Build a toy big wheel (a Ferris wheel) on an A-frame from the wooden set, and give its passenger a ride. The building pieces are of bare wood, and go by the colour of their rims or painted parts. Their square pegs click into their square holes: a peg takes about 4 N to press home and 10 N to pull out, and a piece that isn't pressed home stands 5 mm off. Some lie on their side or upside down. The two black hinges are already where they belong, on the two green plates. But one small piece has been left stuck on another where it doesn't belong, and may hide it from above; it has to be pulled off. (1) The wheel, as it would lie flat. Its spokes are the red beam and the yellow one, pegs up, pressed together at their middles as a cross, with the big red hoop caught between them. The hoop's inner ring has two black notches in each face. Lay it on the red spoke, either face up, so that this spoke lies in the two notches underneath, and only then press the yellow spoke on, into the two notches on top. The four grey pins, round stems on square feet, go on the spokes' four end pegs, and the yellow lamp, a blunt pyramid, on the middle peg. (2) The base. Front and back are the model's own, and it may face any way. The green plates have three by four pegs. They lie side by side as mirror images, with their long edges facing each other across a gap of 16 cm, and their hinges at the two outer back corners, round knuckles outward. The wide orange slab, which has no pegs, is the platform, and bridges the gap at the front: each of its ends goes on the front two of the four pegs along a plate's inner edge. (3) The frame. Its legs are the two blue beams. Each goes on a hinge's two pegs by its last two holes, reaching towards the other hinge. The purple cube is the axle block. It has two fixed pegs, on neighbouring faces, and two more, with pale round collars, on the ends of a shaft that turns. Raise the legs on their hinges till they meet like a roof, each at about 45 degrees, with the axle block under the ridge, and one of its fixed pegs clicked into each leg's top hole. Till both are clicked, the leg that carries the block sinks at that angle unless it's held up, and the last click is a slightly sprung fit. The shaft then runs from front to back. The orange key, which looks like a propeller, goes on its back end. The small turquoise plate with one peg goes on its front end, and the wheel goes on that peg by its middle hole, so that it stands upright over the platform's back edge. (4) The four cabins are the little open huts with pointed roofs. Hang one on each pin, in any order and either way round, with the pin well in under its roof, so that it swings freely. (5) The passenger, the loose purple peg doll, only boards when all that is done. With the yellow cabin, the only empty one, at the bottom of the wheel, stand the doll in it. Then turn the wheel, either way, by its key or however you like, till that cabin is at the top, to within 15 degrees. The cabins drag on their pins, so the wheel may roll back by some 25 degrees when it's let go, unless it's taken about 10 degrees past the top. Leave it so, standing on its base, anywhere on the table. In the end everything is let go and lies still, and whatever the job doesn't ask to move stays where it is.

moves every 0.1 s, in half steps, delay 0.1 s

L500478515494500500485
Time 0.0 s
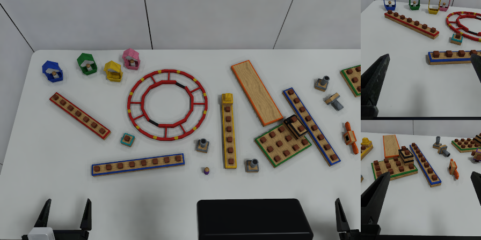C565 R594677286496501600600497504092 L428685288504513599600491497092

L500454529487500501485
L504434561480502499474
L505428582475502500481
L514446587474502495486
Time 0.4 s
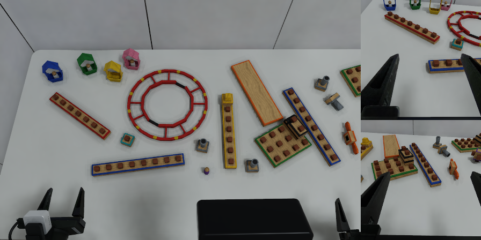C565 R594677286496501600600497504092 L428677295504523597600492498065

L516460579479502492495
L526468571481508493500
L524472571481502493500
L533478571481500493500
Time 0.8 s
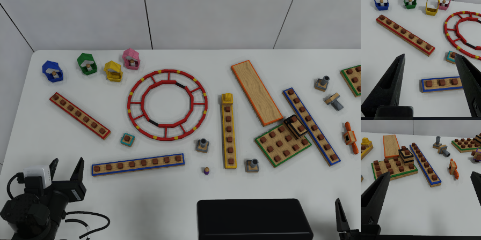C565 R594677286496501600600497504092 L431669311505538592599487500056

L541486569481504493500
L529490545489504495500
L532494542490502497500
L543496547488500497500
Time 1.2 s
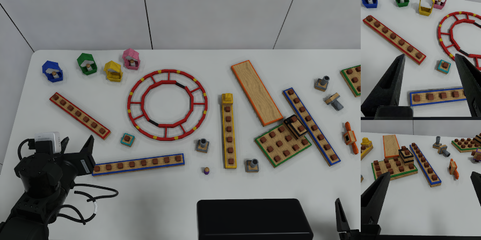C565 R594677286496501600600497504092 L436667321507547588599484501056

L556496561485504496500
L564502556484504498500
L565504553486502498500
L570506548488502499500
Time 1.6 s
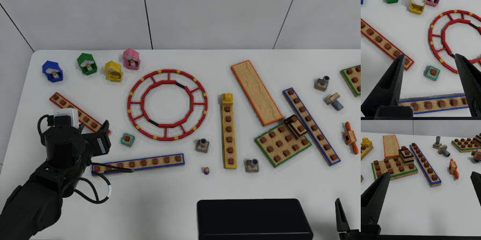C565 R594677286496501600600497504092 L445667330508554584599483502056

L572508542489502501500
L575512537489502501500
L578514533489502501500
L577516529491502502500
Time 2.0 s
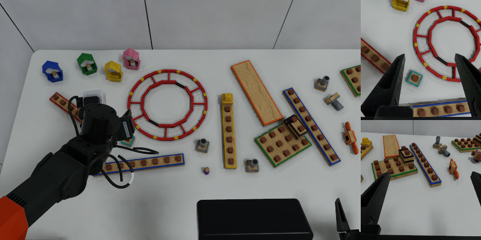C565 R594677286496501600600497504092 L459670338507562579599484503056

L581516524493502502500
L580518519493502502500
L555510513
L554512508
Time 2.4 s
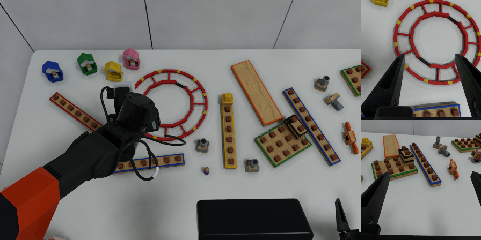C565 R594677286496501600600497504092 L473674342507566575599487503056

L562514506499500502500
L581520505497504503500
L555518502
L552516499498502501500
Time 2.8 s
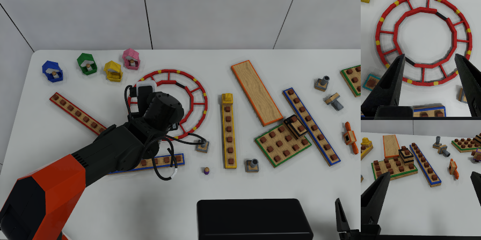C565 R594677286496501600600497504092 L483678343506567574599489502056

L561518498499500502500
L580524497499502504500
L553522496
L553520494499502502500
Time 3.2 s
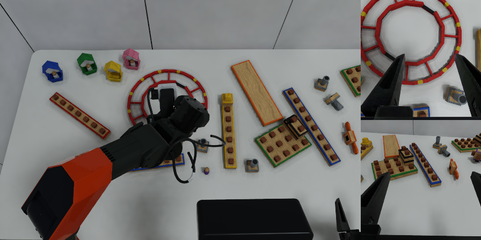C565 R594677286496501600600497504092 L492681343504568574600491503056

L561520489501502502500
L579526484
L551524487
L549520486501502502500
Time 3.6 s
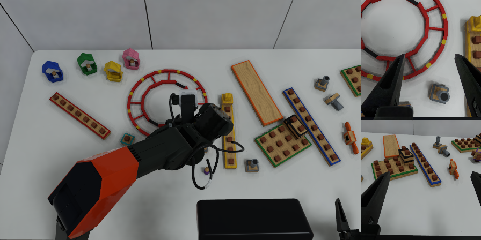C565 R594677286496501600600497504092 L504686341503568573600494501056

L556522484503502503500
L575532477503504505500
L548528482
L548524482
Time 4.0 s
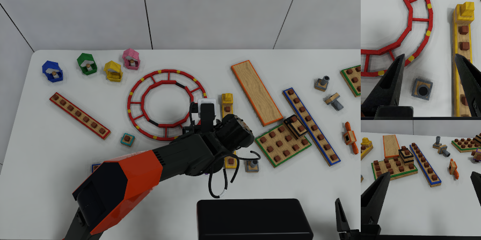C565 R594677286496501600600497504092 L512690338501567574600497501056

L551524479504502501500
L561526475504504501500
L548530476
L536524489502502501500
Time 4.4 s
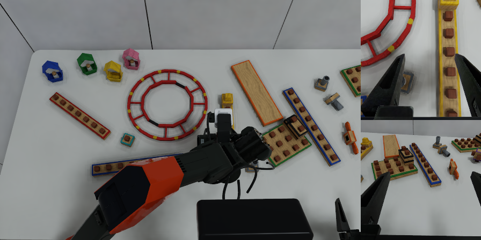C565 R594677286496501600600497504092 L521696334501566575600499499056

L528522497
L525520499502502499500
L521520497
L519512499502500499500
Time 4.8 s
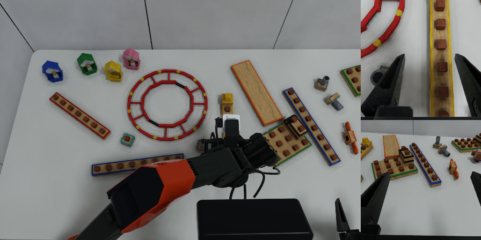C565 R594677286496501600600497504092 L524700334501566575600501499056

L517510498
L517510498502502499500
L517510498
L517510498
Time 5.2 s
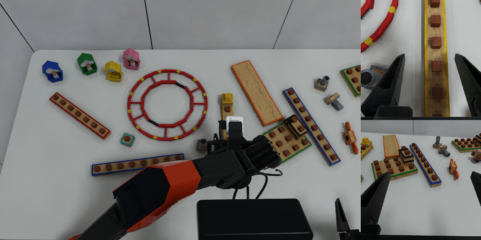C565 R594677286496501600600497504092 L526702334501565576600501498056

L513506497
L511502499
L509498498
L507496498
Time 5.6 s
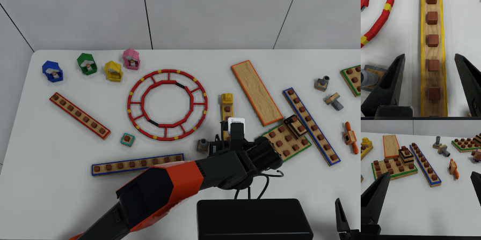C565 R594677286496501600600497504092 L527703334501565576600501498056

L507498498
L507498498
L504498499
hold
hold
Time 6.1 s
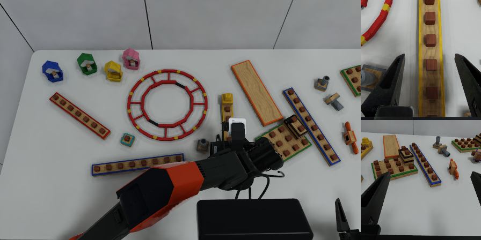C565 R594677286496501600600497504092 L528703334501565576600501498056

hold
L503512513
L502520523502500501500
L499526527
L496520522
L496516515
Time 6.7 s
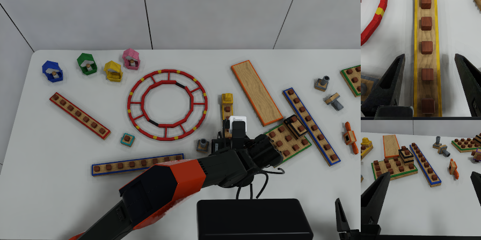C565 R594677286496501600600497504092 L529706338502563577600500498056

L498514514
L498514514
L496514515
L496512514
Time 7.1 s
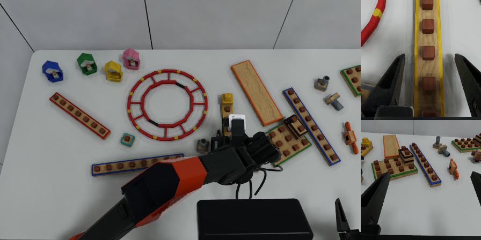C565 R594677286496501600600497504092 L529708340501563577600501498056

L497510512
L497512510
L498508508
L497506505
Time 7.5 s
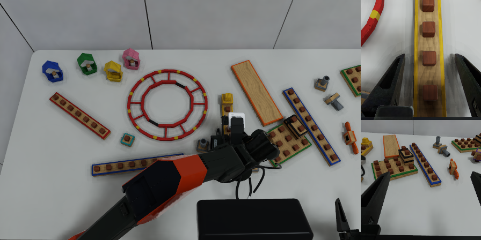C565 R594677286496501600600497504092 L529710342501564577600501498056

L498502501
hold
hold
L498502501499500502463
L498502501499500502463
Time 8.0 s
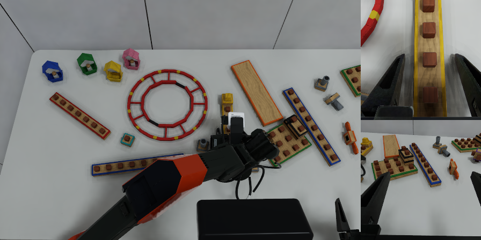C565 R594677286496501600600497504092 L529710342501564577600500498042

L499500502500500500476
L499500502500500500488
L498502501500500500488
L498502501500500500488
hold
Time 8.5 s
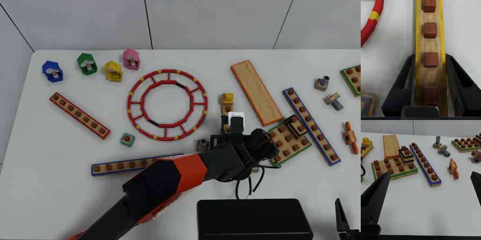C565 R594677286496501600600497504092 L529710342501564577600500498031

hold
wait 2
L500486500
L502470501
L500450500495506503490
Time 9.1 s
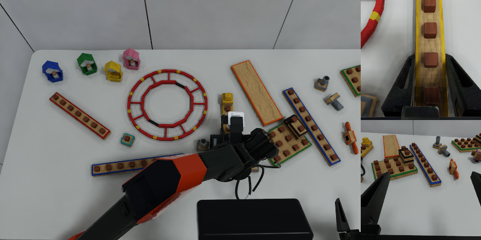C565 R594677286496501600600497504092 L528709342501564577600502498031

L500434500493510502490
L492428498489520503490
L487430494484528504490
L477436492484530506490
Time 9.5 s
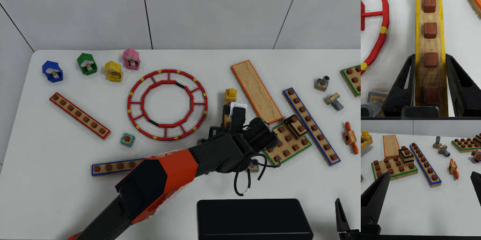C565 R594677286496501600600497504092 L528700341506570571599506485031

L475440491484532504490
L475446485485534502490
L474448483487534503490
L475454477487536503490
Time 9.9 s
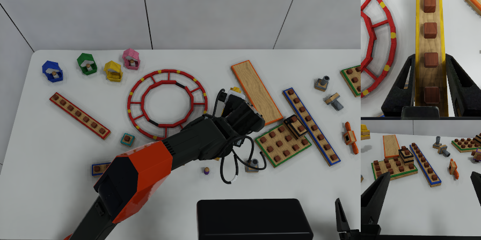C565 R594677286496501600600497504092 L523689338521580557590507458031

L476460475487536501490
L476468475490536497490
L474472474492536498490
L475482470493536496490
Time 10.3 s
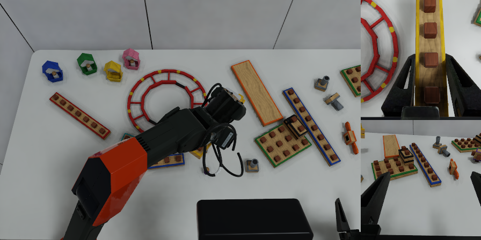C565 R594677286496501600600497504092 L519685333532584544577504437031

L479488470493536494490
L480498468496538493490
L480504468496538491490
L476512465499536489490
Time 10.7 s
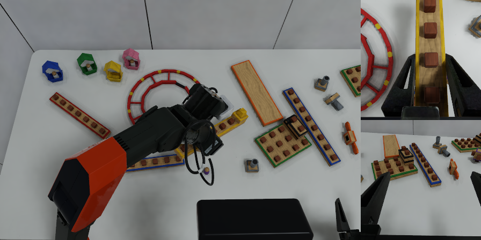C565 R594677286496501600600497504092 L515684327545585528556498417031

L474518464501536488490
L472526457502536486490
L471532455502534484490
L466534447505534483490
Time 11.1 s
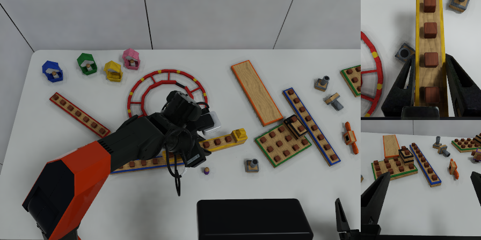C565 R594677286496501600600497504092 L510690318560579513528494404031

L465536445505534483490
L476522465503518490490
L476522465505516489490
L478520459509522484490
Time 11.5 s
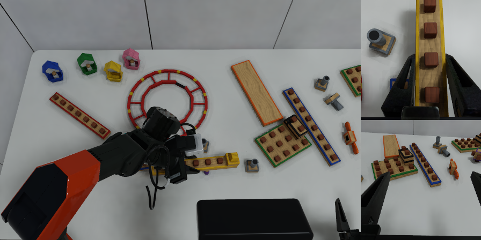C565 R594677286496501600600497504092 L505695310568574504512494401031

L472524457504518486490
L481526470503512490490
L489526480504508493490
L492524483503506495490
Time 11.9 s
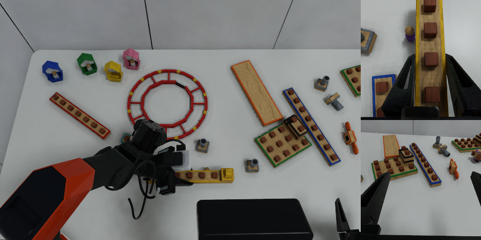C565 R594677286496501600600497504092 L501700303574568498500497400031

L495520486501506496490
L496516491
L498514493501504498490
L498512493503504497490
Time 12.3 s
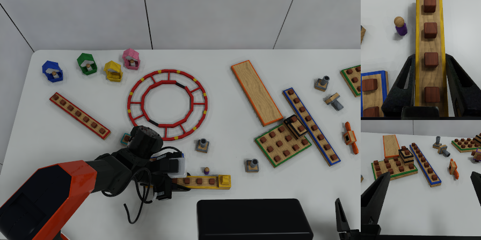C565 R594677286496501600600497504092 L500704301575566496496498400031

L498510493
L498510491501502496490
L500508494
L501504498
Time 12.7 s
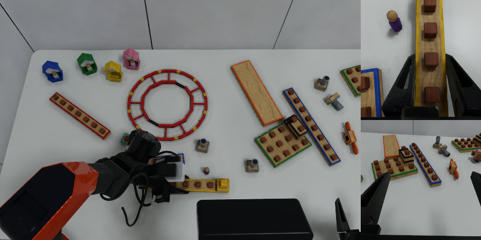C565 R594677286496501600600497504092 L499706299576565496495500400031

hold
L504498501
L502496499
L502496499
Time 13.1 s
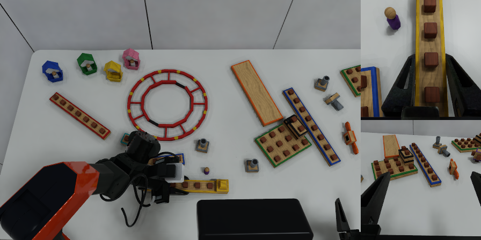C565 R594677286496501600600497504092 L499707299576565496495499400031

hold
L502506501501502498490
L502512501
L500514500500502500490
L498512499
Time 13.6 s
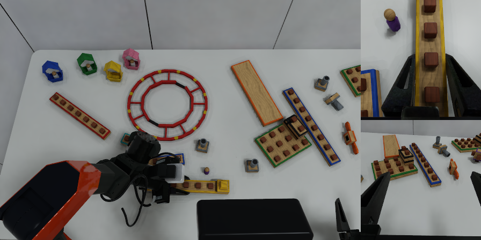C565 R594677286496501600600497504092 L499708299577564495494500400031

L500510500
L500506500
hold
hold
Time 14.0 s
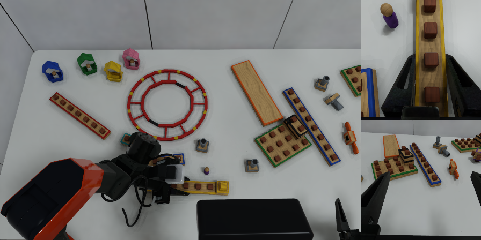C565 R594677286496501600600497504092 L499709299577564495493500400031

hold
hold
L500500500500500500514
L500500500500500500509
L500500500500500500505
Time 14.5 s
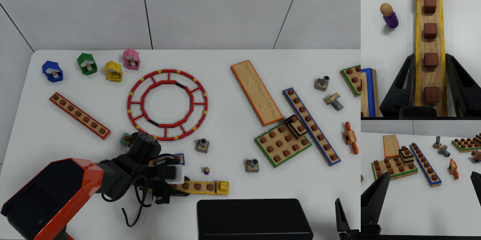C565 R594677286496501600600497504092 L499709299577564495493500400041

hold
hold
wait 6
R500478515494500500485 L487492501
R499456529485500500485 L476482504
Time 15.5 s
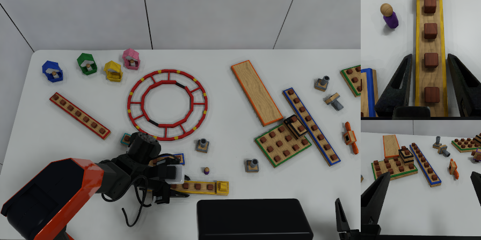C565 R594676286496501600600497504087 L499709299577564495493500400039

R497452551480498499473 L474476505498494501500
R497462565473498499480 L479474509493490502500
R495472573469498498489 L481476507491490502500
R494488552478498498500 L490484506494494500500
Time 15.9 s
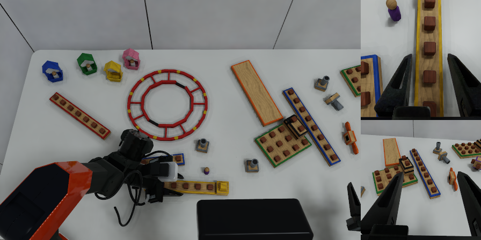C565 R593666295495511599600497505060 L494705300576565495497496400039

R481500555477490494495 L495486505487488503500
R469506562472482490495 L497484505478480506500
R469504554475482493500 L498486508484484506500
R468516549475482491500 L500484508482484506494
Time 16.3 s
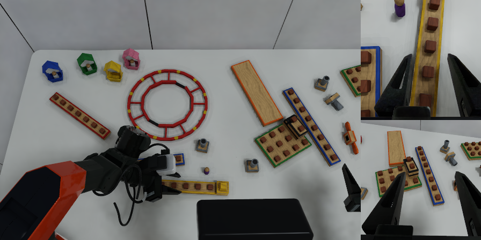C565 R589663304487523597599494515056 L494702300575566495506485401039

R460524547475476487500 L500486506475478508494
R446528546473470486500 L504484507473474507492
R443532541471470486500 L504484507473474507494
R438536531473466486500 L505484505473474509494
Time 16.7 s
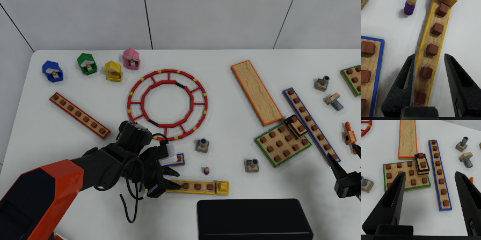C565 R582666310476536590595489529056 L494700301573568495522469408030

R435534526475466485500 L505484505473474509500
R437536518477466486500 L507484504475474508500
R435536511479464486500 L506486502475474508500
R435538503478464488500 L506486502475474510500
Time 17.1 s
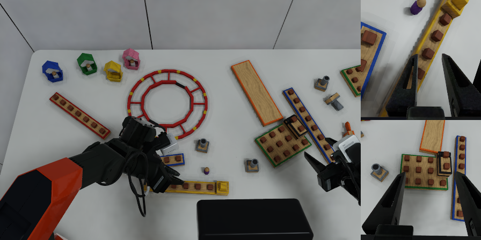C565 R570671314461550577584485552056 L494698302570571494541453422026

R434538499478464488500 L506484502475472510500
R436536493481462487500 L508484502475472508500
R436536491483462487500 L506486500475472508500
R437536487483464487500 L504488501475472510500
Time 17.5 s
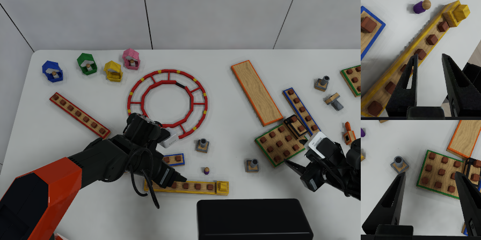C565 R557677313448563558565486574056 L496695302567574494560442445026

R436538483483464487500 L504488501477472510500
R436538477482462489500 L506488502477472508500
R436540475482460489500 L507490498477472508500
R437540471482462489500 L505492497477472510500
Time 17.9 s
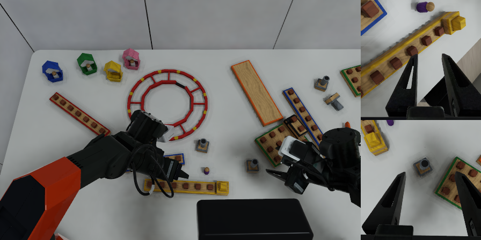C565 R546683308441571537544489589056 L496692302563577495573438470026

R438542469482462489500 L503490497477472510500
R437544464484460490500 L502492499477470508500
R438546463484462490500 L502492499477470508500
R441554465486468490500 L502494499481472509500
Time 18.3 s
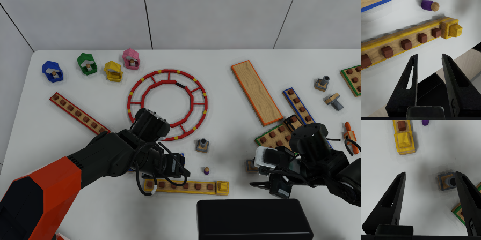C565 R536688303438576518523495597056 L497691302560580494579439494026

R445556473490476491500 L502496499483476508500
R452554477491482494500 L502496499486482507500
R471536484493488496500 L502498499483476508500
R488520491495494497500 L502496499481470509500
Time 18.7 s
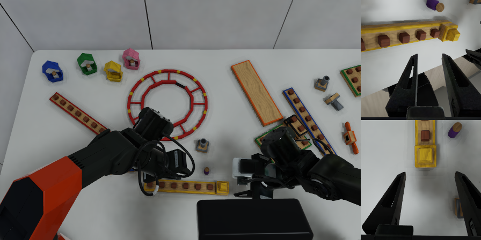C565 R527696298439579506508499600056 L497690302557582495581444516026

R497510497 L501496496481470509500
L503498497481468509500
L503500497479468509500
L503500497479470509500
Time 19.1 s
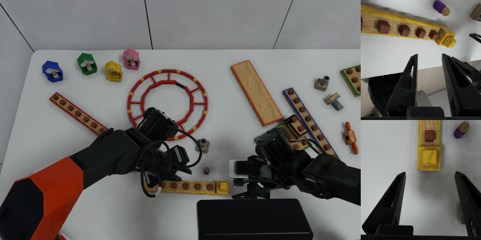C565 R526698298440580504507501600056 L498689301553584495577454545026

L501500498481468509500
L502500499483466510500
L503500497483468510500
L503500497483468510500
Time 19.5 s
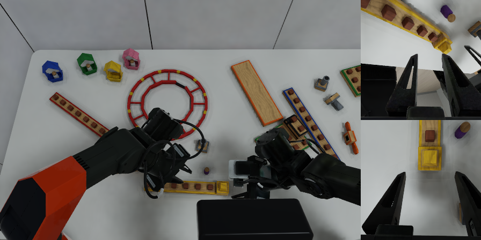C565 R526698298440580503507501600056 L498689301549587496565466568026

L501502498483466510500
L501504496483466508500
L503504497483468508500
L503504497483468508500
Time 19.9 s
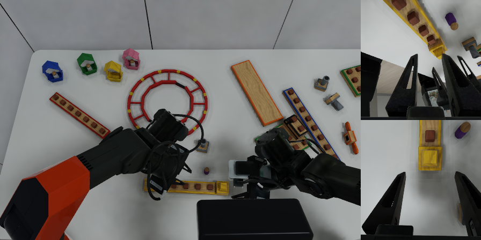C565 R526698298440580503507501600056 L498690300546589496547480586026

L502504499485466508500
L503506497485464510500
L503506497485466508500
L505510497485466508500
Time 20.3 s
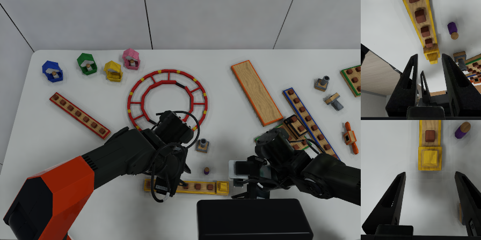C565 R526698298440580503506501600056 L499690300542591497525492597026

L507516498490476508500
L509518496495488505500
L507518498497492503500
L504518499498492501500
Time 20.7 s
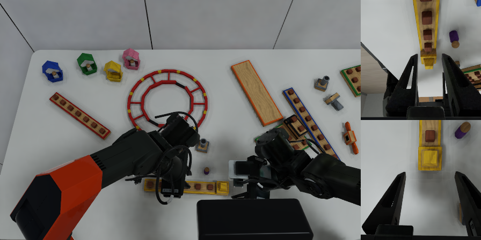C565 R526698298440580503506501600056 L500693299539592497512498599026

L504518499498492501500
L504518499497492503500
L505516497497494503500
L504512499
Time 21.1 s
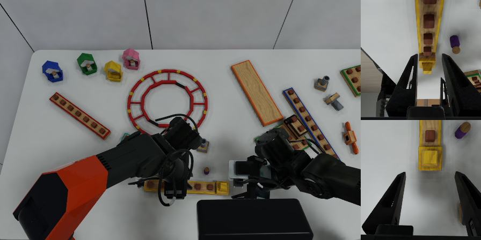C565 R526698298440580503506501600056 L501695299539592497508500600026

L502506501
hold
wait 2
R491512502 L508516500
R483524502500502500500 L515528500502498501500
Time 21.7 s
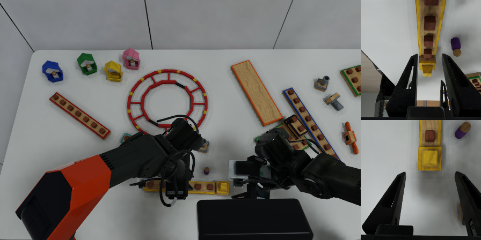C565 R526698298440580503506501600056 L502697299538592497507500600026

R481530501 L513534497
R488526497 L507524496
R490522499 L507520498
R492520500 L507518498
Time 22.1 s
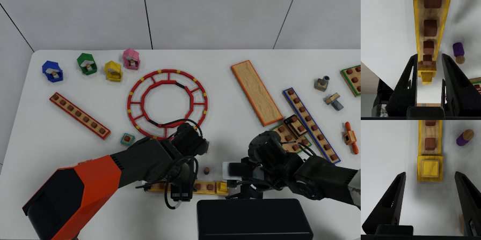C565 R522702298439579503506501600056 L504702299539592498506500600026

R492520500 L507518498
R492518500 L504516499
R494514500 L504514499
R494514500 L502514499
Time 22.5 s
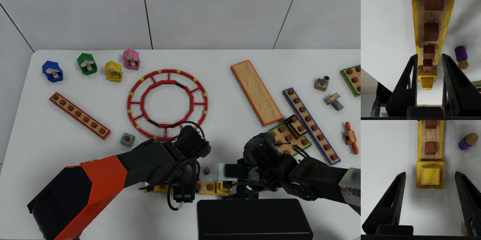C565 R520704298439579503506501600056 L505705299538592498506500600026

R494514500 L504512499
R496510499 L502508501
R500508500 L500504500
R502504501
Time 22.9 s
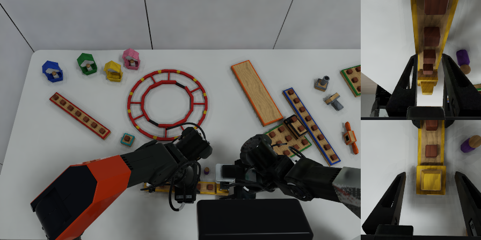C565 R519706298439579503506501600056 L506706299538592498506500600026

hold
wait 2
R501502502501502498463 L500500500500500500474
R501500502501502498463 L500500500500500500474
R500500500500500500476 L500500500500500500487
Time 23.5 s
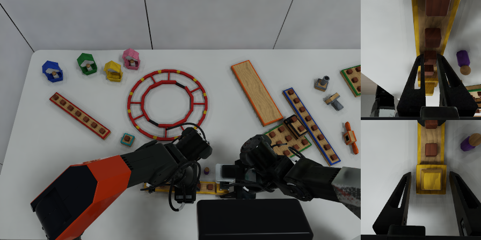C565 R520706298440580504507501600037 L506706299538592498506500600013

R500500500500500500488 L500500500500500500488
R500500500500500500488 L500500500500500500488
R500500500500500500488
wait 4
L502504501
L503506503
L503510505501500502490
L504512507
L504516507
L504520509503500503490
R500498500 L506522510
R500496500 L507524512
R500492500 L507524512
R501492498 L507526512
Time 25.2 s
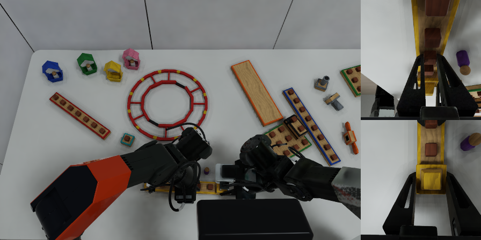C565 R520706298440580504507501600031 L506706299538592498506500600013

R501490498 L507526512
R499484498 L505526512
R499480498 L503526511
R495476497 L502526509501498504490
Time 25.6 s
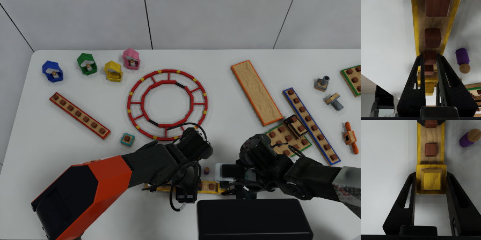C565 R521706299443582504508501600031 L507706299539592499507499600013

R492472498500498506490 L500526508500498506490
R490468497502498507490 L495526509500498506490
R488464497504498509490 L494526509500496508490
R486460498504498509490 L492526508500496508490
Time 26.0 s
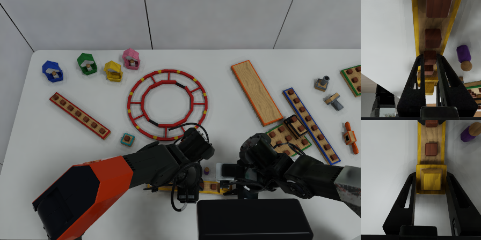C565 R522706298445583503509502600031 L508706299541591499508498600013

R486458498503496511490 L491526510500496508490
R484458500503496511490 L489528510499496510490
R482460499505496512490 L487530509499496510490
R482462499505496514490 L485530508499496510490
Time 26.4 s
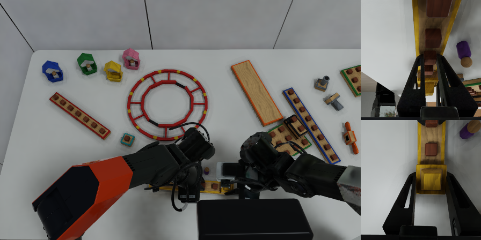C565 R523705298446584503510503599031 L509705299542591499508497600013

R480464499505496514490 L485532508499496510490
R480464499505496514490 L485532508499496512490
R480464499505496514490 L485532508499496512490
R480464499505496514490 L485532508499496512490
R482468499505494514490 L485532508499496512490
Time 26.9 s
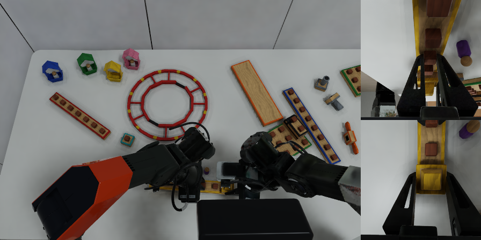C565 R523705298446584503510503599031 L509705299542591499508497600013

R482472499505494512490 L485534508499496512490
R484476500503496511490 L485536508499496512490
R484480500504496509490 L485538508499496512490
R484482500504496509490 L485540508499496512490
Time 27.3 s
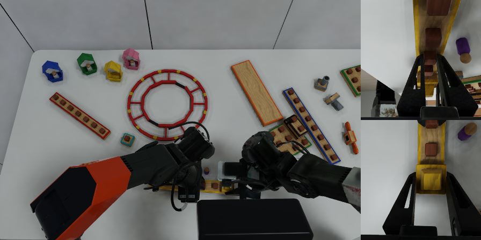C565 R519699298439579502507502600031 L508706300539592500507497600013

R505508503 L497524505498498506490
R527542499494506482490 L495524503498498506490
R519536499493504486490 L495524503498498506490
R510524503496502493490 L495524503498498506490
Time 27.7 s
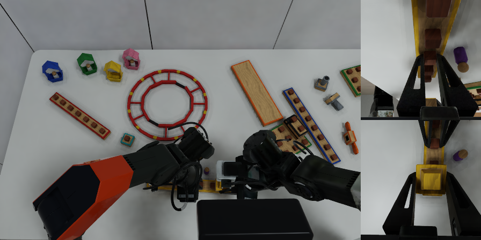C565 R518697298438578504506499600031 L508706300539592500507497600013

R508514502 L495524503498498506490
R506508502 L495524503498498506490
L495524503498498506490
L495524503498498506490
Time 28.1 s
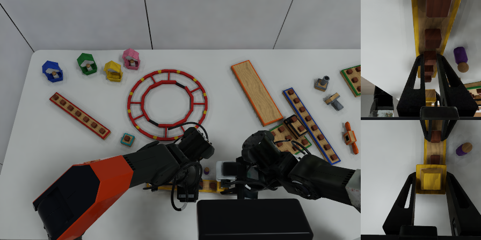C565 R519699298440580503507501600031 L508706300539592500507497600013

L495524503498498506490
L495524503498498506490
L497518503498498506490
L498512501498498506490
L498508501498498506490
L498506501
L498506501501500504514
L498506501501500504512
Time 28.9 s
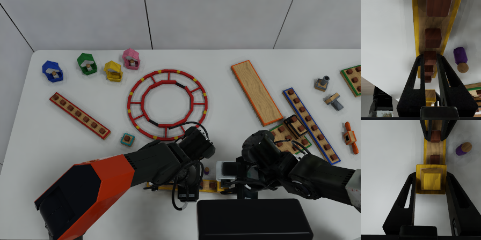C565 R519699298440580504507501600031 L508706300538592500506498600014

L498506501501500504509
L499506496
L499506496
L499506496
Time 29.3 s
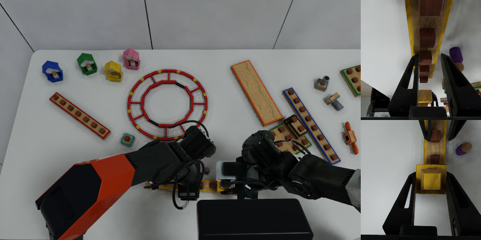C565 R519699298440580504507501600031 L508706301538593501506496600024

L499506496
L499506496
L500506494
L500506494
L497506495
L497506495
L500506494
L500506494
L497506495
L498506493
L498506493
L497506495
L497506495
L498506493
L500506494
L493492496
L488480497
R498486499 L481460503502504499500
R496472499 L474444512510510494500
R471472486500502500490 L471436523521518491500
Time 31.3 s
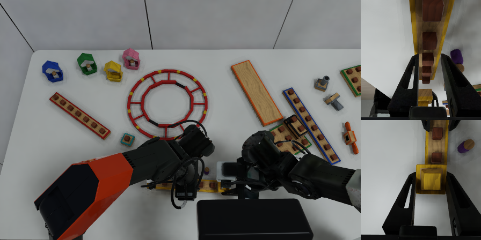C565 R520699297441581503507502600031 L505704301535593500508497600024

R450476472502504501490 L466440528529524491500
R436496452 L469450525527520493500
R435510443500498500490 L472460519522516494500
R435522441498500499490 L475466516520516495500
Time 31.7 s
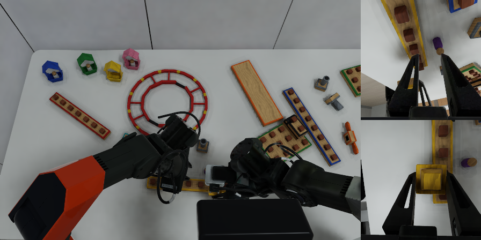C565 R511696292441581507512500599031 L499695306540591510524478595024

R456518455 L483476510514510495500
R468538465 L482474512516510496500
R471556469500500500490 L478470513521516497500
R476570467 L475466514523516498500
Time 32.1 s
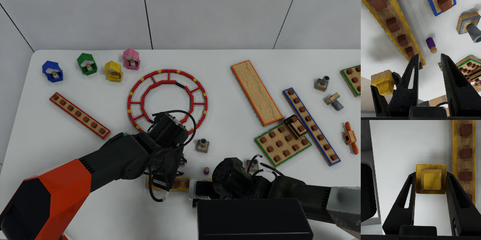C565 R504700287440579508513500599031 L496692308542590515532470590024

R487550472 L469462516527518499500
R496526484 L464460519531520500500
R497506495 L460458518533520501500
R497500497 L460458516535522501500
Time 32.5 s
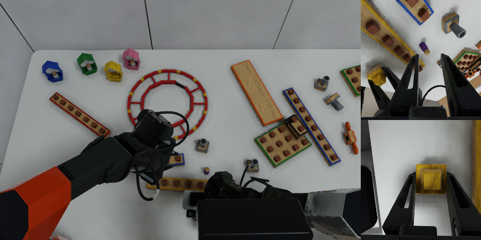C565 R502707284441581507512500599031 L489686313544586527546453575024

L458460516534522503500
L458462516534520505500
L459462514535518507500
L458462509535518509500
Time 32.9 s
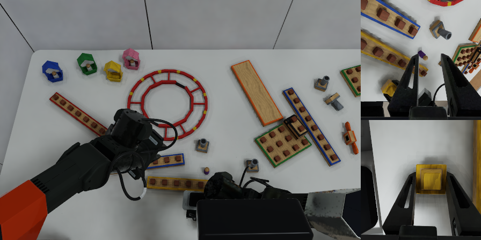C565 R502707283441581507512501599031 L481681316545580539559441554024

L459462508535518509500
L459464508534516511500
L457466505534516513500
L457466505534516513500
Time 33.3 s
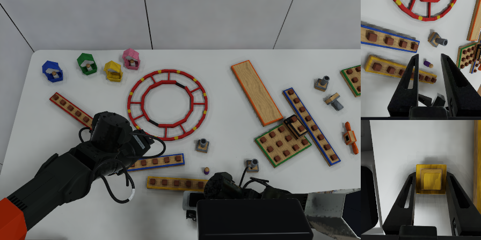C565 R502707283441581507512501599031 L474676318543575551572437531024

L458466503533514515500
L456466501535514516500
L459466499535514518500
L457468497532512519500
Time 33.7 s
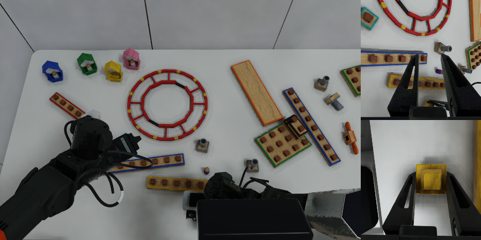C565 R502707283441581507512501599031 L467671319541568561580442511024

L458470495532510521500
L458470495532510521500
L458470493531510523500
L458470493531510523500
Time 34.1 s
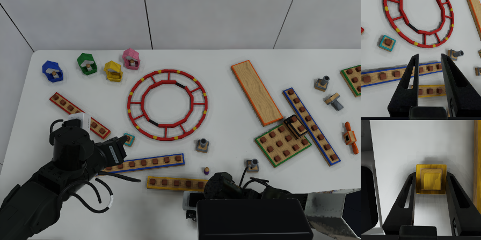C565 R502707283441581507512501599031 L459667319536561571589456493024

L459470491531508525500
L459472489529506524500
L476480489519504513500
L478482490517504513500
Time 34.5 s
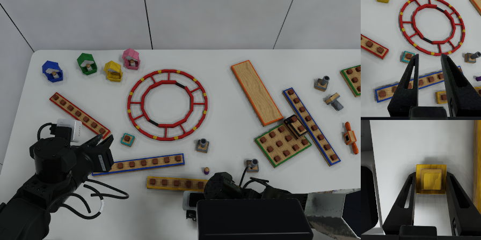C565 R502707283441581507512501599031 L452663318531552580595474480024

L476482489518504517500
L476482489516502517500
L486484492512502509500
L488488493511502507500
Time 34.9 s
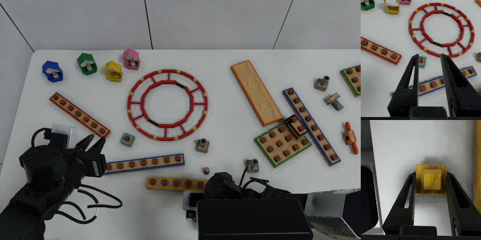C565 R502707283441581507512501599031 L448661318527549583596486476024

L486488492512502509500
L484486490511502511500
L486484490511502511500
L486486492511502511500
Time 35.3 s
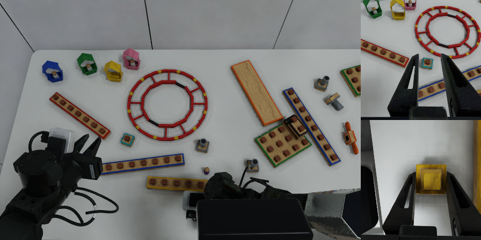C565 R502707283441581507512501599031 L446660317525545586597496474024

L489488493511502507500
L493492494506500502500
L498492493
L500494494
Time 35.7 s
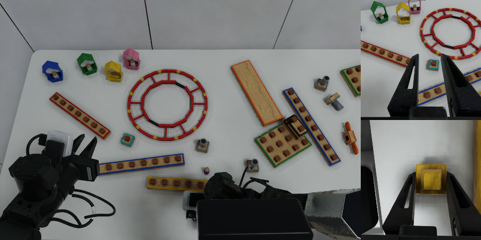C565 R502707283441581507512501599031 L444659317523543587597500474024

L500492494
L499492496
L499494496
hold
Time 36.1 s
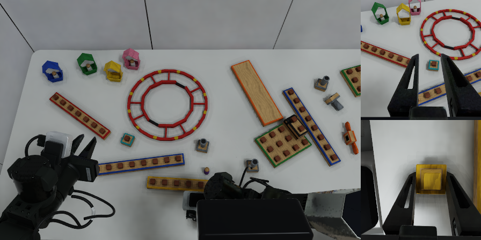C565 R502707283441581507512501599031 L444658316523542588597500474024

hold
hold
hold
R501506502
R501512502498502499490
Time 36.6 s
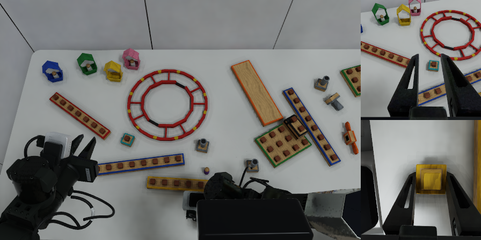C565 R501707283441580507512501599031 L444658316523542588597500474024

R503516503
R504516501
R504514501
R501514502
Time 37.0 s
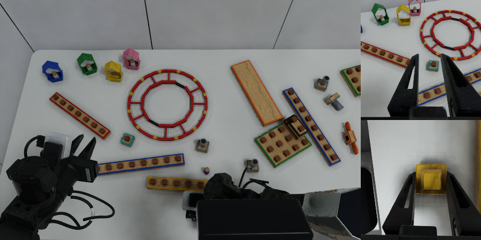C565 R501709283441580507512501599031 L444658316523542588597500474024

R502510501
R502508501
R502504501
R502504501
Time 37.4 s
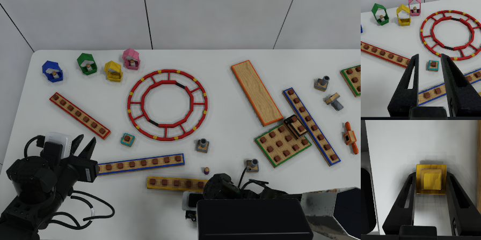C565 R501710283441580507513501599031 L444658316523542588597500474024

R502504501
R502504501
R502502501
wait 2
R501500502501500498514
R502500501501500498509
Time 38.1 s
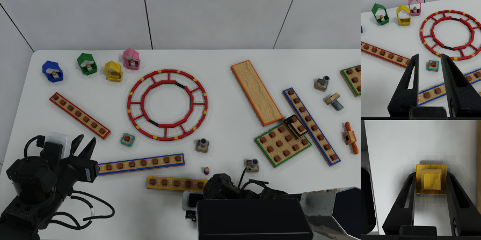C565 R501710283441581507513501599033 L444658316523542588597500474024

R502500501500500500506
hold
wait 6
R507488498 L509508521492498500500
R515476498 L516514540482496499500
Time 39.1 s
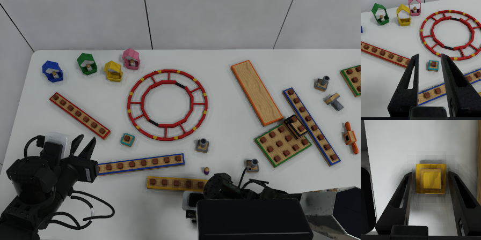C565 R502710283441581506513501599040 L444658316523542588597500474024

R525462507500504500500 L524526558473494501505
R528450520503508505500 L528534566472494503505
R523452523504508507500 L527530555477496502500
R526448534506514510500 L524534548479494503500
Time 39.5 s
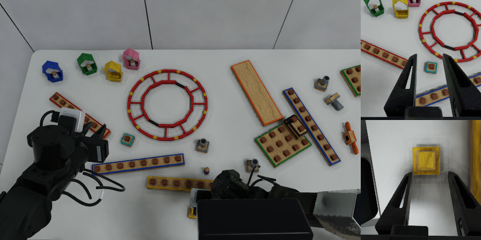C565 R507705285442581508516501599040 L449663328520557580598496478028

R534448544505520512500 L523534546479492503500
R540442552505524512500 L528538551479494503500
R529458537504518509500 L520530534485496502500
R531458537504518509500 L520532532485496502500
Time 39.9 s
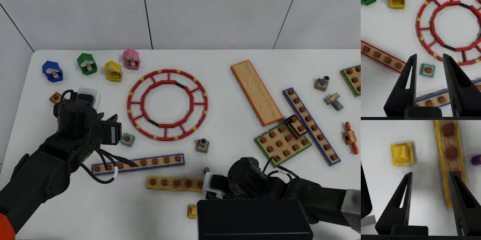C565 R513697293440578517527500596040 L453669336516567573598495483028

R540456544506522510500 L522540535482494504500
R549450550508526510500 L527548545480494505500
R534462534506518508500 L519538530484496504500
R537462531506520510500 L519538528487496503500
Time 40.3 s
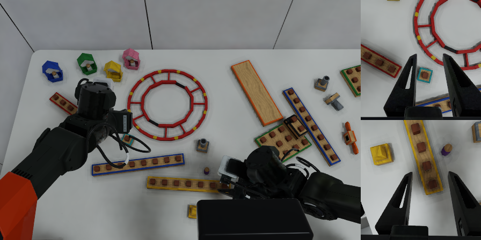C565 R519691300439575527539498592040 L456676342513574566599495486028

R546460535506524510500 L521544530486492505500
R555454542508526510500 L527558536482492506500
R558450540510528511500 L528566534481494507500
R562452537510528511500 L526566534483494508500
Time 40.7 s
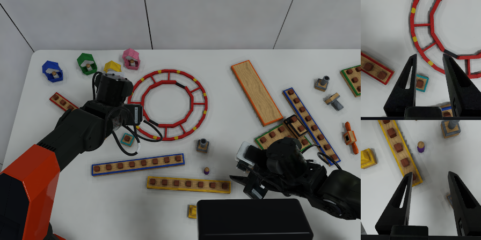C565 R529684307441570540554497584040 L461685348507581558600497492028

R562454533508526510500 L523564531484494506500
R564454532509528513500 L519566530486496505500
R567452528510530511500 L514570531491496504500
R562456525510528511500 L511566530493496504500
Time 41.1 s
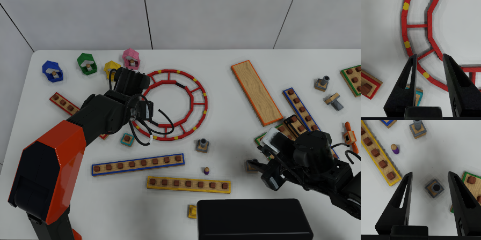C565 R541678313446565553568497573040 L464697354503586550600500494028

R563454521511526511500 L506540518
R568454518512528509500 L504514507
R565458513512526509500 L503498505
R566458509512526509500 L501498504
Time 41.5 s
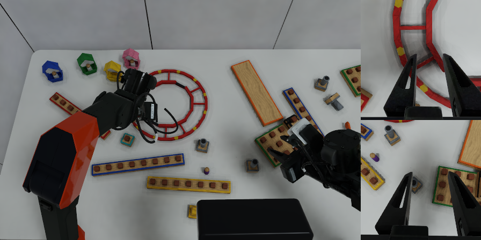C565 R551672317452560564578497562040 L465703356501588548600501495028

R571458507512530509500
R564460503512528509500
R565460497512526509500
R564464494512526507500
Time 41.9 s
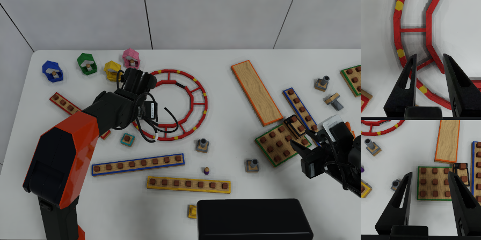C565 R564665318462553576589498546040 L465703356501587548600501496028

R560466493512524507500
R537476493509516506500
R531480494507514504500
R529482493507512504500
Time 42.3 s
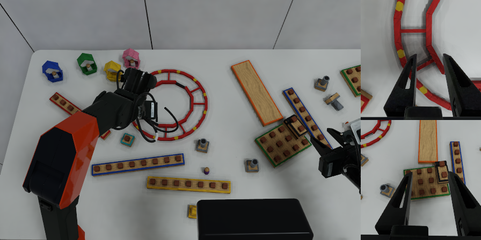C565 R572661318470547583594499535040 L465703356501587549600501496028

R529484491507512504500
R525486492505510503500
R519486493505508503500
R516488496503508503500
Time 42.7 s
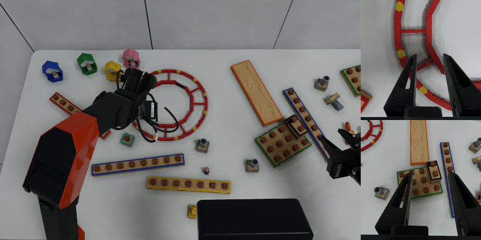C565 R577659317475544586596499528040 L465703356501587549600501496028

R516488496503508503500
R516490496503506503500
R516490496505506503500
R509492496504504501500
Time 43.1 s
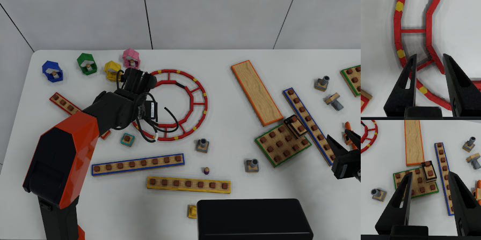C565 R580658316479543588597500524040 L465703356501587549600501496028

R503494497
R501496498
R500496500
hold
R500496500
hold
L500512508
L500522515502500499500
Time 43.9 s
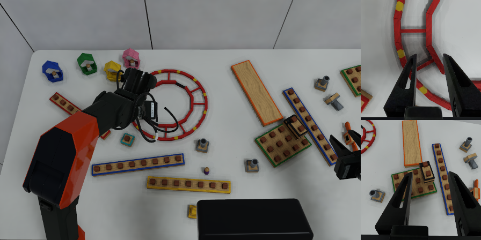C565 R581657316479542588597500523040 L465703357501587549600501496028

L500528515
L498522506
L498516506
L500514508
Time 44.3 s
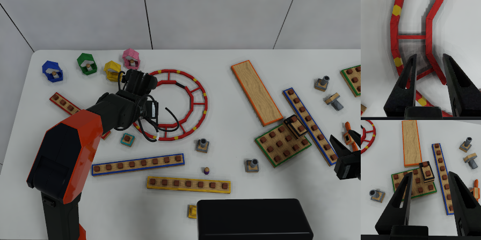C565 R581657316479542588597500523040 L465706359501587550600501496028

L500514508
L500516508
L500512506
L500512506
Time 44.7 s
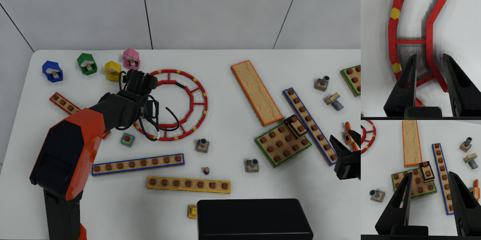C565 R581657316479542588597500523040 L465709360501587550600501497028

L500512506
L499508504
L500504500
hold
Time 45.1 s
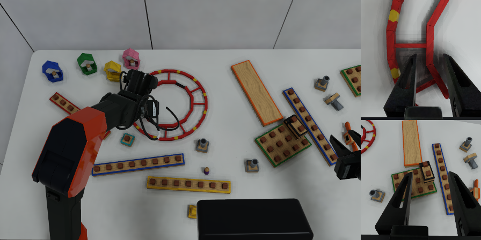C565 R581657316479542588597500523040 L465710361501587550600501497028

hold
L500502500499502498471
L500502500499502498471
L498502499500502500485
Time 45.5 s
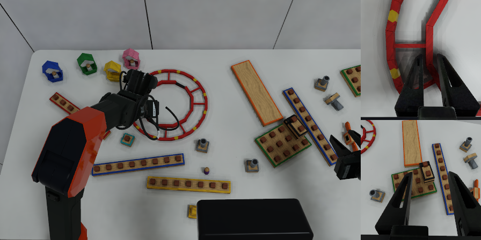C565 R581657316479542588597500523040 L465710361502587550600500496010

L499502498500500500491
L499502498500500500491
L500502500500500500491
hold
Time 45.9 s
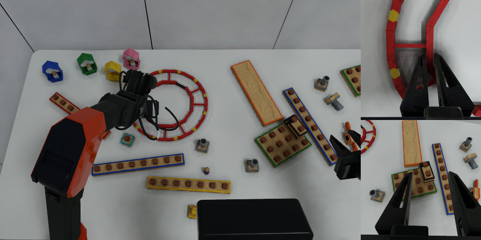C565 R581657316479542588597500523040 L465710361502586550600500496009

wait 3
L500486500
L500472500
L488450497
L477434494502500501491
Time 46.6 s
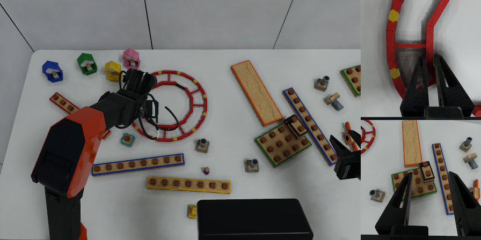C565 R581657316479542588597500523040 L464708360501588548600501496009

L457436484502502499491
L446448477
L436460468500500500491
L461474477
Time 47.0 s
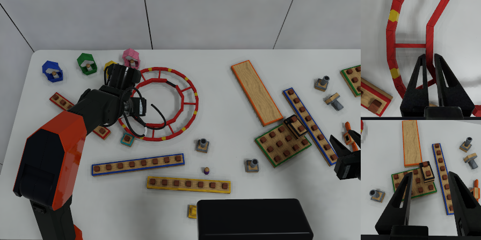C565 R581657316479542588597500523040 L455699356502588548600501494009

L464476474
L454478463501502498491
L440476455
L460478473
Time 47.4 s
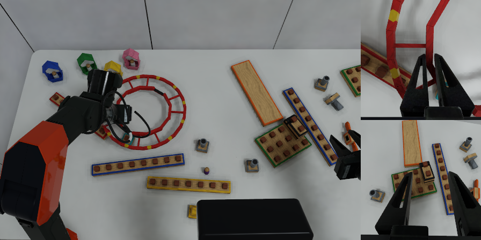C565 R581657316479542588597500523040 L447697350502589546600501493009

L462484471501500498491
L456488463
L440486453500500500491
L461486469
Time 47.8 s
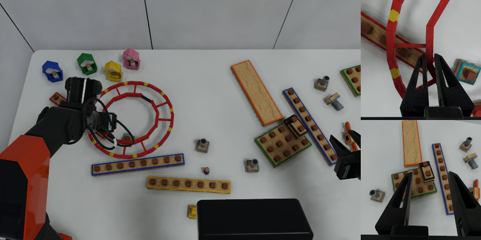C565 R581657316479542588597500523040 L437695341503589545600501492009

L455488482502500499491
L442492486502504499491
L425494486
L429492510504500499491
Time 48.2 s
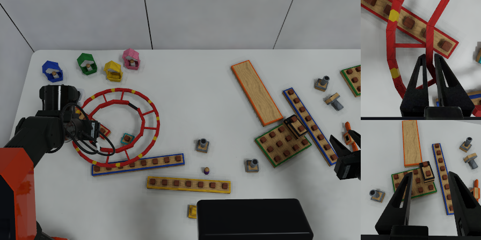C565 R581657316479542588597500523040 L427695337504590544600501490009

L433494534
L433496548
L458496534
L458500532504500499492
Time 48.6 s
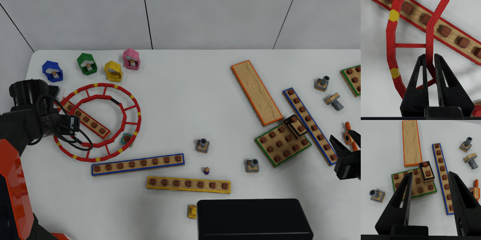C565 R581657316479542588597500523040 L416695343504589545600500490009

L453502537504504499492
L441504542
L456502534
L469508523504500501492
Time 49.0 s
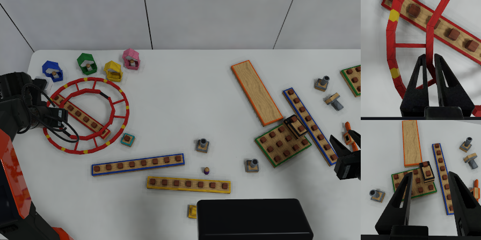C565 R581657316479542588597500523040 L408697349505589546599500489009

L477512517
L479514515
L482514512
L485510510504502499492
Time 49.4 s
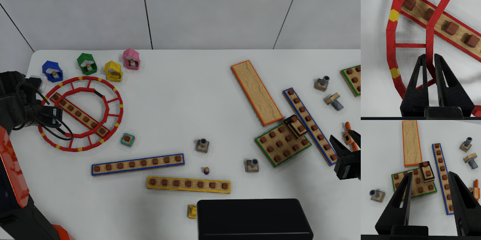C565 R581657316479542588597500523040 L403700352505588546599500489009

L487506509
L488504507
L489502510
L489504510
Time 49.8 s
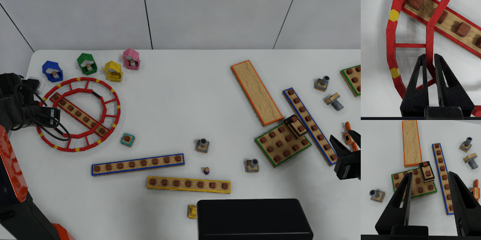C565 R581657316479542588597500523040 L401702353506588547599500488009

L492502508
L496498507
L498494506
L500492506
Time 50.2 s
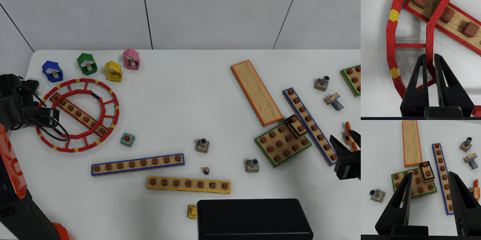C565 R581657316479542588597500523040 L399704353506588546599500488009

L501492504
L501492504
L499492504
L499494502
L499496502
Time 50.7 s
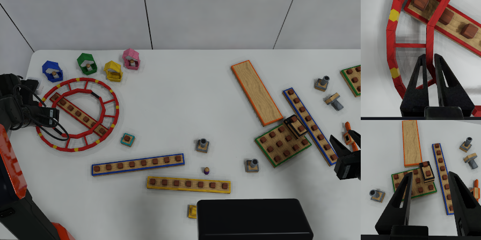C565 R581657316479542588597500523040 L399704353506588547599500488009

hold
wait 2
L498496501504498501492
L496494501506494502492
L499500498
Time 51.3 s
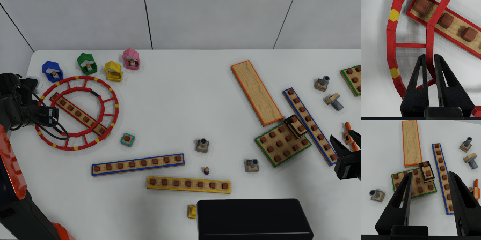C565 R581657316479542588597500523040 L399702355505586550599501489009

L500508494
L501510496
L501508498
L501506498
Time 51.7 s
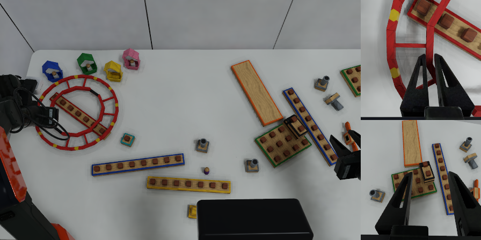C565 R581657316479542588597500523040 L399702354504586551599501489009

L499508496
L499508496
L501506496
L501504498
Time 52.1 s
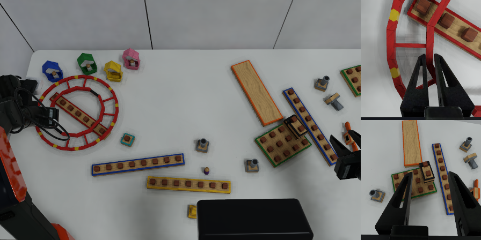C565 R581657316479542588597500523040 L399703354504586551599501490009

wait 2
L502502499498500499492
L504502499496500501492
L502504499
L504504501
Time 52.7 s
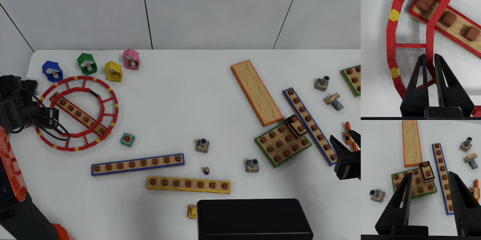C565 R581657316479542588597500523040 L399703354503587550600502491009

L502504501
L502504501
L502506499
L502506499
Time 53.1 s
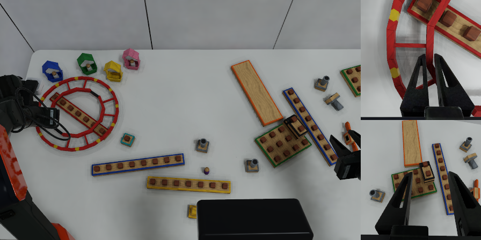C565 R581657316479542588597500523040 L399704354504587549600501490009

L502506501
L502506501
L502510501
L502512501
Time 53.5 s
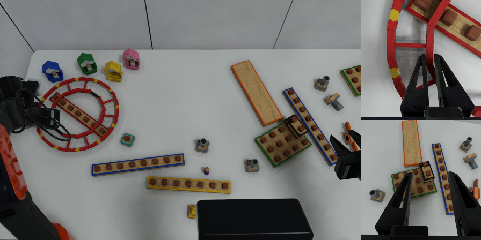C565 R581657316479542588597500523040 L399705354504587549600501490009

L502512501
L502510501
L502508499
hold
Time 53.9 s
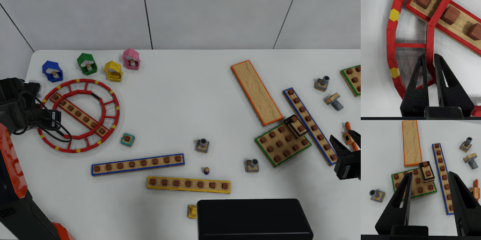C565 R581657316479542588597500523040 L399707354504587549600501490009

hold
hold
hold
L502500501500500500514
L502500501500500500506
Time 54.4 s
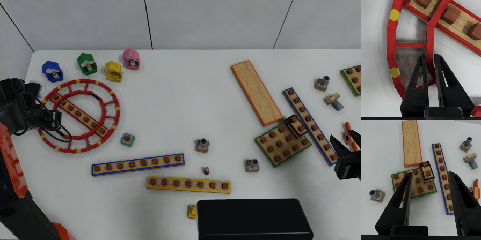C565 R581657316479542588597500523040 L399707354504587549600501490011

hold
hold
hold
hold
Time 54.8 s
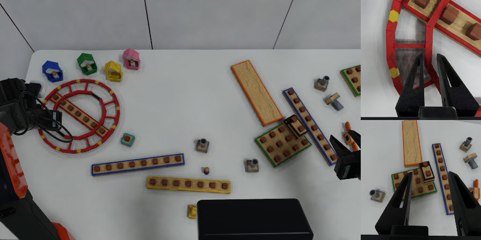C565 R581657316479542588597500523040 L399707354504587549600501490015

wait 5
R503502521493506502504 L498488493
R506502541485512502500 L497474487
R510510565479518503509 L505458483502502501500
R512522578472520503507 L513446483506502502500
R510528571475516501505 L514452485506502502500
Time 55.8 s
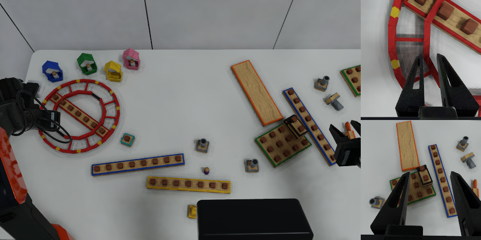C565 R582656324486549586599505513049 L400701351503587550600502491015

R511534567475514500506 L531452486510504503500
R513538566477516502506 L545448485512506503500
R517538569477518502500 L557444482513506506500
R512534549482512499500 L537460487509504505500
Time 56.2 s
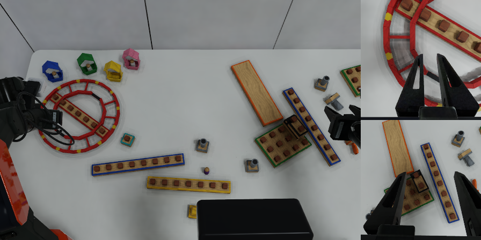C565 R585660335494559580600508502054 L407692348502583555599505489015

R512538549482512499500 L539464486510506503500
R515542554479516501500 L544460481512504501500
R518544565479518501500 L558450476516506502500
R512542549484512500500 L540460484512506501500
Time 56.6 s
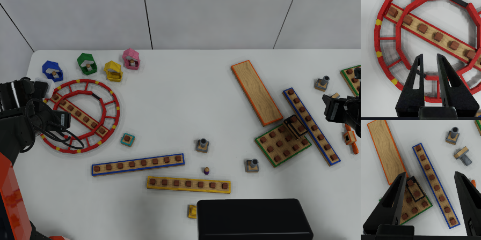C565 R587663343499566575599509493055 L414686345503580560599507487015

R515548545482512499500 L539466479513506499500
R520552549479516501500 L545464473515506500500
R523554560481518501500 L557454466518508501500
R517552544484512500500 L539464477513506499500
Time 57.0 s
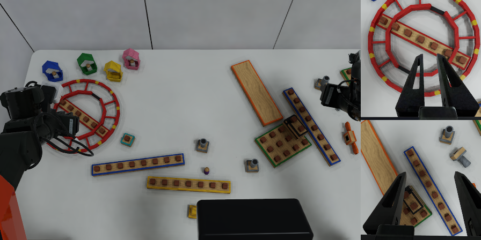C565 R590669351505573569598508483055 L423678341504574567598508485015

R518558540482512499500 L536470473513506497500
R522562543482516499500 L540466465516506496500
R524564550482518499500 L552456454520508495500
R517558536484512500500 L535466470515506498500
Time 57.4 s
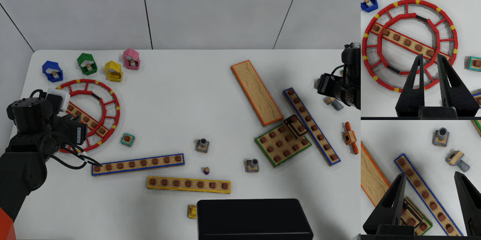C565 R594678360512579560596507472055 L432670335509565576598508482015

R518562534484510500500 L532472465514506495500
R522568535484514500500 L535470455517506492500
R525568538484514498500 L539464446521508491500
R520562526486510498500 L529470462516508494500
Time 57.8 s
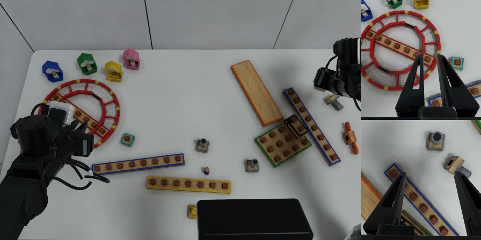C565 R597687366517584552593504464055 L438664327514556582598506480015

R515556521490508499500 L521480466512508495500
R514548518492506500500 L516484471510504492500
R514540518494504498500 L514486471510504492500
R512536516494504498500 L513486475510504494500
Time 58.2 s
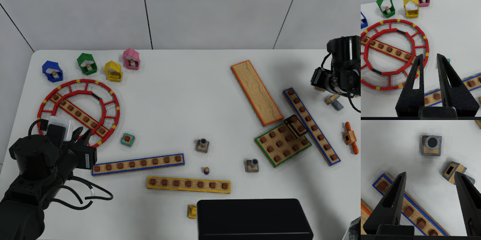C565 R600694369519586548592502461055 L441661321519549585597503477015

R510532511496504499500 L510490480507504496500
R508526510 L509492484505504497500
R506522508496502499500 L508494486503502497500
R507522506 L508494486505502497500
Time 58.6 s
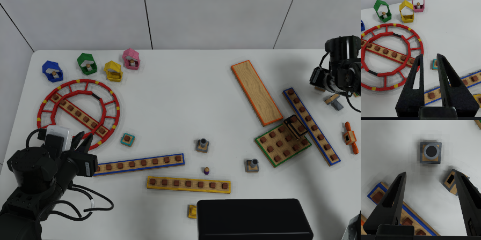C565 R601698371520586546591501459055 L443659318521545587597502475015

R507522506496504499500 L506494485
R507520506 L506494487505502497500
R505514505 L504496493
R503510503 L501500496
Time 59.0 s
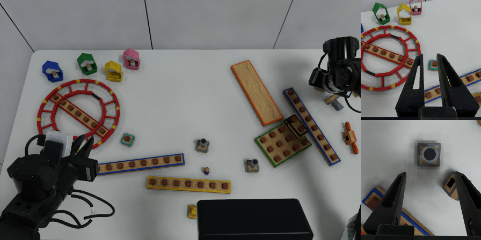C565 R601701372520587544591500458055 L444658316523542588597501474015

R501504502
hold
hold
hold
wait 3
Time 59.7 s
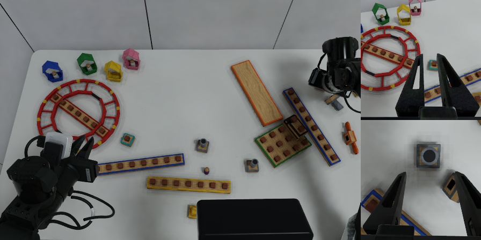C565 R602701372521587544591500458055 L444658316523542588597501474015

hold
R504514509
R506524516500502500500
R507530519
R505526512
R504522509
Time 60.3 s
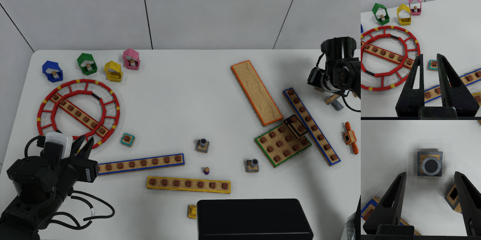C565 R602705375521587544590500457055 L444658316523542588597501474015

R504518507
R504518507
R504518507
R505516505
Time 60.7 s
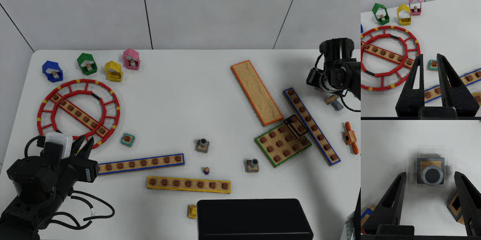C565 R603707377521587544590500456055 L444658316523542588597501474015

R503514503
R503514505
R501510502
R502506501
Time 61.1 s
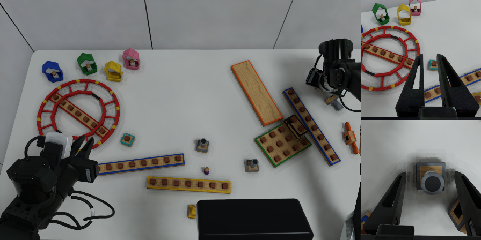C565 R604710378522587544590500456055 L444658316523542588597501474015

hold
hold
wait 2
R500502500500500500463
R500502500500500500463
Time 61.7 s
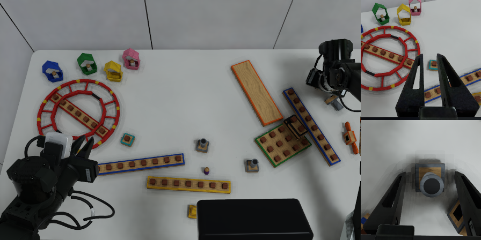C565 R604710378522587544590500456042 L444658316523542588597501474015

R500500500500500500476
R500500500500500500488
R500500500500500500488
R500500500499500502488
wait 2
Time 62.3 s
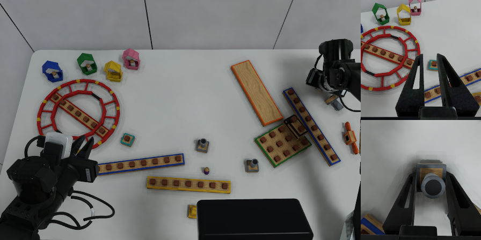C565 R604710378521587544590500456031 L444658316523542588597501474015

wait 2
R500486500
R499472502
R478458504502494501490
R459454508502486501490
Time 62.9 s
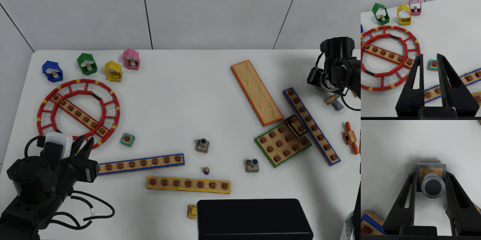C565 R604707378521588543590500456031 L444658316523542588597501474015

R434466505500478500490
R417474507500472500490
R412484503500470500490
R413488499500472500490
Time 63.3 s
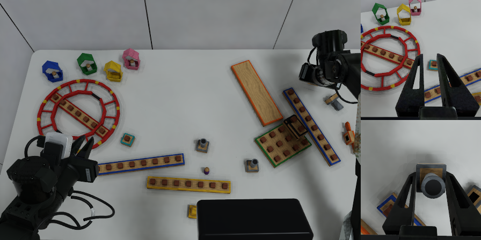C565 R592701379514588546596500472031 L444658316523542588597501474015

R412492495498472501490
R412492495498472501490
R413494491500472500490
R414496487500470500490
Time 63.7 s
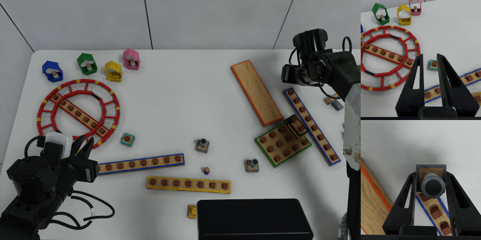C565 R577700378506588546599500489031 L444658316523542588597501474015

R415494485498470499490
R415494483498472499490
R413494483499472502490
R414498479499472502490
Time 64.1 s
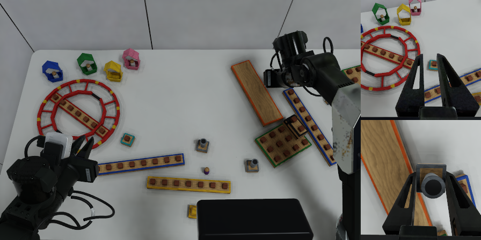C565 R562699375497589546600500508031 L444658316523542588597501474015

R417498476500472500490
R418496474500472500490
R417494471500472500490
R419494470500472500490
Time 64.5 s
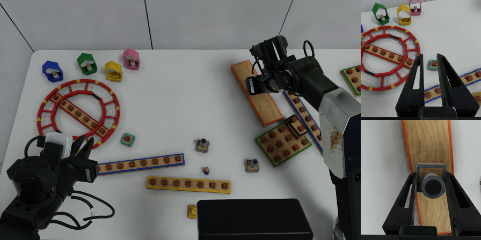C565 R548699371489589544597500525031 L444658316523542588597501474015

R418496466498470499490
R421496464498470501490
R421498462499472502490
R424498459500472500490
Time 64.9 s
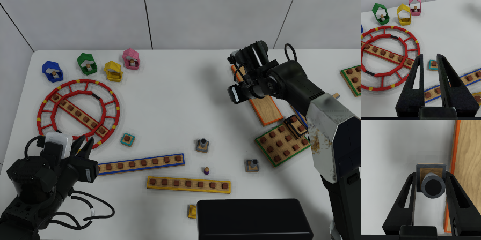C565 R534698365480589540590500543031 L444658316523542588597501474015

R425498457500472500490
R425496455500472500490
R428496454500472500490
R426496451499472502490
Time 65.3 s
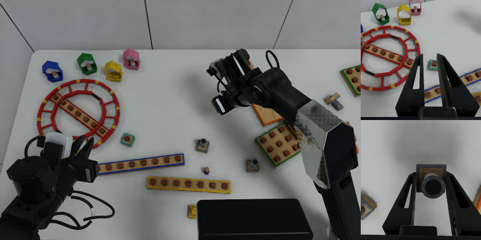C565 R522697359475589537583500556031 L444658316523542588597501474015

R429498448499470502490
R432498446500470500490
R434496445500472500490
R433496443501472502490
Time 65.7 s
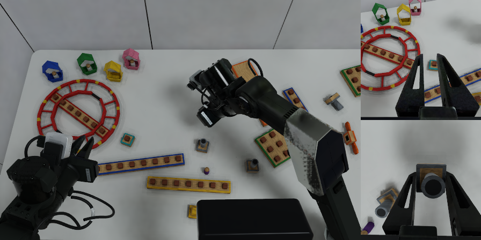C565 R509697348467589531569501572031 L444658316523542588597501474015

R436498439501472502490
R438496438502472501490
R441494434500472500490
R442496433499470502490
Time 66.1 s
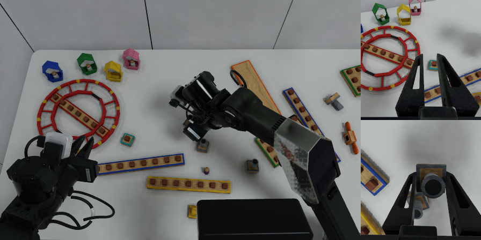C565 R498696338462589525555501584031 L444658316523542588597501474015

R441496434501470502490
R445498434501472502490
R446498430499472502490
R449498428499472502490
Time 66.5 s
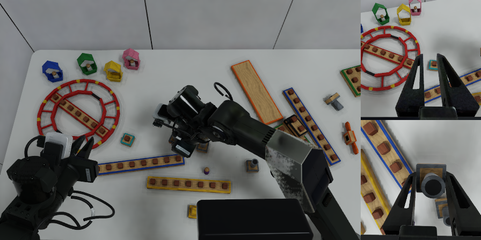C565 R489696328457588518540501591031 L444658316523542588597501474015

R451500427502472501490
R455500428502472501490
R460500433499476502490
R470500449499482502490
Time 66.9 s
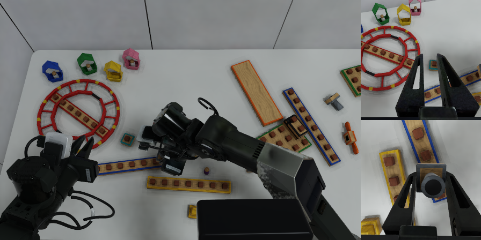C565 R480696314453588510522501598031 L444658316523542588597501474015

R479508461502486501490
R484514467502488501490
R487516470500490500490
R491512473500492500490
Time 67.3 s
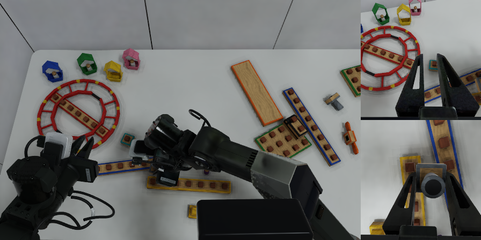C565 R477698309452588507515500599031 L444658316523542588597501474015

R491506479499492502490
R493504481499492502490
R492504483499494502490
R493504481
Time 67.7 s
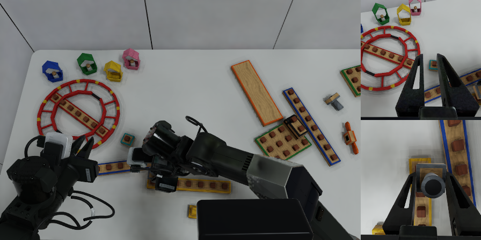C565 R475700306452588505511501599031 L444658316523542588597501474015

R493506481502494501490
R495502486
R498498491
R499494496
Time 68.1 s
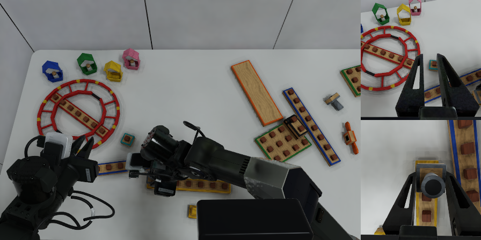C565 R475701304452588503509501600031 L444658316523542588597501474015

R497494495
R497496495
R499496496
R499496498
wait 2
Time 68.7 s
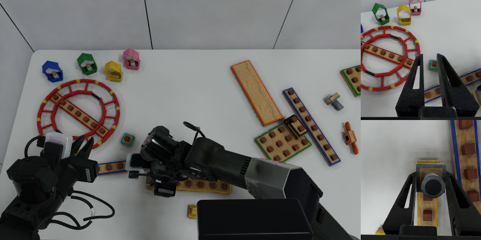C565 R474701303451587504508501600031 L444658316523542588597501474015

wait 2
R498504499
R496508499499500498490
R497510497
R498510499
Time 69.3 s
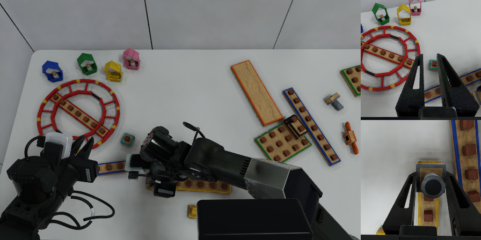C565 R474701303451587503508501600031 L444658316523542588597501474015

R500512500
R500510500
R500508500
R502508501
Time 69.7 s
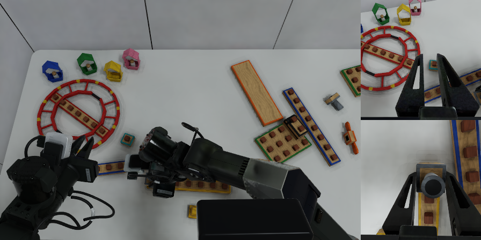C565 R474701303451587503508501600031 L444658316523542588597501474015

R502506501
hold
R500504500
hold
hold
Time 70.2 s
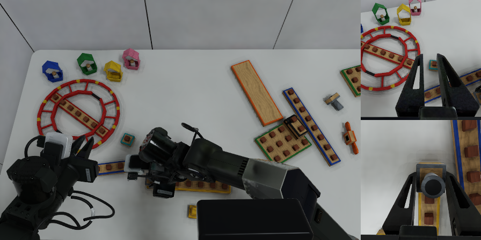C565 R474702303452588503508501600031 L444658316523542588597501474015

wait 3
R501498502
R503498505
R503500505
R501500502
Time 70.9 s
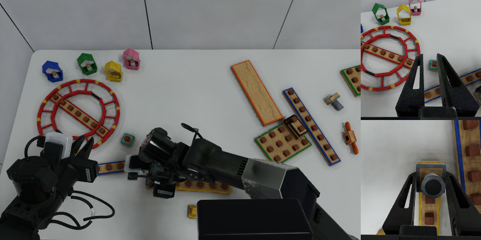C565 R474702303452588503508501600031 L444658316523542588597501474015

R501502502
R501502502
R501504502
R502504501
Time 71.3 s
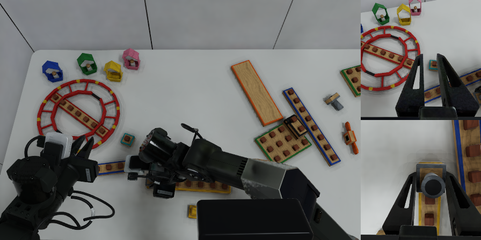C565 R474703303452588503508501600031 L444658316523542588597501474015

R502504501
R501504502
hold
hold
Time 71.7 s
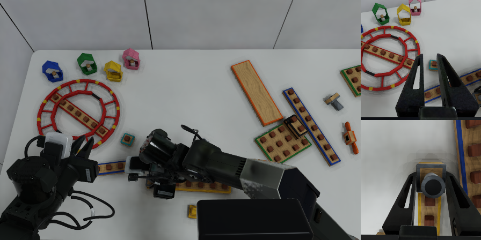C565 R474704303452588503508501600031 L444658316523542588597501474015

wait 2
R503510503
R505518503501500496490
R508522502
R508524502498500493490
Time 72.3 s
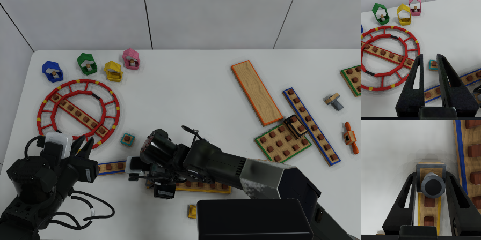C565 R474705303452587503507501600031 L444658316523542588597501474015

R508526502498502491490
R510528503498502491490
R510530503498502491490
R510530501498502491490
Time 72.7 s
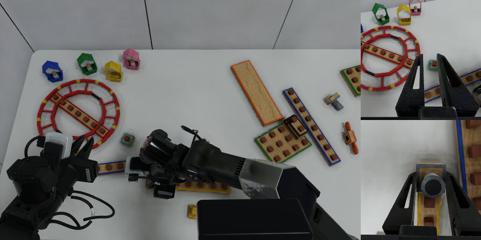C565 R474705303452588503507501600031 L444658316523542588597501474015

R510528501498502491490
R510526501498502491490
R510526503498502493490
R508524500498500493490
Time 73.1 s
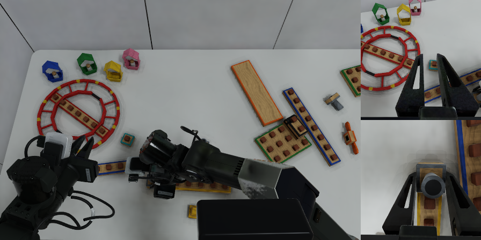C565 R474706303453588503507500600031 L444658316523542588597501474015

R506514500499500496490
R502506499498500499490
R501496498499500502490
R497488497499498504490
R497490497
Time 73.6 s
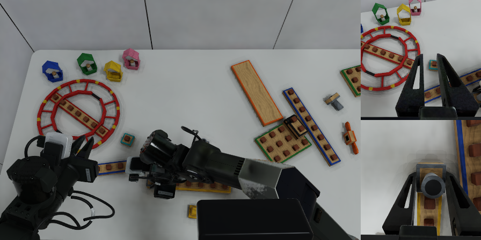C565 R474706303452588503507500600031 L444658316523542588597501474015

R498492499
R498492499
R498492499
R498492499
R498492499
R498492499
R498492499
R501494498
R501496498
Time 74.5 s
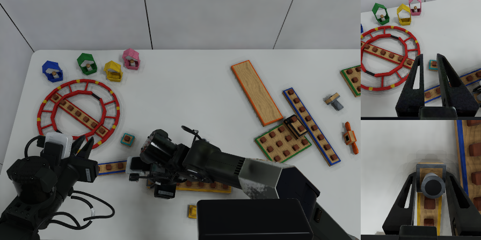C565 R474706303453588502507501600031 L444658316523542588597501474015

R498494499
R498496499
hold
R498498499502500501514
R498496499502500501509
R498498499500500500506
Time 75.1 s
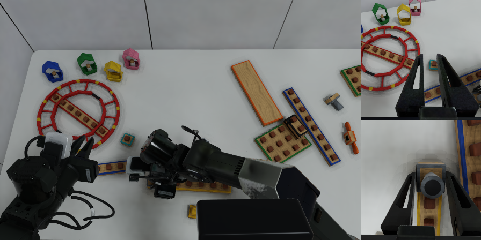C565 R474706303452588502507501600040 L444658316523542588597501474015

hold
hold
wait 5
R508488500
R515476500
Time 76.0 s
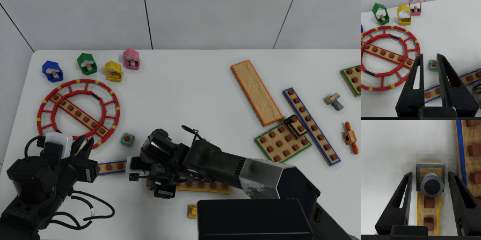C565 R475706303453588502507501600040 L444658316523542588597501474015

R527462514499504502500
R537450531500506506500
R546456552500508506509
R551468563498510506509
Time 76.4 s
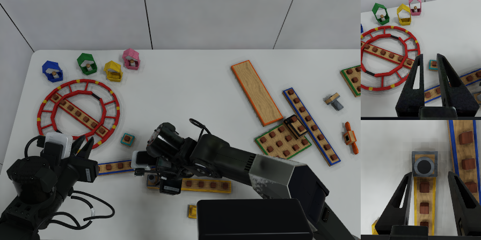C565 R479700306452588502509502600041 L444658316523542588597501474015

R552476568498512506506
R538486545499510502500
R538488543499510502507
R543490549499510504507
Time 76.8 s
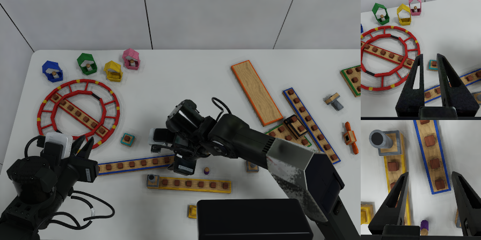C565 R487697316450586505515503599051 L444658316523542588597501474015

R552490560498512506500
R539490546499510504500
R540490544501508504500
R545490547501508504500
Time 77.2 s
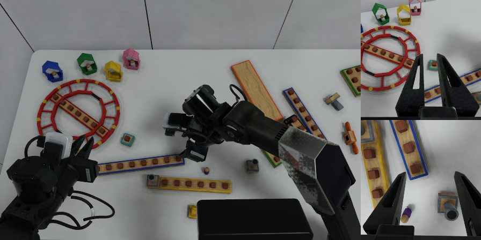C565 R494696325448585506520505598054 L444658316523542588597501474015

R557490557498512506500
R542492542499510504500
R543492539501510504500
R551492541501510504500
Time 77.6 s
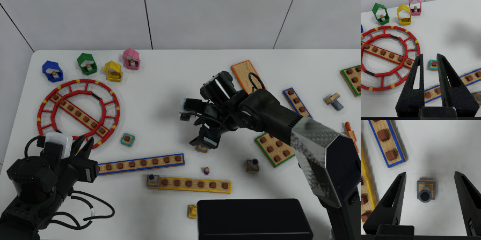C565 R503695333446584509526506596054 L444658316523542588597501474015

R563490550500512506500
R545490539501510504500
R546494535501510504500
R552494537501510504500
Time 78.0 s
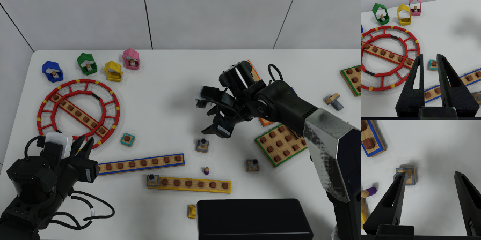C565 R511694340444582512531507595054 L444658316523542588597501474015

R567494545501512504500
R549492534501510504500
R550494530501510504500
R558496532503510505500
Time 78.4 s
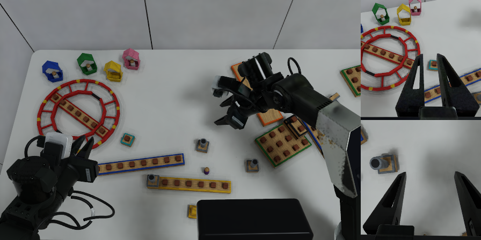C565 R521693347443581515536508593054 L444658316523542588597501474015

R572496540502514507500
R552496529501510504500
R553496525501510502500
R560496524503510505500
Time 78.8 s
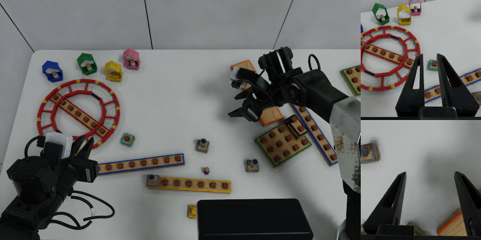C565 R530693352442579519542509591054 L444658316523542588597501474015

R575496530502514507500
R556496523503510505500
R554496521503510503500
R561498519505510505500
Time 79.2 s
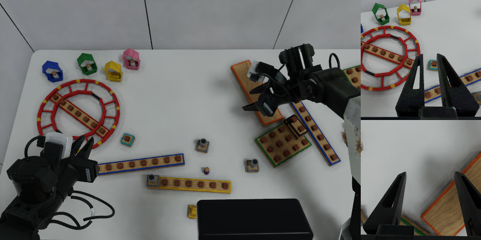C565 R541693357440577524547509588054 L444658316523542588597501474015

R577500523505514505500
R558498516503510503500
R557498513503510503500
R565498513505510505500
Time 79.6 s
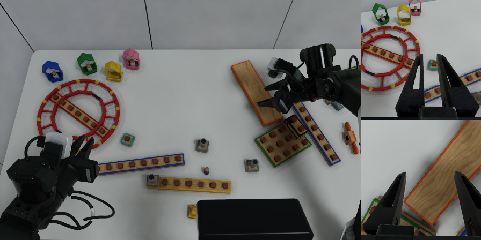C565 R551694360440575529552509585054 L444658316523542588597501474015

R581502514505514505500
R560500510503512503500
R557500505503512503500
R563500505505510505500
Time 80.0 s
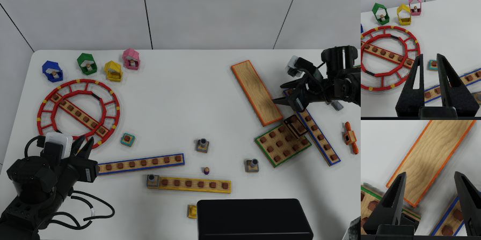C565 R563694362440572535557508581054 L444658316523542588597501474015

R581504505505514505500
R559502505503512503500
R556502499505510503500
R564502494507510504500
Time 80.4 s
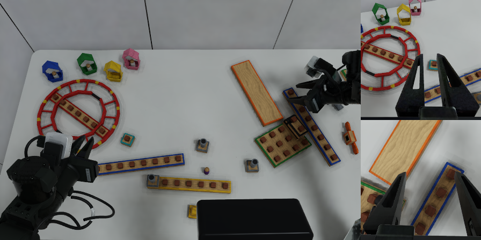C565 R574695363440569541562508578055 L444658316523542588597501474015

R583506493507516504500
R559502497504512501500
R556502492506510502500
R563502488507512504500
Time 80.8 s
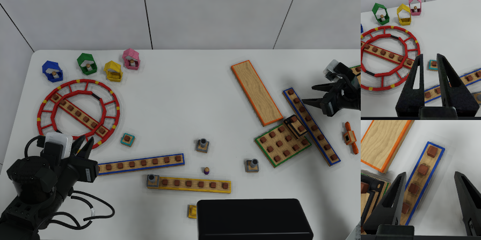C565 R585696362442566547567507574055 L444658316523542588597501474015

R581506483507516504500
R559504489506512502500
R554504485506512502500
R554504483508512502500
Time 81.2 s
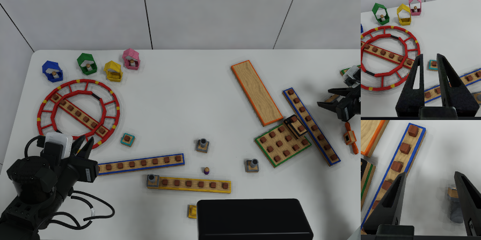C565 R597697360444562555572505569055 L444658316523542588597501474015

R559506481506512502500
R552504483506510502500
R536500489504508501500
R526506495504508501500
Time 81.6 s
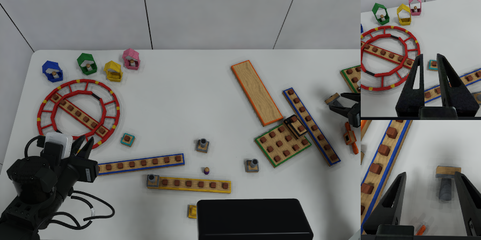C565 R606699357447560560577504564055 L444658316523542588597501474015

R521510497506506500500
R518514496504506501500
R515512498501506502500
R515510498501506502500
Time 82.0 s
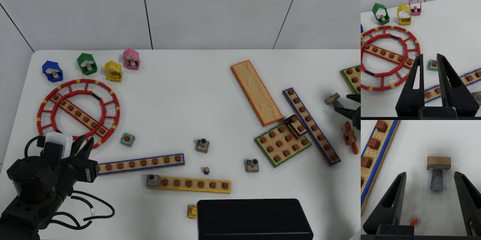C565 R609700357449558564579501561055 L444658316523542588597501474015

R515512498502506501500
R513514497
R511512499501504502500
R509508498
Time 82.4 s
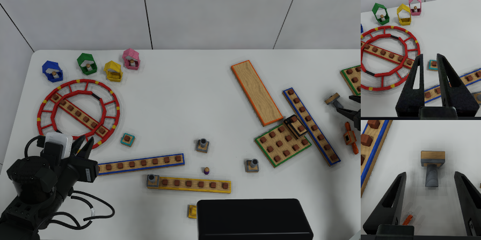C565 R612701358451556567581500559055 L444658316523542588597501474015

R503506497
R501504498
hold
hold
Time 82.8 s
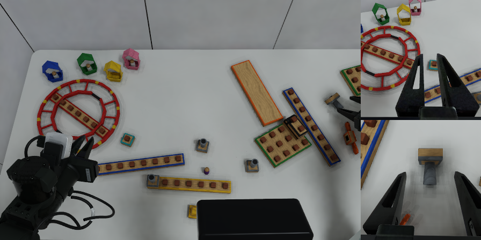C565 R612702358451556567581501559055 L444658316523542588597501474015

R494512509
R487522517
R482526520
R482524514
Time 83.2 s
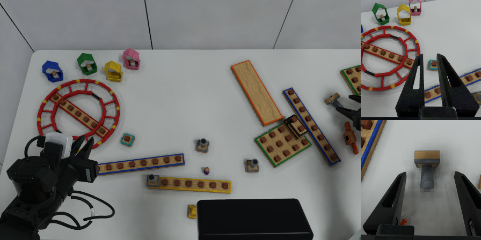C565 R611704360451555568582501558055 L444658316523542588597501474015

R485520510
R489516511
R489514511
R489512511
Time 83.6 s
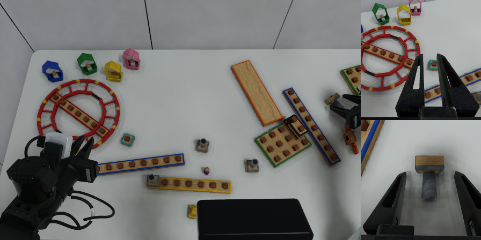C565 R609707362451556567581501558055 L444658316523542588597501474015

R491510510
R492510508
R492510508
R492506506
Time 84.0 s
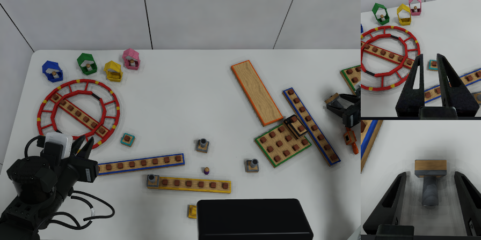C565 R608708364451556567581501558055 L444658316523542588597501474015

R495504505
hold
hold
hold
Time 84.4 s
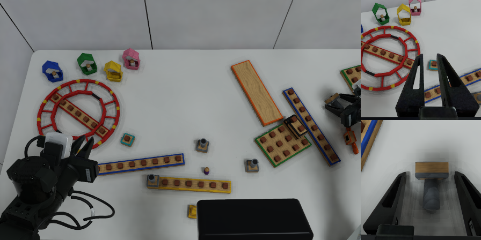C565 R607709364451556567581502558055 L444658316523542588597501474015

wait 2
R500500500501500498463
R500500500501500498463
R500498500500500500476
R500498500500500500488
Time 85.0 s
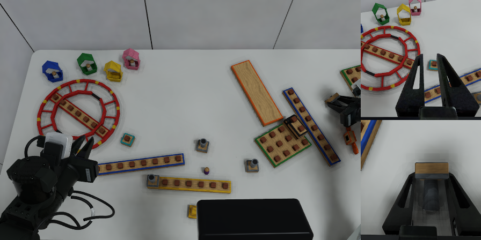C565 R607709364451556567581501558031 L444658316523542588597501474015

R500500500500500500488
R500500500500500500488
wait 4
R500484500
R500470500
R489454501497502505490
R479442503494504509490
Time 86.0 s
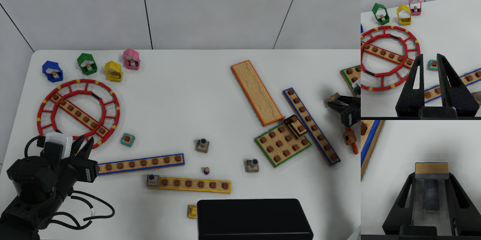C565 R607706364451557566582505557031 L444658316523542588597501474015

R456446501488506515490
R441452497482510522490
R432462492479510525490
R430466491479510523490
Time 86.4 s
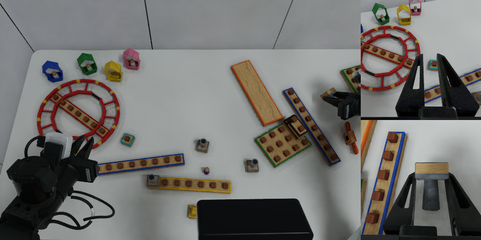C565 R597699363447558561584526548031 L444658316523542588597501474015

R432470490477510523490
R431470486477510523490
R434472484476510520490
R432474482476510520490
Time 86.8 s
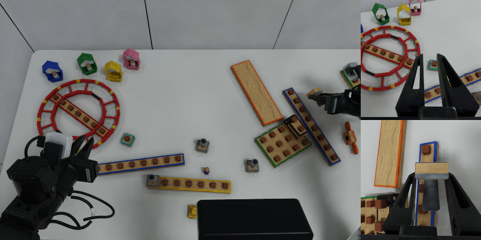C565 R585695360442560555581548533031 L444658316523542588597501474015

R433476480476512520490
R433476478476512520490
R434478474474512520490
R437480471474512520490
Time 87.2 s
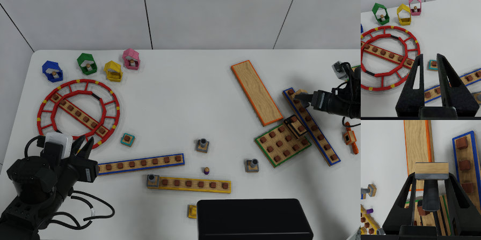C565 R573692356439561550575565513031 L444658316523542588597501474015

R438482469473512517490
R440484467473512517490
R439484465473512517490
R443486466473512517490
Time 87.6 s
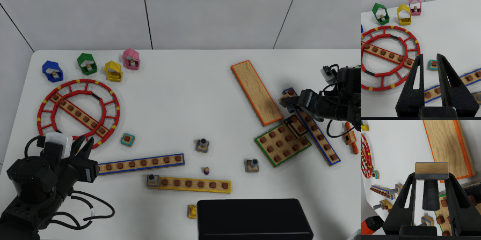C565 R564690352436563545567574493031 L444658316523542588597501474015

R444490462471512515490
R444490460471512515490
R445492456471512515490
R447492457471514515490
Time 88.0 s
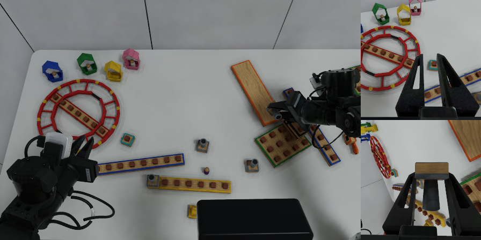C565 R553688345433564538556577469031 L444658316523542588597501474015

R450496455470514513490
R452496454470514513490
R455498453470514511490
R455498451470514511490
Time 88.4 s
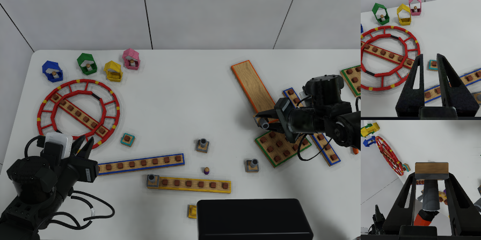C565 R544688336431566531542571443031 L444658316523542588597501474015

R455498451468514510490
R458500449468514510490
R460502448469514508490
R463504446469516508490
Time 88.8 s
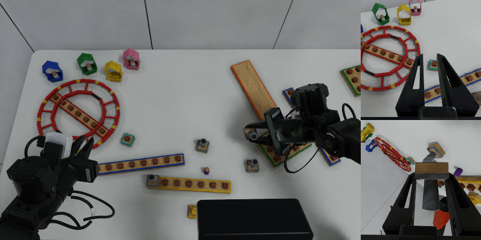C565 R536689327430567524528557423031 L444658316523542588597501474015

R465504447469516508490
R466506447471514507490
R469506446471516507490
R469506446469516506490
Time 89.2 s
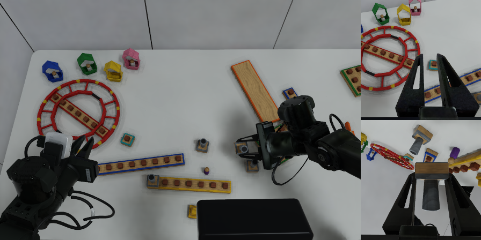C565 R530690318429568518516540410031 L444658316523542588597501474015

R471508445470516504490
R473510445470516504490
R476512444470514502490
R481512449473514501490
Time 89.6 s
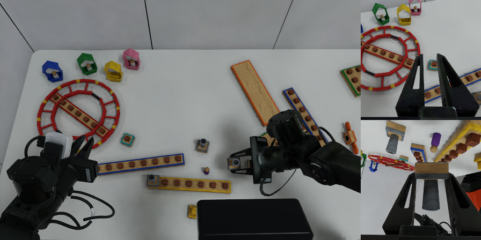C565 R525693307429570511500516401031 L444658316523542588597501474015

R485508463481510501490
R490514475489504501490
R494518482493504502490
R498522485494504500490
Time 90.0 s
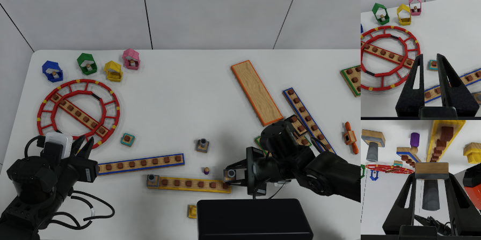C565 R522695302429570508494506400031 L444658316523542588597501474015

R499520487494502498490
R498516491494502498490
R498516493494504498490
R498518491494504500490
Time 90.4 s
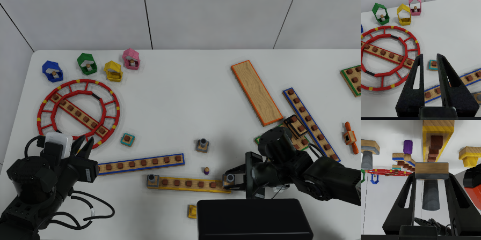C565 R522698300429570508492502400031 L444658316523542588597501474015

R499518489494502500490
R500514494
R501508498
hold
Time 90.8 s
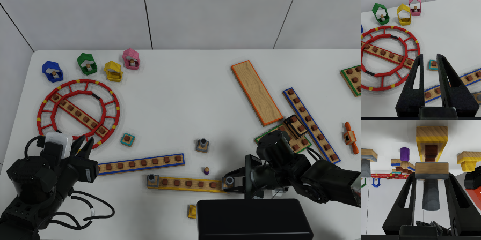C565 R522700299430571507491500400031 L444658316523542588597501474015

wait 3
R498504499499498498490
R496504499499498496490
R496506499
R496504501
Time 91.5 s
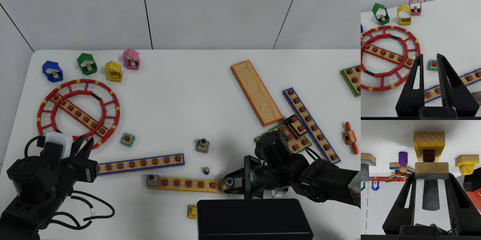C565 R522701298431572505491499400031 L444658316523542588597501474015

R498504501
R498504501
hold
hold
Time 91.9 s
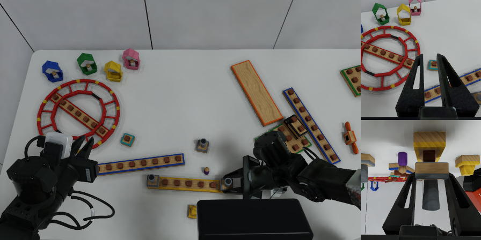C565 R521702299431572505491499400031 L444658316523542588597501474015

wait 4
R501496502
R503492505
R503496505
R501498504
R501502502
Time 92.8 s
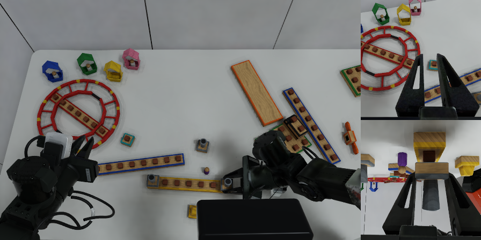C565 R521702298431572505492499400031 L444658316523542588597501474015

hold
hold
hold
hold
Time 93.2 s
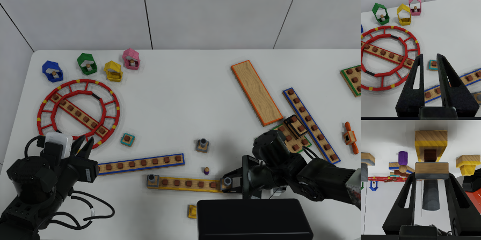C565 R521701299431572506492500400031 L444658316523542588597501474015

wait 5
R501502498
hold
R501504498
R500504500
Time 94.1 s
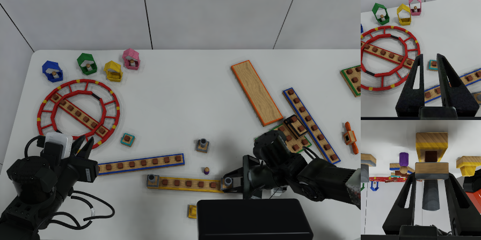C565 R521702299431572506492500400031 L444658316523542588597501474015

R500506500
R500506500
R501506498
R501506498
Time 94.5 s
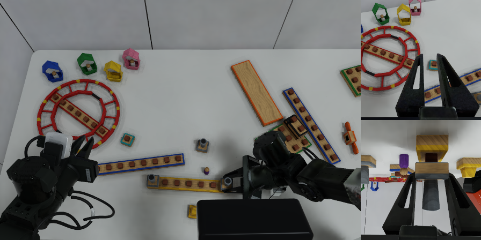C565 R521702299431572506492500400031 L444658316523542588597501474015

R501508498
R501508498
R501506498
R501504498
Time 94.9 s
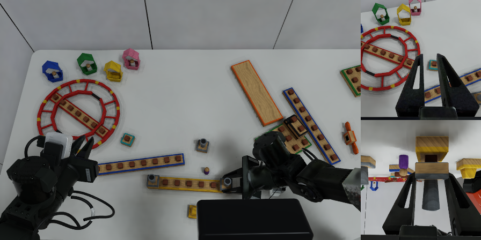C565 R521703299430572505492500400031 L444658316523542588597501474015

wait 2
R505508497499500498490
R507516496497500495490
R509520496498500493490
R512522495496502493490
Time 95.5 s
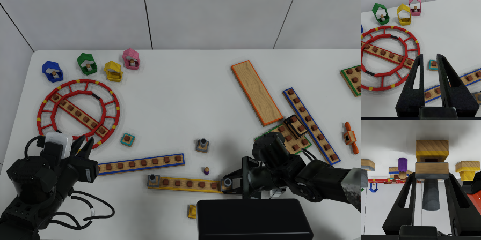C565 R521704299431572505492499400031 L444658316523542588597501474015

R514522495494502490490
R514524493494502490490
R514524493494502490490
R514524493494504490490
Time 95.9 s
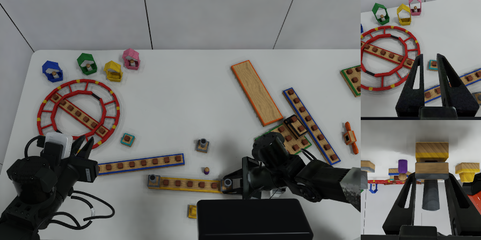C565 R522704299431572505492499400031 L444658316523542588597501474015

R514524493494504490490
R514524493494502490490
R514524493494502490490
R514524493494502490490
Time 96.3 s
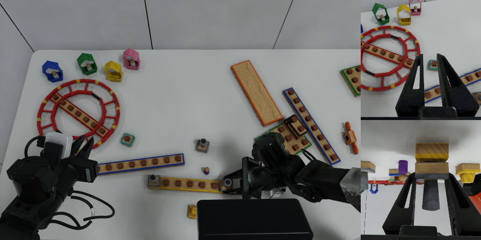C565 R522705299431573505492499400031 L444658316523542588597501474015

R509516496497500495490
R505508497499500498490
R500504500499500502490
R495498503501500504490
R496498501
R496498501
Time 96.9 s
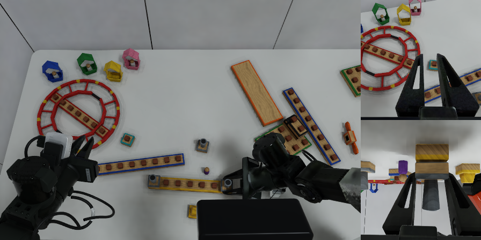C565 R522705299431572505492500400031 L444658316523542588597501474015

hold
hold
R498498501500500500514
R498498501500500500509
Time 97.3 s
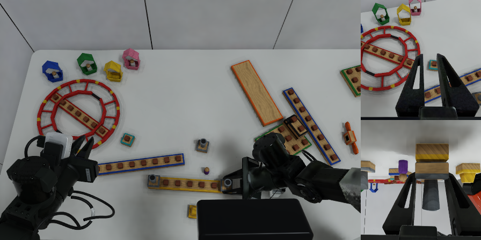C565 R522705299431572505492500400033 L444658316523542588597501474015

R498500501500500500506
R497494503
R498494501
R498494501
R498496501
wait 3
R500500500499500489500
R502500501498498477500
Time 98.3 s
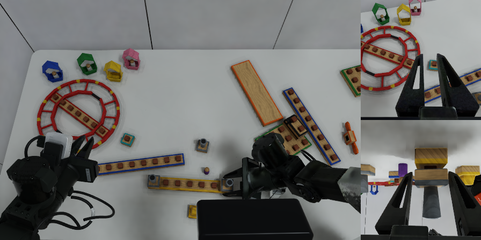C565 R522706299432574505491499400040 L444658316523542588597501474015

R498498499500498471500
R496500499498498470500
R495502495496496470500
R497504497496498468500
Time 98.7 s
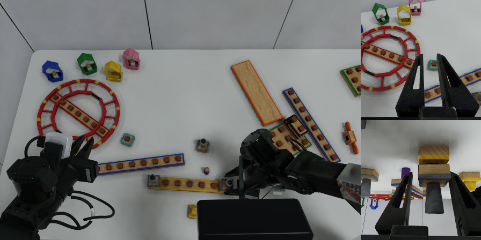C565 R523705299448585505491500400040 L444658316523542588597501474015

R497506497496498468500
R497506495496498468500
R495508497497498481500
R495508497498498493500
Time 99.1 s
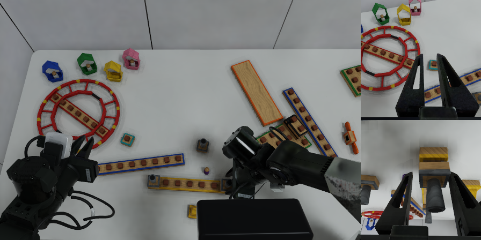C565 R523704299466594503491500400040 L444658316523542588597501474015

R499508498
R501504496
R501504496
R501504498
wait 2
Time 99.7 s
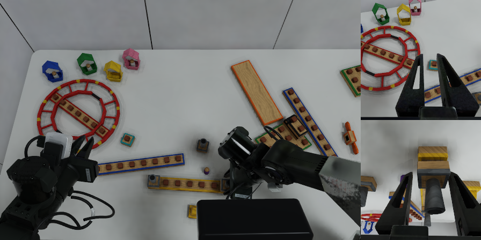C565 R523705299467594503492500400040 L444658316523542588597501474015

hold
R501500498500500500479
R500500500500500500479
R500498500500500500488
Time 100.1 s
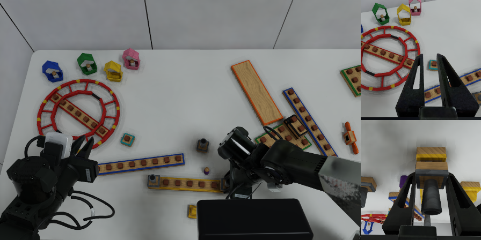C565 R523705299467594503492500400031 L444658316523542588597501474015

R500500500500500500489
R500500500500500500489
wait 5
R502506499500500492490
R504510499500500484490
R503516497498498485490
R503518497496498491490
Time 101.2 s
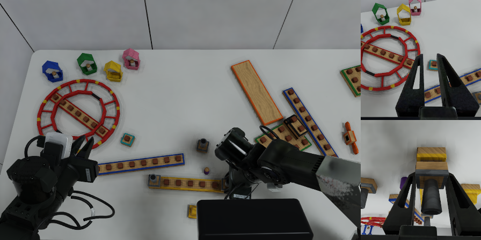C565 R523706299473596503492501400031 L444658316523542588597501474015

R502518499497500495490
R504516499
R505516497497500495490
R505514497
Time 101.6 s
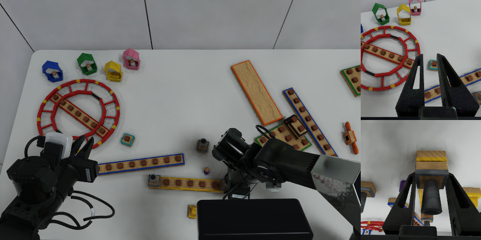C565 R523707299474596503492501400031 L444658316523542588597501474015

R504512499
R504512499
R504512499
R504512499
R502508499
R500504500500500500490
R498500499
R498496499501500502490
R498496499
R498496499
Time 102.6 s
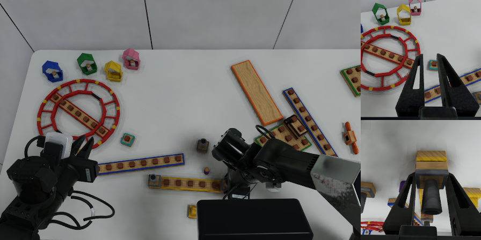C565 R523707299474596503492501400031 L444658316523542588597501474015

R498496499
R498496499
R498496499
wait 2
R498498499499500502514
R498500499499500502510
R499500502500500500506
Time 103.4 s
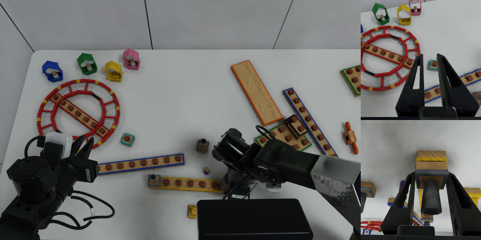C565 R523707299474596503492501400037 L444658316523542588597501474015

hold
hold
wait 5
R500484500 L514506502495508505508
R502470501 L528512505490514508508
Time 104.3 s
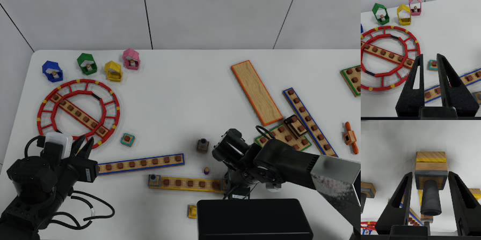C565 R523706299474597502492500400040 L444658316523542587596501473017

R504448501 L546518506484522514517
R508430500 L557524505481528518512
R513422512511490507500 L562526502478532519519
R517424523520480510500 L562528500478532519513
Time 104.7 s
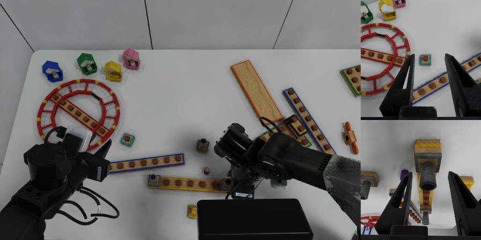C565 R525698298475597502494501400040 L452662317531553579591507459036

R525440530524476511500 L561528496481532518516
R529452533527474509500 L562528492483532518510
R535460532529476508500 L559530487482532520505
R537464531529476506500 L560530485482532520500
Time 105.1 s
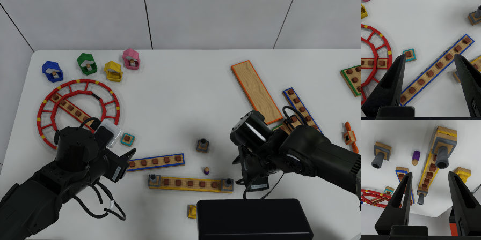C565 R528688304468594511513516402040 L464668316538567563579511440055

R538466527530476504500 L559530481482532520500
R538466527532476504500 L560528477484532521500
R539466523532476503500 L559528474485534519500
R542466522531478500500 L555530471485534519500
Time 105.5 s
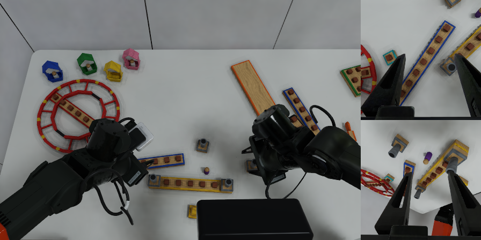C565 R535682309462589524534538414040 L476674311540580544560514421055

R540468521532480498500 L552530468484532521500
R540470521532480496500 L551530464486534521500
R541470517533480494500 L550530462487534519500
R543470516535480495500 L548532459487534519500
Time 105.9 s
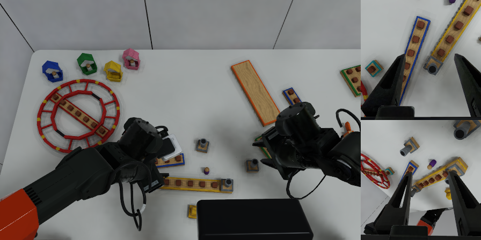C565 R542677313460585536550552431040 L485680305536589528539512409055

R544470514535480493500 L545532456487534519500
R544470512534482490500 L544532454487534519500
R543470509534484488500 L540534451488534522500
R543472509532484488500 L540534451488534522500
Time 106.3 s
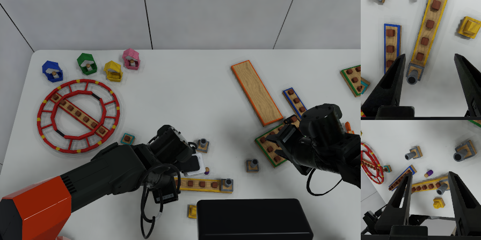C565 R548673316460579546562561451040 L492685297530594514519509402055

R544474508533484486500 L537536448488534522500
R544474508533486486500 L533538447488534520500
R541476503531488486500 L528550451491530516500
R539476502529488485500 L524560459492524514500
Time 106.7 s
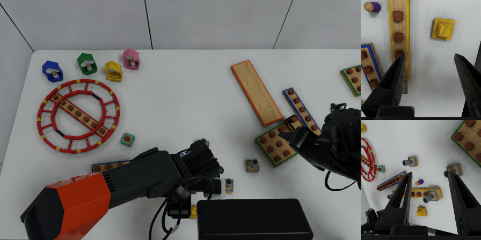C565 R556669318461571558575561476040 L499693287517599501494502400055

R529482500522492489500 L514550471493516511500
R531482500522494487500 L508526486497508505500
R535480499528490481500 L503508495
R540478498530490479500
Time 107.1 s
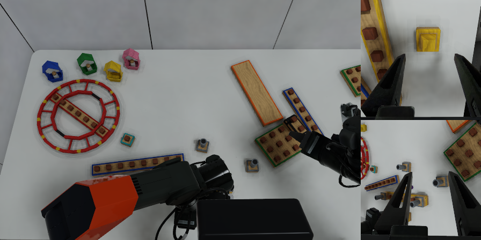C565 R562666319464565566584554492040 L501700283512599497487498401055

R542476497531490477500
R543478495531492475500
R541478492530492475500
R540478490528492474500
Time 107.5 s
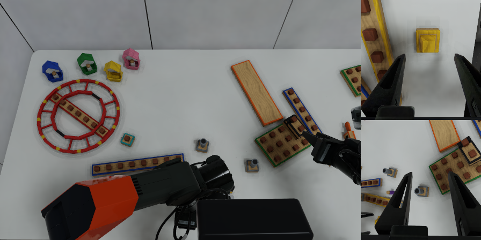C565 R568663319468558575591540508040 L501700283512599497487498401055

R539478492528494474500
R527486493518498486500
R523488492516500488500
R522488494517498482500
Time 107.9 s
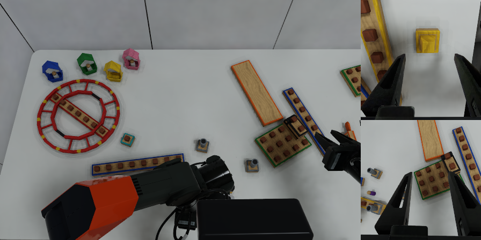C565 R574660318472551582596523518040 L501700283512599497487499401055

R522488494517498482500
R516492494511500490500
R514494493508500492500
R516494494509498488500
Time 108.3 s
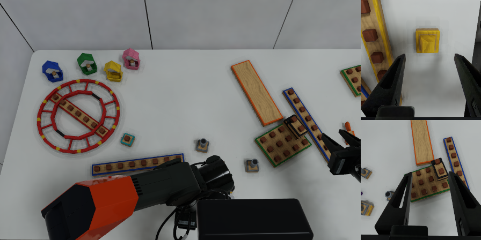C565 R577658317475546585597512521040 L501700283512599497487499401055

R516494494512500487500
R516492494512500487500
R512494493509498488500
R509496496505500495500
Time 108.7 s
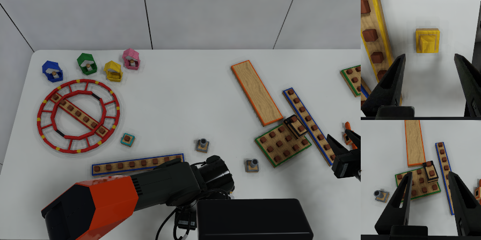C565 R580657316478543588597502523040 L501700283512599497487499401055

R505498497
hold
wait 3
L502516501
L502528501502500501500
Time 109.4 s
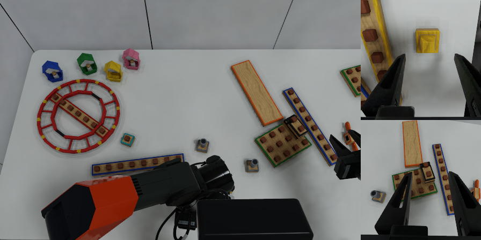C565 R580657316479542588597501523040 L501700283512599497487499401055

L501534498
L501524498
L500520500
L501518502
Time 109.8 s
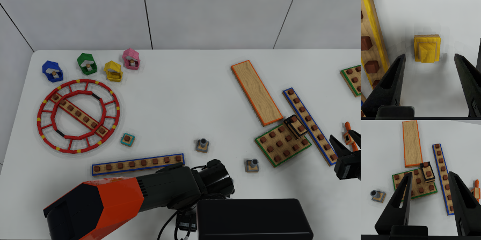C565 R580657316479542588597501523040 L502705282513599497486499401055

L499518502
L500518500
L499516502
L499516502
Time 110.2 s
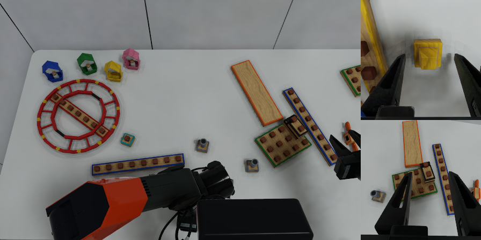C565 R580657316479542588597501523040 L503708282513599497486499401055

L499516502
L498510501
L498506501
hold
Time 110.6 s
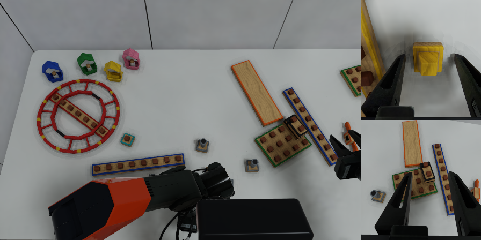C565 R580657316479542588597501523040 L503709282513599497486499401055

hold
L499502502502498501464
L499502502502498501464
L498502499502500501477
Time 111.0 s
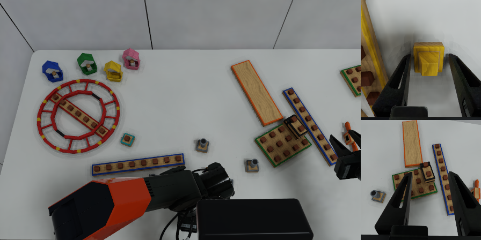C565 R580657316479542588597501523040 L503710283513599498486499401036

L500500500500500500489
L500500500500500500489
L499500502500500500489
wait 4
L500486500
L502472501
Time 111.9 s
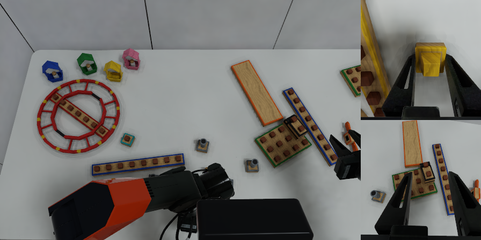C565 R580657316479542588597501523040 L503709283512599498486500401031

L503450511
L503436521501498498490
L498442547501494498490
L494458561501494498490
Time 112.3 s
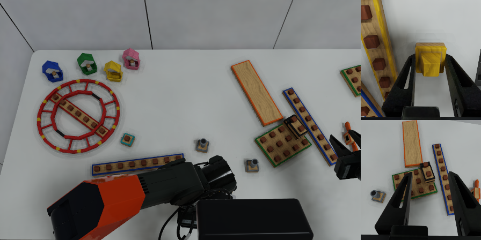C565 R580657316479542588597501523040 L502700286512599498487500401031

L493472558499494498490
L495482542
L494498531500496500490
L494512523
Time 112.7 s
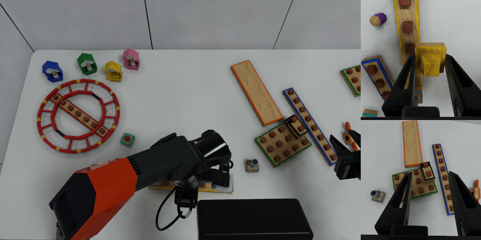C565 R580657316479542588597501523040 L501696295513599498490500401031

L493518519
L493516517498498499490
L496512514
L496510514
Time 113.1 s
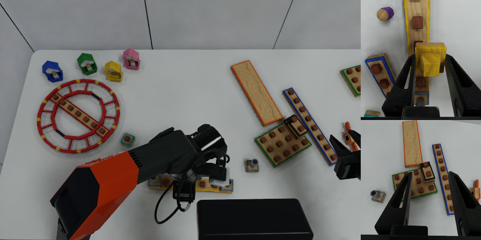C565 R580657316479542588597501523040 L500699298512599498491499400031

L497510512
L497512512
L498510508
L499506504
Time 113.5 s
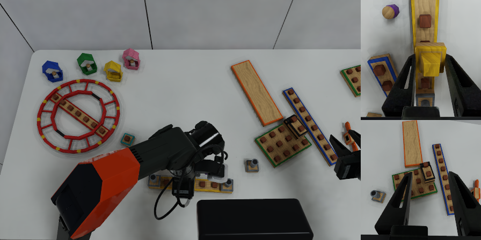C565 R580657316479542588597501523040 L499701300512599498491499400031

hold
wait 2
L505500505501498496490
L509498506503496495490
L505500503
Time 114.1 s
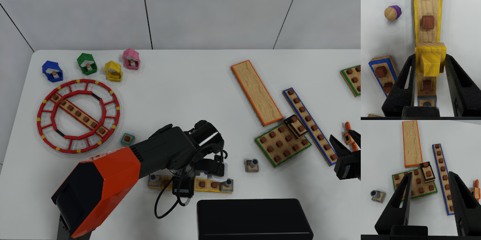C565 R580657316479542588597501523040 L500701301514599498492499400031

L502504501
hold
L500502500
hold
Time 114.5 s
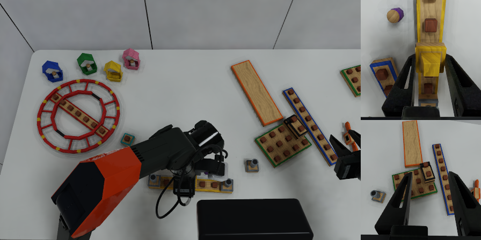C565 R580657316479542588597501523040 L500702301514599499492500400031

hold
hold
hold
hold
hold
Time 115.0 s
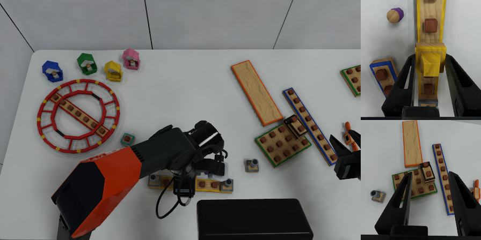C565 R580657316479542588597501523040 L500702301514599499493500400031

L501500498
L501500496
L501502496
L501504498
L500506500
L500506500
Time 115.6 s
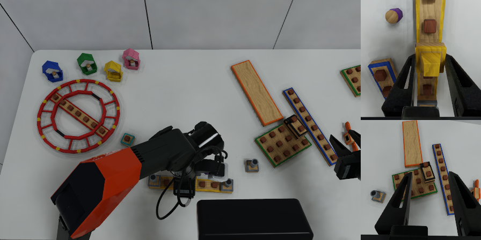C565 R580657316479542588597501523040 L500703301514599499493500400031

L500506500
L500506500
L498506499
L500502500
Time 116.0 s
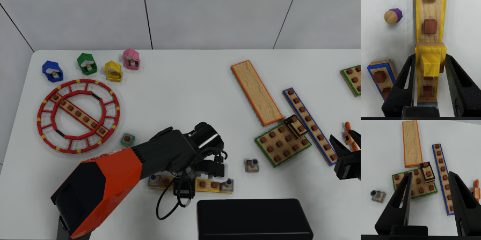C565 R580657316479542588597501523040 L500704301514599499493500400031

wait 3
L500506500
L500512500
L500512500499500502490
L500510500
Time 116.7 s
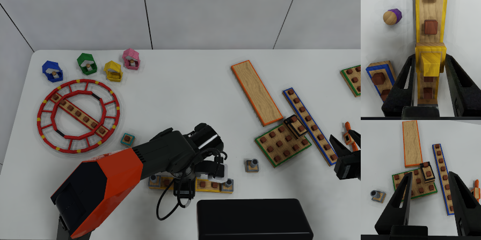C565 R580657316479542588597501523040 L500704301515599499493500400031

L500510500
L500512500
L500512500
L500512500499500504490
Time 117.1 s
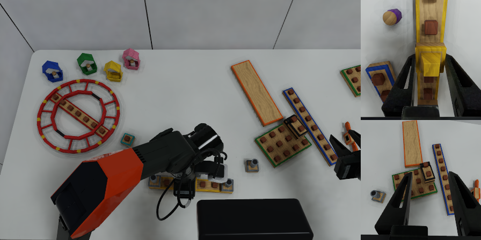C565 R580657316479542588597501523040 L500705301515599499493500400031

L500510500
L500510500
L500508500
L500508500
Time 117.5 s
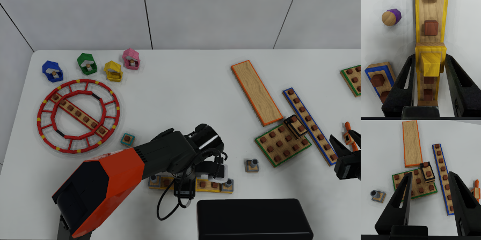C565 R580657316479542588597501523040 L500705301514599499493500400031

L500504500
L500498500
L498496499501500498490
L498494499
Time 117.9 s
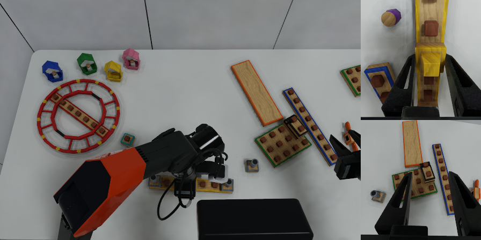C565 R580657316479542588597501523040 L500706301513599499493500400031

L499494498
L499494498
L498494499
L498494499
L498494499
L501496498
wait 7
L501484502
L501470502
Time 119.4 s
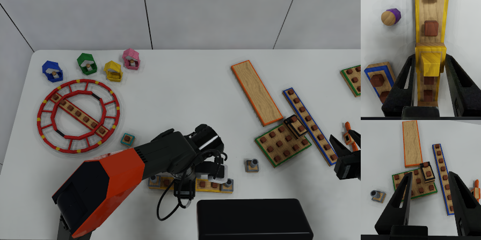C565 R580657316479542588597501523040 L500705301514599499493500400031

L494454515501496498490
L483444524501492498490
L466450541501486498490
L457462551501482498490
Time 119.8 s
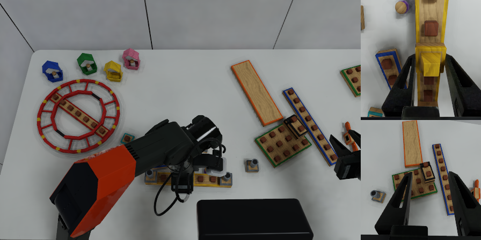C565 R580657316479542588597501523040 L497696304514599500498500400031

L448472554500480500490
L445476551500478500490
L441478548500478500490
L440478546500480500490
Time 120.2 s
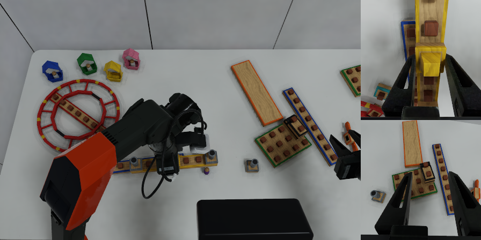C565 R580657316479542588597501523040 L487691314513599502512500401031

L440480546501478498490
L438482545501478498490
L435484543500478500490
L435486543500478500490
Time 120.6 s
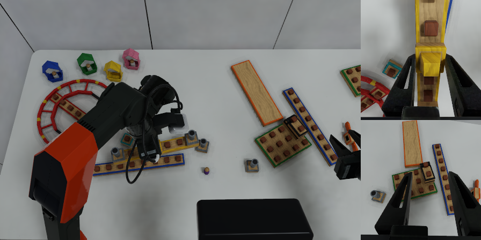C565 R580657316479542588597501523040 L476688321513599503524500403031

L435488543500476500490
L436490545500476500490
L436494545500476500490
L436498547498476499490
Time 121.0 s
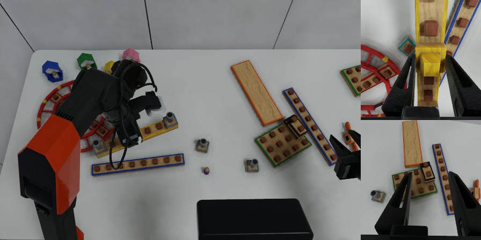C565 R580657316479542588597501523040 L463685330512599506541501409031

L434500544498478499490
L434502546500478500490
L434506544500476500490
L436508545500476500490
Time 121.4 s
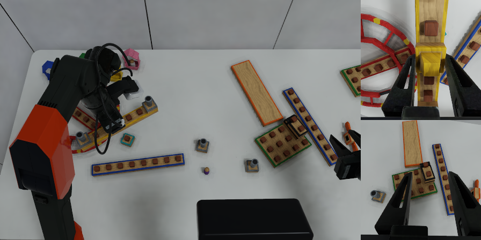C565 R580657316479542588597501523040 L452685338511599507553500415031

L435510543498478499490
L435514543498478499490
L433516542500478500490
L432518538500478500490
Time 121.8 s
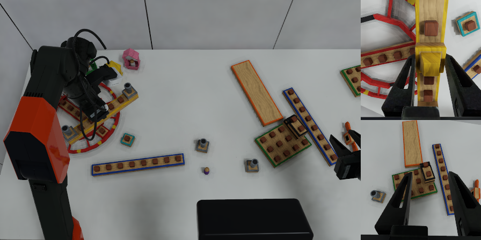C565 R580657316479542588597501523040 L438688347509599509567500425031

L432520531500480500490
L437518527500482500490
L456512519501486498490
L467516514501490498490
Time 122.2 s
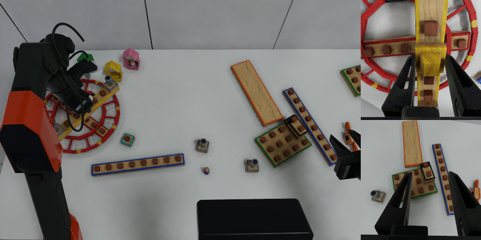C565 R580657316479542588597501523040 L426691352508599510575501434031

L473520509498492499490
L473522507498494499490
L478520506500494500490
L482518506
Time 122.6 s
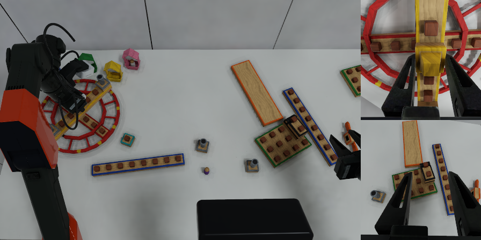C565 R580657316479542588597501523040 L422694353508599510578500437031

L485514502500496500490
L484510504
L485510502500496500490
L486510505
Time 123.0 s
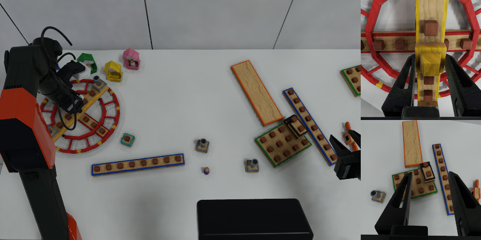C565 R580657316479542588597501523040 L420696353507599510579500439031

L489510503
L493506502
L498504501
hold
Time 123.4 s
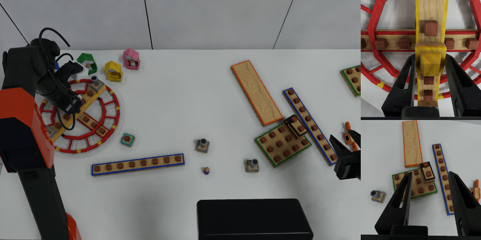C565 R580657316479542588597501523040 L418697354507599510580500440031

L498502501
hold
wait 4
L501498504501498498490
L500496506502498499490
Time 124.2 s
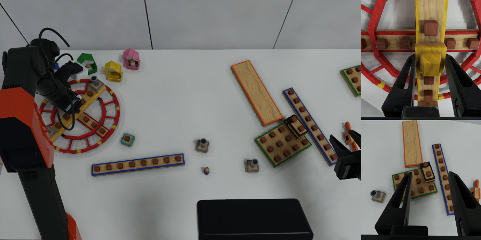C565 R580657316479542588597501523040 L418697354508599510580500440031

L499498504
L498502499
L500504500
L500502500
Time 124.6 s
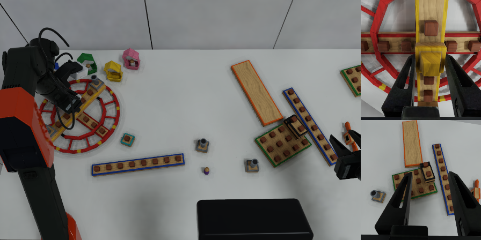C565 R580657316479542588597501523040 L418697355508599511580500440031

hold
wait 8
L500500500
L501504498
L501506498
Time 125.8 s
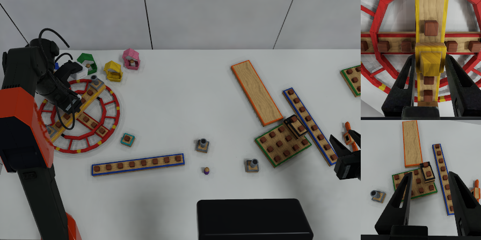C565 R580657316479542588597501523040 L418698355508599511580500440031

L501506498
L500504500
L500504500
L500504500
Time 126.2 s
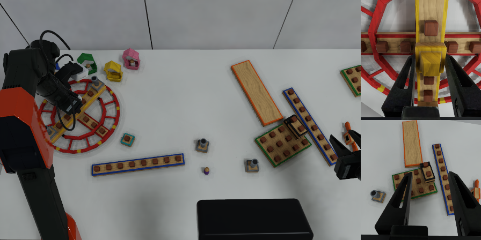C565 R580657316479542588597501523040 L418699354508599511580500440031

L500506500
L500506500
L500504500
hold
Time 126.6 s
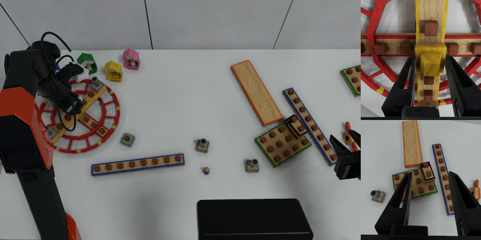C565 R580657316479542588597501523040 L418700354508599511580500440031

hold
hold
L500506500
L500512500
L498516499
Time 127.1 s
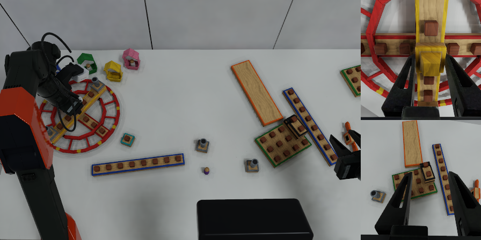C565 R580657316479542588597501523040 L418700354508599512580501440031

L498516501498500499490
L498516501
L498518501
L499518502496500501490
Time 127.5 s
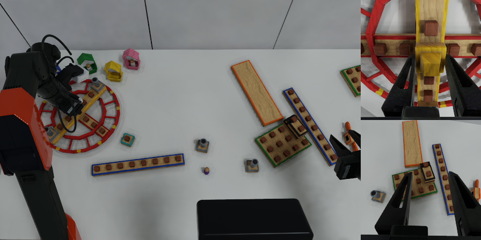C565 R580657316479542588597501523040 L418700354508599512580501440031

L498518501
L499516502
L499512502
L499510502
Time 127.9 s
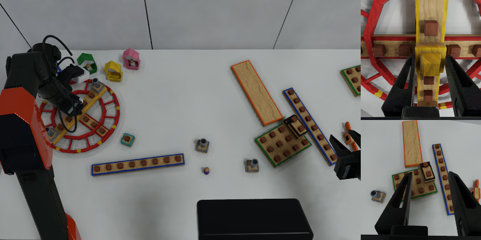C565 R580657316479542588597501523040 L418701355508599511580500440031

L498512499
L498508499
L500502500500500500490
L500496500
L501492498502500499490
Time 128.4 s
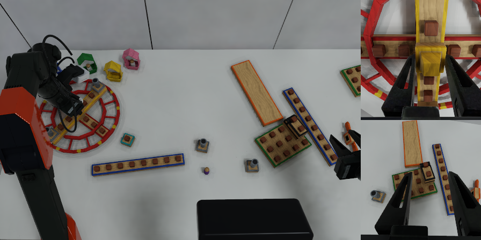C565 R580657316479542588597501523040 L418701355508599511580500440031

L501494498
L501496498
L501496498
L501496498
L500496500
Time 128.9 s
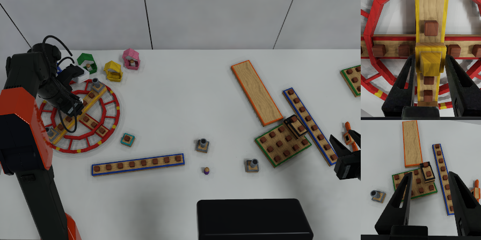C565 R580657316479542588597501523040 L418701354508599512580500440031

L500496500
L501496498
hold
L500498500500500500514
L500498500500500500509
L500498500500500500506
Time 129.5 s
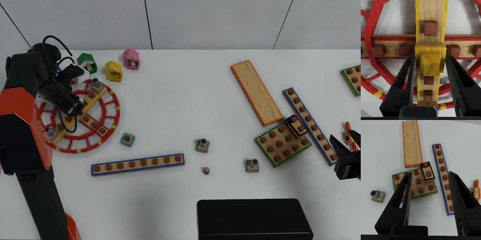C565 R580657316479542588597501523040 L418701355509599512580500440040

hold
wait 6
L498486499
L496472499
L516462502502498501500
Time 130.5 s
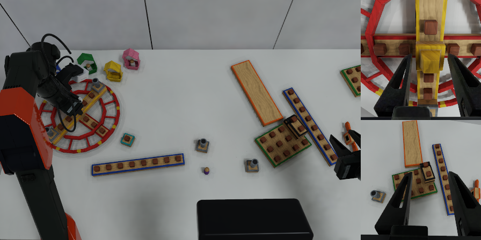C565 R580657316479542588597501523040 L418698354509599512581500441040

L536458504499496502500
L561474504499496502509
L575490506499494502509
L578498502499496502506
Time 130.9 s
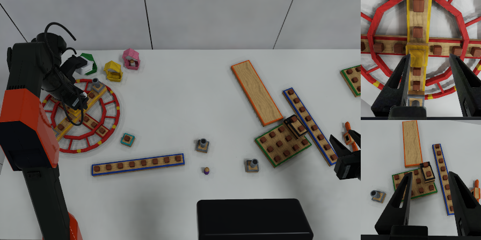C565 R580657316479542588597501523040 L425692355508599513583501445045

L579498500499496502508
L580500497499494502507
L578502494499496504500
L577504492499496502500
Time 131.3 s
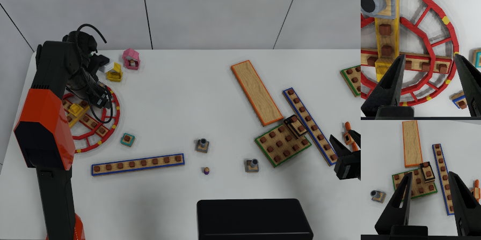C565 R580657316479542588597501523040 L442692355506599513587502450055

L578504488499496502500
L576504487501496502500
L579504484501496502500
L577504481502496501500
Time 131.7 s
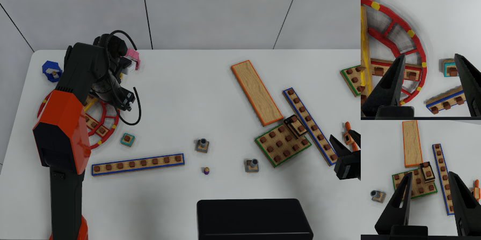C565 R580657316479542588597501523040 L454692353504599513589502454055

L576506481502496501500
L575506477502496501500
L575504475504496501500
L574504472504496501500
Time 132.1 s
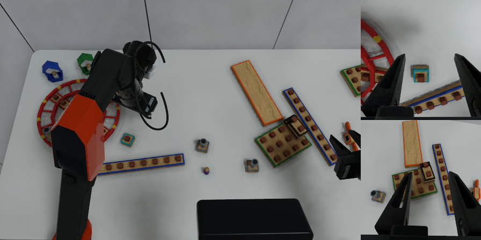C565 R580657316479542588597501523040 L470693348503599515592503460055

L572504470502496501500
L573504466502496499500
L571506467504496499500
L568506462504496499500
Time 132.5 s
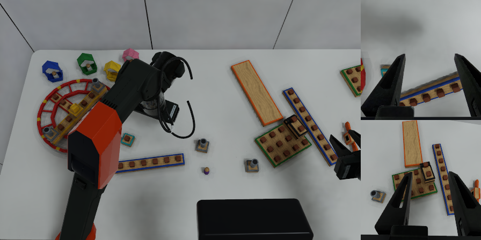C565 R580657316479542588597501523040 L481693343503599517593503464055

L567506458504494499500
L567504458504496499500
L566504456505496497500
L561506458505496497500
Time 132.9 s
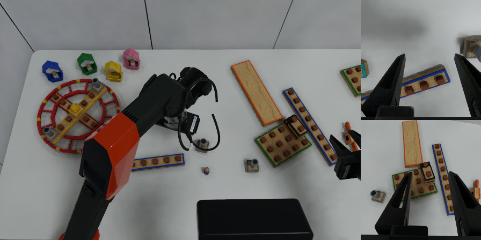C565 R580657316479542588597501523040 L494694336503598520595503470055

L552508460502498499500
L541506470502498499500
L530514479
L525518484502498499500
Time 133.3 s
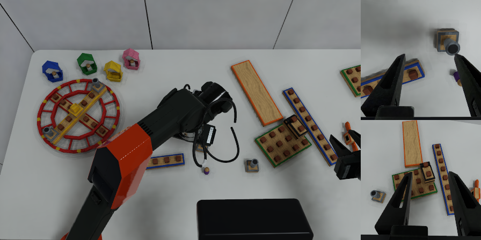C565 R580657316479542588597501523040 L503695329505597522596501472055

L518520486
L516518488
L513514491
L513512491502498499500
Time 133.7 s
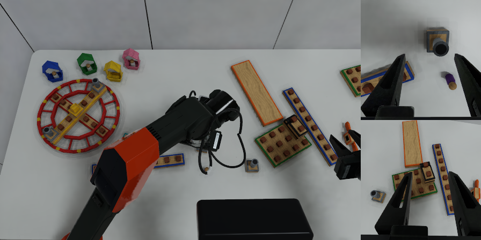C565 R580657316479542588597501523040 L506698327505597523596501473055

L510512492
L511512490
L510508492
L507506496
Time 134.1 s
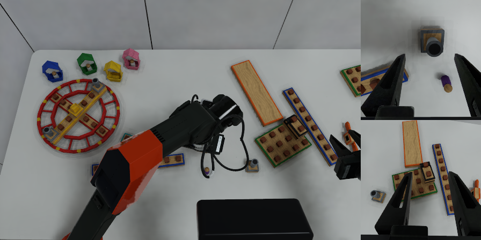C565 R580657316479542588597501523040 L508700326505597523597501474055

L503504497
hold
hold
hold
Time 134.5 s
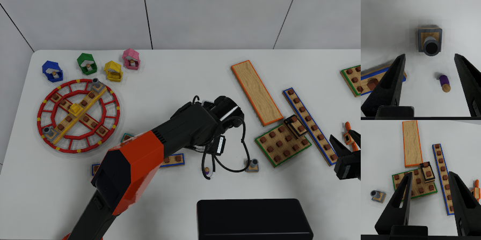C565 R580657316479542588597501523040 L508700326505597523597501474055

hold
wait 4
L500516506501498498500
L501528511
L499534510501498498500
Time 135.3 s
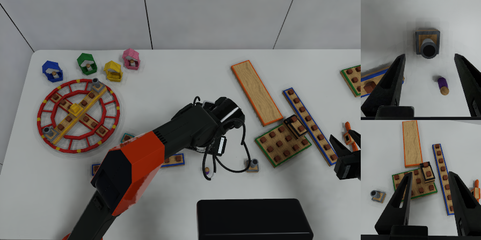C565 R580657316479542588597501523040 L509702326506597524597500475055

L497524510
L497520505
L498516506
L498516506
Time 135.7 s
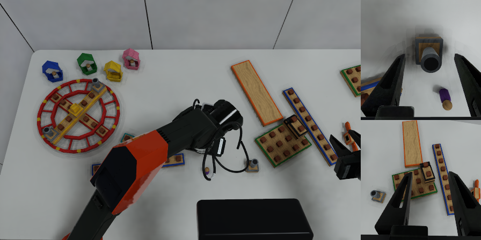C565 R580657316479542588597501523040 L509707327507597525597500476055

L498516506
L497514503
L497514503
L499514504
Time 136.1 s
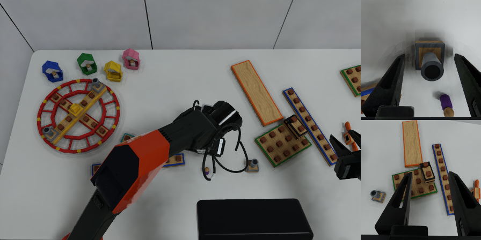C565 R580657316479542588597501523040 L509709328507597525597500476055

L499510504
L498506501
hold
hold
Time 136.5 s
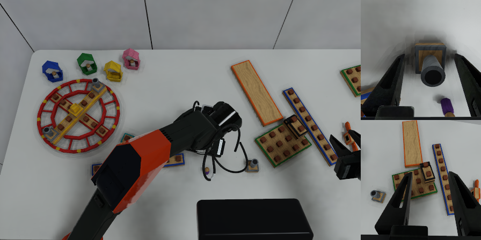C565 R580657316479542588597501523040 L509710328507597525597500476055

hold
hold
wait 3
L500500500500500500463
L500500500500500500463
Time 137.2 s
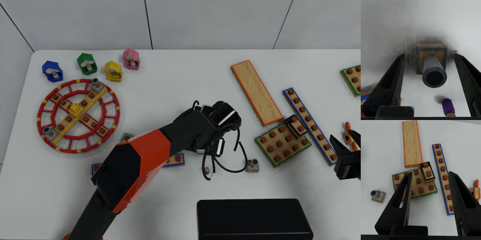C565 R580657316479542588597501523040 L509710328507597525597500476042

L500500500500500500476
L500500500500500500489
L500500500500500500489
L500500500500500500489
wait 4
L501486502
L501472502
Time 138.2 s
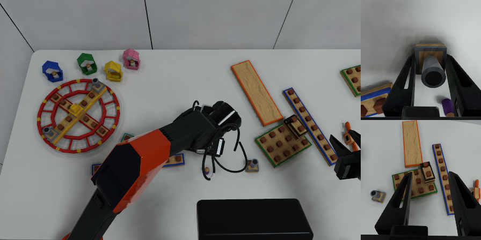C565 R580657316479542588597501523040 L509710329507597525597500476031

L489456511502494501490
L472450519500486500490
L451458528500476500490
L437468535500470500490
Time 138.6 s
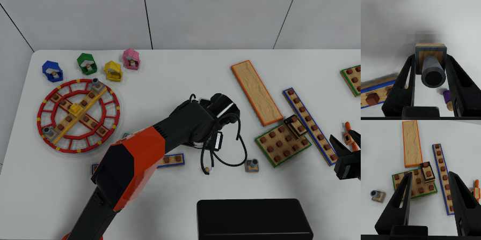C565 R580657316479542588597501523040 L505703332505597525599499483031

L438478531500472500490
L434484528500470500490
L431484527499468502490
L434488522499472502490
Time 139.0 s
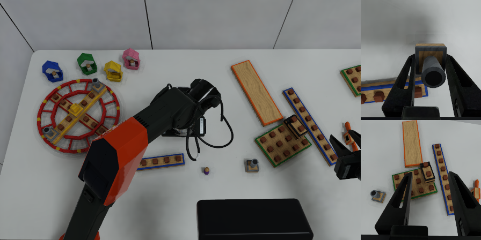C565 R580657316479542588597501523040 L493699337500597525600499503031

L435488520499472502490
L429488518501470502490
L435490518501472502490
L432492513499472502490
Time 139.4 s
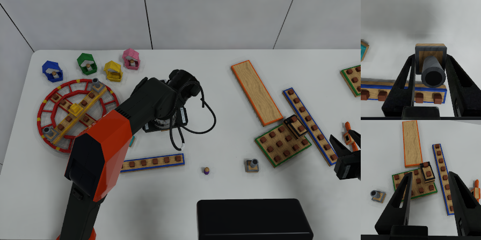C565 R580657316479542588597501523040 L480698341494597524598500522031

L429492510499468502490
L435492510499472502490
L434492505499472502490
L427492503499468502490
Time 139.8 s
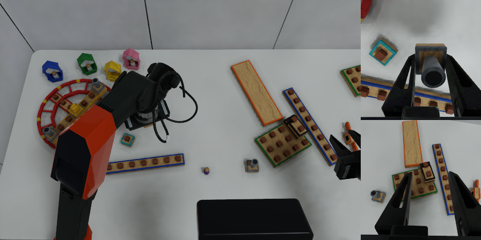C565 R580657316479542588597501523040 L469697343490597522592500540031

L435492501499474502490
L434494499501472502490
L429496495501468502490
L437496495499474502490
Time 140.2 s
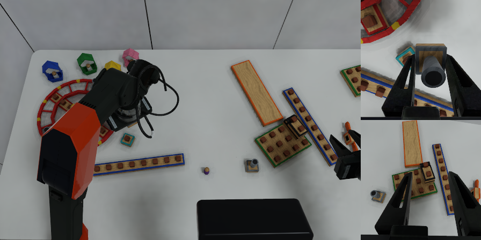C565 R580657316479542588597501523040 L455696342485597519582502558031

L439496494502474501490
L442498491502472501490
L442498491501472502490
L464498496501484502490
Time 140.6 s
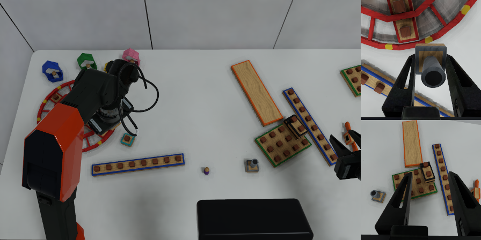C565 R580657316479542588597501523040 L445696341481597516570502571031

L476508496500488500490
L479514494500490500490
L479516494499490502490
L483512495501490502490
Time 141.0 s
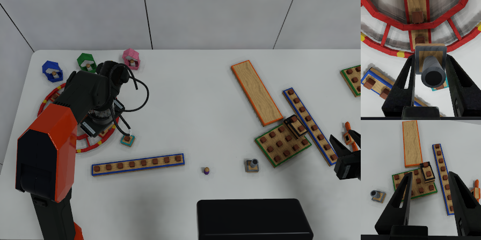C565 R580657316479542588597501523040 L440698340480597514566502575031

L486510496502492501490
L486508496500494500490
L486508496500494500490
L488510497502494501490
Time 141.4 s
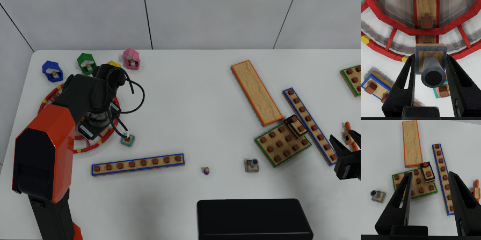C565 R580657316479542588597501523040 L438700340479597514563502578031

L488508497502494501490
L494502498
hold
hold
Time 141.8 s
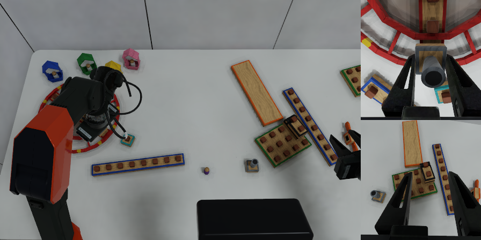C565 R580657316479542588597501523040 L437702339479597514561502579031

hold
L503498503502498501490
L507500504504496499490
L505504503
L503504503
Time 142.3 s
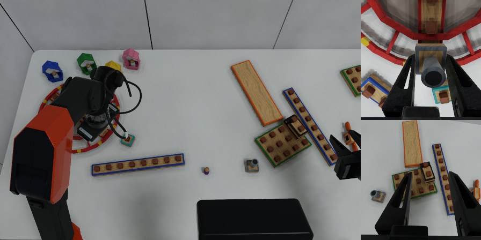C565 R580657316479542588597501523040 L437702340479597515559500581031

L501504498
L500504500
hold
hold
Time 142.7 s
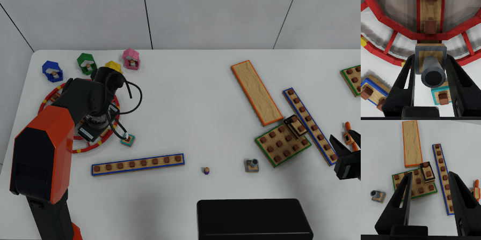C565 R580657316479542588597501523040 L437702340479597515559500581031

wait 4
L501502498
hold
L501504498
hold
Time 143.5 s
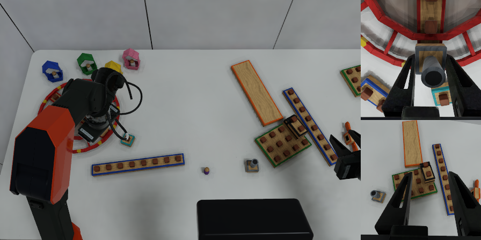C565 R580657316479542588597501523040 L437703340479597515559500581031

L500504500
L500504500
L500506500
L501506498
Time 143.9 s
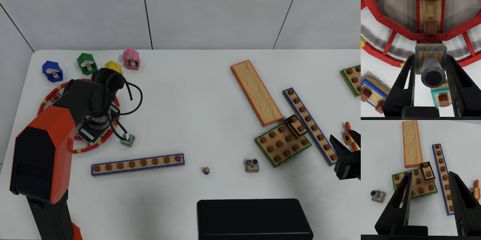C565 R580657316479542588597501523040 L437703340479597515559500581031

L501506498
L501506498
L501504498
hold
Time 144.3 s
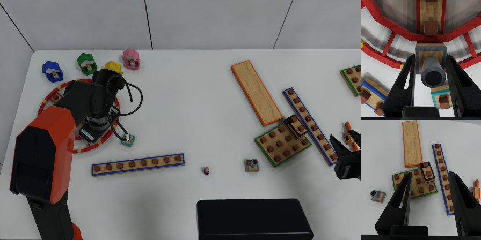C565 R580657316479542588597501523040 L437704340479596516559500581031

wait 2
L501508498
L499512498
L499512498496500501490
L499512498
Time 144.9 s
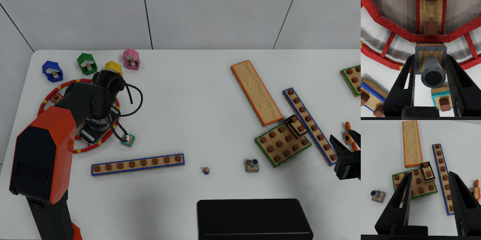C565 R580657316479542588597501523040 L437705340479596516559499581031

L498512499
L499512498
L499512498
L497512497
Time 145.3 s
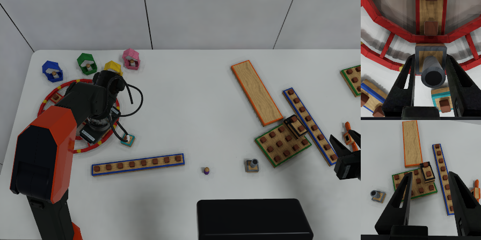C565 R580657316479542588597501523040 L437706340479596516559500581031

L497510497
L499510498
L499508498
L499508498
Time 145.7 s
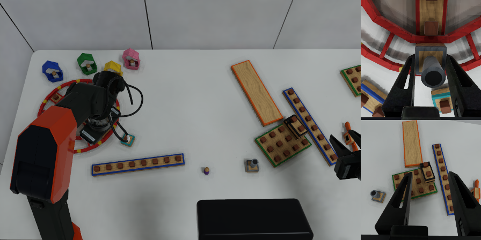C565 R580657316479542588597501523040 L437706340479596515559500581031

L499502498
L500500500
L502496501502500499490
L501494502
L500494500
L502496501
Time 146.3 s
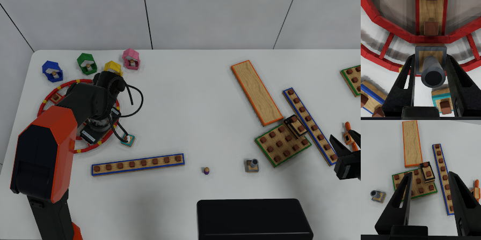C565 R580657316479542588597501523040 L437706340479596516559500581031

L501496502
L501494502
L502494501
L501496502
L501496502
hold
L500498500500500500514
L500498500500500500509
L499498502502500501506
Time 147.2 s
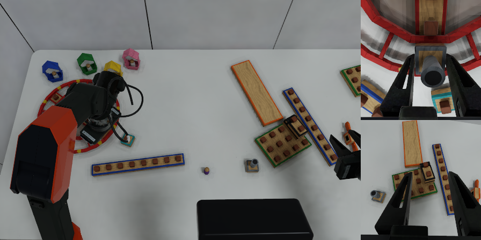C565 R580657316479542588597501523040 L438706340479597516559500581037

hold
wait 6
L503486497
L507472496
L520462501501508498500
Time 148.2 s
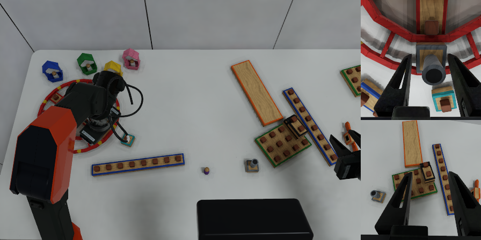C565 R580657316479542588597501523040 L438704339479597515559500581040

L532462504501516498500
L546472506499528498504
L556484509497538495500
L560494508498540493508
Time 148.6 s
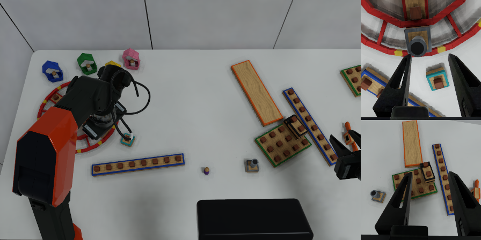C565 R580657316479542588597501523040 L445698340484597518573499569043

L558498507497538495506
L559498505499538496506
L559500503499540496500
L560500502500540494505
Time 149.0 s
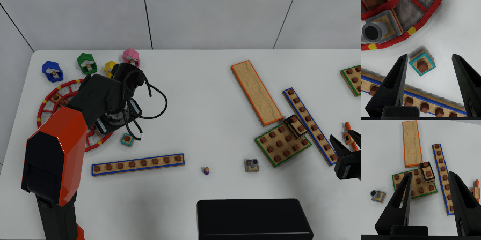C565 R580657316479542588597501523040 L455698341491598520587498550050

L561500504500538494500
L561500504502538494500
L562500500501540496500
L561500498501540496500
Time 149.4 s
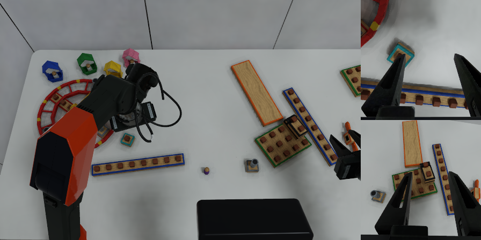C565 R580657316479542588597501523040 L467698341500598520598495521054

L561500498502540494500
L559500495502538494500
L560500493503538495500
L562500492503540495500
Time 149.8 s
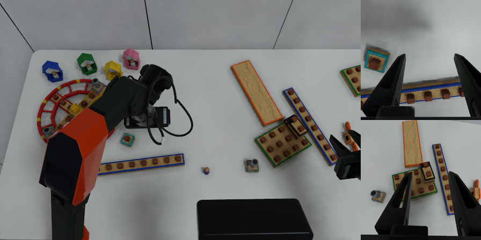C565 R580657316479542588597501523040 L478697340509598520599492493054

L561500489503540495500
L561500489503538495500
L561500487505538495500
L561500487506540493500
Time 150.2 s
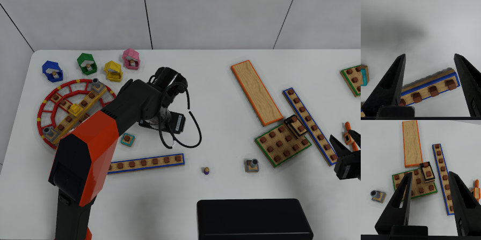C565 R580657316479542588597501523040 L489697337517597519594490467054

L560500485506540493500
L559500483505538495500
L559500481505538495500
L560500479506538493500
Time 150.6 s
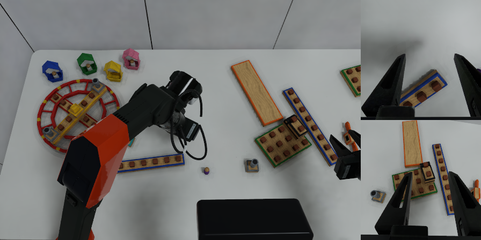C565 R580657316479542588597501523040 L500697334525595516581489442054

L558500478506538493500
L558500476506538493500
L559500474506538493500
L557500472508538492500
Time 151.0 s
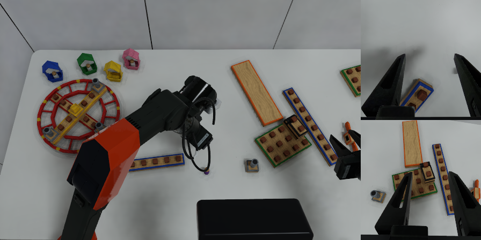C565 R580657316479542588597501523040 L509697330532594513564488424054

L557498472508538492500
L556498469508538492500
L556502468508538494500
L555502465508538492500
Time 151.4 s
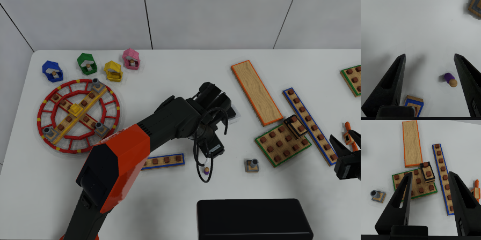C565 R580657316479542588597501523040 L520697324540591508538491408054

L555500465508538492500
L553502465508536492500
L548504467508532492500
L536504474505524495500
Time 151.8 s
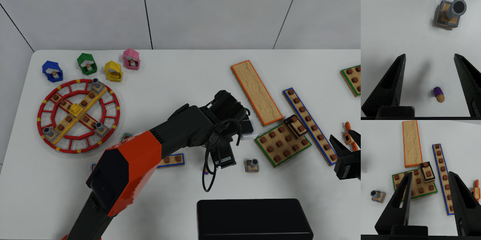C565 R580657316479542588597501523040 L530697317546589503514496401054

L527508483503516497500
L524512488503512497500
L522516489501510498500
L519514491501508498500
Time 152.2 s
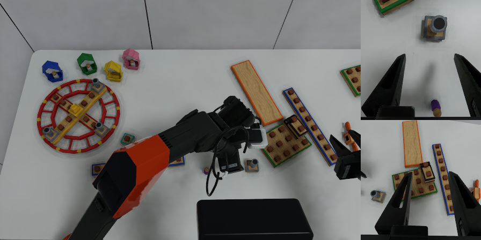C565 R580657316479542588597501523040 L534699315548588500505497400054

L517514492501506498500
L515510492503506497500
L513510491502508499500
L513510491500508500500
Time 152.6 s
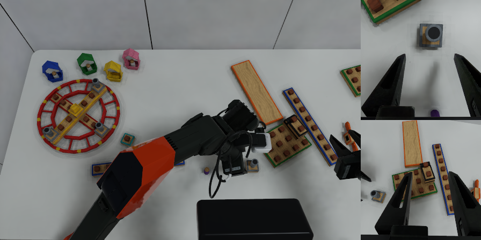C565 R580657316479542588597501523040 L537701314549587500502499400054

L512506495
L507504498
L503502497
hold
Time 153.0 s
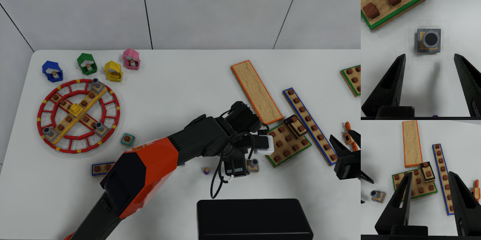C565 R580657316479542588597501523040 L538701313549587499500499400054

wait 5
L508516500502500499500
L514526502
L515532500
L510520501
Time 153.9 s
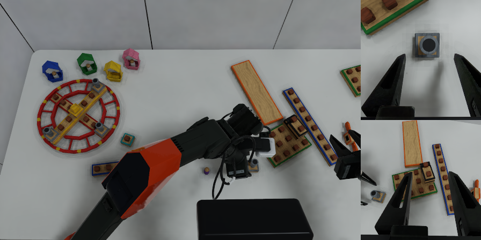C565 R580657316479542588597501523040 L540705313550587498498499400054

L508516502
L508514502
L510514503
L508518502
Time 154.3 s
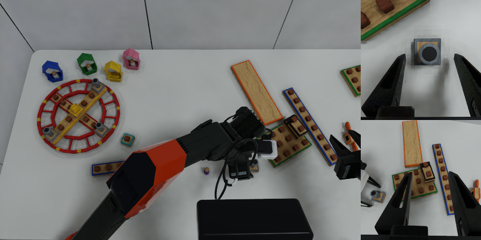C565 R580657316479542588597501523040 L542707313550587498498499400054

L506514502
L505512503
L505510503
L503508503
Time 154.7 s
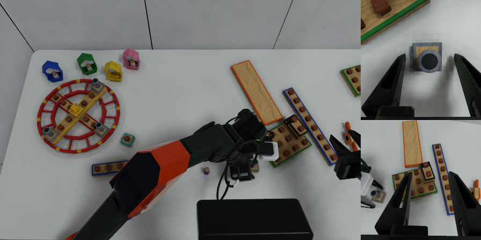C565 R580657316479542588597501523040 L543709313550587498498499400054

L501506502
hold
hold
hold
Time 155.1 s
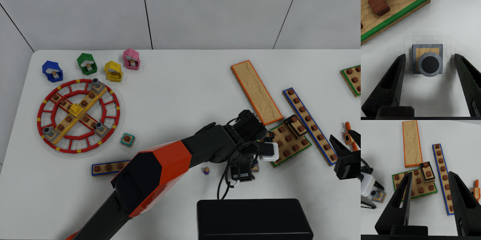C565 R580657316479542588597501523040 L543710313550587498498499400054

hold
hold
L499500502502500501464
L500500500502500501464
L501500498500500500477
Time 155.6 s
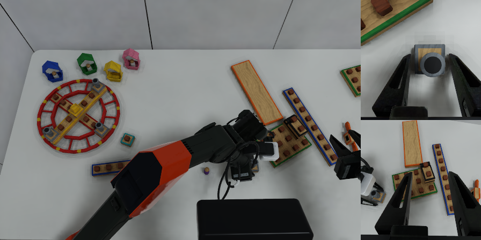C565 R580657316479542588597501523040 L543710313550587500499500400031

L501500498500500500489
L500500500500500500488
L500500500500500500489
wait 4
L502486501
L502470501
L492452514501494498490
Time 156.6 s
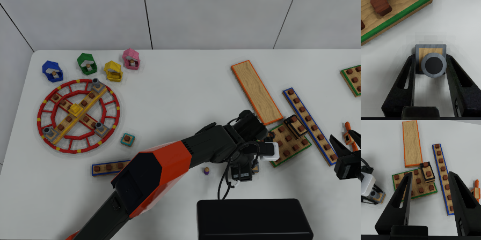C565 R580657316479542588597501523040 L543709313549587499499500400031

L483442526502488499490
L464446540502478501490
L452452549502472501490
L450464547499474502490
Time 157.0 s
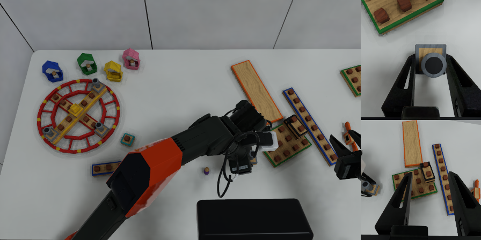C565 R580657316479542588597501523040 L538699318549587506511500401031

L447468544499472502490
L442470545499470502490
L448474538502474501490
L445474537502474501490
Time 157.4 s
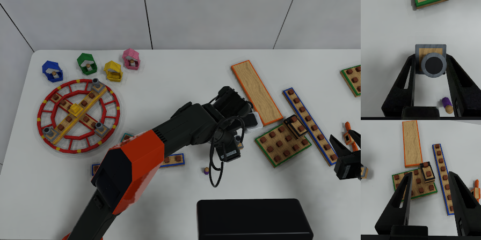C565 R580657316479542588597501523040 L529695325546588513527500404031

L438476537499470502490
L445478535500474500490
L444478532502474501490
L435480532502470501490
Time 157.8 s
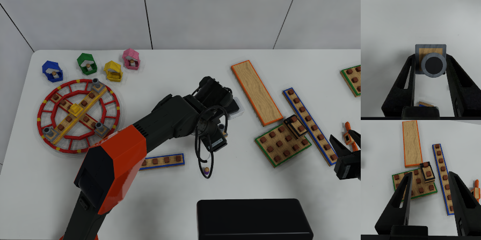C565 R580657316479542588597501523040 L518691331541589521546500411031

L445480529500474500490
L443480528500474500490
L436480528502470501490
L442486524502474501490
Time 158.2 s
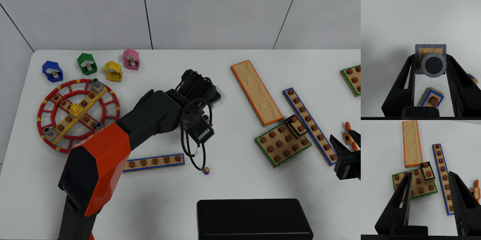C565 R580657316479542588597501523040 L507688337536589529562500422031

L440484523502474499490
L434484528501468498490
L446488523500474500490
L444488522502474501490
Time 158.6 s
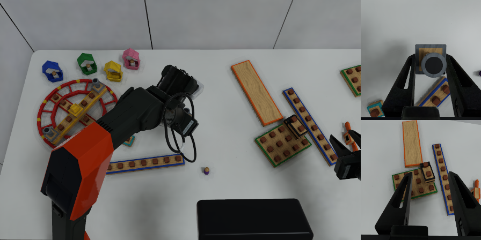C565 R580657316479542588597501523040 L497686340531589535574500433031

L436490524502468501490
L445492520500476500490
L446490523502474499490
L435494526500468500490
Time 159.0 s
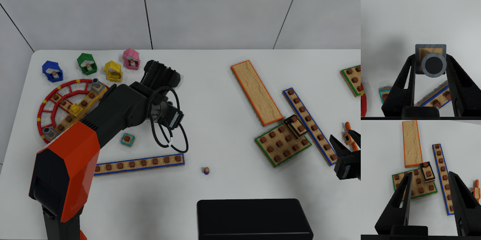C565 R580657316479542588597501523040 L487684344524589540585501447031

L447494521502476501490
L446494523502474501490
L437496525500468500490
L449496521500476500490
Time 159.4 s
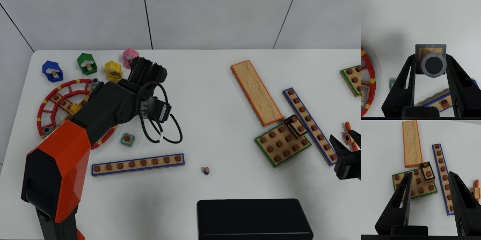C565 R580657316479542588597501523040 L477684348516588544593501464031

L447496521502474501490
L436498524500468500490
L447498521500476500490
L445502520500474500490
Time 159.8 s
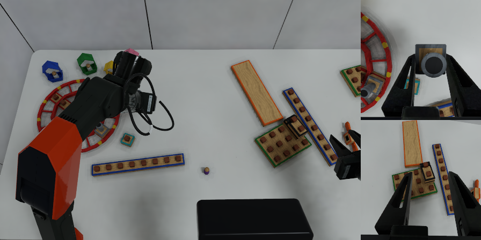C565 R580657316479542588597501523040 L466683352508588546598501483031

L439500525502468501490
L446500523502474501490
L448504523500476500490
L437506527500470500490
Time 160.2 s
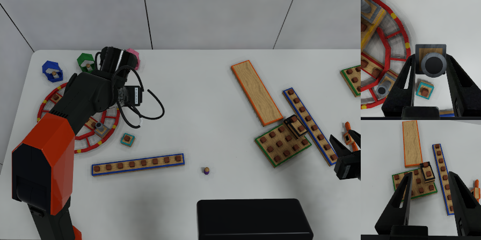C565 R580657316479542588597501523040 L456684356499588548600500502031

L446504523499474502490
L444506522499474502490
L439508525500470500490
L442508522500474500490
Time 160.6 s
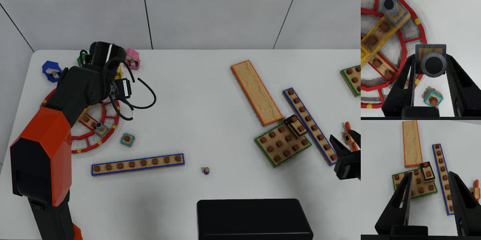C565 R580657316479542588597501523040 L444685361489588546598500522031

L442510522500476500490
L434510524500470500490
L439510521499474502490
L439512519499474502490
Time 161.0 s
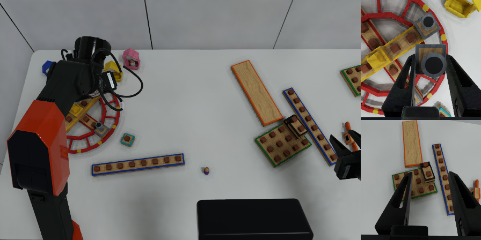C565 R580657316479542588597501523040 L433687365481588543592501538031

L433514517502470501490
L438512514501474502490
L434514513499474502490
L430514514502470501490
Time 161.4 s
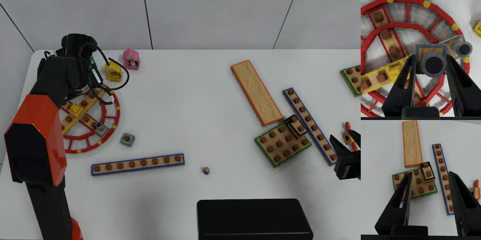C565 R580657316479542588597501523040 L423690367474588540584501554031

L435514511502474501490
L434516507499474502490
L434514507501474502490
L436516506501474502490
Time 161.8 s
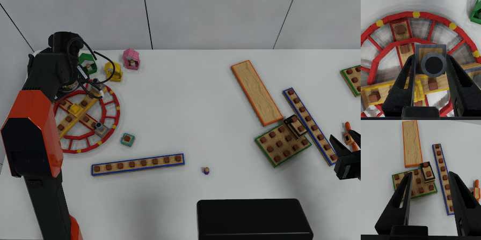C565 R580657316479542588597501523040 L412692369467587536575501567031

L458510503500484500490
L472514503500490500490
L475520500502492501490
L476522498502492501490
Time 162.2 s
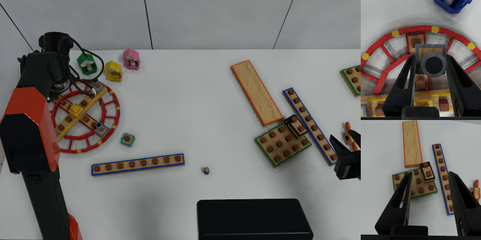C565 R580657316479542588597501523040 L404696369463587532567501574031

L478520496499492502490
L482514499499492502490
L485512502500494500490
L484514500500494500490
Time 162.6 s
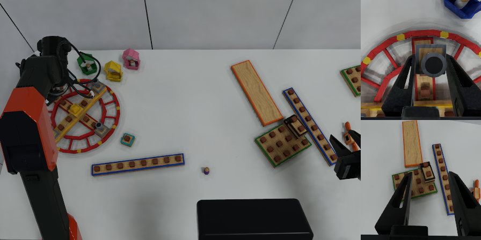C565 R580657316479542588597501523040 L401699369461587530564502577031

L484512500
L485512500502494501490
L487508501
L492504500
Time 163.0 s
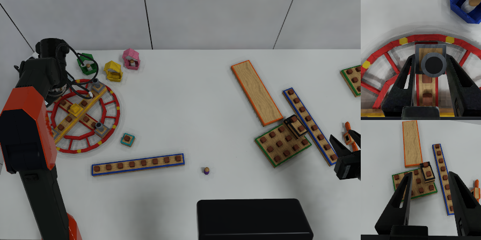C565 R580657316479542588597501523040 L400701369460587530561501579031

L494500500
L496500501
L496500501
L496500501
L496500499
hold
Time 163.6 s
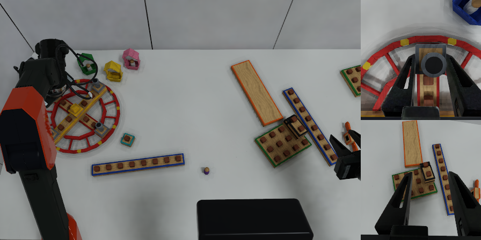C565 R580657316479542588597501523040 L399701369460587530561501579031

hold
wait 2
L500502500
L500504500503498497490
L500506500
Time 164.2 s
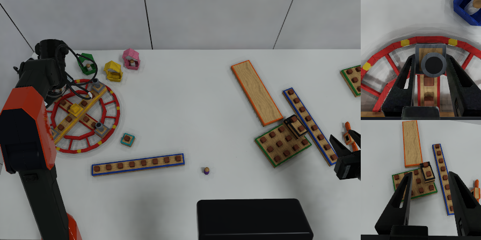C565 R580657316479542588597501523040 L399702369460587530560501580031

L500504500
L502502501
L502504501
L502504501
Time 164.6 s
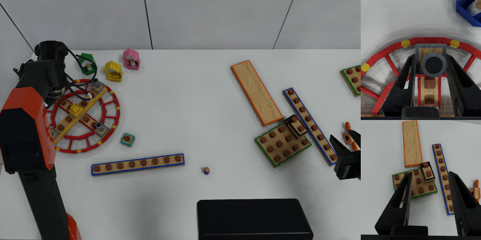C565 R580657316479542588597501523040 L398703369460587530560500580031

L502504501
L502504501
L502506499
L502506499
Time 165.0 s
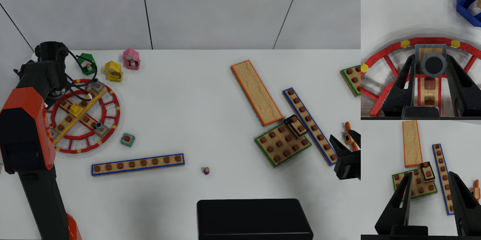C565 R580657316479542588597501523040 L398703369460587530560500580031

L502504499
hold
hold
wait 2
L502496501
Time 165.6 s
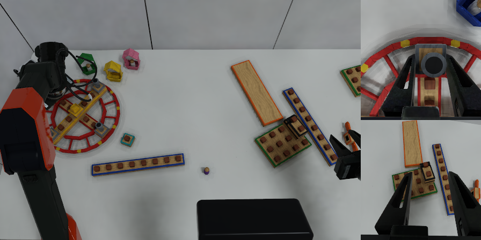C565 R580657316479542588597501523040 L399703369461587531560499580031

L502490501
L501486502
L501484502
L501492502
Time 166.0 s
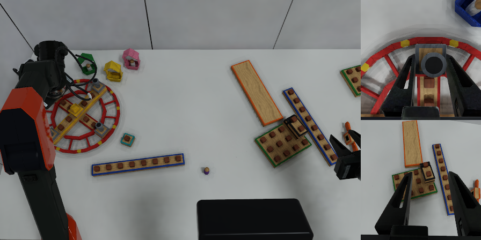C565 R580657316479542588597501523040 L398702369461587530560499580031

L499500502
hold
hold
hold
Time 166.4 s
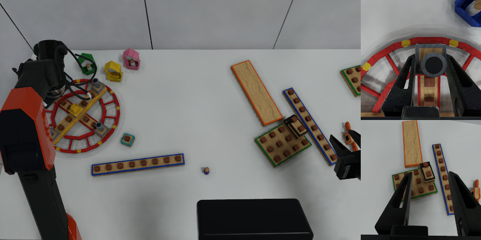C565 R580657316479542588597501523040 L398702369461587530560499580031

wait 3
L504502501
L506504502
L504506501
L502506501
L502504501
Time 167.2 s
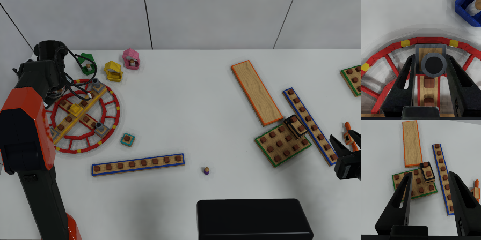C565 R580657316479542588597501523040 L398702369461587530560499580031

L502504501
L502504499
L502506499
L502506501
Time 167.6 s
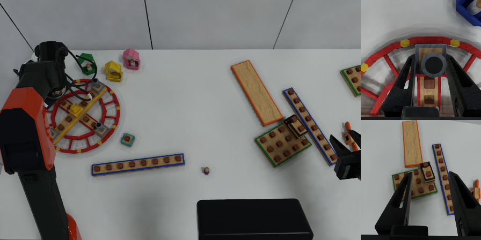C565 R580657316479542588597501523040 L399704369461587530560499580031

L502506501
L502504501
hold
hold
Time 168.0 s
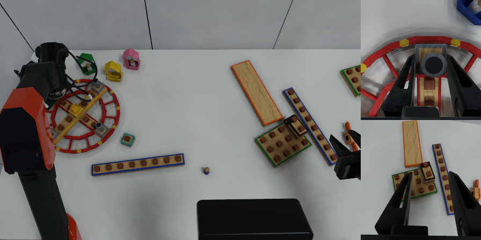C565 R580657316479542588597501523040 L399704369461587530560499580031

hold
L503510497496500499490
L503518495
L503522495494500498490
L505524491492500498490
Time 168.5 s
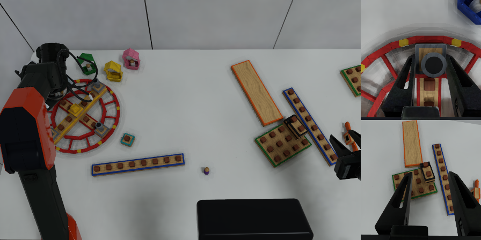C565 R580657316479542588597501523040 L399705369461587530560499580031

L506524491492502498490
L506526491492502498490
L506524491490502497490
L505522491493502496490
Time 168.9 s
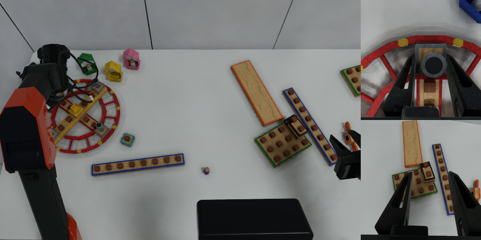C565 R580657316479542588597501523040 L399706369461587529560500580031

L505522491493502496490
L505522491493500496490
L506522491493502496490
L506522491492502498490
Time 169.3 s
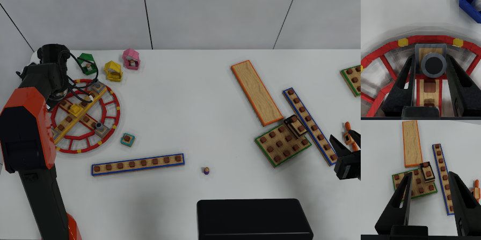C565 R580657316479542588597501523040 L399706369461587529560500580031

L503514495494500498490
L502506499498500499490
L501500502502500501490
L499492504504500501490
L499494502
L499496502
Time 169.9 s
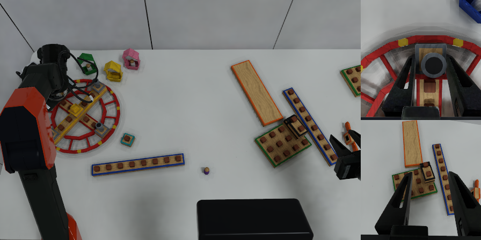C565 R580657316479542588597501523040 L399706369461587530560500580031

L499496502
L499494502
L499494502
L499496502
L501496502
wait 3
L500498500501500502514
L500498500500500500509
L500498500500500500506
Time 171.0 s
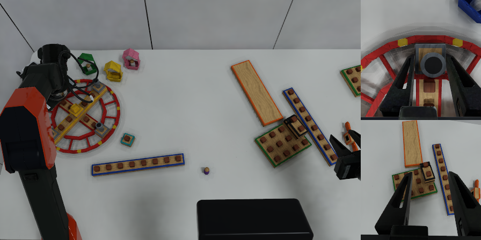C565 R580657316479542588597501523040 L399706369461587530560500580040

hold
hold
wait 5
R482498512499492498504 L505488495
R465498524495482495500 L513476491
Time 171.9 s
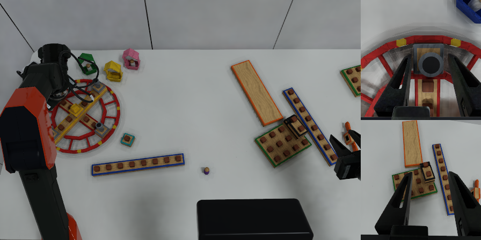C565 R580657316479542588597500523040 L399706369461587530560499580040

R443502534491474494509 L522458489502504501500
R433506542490472491507 L528448489504508501500
R438512537489474493500 L525454490504508501500
R439516533489474493506 L533450486508516500500
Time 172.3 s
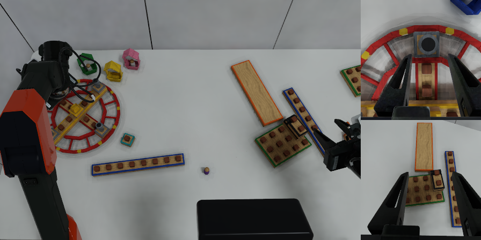C565 R571655321468545583593497538049 L403699367462587532562498579040

R440518531489474493506 L540444482510522501500
R435516532491474494500 L548438476510524501500
R456516523493484494500 L533456486508516500500
R449520521493482494500 L532462482508518500500
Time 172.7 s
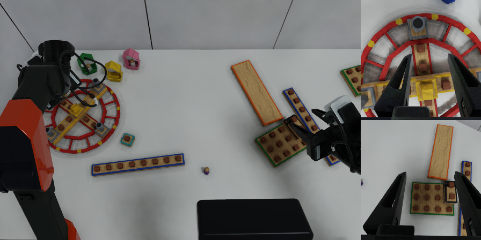C565 R560657327456550575585495553054 L411687363466584542572494569040

R436520522493474494500 L540458475510524501500
R429518524491472494500 L543452472510526501500
R429528524491474494500 L541448470514526502500
R422532520491472494500 L540454467514526502500
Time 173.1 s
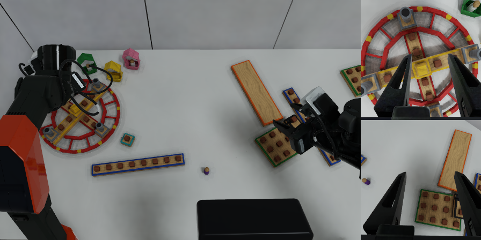C565 R548659330446553566575494566054 L417680359473581552582491556040

R423534519492472492500 L541462463510526501500
R423534517492474492500 L537460464512524501500
R422540512491474494500 L535462462514524504500
R419542509491472494500 L536464460514526504500
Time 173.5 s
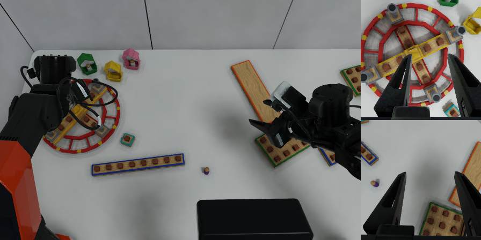C565 R535663332438557554562494578054 L424672352481576562590489541040

R420544505493472494500 L536466460514526504500
R420546503493472494500 L532470459514524504500
R421548500493472494500 L532472459514524504500
R446536500493482496500 L520482472510514503500
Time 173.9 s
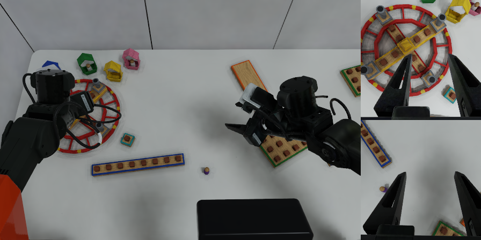C565 R521668333431559541546494588054 L431667344490570571596488524040

R447540496493482496500 L518484470510514503500
R438542492495478495500 L522484464512520503500
R426544490495476495500 L526480455514524504500
R446540494495482497500 L517482469512516503500
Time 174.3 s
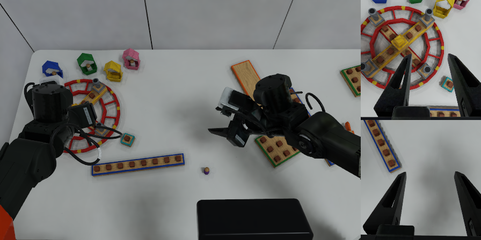C565 R510673332427562530535495594054 L434663338498564577599489512040

R447544490495482497500 L517488469510514503500
R442546484495480497500 L520488464512518503500
R431548479495476497500 L525486455515522506500
R450542487497482497500 L515486469512516503500
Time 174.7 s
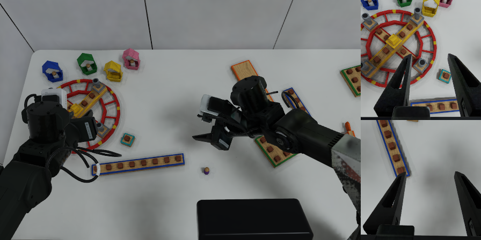C565 R502678330425563521524496597054 L437661332504559580600491502040

R452546485495484497500 L515492469512516503500
R446548479497480497500 L516494463513518506500
R435552472497476497500 L519494451515520506500
R454544479495484497500 L513492468512514503500
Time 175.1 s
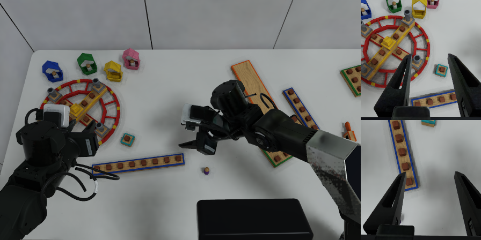C565 R491686326423564510510497599054 L441659325513552585599495488040

R454546477495484497500 L513496468512514503500
R450550472497482497500 L514498462515518504500
R442552468497480497500 L516498455515520504500
R457548474497484497500 L509496467512514503500
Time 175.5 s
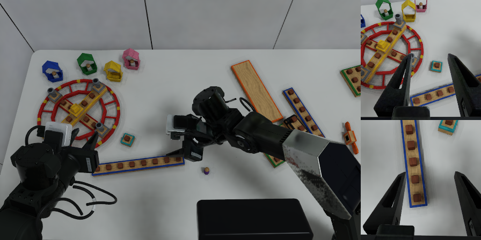C565 R482692322423564501500499600054 L443659318521544587597499477040

R466544480497488497500 L506498485506508502500
R469538483497492497500
R469532485498494499500
R473528484498494499500
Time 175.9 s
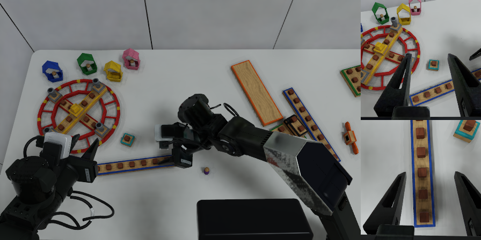C565 R477698319424565496494500600054 L444658316523542588597500475040

R478524488
R482518491498496499500
R486516492
R486516492498496499500
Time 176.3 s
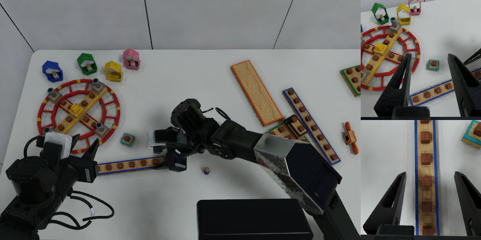C565 R474701318424565494492500600054 L444658316523542588597500474040

R486514492
R486514492500496500500
R489512493
R493508494
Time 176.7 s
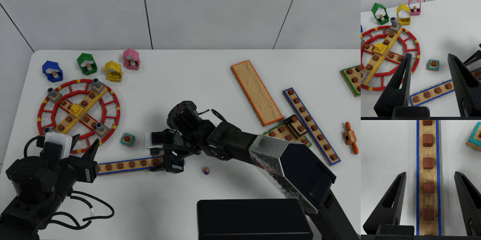C565 R472703317425565492490501600054 L444658316523542588597500474040

R497504497
R497500497
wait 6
R486512498
R475520500498498499500
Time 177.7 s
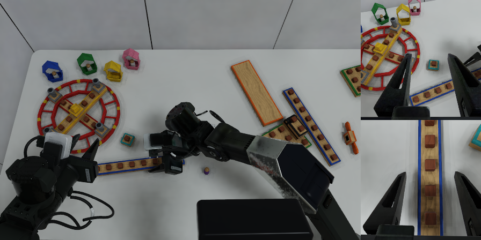C565 R471703316424565492490500599054 L444658316523542588597500474040

R472528497
R480528497
R486526496
R486520498
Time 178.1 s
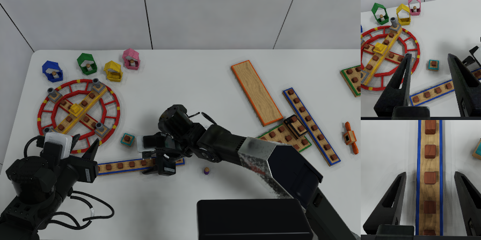C565 R466707316424565490488501599054 L444658316523542588597500474040

R487516501
R487514501
R490514499
R490514499
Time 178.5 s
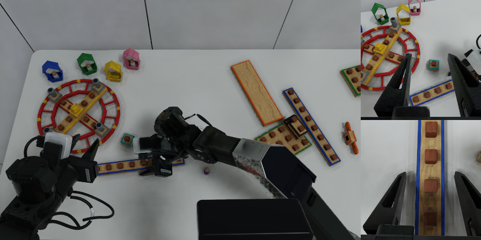C565 R464709316424565490488501599054 L444658316523542588597500474040

R490512499
R494508500
R498506499
hold
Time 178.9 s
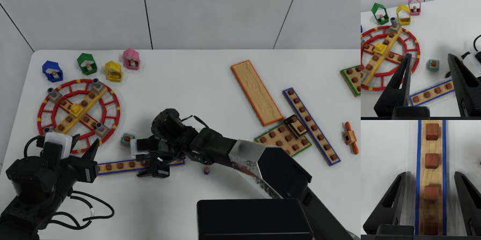C565 R463710315425565490488501599054 L444658316523542588597500474040

hold
hold
R501502502501502498464
R501502502500500500464
R502500501500500500476
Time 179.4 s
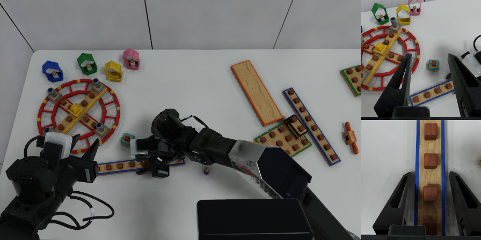C565 R463710316425565490488501599031 L444658316523542588597500474040

R502502501500500500488
R500500500500500500488
R500498500500500500488
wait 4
R499484502
R499470502
R503452488
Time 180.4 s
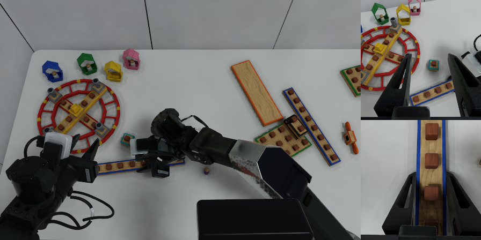C565 R463710315425566490488502599031 L444658316523542588597500474040

R506436477501496502490
R516436455503492503490
R524446440503490505490
R524460442503492505490
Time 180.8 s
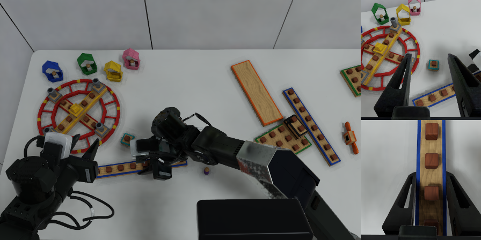C565 R466703309426567488486503599031 L444658316523542588597500474040

R529468439503492505490
R534472437503490505490
R534476443501492502490
R533480445503492505490
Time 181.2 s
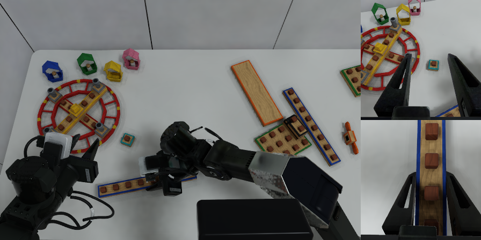C565 R471701299427567484481503598031 L444658316523542588597500474040

R535486447503492505490
R534492449501492502490
R521488466503494503490
R514498479503496505490
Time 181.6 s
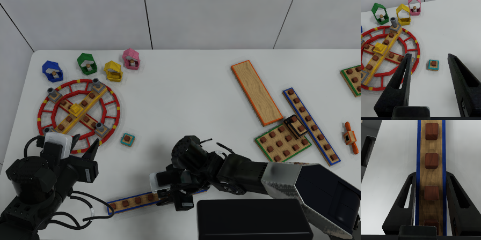C565 R478702290428566481477502597031 L444658316523542588597500474040

R510508486
R510518486
R507516489
R505512491
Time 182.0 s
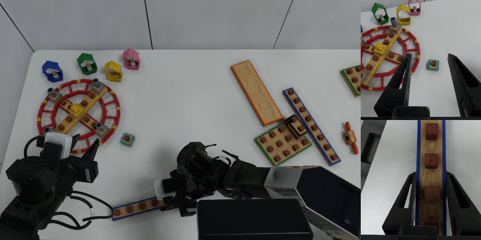C565 R480704288427565481476501597031 L444658316523542588597500474040

R504510493
R505510491
R505512491500498500490
R502510492
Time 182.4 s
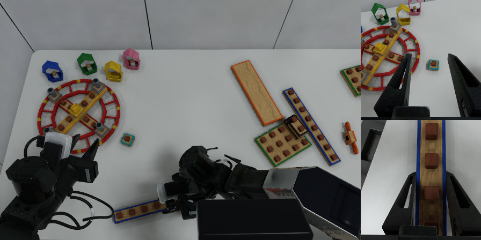C565 R481707287427565481476501597031 L444658316523542588597500474040

R501504496
hold
hold
hold
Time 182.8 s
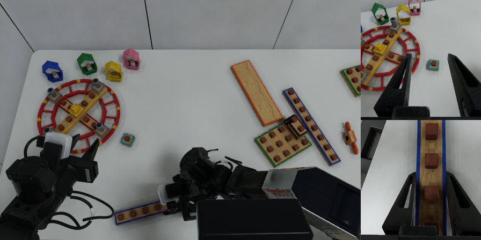C565 R481707286427565481475501597031 L444658316523542588597500474040

hold
R497504497500498500490
R497510497501496498490
R497512497
R498514499
R498512499
R498508499
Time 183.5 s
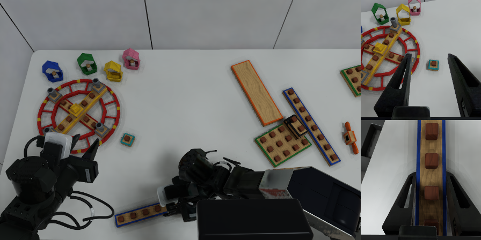C565 R481710286428566480474501597031 L444658316523542588597500474040

hold
hold
hold
R500500500500500500514
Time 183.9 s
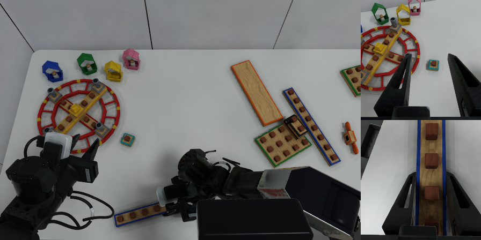C565 R481710286428566480474501597031 L444658316523542588597500474040

R500500500500500500509
R500500500500500500506
hold
hold
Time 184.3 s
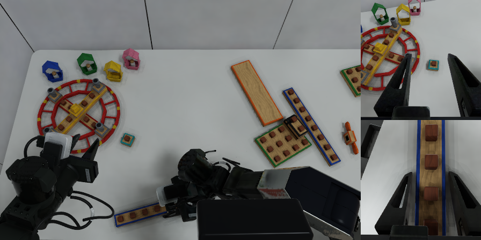C565 R480710286427566480474501597040 L444658316523542588597500474040

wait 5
R512490503 L503496528495498503512
R521480506 L506492553488496505512
R531470517502504501500 L507496572484496506520
R534460528501508502500 L504504578482496506514
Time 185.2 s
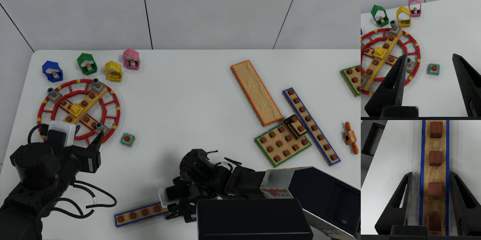C565 R483709285428566479473501596040 L445657322522546586597501475054

R533460532501510502500 L503506573484494504507
R539456541503516503500 L503510573484494504508
R545452549503522503500 L501516573484496504507
R548448554503526503500 L499518574484496504500
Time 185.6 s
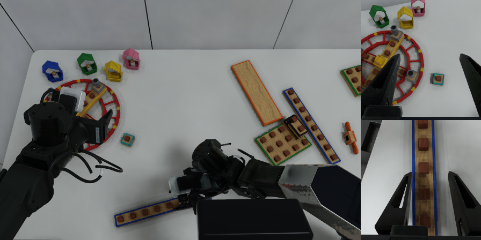C565 R490702292426566485481501598040 L446658338518556581597501477071

R549446555505528503500 L497526572484496504500
R554446554505528503500 L497528572486496505500
R554448552505528503500 L496532567486494505500
R555448550505530503500 L494536567485494502500
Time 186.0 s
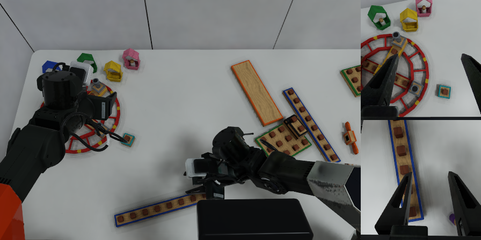C565 R498695300425566498496499600040 L447663349515563576598502479071

R558450547505530503500 L493540566485496502500
R557454542505528505500 L489542563487496503500
R560454539505528505500 L490546560487496503500
R560456537505528503500 L488548559487496503500
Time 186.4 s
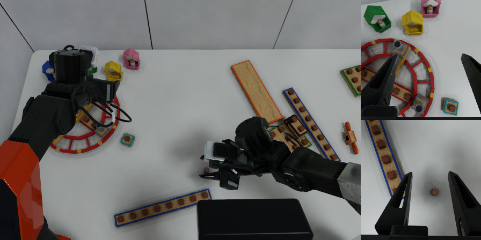C565 R509687309425564514517497599040 L445671363512570570598501482071

R559456535505528503500 L489550557487496503500
R560456533505528505500 L488554553487496501500
R563458529505528505500 L487556550487496501500
R563460527505528505500 L485556548487496501500
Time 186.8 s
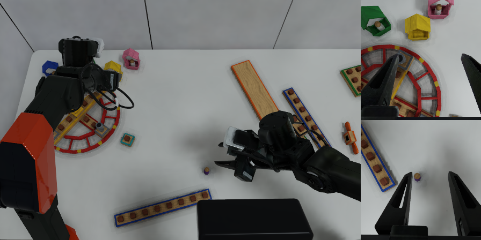C565 R519680315428563529534496594040 L444681373510576564599501484071

R564462523505528505500 L489560547489498501500
R567462522505530505500 L492562545491498502500
R563464519505528505500 L492562544494498500500
R568462516507530506500 L495538528
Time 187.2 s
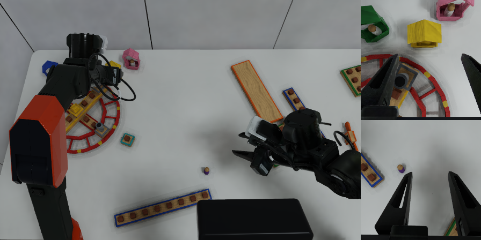C565 R529675319432561541548495588040 L443691380509580560599501485071

R574462516507532506500 L495514511
R561468510505526505500 L497496503
R564466507507528506500 L497492503
R573468505507532506500 L497494503
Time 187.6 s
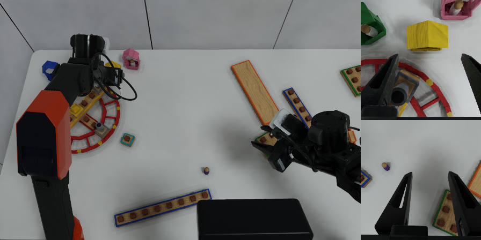C565 R541670321440557555565495576040 L442695382508581558599500485071

R562472502507526506500 L498496501
R562468500507526506500
R571470498507532506500
R559474497507526506500
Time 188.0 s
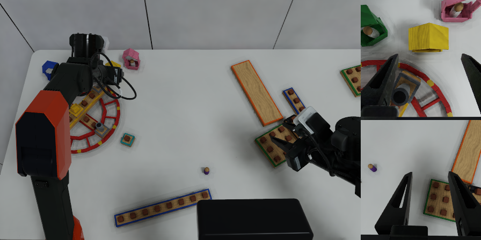C565 R553665322449554567578495562040 L442694383508580559599500485071

R560472491509526506500
R571472490508532508500
R559478489507526506500
R556478486509524506500
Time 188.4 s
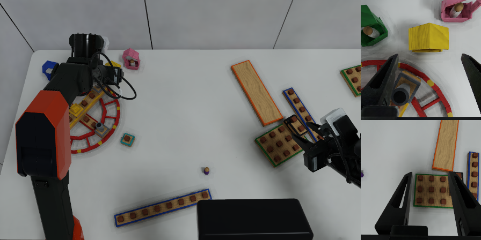C565 R563662321458550576586496550040 L442694383508580559599500485071

R554480485507524506500
R554482485507524506500
R536484489505516505500
R530490489505514503500
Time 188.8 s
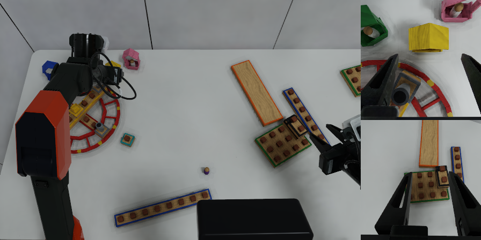C565 R572659319468546583593498537040 L442694383508580559599500485071

R530492489503514503500
R528492489503514503500
R525490492503512503500
R520494493503510503500
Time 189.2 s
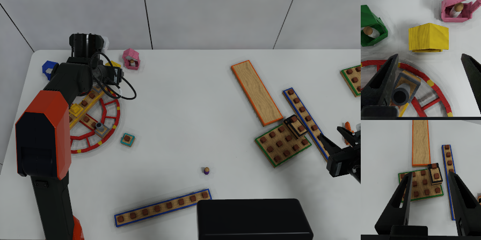C565 R576658317473544586595499531040 L442694383508580559599500485071

R519496493503510503500
R519496493503510503500
R519494493503510503500
R516494496502508501500
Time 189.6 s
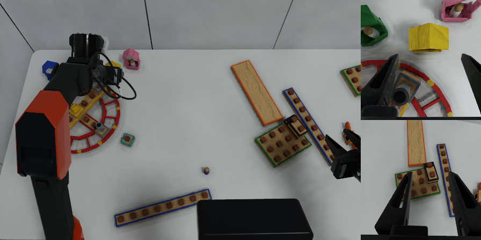C565 R579657316477542588597500525040 L442694383508580559599500485071

R509496496
R506498500
R504500499
R504500499
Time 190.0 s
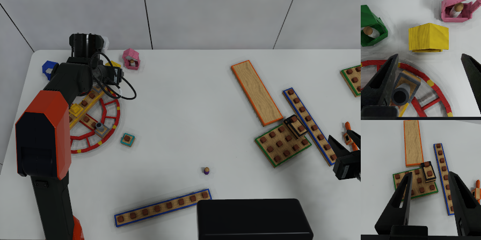C565 R580657316479542588597500523040 L442694383508580559599500485071

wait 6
L501510513
L500516523
L501520525502498501500
L500518515
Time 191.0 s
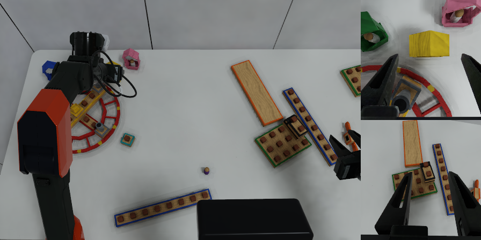C565 R580657316479542588597500523040 L442696386508580560599500485071

L501512511
L501512511
L503514513
L503518511
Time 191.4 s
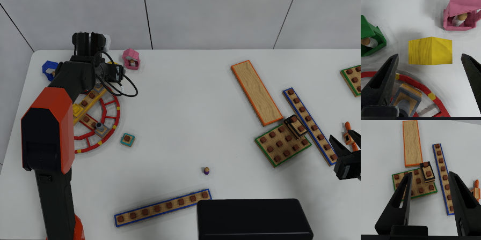C565 R580657316479542588597500523040 L442698387508580560599501485071

L502512509
L500510508
L500510508
L500508506
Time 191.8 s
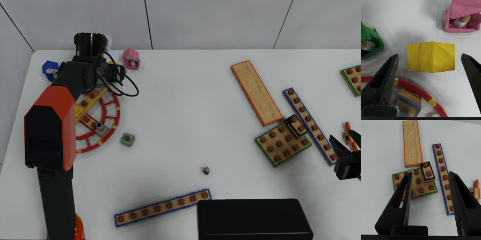C565 R580657316479542588597500523040 L443700389508580560599501485071

L501504504
L501500504
hold
hold
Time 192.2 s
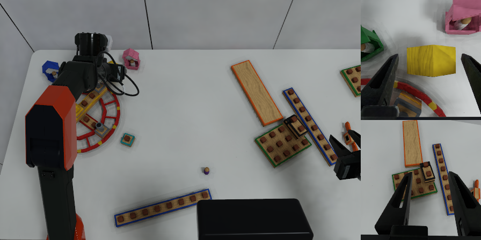C565 R580657316479542588597500523040 L443700389508579560599501485071

hold
hold
hold
L500500500500500500464
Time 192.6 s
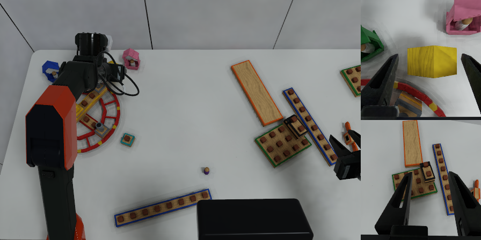C565 R580657316479542588597500523040 L442700389508580560599501486071

L500500500500500500464
L500502500500500500477
L500502500500500500488
L500500500500500500488
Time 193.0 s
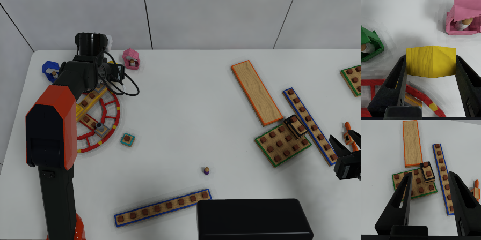C565 R580657316479542588597500523040 L442700389508580560599501486047

L500500500500500500488
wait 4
L499486502
L501470502
L501446502
L501428502
L481414487502496499490
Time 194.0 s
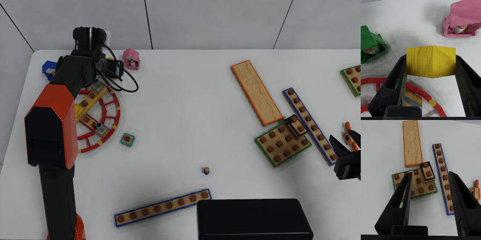C565 R580657316479542588597500523040 L442693390508580559599501486047

L462410471502494499490
L450430455500492500490
L448444453502490501490
L452460446500490500490
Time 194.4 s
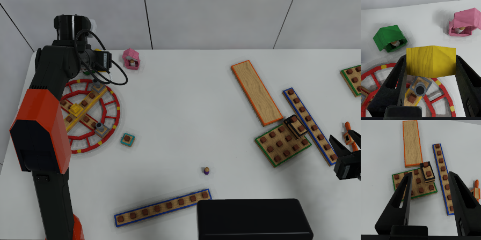C565 R580657316479542588597500523040 L436680384505579561600501490047

L454470440500492500490
L453472438500492500490
L455472436500490500490
L459476435500492500490
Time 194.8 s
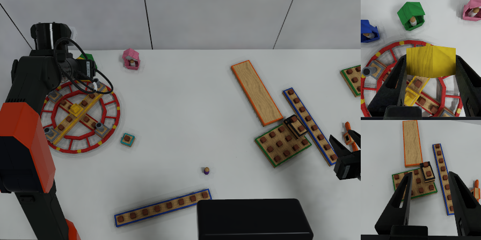C565 R580657316479542588597500523040 L426674371501580560600501498047

L462480432500492500490
L463484430500492500490
L467488429500492500490
L470492426500492500490
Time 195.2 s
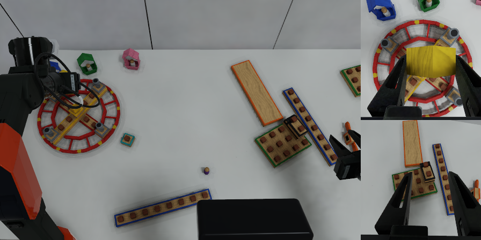C565 R580657316479542588597500523040 L419671359497580560600501504047

L473496424500492500490
L475500425500492500490
L477504423500492500490
L480508422500492500490
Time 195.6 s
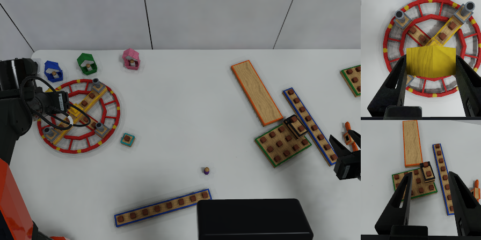C565 R580657316479542588597500523040 L414672344493580559599501511047

L483512423502492501490
L487516424502492501490
L488518422500492500490
L491522425500492500490
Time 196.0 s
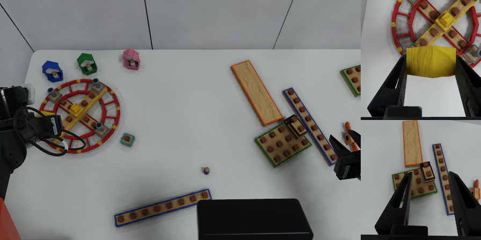C565 R580657316479542588597500523040 L411674332490580559599501516047

L493526426500492500490
L495532426500492500490
L498538431500494500490
L501546436500494500490
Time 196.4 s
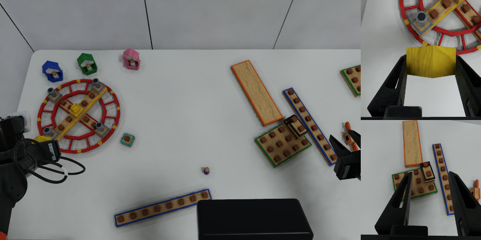C565 R580657316479542588597500523040 L410680318486580558598501522047

L501546442500494500490
L500530463
L500530484
L501532496
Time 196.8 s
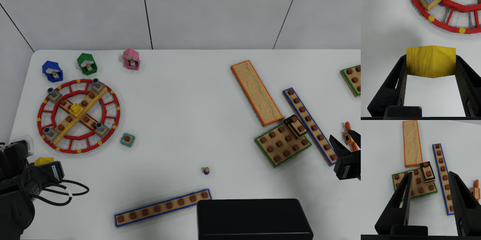C565 R580657316479542588597500523040 L410687310484579558597501525047

L503538495
L503532497
L501526498
L501522498
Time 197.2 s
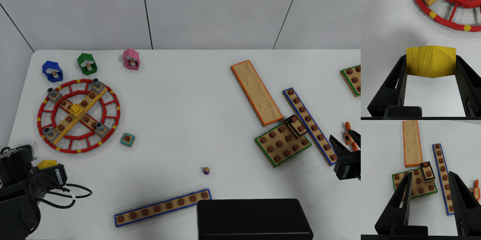C565 R580657316479542588597500523040 L410693309484580558597501525047

L501518498
L502518499
L502518499
L501518498
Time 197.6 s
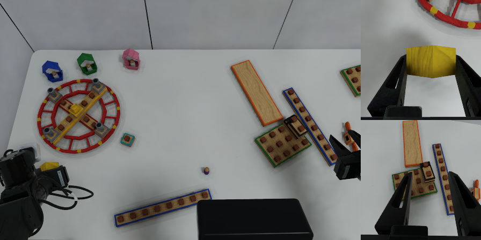C565 R580657316479542588597500523040 L410696309484580558597501525047

L501510498
L502504499
hold
hold
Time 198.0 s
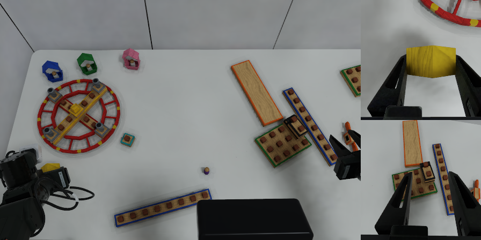C565 R580657316479542588597500523040 L410697309484580558597501525047

L502506501
L504512501502500499490
L504514501
L502512499
L502510499
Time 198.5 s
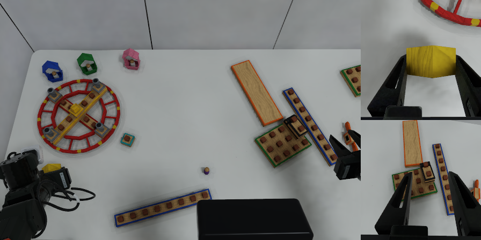C565 R580657316479542588597500523040 L410699309484579559597501525047

L502508499
L502504499
hold
hold
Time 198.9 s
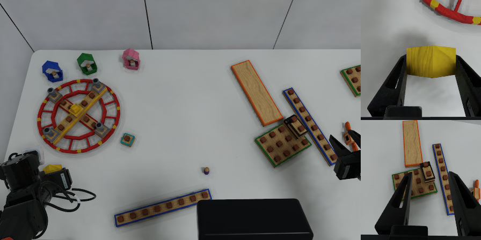C565 R580657316479542588597500523040 L410700309484579559597501525047

hold
L502502501500500500514
L502500501500500500509
L500500500500500500505
hold
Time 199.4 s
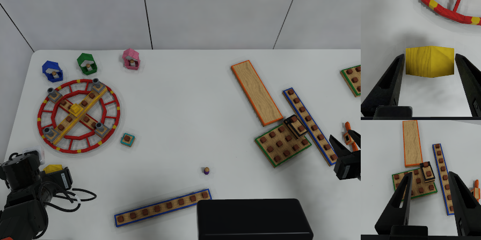C565 R580657316479542588597500523040 L410700309484579559597501525056

hold
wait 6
L502488492
L504476485
L506454500502502501500
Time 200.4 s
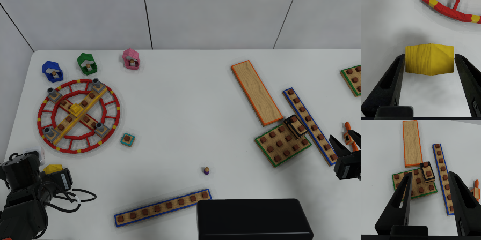C565 R580657316479542588597500523040 L411700308484580558597501525056

L506442518504506501500
L508444548506508502511
L508456562504510501511
L510464569502512501507
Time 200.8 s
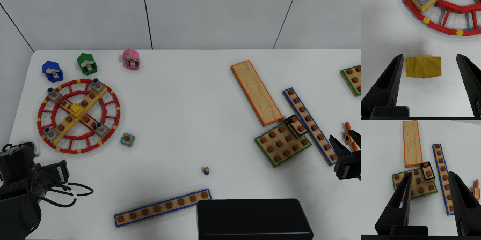C565 R580657316479542588597500523040 L412690313486578561598500522063

L507480543500508500500
L510484546502506501505
L514484557502508501505
L515478574502510501500
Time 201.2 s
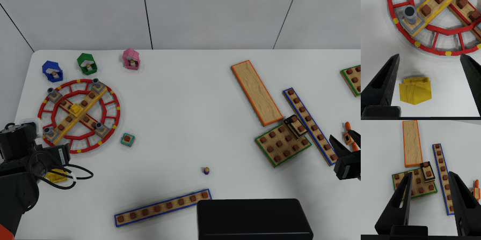C565 R580657316479542588597500523040 L414685324490578562599500516071

L510486548502506501500
L514490549502506501500
L519490559502508501500
L523490575502510501500
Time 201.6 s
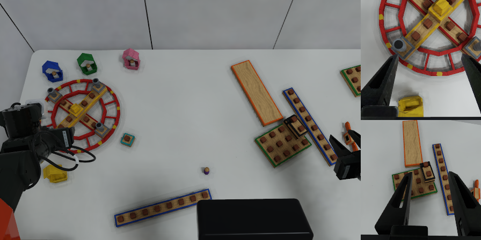C565 R580657316479542588597500523040 L416683335493577563599501511071

L516494548502506501500
L519498546502506501500
L526496559504508501500
L532498573504510501500
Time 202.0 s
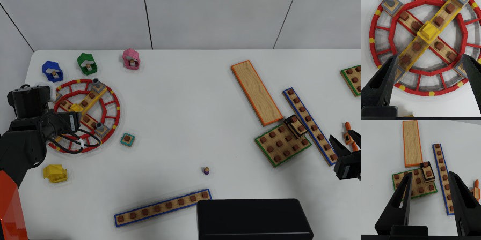C565 R580657316479542588597500523040 L420682345496576565600501505071

L521500547502506501500
L523502546502506501500
L532504556502508499500
L541506569502510499500
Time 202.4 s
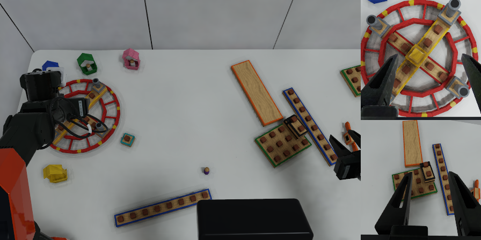C565 R580657316479542588597500523040 L424682354498576565600501501071

L525508544
L528506543502506501500
L538508552504506499500
L547514564504508499500
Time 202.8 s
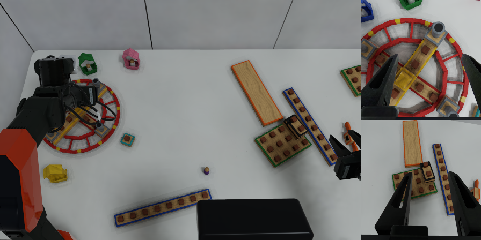C565 R580657316479542588597500523040 L431684365502574567600501496071

L531514539
L531512539502506501500
L541512546504506501500
L553518558504508499500
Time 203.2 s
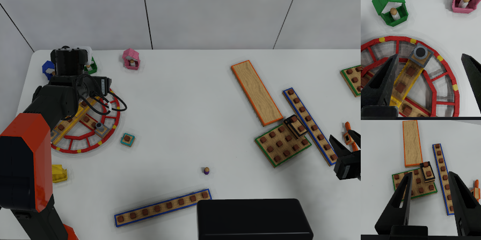C565 R580657316479542588597500523040 L436686373505574567600501492071

L536518537500506500500
L534518534502506501500
L543518541504506499500
L552524545502508499500
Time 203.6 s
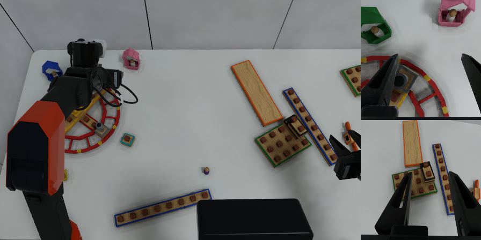C565 R580657316479542588597500523040 L445690382508572569599501487071

L537524533
L524520527500504500500
L519516524
L519516524
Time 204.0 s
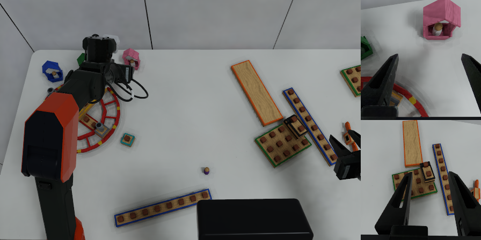C565 R580657316479542588597500523040 L450694387510572568599500485071

L518518519502502501500
L514514516
L511510513
L511508511
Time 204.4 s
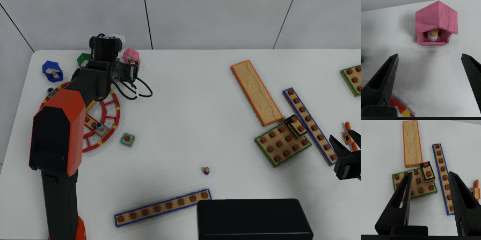C565 R580657316479542588597500523040 L453697390511572568599501484071

L511506511502502501500
L511508511
L509506513
L506504508
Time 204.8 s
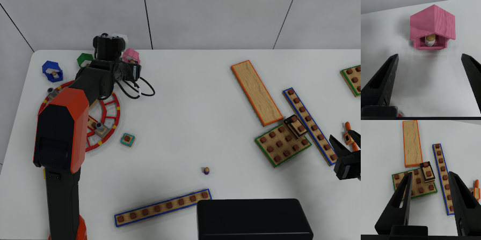C565 R580657316479542588597500523040 L454699392511572568599501483071

L503500503
hold
L504498501
L504498501
hold
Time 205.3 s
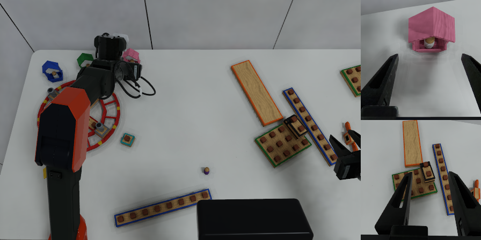C565 R580657316479542588597500523040 L455700393511572568599501483071

hold
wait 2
L500506515501500498500
L501512525503500497500
L500518529
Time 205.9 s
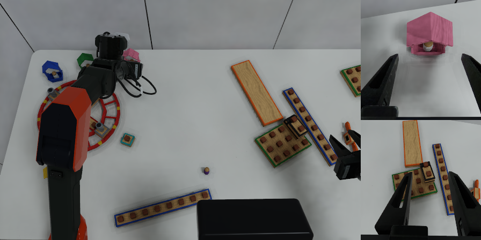C565 R580657316479542588597500523040 L455700395511571569599501483071

L499514518
L498510514
L499510512
L499510512
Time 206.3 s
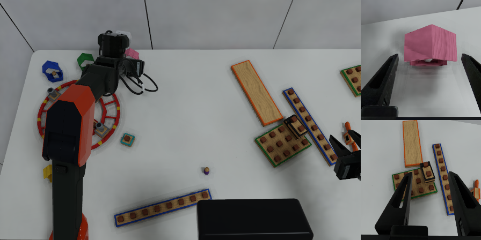C565 R580657316479542588597500523040 L456702399512570570599501483071

L499514510
L500514508
L498512508
L498512508
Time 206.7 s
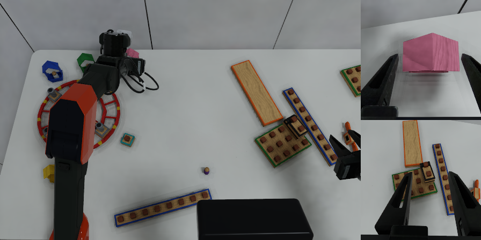C565 R580657316479542588597500523040 L456704401512570571599500483071

L497508503
L498506501
hold
hold
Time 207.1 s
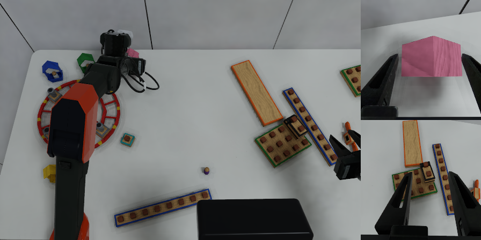C565 R580657316479542588597500523040 L456705402512570571599500483071

L496502499
hold
hold
hold
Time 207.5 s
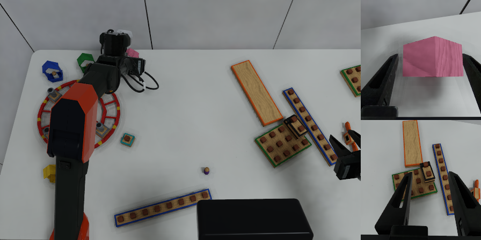C565 R580657316479542588597500523040 L456705402512570570599500483071

hold
L500500500500502500463
L500500500500500500463
L500500500500500500476
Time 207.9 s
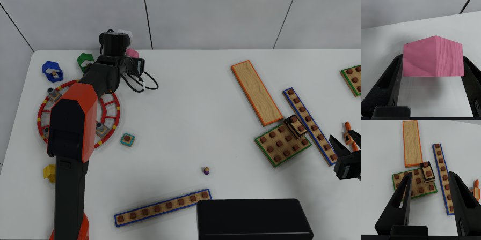C565 R580657316479542588597500523040 L456705401513570570598500483053

L500500500500500500488
L500500500500500500488
L500500500500500500488
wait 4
L500486500
L499470502
L500448492
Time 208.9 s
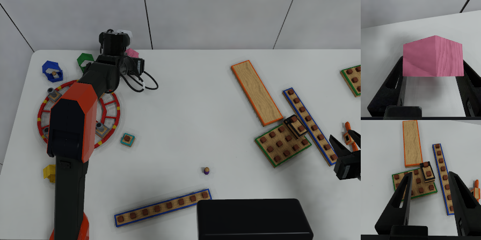C565 R580657316479542588597500523040 L456704401512571569598500483047

L501434480
L502424445502496501490
L503418420502494499490
L505436410501496498490
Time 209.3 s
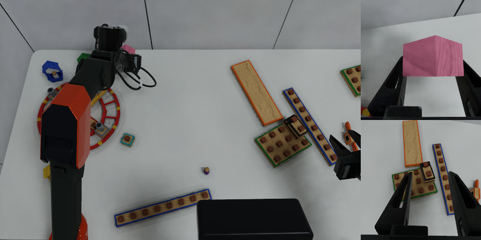C565 R580657316479542588597500523040 L455691392511571569599500485047

L499456419500496500490
L495470426
L499484450
L498486448500496500490
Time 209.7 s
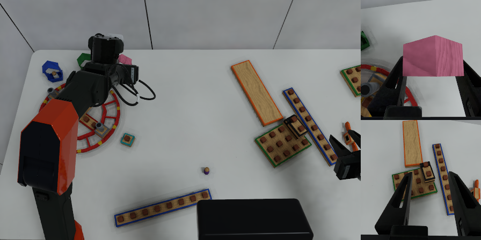C565 R580657316479542588597500523040 L455685378509572569599500487047

L492484438
L492486421500496500490
L495486449
L495492449
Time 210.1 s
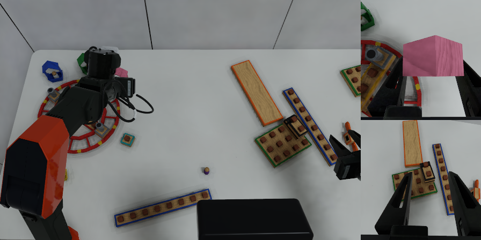C565 R580657316479542588597500523040 L453682367507572569599500490047

L489498439502498499490
L486500422500496500490
L492494446
L491500448
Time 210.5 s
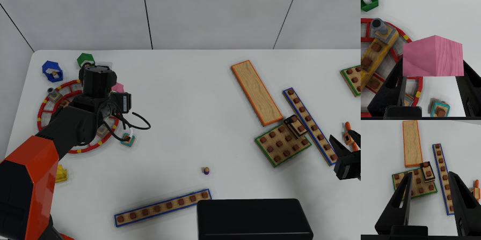C565 R580657316479542588597500523040 L451683357506572569600500492047

L487508439502496499490
L483512423
L491504448
L488510451500498500490
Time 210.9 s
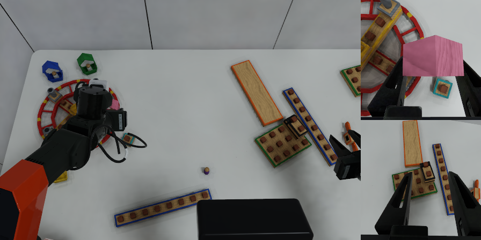C565 R580657316479542588597500523040 L448684345505572570600500493047

L485518442502496501490
L480522428
L488512451
L488518453501496498490
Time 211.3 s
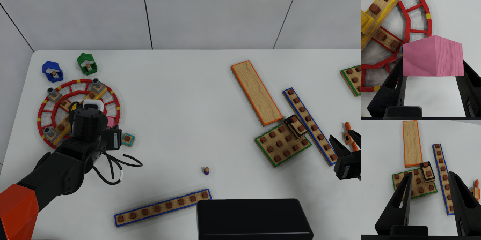C565 R580657316479542588597500523040 L445687335503572570600500495047

L483526446
L480532437
L485522455502498501490
L491524471
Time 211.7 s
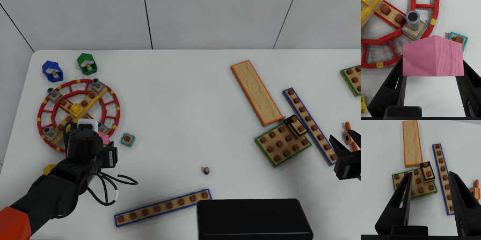C565 R580657316479542588597500523040 L442692325502572570600500497047

L496528478
L494530478
L494524482
L495518486
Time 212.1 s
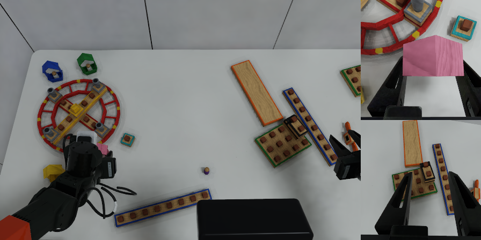C565 R580657316479542588597500523040 L441698320502572570600500497047

L497514489
L498512491
L498512493
L498512491502498501490
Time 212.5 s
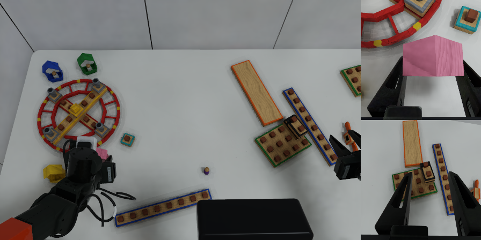C565 R580657316479542588597500523040 L440700319502571570600500497047

L496512491
L500508494
hold
hold
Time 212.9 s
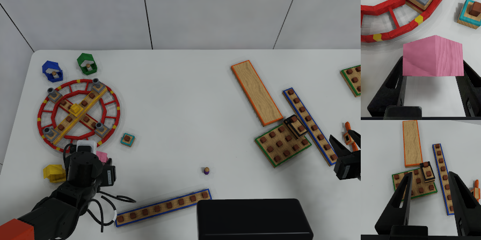C565 R580657316479542588597500523040 L440702318501571570600501498047

hold
L502504501
L501512502502498499490
L499516502
L501516498
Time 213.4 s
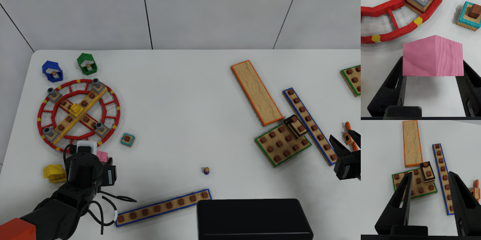C565 R580657316479542588597500523040 L440703318501570571600500499047

L501514498
L500508500
L498504499
hold
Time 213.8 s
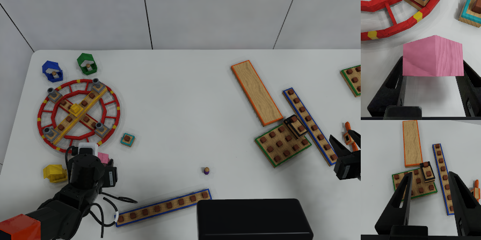C565 R580657316479542588597500523040 L440705318501570571600500499047

hold
L500500500502500501514
L500500500502500501509
L500502500500500500505
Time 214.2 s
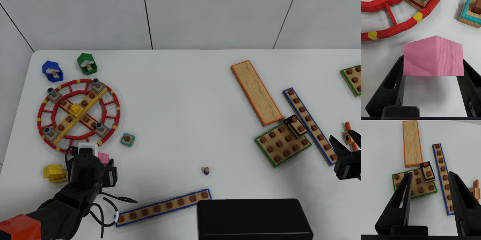C565 R580657316479542588597500523040 L440705318501570572600500499057

hold
hold
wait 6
L501488490
L501478480
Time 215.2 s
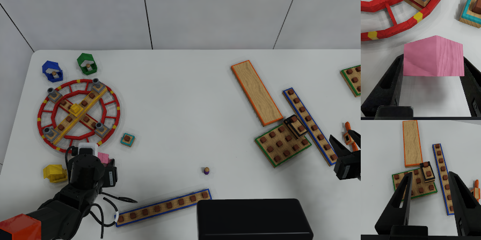C565 R580657316479542588597500523040 L440705318501570571600500499055

L503456468
L502442461
L514420493504512499522
L528406528505522497522
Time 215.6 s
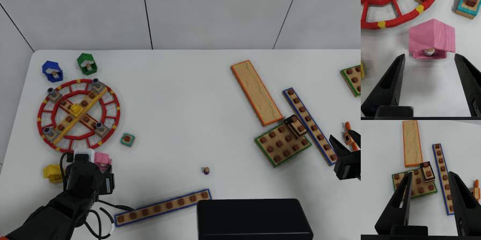C565 R580657316479542588597500523040 L440696311502571570600501496064

L535420553507524498527
L534442557506522500516
L535464553504522501508
L542472551504520499500
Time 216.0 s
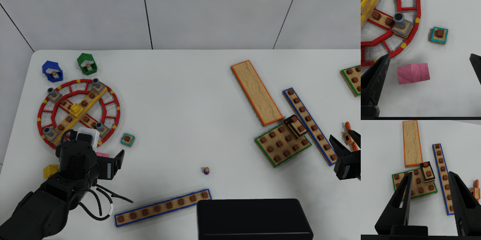C565 R580657316479542588597500523040 L448683322515568572598501479091

L551476549505520497500
L560478547505520497500
L538486529504512499500
L543490526504514499500
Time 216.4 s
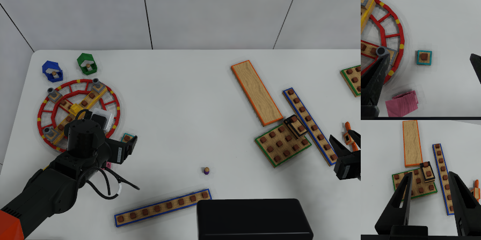C565 R580657316479542588597500523040 L457680330524566571595500468091

L556490530504518499500
L571488538504520499500
L545494525502512499500
L549494519502512499500
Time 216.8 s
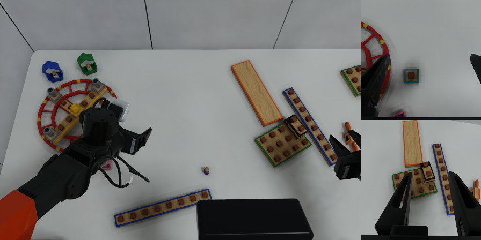C565 R580657316479542588597500523040 L466679335531564570591501459091

L561496520505514497500
L576496527505518497500
L548500515502512499500
L550500513502512499500
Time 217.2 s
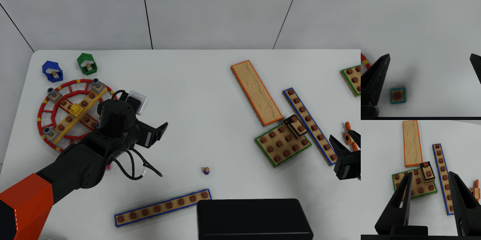C565 R580657316479542588597500523040 L476678339538562569588500452091

L563498513502514499500
L581502515503518497500
L551504510502512499500
L550504505502512499500
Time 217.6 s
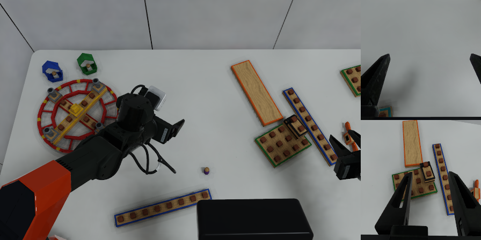C565 R580657316479542588597500523040 L487679341544561566583500444091

L564504503502514499500
L581504505505516497500
L553508502502510499500
L550508499502510499500
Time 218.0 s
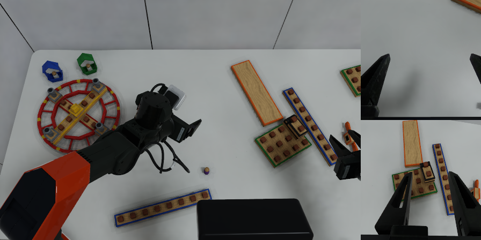C565 R580657316479542588597500523040 L500681342551559563578500437091

L563506496503512497500
L580508495505516497500
L551510495502510501500
L550510493502510499500
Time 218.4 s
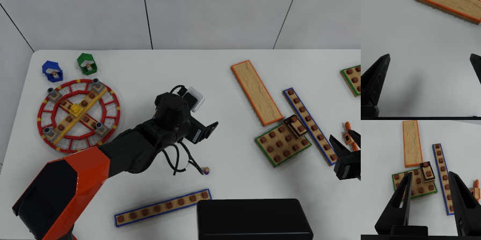C565 R580657316479542588597500523040 L510682342555557560574500432091

L563508490503512497500
L578512488503516497500
L550512491501510498500
L549510488502510499500
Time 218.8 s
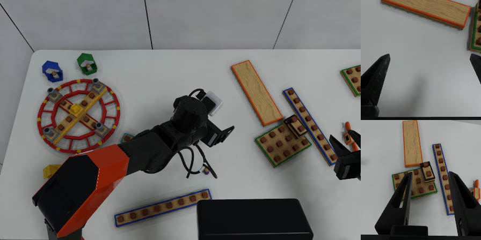C565 R580657316479542588597500523040 L522685340561556556568500427091

L560510483503512497500
L576516479503514497500
L547516486500510500500
L548514484501510498500
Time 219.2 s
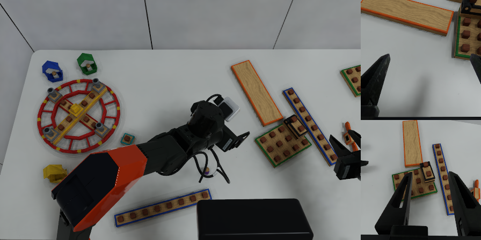C565 R580657316479542588597500523040 L532687338565554553563500422091

L557512480503510497500
L574518472503514497500
L547518478500510500500
L544516481502508499500
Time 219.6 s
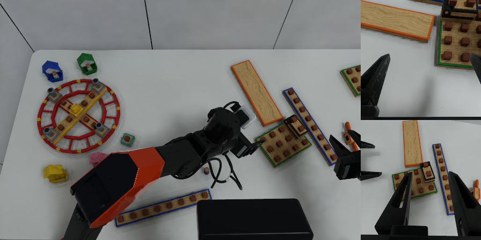C565 R580657316479542588597500523040 L542691334569553549558500418091

L554514475503510497500
L564518472503512497500
L546520477502510499500
L536514489502506499500
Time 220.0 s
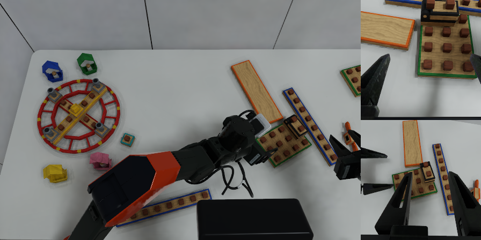C565 R580657316479542588597500523040 L551694330573552545553500415091

L533512494
L533510494501504498500
L527514493
L521510497
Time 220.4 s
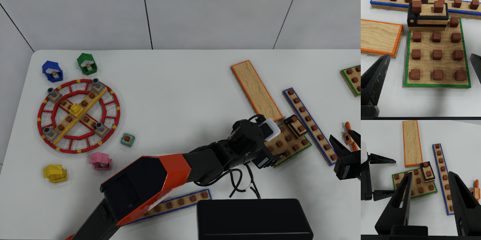C565 R580657316479542588597500523040 L557697329574550544551500414091

L519506497501504498500
L518504496
L516508496
L516506496
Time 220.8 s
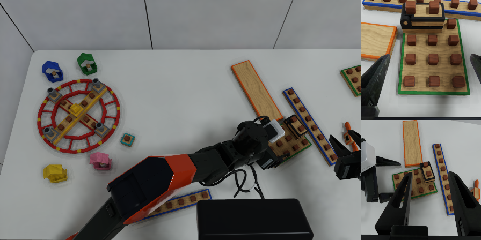C565 R580657316479542588597500523040 L560699329575550543549500413091

L514504495
L509502498
L504498499
hold
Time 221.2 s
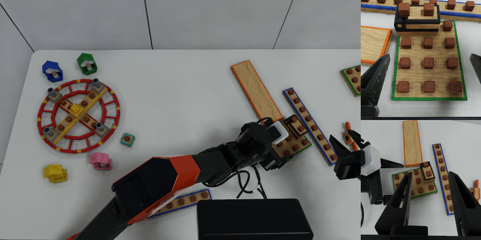C565 R580657316479542588597500523040 L563699328576550542549500413091

hold
hold
hold
hold
hold
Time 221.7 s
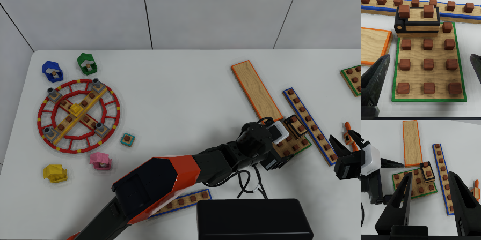C565 R580657316479542588597500523040 L563699328576549542549500413091

hold
L511512507501502502500
L519522515
L522530518
L515528514
L513518512
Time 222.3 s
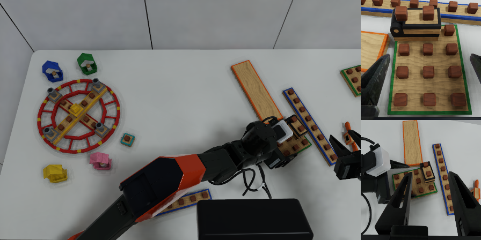C565 R580657316479542588597500523040 L566702330576550542548500413091

L511510511
L512506509
L512508509
L508512508
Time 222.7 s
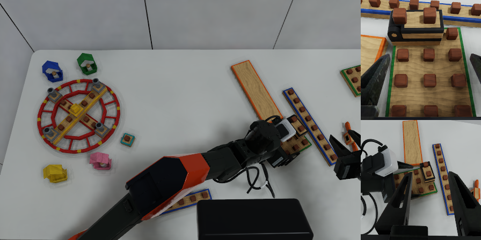C565 R580657316479542588597500523040 L569704332576550542549500413091

L508510508
L508510508
L505506505
L501506504
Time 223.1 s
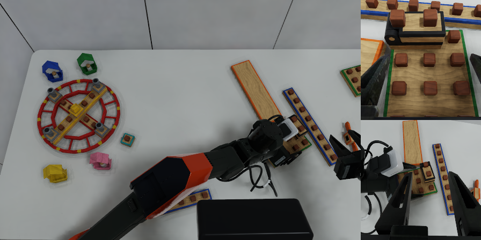C565 R580657316479542588597500523040 L571705333576550542549500413091

L499502504
hold
hold
L498502501
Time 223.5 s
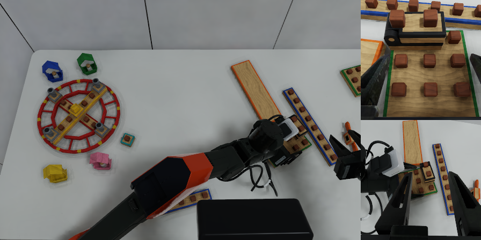C565 R580657316479542588597500523040 L571705333576550542548501413091

L498502501
hold
hold
L500500500500500500473
L500500500500500500473
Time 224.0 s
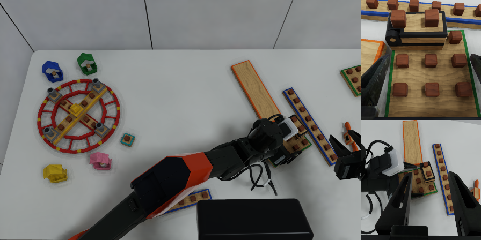C565 R580657316479542588597500523040 L571705333576550542548501412085

L500500500500500500485
L500500500500500500488
L499500502500500500488
L499500502500500500488
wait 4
L500486500
L500472500
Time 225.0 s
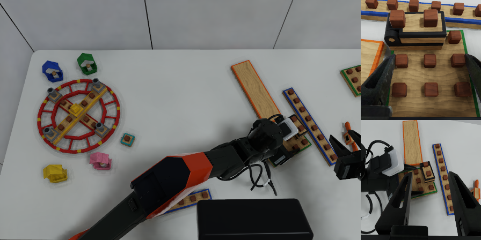C565 R580657316479542588597500523040 L571705333576550542548501412077

L485456508499492502490
L471442517500486500490
L452442526501478496490
L438450531499474496490
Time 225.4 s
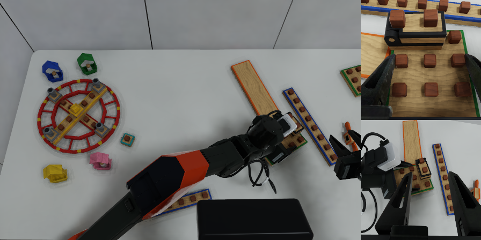C565 R580657316479542588597500523040 L566701334571554545553501415077

L436466528499476498490
L436474524499476498490
L432474521501474498490
L433472519501476498490
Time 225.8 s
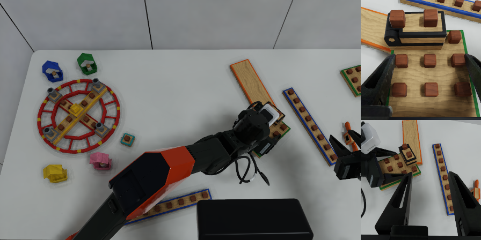C565 R580657316479542588597500523040 L551698340560556557568501427077

L431474517501476496490
L427476516501474496490
L428480512501476496490
L429482510501478496490
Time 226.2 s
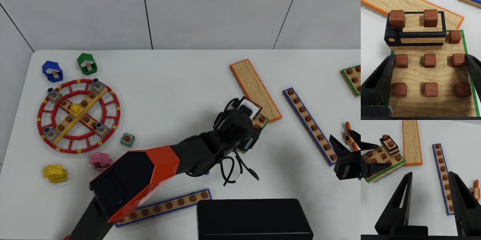C565 R580657316479542588597500523040 L537696343550556566579501439077

L428482507503476497490
L428482506503476497490
L429484502503478497490
L427486501503478495490
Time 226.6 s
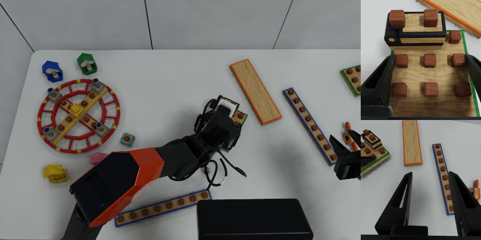C565 R580657316479542588597500523040 L524695344540556572587501451077

L428486499503478495490
L426488497503478497490
L425490492503476497490
L429490493503478495490
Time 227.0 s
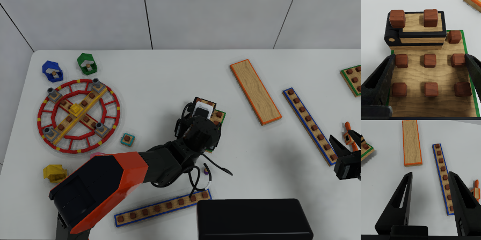C565 R580657316479542588597500523040 L509695344529556578593502464077

L430492491505480495490
L426494489505478497490
L429494487505478497490
L429496485505480495490
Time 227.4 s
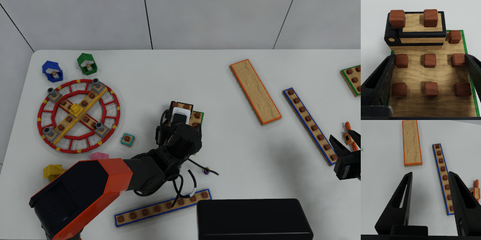C565 R580657316479542588597500523040 L495696342517554582598502478077

L434498484505480495490
L438500483505482497490
L458498489505488497490
L471504494505492497490
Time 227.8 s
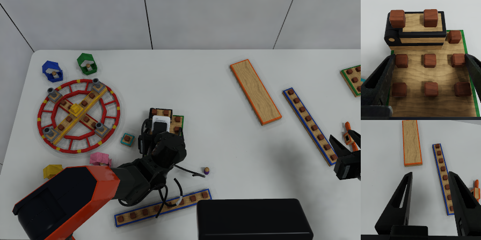C565 R580657316479542588597500523040 L482697338507553585600502491077

L479510494503492497490
L481514495503492497490
L485512496503494497490
L488508497
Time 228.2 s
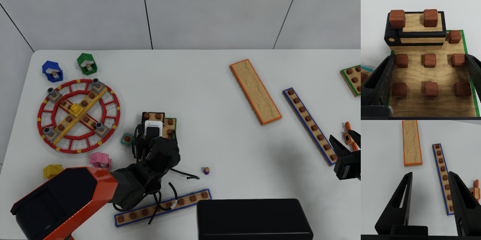C565 R580657316479542588597500523040 L478700337504552585600502495077

L490506497
L490506497503496497490
L490504499503496497490
L490504499
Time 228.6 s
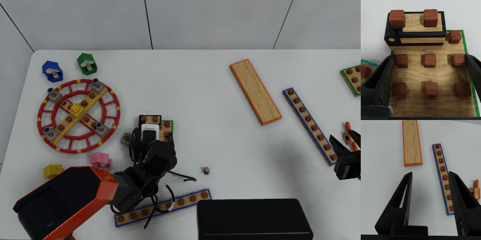C565 R580657316479542588597500523040 L476703336503552586600501496077

L494500500
hold
L504496501
L504494501
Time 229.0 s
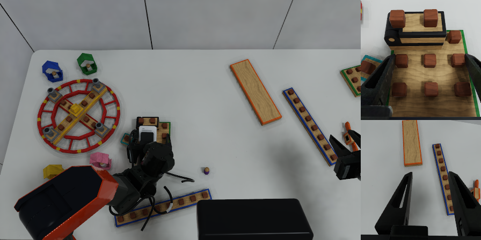C565 R580657316479542588597500523040 L474704336502552586600501497077

L504494501
L502494501
L500496500
L500496500
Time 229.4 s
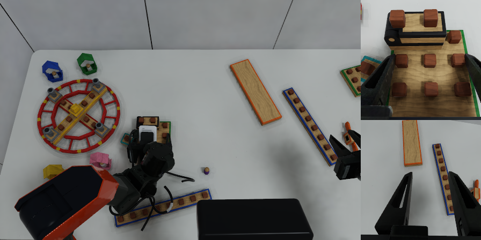C565 R580657316479542588597500523040 L475703336502551586600501497077

hold
hold
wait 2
L502506501501498502490
L504512499
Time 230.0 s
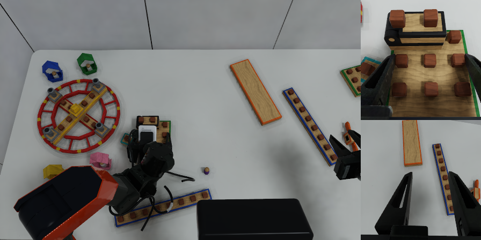C565 R580657316479542588597500523040 L475703337502550586600500498077

L507518498
L503518497
L501514498
L500508500
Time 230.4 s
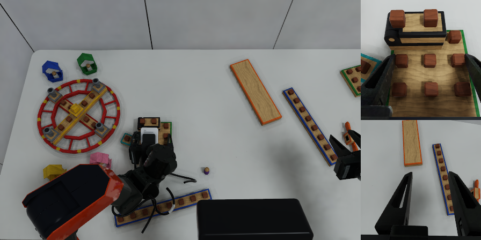C565 R580657316479542588597500523040 L475705336501550587600501498077

L500506500
L498506499
L500504500
L500504500
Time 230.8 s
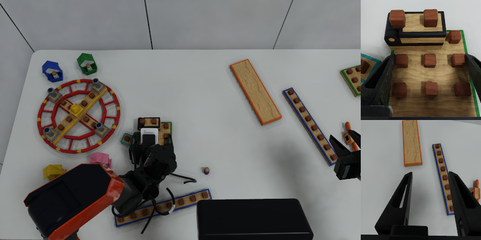C565 R580657316479542588597500523040 L475705336501549587600500498077

L498504499
L498504499
hold
L500502500499500502514
L500502500499500502509
L500502500500500500505
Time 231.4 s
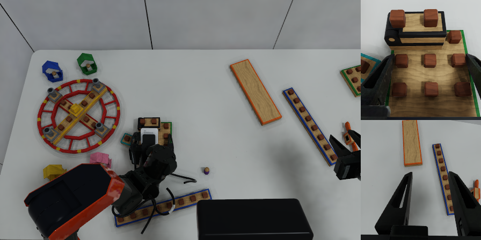C565 R580657316479542588597500523040 L475705336501549587600501498087

hold
hold
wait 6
R505498526497500497506 L499492487
R511496553492498492505 L501486473
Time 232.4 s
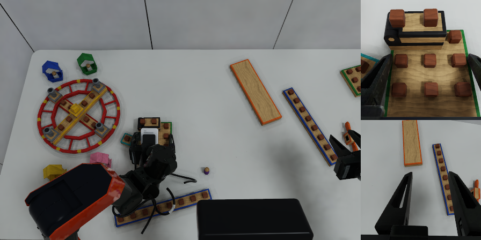C565 R580657316479542588597500523041 L475705336501549587600501498085

R521502574488500491511 L495474472
R530514583484502491509 L490466477498504499500
R533520584482504491506 L487460480
R527520561487504494500 L492470485
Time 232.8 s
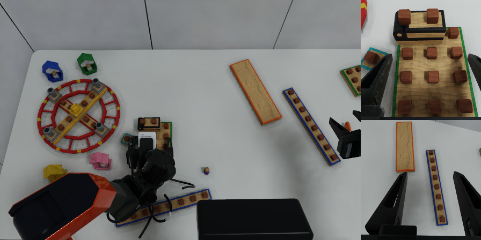C565 R584655327480547586597495525052 L474701332501550587600501498085

R530524560487502494500 L483462495499504498500
R535524561489500495500 L470452502497506497500
R545522572488500497500 L459434508500506494500
R535524553488502497500 L469450506
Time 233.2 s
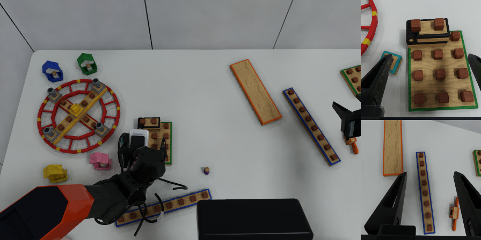C565 R589657338481552583596493526053 L470694330506552585600500493085

R542528553488504499500 L467454501501502496500
R546532554490500499500 L464454496499506498500
R556530561490500497500 L455438498501506496500
R544532545490502499500 L467452501
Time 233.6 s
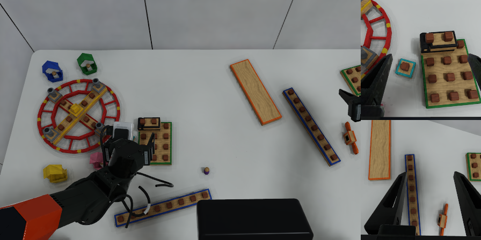C565 R597660348482557580596492527053 L463684330511553584599498488085

R546534544491502502500 L466456495505502497500
R553536543492500500500 L462454486504508499500
R564536548492502500500 L455440484507508498500
R548536536491502502500 L465452491507502498500
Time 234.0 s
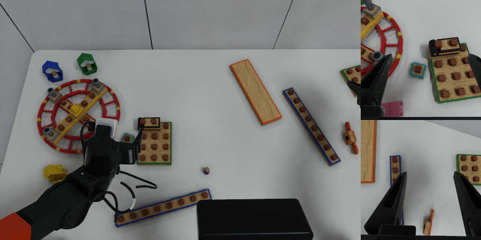C565 R604663355482559579596492528053 L458677329515551585599497484085

R551538532491502502500 L467460485507502498500
R557540534493500502500 L466458474506508500500
R568540539495502503500 L457446468508506500500
R552540529493502502500 L468456479506502500500
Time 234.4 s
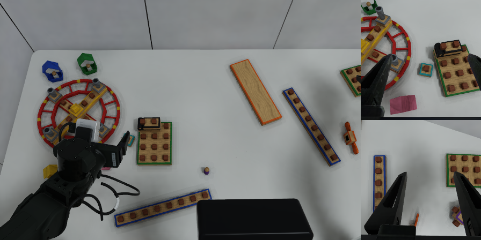C565 R615668362481561577596494528053 L450667324520547586598497479085

R554542523493502502500 L472460474508504500500
R558542524495500503500 L473460464510506503500
R571546527 L464452455512506501500
R555542519495502505500 L475462469509504498500
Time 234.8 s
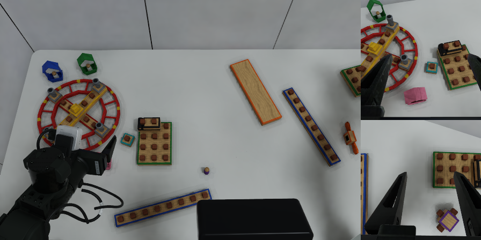C565 R625674366481562576596494529053 L446660318524542587596500473085

R554546515495502505500 L483480487
R560546514 L495496497
R573548515497502503500
R555544511495502505500
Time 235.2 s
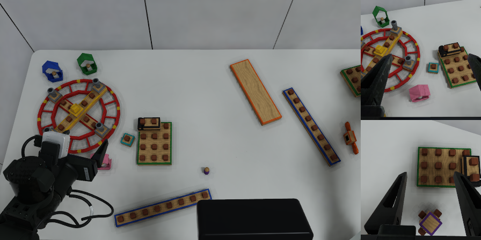C565 R635679369480562576596496529053 L444657317524540588597499475085

R554548508497502505500
R558550509
R564550507499502504500
R555546504497502505500
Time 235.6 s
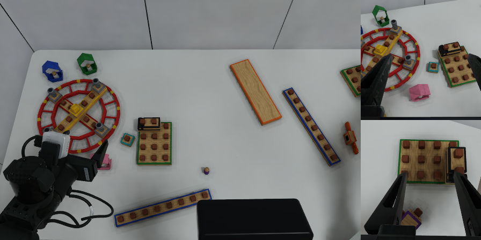C565 R645686371479562576596498529053 L444657316524541588597499474085

R539544508497502505500
R527542514
R519538513
R516532510
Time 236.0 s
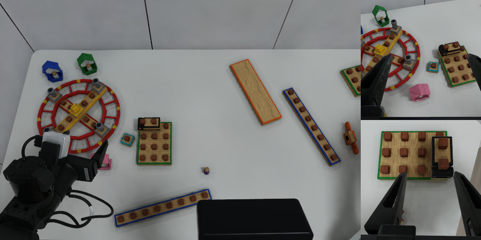C565 R650692372478562575596500528053 L444657316524541588597499474085

R514524508
R512520507
R511518507
R511518507501500502500
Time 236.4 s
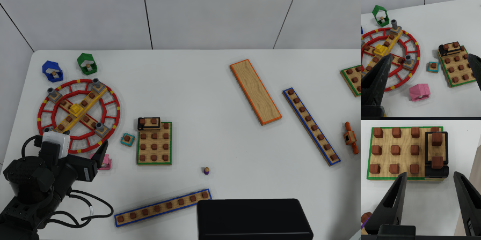C565 R652696374478562575596501528053 L444657316524541588597499474085

R511516507
R509514505
R506510502
R504506501
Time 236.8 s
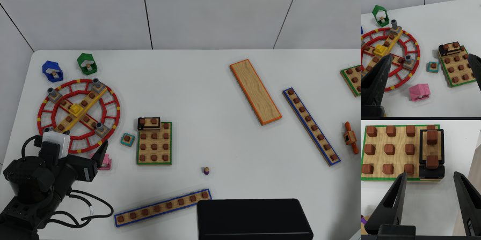C565 R654698375478562575596501528053 L444657316524541588597499474085

hold
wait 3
R496510515
R493516527
R490522528
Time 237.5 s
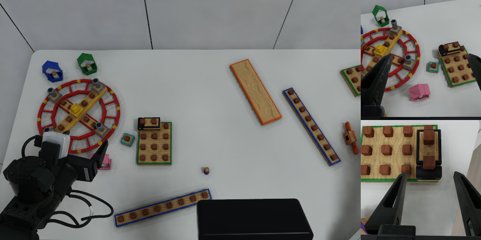C565 R654698376478561576596501527053 L444657316524541588597499474085

R488522522
R491520518
R493516517
R491514516
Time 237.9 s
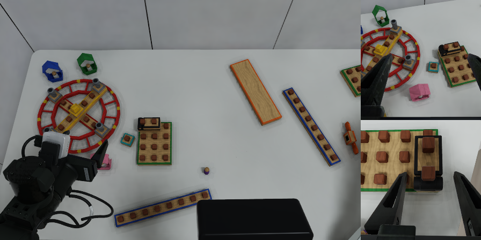C565 R653701380478561576596501527053 L444657316524541588597499474085

R492514514
R493512512
R493512512
R493512512
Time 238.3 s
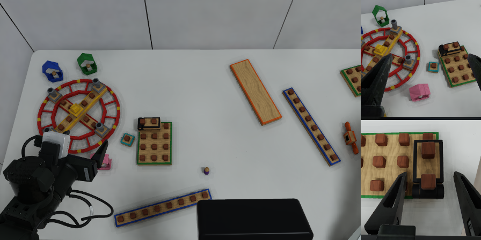C565 R653703382478561576596501527053 L444657316524541588597499474085

R494508509
R497504505
R497502503
hold
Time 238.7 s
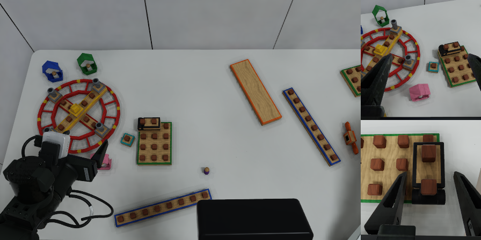C565 R652704383477561576596501528053 L444657316524541588597499474085

R496502501
R496502501
hold
hold
hold
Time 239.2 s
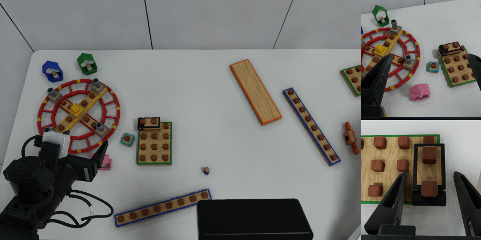C565 R652704383478561576596501528053 L444657316524541588597499474085

hold
R500500500501500498465
R500500500501500498465
R500500500500500500477
R501500498500500500488
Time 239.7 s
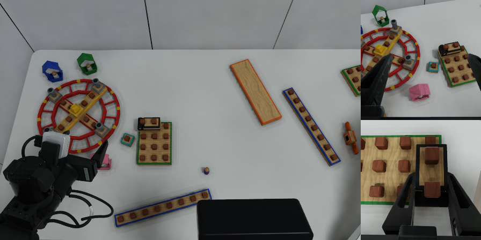C565 R652704383478561576596501528031 L444657316524541588597499474085

R500500500500500500488
R500500500500500500488
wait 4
R502486501
R502470501
R486454498500496500490
R471438499503490497490
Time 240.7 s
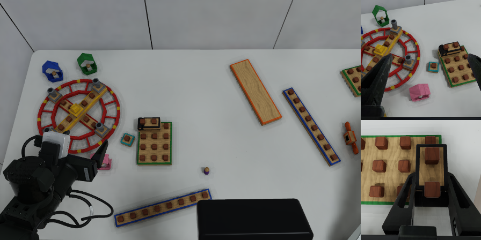C565 R652703383477563574596503527031 L444657316524541588597499474085

R447438496503482497490
R429444495505478497490
R422452491505476497490
R442462493504482499490
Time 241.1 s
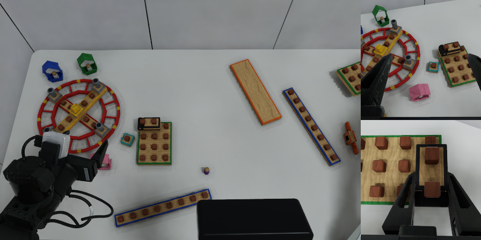C565 R643696381470564571593501537031 L444657316524541588597499474085

R443466489502482499490
R436470485502480499490
R424468482502476501490
R442472486504482501490
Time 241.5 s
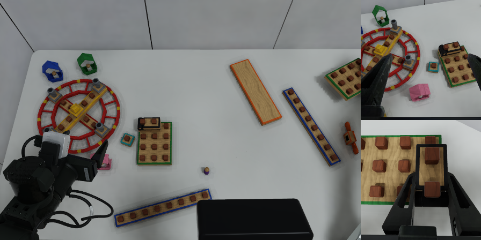C565 R629692378460564565586502551031 L444657316524541588597499474085

R444472485504482499490
R435472480504478499490
R424472473504476501490
R443476482504482501490
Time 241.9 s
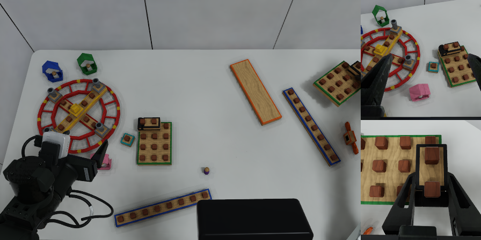C565 R618690374452564560579502562031 L444657316524541588597499474085

R443476482504484501490
R435478478504480501490
R422478473504476501490
R441480482504482501490
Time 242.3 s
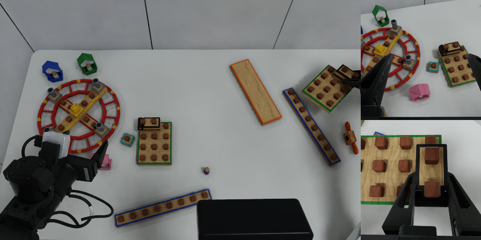C565 R609688371446564555572502569031 L444657316524541588597499474085

R441482482504482501490
R433486478504478501490
R422486473502474501490
R441488482501482502490
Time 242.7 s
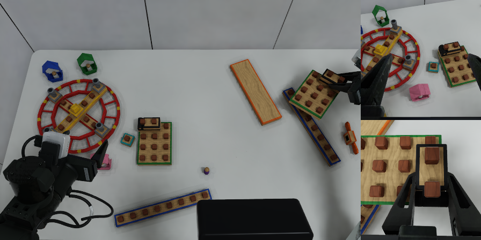C565 R597687367439563547562501578031 L444657316524541588597499474085

R441490482503482503490
R433492478504478501490
R422494473504474501490
R439492480501482502490
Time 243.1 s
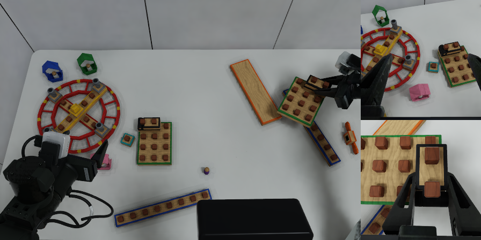C565 R586687363433563539551501586031 L444657316524541588597499474085

R441494480501482502490
R434498476501478502490
R425500472501474502490
R442498478501482502490
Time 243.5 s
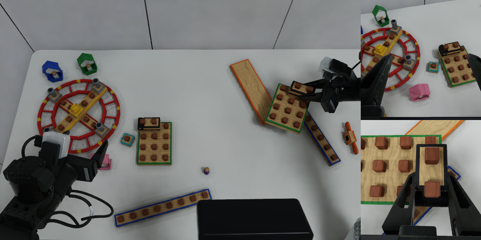C565 R574688359428563530540501592031 L444657316524541588597499474085

R444500479501482502490
R434502474504478501490
R426506468502476501490
R443502474501482502490
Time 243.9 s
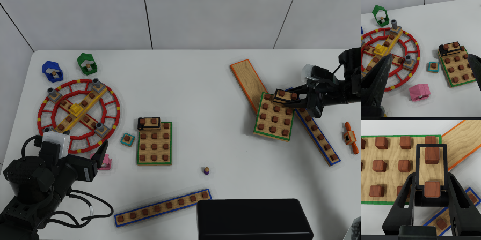C565 R563690354425563521528502596031 L444657316524541588597499474085

R447504473501482502490
R440508469501478502490
R435510464501476502490
R446508471501482502490
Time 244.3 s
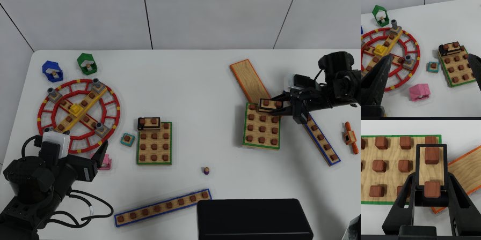C565 R553692349423562511515501599031 L444657316524541588597499474085

R462516479499488502490
R473520484501490502490
R479524486499492502490
R483520487499494502490
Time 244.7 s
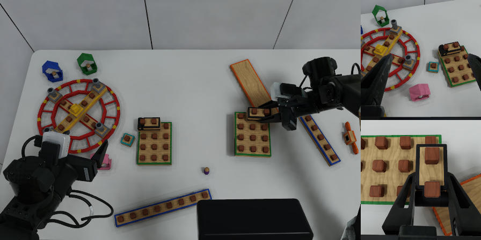C565 R546695345422562505507501600031 L444657316524541588597499474085

R486516490
R488510493501496502490
R489510493499494502490
R489508493
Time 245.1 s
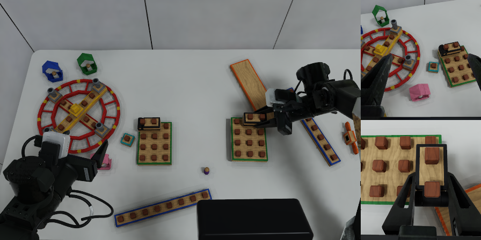C565 R544699343422562503504501600031 L444657316524541588597499474085

R489510495
R489508495501496502490
R493504496
R494500498
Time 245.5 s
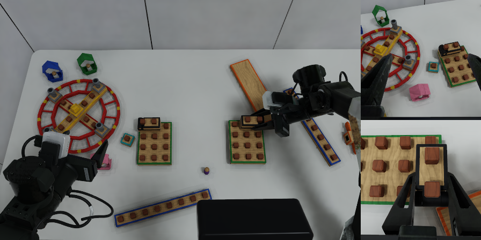C565 R543701342422562501502501600031 L444657316524541588597499474085

R496496499
R496496499
R498496499
R498494501
R498496501
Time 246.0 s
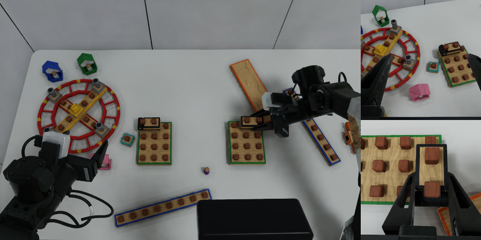C565 R543701342421562501502501600031 L444657316524541588597499474085

hold
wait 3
R501506498
R499512498
R498512499
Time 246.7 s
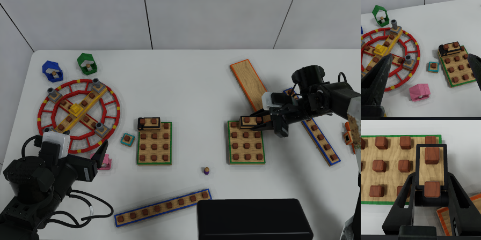C565 R542702342421561501502501600031 L444657316524541588597499474085

R498512499
R500512500
R501510498
R500506500
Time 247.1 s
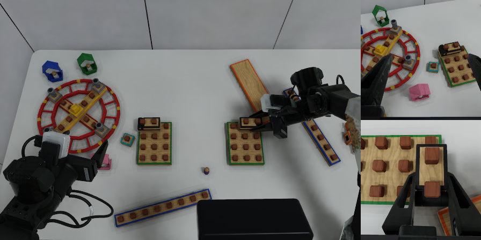C565 R542703342421561501502501600031 L444657316524541588597499474085

hold
hold
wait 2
R500502500498502499514
R500500500498500499509
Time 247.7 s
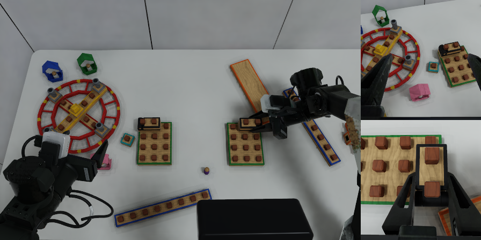C565 R542704342421561501502501600033 L444657316524541588597499474085

R500500500500500500505
hold
hold
hold
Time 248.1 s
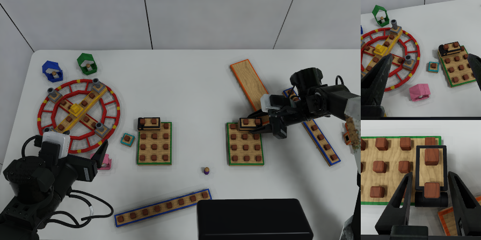C565 R542704342421561501502501600040 L444657316524541588597499474085

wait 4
R513492499
R525484500
R536470504497504495506
R545460510496510493506
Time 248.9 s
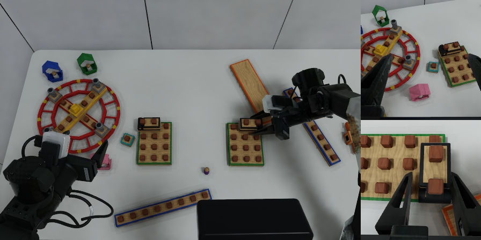C565 R544703341421562499502504600041 L444657316524541588597499474085

R536458514493518486515
R529462516491526481512
R517462515493528481518
R511462513493528481512
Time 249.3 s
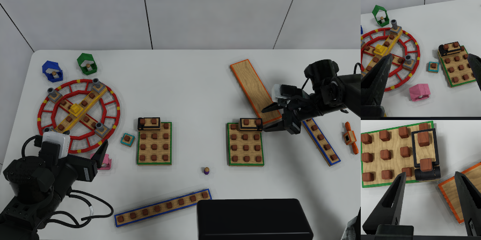C565 R552696343430571506520512597060 L444657316524541588597499474085

R508464510494528482512
R503466511496528484507
R503470511495530486515
R503472511493530486512
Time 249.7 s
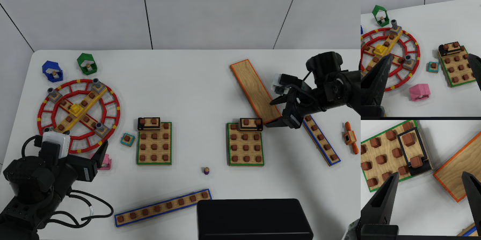C565 R554692346442580515543515589077 L444657316524541588597499474085

R505478512493530486510
R505482512493530486505
R505490512492530485500
R503494511492528485500
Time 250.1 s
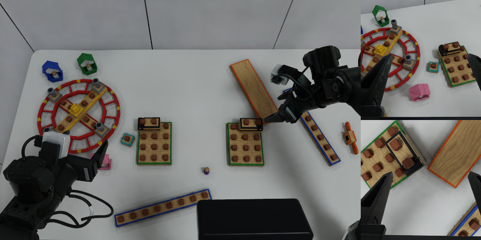C565 R556689348453586520562515577086 L444657316524541588597499474085

R503500511492528485500
R503508511490530485500
R503514511490530483500
R503518511490528483500
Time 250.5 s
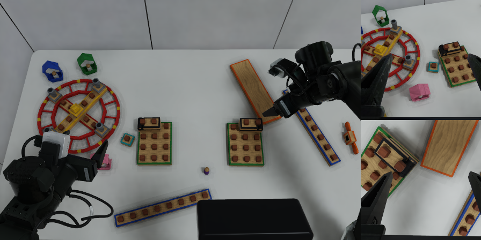C565 R558689350471592524581511558087 L444657316524541588597499474085

R501524511490528483500
R503526513490530483500
R499532512493520488500
R495534509496508493500
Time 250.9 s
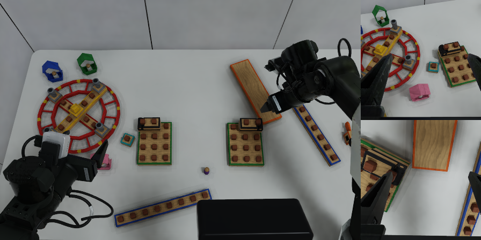C565 R559692352484596524591505541087 L444657316524541588597499474085

R498530506497504495500
R498524506499504496500
R498520506499504496500
R499520504499504498500
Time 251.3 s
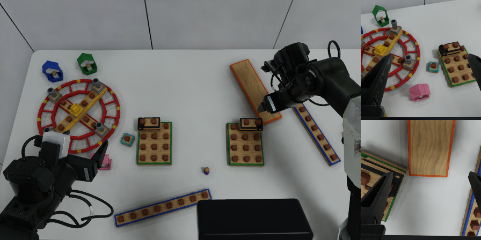C565 R559696353489596524593502537087 L444657316524541588597499474085

R499520504499504498500
R501520504499504496500
R499512502
R498508499
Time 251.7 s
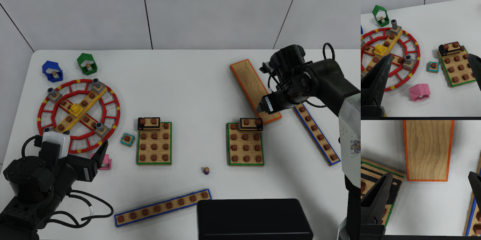C565 R559699354491597524594501534087 L444657316524541588597499474085

hold
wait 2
R497520505
R495532509
R496540507
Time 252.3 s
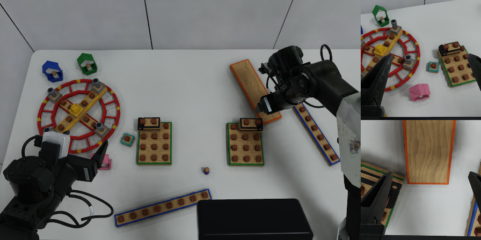C565 R559701355491597524594500534087 L444657316524541588597499474085

R497532505
R497524503
R497520503
R499520504
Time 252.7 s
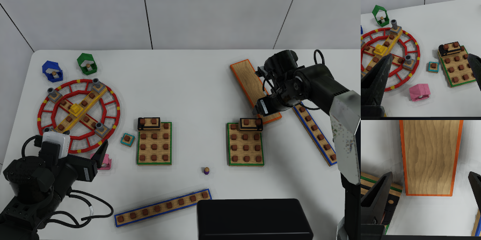C565 R558706356491597524594500535087 L444657316524541588597499474085

R499518504
R499516502
R499514502
R499514502
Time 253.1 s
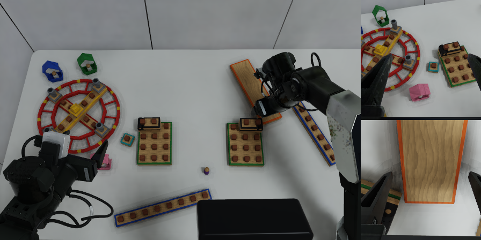C565 R558709356491597524594500535087 L444657316524541588597499474085

R499510502
R500506500
hold
hold
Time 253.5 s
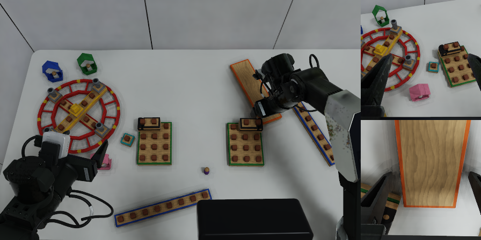C565 R558710357491597524594500535087 L444657316524541588597499474085

hold
R500500500499500502463
R500500500499500502463
R502500501500500500476
R502500501500500500488
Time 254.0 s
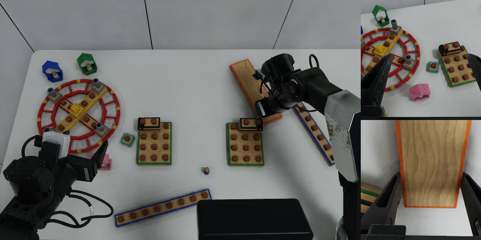C565 R558710357491597524594500535063 L444657316524541588597499474085

R500500500500500500488
R500500500500500500488
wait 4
R499486502 L509502506496506507500
R499470502 L516504510492510514500
R499446504504500501490 L524506519486518521500
R498426508509500505490 L532508521483524524500
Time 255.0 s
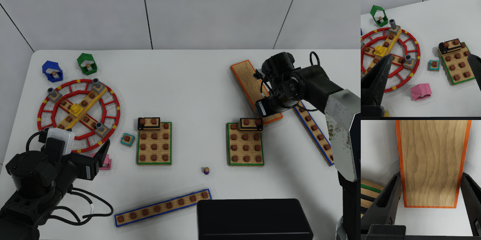C565 R558708356492597521594500535063 L445658317525545586595505470085

R494412509523498508490 L533508523483524524500
R492404506532496511490 L534510521484524523500
R494422500528496510490 L523508514488516513500
R479440486519484505490 L523508514488518515500
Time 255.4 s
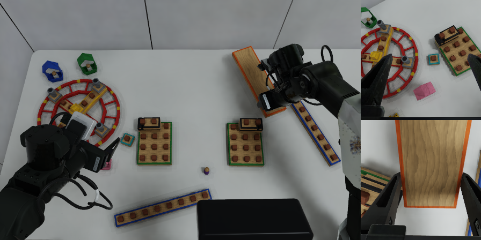C565 R557695357487593534594500535063 L451660322529560575587516454085

R462456473514470502490 L529512514486524521500
R450472464508462500490 L536514520484528523500
R448480461504460499490 L537520516482530522500
R450486462501460496490 L536518514482530520500
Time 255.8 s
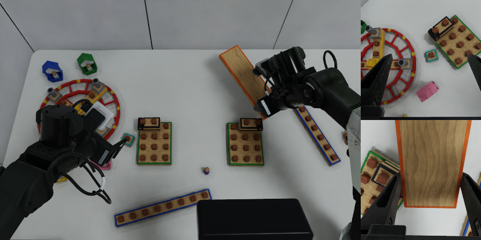C565 R551691352481592535585497553063 L456662324531570565576522439085

R452492462499462496490 L534518513482530520500
R453496460497462495490 L534520511483530518500
R454498463499462496490 L537522510483532518500
R455502461497462497490 L535524507483532518500
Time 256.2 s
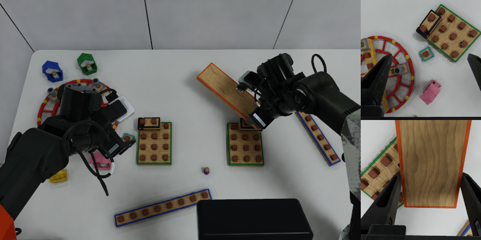C565 R542691344476594526565495576063 L462667326532582547555524420085

R455502459495462497490 L535526507481532516500
R458504458495462495490 L534528503482532514500
R457504459497460497490 L533528501482534514500
R458506456497460497490 L532530498482534514500
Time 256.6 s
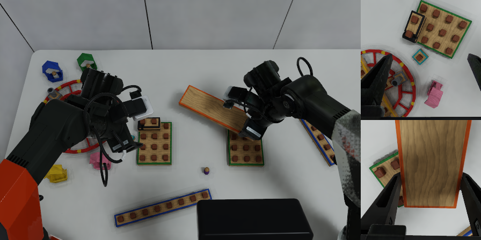C565 R535693335474595515542497591063 L468672326532590529533518407085

R460504456497462497490 L532530498482534512500
R462506455494462498490 L533534494480534511500
R466508458496466499490 L531532494483530510500
R477506471498478499490 L523524498488520505500
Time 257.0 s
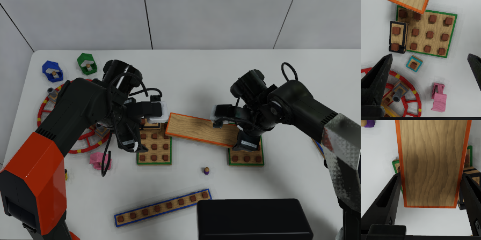C565 R529695327474596506518499598063 L474678325528595510510508401085

R482510481498484499490 L518522496491512502500
R489516487498488501490 L514522495493510502500
R491518487498492501490 L512522493495510503500
R492516490500494500490 L510520494495508503500
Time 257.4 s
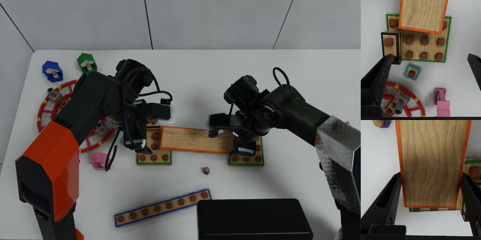C565 R527697324473596502510501599063 L476682325527596504503504400085

R492512492500492500490 L509518496496508501500
R492508492500492500490 L509516496496506501500
R492508492499494502490 L509516496496506501500
R492510492499494502490 L510516494496506501500
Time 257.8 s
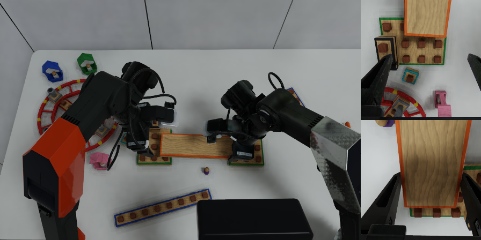C565 R526700323474597501506501600063 L477684324527596501499501400085

R493506494 L507514496
R494500498 L505508497
R496496499 L504502499
R496496499
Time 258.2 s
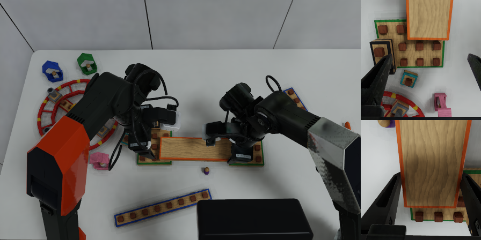C565 R526701322474597500505502600063 L478686324526597499498500400085

R496496499
R496496501
R498496499
hold
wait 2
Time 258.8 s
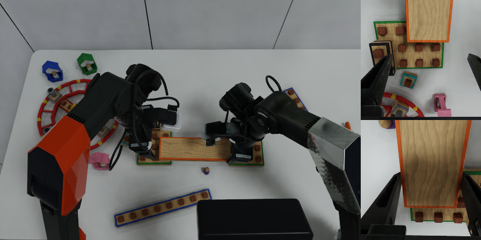C565 R525701322473596500504501600063 L478686324526597499497499400085

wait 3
R498504501
R498508501
R500510500
R501510498
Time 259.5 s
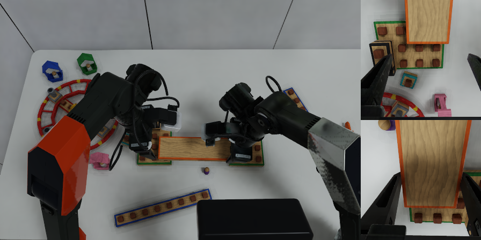C565 R525701322473596500504501600063 L478686324526597499497499400085

R500508500
R500508500
R500508500
R500506500
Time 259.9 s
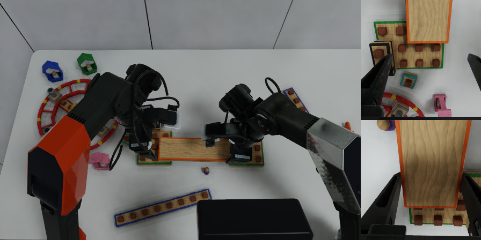C565 R525702322473596500504501600063 L478686324526597499497499400085

hold
hold
hold
hold
hold
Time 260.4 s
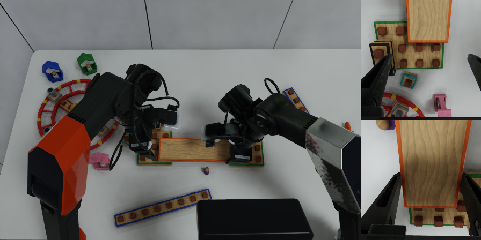C565 R525703322473596500504501600063 L478686324526597499497499400085

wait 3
R502498501
R504496501
R503498503
R501500502
R499502502
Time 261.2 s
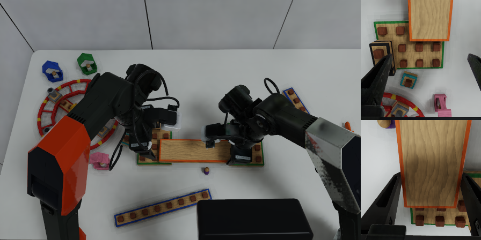C565 R525703322474596499504502600063 L478686324526597499497499400085

hold
R501504502
R499506502
R499504502
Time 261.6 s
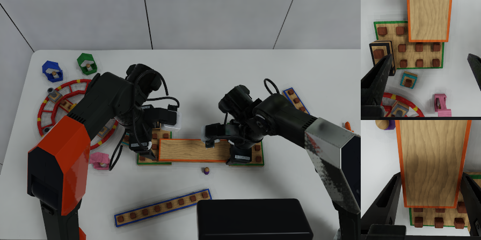C565 R525704322473596500504501600063 L478686324526597499497499400085

hold
hold
hold
L507524498500502500500
L515546498
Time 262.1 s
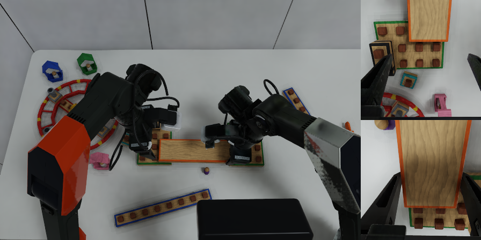C565 R525704322473596500504501600063 L479687325527596500497501400085

L508540492
L506536493499500504500
L507536496
L508536494
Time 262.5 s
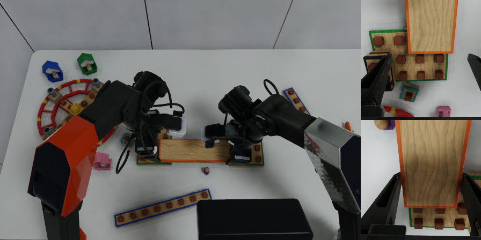C565 R525704322473596500504501600063 L482695324527596499495500400085

L505528495497500503500
L502522499
L502520499
L501520498
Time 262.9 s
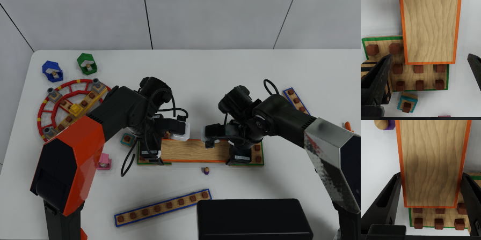C565 R525704322473596500504501600063 L483699323526597498495500400085

L501518498
L501516498
L501514498
L501514498
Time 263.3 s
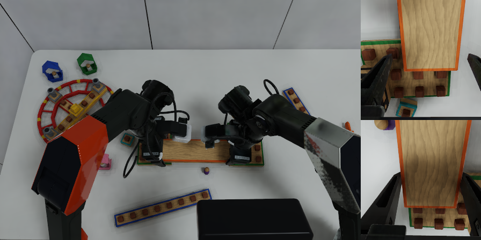C565 R525704322473596500504501600063 L484701323526597498495500400085

L498510499
L496506499
L496504499
L496502499
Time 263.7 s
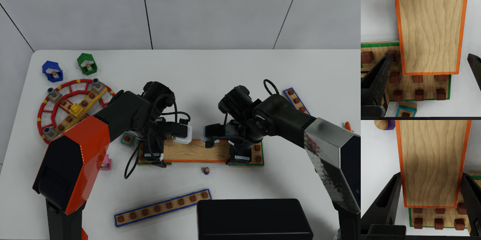C565 R525704322473596500504501600063 L484702323526597498495499400085

L496502499
hold
hold
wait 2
R500500500500500500514 L500500500500500500465
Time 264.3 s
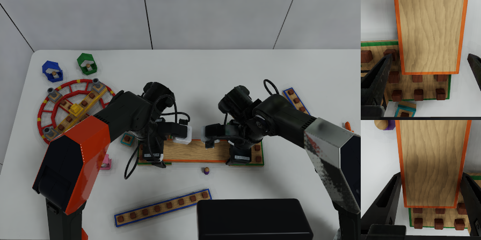C565 R525704322473596500504501600063 L484703323525597498495499400085

R500500500500500500512 L500500500500500500465
R502500499500500500508 L500500500500500500478
L500500500500500500488
L500500500500500500488
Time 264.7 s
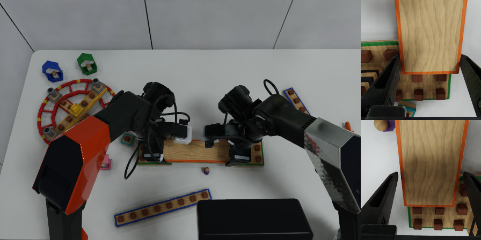C565 R524704322473596500504501600074 L484703323525597498495499400063

L500500500500500500488
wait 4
L500494500501500502490
L502486501501498504490
L503490503
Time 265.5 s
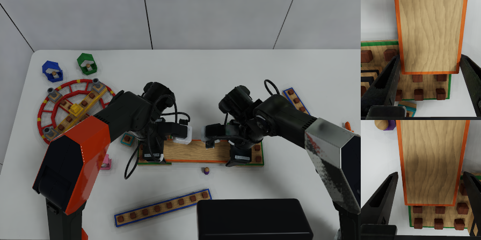C565 R525704322473596500504501600074 L483702323524597498496499400063

L503498503
L503502503
L501502502
hold
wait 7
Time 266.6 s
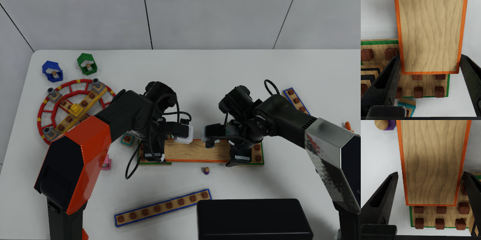C565 R525704322473596500504501600074 L484702323523597499496499400063

L502498501
L502494499
L502496499
L501500498
L500502500
L500502500
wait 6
L500500500501500498490
L498500499499500496490
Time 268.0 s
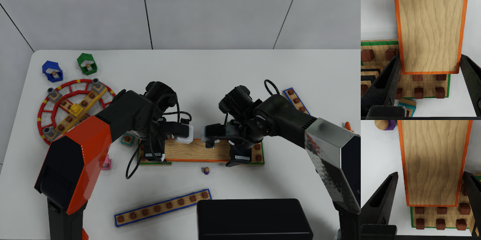C565 R525704322473596500504501600074 L484702323523597499496500400063

hold
L498500499
L498500499
L498502499
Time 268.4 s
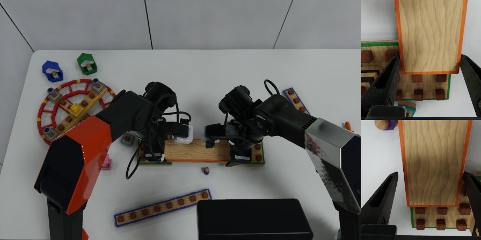C565 R525704322473596500504501600074 L484703323524597498496499400063

L498504499
L500504500
L500508500
L500510500
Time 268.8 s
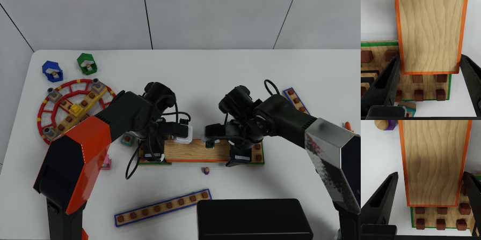C565 R525704322473596500504501600074 L484703323525597499496499400063

L500508500
L500506500
L500506500
L500506500
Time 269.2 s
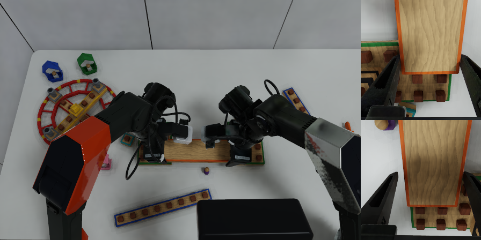C565 R525704322473596500504501600074 L484703323525597499496500400063

L500504500
hold
hold
R499500502500500500476
R500500500500500500476
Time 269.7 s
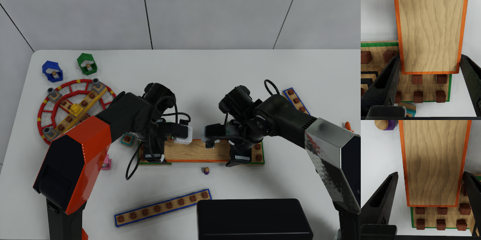C565 R525704323473596500504501600064 L484704323525597498496499400063

R500502500500500500486
R499500498500500500488
R498500499500500500488
R498500499500500500488
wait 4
R494506498498498501490 L498512499
R486514496 L499524498497500503490
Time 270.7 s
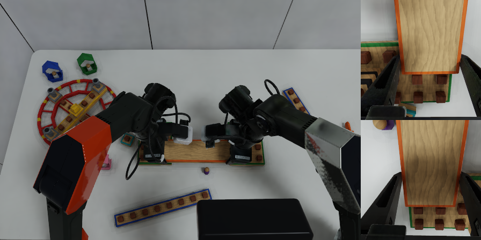C565 R525704323473596500504501600063 L484704323525597498496499400063

R481518493495496503490 L499528498497500505490
R477522492495496505490 L497536497494502507490
R473524491495496505490 L497538497494502509490
R472526490495494505490 L497538497494500509490
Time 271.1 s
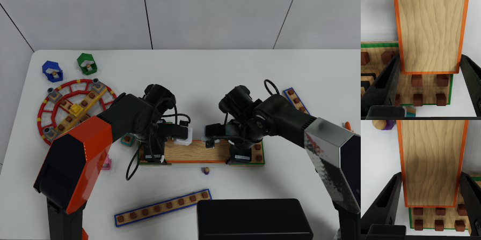C565 R525704323473596500503501600063 L484706323525597498496499400063

R470526490495494505490 L497538497494500509490
R468526489494494507490 L497540497494500509490
R470524490494494507490 L497540497492500506490
R470520490495494505490 L497538495492502506490
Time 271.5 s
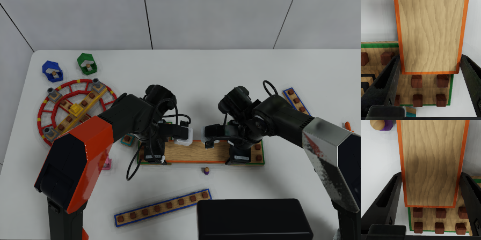C565 R525705323473596500503501600063 L484706323524597499496500400063

R470520490494494507490 L497538495492502506490
R470520490494494507490 L497538495492502506490
R479512492497496503490 L499526498495500505490
R489504495499498502490 L499514498498500501490
R499498498500500500490 L501504498498500499490
R506492502502502501490 L501494498501500498490
R504492501 L500496500
R504494499
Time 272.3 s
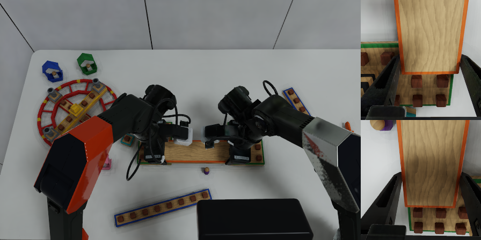C565 R525705323473596500503501600063 L484706323524597499496500400063

R502494501
R502494501
R500494500
R500496500
R500496500
R500496500
R500496500
hold
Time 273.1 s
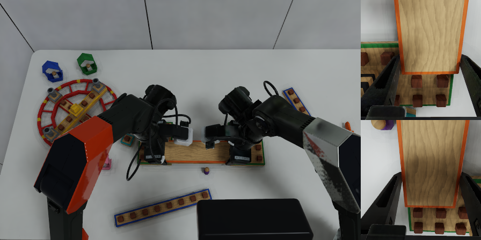C565 R525705322473596500504501600063 L484706323525597498496500400063

hold
hold
R500500500500500500514 L498500499500500500514
R500500500500500500513 L498500499500500500513
R500500500500500500509 L500500500500500500509
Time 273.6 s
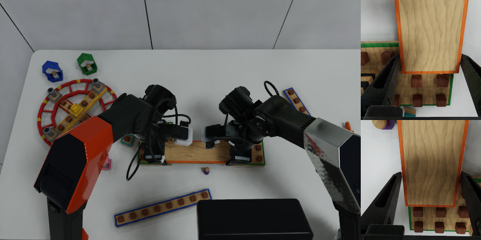C565 R525704322472596500504501600074 L484705323525597498496499400074

R500506500
R500506500
R500506500
hold
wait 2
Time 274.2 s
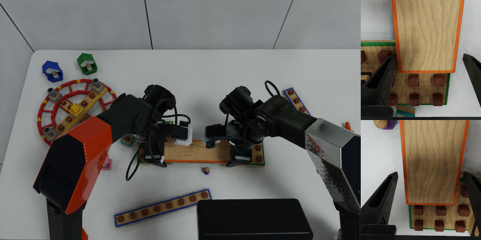C565 R525705322472596500504501600074 L484705323525597498496499400074

hold
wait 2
R504486501 L496488501
R506470502 L493472502
R522456510502506501500 L485452502503494497500
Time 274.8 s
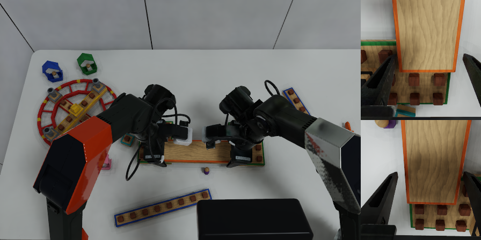C565 R525704322473596499504502600074 L484705323525597499496500400074

R541450517502512501500 L481440503505488495500
R560456522501522502489 L474440503510482494500
R570464525503528503489 L476448504512480493500
R576470525503530503493 L477454502513478491500
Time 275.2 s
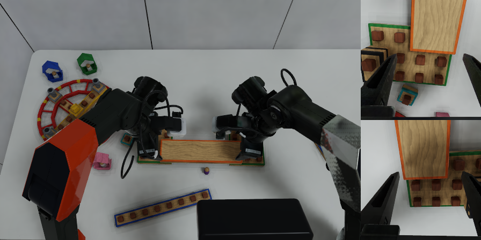C565 R533697325473596501513502599068 L480695325527596506506505400074

R580474519503530503490 L475458500513478491500
R580476517503532503491 L473460499513478491500
R573478513503530503495 L476464498511480490500
R574480510504530501500 L476466498511478490500
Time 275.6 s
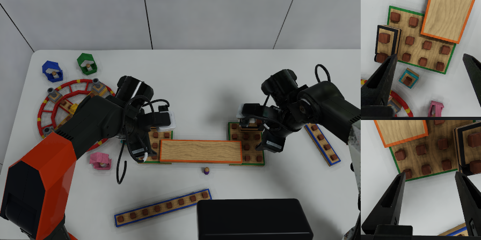C565 R549694328474596508534502594056 L475687327530593520524513404074

R577484506504532501500 L474466495511476489500
R569486504503528503500 L477468494511480490500
R573486499503530503500 L475468493511480489500
R578488496504534501500 L475468493512478487500
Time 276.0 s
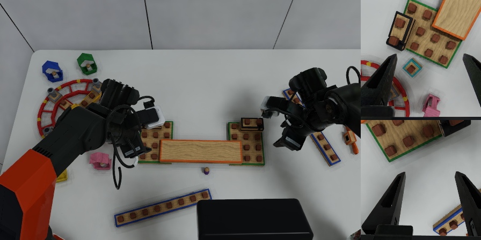C565 R561692329475596513551502586056 L471682327532589533540519410074

R568490493504528501500 L475472491511480490500
R567490489506528502500 L475470491511480489500
R572492486503534503500 L473470491512478485500
R562492486503528503500 L476474489509482488500
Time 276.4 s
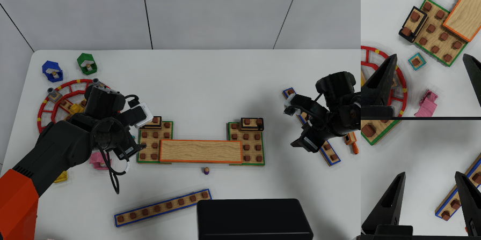C565 R574692327477596518567502574056 L466676327533583545555522420074

R562494484506530502500 L475474487511482489500
R568498477504534501500 L472472488512478485500
R556498478504528501500 L476478487509482488500
R556500476504530501500 L477474486512482487500
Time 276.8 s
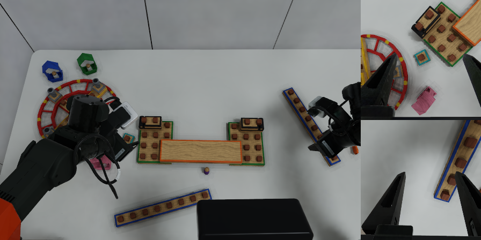C565 R584693325480595523579502561056 L462672326533577555566523429074

R562504469504534501500 L473474484513478483500
R548502474504526501500 L477480484510484486500
R538522481506524500500 L476478483510484484500
R537544487506528500500 L470476482513478481500
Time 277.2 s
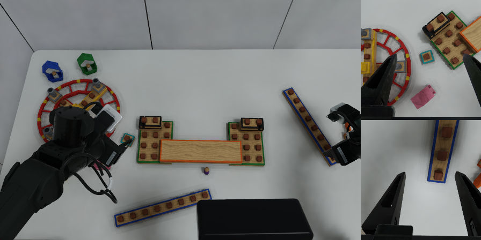C565 R593694321484595528589501546056 L457667325532569565578521440074

R527536484500520500500 L477482484509484488500
R513514491498508499500 L478480482510486484500
R504500501 L472480480512480478500
L479486480510486486500
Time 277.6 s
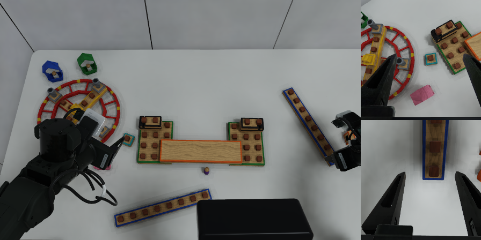C565 R597700318487595529593501537056 L452663322529559576588514455074

L482484481511490489500
L482486483510488484500
L479486480510486484500
L486490484506492491500
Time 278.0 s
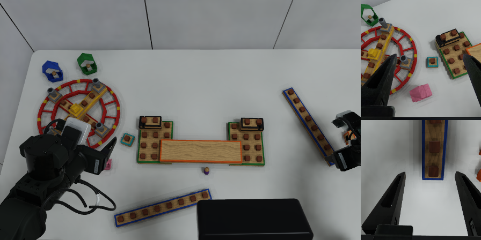C565 R597700318487595530593501537056 L448660320527550583593508465074

L489496487504494493500
L489494487505494491500
L489494487505494491500
L489492487507494489500
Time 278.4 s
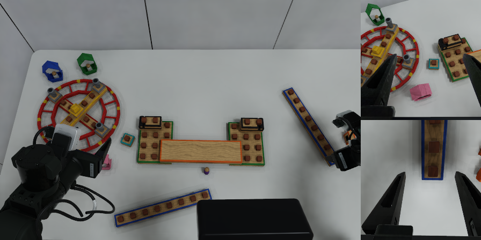C565 R597700318487595530593501537056 L446659318525546585595504470074

L489494487506494491500
L490496485505494491500
L494498490503496495500
L498500493
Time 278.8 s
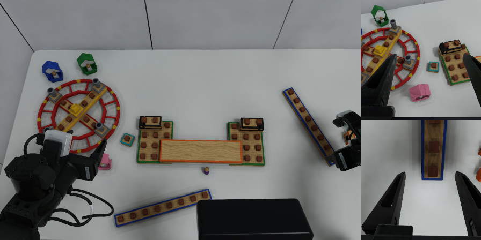C565 R597700318487595530593501537056 L444657317524541588597500474074

L502502494
L503502495
L503502495
L503502495
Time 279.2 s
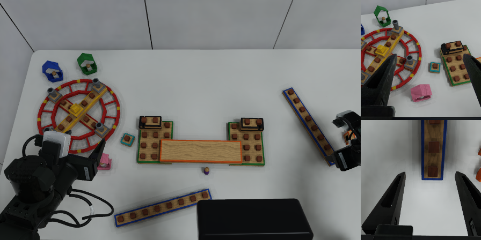C565 R597700318487595530593501537056 L443658317523541588597500475074

L501500496
hold
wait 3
R501516504
R501530511
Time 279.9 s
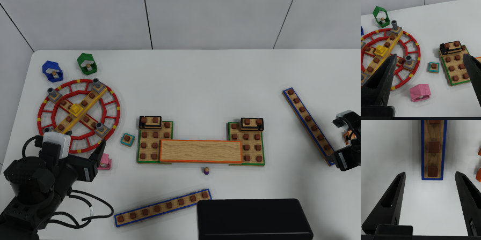C565 R597700320487594532593500537056 L444657316524540588597500474074

R502536509499498502500
R499532502
R500526500
R496522501
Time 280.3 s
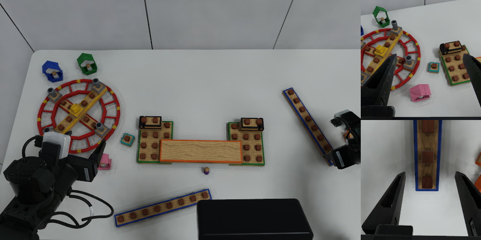C565 R598705321488594532593500536056 L444657316524540588597500474074

R496520501
R496520501
R496518501
R494518498
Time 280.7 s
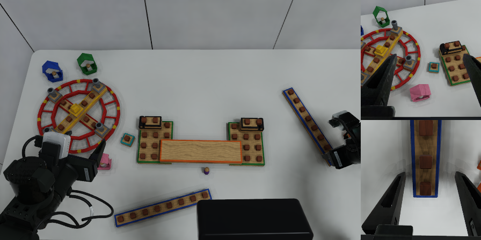C565 R598707322488594532593500536056 L444657316524540588597500474074

R494518500
R494512498
R495508497
R497506497
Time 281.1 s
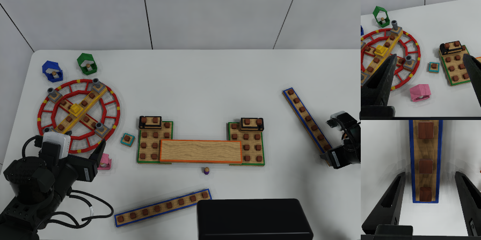C565 R598709323487594532593500536056 L444657316524540588597500474074

R497504497
R497504497
R497504497
R497502497
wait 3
R498500499500500500462
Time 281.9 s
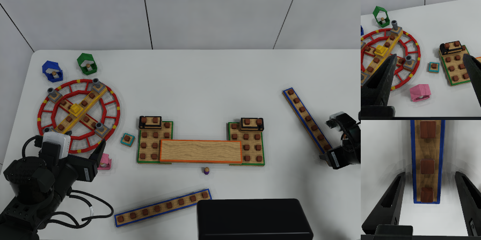C565 R598709323487594532593500537056 L444657316524540588597500474074

R500500500500500500462
R500500500500500500475
R500500500500502500488
R500500500500500500488
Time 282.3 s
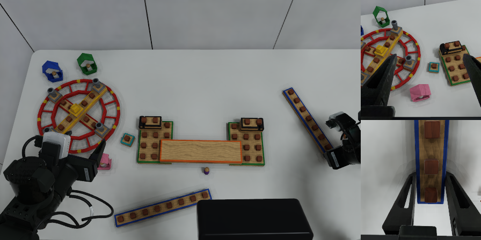C565 R597709323487594532593501537031 L444657316524540588597500474074

R501500498500500500488
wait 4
R500486500
R499472502
R493454512498494499490
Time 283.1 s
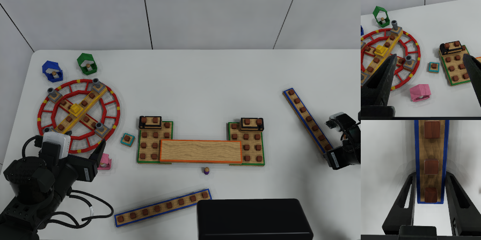C565 R597709321487595529593502536031 L444657316524540588597500474074

R486438529502486499490
R468436551504472499490
R453446560502462499490
R442460561500460500490
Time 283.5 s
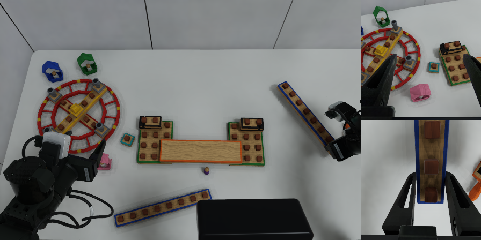C565 R593697328484595527586500551031 L444657316524540588597500474074

R439470556500460500490
R459486539499474502490
R455488536498474501490
R445484535498466499490
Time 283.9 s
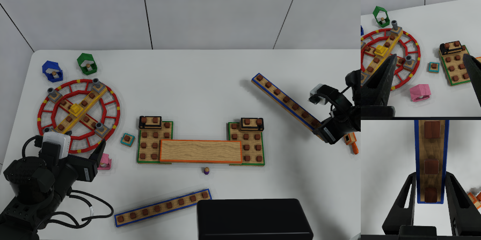C565 R584693334478595522573501568031 L444657316524540588597500474074

R454488533502474501490
R449492528500474500490
R439490527498466499490
R423486533499458502490
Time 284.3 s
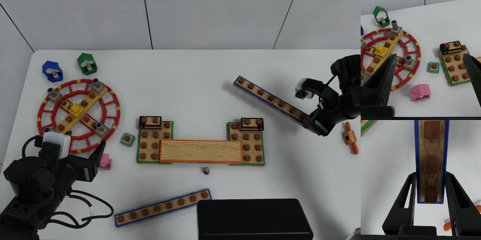C565 R576690339475595518560501580031 L444657316524540588597500474074

R418494528499458502490
R418502519498458501490
R418504513498458501490
R423508508499462502490
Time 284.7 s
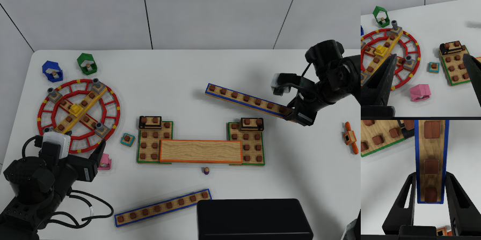C565 R562687343470595511535500594031 L444657316524540588597500474074

R433512503499468502490
R444512500498474501490
R465508501499484502490
R473512501499488502490
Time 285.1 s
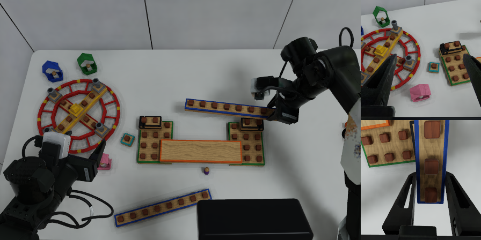C565 R550688343468595503515502599031 L444657316524540588597500474074

R478512498499488502490
R478512498501488502490
R480510499502492501490
R482508497500492500490
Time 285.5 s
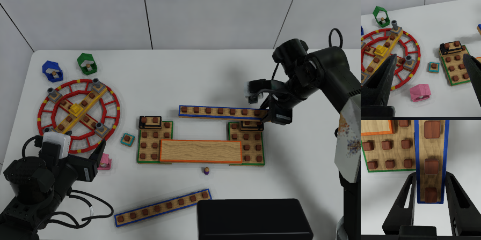C565 R548690343467595502509501600031 L444657316524540588597500474074

R482508497499492502490
R484508498501492502490
R484508498501492502490
R488504497
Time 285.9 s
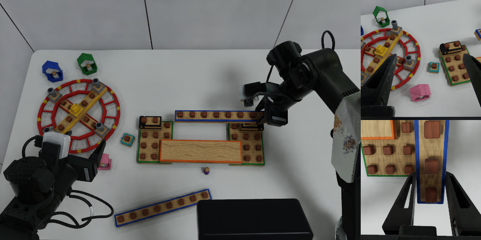C565 R545692342467594500504501600031 L444657316524540588597500474074

R492500500
R496498501
R496498501
R496498501
R496496501
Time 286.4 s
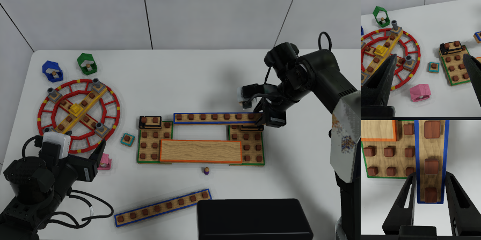C565 R544693342467594499503502600031 L444657316524540588597500474074

hold
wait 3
R498502501502504501490
R495504503502508501490
R498502499
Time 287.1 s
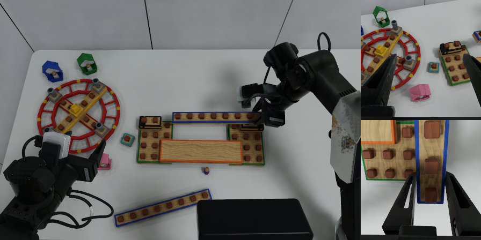C565 R543693342466594500504501600031 L444657316524540588597500474074

R501500498
R502502501
hold
hold
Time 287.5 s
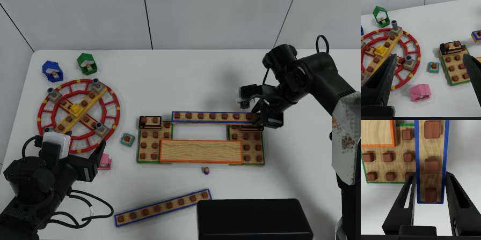C565 R543694342466594501505501600031 L444657316524540588597500474074

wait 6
R504500501
R506498500
R506500500
R504502501
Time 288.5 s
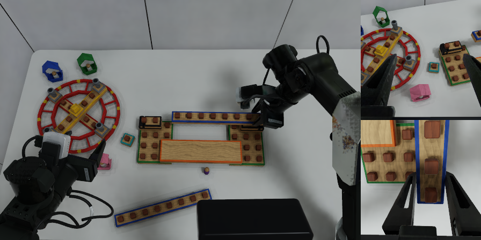C565 R543693342466594501506501600031 L444657316524540588597500474074

R502504501
R502504501
hold
hold
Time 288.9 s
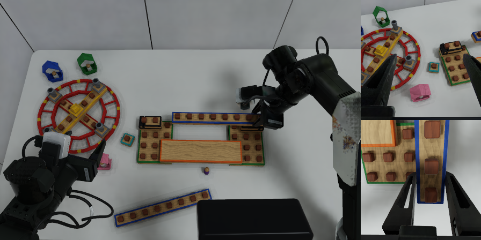C565 R543694342466594501506501600031 L444657316524540588597500474074

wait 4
R501500502
R501502502
R502504501
R502506501
R500504500
R500504500
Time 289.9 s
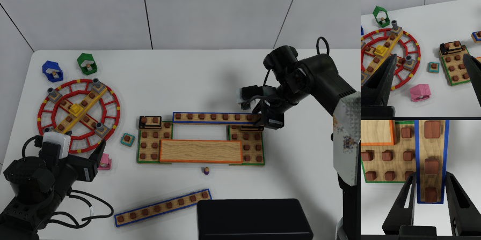C565 R544695342466594501505501600031 L444657316524540588597500474074

R500504500
R500504500
R500506500
R500508500
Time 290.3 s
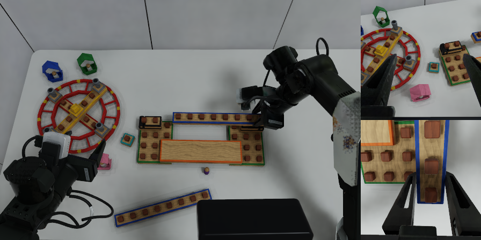C565 R544695342466594502505500600031 L444657316524540588597500474074

R500508500
R500504500
R500504500
hold
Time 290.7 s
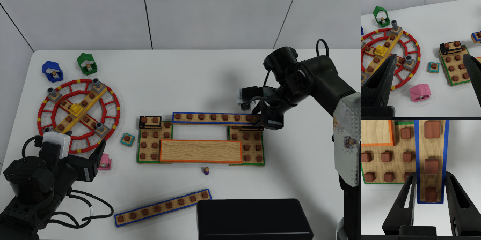C565 R544695342465594502505500600031 L444657316524540588597500474074

hold
hold
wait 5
R495510505501498502490
R492520508
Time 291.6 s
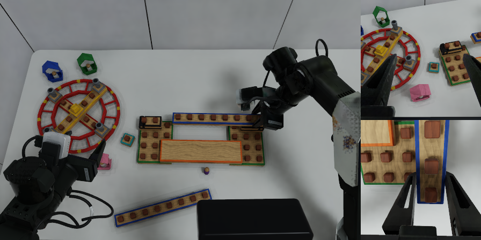C565 R544696342466594502505500600031 L444657316524540588597500474074

R487524511501498504490
R484528514
R483530516501498502490
R483532516
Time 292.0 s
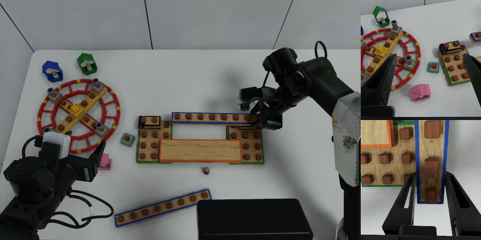C565 R543697343463593503505499600031 L444657316524540588597500474074

R486534513
R487534511
R487532509
R489532510
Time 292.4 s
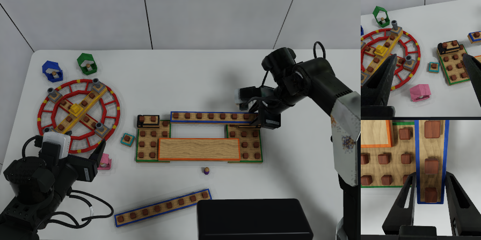C565 R542697344463593504504498600031 L444657316524540588597500474074

R489532510
R489532510
R495522503
R503514497
R510506492495502497490
R516498488495504497490
R514500487495502497490
R511502489495502497490
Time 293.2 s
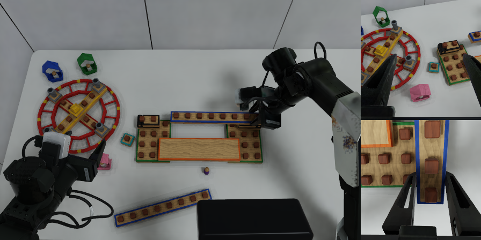C565 R542697344463593504504497600031 L444657316524540588597500474074

R509506490495502497490
R508506492495500497490
R508506492494500498490
R506506491494502498490
R505506495
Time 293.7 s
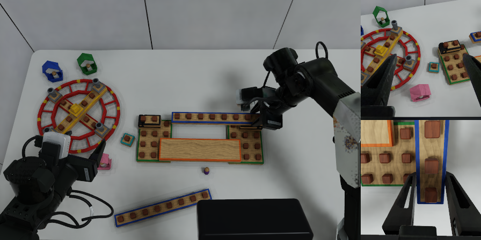C565 R543696343463593503505498600031 L444657316524540588597500474074

R503506495
R503506495
R503506497
R503504497
R503504497
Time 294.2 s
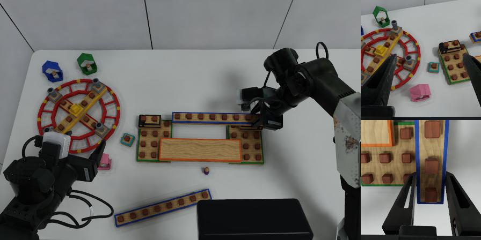C565 R543696343463593503505499600031 L444657316524540588597500474074

R503504497
R501504498
R501504498
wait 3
R495510503
R490518508498498499490
R487524511500496500490
R482528514
R479524517
R480528520503496503490
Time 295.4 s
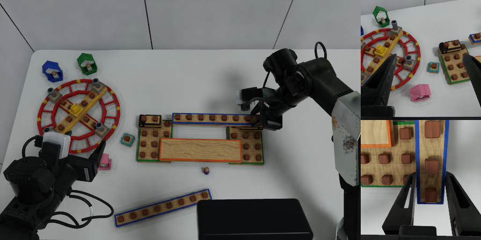C565 R543698343464593501506501600031 L444657316524540588597500474074

R478530519503496503490
R478532521
R478532519
R478530519
R478532519
R478532519
R486522515
R494512509502498501490
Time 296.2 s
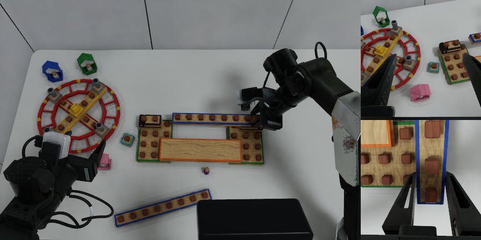C565 R543698343463593502505500600031 L444657316524540588597500474074

R499502502501500498490
R507494498
R504494499
R501496498
R500496500
R500496500
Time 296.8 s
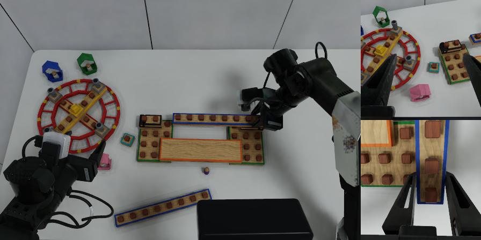C565 R544698342464593501505501600031 L444657316524540588597500474074

R500496500
R500496500
R498496501
R498496501
R498496501
R498496501
R498496501
R498496501
R498496501
R498500501502500501514
R500502500502500501509
R498500501501500502505
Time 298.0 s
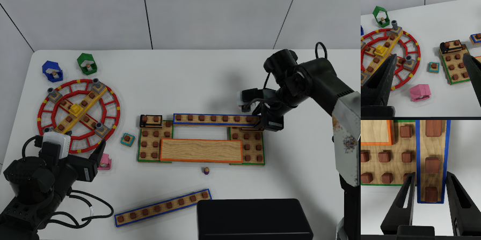C565 R545699341466594499505502600040 L444657316524540588597500474074

R494492509505500505500
R492490508505500505500
R492490508505500505500
R492492508505502505500
R494494507
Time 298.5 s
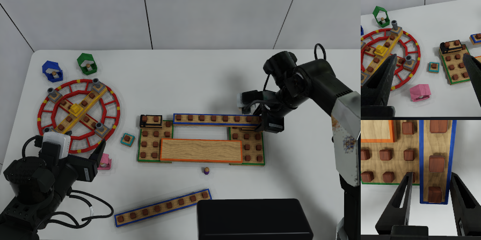C565 R545699341466594500505502600040 L444657316524540588597500474074

R497494503
R497494503
R499496504
hold
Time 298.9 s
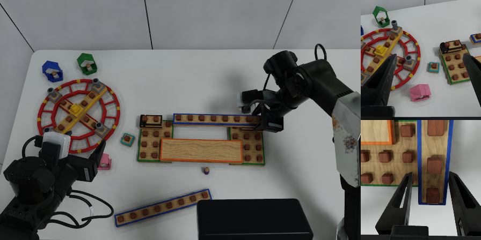C565 R544699342465594501505501600039 L444657316524540588597500474074

hold
R504486501
R510472503
R524464511501506498500
R537464516499514498500
R553476525497528497511
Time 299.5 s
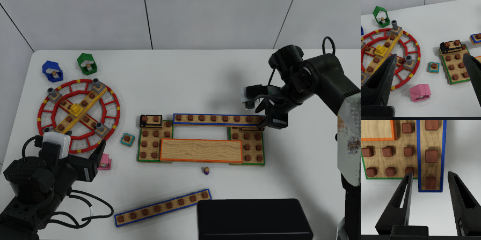C565 R547693342465594502508501600039 L444657316524540588597500474074

R564488530495536495511
R571498529496538493515
R569500527495540495509
R570500525497540495513
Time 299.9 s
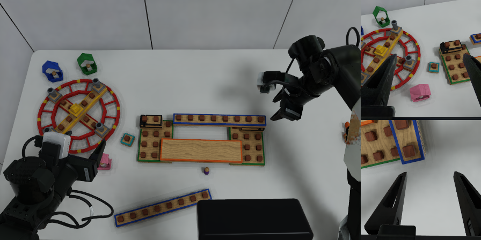C565 R558690347469595507531504595055 L444657316524540588597500474074

R570500523497540495509
R571500521497540495506
R572498517497540495500
R573500515497538497500
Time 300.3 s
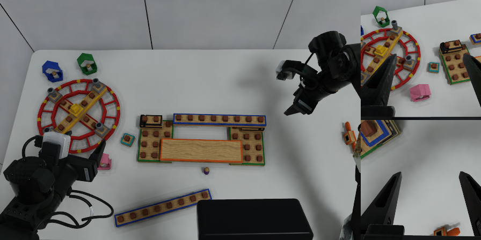C565 R570690351474596512556505583066 L444657316524540588597500474074

R571500513499538498500
R573500513499540496500
R572500509497540495500
R573498507499540498500
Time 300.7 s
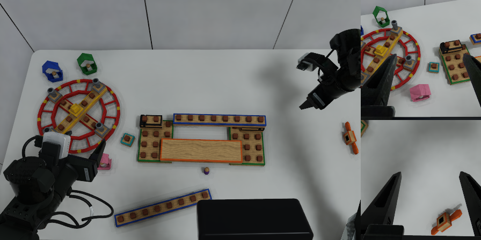C565 R583690354480597517576505564066 L444657316524540588597500474074

R573500505499540498500
R574500503499540496500
R572502501499540498500
R571502498499538498500
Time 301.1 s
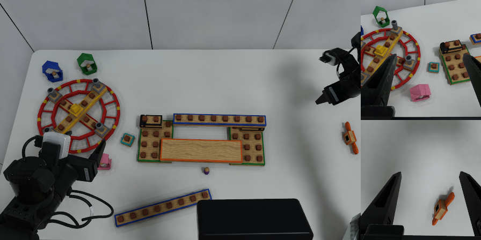C565 R596690355486597521591504541066 L444657316524540588597500474074

R574500495499540498500
R572500493499540498500
R573502491499540498500
R573502491499540496500
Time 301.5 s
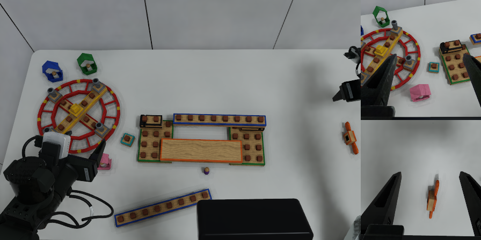C565 R609690355493597523599503515066 L444657316524540588597500474074

R572502488501540496500
R570504486501538498500
R571504482501540498500
R569504483501538498500
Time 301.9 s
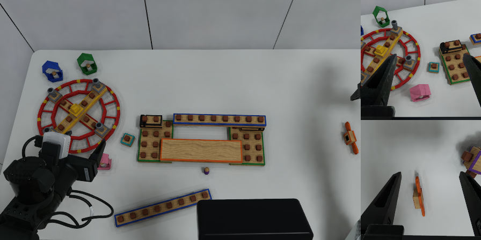C565 R622691353501597524599502487066 L444657316524540588597500474074

R559504483501532498500
R547504486501524498500
R534512490499518498500
R524516494499512498500
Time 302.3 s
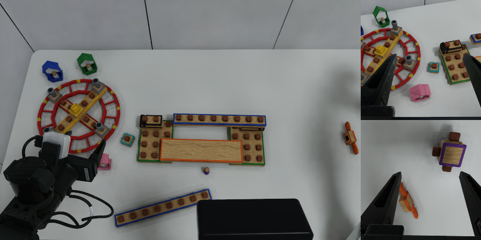C565 R633692351507597524594501466066 L444657316524540588597500474074

R518520494500508500500
R516518494500508500500
R514514493498508499500
R513510497498506499500
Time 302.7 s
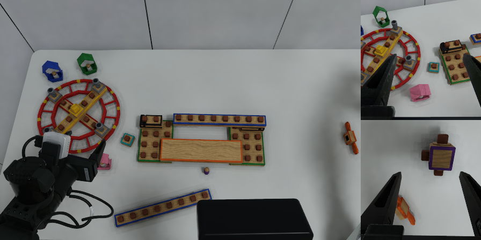C565 R636695350509597523592501461066 L444657316524540588597500474074

R513512497500506500500
R513514497500506500500
R509512496
R505506497
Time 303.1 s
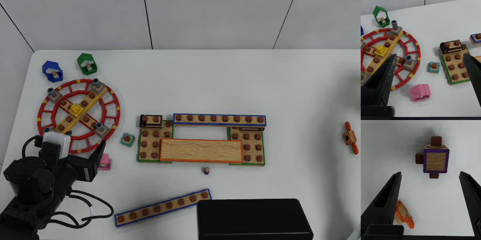C565 R637696350509597524591501458066 L444657316524540588597500474074

R502504499
R502504499
R502504499
R502504499
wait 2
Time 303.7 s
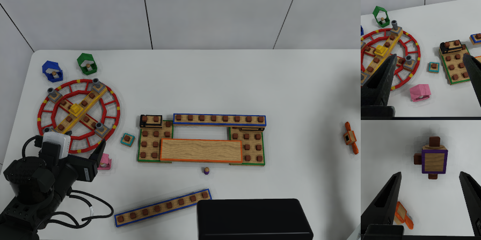C565 R638696350509597524591501458066 L444657316524540588597500474074

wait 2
R499516504499502498500
R498528508
R496534507
R495524505
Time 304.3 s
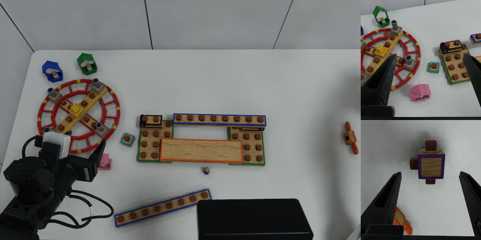C565 R639700351511597523590500456066 L444657316524540588597500474074

R497518505
R497516505
R497518505
R497518503
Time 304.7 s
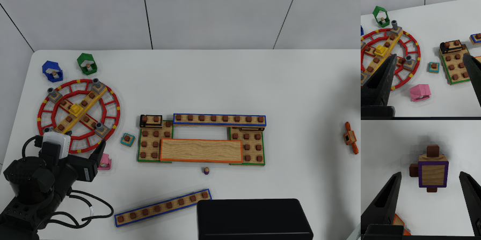C565 R639703351511597523590500456066 L444657316524540588597500474074

R498514506
R497512505
R497514505
R497510503
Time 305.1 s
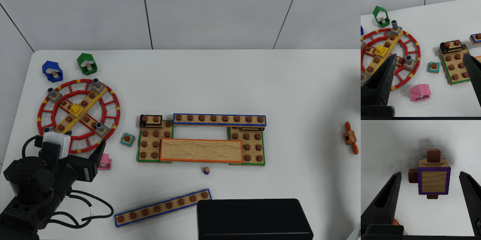C565 R639705352511597523590500456066 L444657316524540588597500474074

R496504501
R496500501
hold
R497498503
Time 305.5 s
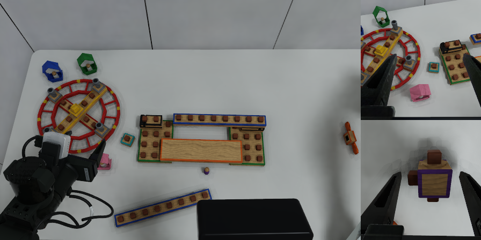C565 R639706352511597522590500457066 L444657316524540588597500474074

R497500503
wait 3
R500500500500500500463
R500500500500500500463
R500500500500500500476
R500500500500500500488
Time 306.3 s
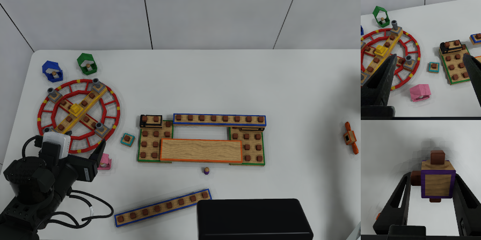C565 R639706352511597522590500457042 L444657316524540588597500474074

R500500500500500500488
R500500500500500500488
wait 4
R500484500 L522494510501510496500
R501470502 L543488518503518495500
R494456513505500497490 L560484524506524493491
R486448523510502494490 L572482526506528491491
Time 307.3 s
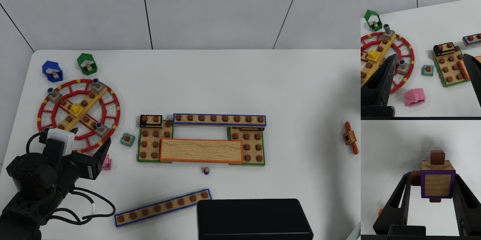C565 R639704352511597522590500456042 L448656318531539587594498467073

R482458520507500496490 L556486521503522495495
R469458529514500493490 L550490515503520495500
R459458539519502493490 L552486514505522495500
R446450548521500491490 L558486514506524493500
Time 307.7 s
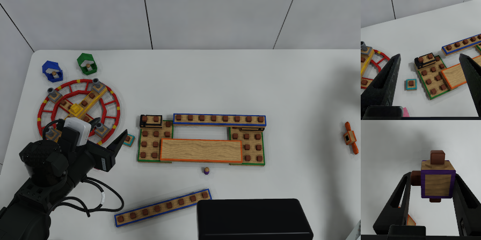C565 R634695358516594529589500454042 L461653322548533581587495451066

R461462531514498493490 L541492511503516497500
R459464530518500494490 L540494507503514497500
R452462533522502496490 L550490507505520495500
R443454536524502494490 L558486507506524493500
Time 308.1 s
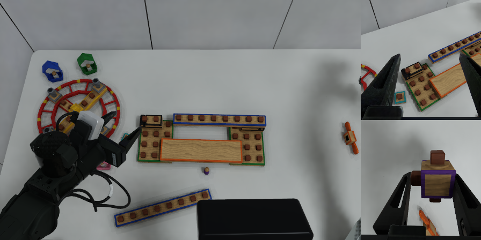C565 R627690364520590538588501452042 L468652323556530577582493443066

R454466525516498496490 L540494507503514497500
R453466522517498498490 L541494503505516497500
R448462525521502499490 L551492501505520495500
R438454529525502500490 L559490503506522493500
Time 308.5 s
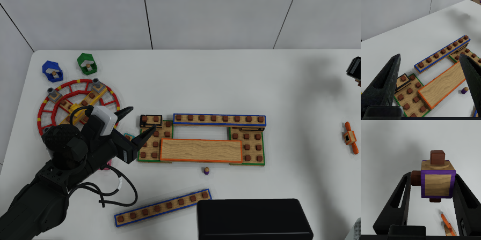C565 R618683370523584550586506450042 L478649324568525569572493431066

R451464520516498500490 L541496503503516497500
R451464514518498501490 L541496501503516497500
R446460517522502504490 L554492498505520495500
R435454518526502505490 L565492499506524493500
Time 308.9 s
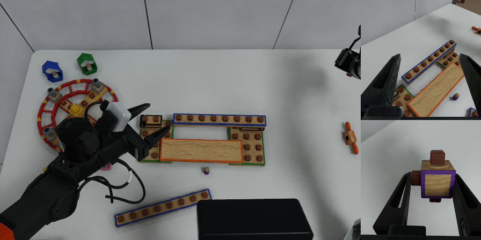C565 R610678374523578559586512450042 L486648324575522562565492424066

R449464511518498503490 L544500499503516497500
R448466507515498504490 L545502508502510499500
R442462507521502508490 L557502513503510497500
R431456510525500509490 L570504517503512497500
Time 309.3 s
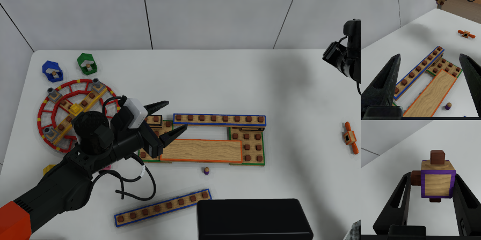C565 R600672377522570568584522451042 L495648325582518554556493418066

R448468502517498505490 L548510513500508500500
R449468499517498507490 L521502506
R440466498520500512490 L504496499
R428458499523500514490 L502496499
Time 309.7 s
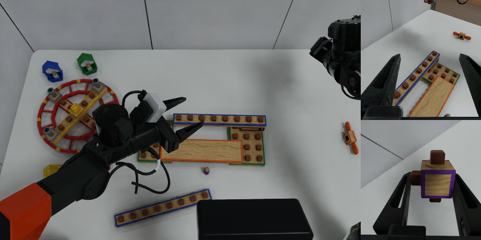C565 R588665379519561577582534453042 L503649327584518551553493415066

R447470496514498508490
R448472492514498510490
R440470490519500515490
R428466489521498516490
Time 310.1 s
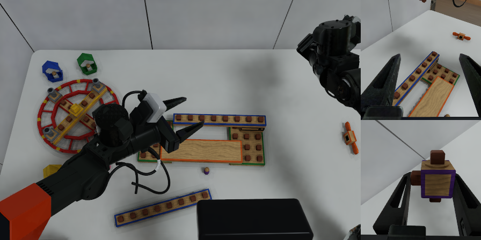C565 R578660378515553584577546457042 L503649327584518551552493415066

R422466483520496518490
R423466479519496522490
R428470476518496519490
R429472473517498521490
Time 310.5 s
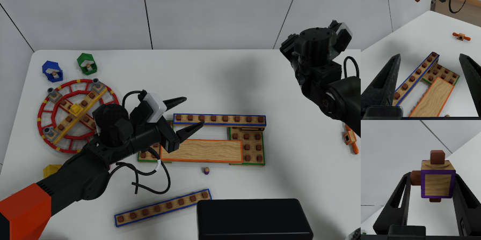C565 R564655376508543590570561464042 L503649327584517551552493415066

R425476470517496523490
R429478471515494521490
R431480465513496522490
R432482461512496526490
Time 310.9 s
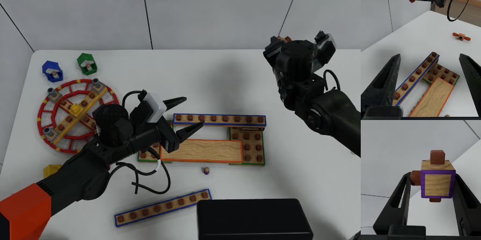C565 R553652372502535593561574471042 L503649327584517551552493415066

R435486464510494523490
R436490460510494523490
R435492456510494525490
R440494455508494523490
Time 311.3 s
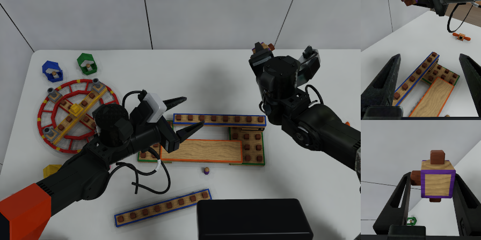C565 R539650364494527596545586478042 L503649327584517551552493415066

R443494451506494524490
R441496449505492528490
R447496452506492524490
R450496447506492524490
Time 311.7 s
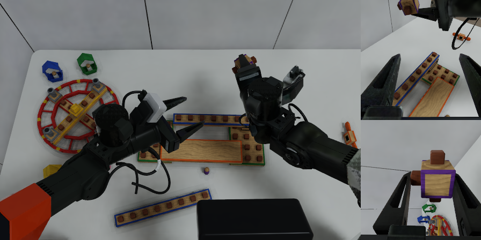C565 R528649356487522597530594483042 L503649327584517551552493415066

R447498442505494528490
R454498448502494523490
R456498447502492523490
R463498446501492525490
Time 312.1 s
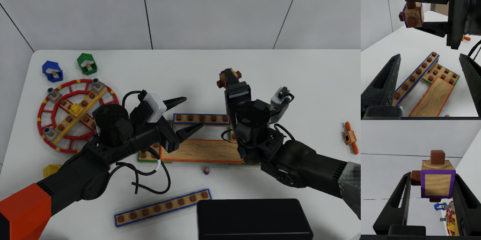C565 R521650348481518597515598485042 L503649327584517551552493415066

R465500447502492523490
R478498465501494513490
R484498473501496511490
R488496474501496513490
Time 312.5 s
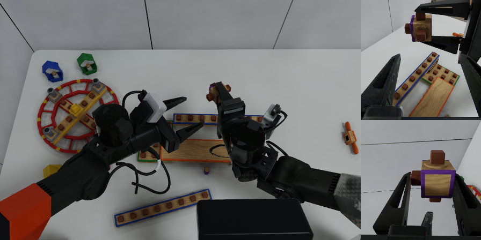C565 R515650340476514596501599486042 L503649327584517551552493415066

R486498474499496512490
R490498477499496510490
R491496481500498508490
R492498483500498508490
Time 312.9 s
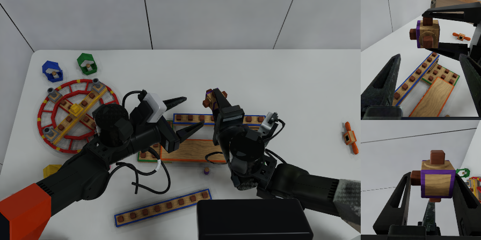C565 R513650335473513595495599486042 L503649327584517551552493415066

R492498483500498506490
R494498484500498506490
R493498486500498506490
R496498491
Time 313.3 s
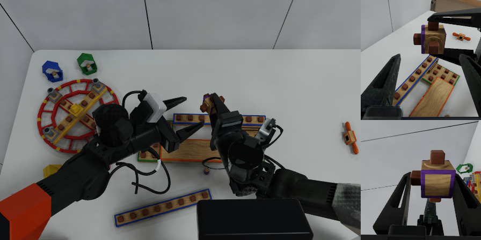C565 R511650333472511595491599485042 L503649327584517551552493415066

R499498496
hold
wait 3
L517502507
L530504512502502501500
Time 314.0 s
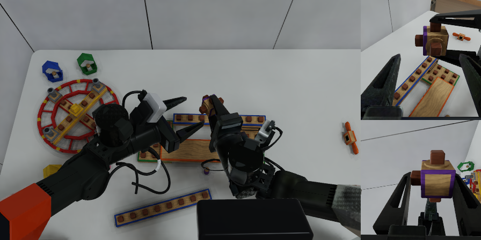C565 R511650332471511595490598486042 L503648327584517551553493415066

L536508514
L526510511
L520506510
L516504509
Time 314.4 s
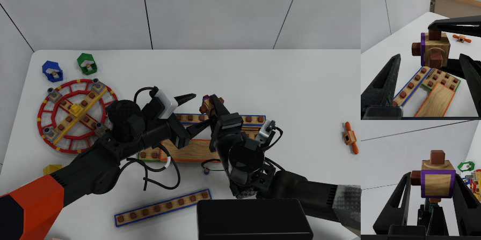C565 R511650332471511595490598486042 L509650330585517550552494415066

L516504509
L514504508
L512502507
L511504507
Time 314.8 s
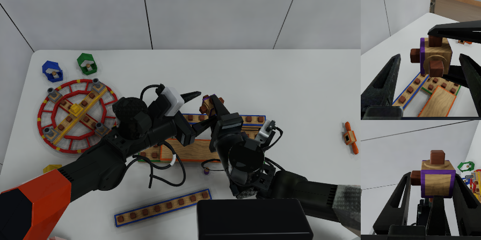C565 R511650332471511595490598486042 L511650331585517550552494415066

L511504507
L507504504
L504502501
hold
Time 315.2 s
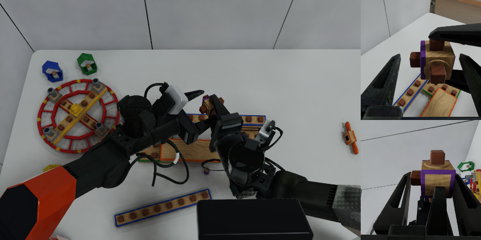C565 R511650332471511595490598486042 L513651332585517550552494415066

hold
hold
L499500502500500500463
L500500500500500500463
L500500500500500500477
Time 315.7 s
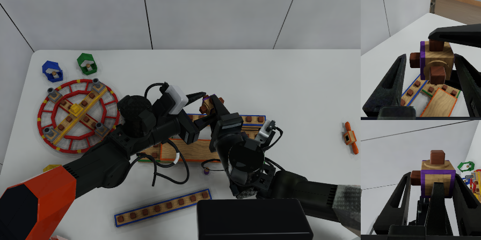C565 R511650332471511595490598486042 L513650332585517550552494415048

L500500500500500500488
L500500500500500500488
L500500500500500500488
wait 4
R500500500500500500514
R500500500500500500512
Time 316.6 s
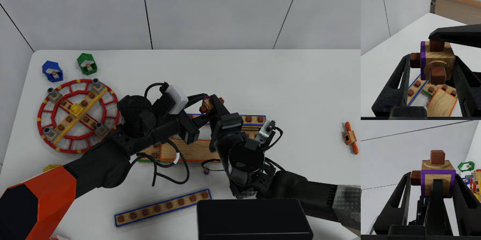C565 R511650332471511595490598486044 L513650332585517550552494415042

R500500500500500500509
hold
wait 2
R503498488
R508498477
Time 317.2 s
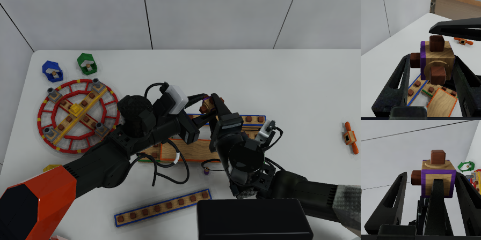C565 R511650332471511595490598486053 L513650332585517550552494415042

R508496469
R509494467
R508492471
R506494477
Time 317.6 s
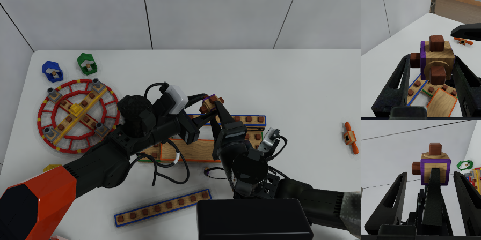C565 R513649326471511595490598486053 L513650332585517550552494415042

R505496481
R505498483
R505498483
R505498483
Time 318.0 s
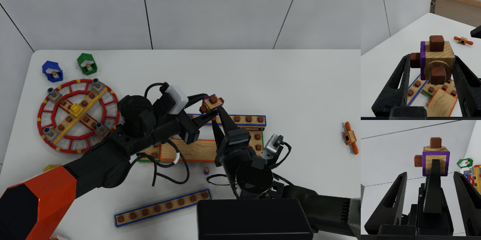C565 R514648323471511595489598486053 L513650332585517550552494415042

R504498486
R502498492
hold
hold
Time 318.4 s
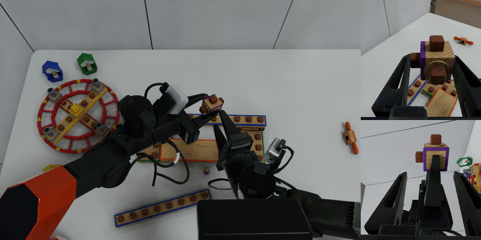C565 R514648322471510595489598486053 L513650332585517550552494415042

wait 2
R506500487 L474498503498492501490
R511498474 L447496506497484503490
R517498492498500491500 L426492507497478505490
R521500516497502487500 L420494503494478507490
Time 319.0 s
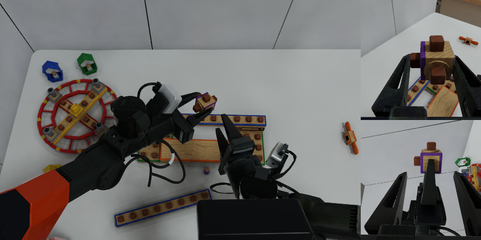C565 R516649319472512595492599485053 L505649333580519557559494419042

R525500531498504485500 L421496502494478507490
R535502549496506482495 L422500498495478505490
R544506561493508480495 L425502494495478505490
R551506572491510479500 L425504492494478507490
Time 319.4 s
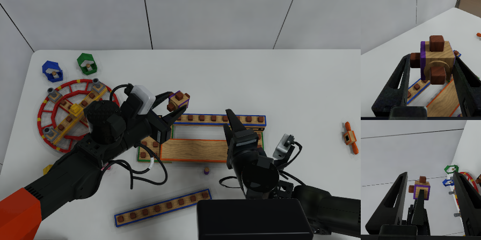C565 R521651326475519595505598481049 L491649333570524567570494429042

R538502552495508486500 L448502494497486503490
R543504549493508486500 L449504490497486503490
R548512552490506483500 L439510488495482505490
R560510562488510482500 L429510485494478507490
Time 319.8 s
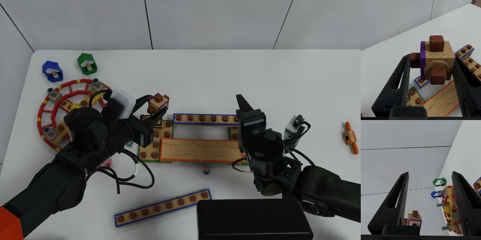C565 R529652335481527594515596476049 L480650332561528574578495437042

R546506545493508488500 L449504488497484503490
R549508540491508487500 L450508485495486503490
R557514542488506484500 L441514480495482505490
R569514550486508484500 L430514477494478507490
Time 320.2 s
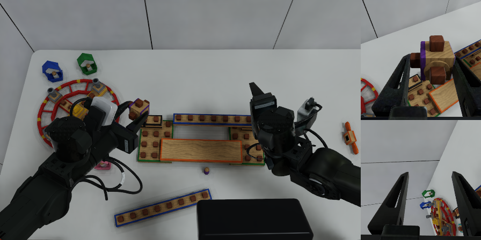C565 R536654341486534593523592469049 L471650329553531579584496445042

R552508539490508491500 L451506481497486503490
R555510533488508491500 L452510479495486503490
R564514532484506490500 L445518475495482505490
R577514537485508488500 L434520470494478507490
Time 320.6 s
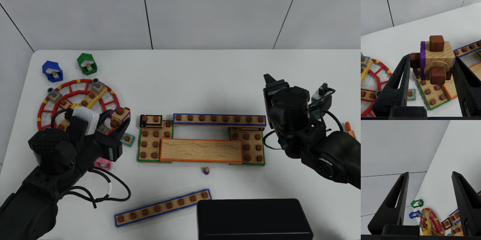C565 R546657347492544590529587460049 L460652325543534583589497455042

R559508528490508491500 L454512477497484503490
R560510522487508494500 L457514476495484503490
R568514518483506493500 L448520469495482505490
R583512522483508493500 L440524461492480506490
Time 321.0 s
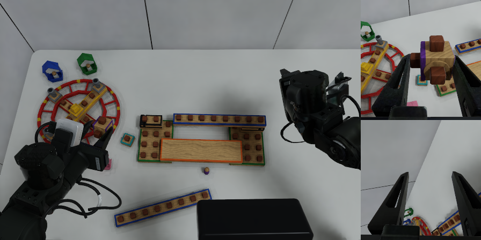C565 R559659352498554584533580450049 L449655320531538587595499467042

R562508517489508495500 L458516472497486503490
R563508511486508496500 L481508487498494501490
R569512506482506497500 L493506496
R585512506480510497500 L498504499
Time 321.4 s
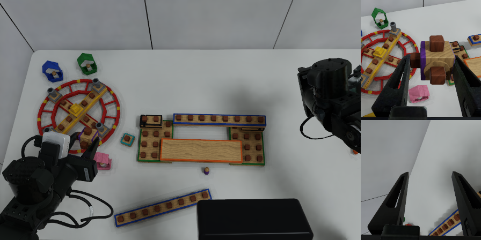C565 R571662353502563578533573440049 L444657316524540588596499474042

R564508507488508497500
R562510500485508500500
R569512492481508503500
R585512492479510501500
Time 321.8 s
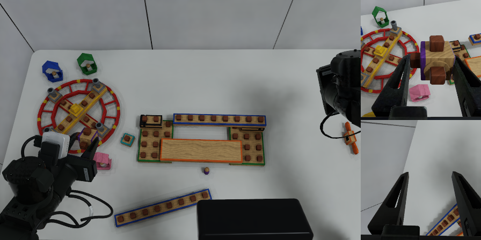C565 R581663352505570571531567432049 L444657316524540588597499474042

R563508496487508501500
R561510489484510504500
R566514478480508507500
R579514476477510508500
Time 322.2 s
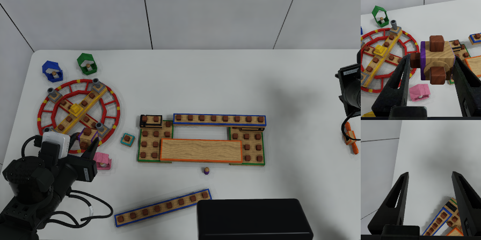C565 R592665349506578562527559424049 L444657316524540588597499474042

R560510485486510505500
R557512480485510508500
R558516468478510513500
R567514468478514513500
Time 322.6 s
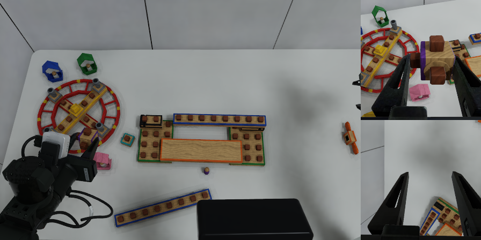C565 R603667343503586551520550416049 L444657316524541588597499474042

R563522467475514516500
R560532460470514519500
R550548468464512519500
R536560481460510516500
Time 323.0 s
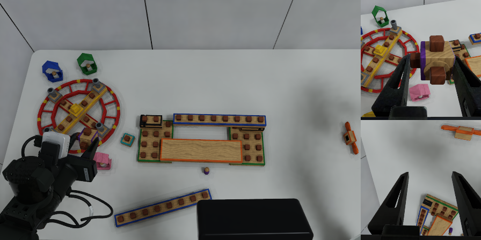C565 R612671335497593535509535407049 L444657316524541588597499474042

R519576493457506513500
R508582500460502512500
R503564503471500509500
R501554502480500505500
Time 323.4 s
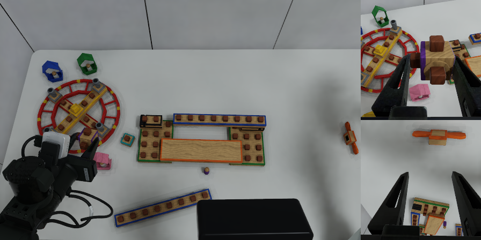C565 R615683332489599510503510401049 L444657316524541588597499474042

R499546502486500505500
R498540499491500504500
R498536499493500502500
R496528499493500502500
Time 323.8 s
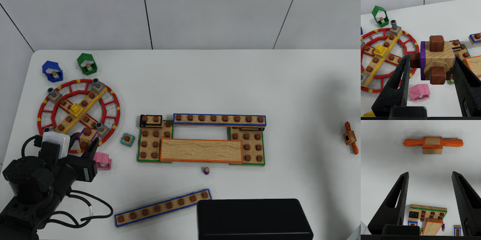C565 R615690332487599504503505400049 L444657316524541588597499474042

R498522499
R498520499496498501500
R498520499
R498518499496500501500
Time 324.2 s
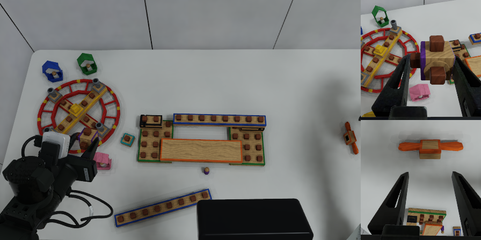C565 R614693332487599502503502400049 L444657316524541588597499474042

R500518500
R500512500
R499506502
hold
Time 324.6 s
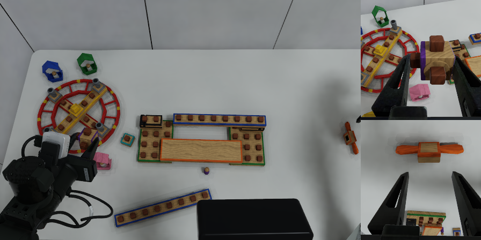C565 R614695332486599500503501400049 L444657316524541588597499474042

hold
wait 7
R496516499498498499500
R492528500
R488534497498496501500
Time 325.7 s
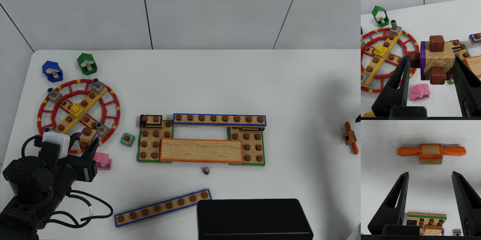C565 R614697332487599500504501400049 L444657316524541588597499474042

R490522497
R495516497
R496516499
R497518497
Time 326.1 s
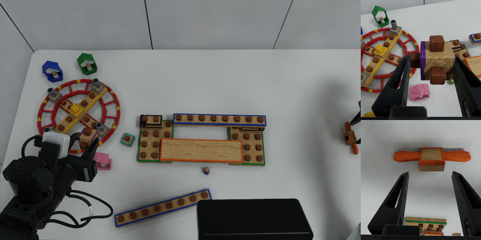C565 R613701332487599499505500400049 L444657316524541588597499474042

R495516497
R497512497
R496512499
R496512499
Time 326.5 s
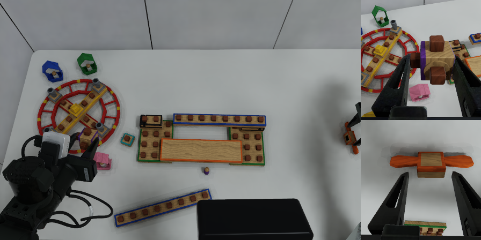C565 R613704332487599499505500400049 L444657316524541588597499474042

R497508497
R497504497
hold
hold
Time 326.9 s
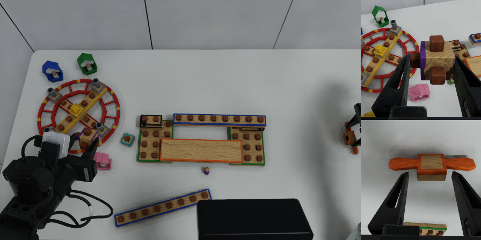C565 R612705332487599499505500400049 L444657316524541588597499474042

hold
R500500500500500500470
R500500500500500500470
R500500500500500500482
R500500500500500500488
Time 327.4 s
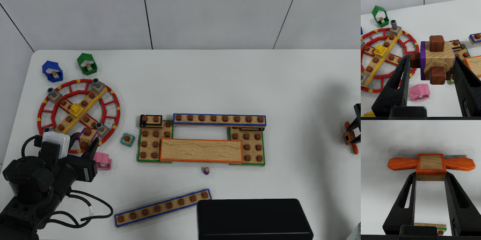C565 R612705332487599499505500400030 L444657316524541588597499474042

R500500500500500500489
R500500500500500500489
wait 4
R500486500 L513502514502502509490
R499470502 L526504528506506518490
R488456507503496503490 L550510538506512524490
R476448512507494506490 L559512541507514527490
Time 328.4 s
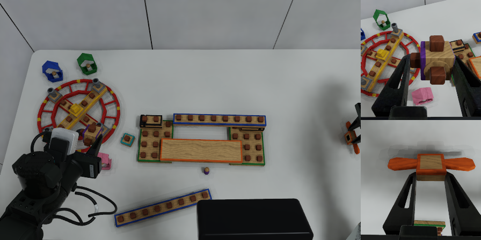C565 R612701332486599498506499400030 L447658321522541589595511472042

R477460508507494506490 L550514528505512520490
R461466512512488507490 L550512522506510518490
R443468514513482512490 L556510521508510523490
R438468514513482512490 L561514520506512522490
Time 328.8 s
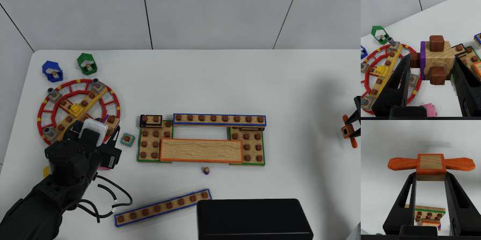C565 R604695334479598502512505401030 L457660326521540589590528466042

R437468512515480514490 L566520516506512522490
R431468508516478517490 L572516511510512523490
R440472507515482512490 L567514506507512519490
R441474505513482512490 L568518500507512520490
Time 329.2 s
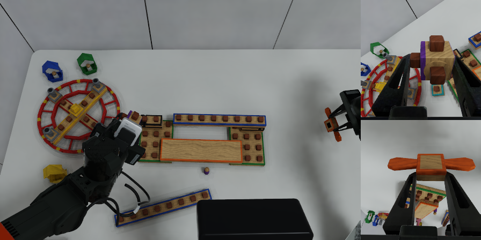C565 R592690336469595508523516404030 L469663329522539590581544461042

R435474501513480514490 L571518496510510523490
R438478500513482514490 L572516494509510519490
R440478500513482514490 L572520486509512519490
R440478500513480514490 L572518480511510520490
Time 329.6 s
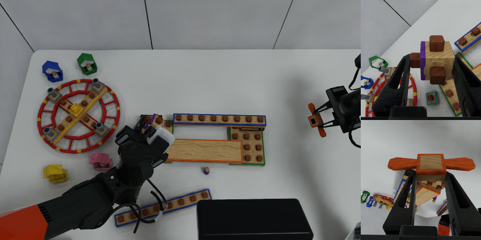C565 R580686337459590511531526409030 L481666328521536591571558461042

R439480502515480514490 L572520478511510520490
R439484502513482514490 L572524472511512522490
R440486500513482514490 L569522467511510520490
R440484500513480514490 L570522463514510518490
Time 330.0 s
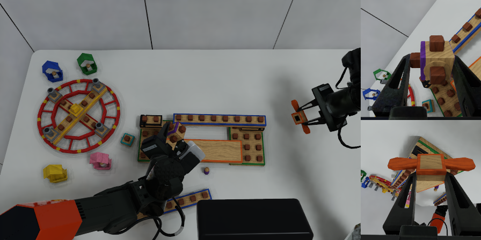C565 R570684338450585513538536415030 L493669324522532592560570462042

R463490498508486508490 L546516477508508510490
R456492501510486509490 L547524488507508512490
R439490504513482514490 L555526494512506516490
R440490500511482513490 L554532492508506515490
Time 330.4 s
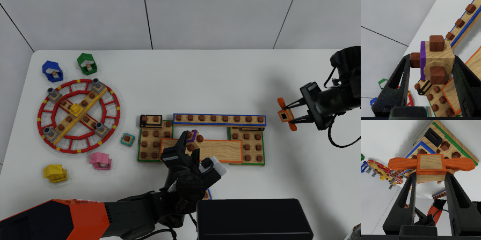C565 R559681339441579514544546423031 L504673320523526594549580465042

R438494500513480514490 L529520493502502507490
R431496502514478516490 L507500498
R442498499511482513490 L502494501
R440502498511482513490
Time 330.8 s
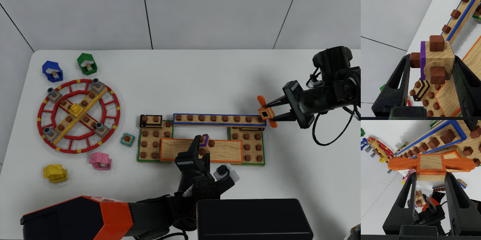C565 R549680339432572513547556432031 L508676320524526594545582466042

R432504498512478516490
R440504498509482513490
R439508494509482513490
R430508491512478516490
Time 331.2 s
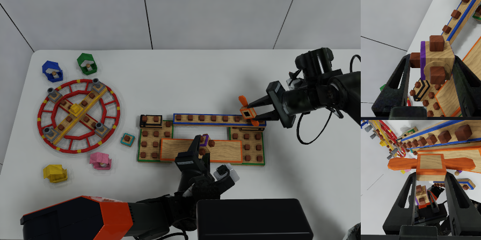C565 R537679340424564510549566443031 L508676320523526594546582466042

R440508490509482513490
R440506484507480512490
R439504480508480515490
R441504480508482515490
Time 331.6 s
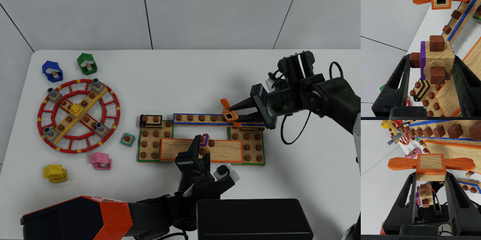C565 R526680338417556505548575454031 L508676320523526594546582466042

R455504474504486509490
R468500473503490505490
R476498473503492505490
R481494478503494505490
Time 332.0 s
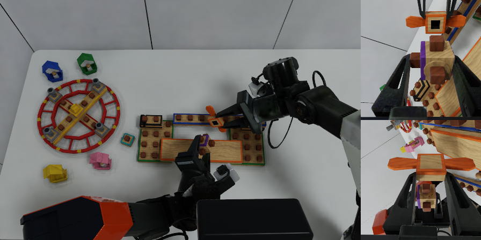C565 R517681333414550499547579461031 L508676320523526594546582466042

R486492482503496505490
R488492484503496503490
R490494485
R489494487501496502490
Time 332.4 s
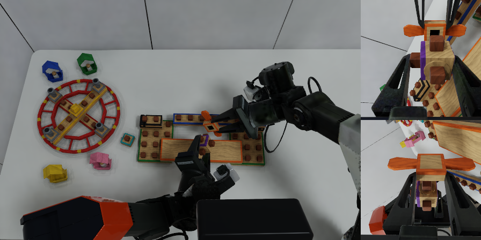C565 R514680330413549497546581463031 L508676320523526594546582466042

R489494487503496505490
R492496492
R495496495
R499496498
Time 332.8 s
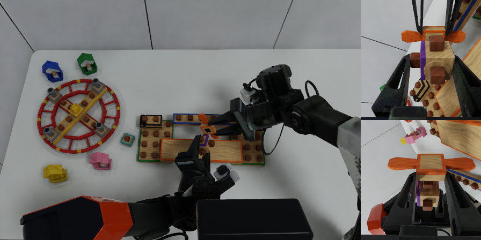C565 R513680329412547496546582465031 L508676320524526594546582466042

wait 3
R502500507
R503502513
R503504511
R502504509
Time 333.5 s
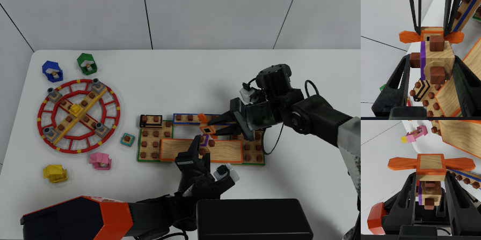C565 R513679329412547496545582465031 L508676320524526594546582466042

R503504505
R501500498
R500498494
R498496491
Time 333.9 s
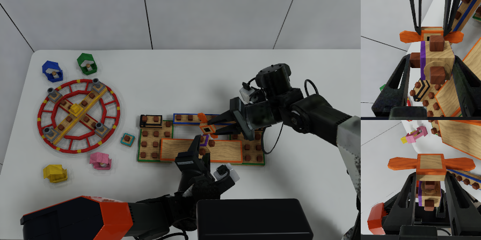C565 R513679329412547496545582465031 L508676320524526594546582466042

R498496491
R498496493
R499498496
R501498496
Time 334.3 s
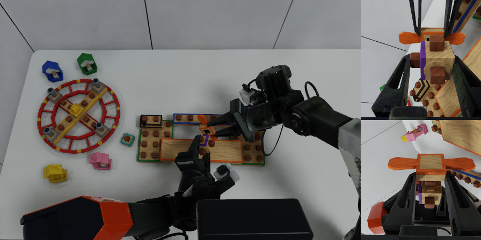C565 R512679328412547496545582465031 L508676320524526594546582466042

hold
R501500498
hold
R499500498
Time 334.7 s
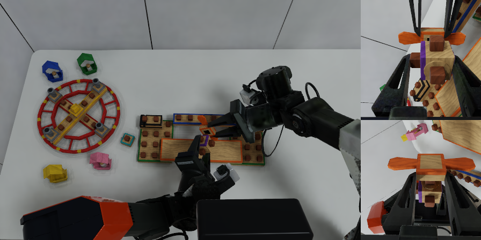C565 R513679327412547496545582465031 L508676320524526594546582466042

hold
hold
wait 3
R499500498498498493490
R498500493497498487490
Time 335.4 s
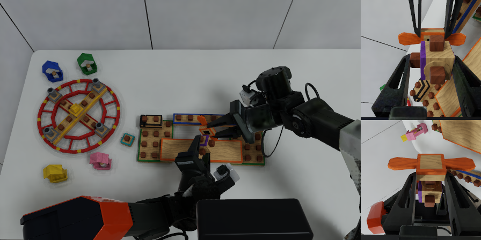C565 R513679326412548496546581464031 L508676320524526594546582466042

R495496495498498491490
R495496497
R497500497
hold
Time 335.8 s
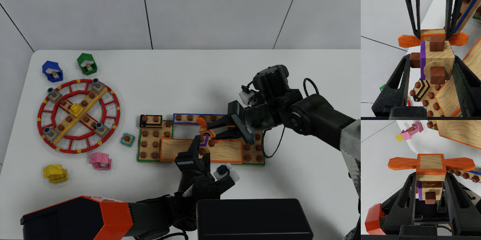C565 R512678325415552494550579464031 L508676320524526594546582466042

R499502498
R499500498
hold
R499500498
R499500496
R499500496
R499500496
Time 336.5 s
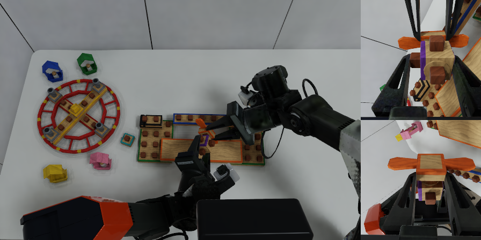C565 R512678325415552494550579464031 L508676320523526594546582466042

hold
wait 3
R498496491499496502490 L498500499
R494494482497494503490 L498502501
R493494480497492503490 L497502503
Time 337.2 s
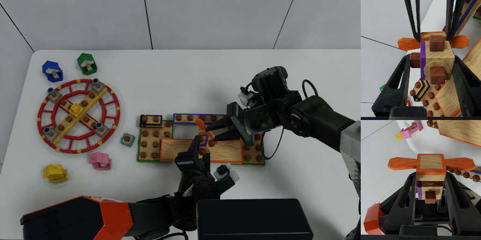C565 R511678324414551494550579464031 L508676320524526594546582466042

R494494478495492503490 L499502504
R492492477495492503490 L497502505
R490492477495492503490 L497502505
R492492477495492505490 L497502505
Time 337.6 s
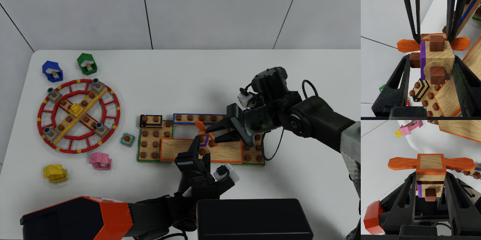C565 R511678323414551492550579464031 L508676319524526594546582466042

R492492477495492505490 L496504507
R492492477495492503490 L496504507
R494492478495492503490 L497502505
R492494477495492503490 L497502505
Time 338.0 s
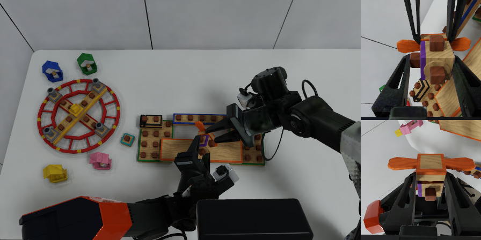C565 R511677323414551492550579464031 L508675319525525594547581466042

R492494477495492505490 L497502505
R493496486497496503490 L497502503
R498498493500498500490 L498502501
R499500498 L500500500
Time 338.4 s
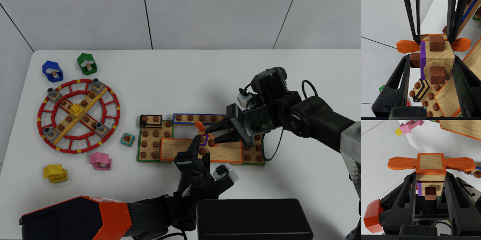C565 R511677323414550491550579464031 L508675320525526594547581465042

R499502502501502498490
R500504506502504499490 L501498498
R503506511505504497490 L501498496
R504504509 L503498497
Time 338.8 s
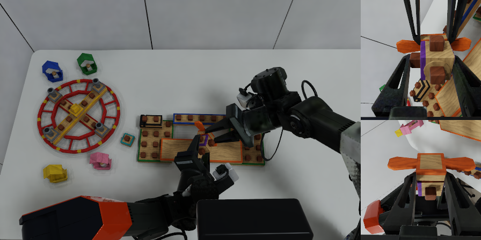C565 R511677323414551492550579464031 L508676320524526594546582466042

R504502507 L503498497
R504502507 L501498496
R502502507 L502498494
R504502507 L502498494
R504502507 L503498497
R504504507
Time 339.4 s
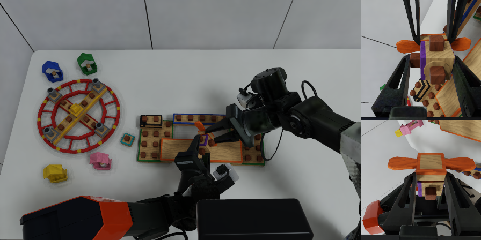C565 R511678323414551492550579465031 L508676320523526594546582466042

R502502507
R501502504
R501502504
hold
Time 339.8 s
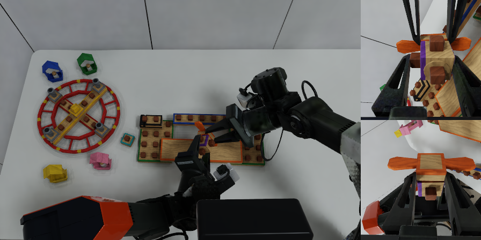C565 R511677323414551493550579465031 L508676320523526594546582466042

hold
R501502502500500500514
R501502502500500500510
R500500500498500499506
hold
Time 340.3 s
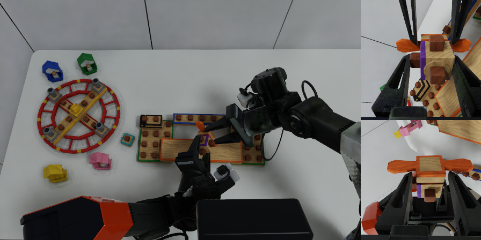C565 R511678323415552493551579465040 L508676320523526594546582466042

hold
hold
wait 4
R512492501 L506474502506498502490
R524486502 L512448501512496503490
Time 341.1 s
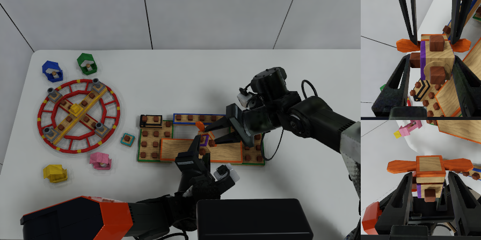C565 R512678323415552493551578465040 L508675320523526594546582466042

R528484510508498500500 L519426499514494502490
R528490512513498497500 L519414497517490498490
R525506513508500494500 L515420498516492494490
R522524518513496489500 L520412495519490491490
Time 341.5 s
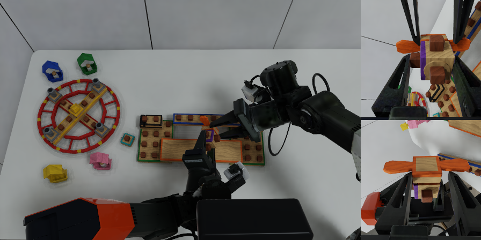C565 R514670323413548493548584475040 L511667320518520596539588474042

R520536524523490485500 L524396494526486488490
R518546519511496482500 L522408494522492481490
R516562519508498479505 L525420486521492475490
R515574523514492477505 L524424480527488478490
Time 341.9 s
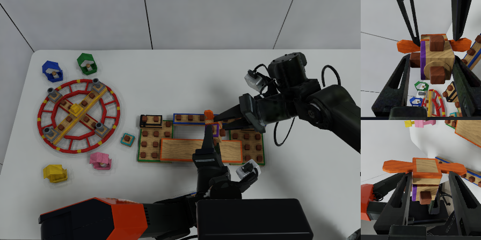C565 R516664326412547495547588498043 L513661321508511599532594487042

R514580525517490474505 L524432480521494475490
R511586528516490473500 L520436479517498474490
R511592530516490473500 L518440478514504473490
R512596532514490471500 L516442479510508472490
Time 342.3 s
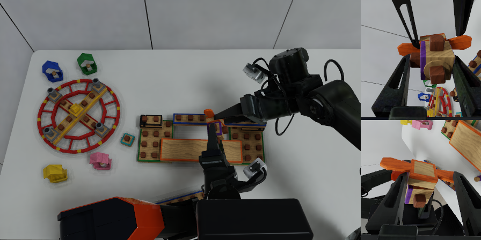C565 R516663327413549497547585525052 L514659321500503600530595497042

R512600534517490469504 L514440479508510471490
R513600537517490469500 L512436480507510473490
R515602537517490469500 L512436480507510473490
R517604538515490469500 L510436480508510471490
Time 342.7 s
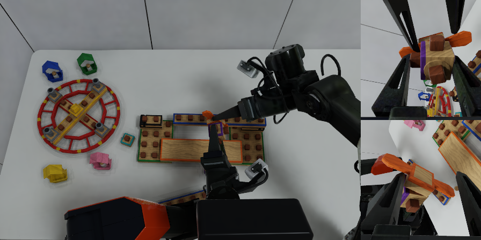C565 R515664330415553498544572554059 L515660321500502600530595498042

R518606540515490469500 L510434480508510471490
R520610543515490467500 L510432480506510471490
R521612545516490465506 L508430479506510471490
R522614547518490465500 L506426479508508469490
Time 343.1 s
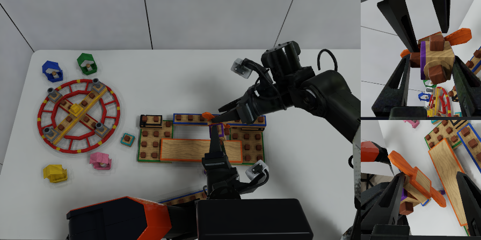C565 R514664331418557498536555575059 L515662321501503600527596497042

R524616550518490465500 L503422480509508467490
R528622551516492463500 L503422480507508465490
R529626553516492463500 L501418480507508465490
R530630558517492461500 L501416480508506463490
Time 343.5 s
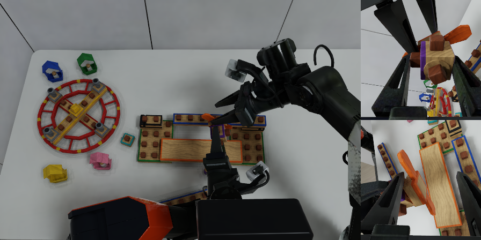C565 R513664332419558498525537589059 L516663321501503600526597496042

R533632561517492461500 L499414479508506463490
R536632559508500461500 L499412479508506463490
R538630558502506463500 L497410479508504463490
R538628558502506463500 L497410479508504461490
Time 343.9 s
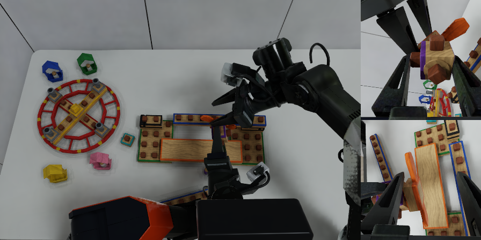C565 R512665332420560498518528594059 L517664321503504600525597496042

R538626558502508463500 L497410479508504461490
R538626558502508463500 L496408478508504461490
R538626558502508463500 L496408478508504461490
R539626556501508465500 L496408478508504461490
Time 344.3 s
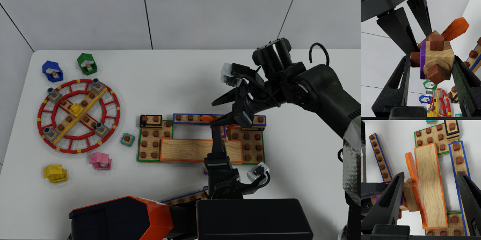C565 R512665332420560498518527595059 L517664321503504600525597496042

R539626556501508465500 L496408478508504461490
R539626556501508465500 L496408478508504461490
R539626556501508465500 L496408478508504461490
R539626556501508465500 L496408478508504461490
R539626556501508465500 L496408478508504461490
R539626556501508465500 L496408478508504461490
R500500500500500500500 L500500500500500500490
hold
R504506499 L501490498
R506508502 L501490498
R505508503 L501490498
R505510503 L501492498
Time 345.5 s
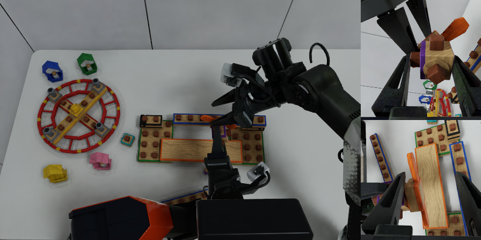C565 R512665332420560498517527595056 L517663321503504600526597496042

R505510503 L501492498
R505512503 L501494498
R505514505 L501496498
R503514505
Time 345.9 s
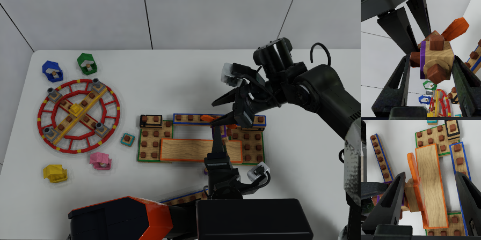C565 R512664332420560498518527595056 L517663321503504600526596496042

R503512505
R516498509
R527484514
R536474520 L496500501
R540468527 L491506504
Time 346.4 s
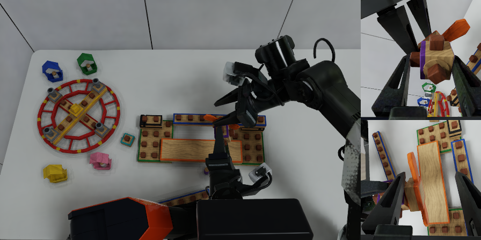C565 R515662331421562495517529594056 L518661320504503600529596496042

R541464532 L495508503
R535462524 L501508502
R515472521505500505500 L506514502498502506490
R504488518505500505500 L504514499498502506490
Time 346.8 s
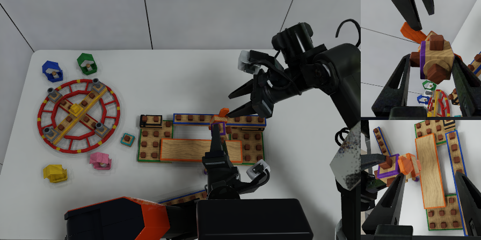C565 R522657334423563496519529594056 L516660321502502600531595497042

R498494514503500505500 L504514499
R501488513505502505500 L503508497
R501484513507502506500 L503504497
R501482513509502506500 L503502497
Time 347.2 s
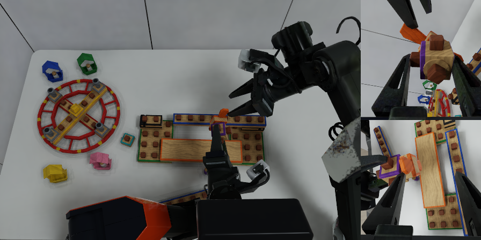C565 R522658334423564495519531593056 L516661321502503600529596497042

R501484511509502506500
R503484511507502504500 L503502497
R504482509507502504500 L503500495
R504482509507502504500 L503500497
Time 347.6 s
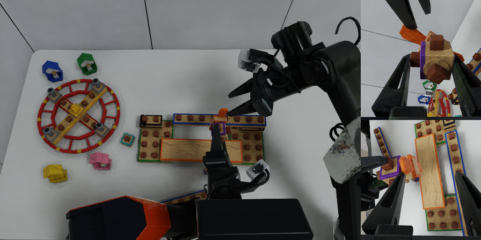C565 R522658335423563495519530593056 L516661321503503600529596497042

R504488509505502503500 L501502496
R504490509505502503500 L503504497
R504490509505502503500 L503504497
R502490509505502503500 L501502496
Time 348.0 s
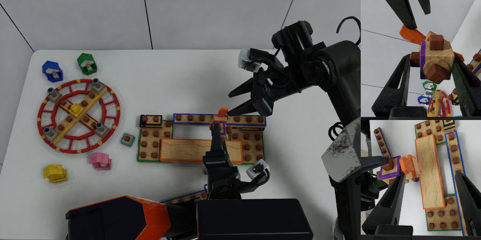C565 R522658335422563495519530593056 L516661321503503600529596497042

R502488509505502503500 L501502496
R504488509505502503500 L503502497
R504488509505502503500 L501502496
R502490509505502503500 L502502494
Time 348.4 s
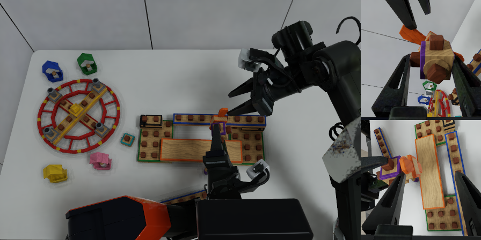C565 R522658335422563495519530593056 L516661321503503600529596497042

R504490509505502503500 L503504497
R504490509505502503500 L503504495
R504488509505502503500 L503502497
R504488509506502502500 L501502496
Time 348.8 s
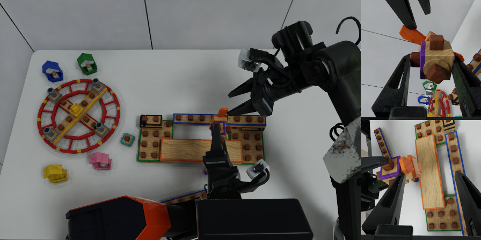C565 R522658335422563495519530593056 L516661321503503600529596497042

R504488509506502502500 L501502496
R502490509505502503500 L501504496
R502492509 L501504496
R502490509 L502504494
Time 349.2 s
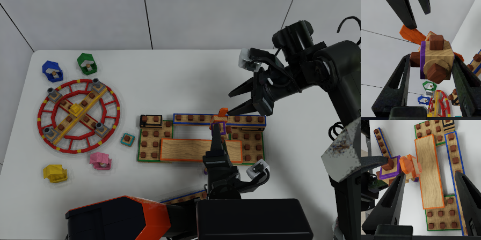C565 R522658335422563495519530593056 L516661321503503600529596497042

R504490509505502503500 L503504495
R504490509506502502500 L503502495
R504490509 L503504495
R502490509 L503502495
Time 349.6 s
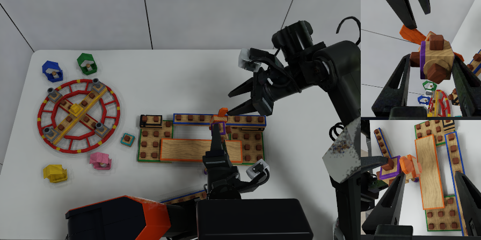C565 R522658335422563495519530594056 L516661321503503600529596497042

R502490509 L503504495
R502490509 L503504495
R502490509 L503504495
R502490509 L502504494
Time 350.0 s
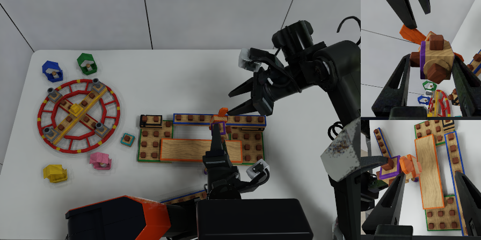C565 R522658335422563495519530593056 L516661321503503600529596497042

R502490509 L502504494
R502490509 L503504495
R502490509 L503504495
R500502515508500500500 L503504495
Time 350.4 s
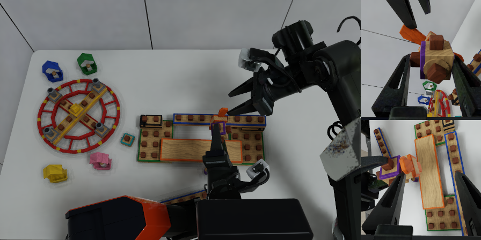C565 R522658335422563495519530593056 L516661321503503600529596497042

R496512522513498497500 L503504495
R494532531519494493500 L503504495
R489554541522492489500 L503500495
R489576547521492485500 L504496493
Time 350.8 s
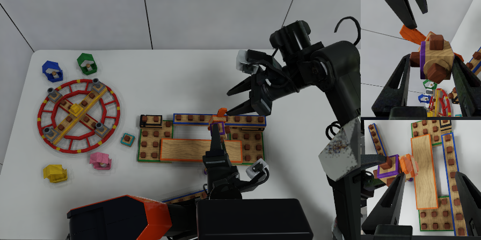C565 R521659336424565497515522596057 L516663322501504600526596496043

R491590547521494483500 L507490489502504494490
R494560523513496489500 L511486489502506494490
R493544519517494490500 L511486489502506494490
R491546495511488490500 L502486499
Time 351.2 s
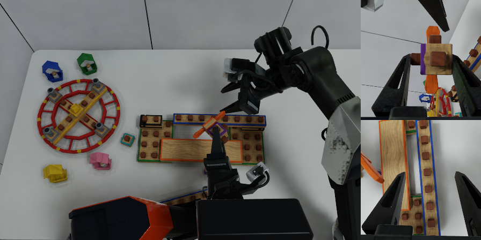C565 R520674346431572504514507599056 L517664320503504600525597496042

R486550490507488489514 L496490507
R486530482502492494500 L497496505
R480522480499492498494 L499498504
R479522480498492499487
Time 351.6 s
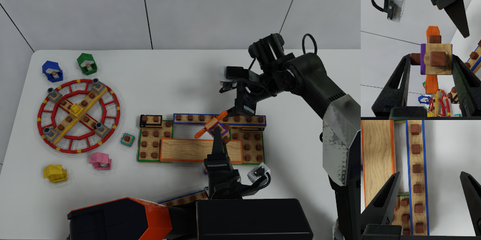C565 R520682348435575507511500599066 L517662320503503600527596496042

R476522481498492499492
R479522480499494498500
R480516480
R481516478496494499500
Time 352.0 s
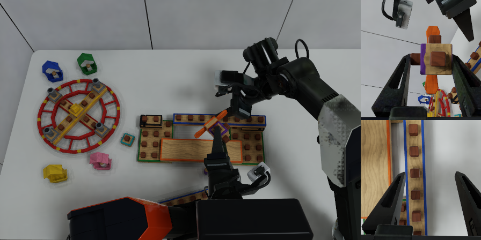C565 R518686348435576508509498600056 L517662320503503600527596496042

R482514481496494499500
R482514481498494499500
R484516481496494499500
R487510478496494499500
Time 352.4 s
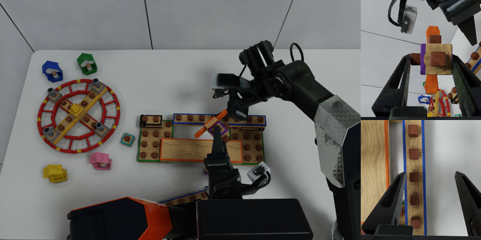C565 R516688348436576508508497600056 L517662320503503600528596496042

R489504480496496501500
R489502480
R489500480496496501500
R491498479496496501500
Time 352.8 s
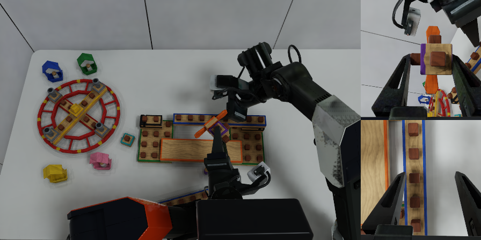C565 R516689348436576508508497600056 L517662320503503600528596496042

R491498479496496501500
R493498486
R494498490
R497498495
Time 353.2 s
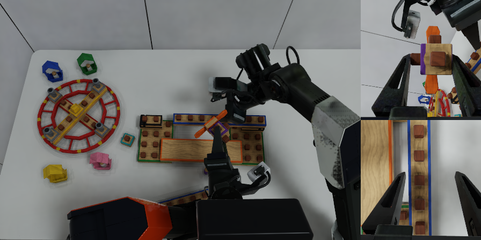C565 R515689346436576506507498600056 L517662320503503600528596496042

hold
hold
hold
hold
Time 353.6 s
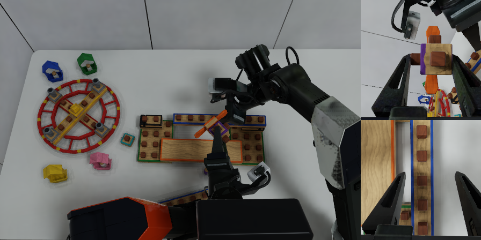C565 R515689346436576505507499600056 L517662320503503600528596496042

R491514495499498498500
R482526491
R476532487497496497500
R480536488497496497500
R486528492
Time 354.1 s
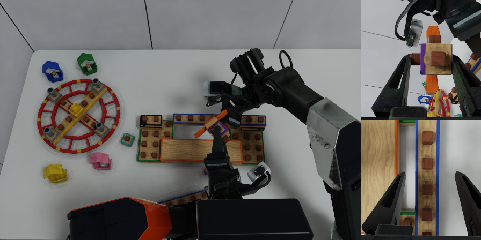C565 R512692344436576504505499600056 L517662320503503600528596496042

R488524497
R490520499
R489518501
R490520499
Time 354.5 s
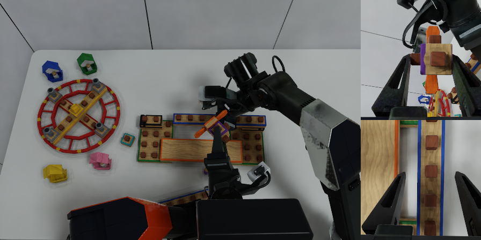C565 R509695344436577503504500600056 L517662320503503600528596496042

R492518500
R492516500
R493516502
R495512503
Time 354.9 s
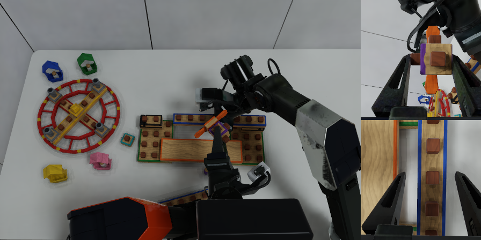C565 R507698343436577503504500600056 L517662320503503600528596496042

R498510501
R499506502
hold
R502504501
R502504501
hold
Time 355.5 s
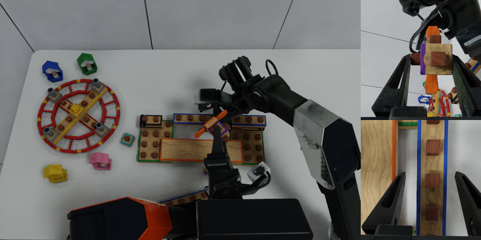C565 R507698343436577503504500600056 L517662320503503600528596496042

hold
hold
R500500500498500499462
R500500500498500499462
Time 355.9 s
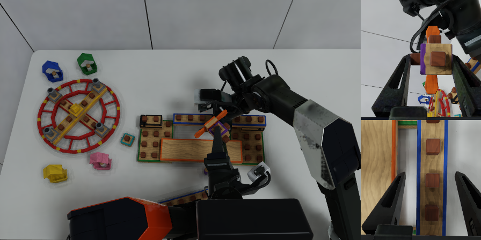C565 R507699343436577503504500600049 L517662320503503600528596496042

R500502500500500500476
R500500500500500500488
R500498500500500500488
R499498502500500500488
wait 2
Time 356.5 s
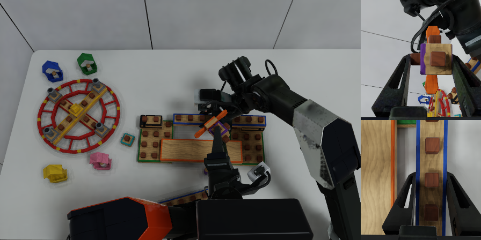C565 R507699344437577502505501600031 L517662320503503600528596496042

hold
hold
R500500500500500500509
hold
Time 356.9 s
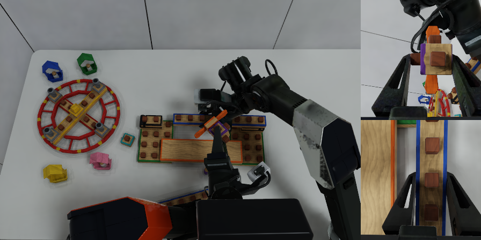C565 R507699344437577502505501600031 L517662320503503600528596496042

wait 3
R500490500501500504500
R502482499
R506458500501500513500
R509438498501500519500
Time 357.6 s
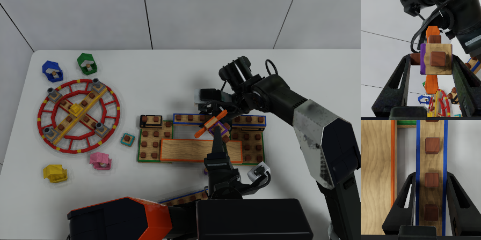C565 R507698343435576502504501600031 L517662320503503600528596496042

R515424498503500521500
R521422499505502520500
R527424499505502520500
R533426499503502519500
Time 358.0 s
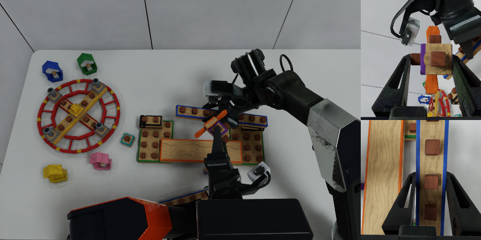C565 R510686343425567502504501600031 L517662320503503600528596496042

R538430498503502519500
R542434499503502519500
R546438498503502519500
R550440499503502519500
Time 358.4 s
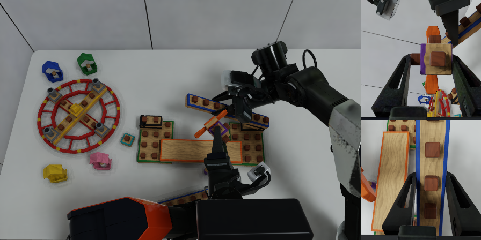C565 R516675343417556502503502600032 L517662320503503600528596496042

R554446498504502518500
R556450499504504518500
R561456498504504518500
R563460498504504518500
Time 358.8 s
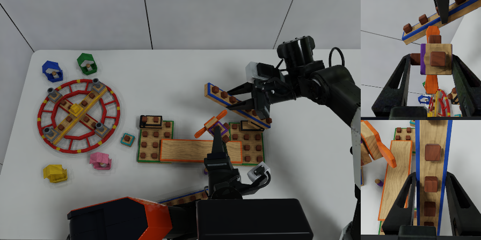C565 R525667343411545502503500600032 L517662320503503600528596496042

R561466498502504517500
R554476498501504513500
R546482500499502510500
R529490500498502506500
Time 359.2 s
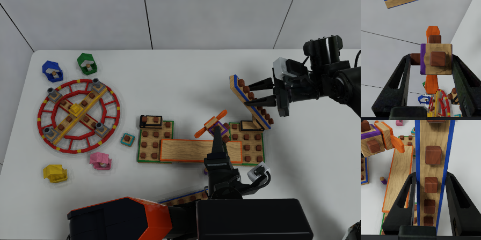C565 R534662342407536503503499600032 L517662320503503600528596496042

R523494500499502504500
R521494497501502504500
R523494500498502506500
R521496499
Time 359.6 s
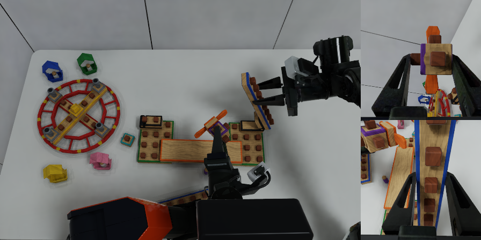C565 R537661342405532503503500600031 L517662320503503600528596496042

R521496499499502504500
R519496499499502504500
R519496499501502504500
R515498500
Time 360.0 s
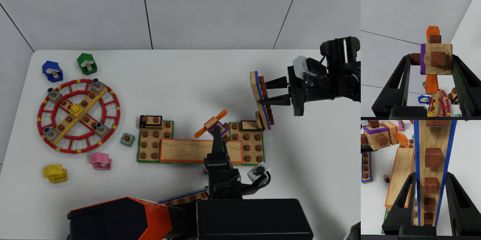C565 R540660342404529503504500600031 L517662320503503600528596496042

R509500498
R504498499
R504498499
R504500499
hold
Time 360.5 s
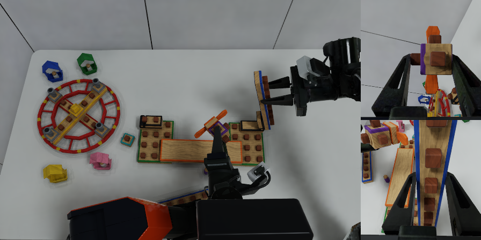C565 R541660342404529504504500600031 L517662320503503600528596496042

hold
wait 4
L506490522502502501490
L513478545502504499490
L510466563505504497490
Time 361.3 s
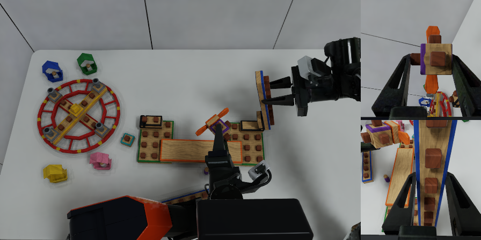C565 R541659342404529504504500600031 L518660324505502600528596497042

L509462567506504500490
L508464564506502500490
L506476547
L513468553506502500490
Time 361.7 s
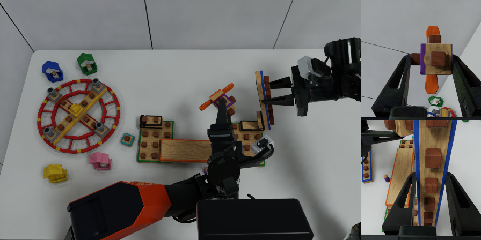C565 R541659342404529504504500600031 L520654335507499600529596499042

L522456564510506503490
L514466547506502500490
L509486519
L511498499
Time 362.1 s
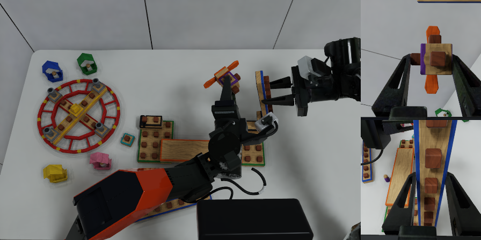C565 R541659342404529504504500600031 L523647344509494599529596503042

L509500496
L507498498
L507498498
L507500498
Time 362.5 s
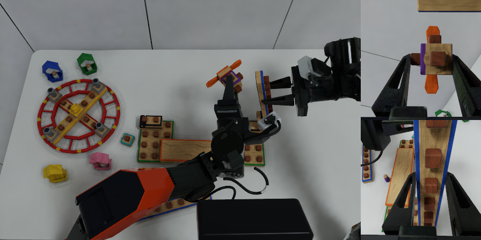C565 R541659342404529504504500600031 L524647344510494599529596503042

L505502497
L503502497
L503500497
L503500497
hold
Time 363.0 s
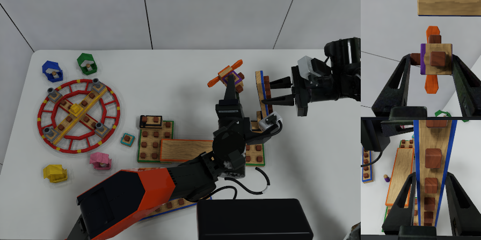C565 R541659342404529504504500600031 L524647344510494599529596503042

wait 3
L501500498504514501490
L501500498508530500490
L492500498510534501490
L485496502512532501490
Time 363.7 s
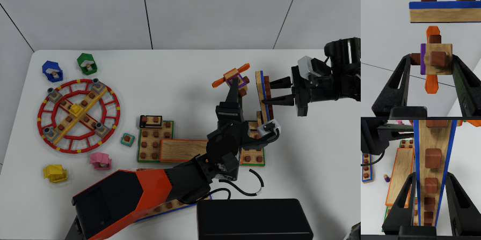C565 R541659342404529504504500600031 L527648343524492597528596501042

L487496501512534501490
L487500501510534501490
L487500501510534501490
L488498499511534499490
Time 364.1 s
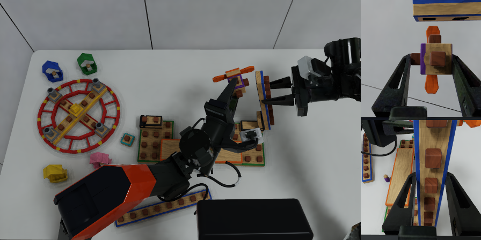C565 R541659342404529504504500600031 L527647342551484584527596502042

L493496502507518498490
L501496504
L510494501
L511494499
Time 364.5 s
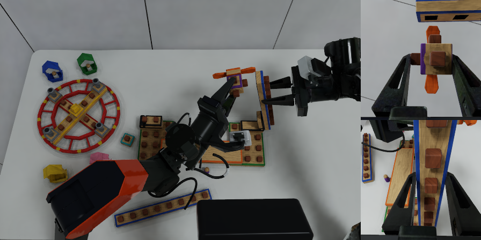C565 R541659342404529504504500600031 L526647342558481579528596502042

L507496498
L504496499
L504498499
hold
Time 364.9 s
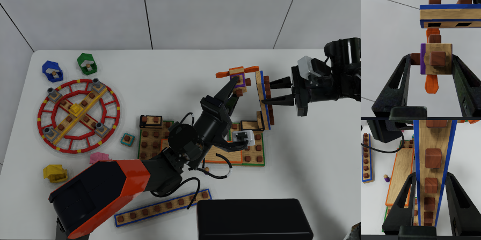C565 R541659342404529504504500600031 L527646342558480579529596503042

L502500501
L502498501
hold
hold
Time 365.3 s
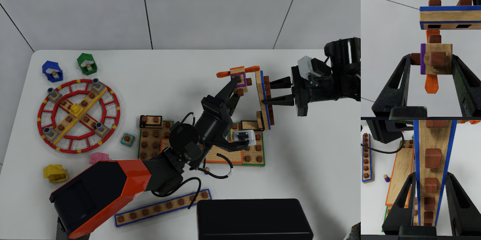C565 R541659342404529504504500600031 L528646342558480579529596503042

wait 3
L502498501
L504498499
L506498500
L508498500
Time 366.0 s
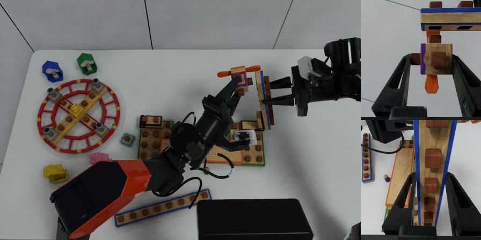C565 R541659342404529504504500600031 L528645342558480579529596503042

L508500500
L506498500
L504498499
hold
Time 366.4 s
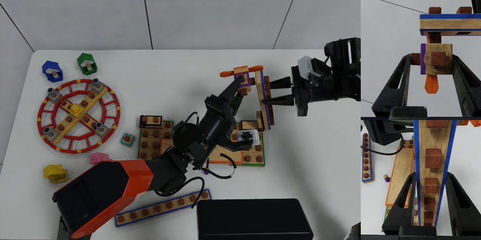C565 R541659342404529504504500600031 L530645342558480579529596502042

L502500501
L504500501
hold
L502498499
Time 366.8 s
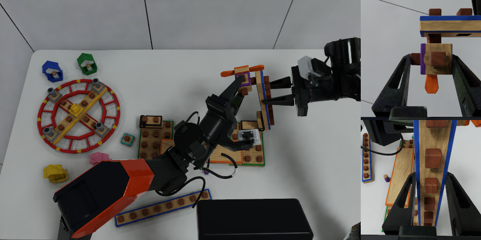C565 R541659342404529504504500600031 L530645342558480579529596502042

L504498499
L506498500
L504498499
hold
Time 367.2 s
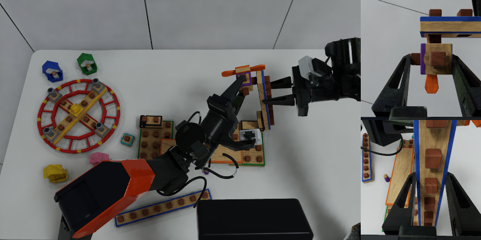C565 R542659342404529504505500600031 L531645342557480580529596502042

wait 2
L504498499
L508496500
L506498500
L504498499
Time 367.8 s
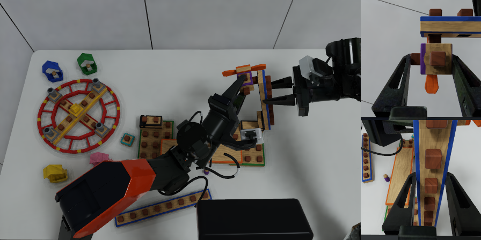C565 R542659342404529505505500600031 L531645342557481580529596502042

L503500497
L503500497
L503500497
L503500497
L503500497
L503500497
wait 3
L490504499
L477508500
L479508503
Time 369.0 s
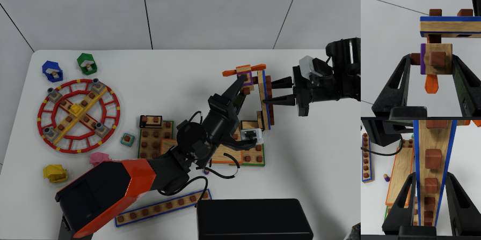C565 R542659342404529505505500600031 L531645341558480579529596503042

L475508508
L470504511
L466500512
L472500511
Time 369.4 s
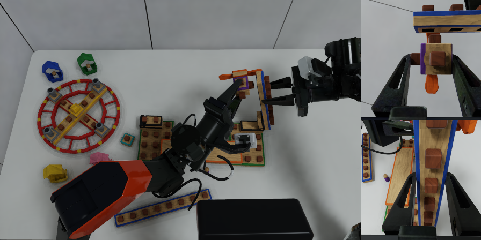C565 R541659342404529504504499600031 L528647341559482578527596502042

L481498509
L487498509
L491494510
L495494509
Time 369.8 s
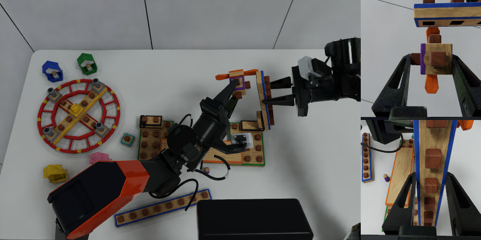C565 R541659342404529504504499600031 L527647341559482578527596502042

L500494508
L500494508
L500498508
L497500510
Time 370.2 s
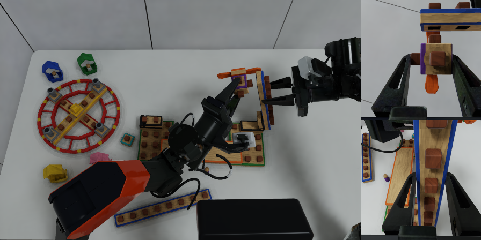C565 R541659342404529504504499600031 L528645341559480578529596503042

L495500509
L494498509
L494498509
L493498511
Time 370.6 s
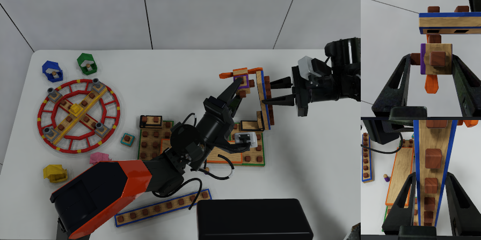C565 R541659342404529504504499600031 L529645341559480578529596503042

L494500509
L493500511
L492498508
L491498510
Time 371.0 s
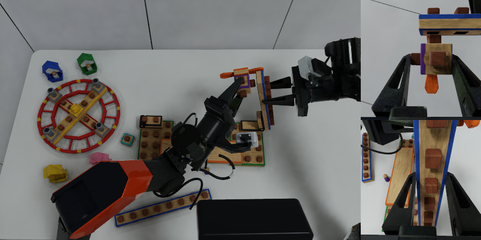C565 R541659342404529504504499600031 L529645341559480578529596502042

L494500507
L495500505
L495500505
L497500503
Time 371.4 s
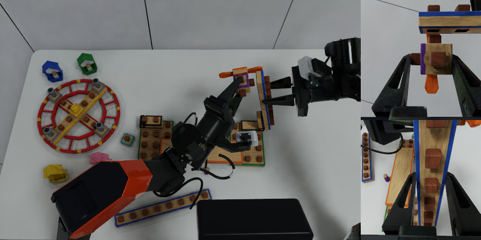C565 R541659342404529504504499600031 L529645342558481579528596503042

hold
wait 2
L502496501499504504490
L503490503498506506490
L501486502
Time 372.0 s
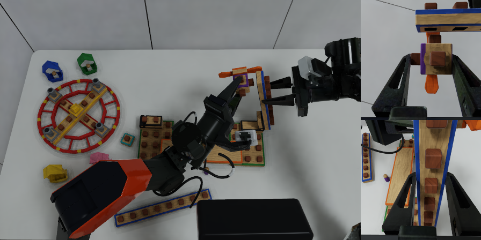C565 R541659342404529504504499600031 L529646342560484578526597501042

L502486501
L504494499
L504498499
L505500497
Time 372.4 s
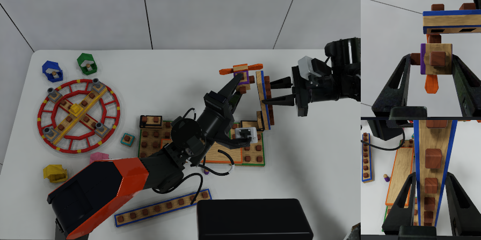C565 R541659342404529504504499600031 L529644343560483578527596501042

L505498497
L504498499
L505498497
L507500498
L509500498
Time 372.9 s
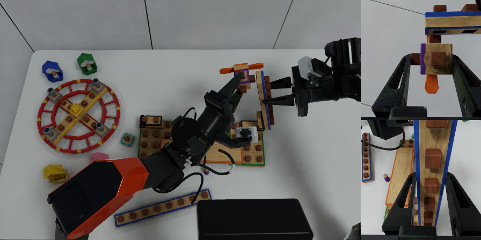C565 R541659342404529504504499600031 L530644343560482578527596501042

L506500500
hold
hold
hold
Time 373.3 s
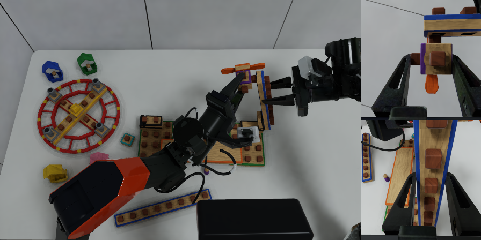C565 R541659342404529505505500600031 L530644343560482578527596501042

L490502499
L477506500
L479508501
L476502504
L477500502
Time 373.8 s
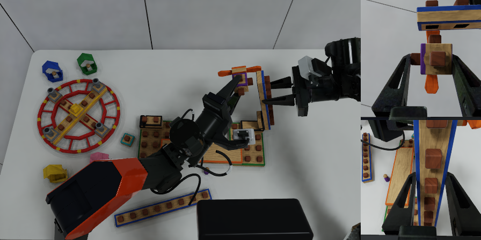C565 R541659342404529505505500600031 L528646343561484578525597500042

L474502503
L481500503
L489498501
L496498501
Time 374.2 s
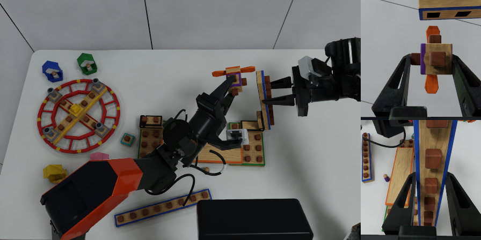C565 R541659342404529505505500600031 L525646343560484578525597501042

L500496500
L504494501
L506496502
L508494500
L506498500
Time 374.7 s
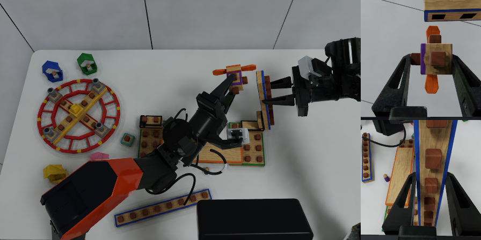C565 R541659342404529505505500600031 L526645343560482578526596501042

L506500500
L504500501
L504498501
hold
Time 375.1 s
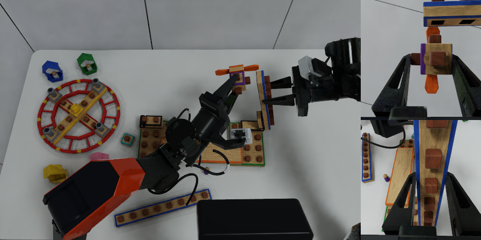C565 R541659342404529505505500600031 L527645343560482578526596501042

hold
L500500500
hold
hold
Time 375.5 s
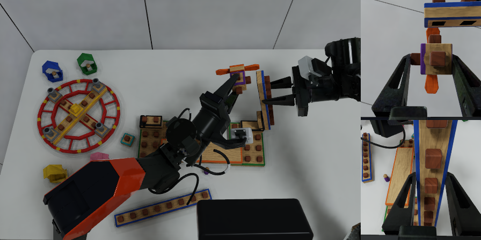C565 R541659342404529505505500600031 L527644343560482578527596501042

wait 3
L494504500
L488510499
L486512498
L490506499
L494498500
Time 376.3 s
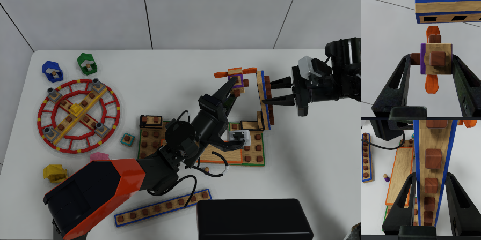C565 R541659342404529505505500600031 L526647342560484578525597500042

L502494501
L508494500
L513496499
L511496499
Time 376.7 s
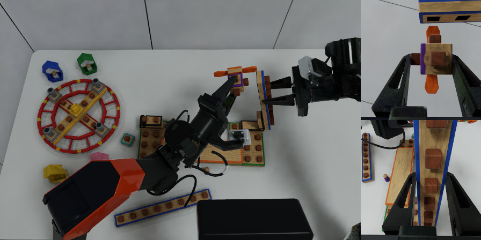C565 R541659342404529505505500600031 L527645342560482578527596502042

L509500498
L506500500
L506500500
L504502499
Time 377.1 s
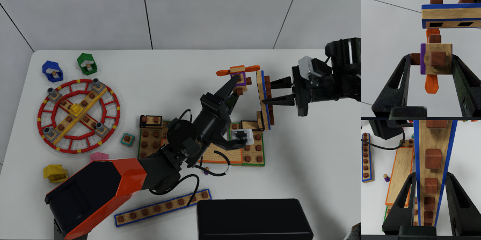C565 R541659342404529505505500600031 L528645342560482578527596501042

L504502499
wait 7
L504500499500502500490
L507500498501506498490
L507500498
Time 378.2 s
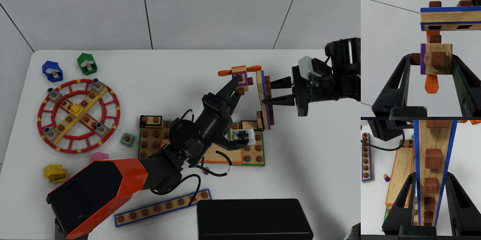C565 R541659342404529505505500600031 L529645342561482577527596501042

L506500500
L506498500
L506496500
L504498499
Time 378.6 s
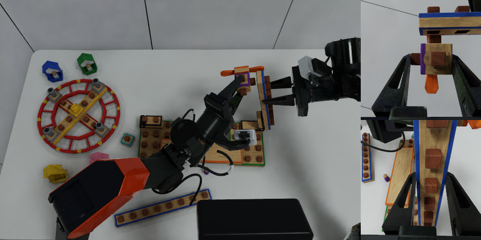C565 R541659342404529505505500600031 L530645342562482577527596501042

L504498499
hold
L504500499
hold
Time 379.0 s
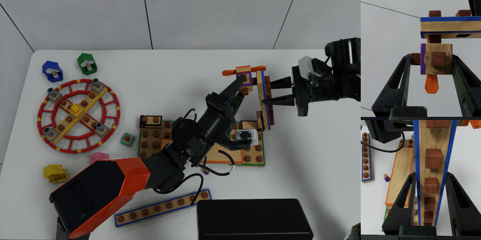C565 R541659342404529505505500600031 L531645342562482576527596501042

L502500501
L504500499
L506498500
L504500499
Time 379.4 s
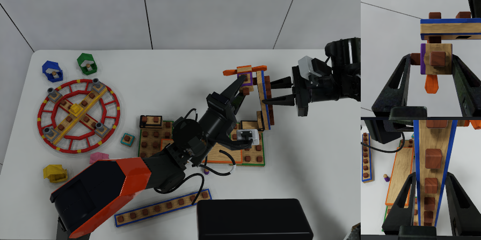C565 R542659342404529505505500600031 L531644342562482576527596501042

hold
hold
hold
R498500499498500501490 L505498497502502501490
R494500498 L510492492502504499490
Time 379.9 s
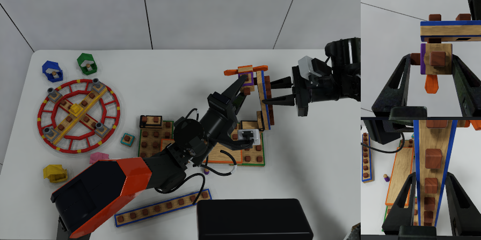C565 R541659342404529505505500600031 L532644342562482576527596501042

R495502497498498499490 L513490491
R493504496 L514488487502506499490
R491506495 L514488485505508497490
R489504495 L514488485505510497490
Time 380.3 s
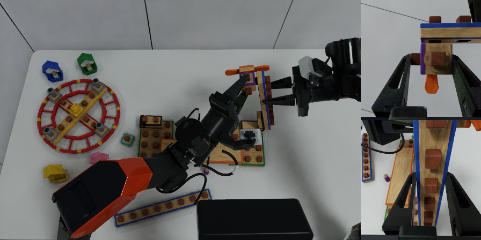C565 R542659342404529505505500600031 L532644342562482576527596501042

R489504495498496501490 L514488485505510497490
R489504495 L515488483503510497490
R489504495 L513486483503508497490
R489506495 L513488483504508499490
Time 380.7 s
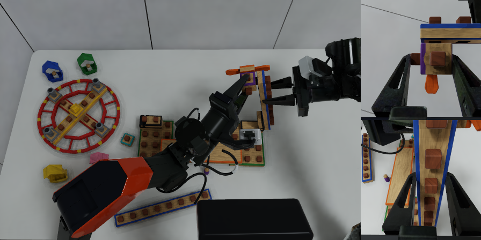C565 R542659342404529505505500600031 L532644342562481576528596501042

R489506495 L515488483504508499490
R489506495 L515490483502508499490
R490504497 L509492488502506499490
R494502498 L506498493500504500490
R494504498498498499490 L503502497500500500490
R498504499 L500506500499498502490
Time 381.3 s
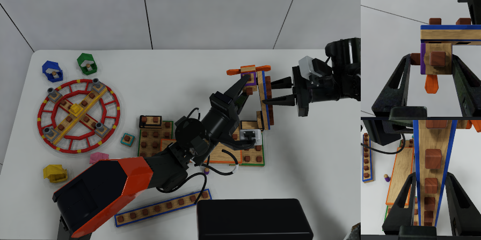C565 R542659342404529504504500600031 L533644342563481575528596501042

R499500502500500500490 L495508503498496501490
R501500502 L493508504
L495510505
L495508505
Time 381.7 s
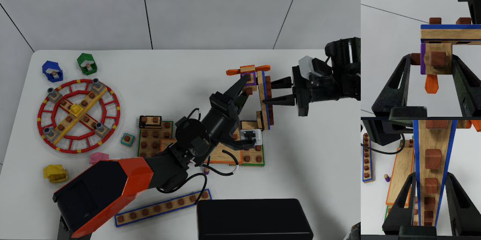C565 R542659342404529504504500600031 L533644342562481576528596501042

L497506503
L497506503
L497506503
L497506503
L497504503
L498504501
L498504501
L498504501
hold
R496502499 L502496501501500502490
R495504497 L507488498501502504490
R491502495500498500490 L508484494504504501490
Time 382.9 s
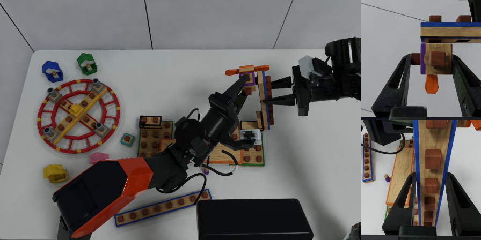C565 R542659342404528504504500600031 L532644342562482576527596501042

R489502493 L511480490505506497490
R488504493498496499490 L511482490505506495490
R486504492 L511478490505506495490
R486504492 L511478489505506495490
R486504492 L511476489505508495490
R484506491 L511476489505508495490
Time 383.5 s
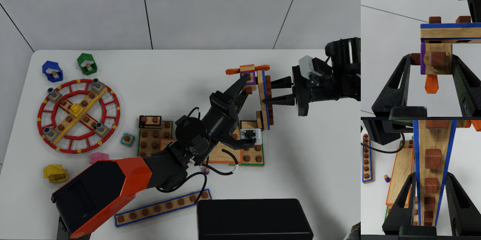C565 R542659342404528504505500600031 L533644342563482576526597501042

R486504490 L511478489506506493490
R486506490 L511478489506506493490
R486504490 L512478487505506495490
R488504493 L509484490503504497490
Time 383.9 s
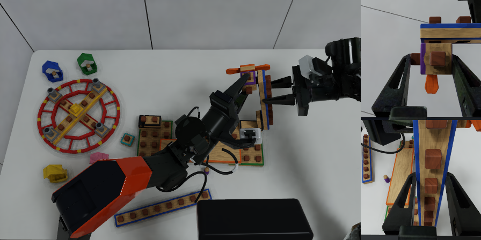C565 R542659342404528504505500600031 L533644342563482576526597501042

R491502494 L506490491502502499490
R493502494500498500490 L504492493
R495500497 L503498497500500500490
R499500498 L501502498499498502490
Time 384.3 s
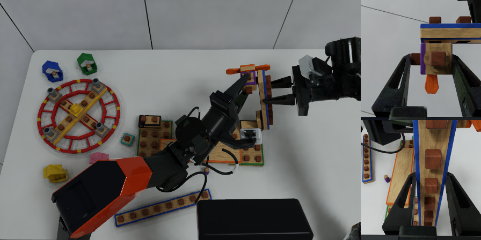C565 R542659342404528504504500600031 L533644342563482576526597501042

R501498498501500498490 L498506499497498503490
hold
hold
hold
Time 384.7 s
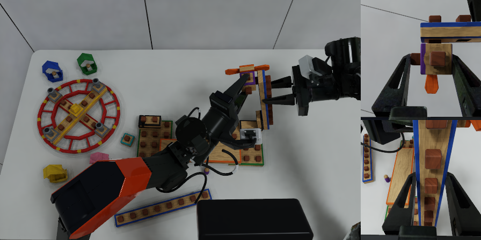C565 R542659342404528504504500600031 L532644342562483577525597501042

hold
R497500497 L505494497502502499490
R493502496500498500490 L508488494503504497490
R489502493 L510484492505506495490
R486504492498496501490 L513480491506508493490
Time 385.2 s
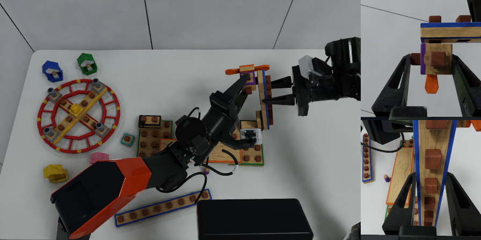C565 R542659342404529504504500600031 L532644342562483576525597501042

R484504491 L513478489506508493490
R484506491498494499490 L513476489506508493490
R482506489498494499490 L514476487506508493490
R482506489498494501490 L514474485506508493490
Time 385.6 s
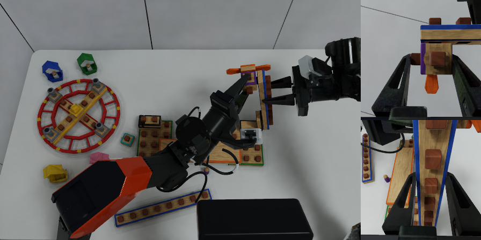C565 R542659342404529505505500600031 L533644342563482576526597501042

R480506488498494501490 L512474487506508493490
R482506489498492501490 L512474487506508493490
R482506489498492501490 L512474487506506493490
R480508490498494501490 L512476487506506493490
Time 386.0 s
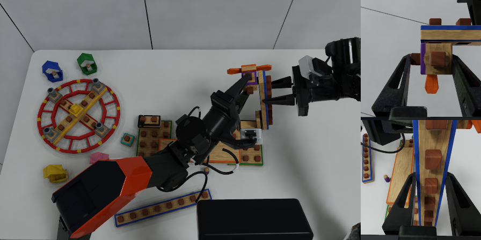C565 R542659342404529504504500600031 L533643342564482575526597501042

R486506492 L506484491503504495490
R489504493498496499490 L504490493503502497490
R493502496 L502494494502500499490
R495502497498498499490 L501498496500498500490
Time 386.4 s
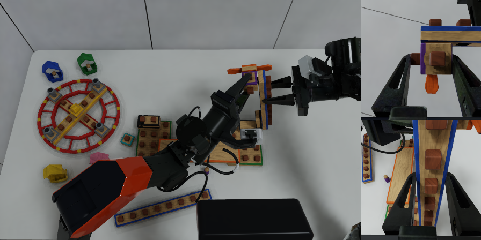C565 R541659342404529504504500600031 L533643342563482575526597501042

R499500498500500500490 L498502499
R502500501 L498506501499498502490
R502498501 L497508503499498504490
L497504503
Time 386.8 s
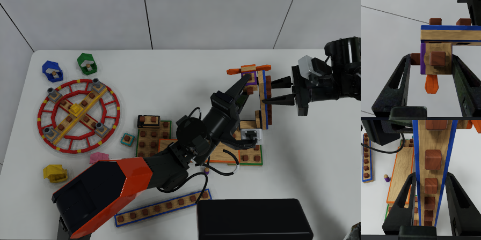C565 R541659342404529504504500600031 L533643342562482576526597501042

hold
hold
hold
R496502499 L505494497502502501490
R492502498 L508486494504504501490
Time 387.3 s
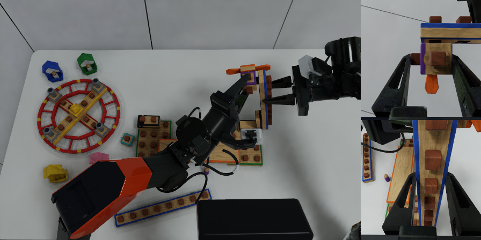C565 R542659342404529504504500600031 L533643342562483576525597502042

R488504497502498501490 L511480490504506499490
R485506494502496501490 L514476487505508495490
R483506493 L516474486506510493490
R481506493500494500490 L517472484506510493490
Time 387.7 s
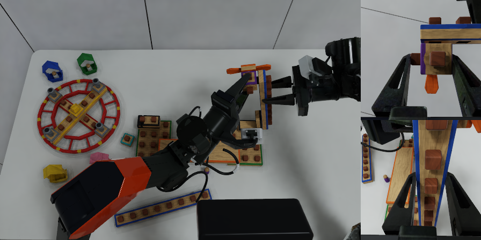C565 R542659342404528505505500600031 L533643342563484576524597501042

R481506493500494500490 L517472484506510491490
R479508494500492500490 L517470482508510492490
R481508493500494500490 L515472481506510491490
R481508493500494500490 L515472483506508491490
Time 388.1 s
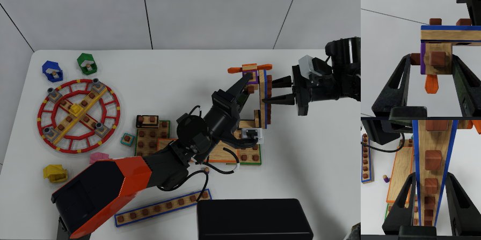C565 R541659342404528505505499600031 L534643342564483575524597502042

R481508493500494500490 L515472483506508493490
R481508493498494499490 L515472483506508493490
R485506494 L510480486503506495490
R489504495500496500490 L505488489503504497490
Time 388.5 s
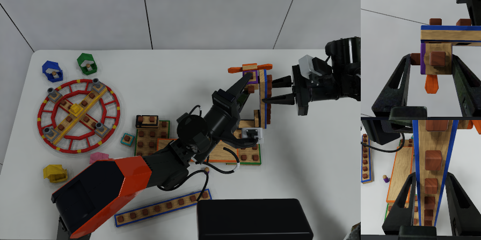C565 R541659342404528504504499600031 L534643342564483575524597502042

R491504495 L505492491502502499490
R491504494 L505494491
R493502496498498499490 L502498494501500498490
R497502497 L499502496498500499490
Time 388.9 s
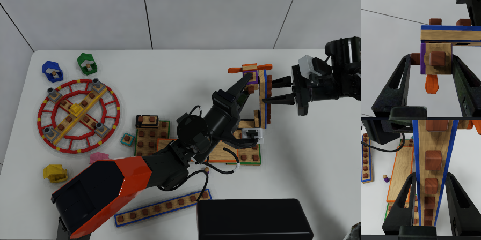C565 R541659342404528504504499600031 L534643342563483575524597502042

R499502498498500499490 L498506499498498501490
R502500499 L496510501497496503490
L498506501
hold
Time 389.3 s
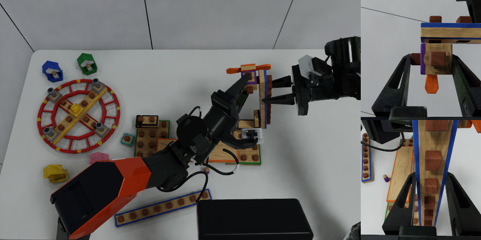C565 R541659342404529504504499600031 L533643342562484576523597502042

hold
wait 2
R497502497 L505496497502502501490
R493502496 L510488494503504503490
R489504495500498500490 L513484491504508501490
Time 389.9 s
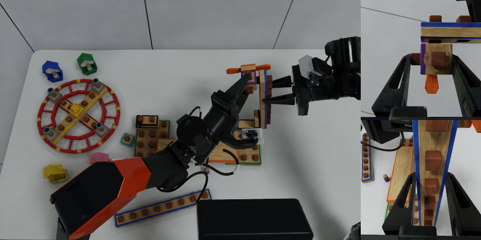C565 R542659342404528504504499600031 L533643342562484577522598502042

R485504494500496500490 L516478488505510495490
R483504495 L516476486506510493490
R481506495502494501490 L516476486506510493490
R481506493502494501490 L517476484506510493490
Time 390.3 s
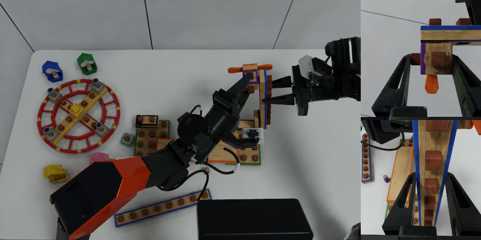C565 R541659342404528505505500600031 L534643342564485576521598502042

R479506492500494500490 L517474482508510494490
R479506492500494500490 L517474482506510493490
R479506492500492500490 L517474482506510493490
R479506492502492501490 L517474482506510493490
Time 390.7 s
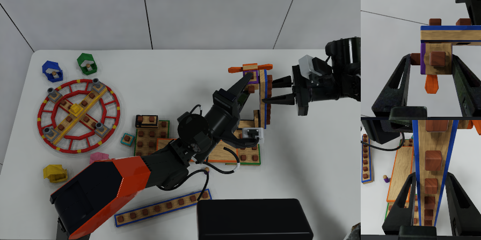C565 R541659342404528505505500600031 L534643342564485575522598502042

R479506492500494500490 L515476481506510493490
R485506494 L512484487505506495490
R489504495500496500490 L507490489503504497490
R491504495 L505494491502502499490
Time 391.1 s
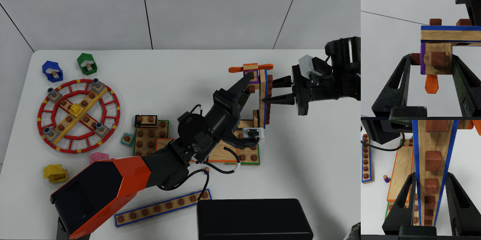C565 R541659342404528504504500600031 L534643342564484575522598502042

R491504495 L505494491
R493502496500498500490 L502498494500502500490
R496502499 L499502498499500502490
R499502498500500500490 L496504499498498501490
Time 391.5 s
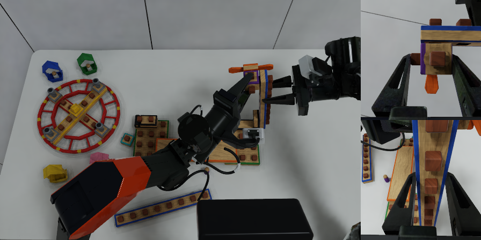C565 R541659342404528504504499600031 L534643342564484576522598502042

R502500499 L496508501498496501490
R501500498 L498504501
hold
hold
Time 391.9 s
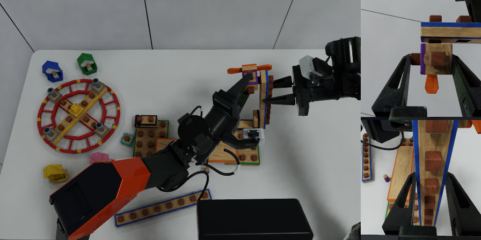C565 R542659342404528504504499600031 L533643342563485576521598502042

L499504502
L499504502
hold
R496502499 L505496497501502502490
R490502497 L510490494503506503490
R486502496500496500490 L515484492504508501490
R485504494 L518480488505510497490
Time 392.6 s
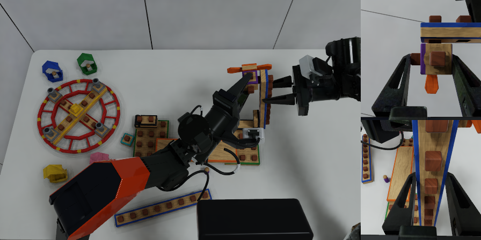C565 R542659342404528505505500600031 L534643342563486576520598502042

R483504495502494501490 L516478486505510495490
R481504495502494501490 L519478484507510496490
R479506492502494501490 L519478484507510496490
R479506492502494501490 L519476482507510496490
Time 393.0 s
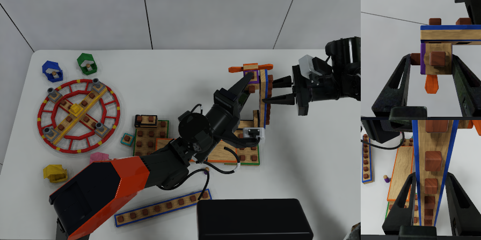C565 R542659342404528505505500600031 L534643342564486576520598502042

R479504492502492501490 L520476480505510495490
R479506492502492501490 L519478482505510495490
R479506492502492501490 L519478482507510496490
R479506492502494499490 L517478482507510496490
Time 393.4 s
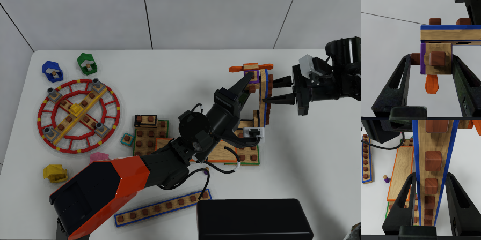C565 R542659342404528505505500600031 L534643342564486576519598502042

R483504493 L512484485505508497490
R487504494500496500490 L509490488502504499490
R491504495 L507494489502504501490
R489502495 L507494489
R493502496 L504496493502502501490
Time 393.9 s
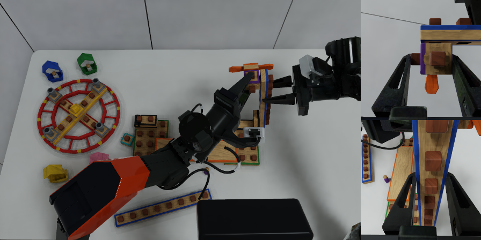C565 R542659342404528504505500600031 L534643342564486576519598502042

R497502497500500500490 L501500496499500502490
R499502498 L499504498499498502490
R501500498 L496504499499498502490
L498504499
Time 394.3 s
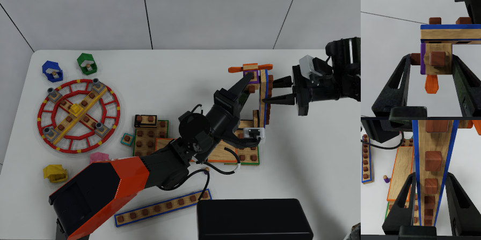C565 R542659342404528505505499600031 L534643342563486576519598502042

hold
hold
hold
R500502500500500500514
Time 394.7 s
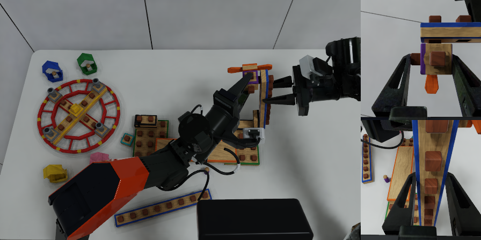C565 R542659342404528504505500600031 L534643342563486576519598502042

R500502500500500500508
R500500500501500498505
R501496504
R501496504
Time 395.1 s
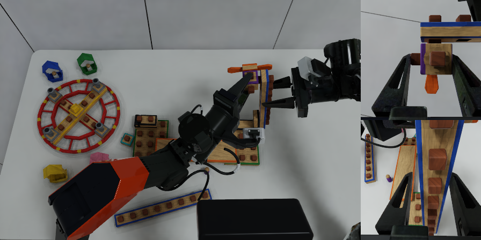C565 R541660341404529503504502600040 L534643342563486576519598502042

R501496502
hold
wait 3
R498484501
R496472501
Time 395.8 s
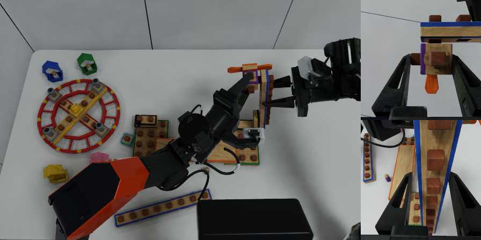C565 R541660342404529504504501600040 L534643342563486576519598502042

R494464500
R492462500
R494476500
R496492499
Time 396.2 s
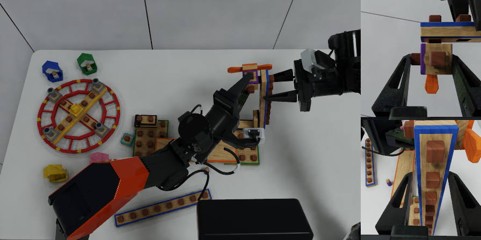C565 R541652342404529505505499600040 L534643342563486576519598502042

R498504499
R498504499
R498504499
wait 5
R500500500500500500479
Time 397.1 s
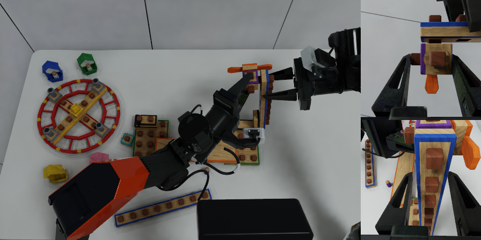C565 R540652342404529504504499600040 L534643342563486576519598502042

R500500500500500500479
R500500500499500502487
R501500498499500502488
R501500498500500500488
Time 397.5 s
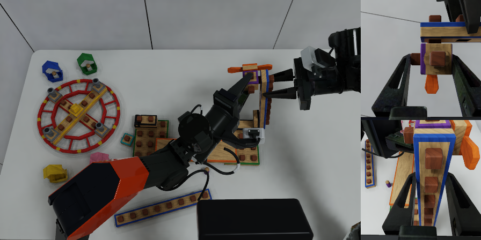C565 R540652342404529504504499600031 L534643342563486576519598502042

hold
hold
hold
hold
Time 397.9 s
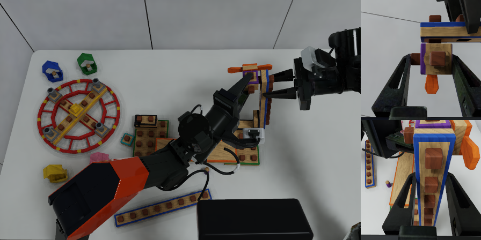C565 R540652342404528504504499600031 L534643342563486576519598502042

R496500499 L505500497
R494502498 L510500492500504500490
R493502496498498499490 L513498489501506498490
R491502495 L518498488501508498490
R489504495 L521498485501510498490
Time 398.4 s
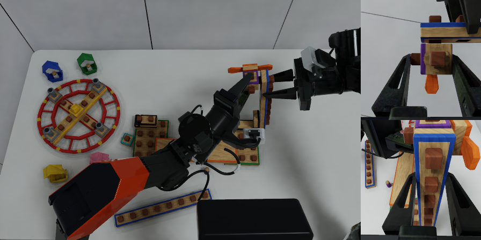C565 R540652342404529505505499600031 L534643342563486576519598502042

R485502494499496502490 L523498483501512498490
R485504494 L524498481501512498490
R485504494 L524498480501512498490
R485504494 L524498481501512498490
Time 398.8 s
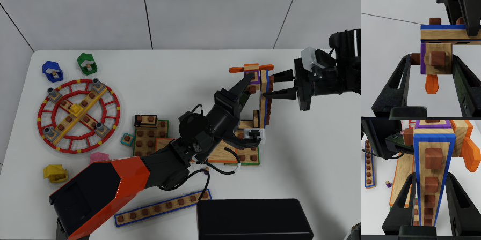C565 R540652342404528505505499600031 L534643342564486575519598502042

R485504496 L522498481501510498490
R485504496 L522498481501510498490
R485504496 L522498481501510498490
R485504496 L522498481501510498490
R485504494 L522498481501510498490
R485504496 L522498481501510498490
R485504496 L522498481501510498490
R485504496 L522498481501510498490
R485504494 L522498481501510498490
R485504494 L522498481501510498490
R485504496 L522498481501510498490
R485504496 L522498481501510498490
R485506496 L522498481501510498490
R485504494 L522498481501510498490
R481506493498494499490 L527498476501512498490
R479506492498492499490 L530496473501514498490
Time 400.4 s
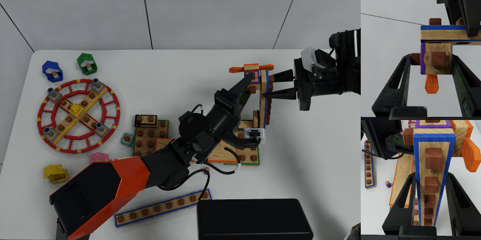C565 R540652342404528505505499600031 L534643342564486575519598502042

R476506489498492501490 L535496468501516498490
R474508489498492501490 L538496467502518499490
R474508489498492501490 L536498466502518499490
R474508489498492501490 L536498466502518499490
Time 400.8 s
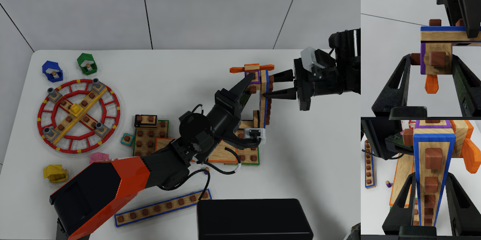C565 R540652342404529505505499600031 L535642342564486575519598502042

R474508489498492501490 L536498466502518499490
R474508489498492501490 L536498466501518498490
R481506493498492501490 L526498474501514498490
R485506494498494499490 L520500480500510500490
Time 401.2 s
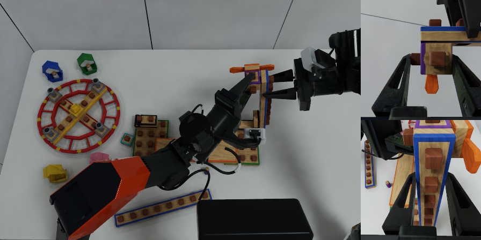C565 R540652342404529505505499600031 L535642342565486575519598502042

R488504497 L512500487500506500490
R488504497 L512500487500506500490
R492504498498498501490 L509500490
R494504498 L504500493500504500490
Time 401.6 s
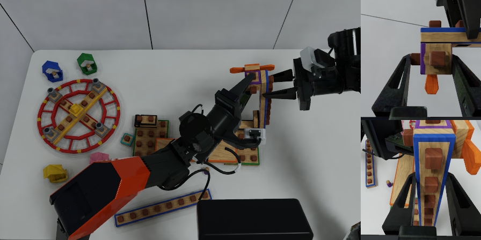C565 R540652342404529504504499600031 L535642342565486575519598502042

R498502499500500500490 L501500496500500500490
R498502499 L499500498
R501502502 L496502501498498499490
R503500503 L493502504
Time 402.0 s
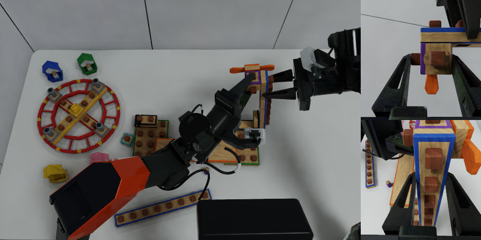C565 R540652342404529504504499600031 L535642341565486575519598502042

R503502503 L495502503
L495502503
L495502503
L495502503
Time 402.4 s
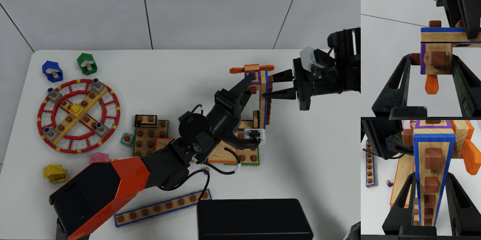C565 R540652342404529504504499600031 L535642341565486575520598501042

L495502503
hold
L498502501500498500514
L498502501500498500508
hold
L499492502
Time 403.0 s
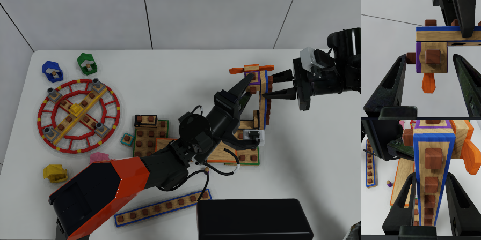C565 R540652342404529503503499600031 L534644341565487575519598501051

L499494502
L499494502
L500496500
L500496500
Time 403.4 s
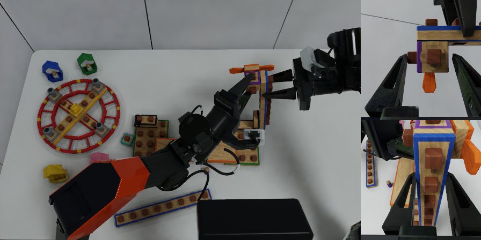C565 R540652342404528503503500600031 L534643342564487575519598501050

L500496500
L500496500
L500496500
L500496500
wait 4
L491498487
L481500476
L462514473495502505500
L449522474491502510500
L439526490486502513500
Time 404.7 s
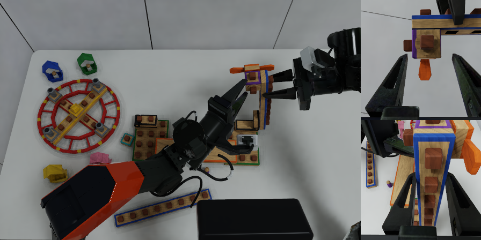C565 R540652342404528503503500600031 L528647338564492576515599498050

L433530503482500514500
L433532509479498515500
L434534505478500513506
L434532501478500513506
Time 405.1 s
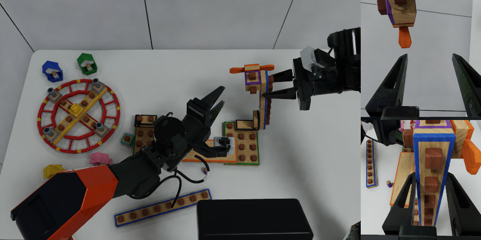C565 R540652342404528503503500600031 L516655339564510576504599483052

L434534501478498513500
L435532495477498510500
L436532491477496508500
L437532489477496508500
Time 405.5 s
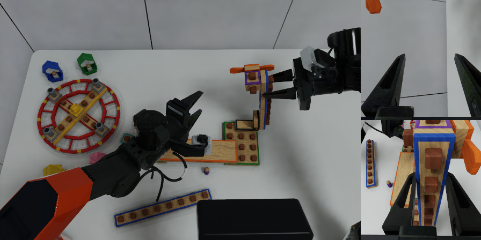C565 R540652342404528503503500600031 L506663339561526574497595469055

L438532483475496508500
L435532478474496505500
L440528478476496504500
L439528473476496504500
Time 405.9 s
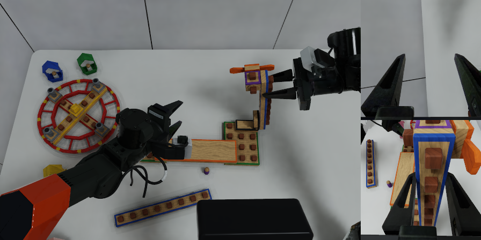C565 R540652342404528503503500600031 L494670336557543570493588453055

L440530467474494503500
L442526468476494504500
L445526465477494502500
L445526458473492501500
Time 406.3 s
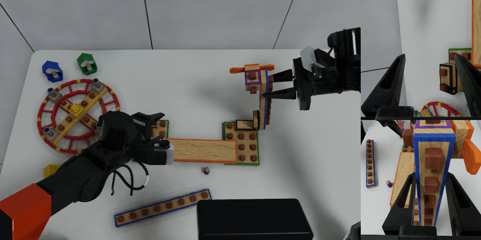C565 R540652342404528503503500600031 L481678330552558562492576436055

L451524460475494501500
L454520456475494500500
L451524452474492497500
L457520453476492498500
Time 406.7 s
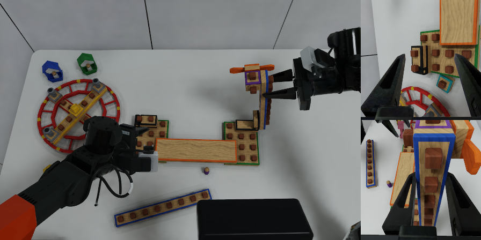C565 R540652342404528503503500600031 L471684321549570552494562422055

L460520450476490498500
L459518443474490497500
L465516447478490498500
L467514446476490496500
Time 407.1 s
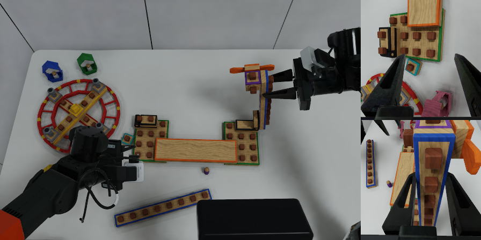C565 R540652342404528503503500600031 L463689311545578543501548412055

L469518438473490493500
L471514447478490496500
L476514444478488496500
L478514436475486493500
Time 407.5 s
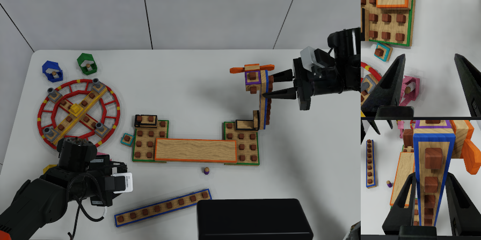C565 R540652342404528503503500600031 L458692301545583533507534406055

L482512443479490494500
L485510446479490494500
L487508447477488492500
L487508449481488493500
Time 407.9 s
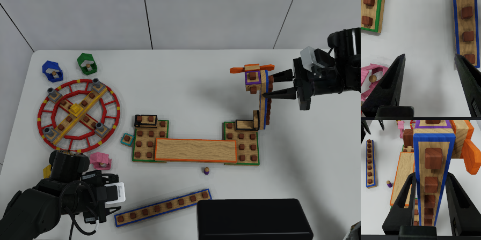C565 R540652342404528503503500600031 L454695289546586521516515403055

L492504467489492495500
L500510475491496495500
L506514479491496495500
L508516479493496496500
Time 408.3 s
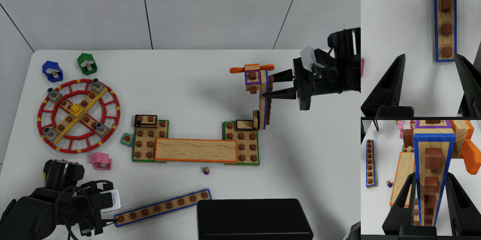C565 R540652342404528503503500600031 L453697284546587517521507403055

L509512484495498497500
L506508487
L505508489497498497500
L505508489
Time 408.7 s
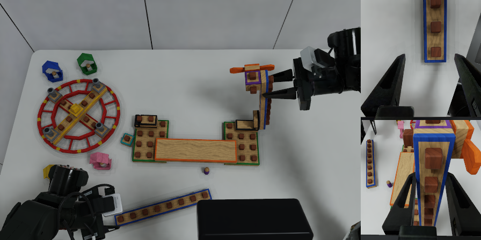C565 R540652342404528503503500600031 L454700280546588513524502403055

L507508489497498497500
L506504491
L505500495
L502498499
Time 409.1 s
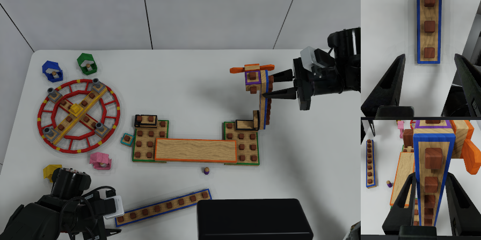C565 R540652342404528503503500600031 L454702278547588512525499403055

hold
hold
hold
hold
hold
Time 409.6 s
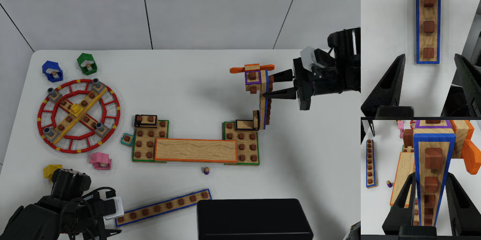C565 R540652342404528503503500600031 L455702278547587512525500403055

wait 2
L510514503
L515524506501502498500
L516528502
L508520500
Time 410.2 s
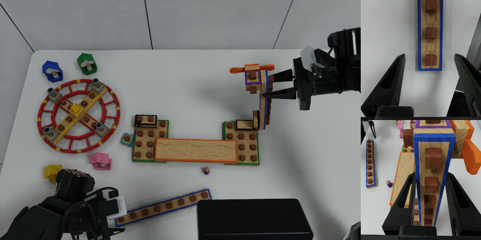C565 R540652342404528503503500600031 L457704280549586513525501403055

L506516500
L506516502
L506518500
L506516500
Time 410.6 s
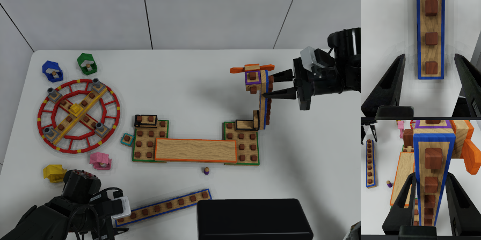C565 R540652342404528503504500600031 L458707280549586513525501403055

L504514499
L504512501
L504512501
L504510501
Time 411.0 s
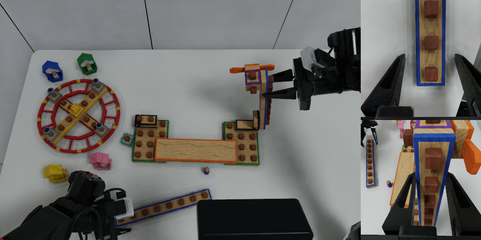C565 R540652342404528503504500600031 L460709280549586513524500403055

L501506498
hold
hold
hold
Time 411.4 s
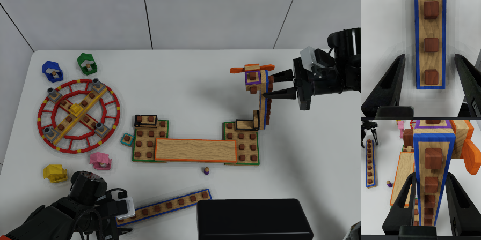C565 R540652342404528503504500600031 L460710280549586512524500403055

L500502500500498500463
L500500500500500500463
L500500500500500500476
L499500502500500500488
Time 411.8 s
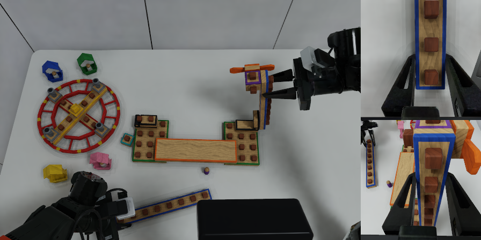C565 R540652342404528503504500600031 L460710280549586513525500403031

L499500502500500500488
L500500500500500500488
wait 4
L501484502
L501470502
L508450517
L513436528502504499490
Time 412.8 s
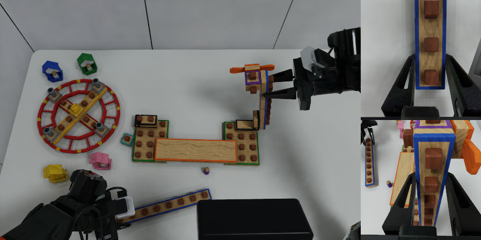C565 R540652342404528503504500600031 L460706280548587511525499403031

L523426554502506501490
L530424574502508501490
L532430589502510501490
L531436593502510501490
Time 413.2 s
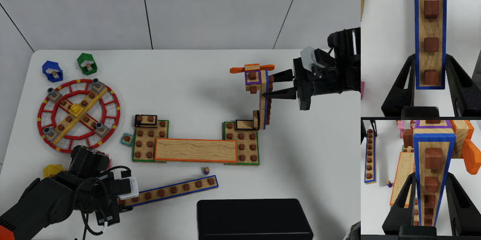C565 R540652342404528503504500600031 L464694290547587510520500402031

L527450586500508500490
L522460579501508498490
L519468569500506500490
L516476571500506500490
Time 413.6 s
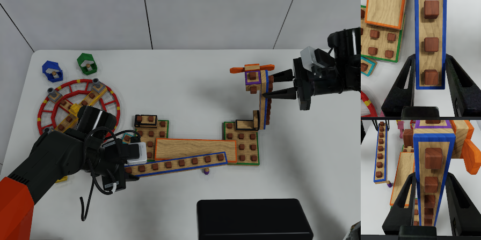C565 R540652342404528503504500600031 L468684307547588507513500401031

L515480574500508500490
L513482574500508500490
L513490576501508498490
L510496577499508498490
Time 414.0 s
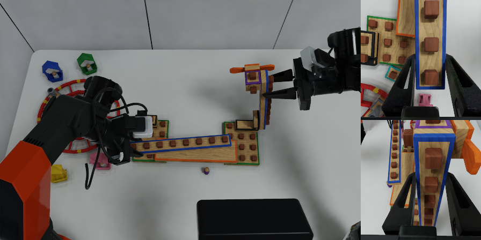C565 R540652342404528503504500600031 L471681321547588504506501400031

L506498576499508498490
L503510575501508498490
L499516572501508498490
L497518564499508498490
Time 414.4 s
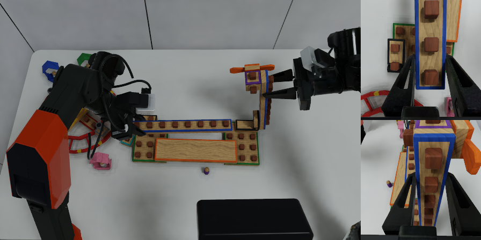C565 R540652342404528503504500600031 L472682333548588500500500400031

L498512545
L499518529501502498490
L499522518
L498522514501502498490
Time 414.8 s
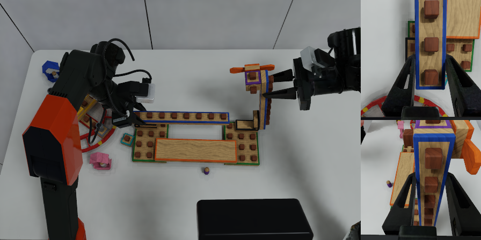C565 R540652342404528503504500600031 L471686341548588498497499400031

L499520512
L499518510501502498490
L499514510
L500512508
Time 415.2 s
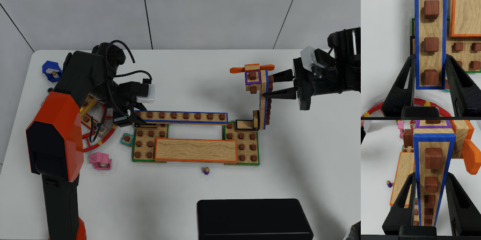C565 R540652342404528503504500600031 L471691343548588497496499400031

L500512508
L498512508501502498490
L498508506
L501504504
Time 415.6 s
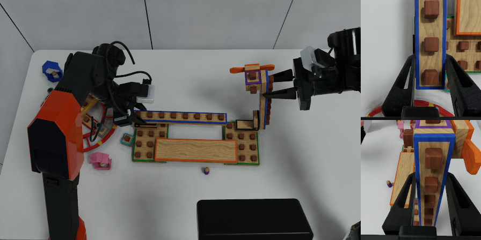C565 R540652342404528503504500600031 L470693344548588497495500400031

hold
hold
hold
hold
hold
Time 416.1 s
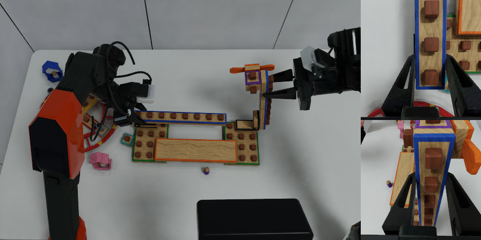C565 R540652342404528503504500600031 L470693344548587497495499400031

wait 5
L499502504501500496490
L498502508502502494490
L494504507
L495508503
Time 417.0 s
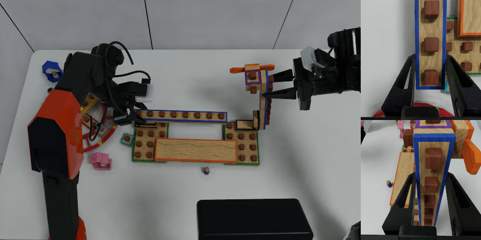C565 R540652342404528503504500600031 L470693345551586498494501400031

L498508499
L500508500
L498506499
hold
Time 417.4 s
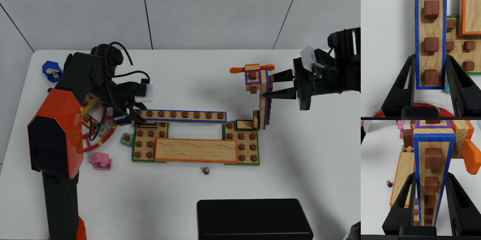C565 R540652342404528503504500600031 L470694345551586498494501400031

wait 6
L501502498
L500504500
L502504501
L501504502
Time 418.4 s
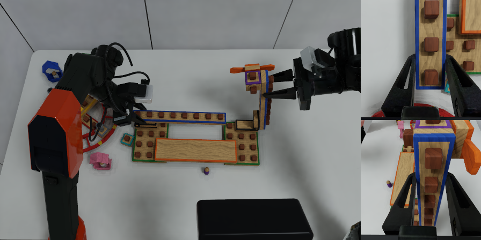C565 R540652342404528504504500600031 L470695345551586497494500400031

L500504500
L500504500
L500506500
L500504500
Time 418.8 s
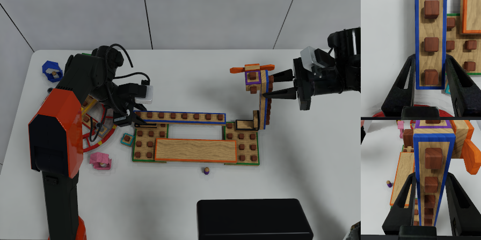C565 R540652342404528504504500600031 L470696345551586497494500400031

hold
hold
hold
hold
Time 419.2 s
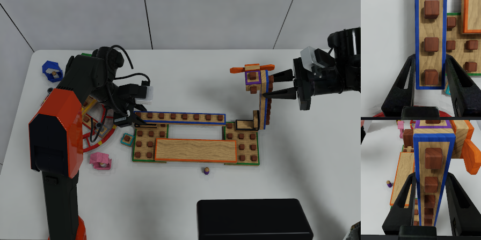C565 R540652342404528504504500600031 L470696345551586497494500400031

L505508503
L509520506
L512526509
L513530512500502500490
L513532512
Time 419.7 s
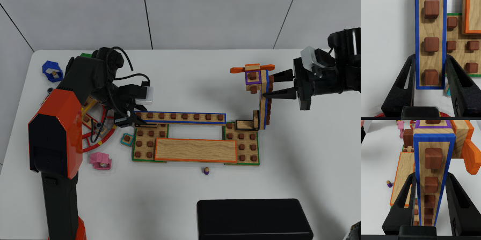C565 R540652342404528504504500600031 L470697346551586498494501400031

L515536512499504502490
L515536512
L515534512
L514530510
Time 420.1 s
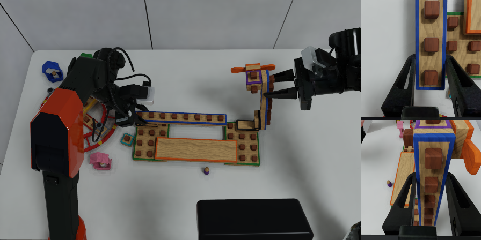C565 R541652342404529504504500600031 L471698346552586498494501400031

L514530510
L514530510
L514530510
L509520506
L502510501499500502490
L497500497
L493490494498498499490
L493492494
L495496497
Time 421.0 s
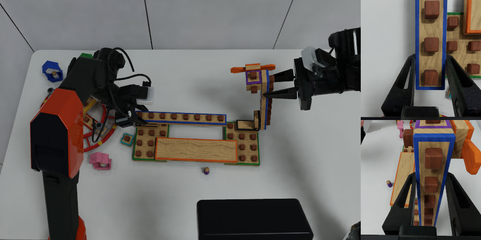C565 R540652342404529504504500600031 L471698346552586498494501400031

L496498499
L496498499
L498498499
L498496499
L498498499
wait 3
L498500499500500500514
L498500499500500500509
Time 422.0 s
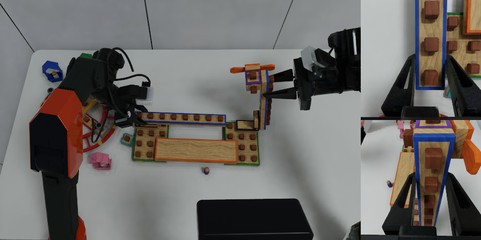C565 R540652342404528504504500600031 L470698346552586497494500400033

L499500502500500500506
L504504499
L504504499
L502504499
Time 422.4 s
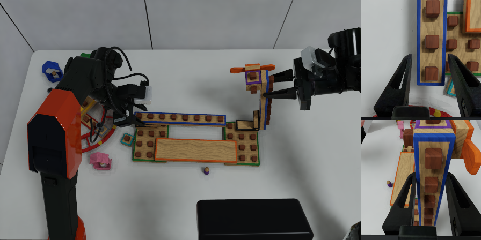C565 R540652342404528504504500600031 L470697346552586498495501400040

hold
hold
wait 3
L493488502
L486476505
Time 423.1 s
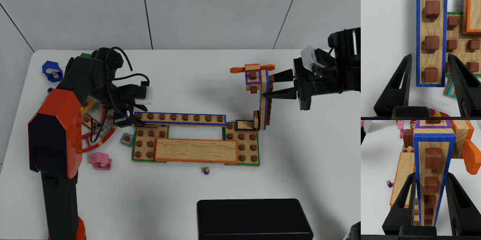C565 R540652342404528504504500600031 L470697345552586497494500400040

L498458508
L512448509503498497500
L541460509504500493511
L567476506503500490511
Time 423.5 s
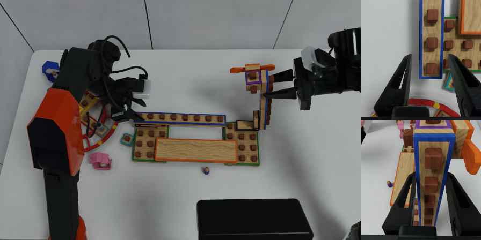C565 R540652342404528504504500600031 L472688347553585499495502400044

L568490500500502492507
L569494496500502494505
L571492496502502492505
L568492495502502492500
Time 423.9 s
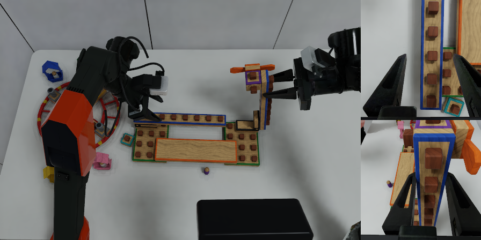C565 R540652342404528504504500600031 L485687346557582497495500400055

L568494493500502492500
L566496493500502492500
L563498490500502492500
L541498492
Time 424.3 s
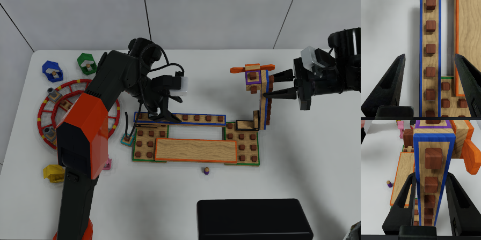C565 R540652342404528504504500600031 L498686345561579497494500400055

L530506496
L526512497
L526516495499502498500
L522514494
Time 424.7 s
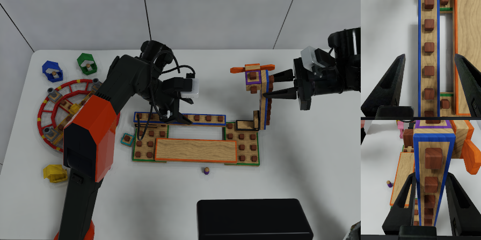C565 R540652342404528504504500600031 L503688343562578496493501400055

L517510498
L515508498
L513506499
L513506497
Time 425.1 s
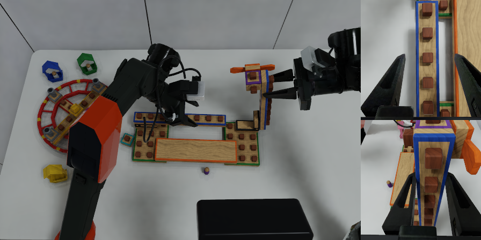C565 R540652342404528504504500600031 L506690343563578496493500400055

L515508498
L511506499
L504504501
hold
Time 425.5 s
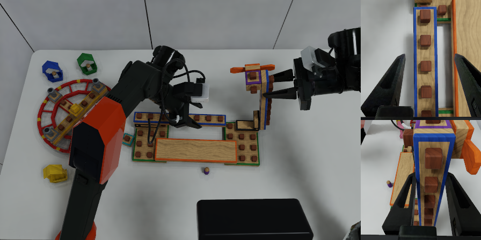C565 R540652342404528504504500600031 L508690342563577495493500400055

hold
hold
hold
L510512503501498498500
L517522505
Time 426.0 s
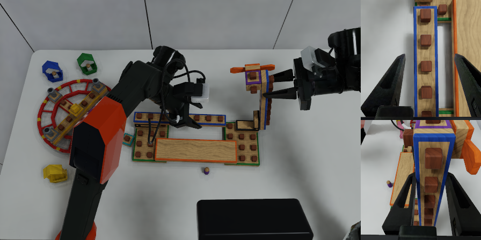C565 R540652342404528504504500600031 L509691343563577496493500400055

L521528499499500498500
L516522500
L513518497
L511514497
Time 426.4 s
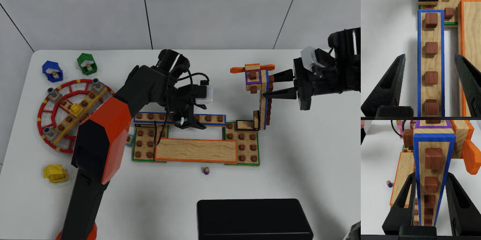C565 R540652342404528504504500600031 L512695344564577496494500400055

L512514495
L511514497
L511514499
L509512498
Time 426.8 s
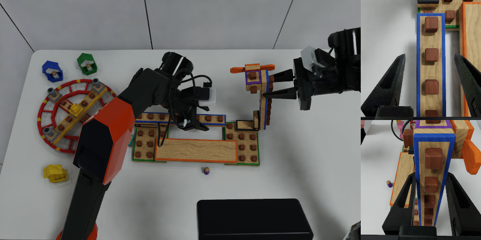C565 R540652342404528504504500600031 L514697343565576496494500400055

L509512498
L505508497
L502506499
hold
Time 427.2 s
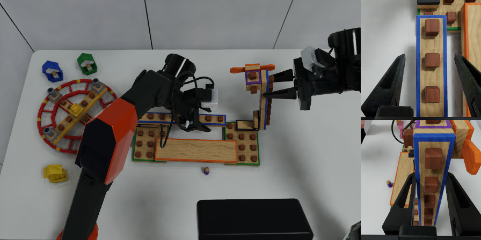C565 R540652342404528504504500600031 L515699343565576496494500400055

hold
hold
L501502498500500500463
L501502498500500500463
L500500500500500500476
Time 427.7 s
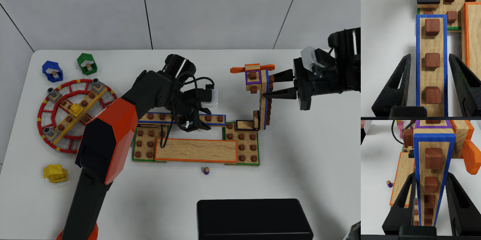C565 R540652342404528504504500600031 L515699343564576496494500400031

L500500500500500500488
L500498500500500500488
L500498500500500500488
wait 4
L500500500500500500509
hold
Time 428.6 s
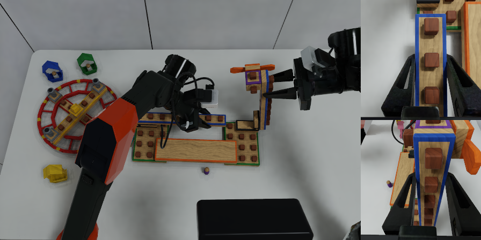C565 R540652342404528504504500600031 L515699343564576496494500400031

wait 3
L500490500501500496500
L500480500500500494500
L494458500499500487500
L492438500499500481500
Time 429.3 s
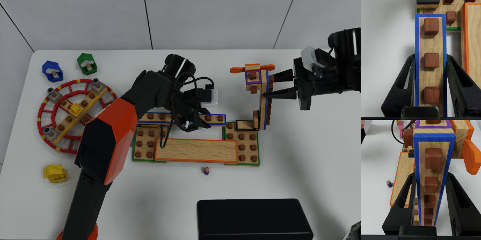C565 R540652342404528504504500600031 L515697343567575495494500400031

L487426501502500478500
L483428502501500480500
L475432501499500479500
L472436503499500479500
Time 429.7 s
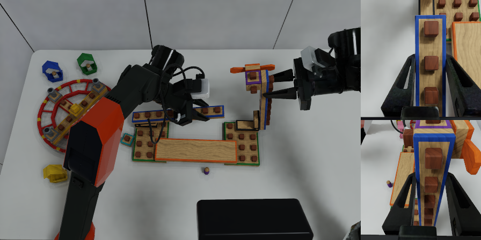C565 R540652342404528504504500600031 L512684343576564495494500400031

L468438504499500479500
L464440503499500481500
L460444504499498481500
L455446505501498482500
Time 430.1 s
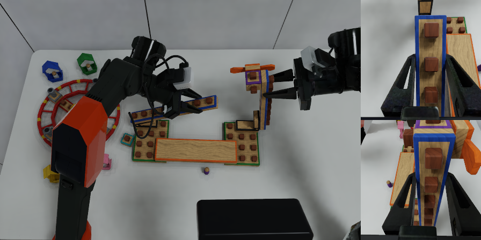C565 R540652342404528504504500600031 L507672344585553494493500400031

L451448504501498482500
L449452503499498481500
L447456504499498481500
L445460504499498481500
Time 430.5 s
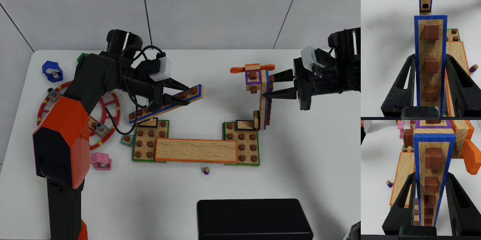C565 R540652342404528504504500600031 L499664344590543495493501400031

L464478505499498489500
L482494504
L496500501
hold
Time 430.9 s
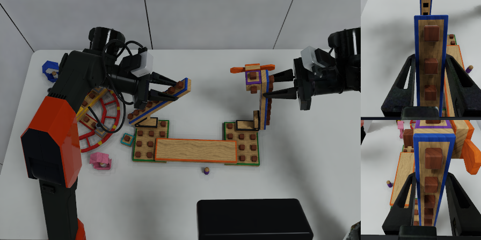C565 R540652342404528504504500600031 L494659344593536495494501400031

hold
hold
R500500500500502500509
hold
hold
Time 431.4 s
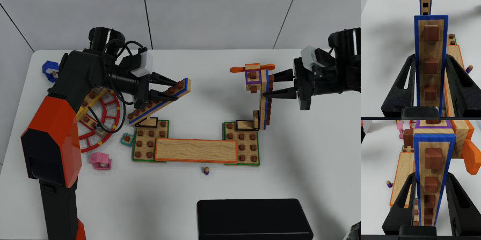C565 R540652342404528504504500600031 L494659344593536495494501400031

hold
hold
R491502502501500496500
R481502501500500494500
R460508502499500487500
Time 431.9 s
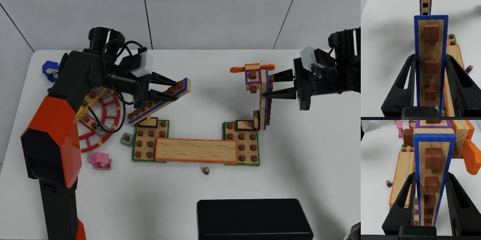C565 R539652342405531505505500600031 L494659344593536495494501400031

R446512502498498485500
R439516502498498483500
R437522504498498483500
R437526504498496483500
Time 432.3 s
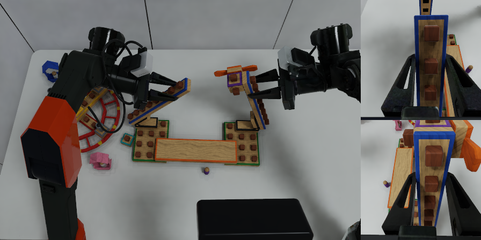C565 R531654343409540506506500600031 L494659344593536495494501400031

R439530504496496482500
R460522504496498491500
R464522503496498491500
R466520503499498489500
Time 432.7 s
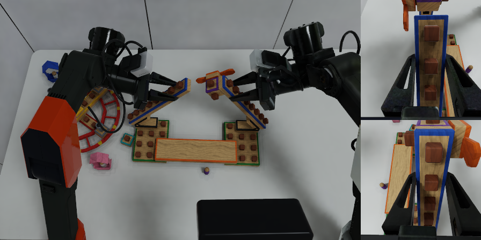C565 R522659343414550504505500600031 L494659344593536495494501400031

R466524503497500489500
R474518503497498495500
R481516503497498495500
R482516504499500496500
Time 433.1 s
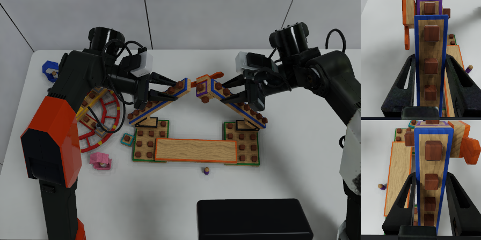C565 R518661343416555504505501600031 L494659344593536495494501400031

R481516503499500496500
R483512502499500496500
R484514504499500496500
R484514504499500496500
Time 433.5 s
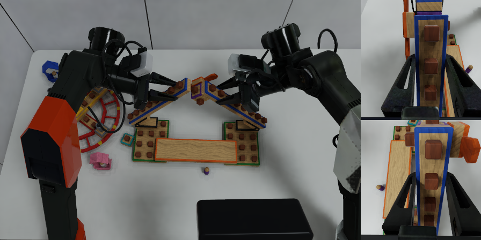C565 R515663343418558504505500600031 L494659344593536495494501400031

R485514502499500496500
R491510504
R495504503
hold
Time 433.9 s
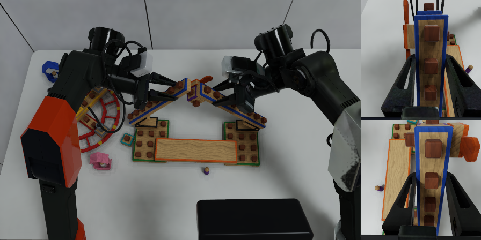C565 R513665343420560503504501600031 L494659344593536495494501400031

hold
hold
R503498503499500502490 L504504499499500502490
R508494502499500504490 L508508500498500506490
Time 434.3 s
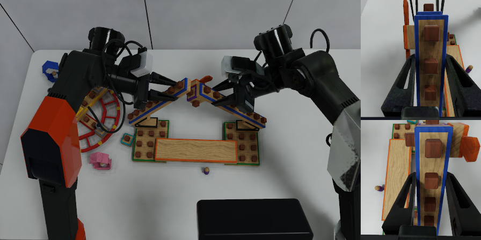C565 R513665343420560503504501600031 L494659344593536495494501400031

R508494502498500506490 L510508501500500506490
R508490502500500506490 L511510499
R506492502 L508506500
R506492502 L507506498
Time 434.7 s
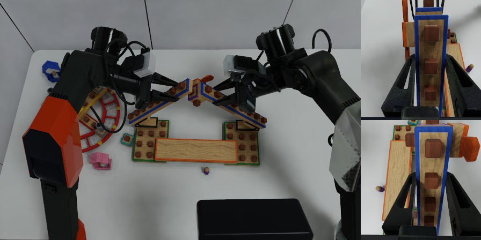C565 R514665343419558503504501600031 L495660344592539495494501400031

R503494503 L507506498
R503494503 L505506497
R504494501 L504506499
R504496501 L504504499
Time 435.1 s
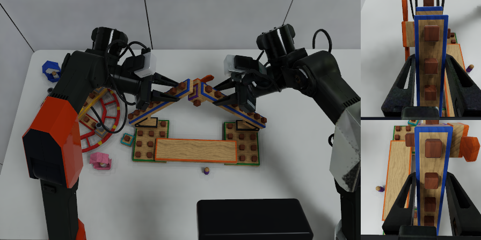C565 R514665343419558503504501600031 L495660344592539495494501400031

R504496501 L504504499
R501496502 L502504501
hold
hold
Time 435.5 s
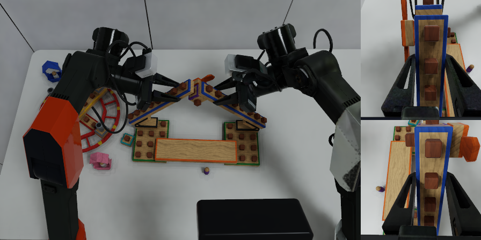C565 R514664344418558502504502600031 L495660344592539495494501400031

hold
R502500501 L500500500
R502498501 L498498501
R502500501499500502490
R502498499
L498496499
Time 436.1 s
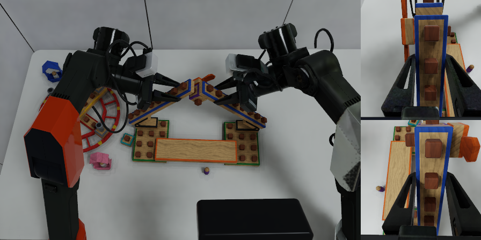C565 R514664344418557503504502600031 L495660344592539495494501400031

L498496499
L498496501
L498496499
hold
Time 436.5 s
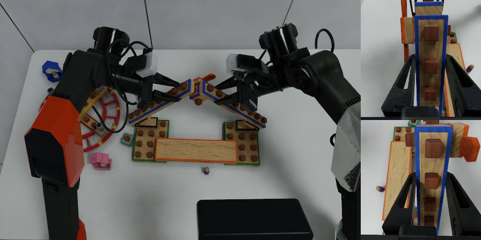C565 R515664344418557503504502600031 L495660344592539495494501400031

L498496499
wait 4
R498502499
R496502499 L498498501
R496504499
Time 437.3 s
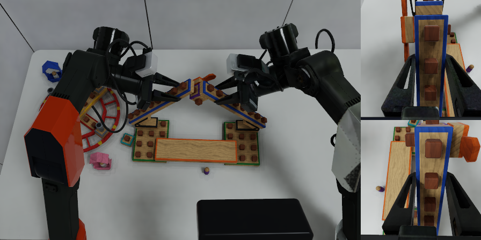C565 R515664344418557503504501600031 L495660344592539495494501400031

R494504498
R494504498
R494504498
R494504498
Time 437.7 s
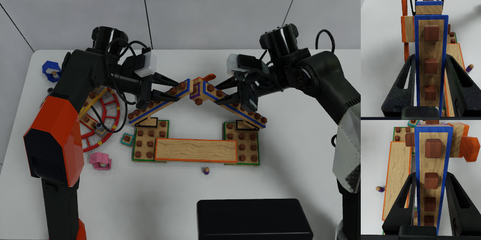C565 R515664344418557503504501600031 L495660344592539495494501400031

R494502498
R496502499
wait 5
R498502499501500498490 L502500499
L504502499
L506502500
R498502499 L507504498499502502490
L505502497
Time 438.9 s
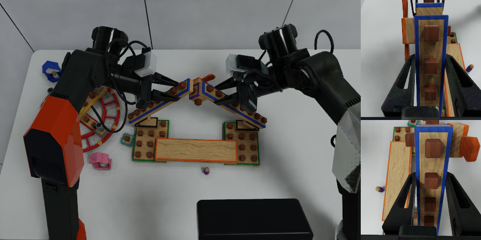C565 R514664344418557503505501600031 L495660344592539495494501400031

L504502499
hold
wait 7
R502498501 L500500500
R504496501 L498498499
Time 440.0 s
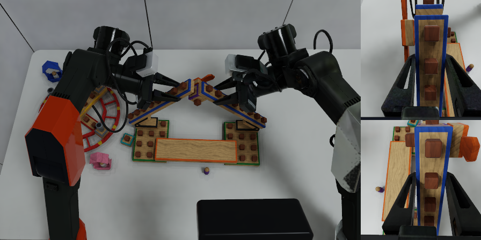C565 R514664344418557503505501600031 L495660344592540495494501400031

R504496501
R506496502 L498498501
R504496499 L498498501
R504496499 L498498501
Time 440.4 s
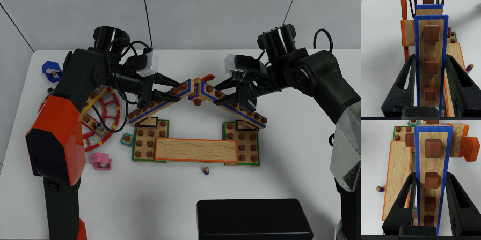C565 R514664344418558503504502600031 L495660344592540494494501400031

R502496499
R502496501
R502496501
R502496501
R502498501
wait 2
R502496501
R502496501
hold
R504500501 L498498499
R504498501499500502490
L498498501
hold
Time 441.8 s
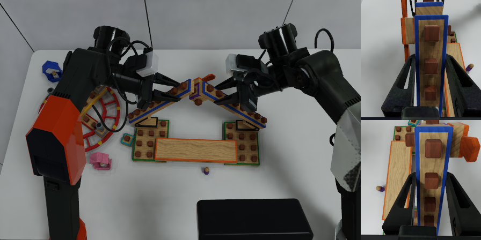C565 R514664344418557503504501600031 L495660344591540494493501400031

hold
hold
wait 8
R498502499 L502500499
R496502499 L504502499
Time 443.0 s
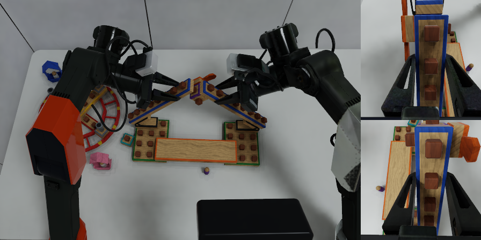C565 R515664344418557503504501600031 L495660344591540494494501400031

R496504499 L504502499
R494504498 L505502497
R496502499 L505502497
R496502499
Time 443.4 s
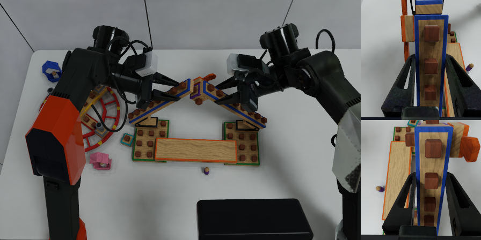C565 R515664344418557503505501600031 L495660344592540495494501400031

R496502499
R496502499
hold
hold
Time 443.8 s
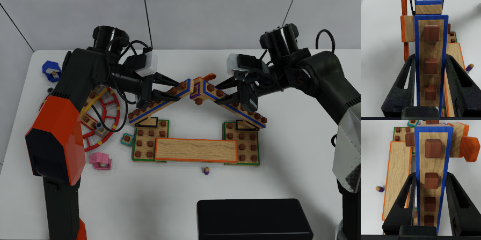C565 R515664344418557503505501600031 L495660344592540495494501400031

hold
hold
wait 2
R498500501501500498490 L500498500
R498502501 L498498501
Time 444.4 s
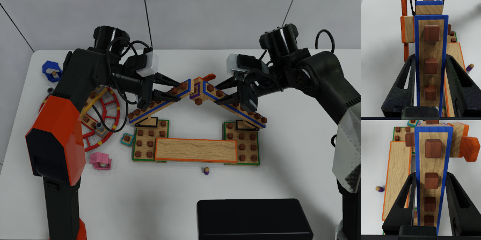C565 R515664344418557503505501600031 L495660344591540495494501400031

R498504499 L498496501
L498496501
L498496501
L498496501
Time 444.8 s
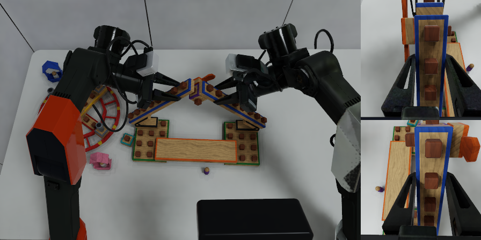C565 R514664344418557503505501600031 L495660345591540495494500400031

L498496501
hold
hold
hold
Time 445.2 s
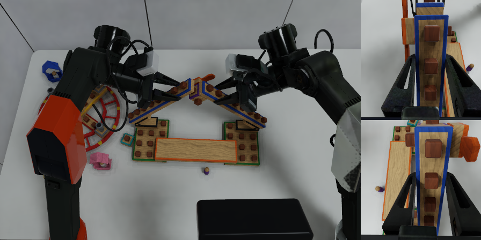C565 R514664344418557503505501600031 L495660345591540494494500400031

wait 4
L502502499
L506504500501500502490
L507504498
L509506498498498506490
L509506498
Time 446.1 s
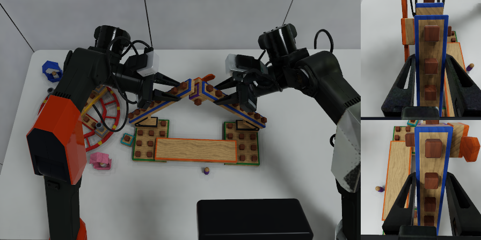C565 R514664344418557503505501600031 L496661345591541495494500400031

L509506498
L509506498
L509506498
L509506498
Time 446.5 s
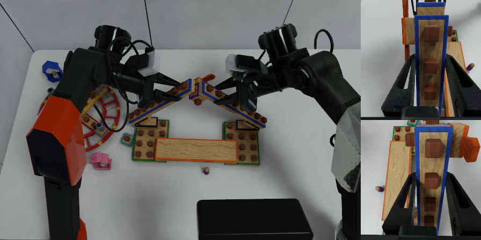C565 R514664344418558503505501600031 L496661345591542496495500400031

L509506498
L509506498
L507504498
L505502497
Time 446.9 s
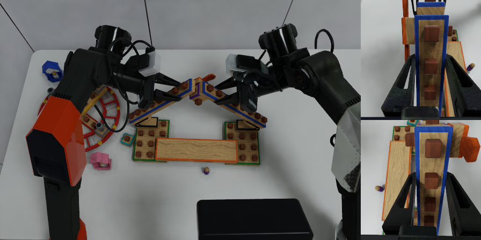C565 R515664344418558503505501600031 L496661345590542496495500400031

L505502497
L505502497
L505502497
L504502499
L505502497
L505502497
L505502497
L504502499
L504502499
L502502499
L500498500
L498498499
L498496499
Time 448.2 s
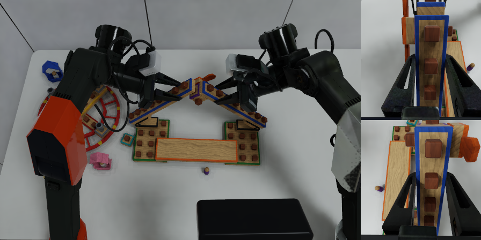C565 R515664344418558504505501600031 L496661345590543496495500400031

L496496499501502498490
L496496499
L496496499
L498496499
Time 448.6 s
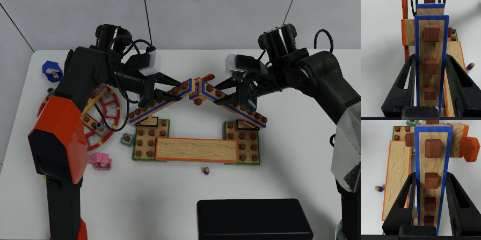C565 R514665344418558503505501600031 L496661345590543495495500400031

hold
L496496499
hold
hold
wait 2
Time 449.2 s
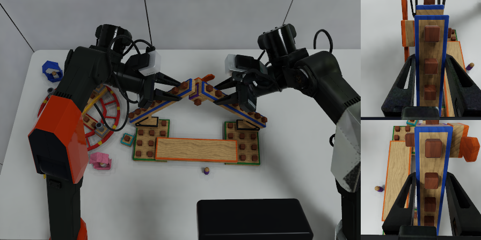C565 R514665344418558503505501600031 L496661345590542495494500400031

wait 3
R502498501
R504496501 L500498500501498498490
R506496502
R506496502499502502490
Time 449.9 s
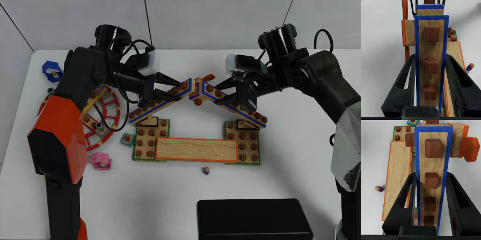C565 R514665344418558503504501600031 L496660345591542495494500400031

R504498501
R502494501
R502496501
R502496501
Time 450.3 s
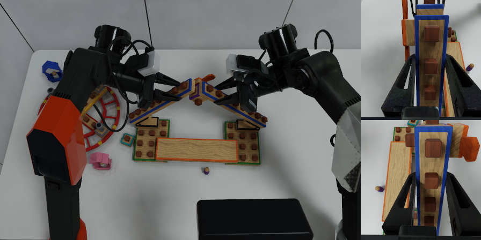C565 R514664344418557503504501600031 L496660345591542495495500400031

hold
R502496501
hold
hold
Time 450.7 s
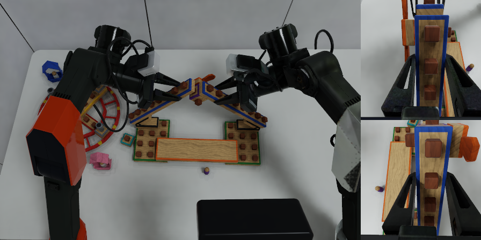C565 R515664344418557503504501600031 L496660344591541495495500400031

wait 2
R502498499
R502498499
R502498499501500502490
R502498501
R502496501
hold
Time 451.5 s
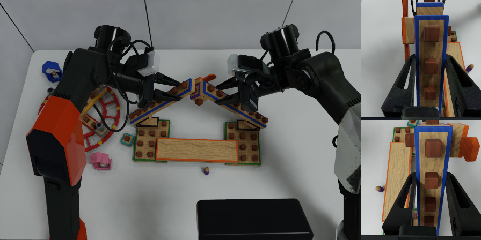C565 R515664344417556503505501600031 L496660344591541495495500400031

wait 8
L504502501499500502490
L506504500499500504490
L509506498499502504490
L509506498499502504490
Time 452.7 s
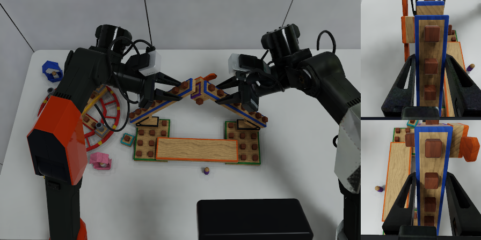C565 R515664344417556503505501600031 L496661345590543495495500400031

L507506498
L507506496499500504490
L505506495
L505502497
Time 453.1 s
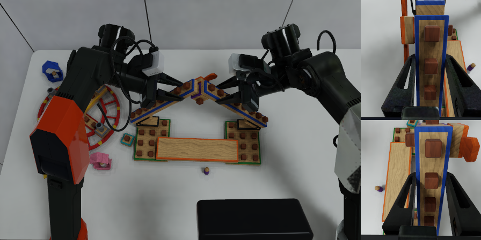C565 R515664344417556503505501600031 L497661345589544495495500400031

hold
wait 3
L505510497496502501490
L508520494495502505490
L510526492492502506490
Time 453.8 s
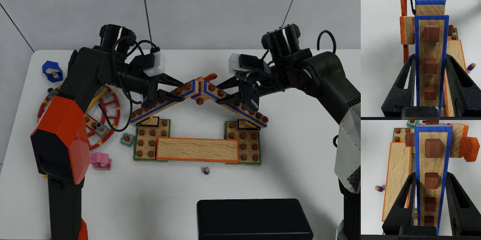C565 R515664344417556504505501600031 L498661345589545495495500400031

L511530490492504506490
L513532491490504506490
L513534491490504506490
L511534490490504506490
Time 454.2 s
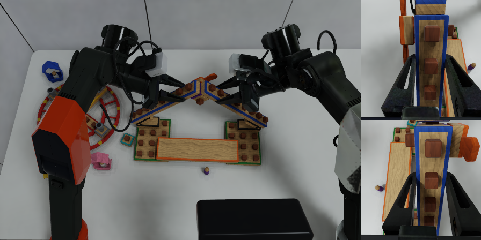C565 R516664344417556503505501600031 L498662345589546495495501400031

L513536491490504506490
L513536491490504506490
L511536490490504506490
L509534490488504505490
L509534490488502505490
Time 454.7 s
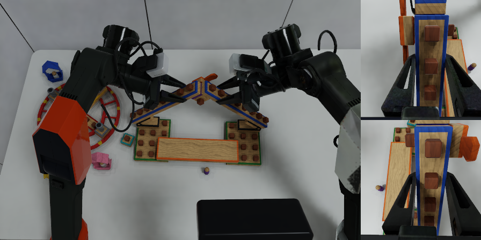C565 R516664344417556503505501600031 L499662344589546495494501400031

L506522493493502504490
L501510496496502501490
L498500499499500498490
L496490501501500496490
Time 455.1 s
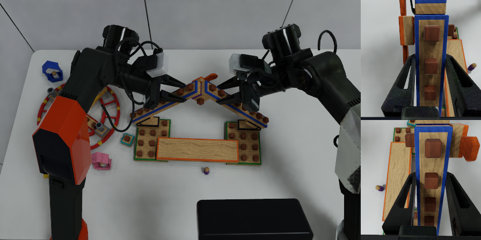C565 R516664344417556503505501600031 L499662345589546495494500400031

L494494498
L496498499
hold
hold
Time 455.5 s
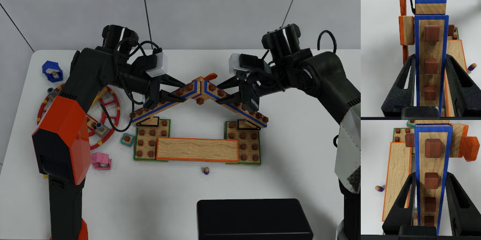C565 R516664344417556504505501600031 L498662345589545495495500400031

hold
hold
hold
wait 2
L500498500501500498514
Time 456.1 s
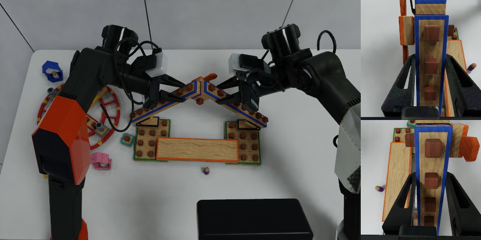C565 R515664344417556504505501600031 L498662345589545495494500400031

L500498500500500500513
L498500499499498502509
L499506504
L499510502
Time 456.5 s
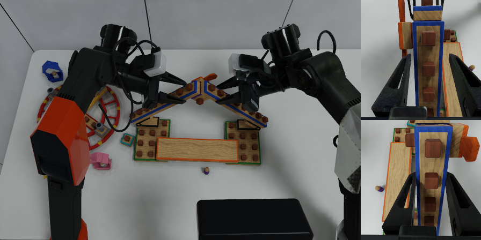C565 R515664344417556503505501600031 L498661344590544495494501400043

L501506502
L499504502
hold
hold
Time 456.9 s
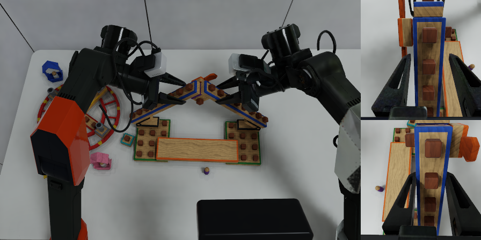C565 R515664344417556503505501600031 L498661344589544495494500400043

hold
L487494501
L474488503
L455490505509502505500
L443496503516502509500
L435506501521502516505
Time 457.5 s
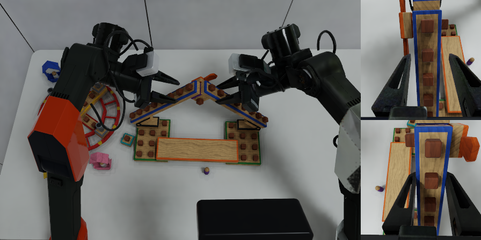C565 R515664344417556503505501600031 L491660344588547496493506400043

L433514496526504519505
L434520493525506521507
L433526486520508524505
L437538487513508528506
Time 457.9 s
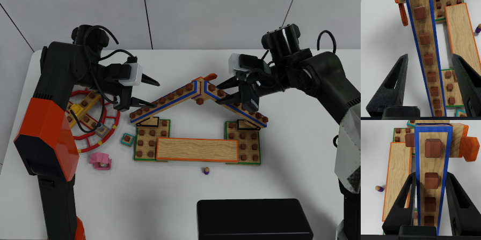C565 R515664344417556503505501600031 L480664344581559502487521403050

L439546488507508529500
L461534492501506519500
L463536492497504518500
L456548492498506524500
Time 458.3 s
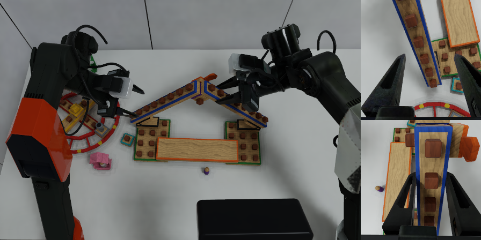C565 R515664344417556503505501600031 L470671342569572502478523405055

L463542492497504520500
L465544491492504521500
L458554489491508527500
L467542491493506519500
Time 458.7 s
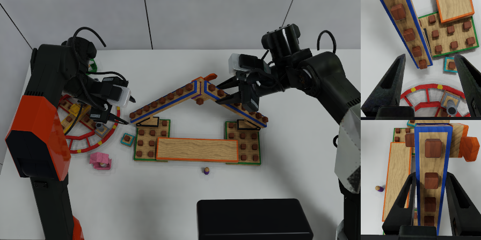C565 R515664344417556503505501600031 L462680341556583498471517406055

L470544488491506518500
L466546487490508520500
L468542487491506518500
L482538489493504512500
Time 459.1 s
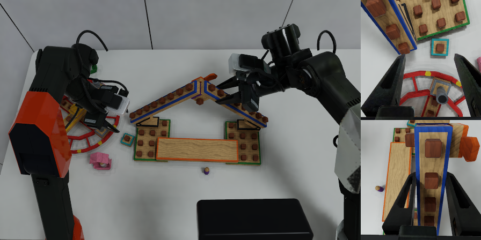C565 R515664344417556503505501600031 L454689338542590490465506407055

L492534490496504507500
L498530493498504506500
L498522491
L500516492499502502500
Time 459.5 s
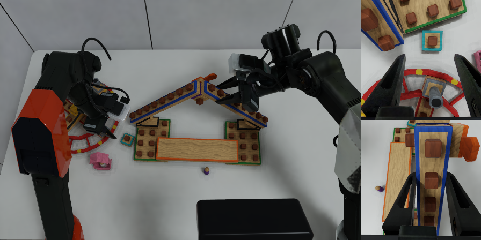C565 R515664344417556503505501600031 L453695337538592487464502407055

L500514494498502501500
L499516496499502504500
L501516496
L502516494498504501500
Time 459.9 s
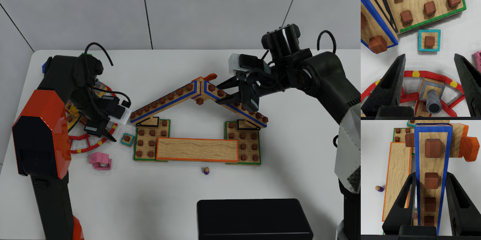C565 R515664344417556503505501600031 L453698336536592486463500407055

L501508496
L500504500
hold
hold
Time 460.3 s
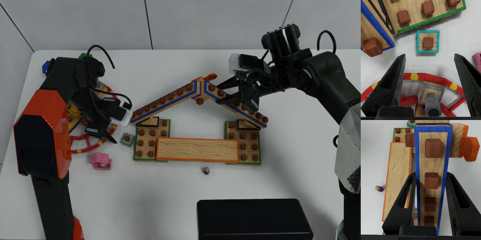C565 R515664344417556503505501600031 L453699335536592485462499407055

hold
hold
L507518498
L509530496
L512534493
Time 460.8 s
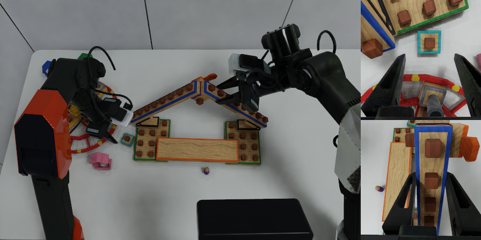C565 R515664344417556503505501600031 L453701335536592485462500408055

L508524494
L507518496
L507516496
L507516496
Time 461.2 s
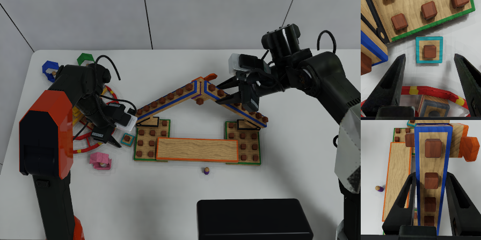C565 R515664344417556503505501600031 L455707335535592484461499408055

L507514496
L505510497
L505510497
L505510497
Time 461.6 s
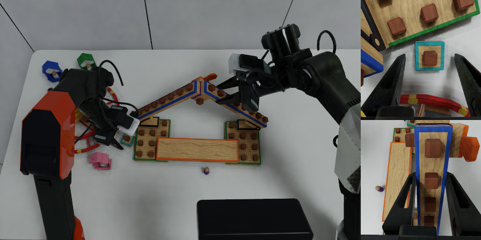C565 R515664344417556503505501600031 L455709334535592484461499408055

L505506497
hold
hold
hold
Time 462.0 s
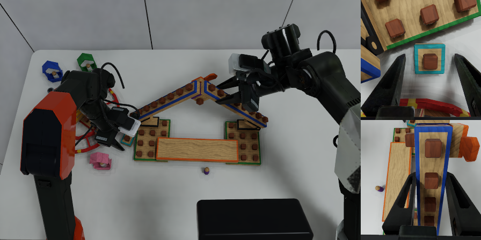C565 R515664344417556503505501600031 L456710334535592484461499408055

L502500501502500501464
L502500501502500501464
L501498498500500500477
L500498500500500500489
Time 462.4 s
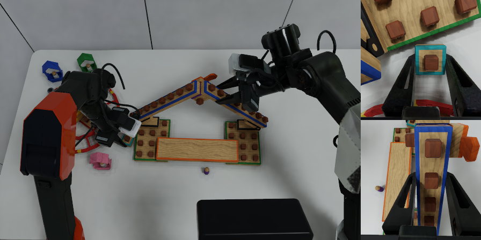C565 R515664344417556503505501600031 L456710334535592485461500408031

L499500502500500500489
L499500502500500500489
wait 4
L500486500
L499470502
L503454497508502502490
L506444491513506506490
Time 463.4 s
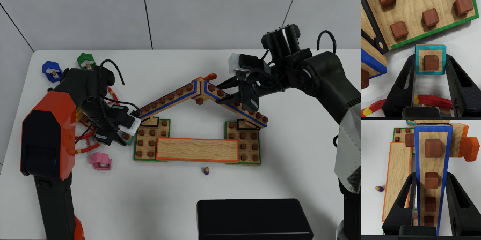C565 R515664344417556503505501600031 L456706334535593486461501408031

L513442476523512508490
L517446467530516510490
L515454459534516511490
L514460456537516510490
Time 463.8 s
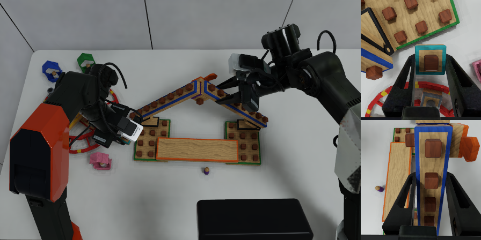C565 R515664344417556503505501600031 L458696329527596501452514413031

L510468455535516509490
L509470453535514507490
L506476454538512506490
L502478453538512506490
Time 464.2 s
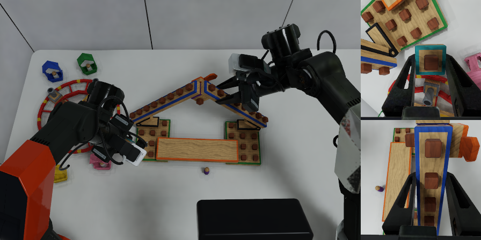C565 R515664344417556503505501600031 L459690322522595524443532424031

L503482459536512504490
L505482466536512504490
L509484475538514504490
L513482481539514502490
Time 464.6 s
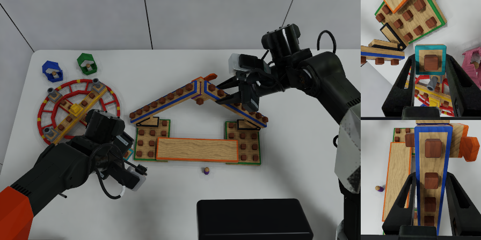C565 R515664344417556503505501600031 L460686317521588544438546437031

L519480491537514502490
L526478497537514502490
L535472507537512502490
L544468512537514502490
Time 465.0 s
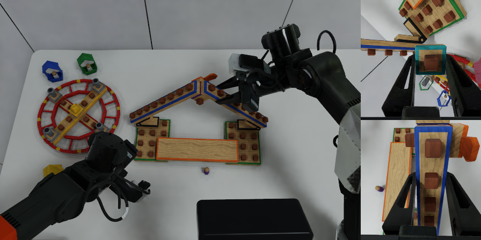C565 R515664344417556503505501600031 L464681317523571566432560459031

L557464519534514503490
L561466520532510504490
L555474517524508502490
L558478516520510503490
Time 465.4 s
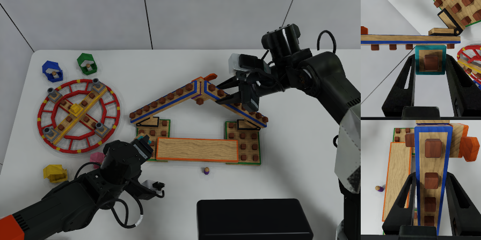C565 R515664344417556503505501600031 L475673321527556579429566478031

L563474519520508503490
L571472519520508501490
L551482512514506502490
L550484507514504502490
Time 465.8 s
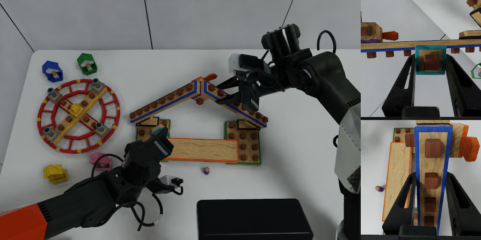C565 R515664344417556503505501600031 L486669325529546584427567489031

L562480508518504503490
L573476507518506501490
L553488504512504501490
L543490503511502499490
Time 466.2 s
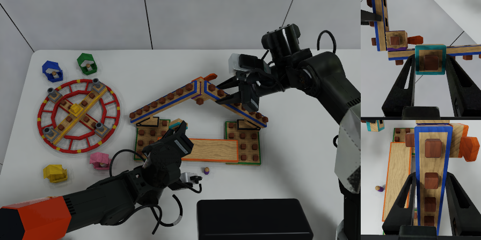C565 R515664344417556503505501600031 L495665327530537588426567497031

L541490503511502499490
L539490502508502500490
L532494503506502502490
L526494503506502500490
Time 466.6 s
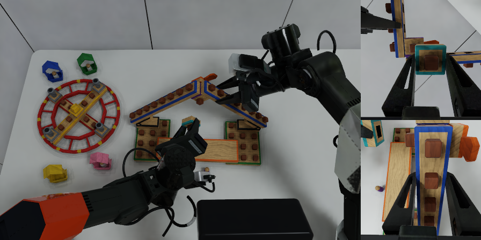C565 R515664344417556503505501600031 L503663327531531590426567502031

L520494503
L516496500504500501490
L511496505
L509500506
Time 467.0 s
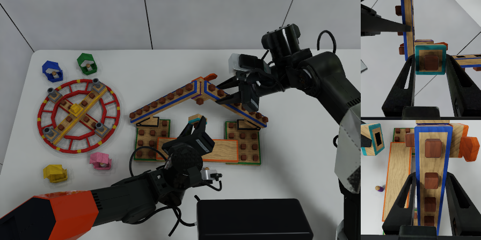C565 R515664344417556503505501600031 L505662328531529590426567504031

L504500509
L502500509
L500500506
L501500504
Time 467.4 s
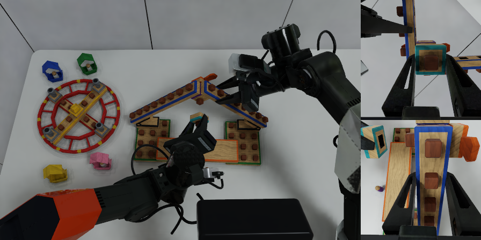C565 R515664344417556503505501600031 L506662329531529591426567504031

L501500504
L501500504
hold
hold
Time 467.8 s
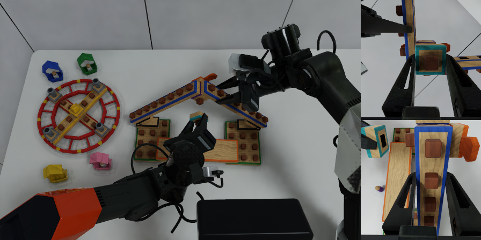C565 R515664344417556503505501600031 L506662330531529591426567504031

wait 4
L501496502501500498490
L503494505501498496490
L501496511
L500498515
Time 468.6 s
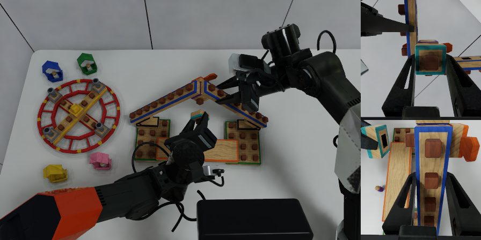C565 R515664344417556503505501600031 L506661330531528591427568505031

L500500516
L501500513
L500500508
L500500506
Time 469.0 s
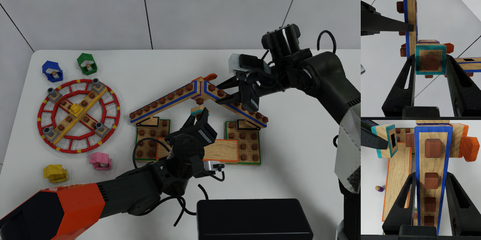C565 R515664344417556503505501600031 L506661333531528591427568504031

L501500504
L501500504
hold
L499500502
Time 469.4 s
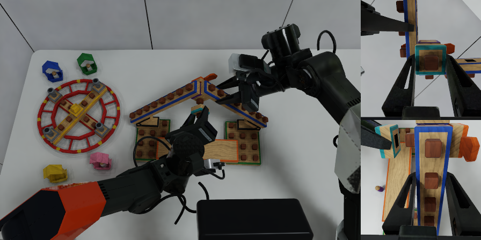C565 R515664344417556503505501600031 L507661334531528591427568504031

L499502502
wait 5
L499500504
L498500506
L498500508
L500500506
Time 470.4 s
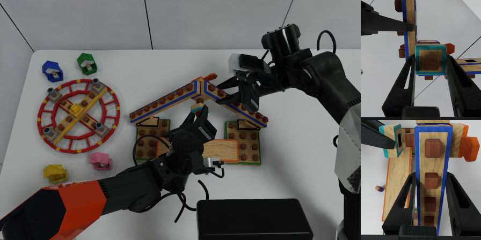C565 R515664344417556503505501600031 L506661335531528591427568504031

L500498506
L500498506
L500498506
L501498504
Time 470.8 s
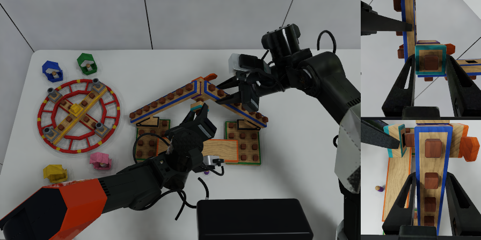C565 R515664344417556503505501600031 L506661336531528591427568504031

L501498504
hold
hold
L499500502
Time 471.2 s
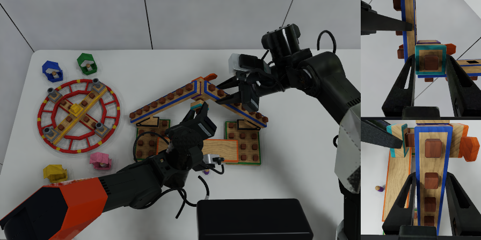C565 R515664344417556503505501600031 L506661337531528591427568504031

L501500504
L500500506
L499500504
hold
hold
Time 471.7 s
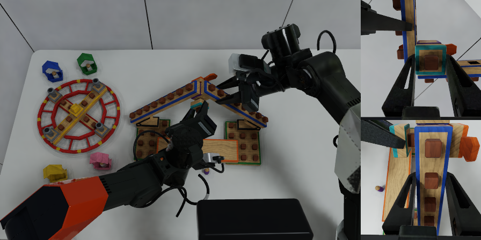C565 R515664344417556503505501600031 L506661337531528591427568504031

hold
L499500502
L501500504500502500490
R499498496498498501490 L498500508
R496498491 L497498510
R495498488496496501490 L495498509
R496496484496496501490 L495498511500496500490
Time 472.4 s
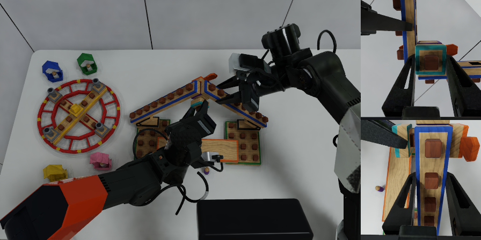C565 R515664344417556503505501600031 L507661338533528590427568505031

R494498482495494503490 L493498511
R494498478493494502490 L493496512
R492494475495494503490 L493496512502496499490
R491494473493492502490 L492496514502494499490
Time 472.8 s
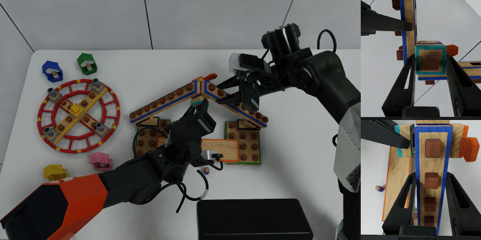C565 R515664344417556503505501600031 L507661339533528590427568505031

R491494473493492502490 L491496512502494499490
R490496475493494502490 L491496510
R492496475493494502490 L491496510
R492494475495494503490 L491496510
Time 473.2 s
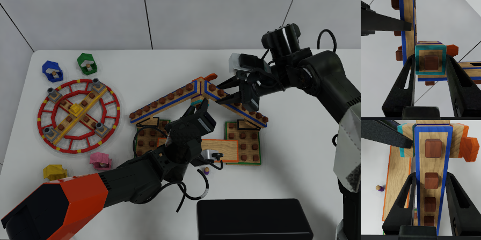C565 R515664344417556503504502600031 L507661339533528590427568505031

R490494475493494502490 L491496510
R490494475493494502490 L492496508
R493496481495494503490 L495496505
R495498486498496501490 L496498501501498498490
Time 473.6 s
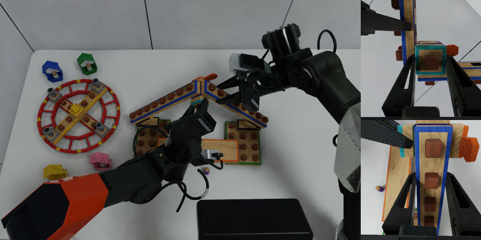C565 R515664344417556503505502600031 L507661339532528590427568505031

R495498486 L496498501
R496496493498498501490 L496500499
R499496498500500500490 L499500496500500500490
R500498500 L502500494
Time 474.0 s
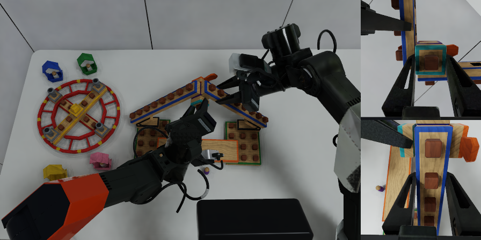C565 R515664344417556503504502600031 L507661339532528591427568505031

R501500502502502501490 L502502492
L502502494
R501498502 L502502494
R501498504 L502502494
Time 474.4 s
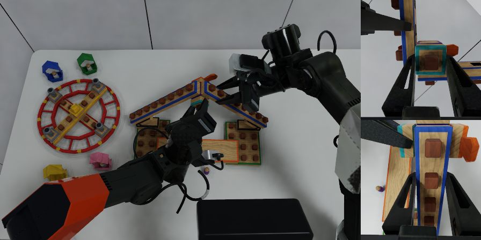C565 R515664344417556503505501600031 L507661339532527591427568505031

R501498504 L502502494
R501498504 L502502494
R501498504 L501502496
R501498504
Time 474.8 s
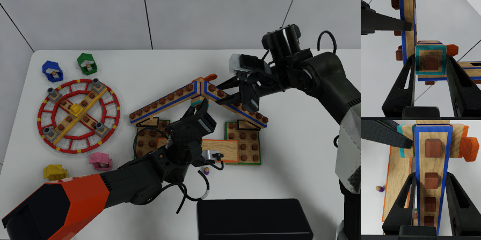C565 R515664344417556503504501600031 L507661339532527591427568505031

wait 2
R501500502501500498514 L501500498498502501514
R501500502501500498513 L501500498498500499514
R501502504500500500509 L500498500500500500510
R501508502
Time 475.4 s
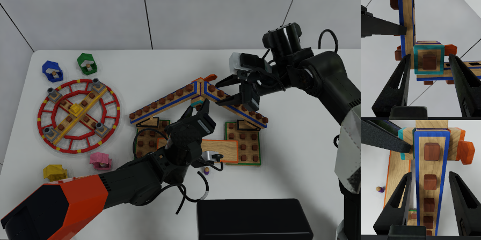C565 R515662344417555503505501600042 L506661338532528591427568504043

R500506500
R500504500
R500504500
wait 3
R512494501 L497496487
R525486500 L493492473
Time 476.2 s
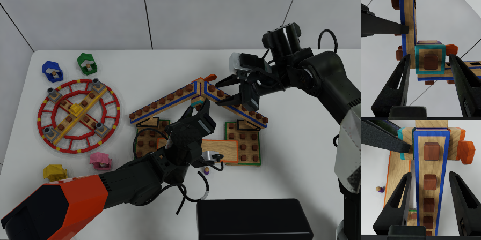C565 R516663343417556502504502600042 L506661338532528591427568505043

R543470501502508499500 L477488469495498495500
R557462503503514495500 L464490472490494491500
R568452493504526493500 L448496492483488485505
R573448491506534491500 L442500509479484480505
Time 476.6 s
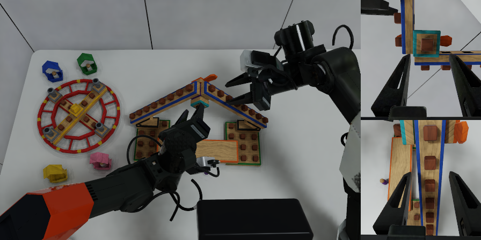C565 R524660344420559509513503599042 L501659333530531590432573498045

R550454484507524496500 L457502515485488488500
R549452478511524497500 L456498517487486486500
R558460476510534494500 L447504519481482478500
R570464469507540496500 L436504524478478475506
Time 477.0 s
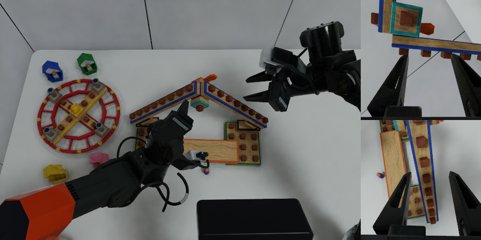C565 R533656343426563523530500595042 L493660336526538589440578484047

R570454463513540499500 L434502522478478475506
R571458459515540500500 L435504518479476478505
R570464455514540502500 L436504516479476478500
R569470452514540504500 L438506514479476478500
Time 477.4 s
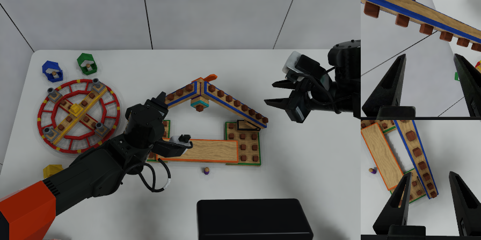C565 R546653339437564545555496583042 L481661339520548585458583463054

R567474450515538506500 L438508514479476478500
R568480448516538509500 L439512513477476477500
R568486448516538509500 L437514512477474479500
R568490446516538509500 L439514513479474480500
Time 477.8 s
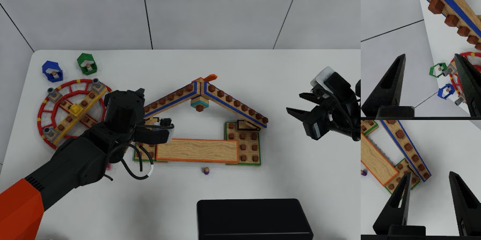C565 R558653332451559563576494565042 L470664342516558580478581445055

R566494445516538510500 L441516511479474480500
R565498443517538513500 L439522511477474479500
R565502443519538513500 L441524511476474481500
R563506444519536513500 L441526511476474481500
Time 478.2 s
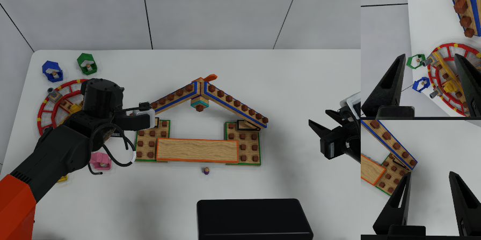C565 R572655323469551580592496538042 L457667344512569571503572430055

R561510444519534515500 L443526512477474479500
R538504460514520510500 L462518509487482488500
R516494477509508505500 L461518508487482488500
R506488493506502502500 L457524507480480482500
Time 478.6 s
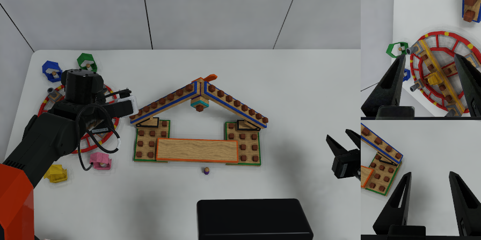C565 R580658316478544587597500524042 L450671345511575565519563424055

R502492499 L441532511477474479500
R502496499 L441534513477474479500
L439534513477474477500
L439532513477474477500
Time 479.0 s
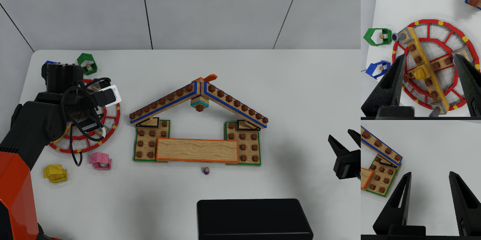C565 R580657316479543588597500523042 L439677347514583554541545420055

L438532508477472477500
L438530506480472476500
L441528505482472474500
L439528504482472474500
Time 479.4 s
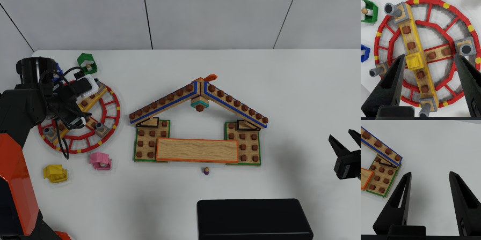C565 R580657316479542588597500523042 L429681348519587546558528424055

L443528503484474475500
L449526503487476478500
L463520500490482483500
L479520503493488488500
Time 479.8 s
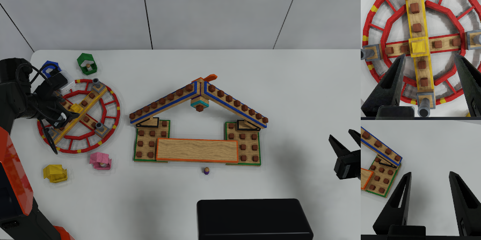C565 R580657316479542588597500523042 L419686349527587542573510433055

L488522505494490490500
L492522506496492493500
L493520504495494495500
L495518503497494495500
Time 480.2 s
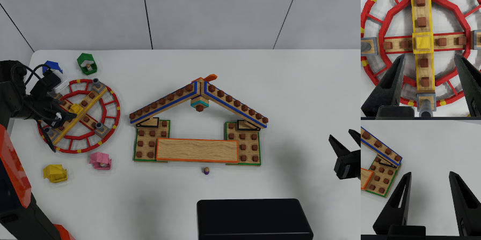C565 R581657316479542588597500523042 L417690350529587540577504436055

L495518503497494495500
L495518503497496495500
L495516503497496495500
L498510501
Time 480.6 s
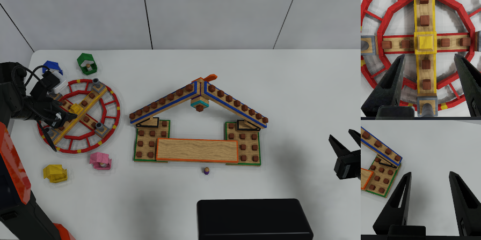C565 R581657316479542588597500523042 L417692351530587540578502438055

L498506499
hold
hold
L504518507499496498500
L507532514
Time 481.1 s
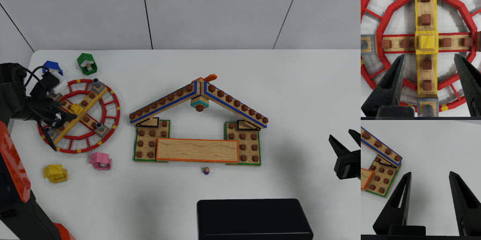C565 R581657316479542588597500523042 L416693351530586541579501439055

L509538513497498497500
L510530509
L509522506
L509518506
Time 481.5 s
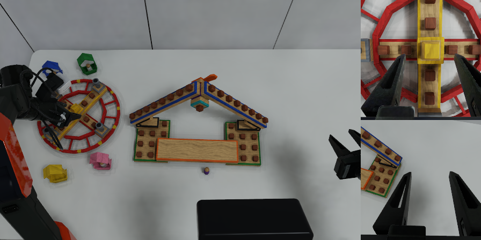C565 R581657316479542588597500523042 L417698353531586540580500440055

L509518506
L507518506
L505516503
L505514503
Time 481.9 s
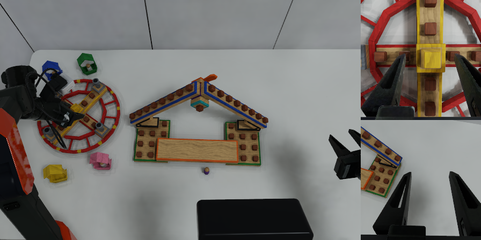C565 R581657316479542588597500523042 L419701355531586540580499440055

L505514503
L503510503
L502506499
hold
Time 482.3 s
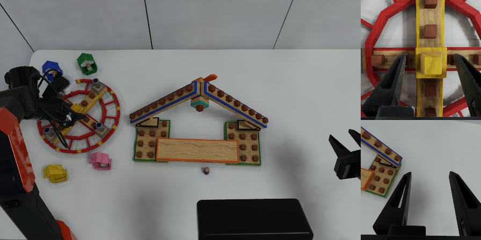C565 R581657316479542588597500523042 L419703355531586540580499440055

hold
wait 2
L500502500498498499464
L500502500498498499464
L500500500500500500477
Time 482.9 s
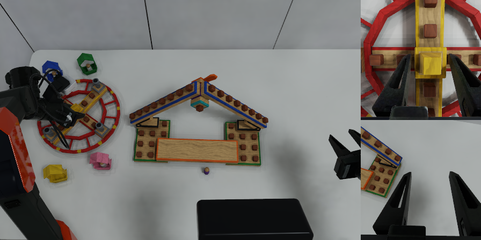C565 R581657316479542588597500523042 L419703355531586540580499440031

L500500500500500500488
L500500500500500500488
L500500500500500500488
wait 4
R490502508497492495500 L500486500
R480504513494486492500 L499470502
R469508523489476489506 L502446499503498503490
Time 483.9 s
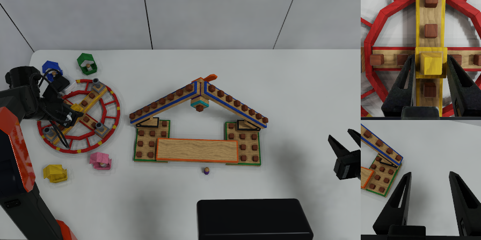C565 R579657316476543587596497527042 L419702355531587538580497441031

R461516529483470485506 L507426498509496506490
R467518530483474487507 L512414487518492509490
R469520529484476490500 L516414477522488510490
R472520526488478491500 L517416469522486510490
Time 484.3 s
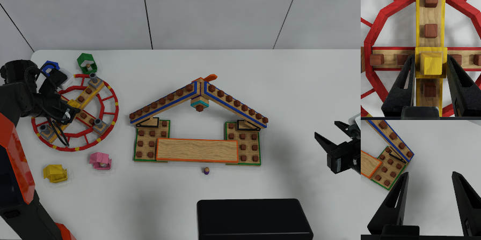C565 R572658320464552577588492547051 L421690352523586545584505446031

R485516519491488495500 L513444481517492507490
R483516518489486495500 L510448478519490505490
R474516520489476493500 L509444467523484506490
R473514522491476494500 L512438462523486506490
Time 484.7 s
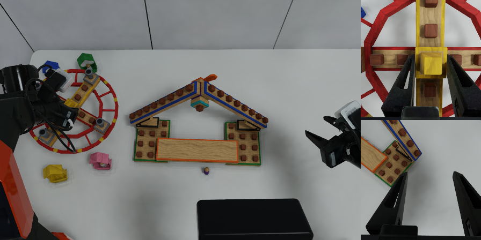C565 R567659323456556570580490559051 L423681346514583555588514455031

R475522524489476495500 L515432460529486506490
R470522525487472494500 L512436456532482504490
R477520525488480497500 L511448458526488503490
R474522526488478499500 L514450456530492504490
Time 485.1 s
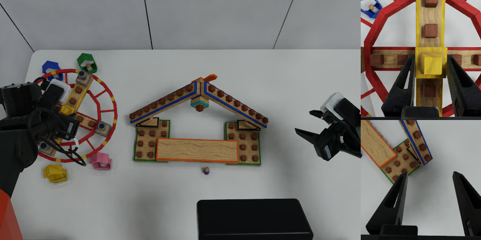C565 R563661326447560560570490571051 L424672339506574567591523466031

R470524525490470499500 L515452450534488505490
R477520523492478500500 L514460456528492503490
R477526525489476501500 L522462456531502506490
R470524525491468502500 L526466449538502512490
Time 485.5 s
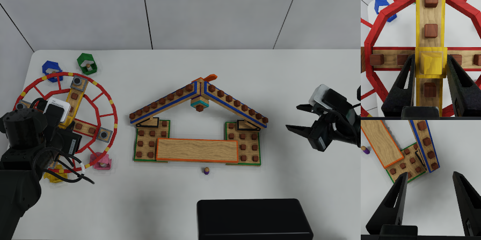C565 R557663329436562545553493584051 L427665330498560580592534478031

R468526535490466506500 L536474443537510518490
R467532537489464510500 L544478452533518523490
R469534539491466512500 L544488466526522528490
R470536542490468514500 L545496473522526527490
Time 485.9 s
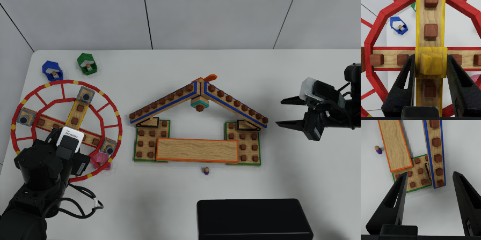C565 R550664333423558527530496595051 L433663320496543590582553478031

R470538542493468519500 L543498480517524527490
R470540544492470521500 L542498482515524529490
R458550540493476519500 L543498485513524528490
R443556536493482517500 L541498486513522528490
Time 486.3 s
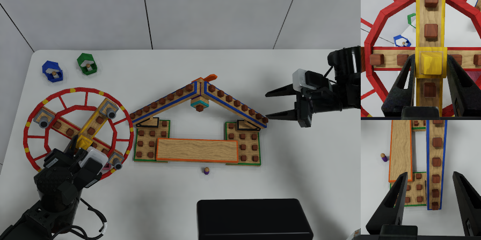C565 R544666339413547511511498599051 L440664317502536593566570472031

R455544521495488509500 L527494491508514517490
R476528504493492502500 L529494491508516517490
R492514500 L532494490510518525490
R496506499 L542496489511522528490
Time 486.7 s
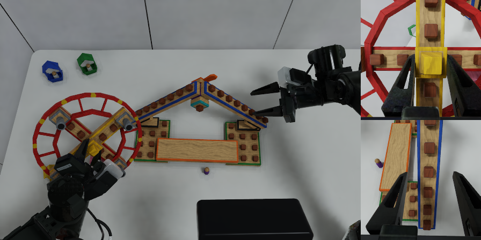C565 R538672343410543504505500600051 L446665315507532594549582469031

L544494489511522528490
L546492490511522530490
L548490490511520530490
L550488493511520530490
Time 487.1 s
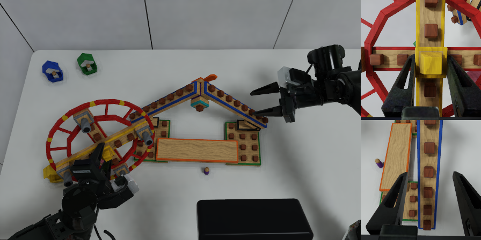C565 R538673343410542504505501600051 L455665312514529595520593469031

L552488493511522530490
L553484496511520528490
L557480497509520527490
L561480498509520529490
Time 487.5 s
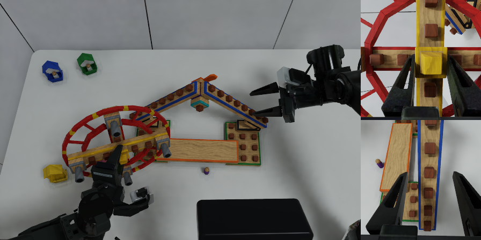C565 R538673343410542504505501600051 L463665311521528594495596472031

L562480500509520529490
L565482503508520531490
L571482507506520531490
L574484510507520529490
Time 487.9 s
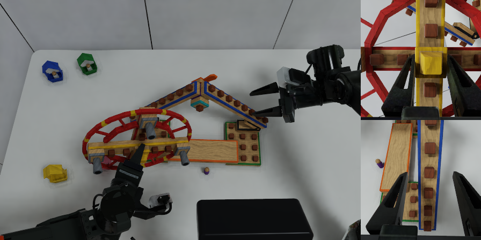C565 R538673342410542504505501600051 L475663311527529592468593479031

L576486510507520529490
L578488511507518529490
L580490511507520529490
L575494512507520529490
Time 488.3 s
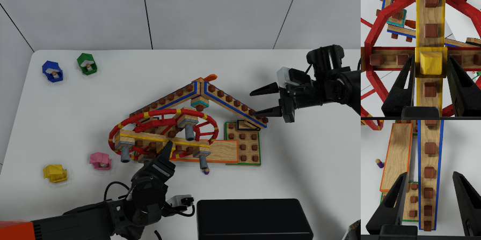C565 R538673342410542504505501600051 L489662313532533589445583489031

L563496513506516522490
L551494512504512516490
L537492518504508509490
L527490524503506505490
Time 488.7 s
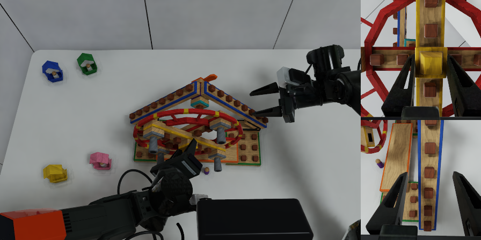C565 R538673342410542504505501600051 L501663315536537585431572498031

L518490526503504503490
L513488522
L512488518502502499490
L512488518504502499490
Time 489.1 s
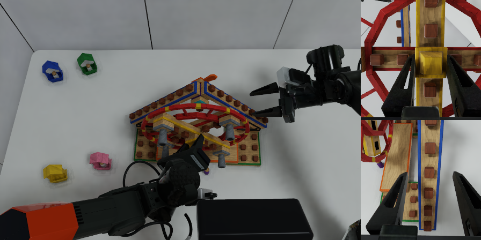C565 R538673342410542504505501600051 L504664318537539584427568501031

L510486517504502499490
L510488517502502499490
L510486515
L506486510
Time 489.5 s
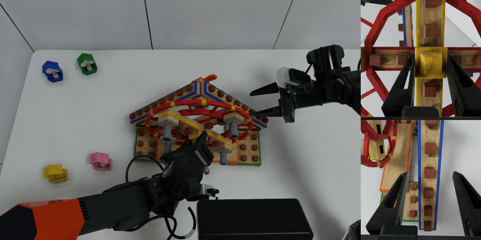C565 R538673342410542504505501600051 L506664321538539584426567503031

L503486505
L501486504
L501486504
L499488504
L499488504
L501488502
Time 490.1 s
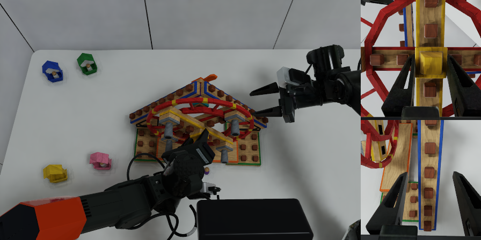C565 R538673342410542504505501600051 L506664321538539584426567503031

L501490502
L500494500
hold
hold
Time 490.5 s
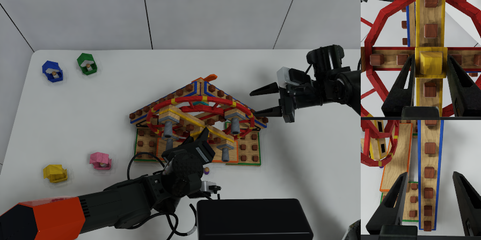C565 R538673342410542504505501600051 L506662321539537584427568503031

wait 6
R485508502502502501500
R473514501
R468514496
R478508496
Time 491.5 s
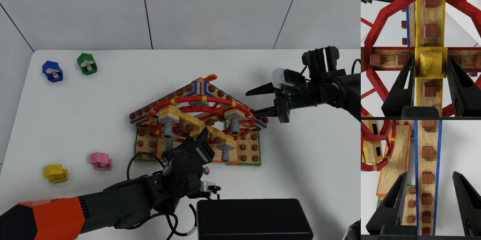C565 R534675343409542504505501600051 L506663321539538584427568503031

R482506497
R484506500
R484506500
R485506500
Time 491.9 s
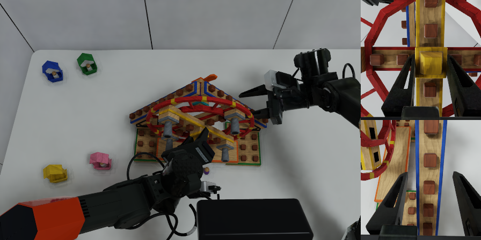C565 R531676343409541504505500600051 L506663321539538584427568503031

R488506499
R490508499
R489506501
R494504500
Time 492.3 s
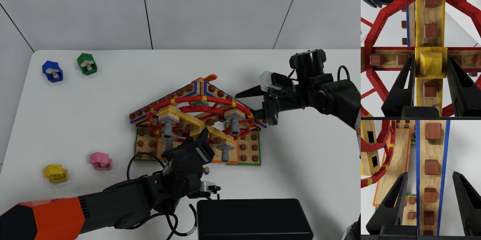C565 R529676343409541505505500600051 L506663321539538584427568503031

R496504499
hold
hold
hold
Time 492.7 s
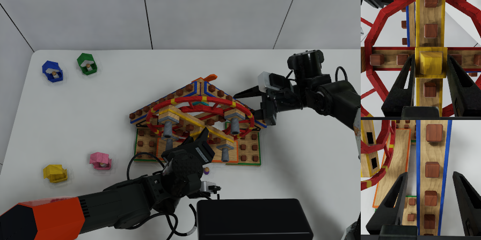C565 R528677343409542504505500600051 L506663321539538584427568503031

hold
hold
R499500502500502500467
R500500500500502500467
R500500500500500500479
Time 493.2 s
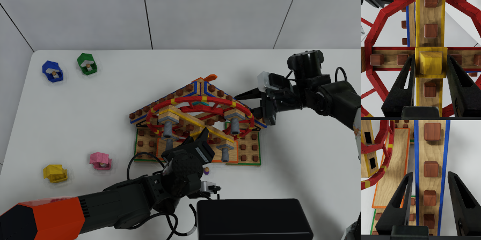C565 R528677343409542505506500600031 L506663321539538584427568503031

R502500501500500500488
R502500501498500499488
R500500500498500499488
hold
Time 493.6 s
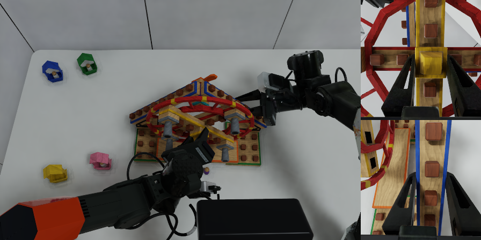C565 R528677343409542505505500600031 L506663321539538584427568503031

hold
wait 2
L500494494
L499492487501498498490
L499492487
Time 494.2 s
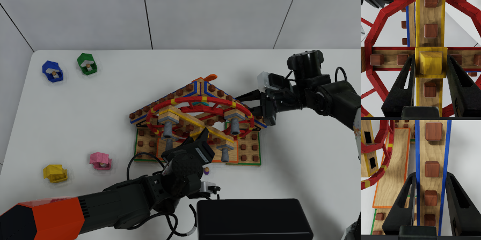C565 R528677343409542505505500600031 L506662320538537584427568503031

L500494494
hold
L498498506
L499498512
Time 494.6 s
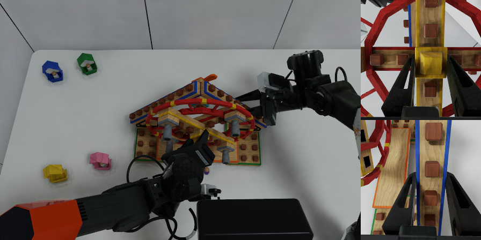C565 R528677343409542505505500600031 L506662320539537584427568503031

L500498515
L501498513
L502498509
L500498506
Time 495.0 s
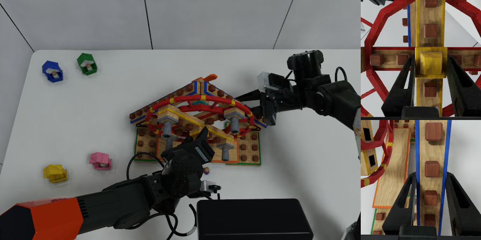C565 R528677343409542505505500600031 L506662321538537585427569503031

L500500506
L502500507
L501500504
L501500504
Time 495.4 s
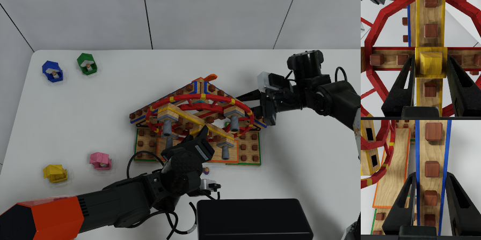C565 R528677343409542505505500600031 L506662322538537585427569503031

L501498504
L501498504
hold
hold
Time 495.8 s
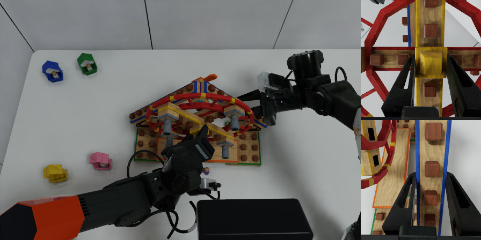C565 R528677343409542505506501600031 L506662323538537585427569503031

hold
L499498502
L499498504
L500498506
L500500508
L500500508
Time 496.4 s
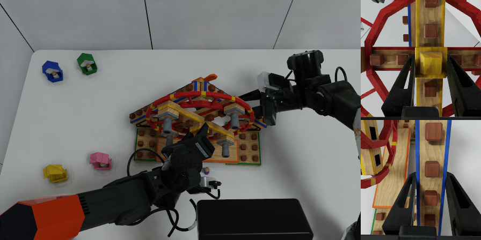C565 R528677343409542505506501600031 L506661324538537585427569503031

L500500508
L500500506
L501500504
hold
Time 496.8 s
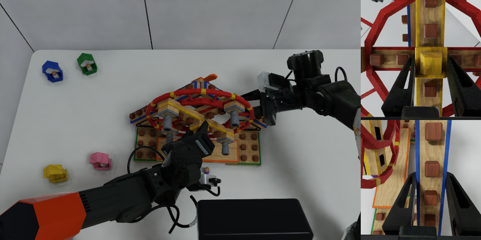C565 R528677343409542505506501600031 L506661325538537585427569503031

L499500502
L499500502
L499500504
L501500504
L501500504
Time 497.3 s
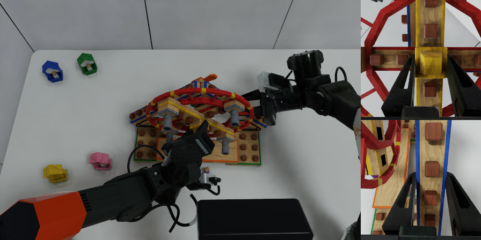C565 R528677343409542505506501600031 L506661325538537585427569503031

hold
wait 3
L501500504
L500500506496500499490
R499500496 L497498510
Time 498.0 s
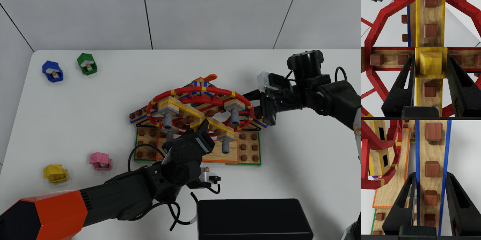C565 R528677343409542505506501600031 L506661326538537584427569503031

R496498491499498502490 L495498509
R496494491501496502490 L495496509
R495496488501494502490 L495496509501498498490
R492494485501494502490 L495496511
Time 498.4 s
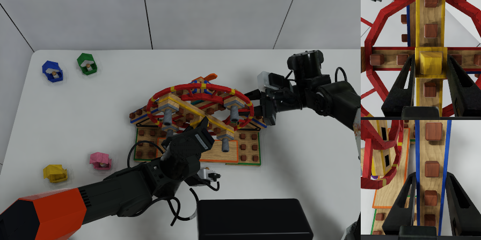C565 R528677343409542505506501600031 L506661327539539583428569502031

R492492483501492504490 L494496513
R491492481501492504490 L493494512
R489492478501490504490 L493494512502494499490
R489494480499492504490 L493494511502494499490
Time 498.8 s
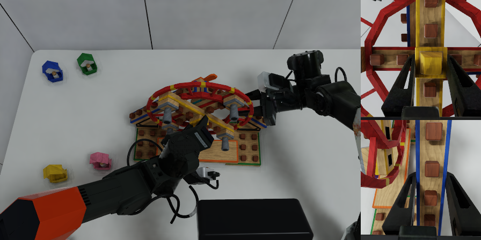C565 R528677343409541505505501600031 L506661328540539583428569502031

R491494481499492504490 L493494511
R491494481499492504490 L493494511
R489494480499492504490 L493494511
R489494480499492502490 L493494511
R491494481499492502490 L494494509
R493496486499496502490 L495496505
R494498490500498500490 L498498501
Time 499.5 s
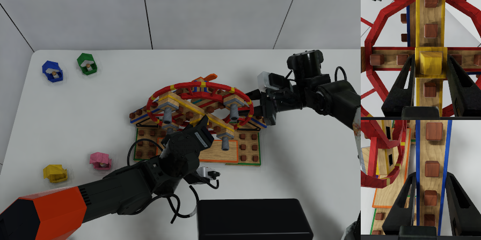C565 R528677343409541504505500600031 L506661328539539583428569502031

R497498495 L499498498502498501490
R500500500501500498490 L500500494
R501500502501502498490 L500500492
R503502505 L503502490
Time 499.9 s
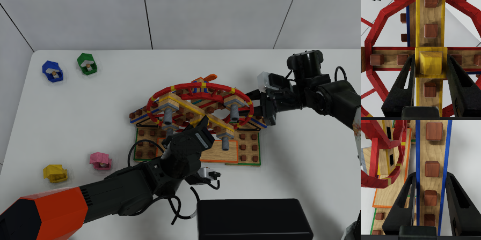C565 R528677343409542504504500600031 L506661328538538584427569502031

R503502505 L500502494
R503500505 L500500494
R503500503 L500500494
R503500503 L500500494
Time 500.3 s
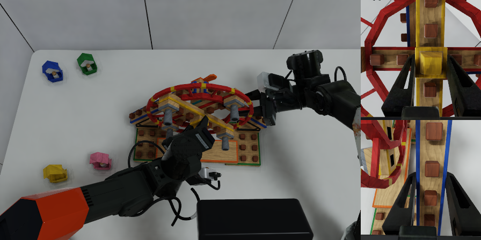C565 R528677343409542504504500600031 L506661328538538585427569502031

R503498503 L500500494
R503500505 L502500494
R503500505 L501500496
hold
hold
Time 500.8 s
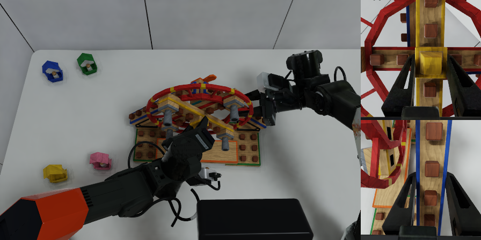C565 R528677343409542504504500600031 L506661327538538585427569502031

R501500502500502500514 L501500498498502499514
R502500501500502500513 L501500498498502499513
R500500500502502499509 L501502498500502500510
L502512501
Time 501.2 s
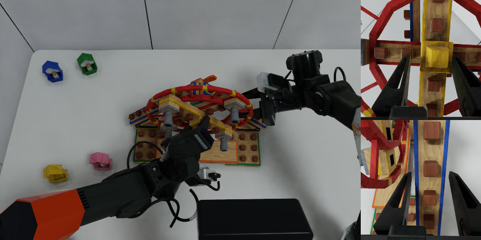C565 R528677343409542504505501600042 L506660327539537585429570502043

L501510502
L501508502
L499508502
L500506500
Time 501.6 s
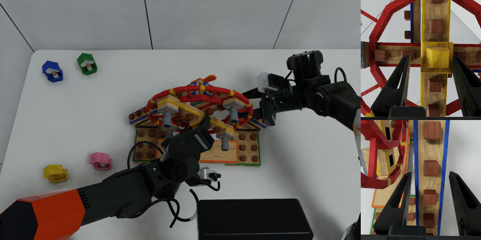C565 R528677343409542505506500600042 L506660327539537584429570503043

hold
hold
hold
R514494502 L495496488
R529488501 L490490475
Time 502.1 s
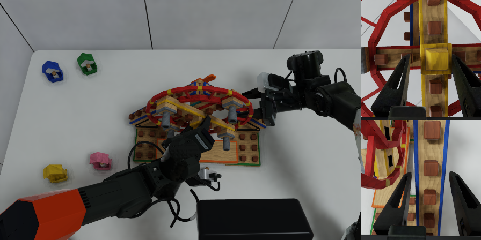C565 R528677343410542505506500600042 L507660327539537584428570503043

R544478497499506496500 L484486460496498493500
R553468496500512494500 L479482453493498486500
R554460485501522488500 L479490455488498476508
R554456477503532482500 L480496457484498467508
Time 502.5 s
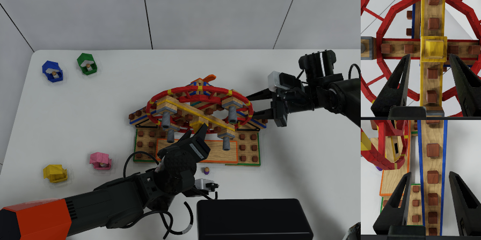C565 R537675342413548510513503599042 L504658319542537583436577498046

R551452466505536483500 L481504462482498466511
R547448463506536485500 L483504462480498466507
R545450462509536490500 L484504467480496466509
R545454462508538492500 L486504467480496466506
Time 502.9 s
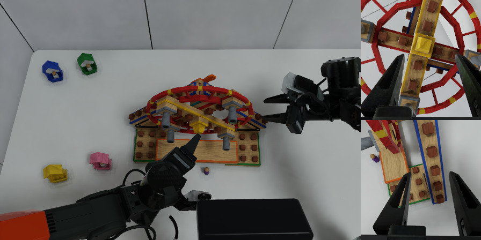C565 R545670337424558528536502593042 L501659313548538579453587486058

R548458461510538494500 L486506467478498465509
R547458463512538495500 L486508469478498467506
R548462461511538497500 L485508471478498467506
R546462461512538501500 L487508470476498467500
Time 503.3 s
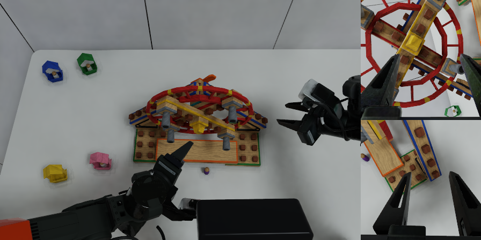C565 R557665332441561552564496577042 L498661306556538574478593469069

R548466459514538504500 L485508471476496467500
R546466459515536506500 L485508471475496469500
R546468459514536508500 L484510473475498470500
R548470459516536509500 L486508474475498470500
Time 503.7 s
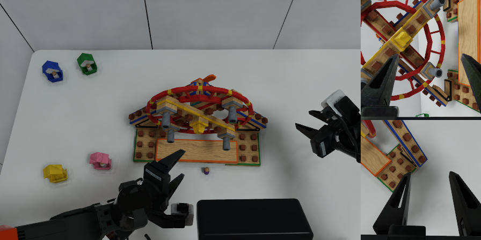C565 R566662327455557568581495558042 L496663301562538569497589454070

R549472457516536510500 L483508477473496470500
R549474457518534511500 L483506479473494470500
R547476457517534513500 L481504485472492472500
R547480455519534515500 L483504487472494472500
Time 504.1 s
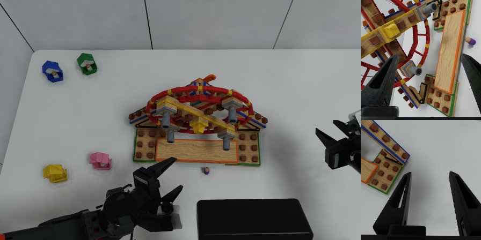C565 R576659321472549583594497534042 L493665297567537564517577438070

R527484468514518510500 L484502491472492474500
R507488481508502502500 L480500497472488474500
R499492496 L481494503471486476500
L480492507469486475500
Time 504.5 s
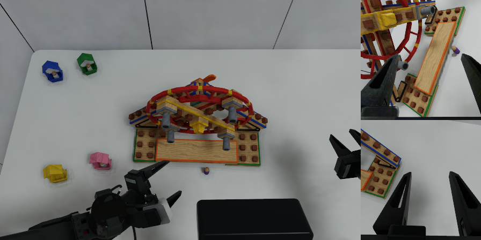C565 R581657316480542589597500522042 L490665295571536561536555425070

L477484517471482478500
L474474526473480478500
L469464537474476481500
L465458546474472483500
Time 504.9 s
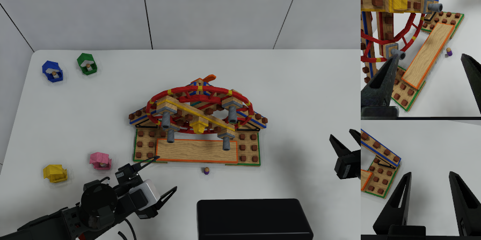C565 R581657316480542589597500523042 L487663298569539561550535421070

L461452552479470486500
L459450553484470490500
L463458546488476493500
L464464550489476493500
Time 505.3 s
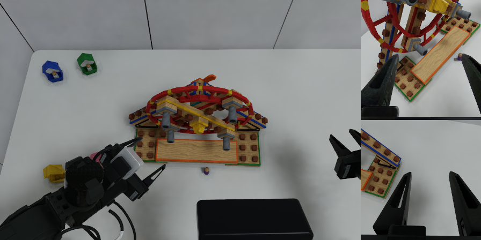C565 R581657316479542589597500523042 L479654308560542567567518428070

L458466557489472493500
L458468555489472493500
L459474559492472492500
L461482566494474492500
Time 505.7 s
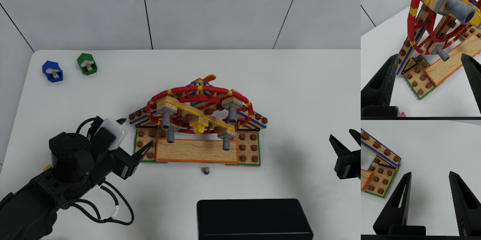C565 R581657316479542588597500523042 L471648318550544574579510440070

L459490570493472494500
L471494546497480497500
L473500547499484496500
L470504558500482494500
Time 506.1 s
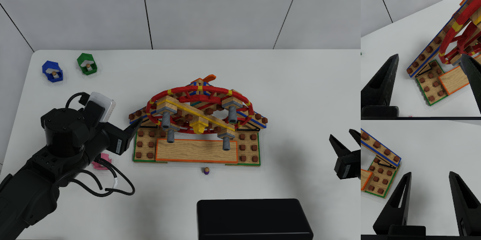C565 R581657316479542588597500523042 L465647328542545579587506451070

L462508571498476493500
L474508551497484495500
L472510549501486496500
L466512557503482497500
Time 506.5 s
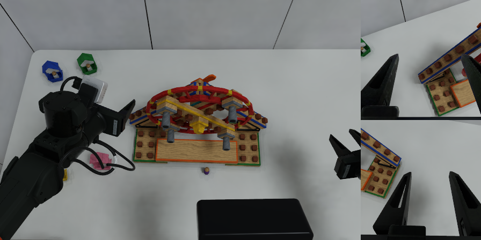C565 R581657316479542588597500523042 L460649339534544583592503461070

L460518566501480496500
L472522549499486498500
L469524546501486498500
L464526548503486497500
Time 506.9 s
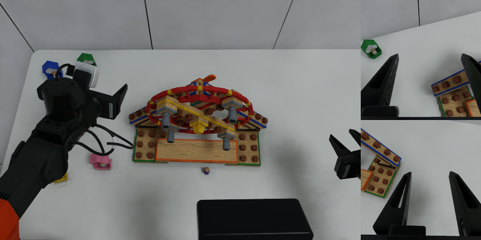C565 R581657316479542588597500523042 L454652350526543587595502470070

L456534556503482497500
L468532541499488498500
L467532539501488498500
L458532542505486497500
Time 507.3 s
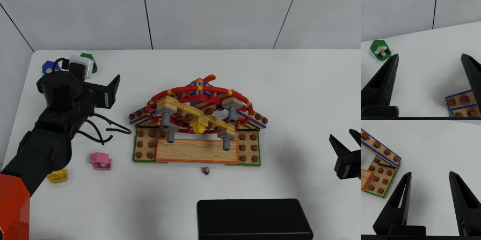C565 R581657316479542588597500523042 L448657359519541589598501478070

L452540547503484497500
L464538534498488499500
L463536529502488501500
L456536534504486499500
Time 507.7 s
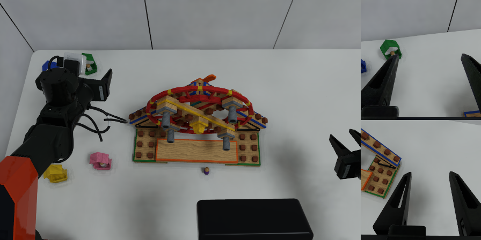C565 R581657316479542588597500523042 L441663366513538592599501486070

L446546537504484499500
L460542526501488498500
L457540520501488498500
L449540521504486499500
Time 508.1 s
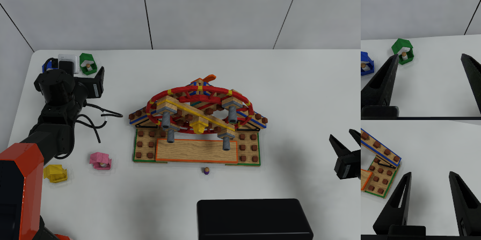C565 R581657316479542588597500523042 L433670371506536593600501493070

L439546525504484499500
L456544517500488500500
L455540513502488501500
L445540512504486499500
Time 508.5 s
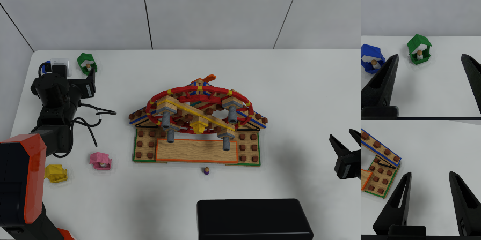C565 R581657316479542588597500523042 L424678376499533594600501501071

L435548511504484499500
L452542508500488500500
L453538504502488501500
L443538503506486500500
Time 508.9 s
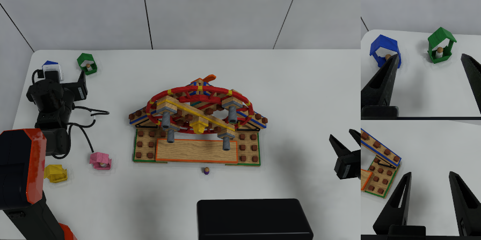C565 R581657316479542588597500523042 L415685378492531595600501508071

L435546501504484499500
L451544499501488498500
L464530505500490500500
L468522510502492501500
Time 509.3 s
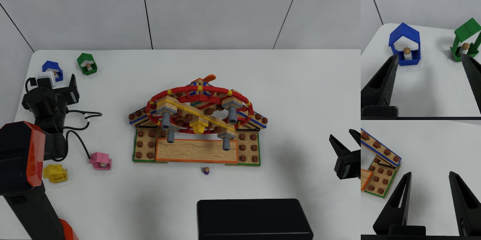C565 R581657316479542588597500523042 L405692378484528595599501516071

L472518513502494499500
L474518512502494499500
L481510509
L483506508502496501500
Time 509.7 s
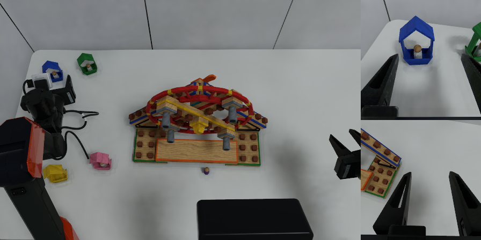C565 R581657316479542588597500523042 L401696380481528594598501519071

L485504508
L485506508502496501500
L486506507
L486506507502496499500
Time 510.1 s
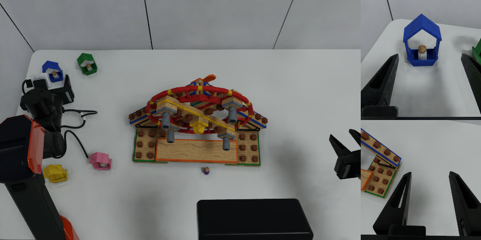C565 R581657316479542588597500523042 L399698381480527594598501521071

L489500503
L495498503
L498496501
L498496501
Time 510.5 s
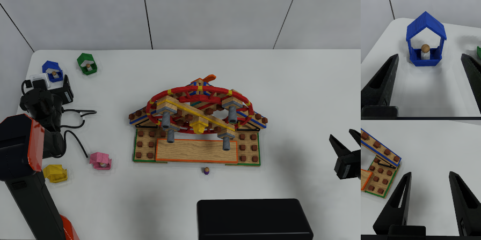C565 R581657316479542588597500523042 L398698382479527594598501521071

L498496501
L498496501
L498496501
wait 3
L494508515
L489514526500498500500
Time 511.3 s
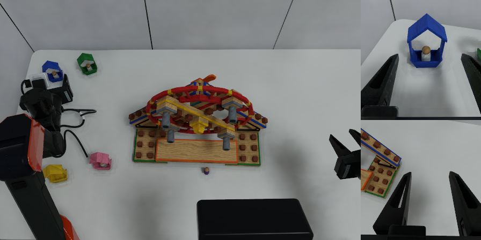C565 R581657316479542588597500523042 L397698382479526594598501522071

L488518528
L490514520
L493510517
L494508515
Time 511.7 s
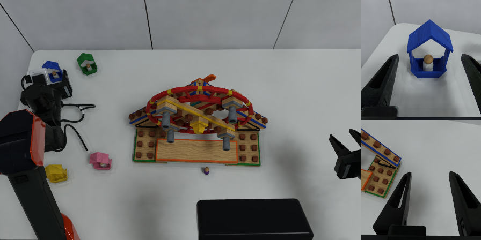C565 R581657316479542588597500523042 L395699388478525594597501523071

L496510515
L496510515
L497508512
L497508510
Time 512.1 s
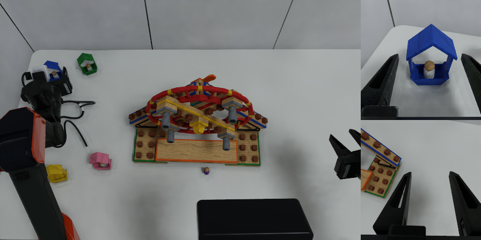C565 R581657316479542588597500523042 L395700390478525594597501523071

L497508510
L498508508
L499506502
L500504500
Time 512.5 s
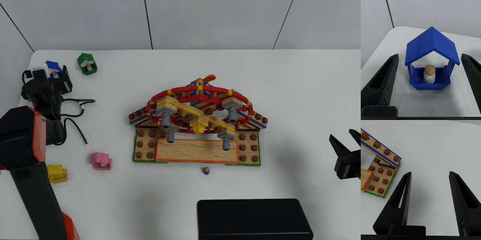C565 R581657316479542588597500523042 L394700392478525594597501523071

hold
hold
hold
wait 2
L500502500500500500464
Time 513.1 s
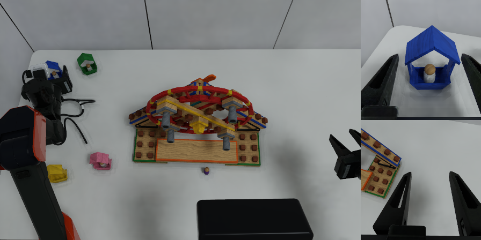C565 R581657316479542588597500523042 L394701392478525594597501523071

L500502500500500500464
L500500500500500500477
L500500500500500500488
L500500500500498500488
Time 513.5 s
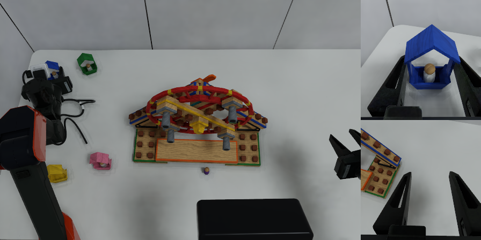C565 R581657316479542588597500523042 L394701392478526594597501523047

L500500500500500500488
hold
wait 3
L500484500
L500470500
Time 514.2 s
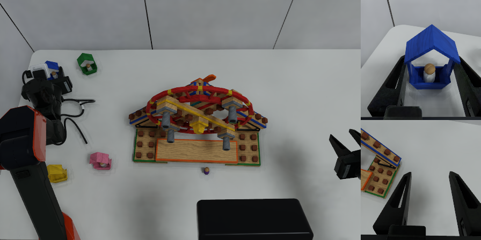C565 R581657316479542588597500523042 L394701392477526594597501523047

L517454498
L533440494501500498490
L555444488
L567452483499502496490
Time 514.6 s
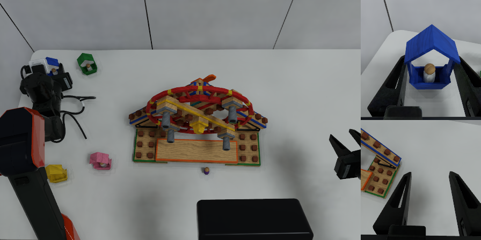C565 R581657316479542588597500523042 L399692391477527594597500524047

L572466478495504495490
L550478482
L547478478499502498490
L556480469497500495490
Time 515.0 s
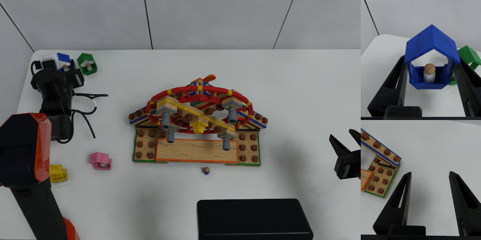C565 R581657316479542588597500523042 L409687388480529593598498522047

L570478465495502495490
L550478476
L545480473498502499490
L550484462496502499490
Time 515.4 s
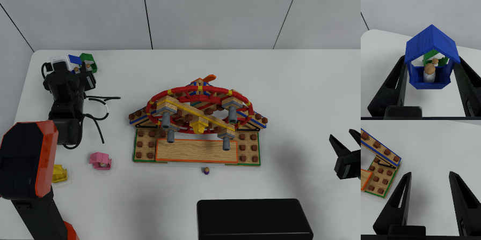C565 R581657316479542588597500523042 L419684382480532593597496522047

L566482454495504497490
L544480468
L540484465499502498490
L544486454497502497490
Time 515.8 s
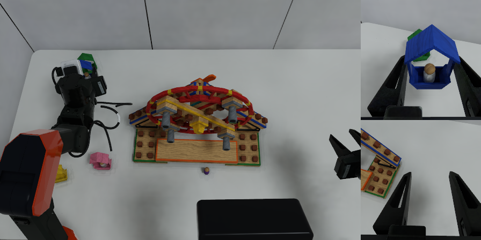C565 R581657316479542588597500523042 L428680375482534592598495521047

L557486443494504498490
L540482461
L536486458
L537490446498502499490
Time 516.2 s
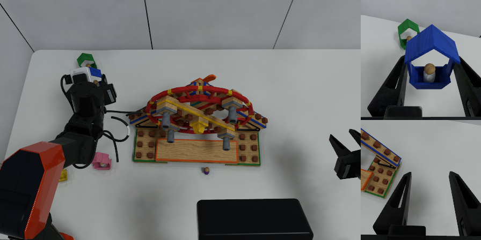C565 R581657316479542588597500523042 L436678367483536592598494520047

L547490434496506499490
L531486454
L527490453
L528494441498502499490
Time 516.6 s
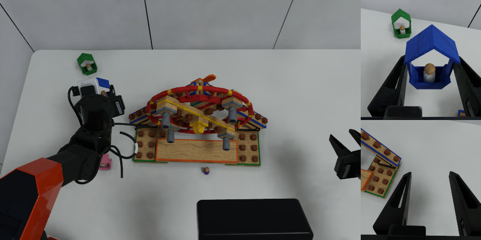C565 R581657316479542588597500523042 L443676358485537592598494518047

L536494427496504501490
L524490450
L524494450500504500490
L521498437500504500490
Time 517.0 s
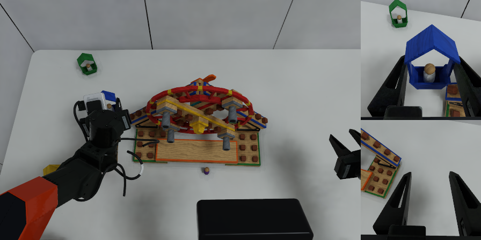C565 R581657316479542588597500523042 L448675347486539591598494517047

L527498424499508502490
L518494447
L520498449501506502490
L525502438503506503490
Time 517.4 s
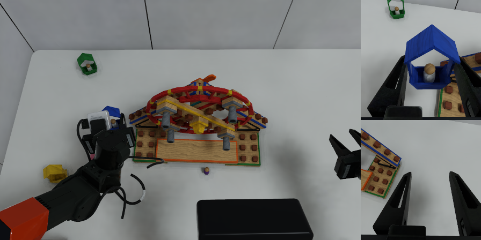C565 R581657316479542588597500523042 L452674336489539592599495514047

L530504425503510505490
L522502448501508502490
L535504462503510503490
L552506462507510504490
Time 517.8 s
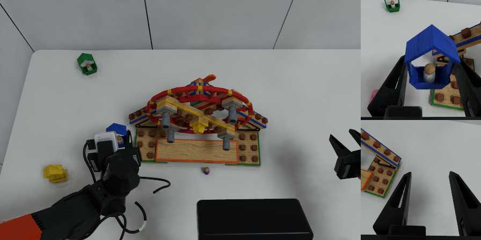C565 R581657316479542588597500523042 L456675325492537593599497510047

L568512456509514505490
L547510473505512503490
L550512484503510503490
L559512487506508502490
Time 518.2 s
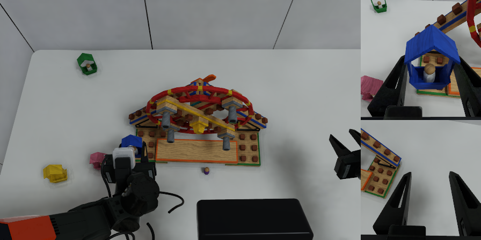C565 R581657316479542588597500523042 L467676319497532595600499504047

L570516486505510503490
L555512490504508501490
L543508495504506499490
L538508498
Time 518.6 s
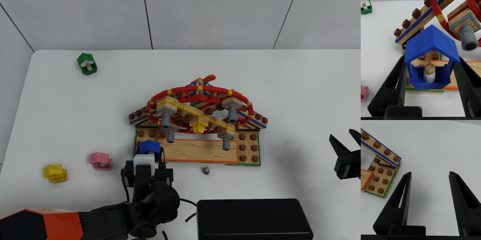C565 R581657316479542588597500523042 L477679317501530595600501498047

L534508497504504501490
L528508497
L521504497
L519504499502502501490
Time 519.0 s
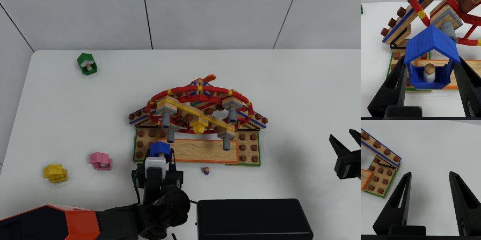C565 R581657316479542588597500523042 L483681317503528596600501496047

L517502498
L515504498502502501490
L515502498
L515502498504502501490
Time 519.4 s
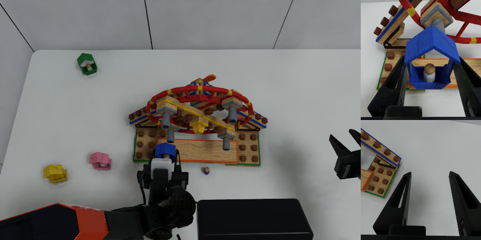C565 R581657316479542588597500523042 L486682317505527596600501495047

L509500498
hold
hold
hold
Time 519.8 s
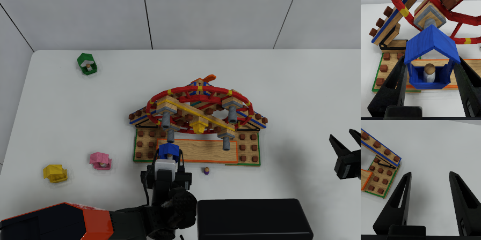C565 R581657316479542588597500523042 L487682317505526596600501494047

hold
L502506509
L503514519
L502514532
L500508537
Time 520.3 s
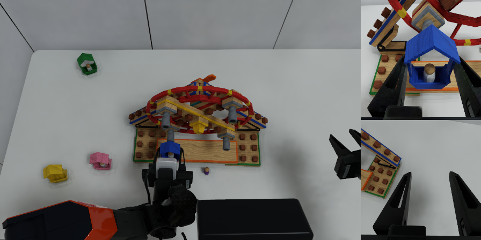C565 R581657316479542588597500523042 L488683319506526596600502493047

L500500539
L500498537
L500500529
L501504521
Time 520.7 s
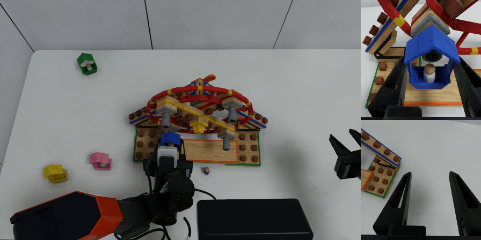C565 R581657316479542588597500523042 L488683325505526596600502494047

L501508511
L501508504
L499508502
L499508502
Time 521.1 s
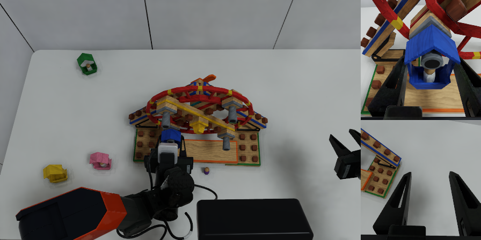C565 R581657316479542588597500523042 L488684327505525597600501494047

L504508501
L510510501
L518514501
L523520500
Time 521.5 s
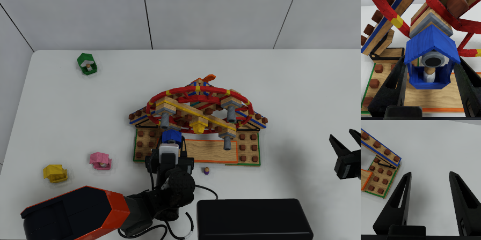C565 R581657316479542588597500523042 L489686327505526596600502494047

L532522498
L538524498
L542520497
L538514498
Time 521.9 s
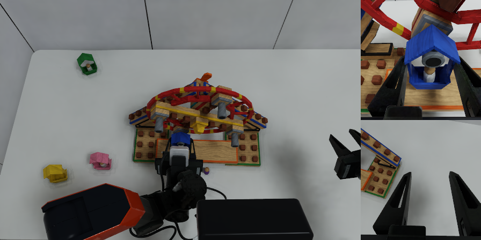C565 R581657316479542588597500523042 L496690327505525597600501494047

L532510498
L519506499
L515502500
L515502500
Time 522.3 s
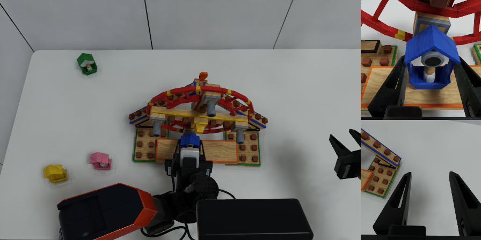C565 R581657316479542588597500523042 L501691326505526597600501494047

L517502498
L517502498
L517502498
L516502500
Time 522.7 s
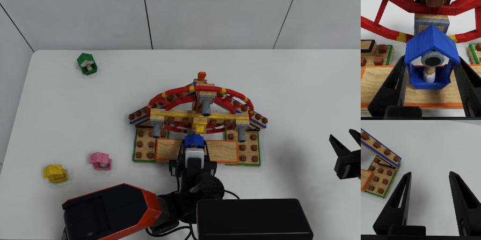C565 R581657316479542588597500523042 L503691326505526597600502494047

L510500501
L504500499
hold
hold
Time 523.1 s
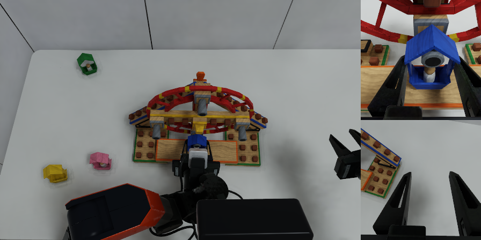C565 R581657316479542588597500523042 L505692326505525597600501494047

L502500501499500498514
L500502500499500498511
L500500500500500500508
hold
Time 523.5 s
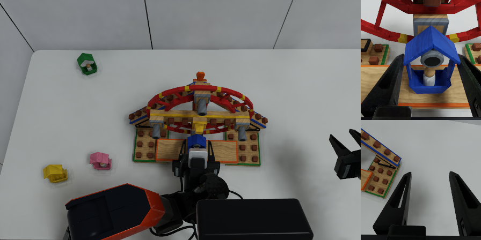C565 R581657316479542588597500523042 L505692326505526596600501494057

hold
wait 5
L500498485
L500494471
L489482456498502499500
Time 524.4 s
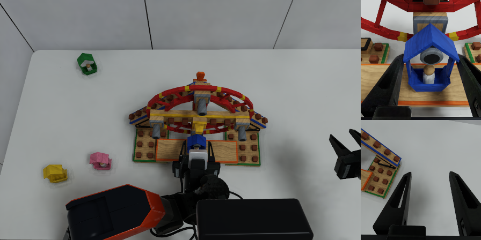C565 R581657316479542588597500523042 L505692325505526596600501494057

L477470448
L456464457496500501510
L442466470493500502510
L433464478494500500505
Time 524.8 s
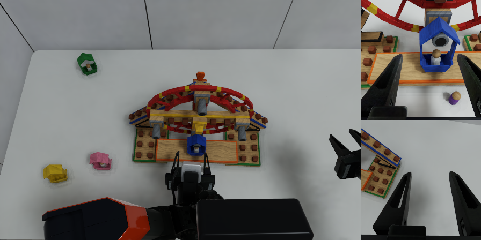C565 R581657316479542588597500523042 L498686316505529596600501494067

L452474487
L449482488494498498505
L437488487491498502505
L425482486491498502500
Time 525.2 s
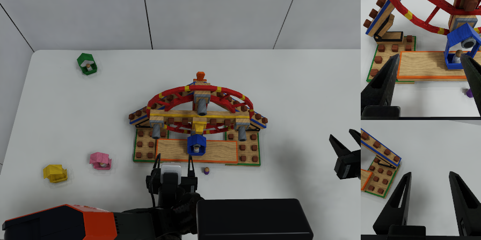C565 R581657316479542588597500523042 L489683313505532595600501494070

L446484492
L444492493494498500500
L434500493491498502500
L419498493492496500500
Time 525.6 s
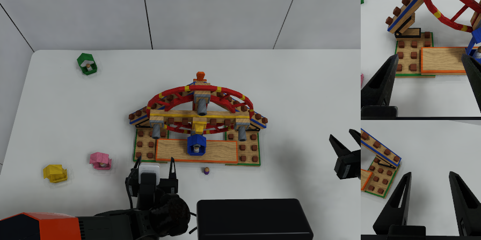C565 R581657316479542588597500523042 L477680311504537593600502495071

L441498495494498498500
L442506493494498500500
L434512491493498502500
L421514487491496502500
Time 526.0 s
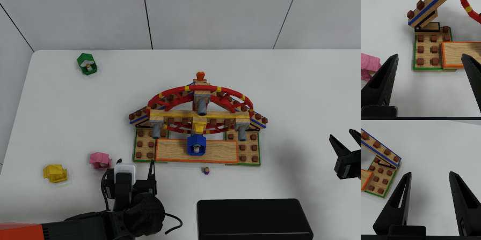C565 R581657316479542588597500523042 L466681309504541591600501496071

L442508491494496500500
L445514489496498501500
L440524486494498500500
L432526484492496500500
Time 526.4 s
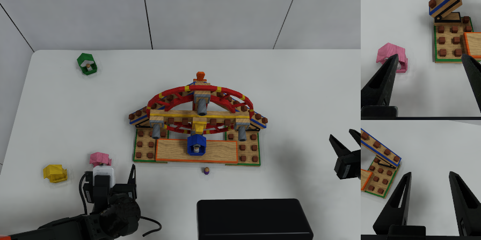C565 R581657316479542588597500523042 L452684307502546589600502497071

L447520488494498500500
L459522499
L469524506
L473522509
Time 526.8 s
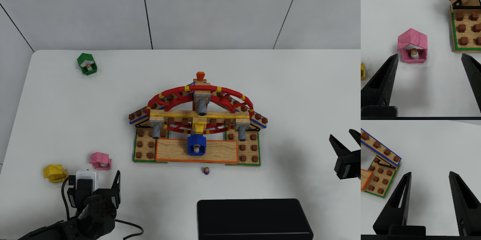C565 R581657316479542588597500523042 L445689306502549587600502496071

L480520507498496499500
L482516506
L486512507
L486512505
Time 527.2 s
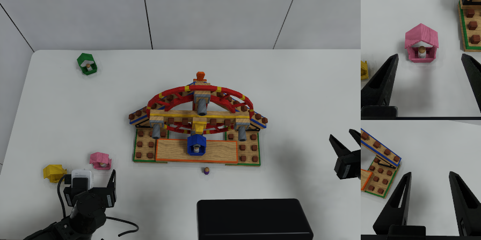C565 R581657316479542588597500523042 L442691307501549587600502497071

L486512505
L486514505498500499500
L489510503
L491504502
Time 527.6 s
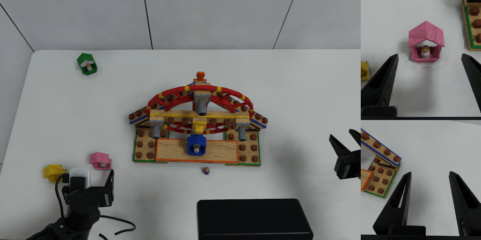C565 R581657316479542588597500523042 L440694308502550587600501497071

hold
hold
hold
L500510515
L501518525500498500500
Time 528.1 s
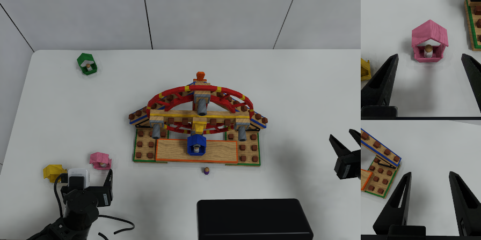C565 R581657316479542588597500523042 L440694309503549587600500496071

L497526526
L497520518
L496516514
L498512514
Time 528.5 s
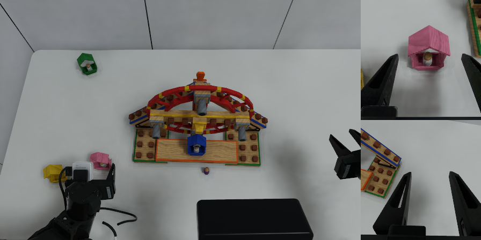C565 R581657316479542588597500523042 L440697313501550587600501498071

L498512514
L499512512
L497510510
L497510510
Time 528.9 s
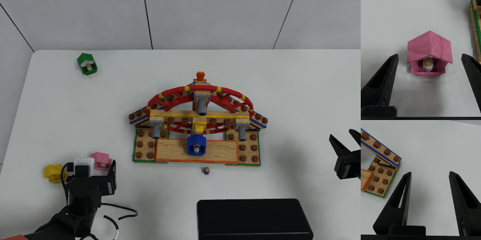C565 R581657316479542588597500523042 L440698315501550586600501498071

L497510510
L498508506
L499506502
hold
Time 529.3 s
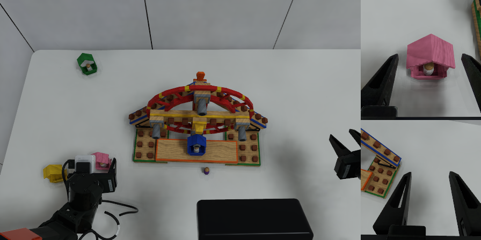C565 R581657316479542588597500523042 L440699317500551586600501499071

hold
L500502500500500500463
L500500500500500500463
L500500500500500500476
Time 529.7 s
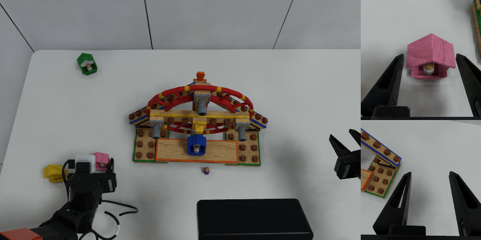C565 R581657316479542588597500523042 L440699317500551586600501499047

L500500500500500500488
L500500500500500500488
L500500500500500500488
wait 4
R491498504497494497500 L501486502
R481496509494486492500 L503472505
R469492516489474489495 L512446507
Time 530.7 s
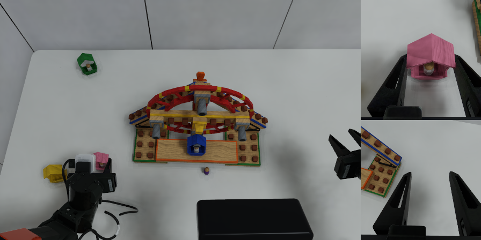C565 R580657316478543587597498526042 L440699317500552585600502499047

R461494523485468486495 L523428508501500498490
R467494524487472488494 L538424504
R469500523488476491500 L549426501501500496490
R474502520489480493500 L552442499499502498490
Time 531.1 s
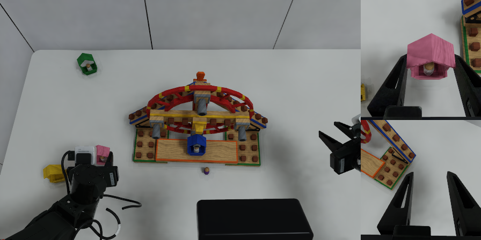C565 R572654319463552577588493548036 L445686317499553585600501500047

R474500518489478493500 L555442496
R473498517489474493500 L555444490
R475498516489478495500 L553446489500506500490
R476500519491478495500 L556448486502506501490
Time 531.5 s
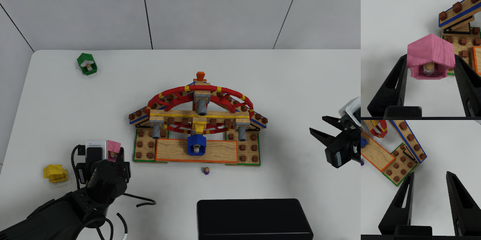C565 R567653320453557568579492561036 L453677316500554584600501500047

R473500517491474495500 L557450482
R477500517490478497500 L557454482502506501490
R477500517492478500500 L563462482502506501490
R475498516492474500500 L569470481504504501490
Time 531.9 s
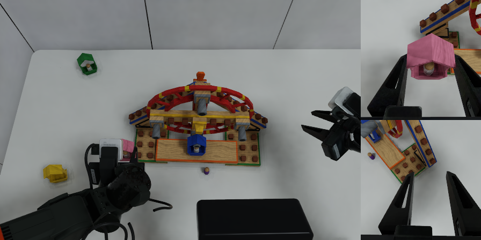C565 R560651322442560555565494576036 L464667313501553585600501499047

R477498515492478500500 L569478483501506502490
R476498519493476502500 L571484490501506502490
R473496517493470504500 L575486497
R481500518493478502500 L560492500504502499490
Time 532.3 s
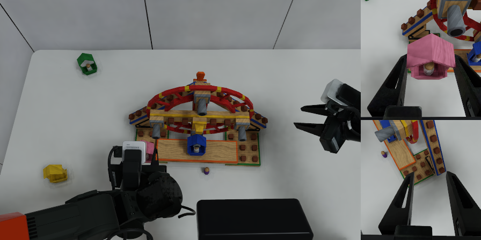C565 R555649323432561541549496587036 L477664311503552585600501496047

R480500521495478505500 L529498500
R473494517495470509500 L507496498
R470488521496466515500 L501496498
R470492525493468517500 L501496498
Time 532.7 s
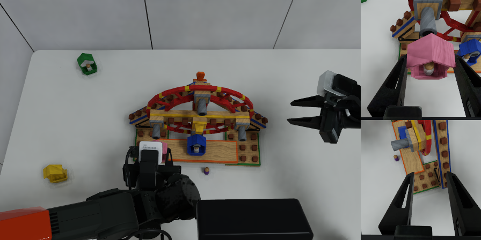C565 R550646324422557528533499595036 L481665311503551586600503495047

R471496530495470519500 L500496500
R473498530497472520500 L500496500
R485506525495484511500
R486512521494492507500
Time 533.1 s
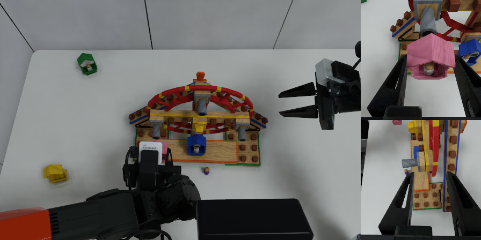C565 R544642327411545509511502599036 L481664311503551586600503495047

R482508514498494508500
R479504509500494506500
R481502503500494506500
R481502501500494506500
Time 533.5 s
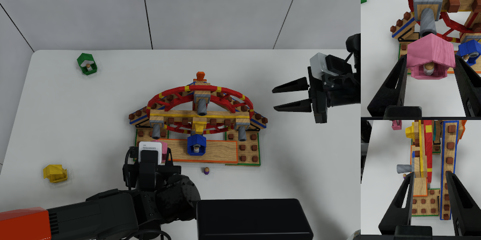C565 R542642329409541507508501600036 L481664311503551586600502495047

R483504502498494506500
R483502502498494506500
R487502503499494504500
R491504502
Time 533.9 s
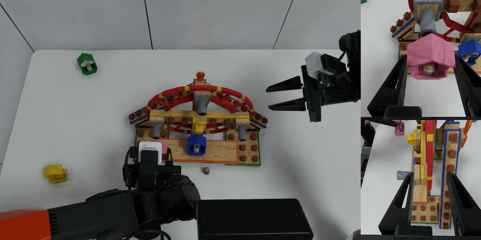C565 R539643330408538503505502600036 L481664311503551586600502495047

R496504501
hold
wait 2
L500496508498500499490
L499492518
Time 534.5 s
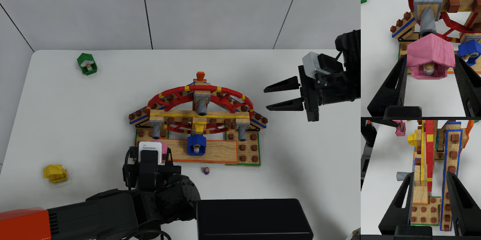C565 R539643330407538503504503600036 L481664311503551586600502495047

L498494531
L500498537
L500502537
L498504537
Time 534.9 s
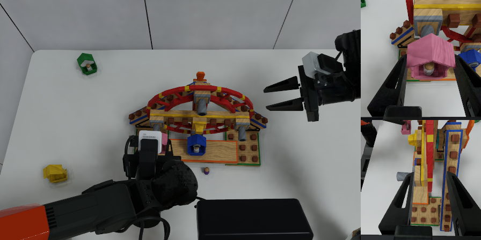C565 R538643330407538502504503600036 L481662317504551586600501495047

L499506527
L499510518
L500514508
L499516504
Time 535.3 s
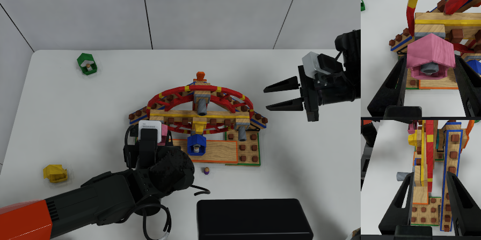C565 R538643330407538502504503600036 L481663321503551586600501496047

L499516502
L499512502
L499516502
L502518501
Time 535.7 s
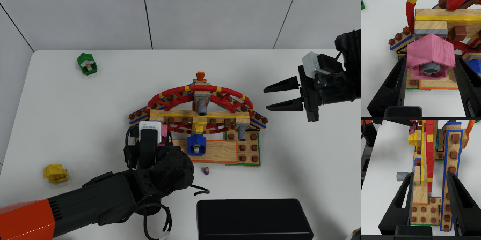C565 R538643330407538502504503600036 L481664321503551586600500496047

L502526501
L502532501
L504542499
L508548500
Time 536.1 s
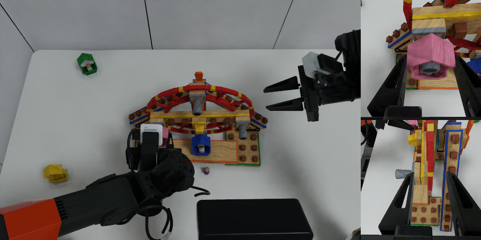C565 R538643330407538502504503600036 L482669321503550586600500496047

L513550499
L515550498
L522548496
L524544496
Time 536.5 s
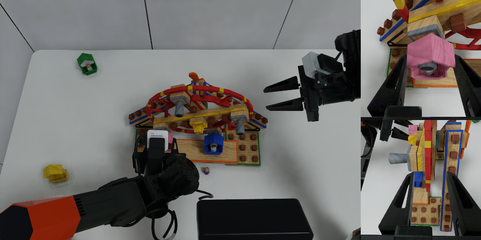C565 R538643330407538502504503600036 L485677321503551586600501496047

L528542497
L530540498
L532536496
L534534497
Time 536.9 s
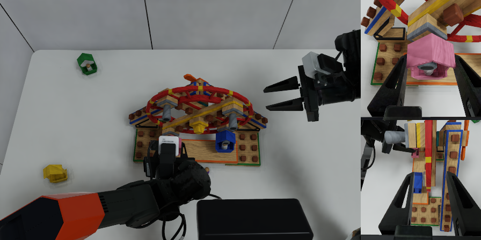C565 R538643330407538502504503600036 L490684320503551586600501496047

L538528496
L542522497
R481506501 L542518497
R467512501 L538516498
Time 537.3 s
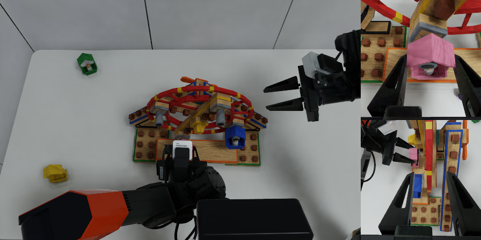C565 R537643330407537503504502600036 L498687320504551586600500496047

R466512495 L528512497
R475506491 L525508499
R485502494 L523506498
R488504497 L523506498
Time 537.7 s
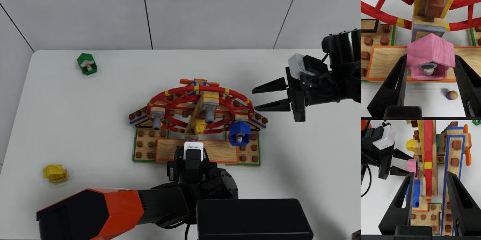C565 R532645330407537502503503600036 L502689320503551586600501496047

R490504497 L519506499
R494502498 L513504499
R492504498 L506504500
R488504499
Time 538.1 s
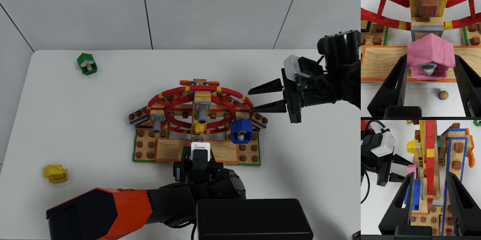C565 R531646330407537502503502600036 L506689320504551586600501495047

R490504497
R492504498
R494504500
R496502499
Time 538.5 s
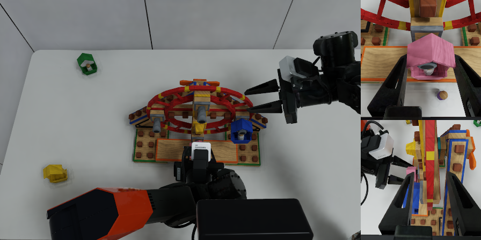C565 R529646330407537502503502600036 L506689320504551586600501495047

hold
hold
hold
hold
R500500500500502500464
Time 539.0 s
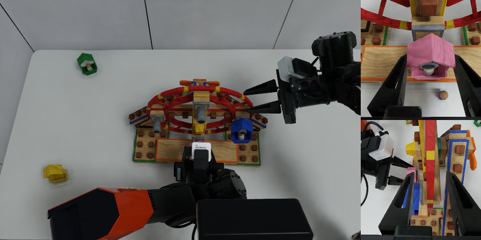C565 R528646330407537502503502600036 L506689320503551586600501495047

R500500500500502500464
R501500498500500500478
R501500498500500500492
R500500500500500500492
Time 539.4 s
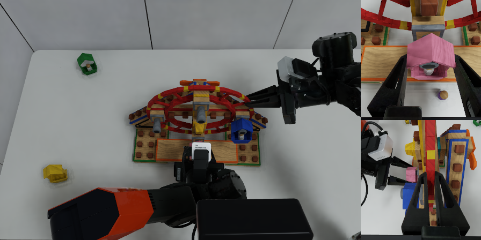C565 R528647330407537503504502600008 L506689320503551586600501495047

R500500500500500500492
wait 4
L498500499498500499514
L500500500498500499511
L500498500500500500507
hold
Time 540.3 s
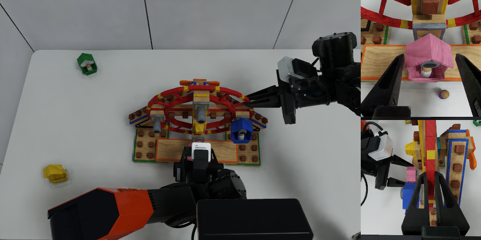C565 R528647330407537503504502600008 L505689320503552586600502495058

hold
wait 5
L501492488
L500486475
L494478455
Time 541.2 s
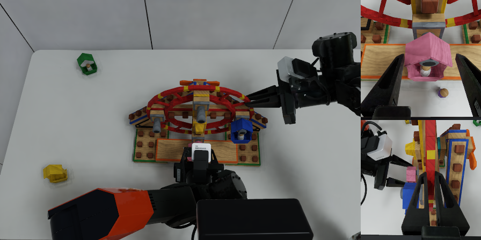C565 R528647330407537503504502600008 L505689318503552585600501496058

L485470442
L463476445498498499510
L445484456497496497510
L438492467497494497506
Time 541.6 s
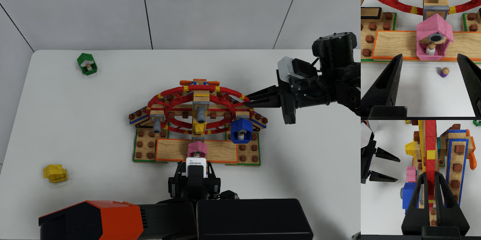C565 R528647330407537503504502600008 L500684308502553585600499498067

L431500494492486492505
L429508516487478486500
L447506521490480491500
L449506521490478489500
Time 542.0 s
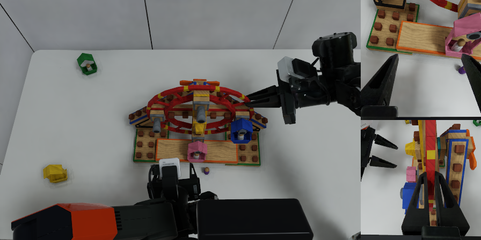C565 R528647330407537503504502600008 L488684308497558582599492510071

L442512524486472484500
L428512528484468481500
L429508526487468480500
L430508523487466480500
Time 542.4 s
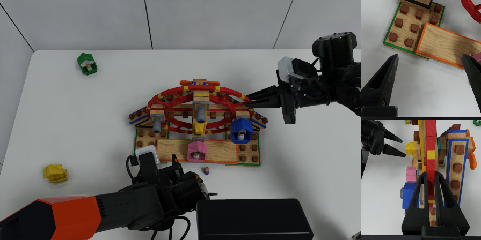C565 R528647330407537503504502600008 L477687313490566574594481529071

L433508519489466480500
L434510515489466480500
L435510511489466480500
L437508510489466478500
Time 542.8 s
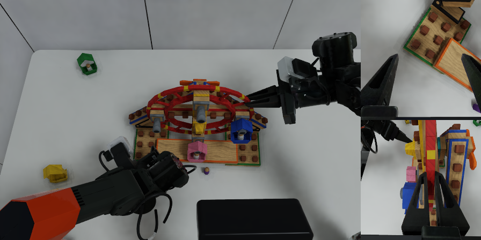C565 R528647330407537503504502600008 L466689316485574566580471552071

L438506508491466479500
L439506504493466480500
L442506501491466479500
L442506499491466479500
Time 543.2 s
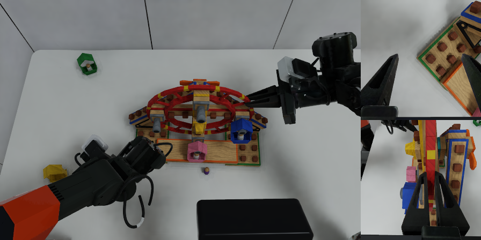C565 R528647330407537503504502600008 L455690317483580558561463570071

L444504500494464478500
L447504496496464478500
L448504492496466478500
L449502490496466478500
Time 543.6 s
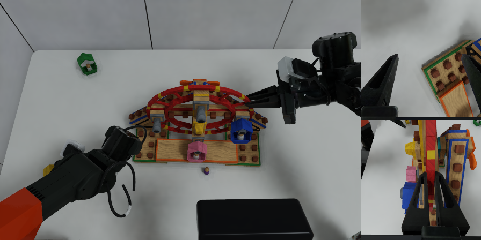C565 R528647330407537503504502600008 L446690317484585551537457583071

L451502489497464479500
L453500489497466479500
L456502486497466479500
L456500486500464477500
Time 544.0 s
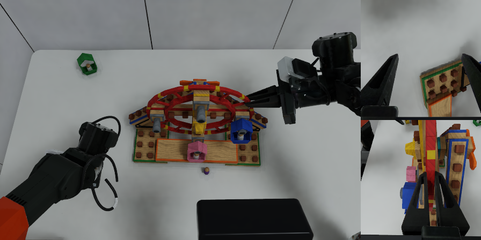C565 R528647330407537503504502600008 L439690315486587547513455588071

L459500485500466477500
L460498485500466477500
L463498484500464477500
L463498482502464478500
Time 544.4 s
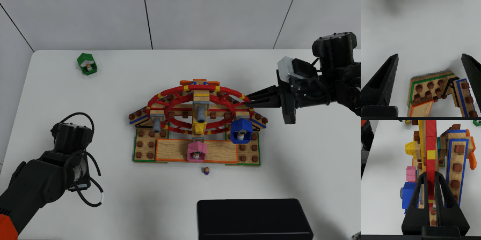C565 R528647330407537503504502600008 L431690313491589544481455587071

L465498482502466478500
L468496481504466478500
L468496481504464478500
L470496480504466478500
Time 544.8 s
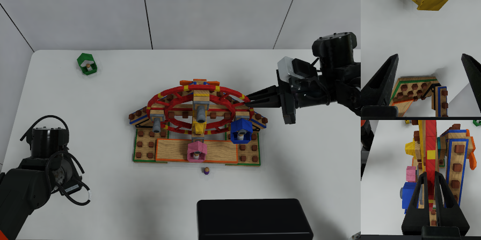C565 R528647330407537503504502600008 L425689310495589545454458578071

L472496480504466478500
L475496479506466479500
L475496479508466479500
L477494479508466479500
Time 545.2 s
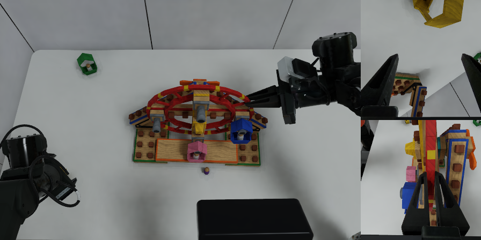C565 R528647330407537503504502600008 L421687306499588548432464564071

L476494481508464477500
L480492482510464478500
L480494482510466480500
L482492483510468480500
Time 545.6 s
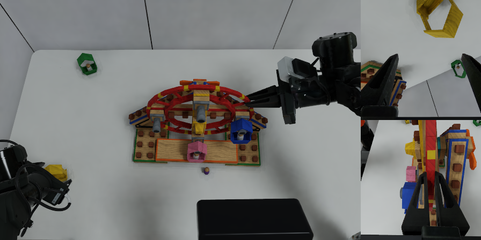C565 R528647330407537503504502600008 L417686303500584554414472544071

L482494483510466478500
L482492483512464478500
L482494481513466481500
L484494481515466481500
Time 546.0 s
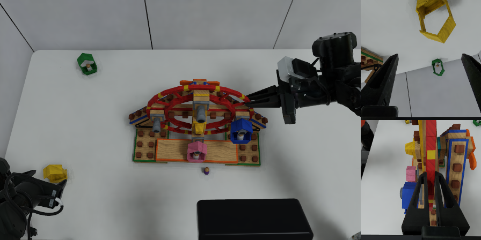C565 R528647330407537503504502600008 L415684301500580560404484522071

L486496484513466481500
L485502486515466481500
L485510486517466482500
L490528497509478490500
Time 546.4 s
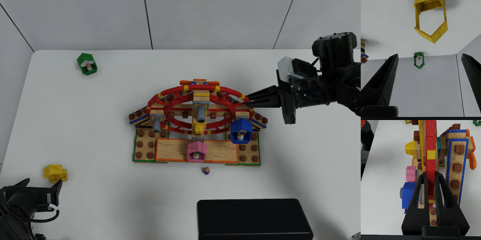C565 R528647330407537503504502600008 L412684298496573568400497498071

L495536509503492497500
L503536513
L502532509
L500526508
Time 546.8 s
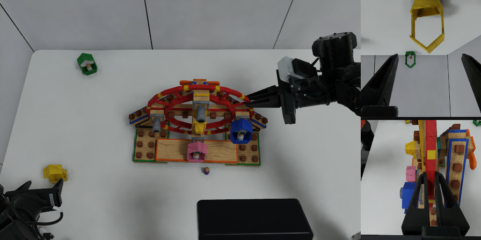C565 R528647330407537503504502600008 L411689300494571570400498494071

L500522508
L500520506
L503518505
L501518504
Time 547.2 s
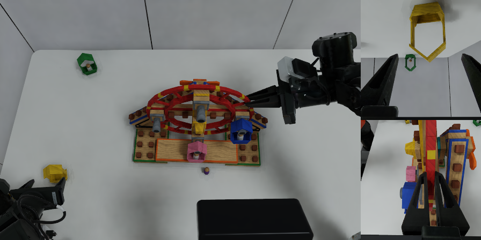C565 R528647330407537503504502600008 L411692302494571570400498494071

L501516504
L499512502
L500506500
hold
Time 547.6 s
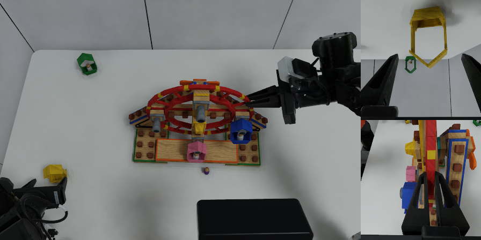C565 R528647330407538503504502600008 L411694302495571570400498494071

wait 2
L499516510501496498500
L499528520
L503532521499498498500
L502524515
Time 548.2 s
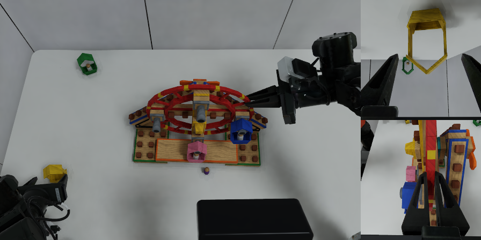C565 R528647330407538503504502600008 L410698305493571570400499491071

L501518513
L499516510
L501516511
L502514509
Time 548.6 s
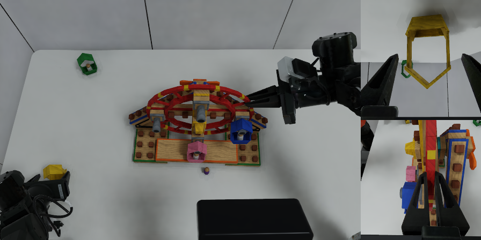C565 R528647330407538503504502600008 L410700308493571570400499491071

L502512509
L500510506
L500510508
L499508504
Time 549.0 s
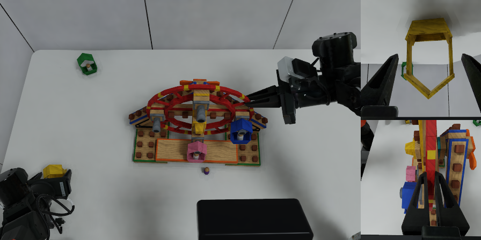C565 R528647330407538503504502600008 L410702310493571570400499491071

L500504500
hold
hold
hold
L500500500500500500463
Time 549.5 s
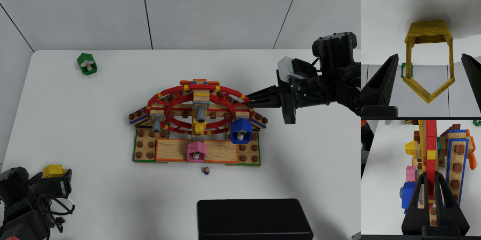C565 R528647330407538503504502600008 L410703310493571570400499491071

L502500501500500500463
L500500500500500500476
L500500500500500500487
L500500500500500500487
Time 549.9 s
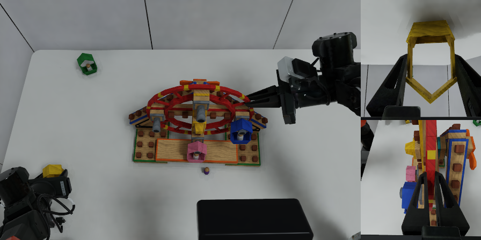C565 R528647330407538503504502600008 L410703310493571570400499491049

L500500500500500500487
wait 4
L502500501499504502490
L504498501498508506490
L505496503497512512490
L509494505496518515490
L513492506497526520490
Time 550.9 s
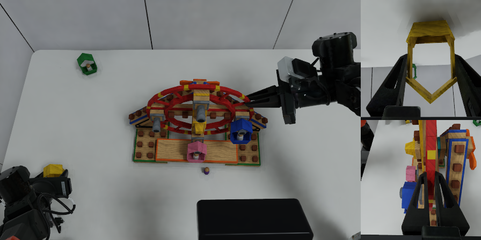C565 R528647330407538503504502600008 L411702310494572569400493499049

L513490506496530524490
L513488506495530526490
L515486506495530526490
L517486507497532526490
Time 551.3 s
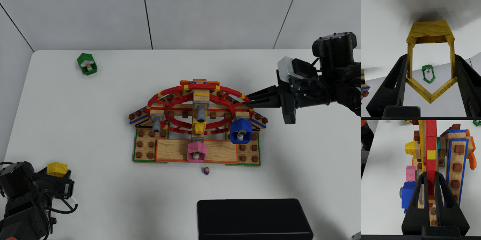C565 R528647330407538503504502600008 L414701311495574567405476520049

L517486507497532526490
L515488504495532526490
L517486505496532524490
L515486504498532524490
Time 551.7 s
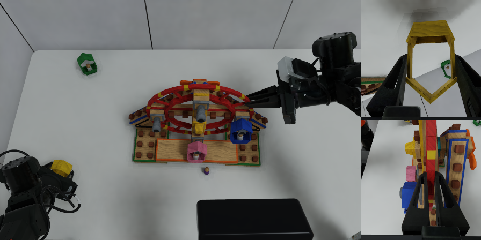C565 R528647330407538503504502600008 L417699312497575566418461541049

L516484502497532526490
L516486500497532526490
L518484503498534524490
L516484500498532524490
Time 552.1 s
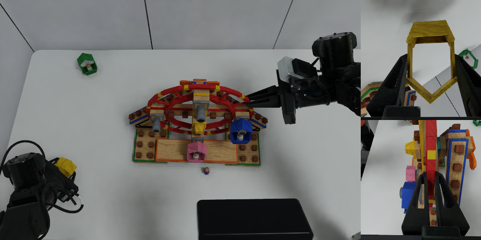C565 R528647330407538503504502600008 L420697312498577564438449559049

L516484502498532524490
L516484500500534525490
L516484500500532525490
L515484498498532524490
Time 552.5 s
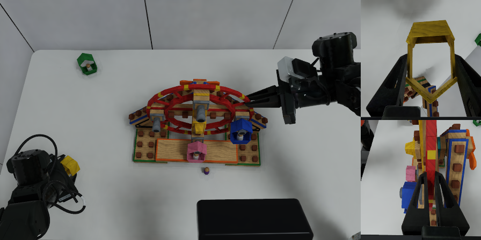C565 R528647330407538503504502600008 L422694312499577563459442570049

L517484498498534524490
L515484498500532525490
L518484496500532525490
L516484496500534525490
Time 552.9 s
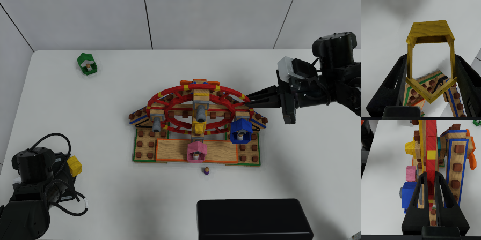C565 R528647330407538503504502600008 L425692311500578562487438578049

L515484498500534525490
L513484497500532525490
L516482496500532525490
L516482496500534525490
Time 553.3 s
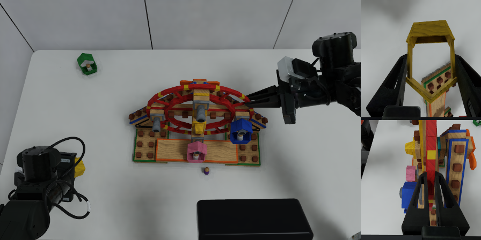C565 R528647330407538503504502600008 L427689310500579561516439578049

L516484496500534523490
L514484495500532523490
L512484495500532525490
L514484495500534525490
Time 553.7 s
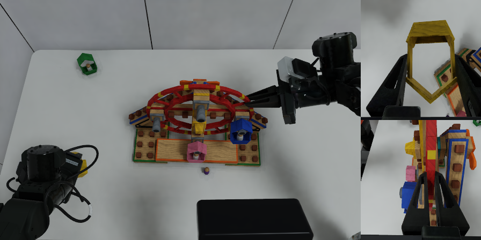C565 R528647330407538503504502600008 L430686309501580561547446570049

L514486495500534523490
L513484497500534523490
L511484497500532525490
L513484497502532523490
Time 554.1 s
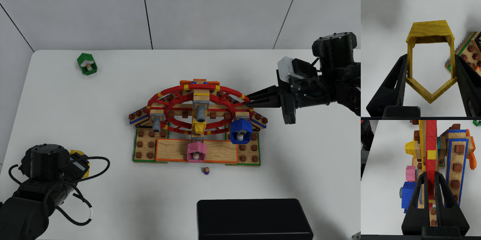C565 R528647330407538503504502600008 L432683308501580560570456557049

L514486495502534523490
L511488497500534525490
L511486497500532525490
L513486497502532523490
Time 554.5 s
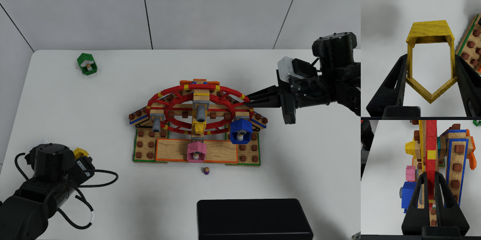C565 R528647330407538503504502600008 L434681308501580560586468540049

L513488497502534523490
L511488497500534523490
L511486499500534523490
L512488501502532523490
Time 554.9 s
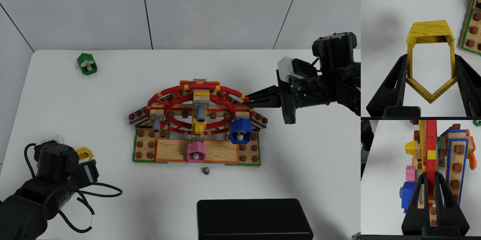C565 R528647330407538503504502600008 L436679307502580560597483518049

L512490501501532525490
L513490499500534525490
L513488499500534523490
L513488499502532523490
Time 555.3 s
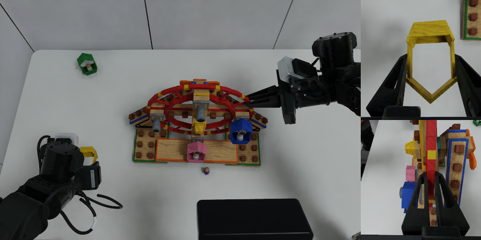C565 R528647330407538503504502600008 L439677307503580560600502492049

L513490499501532525490
L514490502501534525490
L514490502502534523490
L512490501502532523490
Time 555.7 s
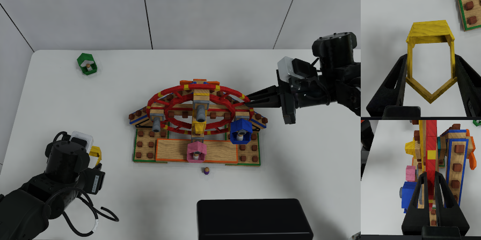C565 R528647330407538503504502600008 L441675307503579561594518472049

L512490501502532523490
L514490502501534525490
L514492504501534525490
L515492504502532523490
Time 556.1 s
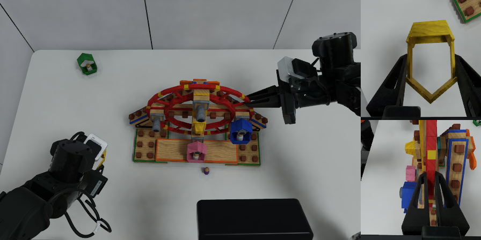C565 R528647330407538503504502600008 L443673308504579561581534452049

L515492504502532523490
L516492502502534523490
L515492504502532523490
L515492504503532526490
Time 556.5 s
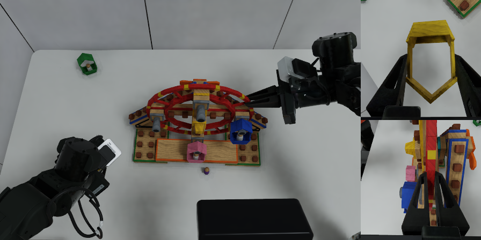C565 R528647330407538503504502600008 L446671309505579562559548435049

L517494505503532526490
L520494503502532523490
L519494505502534523490
L519494505503532526490
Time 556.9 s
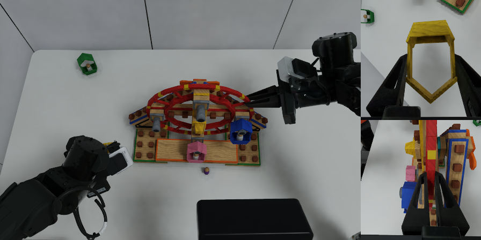C565 R528647330407538503504502600008 L449670309505578562536557426049

L517494505503532526490
L522496504504534524490
L521496506504532524490
L521496506503530521490
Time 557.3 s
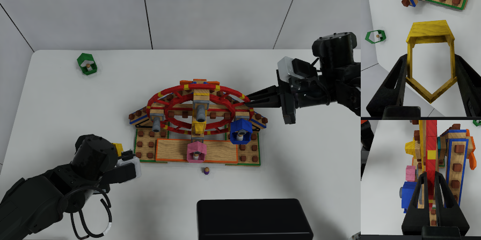C565 R528647330407538503504502600008 L452670310506578563508562422049

L519496505503526519490
L515496504502520515490
L514496504502520515490
L515496506504522518490
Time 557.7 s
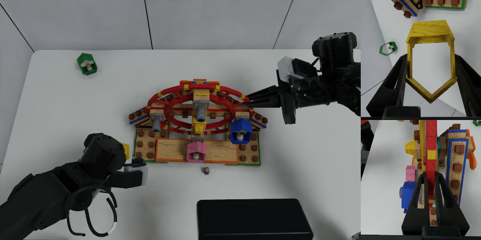C565 R528647330407538503504502600008 L456669311507577563484564424049

L515498504504522518490
L512498503502512509490
L504498501
hold
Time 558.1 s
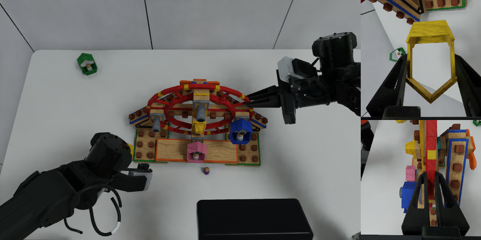C565 R528647330407538503504502600008 L458669312507577564473563427049

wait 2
L510498503501514511490
L517496505504526522490
L524498504504532524490
L526498503504532524490
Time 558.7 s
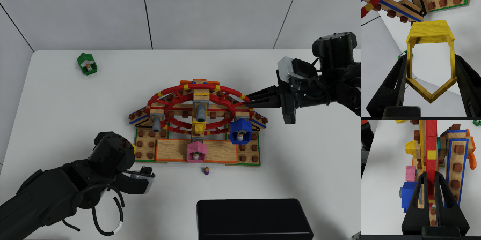C565 R528647330407538503504502600008 L460668312507576564455560434049

L526498503504530524490
L526498503506532524490
L526498503506532524490
L524498502506530524490
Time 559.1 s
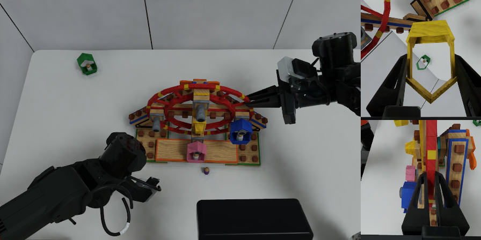C565 R528647330407538503504502600008 L464668313508576565434553447049

L528498503506530524490
L528498503504532524490
L529496501506532524490
L529496501506530524490
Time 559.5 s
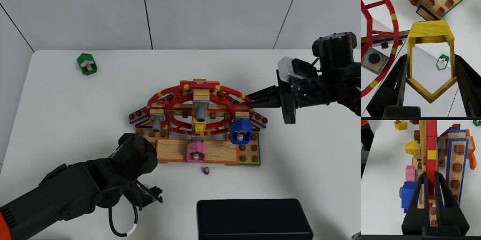C565 R528647330407538503504502600008 L469667313509575566415540465049

L529498500506530524490
L527500501506532524490
L527500499506532524490
L529498500506530524490
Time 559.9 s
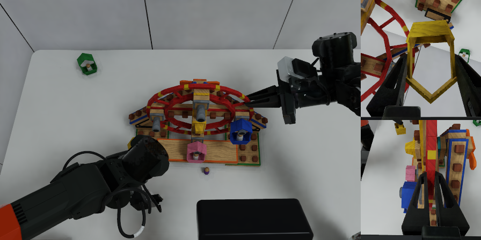C565 R528647330407538503504502600008 L473667313510574566404525487049

L529498500506528522490
L525498500507526520490
L519500499504518516490
L515498504503514511490
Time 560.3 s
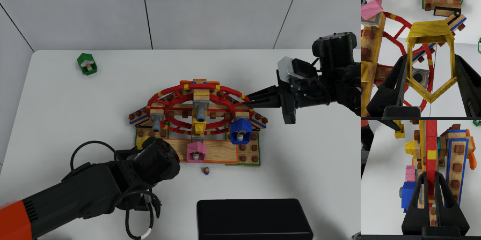C565 R528647330407538503504502600008 L478667313511573567401510506049

L515500506503514511490
L514500508503514511490
L514500510503514511490
L511500507502510507490
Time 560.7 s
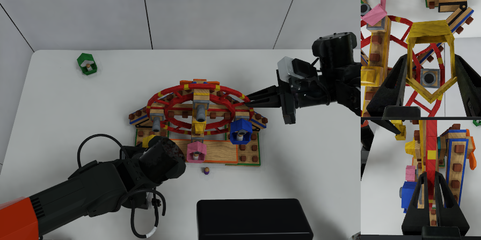C565 R528647330407538503504502600008 L481667315512572568402499518049

L505500503
hold
hold
hold
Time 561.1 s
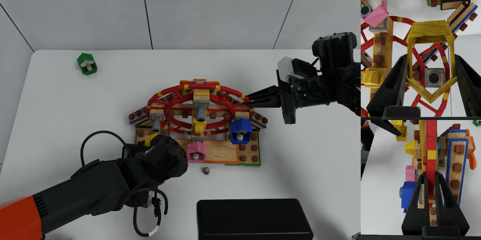C565 R528647330407538503504502600008 L482667315512572568402498520049

L500498515504500501490
L499498529506500500490
L498500537
L498504537
L501504535
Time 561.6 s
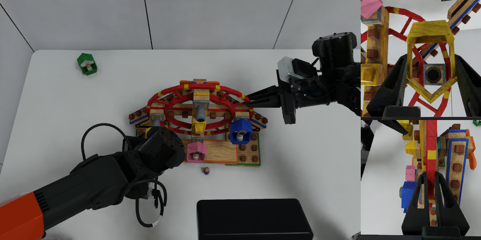C565 R528647330407538503504502600008 L482666320513570570402498520049

L501500535
L501502527
L501504519
L500508508
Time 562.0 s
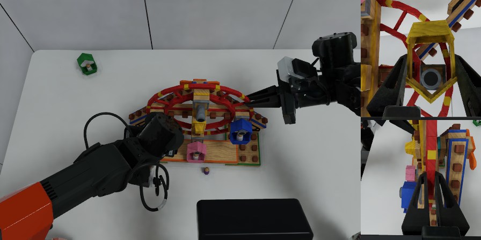C565 R528647330407538503504502600008 L482667326513570570402498520048

L499510502
L500510500
L500510500
R500500500500500500523 L500506500
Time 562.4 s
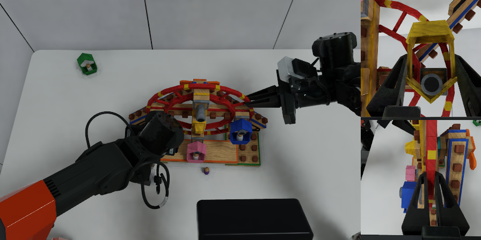C565 R528647330407538503504502600008 L482668327513570570402498519048

R500500500500500500523 L499504498
R500500500500500500517
hold
hold
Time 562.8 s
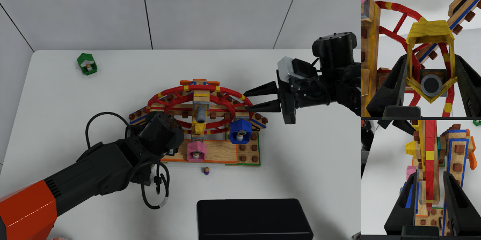C565 R528647330407538503504502600029 L482668327513570570402498519048

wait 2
R523490500
R544482499
R538484506 L502506501
R518494509 L502512501
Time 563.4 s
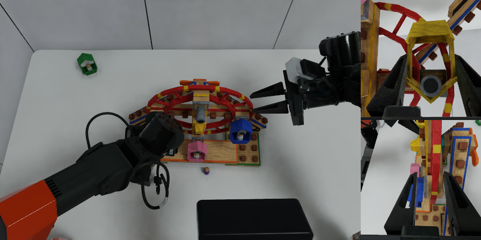C565 R534644329407538502503502600029 L482669327513570570402498520048

R504504507 L502520501
R501504504 L502524501
L506532500
L511538499
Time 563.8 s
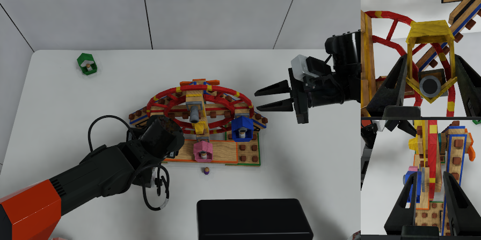C565 R534644329407538502504503600029 L482672327513570570402498519048

L515542500
L517544498
L521542497
L524540496
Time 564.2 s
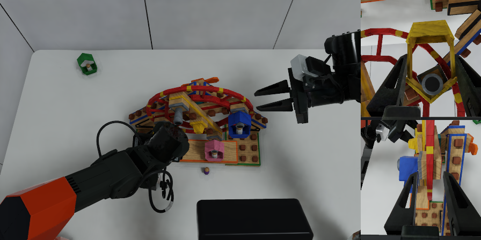C565 R534645329407538502504503600029 L485681327513570570402499520048

L528536497
L530534496
L534532497
L538528498
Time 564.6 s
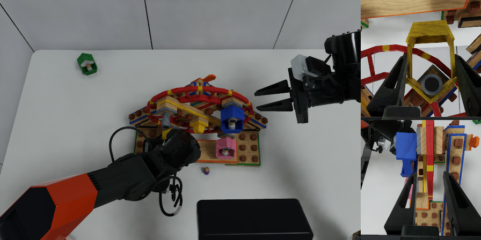C565 R534645329407538502504503600029 L490687326513570570402499520048

L540524496
L542520497
R496500501 L544516497
R492502500 L542512499
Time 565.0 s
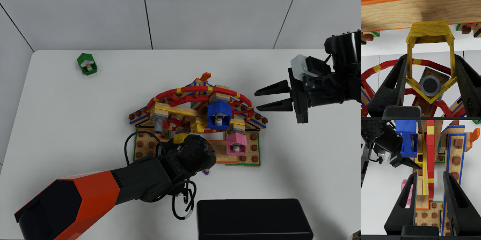C565 R534644330407538502504502600029 L498692326513570570402498520048

R494502500 L529506500
R490504497 L523502498
R486506496 L521500497
R485506496 L523500498
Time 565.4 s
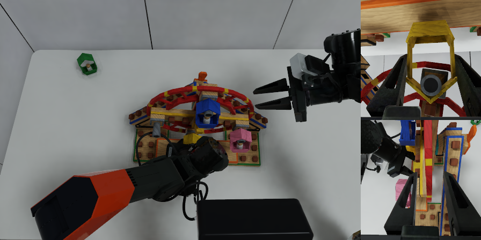C565 R533645331407537503504502600029 L504692326513570570402499520048

R487504494 L521500499
R491502495 L513500499
R489504495 L506500500
R486504496
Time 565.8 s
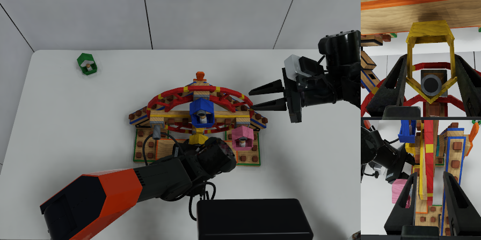C565 R531646331407537503504502600029 L506693326514570570402499520048

R486504496
R489502495
R491502495
R493502496
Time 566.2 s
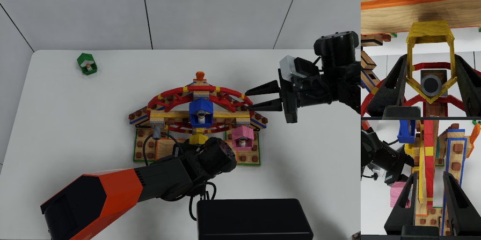C565 R529646331407537503504502600029 L506693326513570570402499520048

R495500497
R497500497
hold
hold
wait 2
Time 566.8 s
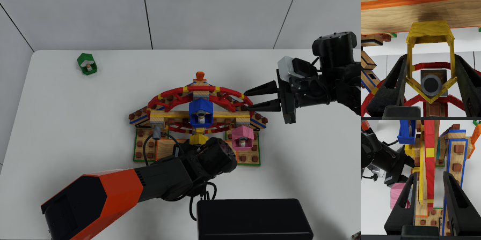C565 R528647330407537502504502600029 L506693326513570570402499520048

hold
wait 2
R501500498500500500471
R501500498500500500471
R500500500500500500484
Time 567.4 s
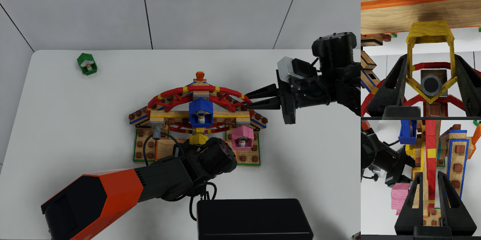C565 R528647330407537502504502600012 L506693326513570570402499520048

R500500500500500500492
R500500500500500500492
R500500500500500500492
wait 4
L500500500500500500514
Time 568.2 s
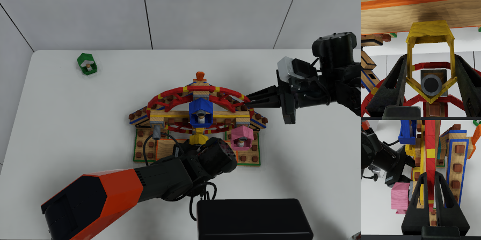C565 R528647330407537503504502600008 L506693326513570570402499520048

L500500500500500500510
L500500500500500500507
hold
hold
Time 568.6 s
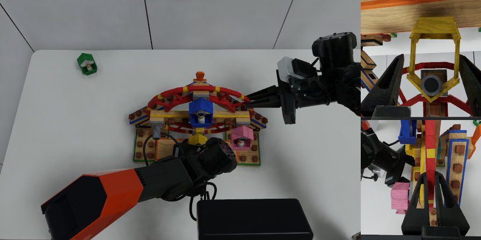C565 R528647330407537503504502600008 L506693326513570570402499520058

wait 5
L499490489
L497478479
L491464462499498498500
L484452452500496494500
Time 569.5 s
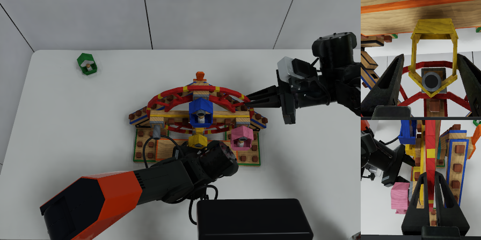C565 R528647330407537503504502600008 L506690322512571569402499519058

L471452447500494492509
L463458446499490489509
L454464446499490489506
L471478463500494494500
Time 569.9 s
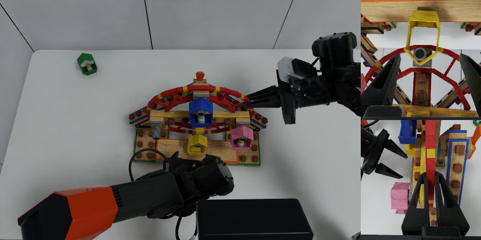C565 R528647330407537503504502600008 L501683313513571570401505512067

L464482465498492491500
L452482462497488489500
L440476455497486487500
L462482471501492490500
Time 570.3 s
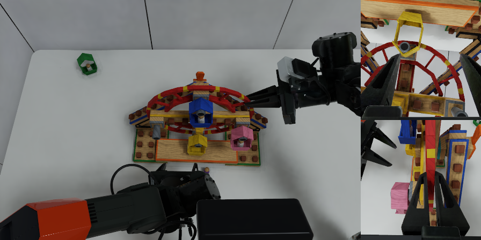C565 R528647330407537503504502600008 L491678304512571570401515503067

L461488483499488487500
L447490488495476480500
L442486493496472476500
L450488501497472474500
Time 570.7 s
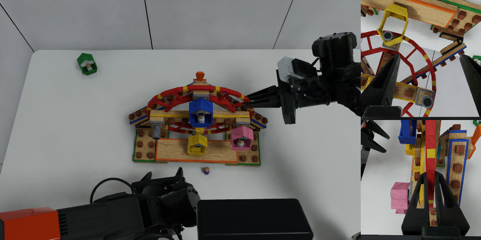C565 R528647330407537503504502600008 L483675301513570570405528489067

L454494508497472474500
L455494513497472474500
L459494514495470474500
L463494515497470472500
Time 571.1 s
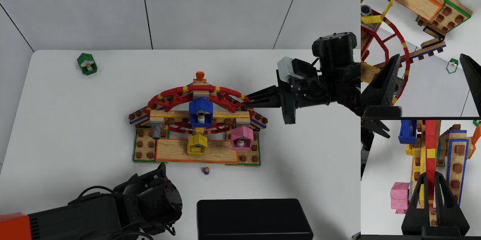C565 R528647330407537503504502600008 L476674303511570570413541472067

L465496515497470472500
L467496516497470472500
L468494518499470473500
L468494518499472473500
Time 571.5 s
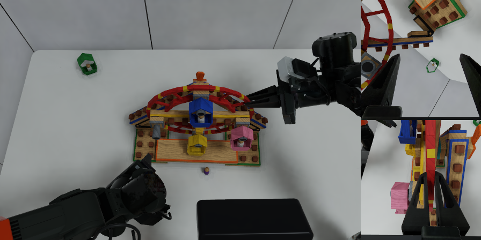C565 R528647330407537503504502600008 L469673306510570571430556455067

L466496518499472473500
L466494518499470473500
L468494518501470473500
L470492519501470471500
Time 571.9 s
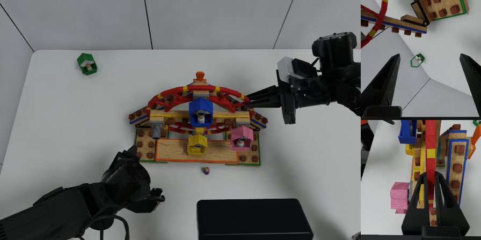C565 R528647330407537503504502600008 L463672309508568573455568441067

L468492518501470471500
L466492520503470472500
L468492520503472472500
L468492520503472472500
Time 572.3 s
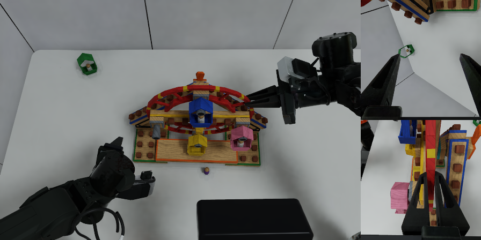C565 R528647330407537503504502600008 L458671313507566575479574436067

L466490520505470472500
L466488520505470472500
L468488520505472472500
L468488520508472471500
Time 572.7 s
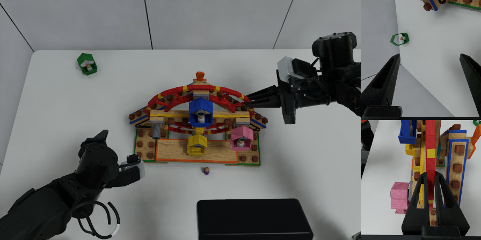C565 R528647330407537503504502600008 L452669316504563578506577437067

L467490522508470471500
L469490523507470473500
L470488525509472473500
L470490525509474473500
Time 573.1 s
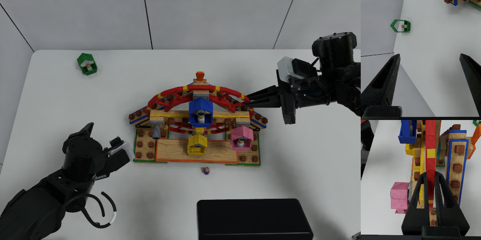C565 R528647330407537503504502600008 L447666321500558581534577445067

L470490527509472473500
L469490529509472473500
L470490533511472474500
L470494535511472474500
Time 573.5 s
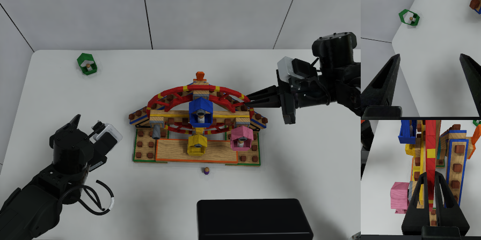C565 R528647330407538503504502600008 L441663327495552586560570462067

L473496540509472473500
L472496542509474473500
L474500549511474474500
L473500555514472473500
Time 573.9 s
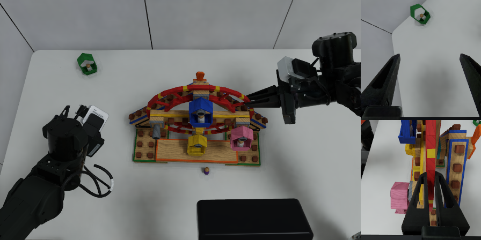C565 R528647330407538503504502600008 L436662335488546588579558480067

L477508562511472474500
L477516568509474473500
L481524571508476477500
L483528572508478479500
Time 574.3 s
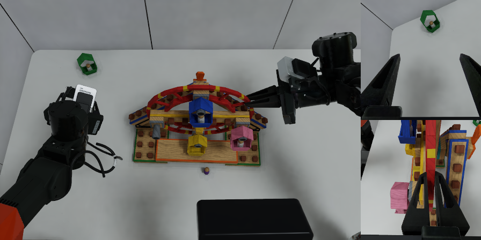C565 R528647330407538503504502600008 L432664348481543588590543499067

L490528560507482483500
L491532558506484485500
L492536560506484485500
L491542566507482483500
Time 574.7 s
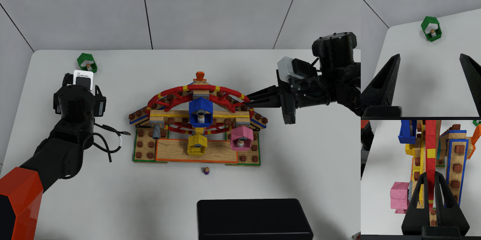C565 R528647330407538503504502600008 L431669358477541588594532510067

L494532544503488490500
L493534542505490491500
L489538547508486486500
L487552557506484485500
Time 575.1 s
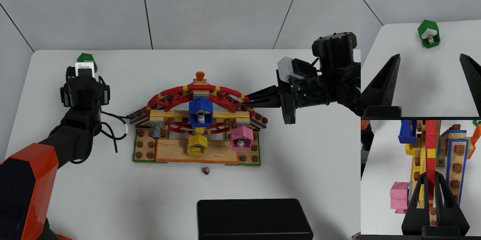C565 R528647330407538503504502600008 L431676367473540588596522519067

L490542537502490492500
L490538537505490491500
L487542542508486486500
L483554547506486487500
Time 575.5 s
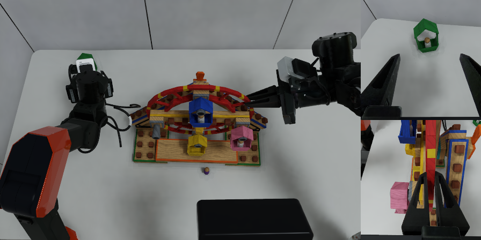C565 R528647330407538503504502600008 L429685377469539587595511529067

L487546534502490492500
L486530529503492495500
L486520527505494495500
L484518527505494495500
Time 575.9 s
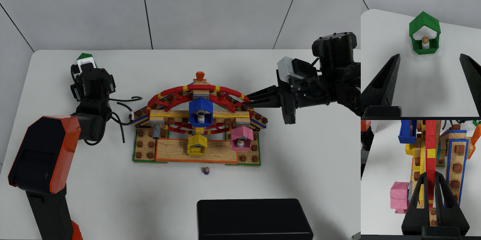C565 R528647330407538503504502600008 L427692383467539586594506534067

L486522521
L489516518501496498500
L491510516
L492508514502498499500
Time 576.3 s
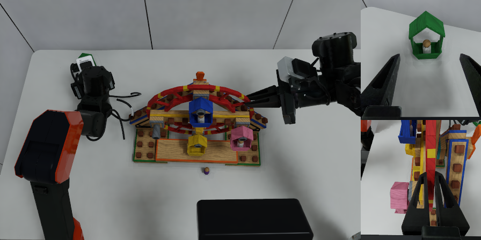C565 R528647330407538503504502600008 L426695387465539585593504536067

L491508512
L491512510501498496500
L493510512
L494504509
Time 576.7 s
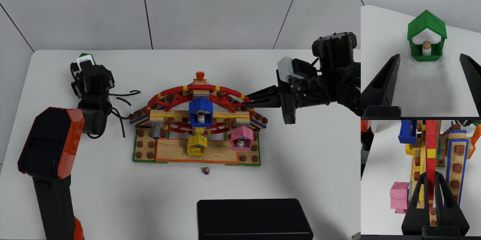C565 R528647330407538503504502600008 L425698388465539585593503537067

L495502503
L496498501
L496498501
L498498501
L498498501
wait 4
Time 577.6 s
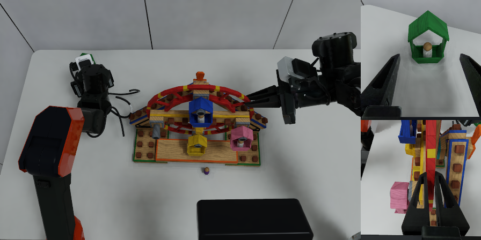C565 R528647330407538503504502600008 L424698389465539585593503537067

hold
L492506514502498499500
L487510525
L484516529503498497500
L491512518
L492508514
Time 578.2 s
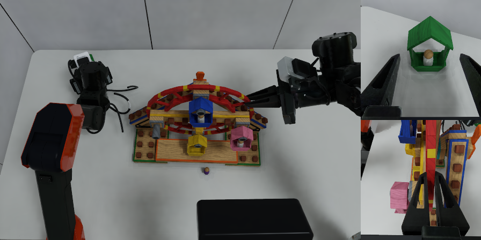C565 R528647330407538503504502600008 L422700393465538585592500538067

L494506515
L494506515
L494508513
L495508511
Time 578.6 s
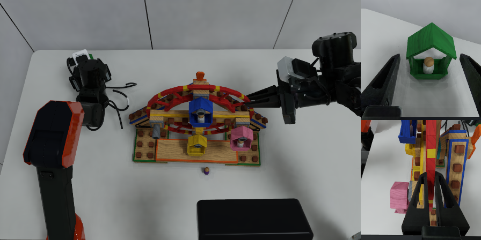C565 R528647330407538503504502600008 L421700396465537586592499538067

L495508511
L495508509
L497506505
L498504501
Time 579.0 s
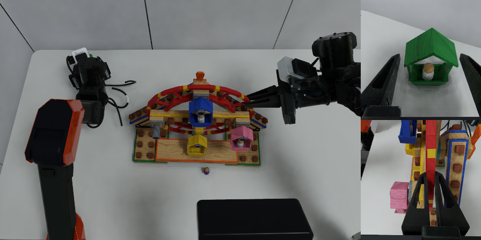C565 R528647330407538503504502600008 L420701398465537586592499538067

L500504500
L501504498
L501504498
hold
hold
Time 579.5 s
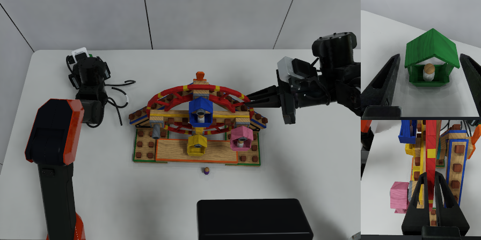C565 R528647330407538503504502600008 L420701398465537586592499538067

hold
hold
L500502500500500500467
L500500500500500500467
L500500500500500500480
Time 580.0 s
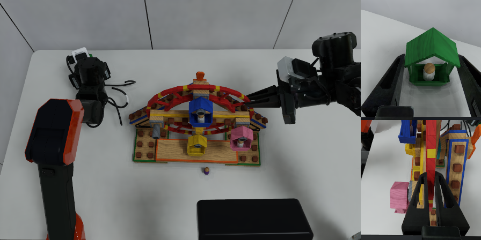C565 R528647330407538503504502600008 L420701398465537586592499538047

L500500500500500500488
L500500500500500500488
L500500500500500500488
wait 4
L499484502
L501470502
L511452490
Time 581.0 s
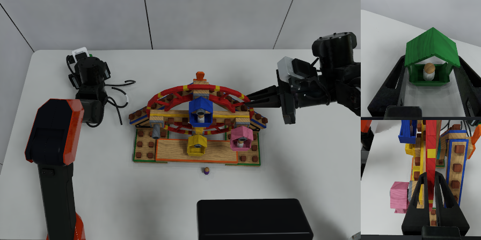C565 R528647330407538503504502600008 L420701398465538585592500538047

L521434483
L543422456502504499490
L559420433502508499490
L555434428501508498490
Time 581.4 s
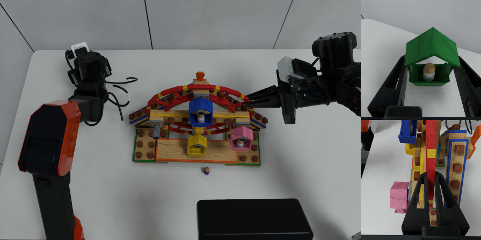C565 R528647330407538503504502600008 L427688391467539586593501536047

L543450433
L536462437500504500490
L524476457
L523476454501504498490
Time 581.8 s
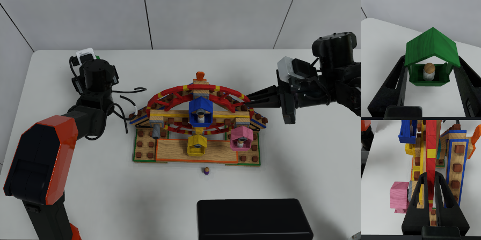C565 R528647330407538503504502600008 L434680380470539587595500532047

L522474442
L527472429500504500490
L522476450
L516482448501504498490
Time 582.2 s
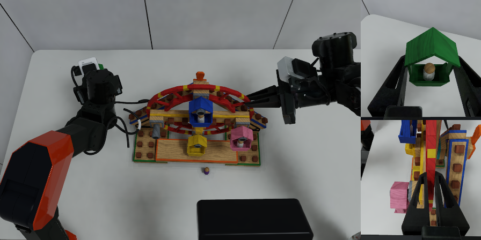C565 R528647330407538503504502600008 L438676370472539588595500531047

L515486438499504498490
L518480426500506500490
L514480448
L509490444501504498490
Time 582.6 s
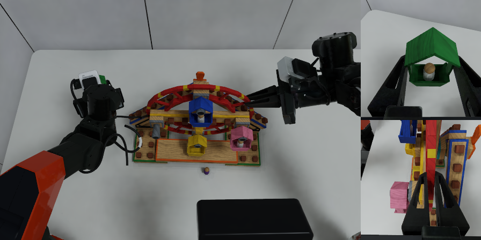C565 R528647330407538503504502600008 L441672358475539589596500527047

L507494434
L507492421500504500490
L506490446
L502498445501506498490
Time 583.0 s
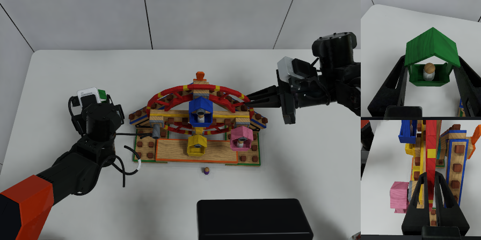C565 R528647330407538503504502600008 L442672347476539589597501525047

L501504434501506498490
L498504421500506500490
L500500444
L500504444501506498490
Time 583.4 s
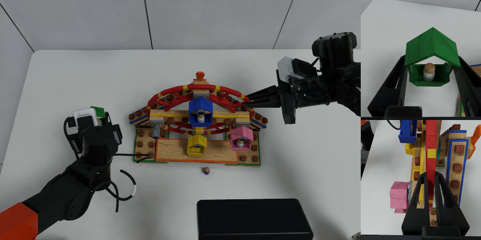C565 R528647330407538503504502600008 L442673334480540590598501521047

L501512434501508498490
L498516423500508500490
L500508446500506500490
L517506451498512499490
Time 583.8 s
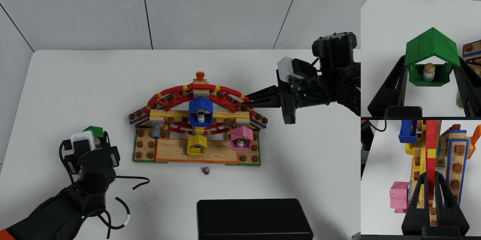C565 R528647330407538503504502600008 L442675322484540590599501517047

L532504442498516499490
L539504440498518499490
L555490465500516500490
L569478490501512498490
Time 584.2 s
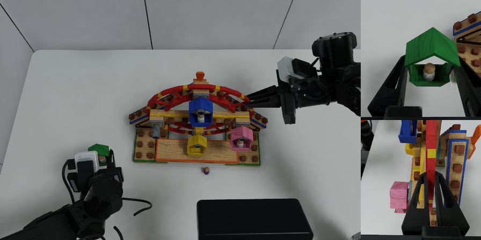C565 R528647330407538503504502600008 L448676312492542590600502508047

L581472501501512498490
L556480500500508500490
L554482498502506501490
L563480496502506501490
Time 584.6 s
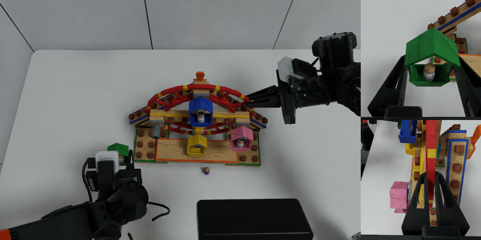C565 R528647330407538503504502600008 L460672313497541591600501503047

L573480497502508501490
L556484499502506501490
L546486500502506501490
L539488500
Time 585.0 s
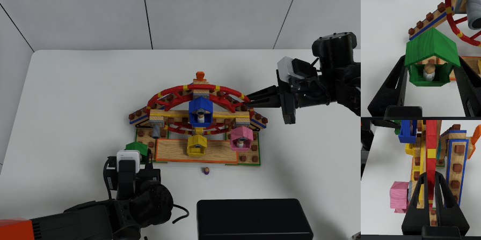C565 R528647330407538503504502600008 L470669312500541591600502499047

L535490501502502499490
L531492500
L525494500502502499490
L520494501
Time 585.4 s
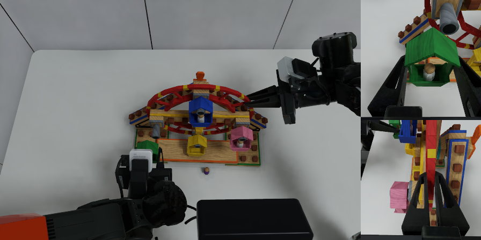C565 R528647330407538503504502600008 L476668312502540592600502497047

L516494500
L516492500502502499490
L516494500
L515494500
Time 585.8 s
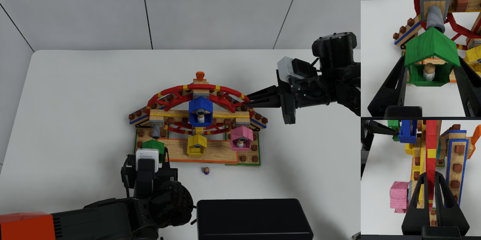C565 R528647330407538503504502600008 L479667313503540592600503496047

L510494501
L506496500
hold
hold
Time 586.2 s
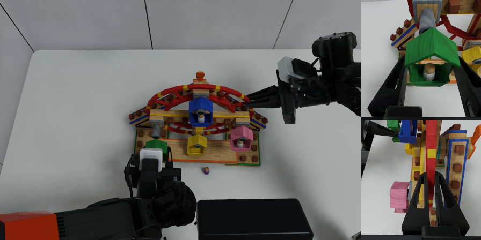C565 R528647330407538503504502600008 L481667313503539592600502495047

hold
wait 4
L495498509503502497490
L493496517505502495490
L492498529503500495490
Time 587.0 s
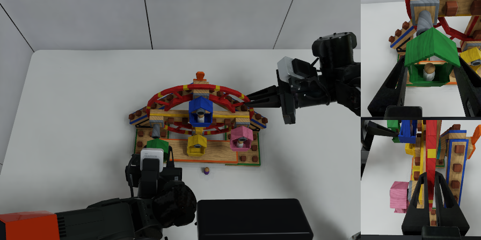C565 R528647330407538503504502600008 L481666314505537593600501494047

L495500534
L495502526
L497502520
L501502521
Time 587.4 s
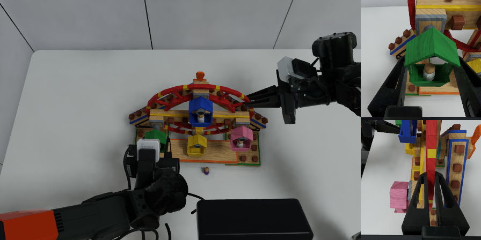C565 R528647330407538503504502600008 L481665318505536593600500495047

L501502521
L498502514
L499504512
L501506513
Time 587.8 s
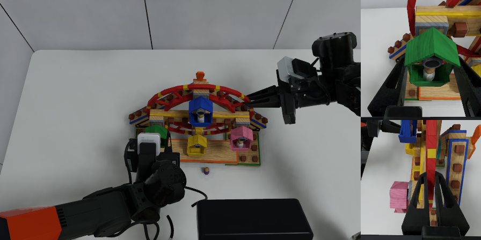C565 R528647330407538503504502600008 L481666321505537593600500495047

L499510510
L498512506
L499512502
L500510500
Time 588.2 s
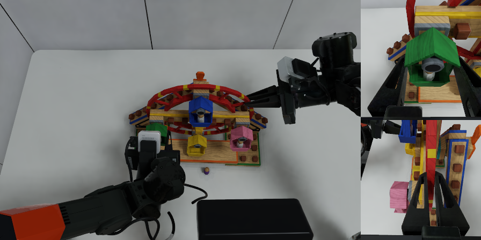C565 R528647330407538503504502600008 L481667323505536593600499495047

L500506500
L498504499
L498504499
L498504499
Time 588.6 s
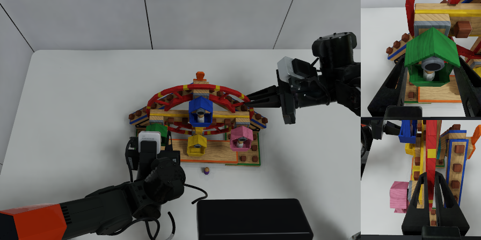C565 R528647330407538503504502600008 L481667323505536593600499495047

hold
L500502500499500502514
L499502502500500500511
L499502502500500500508
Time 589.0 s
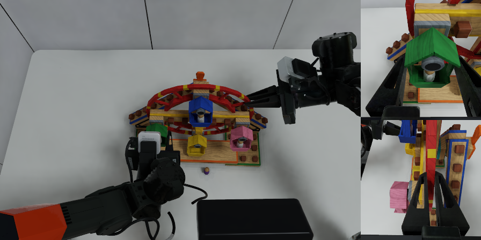C565 R528647330407538503504502600008 L481668323505536593600499495057

hold
hold
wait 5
L502494486
L501490471
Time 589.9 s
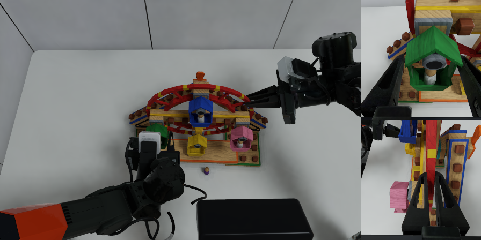C565 R528647330407538503504502600008 L481668322504537593600500495057

L513484452500504500500
L522480440500508500500
L545496450500514500486
L561514465502518501486
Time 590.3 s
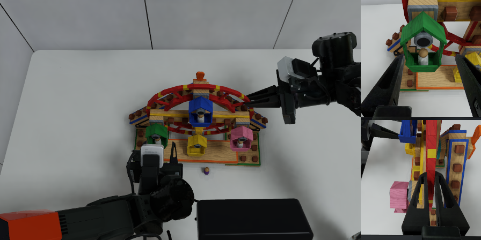C565 R528647330407538503504502600008 L485666313508537593600500491052

L567528473502516501491
L562542477501514502492
L557552480501514502493
L552558483499512502500
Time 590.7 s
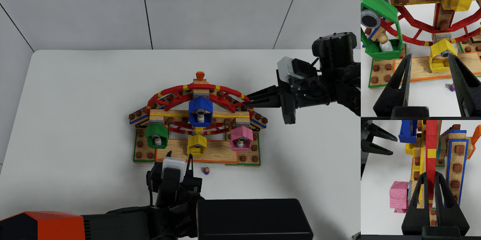C565 R528647330407538503504502600008 L497672309517535592598500482037

L544564483499512502500
L540566484499512502500
L533564484499510504500
L522544487499506504500
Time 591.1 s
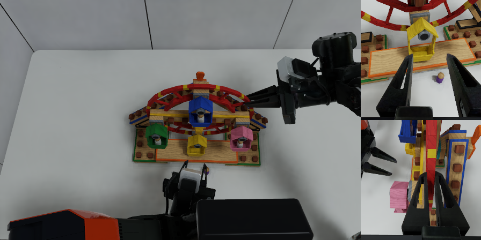C565 R528647330407538503504502600008 L504682307523535591597500476037

L515538492499506502500
L514534493500506500500
L512536495
L509532496499504502500
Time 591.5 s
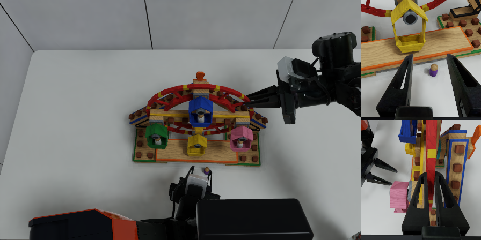C565 R528647330407538503504502600008 L508690306525536590596501472037

L507524496
L505518495500504500500
L505516495
L505518497
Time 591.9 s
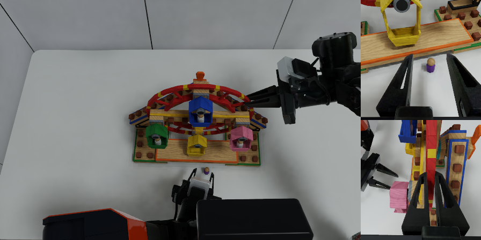C565 R528647330407538503504502600008 L509694306527535589596501471037

L505518497499504502500
L505516495
L501508496
L501504498
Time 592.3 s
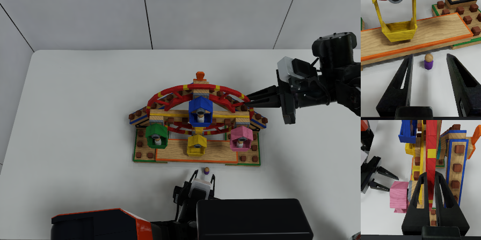C565 R528647330407538503504502600008 L510697306528536589595502469037

hold
hold
L502514507502498499500
L505526514
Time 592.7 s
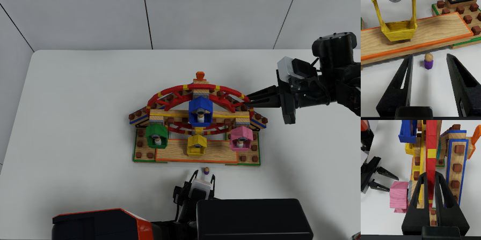C565 R528647330407538503504502600008 L510697306529535589595501469037

L502534517502498499500
L499522512
L499518510
L502516509
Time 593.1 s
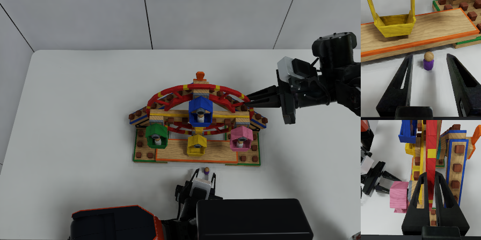C565 R528647330407538503504502600008 L511701308528533590595501470037

L501514511
L500516508
L500512508
L500512506
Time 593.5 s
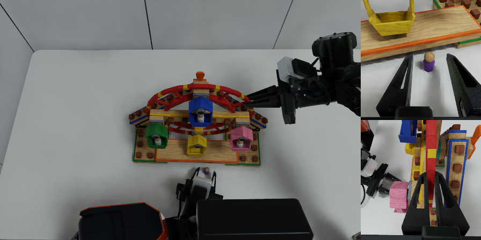C565 R528647330407538503504502600008 L511704310528533590595500470037

L502512507
L501508504
L499504502
hold
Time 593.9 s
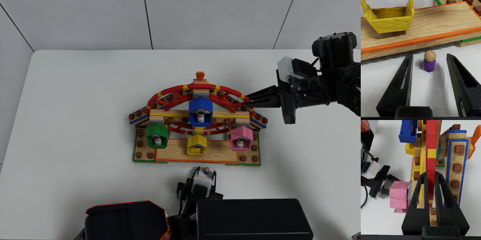C565 R528647330407538503504502600008 L511705311528533590595501470037

hold
L500500500500500500463
L500500500500500500463
L500500500500500500478
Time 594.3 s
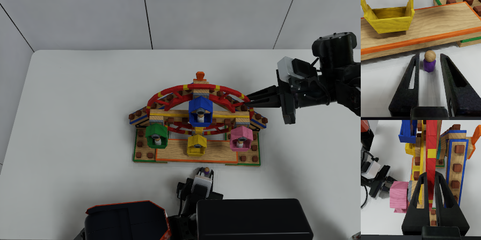C565 R528647330407538503504502600008 L511705311528533590595500470017

L500500500500500500489
L500500500500500500489
L500500500500500500489
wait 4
L500486500
L502470501
L498452499498494499490
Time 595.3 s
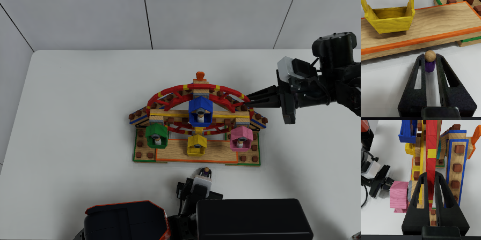C565 R528647330407538503504502600008 L511705311528534590595501470012

L495438497496486499490
L485444494496478499490
L480454488498472499490
L477462508502474501490
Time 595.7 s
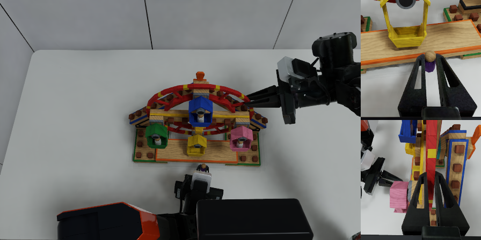C565 R528647330407538503504502600008 L508696310516537592598501482012

L482462528505478503490
L487474525504486499490
L495488511
L499496502
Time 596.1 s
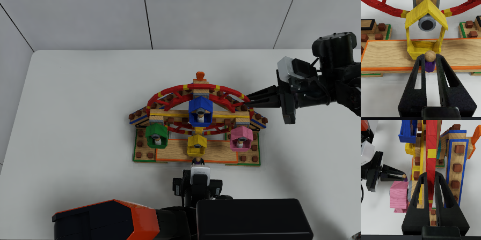C565 R528647330407538503504502600008 L505691313505535593600502494012

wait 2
L494496509501500498490
L487494517501500496490
L488496528
L494500529
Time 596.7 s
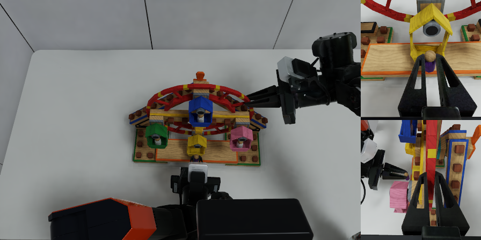C565 R528647330407538503504502600008 L504690315505535594600502494012

L498500531
L499500527
L500502516
L499504510
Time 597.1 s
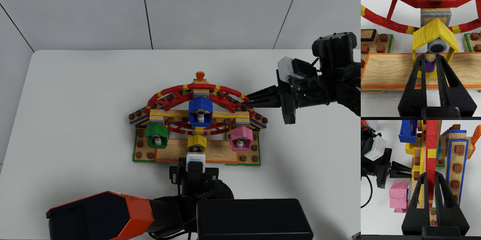C565 R528647330407538503504502600008 L503690321505534594600501494012

L502506507
L500512506
L499516502
L500516500
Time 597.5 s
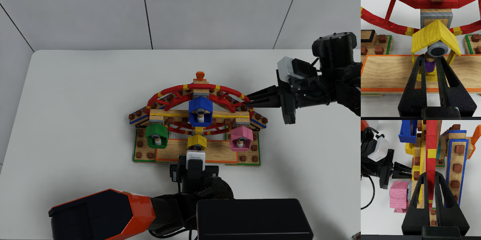C565 R528647330407538503504502600008 L503691322505534594600500494012

L500512500
L500512500
L500510500
L500508500
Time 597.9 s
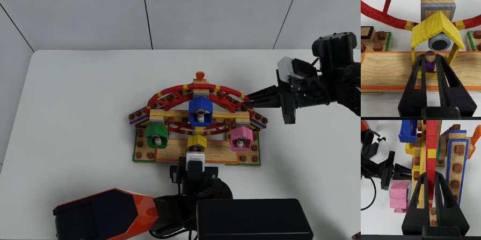C565 R528647330407538503504502600008 L503693322505534594600501494012

L499504502
hold
hold
hold
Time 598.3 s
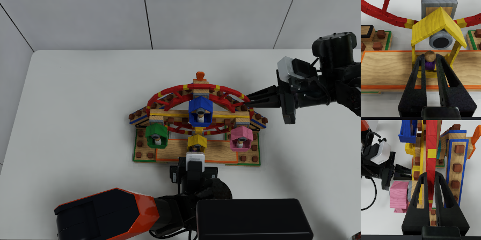C565 R528647330407538503504502600008 L503694322505535594600501494012

hold
L500502500500500500514
L500502500500500500508
L500500500500500500505
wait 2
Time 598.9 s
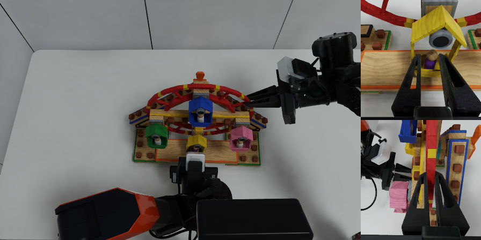C565 R528647330407538503504502600008 L503694322505535594600501494019

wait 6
R500500500500500500514
R500500500500500500513
R500500500500500500510
hold
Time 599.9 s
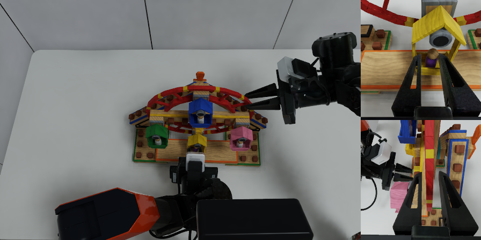C565 R528647330407538503504502600019 L503694322505535594600501494019

hold
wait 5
R514494502 L502496486
R529490501 L501492471
R543486501501506496500 L503482457500498492500
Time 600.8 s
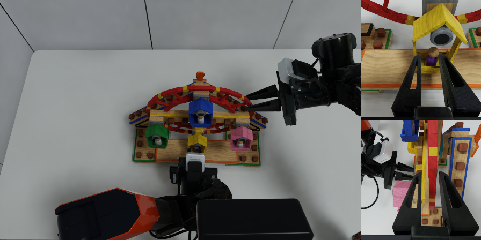C565 R529646329408538501503503600019 L503694321505535594600501495019

R553490502500514492500 L504472454502498486500
R553498496500524485500 L505464464502498476504
R550500491501530482500 L507464475503496466500
R545500479503532482500 L507464483502494461506
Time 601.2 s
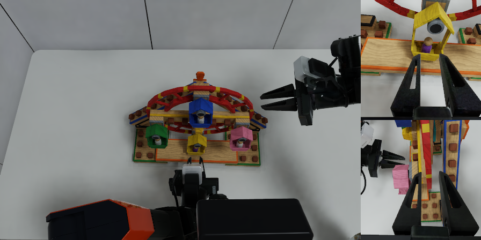C565 R539648329413547512517505598019 L504689313507533594599484498022

R543498478504532485500 L506468485502494461500
R544498477506534487500 L505468489502494461505
R543498478507534489500 L505470491502494461500
R543498478506534491500 L502470492500494461505
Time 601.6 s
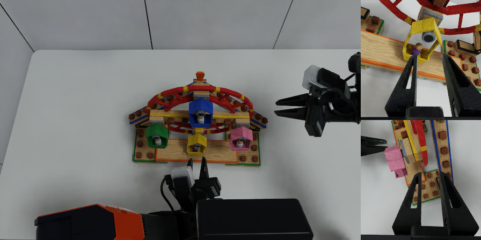C565 R547651328424556532540502592019 L505683311512530595591459502028

R543498478508536492500 L502472492500494461500
R543498478510536494500 L502470492500496461500
R542498476509536496500 L502472492500496461500
R544496477510536501500 L500470492498496460500
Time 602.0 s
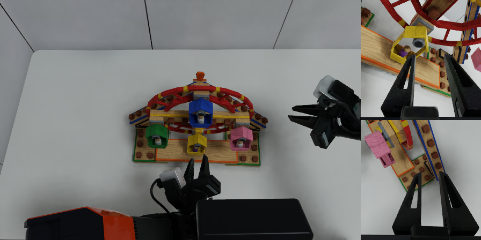C565 R557653326439560552563498577019 L505678310516527595577436505032

R542496476512534501500 L502472494498496460500
R544498475512534503500 L500470494498496460500
R544498475511534505500 L500472494498496460500
R547500473513534506500 L500472494498496460500
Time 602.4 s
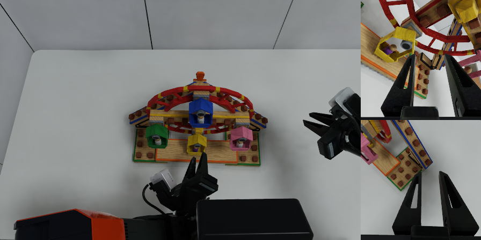C565 R565655323453556568581496559019 L505672310519523596556418509032

R547500473515534506500 L499472496498496460500
R545500471514534508500 L499472496498496462500
R543498472516532510500 L499472496498498462500
R527496478511518507500 L499482496499500475500
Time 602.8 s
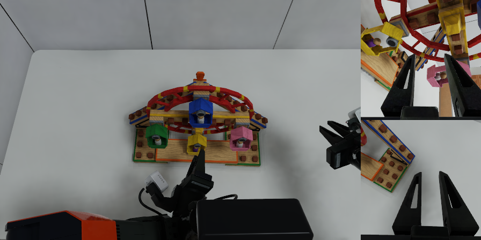C565 R574656320468550580592497539019 L505668309521519596535407511032

R524496481511516507500 L499486498497500479500
R527498484511518507500 L499486498497498479500
R526504482509518506500 L499484498498498477500
R518498486507514504500 L499486498498500483500
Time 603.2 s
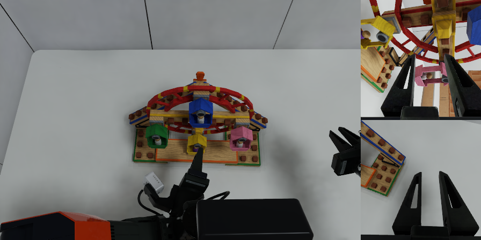C565 R580657317478544587597500525019 L505664309523517596518402513032

R508494492506504502500 L501490504499500487500
R501496496 L501492511499500487500
L502494515500498485500
L500494515499498487500
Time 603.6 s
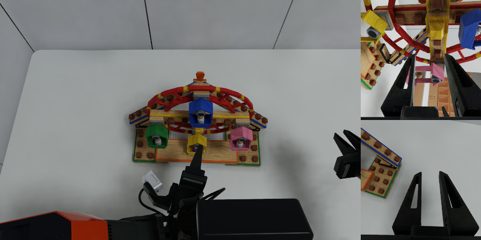C565 R580657316479542588597500523019 L505662311525515596509401513032

L503496513499498487500
L501498511499498489500
L500500506
hold
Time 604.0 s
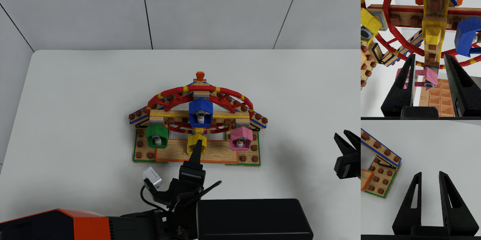C565 R581657316479542588597500523019 L505662312525514596504401514032

hold
hold
L501500511507494498500
L502500523513488499500
L500508529514484502500
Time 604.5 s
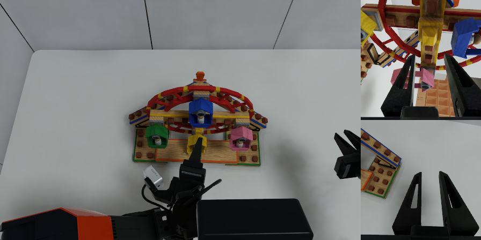C565 R581657316479542588597500523019 L506660314523511597501401511032

L499510527512486501500
L499508520508490500500
L498506516504492501500
L498504516502494501500
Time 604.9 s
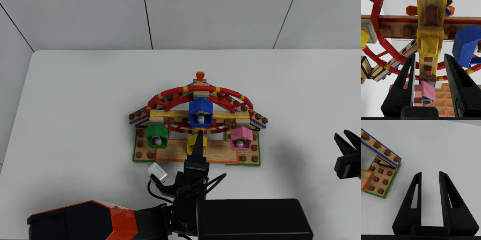C565 R581657316479542588597500523019 L506661318516503599501400503032

L498502516502494501500
L500500516502494501500
L500500515
L501498513
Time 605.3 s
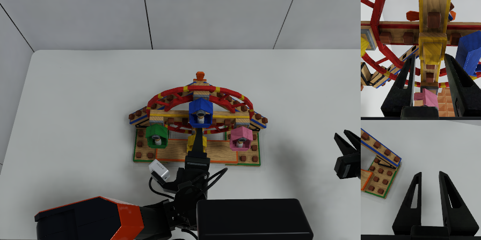C565 R581657316479542588597500523019 L506662322512502599501400502032

L500498506
hold
hold
hold
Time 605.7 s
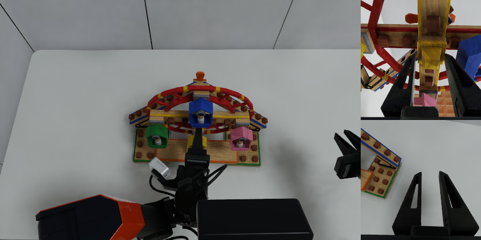C565 R581657316479542588597500523019 L506662322511502599501400502032

L502500501502500501495
L500500500502500501495
L500502500500500500494
L500502500499500502494
L500500500500500500494
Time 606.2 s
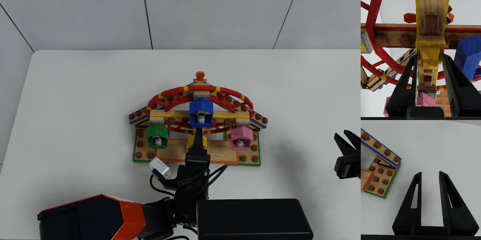C565 R581657316479542588597500523019 L506661322511501599501400501024

L500500500500500500494
L500500500500500500494
L500500500500500500494
L500500500500500500495
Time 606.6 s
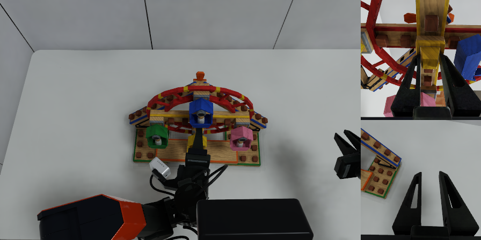C565 R581657316479542588597500523019 L506661322511501599501400501020

L500500500500500500495
L500500500500500500507
hold
hold
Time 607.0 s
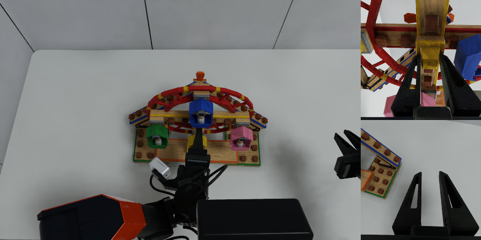C565 R581657316479542588597500523019 L506661322511501599501400501020

hold
L500500500500500506500
L500500500501500513500
L500502500502502523500
L500502500504502530500
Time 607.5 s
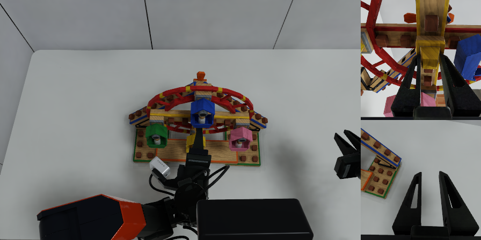C565 R581657316479542588597500523019 L506661322511502599507400501020

L500500500505502535500
L500500500505500536500
L500500500504500538500
L500500500504500538500
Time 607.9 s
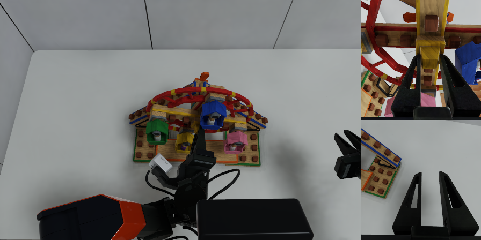C565 R581657316479542588597500523019 L506662322512502599536407497020

L500500500505502536500
L500498500505502536500
L500498500506502539500
L502498501506502539500
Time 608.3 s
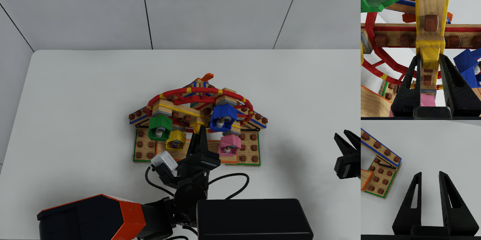C565 R581657316479542588597500523019 L505662323511502599562421494020

L502498501505502536500
L502498501505502536500
L502498501504502538500
L502498501505502536500
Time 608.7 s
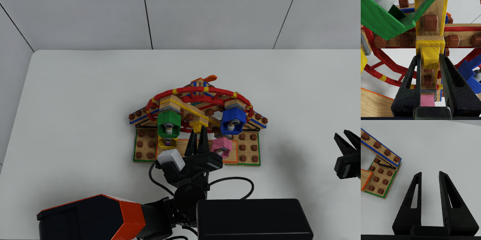C565 R581657316479542588597500523019 L505662323511502599579439492020

L502498501506502539500
L502498499506502539500
L502500499505502536500
L504500499505502536500
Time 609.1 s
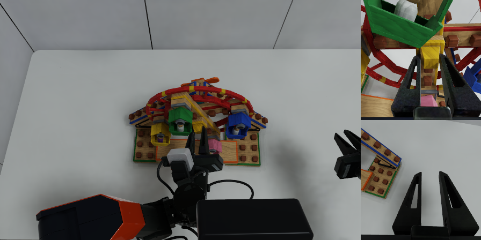C565 R581657316479542588597500523019 L505662323511502599593464490020

L504498499504502538500
L504498499504502538500
L504498501507502537500
L504498501507502537500
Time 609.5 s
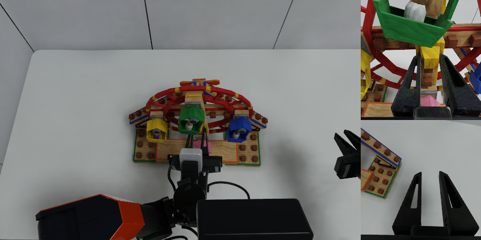C565 R581657316479542588597500523019 L505662323511502599599496489020

L504500499505504536500
L504500499504504538500
L504498499504502538500
L504500499504502538500
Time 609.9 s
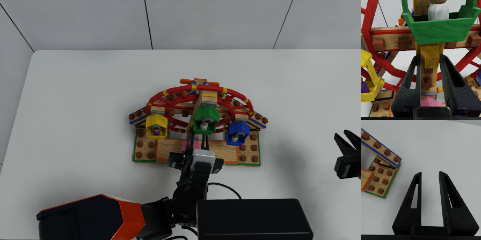C565 R581657316479542588597500523019 L505662323511501599597523489020

L504500499504502538500
L504498499504502538500
L504498499504502538500
L504498501506502539500
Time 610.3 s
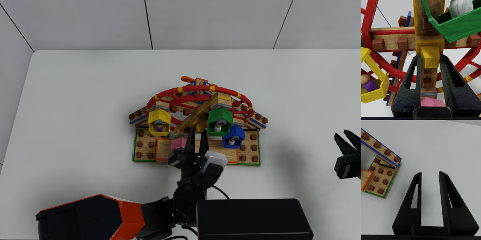C565 R581657316479542588597500523019 L505662323511502599586550490020

L504498501507504537500
L504500499505504536500
L504500499505504536500
L504498499504502538500
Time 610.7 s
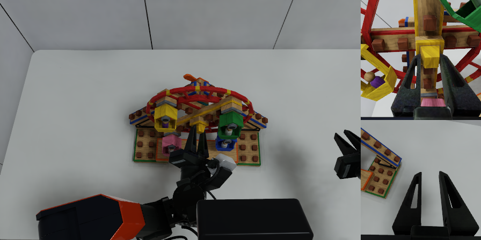C565 R581657316479542588597500523019 L505662323511501599571570491020

L504498499504504538500
L504498499504504538500
L506498500505504536500
L506498500507502537500
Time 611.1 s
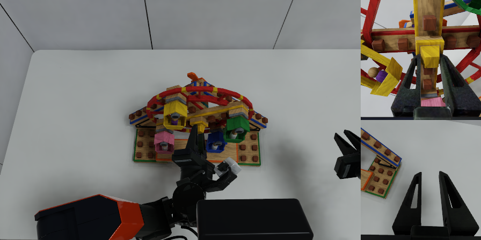C565 R581657316479542588597500523019 L505661323511502599545589494020

L506498500506502539500
L506502500504502538500
L504500499504502538500
L504500499504502538500
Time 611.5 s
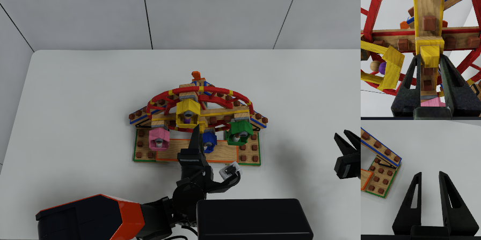C565 R581657316479542588597500523019 L505661323511501599518598497020

L502500499504502538500
L502500499504502538500
L502500501505502528500
L504500501503502519500
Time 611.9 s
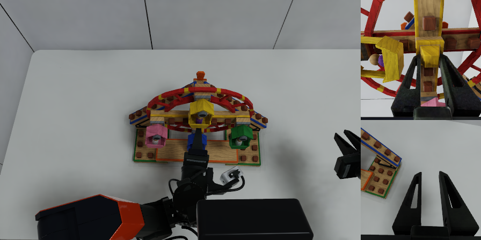C565 R581657316479542588597500523019 L505661322511501599492600500020

L504502499500502506500
L504500499499502496500
L504500501499502487500
L504500501498502485500
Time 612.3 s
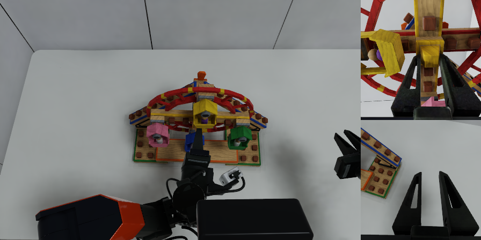C565 R581657316479542588597500523019 L505661322511501599493600500020

L504500501499502487500
L502500501498502491500
hold
hold
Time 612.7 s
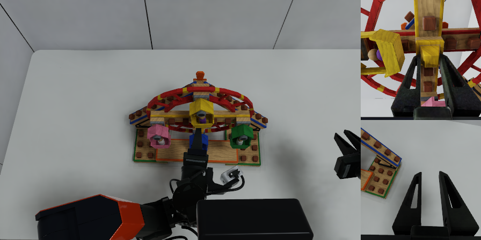C565 R581657316479542588597500523019 L505661323512501599500600499020

hold
hold
hold
L502500501500500500514
L502500501500500500512
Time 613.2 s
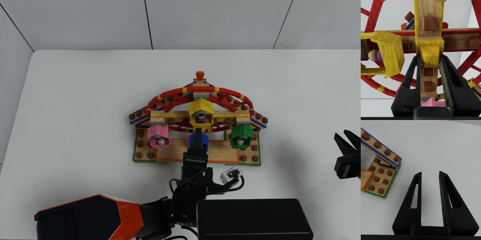C565 R581657316479542588597500523019 L505661323512501599500600499022

L500500500500498500507
hold
hold
hold
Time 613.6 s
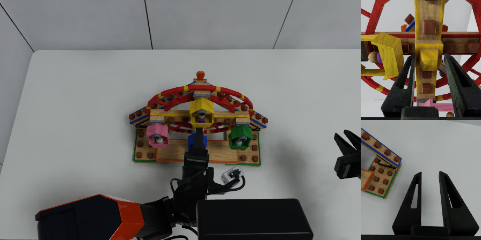C565 R581657316479542588597500523019 L506661323513501599500600499031

L498500493
L499500487
L500500475498508501500
L501500467494512500500
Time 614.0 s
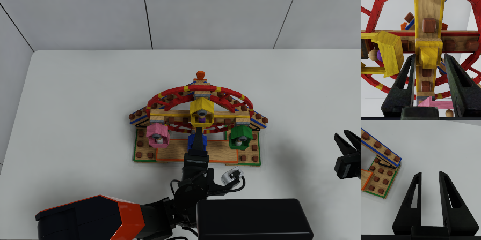C565 R581657316479542588597500523019 L506662321513502599499600498031

L498496470494512500500
L499496475496512501500
L499500479494510500500
L499500481494510500500
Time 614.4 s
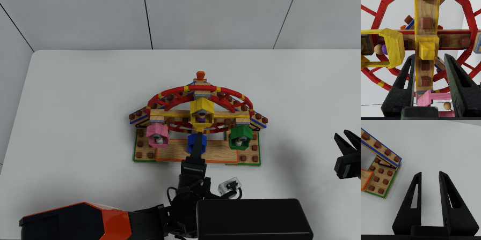C565 R581657316479542588597500523019 L505662316520507598499600493031

L499498481496510501500
L499496481496510499500
L501500482496510501500
L499500487496506501500
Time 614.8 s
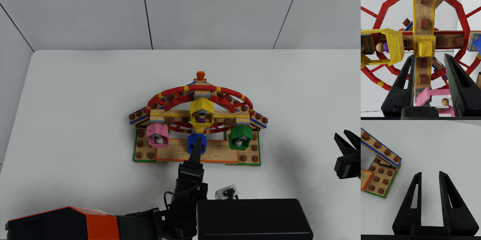C565 R581657316479542588597500523019 L505661313526510596499600490031

L500498494
L501498496
L501498498
L501498498
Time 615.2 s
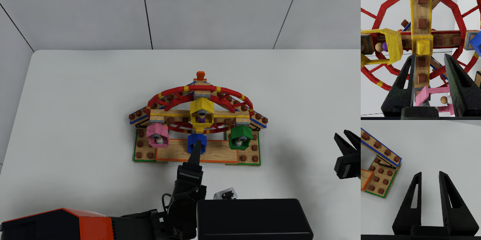C565 R581657316479542588597500523019 L505662312527511596498599489031

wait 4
L495496488
L487492478
L466476489498500501500
L447466504495500505500
L434458515491500504500
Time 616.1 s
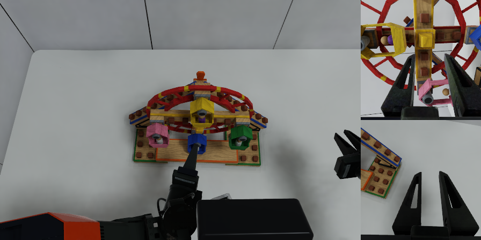C565 R581657316479542588597500523019 L500659310528514595495599487031

L429458518491498502500
L426462520491496502500
L424474519491496502500
L422480520491496504500
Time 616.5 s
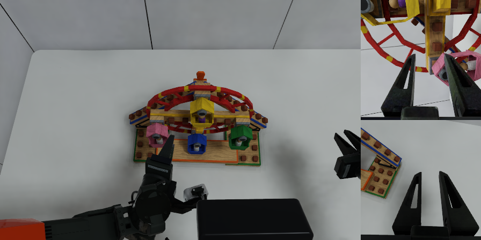C565 R581657316479542588597500523019 L489653312528520594493598481031

L420484520490496506500
L418492519489496503500
L419498517489496503500
L416504519490494506500
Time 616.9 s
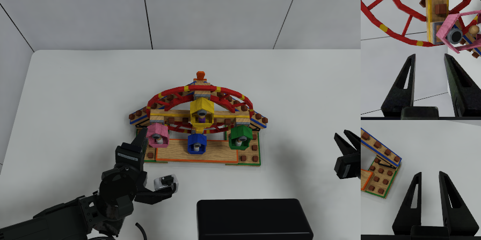C565 R581657316479542588597500523019 L473652316527530592490595472031

L417506517490494506500
L418510513491494504500
L423512510491494504500
L444508508495494503500
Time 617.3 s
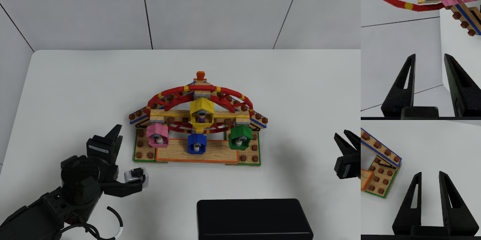C565 R581657316479542588597500523019 L459654318526537589488593465031

L454510502495494503500
L459510497
L458510495497498503500
L464508495
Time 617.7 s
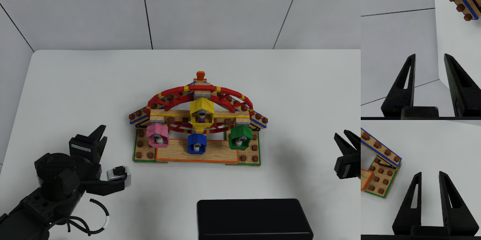C565 R581657316479542588597500523019 L453655318525539589488592463031

L470508496498496501500
L476506498
L480506499
L480506499498498501500
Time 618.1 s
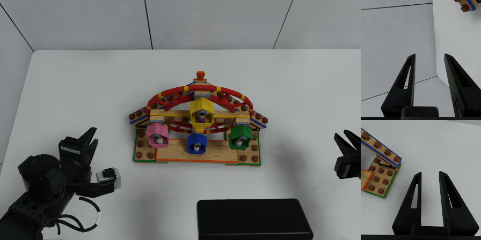C565 R581657316479542588597500523019 L448656317524540588488592462031

L480506497
L480504499
L488502499
L492504500
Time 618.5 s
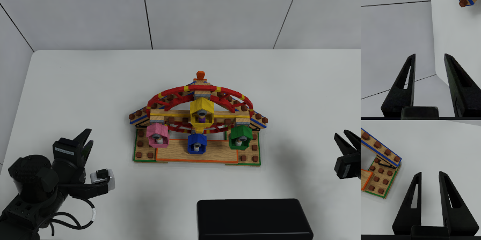C565 R581657316479542588597500523019 L445656317524540588489591461031

L496504499
L498504499
hold
hold
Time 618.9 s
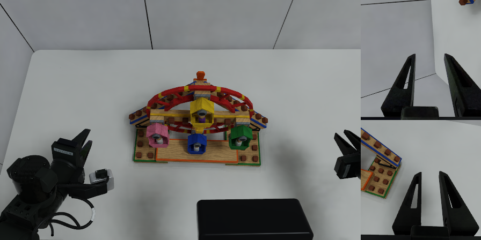C565 R581657316479542588597500523019 L445657316524541588489591461031

hold
hold
hold
hold
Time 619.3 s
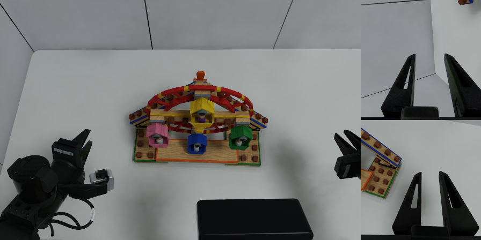C565 R581657316479542588597500523019 L445657316524541588488591461031

hold
hold
hold
hold
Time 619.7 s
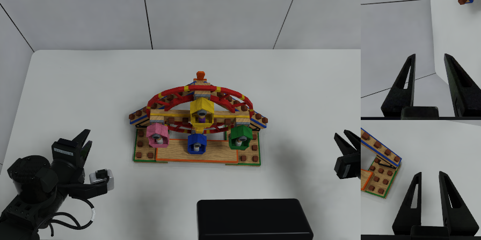C565 R581657316479542588597500523019 L445657316524541588488591461031

done
